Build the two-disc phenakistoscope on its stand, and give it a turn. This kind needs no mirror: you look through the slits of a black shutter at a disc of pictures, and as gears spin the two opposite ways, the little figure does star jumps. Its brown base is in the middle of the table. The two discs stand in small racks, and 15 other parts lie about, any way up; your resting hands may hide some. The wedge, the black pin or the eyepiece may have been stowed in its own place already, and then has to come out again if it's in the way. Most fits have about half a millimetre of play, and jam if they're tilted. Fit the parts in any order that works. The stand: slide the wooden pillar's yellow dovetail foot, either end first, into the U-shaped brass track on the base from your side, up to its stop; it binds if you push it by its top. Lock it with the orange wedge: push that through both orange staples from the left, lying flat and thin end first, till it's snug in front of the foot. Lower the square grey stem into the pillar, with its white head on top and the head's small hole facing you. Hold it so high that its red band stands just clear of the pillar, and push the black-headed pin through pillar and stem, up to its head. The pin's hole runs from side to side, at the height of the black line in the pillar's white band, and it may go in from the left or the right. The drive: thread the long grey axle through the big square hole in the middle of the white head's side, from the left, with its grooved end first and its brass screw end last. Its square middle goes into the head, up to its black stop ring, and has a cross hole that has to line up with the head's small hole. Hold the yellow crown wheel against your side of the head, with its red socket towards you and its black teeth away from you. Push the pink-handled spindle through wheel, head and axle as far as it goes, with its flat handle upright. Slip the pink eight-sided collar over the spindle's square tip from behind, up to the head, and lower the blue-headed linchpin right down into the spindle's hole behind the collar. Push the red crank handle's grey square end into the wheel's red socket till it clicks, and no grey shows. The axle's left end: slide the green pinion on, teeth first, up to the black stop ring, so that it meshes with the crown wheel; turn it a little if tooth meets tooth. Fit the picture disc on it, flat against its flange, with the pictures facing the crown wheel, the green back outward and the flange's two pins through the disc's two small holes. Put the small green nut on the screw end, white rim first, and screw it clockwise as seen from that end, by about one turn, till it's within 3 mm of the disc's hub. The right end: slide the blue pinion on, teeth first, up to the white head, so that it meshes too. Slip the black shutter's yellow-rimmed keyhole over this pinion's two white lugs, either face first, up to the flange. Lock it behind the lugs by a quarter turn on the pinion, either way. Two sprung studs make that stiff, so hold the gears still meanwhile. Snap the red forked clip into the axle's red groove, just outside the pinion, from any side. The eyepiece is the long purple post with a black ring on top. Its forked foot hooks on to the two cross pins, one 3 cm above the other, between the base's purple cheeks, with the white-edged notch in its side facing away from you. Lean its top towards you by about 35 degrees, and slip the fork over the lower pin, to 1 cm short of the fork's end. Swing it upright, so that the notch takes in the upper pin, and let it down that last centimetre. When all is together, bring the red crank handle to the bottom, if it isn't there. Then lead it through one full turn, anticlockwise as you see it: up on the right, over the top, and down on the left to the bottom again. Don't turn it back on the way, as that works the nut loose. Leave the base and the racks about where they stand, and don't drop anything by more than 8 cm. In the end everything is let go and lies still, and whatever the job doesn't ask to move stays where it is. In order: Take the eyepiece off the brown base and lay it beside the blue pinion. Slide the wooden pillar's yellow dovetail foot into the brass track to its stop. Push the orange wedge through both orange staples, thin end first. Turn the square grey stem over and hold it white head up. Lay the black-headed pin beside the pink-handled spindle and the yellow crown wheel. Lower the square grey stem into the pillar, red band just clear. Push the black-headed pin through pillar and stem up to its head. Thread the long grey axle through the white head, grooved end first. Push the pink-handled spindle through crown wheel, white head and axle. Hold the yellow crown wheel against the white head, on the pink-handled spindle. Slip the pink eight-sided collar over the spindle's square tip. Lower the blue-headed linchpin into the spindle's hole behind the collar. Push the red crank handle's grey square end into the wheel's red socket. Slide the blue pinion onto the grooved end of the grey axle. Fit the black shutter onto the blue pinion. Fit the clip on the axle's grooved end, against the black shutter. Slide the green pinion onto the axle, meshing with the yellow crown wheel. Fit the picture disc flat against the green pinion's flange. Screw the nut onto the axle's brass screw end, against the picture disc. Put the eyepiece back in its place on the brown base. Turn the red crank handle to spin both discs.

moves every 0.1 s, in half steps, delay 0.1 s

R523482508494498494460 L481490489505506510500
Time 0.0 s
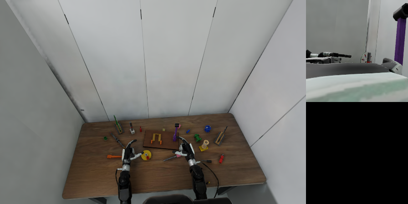C549 R533755366408466522527491596095e573774265 L467757363584475547452503588096e453777256

R545462519487498489460 L464484476507512522500
R554448522491498487460 L456482473508510526500
R542456525494498468480 L450474469508512528500
R528468528490498465492 L448468465508518532500
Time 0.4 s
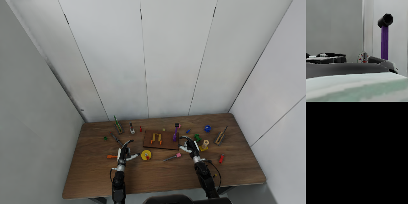C549 R543750370408472527528501596033e595766275 L461754359590485540459493591096e443775255

R513476521494496470500 L460476475508512524500
R505476520496498470500e584396593 L456474475508512526500
R501486520490502471500e567386602 L460468469508518530500e401458487
R499484514496500476500 L466476476506512524500e417464490
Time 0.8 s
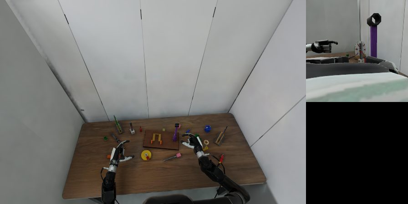C549 R546750374405493531531506595033e617748291 L452747354595499530470482594096e428770253

R493478522501496478500 L464474478506510526500
R488490527497496478500e511422575 L474474474504516524500
R488494527497496478500 L474474476504514524500
R488486533503494482500 L477478482503510520500
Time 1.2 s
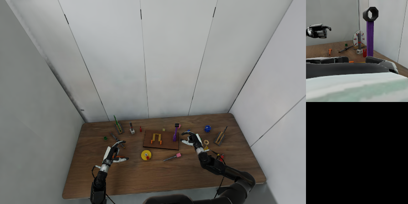C549 R545748378405506529529504596033e621734304 L446742350596513524480475595096e414764252

R486488533505494488500 L487484483503510514500
R488496531503494490500e495454542 L491486485503508512500
R488496525501494492500e497454538 L491488489501506510500e466472494
R491494521501494492500 L493492490501506508500e468474494
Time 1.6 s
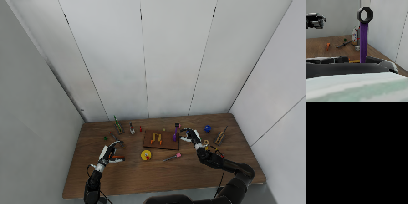C549 R543748383404513526526501597033e620727311 L443738348596520519487472595096e408759251

R491492519502494494500 L493494490501504508500
R491496517502496496500 L495498490500504506500
R493496517502496496500e494460528 L495496492500504506500
R491498517502496496500e494454532 L495496492500504506500
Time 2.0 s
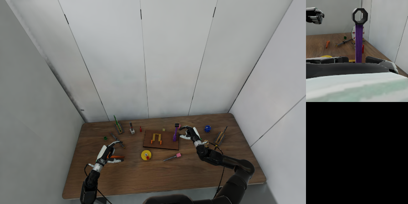C549 R542747386404516523523499597033e620723315 L442737347595524518490470595096e404755251

R495494512502498494500 L498498494
R499492508 L500500496
R498494502 L504502496
L504502496
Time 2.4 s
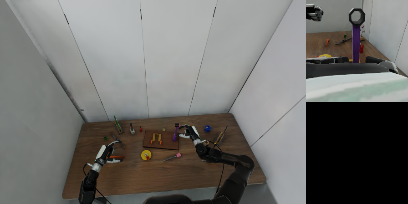C549 R541747388404518523523498597033e619718318 L442736346595526517491470595096e403754250

L502504496
hold
hold
hold
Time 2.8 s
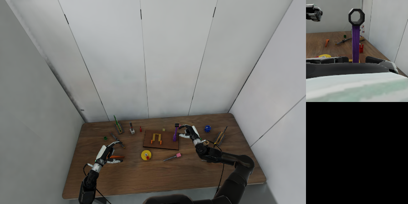C549 R542746388404518523523498597033e619719319 L442737346595526516492470595096e403754250

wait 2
R492514501
R484522503
R482522501
R486522501e485494517
R490520501e487486519
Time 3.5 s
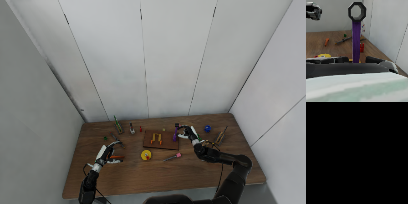C549 R539750388404518523523498597033e617719320 L442737346595526516492470595096e403754250

R488516503
R486510503
R488510503
R488512503
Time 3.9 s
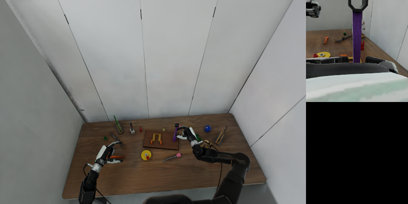C549 R537753388404518523523499597033e615719322 L442737346595526516492470595096e403754250

R490510503e487496513
R492506503502500500468e491492511
R496502502502500500468
R498498502502500500493
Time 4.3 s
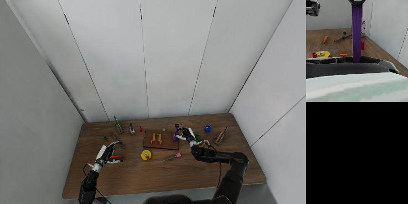C549 R536754388404519523523498597012e614719323 L442737346595526516492470595096e403754250

R498498502502500502493
R498498502502500502493
hold
hold
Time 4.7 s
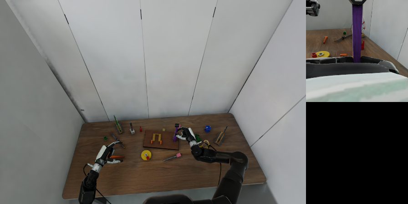C549 R536754388404518523523498597012e614719323 L442737346595526516492470595096e403754250

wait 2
R498492500
R500486500
R500484500498500500493
R500480502496500500493
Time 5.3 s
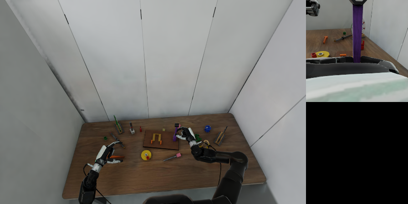C549 R536754389404518523523498597012e614718324 L442737346595526516492470595096e403754250

R498482502e501476510
R498488500e501482508
R500492500
R500494498
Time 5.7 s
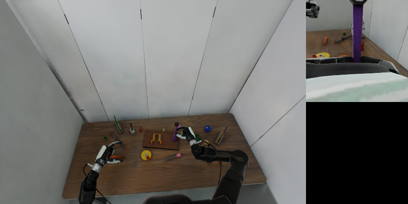C549 R536753389404519523523499597012e614716325 L442737346595526516492470595096e403754250

R500494498
R500494498
R500494500
hold
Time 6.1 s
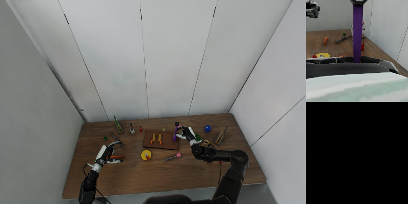C549 R536752389404518523523499597012e614715325 L442737346595526516492470595096e403754250

hold
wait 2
R499502492506500498493
R499502486514500497493
R499504486514500499493
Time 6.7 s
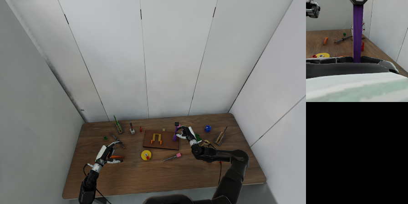C549 R536751388405519523523496597012e614716325 L442737346595526516492470595096e403754250

R499506484512502499493
R499506484514502499493
R499506484514500499493
R499506490508500499493
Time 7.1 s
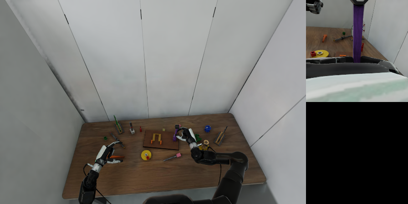C549 R536751385405517525523485596012e614719323 L442737346595526516492470595096e403754250

R500504496
R500504498
hold
hold
R497504490510500499493
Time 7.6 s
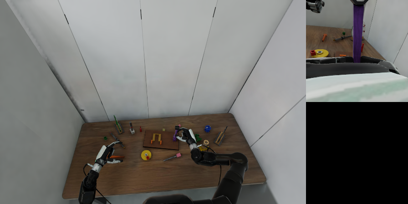C549 R536751385405517526523484596012e614721322 L442737346595526516492470595096e403754250

R497508482518500499493
R499510480520502499493
R499512482516500499493e500556466
R499510484512500499493e501558462
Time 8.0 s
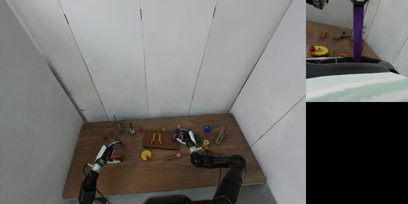C549 R536752382405516527522470593012e613726320 L442737346595526516492470595096e403754250

R501510486512502501493
R499512484514502501493
R497510484514500501493
R497508490506500500493e498534472
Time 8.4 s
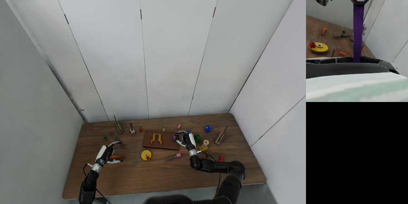C549 R536753379405513529522461589012e613733315 L442737346595526516492470595096e403754250

R498506496e501526478
hold
R500504496
R498502496
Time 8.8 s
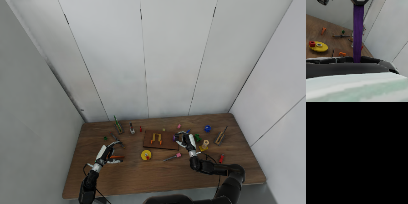C549 R536753379405513530523460589012e613736312 L442737346595526516492470595096e403754250

R498502498
R498502498
R498502498
R498502498
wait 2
R497502492508500499493
R497504488516500499493
R499506486518500499493
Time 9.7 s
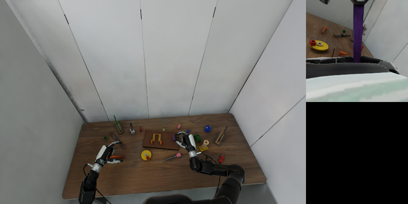C549 R535754378405513530521456587012e613739311 L442737346595526516492470595096e403754250

R499510484518502499493e489548459
R499506490512502499493e491548455
R501508492508502503493
R501510490512502501493
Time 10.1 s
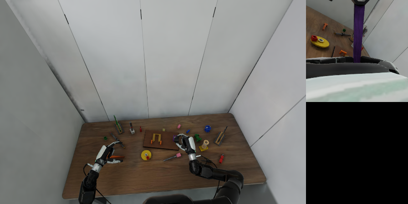C549 R535755375406511531520447582012e611745305 L442737346595526516492470595096e403754250

R499510492510500501493e488534469
R499510492512502501493e485538463
R501514490512502501493
R501514492510502501493
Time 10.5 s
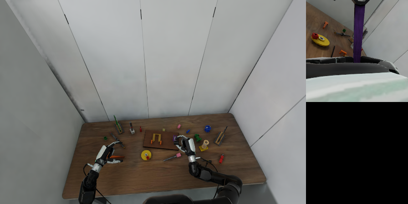C549 R534756373406509532520439576012e609750300 L442737346595526516492470595096e403754250

R502508498e491520479
R502506502e493516482
R502506502
R502504502
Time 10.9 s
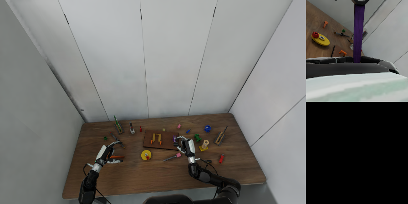C549 R534756372406507532521437575012e608753298 L442737346595526516492470595096e403754250

R502504502
hold
R499490492
R499476482
R498466474
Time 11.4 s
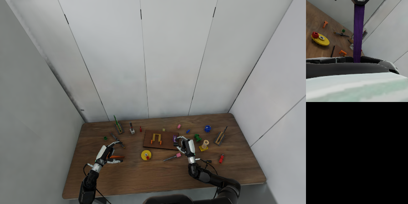C549 R534756372406509533520438575012e608753296 L442737346595526516492470595096e403754250

R496460470e503516460
R496456472504498502493e499522456
R500452474
R513430483508492497493
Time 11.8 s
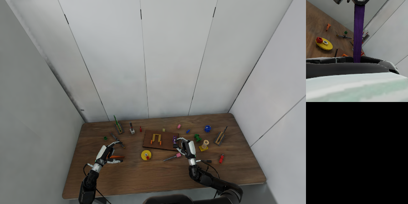C549 R533750366405508531519437575012e611753292 L442737346595526516492470595096e403754250

R526412492513484491493
R545402509521482479493e571424517
R553398520524482472493e574406521
R556414528522488466493
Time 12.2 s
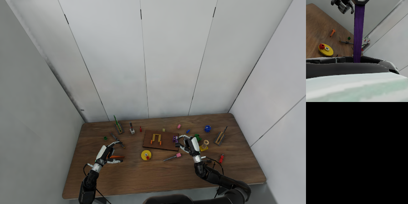C549 R538736366404518520502430572012e620743294 L442737346595526516492470595096e403754250

R554428534519494461493
R547446537517498459493
R543456539515502459493
R541472545511506459493
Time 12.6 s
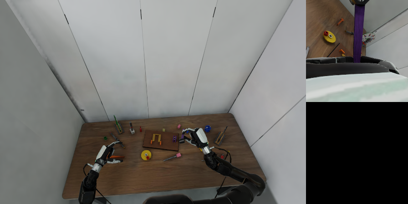C549 R546727371410540518480426565012e629727298 L442737346595526516492470595096e403754250

R542484551509510457493
R542496557507512457493
R538502558507514457493
R538512564503516460493
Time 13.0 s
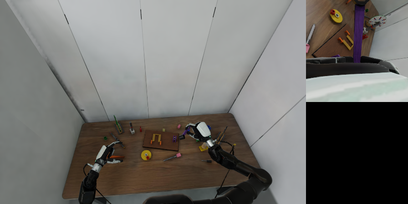C549 R552727380426563525464432564012e632717302 L442737346595526516492470595096e403754250

R538516566501518462493
R538522566502520464494e486492529
R536524566500520466494e482500529
R523518547499514480494
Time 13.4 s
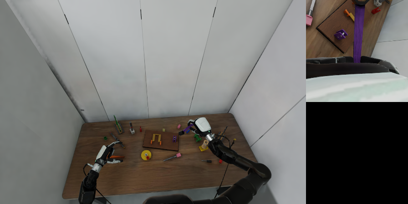C549 R559734391448580531455444569012e630713306 L442737346595526516492470595096e403754250

R523518547499514482494
R528528552497516478494
R528530552497516480494
R528530552495518484494
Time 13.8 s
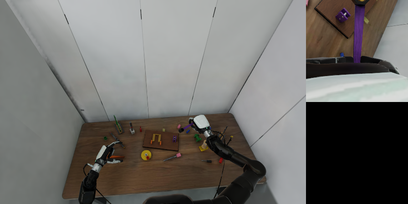C549 R564740400463587533453452574012e626716311 L442737346595526516492470595096e403754250

R534536554495520484494e463552517
R536542552493522484494
R535546548491522487494
R535546548491520487494
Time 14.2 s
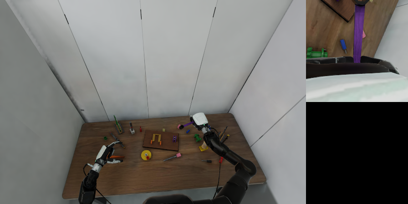C549 R570749408479593532457462582012e619724315 L442737346595526516492470595096e403754250

R538542552493522486494
R527522538497514490494e467526516
R524526534494514494494
R535534538493518492494
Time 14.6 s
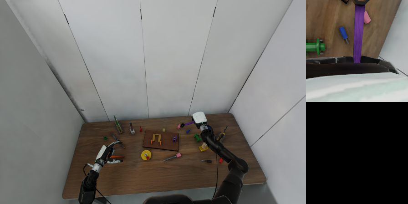C549 R575756416490595530463469588012e613728319 L442737346595526516492470595096e403754250

R547548543491522489494
R530530532493514492494e461526515
R530528530494516494494e457530515
R536536534492520497494
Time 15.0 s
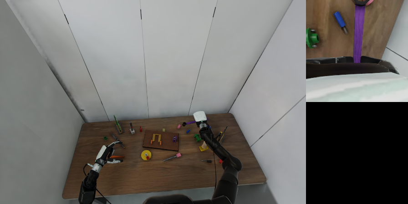C549 R582763422500597525471476593012e606731322 L442737346595526516492470595096e403754250

R544548533490522495494
R536532528494516494494
R528518524498512494494e461510517
R524514522498510496494e459512515
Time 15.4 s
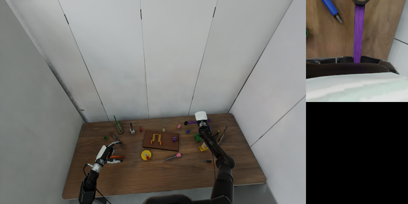C549 R589772426508598519480483596012e599734326 L442737346595526516492470595096e403754250

R519520519496512502494
R521518515496510500494
R519508515498508498494
R515500515500506498494
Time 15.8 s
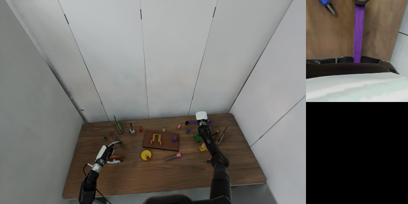C549 R593777428509599514486487598012e593735328 L442737346595526516492470595096e403754250

R511500513
R511500513502504498494
R513502511500506498494e475500510
R513502511e473500512
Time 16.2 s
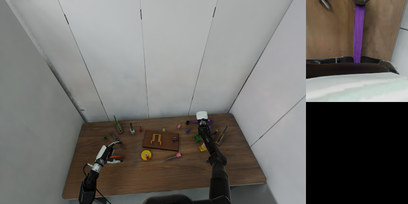C549 R595778430512598513488488599012e590734330 L442737346595526516492470595096e403754250

R503500508500504504494
R502496506
R502492506
R502490506
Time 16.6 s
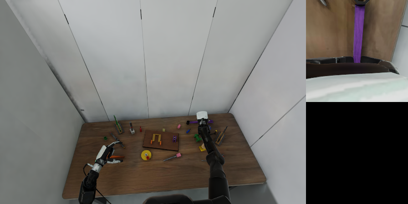C549 R595779430511599512489489599012e588734331 L442737346595526516492470595096e403754250

R502492506
R502492504
R500494504
R502496502
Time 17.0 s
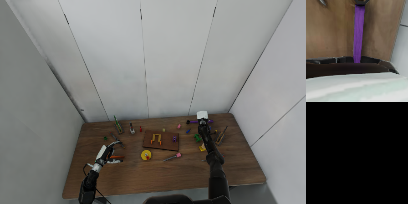C549 R595779431511599513490488599012e587734332 L442737346595526516492470595096e403754250

R502496502
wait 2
R500506502498500502494
R500512502498498504494
R500516502496498504494
R498518502496498504494
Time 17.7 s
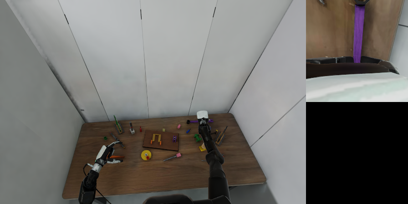C549 R596780431510599513488489599012e587733332 L442737346595526516492470595096e403754250

R498516500
R496514500
R498512498
R498508498
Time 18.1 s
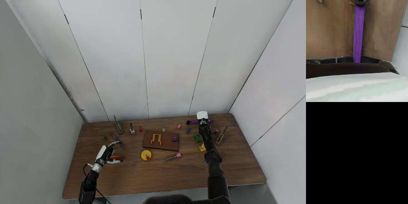C549 R596782432509599512488489599012e585732333 L442737346595526516492470595096e403754250

R498504500
hold
R496502498
R496502498
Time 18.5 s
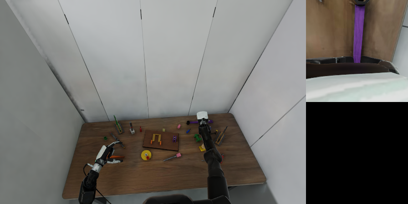C549 R596782432509599512488489599012e584732334 L442737346595526516492470595096e403754250

hold
R502504498
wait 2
R500500500500500500520
R500500500500500500520
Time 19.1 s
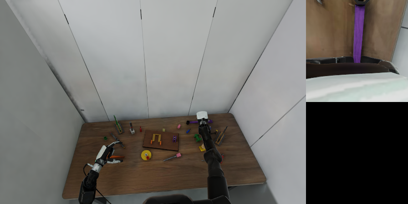C549 R595782432508599512488489599012e584732334 L442737346595526516492470595096e403754250

R500500500500500500512
hold
hold
hold
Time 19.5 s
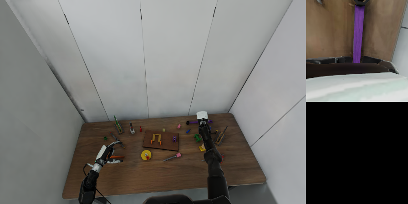C549 R595782432508599512488489599018e585732333 L442737346595526516492470595096e403754250

R500478500
R500454500
R506424496504498504526
R515406491508498505526
R529394478511498511515
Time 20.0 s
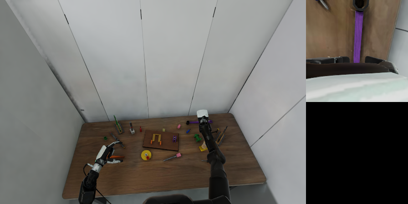C549 R595771431505599512487489599039e593731330 L442737346595526516492470595096e403754250

R534390468511496515500
R539386461509496519500
R539386457509496521500
R537388453508496526500e560484464
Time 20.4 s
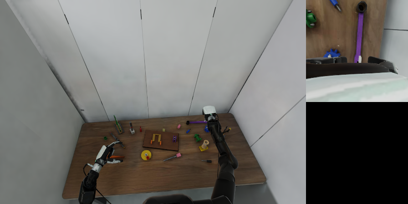C549 R600751424490598517488482598041e606729324 L442737346595526516492470595096e403754250

R535390450504496528500e552482466
R534396446502496534500
R538398443502494534500
R542410441500494534500
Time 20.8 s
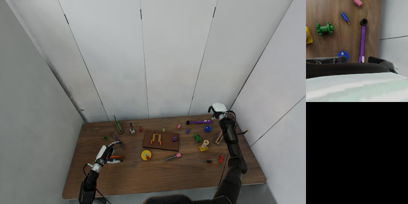C549 R604732414466592516488478597041e616725318 L442737346595526516492470595096e403754250

R542422439500496534500
R542434435500496534500
R540444433498494534500
R542456433500496532500
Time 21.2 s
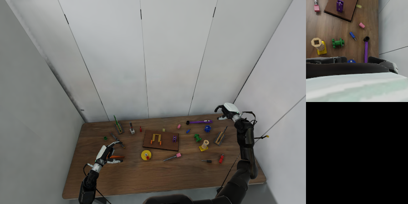C549 R609718402442580513488476596041e624721311 L442737346595526516492470595096e403754250

R544466433500498532500
R537484449499500522500
R534496446501502520500
R530500436504500524500e529518430
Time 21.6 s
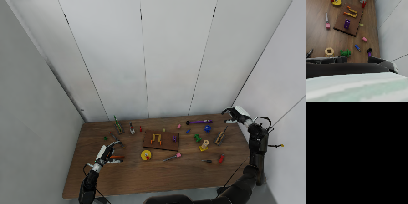C549 R614712392427567513491472596041e629722302 L442737346595526516492470595096e403754250

R530506436501502522500e529516426
R532532440501512514500
R520548439501516514500
R510560437501514514500
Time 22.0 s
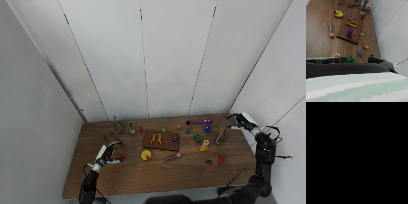C549 R618714380419556518499468595041e631728290 L442737346595526516492470595096e403754250

R499574450497516508500
R489578463494520504500
R480580467494520502500
R482552477496512502500
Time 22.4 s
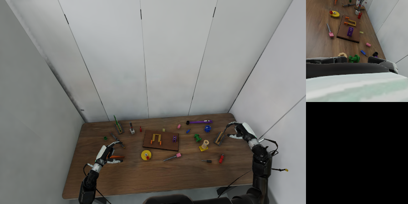C549 R617727373419553527512470595041e628739280 L442737346595526516492470595096e403754250

R479552483494512500500
R477560490492516497500
R467572488490518499500
R459578491486516499500
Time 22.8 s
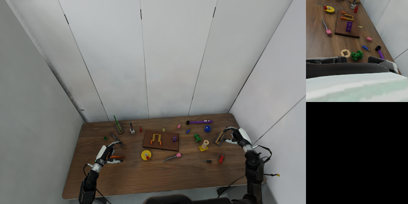C549 R613737371423554533522474594041e620749276 L442737346595526516492470595096e403754250

R457576493486516499500e382596540
R448558500490514507500e377586546
R444548506494514506500
R448552507492514505500
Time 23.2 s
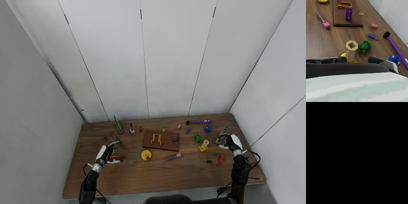C549 R608752370429561536533484593041e604762279 L442737346595526516492470595096e403754250

R452552505490512503500
R462534503494506504500
R468524504496504502500e435520520
R478526503494508500500e435516522
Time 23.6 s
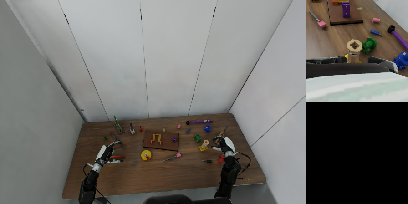C549 R602760370431562537539489591041e592768282 L442737346595526516492470595096e403754250

R472526506494506502500
R474520506496504502500
R482516503496504500500e449508519
R484514503e443506524
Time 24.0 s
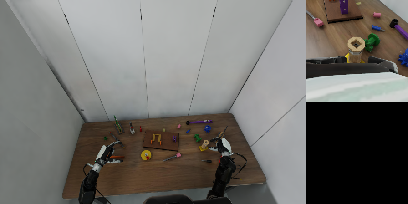C549 R599766370433565537544493590041e582770285 L442737346595526516492470595096e403754250

R482510505498502502500
R488510505498504502500
R490510503498504500500e459500519
R490512503496504500500e453500521
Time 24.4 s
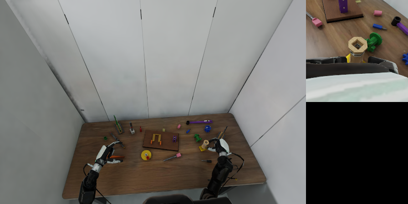C549 R597768370434565538546494589041e575771287 L442737346595526516492470595096e403754250

R490506505
R494500504
hold
hold
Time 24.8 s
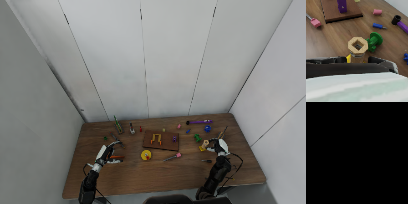C549 R596768371434564538546495588041e570771289 L442737346595526516492470595096e403754250

hold
R492512505
R486522507
R484526507
R486524505e466500502
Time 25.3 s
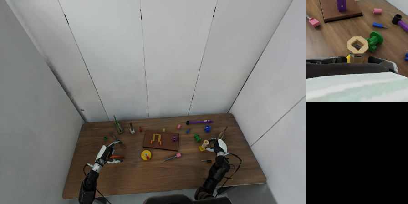C549 R594771372434564538547495588041e568771289 L442737346595526516492470595096e403754250

R492518503e468500506
R492514505
R494510506
R494512506
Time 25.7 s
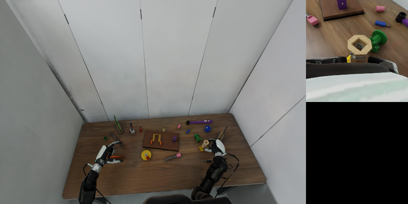C549 R592774372434565538546496589041e564771289 L442737346595526516492470595096e403754250

R492514505
R494510504
R498506502500500498460
R500502500500500498460
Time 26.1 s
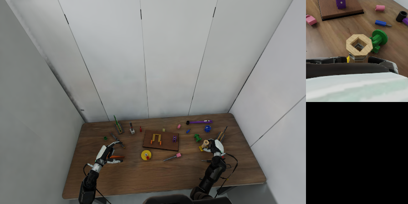C549 R592776373434564538546496588035e562771289 L442737346595526516492470595096e403754250

R500502500502500498477
R500500500502500498477
R500500500500500500477
hold
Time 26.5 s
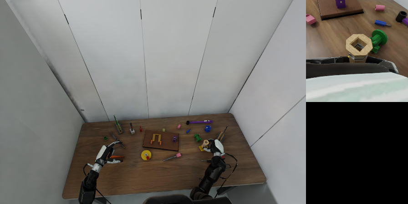C549 R592776373434565538546495588029e562771289 L442737346595526516492470595096e403754250

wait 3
R502472496502498500490
R501442492504496500490
R500408476514488495490
R502380466525480488490
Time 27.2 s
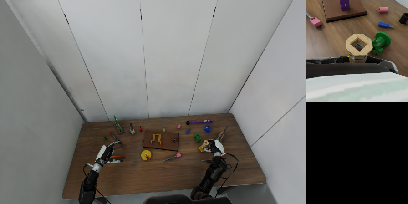C549 R590769371431563535541495591029e567771289 L442737346595526516492470595096e403754250

R487382461527474484490
R477396461523472484490
R460410471523470482490
R452418477523470480490
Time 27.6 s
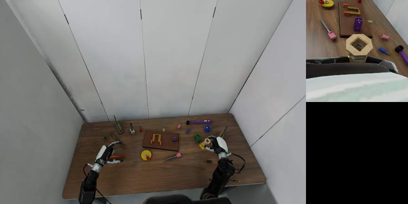C549 R585748364429563532522476595029e579770287 L442737346595526516492470595096e403754250

R439422484523468486490
R431426489523466488490
R423432493521464491490
R418434498519462491490e532476536
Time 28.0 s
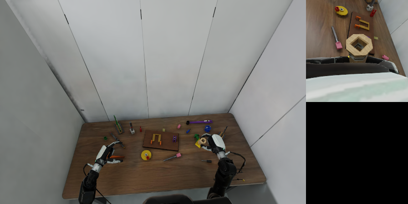C549 R571736362426563524499463593029e587767289 L442737346595526516492470595096e403754250

R420444499518464493490e532476536
R428452503516470495490
R440464502512474497490
R436466504508474497490e517478537
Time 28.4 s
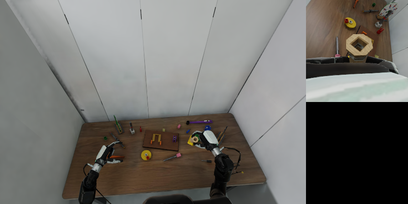C549 R557728361424564513477456587029e591764295 L442737346595526516492470595096e403754250

R432466507508472497490e519472541
R434470508506472498490
R433474513504474500490
R429472517504476502490
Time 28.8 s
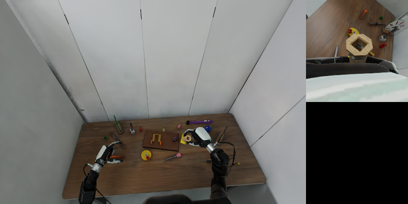C549 R545724362424565501462455581029e591760302 L442737346595526516492470595096e403754250

R423472517504474504490e493472549
R447478512504482504490e508476532
R453488519502488500490
R444490526500488502490
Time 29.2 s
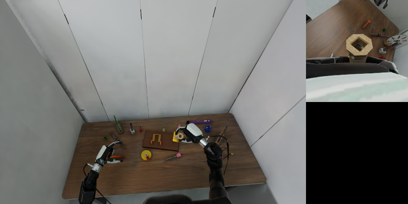C549 R534721365424564492452453575029e589757309 L442737346595526516492470595096e403754250

R426486529500484504490
R445486520500488504490
R449498521496492502490e478488526
R444510528494492502490e472490524
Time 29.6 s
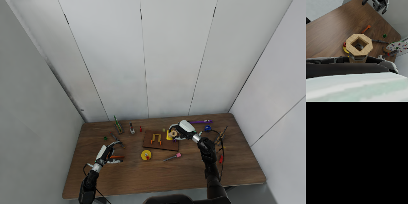C549 R523721369424563484447454571029e583755314 L442737346595526516492470595096e403754250

R432520531492490501490
R451512521494494500490
R455522517492496499490
R455536519490500497490
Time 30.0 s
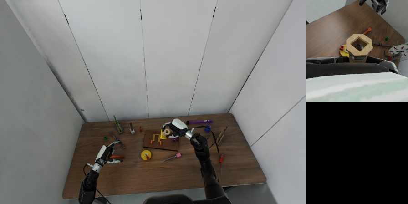C549 R513726373425562477444459572029e578754317 L442737346595526516492470595096e403754250

R447548522488498497490
R459532511492498499490
R468536508492500497490
R472548508488502497490
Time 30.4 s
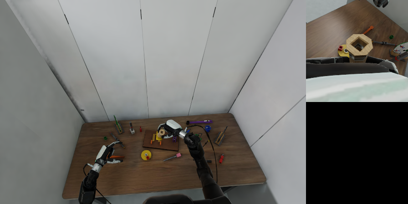C549 R506734375427563472442466574029e573755317 L442737346595526516492470595096e403754250

R468564508484502495490
R476548506490502497490e467514488
R482550501490502495490e467516484
R482558497488504495490
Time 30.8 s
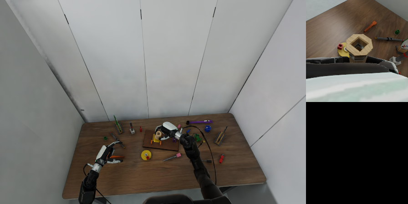C549 R502745377429563468442474577029e568757315 L442737346595526516492470595096e403754250

R480572493483504493490
R485552493488502495490
R489548493490502495490
R494550494490504495490
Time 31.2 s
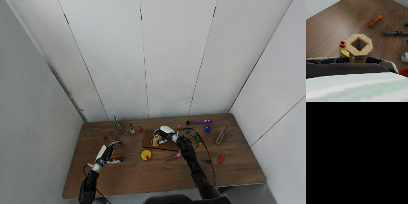C549 R499755375432564464442484580029e565760312 L442737346595526516492470595096e403754250

R493550492490504495490e476516478
R493546490490504495490e474516478
R491534491492502499490
R496518496
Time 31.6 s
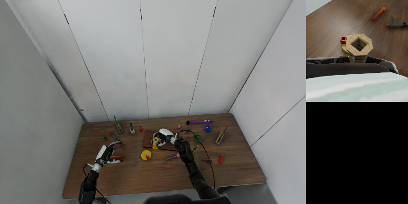C549 R498765374434564461444492582029e562762309 L442737346595526516492470595096e403754250

R500516502498502498490
R500514506
R498514506498502498490
R498516504e486502495
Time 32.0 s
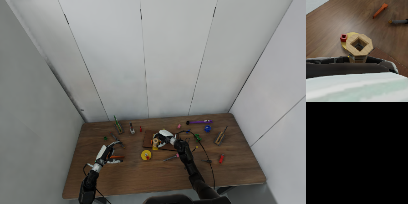C549 R498768374434564460444494583029e561763308 L442737346595526516492470595096e403754250

R498514504498502498490e484502495
R496512502
R498510502496502500490
R500506502
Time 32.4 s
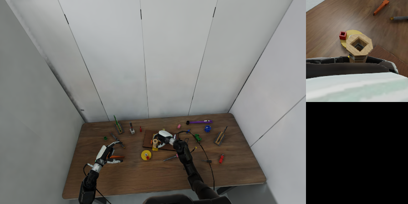C549 R498771374435564459444496583029e560763308 L442737346595526516492470595096e403754250

hold
R500498504
R500498504
R500498504
hold
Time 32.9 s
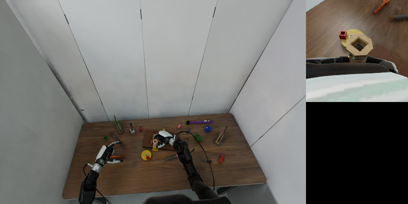C549 R498771374435564459445497583029e559763307 L442737346595526516492470595096e403754250

hold
R502502506
R503504512502500502490
R503504512
R503502508
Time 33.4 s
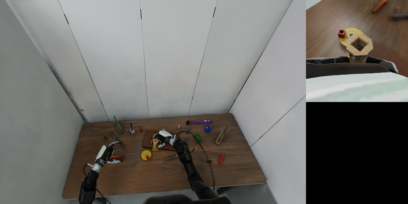C549 R498772375434564460445496584029e559763307 L442737346595526516492470595096e403754250

hold
hold
hold
hold
R502500506
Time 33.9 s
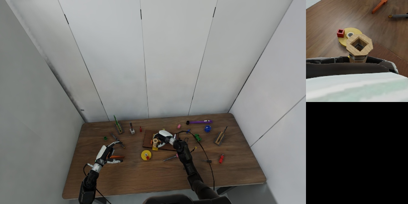C549 R498772376434564460445495583029e559763308 L442737346595526516492470595096e403754250

R503500510
R503500514
R503500516
R503500516
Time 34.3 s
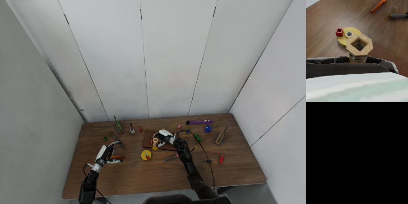C549 R498772378434564460445495583029e560762309 L442737346595526516492470595096e403754250

R503500516
R500500500
R500500500500500500490
hold
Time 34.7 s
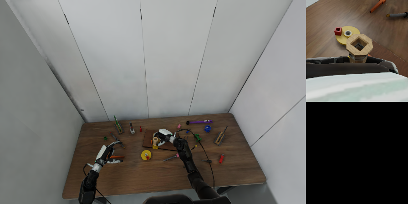C549 R498772379434564459444496583029e560761310 L442737346595526516492470595096e403754250

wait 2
R500500502
R500500506
R500500506
R500502504
hold
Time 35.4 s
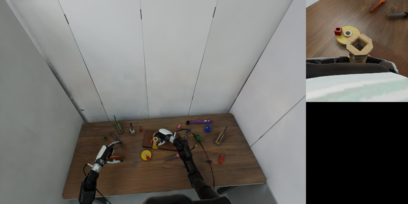C549 R498772379434563459444496583029e560761311 L442737346595526516492470595096e403754250

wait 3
R500500496
R499500490
R499500488
R497500484
R497498482
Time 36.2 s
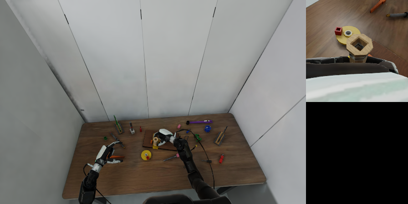C549 R499772378434563460445495583029e560761310 L442737346595526516492470595096e403754250

R497496484
R497498488
R495498492
R496498494
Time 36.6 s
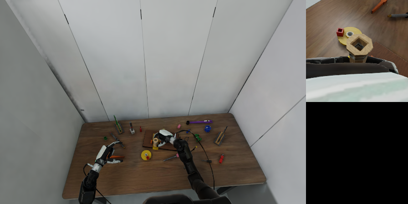C549 R499772377434564460445496583029e560762309 L442737346595526516492470595096e403754250

R498498496
R498498496
R498498496
R498498496
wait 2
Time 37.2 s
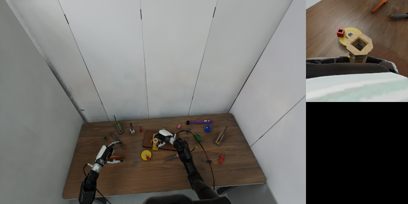C549 R498772376434564459444496583029e560762309 L442737346595526516492470595096e403754250

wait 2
R500500506
R501500510
R503500514
R503498518
R503498518
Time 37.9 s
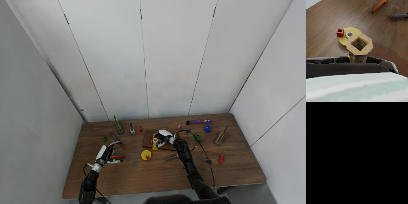C549 R498772377435564459444496583029e560762309 L442737346595526516492470595096e403754250

R503498518
R505498520
R505498522
R500500500500500500490
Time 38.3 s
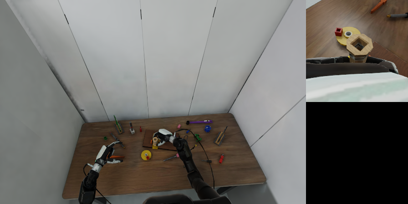C549 R498772379435563458443497582029e560761311 L442737346595526516492470595096e403754250

R500500500
hold
hold
hold
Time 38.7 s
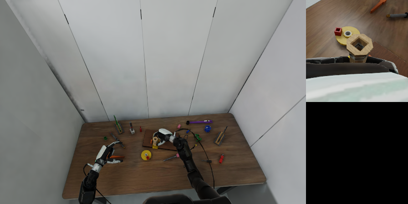C549 R498772379435563458444496582029e560760311 L442737346595526516492470595096e403754250

R502502506
R503502508
R503502508
R502502506
R500500504
R500502504
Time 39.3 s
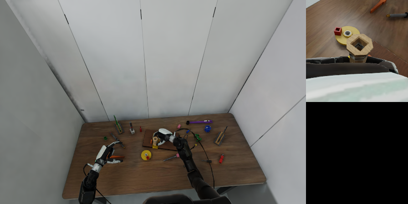C549 R498772379435563458443496582029e560760311 L442737346595526516492470595096e403754250

R500502504
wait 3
R500500498
R499500492
R499500488
R499506486
R497508484
R497508486
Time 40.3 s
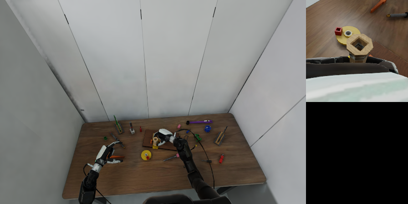C549 R498772378435564459444496583029e560761310 L442737346595526516492470595096e403754250

R497508490
R500508494
R500506494
R498506494
R498506494
R500506496
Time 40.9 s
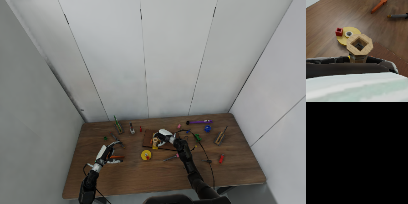C549 R498772378434563459444495583029e560762309 L442737346595526516492470595096e403754250

R500504496
R500504498
R500504498
R500504498
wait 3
R498504496498504500490
R498508496498508500490
R498506496498506500490
R500506496
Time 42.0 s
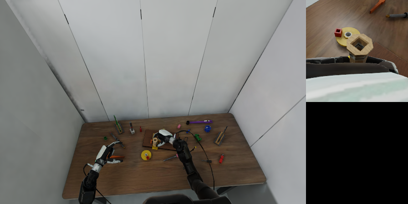C549 R498772377433563461447495584029e559762308 L442737346595526516492470595096e403754250

R500506496
R500506496
R500506496
R500506496
R500506496
R500506496
R500508496
R500510494498498502490
R500510494
R502512496
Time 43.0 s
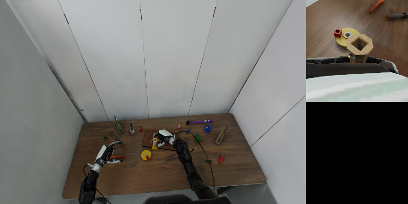C549 R497772377432563462447494584029e559763308 L442737346595526516492470595096e403754250

R502512496
R502510496
R502512498
R502510498
R502510496
R502510496
R504514496
R504516496494500500490
R504514498
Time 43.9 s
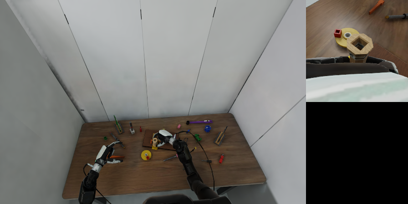C549 R497772377432562462447494584029e559763308 L442737346595526516492470595096e403754250

R504516498
R504514496
R504514496
R504514496
R504514496
R504514496
R504514496
R504510500
R506504504498500498490
R507498508
R507494510500500500490
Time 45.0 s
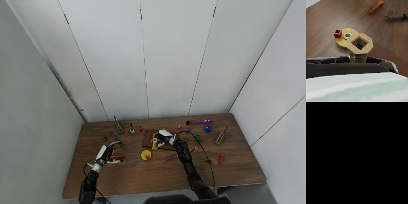C549 R497772377432562461447494584029e559763308 L442737346595526516492470595096e403754250

R507494508
R507496508
R507496508
R507496508
R507496508
R507496508
R506496506
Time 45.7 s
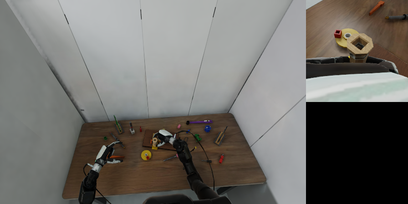C549 R497772377432561460446495584029e559762308 L442737346595526516492470595096e403754250

R504496506
R502496504
R500498504
R500498502
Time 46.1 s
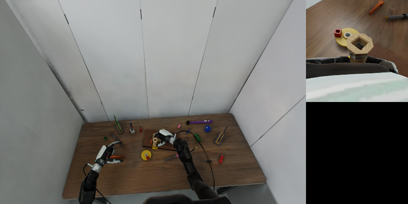C549 R498772378432561460446495584029e559762309 L442737346595526516492470595096e403754250

hold
R500498506
R503500512
R503500516
R503500518
R501498518
R503498518
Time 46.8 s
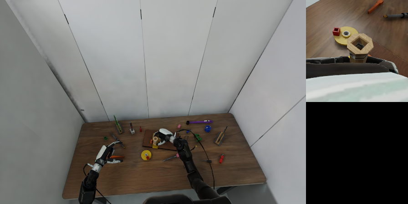C549 R498772380432562460446495584029e559761310 L442737346595526516492470595096e403754250

R503498518
R503498518
R503498512
R501498508
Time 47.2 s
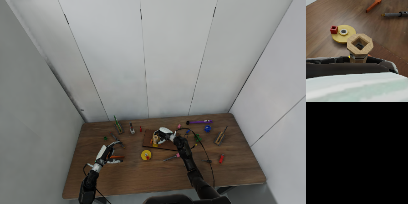C549 R499772383432562460446495584029e559760312 L442737346595526516492470595096e403754250

R500498504
hold
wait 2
R501498508
R503498514
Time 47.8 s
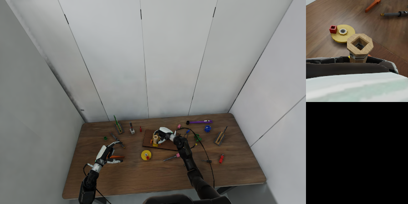C549 R499772384432562460446495584029e559759313 L442737346595526516492470595096e403754250

R503500512
R503500514
R500500500
R500500500
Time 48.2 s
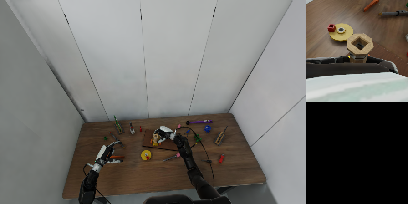C549 R499772385432562460446495584029e559758314 L442737346595526516492470595096e403754250

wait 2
R500498504
R501498508
R500500506
hold
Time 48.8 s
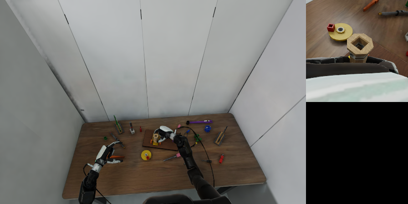C549 R499772386432562460446495584029e559758315 L442737346595526516492470595096e403754250

hold
hold
R500500506
R501500512
R501500512
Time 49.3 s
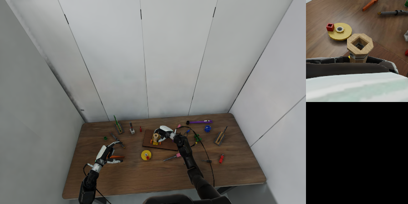C549 R499772387432562461446495584029e559757315 L442737346595526516492470595096e403754250

R501500512
R503500514
R503500512
R503500514
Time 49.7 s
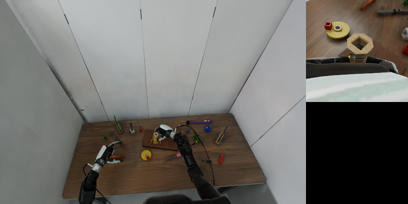C549 R500772389432562460446495584029e559756317 L442737346595526516492470595096e403754250

R501498516
R501498514
R503498512
R503498514
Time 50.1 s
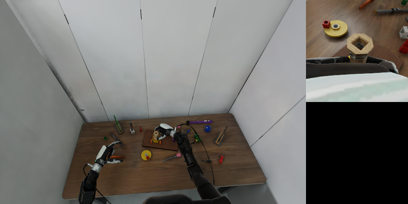C549 R500772392432562460446495584029e559754319 L442737346595526516492470595096e403754250

R501498514
R500500500
R500500500
hold
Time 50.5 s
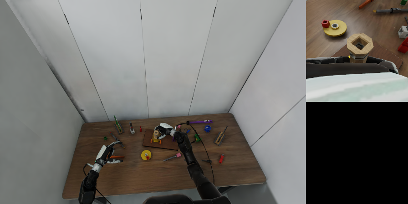C549 R500772393432561460446495584029e559753320 L442737346595526516492470595096e403754250

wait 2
R500498504
R501498508
R501498508
hold
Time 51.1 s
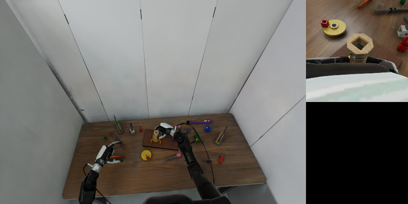C549 R500772393432562461447495584029e559753320 L442737346595526516492470595096e403754250

hold
hold
hold
R500500502
R500498504500498502490
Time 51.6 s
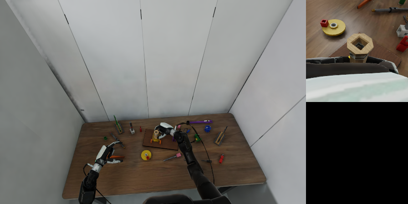C549 R500772394432562461447495584029e559753321 L442737346595526516492470595096e403754250

hold
hold
hold
hold
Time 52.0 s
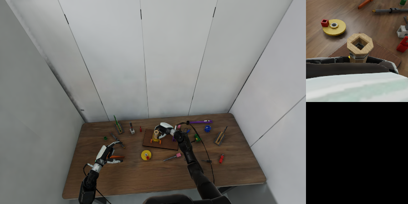C549 R500772394432561460445495584029e560753321 L442737346595526516492470595096e403754250

R500498500
R500496498502502500490
R500496498
hold
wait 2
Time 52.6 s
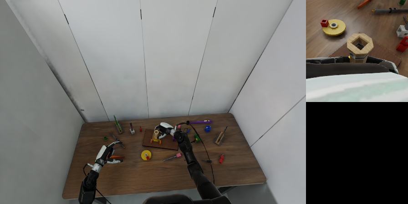C549 R500772394432561460446495584029e560753321 L442737346595526516492470595096e403754250

hold
hold
hold
hold
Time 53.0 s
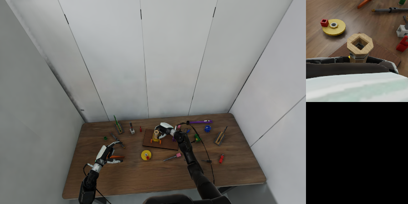C549 R500772394432562461446494584029e560753321 L442737346595526516492470595096e402754250

R498500498500500500519 L482522507495500512460
R498500498500500500519 L463544515492500525460
R498500498500500500514 L461542515493498522468
R508486505 L461542515493500522489
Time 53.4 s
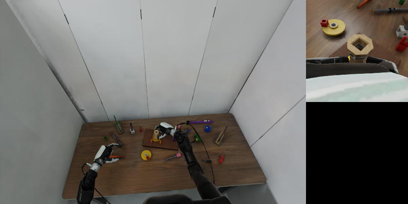C549 R500772394432562461447494584034e560753321 L436743347592536516494473596050e400751251

R519472511 L459550515492500529500
R519472511 L465542514492500525500
R528462504500500502500 L465540514492500523500
R540458493498502504500 L461548517490500527500
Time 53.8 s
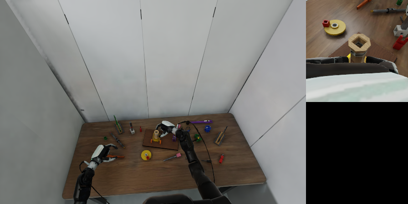C549 R504767395432562461447494584034e562752322 L430751350584552515498476597044e396748252

R540466495 L465540514492500523500
R547472485501506508500 L467536512493500520500
R554478468499508510500 L467540512493502522500
R562478464501510510500 L465542514492500525500
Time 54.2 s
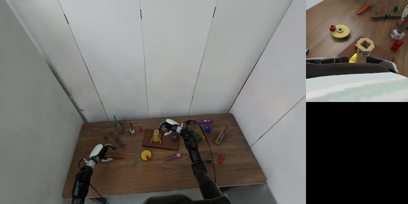C549 R512759393427559464450491586034e567753320 L423759353575565512500481598044e394745255

R566478462501512510500 L463544517492500525500
R565478460501510512500e551526456 L463542517492500525500
R561480460501510510500e551522458 L463542515492500523500
R566484462501512508500 L465542514492500523500
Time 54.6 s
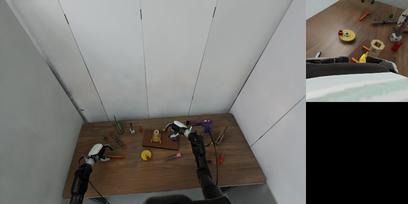C549 R523754387421554470457487589034e574758314 L416767355565576510502486599044e393743258

R563480458501512510500 L463544517492500525500
R561480458501512512500 L465542516492500525500
R563480458501512512500 L479522511495502514500
R563482456503512512500 L494504506
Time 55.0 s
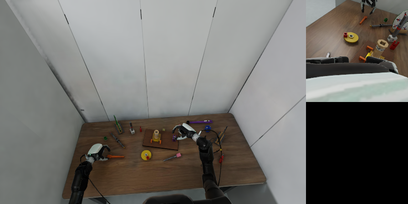C549 R536748380415547478466482592034e582762305 L409775358552585505503493600044e392742262

R561482458503512510500 L498498502
R561484456501512510500e543512447
R561482454501512512500e544510445
R563486456503512510500
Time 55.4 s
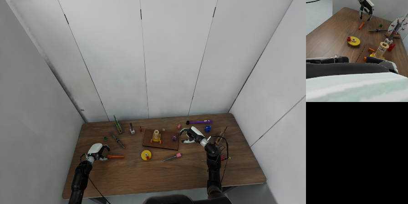C549 R546743372410541486475477594034e587764296 L409775358552586505504492600044e392741263

R563486456503514510500
R561486454501514512500
R557488456501512510500
R538496469500508506500e527502456
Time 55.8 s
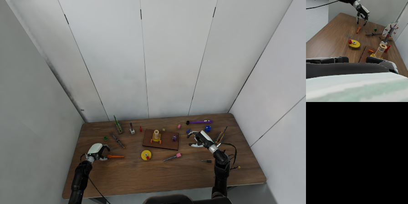C549 R558739364406534494485473595034e592766287 L409775358551586505504492600044e392741263

R530498474500506506500e527500460
R526500474498504506500
R526500474498504504500
R523498478500504504500
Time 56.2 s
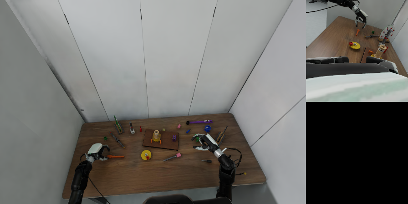C549 R563738359405531498489472595034e596766281 L409775358551586505504492600044e392741263

R517498481500504504500
R513500485e516498475
R511500487498502504500e518496475
R513502487
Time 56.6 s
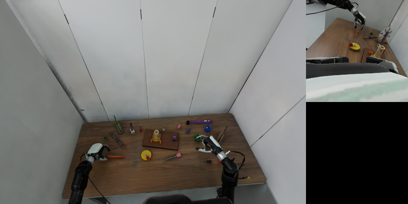C549 R566737357404529500491471595034e597766277 L409775358551586505504492600044e392741263

R511504487498502502500
R509502489
R506500494
R502500496
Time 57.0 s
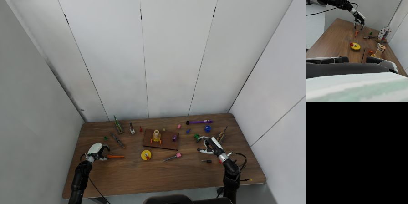C549 R568737355404528501493471596034e599766275 L409775358551586505504492600044e392741263

hold
hold
hold
hold
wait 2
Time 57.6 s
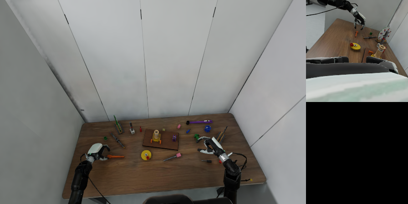C549 R568737355404528501493472596034e599766274 L409775358551586505504492600043e392741263

hold
L498514500
L498526500
L496532498
L502528498
L502522498
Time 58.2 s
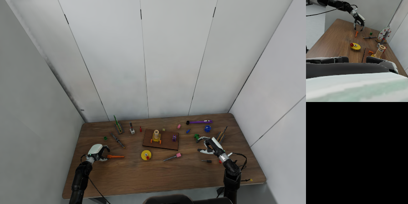C549 R568737355404528501493472596034e599766274 L408779358550586504504492600043e392742263

L502518500
L502520500
L502520498
L502514498
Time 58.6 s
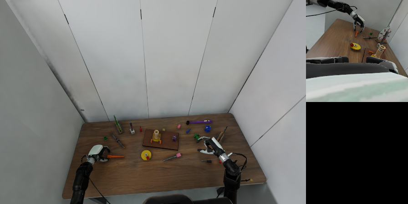C549 R568737355404528501493472596034e599766274 L408782358551586504504492600043e393744263

L502508500500498498490
L502504500502498498490
L502502500502498498495
Le496494498
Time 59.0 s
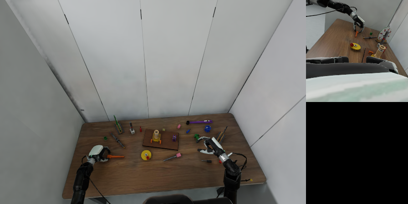C549 R568737355404528501493472596034e599766274 L408783358551586505504492600034e394744263

Le496494500
hold
L498504500
L500508500
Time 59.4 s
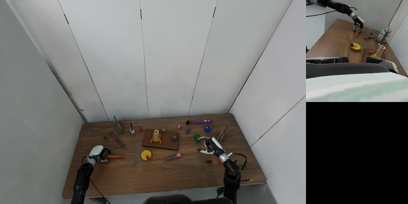C549 R568737355404528501493472596034e599766274 L408784358551586505504492600034e394744263

L500506500500500500470
L500504500500500500470
L502502500500502500484
L502502500500502500484
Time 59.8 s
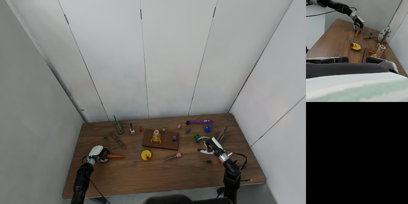C549 R568737355404528501493472596034e599766274 L408784358551586506503492600022e394744263

L502502500500500500484
hold
hold
hold
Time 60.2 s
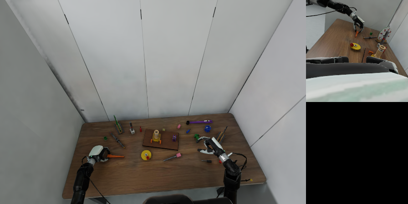C549 R568737355404528501493472596034e599766274 L408784358551586506503491600022e393744263

hold
L504474502
L506448506502500500490
L530426530506500500490
L548418555508498501490
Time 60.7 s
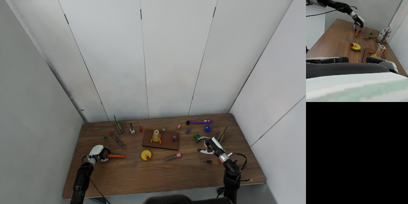C549 R568737355404528501493472596034e599766274 L410779359551586505502493600022e393743265

L561432566506500502490
L565452568
L562470562500500500490
L564482556498500500490
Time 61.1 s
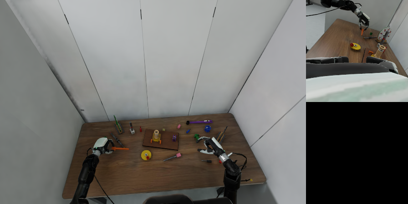C549 R568737355404528501493472596034e599766274 L420771370550586507500492600022e395743274

L570486551498500500490
L573492547496500498490
L577500541496502498490
L577504537498504500490e558530554
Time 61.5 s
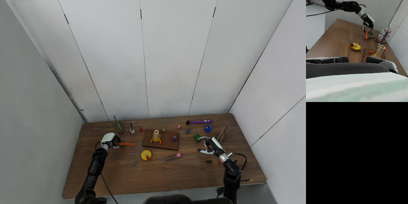C549 R568737355404528501493472596034e599766274 L432771378550587504499495600022e402746285

L577508535498504500490e565536550
L575514535498504496490
L562514534500504498490
L548516529500504500490
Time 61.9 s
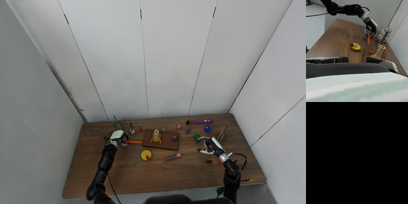C549 R568737355404528501493472596034e599766274 L445775383549587501503498600022e412751293

L538514526500504500490e546520525
L527506520e543520519
L525502514500504496490
L519502513
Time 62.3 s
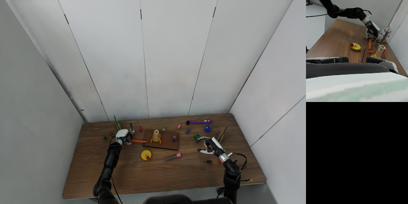C549 R568737355404528501493472596034e599766274 L451778387548587499505498600022e418753297

L513502513
L515500511e531514508
L515498511504502500490e533516508
L518502507
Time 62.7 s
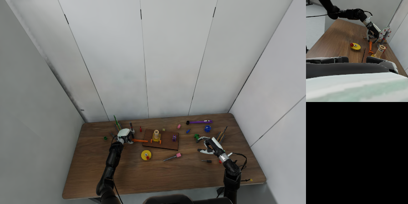C549 R568737355404528501493472596034e599766274 L454779389548588499506497600022e422755298

L515504507500502498490
L506500506
L500498504
Le512506501
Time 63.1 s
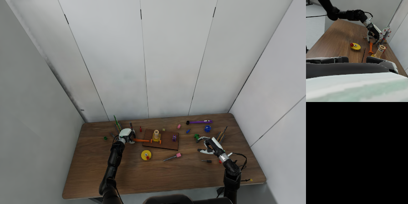C549 R568737355404528501493472596034e599766274 L455780389549587498507498600022e425756299

Le512506501
hold
hold
hold
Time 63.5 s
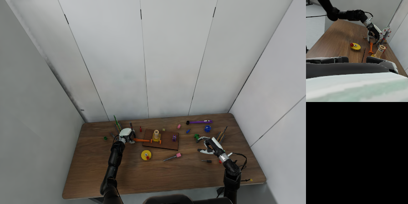C549 R568737355404528501493472596034e599766274 L455780389549587499507497600022e426756299

hold
hold
hold
hold
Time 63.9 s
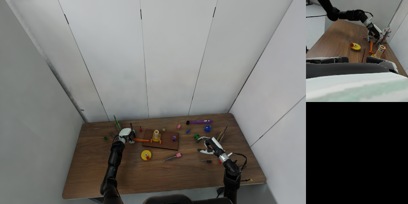C549 R568737355404528501493472596035e599766274 L455779389549587499507497600022e426757299

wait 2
L504502502504500502490
L508502501510500501490
L512500503514500501490
L512502501514500501490
L508504499508502499490
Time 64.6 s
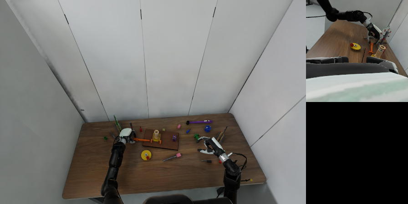C549 R568737355404528501493472596035e599766274 L456779390548588505507491599022e427758298

L504504498
Le510506497
Le510506497
hold
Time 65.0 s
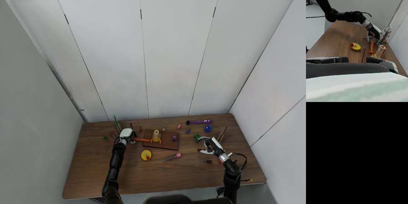C549 R568737355404528501493472596035e599766274 L457779390548587506508489599022e428759297

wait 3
L500502498
L500502498500498502490
hold
hold
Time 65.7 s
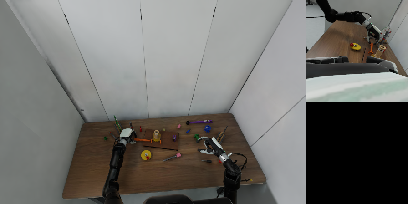C549 R568737355404528501493472596035e599766274 L457780390547588507507488599022e429760296

hold
hold
L506502498
L510502497
L512502497
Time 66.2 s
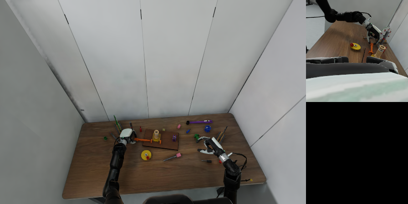C549 R568737355404528501493472596035e599766274 L457780390548588507506489599022e429760296

L514502497
L516500497
L518500497e522510501
L518500499e526510500
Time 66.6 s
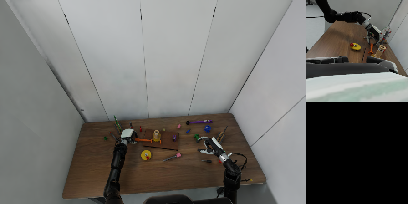C549 R568737355404528501493472596035e599766274 L459780389547588507506489599022e431761296

L520500499
L514498499
L500500500500500500490
hold
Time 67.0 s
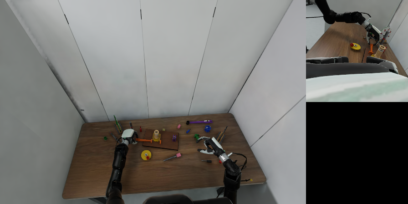C549 R568737355404528501493472596035e599766274 L460780389547588507506489599022e433762296

hold
hold
L506498500
L508498499
L508498499
L508500499
L508500499
L506498500
L506500500
L506500500
L506500500
L506500500
L506500500
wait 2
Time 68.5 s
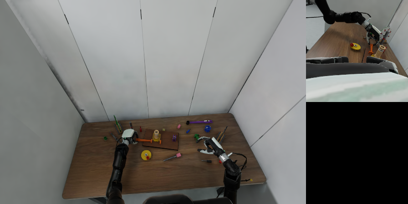C549 R568737355404528501493472596035e599766274 L461780389546588507506489599022e433762296

hold
L506498500500504500490
L510498499
L510498497
L508500497
L504500498
hold
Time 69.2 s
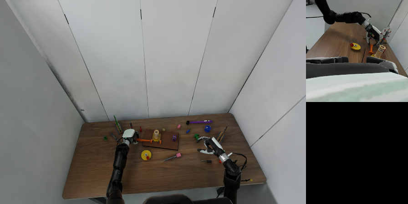C549 R568737355404528501493472596035e599766274 L462780389546588506507489599022e434762296

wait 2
L506500498
L510500497
L510500499
L510498499
L510498499
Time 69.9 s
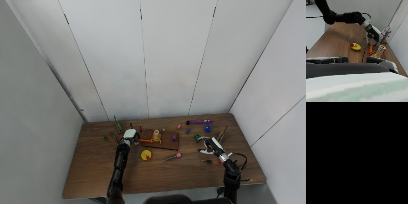C549 R568737355404528501493472596035e599766274 L464780388547588505508490599022e435762296

L510498499
L508498501e524508498
L506498502e526508498
L506498502
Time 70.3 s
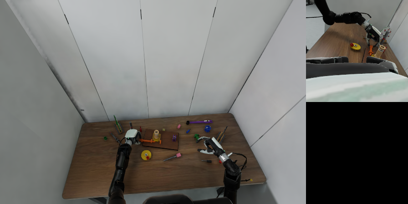C549 R568737355404528501493472596035e599766274 L468780388547588505509490599022e437763297

L504500500
L504498502
L504498502
L504498502
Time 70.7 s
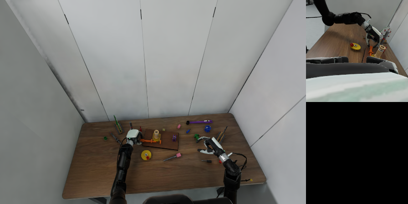C549 R568737355404528501493472596035e599766274 L470780388547588505509490599022e440764296

L506498500e524508498
L506498500e524508498
L508500499
L504498502
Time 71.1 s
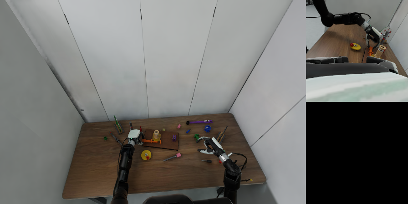C549 R568737355404528501493472596035e599766274 L472780387547588505509490599022e443765296

L502498502
L504498502
L504498502
L504498502
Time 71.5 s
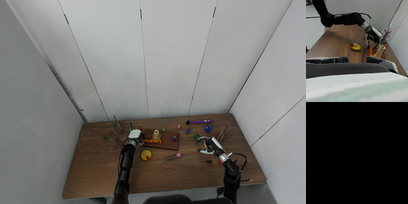C549 R568737355404528501493472596035e599766274 L474780387547588505509490599022e445765296

Le516504497
L496498502e514504497
L496498502
L490498503
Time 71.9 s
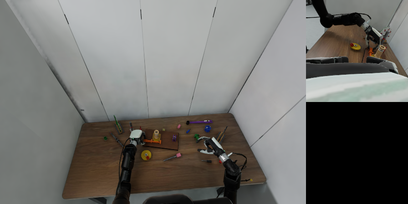C549 R568737355404528501493472596035e599766274 L476780387547588504509490599022e447765296

L488498503
L488498503
L490498503
L494498502
hold
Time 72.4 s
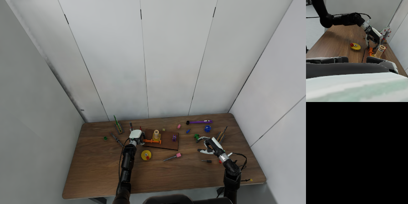C549 R568737355404528501493472596035e599766274 L475780387547588505508490599022e447766296

hold
L504500500
L512500499
L512500499
L516500497
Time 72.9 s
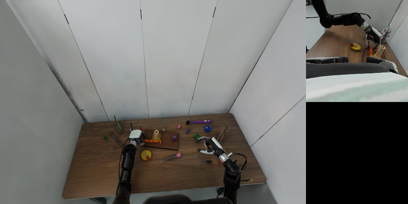C549 R568737355404528501493472596035e599766274 L475780387547588506508490599022e448766296

L518500497
L518500499
L520500499
L520500499e526504498
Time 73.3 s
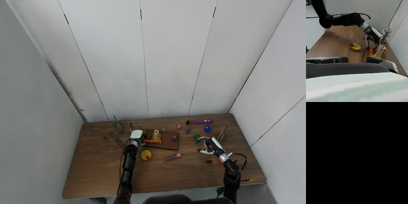C549 R568737355404528501493472596035e599766274 L477780387547588506508490599022e450766296

L518500499e526504498
L522498497
L518498497
L516500497
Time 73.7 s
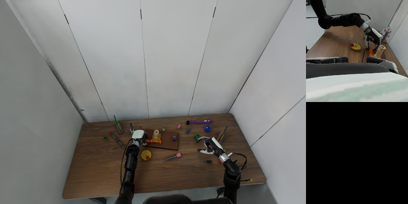C549 R568737355404528501493472596035e599766274 L480780386546589506508490599022e453767296

L518500499
L518498499
L518498499
L512500499e518502499
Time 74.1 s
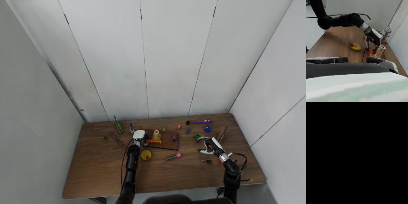C549 R568737355404528501493472596035e599766274 L481780386546589506507490599022e455767295

L512500497e516502499
L500500500500500500490
L500500500
hold
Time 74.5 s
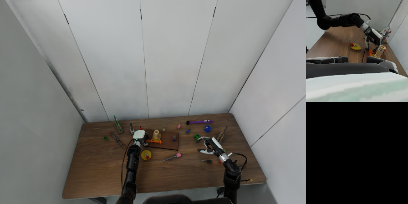C549 R568737355404528501493472596035e599766274 L482780386546589506507490599022e456767295

hold
L506498502
L512498501500502500490
L510500501
L508502499
L508500499
L508500499
L508500499
L508500499
L506500500
L506500500
L504500500
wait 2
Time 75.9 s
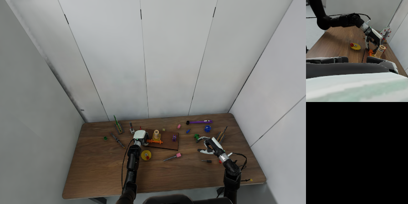C549 R568737355404528501493472596035e599766274 L482780386546589506508490599022e456767295

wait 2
L504500500
L508498501
L508498501
L500500500
L500500500
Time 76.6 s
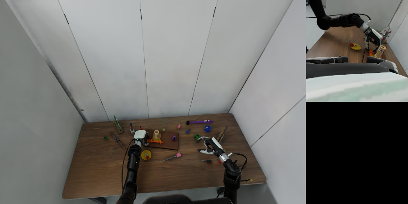C549 R568737355404528501493472596035e599766274 L483780386546589506507490599022e457767296

hold
hold
L504500498
L506498498
L506498498
L506500500
L506500500
L504500498
L504498500
L506498500
L504500498
L504500498
hold
L502498500498502500490
L500498500
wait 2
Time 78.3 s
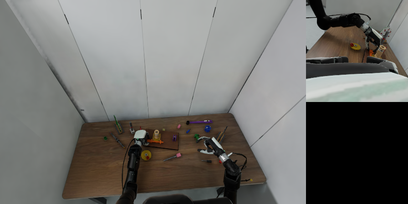C549 R568737355404528501493472596036e599766274 L483780386545589505507490599022e457767296

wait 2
L500498500500502500519
L498498500500502500519
L498500500500502500514
L492500503500498502505
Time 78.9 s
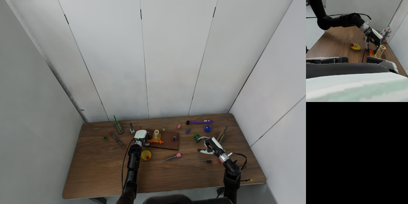C549 R568737355404528501493472596036e599766274 L485780386546589504510491599027e457766296

L492500503
L492500503
L494478500
L496452500
L488444505505504512505
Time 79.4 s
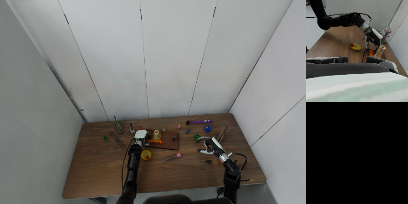C549 R568737355404528501493472596036e599766274 L485777385546589502510493599028e456766298

L477448512512508523500
L467468512514514533500
L466482508515518537500
L467488510515518537500
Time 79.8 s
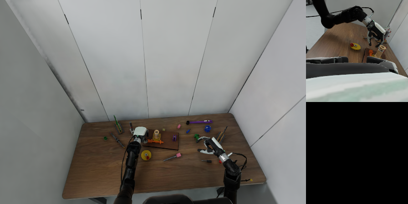C549 R568737355404528501493472596036e599766274 L480770387529595506520487597028e451763301

L467488512515518537500
L469484514519518537500
L469484516520520535500
L469484516520520535500
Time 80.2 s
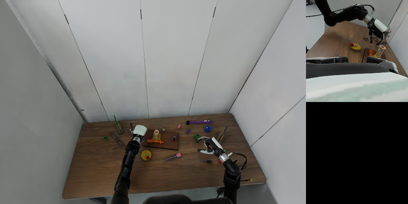C549 R568737355404528501493472596036e599766274 L474768389507599515535484592028e443760303

L467486516520518535500
L469486516520518535500
L473488516520520535500e438474502
L473488518522520533500e432470503
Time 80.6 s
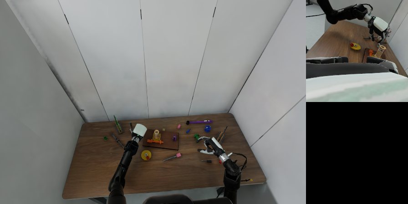C549 R568737355404528501493472596036e599766274 L469765392488595528550481585028e434757303

L469488520522520535500
L467490520522518533500
L469492518520520533500
L471494518522520533500e442462500
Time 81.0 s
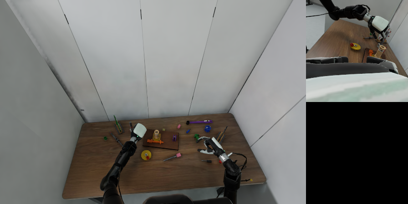C549 R568737355404528501493472596036e599766274 L463762396473585545564481574028e424752303

L469494520522520533500e440458502
L467494520522520533500
L467494522522518531500
L469494522524518530500
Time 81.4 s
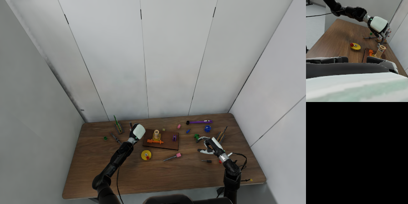C549 R568737355404528501493472596036e599766274 L458761400464569562577485562028e415746303

L470496524524518530500
L471498522522516527500e472472504
L473500520518514523500e478474505
L477498518515512521500
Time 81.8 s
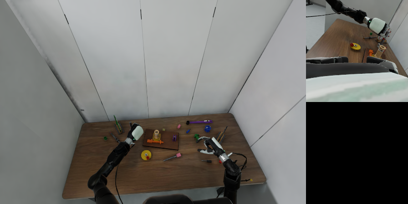C549 R568737355404528501493472596036e599766274 L453759404460552576586491551028e411743303

L487498511509506511500
L491498509507504508500
L495498510509506509500
L491498513511508511500
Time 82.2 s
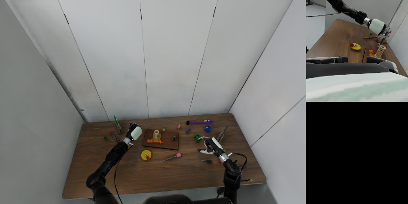C549 R568737355404528501493472596036e599766274 L451759406460544580588495547028e410741303

L489498513511506511500
L489498513511506511500
L493500509509504507500
L496502504
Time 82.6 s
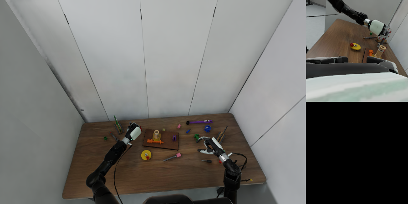C549 R568737355404528501493472596036e599766274 L449758409460535584590498544028e410740304

hold
hold
L504500500
L504500498
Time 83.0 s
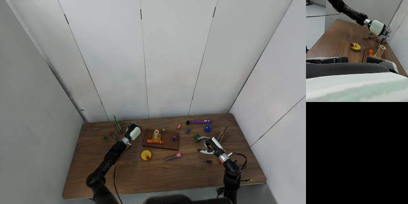C549 R568737355404528501493472596036e599766274 L449759409459535585590498544028e410740304

hold
hold
L500506502
L500512502
L498516502
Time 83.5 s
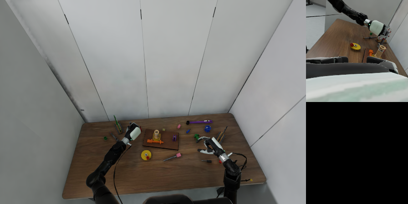C549 R568737355404528501493472596036e599766274 L449759409460534585590498544028e410740304

L500518502
L500518504
L498520504
L498520502
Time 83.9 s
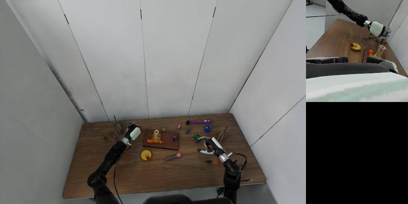C549 R568737355404528501493472596036e599766274 L449761410460534585590498543028e412741305

L498516500
L500518500
L500518502
L500520502
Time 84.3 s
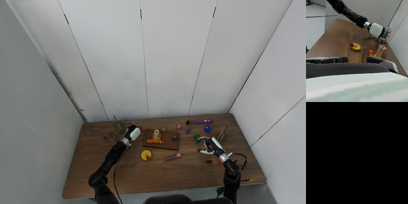C549 R568737355404528501493472596036e599766274 L448764411460534585590497543028e413742305

L498520502
L500516500
L500510500498500498468
L502506498498500498468
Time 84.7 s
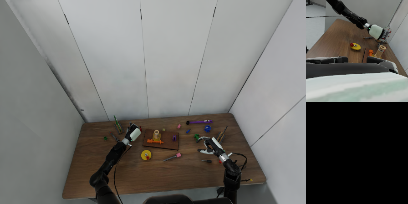C549 R568737355404528501493472596036e599766274 L448766411460534585590498543017e414743305

L500504500498500498489
L500502500500500500489
L500502500500500500489
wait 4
R509524483505502486496
R518548469508502469500
R524556466503506460500
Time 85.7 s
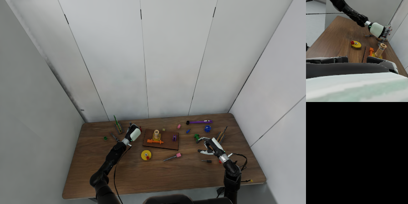C549 R569741353407536503491469595036e600766271 L448766411460534585590497543017e414743305

R524550474501508460500
R521540481501508460500
R519538485501510460500
R519536489501510460500
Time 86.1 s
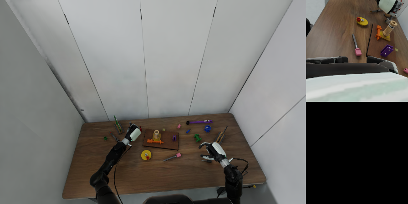C549 R574749350419558508490472595036e602765264 L448766411460534585590497543017e414743305

R515534489499510460500
R515532491499512462500
R511530491499512462500e476514494
R511532491498512464500e462520499
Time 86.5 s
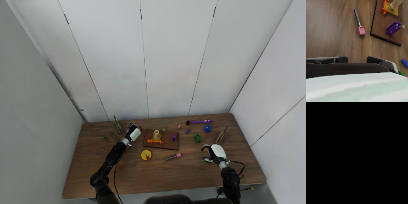C549 R581756349444581517493475596036e602765260 L448766411460534585590497543017e414743305

R506530494498512466500
R508528495500512466500
R506530496500512466500
R506532496500512466500e435526490
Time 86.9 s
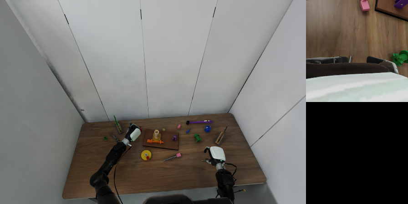C549 R586762348470593522498476597036e595768259 L448766411460534585590497543017e414743305

R504534494498512468500e425526487
R504534494498514470500
R506532496500516468500
R506532496500514468500
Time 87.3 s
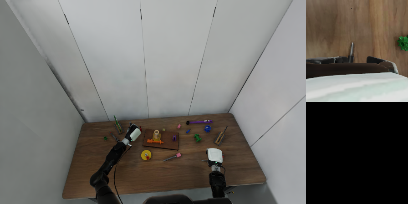C549 R590766347498597525503476597036e584772257 L448766411460534585590497543017e414743305

R504536496496512470500
R500528496497506482500
R500524498497506484500
R510520497499510478500
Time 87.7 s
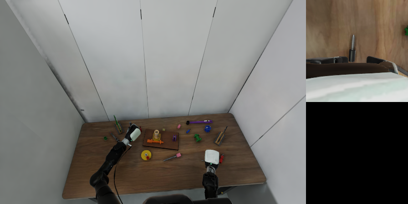C549 R592770347517596523506475597036e576773254 L448766411460534585590497543017e414743305

R504522498499508482500
R498518498497504490500
R504514498497504488500
R508510499499506484500
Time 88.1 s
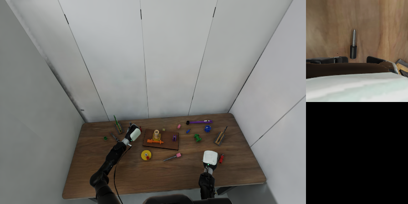C549 R594773346529593521508475597036e571774252 L448766411460534585590497543017e414743305

R506514498499506484500
R506516498497506484500
R504512498497504490500
R498508500
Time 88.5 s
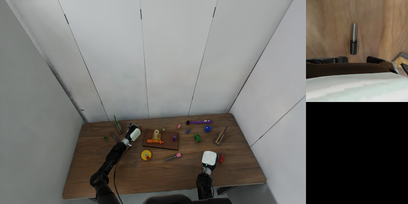C549 R596774346540590519509475596036e569774251 L448766411460534585590497543017e414743305

hold
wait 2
R498506500
R498512500
R500518500
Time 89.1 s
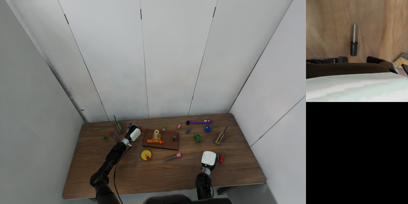C549 R595775346540590520509475596036e568774251 L448766411460534585590497543017e414743305

R500520500
R500518498
R498518498
R500518498e482500493
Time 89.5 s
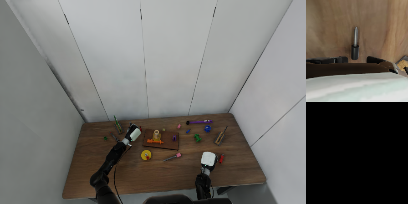C549 R595778346540590520509475596036e567774250 L448766411460534585590497543017e414743305

R500516500e480500495
R502516498
R502518498
R502518498
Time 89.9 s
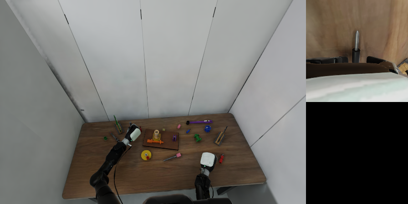C549 R595781346540590520508475596036e565774249 L448766411460534585590497543017e414743305

R502518498
R502516498
R500516498496502500489
R502514496496502500489e488500499
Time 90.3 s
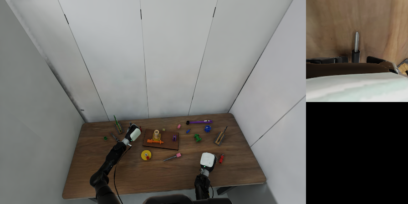C549 R595781347541589521509473596033e565773248 L448766411460534585590497543017e414743305

R500514496
R500512498
R500512498
R500510498
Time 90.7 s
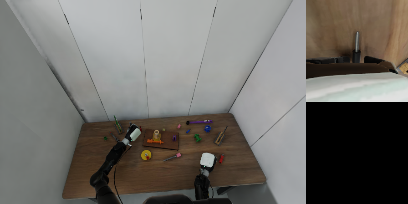C549 R595782346541589521509473596027e564773248 L448766411460534585590497543017e414743305

R500514498
R500518498
R500518498496500502476
R500516496496500502476
R498510498496500502492
R498510498496500502492
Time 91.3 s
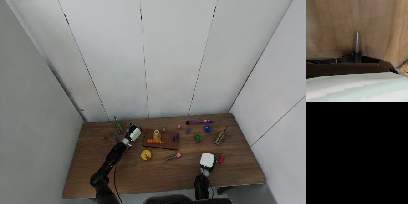C549 R595783346541589521509473596013e564773248 L448766411460534585590497543017e414743305

R500512496496500502492
R498510498
R498510498
R500510498
R498510498
R498510498
R500510496
R498510498
R498510498
R492486497500496500492
R486460495502492500492
R467454486508478495492
R453454483513466491492
R445466480511460491492
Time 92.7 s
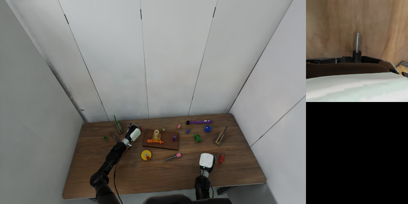C549 R590778345539588528497471596013e567772244 L448766411460534585590497543017e414743305

R445472480509460491492
R447472486507458489492
R447472490505458490492
R448472496505458490492
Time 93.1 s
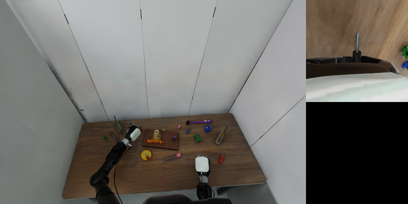C549 R579775342534585541470469590013e575769236 L448766411460534585590497543017e414743305

R446470500505456492492
R446472502503456492492
R448470503503456490492
R446470508503456490492
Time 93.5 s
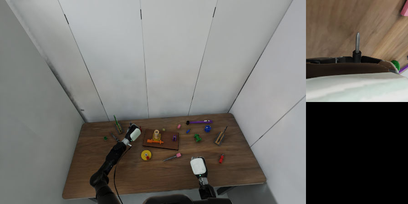C549 R569773341525584548445471578013e587766236 L448766411460534585590497543017e414743305

R445468512503456492492
R445468514503456492492
R443468514503456492492e593474574
R443470514501456490492e596466588
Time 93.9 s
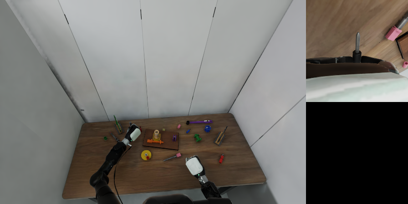C549 R559770342513584552424475560013e600762244 L448766411460534585590497543017e414743305

R443472514501456490492
R443474516501456490492
R441476516499456490492e563460608
R441478516499456490492e562452618
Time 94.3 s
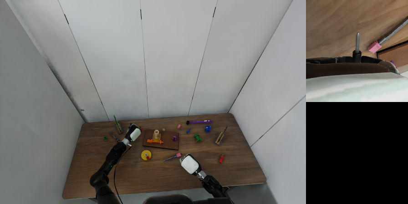C549 R548768343502586551409481537013e613757260 L448766411460534585590497543017e414743305

R443482516501456488492
R441484516499456490492
R437484514497456492492e520454617
R437486518499456492492e512448623
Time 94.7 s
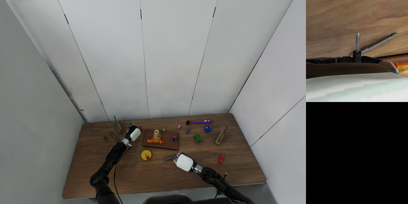C549 R537768345493589545401487511013e619750279 L448766411460534585590497543017e414743305

R437490516499456490492
R433494517499456490492
R429494515497456492492e474456614
R423498515498458496492e466448619
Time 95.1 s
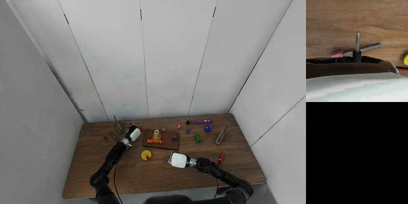C549 R526769346486591538402492484013e617742299 L448766411460534585590497543017e414743305

R423504517498456496492
R423512519498458496492
R427514521498462498492
R441510516498472498492e445454582
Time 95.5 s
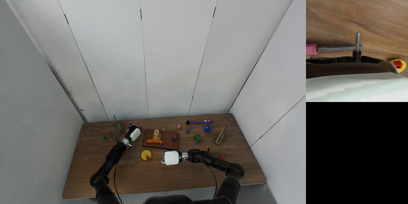C549 R512772348478593530409492459013e610735317 L448766411460534585590497543017e414743305

R455512517500478500492e452464561
R463510517500482502492
R467510516500486502492
R471508512500488502492
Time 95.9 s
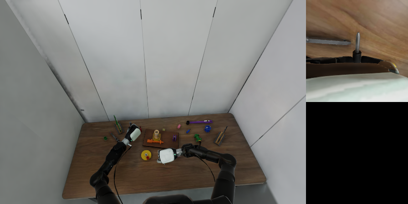C549 R506776351475594525414491449013e601730327 L448766411460534585590497543017e414743305

R476506508500488502492e470472534
R480504505500490502492e474466534
R483502509502492502492
R482500507502492502492
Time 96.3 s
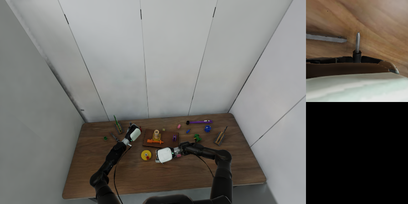C549 R503778353473594523417490445013e596727331 L448766411460534585590497543017e414743305

R480500503500492502492e474476524
R482500503500492502492e474470526
R488496503502494502492
R494494502
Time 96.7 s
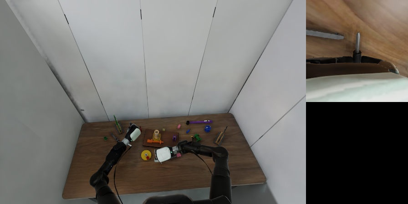C549 R501779354472594521419489442013e593725334 L448766411460534585590497543017e414743305

R494492498
R494492496
R494490496
R494492496
R496492498
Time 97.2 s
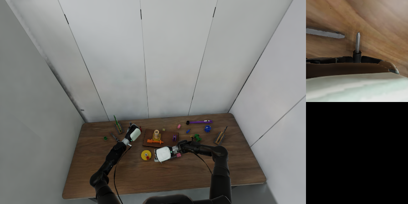C549 R501779354472594521419489442013e592724335 L448766411460534585590497543017e414743305

R496496498
R498498498
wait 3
R498508500500496500492
R498514502
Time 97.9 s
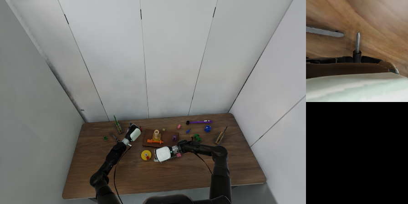C549 R500778353470593521420487441013e591724335 L448766411460534585590497543017e414743305

R498520504500494498492
R500520506500494496492e475478518
R500514506e477472520
R503514508
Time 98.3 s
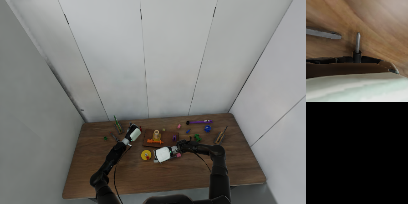C549 R500781353470594519422487438013e589723337 L448766411460534585590497543017e414743305

R502514506
R502514502
R502508500e490488507
R502506500e493486509
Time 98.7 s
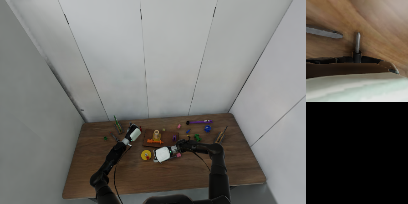C549 R499783354470593519422487439013e587721338 L448766411460534585590497543017e414743305

R504506502
hold
hold
hold
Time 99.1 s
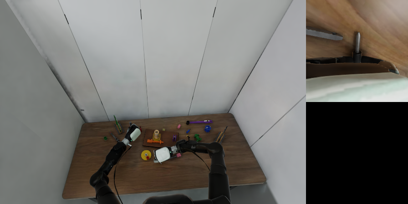C549 R500783354470594519423488438013e586720339 L448766411460534585590497543017e413743305

hold
R502502502502500500520 L503476492498500494490
R502502502500500500520 L505450486495500490490
R500478500500500500514 L514442467495500478490
R498454496 L513438457494496466490
R503440484498508502500e530450506 L519444453493498460490
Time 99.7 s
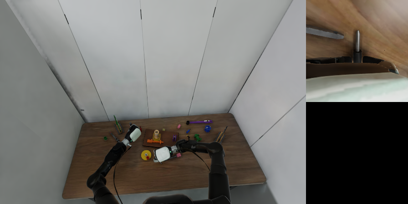C549 R500781354471594519422489438020e588718339 L451761405465546582589489544017e410742302

R510440475496520504500e548454497 L519450455491500462490
R526456464494528504500 L517460457489500463490
R533466460488532507500 L517460461491500462490
R537470461483534511500 L518462465491500460490
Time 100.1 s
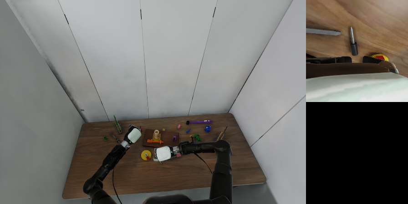C549 R502772351472593522414485451020e595713337 L455757397478560577585473545017e407744296

R538470467481534515500 L518466467489500461490
R536466475481534517500 L516468469489500463490
R537466479481532519500 L518468471491500462490
R535464486479530521500e560530442 L518470471489500463490
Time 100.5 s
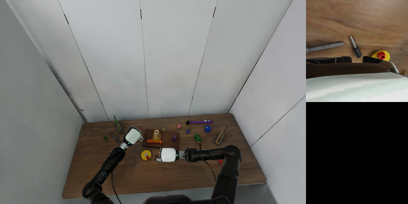C549 R509765347466592518407471477020e608715329 L460753389498571570575455548017e406747292

R535464490477530522500e558536438 L518474473489500463490
R538464493478532524500 L520474475489500463490
R538464493480530523500 L520474475489500461490
R536464496480528523500 L518476475489500461490
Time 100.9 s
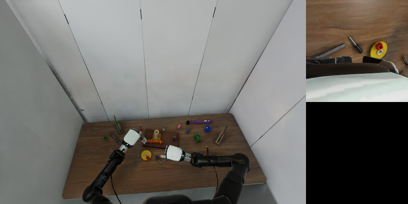C549 R515758347456589514410456501020e617720319 L465751383518577562563443553017e407750288

R536462496480526525500e540534435 L518478477489500461490
R536460498480526525500e537542429 L519482479487500461490
R538464499476528526500 L519482479487500461490
R538466497476528526500 L519482479487500463490
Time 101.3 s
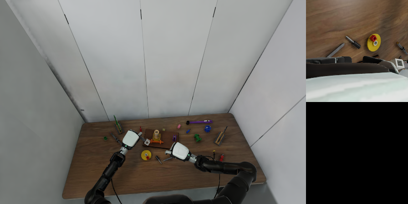C549 R521751347444582510421444524020e623725309 L469750378539575553548434558017e410754284

R538466499480526525500 L519482479487500463490
R536464498480524527500e519538431 L521484479487500461490
R538464499480524527500e515544427 L521486481487500461490
R542468499478526528500 L521488481485500461490
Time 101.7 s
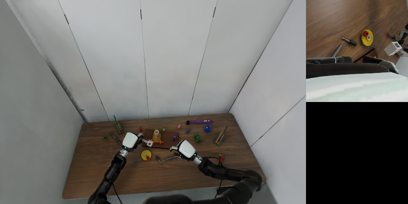C549 R528744349433573510437436545020e627729299 L474749373559568544532431565017e414759280

R540472495476524528500 L519486481487500461490
R542472497478524526500 L519488481487500463490
R544470499478522526500e495552420 L519488481485500461490
R546474499476522526500 L521488483485500461490
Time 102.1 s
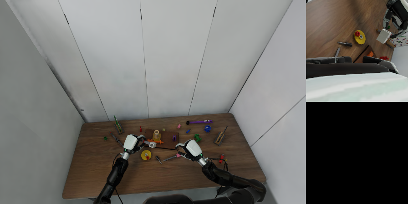C549 R536739349423563511457436564020e628736287 L479749368575556535516433572017e419764276

R550476499474524528500 L521488483487498461490
R554480496474520528500e466568412 L521490483485498461490
R558482500472520530500 L521490481485500461490
R567488506472518526500 L521492483485500463490
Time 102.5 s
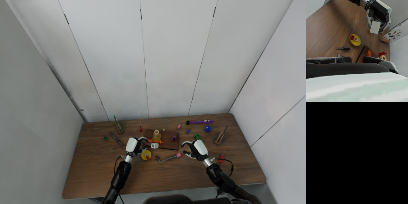C549 R545736350414550509476444580020e623747273 L485749364588538528501440580017e426769271

R567488506472516526500e466538448 L521492483485500463490
R575496511472512524500e487516461 L523492484485500461490
R577502517470510526500e512490471 L523492484483500461490
R586512526469506520500 L523494484483500463490
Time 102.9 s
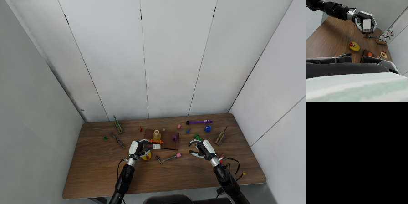C549 R556735351406534505490459591020e620751266 L490749360596518523489451586017e434772267

R580516525473500518500 L521496487486500467490
R559512520483500511500 L511494491490500477490
R533508512492502503500e526470496 L514496493488500475490
R510502501e526470498 L519496491486502467490
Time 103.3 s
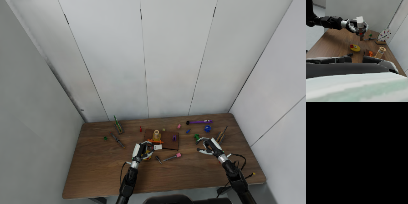C549 R567737355403525501494471595020e624747264 L494749358598502520482461591017e442775262

L525498488484502465490
R500502496 L523500488486502471490
L519498491488500477490
Re520476499 L516498495491500481490
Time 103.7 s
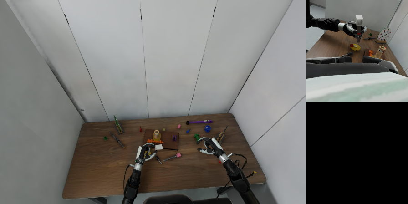C549 R567737354404526501493471596020e627744264 L499750355597484519478475594017e449776259

Re524470500 L514498497493502482490
R500504498 L512498497493502484490
L512496497495500486490
L514496495495500486490
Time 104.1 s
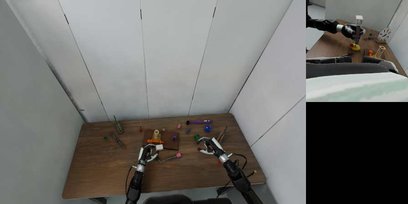C549 R567737354404527501493471595020e629741264 L502751354595476519477482596017e453777257

Re520470503 L510496497495502488490
Re520470503 L502494500498500494490
L498494502
L498492502
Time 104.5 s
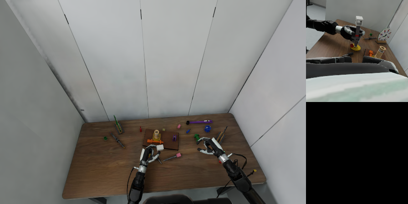C549 R567737354404527501493471595020e631738265 L504751353594472519476485596017e456777256

L498492502
L496492502
L496494502
hold
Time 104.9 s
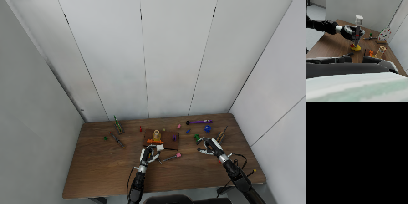C549 R567737354404526501493471595020e631738265 L504750353594471519476485596017e456777256

hold
hold
hold
R470504498497498510508
R442508498493496522508
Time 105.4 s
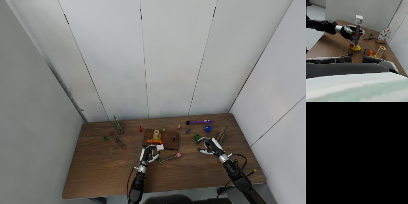C549 R567738354403525501494472596022e630740265 L504750353594471519476485596017e456777256

R422510495494492528506
R414506496494490528500e466542530
R412504498494492528500e466536534
R412506496494490526500
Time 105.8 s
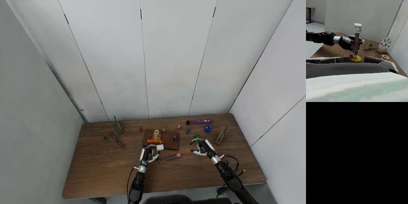C549 R553741354400507498496477597025e623748269 L504750353594471519476485596017e456777256

R411504494494490528500
R414504496494492528500
R416504498494492528500e450540529
R416506500492492529500e452534531
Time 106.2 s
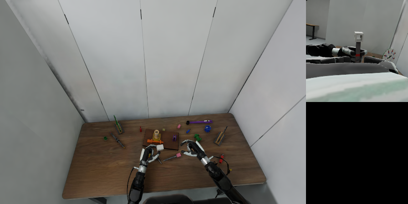C549 R537742353401488492495480598025e614756273 L503750353594471519476485596017e456777256

R414506500492492527500
R420506499494492524500
R444500498495494518500
R454500499497496514500
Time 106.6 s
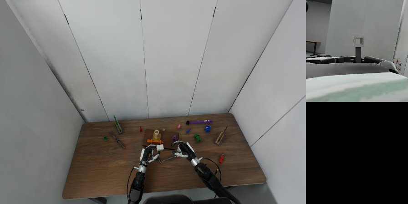C549 R524744353404473489493484599025e605762277 L503750353594471519476485596017e456777256

R458500501497498514500e477510520
R458500501497498514500e479508521
R464502498497496510500
R470498498499496508500
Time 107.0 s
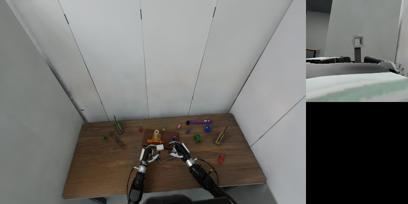C549 R518745353407465489493486599025e601764278 L503750353594471519476485596017e456777256

R476498502498498506500
R478496501500498506500
R480496501500498506500
R480498499498498506500e491502513
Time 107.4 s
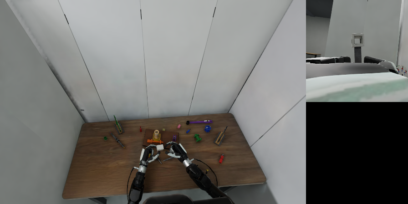C549 R514745353409461489493487599025e598766279 L503750353594471519476485596017e456777256

R480498499498498506500e493500513
R486498499
R494496500
R496494502
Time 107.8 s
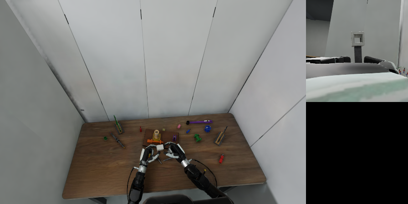C549 R512746353409459488493488599025e596766281 L503750353594471519476485596017e456777256

R496494502
R496496502
R498496500
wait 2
R486492499
R476486498
R472486496
R476484494
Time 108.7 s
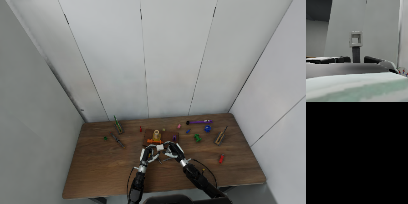C549 R509744353410458489493489599025e594767282 L503750353594471519476485596017e456777256

R484488495
R486490495e501494518
R486490495e503494520
R483490493
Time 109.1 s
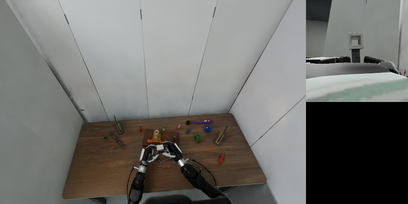C549 R506743353410459489493489599025e592767284 L503750353594471519476485596017e456777256

R484490495
R490492497
R494496496502500500470e505494512
R498496498502500500470e509494509
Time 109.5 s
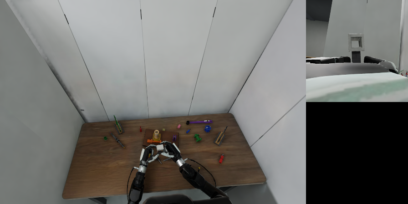C549 R504742352410459489493488599015e592766286 L503750353594471519476486596017e456777256

R500498498502500500491
R500498498500500500491
R502498498500500500491
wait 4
L500502500500500500519
L500502500500500500519
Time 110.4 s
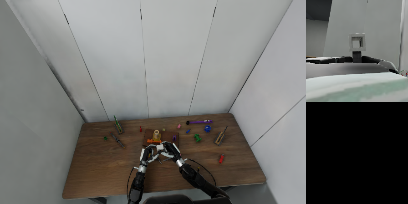C549 R504742352410459489493488599015e593766287 L503750353594471519476485596017e456777256

L500500500500500500514
L500500500500500500505
hold
hold
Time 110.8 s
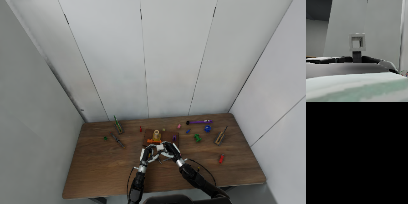C549 R504741352410459489493488599015e593766287 L503750353594471519476485596022e455777256

hold
L484490495
L465482490
L457478489
L461482491
L471486490
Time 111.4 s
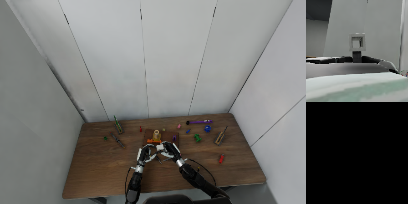C549 R504741352410459489493488599015e593766287 L498746352594470519476485596022e452777255

L483494493
L487496493
L488496495
L485494493
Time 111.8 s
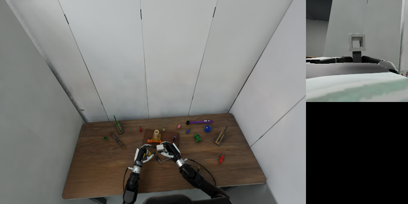C549 R504741352410459489493488599015e593766287 L494744351594470519476485596022e449776254

L486494495
L488496495
L486496495
L490498495
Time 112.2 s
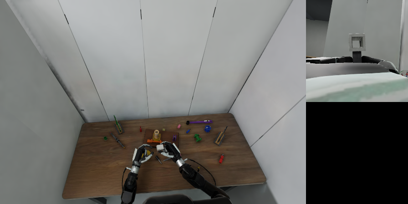C549 R504741352410459489493488599015e593766287 L491743351594470519476485596022e447776254

L496500496
Le486498501
Le486498501
hold
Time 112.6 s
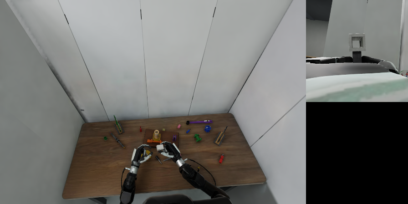C549 R504741352410459489493488599015e593766287 L490743350594471519476485596022e446776254

hold
hold
R495480522494502500490 L474496498501500510500
R491458543490504503490 L444494496501500520500
R489438551492506503490 L428492497504500524500
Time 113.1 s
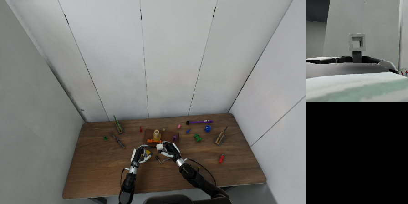C549 R503741355409459493494495600015e592765291 L487743349595476519477484596022e440774253

R490432557496506504490e488468585 L428490497504500524500
R488440563498508502490e492460591 L429490495504500526500
R488448567502510498490 L429490495504500526500e408460498
R489458571500512496490 L427490495504502524500e406454496
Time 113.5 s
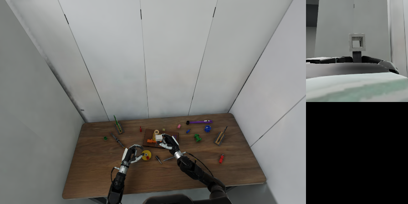C549 R502731366410456499500499600015e588760303 L474741348598490518480479596022e425769253

R491466575498514496490e477462572 L425492495502502526500
R491468573498516496490e481456571 L428490497504500526500
R491476577500518494490 L428490497504500526500
R491484575497518492490 L431490495502500524500
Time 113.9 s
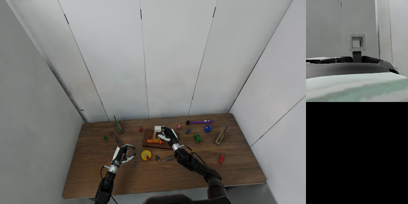C549 R501727380409460511511502599015e584755314 L461739347598505517485474595022e410760252

R491494569495518492490 L434492496501500522500e433442488
R491492547498512496490e489462543 L454496497501500514500e451454491
R496498530500508498490e505462538 L460500497501500514500
R497504522504506496490 L464498496501500512500
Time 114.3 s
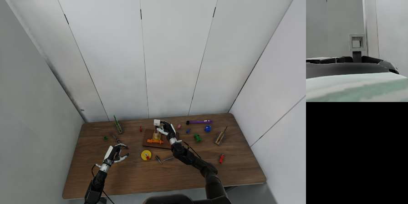C549 R499727389410462520519505598015e580750321 L452738347597516516489472595022e401752251

R501510520502506496490 L464496498499500510500
R503510518e507478518 L470496498499500508500
R503506514502504498490e509474519 L476498498501502508500
R501502512 L482498497500502506500
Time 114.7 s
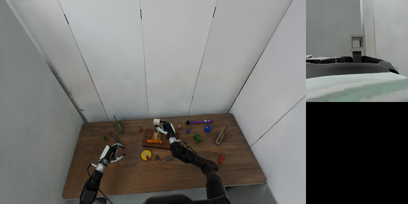C549 R499729391410464522522505597015e581747323 L446737346596522516491471595022e397748250

R501500512502504496490 L482500499500500506500
R501502512 L482498499500500506500
R501504510 L482498497500500506500
R501504508e505484512 L486500497
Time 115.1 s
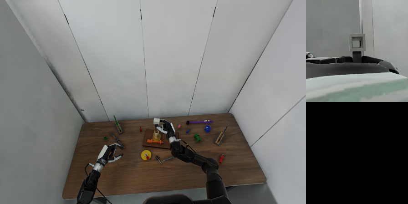C549 R500730393409465524524504597015e582745325 L443737346595525516492470595022e395746249

R500500504e505484512 L492500499
R500496504 Le492490501
R502494506
R502496506
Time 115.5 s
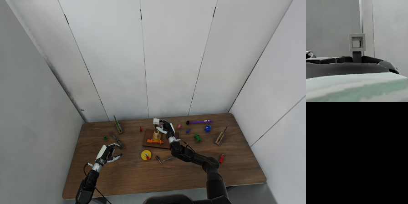C549 R499730393409465523523504597015e582744326 L442736346595526516493470595022e394745249

R502496506
R502498504
hold
hold
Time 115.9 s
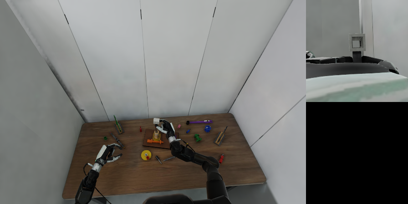C549 R500730393409465523524504597015e582743326 L442736346595526516492470595023e394744249

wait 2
R500506500500502498490
R500510500
R500516500
R500514498500502498490
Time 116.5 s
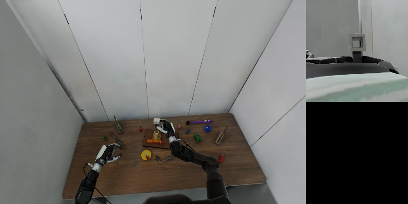C549 R500731394409466524525503597015e582744326 L442736346595526516492470595023e394744249

R498510496
R498506496
R498506498
R498504498
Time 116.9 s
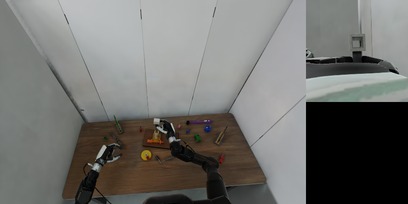C549 R500732394409466525525503597015e582744326 L442736346595526516492470595023e394744249

R498504496
R500504498
hold
hold
hold
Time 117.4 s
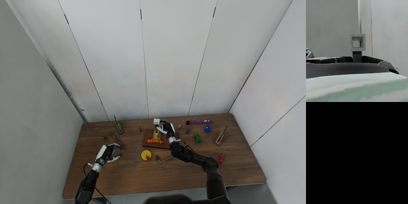C549 R500732394409466525525504597015e582744326 L442736346595526516492470595023e394744249

hold
R500504500
R500510500
R498512500
R498514500
R498512498
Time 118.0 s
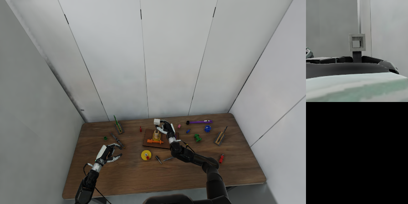C549 R500734394409467525526503597015e582745325 L442736346595526516492470595023e394744249

R498512498
R498514498
R498518500
R500516500
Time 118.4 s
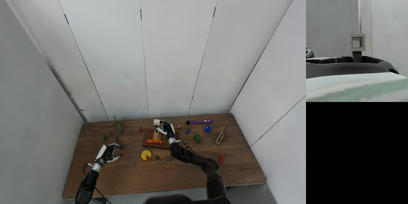C549 R500734393410465525525502597015e582746325 L442736346595526516492470595023e394744249

R500500500500500500490
R500500500
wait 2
R500506500
R500508500
R500510500
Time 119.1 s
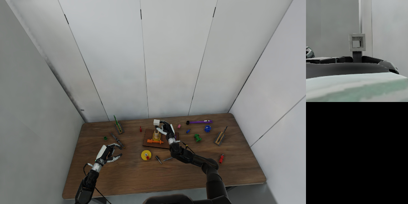C549 R500735393410465524525502597015e582746324 L442736346595526516492470595023e394744249

R502510500
R500510500
R500510500
R500508502
R500508502
R502508502
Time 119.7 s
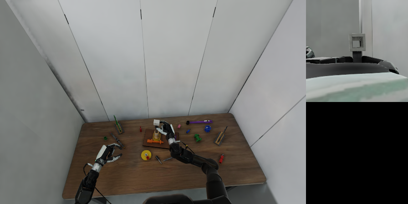C549 R500735393410464524525502597015e581746324 L442736346595526516492470595023e394744249

R502506502
R502506500
R502504500
R502504502
R500504500
R500504500
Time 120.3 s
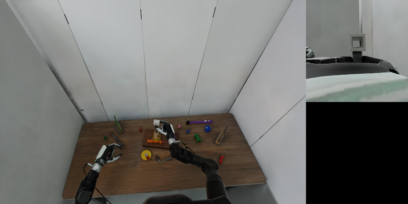C549 R500735393410465524525502597015e582746324 L442736346595526516492470595023e394744249

hold
R500492500
R498488500
R498490498
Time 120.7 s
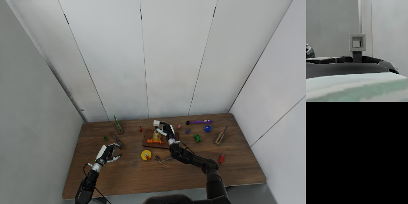C549 R500737393409466525525503597015e582747324 L442736346595526516492470595023e394744249

R498492498
R500494500
R500496502
R500496500
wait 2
R500504500
R500510500
R500508500
R500512498
R498518500
R498518500
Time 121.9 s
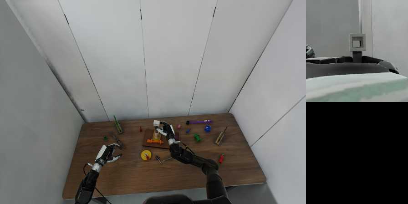C549 R500737393410465524525502597015e581747323 L442736346595526516492470595023e394744249

R500520500
R500522498
R500518498
R500520500498498500490
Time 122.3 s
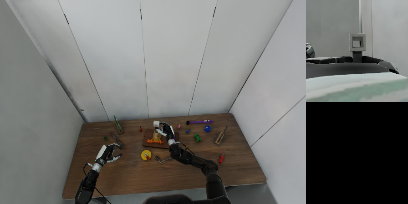C549 R500740393410465525525502597015e581748323 L442736346595526516492470595023e394744249

R500520498
R500518498e495514486
R500516498e495512488
R500510498
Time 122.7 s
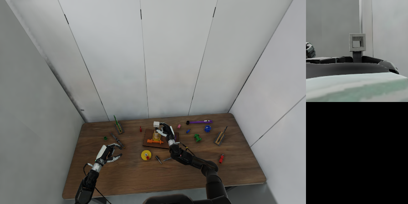C549 R500741393410464524525503597015e581749322 L442736346595526516492470595023e394744249

R500510498
R498508498
R500508498
R500504498
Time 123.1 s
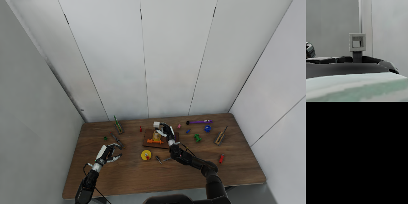C549 R500742393410464524525503597015e581750321 L442736346595526516492470595023e394744249

hold
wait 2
R500508500
R498514500
R500514500
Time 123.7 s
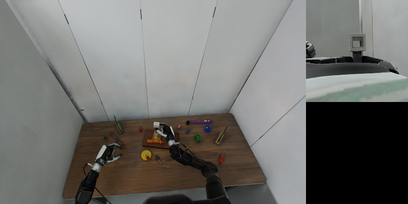C549 R500743393409465524524503597015e581750321 L442736346595526516492470595023e394744249

R500512500
R500514500
R500514500
R500516500
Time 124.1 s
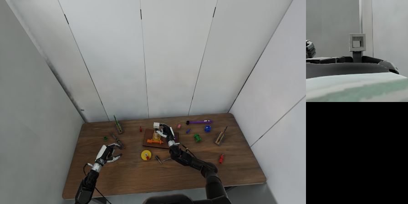C549 R500744393410464523524502597015e580751320 L442736346595526516492470595023e394744249

R500520500
R500520500
R500524502
R502530502
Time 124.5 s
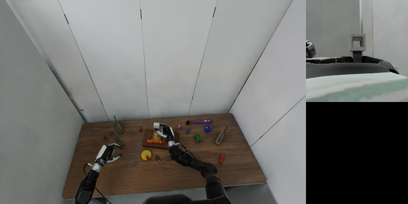C549 R500744393410463523524502597015e580751320 L442736346595526516492470595023e394744249

R500500500500500500490
R500500500
hold
hold
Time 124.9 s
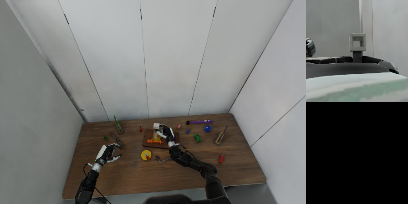C549 R500747393410464523524502597015e580752319 L442736346595526516492470595023e394744249

R500502500
R500506502
R500506500
hold
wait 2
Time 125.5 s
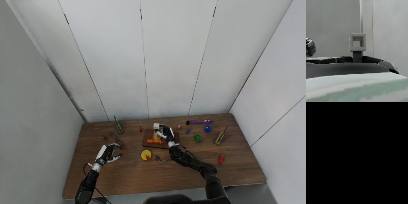C549 R500747393410464523524502597015e580752319 L442736346595526516492470595023e394744249

hold
R498504500
R498510500
R500512500
R500510502
R500510502
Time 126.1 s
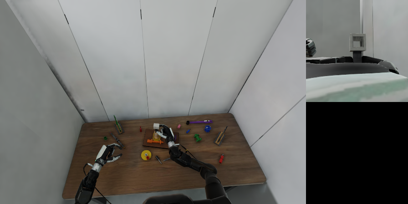C549 R500747393410462523524501597015e579752319 L442736346595526516492470595023e394744249

R500510500
R500508500
R500508500
R502506502
hold
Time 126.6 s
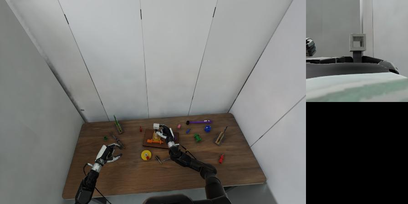C549 R500748393410463523524502597015e579752319 L442736346595526516492470595023e394744249

hold
hold
R500502500
R500504500
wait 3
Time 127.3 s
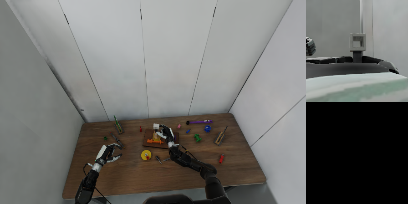C549 R500748394410463523524502597015e579752319 L442736346595526516492470595023e394744249

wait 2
L528512494503508512509
L555522488507514522509
L559520486507514520506
L562520492509518517500
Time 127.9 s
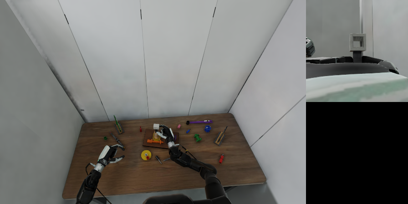C549 R500749394410463523524502597015e579752319 L449740344593536511501468595027e394745250

L564528498509520521500
L554522498507516518500
L556524500505518518500
L562530504508520524500
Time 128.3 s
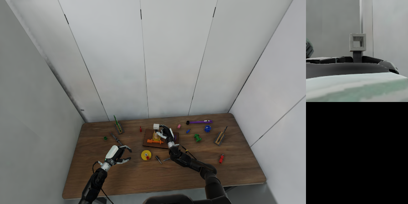C549 R500749394410463523524502597015e579752319 L458746344588548505515464592027e395746256

L552524504505518518500
L555524506505518518500
L559532508508520524500
L551524507505518516500
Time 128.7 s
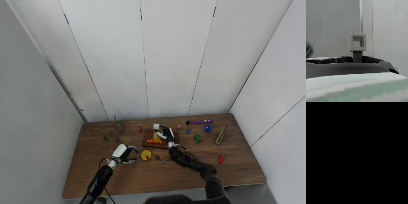C549 R500749394410463523524502597015e579752319 L468752345579561497531463588027e397748264

L553524508505518518500
L557534512508520524500
L549524509505518516500
L551524511505518518500
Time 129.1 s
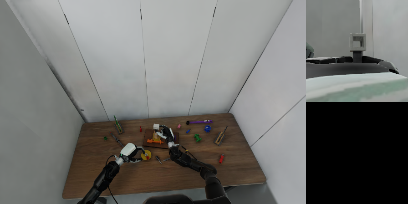C549 R500749394410463523524502597015e579752319 L476757346572569491544465583027e400750272

L555534514508522526500
L545522511505518518500
L547522511505518518500
L551532517508520524500
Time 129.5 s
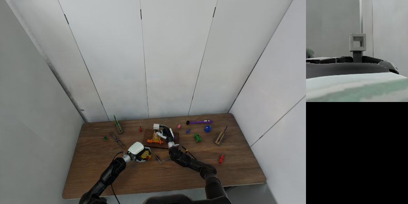C549 R500749394410463523524502597015e579752319 L485763349559580487558469575028e405750282

L543522511505516518500
L541518509505518516500
L535522514505516518500
L535524516503516518500
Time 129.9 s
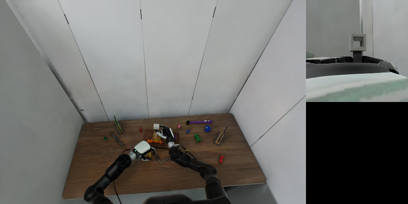C549 R500749394410463523524502597015e579752319 L492769351547587483570475567028e409750290

L527514508503512512500
L519512509503510510500
L517514509503508510500
L517514509503508512500
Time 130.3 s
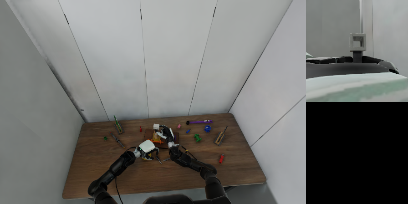C549 R500749394410463523524502597015e579752319 L496772352540590482576479562028e412749296

L515510507503508510500
L515508507503508508500
L513510507503508508500
L513512507503508508500
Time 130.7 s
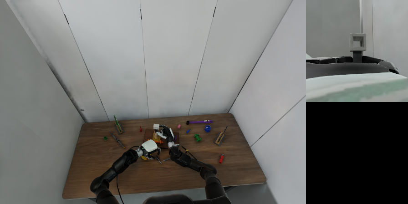C549 R500749394410463523524502597015e579752319 L498774353534592481579482558028e415748300

L510508505501506508500
L506504504
L502500504
hold
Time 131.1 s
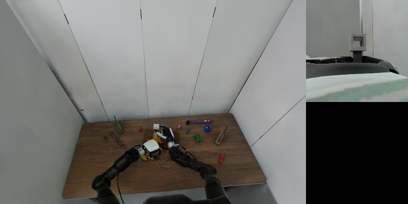C549 R500749394410463523524502597015e579752319 L500775354531593480581485556028e416748302

hold
hold
hold
hold
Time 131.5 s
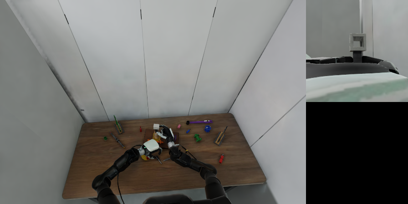C549 R500749394410463523524502597015e579752319 L500775354531593480581485556028e416748302

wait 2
L500516500
L500528500
L502532498
L502528496
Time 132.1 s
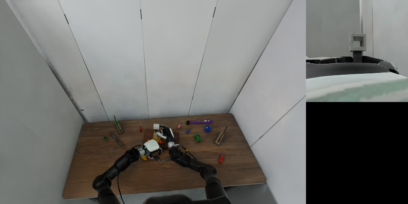C549 R500749394410463523524502597015e579752319 L499778355529594481582486556028e417749302

L502522498
L502518500
L502516500
L502516498e494496498
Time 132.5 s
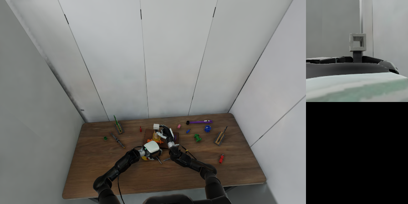C549 R500749394410463523524502597015e579752319 L500782355529594481582486556028e418750301

L502510498e492492501
L500506498500498498493
L496498504500498498493
L496498504
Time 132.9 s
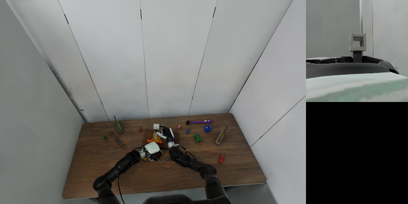C549 R500749394410463523524502597015e579752319 L500784354530593481582485555028e417750301

L498498502
hold
hold
L500504500
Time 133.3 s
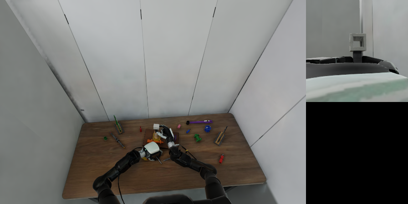C549 R500749394410463523524502597015e579752319 L500784354530593480582485556028e417750301

L500508500
L500508500500500500476
L500504498500500500476
L500502498500500500490
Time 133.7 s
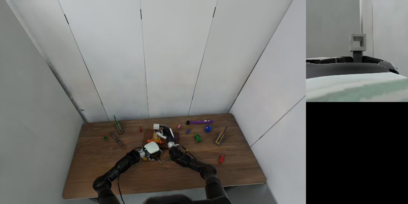C549 R500749394410463523524502597015e579752319 L500784355531593481582485556016e417750301

L502502498500500500490
L500502500500500500490
L500504498
L500502498
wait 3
L498474504500500496490
L497444510499498492490
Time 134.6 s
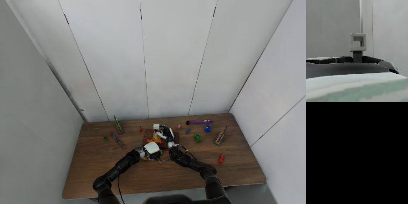C549 R500749394410463523524502597015e579752319 L500784354531593480581484556016e417749301

L486420531501492478490
L474408556506484468490
L459414571510476467490
L451424575508470469490
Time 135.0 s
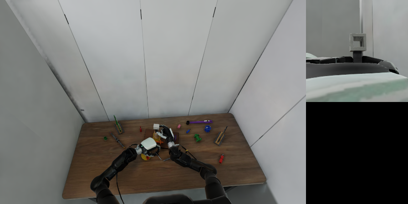C549 R500749394410463523524502597015e579752319 L496769362548586485573470561016e414748300

L452438567508468475490
L452452561509466481490e485498487
L465468542505474488490e489498491
L465474540507472489490
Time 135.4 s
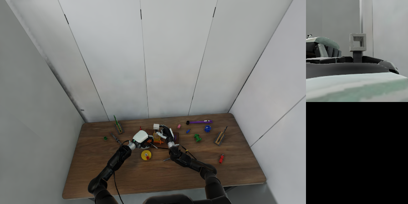C549 R500749394410463523524502597015e579752319 L488760373560580501555458573016e412748298

L461472549509466487490
L456478555511460489490
L458484555511460491490
L465492550512460493490
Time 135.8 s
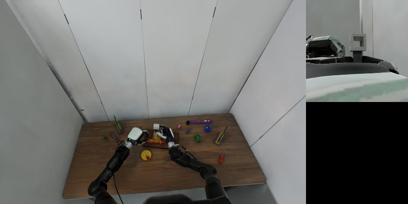C549 R500749394410463523524502597015e579752319 L480757382561577519536452580016e413750296

L469498550512460495490
L483508545510466497490
L493516539506472502490e562540500
L498518534504476504490e566540500
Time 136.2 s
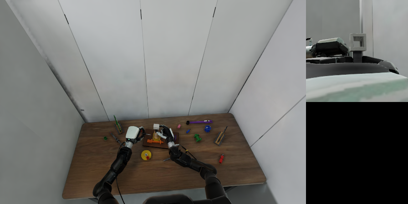C549 R500749394410463523524502597015e579752319 L474758392552574542515444581016e420756295

L501514522500484498490
L507512514498490498490
L509510511498494502490
L513508509498496504490e546520499
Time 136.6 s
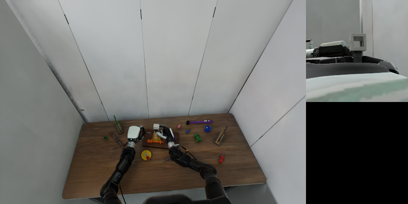C549 R500749394410463523524502597015e579752319 L474761395548575546508444582016e428760295

L517508507498498504490e552524497
L517506507500496498490
L511510507498496500490
L511510507498496502490
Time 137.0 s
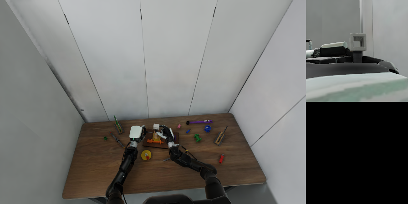C549 R500749394410463523524502597015e579752319 L477763396545576546509444583016e435763295

L507502508e532510500
L506500504e528510496
L504496502
hold
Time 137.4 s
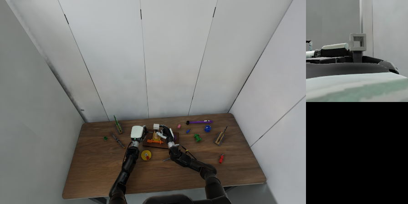C549 R500749394410463523524502597015e579752319 L478764397543577547509445583016e438764295

hold
hold
L502498502500504494490
L504498502499510490490
L504500504499512488490
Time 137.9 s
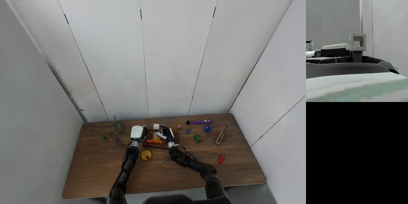C549 R500749394410463523524502597015e579752319 L480764396548576544510446583016e438764295

L498498504499512490490e500500502
L498496506501510490490e500498504
L500494506501510486490
L502498504499508492490
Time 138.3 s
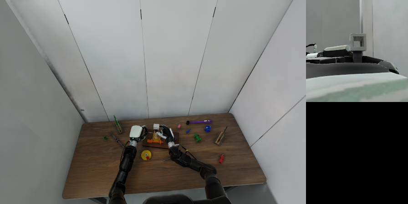C549 R500749394410463523524502597015e579752319 L480764397557572539512445583016e437764295

L498496504
L496494504
L500494502
L502496502
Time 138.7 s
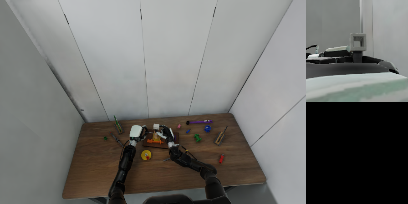C549 R500749394410463523524502597015e579752319 L480765397558572538513446583016e437763296

L500496502
L500496502
hold
hold
hold
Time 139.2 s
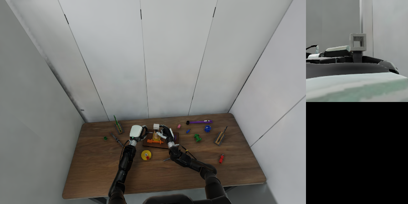C549 R500749394410463523524502597015e579752319 L480764397558572538513445583016e437763296

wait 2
L500498498502494504490
L500494498503488510490
L502496496501490508490
L512502493
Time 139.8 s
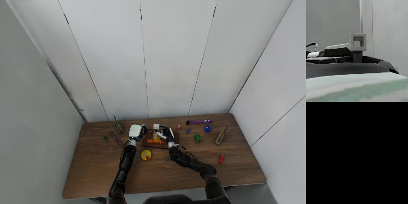C549 R500749394410463523524502597015e579752319 L479762398553573544510444582016e438764296

L508510493
L504510496
L504510496
L504508498
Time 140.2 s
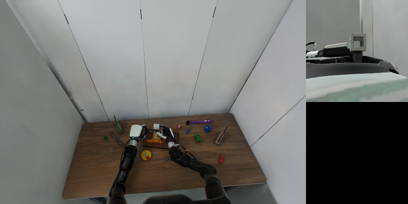C549 R500749394410463523524502597015e579752319 L479762398553573543510444582016e438764295

L504506498
L502504498
hold
hold
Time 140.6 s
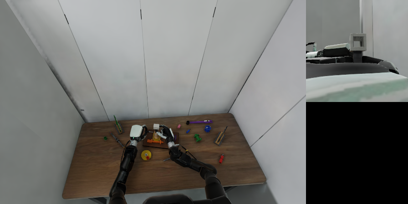C549 R500749394410463523524502597015e579752319 L480763397553574543510445583016e438764295

hold
hold
hold
L502502500
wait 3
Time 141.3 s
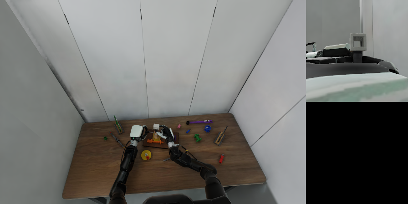C549 R500749394410463523524502597015e579752319 L480763397553574542510445583016e439764295

hold
L502500500
L508500499
L512500499
L514500497
L514500497
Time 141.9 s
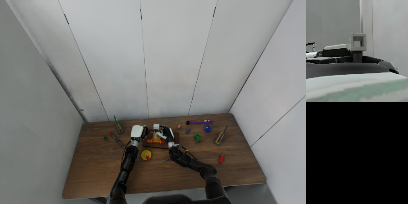C549 R500749394410463523524502597015e579752319 L481763397553574542510445583016e440764295

L514500497
L514500499
L500500500
L500500500500500500490
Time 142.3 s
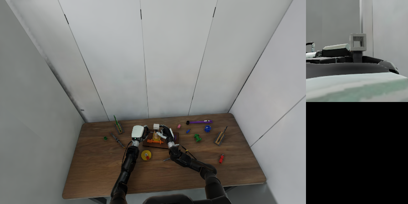C549 R500749394410463523524502597015e579752319 L482764397552574543510445583016e441765295

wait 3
L504498500
L506498500
L506500500
L506500500
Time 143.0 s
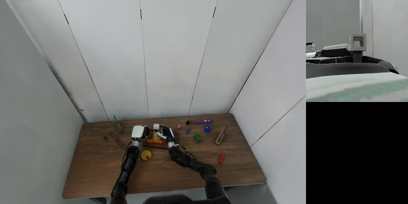C549 R500749394410463523524502597015e579752319 L482764397552574543509445583016e441765295

L506500500
L506500500
L506500500
L506500500
L504500498
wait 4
L504500500
L508498497
L508500497
L506500498
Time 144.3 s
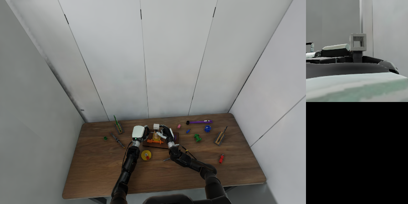C549 R500749394410463523524502597015e579752319 L484764397552574543510445583016e442765295

hold
L496498502
L496498502
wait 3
L504500500
L510500497
L508500497
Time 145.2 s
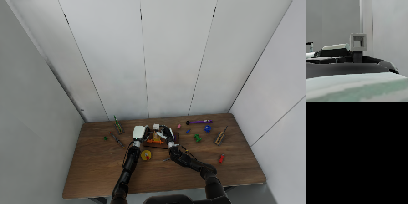C549 R500749394410463523524502597015e579752319 L485764396552574543510445583016e442765295

L512500499
L516500499e526506496
L514500499e528508496
L500500500500500500490
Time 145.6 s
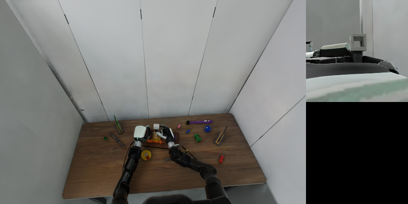C549 R500749394410463523524502597015e579752319 L486764396552574543510445583016e444766295

L500500500
hold
hold
L504500500
L508500499
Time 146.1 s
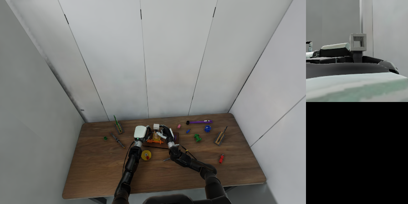C549 R500749394410463523524502597015e579753319 L487764396551574543510445583016e446766295

L508500499
L506500500
L506500500
L506500500
L504500500
L504500498
L506498498
L504500500
hold
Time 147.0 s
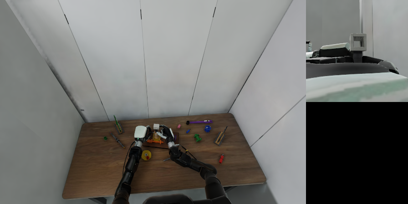C549 R500749394410463523524502597015e579753319 L487764396551574543510445583016e446766294

hold
L506498498
L510498495
L508500497
L508500497
L506502498
L506502498
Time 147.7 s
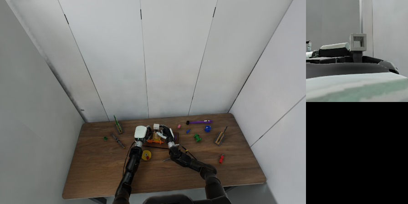C549 R500749394410463523524502597015e579753318 L487764396551574543510445583016e447766294

L506500498
L506500498
L506500498
L506500498
L504500498
hold
hold
hold
hold
hold
L500500500
hold
hold
hold
hold
hold
R502500498
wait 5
R500498498500502500520
R500498498500502500520
R500498500502500500514
L496500500
L494500500
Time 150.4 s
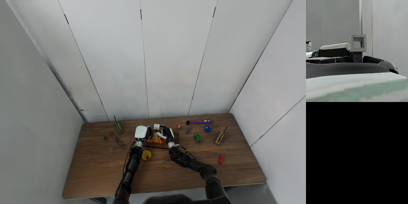C549 R500749393410463523524501597021e579753318 L488764396551574543510445583016e447766294

L496498502
L496498502
L496500500
L496500500
L496498502
L496500500
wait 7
L504500500
L510500499
L512500499
L518500499
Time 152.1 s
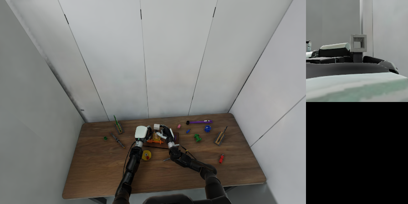C549 R500749393410463523524501597022e579753318 L488764396551574543510445583016e448767294

L520500499e534506496
L500500500
L500500500500500500490
hold
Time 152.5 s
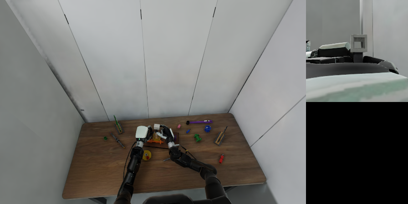C549 R500749393410463523524501597022e579753318 L489764396551574544510445583016e450767294

hold
hold
Le490498503
L506502500
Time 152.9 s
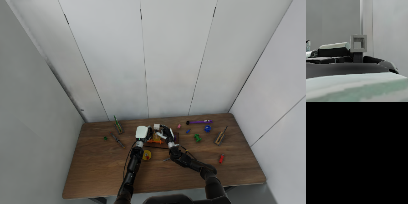C549 R500749393410463523524501597022e579753318 L489764396550575544510445583016e450767294

L512500499e514502499
L508500499e516504497
L506500500
L506500500
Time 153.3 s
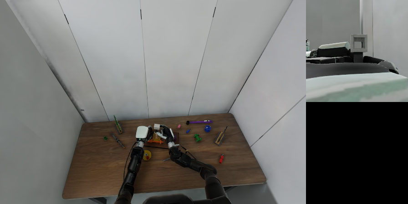C549 R500749393410463523524501597022e579753318 L490763396550575544510444583016e451768294

L504500500
L504500500
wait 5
L506500498
L510500497
L510500497
L508500497
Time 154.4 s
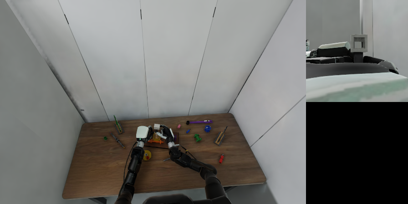C549 R500749393410463523524501597022e579753318 L490763396550575544510444583016e452768293

L506500498
L504500498
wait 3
L506500498
L510500497
L508502497
L506502500
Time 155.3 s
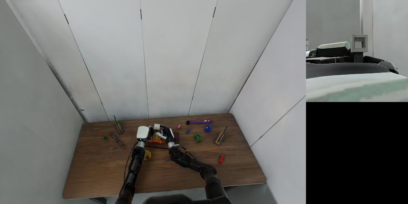C549 R500749393410463523524501597022e579753318 L491763395550575544510445583016e452768293

hold
hold
L500498500
L498498500
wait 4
R516486497 L498500500500500500519
R532472492 L498500500500500500519
R553464478500500496500 L496480496500500500514
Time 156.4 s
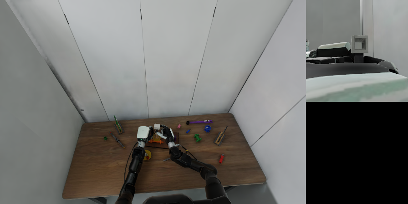C549 R501747392410463522524501597022e583752318 L493764395550575543511445583020e453768294

R566466469501500492500 L482460495500496500505
R558468472506500494500 L478456497
R558468470507500491500 L464466494501496508507e492498503
R560476462507498487500 L451478489497498516507e478496501
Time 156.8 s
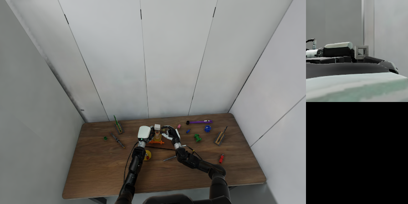C549 R511742387408468521523499597023e595748316 L493760392550577540514447584023e451767294

R567488455507496482500 L445478486497500518505
R571494455507496480500 L441486488497502522500
R571496453507496480500 L439492490496502524500
R569496453505496480500 L439498492494502524500
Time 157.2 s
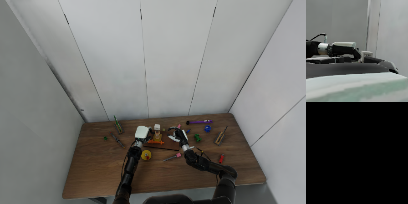C549 R524739380404478518520491598023e608742311 L485759388540585534525454585024e445766295

R569498453505494480500 L443500492496504524500
R569498453507492480500 L447500494496506524500
R569500455507492480500 L447502494494506524500
R571500455505494478500 L446502498494506526500
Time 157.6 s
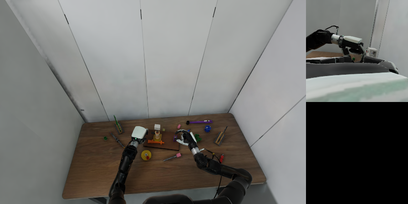C549 R536739372401491513514484598023e622733304 L478761385527592527537464586024e435762296

R571500455505494478500e567424455 L446502500494506526500
R569496455507494478500 L448502500494506524500
R569498457506492476500 L448502500496506524500
R571498457504492476500 L446504502496506524500
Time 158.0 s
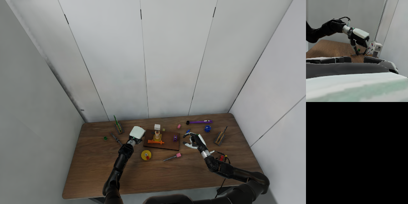C549 R549738364400505508506478597023e633720295 L470763383513597520548476584024e427758298

R573500459504494476500 L448506502494506524500
R576500461506494476500 L448506502494506524500
R576500463506494476500 L448504503494508524500
R574502469506494476500 L448504503494508524500e447450516
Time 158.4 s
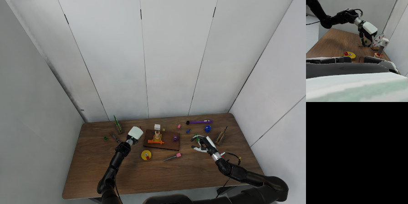C549 R561736356402519502496472596023e640706287 L463766382498599514557490581024e420752300

R551506485503498482500 L442506504492508529500e441440518
R524508494499502492500 L432508505492510535500
R506504498 L430508507492512537500
L434508506490514537500
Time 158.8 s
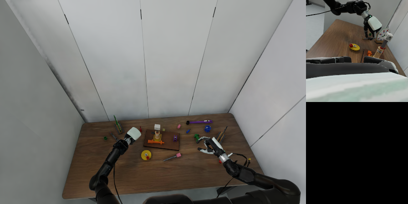C549 R567736355404527502494471595023e642699282 L453770381478597508565509575024e412742303

L434510506490514537500e457426521
Re501510492 L432510509490514535500e457420523
Re501510492 L431506511492512535500
L441502512496510530500
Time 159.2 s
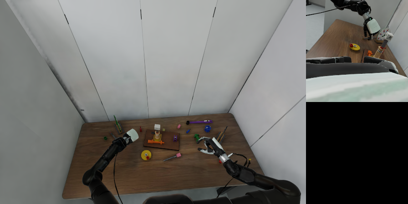C549 R568736354404527502494471595024e642699281 L442774380456590502568532566024e406732307

L457500513497508522500
L465500512499506516500e485450515
L469496512499504512500e483446513
L469492512501504512500
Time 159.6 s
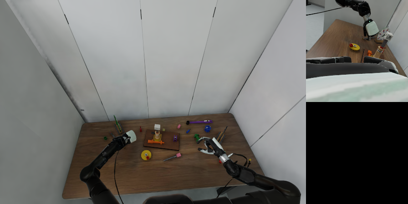C549 R568737354404527502494471596024e642700281 L436777380444583502568544559024e405726309

L475490516503502510500
L481494513503502508500
L481496511503502508500e493460511
L483496511502504506500e491454513
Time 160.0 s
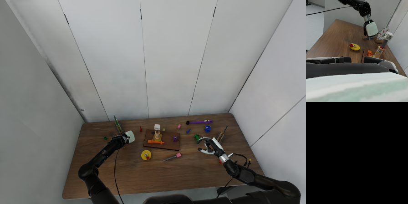C549 R568737354404527502494471596024e642700281 L433778380439580502566549557024e404721311

L481490513502502506500
L485486513
L497488512
L499490510
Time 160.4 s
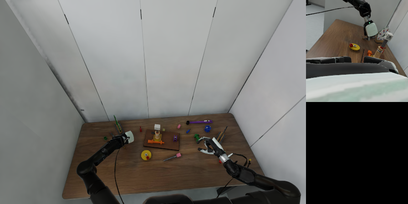C549 R568737354404527502494471596024e642700281 L431778381437577502565552555024e403717312

L499490508
L501490508
L501492508
L500494506
L500496504
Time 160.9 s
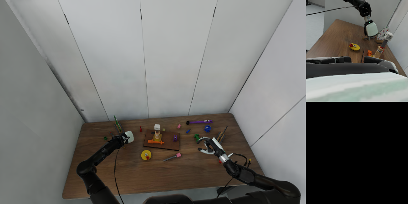C549 R568737354404527502494471596024e642700281 L431777381437578503565551556024e403717312

L500496502
hold
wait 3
L488510507
L479518513
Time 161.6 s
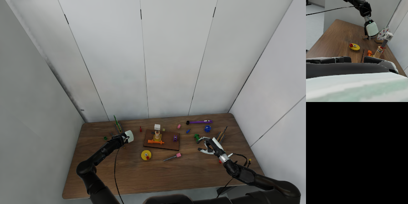C549 R568737354404527502494471596024e642700281 L431777382438578504566549557024e403716312

L475524514
L482520507e503478510
L490520503e503472512
L488514503
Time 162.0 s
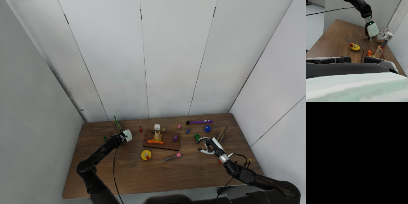C549 R568737354404527502494471596024e642700281 L427780384438579503566549557024e403716313

L482508507
L486510505
L492510501498500502493e503482508
L496506496498502502493e503480508
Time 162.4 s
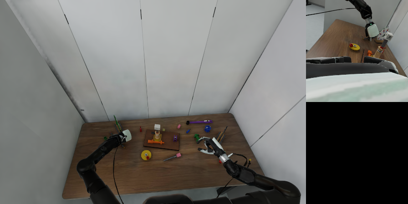C549 R568737354404527502494471596024e642700281 L425782386438578503565549558024e403713314

L498502498
hold
hold
hold
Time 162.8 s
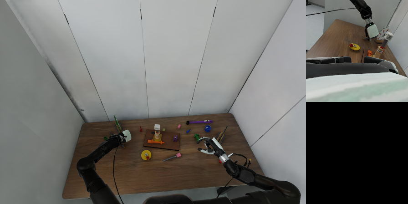C549 R568737354404527502494471596024e642700281 L425782386437578504565550557024e404711315

L502506498
L502508500
L500510500
L500512498e505484510
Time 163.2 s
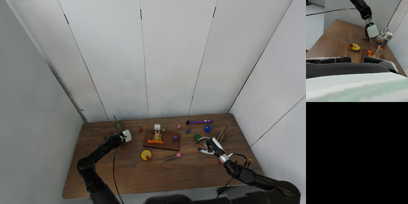C549 R568737354404527502494471596024e642700281 L425782386437578504565550557024e404711315

L502510498500500500479e505482510
L500506498498502502480
L498504498498500502495
L500504498498500500495
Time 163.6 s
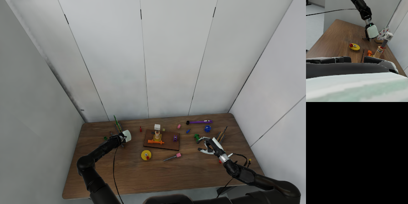C549 R568737354404527502494471596024e642700281 L425783386438578504565549557011e404709316

L500504498498500500495
L500504496
L502504496
L502502498
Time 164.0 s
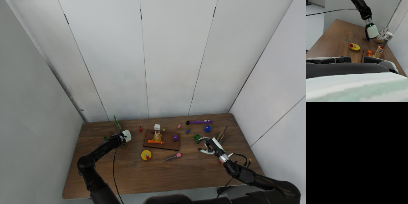C549 R568737354404527502494471596024e642700281 L425783386438578504565550557011e404708316

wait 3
L506474498500498496495
L510446497499498492495
L522424497501492480495
L526406504506486470495
L528406506506482466495e475446482
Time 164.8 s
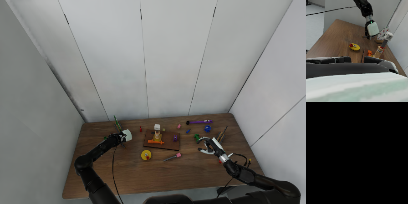C549 R568737354404527502494471596024e642700281 L430774383449586498569543558011e402704314

L526414504504480466495e479448483
L521420509504480468495
L523424508504480466495
L521430509502480466495
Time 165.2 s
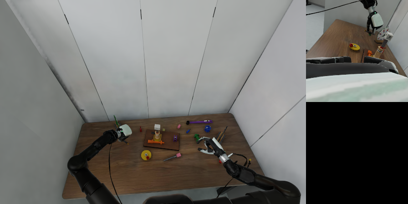C549 R568737354404527502494471596024e642700281 L436762382472595490569527567011e398697311

L519434509502478466495
L515440511500478466495
L513442509498476466495
L511448509496476468495
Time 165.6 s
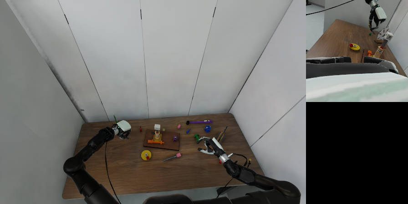C549 R568737354404527502494471596024e642700281 L443751382498599485565512575011e396696309

L507450512496476468495
L507454512494476468495
L505458512494474468495
L503460512494474468495
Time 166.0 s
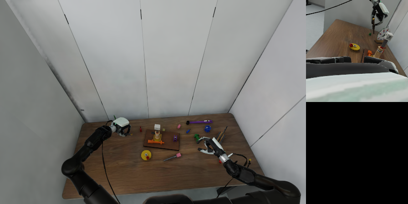C549 R568737354404527502494471596024e642700281 L446743383523595481555503584011e395696308

L503462512492474468495
L503464512492476468495
L501464514492476468495
L499468514492474468495
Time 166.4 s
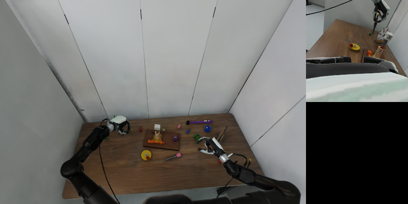C549 R568737354404527502494471596024e642700281 L449737384547586479542499591011e394697306

L497468514490474471495
L497470514490474471495
L497470516492474468495
L495472516492474468495
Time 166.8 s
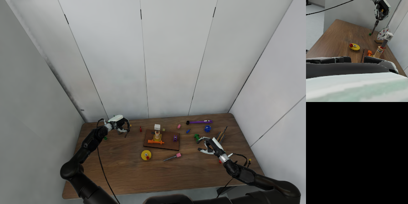C549 R568737354404527502494471596024e642700281 L450732386567572482527500596011e393699305

L495476514490474469495
L495476514488474471495
L495476516488476471495
L497478516488476471495
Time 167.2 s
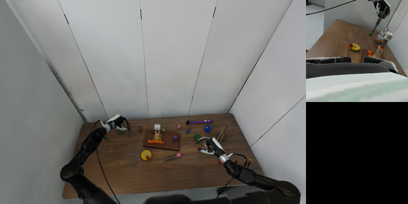C549 R568737354404527502494471596024e642700281 L450728388583554488511505599011e393702304

L495480516488476469495
L497484514486476469495e496496494
L497486514486476471495e496490496
L493492513484476475495
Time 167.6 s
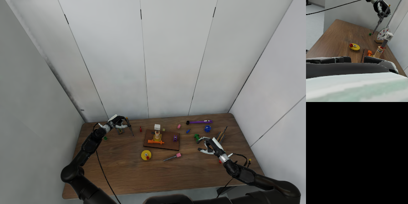C549 R568737354404527502494471596024e642700281 L451726390595532496498516599011e392704303

L491488515486476475495
L493488515486478473495
L493492515484478471495e498496498
L497496514484478471495e498492498
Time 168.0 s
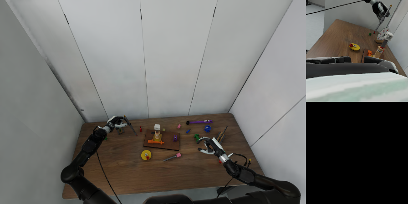C549 R568737354404527502494471596024e642700281 L451724393599512509488529595011e392705303

L493500513484478475495
L493496513484478475495
L495498512482480473495
L497504512482480473495e500496502
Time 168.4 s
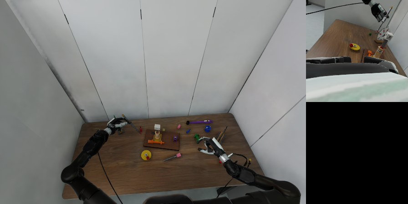C549 R568737354404527502494471596024e642700281 L450724395597495523482543588011e392705303

L499506512482480471495e500490504
L497510510482480475495
L497506512482482475495
L499508512482482473495
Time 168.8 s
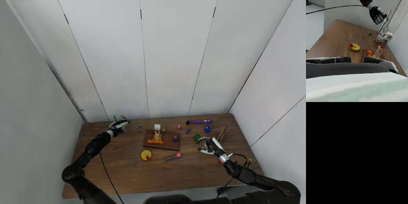C549 R568737354404527502494471596024e642700281 L450727397591480537481559578011e393706304

L503512510480482471495e505498508
L503518510480482471495e505494508
L503522508478484475495
L505522510480484475495
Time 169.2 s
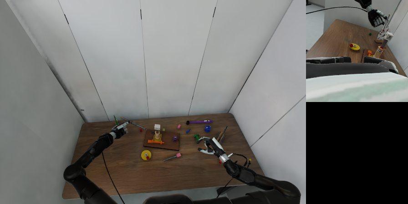C549 R568737354404527502494471596024e642700281 L451731399580469552486575565011e394708305

L507524508480486471495
L508528505480488473495
L504528506483490479495e509508507
L502520506487490483495e507500508
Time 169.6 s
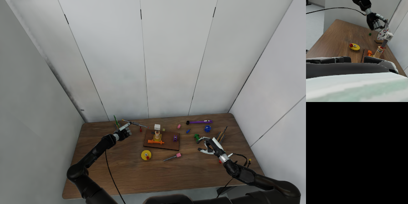C549 R568737354404527502494471596024e642700281 L454737400569464563496585553011e396711306

L500508504493494490495
L506500504498498494495
L508496503498498494495
L510500503495496492495
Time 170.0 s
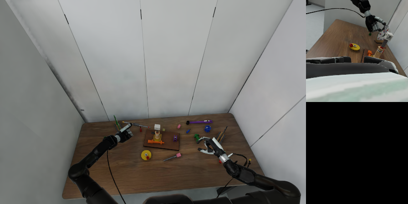C549 R568737354404527502494471596024e642700281 L454740400565464567499588548011e397711307

L510502501495496492495
L512504501495498492495
L508500501
L502496502
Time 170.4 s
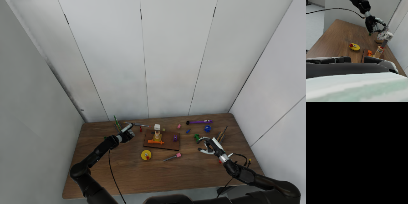C549 R568737354404527502494471596024e642700281 L457741400562463569503589545011e397712308

L498492502
L498492502
L496492502
L496492502
L498494502
hold
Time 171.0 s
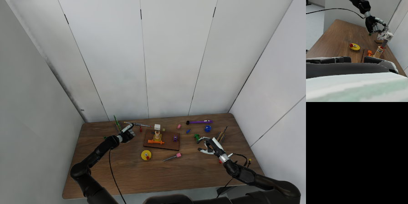C549 R568737354404527502494471596024e642700281 L457741400562463569503589545011e398713308

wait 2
L504500496500498498495
L510502493498496496495
L510502493
L512504493
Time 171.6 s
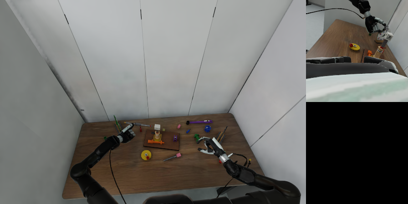C549 R568737354404527502494471596024e642700281 L457741400560463571503589545010e398713308

L512504493498498496495
L510502493
L508502495
hold
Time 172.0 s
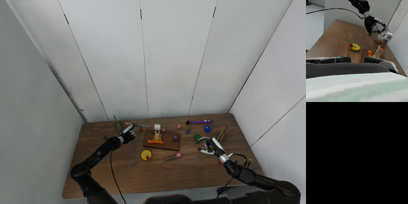C549 R568737354404527502494471596024e642700281 L459741399559462572504590544010e398714307

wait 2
L508500499
L514500499
L518500497
L518500497
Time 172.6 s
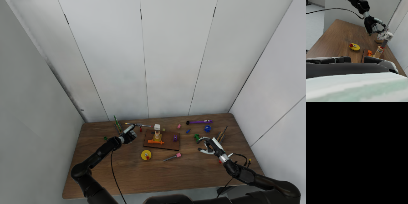C549 R568737354404527502494471596024e642700281 L460741399558462572504590544010e398714308

L516500497
L518500497
L518500497
L518500497
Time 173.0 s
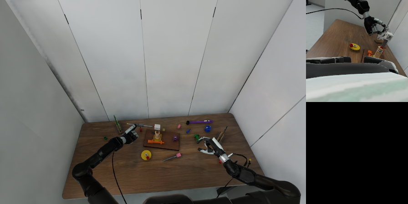C549 R568737354404527502494471596024e642700281 L463741398558462572504590544010e399715309

L516500497
L518500497
L512502497
L508502497
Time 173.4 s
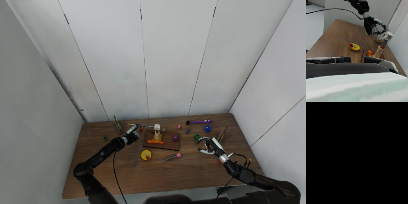C549 R568737354404527502494471596024e642700281 L465741398558462572505590543010e400716309

hold
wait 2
L506502498
L512502497
L516500497
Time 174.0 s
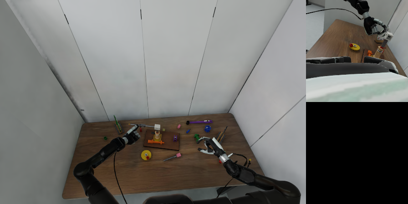C549 R568737354404527502494471596024e642700281 L466741398558462572504590543010e400716310

L518500497
L516500497
L514498499
L516498499
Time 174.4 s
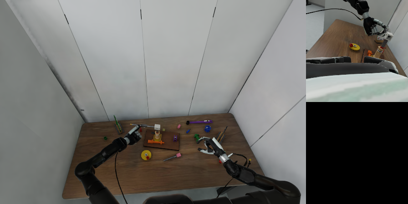C549 R568737354404527502494471596024e642700281 L469742397558462572505590543010e401717311

L516498499
L516498497
L516496497
L516498497
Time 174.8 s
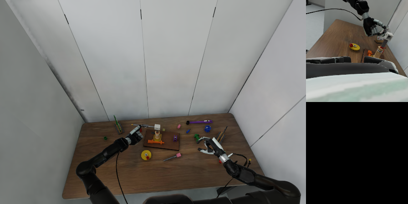C549 R568737354404527502494471596024e642700281 L471742397558462572505590543010e402717311

L516498499
L518498499
L516496499
L516496497
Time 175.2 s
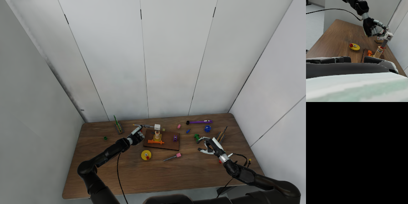C549 R568737354404527502494471596024e642700281 L474742396558463572505590543010e404718312

L516496497e508516501
L516498497e510518501
L516498499
L516500497
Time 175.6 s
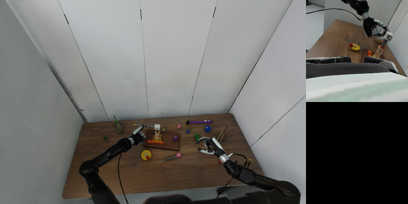C549 R568737354404527502494471596024e642700281 L477741396558463572504590543010e405720313

L516498497
L514498497
L516498497
L516498499
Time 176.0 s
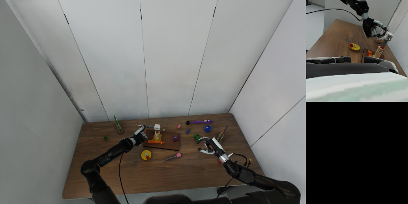C549 R568737354404527502494471596025e642700281 L479742395558463572504590543010e407721314

L514498499e512522501
L510500497e508520497
L504498498
hold
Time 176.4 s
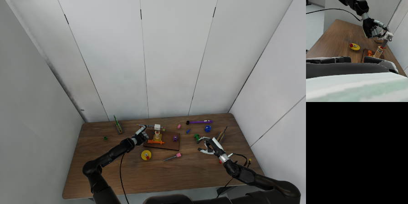C549 R568737354404527502494471596025e642700281 L481741395558462572504590544010e408723314

hold
hold
hold
hold
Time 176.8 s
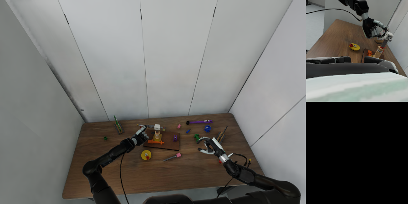C549 R568737354404527502494471596025e642700281 L481741395558462572504590544010e408723314

L506500500502500500514
L512500499
L516500497
L516502497498500500494
L516502497498500500494
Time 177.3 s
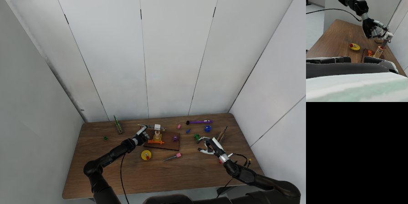C549 R568737354404527502494471596025e642700281 L483741395558462572504590544011e409724315

L514502497e514524501
L518502497e516528499
L520502497
L518504495
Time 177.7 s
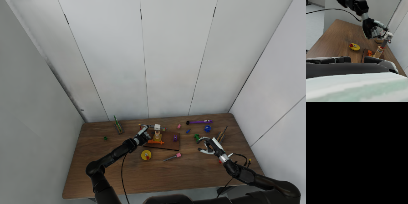C549 R568737354404527502494471596025e642700281 L486741395558462572504590544011e411727315

L516502497
L514502497
L514502497
L516502497e516518501
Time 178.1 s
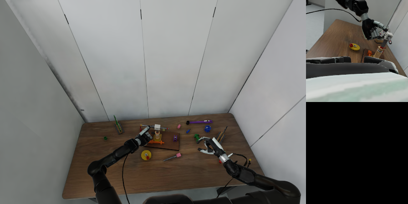C549 R568737354404527502494471596025e642700281 L488741394558462572504590544011e413728316

L518502497e518520501
L518504495
L518504495
L518502497
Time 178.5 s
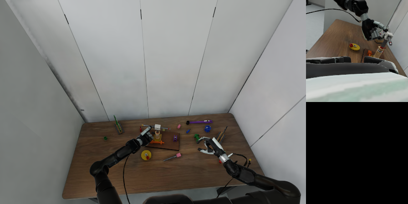C549 R568737354404527502494471596025e642700281 L491741394559462572504590544011e416730316

L516502497
L510504497
L504502498
L502502500
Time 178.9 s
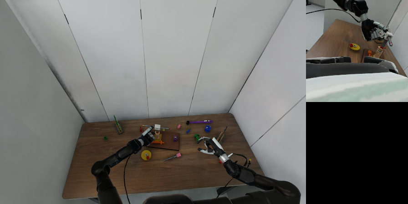C549 R568737354404527502494471596025e642700281 L492741394558462572505590544011e417731317

hold
L504502500
L508502497
L506504498
L506504498
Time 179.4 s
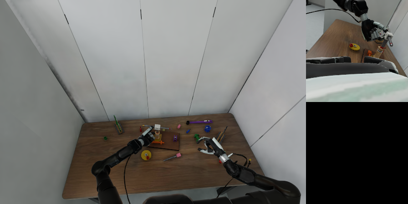C549 R568737354404527502494471596025e642700281 L493741393558462572505590544011e417731317

L502502500
hold
L502504500
L504504498
L504502498
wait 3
L502502500
L504502500
hold
hold
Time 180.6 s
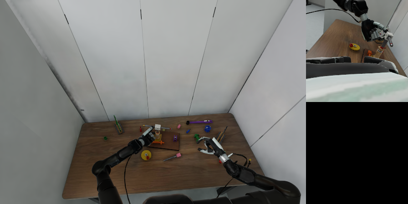C549 R568737354404527502494471596025e642700281 L494741393558462572505590544011e418731317

hold
hold
L502500498
L500498498
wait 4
R500508502505486492517 L500498498502500500519
R500516504511472483517 L500498498502500500519
R505524512514470477510 L485496481500500500510
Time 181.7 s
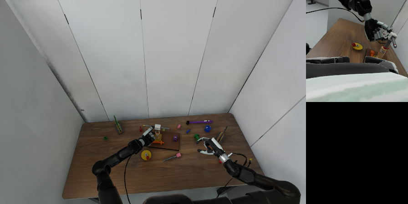C549 R567738353406532493483469593036e642700282 L494741393559462572504590544018e417731316

R503524514516474475500 L468492468500498500505
R497526512518476473500 L460488449512500501500
R493524509518476473500e493524515 L460482441522502501500
R489524509518478471500e493524515 L464486438530506504500e455538431
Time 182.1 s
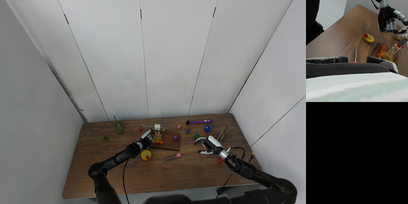C549 R566744354416551481459465584036e641702285 L489738384560458568504586550019e411733311

R489524509520482471500 L464490442534506506500e461544426
R486526507520486469500 L460498449535506508500
R482526507520488469500 L459502451535504512500
R478524503520490467500 L457502457535504516500
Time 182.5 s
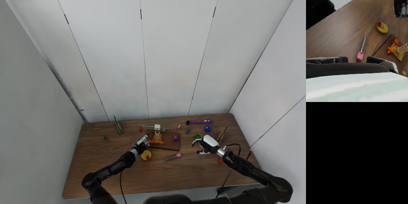C549 R565750356432571482443465574037e640705287 L483736375567447552500570571019e404738299

R472524498518490467500 L457506457533506516500e467520428
R470524498518494467500 L453506461531504518500e469518428
R470524498520496467500 L449506463531502518500
R468524496520500467500 L450504465531502520500
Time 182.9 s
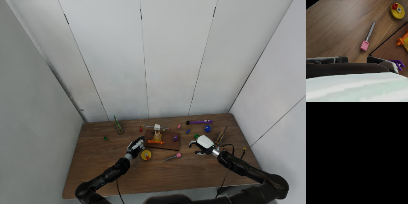C549 R562756357453588491432471568037e638708291 L477736367576445536496551586019e398739288

R466524494518502467500 L450504469532502522500
R461524493516506469500 L448506471530502524500
R459524493516508471500e455646483 L448506471530502524500e476494445
R457524493516514477500 L448504473530502526500e480496445
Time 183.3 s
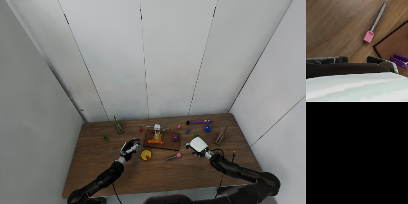C549 R557761358481598507428481566037e633720293 L469736361585452521493530595019e392737279

R459530491513520481500 L448506475528502528500
R457534487511522481500e405644482 L448506475526500530500
R455530491513522481500e397624487 L448502477526500530500
R451530489513524485500 L452500477524500530500e485486455
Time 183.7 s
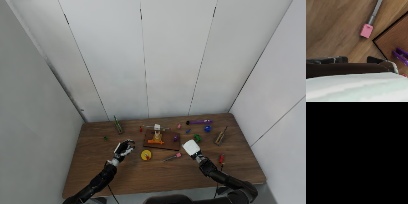C549 R554765359500598521435484574037e620745291 L462736356592464513490512599019e389734271

R451532489513524483500 L452500477524500532500e489492455
R449538487511524485500 L452500479522500533500
R451542491509526485500e360590443 L452504479520498535500
R451544491509530485500e349584426 L457500481521498537500
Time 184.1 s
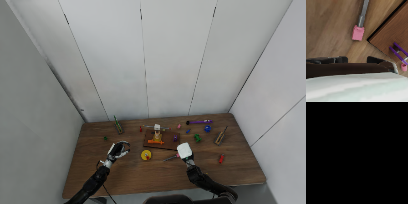C549 R546768359520592535449480583037e597763286 L453737352599487508490491599019e386731264

R455546491507532489500 L461498481518498535500e489482463
R465536490502518496500 L473498488511498521500e498500468
R478524493e441520456 L475500490509496519500
R494508498e459514457 L479502487508496524500
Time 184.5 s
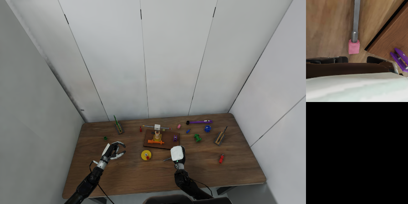C549 R540773358530589535459479589037e578772278 L447737349599504510491480598019e384727259

R502506498 L481500487507496522500
R504504496 L483496493507496516500e499496480
Re472506474 L487498493505498516500e501500480
Re466506468 L485498491505496518500
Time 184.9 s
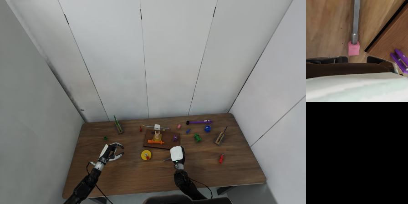C549 R541774358530589535459479589037e574774273 L444737348598516513491475596019e383724256

L487498489507496520500
L485498489507496520500
L489498493503498512500
Re483502485 L494498496
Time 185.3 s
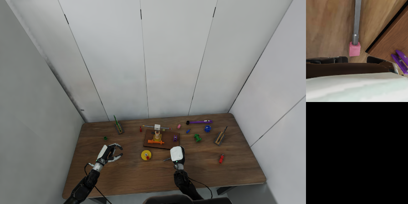C549 R541774358530589534460480589037e571774270 L443737346596525515493471595019e382723253

Re483502487
hold
hold
hold
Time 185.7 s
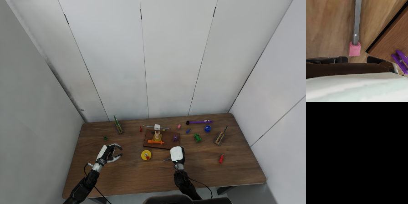C549 R541775358530589534460480589037e569775269 L443737346595526515493471595019e382722253

hold
hold
hold
hold
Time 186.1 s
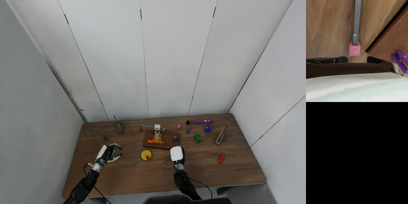C549 R541774358530589534460480589037e569775268 L442737346595526515493471595019e382722253

R500516500
R500528500
R502536500
R504534498e484502475
R502528498e480502473
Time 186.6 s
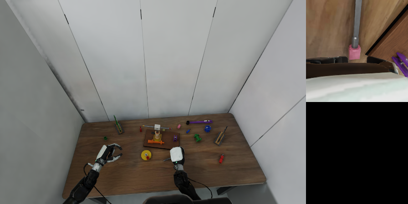C549 R540778358529589536459478588037e569775266 L442737346595526515493471595019e382722253

R504526496
R502526498
R502524500
R502516500e483500485
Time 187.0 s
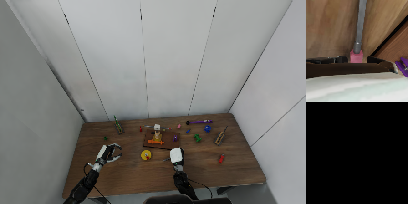C549 R540781358530589535459479589037e567775263 L442737346595526515493471595019e382722253

R502510498498502500493e483500487
R502508498498502500493
R500508498
R502508498
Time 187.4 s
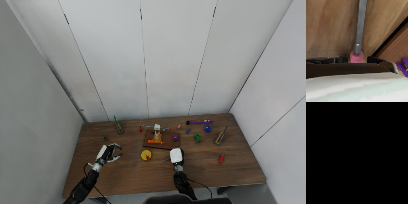C549 R540782358529589535460478589037e565775262 L442737346595526515493471595019e382722253

R500508500
R500508500
R500510498
R502512498
R502512500498500500466
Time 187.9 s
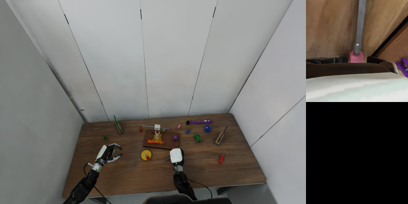C549 R540782358529589536460477589037e565775262 L442737346595526515493471595019e382722253

R500510498498500500466
R500506498498500500484
R500506498498500500484
R500506498498500500484
R500506498
R500506498
R500504498
R500504498
R500504500
R500504498
R500504498
R500504498
R498480500498498504490
R496456502498498506490
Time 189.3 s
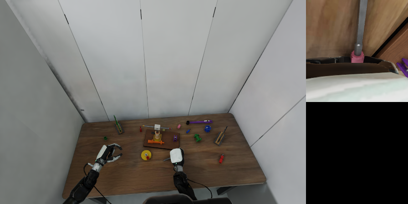C549 R540782358528589534460478589023e565775262 L442737346595526515493471595019e382722253

R490450507499492520490
R483450513502488532490
R487448515504488536490
R489448515504490536490
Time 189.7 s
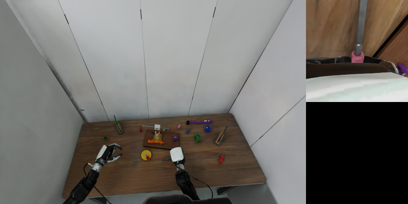C549 R536779357508595529458477588023e567775264 L442737346595526515493471595019e382722253

R489450513504490536490
R487450513504490536490
R487450511504490536490
R489448511504490536490
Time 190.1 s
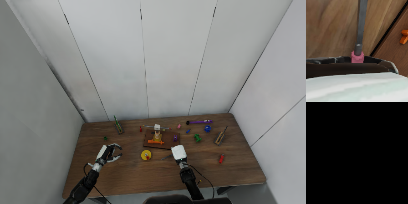C549 R532775358481595524457470585023e571775267 L442737346595526515493471595019e382722253

R489448511504492536490
R489450511504492536490e503500510
R487452509502492536490
R488454507502492536490
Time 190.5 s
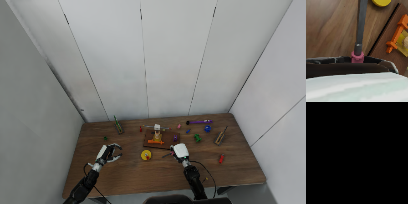C549 R528770358456588519460462584023e573774268 L442737346595526515493471595019e382722253

R484456507502492536490
R484458507500494536490
R486462507498494536490
R484462505500492536490
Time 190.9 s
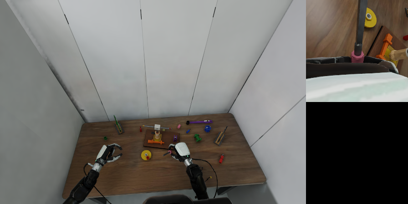C549 R524764357433573512466455583023e573774268 L442737346595526515493471595019e382722253

R484462505500492536490
R482464503498492536490
R482466503498494536490
R480464503498494536490
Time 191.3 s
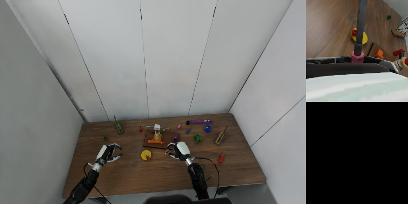C549 R520759357415553504473451583023e572774268 L442737346595526515493471595019e382722253

R478464501496492536490
R478466501496492536490
R476466502498492536490
R476466502499492538490
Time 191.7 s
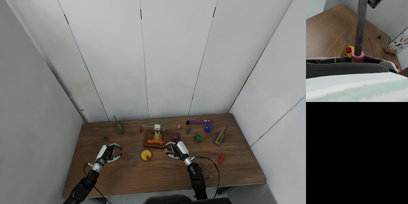C549 R515754356405530496480449584023e568775268 L442737346595526515493471595019e382722253

R476466500497492538490
R476466500496494536490
R474466498496494536490
R472466498497494538490
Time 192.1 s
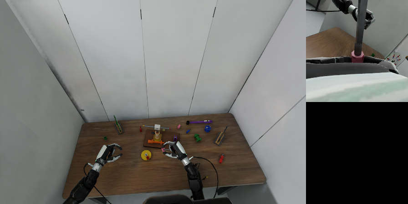C549 R510749355401504489488449585023e563775268 L442737346595526515493471595019e382722253

R474466496497494538490e484500501
R474466494497494538490e490500503
R469468490496494536490
R469468488497494538490
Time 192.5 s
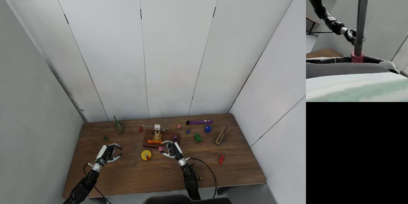C549 R506744354404477485498451587023e558775267 L442737346595526515493471595019e382722253

R477476492500498524490
R488488497501500508490e502500502
R498490500e514502505
R502492500
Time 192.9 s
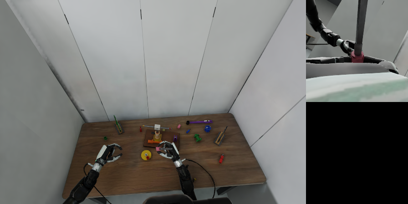C549 R503742353407466484503452588023e555775266 L442737346595526515493471595019e382722253

R500490500
R500488500
R500490500
R500492500
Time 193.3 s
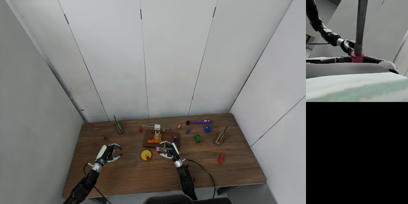C549 R503742353407466484503453588023e556775266 L442737346595526515493471595020e382722253

R500494500
hold
hold
hold
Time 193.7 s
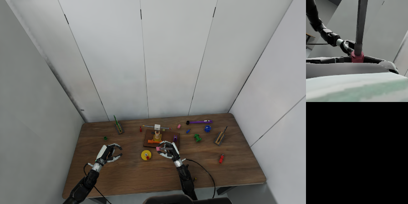C549 R503741353407466484503452588023e556775267 L442737346595526515493471595020e382722254

hold
L520502505489506493505
L541504509477514486505
L555502512471520480505
L557498514472520478500
L555498516473520480500
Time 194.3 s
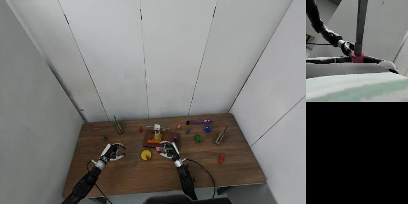C549 R503741353407466484503452588023e556775267 L450738347599517502500490599020e383724260

L555500516473520480500
L555500516473518480500
L555500516472518478500
L555500514470520478500
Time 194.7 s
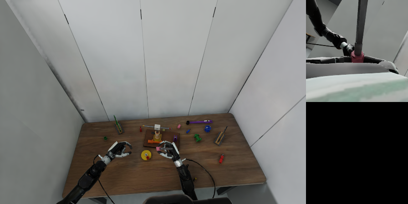C549 R503741353407466484503452588023e556775267 L460739350599502488511509599020e385727269

L555500514470520478500
L555500516473520480500
L557500516472520478500
L557500516470518478500e524502565
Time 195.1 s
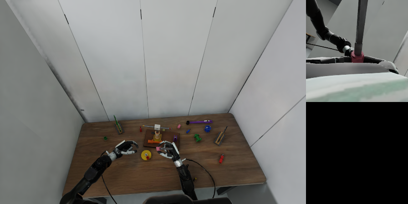C549 R503741353407466484503452588023e556775267 L469740352596484477526526593021e389731280

L557500514470518478500e525494567
L555504514471520482500
L555502514473520480500
L555502516470520478500
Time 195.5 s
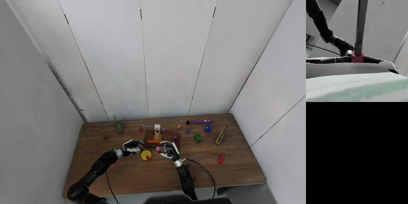C549 R503741353407466484503452588023e556775267 L479741354589465472541539582021e395732290

L555502514470520478500e538500564
L553502514473518480500e536490562
L545502511479516485500
L537500512483512489500
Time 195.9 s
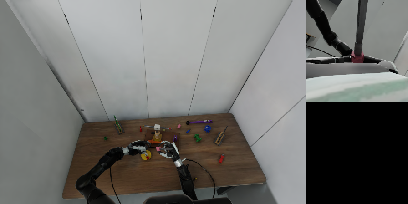C549 R503741353407466484503452588023e556775267 L488742357580448470556547568021e401733300

L524500506489508493500
L520500505491506493500e512482529
L518500503489506493500e510476531
L520502503492508495500
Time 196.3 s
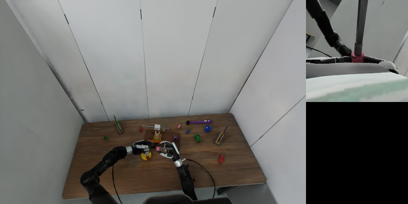C549 R503741353407466484503452588023e556775267 L492742358576441471561549562021e405733305

L518500505492508495500
L520498505491506493500
L520498503489506493500e516484527
L514498501492506495500e510478525
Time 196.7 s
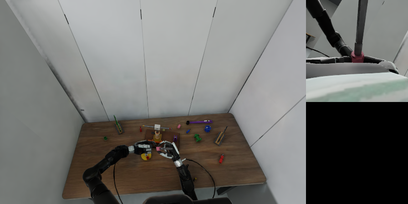C549 R503741353407466484503452588023e556775267 L495742358572436473566550557021e407731308

L508500499
L504498502
L502496502
L504496502
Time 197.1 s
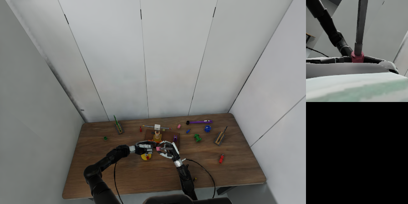C549 R503741353407466484503452588023e556775267 L495742358572436472566551555021e408729311

L502496500
hold
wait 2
L511500491
L519500483
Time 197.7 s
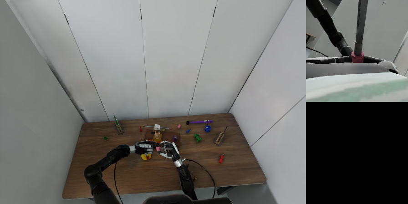C549 R503741353407466484503452588023e556775267 L496742358571436472567550555021e408729311

L521502481
L517502483
L513504489e498488504
L511504489e498486506
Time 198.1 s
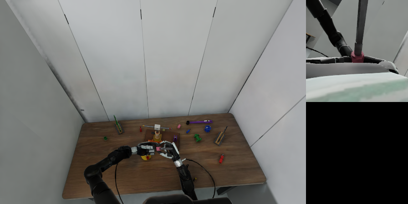C549 R503741353407466484503452588023e556775267 L500741355570434472568549555021e408729311

L511508489
L511502491
L511502491
L508502493
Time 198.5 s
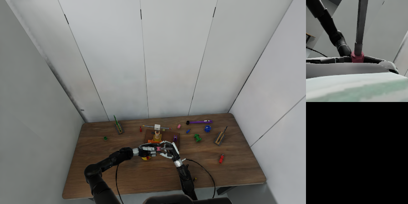C549 R503741353407466484503452588023e556775267 L502742353571435471568550555021e408729311

L504504498500498502476
L500504500500498502476
L500504502500498502493
L498504502498498502493
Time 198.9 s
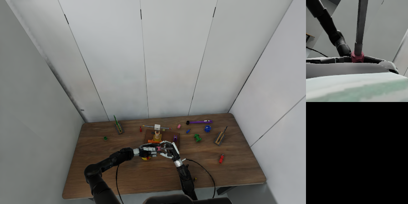C549 R503742353407466485503452588023e556775267 L503741353571435471568549555012e408729311

L498504502500498502493
L500504502
L500504502
hold
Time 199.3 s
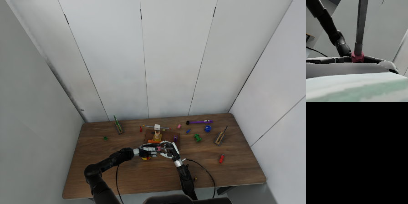C549 R503742353407466485503452588023e556775267 L503741353571436471567550555012e408728311

hold
hold
R500500500502500500519
R500500500502500500519
R500500500500500500514
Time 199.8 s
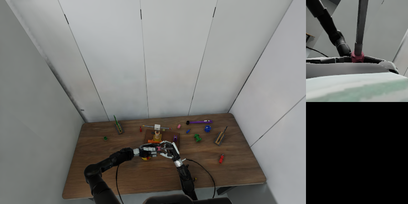C549 R503742353407466484503451587027e557775267 L503742353571436472567550555012e408729311

hold
hold
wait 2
R514506503
R524510504
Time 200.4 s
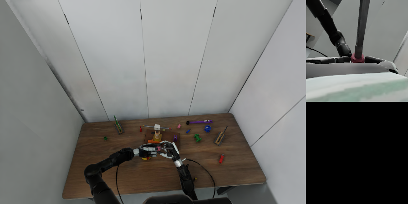C549 R503741353407466484503451587028e557775267 L503742353572436472567550555012e408729311

R526512506
R520508505e536500506
R516508505e537500508
R514508503
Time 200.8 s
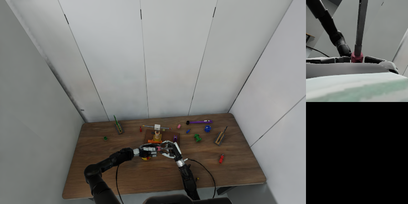C549 R507742353407466484503452587028e561775267 L503742353572436472567550555012e408729311

R514508505
R516508505
R518508505
R516506505
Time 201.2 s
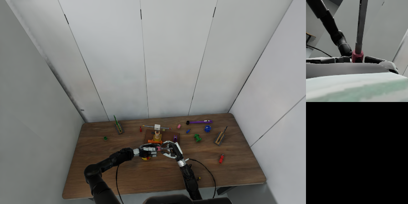C549 R510743354407466484503451587028e564775268 L503742353571436472567550555012e408729311

R510506505
R506504504
R504502502
hold
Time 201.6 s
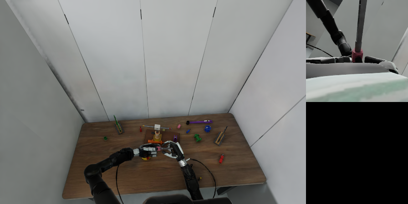C549 R511744354407466484503452587028e565775268 L503742353571436472567550555012e408729311

hold
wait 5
L470498496502498502494
L439496494504498504494
L427498495504496506494
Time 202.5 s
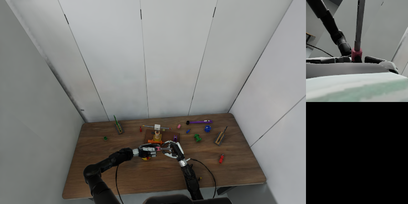C549 R511744354407466484503452587028e565775268 L498741352572437471567550556012e405727309

L425498495504494506494
L423496493506494504494
L429494493506496504494
L429494495504496504494
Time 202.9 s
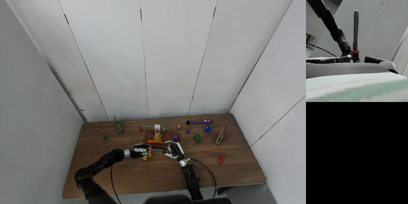C549 R511744354407466484503452587028e565775268 L485741350574440470564550559012e398722303

L425494495504496504494
L428494497506494504494
L426496497506494506494
L423494495506494506494
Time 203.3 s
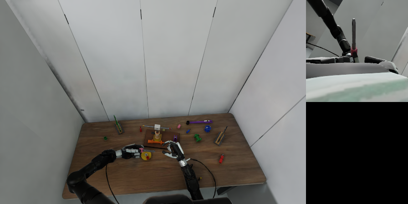C549 R511744354407466484503452587028e565775268 L472739349576443469562549562012e392718297

L427494495504494504494
L426494497506494504494
L427494495506494504494
L432496497504494504494
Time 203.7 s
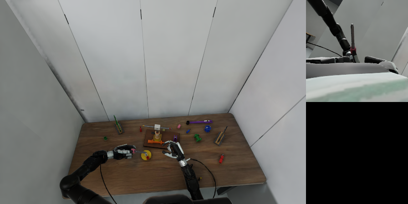C549 R511744354407466484503452587028e565775268 L458738347578445469559547565012e388714292

L456498499502496504494
L464498498502496504494
L466496498
L466496496504498502494
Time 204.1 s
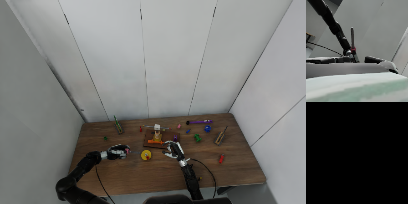C549 R511744354407466484503452587028e565775268 L450737346579447469557548567012e386712290

L470498500
L476498500
L480498499
L482498499502498502494
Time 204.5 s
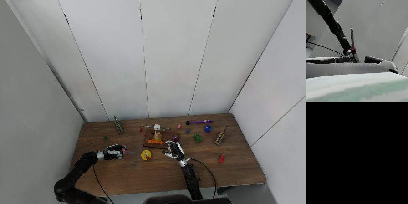C549 R511744354407466484503452587028e565775268 L446737346580448469557547568012e385711288

L482498499
L482498499
L486498501
L492500501
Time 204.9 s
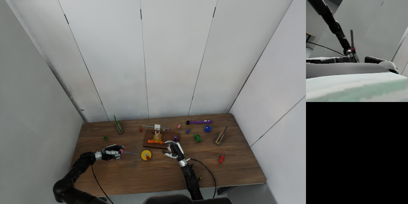C549 R511744354407466484503452587028e565775268 L443737346580449469556547568012e385711288

Le497506492
hold
hold
hold
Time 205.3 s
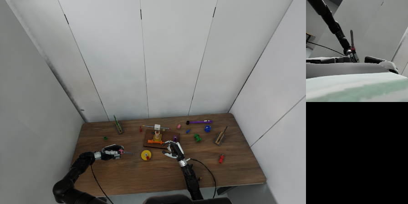C549 R511744354407466484503452587028e566775269 L443737346581449469556547569012e385711287

hold
R492500497507496485500
R483502493514490473500
R480502493522488464500
R479498491524490464500
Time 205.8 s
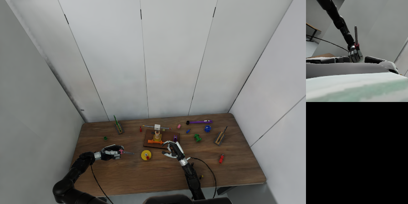C549 R509746353404481478492446584028e569774272 L443737346581449469556547569012e385711287

R480498493526490466500
R479500491528490468500
R480502493530492470500
R480502493530492470500e541484543
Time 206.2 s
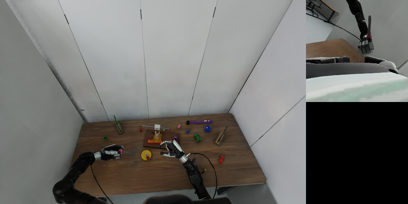C549 R505747352404507472474436573028e576773278 L443737346580449469556547569012e385711287

R482504495530492470500e543482545
R482504495532492470500
R482502495534494474500
R480502495534494476500
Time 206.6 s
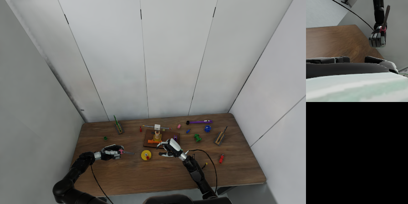C549 R502749352410533472457430557028e582770286 L443737346580449469556547569012e385711287

R482502497535494478500e541474547
R482504497535494478500e548468551
R482510495536494473500
R482510495536494475500
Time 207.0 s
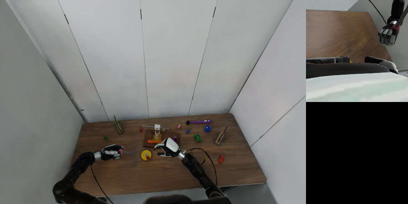C549 R499751352418553479443428539028e587766293 L443737346580449469556547569012e385711287

R480504495537492479500e525472542
R480504497537492479500e529468546
R482510497537494477500
R482510497537494479500
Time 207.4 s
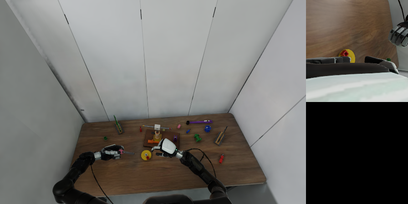C549 R496753351428569491431430519028e591761300 L443737346580449469556547569012e385711287

R480508495537494481500e517470539
R480508495537492483500e521464545
R482510495539492481500
R482512495539492481500
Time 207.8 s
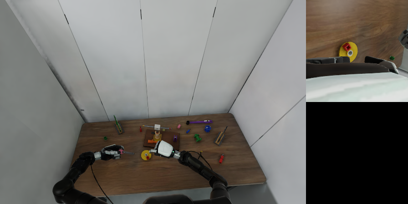C549 R493756351437577505423436502028e593757306 L443737346580449469556547569012e385711287

R482512497537492483500e507470538
R482512497537492485500e509464542
R482516497539492483500
R482518495539490483500
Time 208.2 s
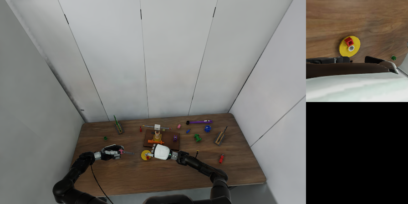C549 R489759351447580526415450481028e593752312 L443737346580449469556547569012e385711287

R482520497537490483500
R482518499537490485500e494476530
R482520499537490487500e492476533
R482522497537488485500
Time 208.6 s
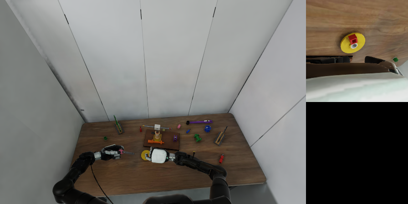C549 R486763351453577544413467465028e592749316 L443737346580449469556547569012e385711287

R486526499535490486500
R486522499529490488500
R488518497524492492500
R488512497520492495500
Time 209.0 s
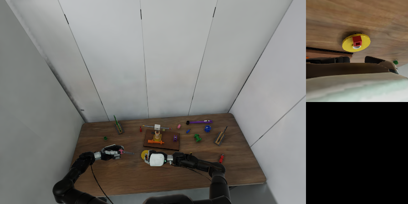C549 R485768352458570557412484455028e591747319 L443737346580449469556547569012e385711287

R490512497516494495500
R490512497516494495500
R490512497516494495500
R492512497514492495500
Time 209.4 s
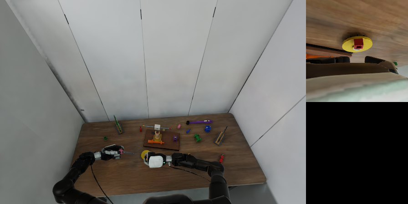C549 R484771352459566563413493451029e589747320 L443737346580449469556547569012e385711287

R494506496508494497500
R494500496
R494496496
R496498496
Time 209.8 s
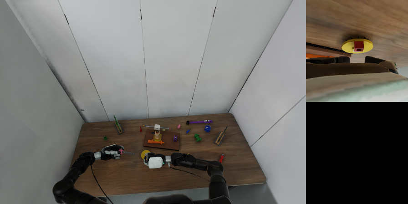C549 R483772352459564564414496449029e589747321 L443737346580449469556547569012e385711287

R496498496
R496498496
R498498496
hold
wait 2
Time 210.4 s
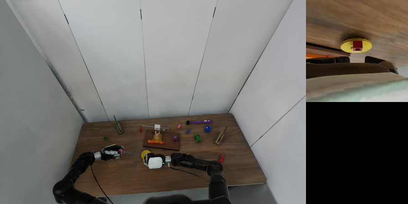C549 R483772352458564564414495449029e588747321 L443737346580449469556547569012e385711287

R498512498
R498524498
R498530498
R500530498
R502522498
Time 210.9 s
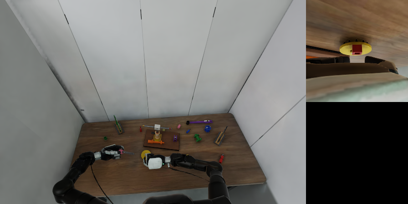C549 R483775352458563565415496448029e587748320 L443737346580449469556547569012e385711287

R502520498
R502520500
R500520498
R500522498
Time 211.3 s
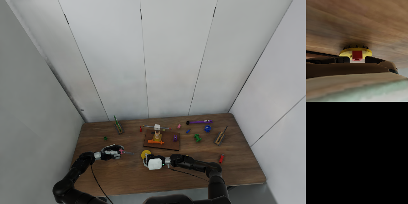C549 R483778352458563565415496448029e586749320 L443737346580449469556547569012e385711287

R500516498
R502510498498502500467
R502504500498502500467
R502504500500500500488
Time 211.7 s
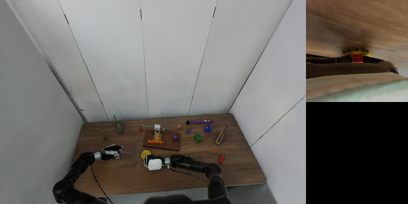C549 R482779352457563565415495448017e586750319 L443737346580449469556547569012e385711287

R502504498500500500488
R502504500498502500488
R502504500
hold
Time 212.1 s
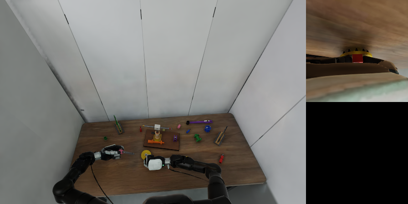C549 R482779352457563565414495448017e586750319 L443737346580449469556547569012e385711287

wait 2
R502476502504500498490
R502448504506498498490
R507436514520494493490
R512430527535492490490
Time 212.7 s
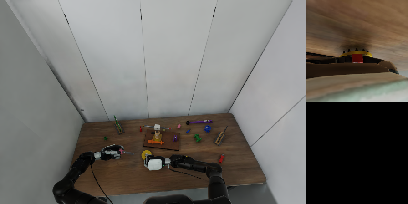C549 R483775352459562567415500448017e588747321 L443737346580449469556547569012e385711287

R516434533541492487490
R518442529541492487490
R520448527541492487490
R520450525541492485490
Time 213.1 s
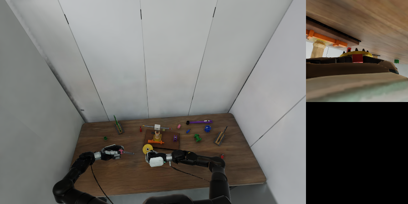C549 R487766358461546580418522447017e592739326 L443737346580449469556547569012e385711287

R522454527539492485490
R522454525539492487490
R522458525541492487490
R522460525541492487490
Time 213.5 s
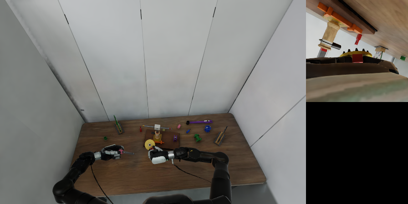C549 R491759362461528588423543452017e595731330 L443737346580449469556547569012e385711287

R522462525539492487490
R522462525539492489490
R522464523539492489490
R521466521539492489490e515444517
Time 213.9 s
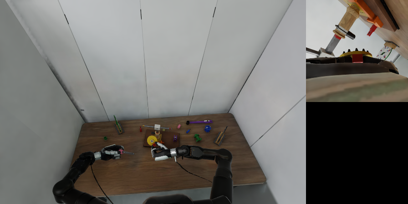C549 R496754368459508591430561463017e598724332 L443737346580449469556547569012e385711287

R521468519539492487490e513438519
R521466521541490487490
R522466523541490487490
R522470525539492487490
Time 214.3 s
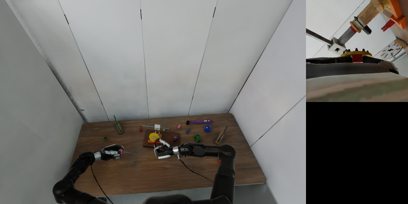C549 R500750371453487588437574477017e599713335 L443737346580449469556547569012e385711287

R522476523537494487490
R517476521535492486490
R513480519529492484490
R507482518521492487490
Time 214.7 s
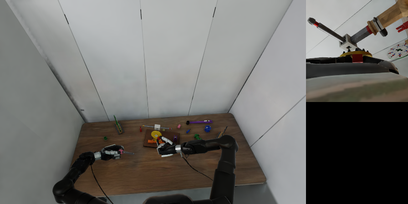C549 R505747375451473583442581492017e595697340 L443737346580449469556547569012e385711287

R503486514515494491490e457440517
R503488514514496495490
R501490514514496495490
R503490516512496495490
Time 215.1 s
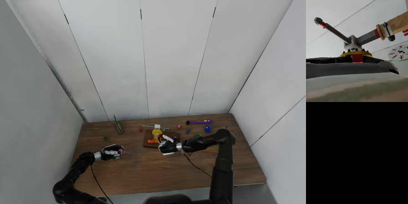C549 R506746377448468579445584497017e588687343 L443737346580449469556547569012e385711287

R499490510508496495490
R498492504
R496492500
R496492500
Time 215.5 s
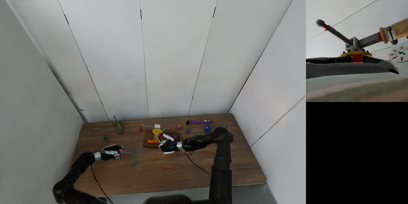C549 R506746378446467578447585499017e586684343 L443737346580449469556547569012e385711287

R496492500
R496492500
R496496500
hold
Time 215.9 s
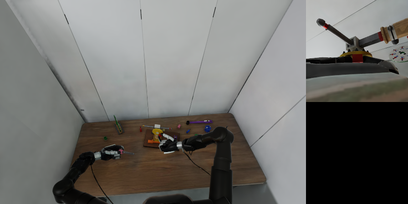C549 R506745378446467578447585499017e585684344 L443737346580449469556547569012e385711287

hold
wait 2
R498498504502498498490
R495496510
R495496510504498496490
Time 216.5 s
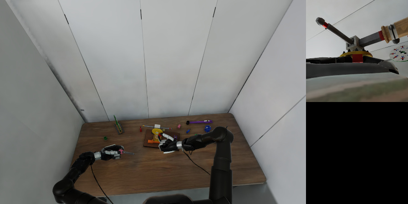C549 R505744379445466577447585500017e585684344 L443737346580449469556547569012e385711287

R496500506
hold
hold
hold
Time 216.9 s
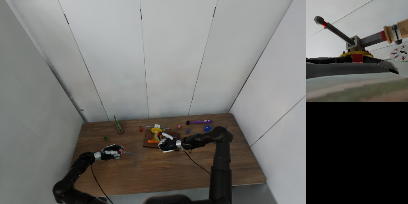C549 R505744380444466576448585500017e584683344 L443737346581449469556547569012e385711287

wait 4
R502500500498502500490
R504502500498502498490
hold
hold
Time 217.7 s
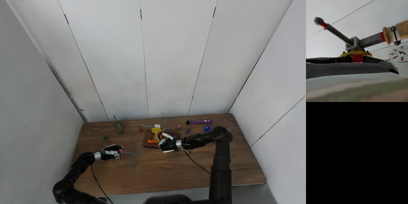C549 R505744380444467576449586500017e584683344 L443737346581449469556547569012e385711287

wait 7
L506496504505510512494
L511494507508522524494
L513486515512526527494
L515478519516526525494
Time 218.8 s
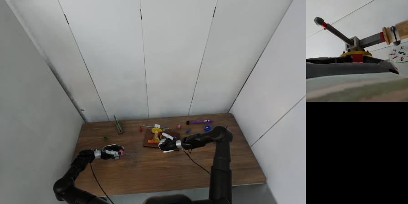C549 R505744380445467576449586500017e584683344 L443738346583461459556552564012e386708291

L517480517518526527494
L517482515518526527494
L519482515520526525494
L519482513522526525494
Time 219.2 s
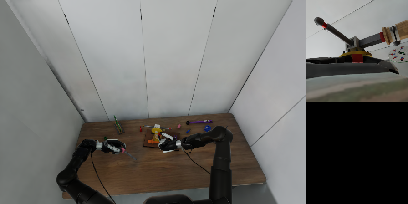C549 R505744380445467576449586500017e584683344 L446736348580482442557556561012e390703299

L519484513524524524494
L519482513526524524494
L519484511526524524494e520448529
L521484509528524524494e520446527
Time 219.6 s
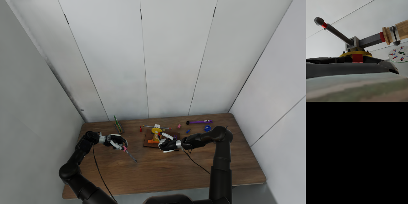C549 R505744380445467576449586500017e584683344 L449734350571504430557556560012e393697305

L521488509528524526494
L521486511530524524494
L523486510530522522494
L523486510532522522494
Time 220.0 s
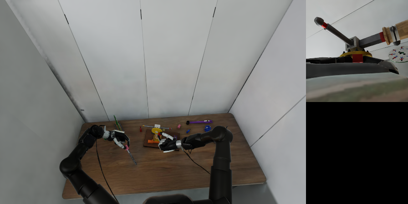C549 R505744380445467576449586500017e584683344 L452733352557529423556555562012e395689308

L523488508531522520494
L522488507531522518494
L522490507531520518494e510458503
L522490505533520520494e508458501
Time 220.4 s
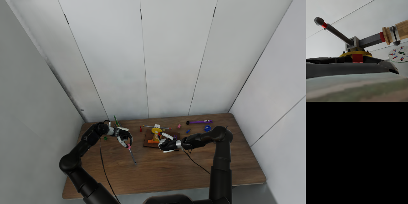C549 R505744380445467576449586500017e584683344 L455732353542551425557549566012e397683309

L520490505533522520494
L522488505533522518494
L522492505533518516494
L522492503533518516494
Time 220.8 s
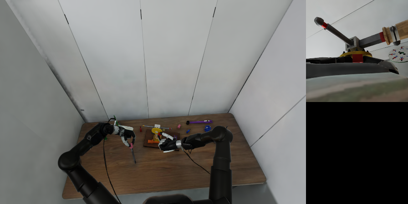C549 R505744380445467576449586500017e584683344 L458732355526570433559543568012e398678309

L520494503535518516494
L520492503535518516494
L520494501535520514494
L520494501535520514494
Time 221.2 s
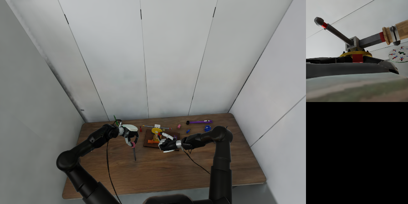C549 R505744380445467576449586500017e584683344 L462731356510586450563533570012e399675309

L520496501533518514494
L520496501533518512494
L522498499535518512494
L522500499535518512494
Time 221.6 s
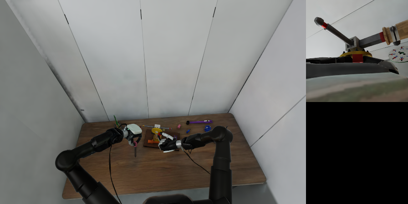C549 R505744380445467576449586500017e584683344 L466731357495596474570522568012e399672308

L522500497535518512494
L522500497535518510494
L522502495535520510494e498512502
L522504495535520510494e498520504
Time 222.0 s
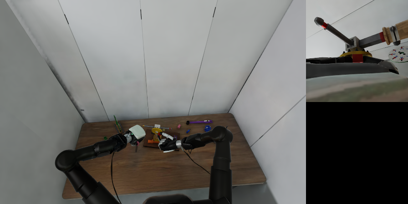C549 R505744380445467576449586500017e584683344 L469730358485599501576511564012e399672308

L524508492533518508494
L525510490530518506494
L525510490532520506494
L521514491533520508494e491578509
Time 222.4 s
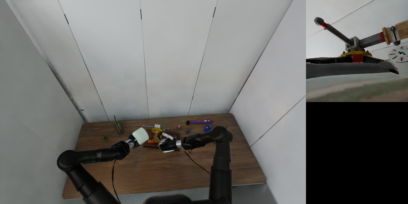C549 R505744380445467576449586500017e584683344 L472729359481594529583499556012e399678309

L521518487528518506494
L523522486526518506494
L521520487528518506494e496570504
L521518489530518506494e496574498
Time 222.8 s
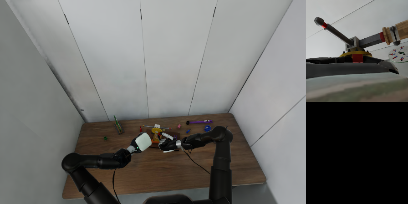C549 R505744380445467576449586500017e584683344 L476730359481583553590492544012e398689311

L521524485528518506494
L521526485528518506494
L519526485528518506494
L519528485526518506494e492584474
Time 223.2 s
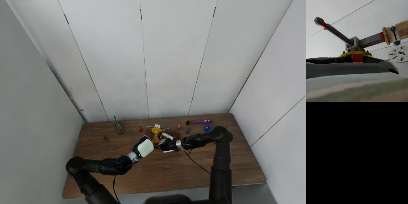C549 R505744380445467576449586500017e584683344 L480731358486566574594486530012e397702309

L521528485528520506494e492592468
L519526489528518504494
L519528487528518506494
L521526487528518506494e498568466
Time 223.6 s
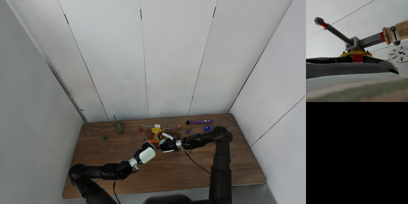C549 R505744380445467576449586500017e584683344 L484733356495545589598485514012e396714305

L523530484529518508494e499570462
L519528485528518506494
L519526485528518506494
L519524485528518506494
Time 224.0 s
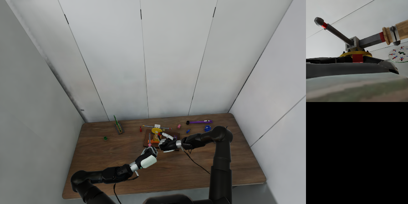C549 R505744380445467576449586500017e584683344 L489735353505524597599489497012e396724299

L513520489514512503494e504542474
L511520489510510503494e506544472
L511512491516508503494
L513514489516508503494
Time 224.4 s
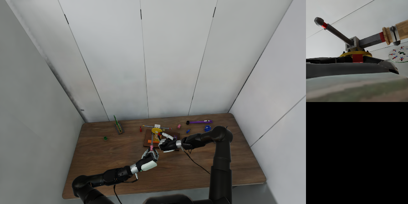C549 R505744380445467576449586500017e584683344 L492738351513512599599494488012e396730296

L511512489512508501494
L514508495512510501494
L514510499514510503494e511532483
L514512501514510505494e515538481
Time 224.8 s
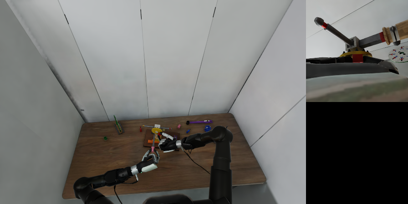C549 R505744380445467576449586500017e584683344 L494740350519502598598497481012e398734294

L508510501508504501494
L502506504
hold
hold
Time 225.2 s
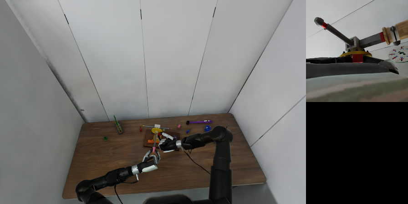C549 R505744380445467576449586500017e584683344 L495741351520499598598498480012e399738292

L504498498
L504498498
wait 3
L503498508
L503496518498500500494
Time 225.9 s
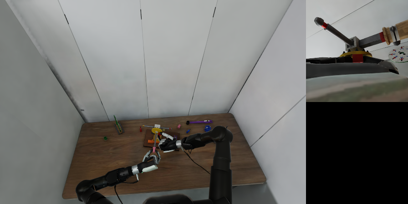C549 R505744380445467576449586500017e584683344 L495741350521499598598498479012e400738293

L504496524
L504494524e510510503
L503498522498500502494e510516497
L499498520
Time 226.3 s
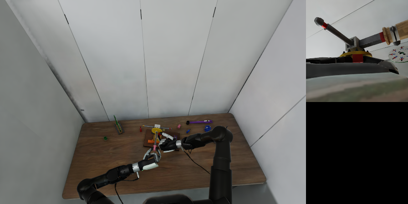C549 R505744380445467577449586500017e584683344 L496740354521499598598499479012e401738294

L499498518
L501498518
L501500514
L501498508e506508498
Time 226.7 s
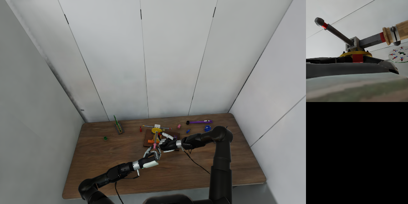C549 R505744380445467577449586500017e584683344 L496741357521500598598499479012e402740294

Le504508496
hold
hold
hold
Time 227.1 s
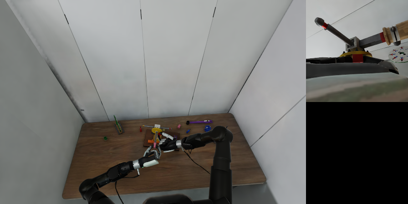C549 R505744380445467577449586500017e584683344 L496740358521500598598499479012e402740294

hold
L498502502496500500494
L498502504
hold
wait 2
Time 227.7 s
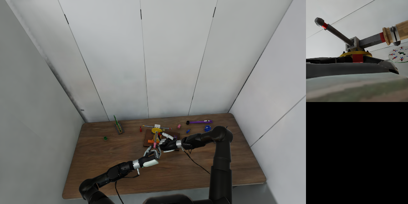C549 R505744380445467577449586500017e584683344 L496740358521502598598498479012e403740295

hold
L502502504
L503502510
L501500514
L501500514
L501500514e510514499
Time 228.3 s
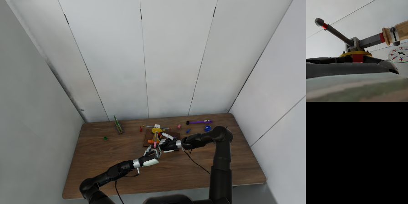C549 R505745380444467577449586500017e584683344 L496740359521502598598499479012e403740295

L501500514e512516497
L501498514
L501500514
L501500510
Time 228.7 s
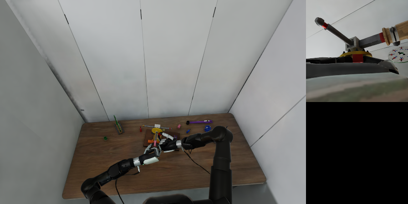C549 R505745380444467577449586500017e584683344 L497740362521501598598499479012e404742296

L500500504
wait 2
L500502506
L501502510
L501502512
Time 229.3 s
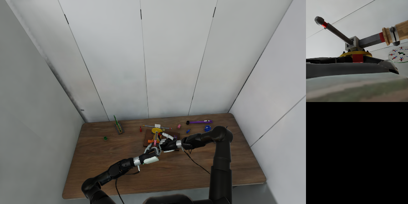C549 R505745380444467577449586500017e584683344 L497740363521502598598499479012e405742296

L501500512
L501500510
L500500504e506508496
Le504510494
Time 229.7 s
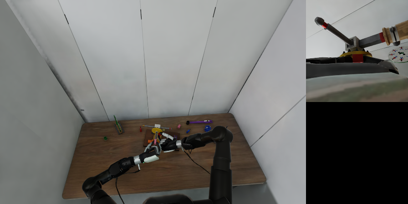C549 R505745380445467577449586500017e584683344 L497740365521502598598499479012e406742297

hold
hold
hold
hold
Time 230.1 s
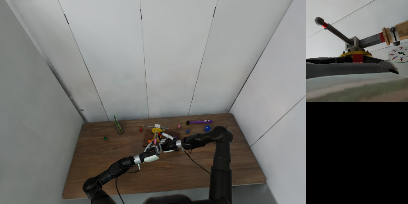C549 R505745380445467577449586500017e584683344 L497740365521502598598498479012e406743297

R500500500500500500516
R500500500500500500516
R500500500500500500512
hold
hold
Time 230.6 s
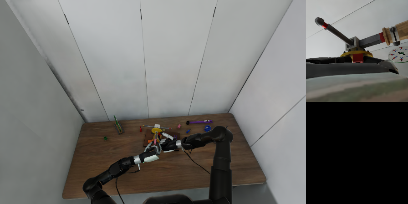C549 R505745380445467577449586500020e584683344 L497740365521502598598498479012e406743297

hold
R520508507
R541514511
R567512510492506499513
R580508505486512497513
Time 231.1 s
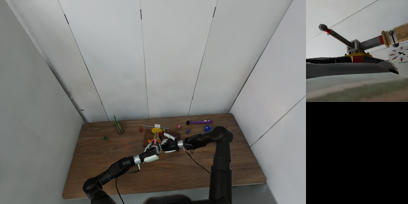C549 R511747380445469578449586498025e586682343 L497740365521502598598499479012e406743297

R558498502488510499508e565500478
R558494494482512501500e576500471
R565488490474520506500
R555490490480516503500
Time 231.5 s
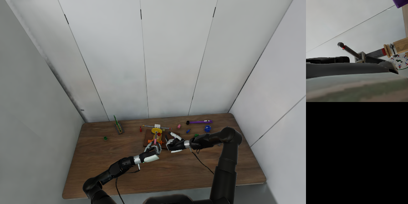C549 R523746380454479586448585492030e596680339 L497740365521502598598499479012e406743297

R553492486478514503500e562494466
R559490488472520506500e569494457
R569488489470526508500
R568494491470528506500
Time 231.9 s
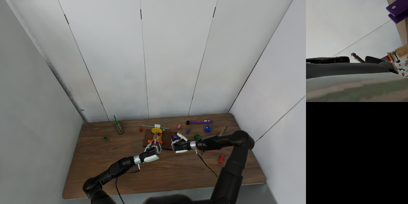C549 R534744378466494594444581485030e607678332 L497740365521502598598499479012e406743297

R560496494470526508500e557500456
R554496494472526508500e557508454
R554498500475530510500
R550502499475530510500
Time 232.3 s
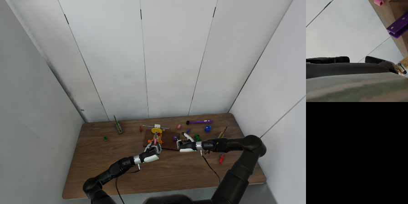C549 R545744378484512598436574481030e616677325 L497740365521502598598499479012e406743297

R544506501475528510500
R540506503475528510500e532514472
R534508506477528510500e530522474
R533510508477530512500
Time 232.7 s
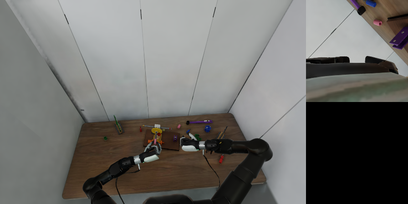C549 R553745379503528596427566483030e620678321 L497740365521502598598499479012e406743297

R531516510477530514500
R527516512477530514500
R525518516479532511500
R525518520481532511500e506520500
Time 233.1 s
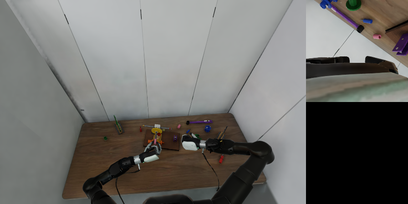C549 R557748380519545587418556488030e622680320 L497740365521502598598499479012e406743297

R524520524481532511500e504526502
R520522525481532513500
R518526529481532515500
R514526529481532515500
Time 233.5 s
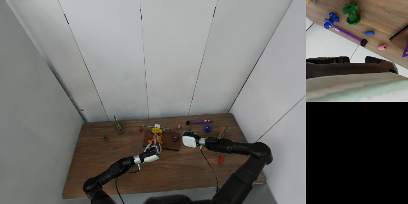C549 R561751384531559574412547500030e622683320 L497740365521502598598499479012e406743297

R512528533481532515500
R508528536483530517500
R505530538483530517500
R505534540483530519500
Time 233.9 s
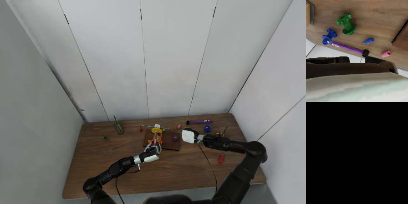C549 R563757390537573557408537513030e619688324 L497740365521502598598499479012e406743297

R501534542485530521500e483546517
R497534544485528521500
R491538547486528525500
R489540549486528525500
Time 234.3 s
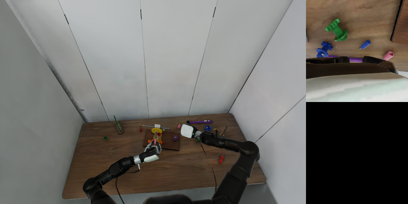C549 R562762399535584542407525529030e615695327 L497740365521502598598499479012e406743297

R482540553488526529500
R476538558492524531500
R470536558494520530500
R469536550496516528500
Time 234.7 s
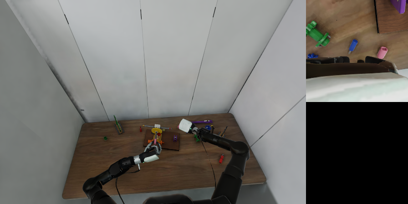C549 R558768409523592532410508542030e609704331 L497740365521502598598499479012e406743297

R475530540497512522500
R478524532499508518500
R482518527501506516500
R484514523501504514500
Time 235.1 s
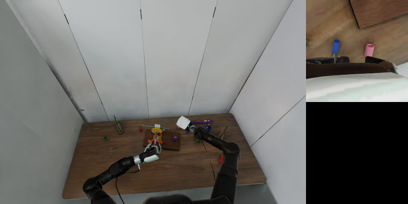C549 R553772416512594531412496547030e602712334 L497740365521502598598499479012e406743297

R487512517499504510500
R489510515499504508500
R491508513501504508500
R491508513501502508500
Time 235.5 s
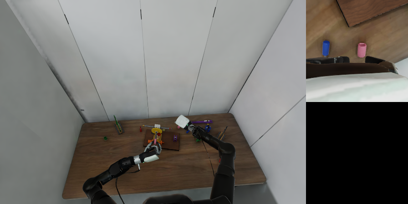C549 R550773419507595531413491549030e599715335 L497740365521502598598499479012e406743297

R491510511501502508500
R491508511500504506500
R494506506
R498504502
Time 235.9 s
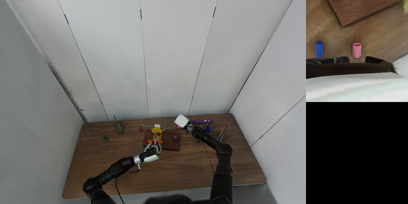C549 R549774420504595531414488550030e596717336 L497740365521502598598499479012e406743297

hold
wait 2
R502516502
R502526502
R500532500
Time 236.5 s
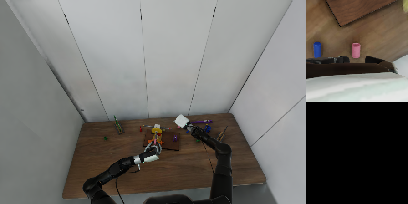C549 R549776421504595531415487551030e595719336 L497740365521502598598499479012e406743297

R500530498
R500520498
R500516498
R500516498
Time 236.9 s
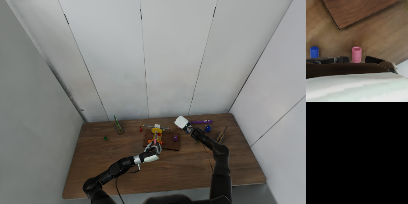C549 R549780421503595531415486551030e593722336 L497740365521502598598499479012e406743297

R500520498
R500522498
R500516498
R500510498500498498493
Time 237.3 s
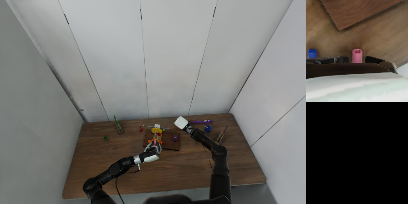C549 R549782421503595531415486551030e591723335 L497740365521502598598499479012e406743297

R500504498500498500493
hold
hold
hold
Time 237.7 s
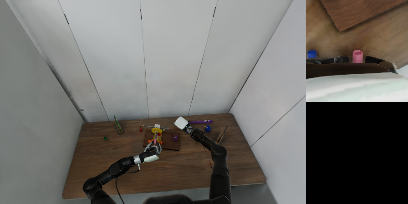C549 R549783421503595531415486551030e591724335 L497740365521502598598499479012e406743297

hold
R500504498
R500504498
R500504500500500500472
R500504500500500498472
R498502498500500498489
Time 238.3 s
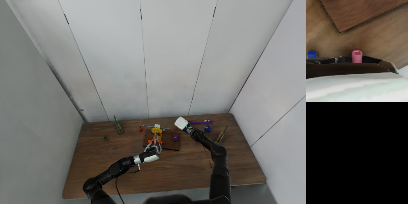C549 R549783421503595531415486550016e591724335 L497740365521502598598499479012e406743297

R498502498500500500489
R502502500498500500489
hold
hold
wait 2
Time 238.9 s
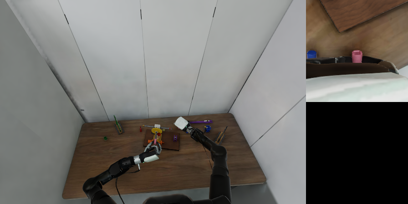C549 R549783421503595531415486550016e591724335 L497740365521502598598499479012e406743297

L500500506
L501500514
L503500514
L501502514
L501502514
L501500514
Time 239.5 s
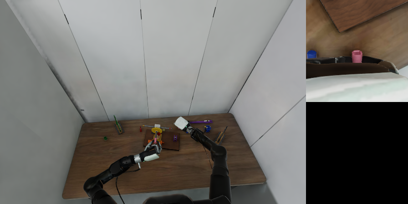C549 R549783421503595531415486550016e591724335 L497740367521501598598499479012e407743298

L503500516e512510503
L503502516e514512503
L503500514
L501498514
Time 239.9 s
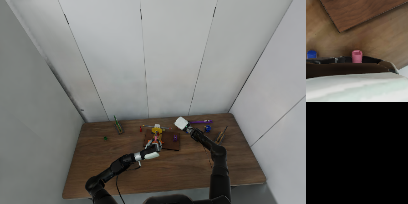C549 R549783421503595531415486550016e591724335 L498740370521502598598499479012e409744299

L501500514
L501502514
L503500508
L500500500
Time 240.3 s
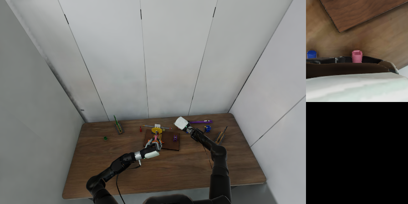C549 R549783421503595531415486550016e591724335 L498740371521501598598499479012e410744300

L500500500
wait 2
L498502506
L499502510
L501500508
L500500506
L500500506
L500500506
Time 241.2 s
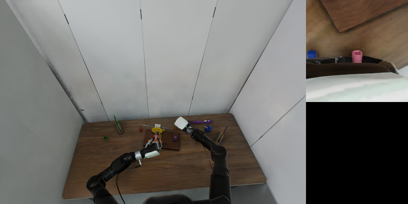C549 R549783421503595531415486550016e591724335 L498740372522501598598499478012e410744300

L500500504
hold
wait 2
L500500506
L501500512
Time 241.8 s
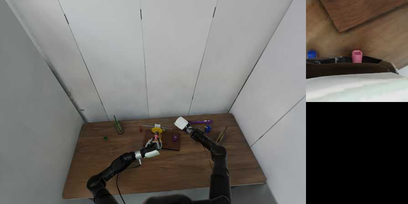C549 R549783421503595531415486550016e591724335 L498740372521502598598499479012e411744301

L501500510
L501500512
L501500514
L501500510
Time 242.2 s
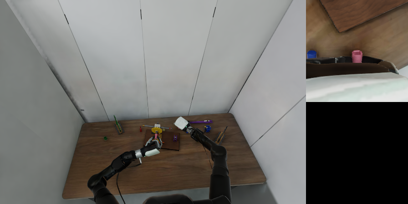C549 R549783421503595531415486550016e591724335 L499740375521502598598499479012e412744302

L501502510
L503500512e512510501
L503500510e512510501
L503500510
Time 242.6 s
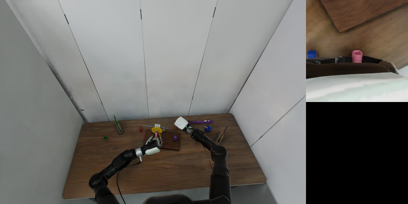C549 R549783421503595531415486550016e591724335 L499740378521502598598498479012e413744303

L501500510
L501498508
L501500510
L503500512
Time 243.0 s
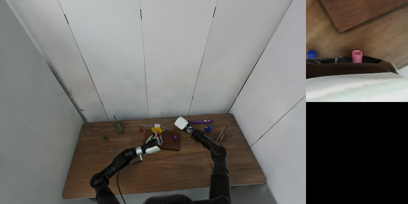C549 R549783421503595531415486550016e591724335 L499740379521502598598498479012e414745304

L503502510
L500500504
L500500502
hold
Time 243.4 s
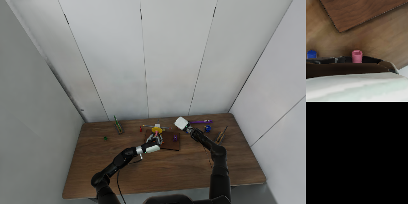C549 R549783421503595531415486550016e591724335 L499740380521502598598498479012e415744305

hold
L500500500
hold
hold
hold
L500500498
L500500496
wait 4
R498476500
R496450502
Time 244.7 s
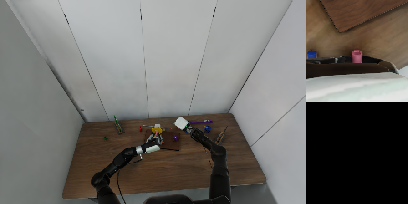C549 R549783421504595530415487551016e591722336 L499740380521502598598498479012e415744305

R473416512496500498490
R454390525494498498490
R428372531496494500490
R420370529496494500490
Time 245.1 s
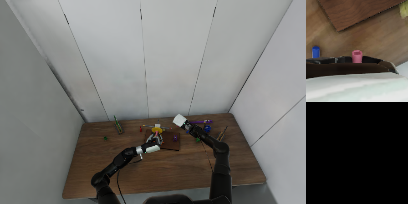C549 R543771421506598521414495551016e591714339 L500740380521502598598498479012e415744305

R417378522498492502490
R409382516500488504490
R402392509504484504490
R400398505506480504490
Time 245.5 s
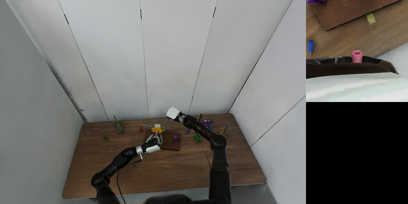C549 R527754423505598517411497546016e584703343 L500740380521502598598498479012e415744305

R412416500508478503490
R428434501510478503490
R446448502512482503490
R462460505510488503490
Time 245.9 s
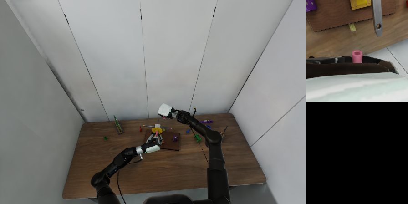C549 R513744421502598520405495532016e577698346 L500740380521502598598498479012e415744305

R468468504510486503490
R472474504512482501490
R476476502512484501490
R480478501512486503490e486478503
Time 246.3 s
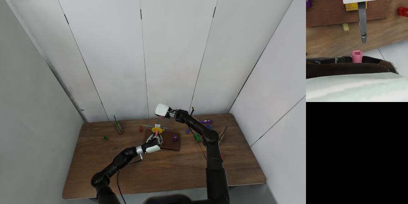C549 R508742420500597525402494521016e574696346 L500740380521502598598498479012e415744305

R486480505510492503490e490476503
R494484502510494499490
R496482500510494501490
R492482495510492505490
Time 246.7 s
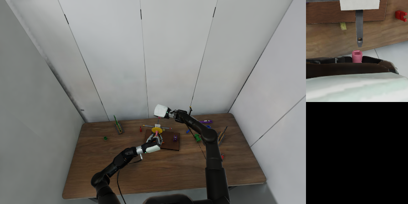C549 R506742419498596528402494516016e572694347 L500740380521502598598498479012e415744305

R493484492510490505490
R498486496506494504490
R502488502e502486500
R502490504e500486500
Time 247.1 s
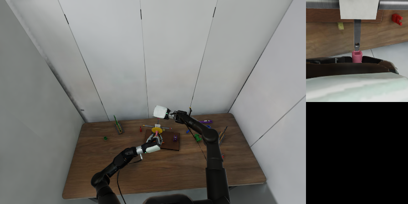C549 R504742417496595530401492511016e573694346 L500740380521502598598498479012e415744305

R502486506
R498480506506500504490
R496480506506500504490
R498486504
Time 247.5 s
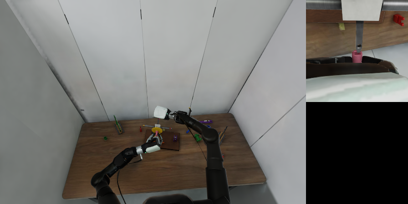C549 R505741417496595532401492511016e573693347 L500740380521502598598498479012e415744305

R498492502
R500496502
hold
hold
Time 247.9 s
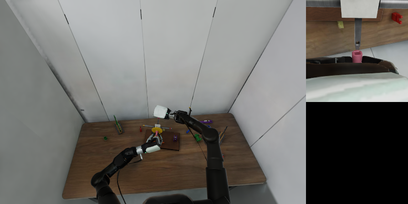C549 R504740418495594533401491511016e574692346 L500740380521502598598498479012e415744305

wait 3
R500498494500496502490
R499496488500494504490
R499496486500494502490
R501500488
R499502492
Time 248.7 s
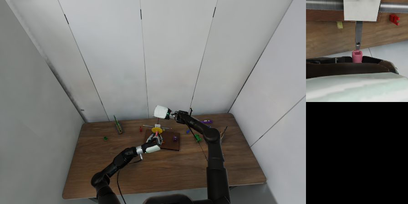C549 R504739416492594533401489508016e575692346 L500740380521502598598498479012e415744305

Re496492500
hold
hold
hold
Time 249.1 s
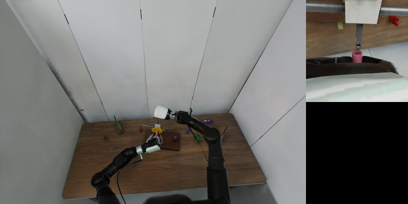C549 R504739415493594533401490507016e575691346 L500740380521502598598498479012e415744305

hold
R500502494
R499502490
R499500488
R501500490
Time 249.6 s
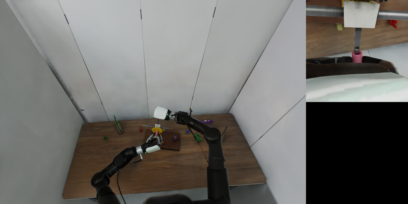C549 R504739414492594533401489507016e576691346 L500740380521502598598498479012e415744305

R501500490
R501500488
R501500488e504484498
R499500488e502482500
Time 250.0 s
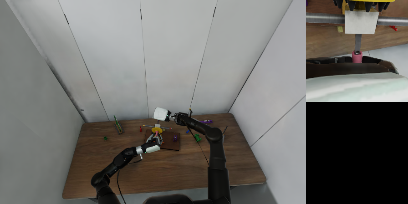C549 R504739412492594533401489508016e578690346 L500740380521502598598498479012e415744305

R499500492
hold
hold
hold
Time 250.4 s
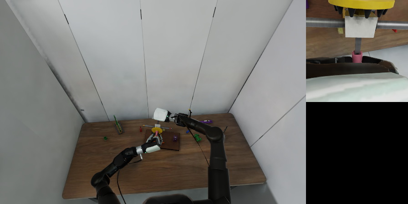C549 R503739411493594533401490507016e578688346 L500740380521502598598498479012e415744305

hold
R500498494
R499498488
R499498490
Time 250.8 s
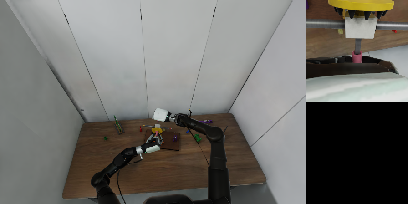C549 R503739410492594533401489507016e579688346 L500740380521502598598498479012e415744305

R497500490
R497498488
R499498490
R499500488
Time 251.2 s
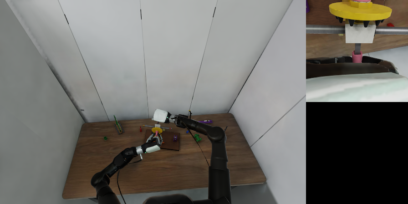C549 R503739408492594533401490507016e580687345 L500740380521502598598498479012e415744305

R497500488
R497500490
R499500488
R497500484
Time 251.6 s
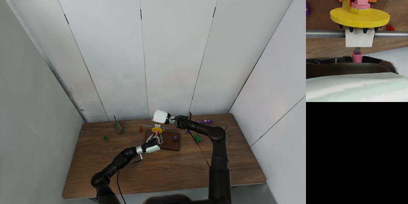C549 R503739406493594534401489508016e581687345 L500740380521502598598498479012e415744305

R497500486
R495500490
R495500492
R495500492
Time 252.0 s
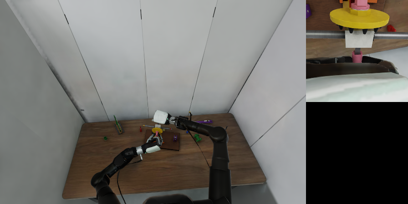C549 R503739406493594534401490508016e582686345 L500740379522502598598498478012e415744305

R496500494
R496500494
R496500496
R498500496
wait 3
R498500494498498502490
R497500490
R497500492
R498500494
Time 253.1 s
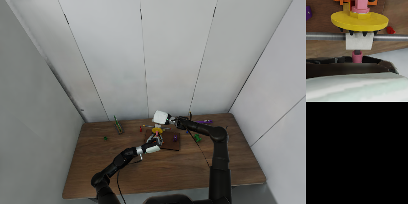C549 R503739405493594533401490508016e582686345 L500740379522502598598498478012e415744305

R498502496
R496500498
R498500498
hold
R498500494
R495502492496500502490
R495502492
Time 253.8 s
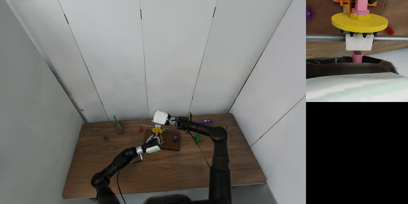C549 R503739404492594532401489508016e582686345 L500740379522502598598498478012e415745305

R498500496
hold
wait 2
R502500498
R501500492
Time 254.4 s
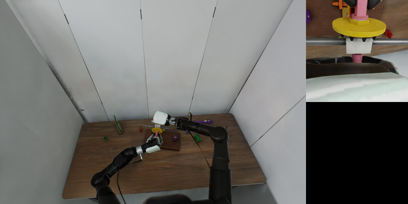C549 R503739403491595531401489507016e583686344 L500740380521502598598498479012e415745305

R499500488
R499500488
R500500494
hold
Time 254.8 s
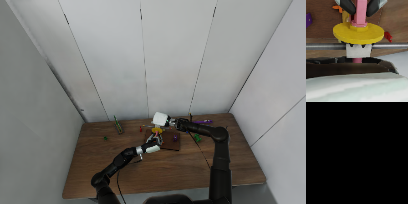C549 R502739401491595531401488508016e584686344 L500740380521502598598498479012e415745305

hold
hold
R500500502
R502500504
R502500504
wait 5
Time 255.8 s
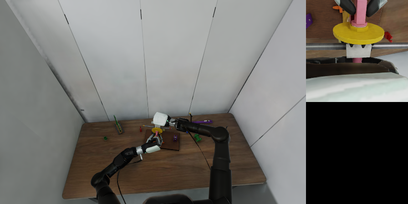C549 R502739401491595531401488507016e584686344 L500740380521502598598498479012e415745305

R500500502502500500519
R500500502502500500519
R500500502500500500514
R500500502500502500505
hold
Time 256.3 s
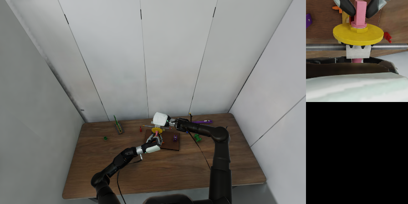C549 R502739400491595531401488507023e584686344 L500740380521502598598498479012e415744305

hold
hold
R504480494
R507458487
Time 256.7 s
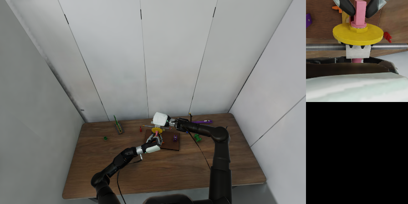C549 R502739400492595530401489507023e584684344 L500740380521502598598498479012e415744305

R505440482
R503430482
R525446490498510504506
R550460501492520507506
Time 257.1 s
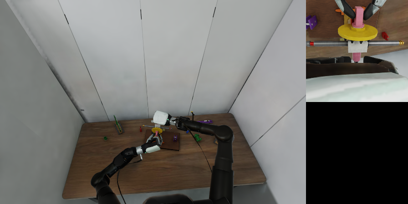C549 R503728397491595530401488509024e588679342 L500740380521502598598498479012e415744305

R569490513492526505500
R575512519496528502500
R571524517496526502500
R573536513496524500500e543532485
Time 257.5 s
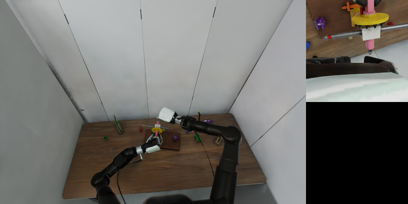C549 R515727401493595529405485526026e595678339 L500740380521502598598498479012e415744305

R575542515498522498500e543536485
R575544513500522498500
R549530507500514498500
R546532503502512496500
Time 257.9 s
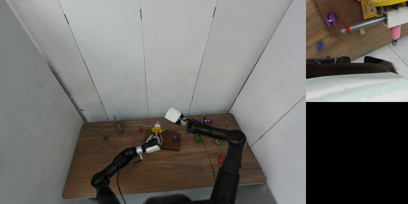C549 R528733404498595530409486539026e602683336 L500740380521502598598498479012e415744305

R557538506506514496500
R571548505506518494500e537546481
R552540500502514496500e531546484
R548542497502514498500
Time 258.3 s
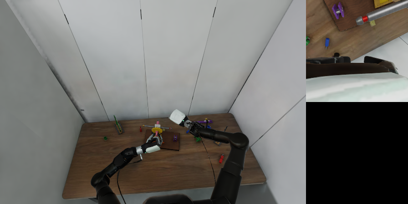C549 R538739405505594534412488547026e606688334 L500740380521502598598498479012e415744305

R554542500508514495500
R566550500510518493500
R548542497504512494500e527554478
R546550493502512498500
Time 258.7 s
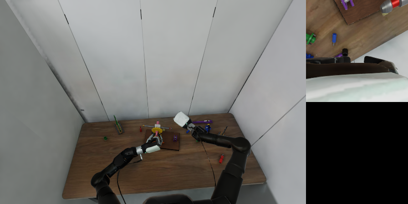C549 R547745406513591540416488553026e610697331 L500740380521502598598498479012e415744305

R552552497510514495500
R564564496510518493500
R547558491502514498500
R538564491504512498500e508584465
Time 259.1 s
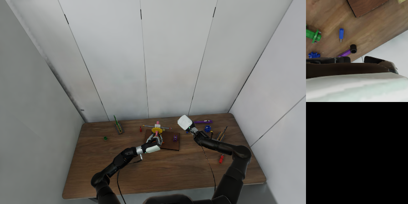C549 R554751406519587546419487557026e614709326 L500740380521502598598498479012e415744305

R540562501514514493500e499602458
R546576497510518495500
R537574489500514498500
R524562494502510498500
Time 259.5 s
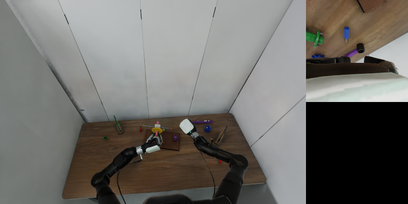C549 R561763406527581551423486562026e614725320 L500740380521502598598498479012e415744305

R516544503510508497500e484564471
R512542503508506499500e480564471
R512546497502506500500
R512538497502504500500
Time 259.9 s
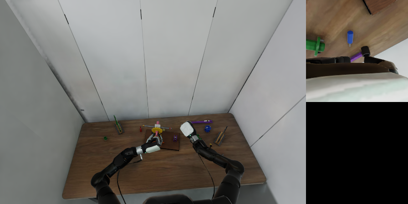C549 R563768407531577555425484564026e611735316 L500740380521502598598498479012e415744305

R508528499504502500500
R506522500504502498500e482542477
R506520500504504498500e480544475
R506526498
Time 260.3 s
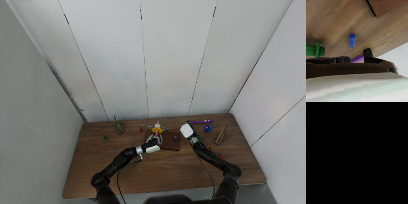C549 R564771408533574558426482564026e608740313 L500740380521502598598498479012e415744305

R508526497502504500500
R508516499e489524485
R504510500e491518487
R502506498
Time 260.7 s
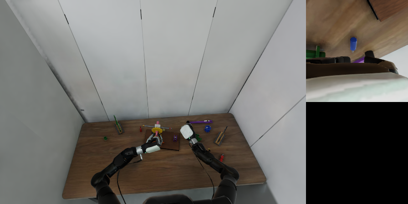C549 R565774408534574559427482565026e606744311 L500740380521502598598498479012e415744305

R502506498
R502504498
R502504498
R502504498
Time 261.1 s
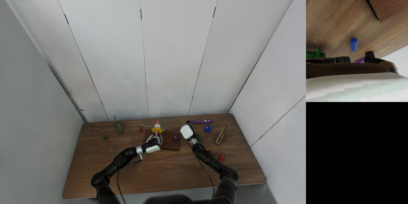C549 R565774408534574558427482566026e606745311 L500740380521502598598498479012e415744305

hold
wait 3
R500506500
R500512500
R500516500
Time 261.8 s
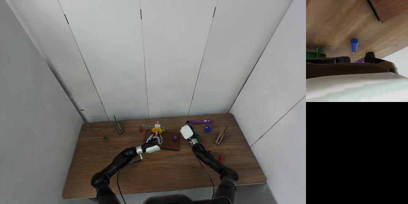C549 R565775408534574559426482565026e605746310 L500740380521502598598498479012e415744305

R500516500e481530481
R500518500e476536478
R500522496496502504500
R502522496
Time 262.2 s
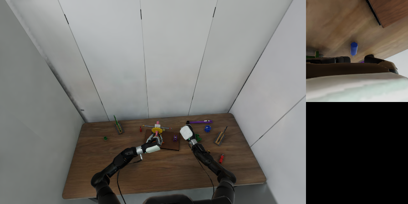C549 R565778408534574559426482565026e602750308 L500740380521502598598498479012e415744305

R502514500e481524485
R500514500e475528484
R500518498
R502520498
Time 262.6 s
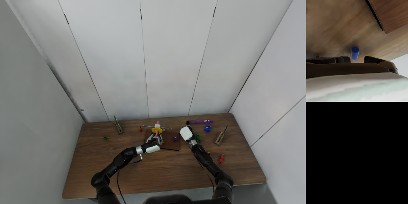C549 R565781408534574558426482565026e599754306 L500740380521502598598498479012e415744305

R502518500
R500512500e479518489
R500506500502502502492e481516489
R500504498500502504492
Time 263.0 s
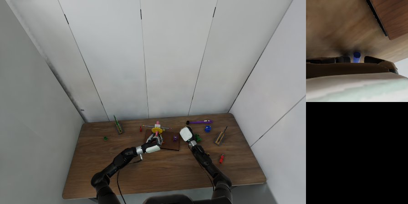C549 R565783408534573559426482565026e597756305 L500740380521502598598498479012e415744305

hold
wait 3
R502504500
R502508500
R502508500498500500478
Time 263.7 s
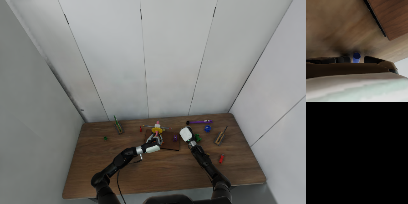C549 R565783408534573559426481565026e596757304 L500740380521502598598498479012e415744305

R500506500498502500478e490508495
R498502500498500500494e492508495
R496502498498500502494
R498502498500500500494
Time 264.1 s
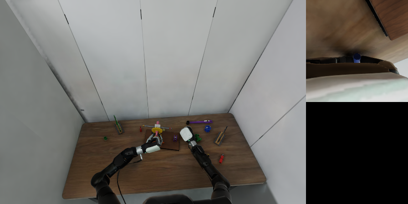C549 R565783408534574558427482566011e595757304 L500740380521502598598498479012e415744305

R496502498
hold
hold
hold
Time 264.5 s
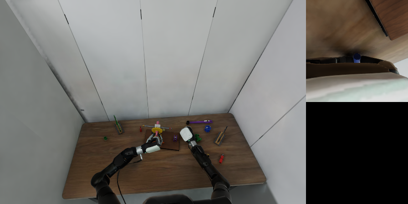C549 R565783408534574559427481566011e595757303 L500740380521502598598498479012e415744305

R498474500496500502494
R496448500494502504494
R486432503487506515494
R478420507482508523494
R469412514482506525494
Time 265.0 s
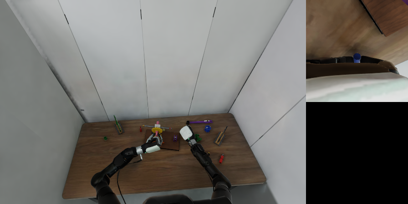C549 R563779406529584545431485571011e596755306 L500740380521502598598498479012e415744305

R465406518482506527494
R463410519480506527494
R459410519480504527494
R453410519482502527494
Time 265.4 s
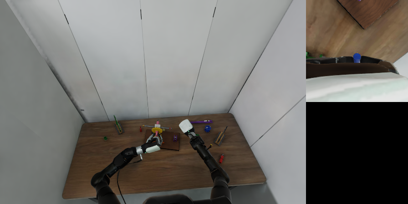C549 R557767407515595527437487577011e594751314 L500740380521502598598498479012e415744305

R453410519480502527494
R451412517480502527494
R451412517480502529494
R451414515478504530494
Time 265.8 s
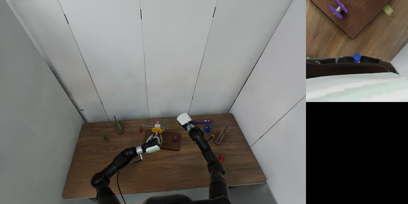C549 R547754408496599510440490579011e589743323 L500740380521502598598498479012e415744305

R453416515478504530494e474440556
R451416513478504532494e475438552
R453418511480504529494
R454420507478504530494
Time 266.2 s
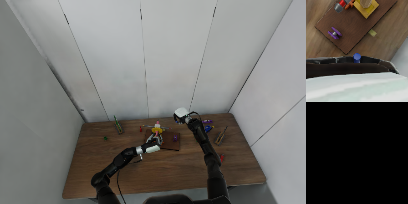C549 R538743409477597493444493582011e583735332 L500740380521502598598498479012e415744305

R446420504478502532494
R444420502478502532494
R442422498478502534494e480442531
R434428496478502534494e482448527
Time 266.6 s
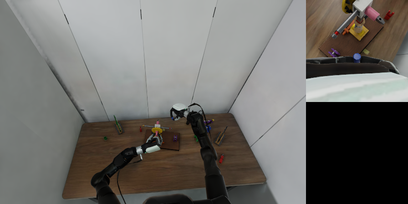C549 R527731408455586476445495584011e577727338 L500740380521502598598498479012e415744305

R436436496480504529494
R436452498484502527494
R434468496490498525494
R444480498491500519494
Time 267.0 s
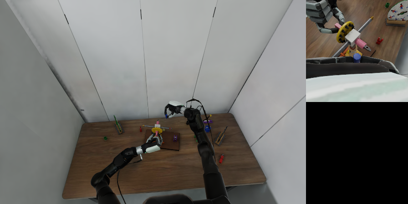C549 R516724407442574467447495584011e572722341 L500740380521502598598498479012e415744305

R456482501493500517494
R468482502497500512494
R476488504499500508494e496494502
R480496503498502506494e498496502
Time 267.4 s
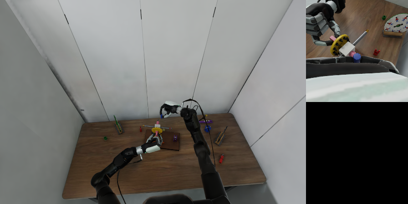C549 R509722406436568464447494584011e567722342 L500740380521502598598498479012e415744305

R484500505500502504494
R486500505
R486500503500500504494
R486502503498500506494
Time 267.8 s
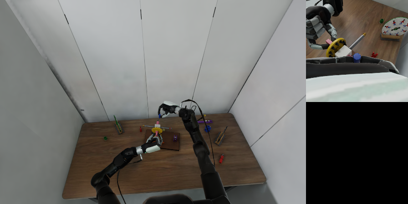C549 R506723407435567464447493585011e566722341 L500740380521502598598498479012e415744305

R486504503
R490502503
R496496502
R500494504
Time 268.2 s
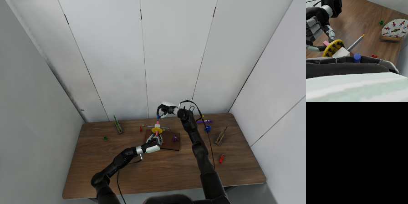C549 R504725407434565463447494585011e565723341 L500740380521502598598498479012e415744305

R500494504
R500492504
R500492502
R500494502
R500494502
R500496502
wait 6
R500506500
R500512498500500498494
R500514498
R500512498
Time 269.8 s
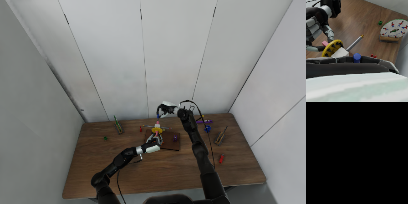C549 R504724407433565464448493585011e565723341 L500740380521502598598498479012e415744305

R500510498
R498508498
R498508498
R500506500
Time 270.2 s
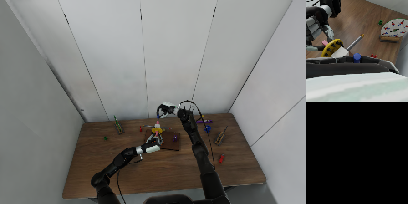C549 R504725407433565464448493585011e565723341 L500740380521502598598498479012e415744305

hold
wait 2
R500506500
R500512500
R500516500
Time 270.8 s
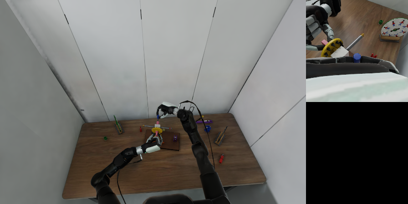C549 R504726407433565464448493585011e565724341 L500740380521502598598498479012e415744305

R500518500
R500516500
R500518500
R500512500
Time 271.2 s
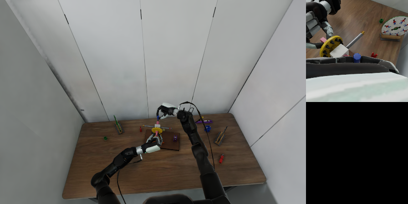C549 R504729407433566464447493585011e565725340 L500740380521502598598498479012e415744305

R500508500
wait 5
R500506498
R500510498
R500514498
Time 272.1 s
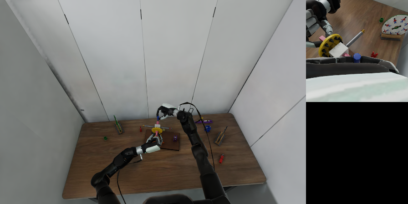C549 R504731407433565464448493585011e565726340 L500740380521502598598498479012e415744305

R500516500
R500516500
R500516500
R500510500
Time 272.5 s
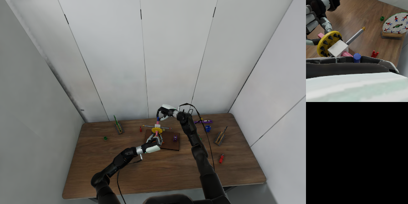C549 R504733407434565464447493585011e565728339 L500740380521502598598498479012e415744305

R500504500
hold
R500504500
hold
hold
hold
R500502498
R502500498
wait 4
R500498500498500498520
R500500500498500500520
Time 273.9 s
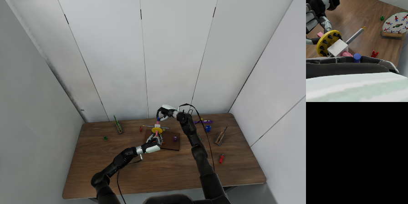C549 R504733407433566464447493585011e565728339 L500740380521502598598498479012e415744305

R500500500498500500512
R500494502
R498492502
R498494502
R500494502
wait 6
R504476502 L500500500500500500519
R506454504 L500500500500500500519
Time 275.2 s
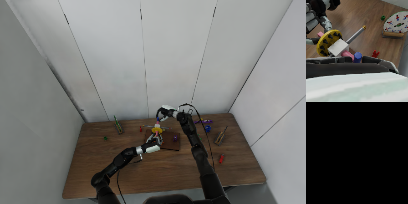C549 R504734407434565463447495585018e565727340 L500740380521502598598498479012e415744305

R531440510512498493513 L500478494500500500512
R557440516521496485513 L497454488500500500505
R577462513525496478508 L489450485493500492500
R581476507526496474500 L481458485487500485500
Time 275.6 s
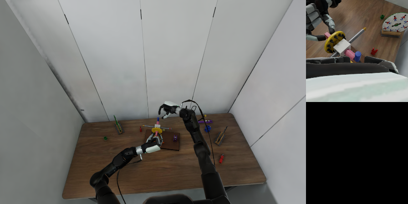C549 R512724410439573468446491584027e570722341 L499735378522504598598496478017e413743304

R566490502521496479500 L481478487487498487500
R568500495521496479500 L477492490483498485500
R575508489522496474500e575498483 L475504488477498482500
R567510487518496477500e573496483 L475504490481498483500
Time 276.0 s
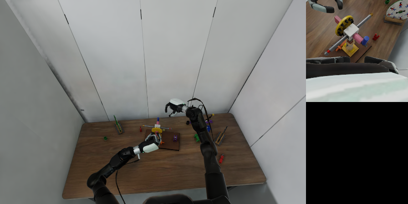C549 R525722409451584478442487580027e580720340 L496731376523513597596482480018e410742302

R569512485520496477500 L475506490481498483500
R573512481522494476500 L473506488477498482500
R565514480521494479500 L475504488481498483500
R569518479519496479500 L475504488481498483500
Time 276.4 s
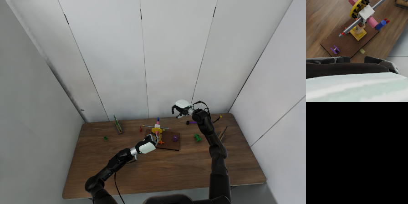C549 R537722406464593489438485577027e593720336 L492731373524523594593468484018e408744298

R570520475520494477500e577502459 L475506488477498482500
R567520475521496479500e575500459 L475506490479498483500
R570526471519496479500 L475506490481498483500
R570530467520494477500 L475506488479498481500
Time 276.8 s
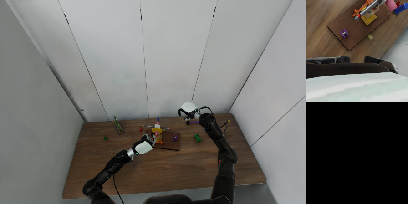C549 R549724402476597501433483572027e605721329 L488732371527532591588454490018e406745294

R568530467518494477500 L475506488479498483500
R568532465519496479500 L475506488479498483500
R568532465519496479500 L475506488479500483500
R566532464519496479500 L475506488479498483500
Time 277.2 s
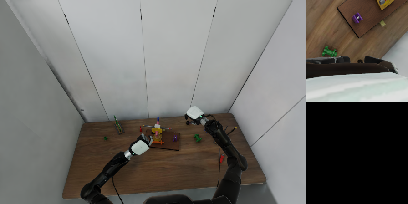C549 R561729397490598514429483568027e615723319 L483732369532541585581442497018e404745290

R566536462519496479500 L475506488481498483500
R565538458519494479500e563496422 L477504488479498483500
R567542455517494479500e563488418 L477506488479500483500
R569546455516496477500 L477504488481500483500
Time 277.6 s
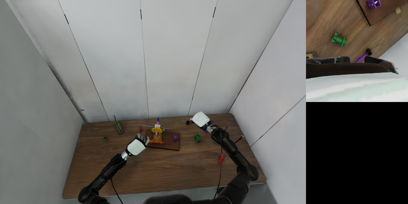C549 R573733392502596529425482563027e625724306 L479733367537549579574433507018e402746286

R567550453514496477500 L477506488481498483500
R563552450515496479500 L477504486479498483500
R542536463507498487500 L483504491487500489500
R539540461507498489500e530480442 L483504491487500491500
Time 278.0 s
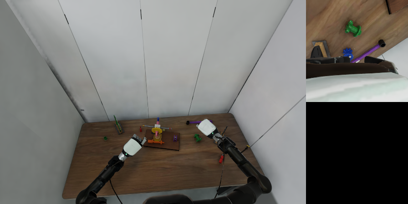C549 R584740385513591539422486560027e633723293 L476733365542553573566427516018e400746282

R545538461515496485500e532478434 L483504489483500485500
R559550452515496479500 L477502488481498483500
R541548459505496486500 L483504491487498491500
R539548459505498488500 L483506491487498491500
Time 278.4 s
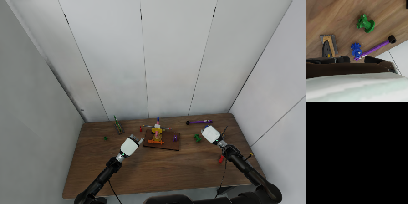C549 R592746379520585549418487556027e637721282 L473733363547556568559423523018e398745279

R547544461513498485500 L481504489483500485500
R555554452513498485500 L477504490479498483500
R543550461505500490500 L482504493485498491500
R543550461505500490500 L483504491487500489500
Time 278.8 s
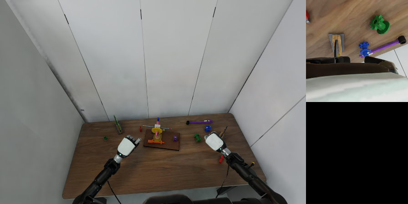C549 R598750374526577558416488553027e639722273 L470734362553559562552420532018e397745276

R545548459513498485500 L481504489483500485500
R553558450513500485500 L477504488481498483500
R539552459505502492500 L483502489487498491500
R535552460505502492500 L485504491487500491500
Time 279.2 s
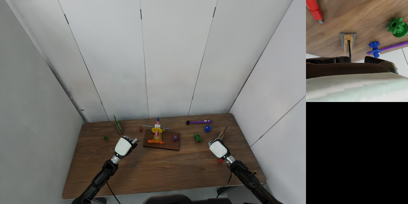C549 R607759366532569565414492551027e638725263 L466734360558559555543420541018e395744272

R537550457513500487500e476546445 L481504489483500485500
R545562449513500487500e466560438 L477504490481498483500e494500476
R537554459506504494500 L483506491485498491500
R535550460506504494500 L485504489485500489500
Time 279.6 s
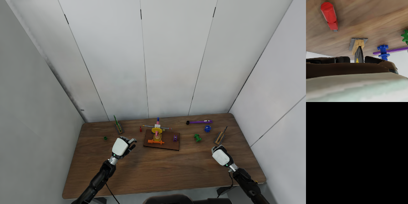C549 R613767359537560571413494550027e634732255 L463734359564559549535421550018e394743269

R533548458513500489500 L483502487483500485500
R539560449513500487500e451562455 L479504487481500485500
R529556460505502492500e453558461 L485504491487500491500
R521530479500506502500 L479504487483500485500
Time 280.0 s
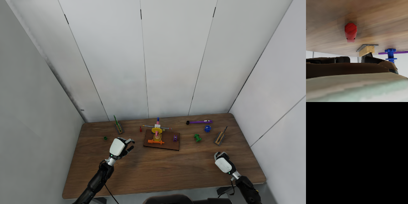C549 R619775352540549577412497548027e629739250 L460735357569558543527423558018e393742266

R507508491 L475504482472500478500
Re479522489 L467508480468498476500
Re475528490 L467508480470498476500
L465508480470498474500
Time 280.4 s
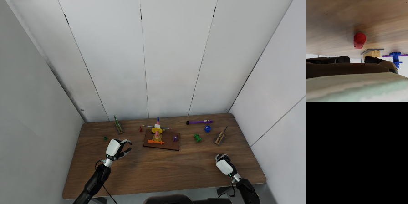C549 R620776352541550576413497549027e625743248 L455735354580551533514432572018e390739262

L465508480468498474500
R500502498 L465506480468498476500
R500502498e478524495 L467506480468498476500
Re476526494 L477506488481500487500
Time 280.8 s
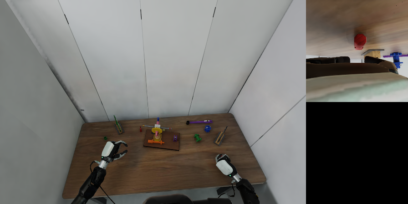C549 R620776352541550576413497549028e623745247 L449735350588540523501448585018e388735257

L481506487485500489500
L481504487483500483500e497492482
L477506488481498485500
L485504493487500493500
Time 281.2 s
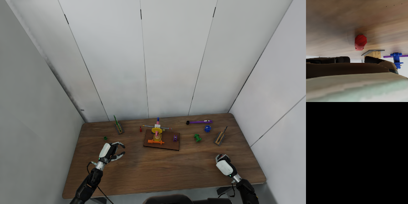C549 R621776352541550576413496550028e621748246 L446736348592534519497458591018e386733253

Re484516499 L487502493489500493500
Re484518499 L487502493487500491500
L483504491487498489500
L483504491487498489500
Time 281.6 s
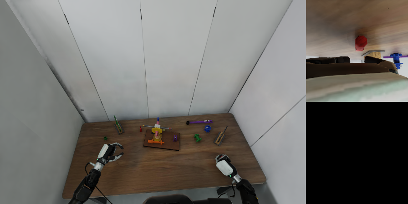C549 R620776351541550576413496549028e619749246 L444736347594529517494465594018e385731252

L485504493487500491500
L492502495494500496500
L496500498
hold
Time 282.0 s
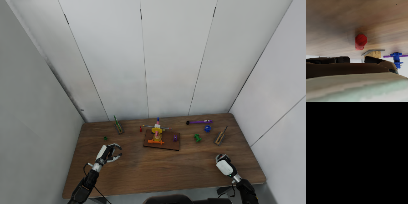C549 R620776351541550576413496549028e619749246 L442737346595526516493470595018e385729250

hold
hold
R500506500
R500512500
R500516500
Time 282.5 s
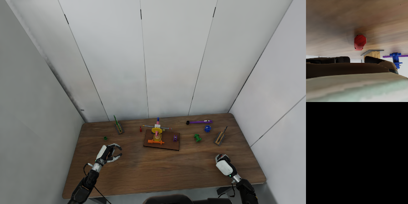C549 R620776352540550577413496548028e619750246 L442737346595526516493470595018e385729250

R502520500
R502520500
R502520500
R502520500
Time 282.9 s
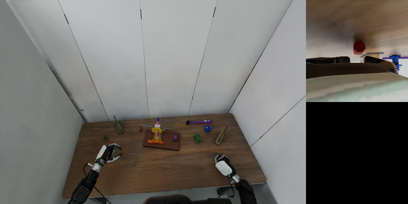C549 R620779352540550577413496549028e618751247 L442737346595526516493470595018e385729250

R502518500
R502518500e486514505
R504518500e484514505
R506518500
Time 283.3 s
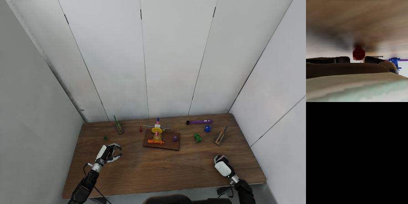C549 R619782352540550577412496548028e616753248 L442737346595526516493470595018e385729250

R506518500
R504514500
R504508500500502500468
R504506498500502500468
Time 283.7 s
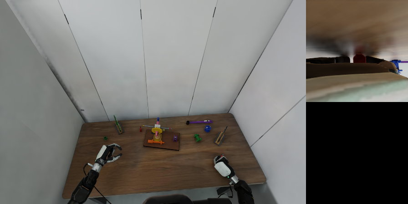C549 R620783352540550577413496549014e615754249 L442737346595526516493470595018e385729250

R504506498500502500491
R502506498498502500491
R502506498498500500491
R502504498
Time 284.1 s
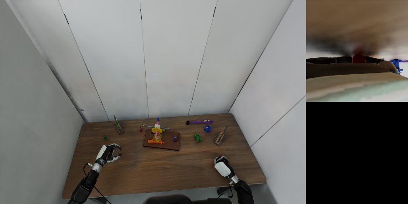C549 R620784352541549577413496549014e615754249 L442737346595526516493470595018e385729250

R502504498
R502504498
R502504498
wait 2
R498478500
R494452500
R460432505500500498491
R427416513502498494491
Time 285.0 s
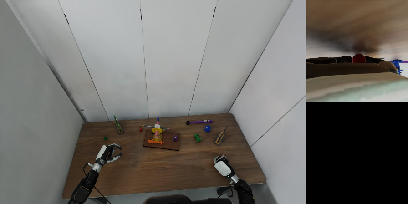C549 R619779352542552574414497551014e616753247 L442737346595526516493470595018e385729250

R411424514506494494491
R415436512506490494491
R425448511506492494491
R425452511508492493491
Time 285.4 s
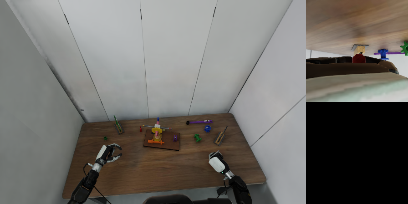C549 R605769355543549576413502548014e616752246 L442737346595526516493470595018e385729250

R421452513508490493491
R419452515510490493491e505500522
R419450515511488491491e508500526
R417454512511486489491
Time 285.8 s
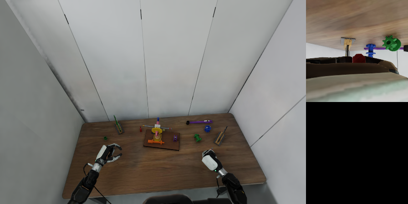C549 R593764357542545579411505545014e615753248 L442737346595526516493470595018e385729250

R419452511511488491491
R419454511513488491491
R414454510515486489491e509500542
R416456510513486489491e515494547
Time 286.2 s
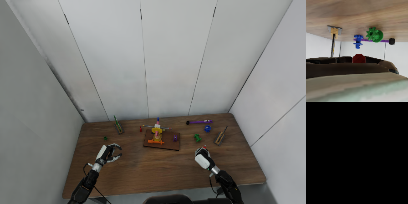C549 R580758359541537584409510540014e615755253 L442737346595526516493470595018e385729250

R416460506515484487491
R416458506517484487491
R416462504515486489491e506496556
R414462504517486489491e508492562
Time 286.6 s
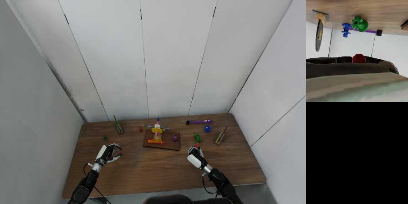C549 R565753361537525589407517534014e616755262 L442737346595526516493470595018e385729250

R412462500521484485491
R414464498519484487491
R414470498519484489491e503490572
R412472498521484487491e541434630
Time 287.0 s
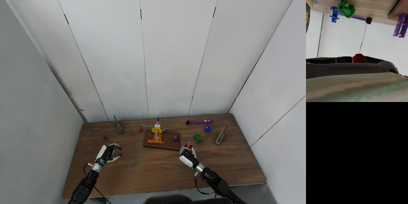C549 R550749361532510594408524529014e617753275 L442737346595526516493470595018e385729250

R420478497521484485491
R418482498523482480491
R412488500525482478491
R414490500525484478491
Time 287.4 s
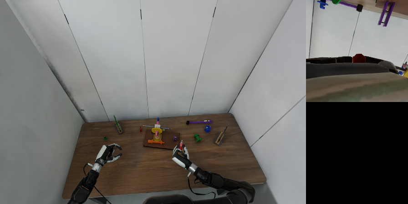C549 R538748360527499596407528526014e619740298 L442737346595526516493470595018e385729250

R406496502528482474491
R400500507532482472491
R398500507532480474491
R420494503527482480491
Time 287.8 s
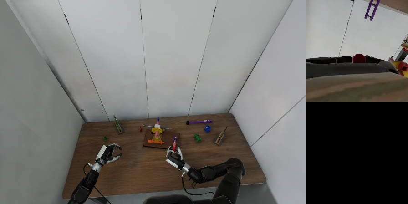C549 R526750361521484596410536525014e608728323 L442737346595526516493470595018e385729250

R436494502519486489491
R454500503512492493491
R460508503508494495491
R466506500506494498491
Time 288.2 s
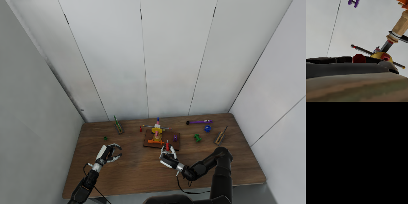C549 R517750362513473595411539523014e594724334 L442737346595526516493470595019e385729250

R472504500506496498491
R478502501
R480500501504498498491
R482502501
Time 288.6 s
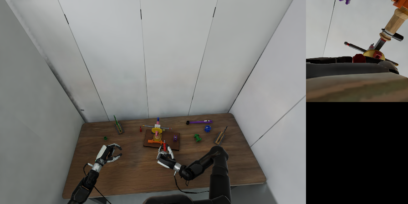C549 R513752363511470595411540523014e590724335 L442737346595526516493470595019e385729250

R482502499502496498491
R482502499
R488500499
R492498499
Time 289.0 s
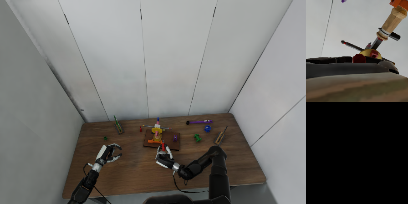C549 R511752363509468594412541522014e588725336 L442737346595526516493470595019e385729250

R494498498
R496498498
R496498498
R496498498
R496498498
R496498498
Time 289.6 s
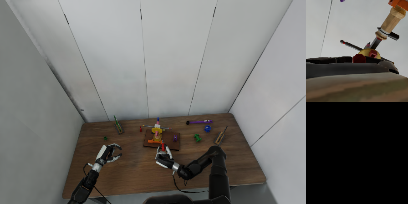C549 R510752363509468594412542522014e588725336 L442737346595526516493470595019e385729250

hold
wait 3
R494496498488502507491
R486494499475502516491
R478486497467502522491
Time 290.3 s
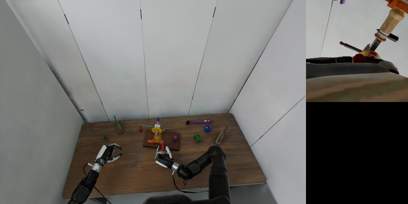C549 R510753363511473596411541521014e587725336 L442737346595526516493470595019e385729250

R476486498468502524491
R476484500470502524491
R476484502470502524491e503518490
R476482504470502526491e507520487
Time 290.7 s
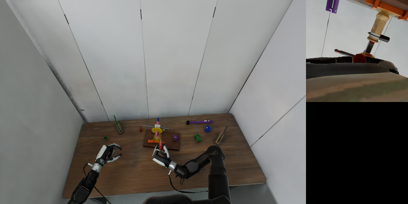C549 R505751364515500599406531514014e586726336 L442737346595526516493470595019e385729250

R480484505468504526491
R482488507468502526491
R480484507470500526491
R483482511472498526491e513516487
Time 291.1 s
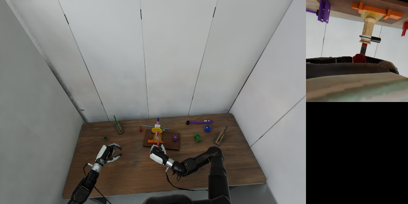C549 R501750365515526596402518511014e587728335 L442737346595526516493470595019e385729250

R485482513476496524491e517522483
R495488512481500519491
R505496514489502511491
R503498516493500509491
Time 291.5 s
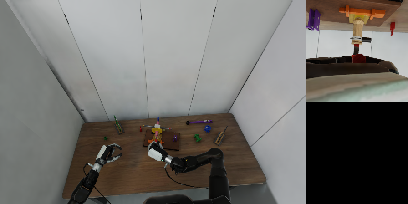C549 R498746367508539592400506506014e588730333 L442737346595526516493470595019e385729250

R505500520492500507491e517524479
R507500522492500507491e518530477
R509504515494502504491
R511508511
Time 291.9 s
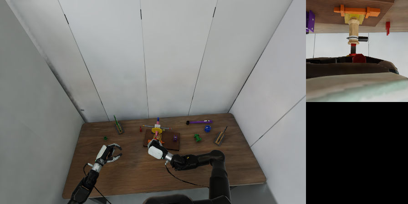C549 R497745369504544590400501504014e590732332 L442737346595526516493470595019e385729250

R508508505
R506506502
R506506502
R506506502
R504504502
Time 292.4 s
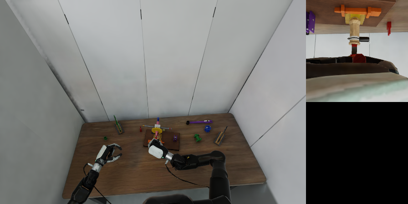C549 R498746370504544590400501504014e590733331 L442737346595526516493470595019e385729250

R502502502
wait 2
R502502502
R502504506500500502491
R502502504
Re503514490
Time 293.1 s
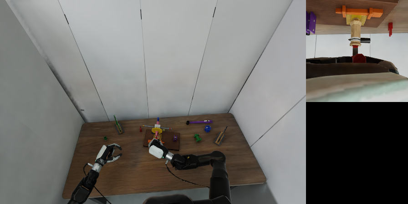C549 R499747370505544590400502505014e591733330 L442737346595526516493470595019e385729250

Re501512492
hold
R498498498
R498498498
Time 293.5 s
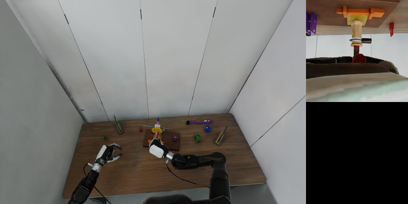C549 R499747371505544589400501505014e591734330 L442737346595526516493470595019e385729250

hold
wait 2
R498498498
R496498498500500502491
hold
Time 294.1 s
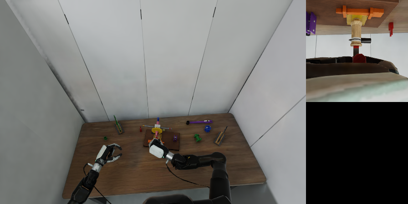C549 R499747371505544590400501505014e591735329 L442737346595526516493470595019e385729250

Re497512492
Re499512492
hold
hold
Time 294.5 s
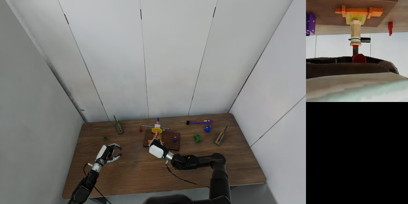C549 R499747370505544590400500505014e591736329 L442737346595526516493470595019e385729250

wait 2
R500500506
R501500510
R503500514
R505500516e501510492
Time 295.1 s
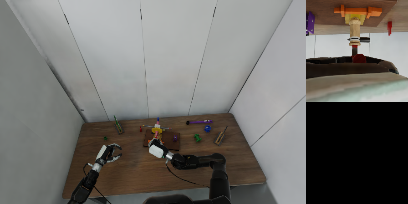C549 R498747371504544590400500504014e591736328 L442737346595526516493470595019e385729250

R505500516e501512492
R507502516
R505504512
R505504510
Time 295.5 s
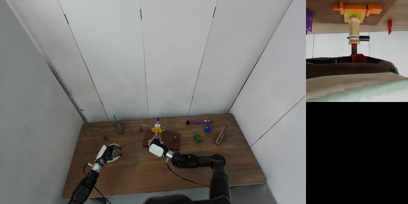C549 R498746372503543590400500503014e591737328 L442737346595526516493470595019e385729250

R507504510
R507504510
R507504510
R507504508
R507502508
R500500500500500500491
hold
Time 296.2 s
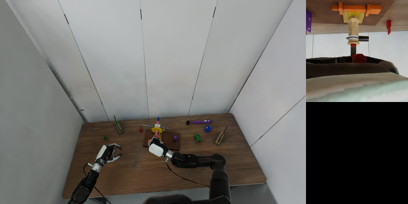C549 R498746373502544590400500503014e591737328 L442737346595526516493470595019e385729250

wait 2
R500500494
R499498488
R499498484
R497498480
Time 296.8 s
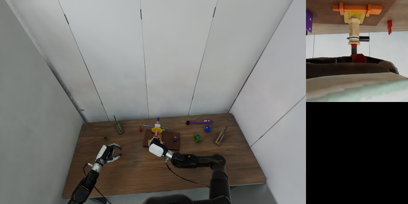C549 R498746372504544590400500504014e591737327 L442737346595526516493470595019e385729250

R495496484
R495496486
R495496488
R493496488
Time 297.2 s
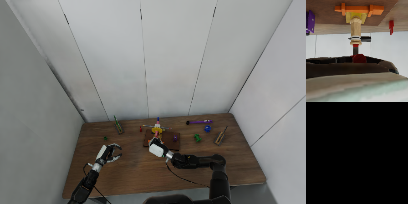C549 R499746372505544590400500505014e591738327 L442737346595526516493470595019e385729250

R493496488
R493496490
R495498492
R498500494
R498500496
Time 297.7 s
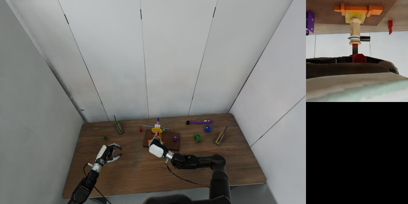C549 R498746371504544590400500504014e591738327 L442737346595526516493470595019e385729250

hold
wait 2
R502500500497500492491
R506500500497502484491
R506496500499502482491
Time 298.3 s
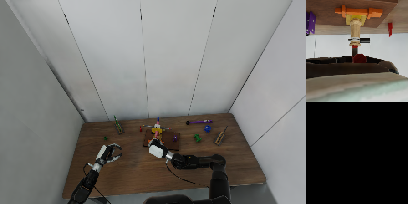C549 R499747370506545589400505505014e591737328 L442737346595526516493470595019e385729250

R506490502499502482491
R502492502499502488491
R500490504
R500494502
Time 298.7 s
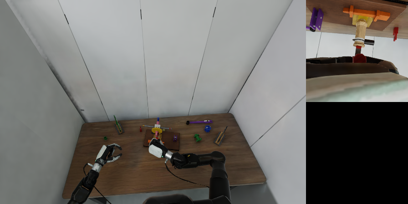C549 R499746371511545589401513506014e590733331 L442737346595526516493470595019e385729250

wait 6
R500500504
R501500510
R501500514
R501500516
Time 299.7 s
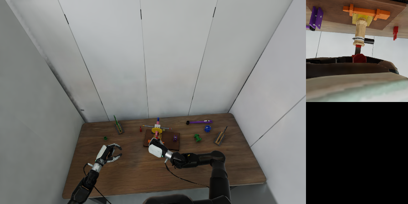C549 R499746371511545589401514505014e590733331 L442737346595526516493470595019e385729250

R503500516
R503500516
R503498512
R503498510
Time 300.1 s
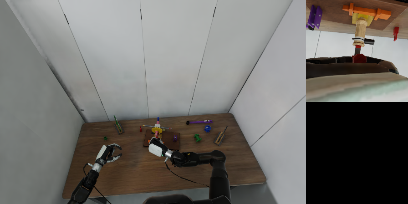C549 R499746372510545589401514504014e590732331 L442737346595526516493470595019e385729250

R503498510
R503496510
R503496508
R505498508
R503498508
R503498508
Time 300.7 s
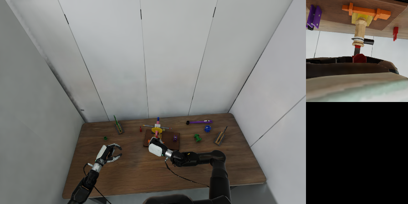C549 R499746372510546588401514504014e590732331 L442737346595526516493470595019e385729250

R500500500500500500491
hold
R500500498
hold
R500502494
R499504488
R499504484
R495506478
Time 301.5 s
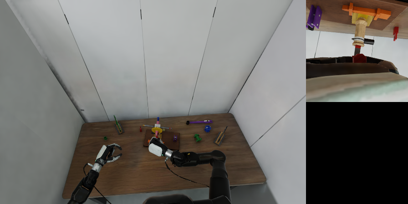C549 R500746373511545588401514506014e590732331 L442737346595526516493470595019e385729250

R492508476
R491506479
R491504483
R493504484
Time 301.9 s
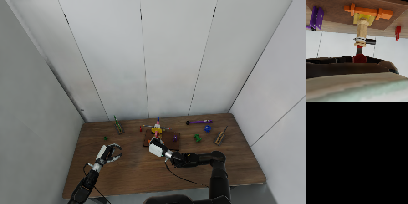C549 R500747372512545589401514507014e590733331 L442737346595526516493470595020e385729250

R491504485
R491504485
R493504488
R498502494
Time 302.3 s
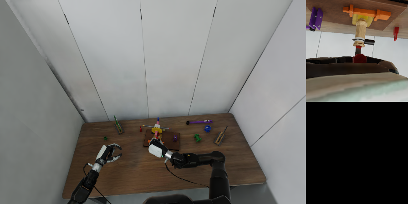C549 R499747371511545589401513505014e590733331 L442737346595526516493470595020e385729250

hold
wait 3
R502500500500500494491
R502500500497502486491
R502496502497502482491
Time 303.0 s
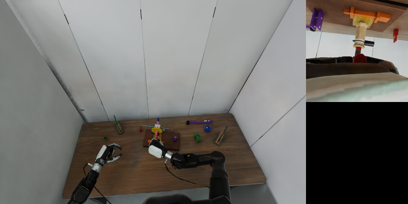C549 R500748370514546588402518506014e589732332 L442737346595526516493470595020e385729250

R498488504501502484491
R498486502501502484491
R498490502499502484491e480450531
R496490500501500490491e488458525
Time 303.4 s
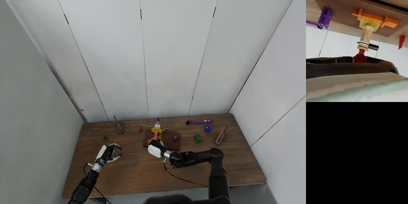C549 R501749370521546586405530507014e587728335 L442737346595526516493470595020e385729250

R496488502
R498492502
R500496502
R500496502
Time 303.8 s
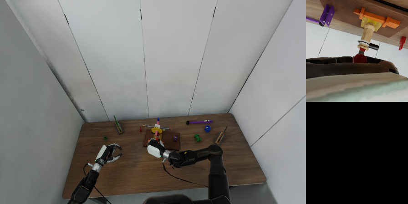C549 R500747370522544587406532507014e586724337 L442737346595526516493470595020e385729250

hold
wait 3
R500500506
R501500510
R503500514
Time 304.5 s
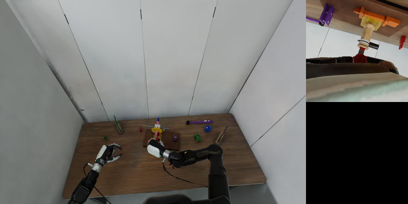C549 R499747370521544587405531507014e586723337 L442737346595526516493470595020e385729250

R505500516e507478508
R505500518e505476508
R503498518
R503500514
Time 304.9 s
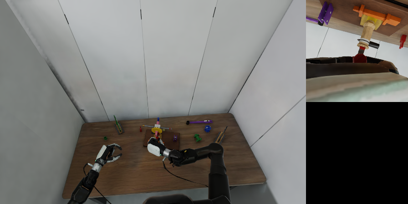C549 R500747373521545587405531507014e586721338 L442737346595526516493470595020e385729250

R503500508
R502500504
R500500504
R500500504
R500500504
hold
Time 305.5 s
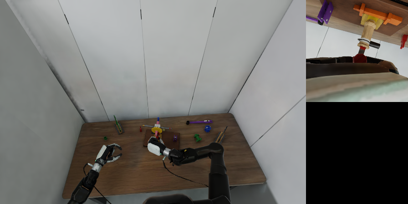C549 R500747373521545587405532507014e586721338 L442737346595526516493470595020e385729250

hold
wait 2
R502498506
R503500512
R503500516
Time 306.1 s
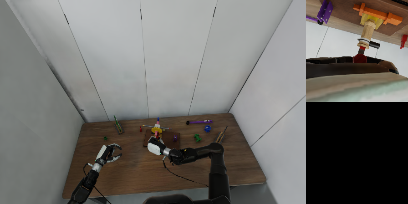C549 R500747374521544587405532506014e586720338 L442737346595526516493470595020e385729250

R503500518
R503498512
R505498510
R507498508
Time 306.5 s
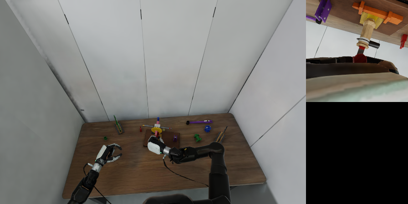C549 R500747375520545587405532505014e587720339 L442737346595526516493470595020e385729250

R507498508
R505498508
R505500508
R505500508
R504500504
hold
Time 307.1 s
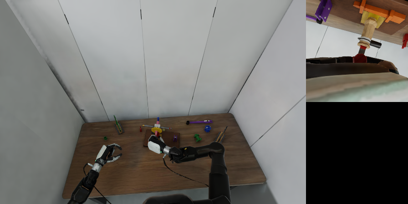C549 R501747377521544587405532507014e587719339 L442737346595526516493470595020e385729250

hold
hold
hold
R500500500
R500500502
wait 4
R500500504
R500500506
R500500506
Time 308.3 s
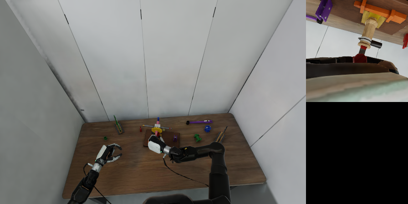C549 R501747377521544587405532506014e587719339 L442737346595526516493470595020e385729250

R500500504
R500498504
R500498504
R500500504
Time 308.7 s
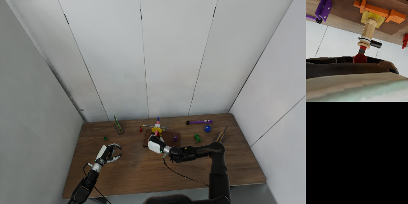C549 R501747377521545587405532506014e587719339 L442737346595526516493470595020e385729250

hold
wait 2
R502500498
R500500494
R499500490
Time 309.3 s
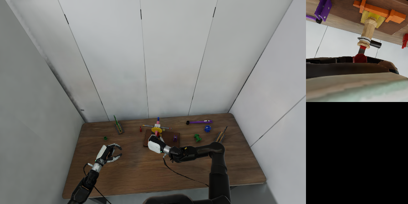C549 R500747377521545587405532506014e587719339 L442737346595526516493470595020e385729250

R499500486
R499502488
R497502490
R497500490
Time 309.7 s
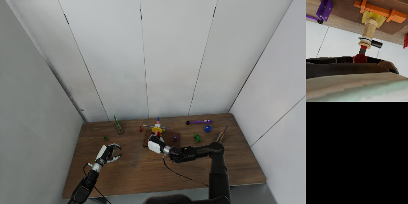C549 R501747377522545587405532508014e587719339 L442737346595526516493470595020e385729250

R497500490
R497502492
R498502494
R498502494
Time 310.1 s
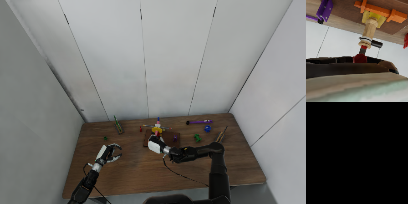C549 R501747376522544587405532508014e587719339 L442737346595526516493470595020e385729250

R498500494
hold
hold
hold
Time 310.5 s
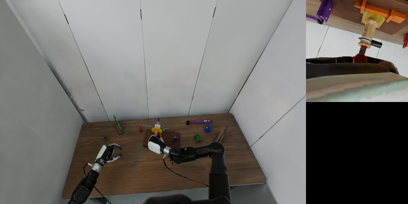C549 R501747376522544587405531507014e587720339 L442737346595526516493470595020e385729250

R500500498
R500500496
R500500496
hold
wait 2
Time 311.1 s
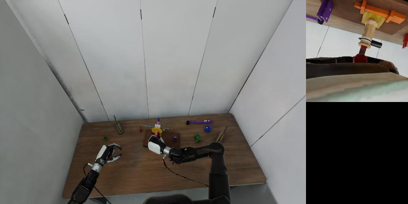C549 R501747376522544587405531507014e587720339 L442737346595526516493470595020e385729250

R498500496
R498500494
R498500494
hold
hold
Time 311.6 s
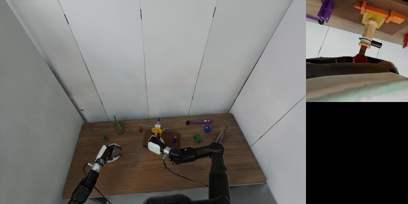C549 R501746375522544587405531508014e587720339 L442737346595526516493470595020e385729250

hold
R498500498500498500523
R498500498500498500523
R498502498500498500513
hold
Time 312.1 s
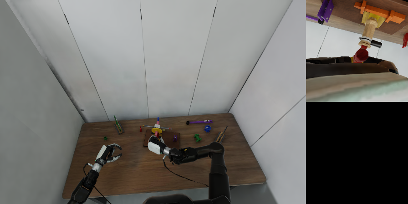C549 R501746375521544587405531507024e587720339 L442737346595526516493470595020e385729250

hold
hold
hold
R495484486
R490468469
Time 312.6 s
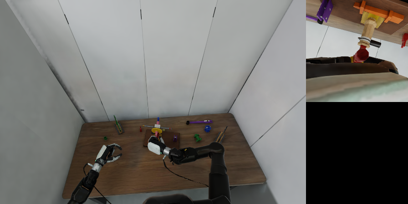C549 R501746374522544587405532507024e586720339 L442737346595526516493470595020e385729250

R491452455498504504500
R493438450501504508500
R521444460499508512512
R546454471497512518512e530492494
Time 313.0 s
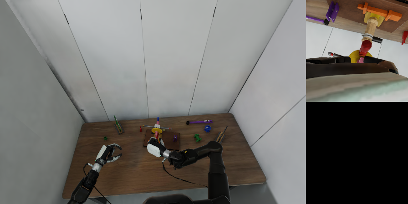C549 R501738366523546586405529511028e585718340 L442737346595526516493470595020e385729250

R567462479495518520508
R549480489495512512500
R550486493497512512500
R564488496497518516500
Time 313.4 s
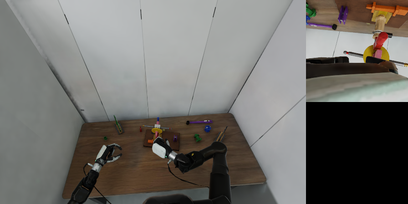C549 R510733363525551582404519518033e592719337 L442737346595526516493470595020e385729250

R582488496495522518500e559534460
R584498500493522518500e565538452
R587504506495524518500
R587510508495524516500
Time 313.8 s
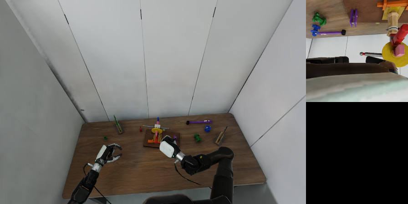C549 R525731364530556578405508531033e601723331 L442737346595526516493470595020e385729250

R558510504495516510500
R555510508497516510500
R563510516499518512500e543528449
R578516521497522512500e552532436
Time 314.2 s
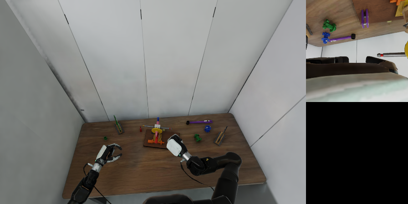C549 R536732365533559573409500541033e609726323 L442737346595526516493470595020e385729250

R559518514497518508500
R559520520497520508500
R564522526499520510500
R576526533499524508500
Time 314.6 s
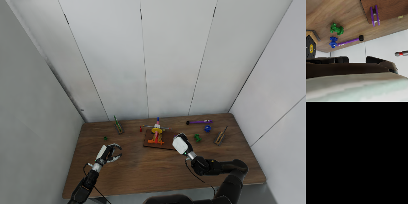C549 R545734368536562569413496549033e615730315 L442737346595526516493470595020e385729250

R558522522496518504500e519526457
R554522524498518504500e511532459
R558526532498520506500
R569536537496524506500
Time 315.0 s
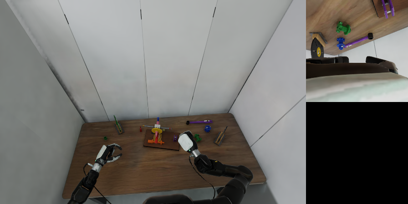C549 R556739374542565564421492560033e619733307 L442737346595526516493470595020e385729250

R550524527498516504500e504524470
R548526529498516502500e498530470
R552532535498518504500
R563540542496522504500
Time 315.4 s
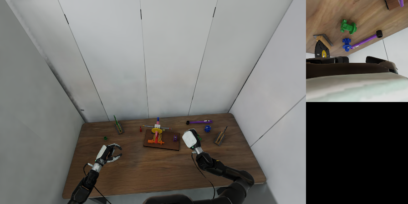C549 R566743380547566559428491568033e620737303 L442737346595526516493470595020e385729250

R546528529498518502500
R542526531498516502500e483532485
R545532537498518504500e477538486
R557542544498522504500
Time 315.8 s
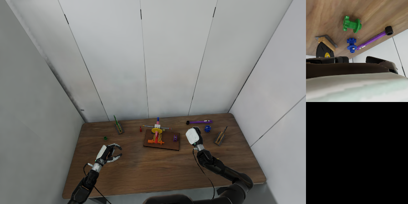C549 R574748386551567553435489576033e618741301 L442737346595526516493470595020e385729250

R542534531498516500500
R538534532498514500500
R541536537498516500500e472530500
R551544545498520500500e464534500
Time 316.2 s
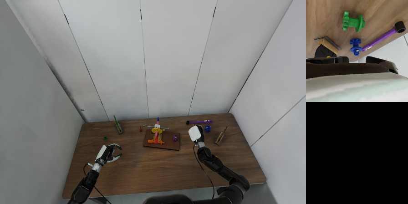C549 R582755393557567547443490582033e615745300 L442737346595526516493470595020e385729250

R536534530498514502500
R536540528496514500500
R540544533498514498500
R545550539496516498500e461526511
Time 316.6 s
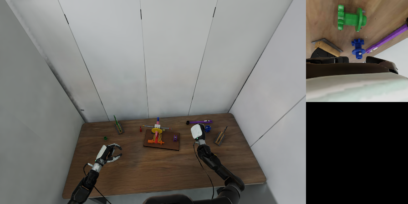C549 R589763399561568541451493587033e610749300 L442737346595526516493470595020e385729250

R532534530498514500500e462524509
R524530524498512502500
R519528521498508500500
R521524521500508500500
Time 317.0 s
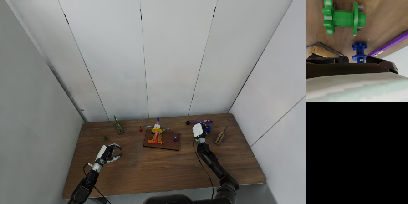C549 R594770403564568535457495590033e605753302 L442737346595526516493470595020e385729250

R519520517500506500500e472516506
R513516515500506500500e472516504
R511516509
R511516507498504500500
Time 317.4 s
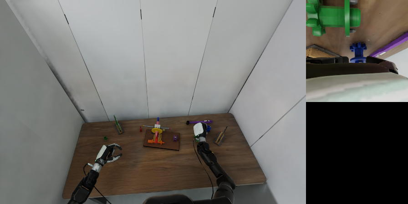C549 R597773406565568533460495591033e601754303 L442737346595526516493470595020e385729250

R511510509
R509508511500504500500e478510503
R509506511e474512504
R505508508
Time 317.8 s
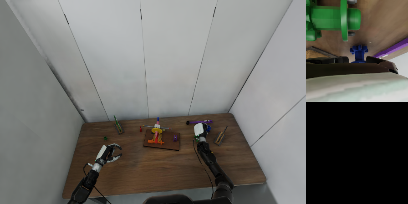C549 R599775407566567532461495592033e599755303 L442737346595526516493470595020e385729250

R502506502
hold
hold
hold
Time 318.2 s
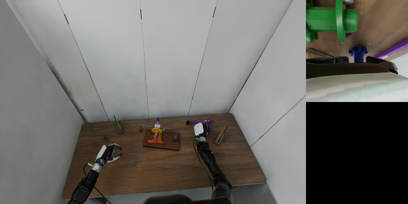C549 R599776408566568532461495592033e598756303 L442737346595526516493470595020e385729250

R506500504
R510504505
R515506507
R517506507
R517504507
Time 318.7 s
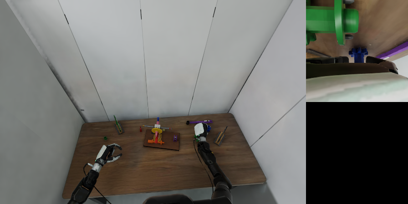C549 R600777408566568532461496592033e597756304 L442737346595526516493470595021e385729250

R517504507e488504503
R517502509e488504503
R515504507
R510508505
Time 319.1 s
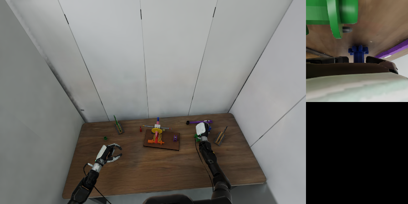C549 R604778409566568532462495592033e597756304 L442737346595526516493470595021e385729250

R513506507
R515504507
R517504507
R510502505
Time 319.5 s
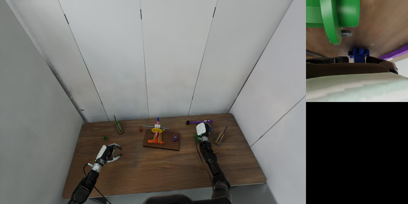C549 R605780410566568531461496592033e596756304 L442737346595526516493470595021e385729250

R508498503502502500462e490504503
R504496504502502500462e490504503
R502498502500502502486
R498502500498500502485
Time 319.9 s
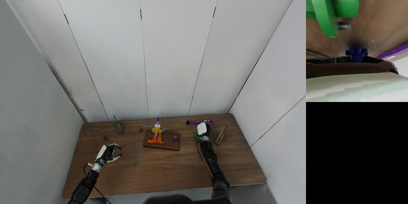C549 R606779411567568531462495592021e596756305 L442737346595526516493470595021e385729250

R500500502500500500485
hold
hold
hold
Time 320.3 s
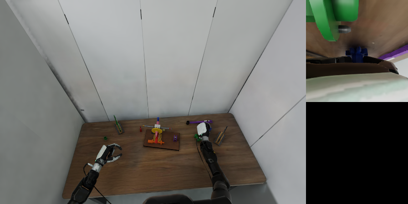C549 R606780411567568531462495592021e596756305 L442737346595526516493470595021e385729250

hold
R492472497502500504490
R483446493503498508490
R457434485507494522490
R442436478514492531490
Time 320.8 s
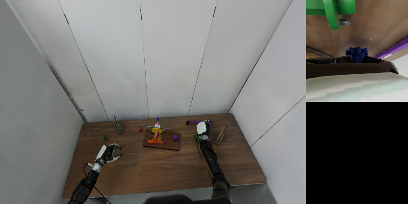C549 R602773410561572533461491592021e596757303 L442737346595526516493470595021e385729250

R434448472514490535490
R436458470513492537490
R436462470515492537490
R438460472517492537490
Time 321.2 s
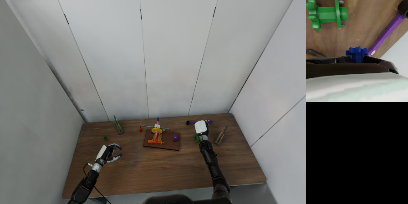C549 R590763406540581543460473588021e595760299 L442737346595526516493470595021e385729250

R440466472515492537490
R442466472515492537490
R442468472517492537490
R442468472519492537490
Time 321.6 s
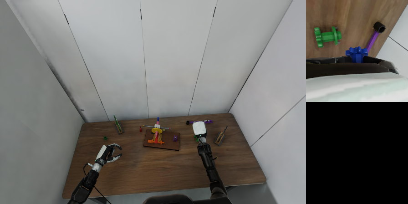C549 R578756401516583553464455582021e589764295 L442737346595526516493470595021e385729250

R442470472519494537490
R444472474517494537490
R444474474517492537490
R446474474519492537490
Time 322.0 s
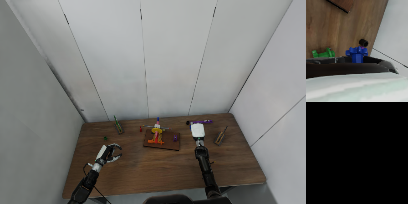C549 R567751397493578563473438574021e582768291 L442737346595526516493470595021e385729250

R446476474519492537490
R446480474517492537490e432520469
R446482474516492535490e428518469
R446482474519490537490
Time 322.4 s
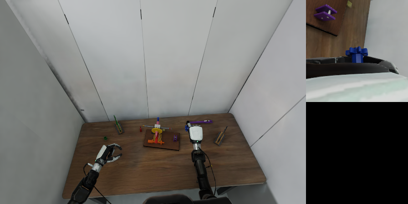C549 R557746393472565571486424564021e572771286 L442737346595526516493470595021e385729250

R446482476519490537490
R450486477518492533490
R467498484509494519490
R469502486507494518490
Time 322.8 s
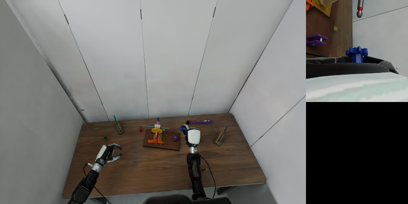C549 R548741389456548576500415553021e562773282 L442737346595526516493470595021e385729250

R469498488511494519490
R469498488511494519490
R475502492505494514490
R480504493503496508490
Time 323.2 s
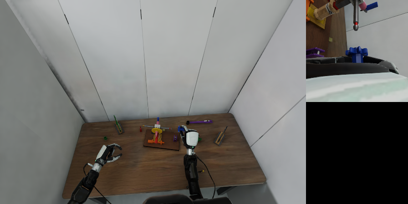C549 R544740387448537577507412547021e558773281 L442737346595526516493470595021e385729250

R480500495504496506490
R478502495504496506490e504500498
R480502495502496506490e506500500
R482502495502498504490
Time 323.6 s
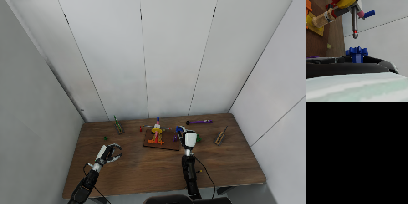C549 R540739386445532577510411544021e557773280 L442737346595526516493470595021e385729250

R486500497504498506490
R490502499
R492504499
R496502498
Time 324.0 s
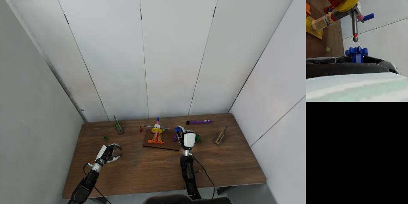C549 R538740386444530577512410543021e556773280 L442737346595526516493470595021e385729250

hold
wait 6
R494500500506500498490
R488500501514498497490
R488504503510498497490
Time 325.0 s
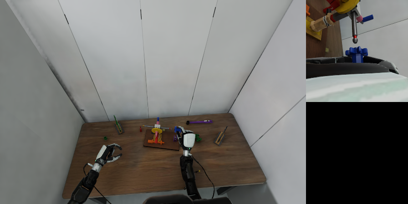C549 R537739386444526579512409539021e556773280 L442737346595526516493470595021e385729250

R486504505510498495490
R486498503514498495490e523498518
R486500503510496495490e525498516
R494502504504498496490
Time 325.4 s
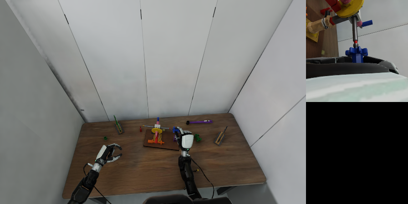C549 R534740386443521579510406532021e557773282 L442737346595526516493470595021e385729250

hold
hold
hold
hold
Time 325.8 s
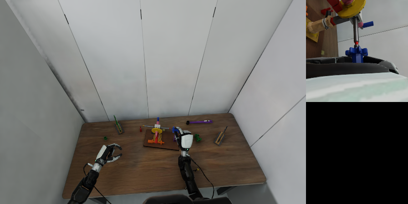C549 R534740386443521579509406532021e559773283 L442737346595526516493470595021e385729250

R504498504
R506498506
R504498504
hold
hold
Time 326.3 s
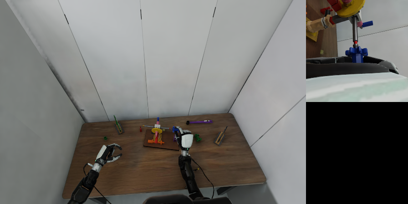C549 R535739387443521579509405531021e559773283 L442737346595526516493470595021e385729250

hold
R496500502
R492500503
R486500503
R484500503
R482500501
R482500501
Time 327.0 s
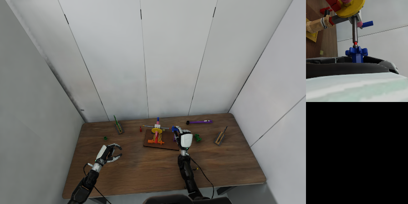C549 R533740387443522579509406532021e558773284 L442737346595526516493470595021e385729250

R488500501
R492498501e504500506
R496498498e506500504
R496498498
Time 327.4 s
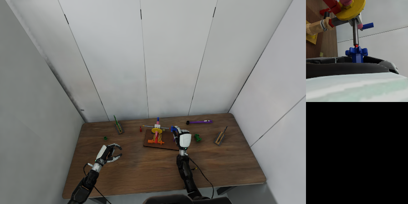C549 R531740388443522579509406532021e558772284 L442737346595526516493470595021e385729250

hold
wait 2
R494500500
R488500501
R484500501
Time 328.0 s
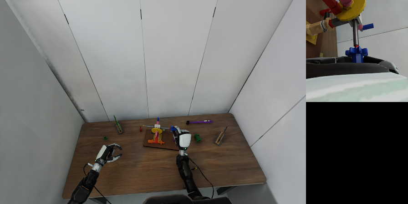C549 R531740388443521579509406532021e558772285 L442737346595526516493470595021e385729250

R482500501
R480500503
R482500503
R482500501
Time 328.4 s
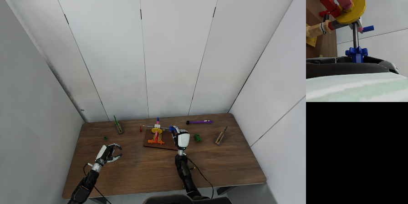C549 R529740388443521579509406532021e556772285 L442737346595526516493470595021e385729250

R480500501
R482500501
R482500501
R482500501
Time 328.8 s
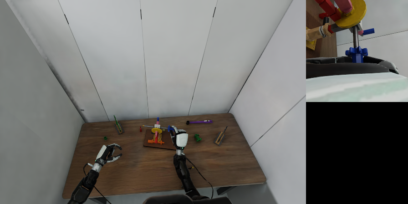C549 R526740388443521579509406532021e554772286 L442737346595526516493470595021e385729250

R480500501
R480500501
R480500501
R480498501
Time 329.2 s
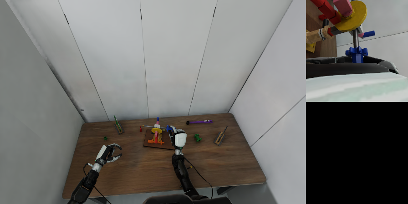C549 R523740389443521579509406532021e553771286 L442737346595526516493470595021e385729250

R486498501
R492498501
R494498500
R494500498
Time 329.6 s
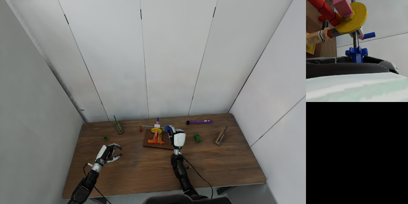C549 R522740389443521579509406532021e552771287 L442737346595526516493470595021e385729250

R496500498
hold
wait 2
R492500501
R488500501
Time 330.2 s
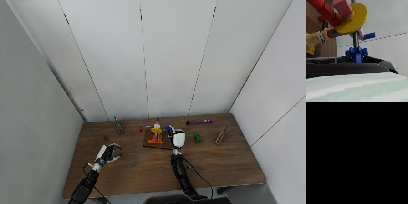C549 R522740389443521580509406532021e551771287 L442737346595526516493470595021e385729250

R488500503
R486500503
R484500503
R486500503
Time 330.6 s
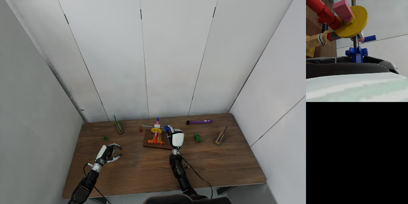C549 R519740389443521579509406532021e550771287 L442737346595526516493470595021e385729250

R488500503
R486500503
R488500501
R488500503
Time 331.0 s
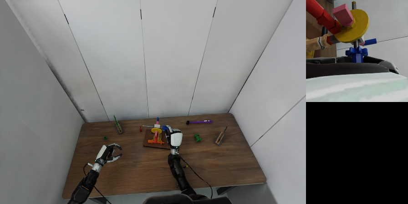C549 R517740390443521579509406532021e548770288 L442737346595526516493470595021e385729250

R486500503
R486500503
R488500503
R486500503
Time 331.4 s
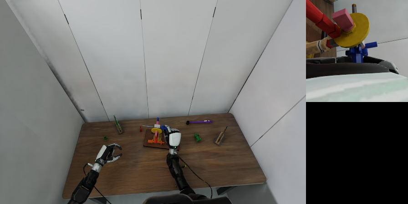C549 R514740390443521579509406532021e546770288 L442737346595526516493470595021e385729250

R488500503
R488500503
R488500503
R488500503
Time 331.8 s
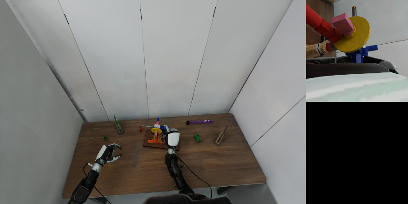C549 R512740390443521579509406532021e545769289 L442737346595526516493470595021e385729250

R492500501
R496500500
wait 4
R498500500502500500540
R498500500502500500540
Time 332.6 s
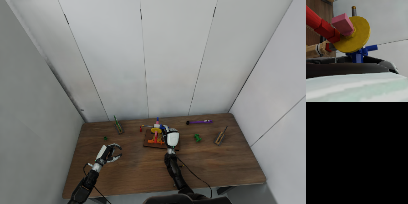C549 R512740391444521580509405531024e544769289 L442737346595526516493470595021e385729250

R498500500500500500535
R500504500500500498516
R502506500498500498509
R504504502
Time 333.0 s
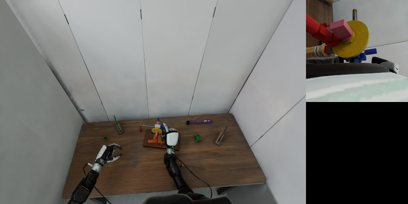C549 R511739390443521580508405531057e544769290 L442737346595526516493470595021e385729250

R506502502
R506502502
R526500494
R545500485
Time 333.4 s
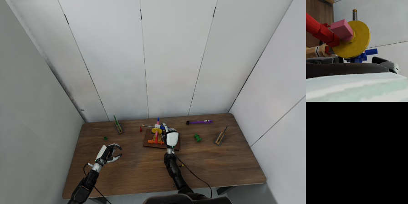C549 R511740390443522579508405532057e545769289 L442737346595526516493470595021e385729250

R561498480
R565500480
R570496475502498494463
R576490469503494488463
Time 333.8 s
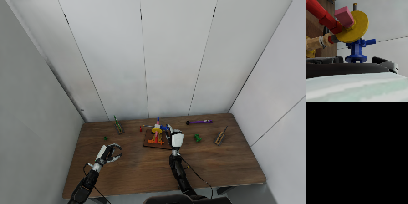C549 R521739387442522579506405531046e553772285 L442737346595526516493470595021e385729250

R576486469505494484483
R580488473503494480500
R581490477503494478500
R585488478502496474500
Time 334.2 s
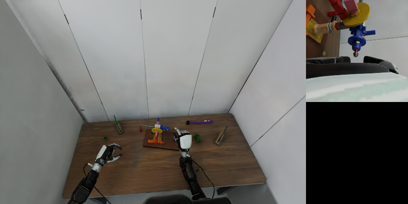C549 R535737382441528576493405530025e569773281 L442737346595526516493470595021e385729250

R585490480500498472500
R585492482498498470500
R577494485498500472500
R577496487496500470500
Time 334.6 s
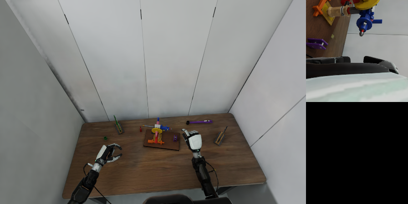C549 R550736379447539575476408531025e587770279 L442737346595526516493470595021e385729250

R579496487494500468500
R567496489496502474500
R567498489494502472500
R571502487492502468500
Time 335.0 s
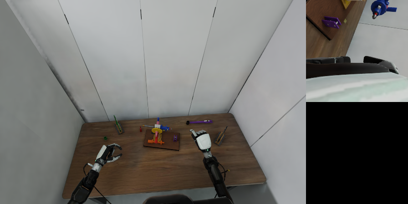C549 R562736377455551573460415534025e602764276 L442737346595526516493470595021e385729250

R559500490494502474500
R562500492492504472500
R564506492490502469500e581436485
R550504493492502476500e567444487
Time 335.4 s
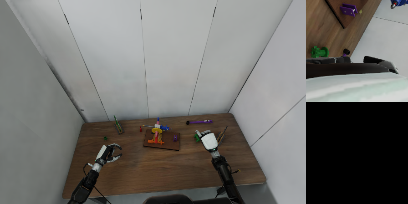C549 R574737376467563570445426540025e614756274 L442737346595526516493470595021e385729250

R556508494492502472500
R562516494488502469500
R548512495490502477500
R556514498490506477500
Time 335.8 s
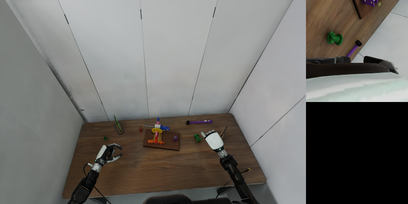C549 R584737375480571568434439544025e625745272 L442737346595526516493470595021e385729250

R562520498488504471500e550432493
R552518498490504477500e546438495
R556518502490504475500
R558526502488502471500
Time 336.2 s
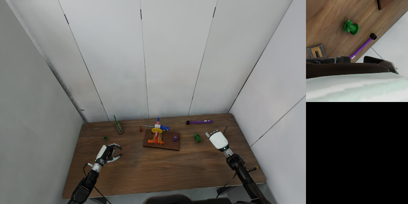C549 R593741375492577564427452549025e632735270 L442737346595526516493470595021e385729250

R554524502490504475500
R556526504492504476500
R559532506492502476500e522450507
R561534508490502477500e523446510
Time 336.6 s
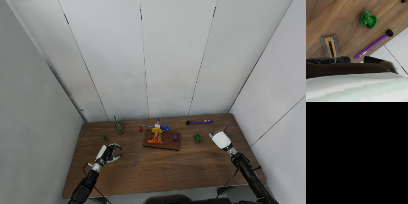C549 R603746376506581559421468552025e636729271 L442737346595526516493470595021e385729250

R555528510493504478500
R541518511497502482500
R531514508497500488500
R525510508497500492500e507476512
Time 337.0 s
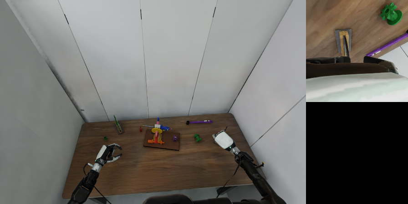C549 R612751377517581555419480555025e638723272 L442737346595526516493470595021e385729250

R520508507497500492500e507476512
R517506507499500492500
R514504505
R514504505500502496500
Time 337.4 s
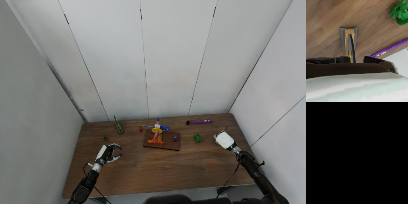C549 R615753378521581554418485555025e639720274 L442737346595526516493470595021e385729250

R514504505500502494500
R514504505500500494500e505482510
R510502505e505484508
R504500504
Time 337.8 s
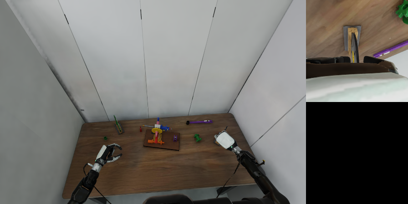C549 R618755378524581553418488555025e639719275 L442737346595526516493470595021e385729250

R500496502
R500496502
R500496502
R500496502
R500496502
hold
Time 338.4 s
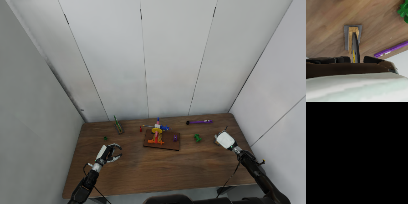C549 R617755378524581554417488555025e640718275 L442737346595526516493470595021e385729250

hold
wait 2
R500514502
R500524504
R500530504
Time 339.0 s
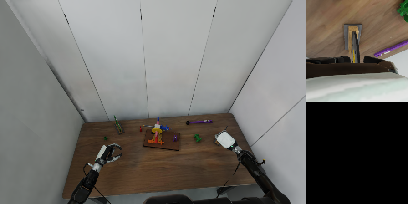C549 R618756379524581554418488555025e639719275 L442737346595526516493470595021e385729250

R498528502
R498520502
R500516502
R498516502
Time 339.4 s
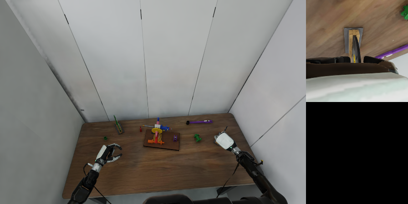C549 R618759379524581554418487555025e638722276 L442737346595526516493470595022e385729250

R498518502
R498520502
R498514502
R500508502500500500475
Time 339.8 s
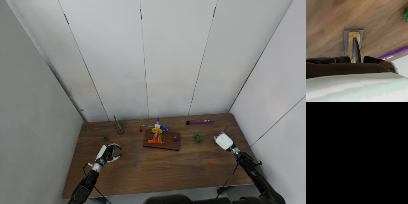C549 R618762380524581553418487555025e638723277 L442737346595526516493470595022e385729250

R498504500500500500475e502494504
Re502492504
R498504498
R498504498
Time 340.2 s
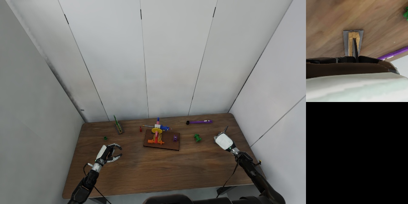C549 R618762380524581554418487556004e638723277 L442737346595526516493470595022e385729250

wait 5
R500478498
R500456498
R500440500
R500430502
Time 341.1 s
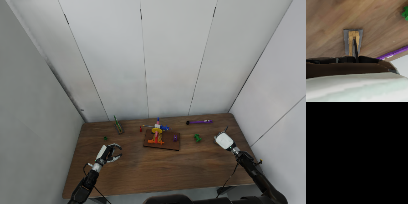C549 R618757380524581553418488556004e639719277 L442737346595526516493470595022e385729250

R471434492510488499500
R443438482516478499500
R426452477518472501500
R428462477520472503500
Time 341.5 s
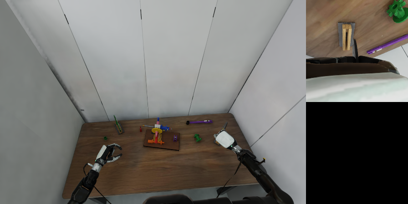C549 R610747377517578561412484545004e641715275 L442737346595526516493470595022e385729250

R447470484516478503500
R447472486516478503500
R439470486518476503500
R445472488516480503500
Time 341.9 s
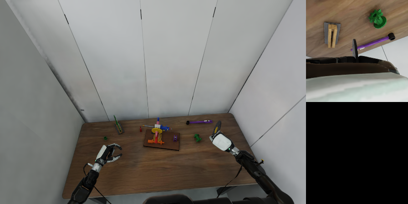C549 R599743374506571570406480529004e641715275 L442737346595526516493470595022e385729250

R443472488516478503500
R435468488520474503500
R443470490516478505500
R443470490516478505500
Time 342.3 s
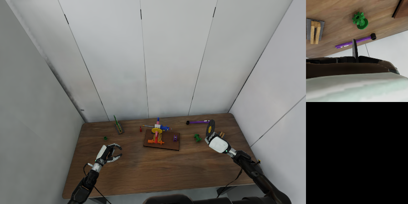C549 R589739371494564577404476513004e640718276 L442737346595526516493470595022e385729250

R435468488520476505500
R445472492516480505500
R441472490516478505500
R435470486520474505500
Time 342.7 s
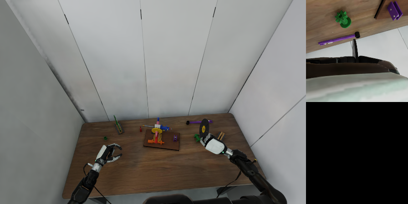C549 R579736369482556581403474497004e638722279 L442737346595526516493470595022e385729250

R445472490518480505500
R445472492518480507500
R435470488520474507500
R447474492516478505500
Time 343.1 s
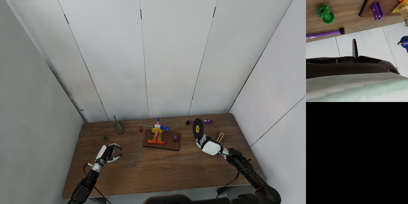C549 R567732366467546582406473478004e635725283 L442737346595526516493470595022e385729250

R449476493514480505500
R451478493516482505500
R449476491516480505500
R468482496510488503500
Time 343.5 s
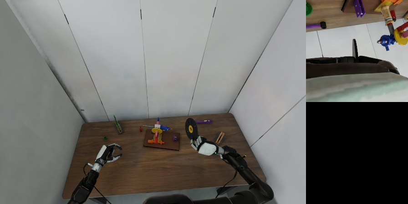C549 R558729363455538581411473463004e632729288 L442737346595526516493470595022e385729250

R476484498510490503500
R476486498510490503500
R476486498508490503500
R480488499508492503500
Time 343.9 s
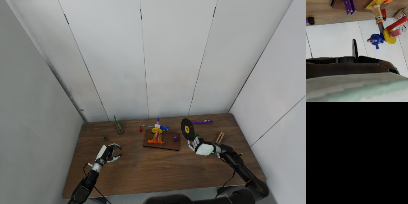C549 R553727363450534580414474457004e630731292 L442737346595526516493470595022e385729250

R484488499508494501500
R484490499506494502500
R484488497506494504500
R484490497506494504500
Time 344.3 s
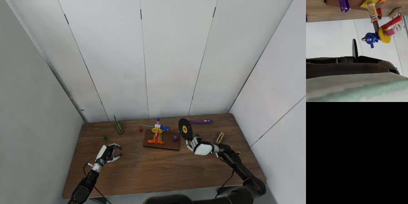C549 R550726362446531578416474452004e628732294 L442737346595526516493470595022e385729250

R488492499506496502500e497494512
R494492502e501490510
R498494502
R502492502
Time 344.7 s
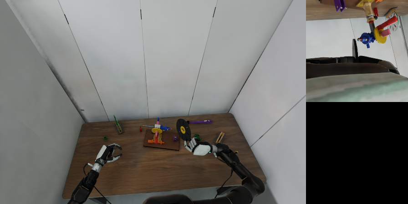C549 R548726361444529578417475450004e628732296 L442737346595526516493470595022e385729250

R504492502
R504492502
R502494502
R502496502
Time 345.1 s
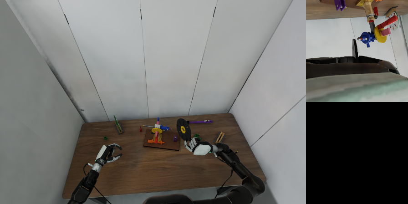C549 R548726362444529578417475450004e628731296 L442737346595526516493470595022e385729250

hold
hold
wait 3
L520502499485500493511
L540504499473498484511
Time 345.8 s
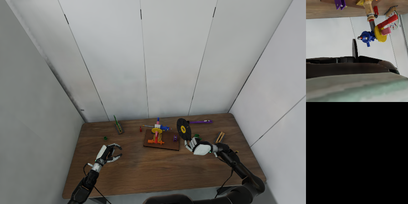C549 R549726362444528578417475450004e628731296 L442737346596525516491474596023e385729251

L552502498467498480508
L554498498469498480505
L554498498471498482500
L552500500471498482500e497494542
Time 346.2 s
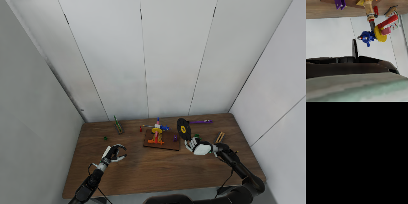C549 R549726362444528578417475450004e628731296 L451739346598516514486500599027e385730255

L550500503471496480500e497490546
L548502503469496482500
L548502503471496482500
L548498505471496482500
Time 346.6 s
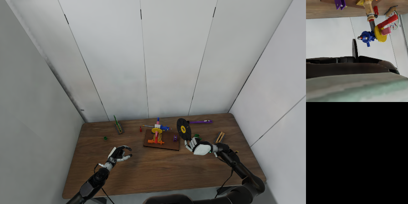C549 R549726362444528578417475450004e628731296 L459740346599504516484525596027e385729263

L548500505471496482500e500482560
L547500507471496484500
L543500509473494482500
L545500509473494482500
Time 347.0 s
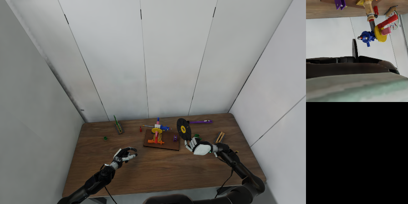C549 R549726362444528578417475450004e628731296 L467742347598495521484548586027e386728273

L545502509471494480500e512492559
L545500509471496480500e510482561
L543500511471494482500
L541500513471494482500
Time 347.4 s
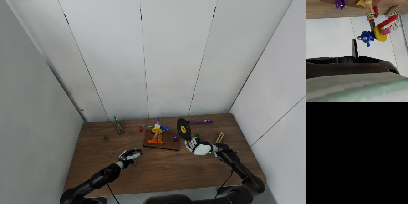C549 R549726362444528578417475450004e628731296 L475743347595486528489568572027e389728283

L543498515471494480500e520490557
L541500517471492480500e518482557
L537502518471492482500
L539502515471492482500
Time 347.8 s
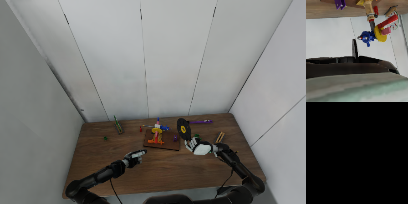C549 R549726362444528578417475450004e628731296 L483744349591480536497583555027e393728292

L539502517469492482500
L539502519469492480500e523486549
L536502522471492480500e521480547
L536502522471492480500
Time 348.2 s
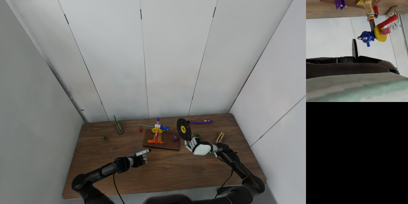C549 R549726362444528578417475450004e628731296 L489745352585477547506594535027e398728299

L536502524471492480500
L538502526470492478500
L532500528473490480500e522492533
L528498526479492481500e518488529
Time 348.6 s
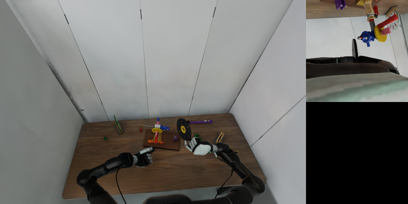C549 R549726362444528578417475450004e628731296 L496746356579477557518597514027e402728305

L520500523483494487500
L515504519485494489500
L515502517487496489500
L513500515489496489500
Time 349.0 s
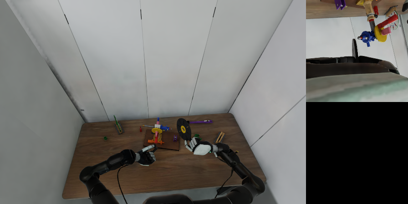C549 R549726362444528578417475450004e628731296 L499747359575478562525597504027e405728308

L513500515489496491500
L513500513489496491500
L511498509493496492500
L507496508498498494500
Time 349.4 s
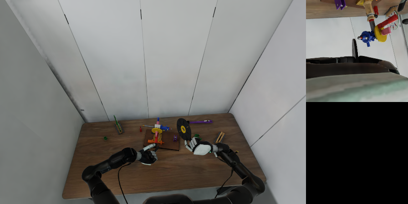C549 R549726362444528578417475450004e628731296 L500748361573478565530595499027e406729309

L502496504
L502496502
L504498500
L502498500
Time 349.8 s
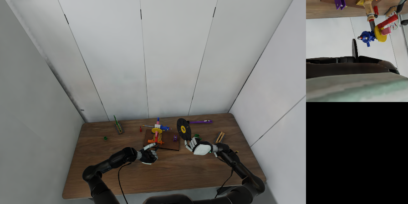C549 R549726362444528578417475450004e628731296 L501747362572477566531595499027e407730309

hold
hold
hold
L499502512
L495504522
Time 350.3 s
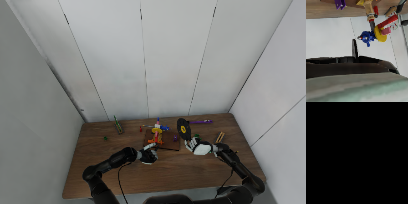C549 R549726362444528578417475450004e628731296 L501747362572477565532595499027e407730310

L494504528
L496504526
L497500518
L497500516
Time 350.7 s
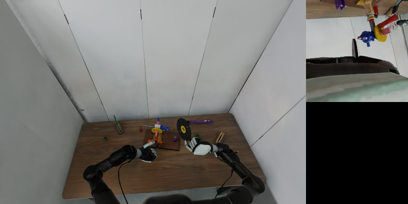C549 R549726362444528578417475450004e628731296 L500749366572477566532595498027e408730310

L497500514
L497500518e508508503
L499500516e510510503
L499502512
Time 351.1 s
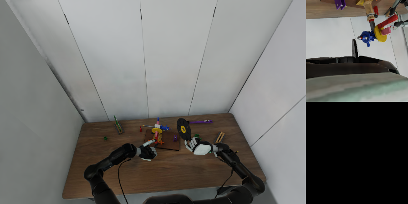C549 R549726362444528578417475450004e628731296 L500748370572476565533594499027e409730311

L496508504498498504469
L496506500498498504469
L498504500500500502488
L498504500500500502488
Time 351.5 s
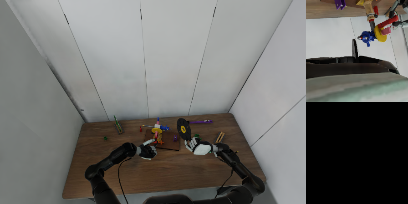C549 R549726362444528578417475450004e628731296 L499748370571476566533594499018e409730311

L498504500500500502488
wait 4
L494502500
L488502501
L486500501
L488500503
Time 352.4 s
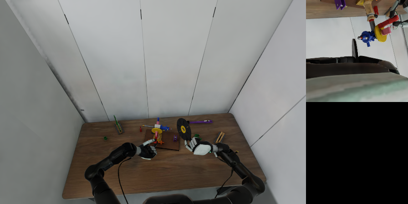C549 R549726362444528578417475450004e628731296 L498748370572476566532595499017e409730311

L494500502
hold
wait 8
R484514507502514494500
R471528514503528488500
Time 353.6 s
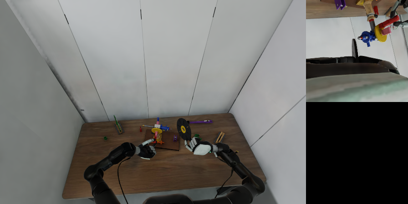C549 R549726364449529581414477454004e627732295 L498748370572477566532595499017e408730311

R461540513505534488500
R455544509507534489500
R451550513507534491500
R451548513508532493500
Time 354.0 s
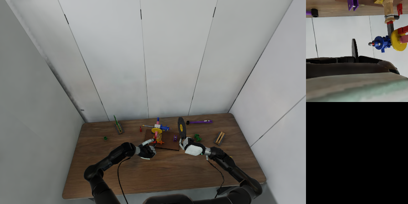C549 R542735369475527593403490477004e624738294 L498748370571477566532595499017e408730311

R464530504502518498500
R468526502502516500500
R470528508506520496500
R468532508504518498500
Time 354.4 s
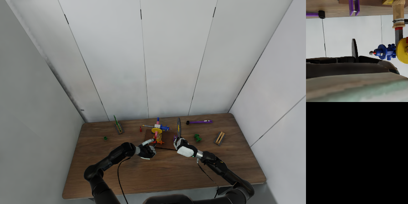C549 R537740372491523597400495492004e618746293 L498748370571477566532595499017e408730311

R472526502502512500500
R476520502502508500500e465534492
R480518503502508500500
R482514503500506500500
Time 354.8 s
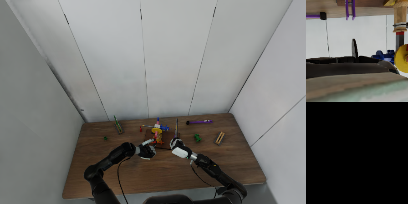C549 R532744372497520598400496498004e612752293 L498748370571477566532595499017e408730311

R486514505500506500500
R486512505500506500500
R484514505500506500500
R484512503500506498500
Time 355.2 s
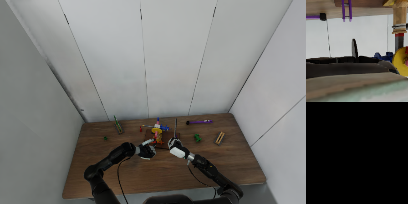C549 R530745374501519598400496502004e608755293 L498748370571477566532595499017e408730311

R490510501
R494506498
R498504498
hold
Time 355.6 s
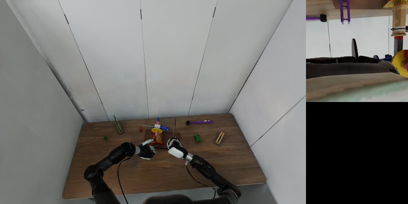C549 R529747374503520598400496503004e607756293 L498748370571477566532595499017e408730311

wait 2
R492504501502500502500
R488504501
R484506499502496504500
R486504499
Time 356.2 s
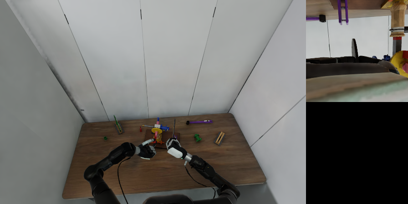C549 R527747374502519598400495503004e605757293 L498748370571477566532595499017e408730311

R492504499
hold
hold
hold
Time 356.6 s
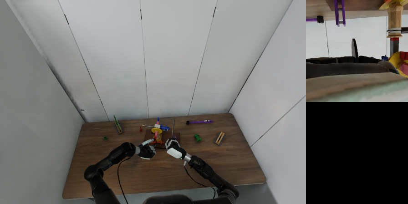C549 R527748374501519598400495502004e604758293 L498748370571477566532595499017e408730311

R498496500
R498494500500498500500
R498494500
R500496500
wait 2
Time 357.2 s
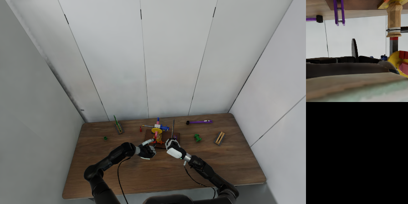C549 R526748374501518598400495502004e604758293 L498748370571477566532595499017e408730311

R492498503
R486498503
R484496503
R482498503
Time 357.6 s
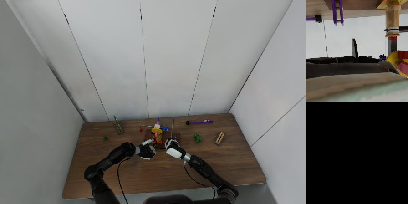C549 R525747374500519598400495501004e603758294 L498748370571477566532595499017e408730311

R484498505
R484498505
R488498505e499494514
R494498504e503492512
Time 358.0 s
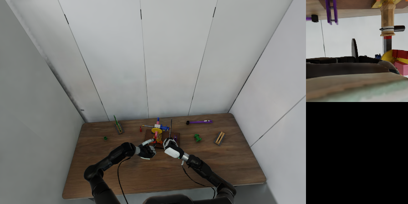C549 R522747374500519598400495501004e602758295 L498748370571477566532595499017e408730311

hold
hold
R504498502
R504498502
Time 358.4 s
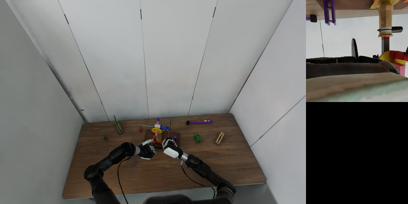C549 R521747374500519598400495501004e602758296 L498748370571477566532595499017e408730311

hold
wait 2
R502502502
R502504502
R502504502
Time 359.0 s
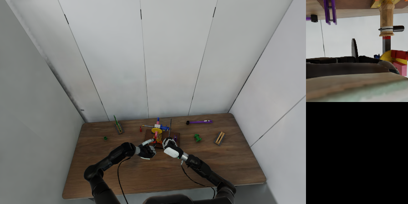C549 R522747375500519598400495501004e602757296 L498748370571477566532595499017e408730311

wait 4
R494502498
R490500501
R488500501
R486500501
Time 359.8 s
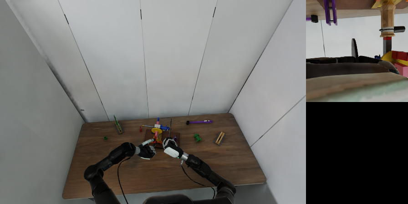C549 R521747375500519598400494501004e601758297 L498748370571477566532595499017e408730311

R484500503
R484500503
R488500501e499496512
R492502501e503494510
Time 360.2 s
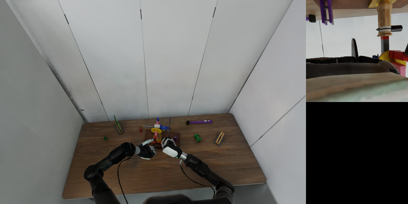C549 R519747375500519598400494501004e600758298 L498748370571477566532595499017e408730311

R496500500
hold
hold
hold
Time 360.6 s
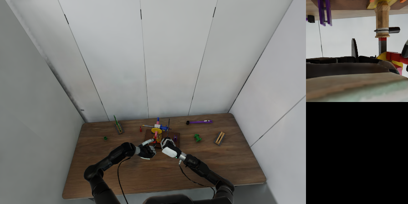C549 R518748375500519598400495501004e600757299 L498748370571477566532595499017e408730311

hold
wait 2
R494500500
R488500503
R488500501
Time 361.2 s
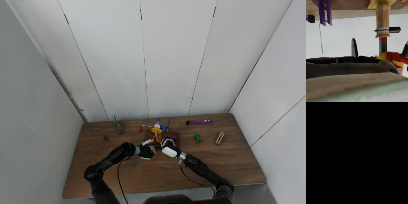C549 R518747376501519598400495502004e600757299 L498748370571477566532595499017e408730311

R486500501
R484500501
R484500501
R490500501e499494510
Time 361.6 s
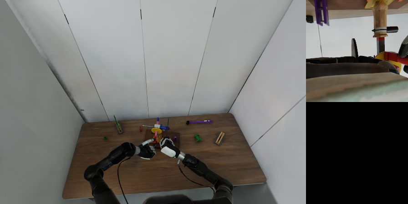C549 R516747376500519598400494501004e599757300 L498748370571477566532595499017e408730311

R494500500e503494508
R496500500
hold
hold
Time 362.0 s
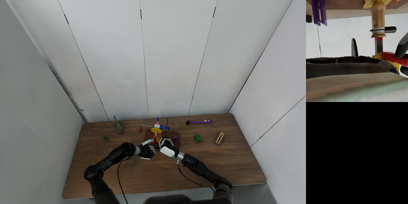C549 R515747376501519598400495502004e598757301 L498748370571477566532595499017e408730311

hold
R496500500
R494500500
R496500500
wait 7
R496500498
R494500500
R496500500
hold
hold
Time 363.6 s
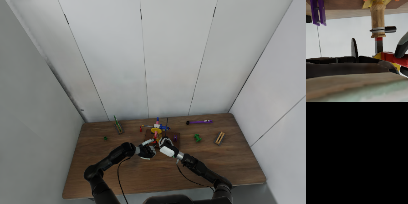C549 R515747377501519598400495502004e598757302 L498748370571477566532595499017e408730311

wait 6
R502500498500494498500
R504500498500492496500
R506500498500494496500
R504500500
hold
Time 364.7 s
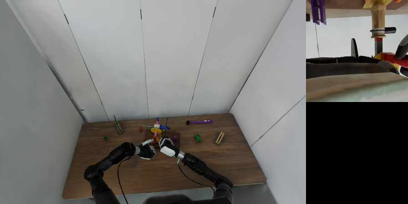C549 R515747377498518598400497499004e599756302 L498748370571477566532595499017e408730311

hold
hold
hold
hold
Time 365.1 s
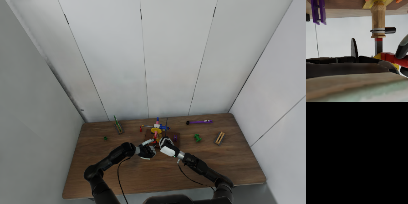C549 R515747377498519598400497499004e599756302 L498748370571477566532595499017e408730310

L494498500
L488498501
L490498501
L488496501
L488492501
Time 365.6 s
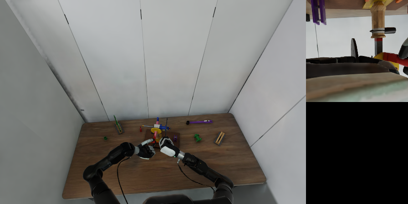C549 R515747377498519598400497499004e599756302 L496748371572477566532595499017e407729310

L488494503
L494496500
L498496500
L498496500
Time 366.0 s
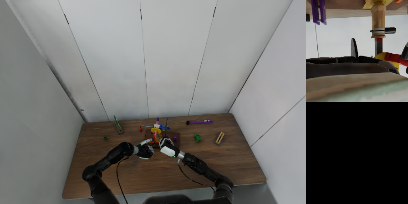C549 R515747376498519598400497498004e600755303 L495748371572477566532595499017e407729310

L498496502
L498496502
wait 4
R500494496486500501500
R500488494474500504500
R500482494470500504500
R500482494470502502500
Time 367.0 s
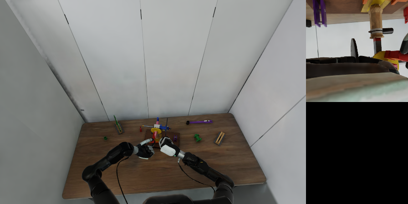C549 R515745375497533594400493499004e600754304 L495748371571477566532595499017e407729310

R500482496472502502500
R498480498472500502500
R500480500472500502500e515454545
R500480500472500502500e519444551
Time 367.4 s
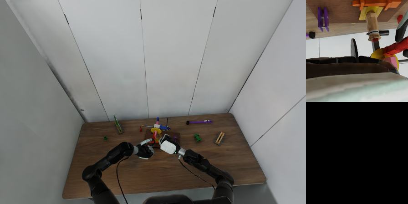C549 R515742375496553585401489502004e601750309 L495748371571477566532595499017e407729310

R500480502472500500500
R500478504472502500500
R500478506472502500500e509442545
R501476508474502502500e515434547
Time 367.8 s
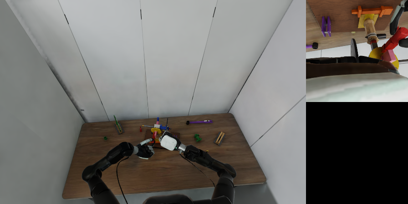C549 R515738374494570571401486506004e603741317 L495748371571477566532595499017e407729310

R500486506486500499500
R502492506
R502498506
R500498504
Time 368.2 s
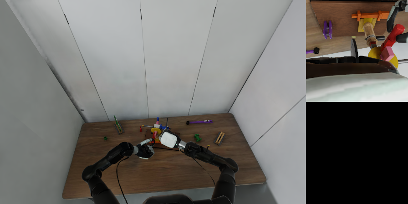C549 R515737375494575566401487506004e605735321 L495748371571477566532595499017e407729309

R500498504
R502498504
R502500504
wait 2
R500492504490500503500
R500486504478500503500
R501482508474500504500
R501480510474502502500e506444530
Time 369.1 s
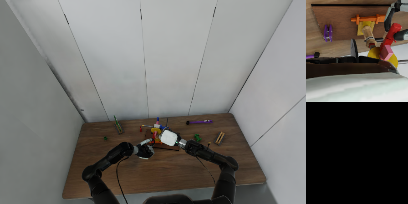C549 R515735375492583556401485508004e605731324 L495748371571477566532595499017e407729309

R503482510474502502500e508438530
R503480510476500502500
R503482514476500502500
R503482516474502504500
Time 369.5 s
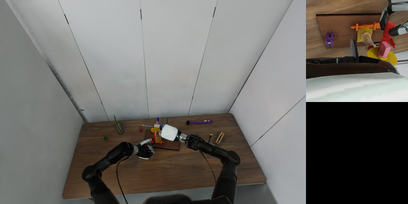C549 R515732376490592538402484511004e605722328 L495748371571477566532595499017e407729309

R503482516474502504500
R503484516474500504500e501452518
R503484516474500502500e501448518
R503484516476500502500
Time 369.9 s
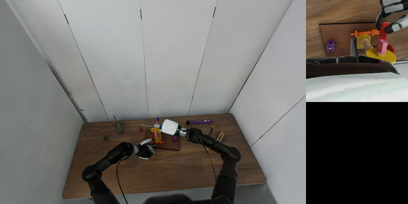C549 R515730378486597519403483515004e605716331 L495748371571477566532595499017e407729309

R503488514488502501500
R503494510
hold
hold
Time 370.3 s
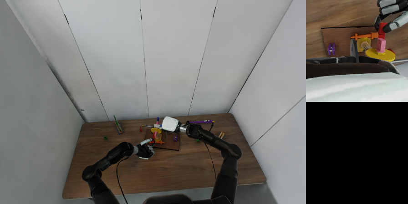C549 R515729379486598514403484516004e604712333 L495748371571477566532595499017e407729309

L500500500500500500519
L500500500500500500519
L500502500500500500514
L500500500500500500505
hold
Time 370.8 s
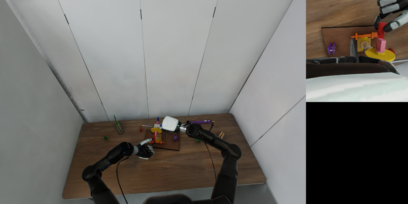C549 R515729379486598514403484516004e604712333 L495748371571477566532595499022e407729309

hold
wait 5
R500502500500500500536 L505494478500500500523
R500502500500500500536 L511488455500500500523
R498502476500500500522 L525490448500502500513
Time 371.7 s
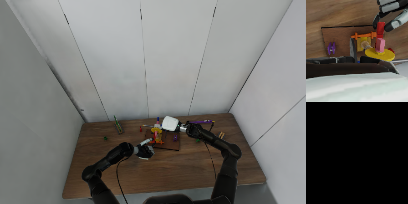C549 R515728380486598514403484516026e605712332 L496746368571477566532595499040e406729309

R495504450498500500506e515496491 L533496452500502500505
R493504428e519500487 L519502459503510512496
R499508422498498500500 L505506458504518524500
R524508432489506511500 L484508469506522532500
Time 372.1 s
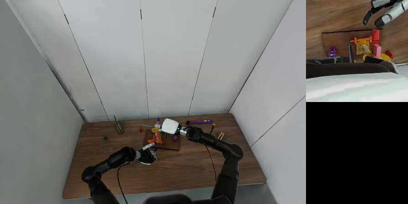C549 R514727371485598514403482518029e608713330 L499748358577483562525597496040e405727309

R548508445479512521500 L470500478508524532500
R566510462474518528500 L467500484510524533500e477414518
R568514471474522528500 L467504484510524533500e481408519
R564518474474522528500 L469502488512526533500
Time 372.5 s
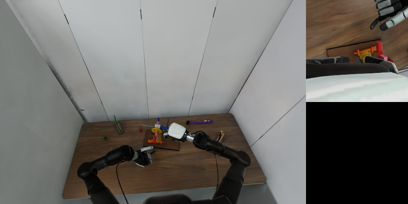C549 R523727363469595502410470530029e617717320 L494749354588498547503600500040e403717312

R562518474474520528500 L471500492512526531500
R561520478474522528500 L472504496514526531500
R561520480474522526500 L472508500514524531500e503430516
R561522482474522526500e535536419 L474508502514524529500e507426518
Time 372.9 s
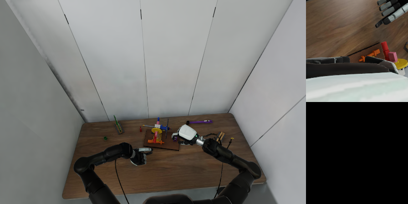C549 R534728359450586493422459548029e626722307 L489751351594513531483598508040e402706315

R561520482474524526500e529536418 L474506504516526529500
R559520484474524528500 L476504508518526529500
R557522484474524528500 L478508507518526529500
R557524486474524528500 L479512511518526527500e519446517
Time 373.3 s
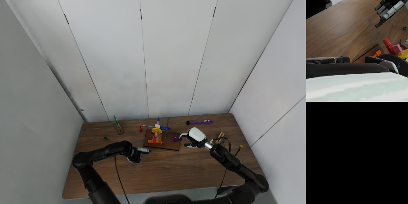C549 R544729357433573488439455565029e631727293 L484752352594529517468592523040e404695318

R557524486474524528500 L483512513518528527500e530418522
R555524488476524528500 L481510515518528527500
R555524490476524526500 L481506519520528527500
R554524492474524526500 L482508523520528525500e546424521
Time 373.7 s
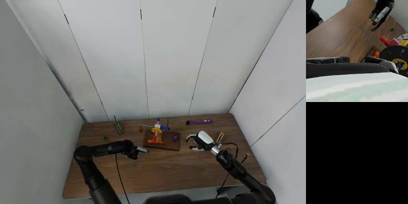C549 R553731355419557488458455579029e634730281 L480756355590544505458581541040e410684321

R552524493474526528500 L482512523518528525500e547434519
R550522495476526528500 L480512531520526527500
R546524495476526528500 L482512535522526525500
R542524495476524528500 L484514535521528521500
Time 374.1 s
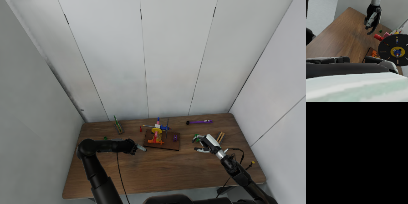C549 R562733354408539495479463590029e634732271 L476758361581558496455566560040e417675324

R540524497476524528500e503498458 L482518535519528521500
R526518498483516517500e508486475 L481520541521526521500e535486516
R512516497492506503500 L481520547523524520500e535490516
R502510494 L480522555525524518500
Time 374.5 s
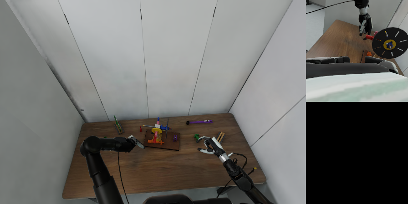C549 R567735355404527502493470595029e634732266 L473761368572569492459552575040e421674326

R500508496 L478524562525524516500
R500508496e512474503 L478526566525522512500
R500506498e514470505 L478534562523520510500e527520518
R500506496 L485528543517512507500e531510516
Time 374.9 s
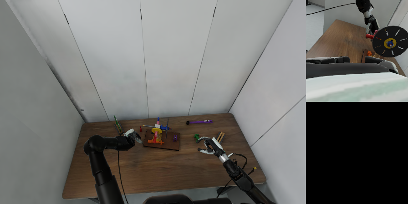C549 R567737354404527502493471596029e635730266 L469764383563577497469529591040e425677329

L483528543517512507500
L482526557520514505500
Re511474507 L484526553518510503500
Re513470509 L481534551516508501500
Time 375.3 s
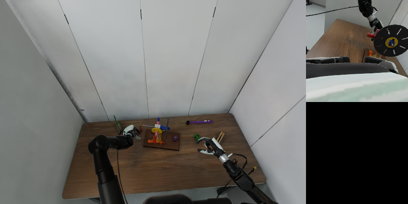C549 R567737354404527502494471596029e637728266 L465768393560580503475515596040e428682331

L486534553518510499500
L485534551518510499500
L485532543514506497500e490564499
L488528535510504497500e490560497
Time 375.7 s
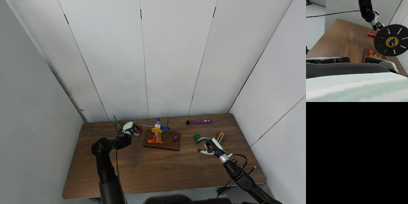C549 R567737354404528501493472596029e638725267 L463772403560579509482502598040e428691332

Re509476507 L494524526508502495500
Re511474509 L495518522508502495500
L501516518506504496500
L501514514504504496500
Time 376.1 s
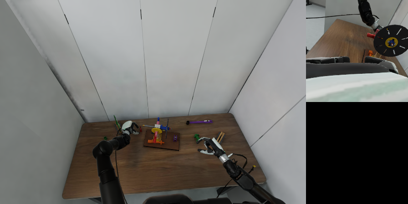C549 R567737354404527501493471596029e639723268 L461775409562577513483497599040e427699332

L501512512504504498500
L501510510
L503510510502504498500
Re507482508 L503510510504504498500
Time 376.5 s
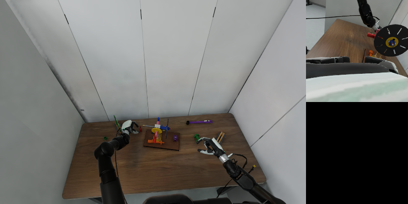C549 R567737354404527501493472596029e639722268 L461776411563576514484494599040e428703332

Re507482508 L504508506
L504508500
L506504498
L506502496
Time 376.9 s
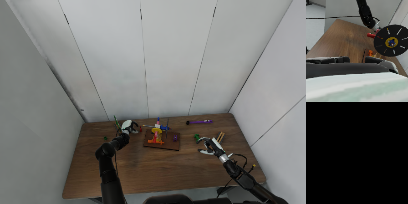C549 R567737354404527501493471596029e640720269 L460777412563576516484493599040e428705332

L506502496
L506502498
L504502498
L504502498
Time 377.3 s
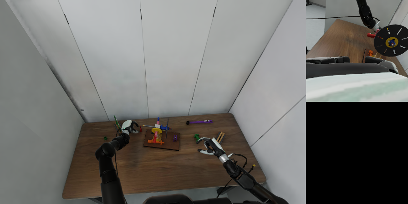C549 R567737354404527501493472596029e640720269 L461777412564576515485493599040e429705332

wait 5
L508510501
L514520503
L518524503
L514520501
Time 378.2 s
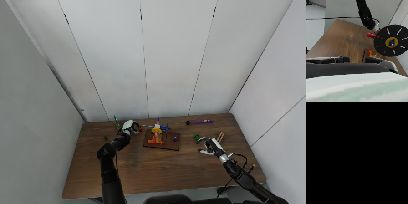C549 R567737354404527501493471596029e640720269 L463780412564576514486493599040e430707332

L508514501
L506512504
L508510503
L510512503
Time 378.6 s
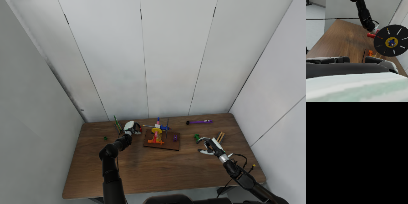C549 R567737354404527501493471596029e640720269 L465782413564576514486493599040e432710333

L510512503
L504510502
L500506500500498500460
L498502500500498500460
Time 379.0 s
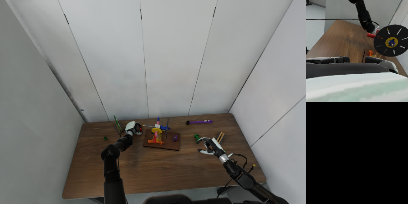C549 R567737354404527501493471596029e640720269 L467784413564576514486493599022e434711333

L496500502500498500484
L498500502500498500484
L498500502500498500484
hold
hold
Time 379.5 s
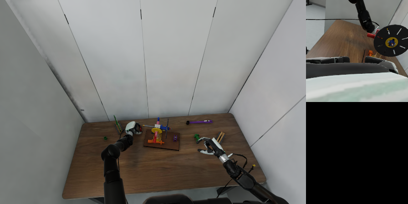C549 R567737354404527501493471596029e640720269 L467784413564576514486493599022e434711333

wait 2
L501474492500500502490
L505450484502500504490
L512440463507502510490
L513440449509502515490
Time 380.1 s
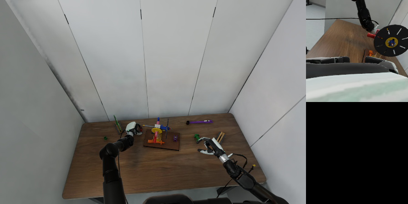C549 R567737354404527501493471596029e640720269 L468779410561577516485492598022e432705333

L516450437507504516490
L521460428505508514490
L519464429505508514490
L517468429505508514490
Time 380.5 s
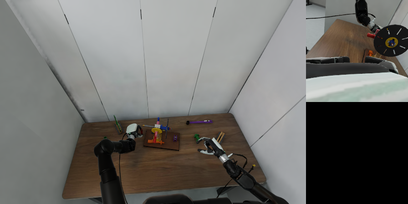C549 R567737354404527501493471596029e640720269 L471772397553583518489486598022e429694333

L519474427503512512490
L521480424501514512490
L517484425501514512490
L521490426501518510490
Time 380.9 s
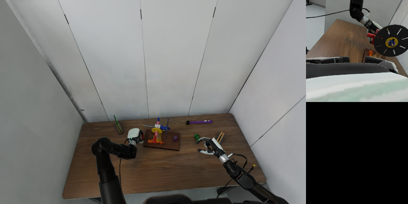C549 R567737354404527501493471596029e640720269 L474768383547587515498484599022e428688333

L523496426499520508490
L523498426496520506490
L525502428496524504490
L527508428496526502490
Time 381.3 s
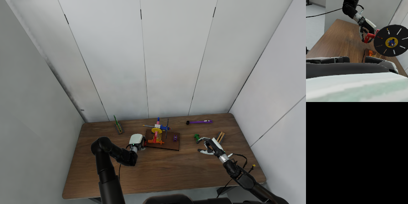C549 R567737354404527501493471596029e640720269 L479768369544589507513486598022e428687332

L524512434494524502490
L526518436492526501490
L534522436490532499490
L521520452492522501490
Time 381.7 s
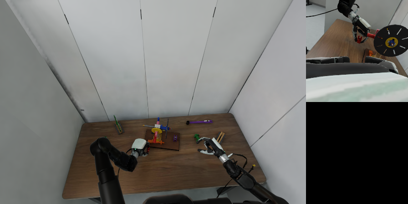C549 R567737354404527501493471596029e640720269 L485770358544590497531488594022e427688332

L523522458490524499490
L533522458490532495490e486516495
L536524464487536493490e482520493
L530524474487534491490
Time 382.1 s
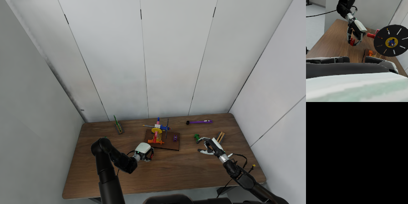C549 R567737354404527501493471596029e640720269 L491775349543588481550495586022e428690332

L528520492489532491490
L526516500489534491490
L514512503494520494490e481522491
L511508509496518494490e475528490
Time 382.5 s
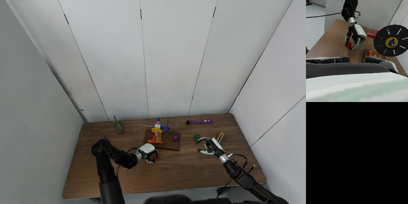C549 R567737354404527501493471596029e640720269 L496778348542584466567497574022e427692332

L515506511491520491490
L513504515493520490490
L509502519497516492490
L511502513495516492490e494528496
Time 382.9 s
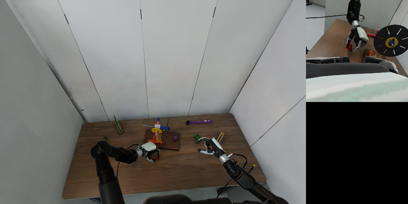C549 R567737354404527501493471596029e640720269 L499778350542580457575496566022e425697331

L509504511495516492490e492532495
L509502515495514492490
L505502514496512494490
L505502508498508498490
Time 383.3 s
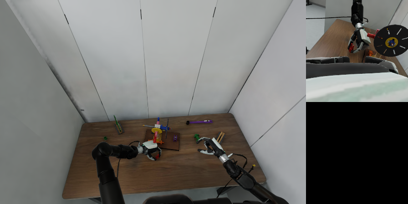C549 R567737354404527501493471596030e640720269 L500779353542576451581494559022e425701331

Le494514496
Le490510495
hold
hold
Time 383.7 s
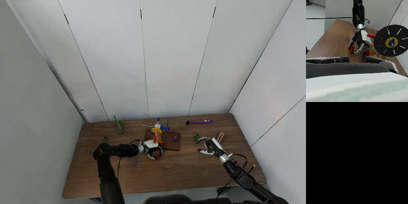C549 R567737354404527501493471596030e640720269 L501779353541576450581494558022e426703331

L496500498
hold
hold
hold
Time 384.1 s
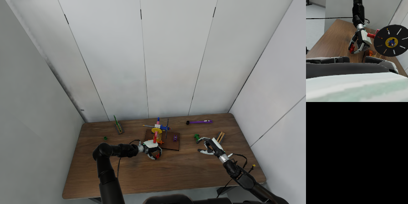C549 R567737354404527501493471596030e640720269 L501779353541576450582494558022e425703331

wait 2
L502508498500500498490
L502514496
L502516496500500496490
L502516498e487536487
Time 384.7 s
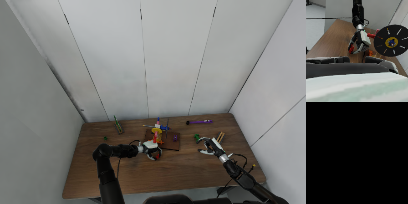C549 R567737354404527501493471596030e640720269 L500781352541576449582494557022e425705330

L504510500e485532487
L504510500
L500514502
L500510502
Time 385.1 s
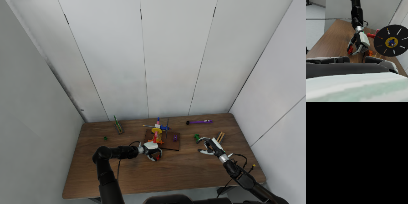C549 R567737354404527501493471596030e640720269 L501783352542575449582493557022e423709329

L502504502e493516492
Le494512494
hold
hold
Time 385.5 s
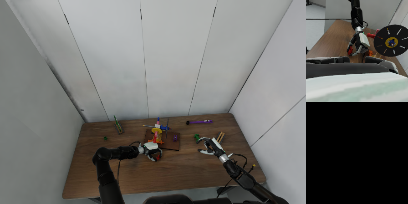C549 R567737354404527501493471596030e639721269 L501783352542575449582493557022e423711328

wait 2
R486508495514496493507 L498502502500500498521
R471516490527490486507 L500500500500500498521
R461522487531488484505 L503482488500500500516
R459526489529488484500 L507462478500502500506
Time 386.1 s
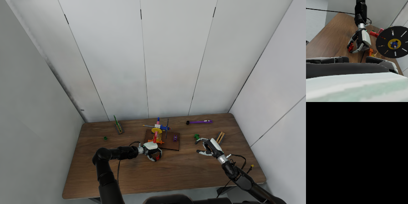C549 R564739352407537501485458590033e638724269 L501784351542575449582493557029e421710328

R459524493529488486500 L510446471e469472488
R459522493531488486500 L510442473e467472486
R464522494529490486500 L483442479497496488500
R468520494525490488500 L457444483495494480500
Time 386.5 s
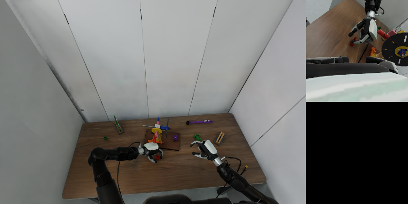C549 R557743351412547503473444578033e635731270 L502775346543575449582492557030e417707326

R474516498519492491500 L445458494495492482500
R476514498519492491500 L442464496495490480500e434512446
R474514498521492489500 L437462494494488476500e432520436
R474514498519492491500 L437468492492486476500
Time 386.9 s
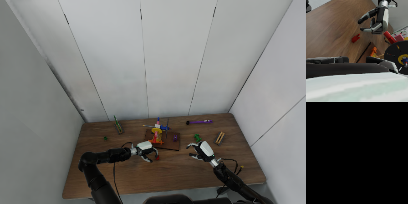C549 R552747350417555506462435566033e632736272 L491765345556565449577482562030e404708315

R472514498521492491500 L431472491493484478500
R472516498523492488500 L431468489493482478500
R474514498521494491500 L435470490493480478500
R474514498521492491500 L431468487492476476500
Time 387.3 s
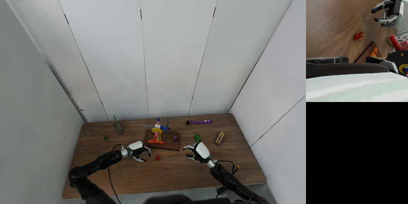C549 R547750349421560511453429553033e629740274 L480759344568556453568476569030e393718299

R470516498525492488500 L429466487492474476500
R474512498519492489500 L443474488495478480500
R472512498521492489500 L443474488495476482500
R468516498527490486500 L439468486495472480500
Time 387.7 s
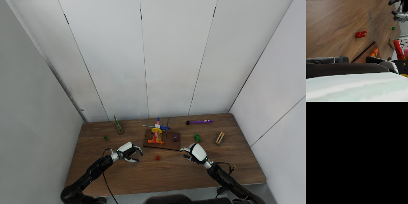C549 R543753349427566517443427538033e626743276 L469753342581544462553470579030e388726281

R474512500520492493500e492506523 L451476491497480486500
R472514500519492491500e492502527 L452474495497476488500
R468518498529492482500 L448466496497470484500
R462520499533490482500 L438464496497464484500
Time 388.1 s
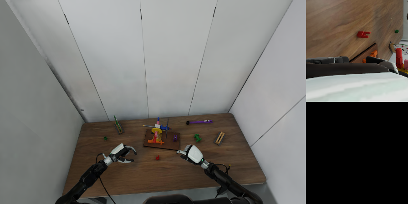C549 R537756348432569524434428522033e624745280 L459746341591535476536467587030e384726269

R460518499531488484500 L436466500495462488500e489492425
R460520503531490484500 L442470504495462490500e493498428
R460518503533490484500 L446468508495462488500
R460518501533490484500e480508533 L451476513493462492500
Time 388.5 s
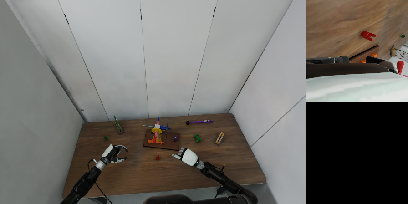C549 R530761347439571535424435500033e620747285 L448740343596528500509468594030e382722258

R460518501533488484500e480506535 L451480521492462497500
R460518501533488482500 L473486512496476498500e501498478
R458518503533490482500 L492494503500492500500e505512486
R458516501533490484500
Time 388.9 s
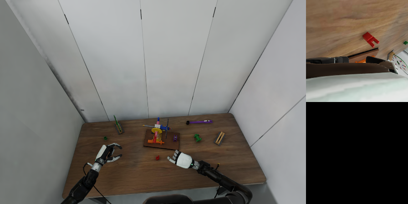C549 R523765347446570547417448481033e617749290 L441736346595527516492470595030e381719254

R458516501533488484500
R458518501533488482500
R458516503533490482500
R458516503533490484500
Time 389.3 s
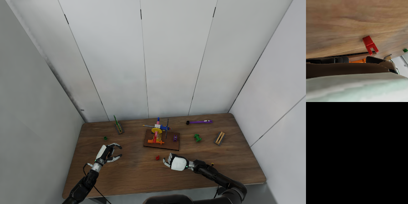C549 R516769346451565558413467463033e612751295 L442737346595527516492470595030e381721253

R458518503531490482500
R462518503529492482500 Le506514494
R466512502525492486500 Le506516494
R470508504521494491500
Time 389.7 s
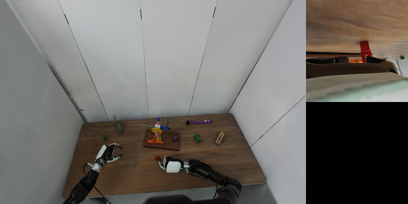C549 R510774346454558567413486453033e608752299 L442737346595526516493470595030e382722253

R482504503512498495500
R484502503510498495500
R486504503512498493500
R482506503512498493500
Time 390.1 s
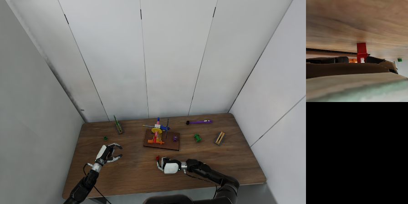C549 R507775347455554571414494450033e606752301 L442737346595526516492470595030e382723252

R482506503512498493500
R482506501514496493500
R486504501510498495500 Le506512494
R492500503 Le506512496
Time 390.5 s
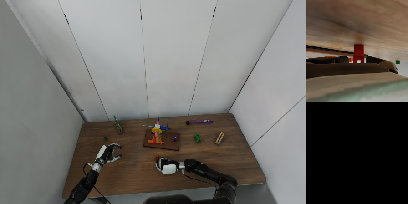C549 R504777347456551574415502448033e604752303 L442737346595527516493470595030e382723252

R496498502
R496498502
hold
hold
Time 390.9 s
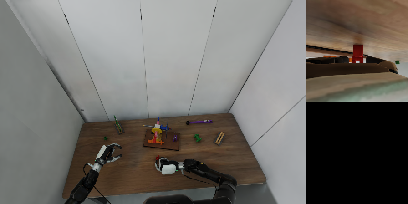C549 R504777347456551574415502448033e604752303 L442737346595526516492470595030e383724252

hold
hold
hold
R494510506502504500500
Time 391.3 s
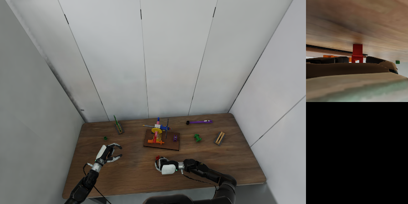C549 R504776347456551574415502448033e603753303 L442737346595526516492470595030e383724252

R491518513502506500500
R489524513500508500500
R491522509498508500500
R494516504
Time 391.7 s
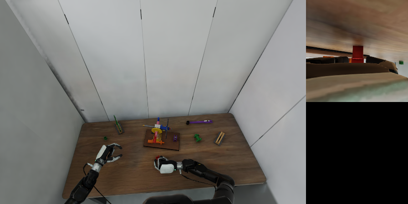C549 R502779350460549577412503452033e601754303 L442737346595526516492470595030e383724252

R496514502
R496514506
R494516506
R494516504
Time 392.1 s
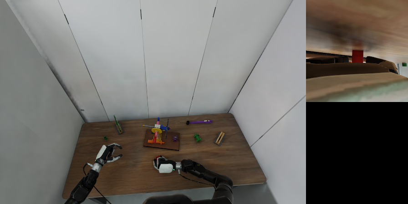C549 R501782351461550577412503454033e599756303 L442737346595526516493470595030e383724252

R496510502
R498504500500500500462
R498500498500500500462
R498498496500500500486
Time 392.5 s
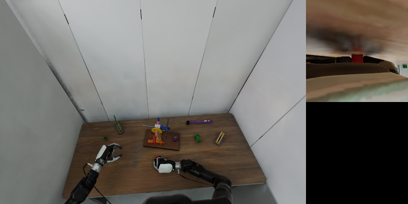C549 R501783352461550577412503454020e598756303 L442737346595526516493470595030e383724252

R498500496500500500486
R500500498500500500486
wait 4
R500470496496500504490
R500442494492500507490
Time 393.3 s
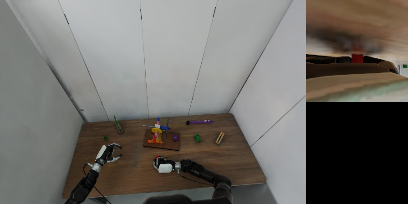C549 R500782351461551577411502454020e598756303 L442737346595526516493470595030e383724252

R501424486483500515490
R505420484475500522490
R507426483472500526490
R509432485470500526490
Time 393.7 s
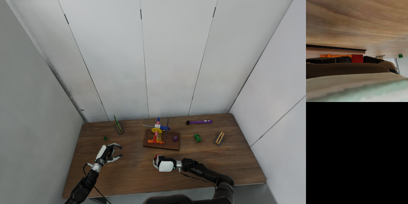C549 R500767348453557568413482455020e602754303 L442737346595527516493470595030e383724252

R515438489470500524490
R517440491470502524490
R520444495470504524490
R522446497470502526490
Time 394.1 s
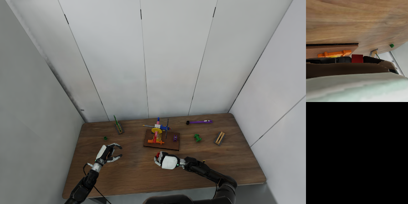C549 R502756346443561555418458463020e604753301 L442737346595527516493470595030e383724252

R524450500468502526490
R526452502468504524490
R526452502470504524490
R526454504470504524490
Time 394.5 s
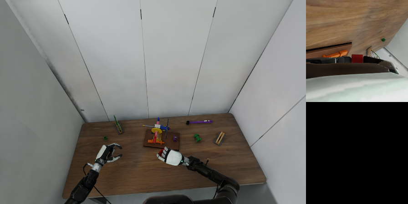C549 R506746346433561542427436476020e607753299 L442737346595527516493470595030e383724252

R529456508470502524490e518490493
R529458510467502522490e518488495
R529460512469504522490
R529458514470504524490
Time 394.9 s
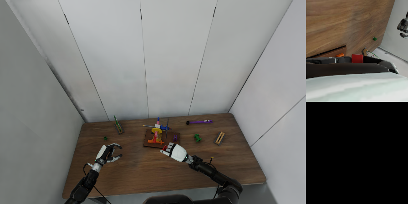C549 R511737348423558529439421494020e609752297 L442737346595527516493470595030e383724252

R529460514468504524490
R529462518467504522490
R527462518469504522490
R527462518470504524490
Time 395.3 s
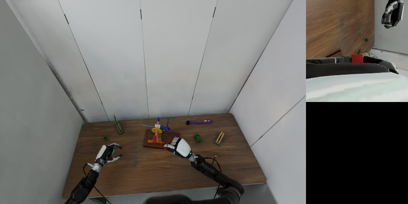C549 R516730351415549517453413514020e611752295 L442737346595527516493470595030e383724252

R525464518468504524490
R525466518468504524490
R523468520470502524490
R523468520470502524490
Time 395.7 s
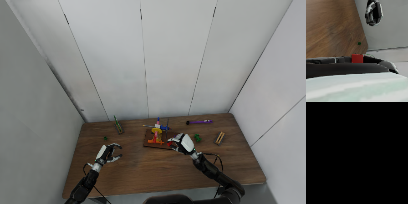C549 R520723354407537508468412535020e611752294 L442737346595527516493470595030e383724252

R522470523467502522490
R519468521468502524490
R515470521470502526490
R513470521470502526490
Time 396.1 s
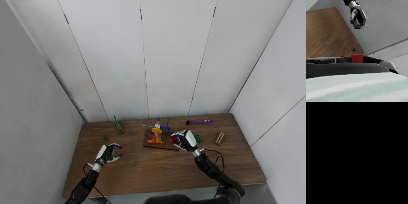C549 R524718359403522503483419556020e610753294 L442737346595527516493470595030e383724252

R514472523470500526490
R514474523470500526490
R510474527470500526490
R508476528470500526490
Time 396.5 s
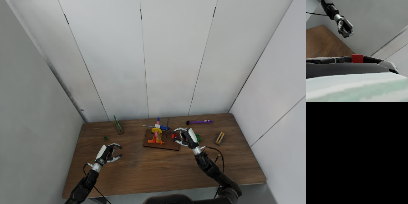C549 R527715363400505499496432573020e607755295 L442737346595527516493470595030e383724252

R506478528472500526490
R506482528472500526490
R504486532470500528490
R502490536470500530490
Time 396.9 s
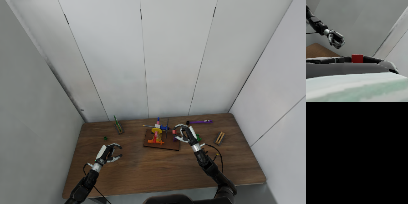C549 R527713368401487499506451587020e602756298 L442737346595527516493470595030e383724252

R501498540472502528490
R499508544472502526490e496486528
R495520548470500526490e488494523
R495524550472500526490
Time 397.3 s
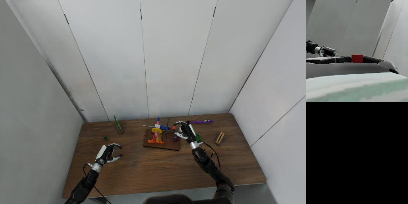C549 R527714375406467503513471595020e599756302 L442737346595527516493470595031e383724252

R493530551476500524490
R493532547479502521490
R495528540483502517490e497490518
R496522530487500515490e511482521
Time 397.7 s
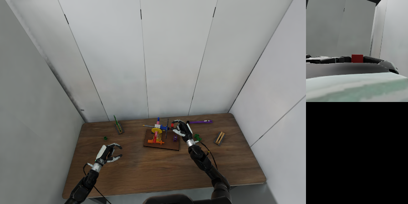C549 R525719383412454509516488598020e595757304 L442737346595527516493470595031e383724252

R498520524492500507490
R501520520494502504490
R501520514494502504490
R499518510494500504490e517482513
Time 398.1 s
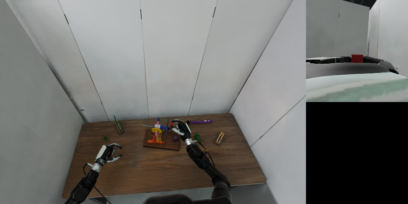C549 R525722386413451511517492598020e596755306 L442737346595527516493470595031e383724252

R497516510494498504490e519478515
R499518514
R503514514496502502490
R501510508
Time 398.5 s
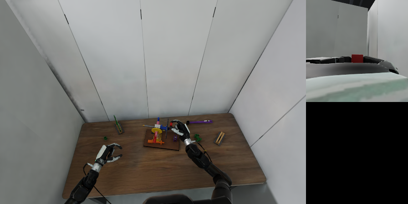C549 R525725388414449511516495599020e598754307 L442737346595527516493470595031e383724252

R500504506e506492506
R500502504e506492506
R502502504
R506502506
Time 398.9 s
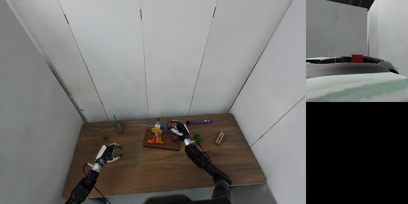C549 R524726387415449511515496599020e598753307 L442737346595527516493470595031e383724252

R506502506
R504500504
R502500504
hold
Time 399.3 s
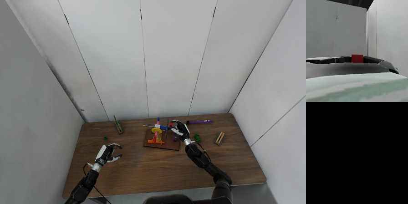C549 R524726388415449512516496599020e598753308 L442737346595527516493470595031e383724252

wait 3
R498506500498500500490
R496512500494500500490
R496514500494500500490
R498510500
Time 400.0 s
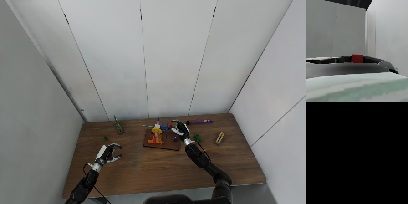C549 R525726389415448513517498599020e598753308 L442737346595527516493470595031e383724252

R498506500e506494504
R496504498e506492506
R496502498
hold
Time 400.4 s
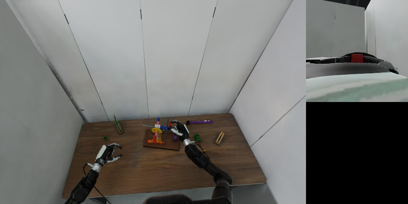C549 R524728388415449514516499599020e598752308 L442737346595527516493470595031e383724252

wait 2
R500504500
R500508500
R500512500
R498516498
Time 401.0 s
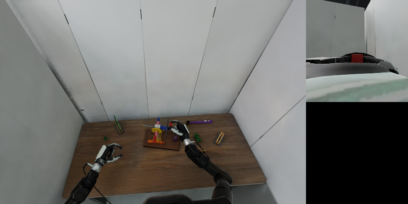C549 R524728389415449514517499599020e599752308 L442737346595527516493470595031e383724252

R498516498
R498518498e504500498
R498512498e504498500
R498508498
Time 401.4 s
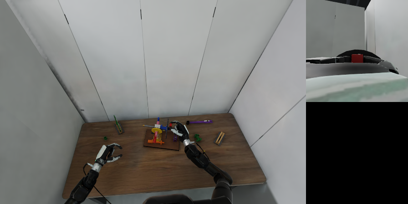C549 R524730388415448513516499599020e599753308 L442737346595527516493470595031e383724252

R502504500
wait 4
R500508500
R500514500
R498514500
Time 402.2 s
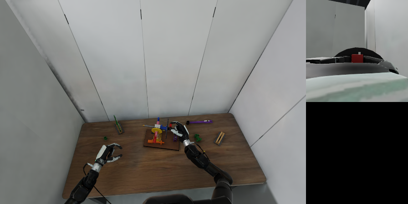C549 R524731389415448514517499599020e599753308 L442737346595527516493470595031e383724252

R498516498
R498516498
R498516498
R498512498
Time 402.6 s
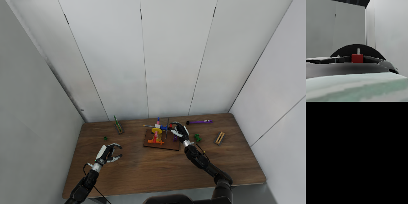C549 R524733389415448513517498599020e599753307 L442737346595527516493470595031e383724252

R498510498
R498510498
R498508498
R498508498
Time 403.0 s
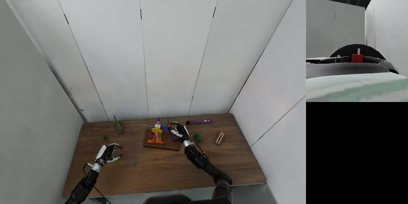C549 R524733389416448513517498599020e598753307 L442737346595527516493470595031e383724252

R498506500
R498506500
hold
hold
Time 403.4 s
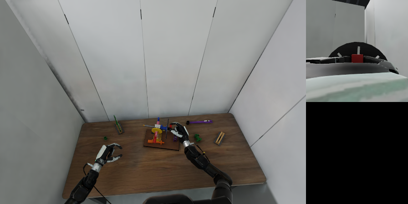C549 R524734389415449514517499599020e598754307 L442737346595527516493470595031e383724252

R500494500
R500494500
R500494500
R500496500
R500496500
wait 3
R500502500
R500504500
hold
hold
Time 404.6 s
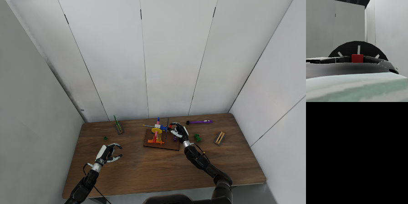C549 R524734389415449513516499599020e598754307 L442737346595527516493470595031e383724252

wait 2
R500504502
R502506502
R502506502
R500504500
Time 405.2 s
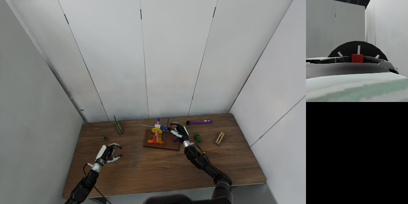C549 R524734389415448513516498599020e598754307 L442737346595527516493470595031e383724252

R500504500
R502504500
R502504500
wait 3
R500504500
R500506502
R500506502
R500506502
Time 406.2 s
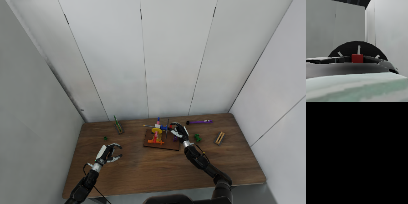C549 R524735389416448513517498599020e598754306 L442737346595527516493470595031e383724252

R500506500
R500506500
R500506500
R500504500
R500504500
R500504500
R500504500
hold
hold
hold
hold
R500500500
R502498500
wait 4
R500498500500500498534
R500498500500500498534
R500498500500500500521
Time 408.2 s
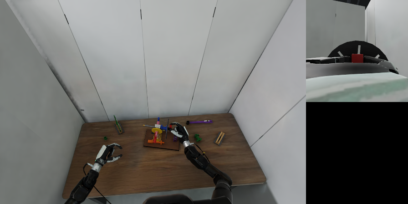C549 R524737389414450514516500599038e598754306 L442737346595527516493470595031e383724252

R502482500504500504506
R502480500
R500484500
R500488500
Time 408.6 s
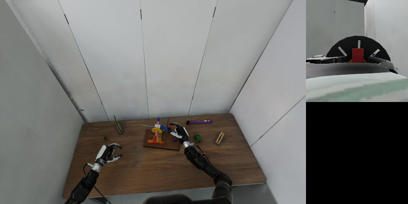C549 R524737389414450514516500599041e599754306 L442737346595527516493470595031e383724252

R522492493
R543492485
R561496480
R565504478502502498500
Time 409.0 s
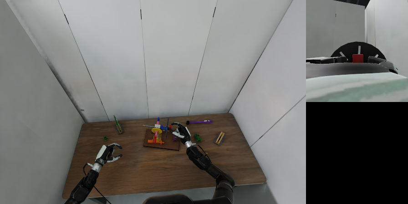C549 R531735387415449514516499599041e603752304 L442737346595527516493470595031e383724252

R548510475509502483495
R532516474514504469495
R518516475518502463500
R510516477518502465500
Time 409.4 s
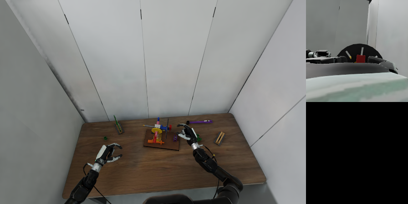C549 R538735383408462511518486597041e611749299 L442737346595527516493470595031e383724252

R511518481518502465500
R511518483520502463500
R513516487520500463500
R513516489520500465500
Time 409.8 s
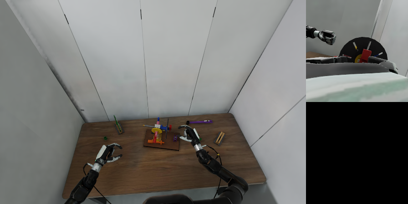C549 R540738380402484508513468594041e616745298 L442737346595527516493470595031e383724252

R513514491520498465500e520482493
R514512493520498465500
R516512497520498465500
R518512499520496465500
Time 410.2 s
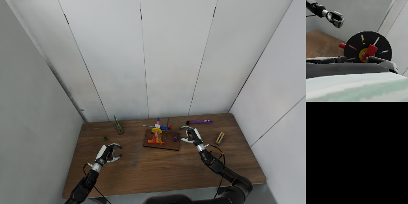C549 R542739378400506507503452588041e620741298 L442737346595527516493470595031e383724252

R516512499520494465500
R516510503522494464500
R516510503522494466500
R516510505522494466500
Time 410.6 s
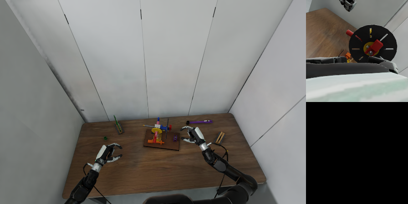C549 R545740378404528506488441580041e624736298 L442737346595527516493470595032e383724252

R516510505522492464500
R518510507522492464500
R518510507522492464500
R519512509522490464500
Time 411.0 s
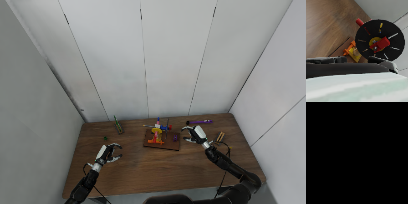C549 R548741379413548507469434568041e626730300 L442737346595527516493470595032e383724252

R519512509520490465500
R521510511520490467500
R521510509520490467500
R519512509520488465500
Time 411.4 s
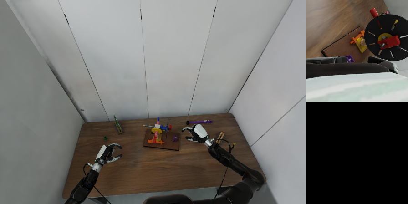C549 R551743380425565509449434555041e628725302 L442737346595527516493470595032e383724252

R519514509520488465500
R521514509520488465500
R521514509520488467500
R521514509520488467500
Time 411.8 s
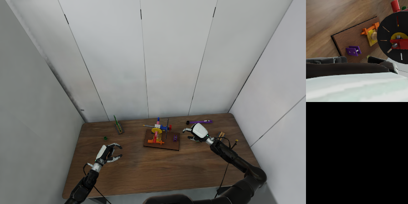C549 R554746380441580513430442541041e629720304 L442737346595527516493470595032e383724252

R521514511520486467500
R521512509520486467500e501456520
R523512510518486467500e501452522
R523516508518486465500
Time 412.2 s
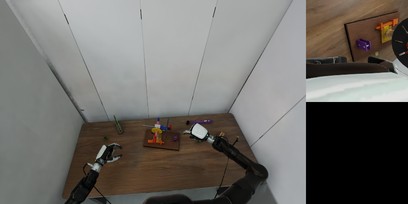C549 R557749381459589518415455526041e629714307 L442737346595527516493470595032e383724252

R523516510518486465500
R520518507518484467500
R523518508516484467500e495456522
R525520508516484467500e494450524
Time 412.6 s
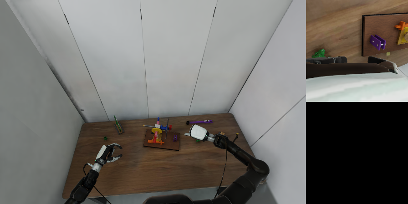C549 R561754381477594525404473512041e629708310 L442737346595527516493470595032e383724252

R529522510518482463500
R527522510516482465500
R527524512514482467500
R527528510512480467500e484466525
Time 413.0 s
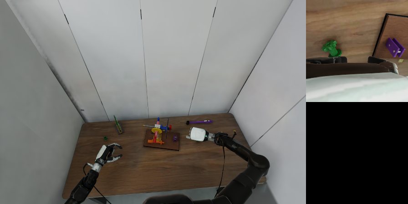C549 R566758382494594533400494499041e627703314 L442737346595527516493470595032e383724252

R531532510510480467500e480464531
R533534512510478465500
R533532518508478467500
R529530518506480472500
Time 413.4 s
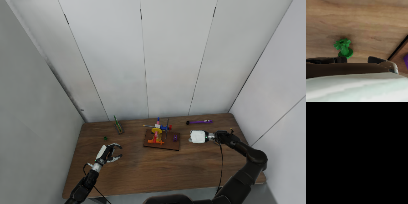C549 R573765384512591540403520483041e624698319 L442737346595527516493470595032e383724252

R521524515503486480500e474480530
R517520511501490484500e474478530
R517516513501490486500
R515512513501490488500
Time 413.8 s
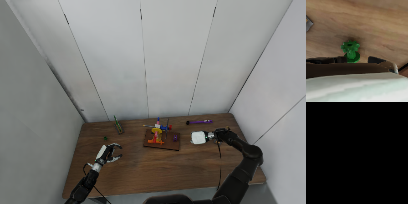C549 R577770385519589541408531475041e620695323 L442737346595527516493470595032e383724252

R513512511501492490500
R511512507501494492500e479486519
R511512507499494492500e477484522
R513512507499492490500
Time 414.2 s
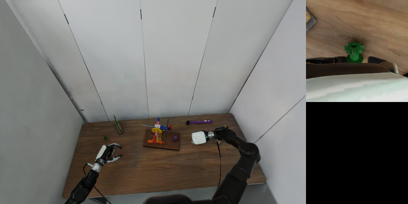C549 R579772386521588542411535471041e617695326 L442737346595527516493470595032e383724252

R511508509501494492500
R506504506502496496500
R502502504e492494507
Re492492507
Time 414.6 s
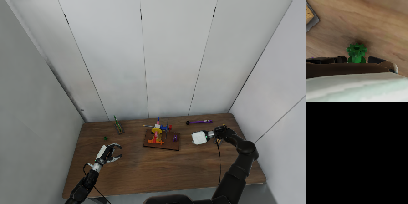C549 R580773387523588542412537469041e615694328 L442737346595527516493470595032e383724252

hold
hold
hold
hold
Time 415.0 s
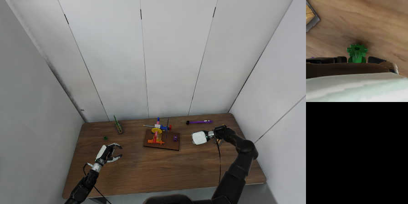C549 R580773387523588542413538469041e614693328 L442737346595527516493470595032e383724252

hold
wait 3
R500506502
R502510504
R504516506
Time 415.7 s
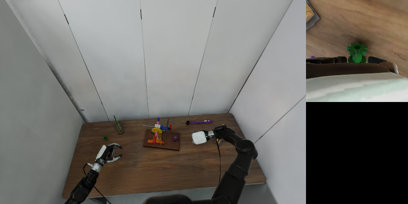C549 R580773388522587543413538469041e614694329 L442737346595527516493470595032e383724252

R506520504
R506522504
R506520504e485506511
R506520504e485506511
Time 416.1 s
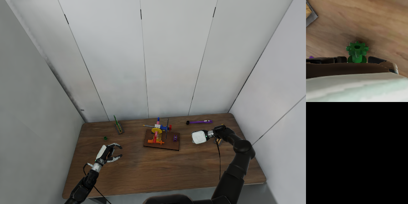C549 R580776389522588543412537469041e612696330 L442737346595527516493470595032e383724252

R510518499
R506514504
R504514506
R504518506
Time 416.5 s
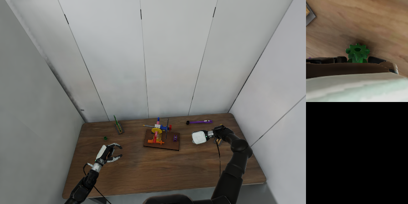C549 R582778391523587544413538469041e610697332 L442737346595527516493470595032e383724252

R504520504
R504516502
R504512498500500498460
R504508496500500500460
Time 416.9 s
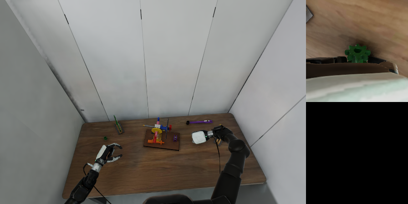C549 R582780392523587544413538469021e609700332 L442737346595527516493470595032e383724252

R502506496498500500485
R504506496498502498485
R504506496498502498485
R504504498
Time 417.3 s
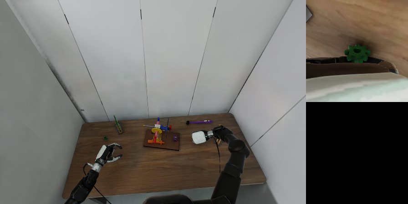C549 R582780392523587544413538469021e609700332 L442737346595527516493470595032e383724252

R504504500
R504502498
R504502498
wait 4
R500478494
R497452488502502500490
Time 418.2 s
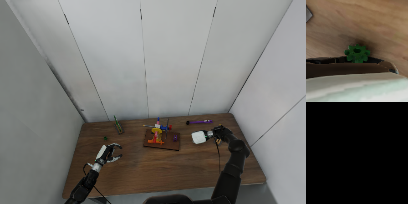C549 R582780391524587543413539470021e610698331 L442737346595527516493470595032e383724252

R480446467
R461446457508500505490
R446456447507500508490
R436464448505496508490
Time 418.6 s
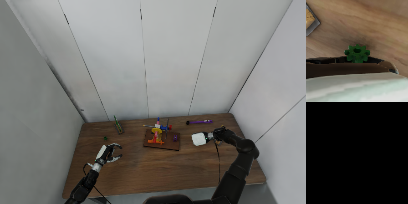C549 R579774383526586543413541473021e615690327 L442737346595527516493470595032e383724252

R429466453505494508490e509464487
R425468457507494510490
R425474459505492508490
R427480459502492506490
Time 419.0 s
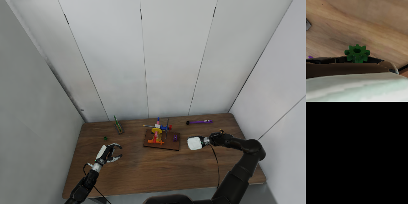C549 R567771374523586546413539471021e618685325 L442737346595527516493470595032e383724252

R427482461504492506490
R421482463505490508490
R417484461503488508490
R415484466503488508490
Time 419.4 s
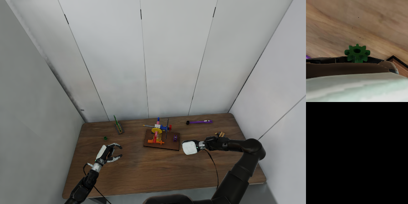C549 R556770367520585548413539469021e616685326 L442737346595527516493470595032e383724252

R416486468502488506490
R416490468502488506490
R416490468502488506490
R414492470500488506490
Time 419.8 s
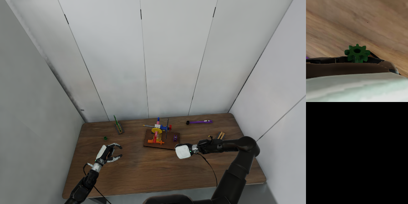C549 R543770361517585550415538464021e611686331 L442737346595527516493470595032e383724252

R414494472500488504490
R414496474500488504490
R412498476500486502490e450524531
R412500478498486502490e444524532
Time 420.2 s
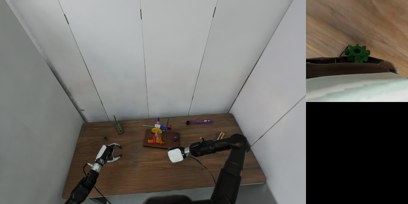C549 R529771356514585551418539459021e603689336 L442737346595527516493470595032e383724252

R417502482498486502490
R443502486498490502490
R454502495500494500490
R458502503500494500490
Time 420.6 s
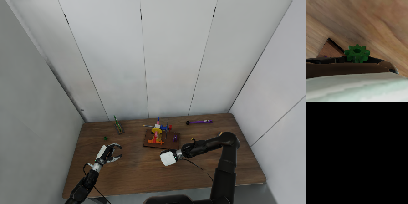C549 R518773352511586550421538452021e595692341 L442737346595527516493470595032e383724252

R456502505500494500490
R462500505500494500490
R466498504
R472496504500496502490
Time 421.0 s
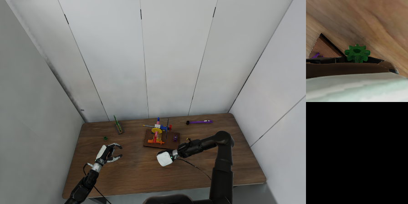C549 R513775352511586550423539450021e589694343 L442737346595527516493470595032e383724252

R474494504
R476494504500496502490
R474494504
R476494504500496502490
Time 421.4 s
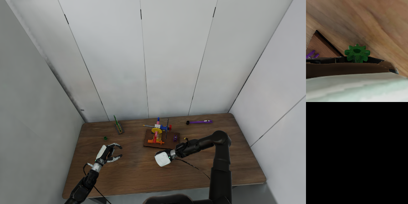C549 R510775352511586550424540448021e586694344 L442737346595527516493470595032e383724252

R480494501
R486492503
R490490503
R490490503
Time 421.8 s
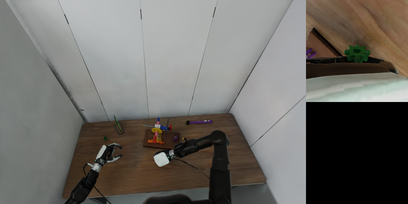C549 R509776352511586550425540448021e585695344 L442737346595527516493470595032e383724252

R490490503
R490490503
R492492503
R496496502
hold
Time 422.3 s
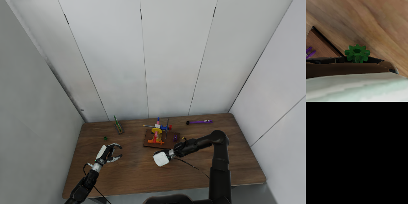C549 R508775353510586550425539447021e584694344 L442737346595527516493470595032e383724252

hold
hold
R500508500
R500514500
R500520498
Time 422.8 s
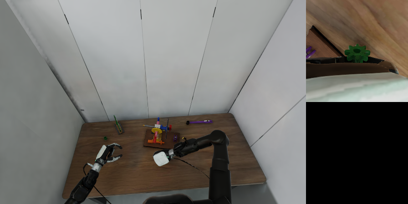C549 R508775353510586550424539447021e584695344 L442737346595527516493470595032e383724252

R502520498
R502516498
R504516498
R502518498
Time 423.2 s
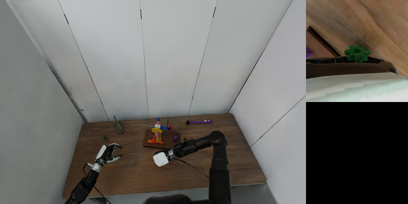C549 R507777353509586550424539447021e584697344 L442737346595527516493470595032e383724252

R502516498
R504512498
R502506498
R502506498
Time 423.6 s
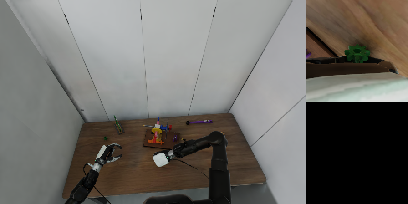C549 R507779353509586550424539447021e583698344 L442737346595527516493470595032e383724252

R502504498
R502504500
R502504500
hold
hold
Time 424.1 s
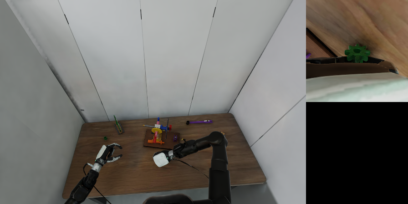C549 R508779353509586550424539447021e583698344 L442737346595527516493470595032e383724252

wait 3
R500502500
R500502500500500498538
R502502500498500498538
R502502498498500500523
R500500500500500500506
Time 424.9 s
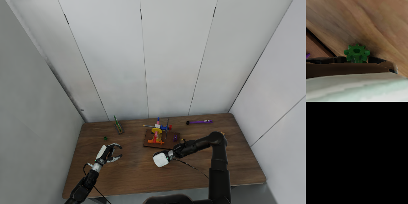C549 R507780353509586550424539447044e583698344 L442737346595527516493470595032e383724252

hold
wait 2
R495478492
R487456487
R481438483500500502500
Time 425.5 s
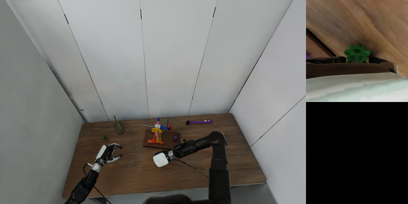C549 R507778351511587549424539447045e583696344 L442737346595527516493470595032e383724252

R479430485
R493440484497514508500
R505454482489526513500
R515464483485532517500
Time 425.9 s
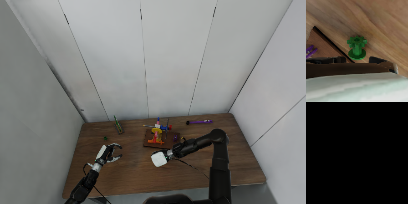C549 R505767349511589545418534453045e586692344 L442737346595527516493470595032e383724252

R521472483483534519500
R523474482481534519500
R525474482479532519500
R525472486481532521500e566538467
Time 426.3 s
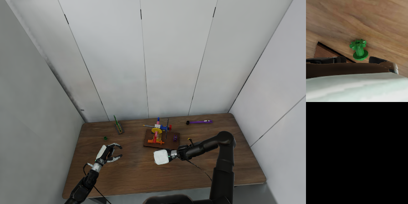C549 R508762346509594534407520468045e594693341 L442737346595527516493470595032e383724252

R527470488481532521500e570544463
R529472488478532524500
R529470490480532523500
R532470494480532523500
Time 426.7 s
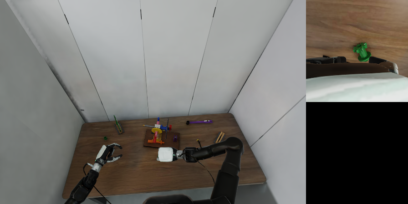C549 R514756345500598519401502490045e606700334 L442737346595527516493470595033e383724252

R532470492480530525500e564548446
R534470496482528525500e566554439
R538474495480530525500
R540476497478530526500
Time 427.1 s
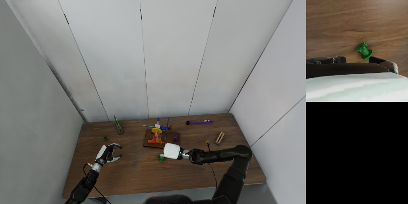C549 R519750344486599507402485510045e617706325 L442737346595527516493470595033e383724252

R538474499480528527500
R540474501482528527500e549540431
R542476501482528527500e547546425
R544480501480528527500
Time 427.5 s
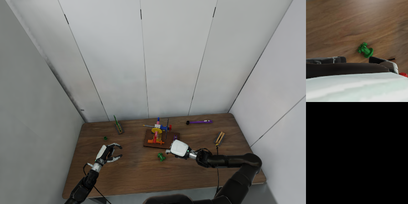C549 R526745345468595498410470530045e625710314 L442737346595527516493470595033e383724252

R546482501480528527500
R548482505482528527500
R549484507482526527500e533522428
R551486507480526527500e529524426
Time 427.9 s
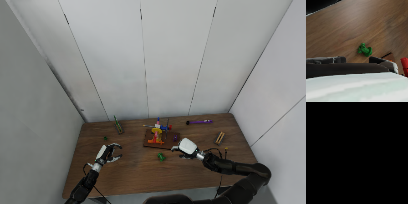C549 R534741345450586493423460550045e632713302 L442737346595527516493470595033e383724252

R551488507480526527500
R553492508482526527500
R553494510482526527500
R555496512480526527500
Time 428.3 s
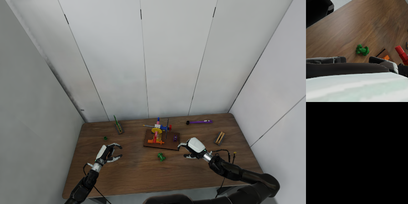C549 R542738346432573491441454567045e637715291 L442737346595527516493470595033e383724252

R557498512480524525500
R557498514480524525500
R557500516480524525500e513498451
R555502516480524527500e511498455
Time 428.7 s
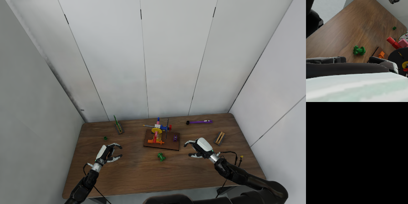C549 R551736348418557492461455581045e640714282 L442737346595527516493470595033e383724252

R555502516480524527500
R539504511487514515500
R533504510489512513500
R531500512487512517500
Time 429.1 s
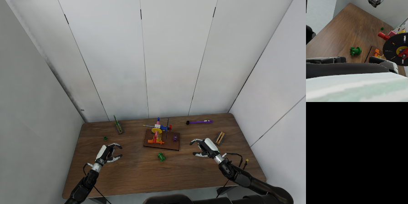C549 R558737350410543496477460589045e641713277 L442737346595527516493470595033e383724252

R535502514487512517500
R525502510493508509500
R521500509494508506500
R517498507493506509500
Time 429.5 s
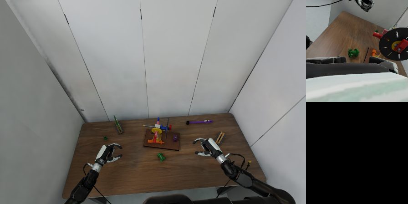C549 R563737352406535498485466593045e641712275 L442737346595527516493470595033e383724252

R519498509493506509500
R519500509493506509500
R519500509493506509500
R518502507493506509500
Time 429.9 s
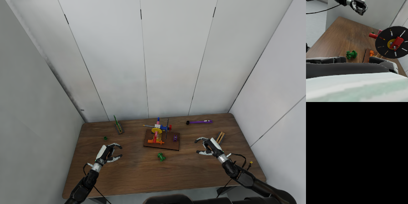C549 R566737353404529501492470595045e642712274 L442737346595527516493470595033e383724252

R512502505496504504500
R506502502
hold
hold
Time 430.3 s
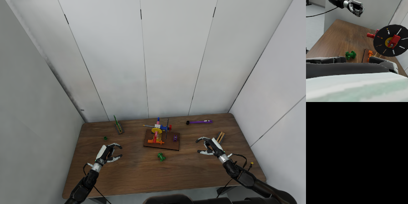C549 R567737354404527502494471596045e642711273 L442737346595527516493470595033e383726252

hold
L516524505496504500505
L533548508494508500505
L545564511490512501500
L531542508494508498500
L535538508496510502500
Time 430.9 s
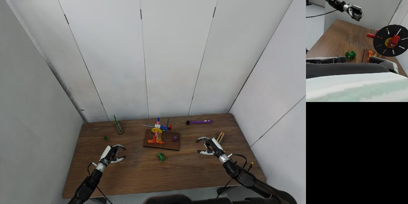C549 R567737354404527502494471596045e642711273 L448746347596527509498475597033e386731256

L545546509496512504500
L555554510494516504500
L538536505496510502500
L538532505498512506500e522532525
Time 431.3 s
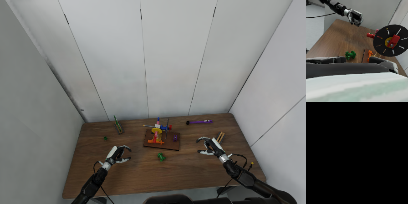C549 R567737354404527502494471596045e642711273 L456754348596529501506477597033e389738261

L547540507501516510500
L559548510499518510500
L541532507498512506500
L542528505503514508500
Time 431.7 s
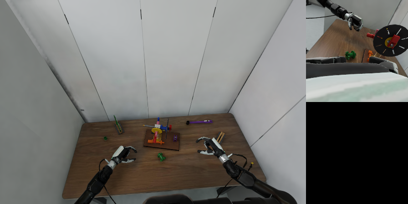C549 R567737354404527502494471596045e642711273 L464762349593535492516478596033e394743266

L548538505505518516500
L556540504505520516500
L565540506507524518500
L565540508511526521500
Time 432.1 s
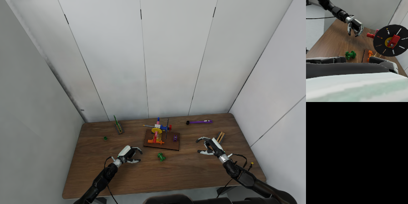C549 R567737354404527502494471596045e642711273 L473769350587546483530477593033e398746273

L545524507507520516500
L543520509509520515500
L545528511516522523500
L553528514518526525500
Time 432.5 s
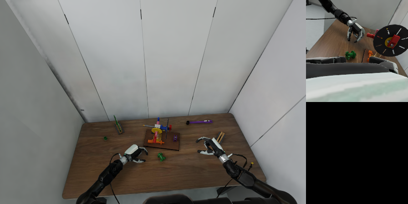C549 R567737354404527502494471596045e642711273 L481776352577559476545476586033e402748282

L553522514518528525500
L550514523522526525500
L548510527524524524500
L550504525523522520500
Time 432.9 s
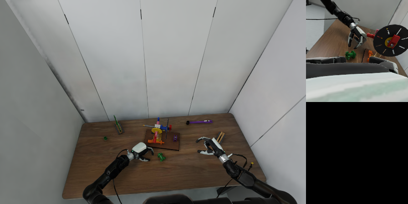C549 R567737354404527502494471596045e642711273 L490780355561574474563474573033e408748292

L546502523519520519500
L535500518515516515500
L529498516513512511500
L523496512511510509500
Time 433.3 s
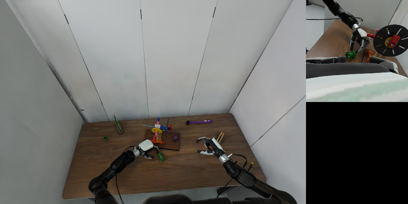C549 R567737354404527502494471596046e642711273 L497780358551583477572473564033e413747300

L521498509509508507500e510482529
L518498507508508505500e506480528
L515498509508506505500
L513496511507506508500
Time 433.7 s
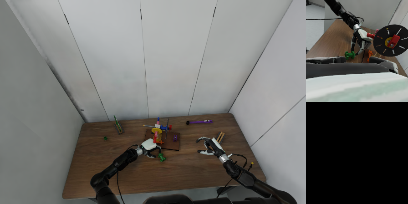C549 R567737354404527502494471596046e642711273 L500780359546586479577473559033e415744304

L515496511506506506500
L513496509506504504500
L506500504
Le499490508
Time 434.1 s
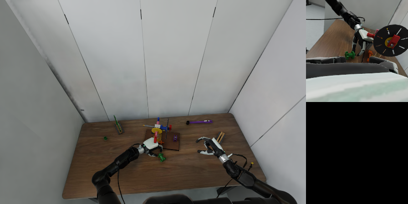C549 R567737354404527502494471596046e642711273 L502779361544587480578473556033e416743307

Le499490508
hold
L498498504
L498498504
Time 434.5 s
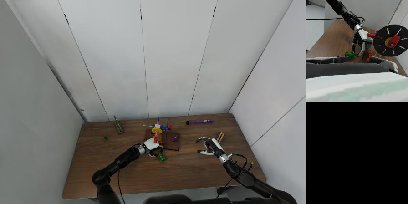C549 R567737354404527502494471596046e642711273 L503780360543588480579473555033e416743307

hold
hold
hold
hold
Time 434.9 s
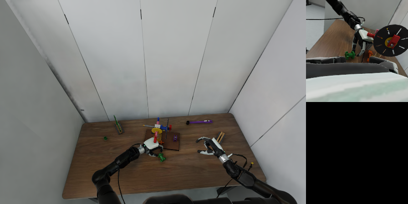C549 R567737354404527502494471596046e642711273 L503780361544588480579473555033e416742308

L509504487498506500500
L514506477498512500500
L516506477498512500500
L517504479498510500500
L517504481498508500500e503490510
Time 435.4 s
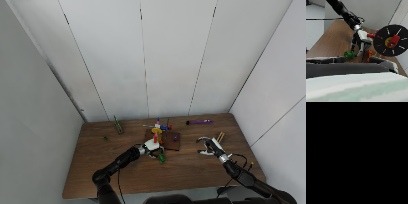C549 R567737354404527502494471596046e642711273 L505781358542588478582474552033e417742308

L515504481498508500500e501488512
L511504483500506500500
L511502485
L511504485
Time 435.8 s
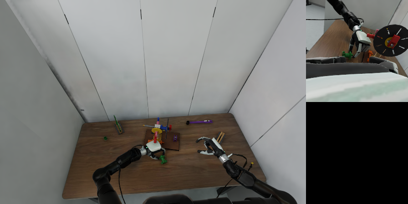C549 R567737354404527502494471596046e642711273 L507781355542587475583474549033e417741310

L511504485e500494506
L507504489500502500464e498492506
L503506490500504502464
L500500498500502500475
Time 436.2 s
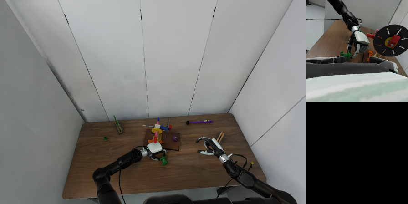C549 R567737354404527502494471596046e642711273 L508782354542587475583474549031e417740310

L500500498500502500475
L502498498500502500475
hold
hold
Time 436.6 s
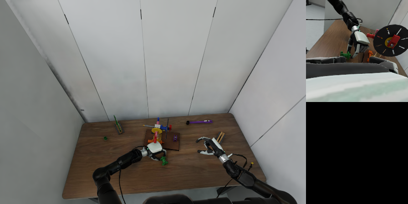C549 R567737354404527502494471596046e642711273 L508782354542587475584474548031e417740310

hold
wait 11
L500472494
L499444488500502496490
L504418464503504490490
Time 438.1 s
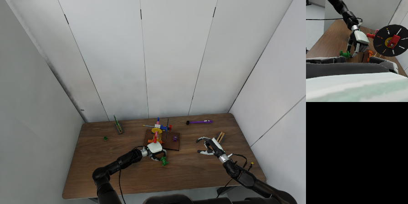C549 R567737354404527502494471596046e642711273 L509778351542586473584474548031e415739310

L504406446503504484490
L505402429503506480490
L507398427503506478490
L501402432502502476490
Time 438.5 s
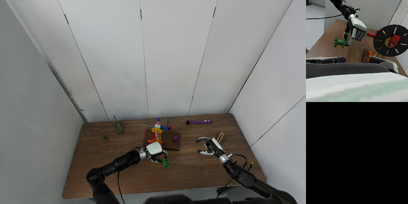C549 R567737354404527502494471596046e642711273 L510759340551581473582463544031e409736306

L499404432500500474490
L492402436498496468490
L484402441498494466490
L471420458498488464490
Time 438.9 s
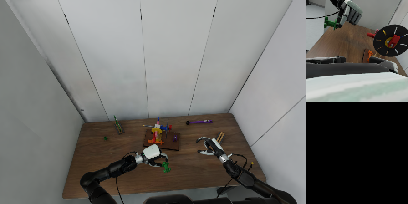C549 R567737354404527502494471596046e642711273 L509740328567569472573448545031e402736299

L462438472496482464490e469526422
L451464491492476466490e470530412
L444480504490474469490
L435494514490470473490
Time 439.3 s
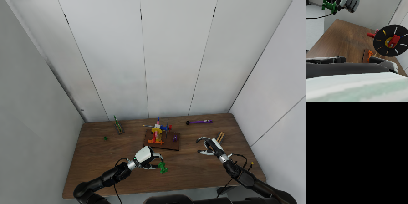C549 R567737354404527502494471596046e642711273 L503731325582553479555436554031e397738288

L429502521490468475490
L428510529491466479490
L428516535493464482490
L448514526495474490490
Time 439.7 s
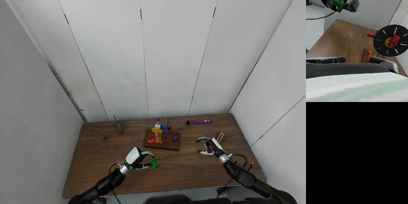C549 R567737354404527502494471596046e642711273 L489730331593536498529431567031e393740273

L450514529496476494490
L445510540498472494490
L447508540498472496490
L451512547498472502490
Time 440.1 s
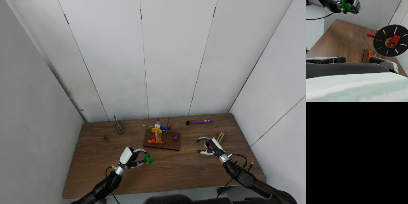C549 R567737354404527502494471596046e642711273 L480732337594533512515431571031e392741267

L454510557500472504490e507512491
L454506561502472506490e510514499
L460508565503474510490
L469510568503476514490
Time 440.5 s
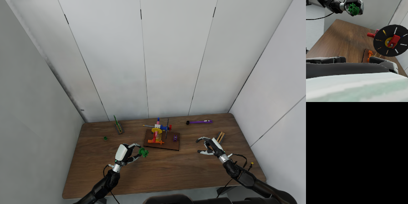C549 R567737354404527502494471596046e642711273 L471734348589536528505432573031e393742267

L473508574503478514490
L483500549503486508490
L489500551503488512490
L490504563503486516490
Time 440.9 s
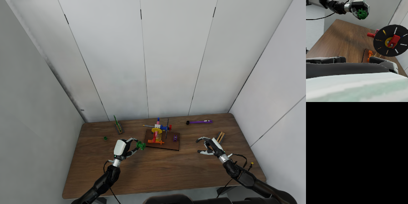C549 R567737354404527502494471596046e642711273 L467735358582542538502431573031e395744272

L489506577503484520490e527516550
L495504550503490512490e524518530
L498502552503490510490
L494506567503488516490
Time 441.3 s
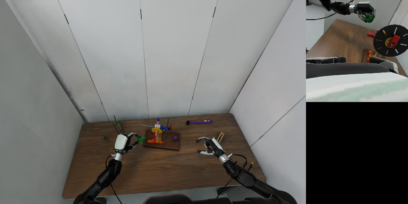C549 R567737354404527502494471596046e642711273 L466736368575549544503431572031e399746279

L495506580503486520490
L500502552503492514490e528512536
L503504552501494514490e532516534
L502506560501492514490
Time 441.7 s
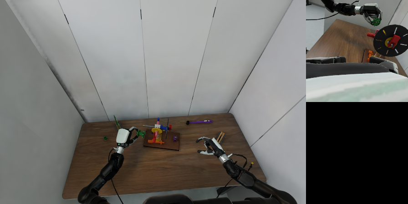C549 R567737354404527502494471596046e642711273 L466738381566557550506430571030e403746288

L500508564501490514490
L500502554503492514490
L503504544501494512490e532510528
L504504536501496510490e536518522
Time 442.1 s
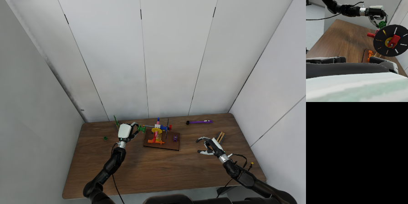C549 R567737354404527502494471596046e642711273 L465739390558561553509430571030e407746294

L504504530500496504490
L500502524500496504490
L499500520500496506490
L499502518500496506490e525514508
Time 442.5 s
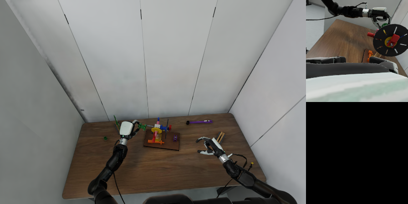C549 R567737354404527502494471596046e642711273 L466739395555564554510430571030e413749297

L499504518502496506490e530520506
L499504518
L499504514
L499500510
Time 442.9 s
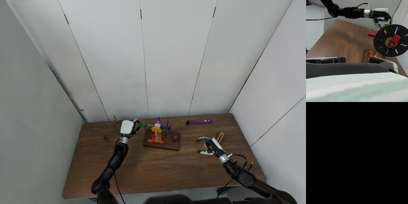C549 R567737354404527502494471596046e642711273 L466741398553565555511431571030e416750298

L500496506e512508503
L500496504e510508501
L498494502
L498496502
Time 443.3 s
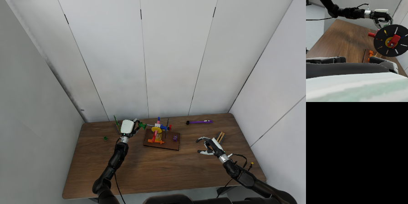C549 R567737354404527502494471596046e642711273 L466741399552565555511431572030e417751299

L498496502
L498494502
L498496500
L498496500
L498496500
L498496500
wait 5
L497500492
L495500484
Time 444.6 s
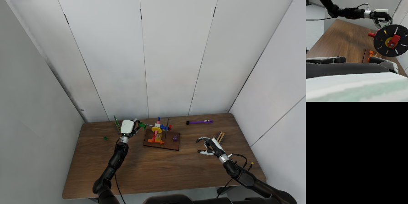C549 R567737354404527502494471596046e642711273 L466741398552565555511431571030e417751298

L483504481
L470512478e492514470
L466538478486498507490e494516470
L471564480477494512490
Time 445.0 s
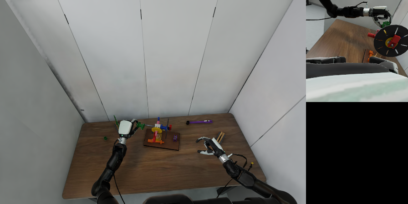C549 R567737354404527502494471596046e642711273 L463738396552563558510429569030e415752296

L481576481471492516490
L483578481471492516490
L487578479471492516490e513518485
L487580479469492518490e523524486
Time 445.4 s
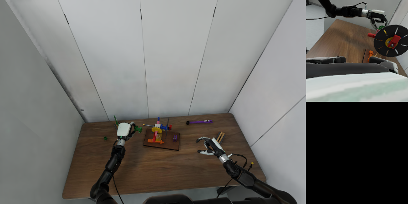C549 R567737354404527502494471596046e642711273 L457750393539578549512442581030e415753293

L489580479469492514490
L491576479471492514490
L489572481473492514490
L495566482475496512490e528522494
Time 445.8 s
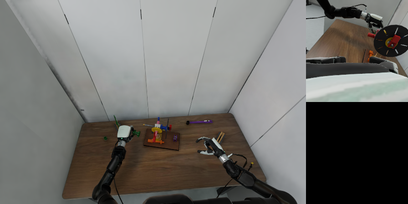C549 R567737354404527502494471596047e642711273 L453761391529588538510457590030e418756292

L495558484479496509490e536526494
L501540488486498503490
L501538486486498503490
L497538488486498505490e528518494
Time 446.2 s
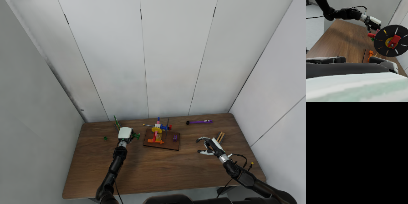C549 R567737354404527502494471596047e642711273 L452766390523592532510465593030e422759292

L499538488486498505490e536522496
L505536488486500503490
L503534488486500503490
L499532488488498505490
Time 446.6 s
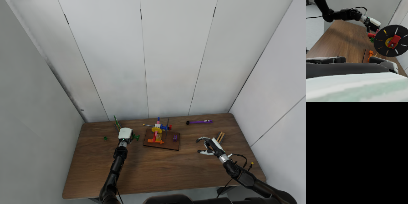C549 R567737354404527502494471596047e642711273 L451770389520594528509470595030e426761292

L499532488488498505490e526514496
L503530490490500503490e532516496
L509524489492502499490
L507522489492502499490
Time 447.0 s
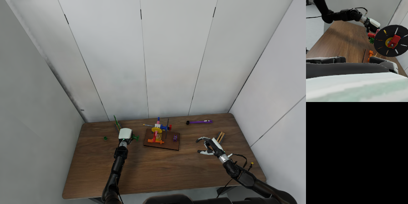C549 R567737354404527502494471596047e642711273 L450771389518595526509472596030e428762292

L503518492492502501490
L505518492494502500490
L505518492494502500490
L506514494
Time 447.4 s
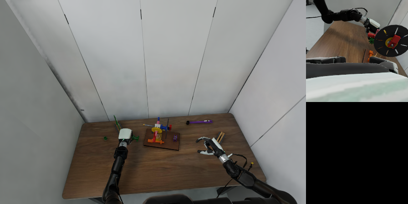C549 R567737354404527502494471596047e642711273 L450772388518595525508473596030e429763291

L504510496
L504506498
L504502498
hold
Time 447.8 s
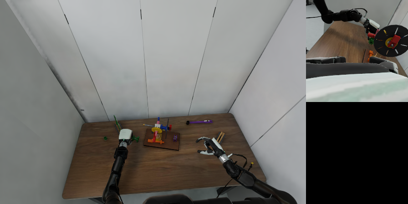C549 R567737354404527502494471596047e642711273 L450774388518596524509475596030e429763291

hold
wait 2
L500514498
L498524496498498498490
L498524496
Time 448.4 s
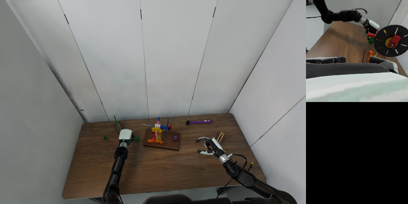C549 R567737354404527502494471596047e642711273 L450776387518596523509476597030e429763291

L498518496
L500514498500500500490e516510495
L500514500e518510495
L498512500498498498490
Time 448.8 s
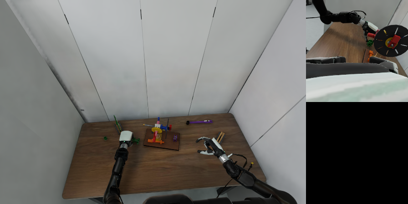C549 R567737354404527502494471596047e642711273 L451780386519596521509477597030e431764289

L492510501
L492510503
L494506502
L496502502
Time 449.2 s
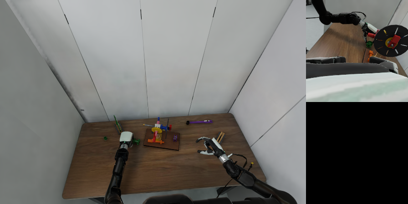C549 R567737354404527502494471596047e642711273 L451782386520596520508478597030e432765289

L496500502
L496500502
L496498502
L496498502
L496500502
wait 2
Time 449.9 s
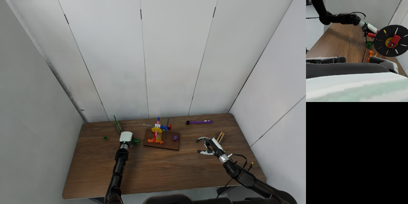C549 R567737354404527502494471596047e642711273 L450782387519596520508478597030e432765289

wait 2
L500500500500500500521
L500500500500500500521
L500500500500500500517
L500498500500500500506
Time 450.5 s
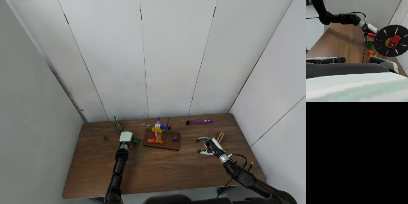C549 R567737354404527502494471596047e642711273 L450782387519596520508478597036e432765289

hold
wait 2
L484484501
L468468500
L458442505496508504500
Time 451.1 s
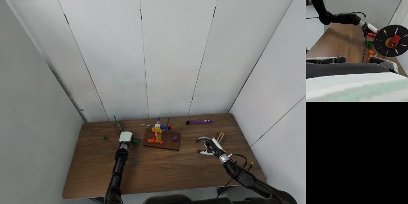C549 R567737354404527502494471596047e642711273 L448781386520596519508479597037e430763290

L457422513493514509500
L493420509495522512500
L528428498501526512500
L548470493502520506500
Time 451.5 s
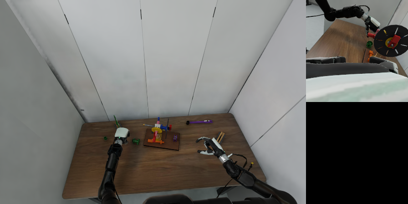C549 R567737354404527502494471596047e642711273 L445768386516598514520483596037e423758294

L544504495502512500500
L536522498500506496500
L528522498
L524518496498502496500
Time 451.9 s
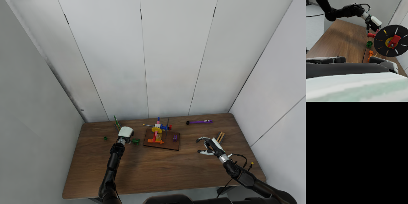C549 R567737354404527502494471596047e642711273 L452769386517598514526482595037e424758296

L520514499
L516512499500502496500
L516512499
L516514497
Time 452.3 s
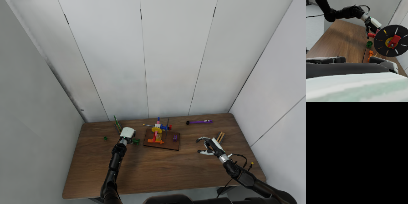C549 R567737354404527502494471596047e642711273 L454771386519597514526482595037e426759295

L516512499500502498500
L512508499
L506504500
L504502500
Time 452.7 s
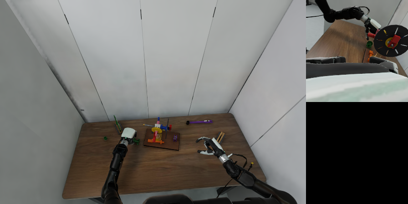C549 R567737354404527502494471596047e642711273 L456772386519597513526482595037e427760295

L504502500
L504502500
L504502500
hold
hold
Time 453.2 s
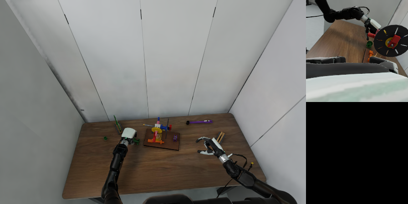C549 R567737354404527502494471596047e642711273 L456772386520597513527482595037e427760295

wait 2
L502514500498500500500
L506524502496500500500
L506530500494500498500
L504526502
L502518502496500500500
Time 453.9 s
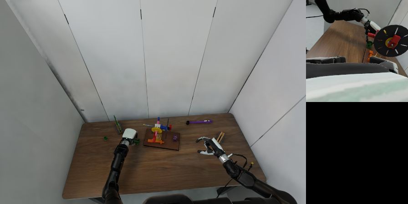C549 R567737354404527502494471596047e642711273 L457777386521597511526483595037e428761295

L502516500
L502514500
L502514502
L502516502
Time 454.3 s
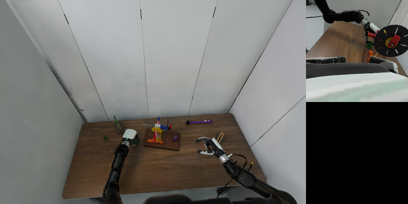C549 R567737354404527502494471596047e642711273 L458779387521597510526485595037e429761294

L502512500
L500506500500500500460
L500502500500500500460
L500500500500500502483
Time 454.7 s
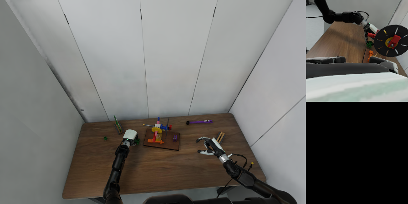C549 R567737354404527502494471596047e642711273 L458781387521597510526485595023e430761294

L500498500500500502483
L498500500500500502483
hold
hold
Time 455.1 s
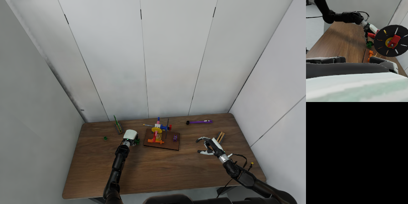C549 R567737354404527502494471596047e642711273 L458781387520597510526485595023e430761294

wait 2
L500474504504500498490
L501448508510502497490
L503440520524502492490
L502438534535502488490
L502446534539500487490
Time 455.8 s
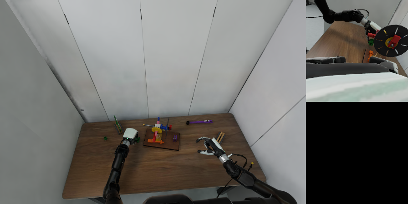C549 R567737354404527502494471596047e642711273 L459771390524594523527471592023e430762294

L504452528539500487490
L504456526537498487490
L504458524537498487490
L504456524537496487490
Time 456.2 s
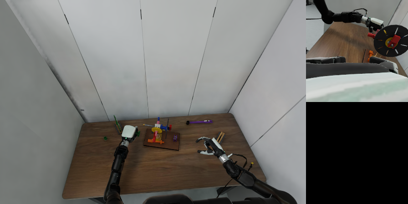C549 R567737354404527502494471596047e642711273 L460761396530583548524445580023e432763292

L503456522537496489490
L503456520539496489490
L503456520539496489490
L503458518537494489490
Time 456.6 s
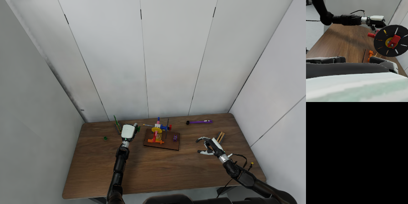C549 R567737354404527502494471596047e642711273 L461752400534564569518424562023e436765292

L503456516537494489490
L505456510537494489490
L503454508539494489490
L506468504528496492490
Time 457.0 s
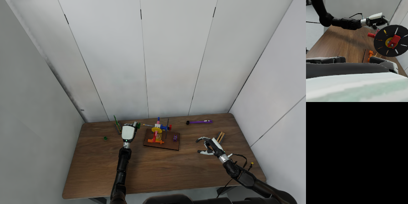C549 R567737354404527502494471596047e642711273 L462744401534542584512409540023e440766293

L508484501514496495490
L508490499508496497490
L510488497510498497490
L510490495510498497490
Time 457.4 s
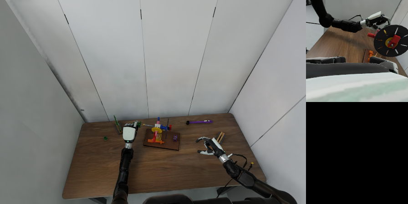C549 R567737354404527502494471596047e642711273 L464741401534535587510406534023e444766294

L506492498508498497490
L502494500
hold
L498496500
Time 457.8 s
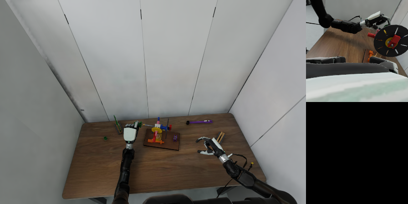C549 R567737354404527502494471596047e642711273 L465741401534532588509405531023e445766294

L498494500
L498496500
hold
hold
hold
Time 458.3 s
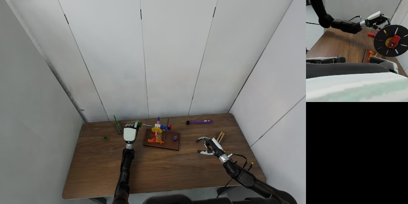C549 R567737354404527502494471596047e642711273 L465741401533531589508405530023e445767294

hold
L504496500498500500490
L510494499494500498490
L516494497492500499490
L516496495494502498490
L510500497
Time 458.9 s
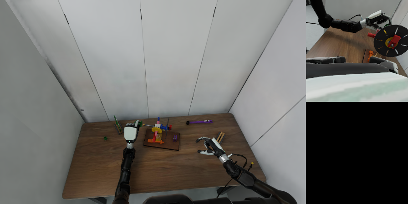C549 R567737354404527502494471596047e642711273 L467738401534533588508406533023e446767294

L504506498
L502508500
L502506500
L502506500
L500506500
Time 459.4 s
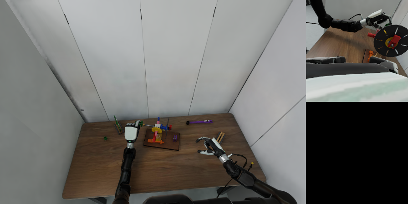C549 R567737354404527502494471596047e642711273 L468738401534534588508406533023e446767294

L500504498
hold
hold
hold
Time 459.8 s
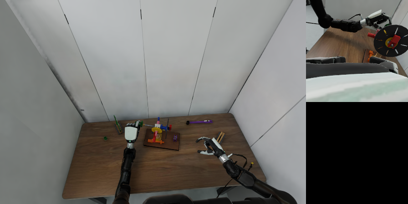C549 R567737354404527502494471596047e642711273 L468739400534535588508406534023e446767293

hold
L502504500
L502508498502498500490
L502506498
L500504498
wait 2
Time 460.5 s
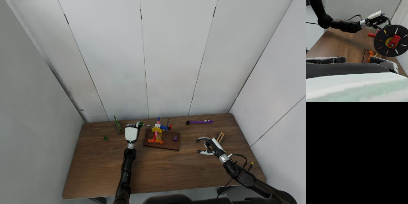C549 R567737354404527502494471596047e642711273 L468740400534534588508406534023e447767293

hold
L498496500
L498494498502500502490
L500496498
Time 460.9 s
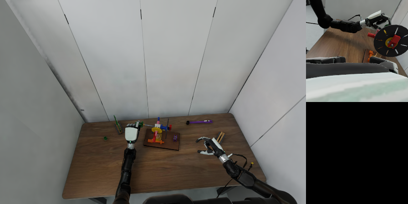C549 R567737354404527502494471596048e642711273 L468740400534534588508406533023e447767293

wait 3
L506498500
L510498497
L512498497
L516500497
L516502499
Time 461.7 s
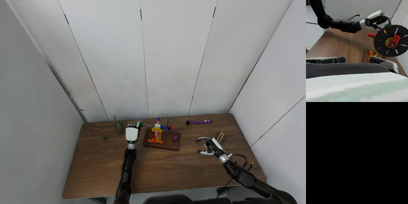C549 R567737354404527502494471596048e642711273 L469739400533534588508406533023e447767293

L518502499
L516502499
L516500497
L510500497
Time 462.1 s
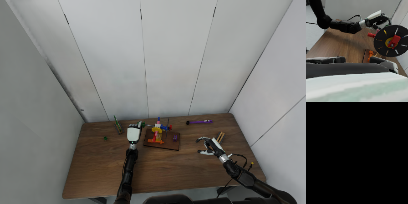C549 R567737354404527502494471596048e642711273 L472739399533533588508406532023e449768293

L506502500
hold
hold
L508502499
L514502499
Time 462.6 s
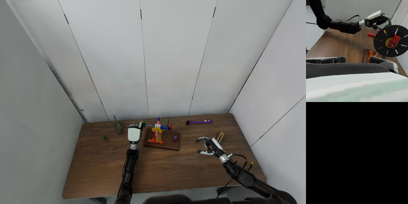C549 R567737354404527502494471596048e642711273 L473739399533533588508406532023e450768292

L516502499
L516502499
L516502497
L516502497
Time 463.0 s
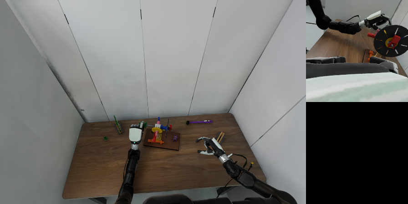C549 R567737354404527502494471596048e642711273 L476740398533533588508406532023e451768292

L516500497
L516500499
L514502499
L516502497
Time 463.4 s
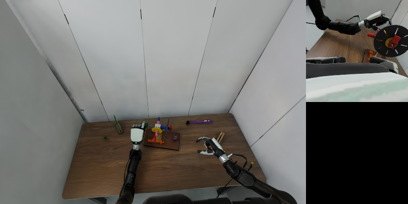C549 R567737354404527502494471596048e642711273 L478740398533533588508406532023e453769292

L516502497
L516502497
L516500499
L516500499
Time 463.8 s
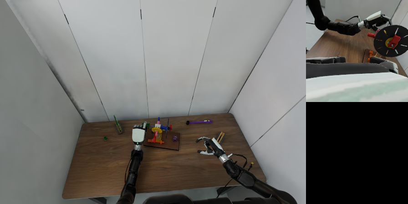C549 R567737354404527502494471596048e642711273 L481740397533533588508406532023e455769292

L516500499
L510502499
L506500500
hold
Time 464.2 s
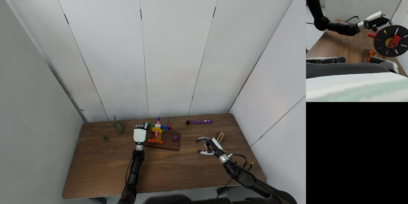C549 R567737354404527502494471596048e642711273 L483740397533533588508406533023e456769291

hold
L506502500
L512502497
L514500497
L516500497
L516502497
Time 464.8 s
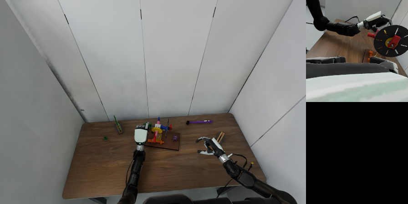C549 R567737354404527502494471596048e642711273 L485740397533534588508406533023e458769291

L514502497
L516500497
L516500497
L514500499
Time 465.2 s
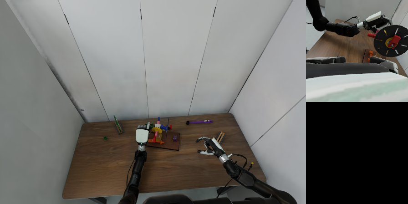C549 R567737354404527502494471596048e642711273 L487740396533534588508406533023e459769291

L514500499
L514500497
L516502497
L510500499
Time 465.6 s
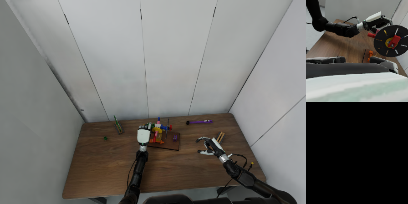C549 R567737354404527502494471596048e642711273 L490740396533534588508406533023e461769291

L504500500
L504500500
L504502500
L504502500
L504500500
L504500500
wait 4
L504502500
L506502500
L506500500
L504500498
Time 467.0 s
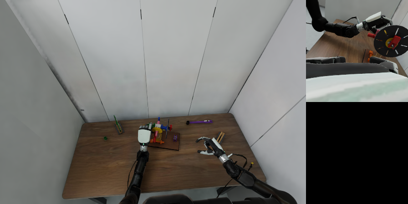C549 R567737354404527502494471596048e642711273 L490740396533534588508406533023e461769291

L504500498
L504500500
L504500500
L504500500
L504502500
L504500500
L502500500
L500500498
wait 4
L500500500500502500540
L500500500500502500540
L500500500500500500528
L486498505500496498509
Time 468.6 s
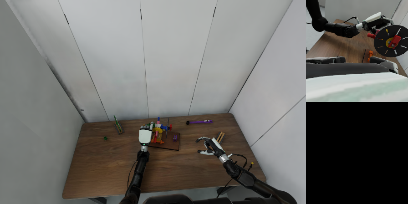C549 R567737354404527502494471596048e642711273 L492740395535534587510406533049e461769291

L486498505500496498505
L490500503
L492500503
L494500502
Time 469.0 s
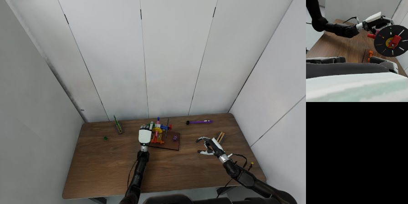C549 R567737354404527502494471596048e642711273 L491740395534534588509406533050e461770290

L481494483
L470488466
L461486455
L457490453500498502500
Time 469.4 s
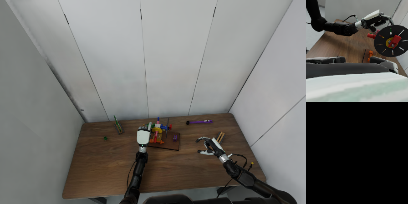C549 R567737354404527502494471596048e642711273 L487738391534533588508406532050e458771286

L452504449501492516470
L448516445504486526470
L463520462501490520486
L468524468499492522500
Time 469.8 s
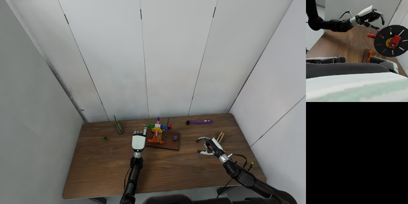C549 R567737354404527502494471596048e642711273 L478738382525534591515406531025e451773278

L464526468498490532500
L454526467499488540500
L452532471497488540500
L452532477497490540500e454496467
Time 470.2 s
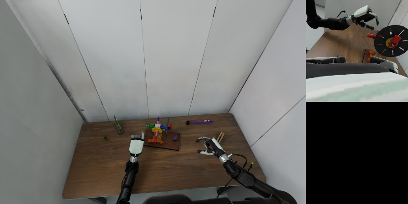C549 R567737354404527502494471596048e642711273 L470742377509539592534412534025e444774272

L453532483495490540500e454494473
L451532489493490541500
L447530494493492541500
L448530502495494540500
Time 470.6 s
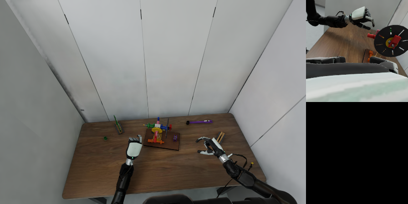C549 R567737354404527502494471596048e642711273 L462748375493542591554425539025e434772268

L444532506495494540500
L441534514493494541500
L439534520493496543500
L438532532493498543500
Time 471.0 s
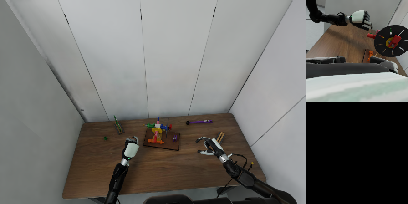C549 R567737354404527502494471596048e642711273 L451754377478542588570443544025e424768268

L439530540493500543500
L462518529496502526500
L466518532496502524500
L463524541494504530500
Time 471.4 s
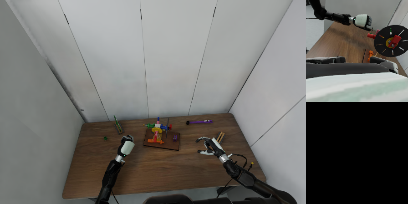C549 R567737354404527502494471596048e642711273 L442758383470539587579460546025e416763273

L463522541494504528500
L459518547496504526500
L464520555494506526500
L464520557494506526500
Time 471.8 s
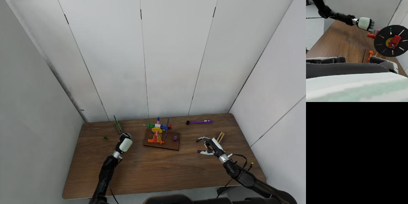C549 R567737354404527502494471596048e642711273 L435763391465537586586476545025e413758280

L474510538495504516500
L482506531497504514500
L488510531497504514500
L486510533495504514500
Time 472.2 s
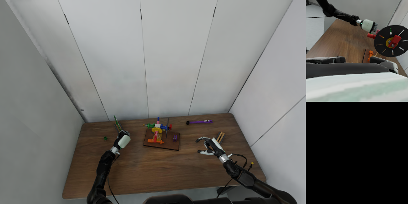C549 R567737354404527502494471596048e642711273 L430765398463535586589486544025e411754287

L488506529497504510500
L490502523499504510500
L491506519497502508500
L493504517497502508500
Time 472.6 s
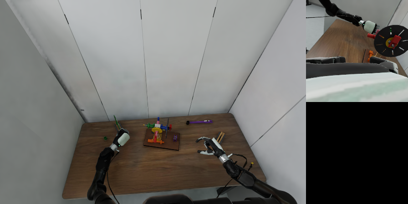C549 R567737354404527502494471596048e642711273 L428766403463535586590491543025e411751293

L495504514499504508500
L495506514499504508500
L495506512498502506500
L499502508
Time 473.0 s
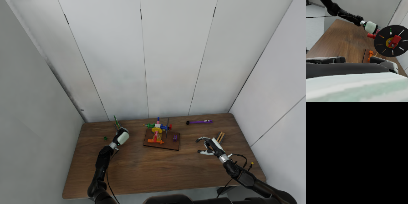C549 R567737354404527502494471596048e642711273 L426767405462535586591495542025e411749295

L502500504
hold
hold
L504502500
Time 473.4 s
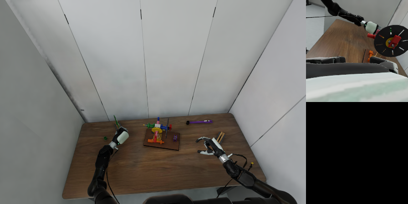C549 R567737354404527502494471596048e642711273 L426767406462535586591495542025e412749296

hold
hold
hold
hold
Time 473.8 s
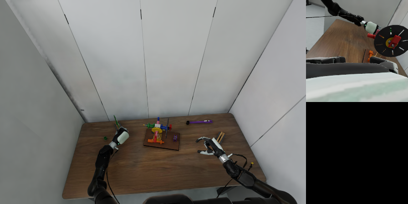C549 R567737354404527502494471596048e642711273 L427767406462534586591496541025e412749297

hold
L496512506
L495522512
L495526514
L497522512
L499514508
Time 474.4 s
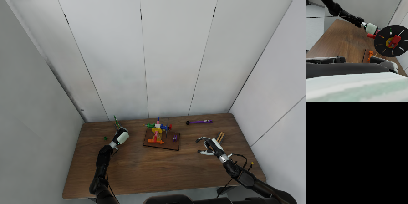C549 R567737354404527502494471596048e642711273 L425770407462534586591496541025e414748299

L499514508
L499514508
L499514508
L499514508
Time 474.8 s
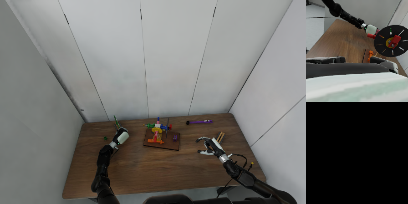C549 R567737354404527502494471596048e642711273 L425773409462534586591496541025e416748301

L498510506
L500506504498500500476
L502502502500500500476
hold
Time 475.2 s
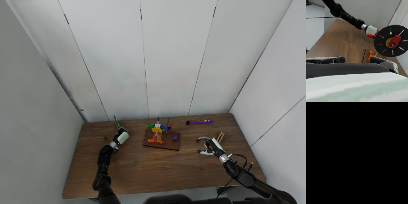C549 R567737354404527502494471596048e642711273 L424774410462534586591497541005e417748303

hold
hold
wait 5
L500478500
L500456500
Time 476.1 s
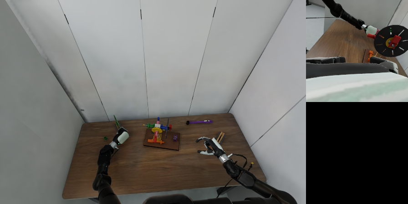C549 R567737354404527502494471596048e642711273 L425774410462535586591497541005e416747303

L500438500
L494430500
L508446475503506492500
L525462452505512484500
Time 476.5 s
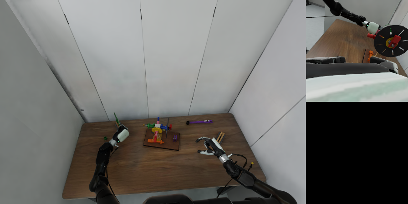C549 R567737354404527502494471596048e642711273 L428763409465534587592495539005e412747299

L526484444503512482500
L530496440503512482500
L534494436503514480500
L536494435505514480500
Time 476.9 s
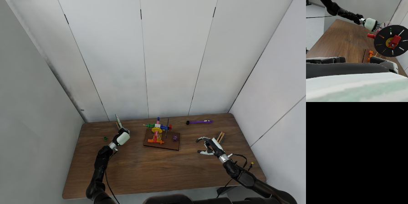C549 R567737354404527502494471596048e642711273 L435760399478536591594481530005e410750291

L534494436503514480500
L536494433503514478500
L536492435505514480500
L536494435505514480500
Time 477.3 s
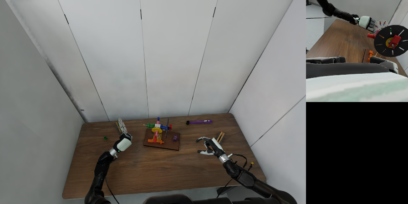C549 R567737354404527502494471596048e642711273 L443759387492536593593468520005e409754282

L538494433505516478500e495514454
L538492437505516478500e495512456
L540494437503516480500
L538496435503514480500
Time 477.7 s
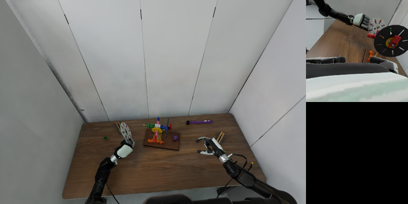C549 R567737354404527502494471596048e642711273 L450757376507533594589455509005e409757275

L536494439503514480500
L523498458501508486500
L518496469501506490500
L518494469501506490500
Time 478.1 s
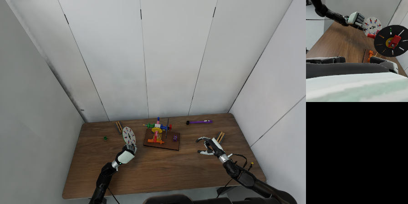C549 R567737354404527502494471596048e642711273 L455756367517531594585447502005e410759269

L520492469503508488500
L516496475501506490500
L511498481501504492500
L509496483502504494500e491496493
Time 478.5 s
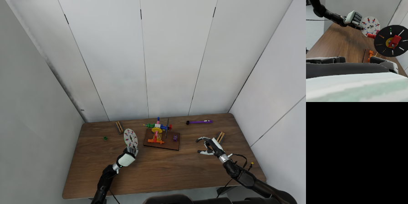C549 R567737354404527502494471596048e642711273 L459756363522528593581442498005e411761267

L509496483502504494500e491494493
L509498483500504496500
L505496486500504494500
L505496486
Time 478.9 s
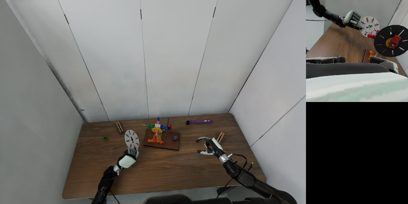C549 R567737354404527502494471596048e642711273 L461755360525527593579439496005e411761266

L501498492
L500498496
hold
hold
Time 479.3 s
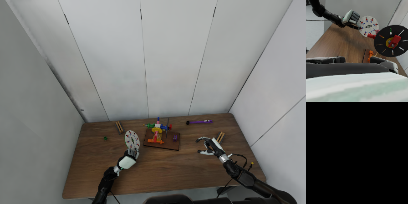C549 R567737354404527502494471596048e642712274 L461755359527526593579438495005e411761265

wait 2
R470496498489496511484
R442494498477492522484
R421492493474488526492
R419490491474486528500
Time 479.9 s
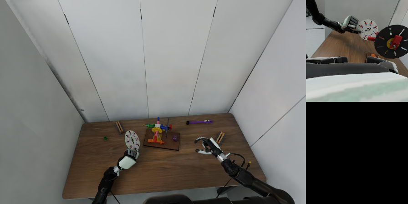C549 R561737354401516497495484599038e640715277 L461755359527526593578438495005e411761265

R425494491472488526500
R429498491472490524500
R431502489472492524500e481516549
R435502488470494524500e481510551
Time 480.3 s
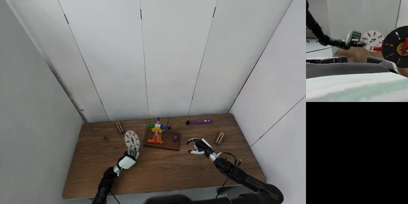C549 R548739353400497491491505599038e637722284 L461755359527526593578438495005e411761265

R439506488469494522500
R439504488469494522500
R441508488469496522500e477516544
R445508488469496520500e477510546
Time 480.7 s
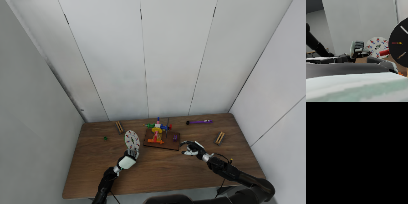C549 R538741351402480492487526596038e633725291 L461755359527526593578438495005e411761265

R447508490467496520500
R447508490467496520500
R449510493469498520500
R451512493467500520500e473510540
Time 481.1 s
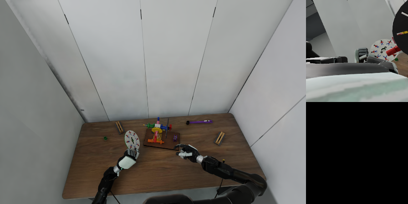C549 R529743348407464497480545587038e628728298 L461755359527526593578438495005e411761265

R454512497467500520500e475504542
R454512499467500518500
R454510501467500518500
R456508503467502518500
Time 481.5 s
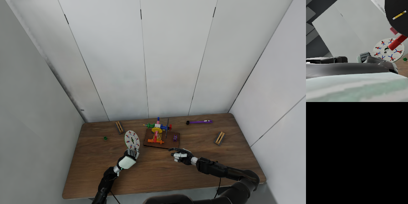C549 R521746347412453508474562574038e623732303 L461755359527526593578438495005e411761265

R458508505467504520500
R458506507467504520500
R458506509467504520500e466520524
R461506511467504518500e466518524
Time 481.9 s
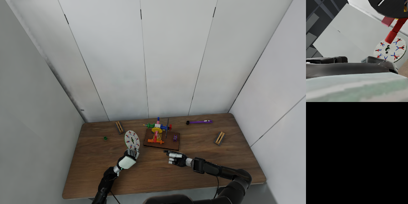C549 R513748348420445523466574558037e617738306 L461755359527526593578438495005e411761265

R461504513467504518500
R459500513467506520500
R461498519467508520500
R463498521467508518500
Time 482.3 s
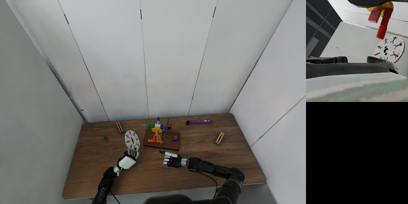C549 R506749350429443540458581541037e611742309 L461755359527526593578438495005e411761265

R466496524467510518500
R468494526467512518500
R468492528467512518500
R468490530467512518500
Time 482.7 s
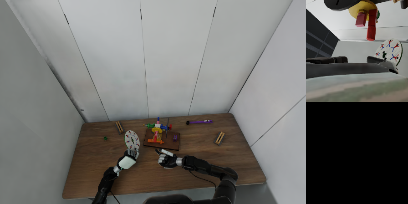C549 R501748354439446558450583524037e603747311 L461755359527526593578438495005e411761265

R472488532471512516500
R476488530475512514500
R482490525481510509500
R485492521484508507500e464524496
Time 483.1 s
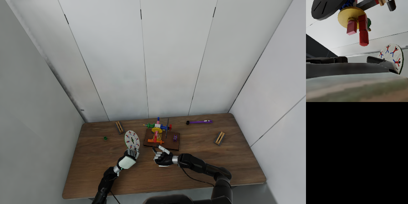C549 R496747359449453572444582513037e597750312 L461755359527526593578438495005e411761265

R487492517486506507500e465526490
R489492515486506507500
R491496513486506507500
R491496515488506505500e467522490
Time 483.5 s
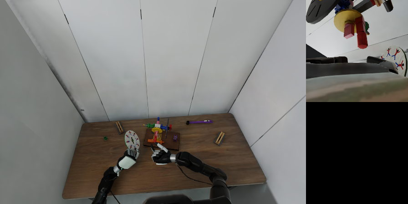C549 R495746361453457577441580509037e592753312 L461755359527526593578438495005e411761265

R491496513490506505500e465526486
R495498508492504505500
hold
R502504502
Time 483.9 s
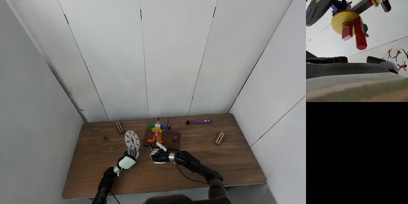C549 R493745363456460580439579507037e587756311 L461755359527526593578438495005e411761265

hold
hold
hold
hold
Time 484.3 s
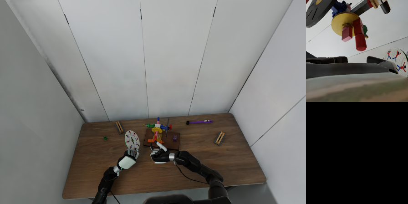C549 R493745363456460581440579506037e587756310 L461755359527526593578438495005e411761265

hold
R505504512
R507510522
R510510525
R512506523502502502500e491510491
R509500517e489512489
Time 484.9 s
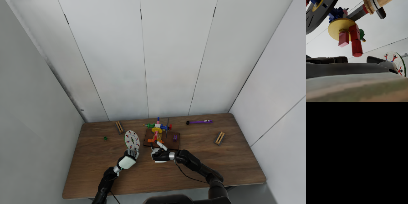C549 R495747367456461581439579505037e587757310 L461755359527526593578438495005e411761265

R507502516
R505506514
R507506516
R507504516
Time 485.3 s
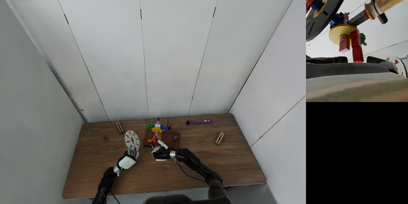C549 R496749369457461581439579505037e586758309 L461755359527526593578438495005e411761265

R505500510e494506496
R502496506502502500465e494506494
R502496502502502500465
R500498498502500500489
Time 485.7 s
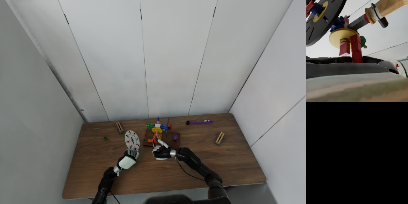C549 R497749371457461582439579506016e586758309 L461755359527526593578438495005e411761265

R500500500502500500489
R500500500502500500489
hold
hold
hold
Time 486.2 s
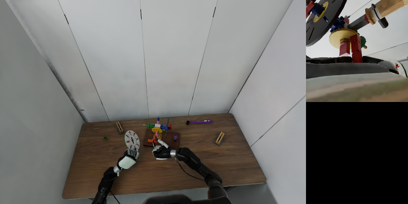C549 R497749371458460582439579507016e586758309 L461755359527526593578438495005e411761265

hold
R506500498
R512500497
R510502497
R512500497
R514498497
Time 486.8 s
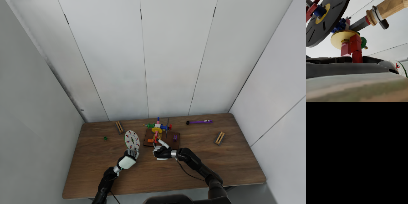C549 R498749371458460582439579507016e587758308 L461755359527526593578438495005e411761265

R512498497
R508498497
hold
hold
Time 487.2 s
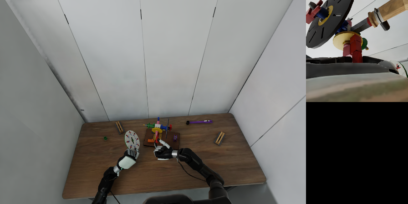C549 R500749370458460582439579507016e588758308 L461755359527526593578438495005e411761265

hold
hold
hold
hold
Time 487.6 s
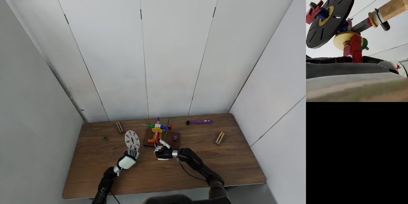C549 R500749370458460582439579507016e588758307 L461755359527526593578438495005e411761265

hold
hold
R506498498
R514494497
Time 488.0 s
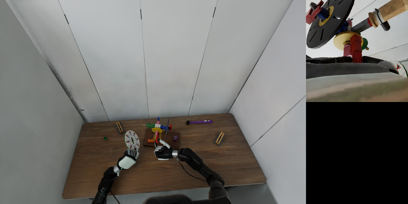C549 R500749370458460582439579507016e589758307 L461755359527526593578438495005e411761265

R518488497
R518486497
R516482497
R514480497
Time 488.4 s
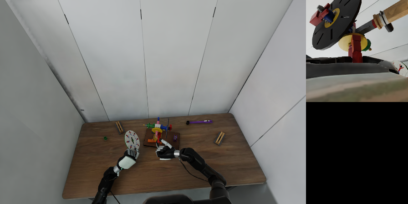C549 R503746370458461582439579506016e591757307 L461755359527526593578438495005e411761265

R508486497
R502492500
R500496500
hold
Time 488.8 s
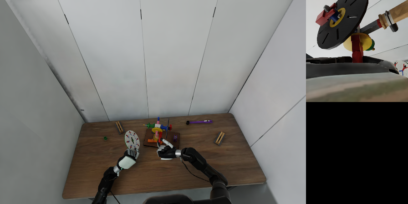C549 R505745369458460581439579507016e593756307 L461755359527526593578438495005e411761265

hold
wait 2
R492508503
R484518505
R478520505
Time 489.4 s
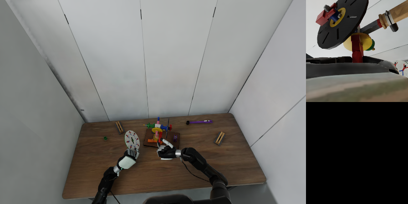C549 R504745369458460581439579507016e592757307 L461755359527526593578438495005e411761265

R476518504
R480512503
R486506503
R486504503
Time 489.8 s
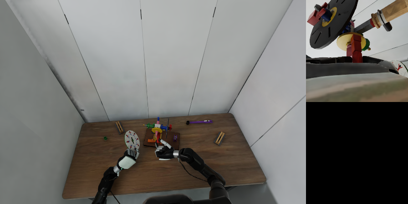C549 R501748370458461582439579506016e589758307 L461755359527526593578438495005e411761265

R484504505
R480502505
R480502505
R486500503
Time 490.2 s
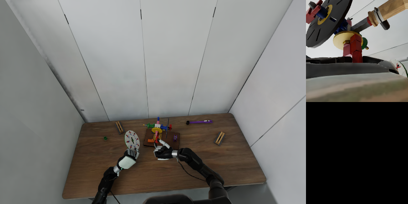C549 R498749370457461582439579506016e588758308 L461755359527526593578438495005e411761265

R492500503
R496500504
R498500504
R498500504
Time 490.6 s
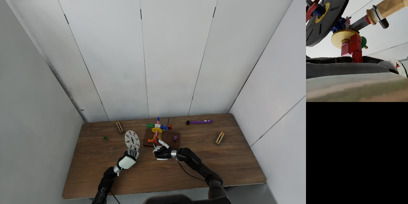C549 R498749370458461582439579506016e587758308 L461755359527526593578438495005e411761265

hold
hold
hold
hold
hold
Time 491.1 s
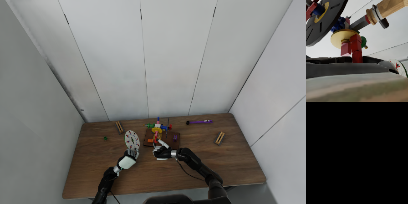C549 R498749371458460582439579507016e587758308 L461755359527526593578438495005e410760267

hold
L503494520499504514500
L507488540498510526500
L510480553500514534500
L510472559502514536500
L510474559501512538500
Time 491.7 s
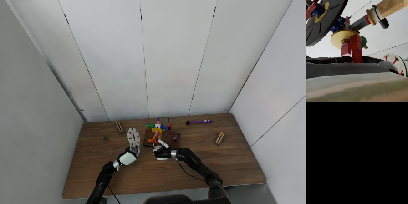C549 R498749371458460582439579507016e587758308 L463753366528533590588454490005e406754275

L510474559501512538500
L510472559500512536500
L510474557500512534500e478422584
L507478540502508524500e480434559
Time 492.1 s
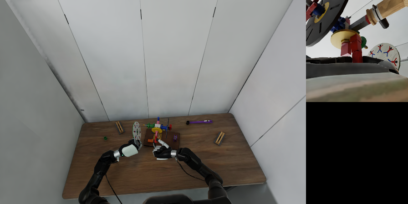C549 R498749371458460582439579507016e587758308 L466750376527541587595475482005e402744288

L504480534501506522500
L504484532501506520500
L504488532499506518500
L504486530501506516500e495448542
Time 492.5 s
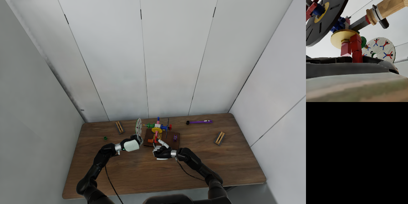C549 R498749371458460581439579507016e587758308 L466748381525545586597487479005e400735297

L505488518501504510500e492452529
L505490514503502508500
L507492514503502508500
L509494513501502508500
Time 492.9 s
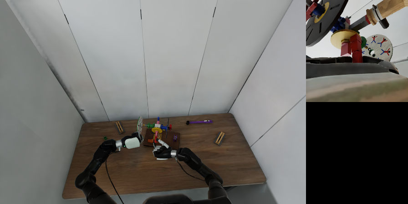C549 R498749371458460581439579507016e587758308 L468747383525546585597492476005e400729302

L511494513501502510500e500464524
L511494513501502508500e500462524
L507494510500502506500
L501492508
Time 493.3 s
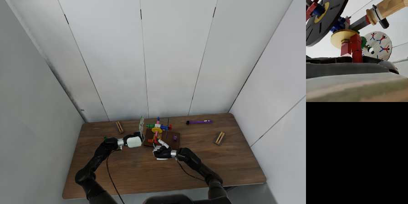C549 R498749371458460581439579507016e587758308 L470747385524548584596497474005e400725305

L496494506
L496498504
L496498504
L498498502
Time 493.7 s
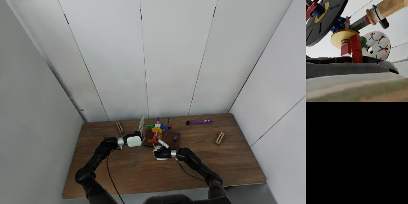C549 R498749371458460581439579507016e587758308 L470746385524548585597497474005e400724306

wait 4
L506498502502500500500
L512494501504500500500
L514494499
L512496497
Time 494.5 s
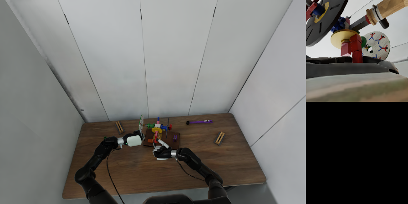C549 R498749371458460581439579507016e587758308 L469746386523547585597498476005e400724306

L508498497e498492502
L506500500e498492502
L506500500
hold
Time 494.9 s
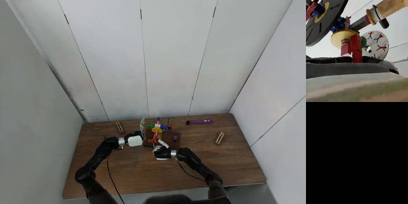C549 R498749371458460581439579507016e587758308 L471746386523546585597498475005e400723306

hold
hold
L510500497
L518500497502498500500
L516500495
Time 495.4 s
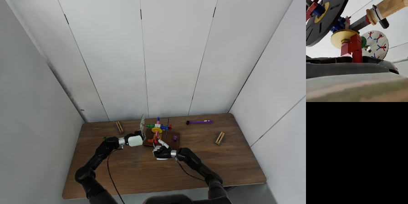C549 R498749371458460581439579507016e587758308 L472745386522546586597498476005e400723306

L518502495
L518504495e503492508
L520504495e503490508
L520502493
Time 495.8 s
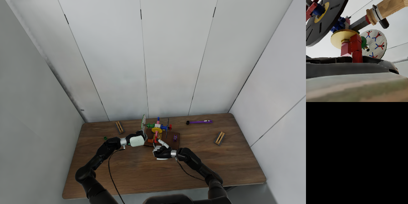C549 R498749371458460581439579507016e587758308 L475746385522546586597498476005e401723307

L518498497
L520498497
L514498497
L510500495
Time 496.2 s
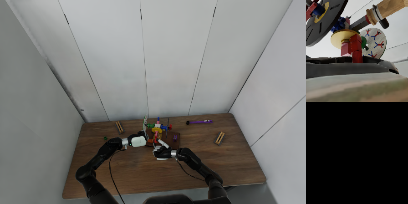C549 R498749371458460581439579507016e587758308 L476746385522545586597498476005e401722308

L504500498
L504500498
L504500498
L504500498
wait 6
L502502500500502500500
L504504500496504502500
L504504500
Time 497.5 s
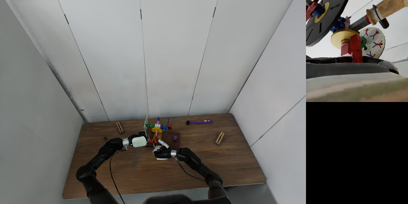C549 R498749371458460581439579507016e587758308 L478746385523546586597498475005e401722308

hold
hold
hold
hold
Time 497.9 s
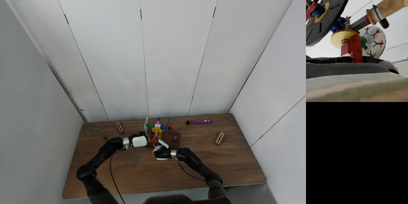C549 R498749371458460581439579507016e587758308 L478746385523547585597499475005e402722309

hold
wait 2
L506500500
L510500499
L510500499
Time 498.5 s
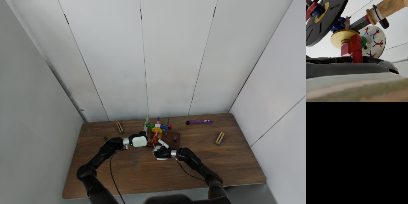C549 R498749371458460581439579507016e587758308 L479746384524547585596498474005e402722309

L510500499
L512500499
L514500497
L512502495e500490506
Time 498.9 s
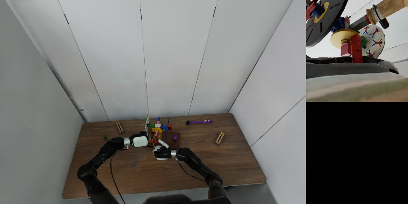C549 R498748371458460581439579507016e587758308 L480746384523547585597498474005e403722309

L506502498e498490504
L504502498
L500500500
hold
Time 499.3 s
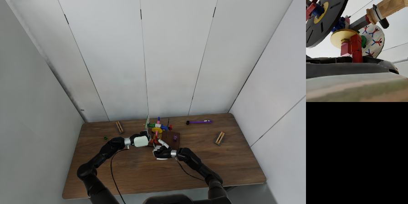C549 R498748371458460581439579507016e587758308 L480746385523547585597498475005e403721310

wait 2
L504500498
L508500495
L508500497
L506500498
L506500498
L506500498
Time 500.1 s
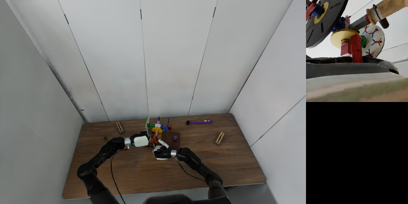C549 R498748371458460581439579507016e587758308 L481746385523547585597499475005e403721310

L506500498
L506500498
L506500498
L506500498
L504500498
L504500498
L502500498
L500500496502500498500
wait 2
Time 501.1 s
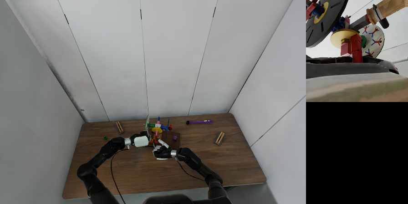C549 R498748371458460581439579507016e587758308 L481746385523547586597498475005e403721310

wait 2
L496498500
L492498501
L488498501
L484498503
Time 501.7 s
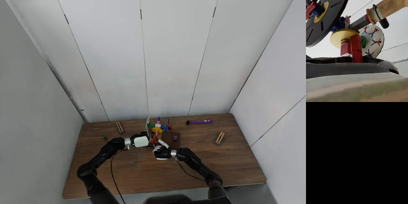C549 R498748371458460581439579507016e587758308 L481746384524547585597498474005e402721310

L486498505
L488500505
L488500505
L488500507
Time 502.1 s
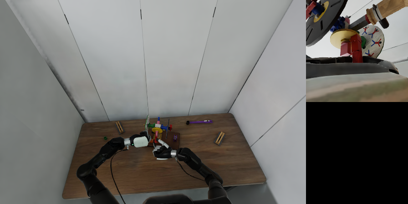C549 R498748371458460581439579507016e587758308 L481745384525546585596498473005e402721310

L488500507
L488500507
L490500505
L492500505
L494500504
L496500502
L496498502
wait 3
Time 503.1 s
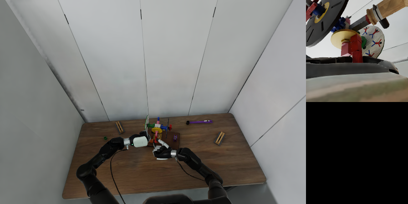C549 R498748371458460581439579507016e587758308 L480745384524546585597498474005e402720310

hold
L500498500494502500500
L498494498488504503500
L498492498484504505500
L498488498484504505500
L500492498492504503500
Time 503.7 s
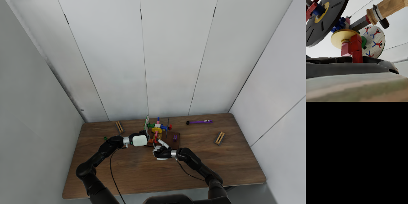C549 R498748371458460581439579507016e587758308 L479744384525554580596497473005e402718311

Le499478508
Le498482506
hold
hold
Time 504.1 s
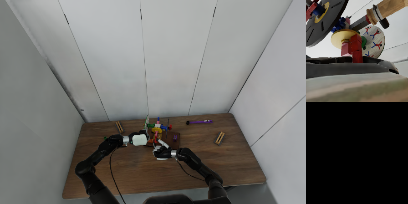C549 R498748371458460581439579507016e587758308 L479744384525555580596497472005e402715312

hold
hold
hold
hold
hold
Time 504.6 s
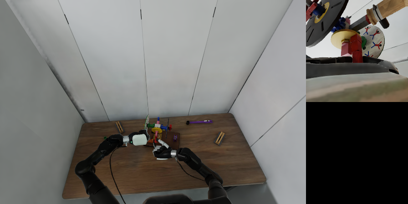C549 R498748371458460581439579507016e587758308 L479744384525555580596497471005e402715312

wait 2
L504500500
L508500499
L510500499
L512500499
L510502499e503486508
L508500499e502486506
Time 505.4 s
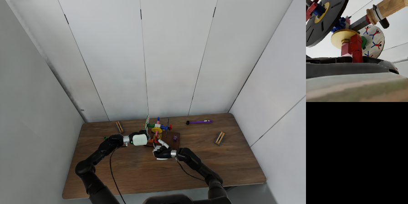C549 R498748371458460581439579507016e587758308 L480744384525555580596497472005e402714312

L504500500
hold
hold
hold
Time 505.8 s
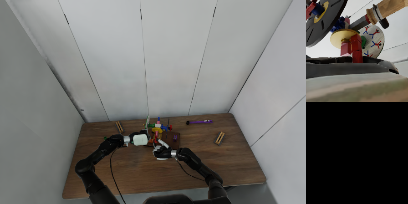C549 R498748371458460581439579507016e587758308 L480744384525555580596497472005e402713313

hold
L506500498
L510500497
L508500497
L508500497
L506500498
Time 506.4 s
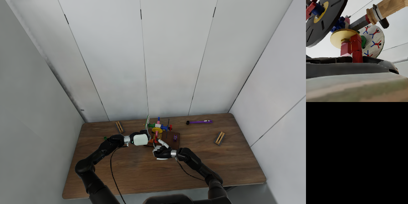C549 R498748371458460581439579507016e587758308 L480744384524555580596498473005e402713313

L506500498
L506500498
L506500498
L506500498
L506500498
L506502498
L504502498
L502500498
L502500496
L502500496
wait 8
L498500498
L492500499
L490500499
L486500501
L486500503
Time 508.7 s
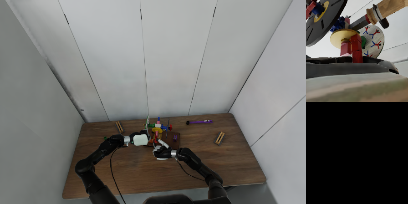C549 R498748371458460581439579507016e587758308 L480744383525555579596497471005e402712313

L488502503e496488500
L488502505
L488500505
L488498505
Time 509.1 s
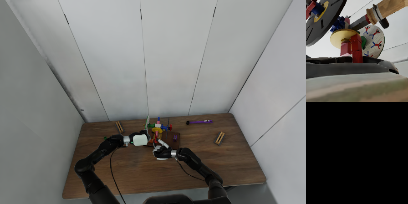C549 R498748371458460581439579507016e587758308 L480744383526555579596497471005e402712313

L490498505
L492500505
L492500505
L494500502
L496500502
hold
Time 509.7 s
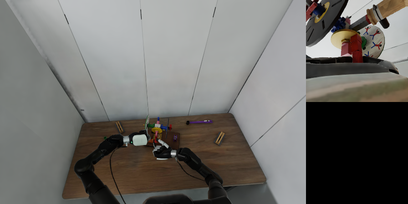C549 R498748371458460581439579507016e587758308 L480744383526555579596497471005e402711313

hold
hold
L500504502508500497500
L500506504516500495500
L502508500510500495500
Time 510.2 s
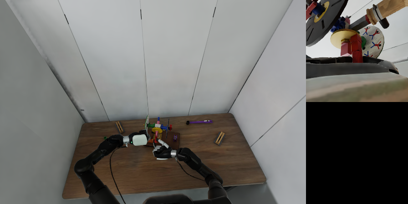C549 R498748371458460581439579507016e587758308 L479744384526550583596498471005e401712312

L502508498
L504504498
hold
hold
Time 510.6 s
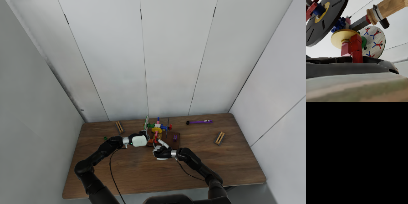C549 R498748371458460581439579507016e587758308 L479745384526550583596497472005e401714312

hold
hold
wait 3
L496502502500502502500
L490504507
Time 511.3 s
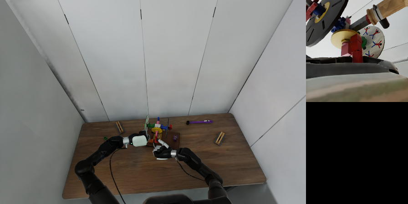C549 R498748371458460581439579507016e587758308 L479745384527549583596497471005e401714312

L490504507
L492504505
L498504500
hold
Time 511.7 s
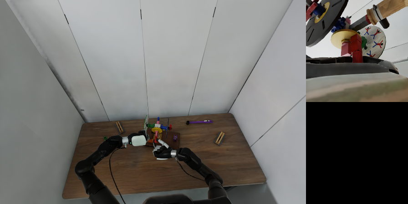C549 R498748371458460581439579507016e587758308 L478745385527550583596497471005e402714312

hold
L502502500
L506502500
L510502497
L512502499
L512502499
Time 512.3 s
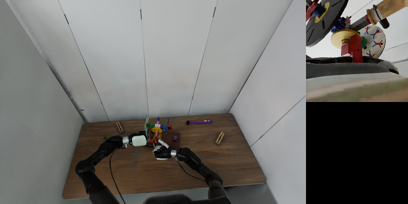C549 R498748371458460581439579507016e587758308 L479745384527550583596497471005e402714312

L512502499
L510500497
L508502497
L508500495
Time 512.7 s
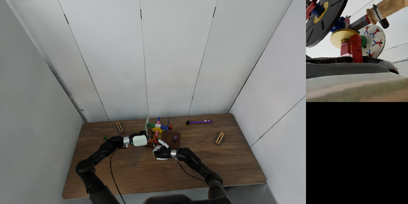C549 R498748371458460581439579507016e587758308 L480745385526550583596497472005e402714312

L508500495
L508500497
L500500500
hold
hold
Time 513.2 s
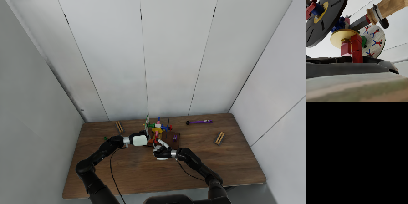C549 R498748371458460581439579507016e587758308 L480745385526550583596497472005e402714312

hold
hold
L504500498
L508500497
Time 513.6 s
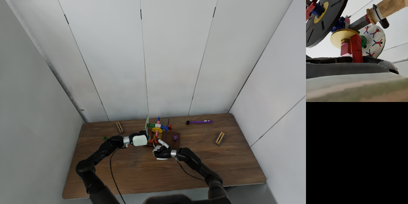C549 R498748371458460581439579507016e587758308 L480745385526550583596497472005e402714313

L508500497
L506500498
L506500498
L506500498
L506500498
L506500498
L506500498
L506500498
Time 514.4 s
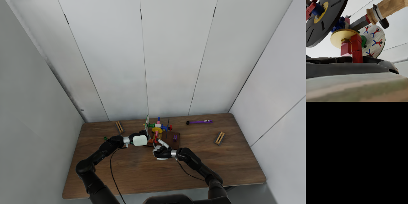C549 R498748371458460581439579507016e587758308 L480745385525550583596498472005e402714313

L498498498
L492498499
L488496499
L488496499
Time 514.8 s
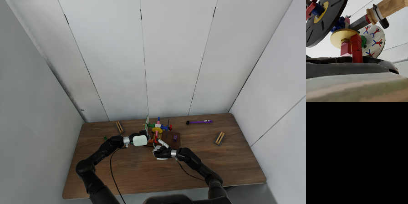C549 R498748371458460581439579507016e587758308 L480745384527550583596497471005e402714313

L486498503
L486498505
L486500505
L486498505
L488498505
L490500505
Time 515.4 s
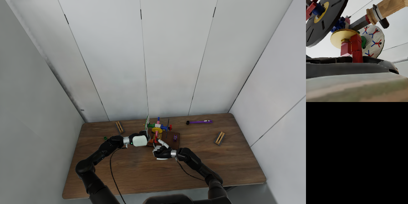C549 R498748371458460581439579507016e587758308 L480745384527550582595497470005e402714312

L492500503
L494500502
hold
hold
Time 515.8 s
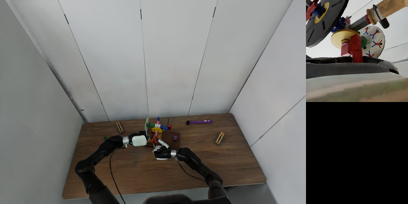C549 R498748371458460581439579507016e587758308 L479745384527550583596497471005e402714312

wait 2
L496498498498500500500
L490494497496500498500
L492494499
L496496500
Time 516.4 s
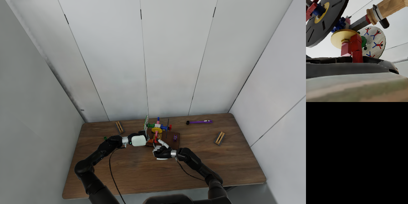C549 R498748371458460581439579507016e587758308 L478745384527551582595497470005e401713312

hold
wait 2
L502496500500502500500
L502496502500504500500
L500498502
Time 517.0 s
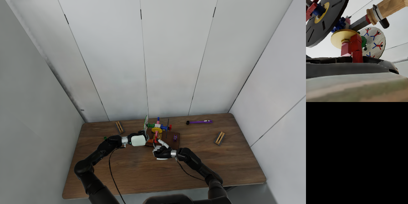C549 R498748371458460581439579507016e587758308 L478744384528551581595496469005e401713312

L500500502
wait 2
L504504500502500498500
L508506499
L506506500
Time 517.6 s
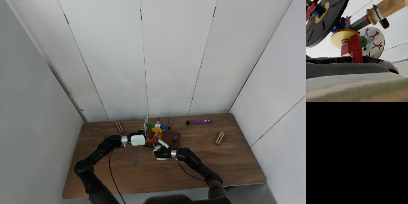C549 R498748371458460581439579507016e587758308 L478744384529550582595496469005e401713312

L502504500
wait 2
L504502502
L510502499
L514502499
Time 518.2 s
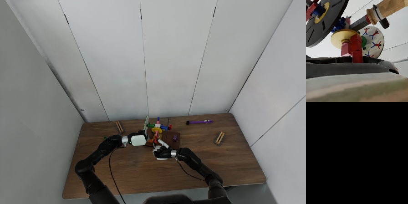C549 R498748371458460581439579507016e587758308 L479744384529550582595496469005e402713312

L514502499
L512500497
L508500497
L504500498
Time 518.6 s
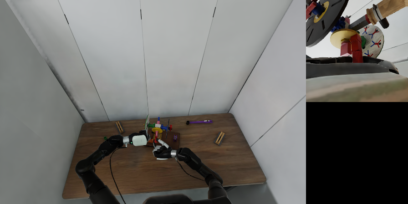C549 R498748371458460581439579507016e587758308 L480744384529550582595496469005e402714313

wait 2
L506500500
L510500499
L508500497
L508500497
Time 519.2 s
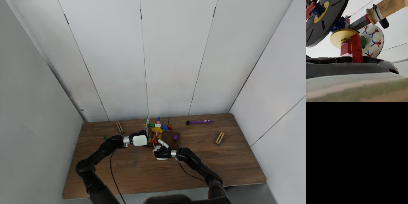C549 R498748371458460581439579507016e587758308 L480745384528550582595496470005e402714313

L508500497
L506500498
L506500498
L506500498
L506500498
L506500498
L504500498
L504500496
L502500496
L502498496
L502498496
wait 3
L496498498
L492500501
L488500501
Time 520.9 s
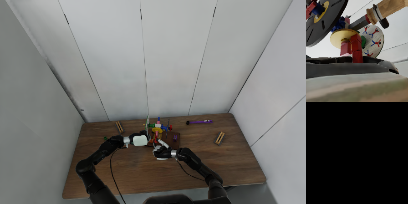C549 R498748371458460581439579507016e587758308 L481745384528550582595496470005e402714313

L486498501
L486498503
L488498505
L488500505
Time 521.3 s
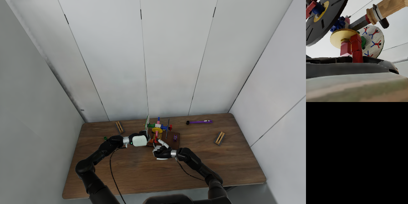C549 R498748371458460581439579507016e587758308 L480744383529550581595496469005e402714312

L488500505
L488500505
L492500505
L494498504
L496500502
L496500502
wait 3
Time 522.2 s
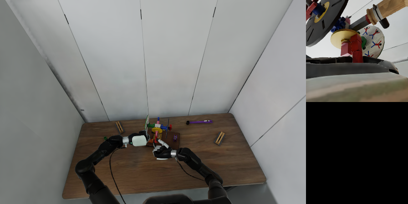C549 R498748371458460581439579507016e587758308 L480744384529550582595496469005e402713313

hold
L500494500490502501500
L500490498482502503500
L500486498476502506500
L500484498476500506500
L500490500486500505500
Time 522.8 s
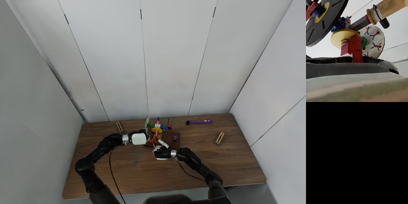C549 R498748371458460581439579507016e587758308 L480743383529562573595492469005e402710314

L500496502e503476508
Le502484506
hold
hold
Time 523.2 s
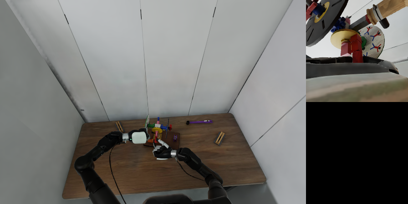C549 R498748371458460581439579507016e587758308 L480742383528564572595493469005e403707315

hold
hold
L504500500
L510500497
L514500497
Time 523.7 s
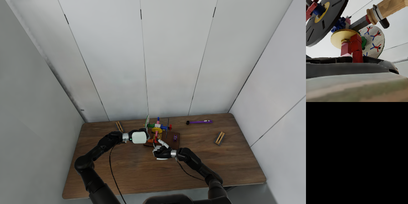C549 R498748371458460581439579507016e587758308 L480742383527564572595493470005e403706315

L518502497
L512500497e505486508
L510500497e505484508
L508500495
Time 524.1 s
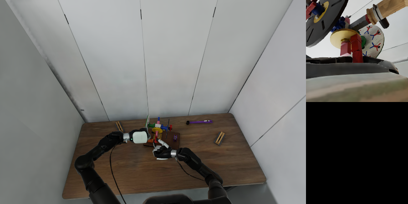C549 R498748371458460581439579507016e587758308 L481742384527564572595493471005e403705316

L508500495
L500500500500500500500
hold
hold
hold
L500500500
L498500500
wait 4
L494500500
L488500501
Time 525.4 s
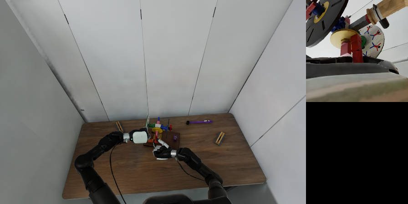C549 R498748371458460581439579507016e587758308 L480742384527564572595494470005e403704316

L492500501
L494500502
L496500502
hold
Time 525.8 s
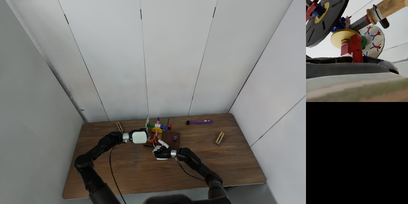C549 R498748371458460581439579507016e587758308 L480742384527564572595493470005e403705316

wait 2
L498506500508500499500
L498510502516502497500
L498512502520502495500
L500514500520502493500
L500514502520502493500
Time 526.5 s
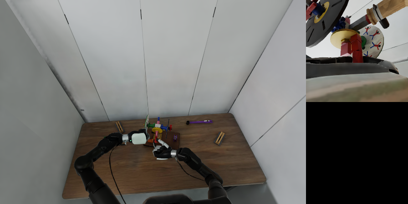C549 R498748371458460581439579507016e587758308 L479743384529553579595495468005e403708315

L500518502520502493500
L500512500512500495500
L502508498
hold
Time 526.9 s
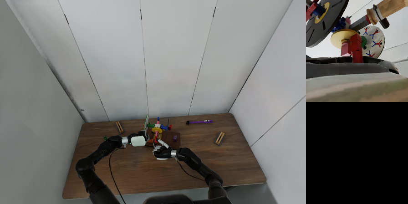C549 R498748371458460581439579507016e587758308 L479746384531546583594495467005e402712313

hold
hold
hold
hold
hold
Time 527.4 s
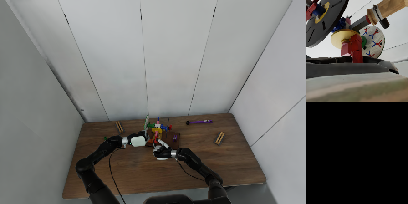C549 R498748371458460581439579507016e587758308 L479745384531545583594495467005e402712313

hold
hold
L494500502502500500500
L492498503504502500500
L492500501
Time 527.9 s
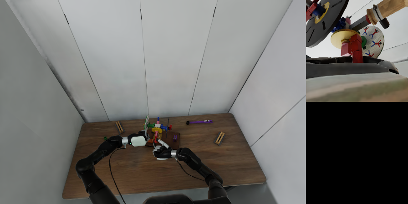C549 R498748371458460581439579507016e587758308 L479745385531544584594496467005e402712313

L496500500
hold
hold
hold
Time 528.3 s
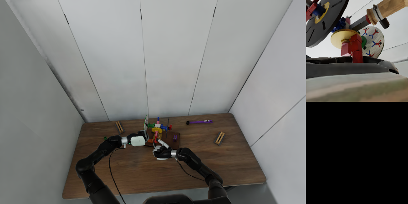C549 R498748371458460581439579507016e587758308 L478745385531544584594496467005e402712313

L500502494498502500500
L498504494496502500500
L498504494
L498502496
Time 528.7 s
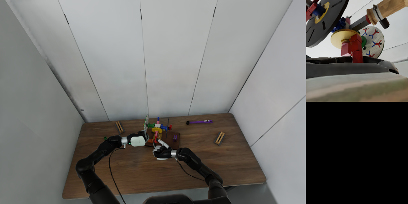C549 R498748371458460581439579507016e587758308 L478745384533544584594496466005e402712313

hold
hold
L498502500
L498502500
hold
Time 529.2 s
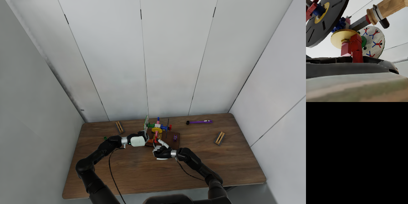C549 R498748371458460581439579507016e587758308 L478745384532545583594495466005e402712313

L504502498
L510502497
L514502497
L516500499
L512500499
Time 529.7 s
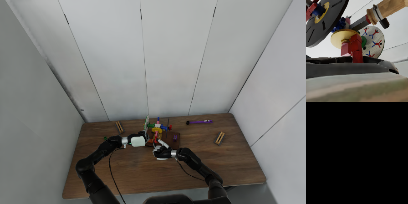C549 R498748371458460581439579507016e587758308 L479745384532545583594495466005e402712313

L508502499
L506502500
L504502500
L504500500
L504500500
L504500500
hold
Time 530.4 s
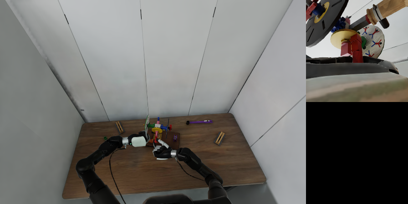C549 R498748371458460581439579507016e587758308 L480745384532545583594495466005e403712314

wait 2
L504500500
L508500499
L508500497
L506500498
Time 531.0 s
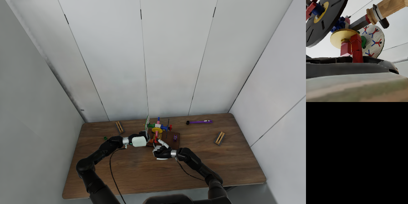C549 R498748371458460581439579507016e587758308 L480745384532545583594495467005e403712314

L504500498
L504500498
hold
L504500498
hold
hold
L502500498
L500498498
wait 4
L494500500
L488500501
L486500501
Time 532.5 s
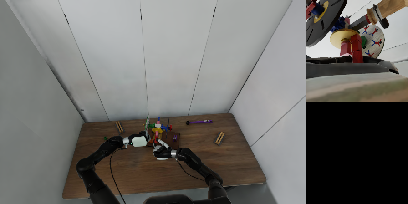C549 R498748371458460581439579507016e587758308 L480745384532545583594495467005e403712314

L488500503
L490500503
L490500505
L490500505
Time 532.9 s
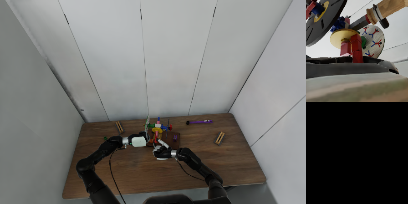C549 R498748371458460581439579507016e587758308 L480745384533545583594495466005e403712314

L492500503
L492500503
L494502502
L496502502
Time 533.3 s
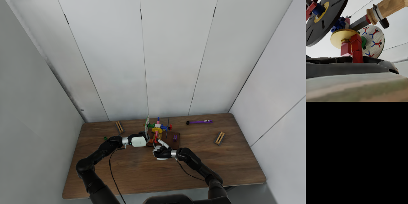C549 R498748371458460581439579507016e587758308 L480745384533545583594495466005e403712314

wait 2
L498496500492498503500
L498492500482498503500
L500484500480498503500
L502484502480498505500
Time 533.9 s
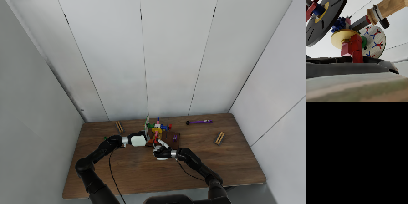C549 R498748371458460581439579507016e587758308 L479744383532553578594493467005e403710314

L502484500480498505500
L500484500480498505500
L500484500480498505500
L500484502480498505500
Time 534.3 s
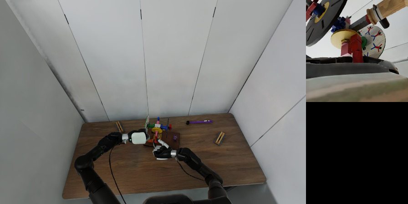C549 R498748371458460581439579507016e587758308 L480742383529565570595491469005e403705316

L500488504488500503500
L500494504e505478508
Le502484504
hold
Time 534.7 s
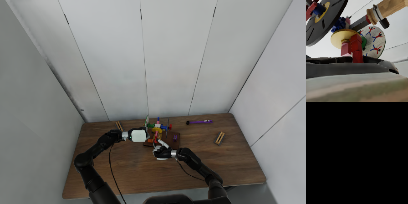C549 R498748371458460581439579507016e587758308 L479741383528570566595490470005e404702317

L504496502
L504496500
hold
hold
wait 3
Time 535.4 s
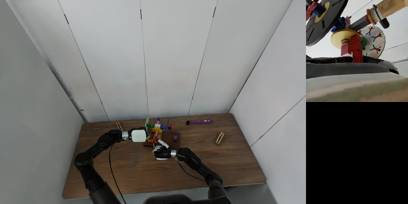C549 R498748371458460581439579507016e587758308 L479741383528569566595491470005e404700317

hold
L494494502496500500500
L490490503490500501500
L490492503492498501500
L494496502e502484502
Le502488502
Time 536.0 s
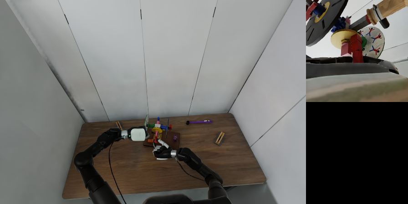C549 R498748371458460581439579507015e587758308 L479740383529572563595488471005e404699318

L496502500
hold
hold
hold
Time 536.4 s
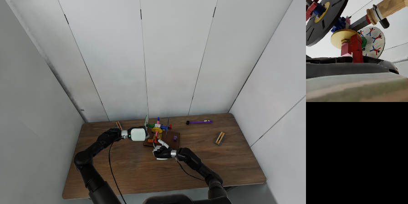C549 R498748371458460581439579507015e587758308 L478740383528572563595489471005e404698318

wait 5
L500500498502502502500
L498500496
L498502496
Le500490500
Le502490502
hold
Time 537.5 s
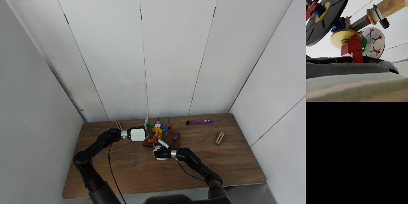C549 R498748371458460581439579507015e587758308 L478740383528572564595490470005e404697318

hold
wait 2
L502498502
L502498502502498498500
hold
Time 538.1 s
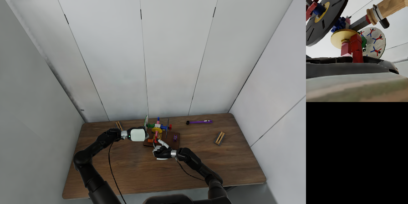C549 R498748371458460581439579507015e587758308 L478740383528571564595490470005e404696318

Le502494502
Le502492502
hold
hold
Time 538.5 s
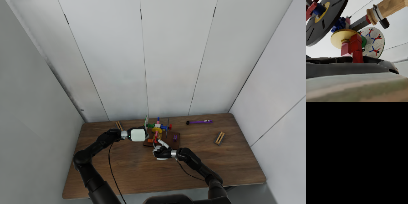C549 R498748371458460581439579507015e587758308 L478740383528571564595489470005e404695318

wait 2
L506498500
L512498499
L516500497
L518500497
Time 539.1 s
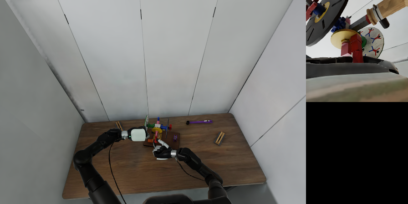C549 R498748371458460581439579507015e587758308 L479739383528571565595490471005e405695318

L514502497e509490507
L510500497e509488507
L508500497
L508500495
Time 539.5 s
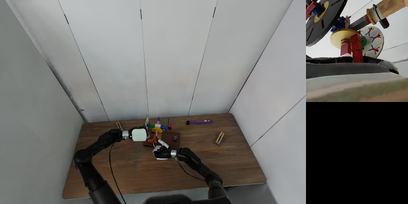C549 R498748371458460581439579507015e587758308 L480740383527571565595490472005e405694319

L508500495
L508500495
L506500496
L506500496
L506500496
L506500498
L504500498
L500500500
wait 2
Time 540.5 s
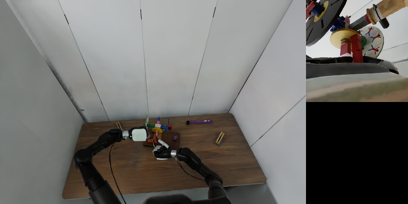C549 R498748371458460581439579507015e587758308 L480740383527571565595490471005e405694319

hold
hold
L494500500
L488498501
L484498501
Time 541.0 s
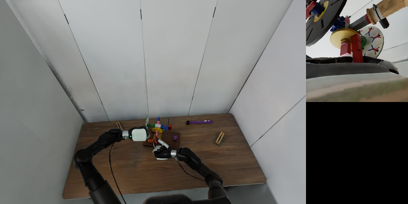C549 R498748371458460581439579507015e587758308 L480740383528571565595489471005e406694319

L486498501
L488498503
L488500505
L490500505
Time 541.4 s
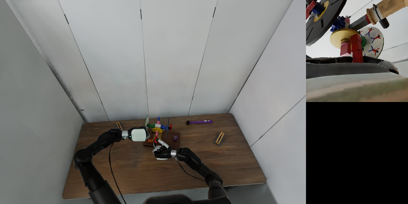C549 R498748371458460581439579507015e587758308 L479739382529571564595489470005e405693319

L490500505
L492500503
L492500503
L494500504
L496500504
hold
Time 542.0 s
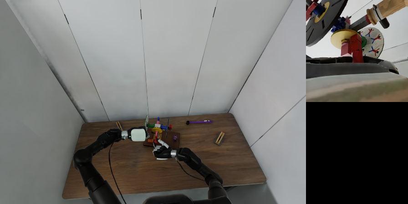C549 R498748371458460581439579507015e587758308 L479739382529571564595489470005e405693318

hold
L494504502
L490506503502502498500
L492504501
L496502500
hold
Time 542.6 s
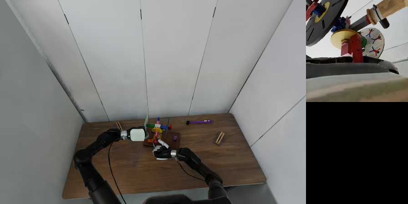C549 R498748371458460581439579507015e587758308 L478739383529571565595489469005e405694318

hold
L500502498
L502502498496500500500
hold
hold
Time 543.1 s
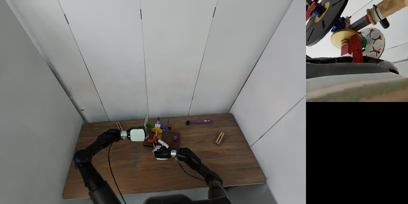C549 R498748371458460581439579507015e587758308 L477740383529571564595489469005e405694318

hold
hold
L506500498
L510500497
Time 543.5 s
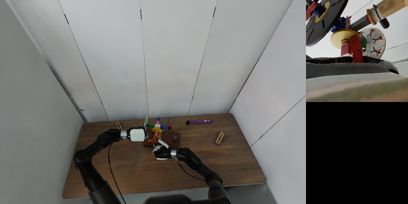C549 R498748371458460581439579507015e587758308 L477740383529571564595488470005e405694318

L512500499
L516500499
L518500499
L518498499
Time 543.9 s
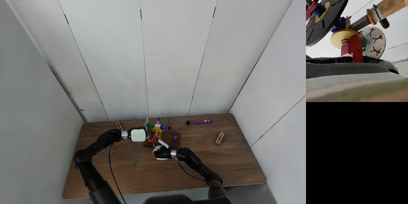C549 R498748371458460581439579507015e587758308 L479741382529572563595489470005e405694319

L514496499
L510496499
L506498500
L506498500
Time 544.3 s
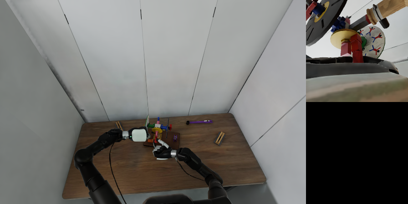C549 R498748371458460581439579507015e587758308 L480740382528572564595489470005e406694319

L506498500
L506498500
L506498500
L504498498
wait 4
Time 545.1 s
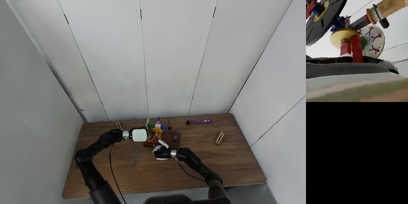C549 R498748371458460581439579507015e587758308 L481740382528572564595489470005e406694319

L500500500
L498500500
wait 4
L494500500
L488500501
L486500501
L490502503
L492502503
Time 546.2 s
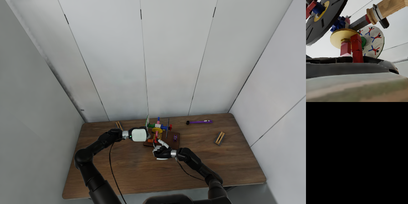C549 R498748371458460581439579507015e587758308 L480740382530572563594488469005e406694319

L492502503
L492502503
L492502503
L494502500
L496502500
L496502500
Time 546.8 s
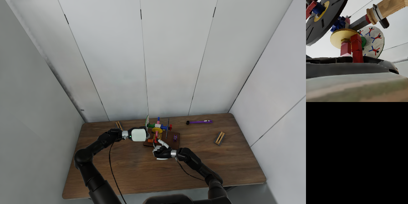C549 R498748371458460581439579507015e587758308 L480740382529572563594488470005e406694319

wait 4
L500506502508500499500
L500508502514500497500
L500510500518500495500
L500510500518500495500
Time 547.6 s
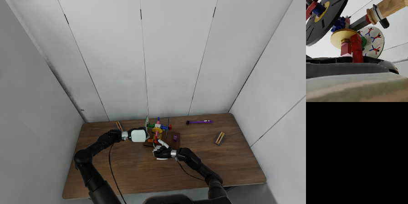C549 R498748371458460581439579507015e587758308 L479741383530566569594490468005e405696318

L500510500518500495500
L502510500518500497500
L502506500510500497500
hold
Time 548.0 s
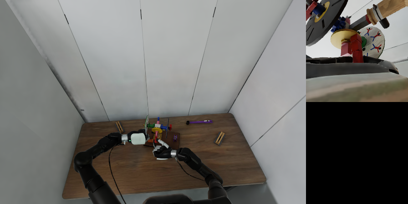C549 R498748371458460581439579507015e587758308 L479743382532558575594492467005e404699317

hold
L502496502
L502496502
L502496502
hold
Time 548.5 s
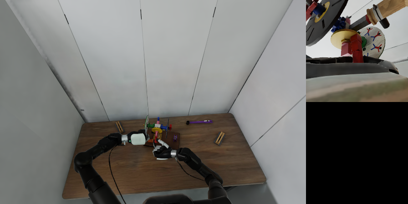C549 R498748371458460581439579507015e587758308 L479743383532558575594492467005e404700317

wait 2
L494502502510500497500
L490504503518500495500
L492508501512500497500
L494506498
L496502498
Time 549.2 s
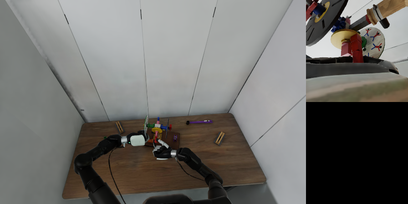C549 R498748371458460581439579507015e587758308 L478744383533551579594492466005e403702316

hold
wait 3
L500500498508502499500
L498502498514502499500
L500502500510500497500
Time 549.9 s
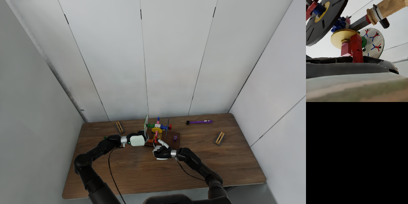C549 R498748371458460581439579507015e587758308 L478743383533547582594495465005e403703316

hold
hold
hold
hold
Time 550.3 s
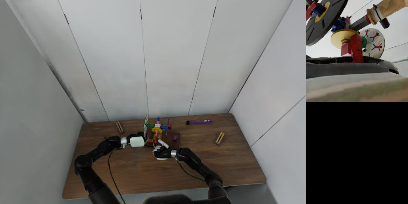C549 R498748371458460581439579507015e587758308 L478744383533546582594494465005e402704315

L502498502496500500500
L502498504492500499500
L502498502492500499500
hold
hold
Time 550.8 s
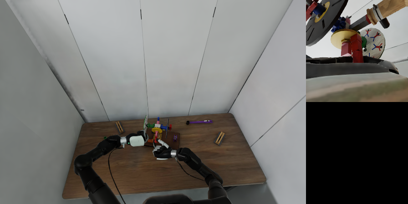C549 R498748371458460581439579507015e587758308 L477743383533548581594493466005e403703315

hold
hold
hold
hold
hold
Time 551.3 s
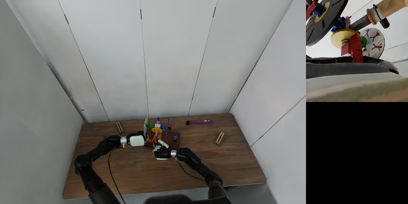C549 R498748371458460581439579507015e587758308 L478743383534548581594492466005e403703316

hold
L504500500
L510502499
L512502499
L514502497
L514502499
L516500497e500516498
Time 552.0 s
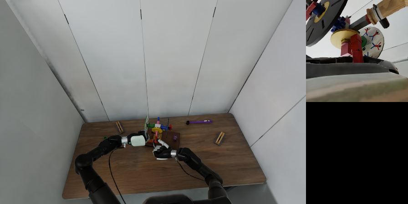C549 R498748371458460581439579507015e587758308 L480743383533549581594492466005e403704316

L514500495e500516496
L512498495
L500500500500500500500
L500500500
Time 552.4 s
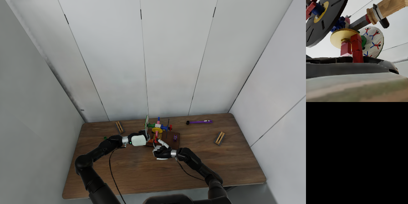C549 R498748371458460581439579507015e587758308 L480743384532549581594492467005e403705316

hold
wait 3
L506498498
L508500497
L508500497
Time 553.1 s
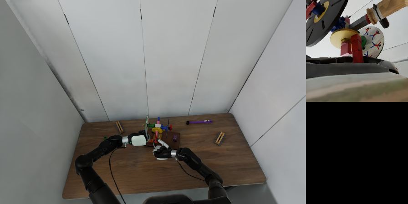C549 R498748371458460581439579507015e587758308 L480743383532549581594492467005e403705316

L506500500
hold
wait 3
L504498500
L508500497
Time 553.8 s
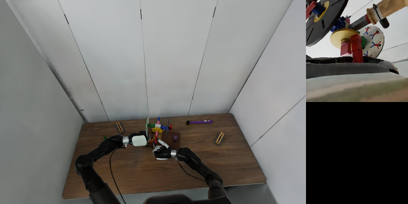C549 R498748371458460581439579507015e587758308 L481743383532549581594492467005e403705316

L508500497
L506500498
L506500498
L506500498
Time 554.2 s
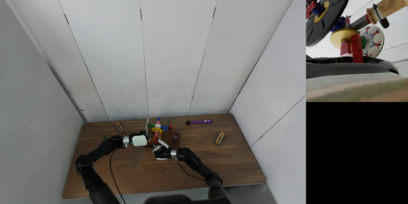C549 R498748371458460581439579507015e587758308 L481743383532549581594493468005e403705316

L506500498
L506500498
L504500498
L504500498
L504500498
L504500498
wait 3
L494500498500506500500
L488500501500512500500
L484500501500516502500
L486498505500510502500
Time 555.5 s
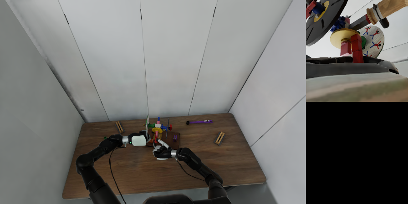C549 R498748371458460581439579507015e587758308 L481743383537549579592493461005e404705317

L490498505
L494498504
L494498502
L494498502
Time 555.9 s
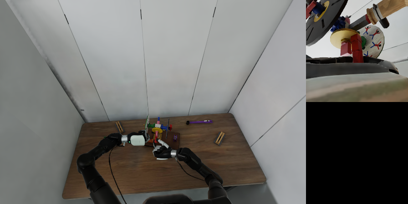C549 R498748371458460581439579507015e587758308 L480743383539549578591493459005e405705317

L494500502
L494500502
L496500502
L496500502
L496500502
hold
R508498497
R518496497
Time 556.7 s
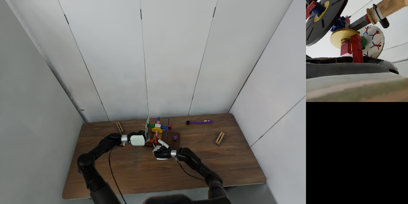C549 R498748371458460581439579507015e587758308 L480743383539549578591493459005e405705317

R524494496
R526494496
R518494497
R516492497
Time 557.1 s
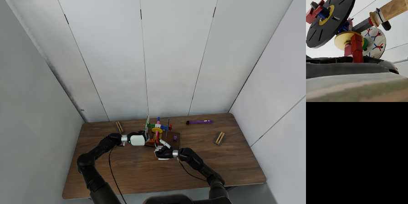C549 R501748370458461582439579507015e590757308 L480743383539549578591493459005e405705317

R518488497
R520482497
R518478495
R512482495
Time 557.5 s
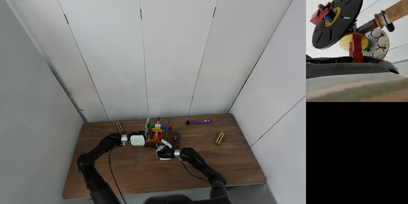C549 R504746370457461582439579506015e592756308 L480743383539549578591493459005e405705317

R506488498
R502494498
R500496498
R500496498
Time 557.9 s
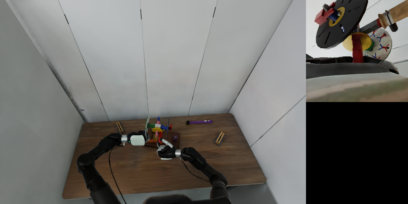C549 R504745369458460581439579507015e592756308 L480743383539549578591493459005e405705317

R500496498
hold
hold
hold
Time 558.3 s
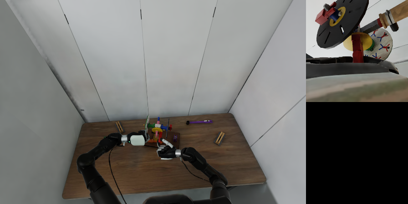C549 R504744369458460581439579507015e593756308 L480743383539549578591493459005e405705317

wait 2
L506500498
L510500497
L514500497
L516500497
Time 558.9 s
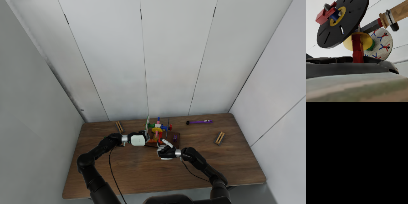C549 R504744369458460581439579507015e593756308 L481743383539549578591493459005e405705318

L512500499
L508500497
hold
hold
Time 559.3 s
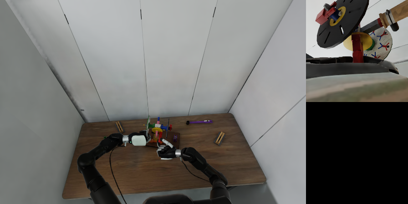C549 R504744369458460581439579507015e593756308 L482743383539549578591493459005e405705318

hold
L504500500
L506500500
L504500500
L504500500
L504500500
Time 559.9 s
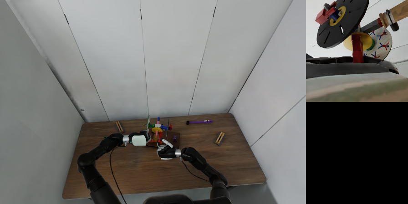C549 R504744369458460581439579507015e593756308 L483743383539549578591493459005e406705318

L504500500
hold
hold
hold
L500500500500502498500
L500500498500504496500
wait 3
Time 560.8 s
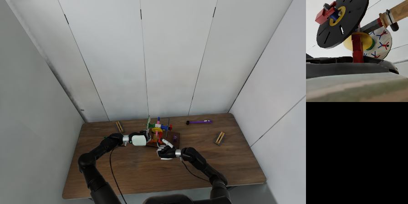C549 R504744369458460581439579507015e593756308 L483743383540549578591493458005e406706318

hold
L500498500500502498532
L500498500500500500532
L498500502500500500520
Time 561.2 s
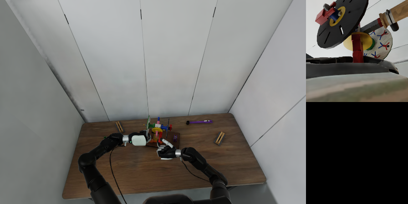C549 R504744369458460581439579507015e593756308 L484743382542548577590492457022e406706318

L494504502498498502506
L494504502
L496504502
L496504502
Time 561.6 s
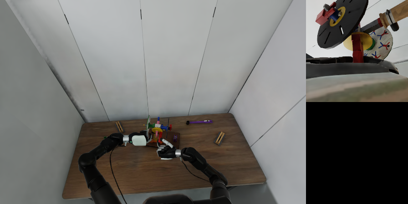C549 R504744369458460581439579507015e593756308 L484743382542548577590491457025e405706318

L489508483
L479512463
L472516448
L470524444502500502500
L453530459502488504515
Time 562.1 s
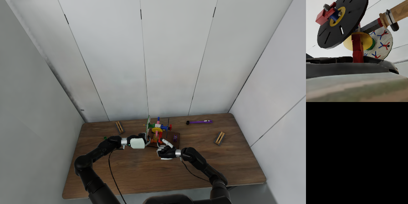C549 R504744369458460581439579507015e593756308 L480744377541548578590492457025e401706314

L436532476502476504515e452524439
L441528486502478504509e460526445
L437528492500476502505
L434530498502474502505
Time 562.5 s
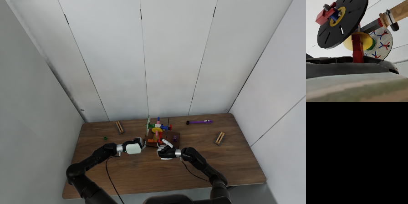C549 R504744369458460581439579507015e593756308 L469749373528547584596495471035e394709304

L438528500504476502500
L434530502502474504500e477530451
L432530505504472504500e479536449
L436528504502474502500
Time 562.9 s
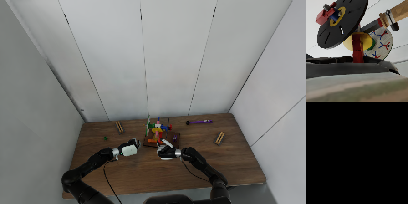C549 R504744369458460581439579507015e593756308 L457754374512545589599498488035e390712296

L434530502502474502500
L430526509504472502500
L434526508504474502500e491534458
L433528511502474504500e495542458
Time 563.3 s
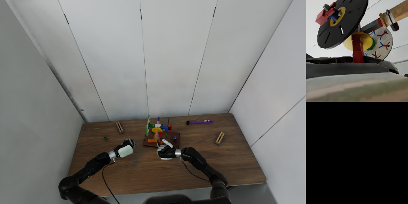C549 R504744369458460581439579507015e593756308 L445758376496543590600499505035e387716290

L427528513502472502500
L433528511502474502500
L435526514504474502500
L433526519504474502500e508544473
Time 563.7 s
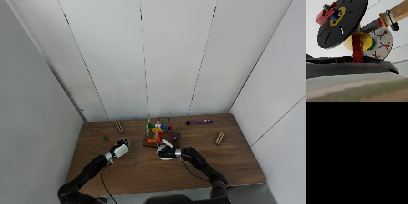C549 R504744369458460581439579507015e593756308 L432762379479541589597500523035e387722284

L435524518504474504500e510550473
L433526519502472500500
L431528521504472500500
L431524523504474502500
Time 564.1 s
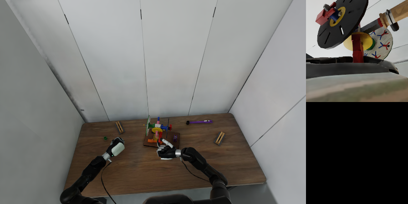C549 R504744369458460581439579507015e593756308 L419766383464538585592500539035e389729282

L432522527504474502500e522546495
L432522529504474502500e528552498
L436524526504474500500
L457518517502484500500
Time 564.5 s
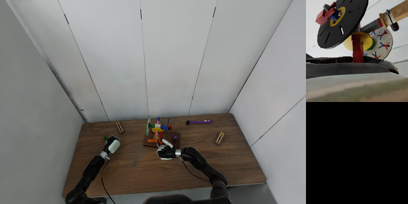C549 R504744369458460581439579507015e593756308 L407770389450535579584500554035e393735282

L467514516502488500500
L469508518504490500500e524530506
L471508518504490500500e526534506
L477506516504490498500
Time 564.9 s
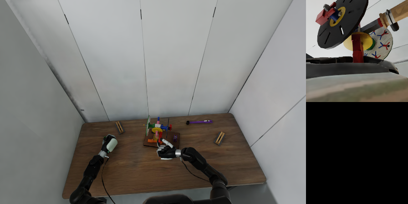C549 R504744369458460581439579507015e593756308 L401772391444534576580499560035e396739283

L481510509502492500500
L486510507
L489504509502496502500
L491500511e518520505
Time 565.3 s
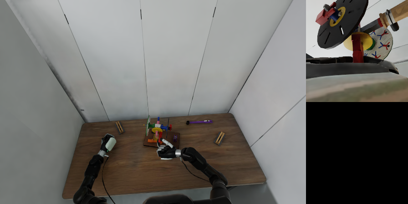C549 R504744369458460581439579507015e593756308 L397774393440534572577499564035e399743285

L491498511504496500500e520522505
L488502507502496496500
L492508501
L500504500
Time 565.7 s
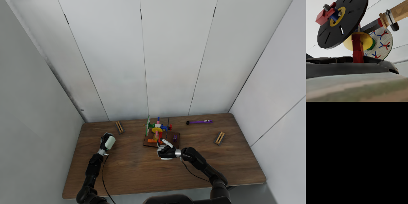C549 R504744369458460581439579507015e593756308 L394774395438533571575497566035e401745286

L504500502
L504500502
L504502500
L504502500
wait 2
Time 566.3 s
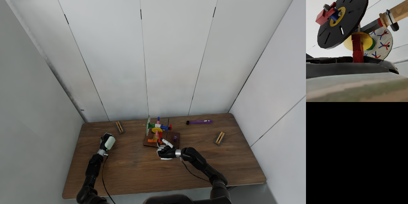C549 R504744369458460581439579507015e593756308 L395774395439533572575497566035e401745286

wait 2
L500506500
L500512500
L500516500
L500514500
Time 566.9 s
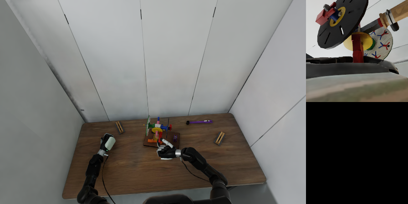C549 R504744369458460581439579507015e593756308 L395776395439534572576498565035e402745286

L500514500e520520503
L502512502e522522503
L498512502
L496516498
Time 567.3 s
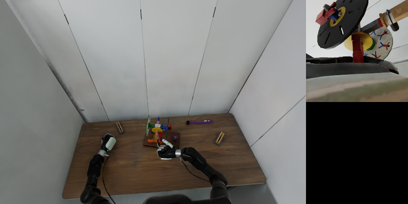C549 R504744369458460581439579507015e593756308 L395778395439533572576498565036e405748287

L496516498
L498512500
L500514500
L500514500e520516505
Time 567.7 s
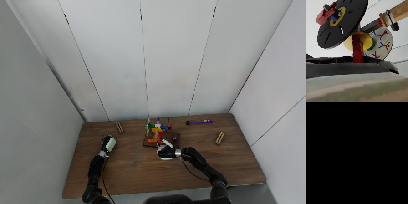C549 R504744369458460581439579507015e593756308 L395782394439534572576498566036e407750288

L500508502e518516505
L498502502502496498461
L496500500502498498461
L498500500502498500483
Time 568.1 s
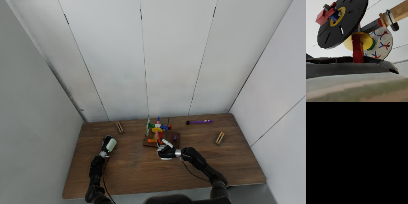C549 R504744369458460581439579507015e593756308 L395782395439533572576498565024e409751289

L498498500500498500482
L498500500500498500482
hold
hold
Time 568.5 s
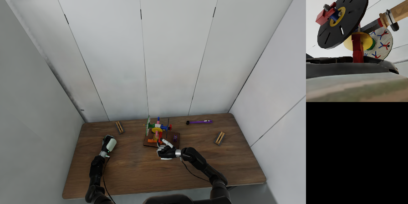C549 R504744369458460581439579507015e592756308 L395782395439533572575498566024e409752289

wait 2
R494508502
R486518503
R480518505
R480518503
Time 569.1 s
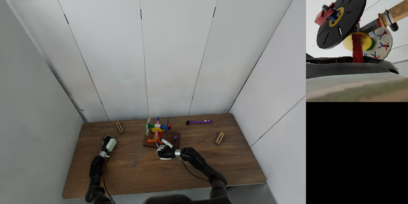C549 R503746370458460581439579507015e591757307 L395782395438532572575497566024e409752289

R482514503
R488508503
R488504501
R486504503
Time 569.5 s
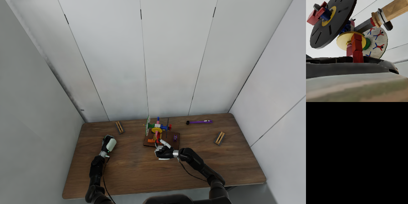C549 R501747370458460582439579507015e589758308 L395782395438532572575497566024e409752289

R482504503
R480504501
R486502501
R492500501
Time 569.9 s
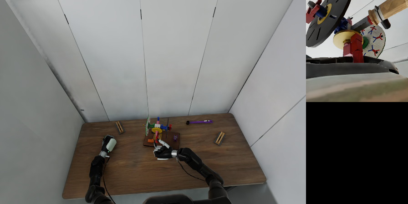C549 R498748370458460581439579507015e587758308 L395782395438532572575497566024e409752289

hold
hold
hold
hold
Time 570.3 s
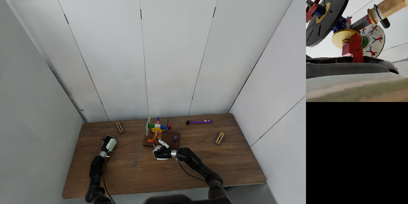C549 R498748370458460581439579507015e587758308 L395782395438532572575497566024e409752289

hold
hold
hold
R500500500500500500531
R500500500500500500531
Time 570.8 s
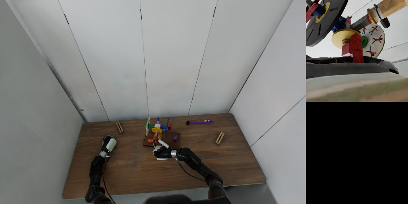C549 R498748370458460581439579507016e587758308 L395782395438532572575497566024e409752289

R500500500500500500519
R502500502500500500506
hold
hold
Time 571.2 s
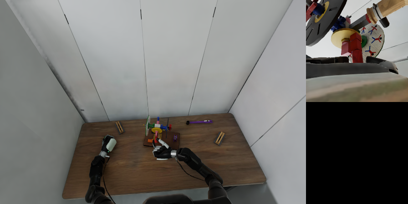C549 R497748370457460581439579507033e586758308 L395782395438532572575497566024e409752289

hold
R485490487
R468482472
R455472455
R450466447504496502500
R486458443518490495462
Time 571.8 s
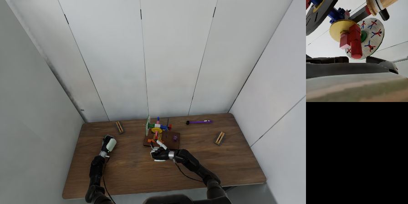C549 R492745366459460582440579508033e585759309 L395782395438532572575497566024e409752289

R518454441529482490462
R545456447537482485488
R551460454539486483500
R549462457539488483500
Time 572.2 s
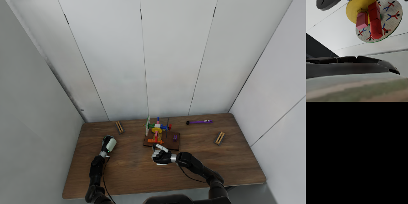C549 R497736356448447567444581520000e591755309 L395782395438532572575497566024e409752289

R547466457539488483500e577454505
R545468461539490483500e574450503
R542468463539490483500
R538468465539490485500
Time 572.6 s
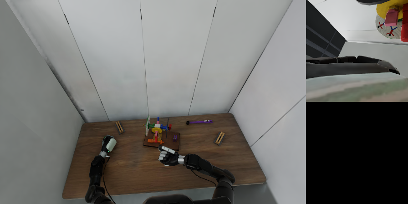C549 R505730350438439549451579537000e604748309 L395782395438532572575497566024e409752289

R538470467539490487500
R536474473539492487500
R536476475539492487500
R535480478537492487500
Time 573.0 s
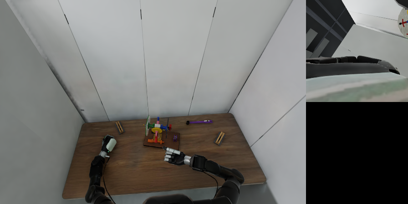C549 R512724345430434527455570555000e613741307 L395782395438532572575497566024e409752289

R535482480537492487500
R533484482537494487500e549446489
R531484484537494487500e549440491
R529490484537492485500
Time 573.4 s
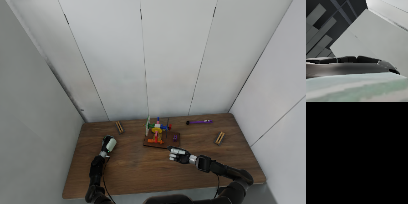C549 R518720342424435506458557571000e621734304 L395782395438532572575497566024e409752289

R527490486539490485500
R525492490537490485500
R526494496535492488500e534442494
R526498500535492488500e532436498
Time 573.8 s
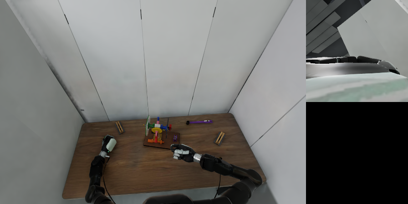C549 R521718340420442486456541580000e627727302 L395782395438532572575497566024e409752289

R524500498535492486500
R522500503535492486500
R520500503535490486500
R518502505535490486500e514456501
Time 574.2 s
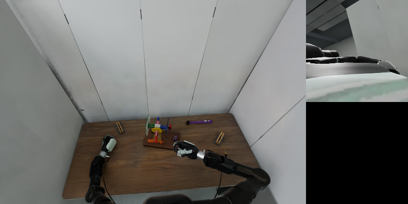C549 R526717339417457465453521585000e631718301 L395782395438532572575497566024e409752289

R518500507537490485500e512454503
R518502507537488485500
R517504507535488486500
R515506509533488486500
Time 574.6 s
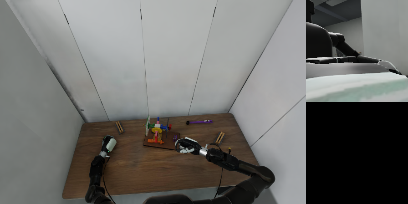C549 R529718340417477449446504584000e633712302 L395782395438532572575497566024e409752289

R515506509535488486500
R513506511533488486500
R513506511531490486500
R507504510521494491500
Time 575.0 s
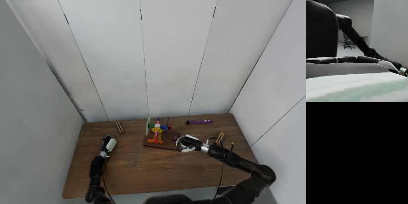C549 R531719341421499439439491579000e633710302 L395782395438532572575497566024e409752289

R504500506510498497500
hold
hold
hold
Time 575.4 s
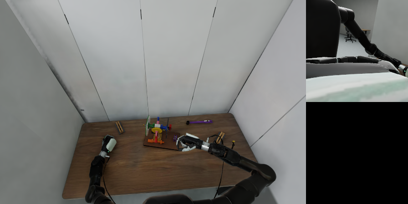C549 R531719342422502438438488578000e633709303 L395782395438532572575497566024e409752289

hold
R504506502514494493500
R507512508527488486500
R507512514533486484500
R507510516533486484500
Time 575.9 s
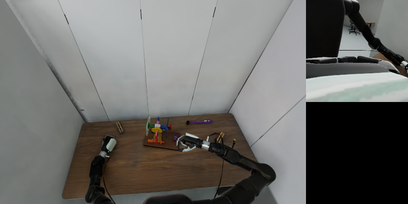C549 R533722343427518435432482571000e632708304 L395782395438532572575497566024e409752289

R505512514533486484500
R503514514533486484500
R501516514531486482500
R501518516531484482500
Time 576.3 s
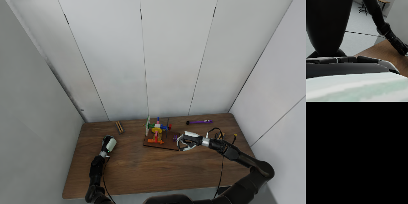C549 R534725345436540435424477561000e631707307 L395782395438532572575497566024e409752289

R499518516533484482500
R499520518533486484500
R497522516531486482500e483512519
R497524516531486482500e483516519
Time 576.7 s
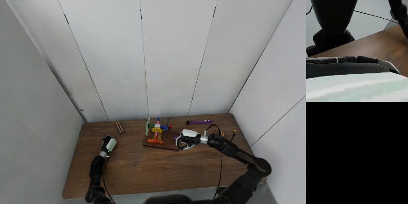C549 R535731348452565441414477546000e629707311 L395782395438532572575497566024e409752289

R493524518531486484500
R493526518533486482500
R493528520531486482500
R493530518531486482500
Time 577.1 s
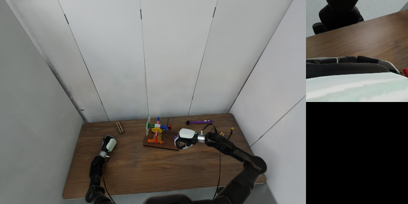C549 R535737352467583455407480532000e626709314 L395782395438532572575497566024e409752289

R493536520531486480500
R491538519531486482500
R489540521531486482500
R488542523531488482500
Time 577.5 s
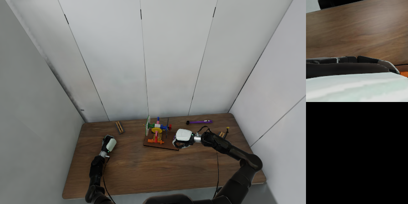C549 R535745357484595474403489521000e623711317 L395782395438532572575497566024e409752289

R486544525531488484500
R484546523531488484500
R484552523531488484500
R482558523531490486500e479512515
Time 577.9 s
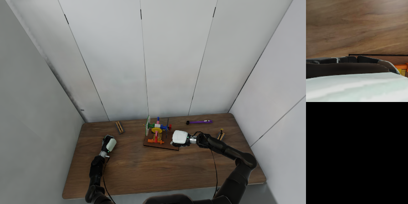C549 R534754364499600498401500512000e619714320 L395782395438532572575497566024e409752289

R482564523531490488500e479514515
R486568527531490484500
R487542515518494493500
R483544515516496497500
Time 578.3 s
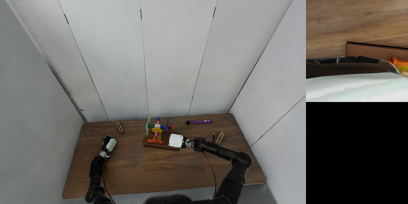C549 R532765369508598518400507507000e615718322 L395782395438532572575497566024e409752289

R486552527524496494500e479522509
R487556521518496495500e479518511
R491554509510496495500
R491544509508498497500
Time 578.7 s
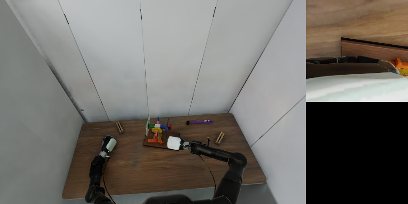C549 R531774374512594532401511505000e612722323 L395782395438532572575497566024e409752289

R492534507506498500500
R496532496
R498528494
R498520494
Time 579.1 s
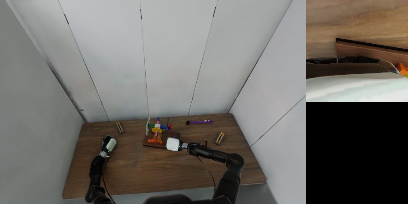C549 R530779375513593535401512505000e610725323 L395782395438532572575497566024e409752289

R495518492
R496516494
R497516492
R499520490
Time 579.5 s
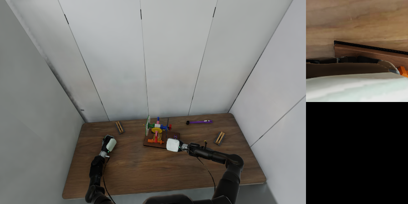C549 R530780375512592536401511505000e610726323 L395782395438532572575497566024e409752289

R499526490
R499528488
R501526488
R501526488494500496500
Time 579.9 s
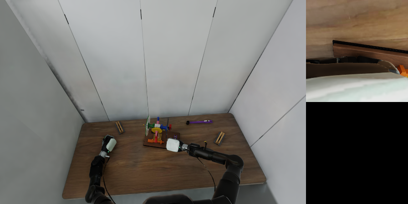C549 R530780376511592538401509505000e610727322 L395782395438532572575497566024e409752289

R501526488494500496500
R501526488494500496500
R501526488494500496500
R501526488494500496500
R503526486494500496500
R503526486494500496500
R505524484494500496500
R509522481494500496500
R509522481494500496500
R507522482494500496500
R507524482494500496500
R505524482494500496500
R507522482494500496500
R507522482494500496500
R507522482494500496500
R505522482494498496500
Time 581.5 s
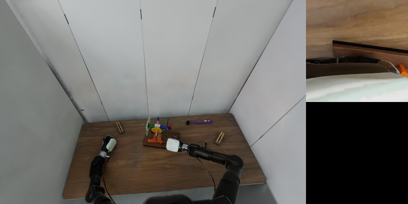C549 R530780376511592538401509506000e610727322 L395782395438532572575497566024e409752289

R505528482494498496500
R503534482494498496500
R505532484494500496500
R505532484494500496500
R505532484494500496500
R505532484494500496500
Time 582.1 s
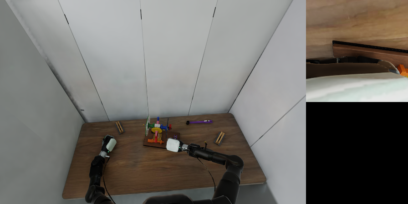C549 R530780376510592538401508506000e610727322 L395782395438532572575497566024e409752289

R505532484494500494500
R505532484494500494500
R505532484494500494500
R505530484494500494500
R505530484494500494500 L512476501498500494490
R505532484494500494500 L524452502497498488490
R505532484494500494500 L548442505494498476490
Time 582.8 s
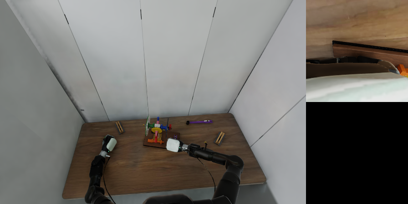C549 R530780376510592538401508506000e610727322 L397780395439537570574496567024e409752287

R505532484494500494500 L561446506490496467490
R505532484494500494500 L546468503493498478490
R505532484492500495500 L546466503495498478490
R505530484494500494500 L552468502490494467490
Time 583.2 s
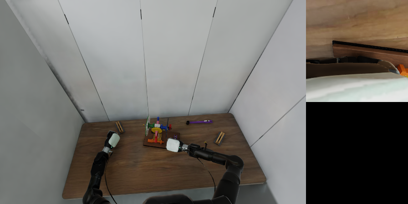C549 R530780376510592538401508506000e610727322 L406773396445551565571487570024e407752285

R505530484494500494500 L542472503492498476490
R505532484494500494500 L550468505494498476490
R505532484492500495500 L556466504490494469490
R505530484494500494500 L545468507495498478490e493486515
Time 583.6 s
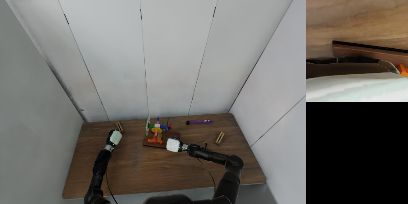C549 R530780376510592538401508506000e610727322 L414770395454567558564480574024e408752286

R505532484494500494500 L551462511495498478490e489480521
R505532484494500494500 L553462506490494473490
R505532484494500494500 L540470505495498480490
R505532484492500495500 L553462508495500478490
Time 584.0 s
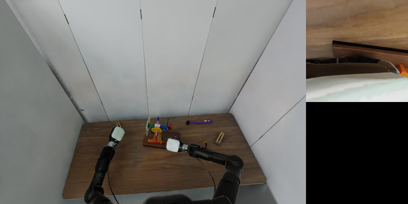C549 R530780376510592538401508506000e610727322 L424763397465576554558473576024e409750289

R505532484492500495500 L559464506488496469490e504484532
R505532484494500494500 L543468507495496478490e496480524
R505530484494500494500 L549460511497498480490
R505532484494500494500 L555464506490494471490
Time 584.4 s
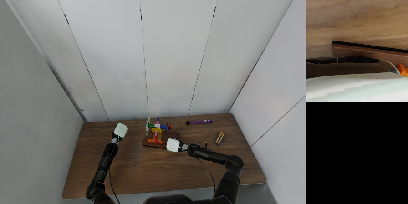C549 R530780376510592538401508506000e610727322 L432759397477585548551469580024e411749294

R505532484492500495500 L541472507493496478490
R505532484492500495500 L551460511496498476490e516492529
R505530484494500494500 L557458508492494466490e524492534
R505532484494500494500 L539468507495496478490
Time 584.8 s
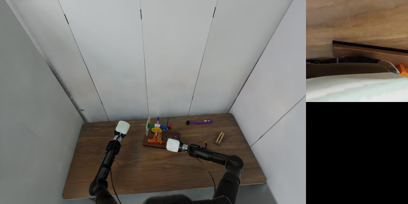C549 R530780376510592538401508506000e610727322 L440755398492591540540466585024e414749298

R505532484494500494500 L553464506494498476490
R505532484492500495500 L559462506490494469490
R505530484492500497500 L543468507494496476490
R505530484494500494500 L551462509496498474490
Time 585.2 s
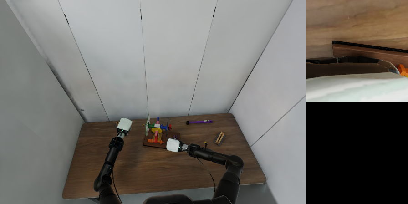C549 R530780376510592538401508506000e610727322 L450749399507593535533465588024e420749304

R505532484494500494500 L555464506490494469490
R505532484494500494500 L543470507492496476490
R505532484492500495500 L545468507495498478490
R505532484492500495500 L540470505494496476490
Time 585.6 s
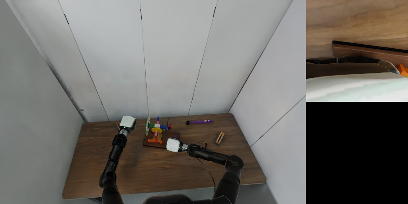C549 R530780376510592538401508506000e610727322 L458745399520593529524466591024e426749308

R505532484494500494500 L540470505494496476490
R505532484494500494500 L534476504497500482490
R505532484494500494500 L526482502497500488490
R505532484492500495500 L522486501497498492490
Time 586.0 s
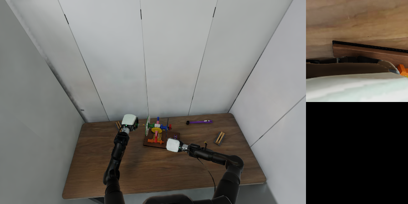C549 R530780376510592538401508506000e610727322 L464742400531591527519467592024e431749311

R505532484492500495500 L520488501497498492490e533506510
R505532484494500494500 L520488501500500494490e535506510
R505530484494500494500 L518488501499500492490
R505530484494500494500 L518490501500500494490
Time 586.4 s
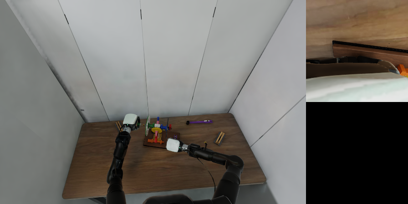C549 R530780376510592538401508506000e610727322 L467741400535590525516468593024e435749313

R505532484492500495500 L514488501500500494490
R505532484492500495500 L510492501
R505530484494500494500 L504492502e512500505
R505532484494500494500 L502494500
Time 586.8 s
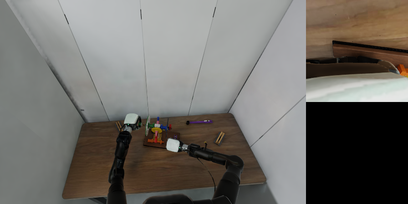C549 R530780376510592538401508506000e610727322 L469740400538589525515468593024e437749313

R505532484494500494500 L500496500
R505532484492500497500
R505532484492500495500
R505530484494498494500
R505532484494500494500
R505532484494500494500
R505532484492500495500
R505532484492500495500
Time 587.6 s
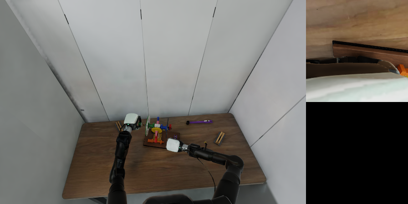C549 R530780376510592538401508506000e610727322 L469740400538589525515467593024e438750314

R505532484494500494500
R505530484494500494500 L504504498498496500490
R505530484494500494500 L506506496498492498490
R505532484492500495500 L508504495500494496490
R505532484492500495500 L506504498
R505532484494500494500 L502506498
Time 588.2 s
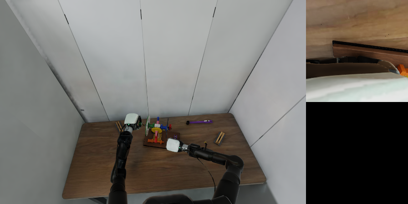C549 R530780376510592538401508506000e610727322 L470739399538589527512467594024e439750314

R505530484494500494500 L500506500
R505532484494500494500 L500506500
R505532484492500495500 L500504500
R505530484492500495500 L500504500
R505532484494500494500
R505532484494500494500
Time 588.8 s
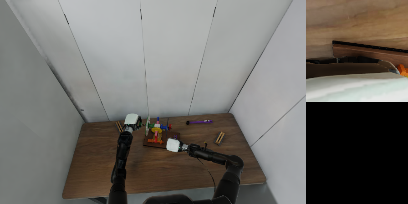C549 R530780376510592538401508506000e610727322 L470740399538589526512467594024e440751313

R505532484494500494500
R505530484492500497500
R505532484492500497500 L500502500
R505532484494500494500 L502506498
R505532484494500494500 L502506498
R505532484494500494500 L500504498
R505532484492500495500
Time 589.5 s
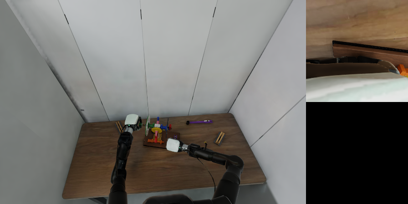C549 R530780376510592538401508506000e610727322 L470741399538589526511468594024e440751313

R505532484492500495500
R505532484494500494500
R505530484494500494500
R505530484494500494500
R505532484492500495500
R505532484492500495500 L506500500
R505530484494500494500 L512500499
R505530484494500494500 L514500497
R505532484494500494500 L516500497
R505532484492500495500 L516500497e530508502
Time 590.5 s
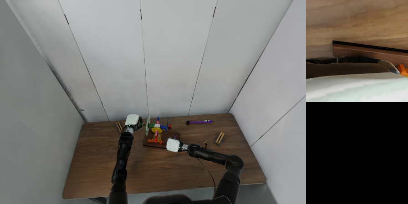C549 R530780376510592538401508506000e610727322 L471740399538589527511467594024e442752313

R505532484492500495500 L516502497e534508502
R505532484494498494500 L516502495
R505532484494500494500 L506502498
R505532484492500495500
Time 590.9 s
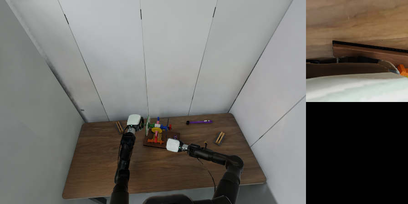C549 R530780376510592538401508506000e610727322 L474741399538589527512467594024e445753313

R505532484492500495500
R505532484494500494500
R505532484494500494500
R505532484492500495500
R505532484492500495500
R505532484494498494500
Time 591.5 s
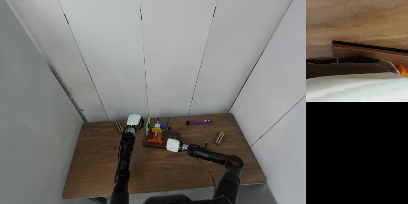C549 R530780376510592538401508506000e610727322 L474741399538589526512467594024e445753313

R505532484494500494500 L506500498
R505530484492500497500 L512500497
R505532484492500497500 L516500497
R505532484494500494500 L510498499
R505530484494500494500 L506500500
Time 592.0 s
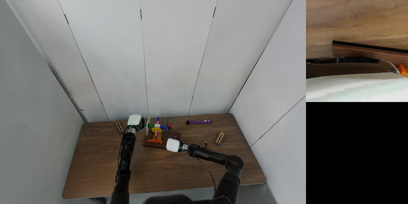C549 R530780376510592538401508506000e610727322 L475741398538589526512467594024e446753313

R505532484492500495500
R505532484492500495500
R505532484494500494500
R505532484494500494500
R505532484494500494500
R505532484492500495500
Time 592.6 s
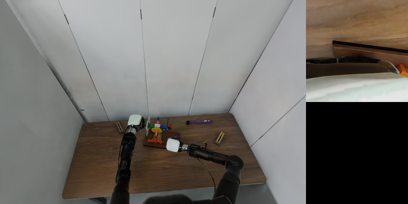C549 R530780376510592538401508506000e610727322 L475741398538589526511467594024e446753313

R505532484492500495500 L504498500
R505532484494500494500 L506500498
R505532484494500494500 L506500498
R505532484494500494500 L504500498
R505532484492500495500
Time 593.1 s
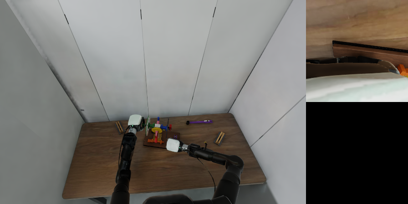C549 R530780376510592538401508506000e610727322 L476741398538589527511467594024e447754312

R505532484492500495500
R505532484494500494500
R505532484494500494500
R505532484494500494500
R505530484492500495500
R505532484492500495500 L502500500514500497490
R505532484494500494500 L502500500530500494490
R505532484494500494500 L500504498538500493490
R505532484494500494500 L500506496538500493490
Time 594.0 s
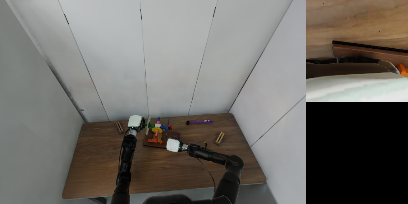C549 R530780376510592538401508506000e610727322 L476740399540583540510453587024e447758307

R505532484492500495500 L498508496538500493490
R505530484492500495500 L498508496538500491490
R505532484494500494500 L498510498536500492490
R505532484494500494500 L498510498536500492490
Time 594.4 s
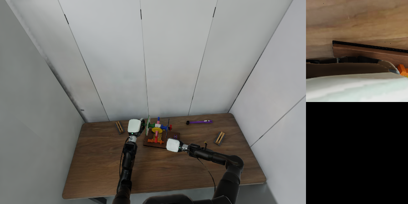C549 R530780376510592538401508506000e610727322 L476740399543567560508431572024e449765298

R505532484494500494500 L498510498536500494490
R505530484492500495500 L498508498536500494490
R505532484492500495500 L498510500536500494490
R505532484494500494500 L498508500536500494490
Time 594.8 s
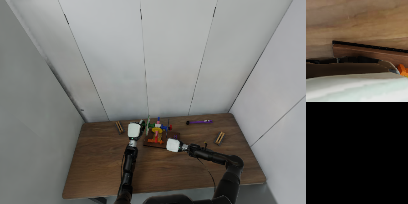C549 R530780376510592538401508506000e610727322 L476740398545550573505416555024e450768293

R505530484494500494500 L498508500536500494490
R505532484494500494500 L498508502536500494490
R505532484492500495500 L498508502536500496490
R505532484492500495500 L500506504536500496490
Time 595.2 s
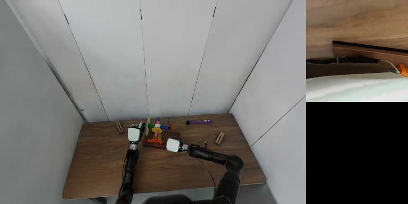C549 R530780376510592538401508506000e610727322 L476741398547528584501405532024e451768293

R505532484494500494500 L502502504522500497490
R505532484494500494500 L502502506508500499490
R505530484494500494500
R505532484492500495500
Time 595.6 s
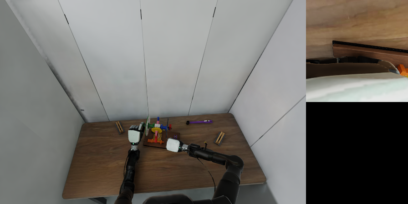C549 R530780376510592538401508506000e610727322 L476741399547516587499402519024e453766297

R505532484492500495500
R505532484494500494500
R505532484494500494500
R505532484494500494500
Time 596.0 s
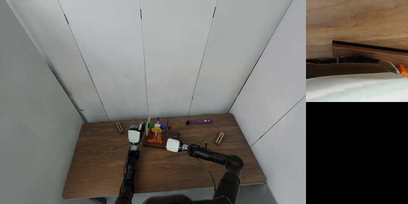C549 R530780376510592538401508506000e610727322 L476741399547516587499402519024e453766297

R505532484492500495500
R505532484492500495500
R505532484494500494500 L500500500500500500536
R505532484494500494500 L500500500500500500536
R505532484494500494500 L500500500500500500523
R505530484492500495500 L496498500500500498507
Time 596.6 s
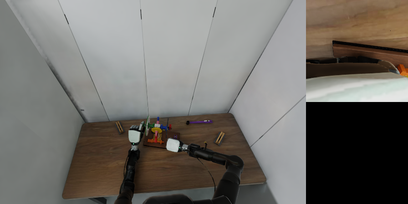C549 R530780376510592538401508506000e610727322 L477741398547516587500402519045e453766297

R505532484492500495500 L496498500500500498505
R505532484494500494500
R505532484494500494500
R505532484494500494500 L496498498484498501500
R505530484492500495500 L496498496468498504500
R505530484492500497500 L493492492462498507500
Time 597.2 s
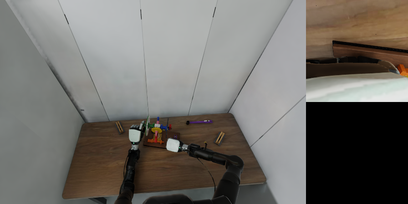C549 R530780376510592538401508506000e610727322 L478741399548527584501405530045e452767295

R505532484494500494500 L491494491462498507500
R505532484494500494500 L487492493462498507500
R505532484494500494500 L490490495462498507500
R505532484492500495500 L492488497464498506500
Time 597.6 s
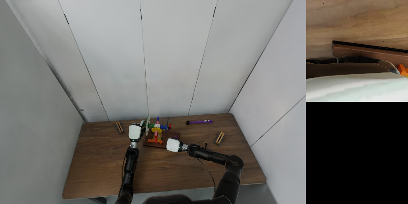C549 R530780376510592538401508506000e610727322 L477742398546549574505415553046e451768292

R505532484492500495500 L494488496464498506500e478484526
R505530484494500494500 L494482498464500506500e476476538
R505532484494498494500 L496484500464500506500
R505532484494500494500 L500482500464500506500
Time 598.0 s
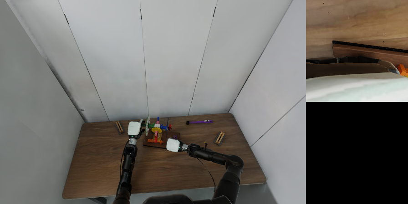C549 R530780376510592538401508506000e610727322 L476743398542572555508436577046e448764298

R505532484492500495500 L498482502464500506500
R505532484492500495500 L496480504464500506500
R505532484494500494500 L496480504464500506500
R505532484494498494500 L498482504462500507500
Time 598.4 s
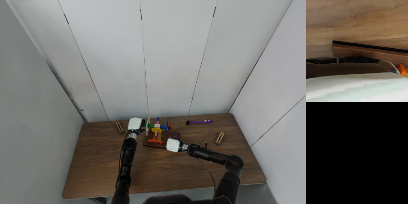C549 R530780376510592538401508506000e610727322 L476743397539586533511460591046e447757308

R505532484494500494500 L498482504462500507500e514442563
R505532484492500497500 L498484506462500507500e516440561
R505532484492500497500 L498484506462500507500
R505532484494498494500 L498486506462500507500
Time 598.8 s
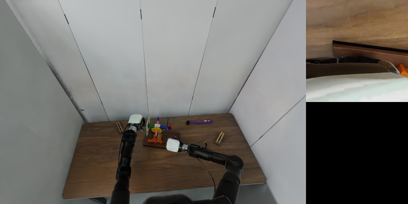C549 R530780376510592538401508506000e610727322 L476742397535593511513483598046e446747318

R505532484494500494500 L498486506462498507500
R505532484492500495500 L475490510461496517500
R505532484492500495500 L471490516463500517500
R505532484494500494500 L481488513479498509500
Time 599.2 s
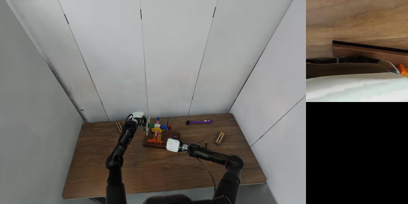C549 R530780376510592538401508506000e610727322 L477742397532593481516514598046e435728328

R505532484494500494500 L487488509492496507500
R505532484494500494500 L494494502
R505532484492500495500
R505532484492500495500
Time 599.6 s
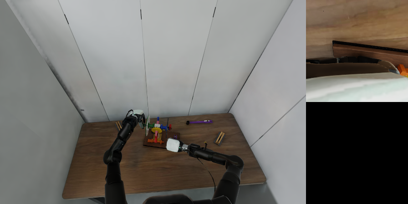C549 R530780376510592538401508506000e610727322 L475740399530593479515517597046e434720330

R505532484494500494500
R505532484494500494500
R505532484494500494500
R505532484492500495500
R505532484492500495500
R505532484494500494500 L506500500500500500460
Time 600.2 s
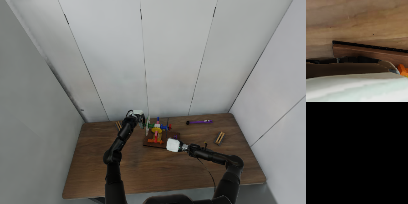C549 R530780376510592538401508506000e610727322 L475740398530593479514518597046e434720330

R505532484494500494500 L512500497500500500460
R505532484492500495500 L512500497500500500472
R505532484492500495500 L510500497500500500482
R505532484494500494500 L508498497502500500482
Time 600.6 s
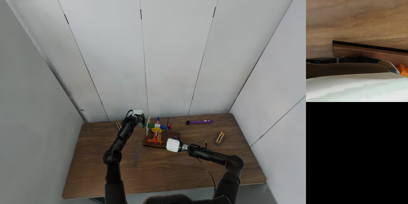C549 R530780376510592538401508506000e610727322 L475740398530593479514518597024e434720330

R505532484494500494500 L508498497502500500482
R505532484494500494500 L508498499
R505532484492500495500 L508500499
R505532484492500495500 L506500498
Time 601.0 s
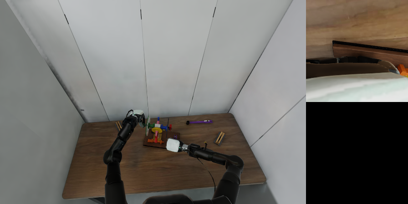C549 R530780376510592538401508506000e610727322 L476740398530593479514517597024e434721330

R505532484494500494500 L504500498
R505530484494500494500
R505532484492500495500
R505532484492500495500 L502502500516502497490
R505532484494500494500 L500502500532502494490
R505532484494500494500 L502504498542502491490
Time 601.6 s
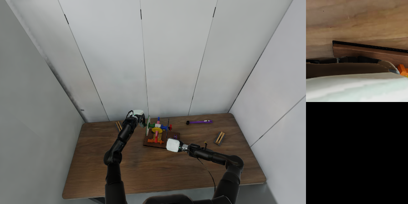C549 R530780376510592538401508506000e610727322 L476740399531594488515507599024e434726328

R505532484494500494500 L500504496541502489490
R505532484492500495500 L502506496542502491490
R505532484492500495500 L500506496542502491490e516590443
R505532484494500494500 L502506496542502493490e528592440
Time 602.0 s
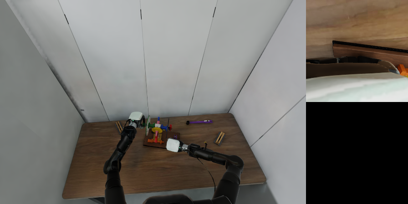C549 R530780376510592538401508506000e610727322 L476740399535592515516478596024e433740319

R505532484494500494500 L502508496539502489490
R505532484492500495500 L502508496539502489490
R505532484492500495500 L500508496542500491490e530570436
R505532484494500494500 L500508494542500493490e538566435
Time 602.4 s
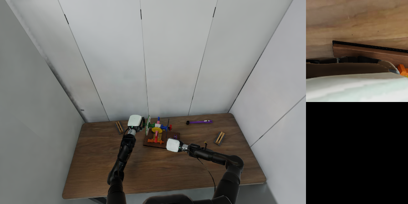C549 R530780376510592538401508506000e610727322 L476740399540584537515455588024e436753310

R505532484494500494500 L502508494540500491490
R505532484492500495500 L500510496538500491490
R505532484492500495500 L500510498540500493490
R505532484494500494500 L500510498540502493490
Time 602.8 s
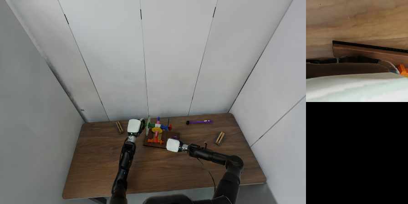C549 R530780376510592538401508506000e610727322 L476740399545566561511428569024e442763298

R505532484494500494500 L500512498540502493490
R505532484492500495500 L500512500538500493490
R505532484492500495500 L500510500538500493490
R505532484494500494500 L500510500538500495490
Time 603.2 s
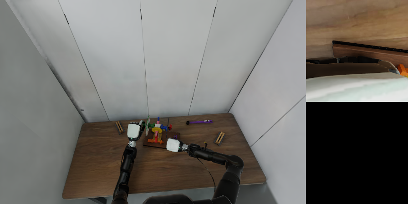C549 R530780376510592538401508506000e610727322 L476740398548544576507412546024e444766294

R505532484494500494500 L500510502540500495490
R505532484494500494500 L502508502540502495490
R505532484492500495500 L504506504540502493490
R505532484492500495500 L504504506522502497490
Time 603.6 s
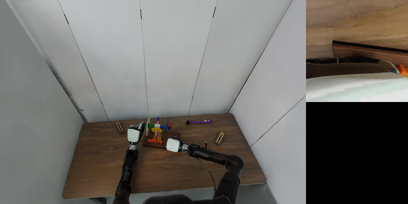C549 R530780376510592538401508506000e610727322 L475740398549521585503403523024e447766295

R505532484494500494500 L505502508506502500490
R505532484494500494500 L502498504
R505532484492500495500
R505532484492500495500
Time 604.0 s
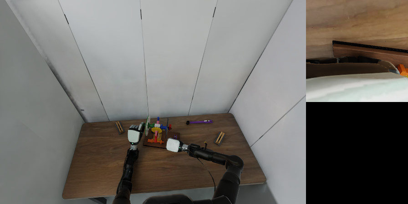C549 R530780376510592538401508506000e610727322 L476741399549515586501401517024e448764298

R505532484494500494500
R505532484494500494500
R505532484492500495500
R505532484492500495500
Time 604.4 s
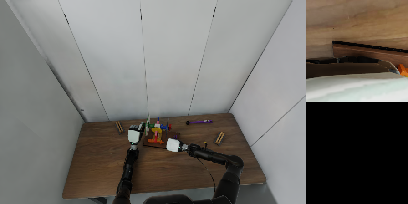C549 R530780376510592538401508506000e610727322 L476741399550515586502401516024e448764299

R505532484494500494500
R505532484494500494500
R505532484492500495500 L502502500500500502536
R505532484492500495500 L502502500500500502536
R505532484494500494500 L500500500500500500523
R505532484494500494500 L496498500500498498507
R505532484494500494500 L496498500500498498505
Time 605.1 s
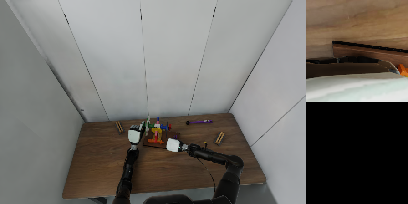C549 R530780376510592538401508506000e610727322 L477741398550516585503401517045e448764298

R505532484492500495500 L496500500
R505532484492500495500
R505532484494500494500 L494500500484500501500
R505532484494500494500 L492500499468502504500
R505530484494500494500 L492494495462502505500
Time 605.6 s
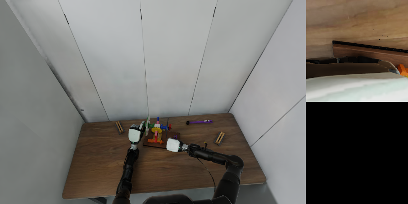C549 R530780376510592538401508506000e610727322 L477741399551526582504404528045e447765297

R505532484492500495500 L489494493462500507500
R505532484492500495500 L493492492462498507500
R505532484494500494500 L495490492462498507500
R505532484494500494500 L498490494464500506500
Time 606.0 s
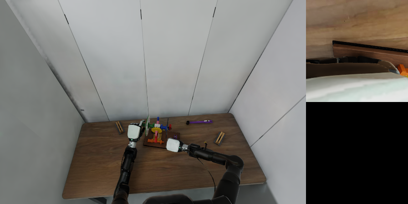C549 R530780376510592538401508506000e610727322 L476742399548550572508416553045e443766294

R505532484492500495500 L498490496464500506500e473482522
R505532484492500495500 L496486500462500509500e474474534
R505532484494500494500 L500482500464502508500
R505532484494500494500 L506482500464502508500
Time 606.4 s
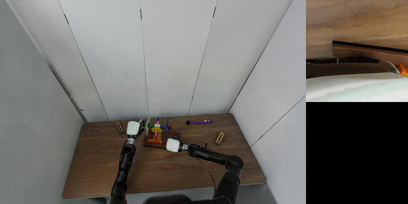C549 R530780376510592538401508506000e610727322 L475743398545570555512435575046e440762299

R505532484494500494500 L502484502464502508500
R505532484492500495500 L502482502464502508500
R505532484492500495500 L502482502462502507500e516456559
R505532484494500494500 L504484504462500507500e524454561
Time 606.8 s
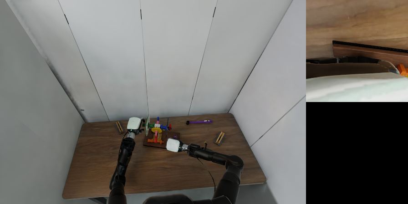C549 R530780376510592538401508506000e610727322 L475743397541585532516459590046e439755308

R505532484494500494500 L504482506464500506500
R505532484492500495500 L502484506462500507500
R505532484492500495500 L500484506462500509500
R505532484494500494500 L500486506462500509500
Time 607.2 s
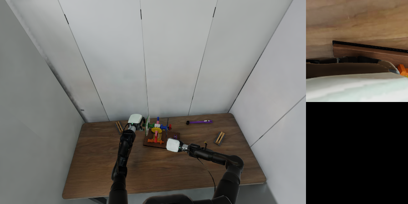C549 R530780376510592538401508506000e610727322 L475742398537592509516484597046e440744319

R505532484494500494500 L502488504460502509500
R505532484492500495500 L500488506460500507500
R505532484492500495500 L489488509461498511500
R505532484494500494500 L483488509479498511460
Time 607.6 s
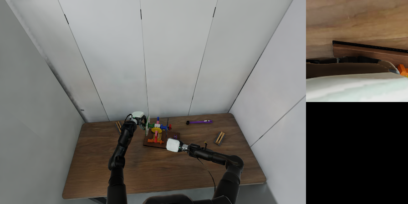C549 R530780376510592538401508506000e610727322 L477741397535592482519512597046e437730327

R505532484494500494500 L485490509495498508460
R505532484492500495500 L494494504500498504472
R505532484492500495500 L498502500498500502482
R505532484494500494500 L500502498498500500482
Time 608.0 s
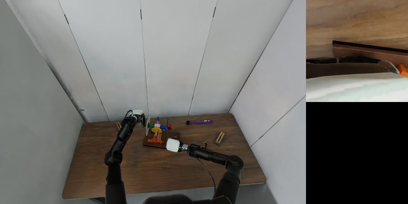C549 R530780376510592538401508506000e610727322 L476740399532593480517515597024e435723330

R505532484494500494500 L500500498498500500482
R505532484492500495500
R505532484492500495500
R505532484494500494500
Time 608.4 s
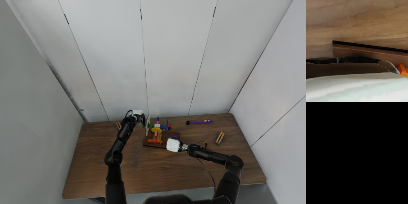C549 R530780376510592538401508506000e610727322 L476740399532593479517516597024e435723330

R505532484494500494500
R505532484492500495500
R505532484492500495500
R505532484494500494500
R505532484494500494500
R505532484492500495500 L500500500516500497490
R505532484492500495500 L500500498534502494490
R505532484494500494500 L500504498542502491490
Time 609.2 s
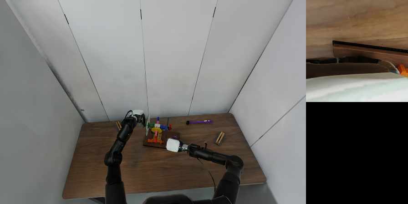C549 R530780376510592538401508506000e610727322 L476739399532594488519506598024e434727327

R505532484494500494500 L496508496541500489490
R505530484494500494500 L498508496541498489490e508592445
R505532484492500495500 L498508494542498491490e520596441
R505532484492500495500 L500506496541498489490
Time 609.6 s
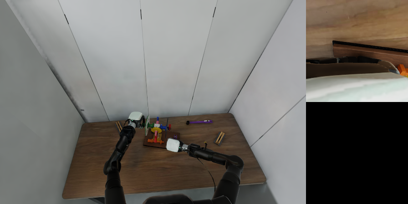C549 R530780376510592538401508506000e610727322 L475740399537592514518478596024e432741318

R505532484494500494500 L500506494541498489490
R505532484494500494500 L498508494541498489490e532578434
R505532484494500494500 L498508494542498491490e538574433
R505532484492500495500 L498508496541498487490
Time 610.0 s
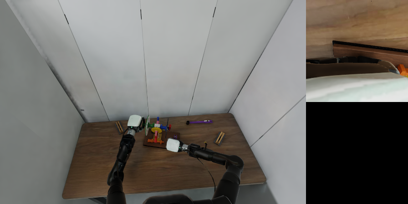C549 R530780376510592538401508506000e610727322 L476740399541582539517451585024e436754308

R505532484492500495500 L496508496539498489490
R505532484494500494500 L496510496540498491490
R505532484494500494500 L496510496540498491490
R505532484492500495500 L496512496539498489490
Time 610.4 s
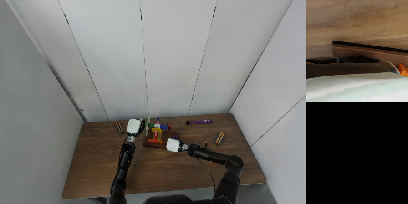C549 R530780376510592538401508506000e610727322 L476740398546565560513428568024e440763298

R505532484492500495500 L496510496540498491490
R505532484494500494500 L496510498538498491490
R505532484494500494500 L496510498538498491490
R505532484492500495500 L498510500540498491490
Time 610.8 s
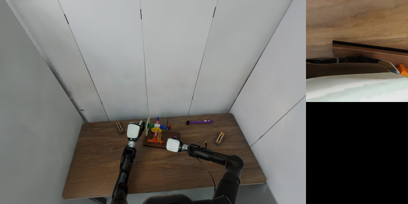C549 R530780376510592538401508506000e610727322 L476740398549543576508411545024e443766294

R505532484492500495500 L498510500540498491490
R505532484494498494500 L500508500540498491490
R505532484494500494500 L502506502540498491490
R505532484492500495500 L502504504522500495490
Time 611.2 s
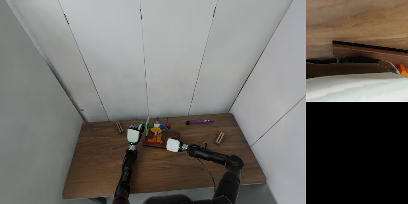C549 R530780376510592538401508506000e610727322 L475741397550517585503402518024e446766296

R505532484492500495500 L500504504506500498490
R505532484494500494500
R505532484494500494500
R505532484492500495500
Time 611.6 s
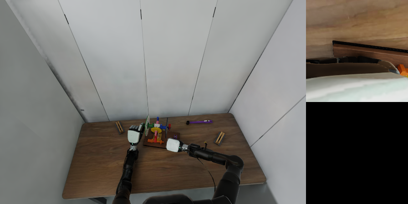C549 R530780376510592538401508506000e610727322 L476741398550515585502401516024e448765298

R505532484492500495500
R505532484494500494500
R505532484494500494500
R505532484494500494500
R505532484492500495500 L500500500500500500535
R505532484492500495500 L500500500500500500535
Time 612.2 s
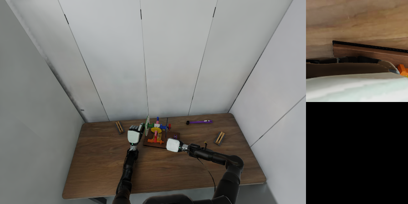C549 R530780376510592538401508506000e610727322 L476741398550514585502401515025e448765298

R505532484494500494500 L500500500500500500523
R505532484494500494500 L500498500500500500507
R505532484492500495500 L500498500500500500505
R505532484492500495500 L500500500500500500505
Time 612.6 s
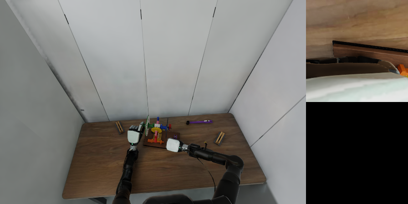C549 R530780376510592538401508506000e610727322 L475741398550514586502401516045e447765297

R505532484494498494500 L500500500
R505532484494500494500 L500500500484502503500
R505532484492500495500 L498500498468504504500
R505532484492500495500 L493494492462502505500
R505532484494500494500 L489492491462500507500
R505532484494500494500 L493492492462500507500
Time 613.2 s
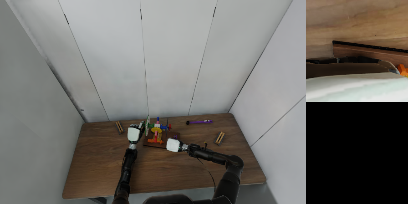C549 R530780376510592538401508506000e610727322 L476742398551538578506409540045e445766294

R505532484492500495500 L496490494462500507500
R505532484492500495500 L496488496462500505500
R505532484494500494500 L498486498464500504500
R505532484494500494500 L498482500464502506500e472474532
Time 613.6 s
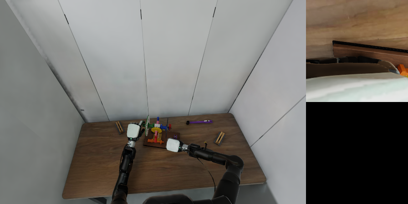C549 R530780376510592538401508506000e610727322 L475743397548560563510424564045e441765294

R505532484492500495500 L500482500464502506500e473468542
R505532484492500495500 L498482502464502508500
R505532484494500494500 L506482502462504507500
R505532484494500494500 L506482502462504507500
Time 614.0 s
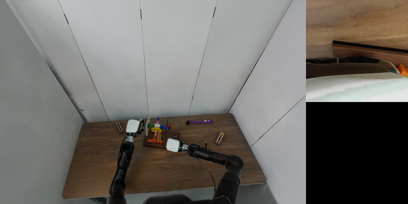C549 R530780376510592538401508506000e610727322 L475743397546577544513445583045e438759302

R505532484492500495500 L504482504464502506500e512456559
R505532484492500495500 L504482504464502506500e520454561
R505532484494500494500 L504482506464502506500
R505532484494500494500 L504484506462502507500
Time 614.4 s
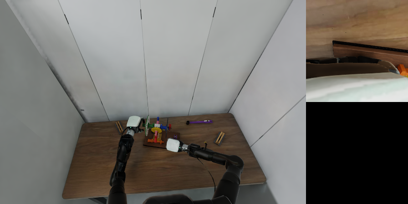C549 R530780376510592538401508506000e610727322 L475742397543587524517467593045e438752311

R505532484492500495500 L502484506462500507500
R505532484492500495500 L500486506460502507500
R505532484494500494500 L504486506460502507500
R505532484494500494500 L501486508460502507500
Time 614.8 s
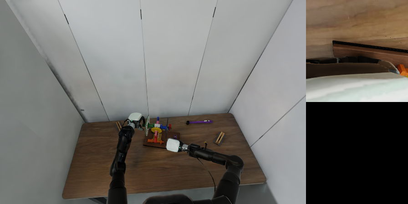C549 R530780376510592538401508506000e610727322 L475742397538592495518497598046e438738323

R505532484492500495500 L499486508460502507500
R505532484492500495500 L489490509477498510460
R505532484494500494500 L485490509493496509460
R505532484494500494500 L496496502498500502472
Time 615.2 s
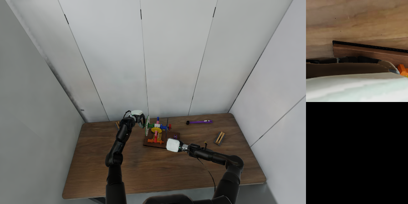C549 R530780376510592538401508506000e610727322 L475739399535591480519514597024e435725329

R505532484492500495500 L500502498498500500482
R505532484492500495500 L500502498498500500482
R505532484494500494500 L500500498500500500482
R505532484494500494500
R505532484494500494500
R505532484492500495500
R505532484492500495500
R505532484494500494500
R505532484494498494500
R505532484492500495500
R505532484492500495500
R505532484494498494500 L500502498516500497490
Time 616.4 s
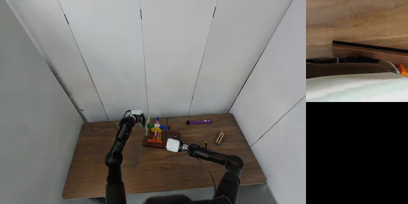C549 R530780376510592538401508506000e610727322 L475740399535591479519514597024e435726328

R505532484494500494500 L500500498532502494490
R505532484492500495500 L500506498540502491490
R505532484492500495500 L498508496542500491490
R505532484494500494500 L498508496542498491490
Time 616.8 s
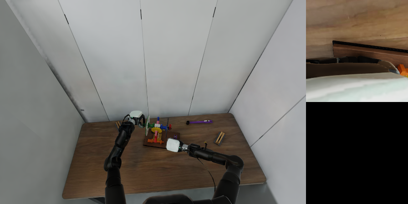C549 R530780376510592538401508506000e610727322 L476739398539592501520491598024e433735322

R505532484494500494500 L498508494542498491490
R505532484492500495500 L498508496542498491490e530588440
R505532484492500495500 L500506496542500493490e540586437
R505532484494500494500 L500506496541498489490
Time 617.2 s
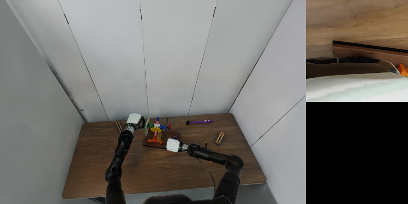C549 R530780376510592538401508506000e610727322 L476739398543586526519463591024e433749312

R505532484494500494500 L498508494541498489490
R505532484492500495500 L498510494539498489490
R505532484492500495500 L498510496540498491490
R505532484494500494500 L496510496540498491490
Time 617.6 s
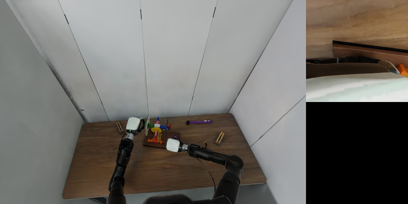C549 R530780376510592538401508506000e610727322 L475740398547573550516437576024e437760301

R505532484494500494500 L496510496540498491490
R505532484492500495500 L496512498540498491490
R505532484492500495500 L498512498540498491490
R505532484494500494500 L498512498539498489490
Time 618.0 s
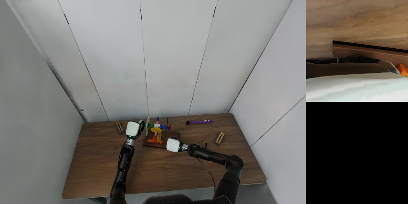C549 R530780376510592538401508506000e610727322 L475740397550553568512418555024e440765295

R505532484494500494500 L498510500537498489490
R505532484492500495500 L498510500538498491490
R505532484492500495500 L500510502540498491490
R505532484494500494500 L502508502540498491490
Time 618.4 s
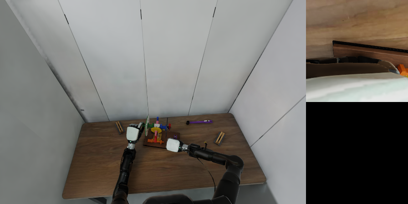C549 R530780376510592538401508506000e610727322 L475741397552529580506405530024e444766294

R505532484494500494500 L502508504538500491490
R505532484492500495500 L502508504522500495490e506482532
R505532484492500495500 L500506504506500498490
R505532484494500494500 L500500502
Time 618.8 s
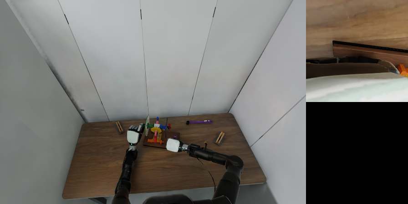C549 R530780376510592538401508506000e610727322 L475741397552513584503401514024e446764299

R505532484494500494500
R505532484492500495500
R505532484492500495500
R505532484494500494500
R505532484494498494500
R505532484492500495500
R505532484492500495500 L498500498
R505532484494500494500
R505532484494500494500
R505532484492500495500
R505532484492500495500
R505532484494500494500
R505532484494500494500
R505532484492500495500
R505532484492500495500
R505532484494500494500 L500502500500500500529
R505532484494500494500 L500502500500500500529
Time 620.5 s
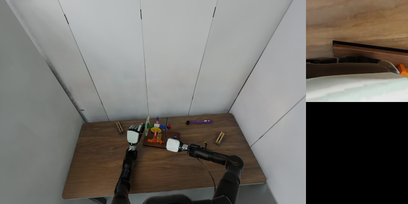C549 R530780376510592538401508506000e610727322 L475741397552513584503401514024e445764299

R505532484492500495500 L500500498500500500518
R505532484492500495500 L502500498500500500506
R505532484494500494500
R505532484494500494500
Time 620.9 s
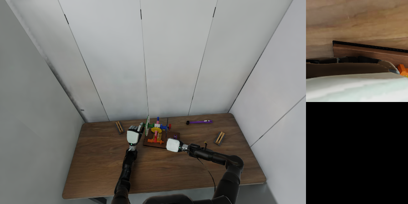C549 R530780376510592538401508506000e610727322 L475741397552513584503401514039e445764297

R505532484492500495500
R505532484492500495500 L497492480
R505532484494500494500 L491484458
R505532484494500494500 L484484445502502500500
R505532484492500495500 L478486441
R505532484492500495500 L454498469492502501460
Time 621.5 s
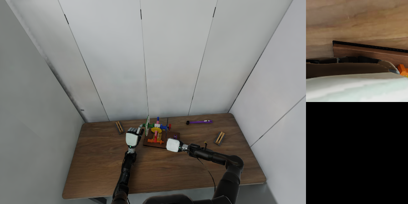C549 R530780376510592538401508506000e610727322 L474738390553512584503401513039e442766292

R505532484494500494500 L433506494486504503460e427486483
R505532484494498494500 L423512511484502507483e418474498
R505532484492500495500 L429518519481504513500
R505532484492500495500 L438522526475506516500
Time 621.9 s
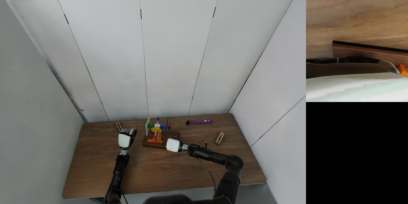C549 R530780376510592538401508506000e610727322 L460740389554522581505403523000e429764288

R505532484494500494500 L452518525477506514500
R505532484494500494500 L456518527475508514500e433452517
R505532484492500495500 L462526529469510514500e429444523
R505532484492500495500 L474536530465512520500
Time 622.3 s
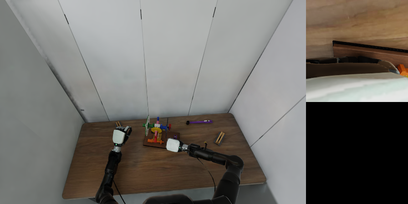C549 R530780376510592538401508506000e610727322 L451745394556541572513410541000e418757290

R505532484494500494500 L486536527465512520500
R505532484494500494500 L502536524465514516500
R505532484492500495500 L511536521465514514500e470448536
R505532484492500495500 L521538519465514514500e477448540
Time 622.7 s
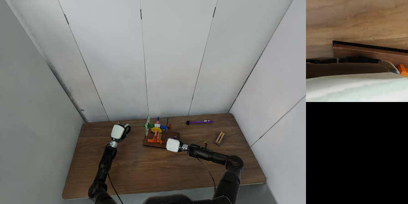C549 R530780376510592538401508506000e610727322 L450753398557561554525424560000e412749295

R505532484494500494500 L529544516465514516500
R505532484494500494500 L545546513467514514500
R505532484492500495500 L557546512469514512500
R505532484492500495500 L551534509478510507500e513476537
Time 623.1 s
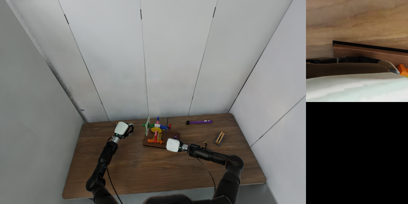C549 R530780376510592538401508506000e610727322 L456762401554577534536443573000e411743302

R505532484494498494500 L557528506482508507500e514480535
R505532484494500494500 L559536506483506511500
R505532484492500495500 L565538508481506509500
R505532484492500495500 L578538505482506507500
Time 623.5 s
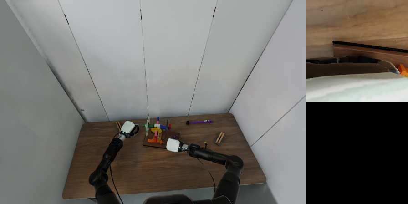C549 R530780376510592538401508506000e610727322 L466769402551583522542454579000e415741308

R505532484494500494500 L577534505484504507500
R505532484494498494500 L571530505488504507500
R505532484492500495500 L548520503492502507500
R505532484492500495500 L532524502496502506500
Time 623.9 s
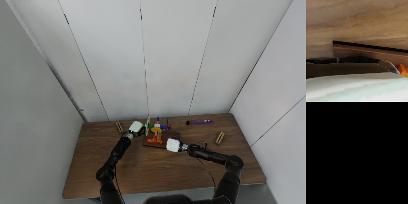C549 R530780376510592538401508506000e610727322 L479775403549586513544462581000e422742313

R505532484494500494500 L522530503e517498513
R505532484494500494500 L514528503498500502500e513496511
R505532484492500495500 L510524499
R505532484492500495500 L506518500
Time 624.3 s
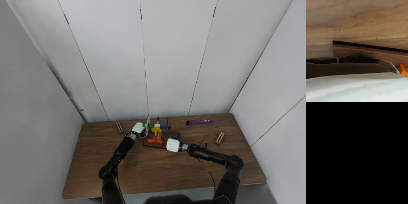C549 R530780376510592538401508506000e610727322 L481780403547588512545465582000e425742314

R505532484494500494500 L502512500
R505532484494500494500 L504512496
R505532484492500495500 L504514496
R505532484492500495500 L504514496
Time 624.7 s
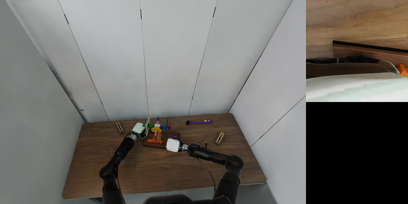C549 R530780376510592538401508506000e610727322 L481781403547587513544464582000e426742315

R505532484494500494500 L504518494
R505532484494498494500 L503520492
R505532484492500495500 L503522492
R505532484492500495500 L503520492
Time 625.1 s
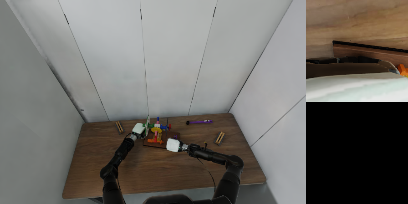C549 R530780376510592538401508506000e610727322 L481782404548586515544462581000e427743315

R505532484494500494500 L503520490
R505532484494498494500 L503520490496502504500
R505532484492500495500 L503520490496502504500e500496502
R505532484492500495500 L503520490496502504500
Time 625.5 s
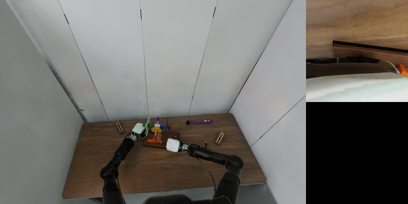C549 R530780376510592538401508506000e610727322 L481782404548586515544461581000e427743315

R505532484494500494500 L501522490496502504500
R505532484494500494500 L503520490496502504500
R505532484492500495500 L503520490494502504500
R505532484492500495500 L501524490494502504500
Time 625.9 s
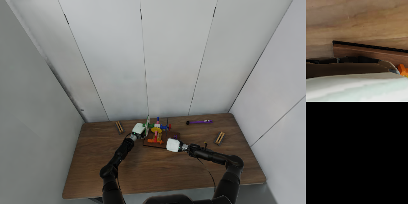C549 R530780376510592538401508506000e610727322 L481782404548586515544461581000e426742315

R505532484494500494500 L501530490494502504500
R505532484494500494500 L501528490496502504500
R505532484492500495500 L501528490494502504500
R505532482492498495500 L501528488494502504500
R507532483492498495500 L501528488494502504500
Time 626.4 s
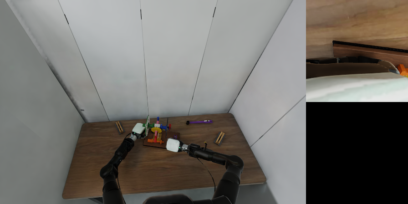C549 R530780376510592538401508506000e610727322 L481782404549586515544461581000e427742315

R505532484494498494500 L501528488494502504500
R505532484494500494500 L501528488494502504500
R505532484492500495500 L501528488494502506500
R505532484492500495500 L499528488494500506500
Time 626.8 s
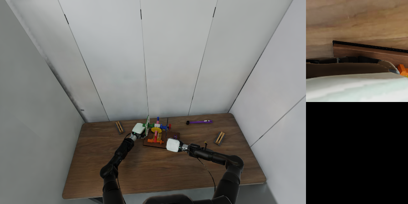C549 R530780376510592538400508506000e610727322 L481782404549586515544460581000e427742315

R505508488496500496500 L499528488494500506500
R503486492 L501528488494502504500
R509464481496504500533 L501528488494502504500
R512442475500508502533 L499528488494502506500
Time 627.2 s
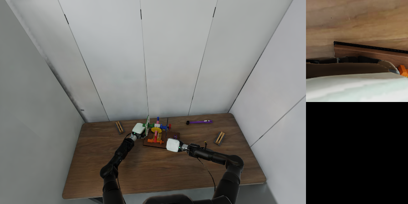C549 R531780374513593535401511507008e612726321 L481782404549586516544460581000e427742315

R522434466501520508521 L501528488494502506500
R531438458497528514506 L499528488492502507500
R530460462497522512500 L501528488494502506500
R538468473495526512500 L501528488494502506500
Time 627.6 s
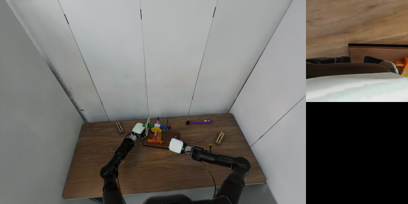C549 R537770367514594532403507522025e618724316 L481782404549586515544460581000e427742315

R549466485493534515500 L499528488494500504500
R558466500495538516500 L499528488494500504500
R559472510497538516500e523526450 L501528488494502506500
R560480524495540514500e513538453 L501528488494502506500
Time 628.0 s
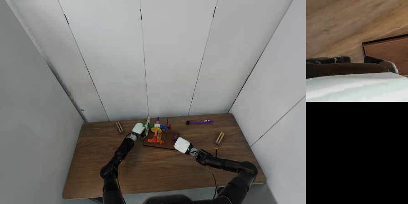C549 R547766367513596525410501544026e623724310 L481782404549586515544460581000e427742315

R558486532495542516500 L501528488494502504500
R555490542497540514500 L501528488494502504500
R554492553497540512500 L499528488494500506500
R537494540499526508500e483538489 L499528488494500506500
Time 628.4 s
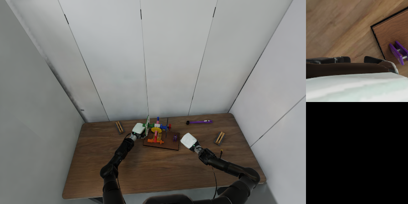C549 R558765373511598518425497566026e624730304 L481782404549586516544460581000e427742315

R533494544498524506500e475548490 L499528488492502507500
R538500552499530508500 L499528486492502505500
R538500552499530508500 L499528486492502505500
R536500556500528506500 L501528488494502504500
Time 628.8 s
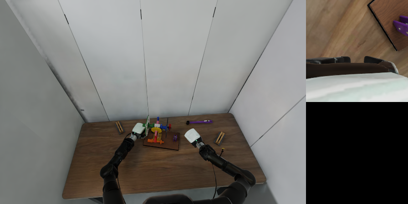C549 R566766381512598514437497578026e620736304 L481782404549586516544460581000e427742315

R536500564502528506500e461538513 L499528488494502506500
R537496570502528506500e453544515 L499528488494500506500
R535500568503528508500 L499528486492500507500
R537508568500528506500 L499528486492502505500
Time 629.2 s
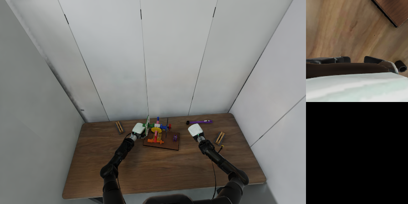C549 R573767392512599511452496588026e614740307 L481782404549586516544460581000e427742315

R537504572502526504500 L499528486494502504500
R524492555504518504500e455522521 L499528486494502504500
R522492557506516504500e451526521 L499528486494502504500
R524502563505518508500 L499528486494502504500
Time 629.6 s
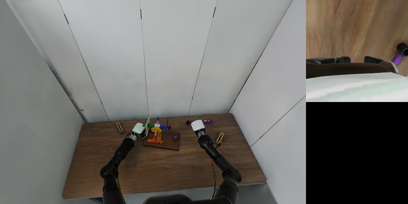C549 R579768402513599511464495593026e607743312 L481782404549586516544461581000e427742315

R535508570504522506500 L499528486494502504500
R524496553504516502500 L499528486494502504500
R520492555506514504500e456502531 L499528486494502504500
R525496567508516503500e448498538 L499528486494502504500
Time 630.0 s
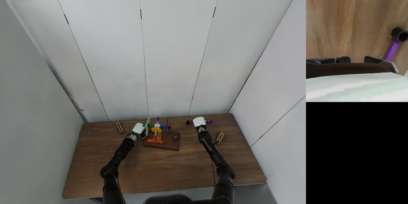C549 R586772412514598510474494596026e600744317 L481782404549586516544460581000e427742315

R527502570506518506500 L499528486494502506500
R519500551504514504500 L499528486494502506500
R515492547506512504500 L499528486494502504500
R515490545508510503500 L499528486494502504500
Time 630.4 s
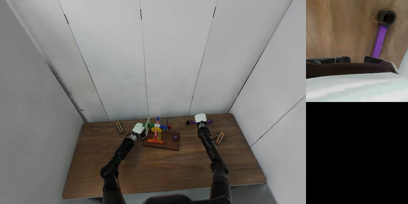C549 R590774421513599510483493598026e593742322 L481782404549586516544460581000e427742315

R515492541508510501500 L499528486494502506500
R512492535506508502500e468488524 L499528486494502506500
R508492530506506502500e467490522 L499528486494502504500
R502492526504504506500 L499528486494502504500
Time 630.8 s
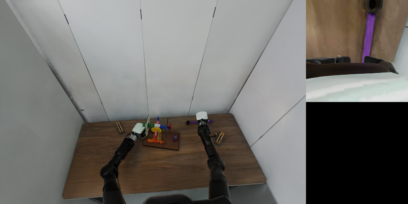C549 R594775426514598512488490599026e589740326 L481782404549586516544460581000e427742315

R501492522504504504500 L499528486494502506500
R503488522504504502500 L499528486494502506500
R503488522506504502500 L499528486494502506500
R504490524506504502500 L499528486494502506500
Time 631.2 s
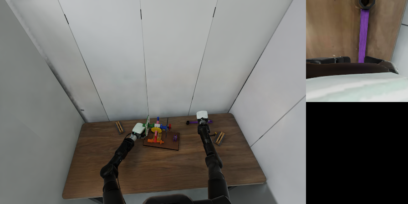C549 R595776429514598512490490599026e586738329 L481782404549586516544460581000e427742315

R501490518 L499528486494502506500
R499488512 L499528486494502504500
R497486508 L499528486494502504500
R499486508 L499528486494502506500
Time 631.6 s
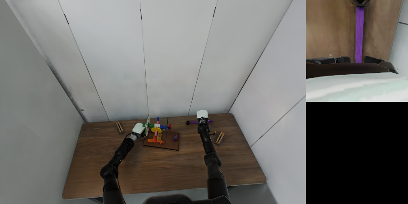C549 R595776430513598512491489599026e585737330 L481782404549586516544460581000e427742315

R498490506 L499528486494502506500
R498492504 L499528486492502505500
L499528486492502505500
L499528486494502506500
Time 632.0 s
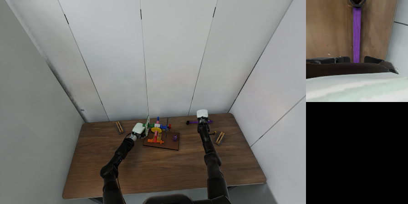C549 R595774431513598513492488599026e584737331 L481782404549586516544460581000e427742315

L499528486494502506500
R500514500 L499528486494502506500
R500526500 L499528486494502506500
R500532498 L499528486494502506500
R500530498 L499528486492502507500
R500520500 L499528486494502504500
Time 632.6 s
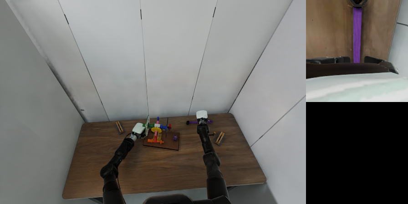C549 R595779431513598514491487599026e583737331 L481782404549586516544460581000e427742315

R500514500 L499528486494502504500
R500514500 L499528486494502506500
R500516500 L499528486494502506500
R500518498 L499528486494502504500
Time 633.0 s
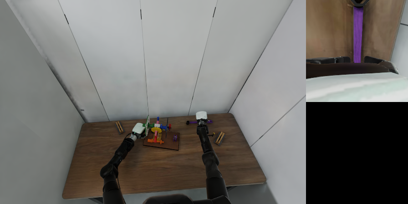C549 R595781431513598514491487599026e581736332 L481782404549586516544460581000e427742315

R500512498 L499528486494502504500
R500506500498500500470 L499528486494502506500
R500500502500500500470 L499528486494502506500
R500500500500500500491 L499528486494502504500
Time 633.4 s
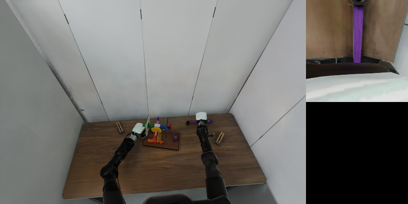C549 R595783431514598513492488599012e580736332 L481782404549586516544460581000e427742315

R498500500500500502493 L499528486494502504500
R500502500500500502493 L499528486494502506500
R500502500500500500493 L499528486494502506500
L499528486492502507500
L499528486494502506500
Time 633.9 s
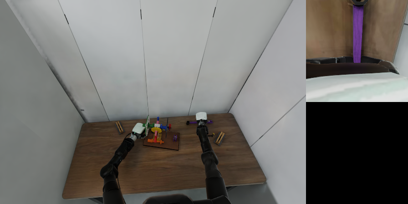C549 R595783431513598514492487599012e582737331 L481782404549586516544460581000e427742315

L499528486494502506500
L499528486494502504500
L499528486494502504500
L499528486494502506500
L499528486494502506500
L499528486494502504500
R497474490 L499528486494502504500
R495448482502498502493 L499528486494502506500
R479432453509492507493 L499528486494500506500
R473434422513490513493 L499528486494502504500
R468452410511488515493 L499528486492502505500
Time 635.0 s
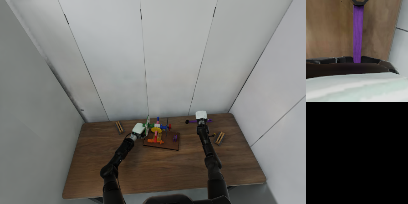C549 R590772426508598517489484598012e587743324 L481782404549586516544460581000e427742315

R470460408509488517493 L499528488492502507500
R474462414509490515493e523558424 L499528486492502507500
R490478447507496508493e501542452 L499528486492502505500
R487484451507496512493 L499528486494502504500
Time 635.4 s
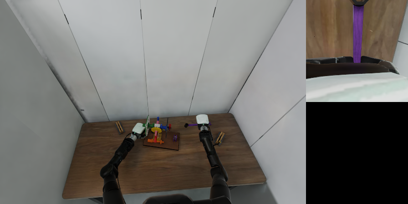C549 R586764413498597523485476596012e594752312 L481782404549586516544460581000e427742315

R472482442505492516493 L499528486494502504500
R467474432507492518493 L499528486494502506500
R483484453505496510493 L499528486494502506500
R481486453505494512493 L499528486494502504500
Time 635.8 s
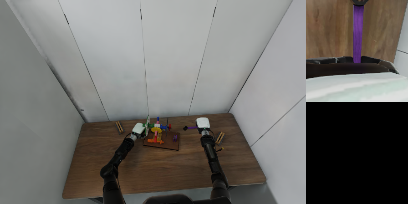C549 R580760403488596527482471594012e594757305 L481782404549586516544460581000e427742315

R472482444505492518493e485532455 L499528486494502504500
R467476432507492522493e480538447 L499528486494502506500
R479488453505496516493 L499528486494502506500
R479490453505494516493 L499528486494502506500
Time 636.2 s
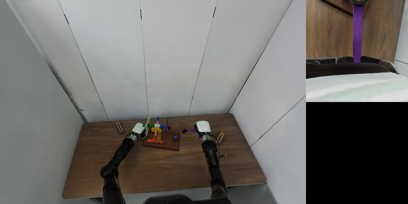C549 R574756394475592530482465592012e592762298 L481782404549586516544460581000e427742315

R470486444505492520493 L499528486494502504500
R468482438507492522493 L499528486494502504500
R464484436508492524493 L499528486494502506500
R464486436508492528493e468530444 L499528486494502506500
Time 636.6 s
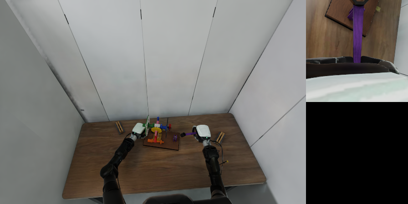C549 R567753385460586532481458589012e590766291 L481782404549586516544460581000e427742315

R470488446508492524493e469526450 L499528486494502506500
R468488446508492524493 L499528486494502506500
R462486442508492528493 L499528486494502506500
R469492454505494522493 L499528486494502504500
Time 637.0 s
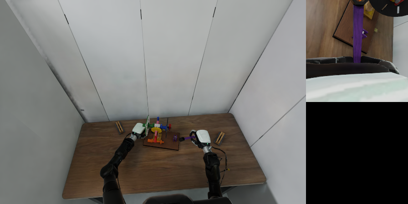C549 R560749375443575533484450585012e584770282 L481782404549586516544460581000e427742315

R467494454506492524493 L499528486492502505500
R458488449508490530493 L499528486492502507500
R471494462505494520493 L499528486494502506500
R472496464503494522493 L499528486494502504500
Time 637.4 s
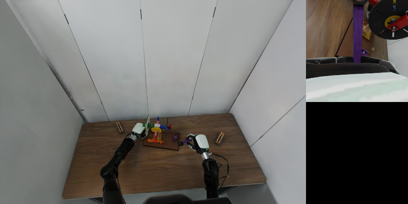C549 R552747367429563533488444582012e578773273 L481782404549586516544460581000e427742315

R459490459506492532493 L499528486494502504500
R449490455509492538493 L499528488494502504500
R449494459507492538493 L499528486494502506500
R450498469507494538493 L499528486492500507500
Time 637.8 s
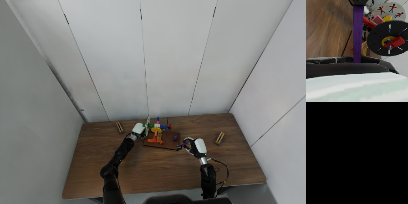C549 R544743360415542532497436577012e570774266 L481782404549586516544460581000e427742315

R453500481504496536493 L499528486492500507500
R467506488500498524493 L499528486494502504500
R474504498499502522493 L499528486494502504500
R476500506502504526493e477498486 L499528486494502504500
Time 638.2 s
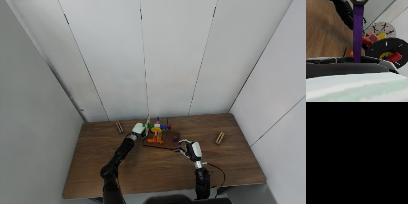C549 R538742358409525532509434575012e561775260 L481782404549586516544461581000e427742315

R472502508502504526493e485498489 L499528486494502504500
R478508503499500514493 L499528486494502504500
R488510505499500508493 L499528486494502504500
R495510508498502506493 L499528486494502504500
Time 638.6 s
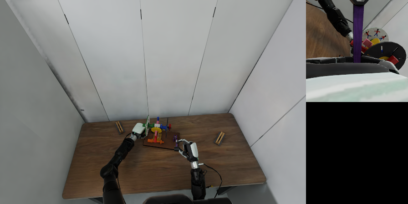C549 R534742360407512534518435574012e559775259 L481782404549586516544460581000e427742315

R495510512499504508493e510500501 L499528486494502504500
R493508513501504508493e514500503 L499528486494502504500
R491510513500502506493 L499528486494502506500
R493508511 L499528486494502506500
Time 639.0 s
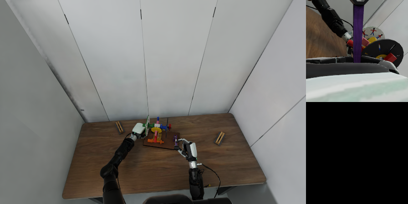C549 R533744362407507537524436573012e559775260 L481782404549586516544460581000e427742315

R496504504 L499528486492502505500
Re510500501 L499528486492502505500
Re510500499 L499528486494502506500
L499528486494502506500
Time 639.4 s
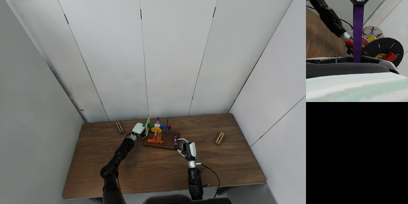C549 R533744363407506537525436573012e559775260 L481782404549586516544460581000e427742315

L499528486494502506500
L499528486494502504500
L499528486494502506500
L499528486494502506500
L499528486494502504500
L499528486492502505500
R500506504498502502493 L499528488494502506500
R501510508498502504493 L499528486494502506500
R503512510498504506493 L499528486494502504500
R501510508e514500503 L499528486494502504500
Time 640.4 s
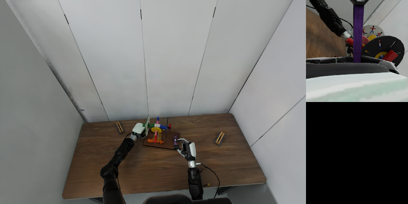C549 R533746364408506538526438574012e560775260 L481782404549586516544460581000e427742315

Re516500503 L499528486494502506500
L499528486492502507500
L499528486492502507500
L499528486494502506500
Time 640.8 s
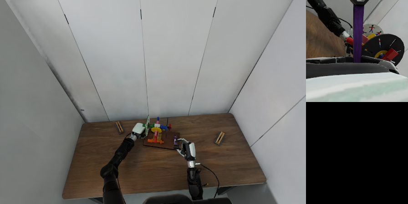C549 R533746364408504538527437573012e561775261 L481782404549586516544460581000e427742315

L499528486494502504500
L499528486494502504500
L499528486494502504500
L499526488494502504500
R500504502 L499528486494500506500
R500508506 L499528486494500506500
R501510508 L499528486492502505500
R501510508 L499528486492502505500
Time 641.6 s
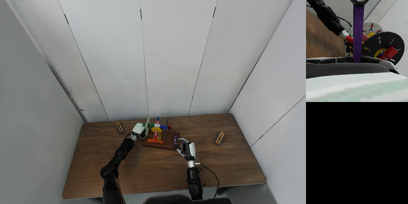C549 R533747365408504539528438573012e562775261 L481782404549586516543460581000e427742315

R503510508e523500508 L499528486492502507500
R503510508e525500508 L499528486494502506500
R500500500500500500493 L499528486494502504500
R500500500 L499528486494502504500
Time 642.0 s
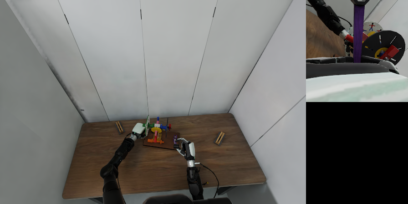C549 R533748366408504538528437573012e564775262 L481782404549586516544460581000e427742315

L499528486494502504500
L499528486492502507500
L499528486494502506500
R502502502 L499528486494502504500
R502506504 L499528486494502504500
R502504504 L499528486494502504500
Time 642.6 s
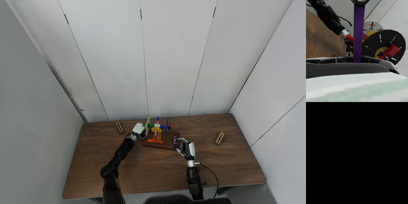C549 R533748366408503538528438573012e564775262 L481782404549586516544460581000e427742315

R502504504 L499528486494502506500
L499528486492502507500
L499528486492502505500
L499528486494502504500
L499528486494502504500
L499528486494502504500
L499526486494502506500
R500494496 L499528486494502506500
R499488490 L499528486492502505500
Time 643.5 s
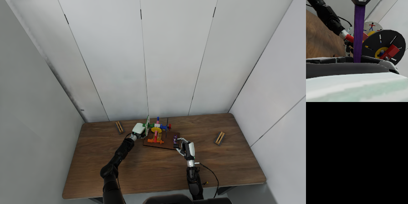C549 R533748366408503538528438573012e564775262 L481782404549586516544460581000e427742315

R497482486 L499526488494502504500
R493478482 L499526488494502504500
R491486485e506500494 L499526488494502504500
R493494490e510500495 L499526488494502504500
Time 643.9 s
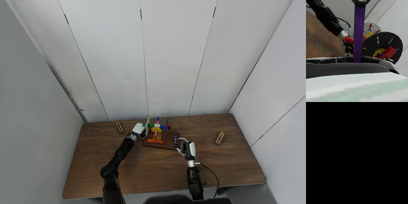C549 R533746365408503539529438573012e564775262 L481782404549586516544460581000e427742315

R493498492 L499526488494500506500
R498498494 L499526488494500506500
R498496494 L499526488494502504500
R498496494 L499526486494502504500
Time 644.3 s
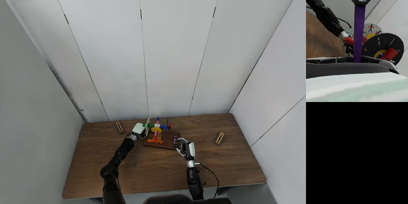C549 R532746365408504539528438573012e565775261 L481782404549586516544460581000e427742315

R498498496 L499526488494502504500
L499526488494502504500
L499524488494502506500
L499526488492500507500
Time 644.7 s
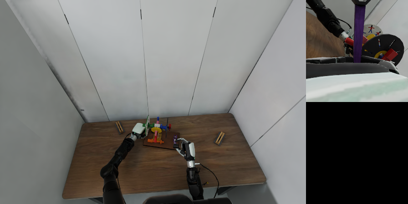C549 R532746364408504539528438573012e565775261 L481782404549586516544460581000e427742315

R500500498504500500493 L499526488492500507500
R502502500508500499493 L499526486494502504500
R502504502506500500493 L499526486494502504500
R500508502 L499526488494502504500
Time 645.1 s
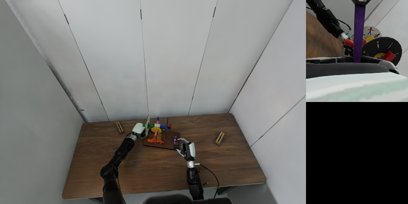C549 R533745364408502539528435571012e565775261 L481782404549586516544461581000e427742315

R500504502 L499526488494502504500
L499526488494502504500
L499526488494502504500
L499526488494502504500
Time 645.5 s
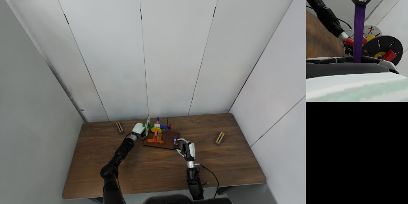C549 R533746364408502539528435571012e565775261 L481782404549586516544460581000e427742315

L499526488494500504500
L499526488494500504500
R500504504 L499526486494502504500
R502508506 L499526488494502504500
R503512508 L499526488494500504500
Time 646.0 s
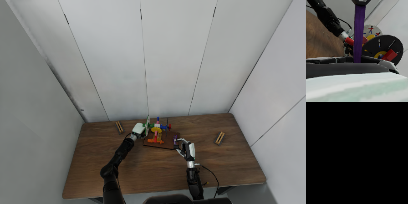C549 R533747364408502539528436571012e565775261 L481782404549586516544460581000e427742315

R501510510 L499526488494500506500
R501510510 L499526488494502506500
R503510512 L499526486494502504500
R503510512e515500513 L499526488494502504500
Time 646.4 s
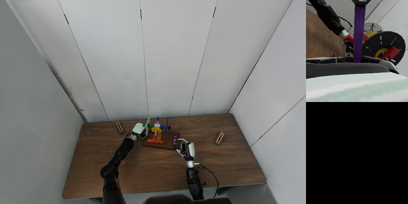C549 R532749366408502538528435571012e566775262 L481782404549586516544460581000e427742315

R503510512e517500513 L499526488494502504500
R500500500 L499526488494502506500
R500500500500500500493 L499526486492502507500
L499526486492502505500
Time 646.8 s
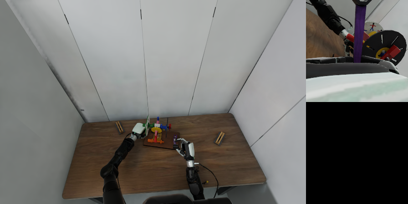C549 R532749366408502538528435571012e568775263 L481782404549586516544460581000e427742315

L499526486494502504500
L499526486494502504500
L499526486494502504500
R502502502 L499526488494502504500
R502506504 L499526486494502504500
R500504504 L499526486494502504500
R500504504 L499526488494500506500
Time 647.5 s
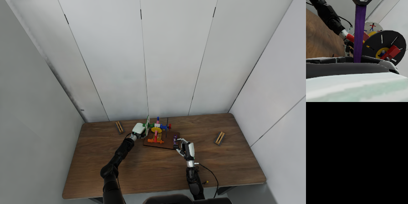C549 R532750366407501538528435570012e568775263 L481782404549586516544460581000e427742315

R500502504 L499526486494500506500
L499526486492502505500
L499526486492502505500
L499526486494502504500
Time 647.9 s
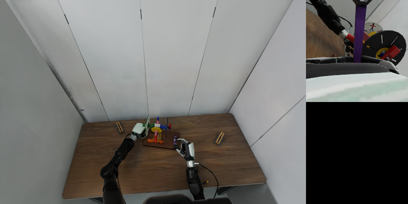C549 R532750366407501538528435570012e568775263 L481782404549586516544460581000e427742315

L499526486494502504500
L499526486494502504500
R500494494 L499526486494502504500
R497484488 L499526486494502504500
R501482484 L499526486492502505500
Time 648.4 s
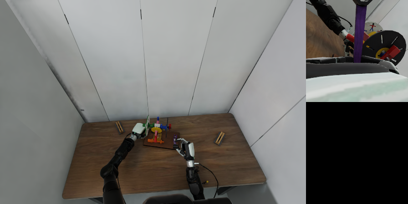C549 R533749366408501538528435571012e568775263 L481782404549586516544460581000e427742315

R503476480 L499524488494502504500
R503486486 L499526488494502504500
R499494492 L499526486494502504500
R500500496 L499526486494502504500
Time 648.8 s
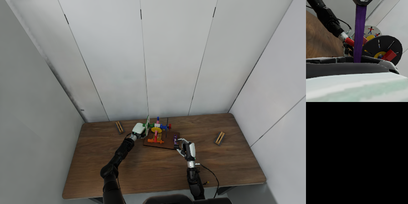C549 R533746364408501538529435570012e568775262 L481782404549586516544460581000e427742315

R500500496 L499526488494502504500
R498500496 L499526486494502504500
R498500496 L499526486494502504500
L499524488494502506500
L499524488494502506500
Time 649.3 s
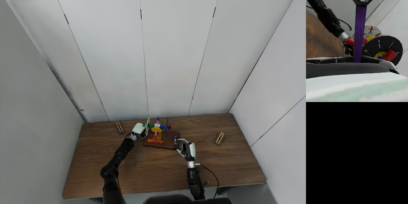C549 R533746364408501538528435571012e568775261 L481782404549586516544460581000e427742315

L499526486492502505500
L499526486492502505500
R502500502 L499526486494502506500
R504498506502498502493 L499526486494502504500
R504498506 L499526486492502505500
R502500506 L499526486492502505500
L499526486494502504500
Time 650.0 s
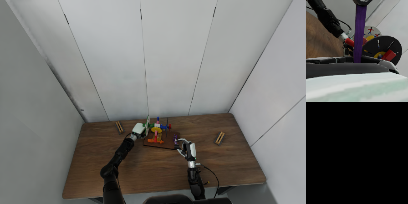C549 R534746364407501538528435571012e569775262 L481782404549586516544460581000e427742315

L499526486494502504500
L499526486494502504500
L499526488494502504500
L499524488494502504500
L499526486492502507500
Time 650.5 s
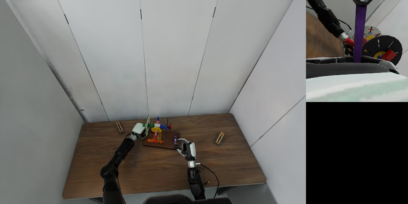C549 R533746364407501537528435571012e569775262 L481782404549586516544460581000e427742315

L499526486492500507500
L499524486494502504500
L499524486494502504500
L499526488494502504500
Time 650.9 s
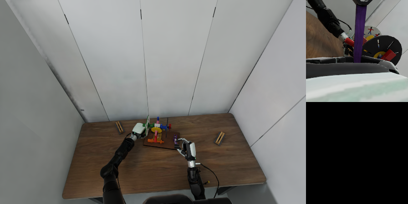C549 R534746364407500537528435570012e569775262 L481782404549586516544461581000e427742315

L499526488494502504500
R502500502 L499524488494502504500
L499524488494502504500
L499526486494502504500
L499526486494502504500
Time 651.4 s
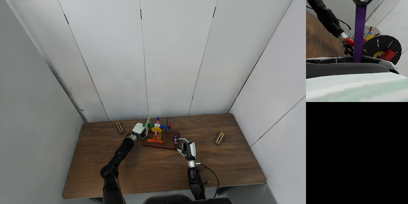C549 R534746365407500537528435570012e569775263 L481782404549586516544461581000e427742315

L499524488494502504500
L499524488494502504500
L499526486494502504500
L499526488494500504500
L499526488494502504500
R500504502 L499524488494502504500
R500508506 L499524488494502504500
R501512510 L499526486494500504500
R503512510 L499524488494500504500
R503510510 L499524486494502504500
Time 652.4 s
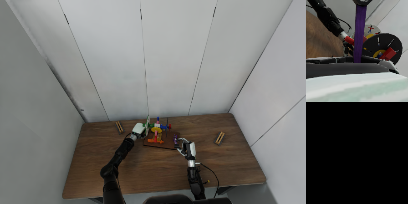C549 R534748366407500537528435570012e569775263 L481782404549586516544460581000e427742315

R503510508 L499526486494502504500
R503510510 L499526488494502504500
R503512510e515498511 L499524488494502504500
R502508506e515498509 L499524488494502504500
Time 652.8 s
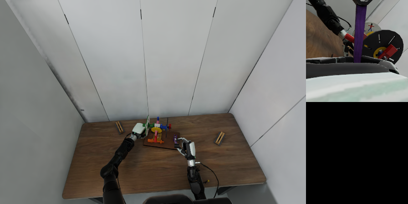C549 R534749367407500537529435570012e570775264 L481782404549586516544460581000e427742315

R500506502 L499526488494502504500
L499526488494502504500
L499524488494502504500
L499524488494500504500
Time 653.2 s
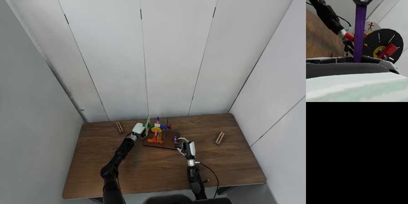C549 R534749368407500537528434570012e571775265 L481782404549586516544460581000e427742315

L499524488494500504500
L499526486494502504500
L499524486494502504500
L499524488494502504500
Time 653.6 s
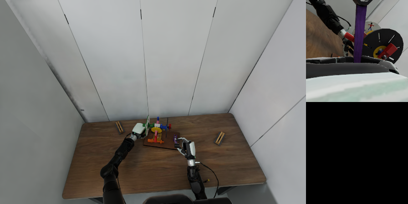C549 R534750368407500537528434570012e571775265 L481782404549586516544460581000e427742315

R500504504 L499524488494502504500
R501510508 L499526486494502504500
R501512510 L499524488494502504500
R501512510 L499524488494502504500
R501510510e517498513 L499524488494502504500
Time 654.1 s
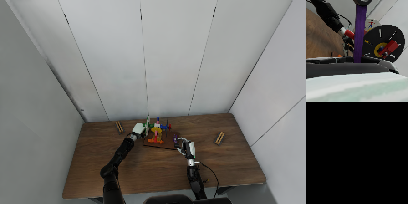C549 R534752369407501538528435570012e572774266 L481782404549586516544460581000e427742315

R501510510e519496515 L499524488494502504500
R500506506 L499524488494502504500
R498504504 L499524488494502504500
L499524486494502504500
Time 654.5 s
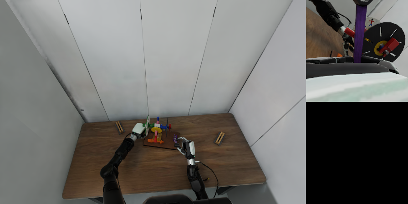C549 R535753370407500537528434570012e574774268 L481782404549586516544460581000e427742315

L499524488494500504500
L499526488494500504500
L499524486494502504500
L499524486494502504500
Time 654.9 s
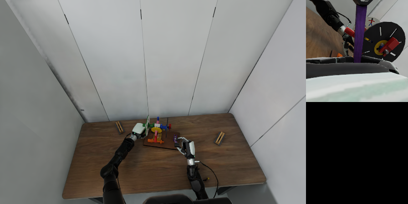C549 R535753370407500537528434570012e574774268 L481782404549586516544460581000e427742315

L499524488494502504500
R500504504 L499526488492502505500
R501510508 L499524488494502504500
R503512510 L499524488494502504500
R501514510e517496513 L499526488494500504500
R503512510e521496515 L499524488494502504500
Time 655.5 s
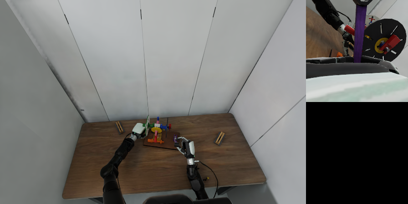C549 R535755371407499537529435570012e574774269 L481782404549586516544460581000e427742315

R501512510 L499524488494502504500
R500508506 L499524488494502504500
R500504502 L499524488494500504500
R502500500 L499524488494500504500
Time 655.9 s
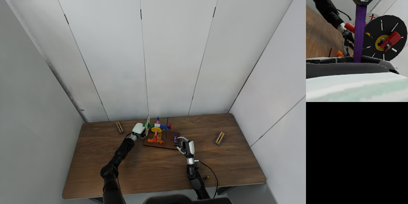C549 R535756373407500537528435570012e576774271 L481782404549586516544460581000e427742315

L499526486494502504500
L499524488494502504500
L499524488494502504500
L499524488494502504500
L499524488494502504500
R501496508490500501493 L499524488494502504500
R501492516482500501493 L499524488494502504500
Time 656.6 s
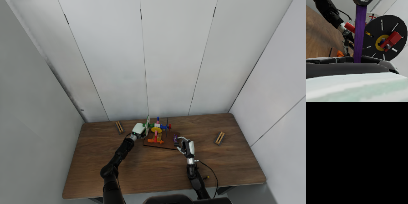C549 R535756373407500537529436571012e576774271 L481782404549586516544460581000e427742315

R501492514486500501493 L499524488494502504500
R503490512486498501493 L499524488494502506500
R503488516480498503493 L499524488494502504500
R503488518480500503493 L499524486494502504500
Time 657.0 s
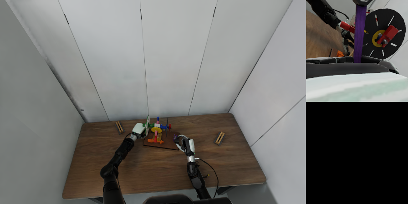C549 R535755376407504536529446579012e576773273 L481782404549586516544460581000e427742315

R503488516482500503493 L499524488494502504500
R505488514484500503493 L499524488494500506500
R503490508492500501493 L499524488494500504500
R502494504e490502503 L499524486494502504500
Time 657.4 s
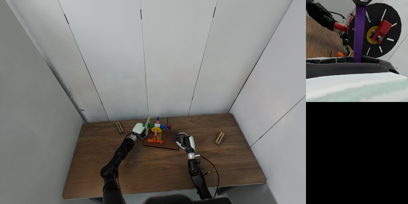C549 R536754379407506536530455584012e576773275 L481782404549586516544460581000e427742315

R502498502e490502499 L499524488494502504500
R504498502 L499524488494502504500
L499524488494502504500
L499524488494502504500
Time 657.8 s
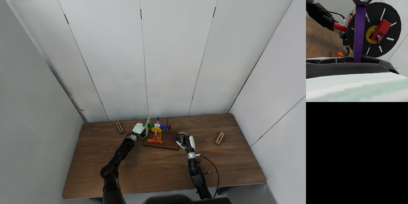C549 R536754379407506535529456585012e576773276 L481782404549586516544460581000e427742315

L499524486494502504500
L499524488494502504500
L499524488494502504500
L499524488494502504500
L499524488494502504500
L499524488494502504500
R500496504490500503493 L499524486494502504500
R501494510482500503493 L499524488494502504500
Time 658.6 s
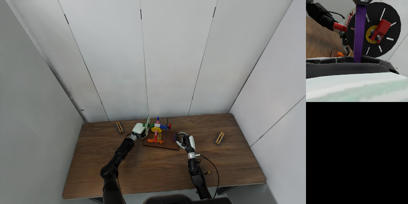C549 R536754379407507536529457585012e575773277 L481782404549586516544461581000e427742315

R503490514480500503493 L499524488494502504500
R501490514482500503493e445502520 L499524488494502504500
R501492512486498503493e417506512 L499524488494502504500
R505492514485502509493 L499524488494502504500
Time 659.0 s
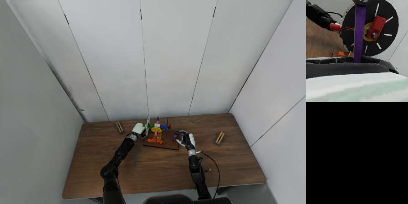C549 R536753382407512534529467590012e568773280 L481782404549586516544461581000e427742315

R503492516485502509493 L499524488494502504500
R503492516487502509493 L499524488494502504500
R501492510493502509493e445490520 L499524488494502504500
R500494504e471494510 L499524488494502504500
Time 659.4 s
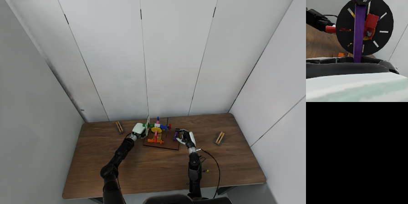C549 R537752384407512534530476592012e555772283 L481782404549586515544461581000e427742315

R500494502 L499524488494500504500
L499524488494500504500
L499524488494502504500
L499524488494502504500
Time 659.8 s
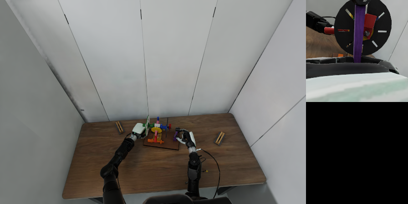C549 R537752384407511534531477592012e551772284 L481782404549586516544461581000e427742315

L499524488494502504500
L499524488494502504500
R498498506492498501493 L499524488494502504500
R499498510486498501493 L499524488494502504500
R501496516482500505493 L499524488494502504500
R501494516482502507493e433468545 L499524488494502504500
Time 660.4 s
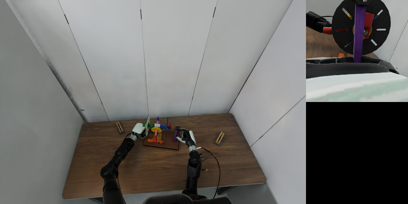C549 R537752386406514532530484594012e546770288 L481782404549586515544461581000e427742315

R501494512488502507493 L499524488494502504500
R499494512488500505493 L499524488494500504500
R499498512486500503493 L499524488494500504500
R501496512488500505493 L499524486494502504500
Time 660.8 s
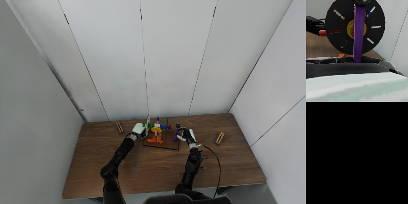C549 R537752388406516531530493595012e539766294 L481782404549586516544461581000e427742315

R498496506494500504493 L499524488494502504500
L499524488494502504500
L499524488494502504500
L499524488494502504500
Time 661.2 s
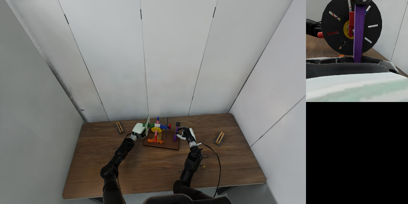C549 R537752389406515531531496595012e536764297 L481782404549586516544461581000e427742315

L499524488494502504500
L499524488494502504500
L499524488494502504500
L499524488494502504500
R498506500 L499524488494502504500
R498510500 L499524488494502504500
R498516500 L499524488494500504500
R498518500 L499524488494500504500
R500518500 L499524488494502504500
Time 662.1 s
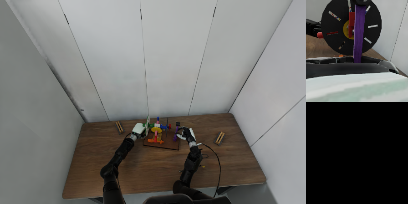C549 R537752389406514532531495595012e536764297 L481782404549586516544461581000e427742315

R500500500500500500493 L499524486494502504500
R500500500 L499524486494502504500
L499524488494502504500
R498504498 L499524488494502504500
R498508500 L499524488494502504500
R498508500e510506495 L499524488494502504500e500504496
R498512498 L499524488494502504500
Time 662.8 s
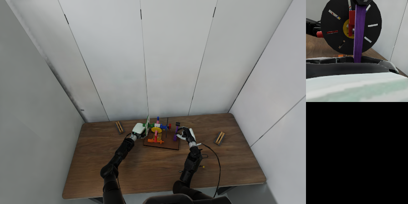C549 R537752389406514532531495595012e536764297 L481782404549586515544461581000e427742315

R500510498 L499524488494502504500
R500510500 L499524488494502504500
R500508500 L499524488494502504500
R500508500 L499524488494502504500
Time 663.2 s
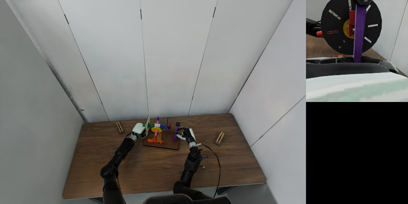C549 R537752389406514532532495595012e537764296 L481782404549586515544461581000e427742315

R500508500 L499524488494500504500
R500508500 L499524488494500504500
R500508500 L499524486494502504500
R500504500 L499524486494502504500
L499524488494502504500
L499524488494502504500
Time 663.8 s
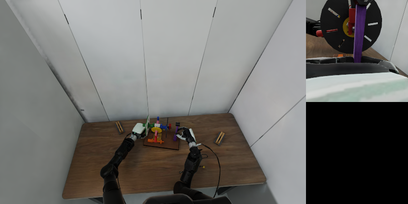C549 R537753389406514532531495595012e537764296 L481782404549586515544461581000e427742315

L499524488494502504500
R498504498 L499524488494502504500
R498508498498500500493 L499524488494502504500
R498506498 L499524488494502504500
R498504498 L499524488494502504500
R498502498 L499524488494502504500
R498502498 L499524488494500504500
R498504498 L499524488494500504500
R496502498 L499524488494502504500
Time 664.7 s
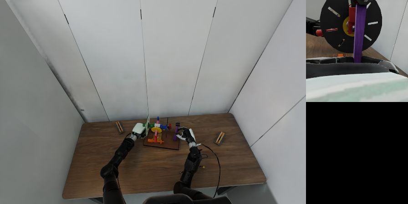C549 R537754389406514532532495595012e537764296 L481782404549586516544461581000e427742315

R498502498 L499524488494502504500
L499524488494502504500
R498504500 L499524488494502504500
R498506500 L499524488494502504500
R500506500 L499524488494502504500
R500504500 L499524488494502504500
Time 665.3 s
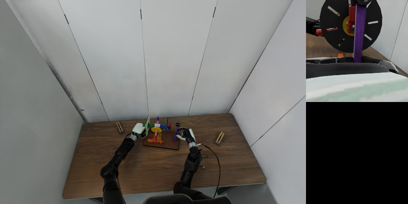C549 R537754389406515532531496595012e537765296 L481782404549586515544461581000e427742315

L499524488494502504500
L499524488494502504500
L499524488494500504500
L499524488494500504500
L499524488494502504500
L499524488494502504500
L499524488494502504500
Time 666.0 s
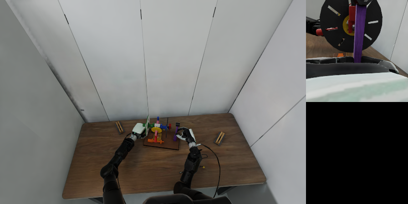C549 R537754389406515532531495595012e537765296 L481782404549586515544461581000e427742315

R500500500 L499524488494502504500
R500498500 L499524488494502504500
L499524488494502504500
L499524488494502504500
L499524488494500504500
L499524488494500504500
L499524488494502504500
L499524488494502504500
L499524488494502504500
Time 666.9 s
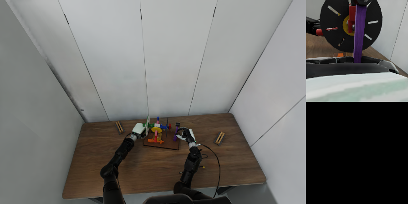C549 R537754389406515532531495595012e537765296 L481782404549586515544461581000e427742315

L499524488494502504500
R500498500500500500536 L499524488494502504500
R500498500500500500536 L499524488494502504500
R500498500500500500522 L499524488494502504500
R498498500500500502506 L499524488494500504500
L499524488494500504500
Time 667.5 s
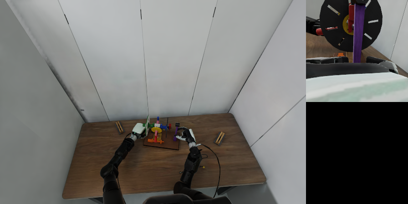C549 R538755389406515532532496595035e537765296 L481782404549586515544461581000e427742315

L499524488494502504500
L499524488494502504500
R522500497500490500500 L499524488494502504500
R545502491500482500500 L499524488494502504500
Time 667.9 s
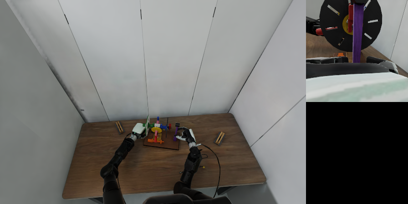C549 R537754388405513528528497596035e540765296 L481782404549586515544461581000e427742315

R569490481503482490495 L499524488494502504500
R574478473507484483495 L499524488494502504500
R553452460516490475500e555506506 L499524488494502504500
R539432453524498468500e534504500 L499524488494502504500
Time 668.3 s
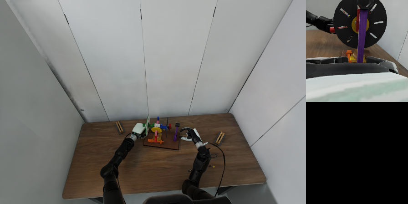C549 R548751384404520518517492598035e551767299 L481782404549586515544461581000e427742315

R521426456530500466500 L499524488494500504500
R509434461530500466500 L499524488494500504500
R506448466530500466500 L499524488494502504500
R500454468530500468500 L499524488494502504500
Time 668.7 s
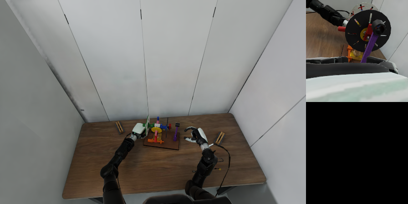C549 R550738376410536523513470595035e555768297 L481782404549586515544461581000e427742315

R496462474532500470500 L499524488494502504500
R493466478532500470500 L499524488494502504500
R485472479532500472500 L499524488494502504500
R481474479532500472500e520516463 L499524488494502504500
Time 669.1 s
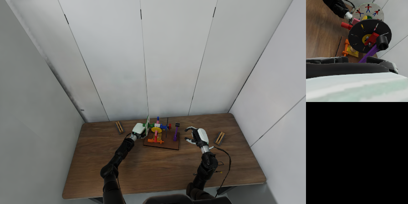C549 R549731372418547532505449586035e557769293 L481782404549586515544461581000e427742315

R477480480532498472500e523516456 L499524488494502504500
R473488480530496470500 L499524488494500504500
R469492482530498472500 L499524488494500504500
R465492482532498474500 L499524488494502504500
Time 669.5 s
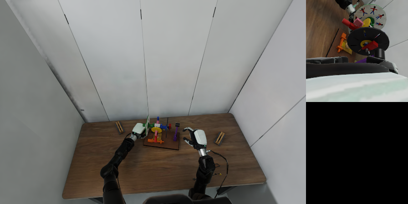C549 R545727370428554543493432573035e559772287 L481782404549586515544461581000e427742315

R457494481532494474500e515512455 L499524488494502504500
R453498483530494474500e529510458 L499524488494502504500
R449506483530494474500 L499524488494502504500
R445512484528492474500 L499524488494502504500
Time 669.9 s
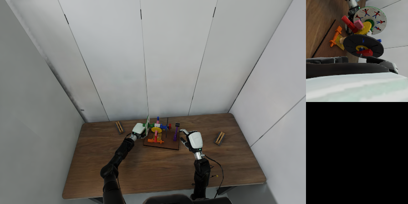C549 R537724367436554556479419554035e561773280 L481782404549586515544461581000e427742315

R441516486528490474500e528504472 L499524488494502504500
R439514488528490474500e539502481 L499524488494502504500
R433522486528490472500 L499524488494500504500
R431526489528490474500 L499524488494500504500
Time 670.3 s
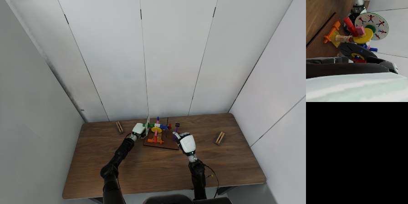C549 R527725365444552565462415535035e565774277 L481782404549586515544461581000e427742315

R425530491526488474500e532498504 L499524488494502504500
R425534495526488474500e543494517 L499524488494502504500
R426540501526486472500 L499524488494502504500
R430540505522486476500 L499522488494502504500
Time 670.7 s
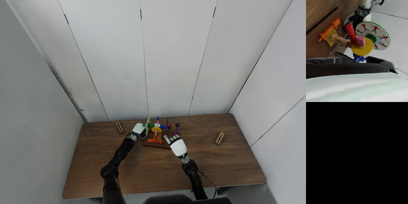C549 R514731364449548571445418516035e569774277 L481782404549586515544461581000e427742315

R446532506515490483500 L499524488494502504500
R458526507511494487500e522492531 L499524488494502504500
R466520508511494489500e524490532 L499524488494502504500
R470522508509494487500 L499524488494502504500
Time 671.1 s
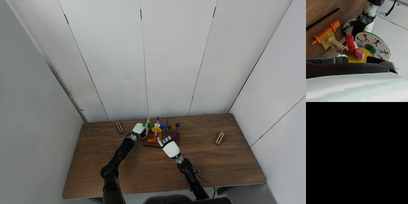C549 R506736365450546573437422506035e570773281 L481782404549586515544461581000e427742315

R476518508507496489500 L499524488494502504500
R480512505506496494500 L499522488494500504500
R482510505506496496500 L499524488494500504500
R484510505506498496500 L499524488494502504500
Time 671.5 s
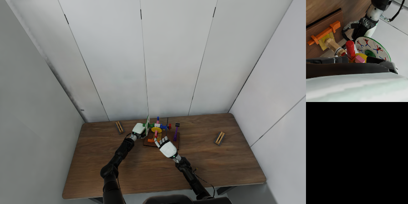C549 R502739367451546574433426502035e572772285 L481782404549586515544461581000e427742315

R486510505506498494500 L499524488494502504500
R486508503504496494500e505496514 L499522488494502504500
R486506501504496496500 L499522488494502504500
R492502501 L499524488494502504500
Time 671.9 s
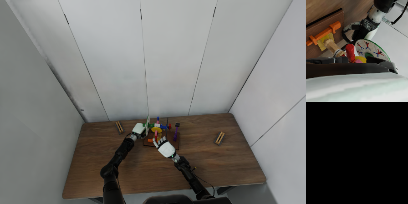C549 R500741367451546575431428499035e571772286 L481782404549586515544461581000e427742315

L499524488494502504500
L499522488494502504500
L499524488494502504500
L499524488494502504500
L499524488494502504500
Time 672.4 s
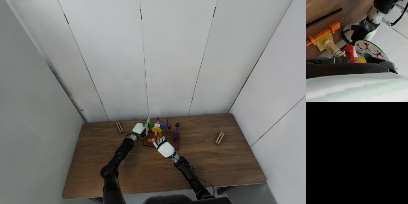C549 R500741368451545575431428499035e572771287 L481782404549586515544461581000e427742315

L499524488494500504500
L499522488494500504500
R496512504 L499524488494502504500
R493522511500502500500 L499524488494502504500
R491526513 L499524488494502504500
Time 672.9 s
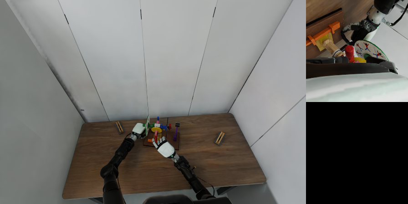C549 R500743368452545575430429498035e571771287 L481782404549586515544461581000e427742315

R491522509 L499524488494502504500
R492514505 L499524488494502504500
R492512505 L499524488494502504500
R492510507 L499522488494502504500
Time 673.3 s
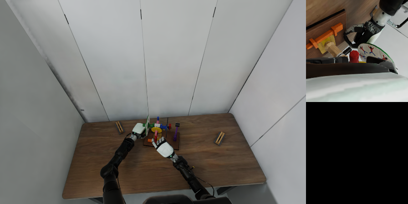C549 R498747370452546575430429499035e570771287 L481782404549586515544461581000e427742315

R492512507 L499522488494502504500
R494514506 L499524488494500504500
R494510504 L499524488494502504500
R496504502498500502465 L499524488494502504500
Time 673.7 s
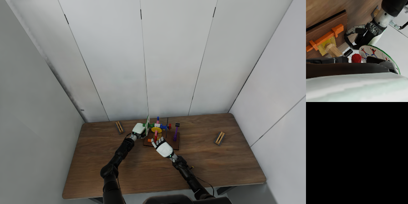C549 R498749371452546575430429499035e569771288 L481782404549586515544461581000e427742315

R496498498500500502465 L499522488494502504500
R498496498500500502488 L499522488494502504500
R498496498500500502488 L499524488494502504500
R498496498500500502488 L499524488494502504500
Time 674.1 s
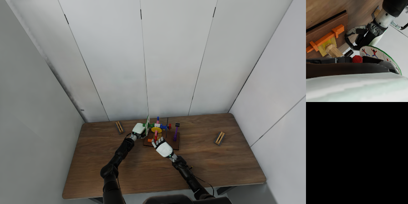C549 R498749371452546575430428499017e569771288 L481782404549586515544461581000e427742315

L499522488494502504500
L499522488494502504500
L499524488494500504500
L499522488494500504500
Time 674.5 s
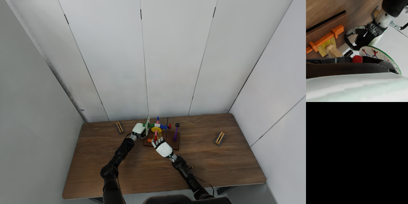C549 R497749371452546575430428499017e569771288 L481782404549586515544461581000e427742315

L499522488494502504500
L499524488494502504500
L499524488494502504500
L499522488494502504500
R506500500 L499522488494502504500
R512498497 L499524488494502504500
R516496497 L499524488494502504500
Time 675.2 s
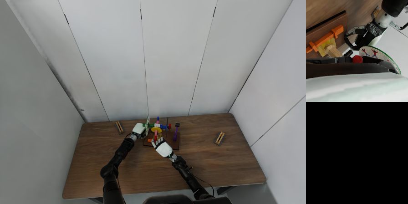C549 R497749371452545575431428499017e569771288 L481782404548586515544461581000e427742315

R518496497 L499522488494502504500
R518492497 L499524488494502504500
R516490497 L499524488494502504500
R516488497 L499522488494502504500
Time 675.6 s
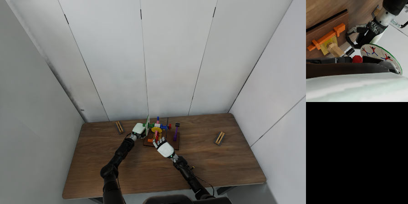C549 R500749371452545575431428500017e571771287 L481782404548586515544461581000e427742315

R516486497 L499522488494502504500
R514484499 L499524488494502504500
R512484499 L499524488494502504500
R510484497 L499522488494502504500
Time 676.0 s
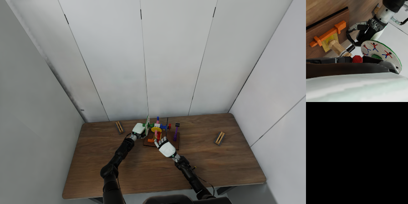C549 R502746370452545575431428499017e573771287 L481782404549586515544461581000e427742315

R510484497 L499522488494502504500
R508484497 L499524488494502504500
R506484500 L499524488494502504500
R504484500 L499522488494502504500
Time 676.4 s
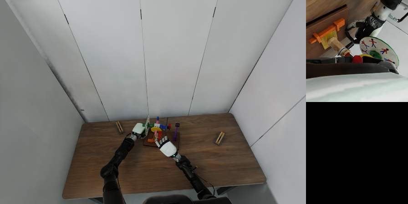C549 R504744370452545575431427499017e574771287 L481782404549586515544461581000e427742315

R502484500 L499522488494502504500
R500482500 L499524488494500504500
R498480502 L499522488494500504500
R496480502 L499522488494502504500
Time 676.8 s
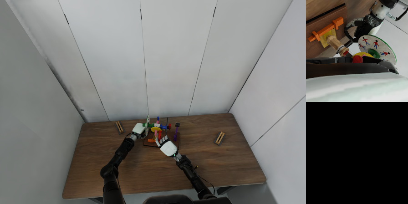C549 R504741370452545575431428500017e574771288 L481782404548586515544461581000e427742315

R496480502 L499522488494502504500
R494482502 L499522488494502504500
R492484503 L499524488494502504500
R490486501 L499524488494502504500
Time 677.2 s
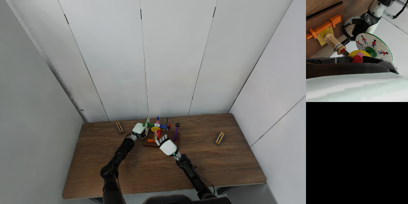C549 R503738370452545575431428499017e574770289 L481782404548586515544461581000e427742315

R488486501 L499522488494502504500
R486488503e501494516 L499522488494502504500
R484490503e501494518 L499522488494502504500
R482492501 L499522488494502504500
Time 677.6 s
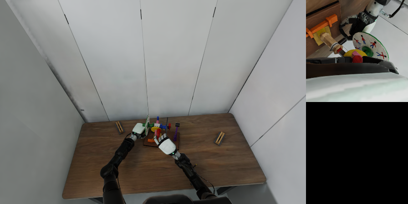C549 R501736370452545575431427499017e573770291 L481782404548586515544461581000e427742315

R484492501 L499524488494502504500
R486496503 L499524488494502504500
R484500503 L499522488494502504500
R482500503 L499522488494502504500
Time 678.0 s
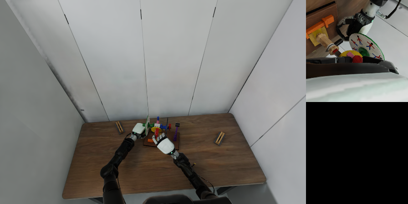C549 R498735370452545575431428499017e571770292 L481782404548586515544461581000e427742315

R482498505 L499524488494502504500
R482502505 L499522488494502504500
R484504505 L499522488494502504500
R484506505 L499522488494502504500
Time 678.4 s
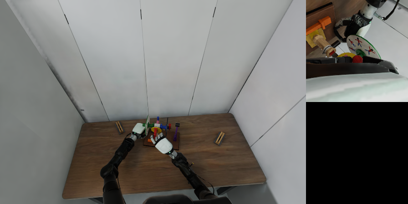C549 R495735371452545575431427499017e569770293 L481782404548586515544461581000e427742315

R484506503 L499524488494502504500
R484508503 L499524488494502504500
R484512503 L499522488494502504500
R484512503 L499522488494502504500
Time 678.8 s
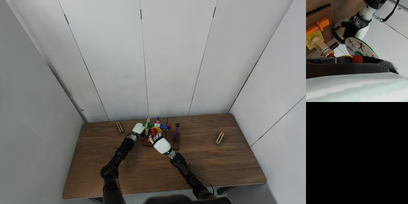C549 R493736371452545575431427499017e567770293 L481782404548586515544461581000e427742315

R486514503 L499522488494502504500
R488516503 L499522488494502504500
R490516503 L499522488494502504500
R492518503 L499522488494502504500
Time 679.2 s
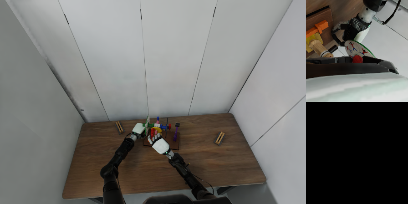C549 R491738372452544575431427499017e565770293 L481782404548586515544461581000e427742315

R492520503 L499522488494502504500
R494520502 L499522488494502504500
R496522502 L499522488494502504500
R498522500 L499524488494502504500
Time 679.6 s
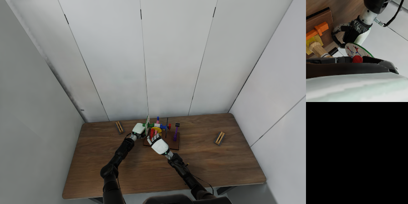C549 R490740372451544575431427498017e565770293 L481782404548586515544461581000e427742315

R500522500 L499522488496502504500
R502524500 L499522488494502504500
R504526502 L499522488494502504500
R506526502 L499522488494502504500
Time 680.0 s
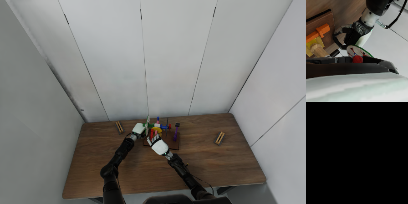C549 R490742372451544575432427498017e565770292 L481782404548586515544461581000e427742315

R508524501 L499522488494502504500
R510522499 L499522488494502504500
R512522499 L499522488494502504500
R514522499 L499522488494502504500
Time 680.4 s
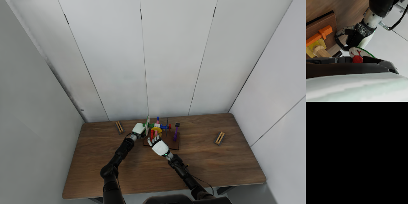C549 R491745372451544575432427498017e565770291 L481782404548586515544461581000e427742315

R514522501 L499522488494502504500
R516518501 L499522488496502504500
R518516499 L499522488496502504500
R520514499 L499522488494502504500
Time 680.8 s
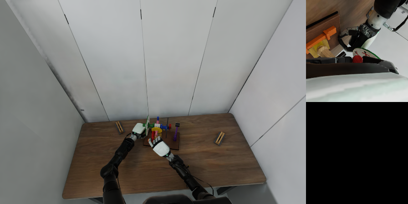C549 R493747371451544575431428498017e567771290 L481782404548586515544461581000e427742315

R520512499 L499522488494502504500
R520508499 L499522488494502504500
R520506499 L499522488496502504500
R520504497 L499522488496502504500
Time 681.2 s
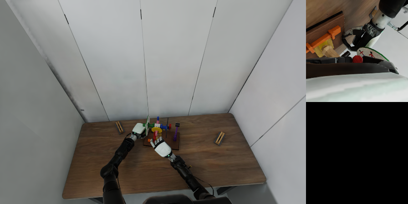C549 R496749371452545575431428499017e569771289 L481782404548586515544461581000e427742315

R520502497 L499522488494502504500
R514500499 L499522488494502504500
R508500499 L499522488494502504500
L499522488494502504500
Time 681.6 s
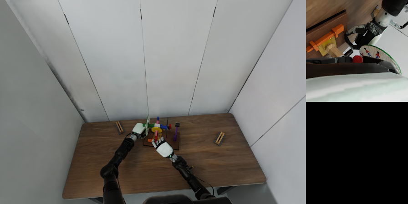C549 R498749371452545575431428499017e571771289 L481782404548586515544461581000e427742315

L499524488494502504500
L499522488494502504500
L499522488496502504500
L499522488496502504500
L499522488494502504500
L499522488494502504500
L499522488494502504500
R500500500500500500531 L499500492498502502500
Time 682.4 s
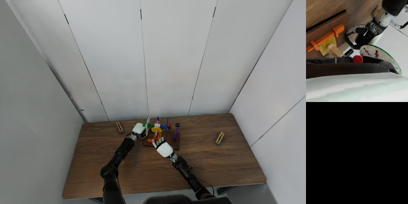C549 R498749371452545575431428499017e571771288 L481782404548586515544461581000e427742315

R500500500500500500531 L500478496500502500500
R491506481500500500519 L495466480499502492500
R481514463500500500505 L484452469503500484500
R477518455 L465458454501496478500
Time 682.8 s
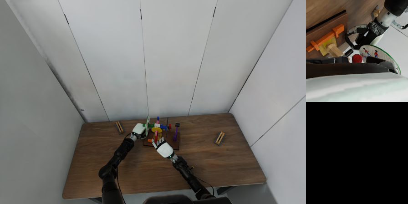C549 R498750368452545576431428499035e571772286 L481779400552584513544460580000e422742312

R475518458 L452470445498494474500
R479514463 L448478441496494474500
R510504471 L446472443496494476500
R538494475496500498500 L448460447496496474500
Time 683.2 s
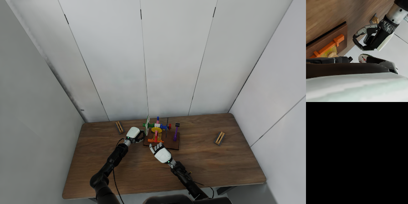C549 R495751362451545575431428498035e570773281 L473775391563577513536457583000e413744303

R557490480 L449454451496494474500
R569490487 L447452453494494476500
R574488491498502496500 L449452453495496478500e448478447
R578488495498504494500 L449452453495496480500
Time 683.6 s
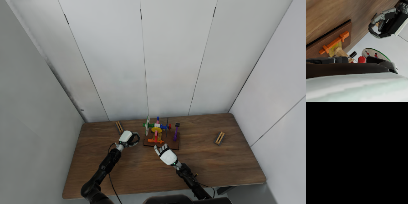C549 R506748358451546574431428499035e580772277 L463767380576564511524457587000e402743290

R578488495 L453450453493496480500
R578488495 L457446453493496480500
R578490497 L457446453493496480500
R580488497 L458446449491496483500
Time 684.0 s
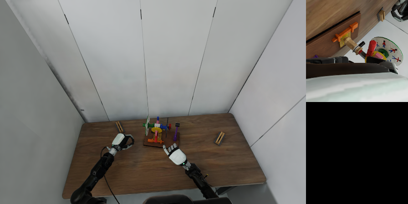C549 R521745357452547574430428501035e591769274 L455758371584553509516459590000e394738281

R580488495 L460448447491496483500
R578490495 L462448446491496483500
R578490495 L466450446491496483500
R578492497 L468450442491496483500
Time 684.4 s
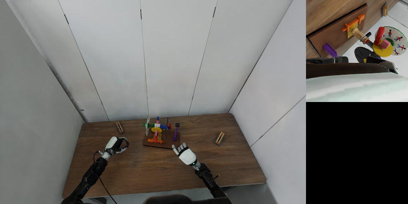C549 R535742356452547574431428501035e603764270 L448749361590542508508465593000e387732270

R580492497 L470450442491494483500e475468433
R580494497 L470452444495490482500e481474429
R580496497502502498500 L472454446497486480500
R576498499 L477462449499486482500
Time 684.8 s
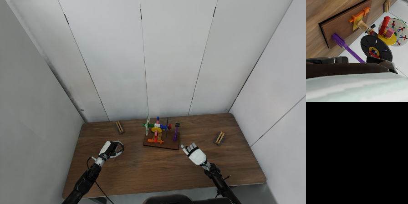C549 R549738355451545575431428499035e612758267 L443741351595530511499470595000e384726259

R552504500e542466491 L484474465499492488500
R544506501e538468495 L493486482500496494500
R538504499 L496490496e503508490
R538504499498500500500 L498490502e506514494
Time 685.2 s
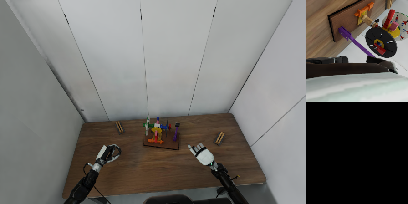C549 R558738354452545575431428499035e619753265 L441738346595526514493471596000e382724253

R534504502 L500490502
R528506502 L502492502
R522506503 L502492502
R520504501 L500494502
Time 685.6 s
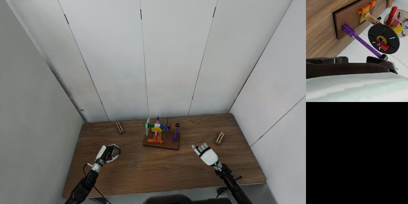C549 R563737354451545575431427499035e622749264 L441738346595526515493471595000e383725252

R520504501e516482499 L500496502
R520504501e516482501 Le506514496
R518506501 Le508516495
R510506503
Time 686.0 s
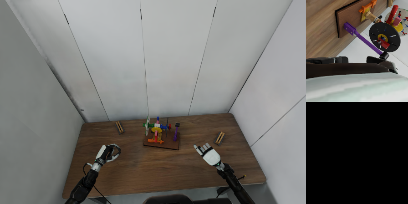C549 R566737353451545575431427498035e624747264 L441737346596525515493470595000e383725252

R506506504
R504506504
R504504502
R502504502
R502504502
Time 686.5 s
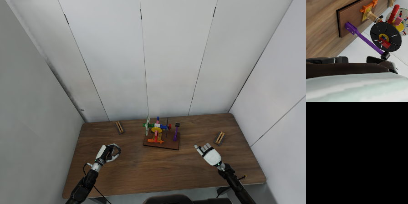C549 R566737353451545575431428499035e624747264 L441737346595525515493470595000e384726251

R502504502
R502504502
hold
hold
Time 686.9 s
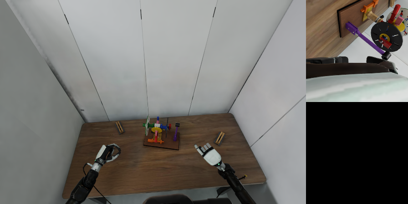C549 R567737354452546575431428499035e624747264 L441737346595526515493470595000e384727251

hold
hold
R500500500502500500530 L500500500500500500540
R500500500502500500530 L500500500500500500540
R500500500500500500517 L500500500500500500540
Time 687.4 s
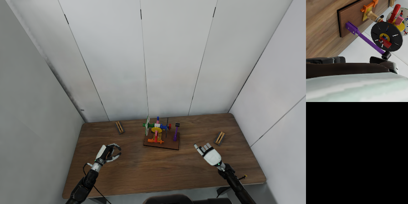C549 R567737354452545575431428499060e624747264 L441737346595526515493470595030e384727251

R498500500500500500505 L500500500500500500536
L500500500500500500526
L500500500500500500513
L500500500500500500506
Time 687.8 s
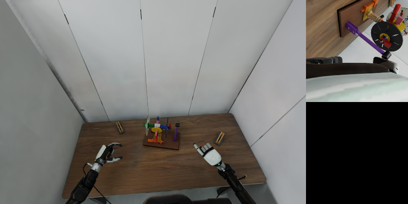C549 R567737354452545575431428499062e624747264 L441737346595526515493470595060e384727251

L500500500500500500505
hold
hold
hold
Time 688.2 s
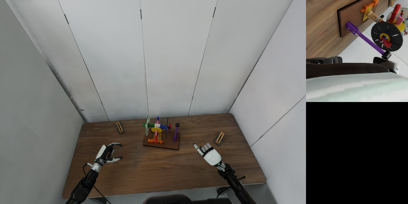C549 R567737354452545575431428499062e624747264 L441737346595526515493470595061e384727251

hold
hold
hold
hold
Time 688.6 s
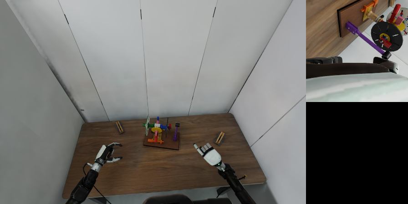C549 R567737354452545575431428499062e624747264 L441737346595526515493470595061e384727251

hold
hold
hold
hold
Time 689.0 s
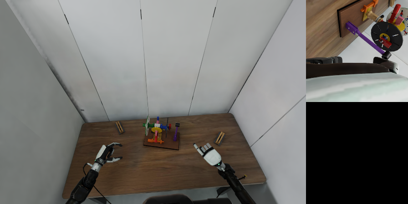C549 R567737354452545575431428499062e624747264 L441737346595526515493470595061e384727251

done
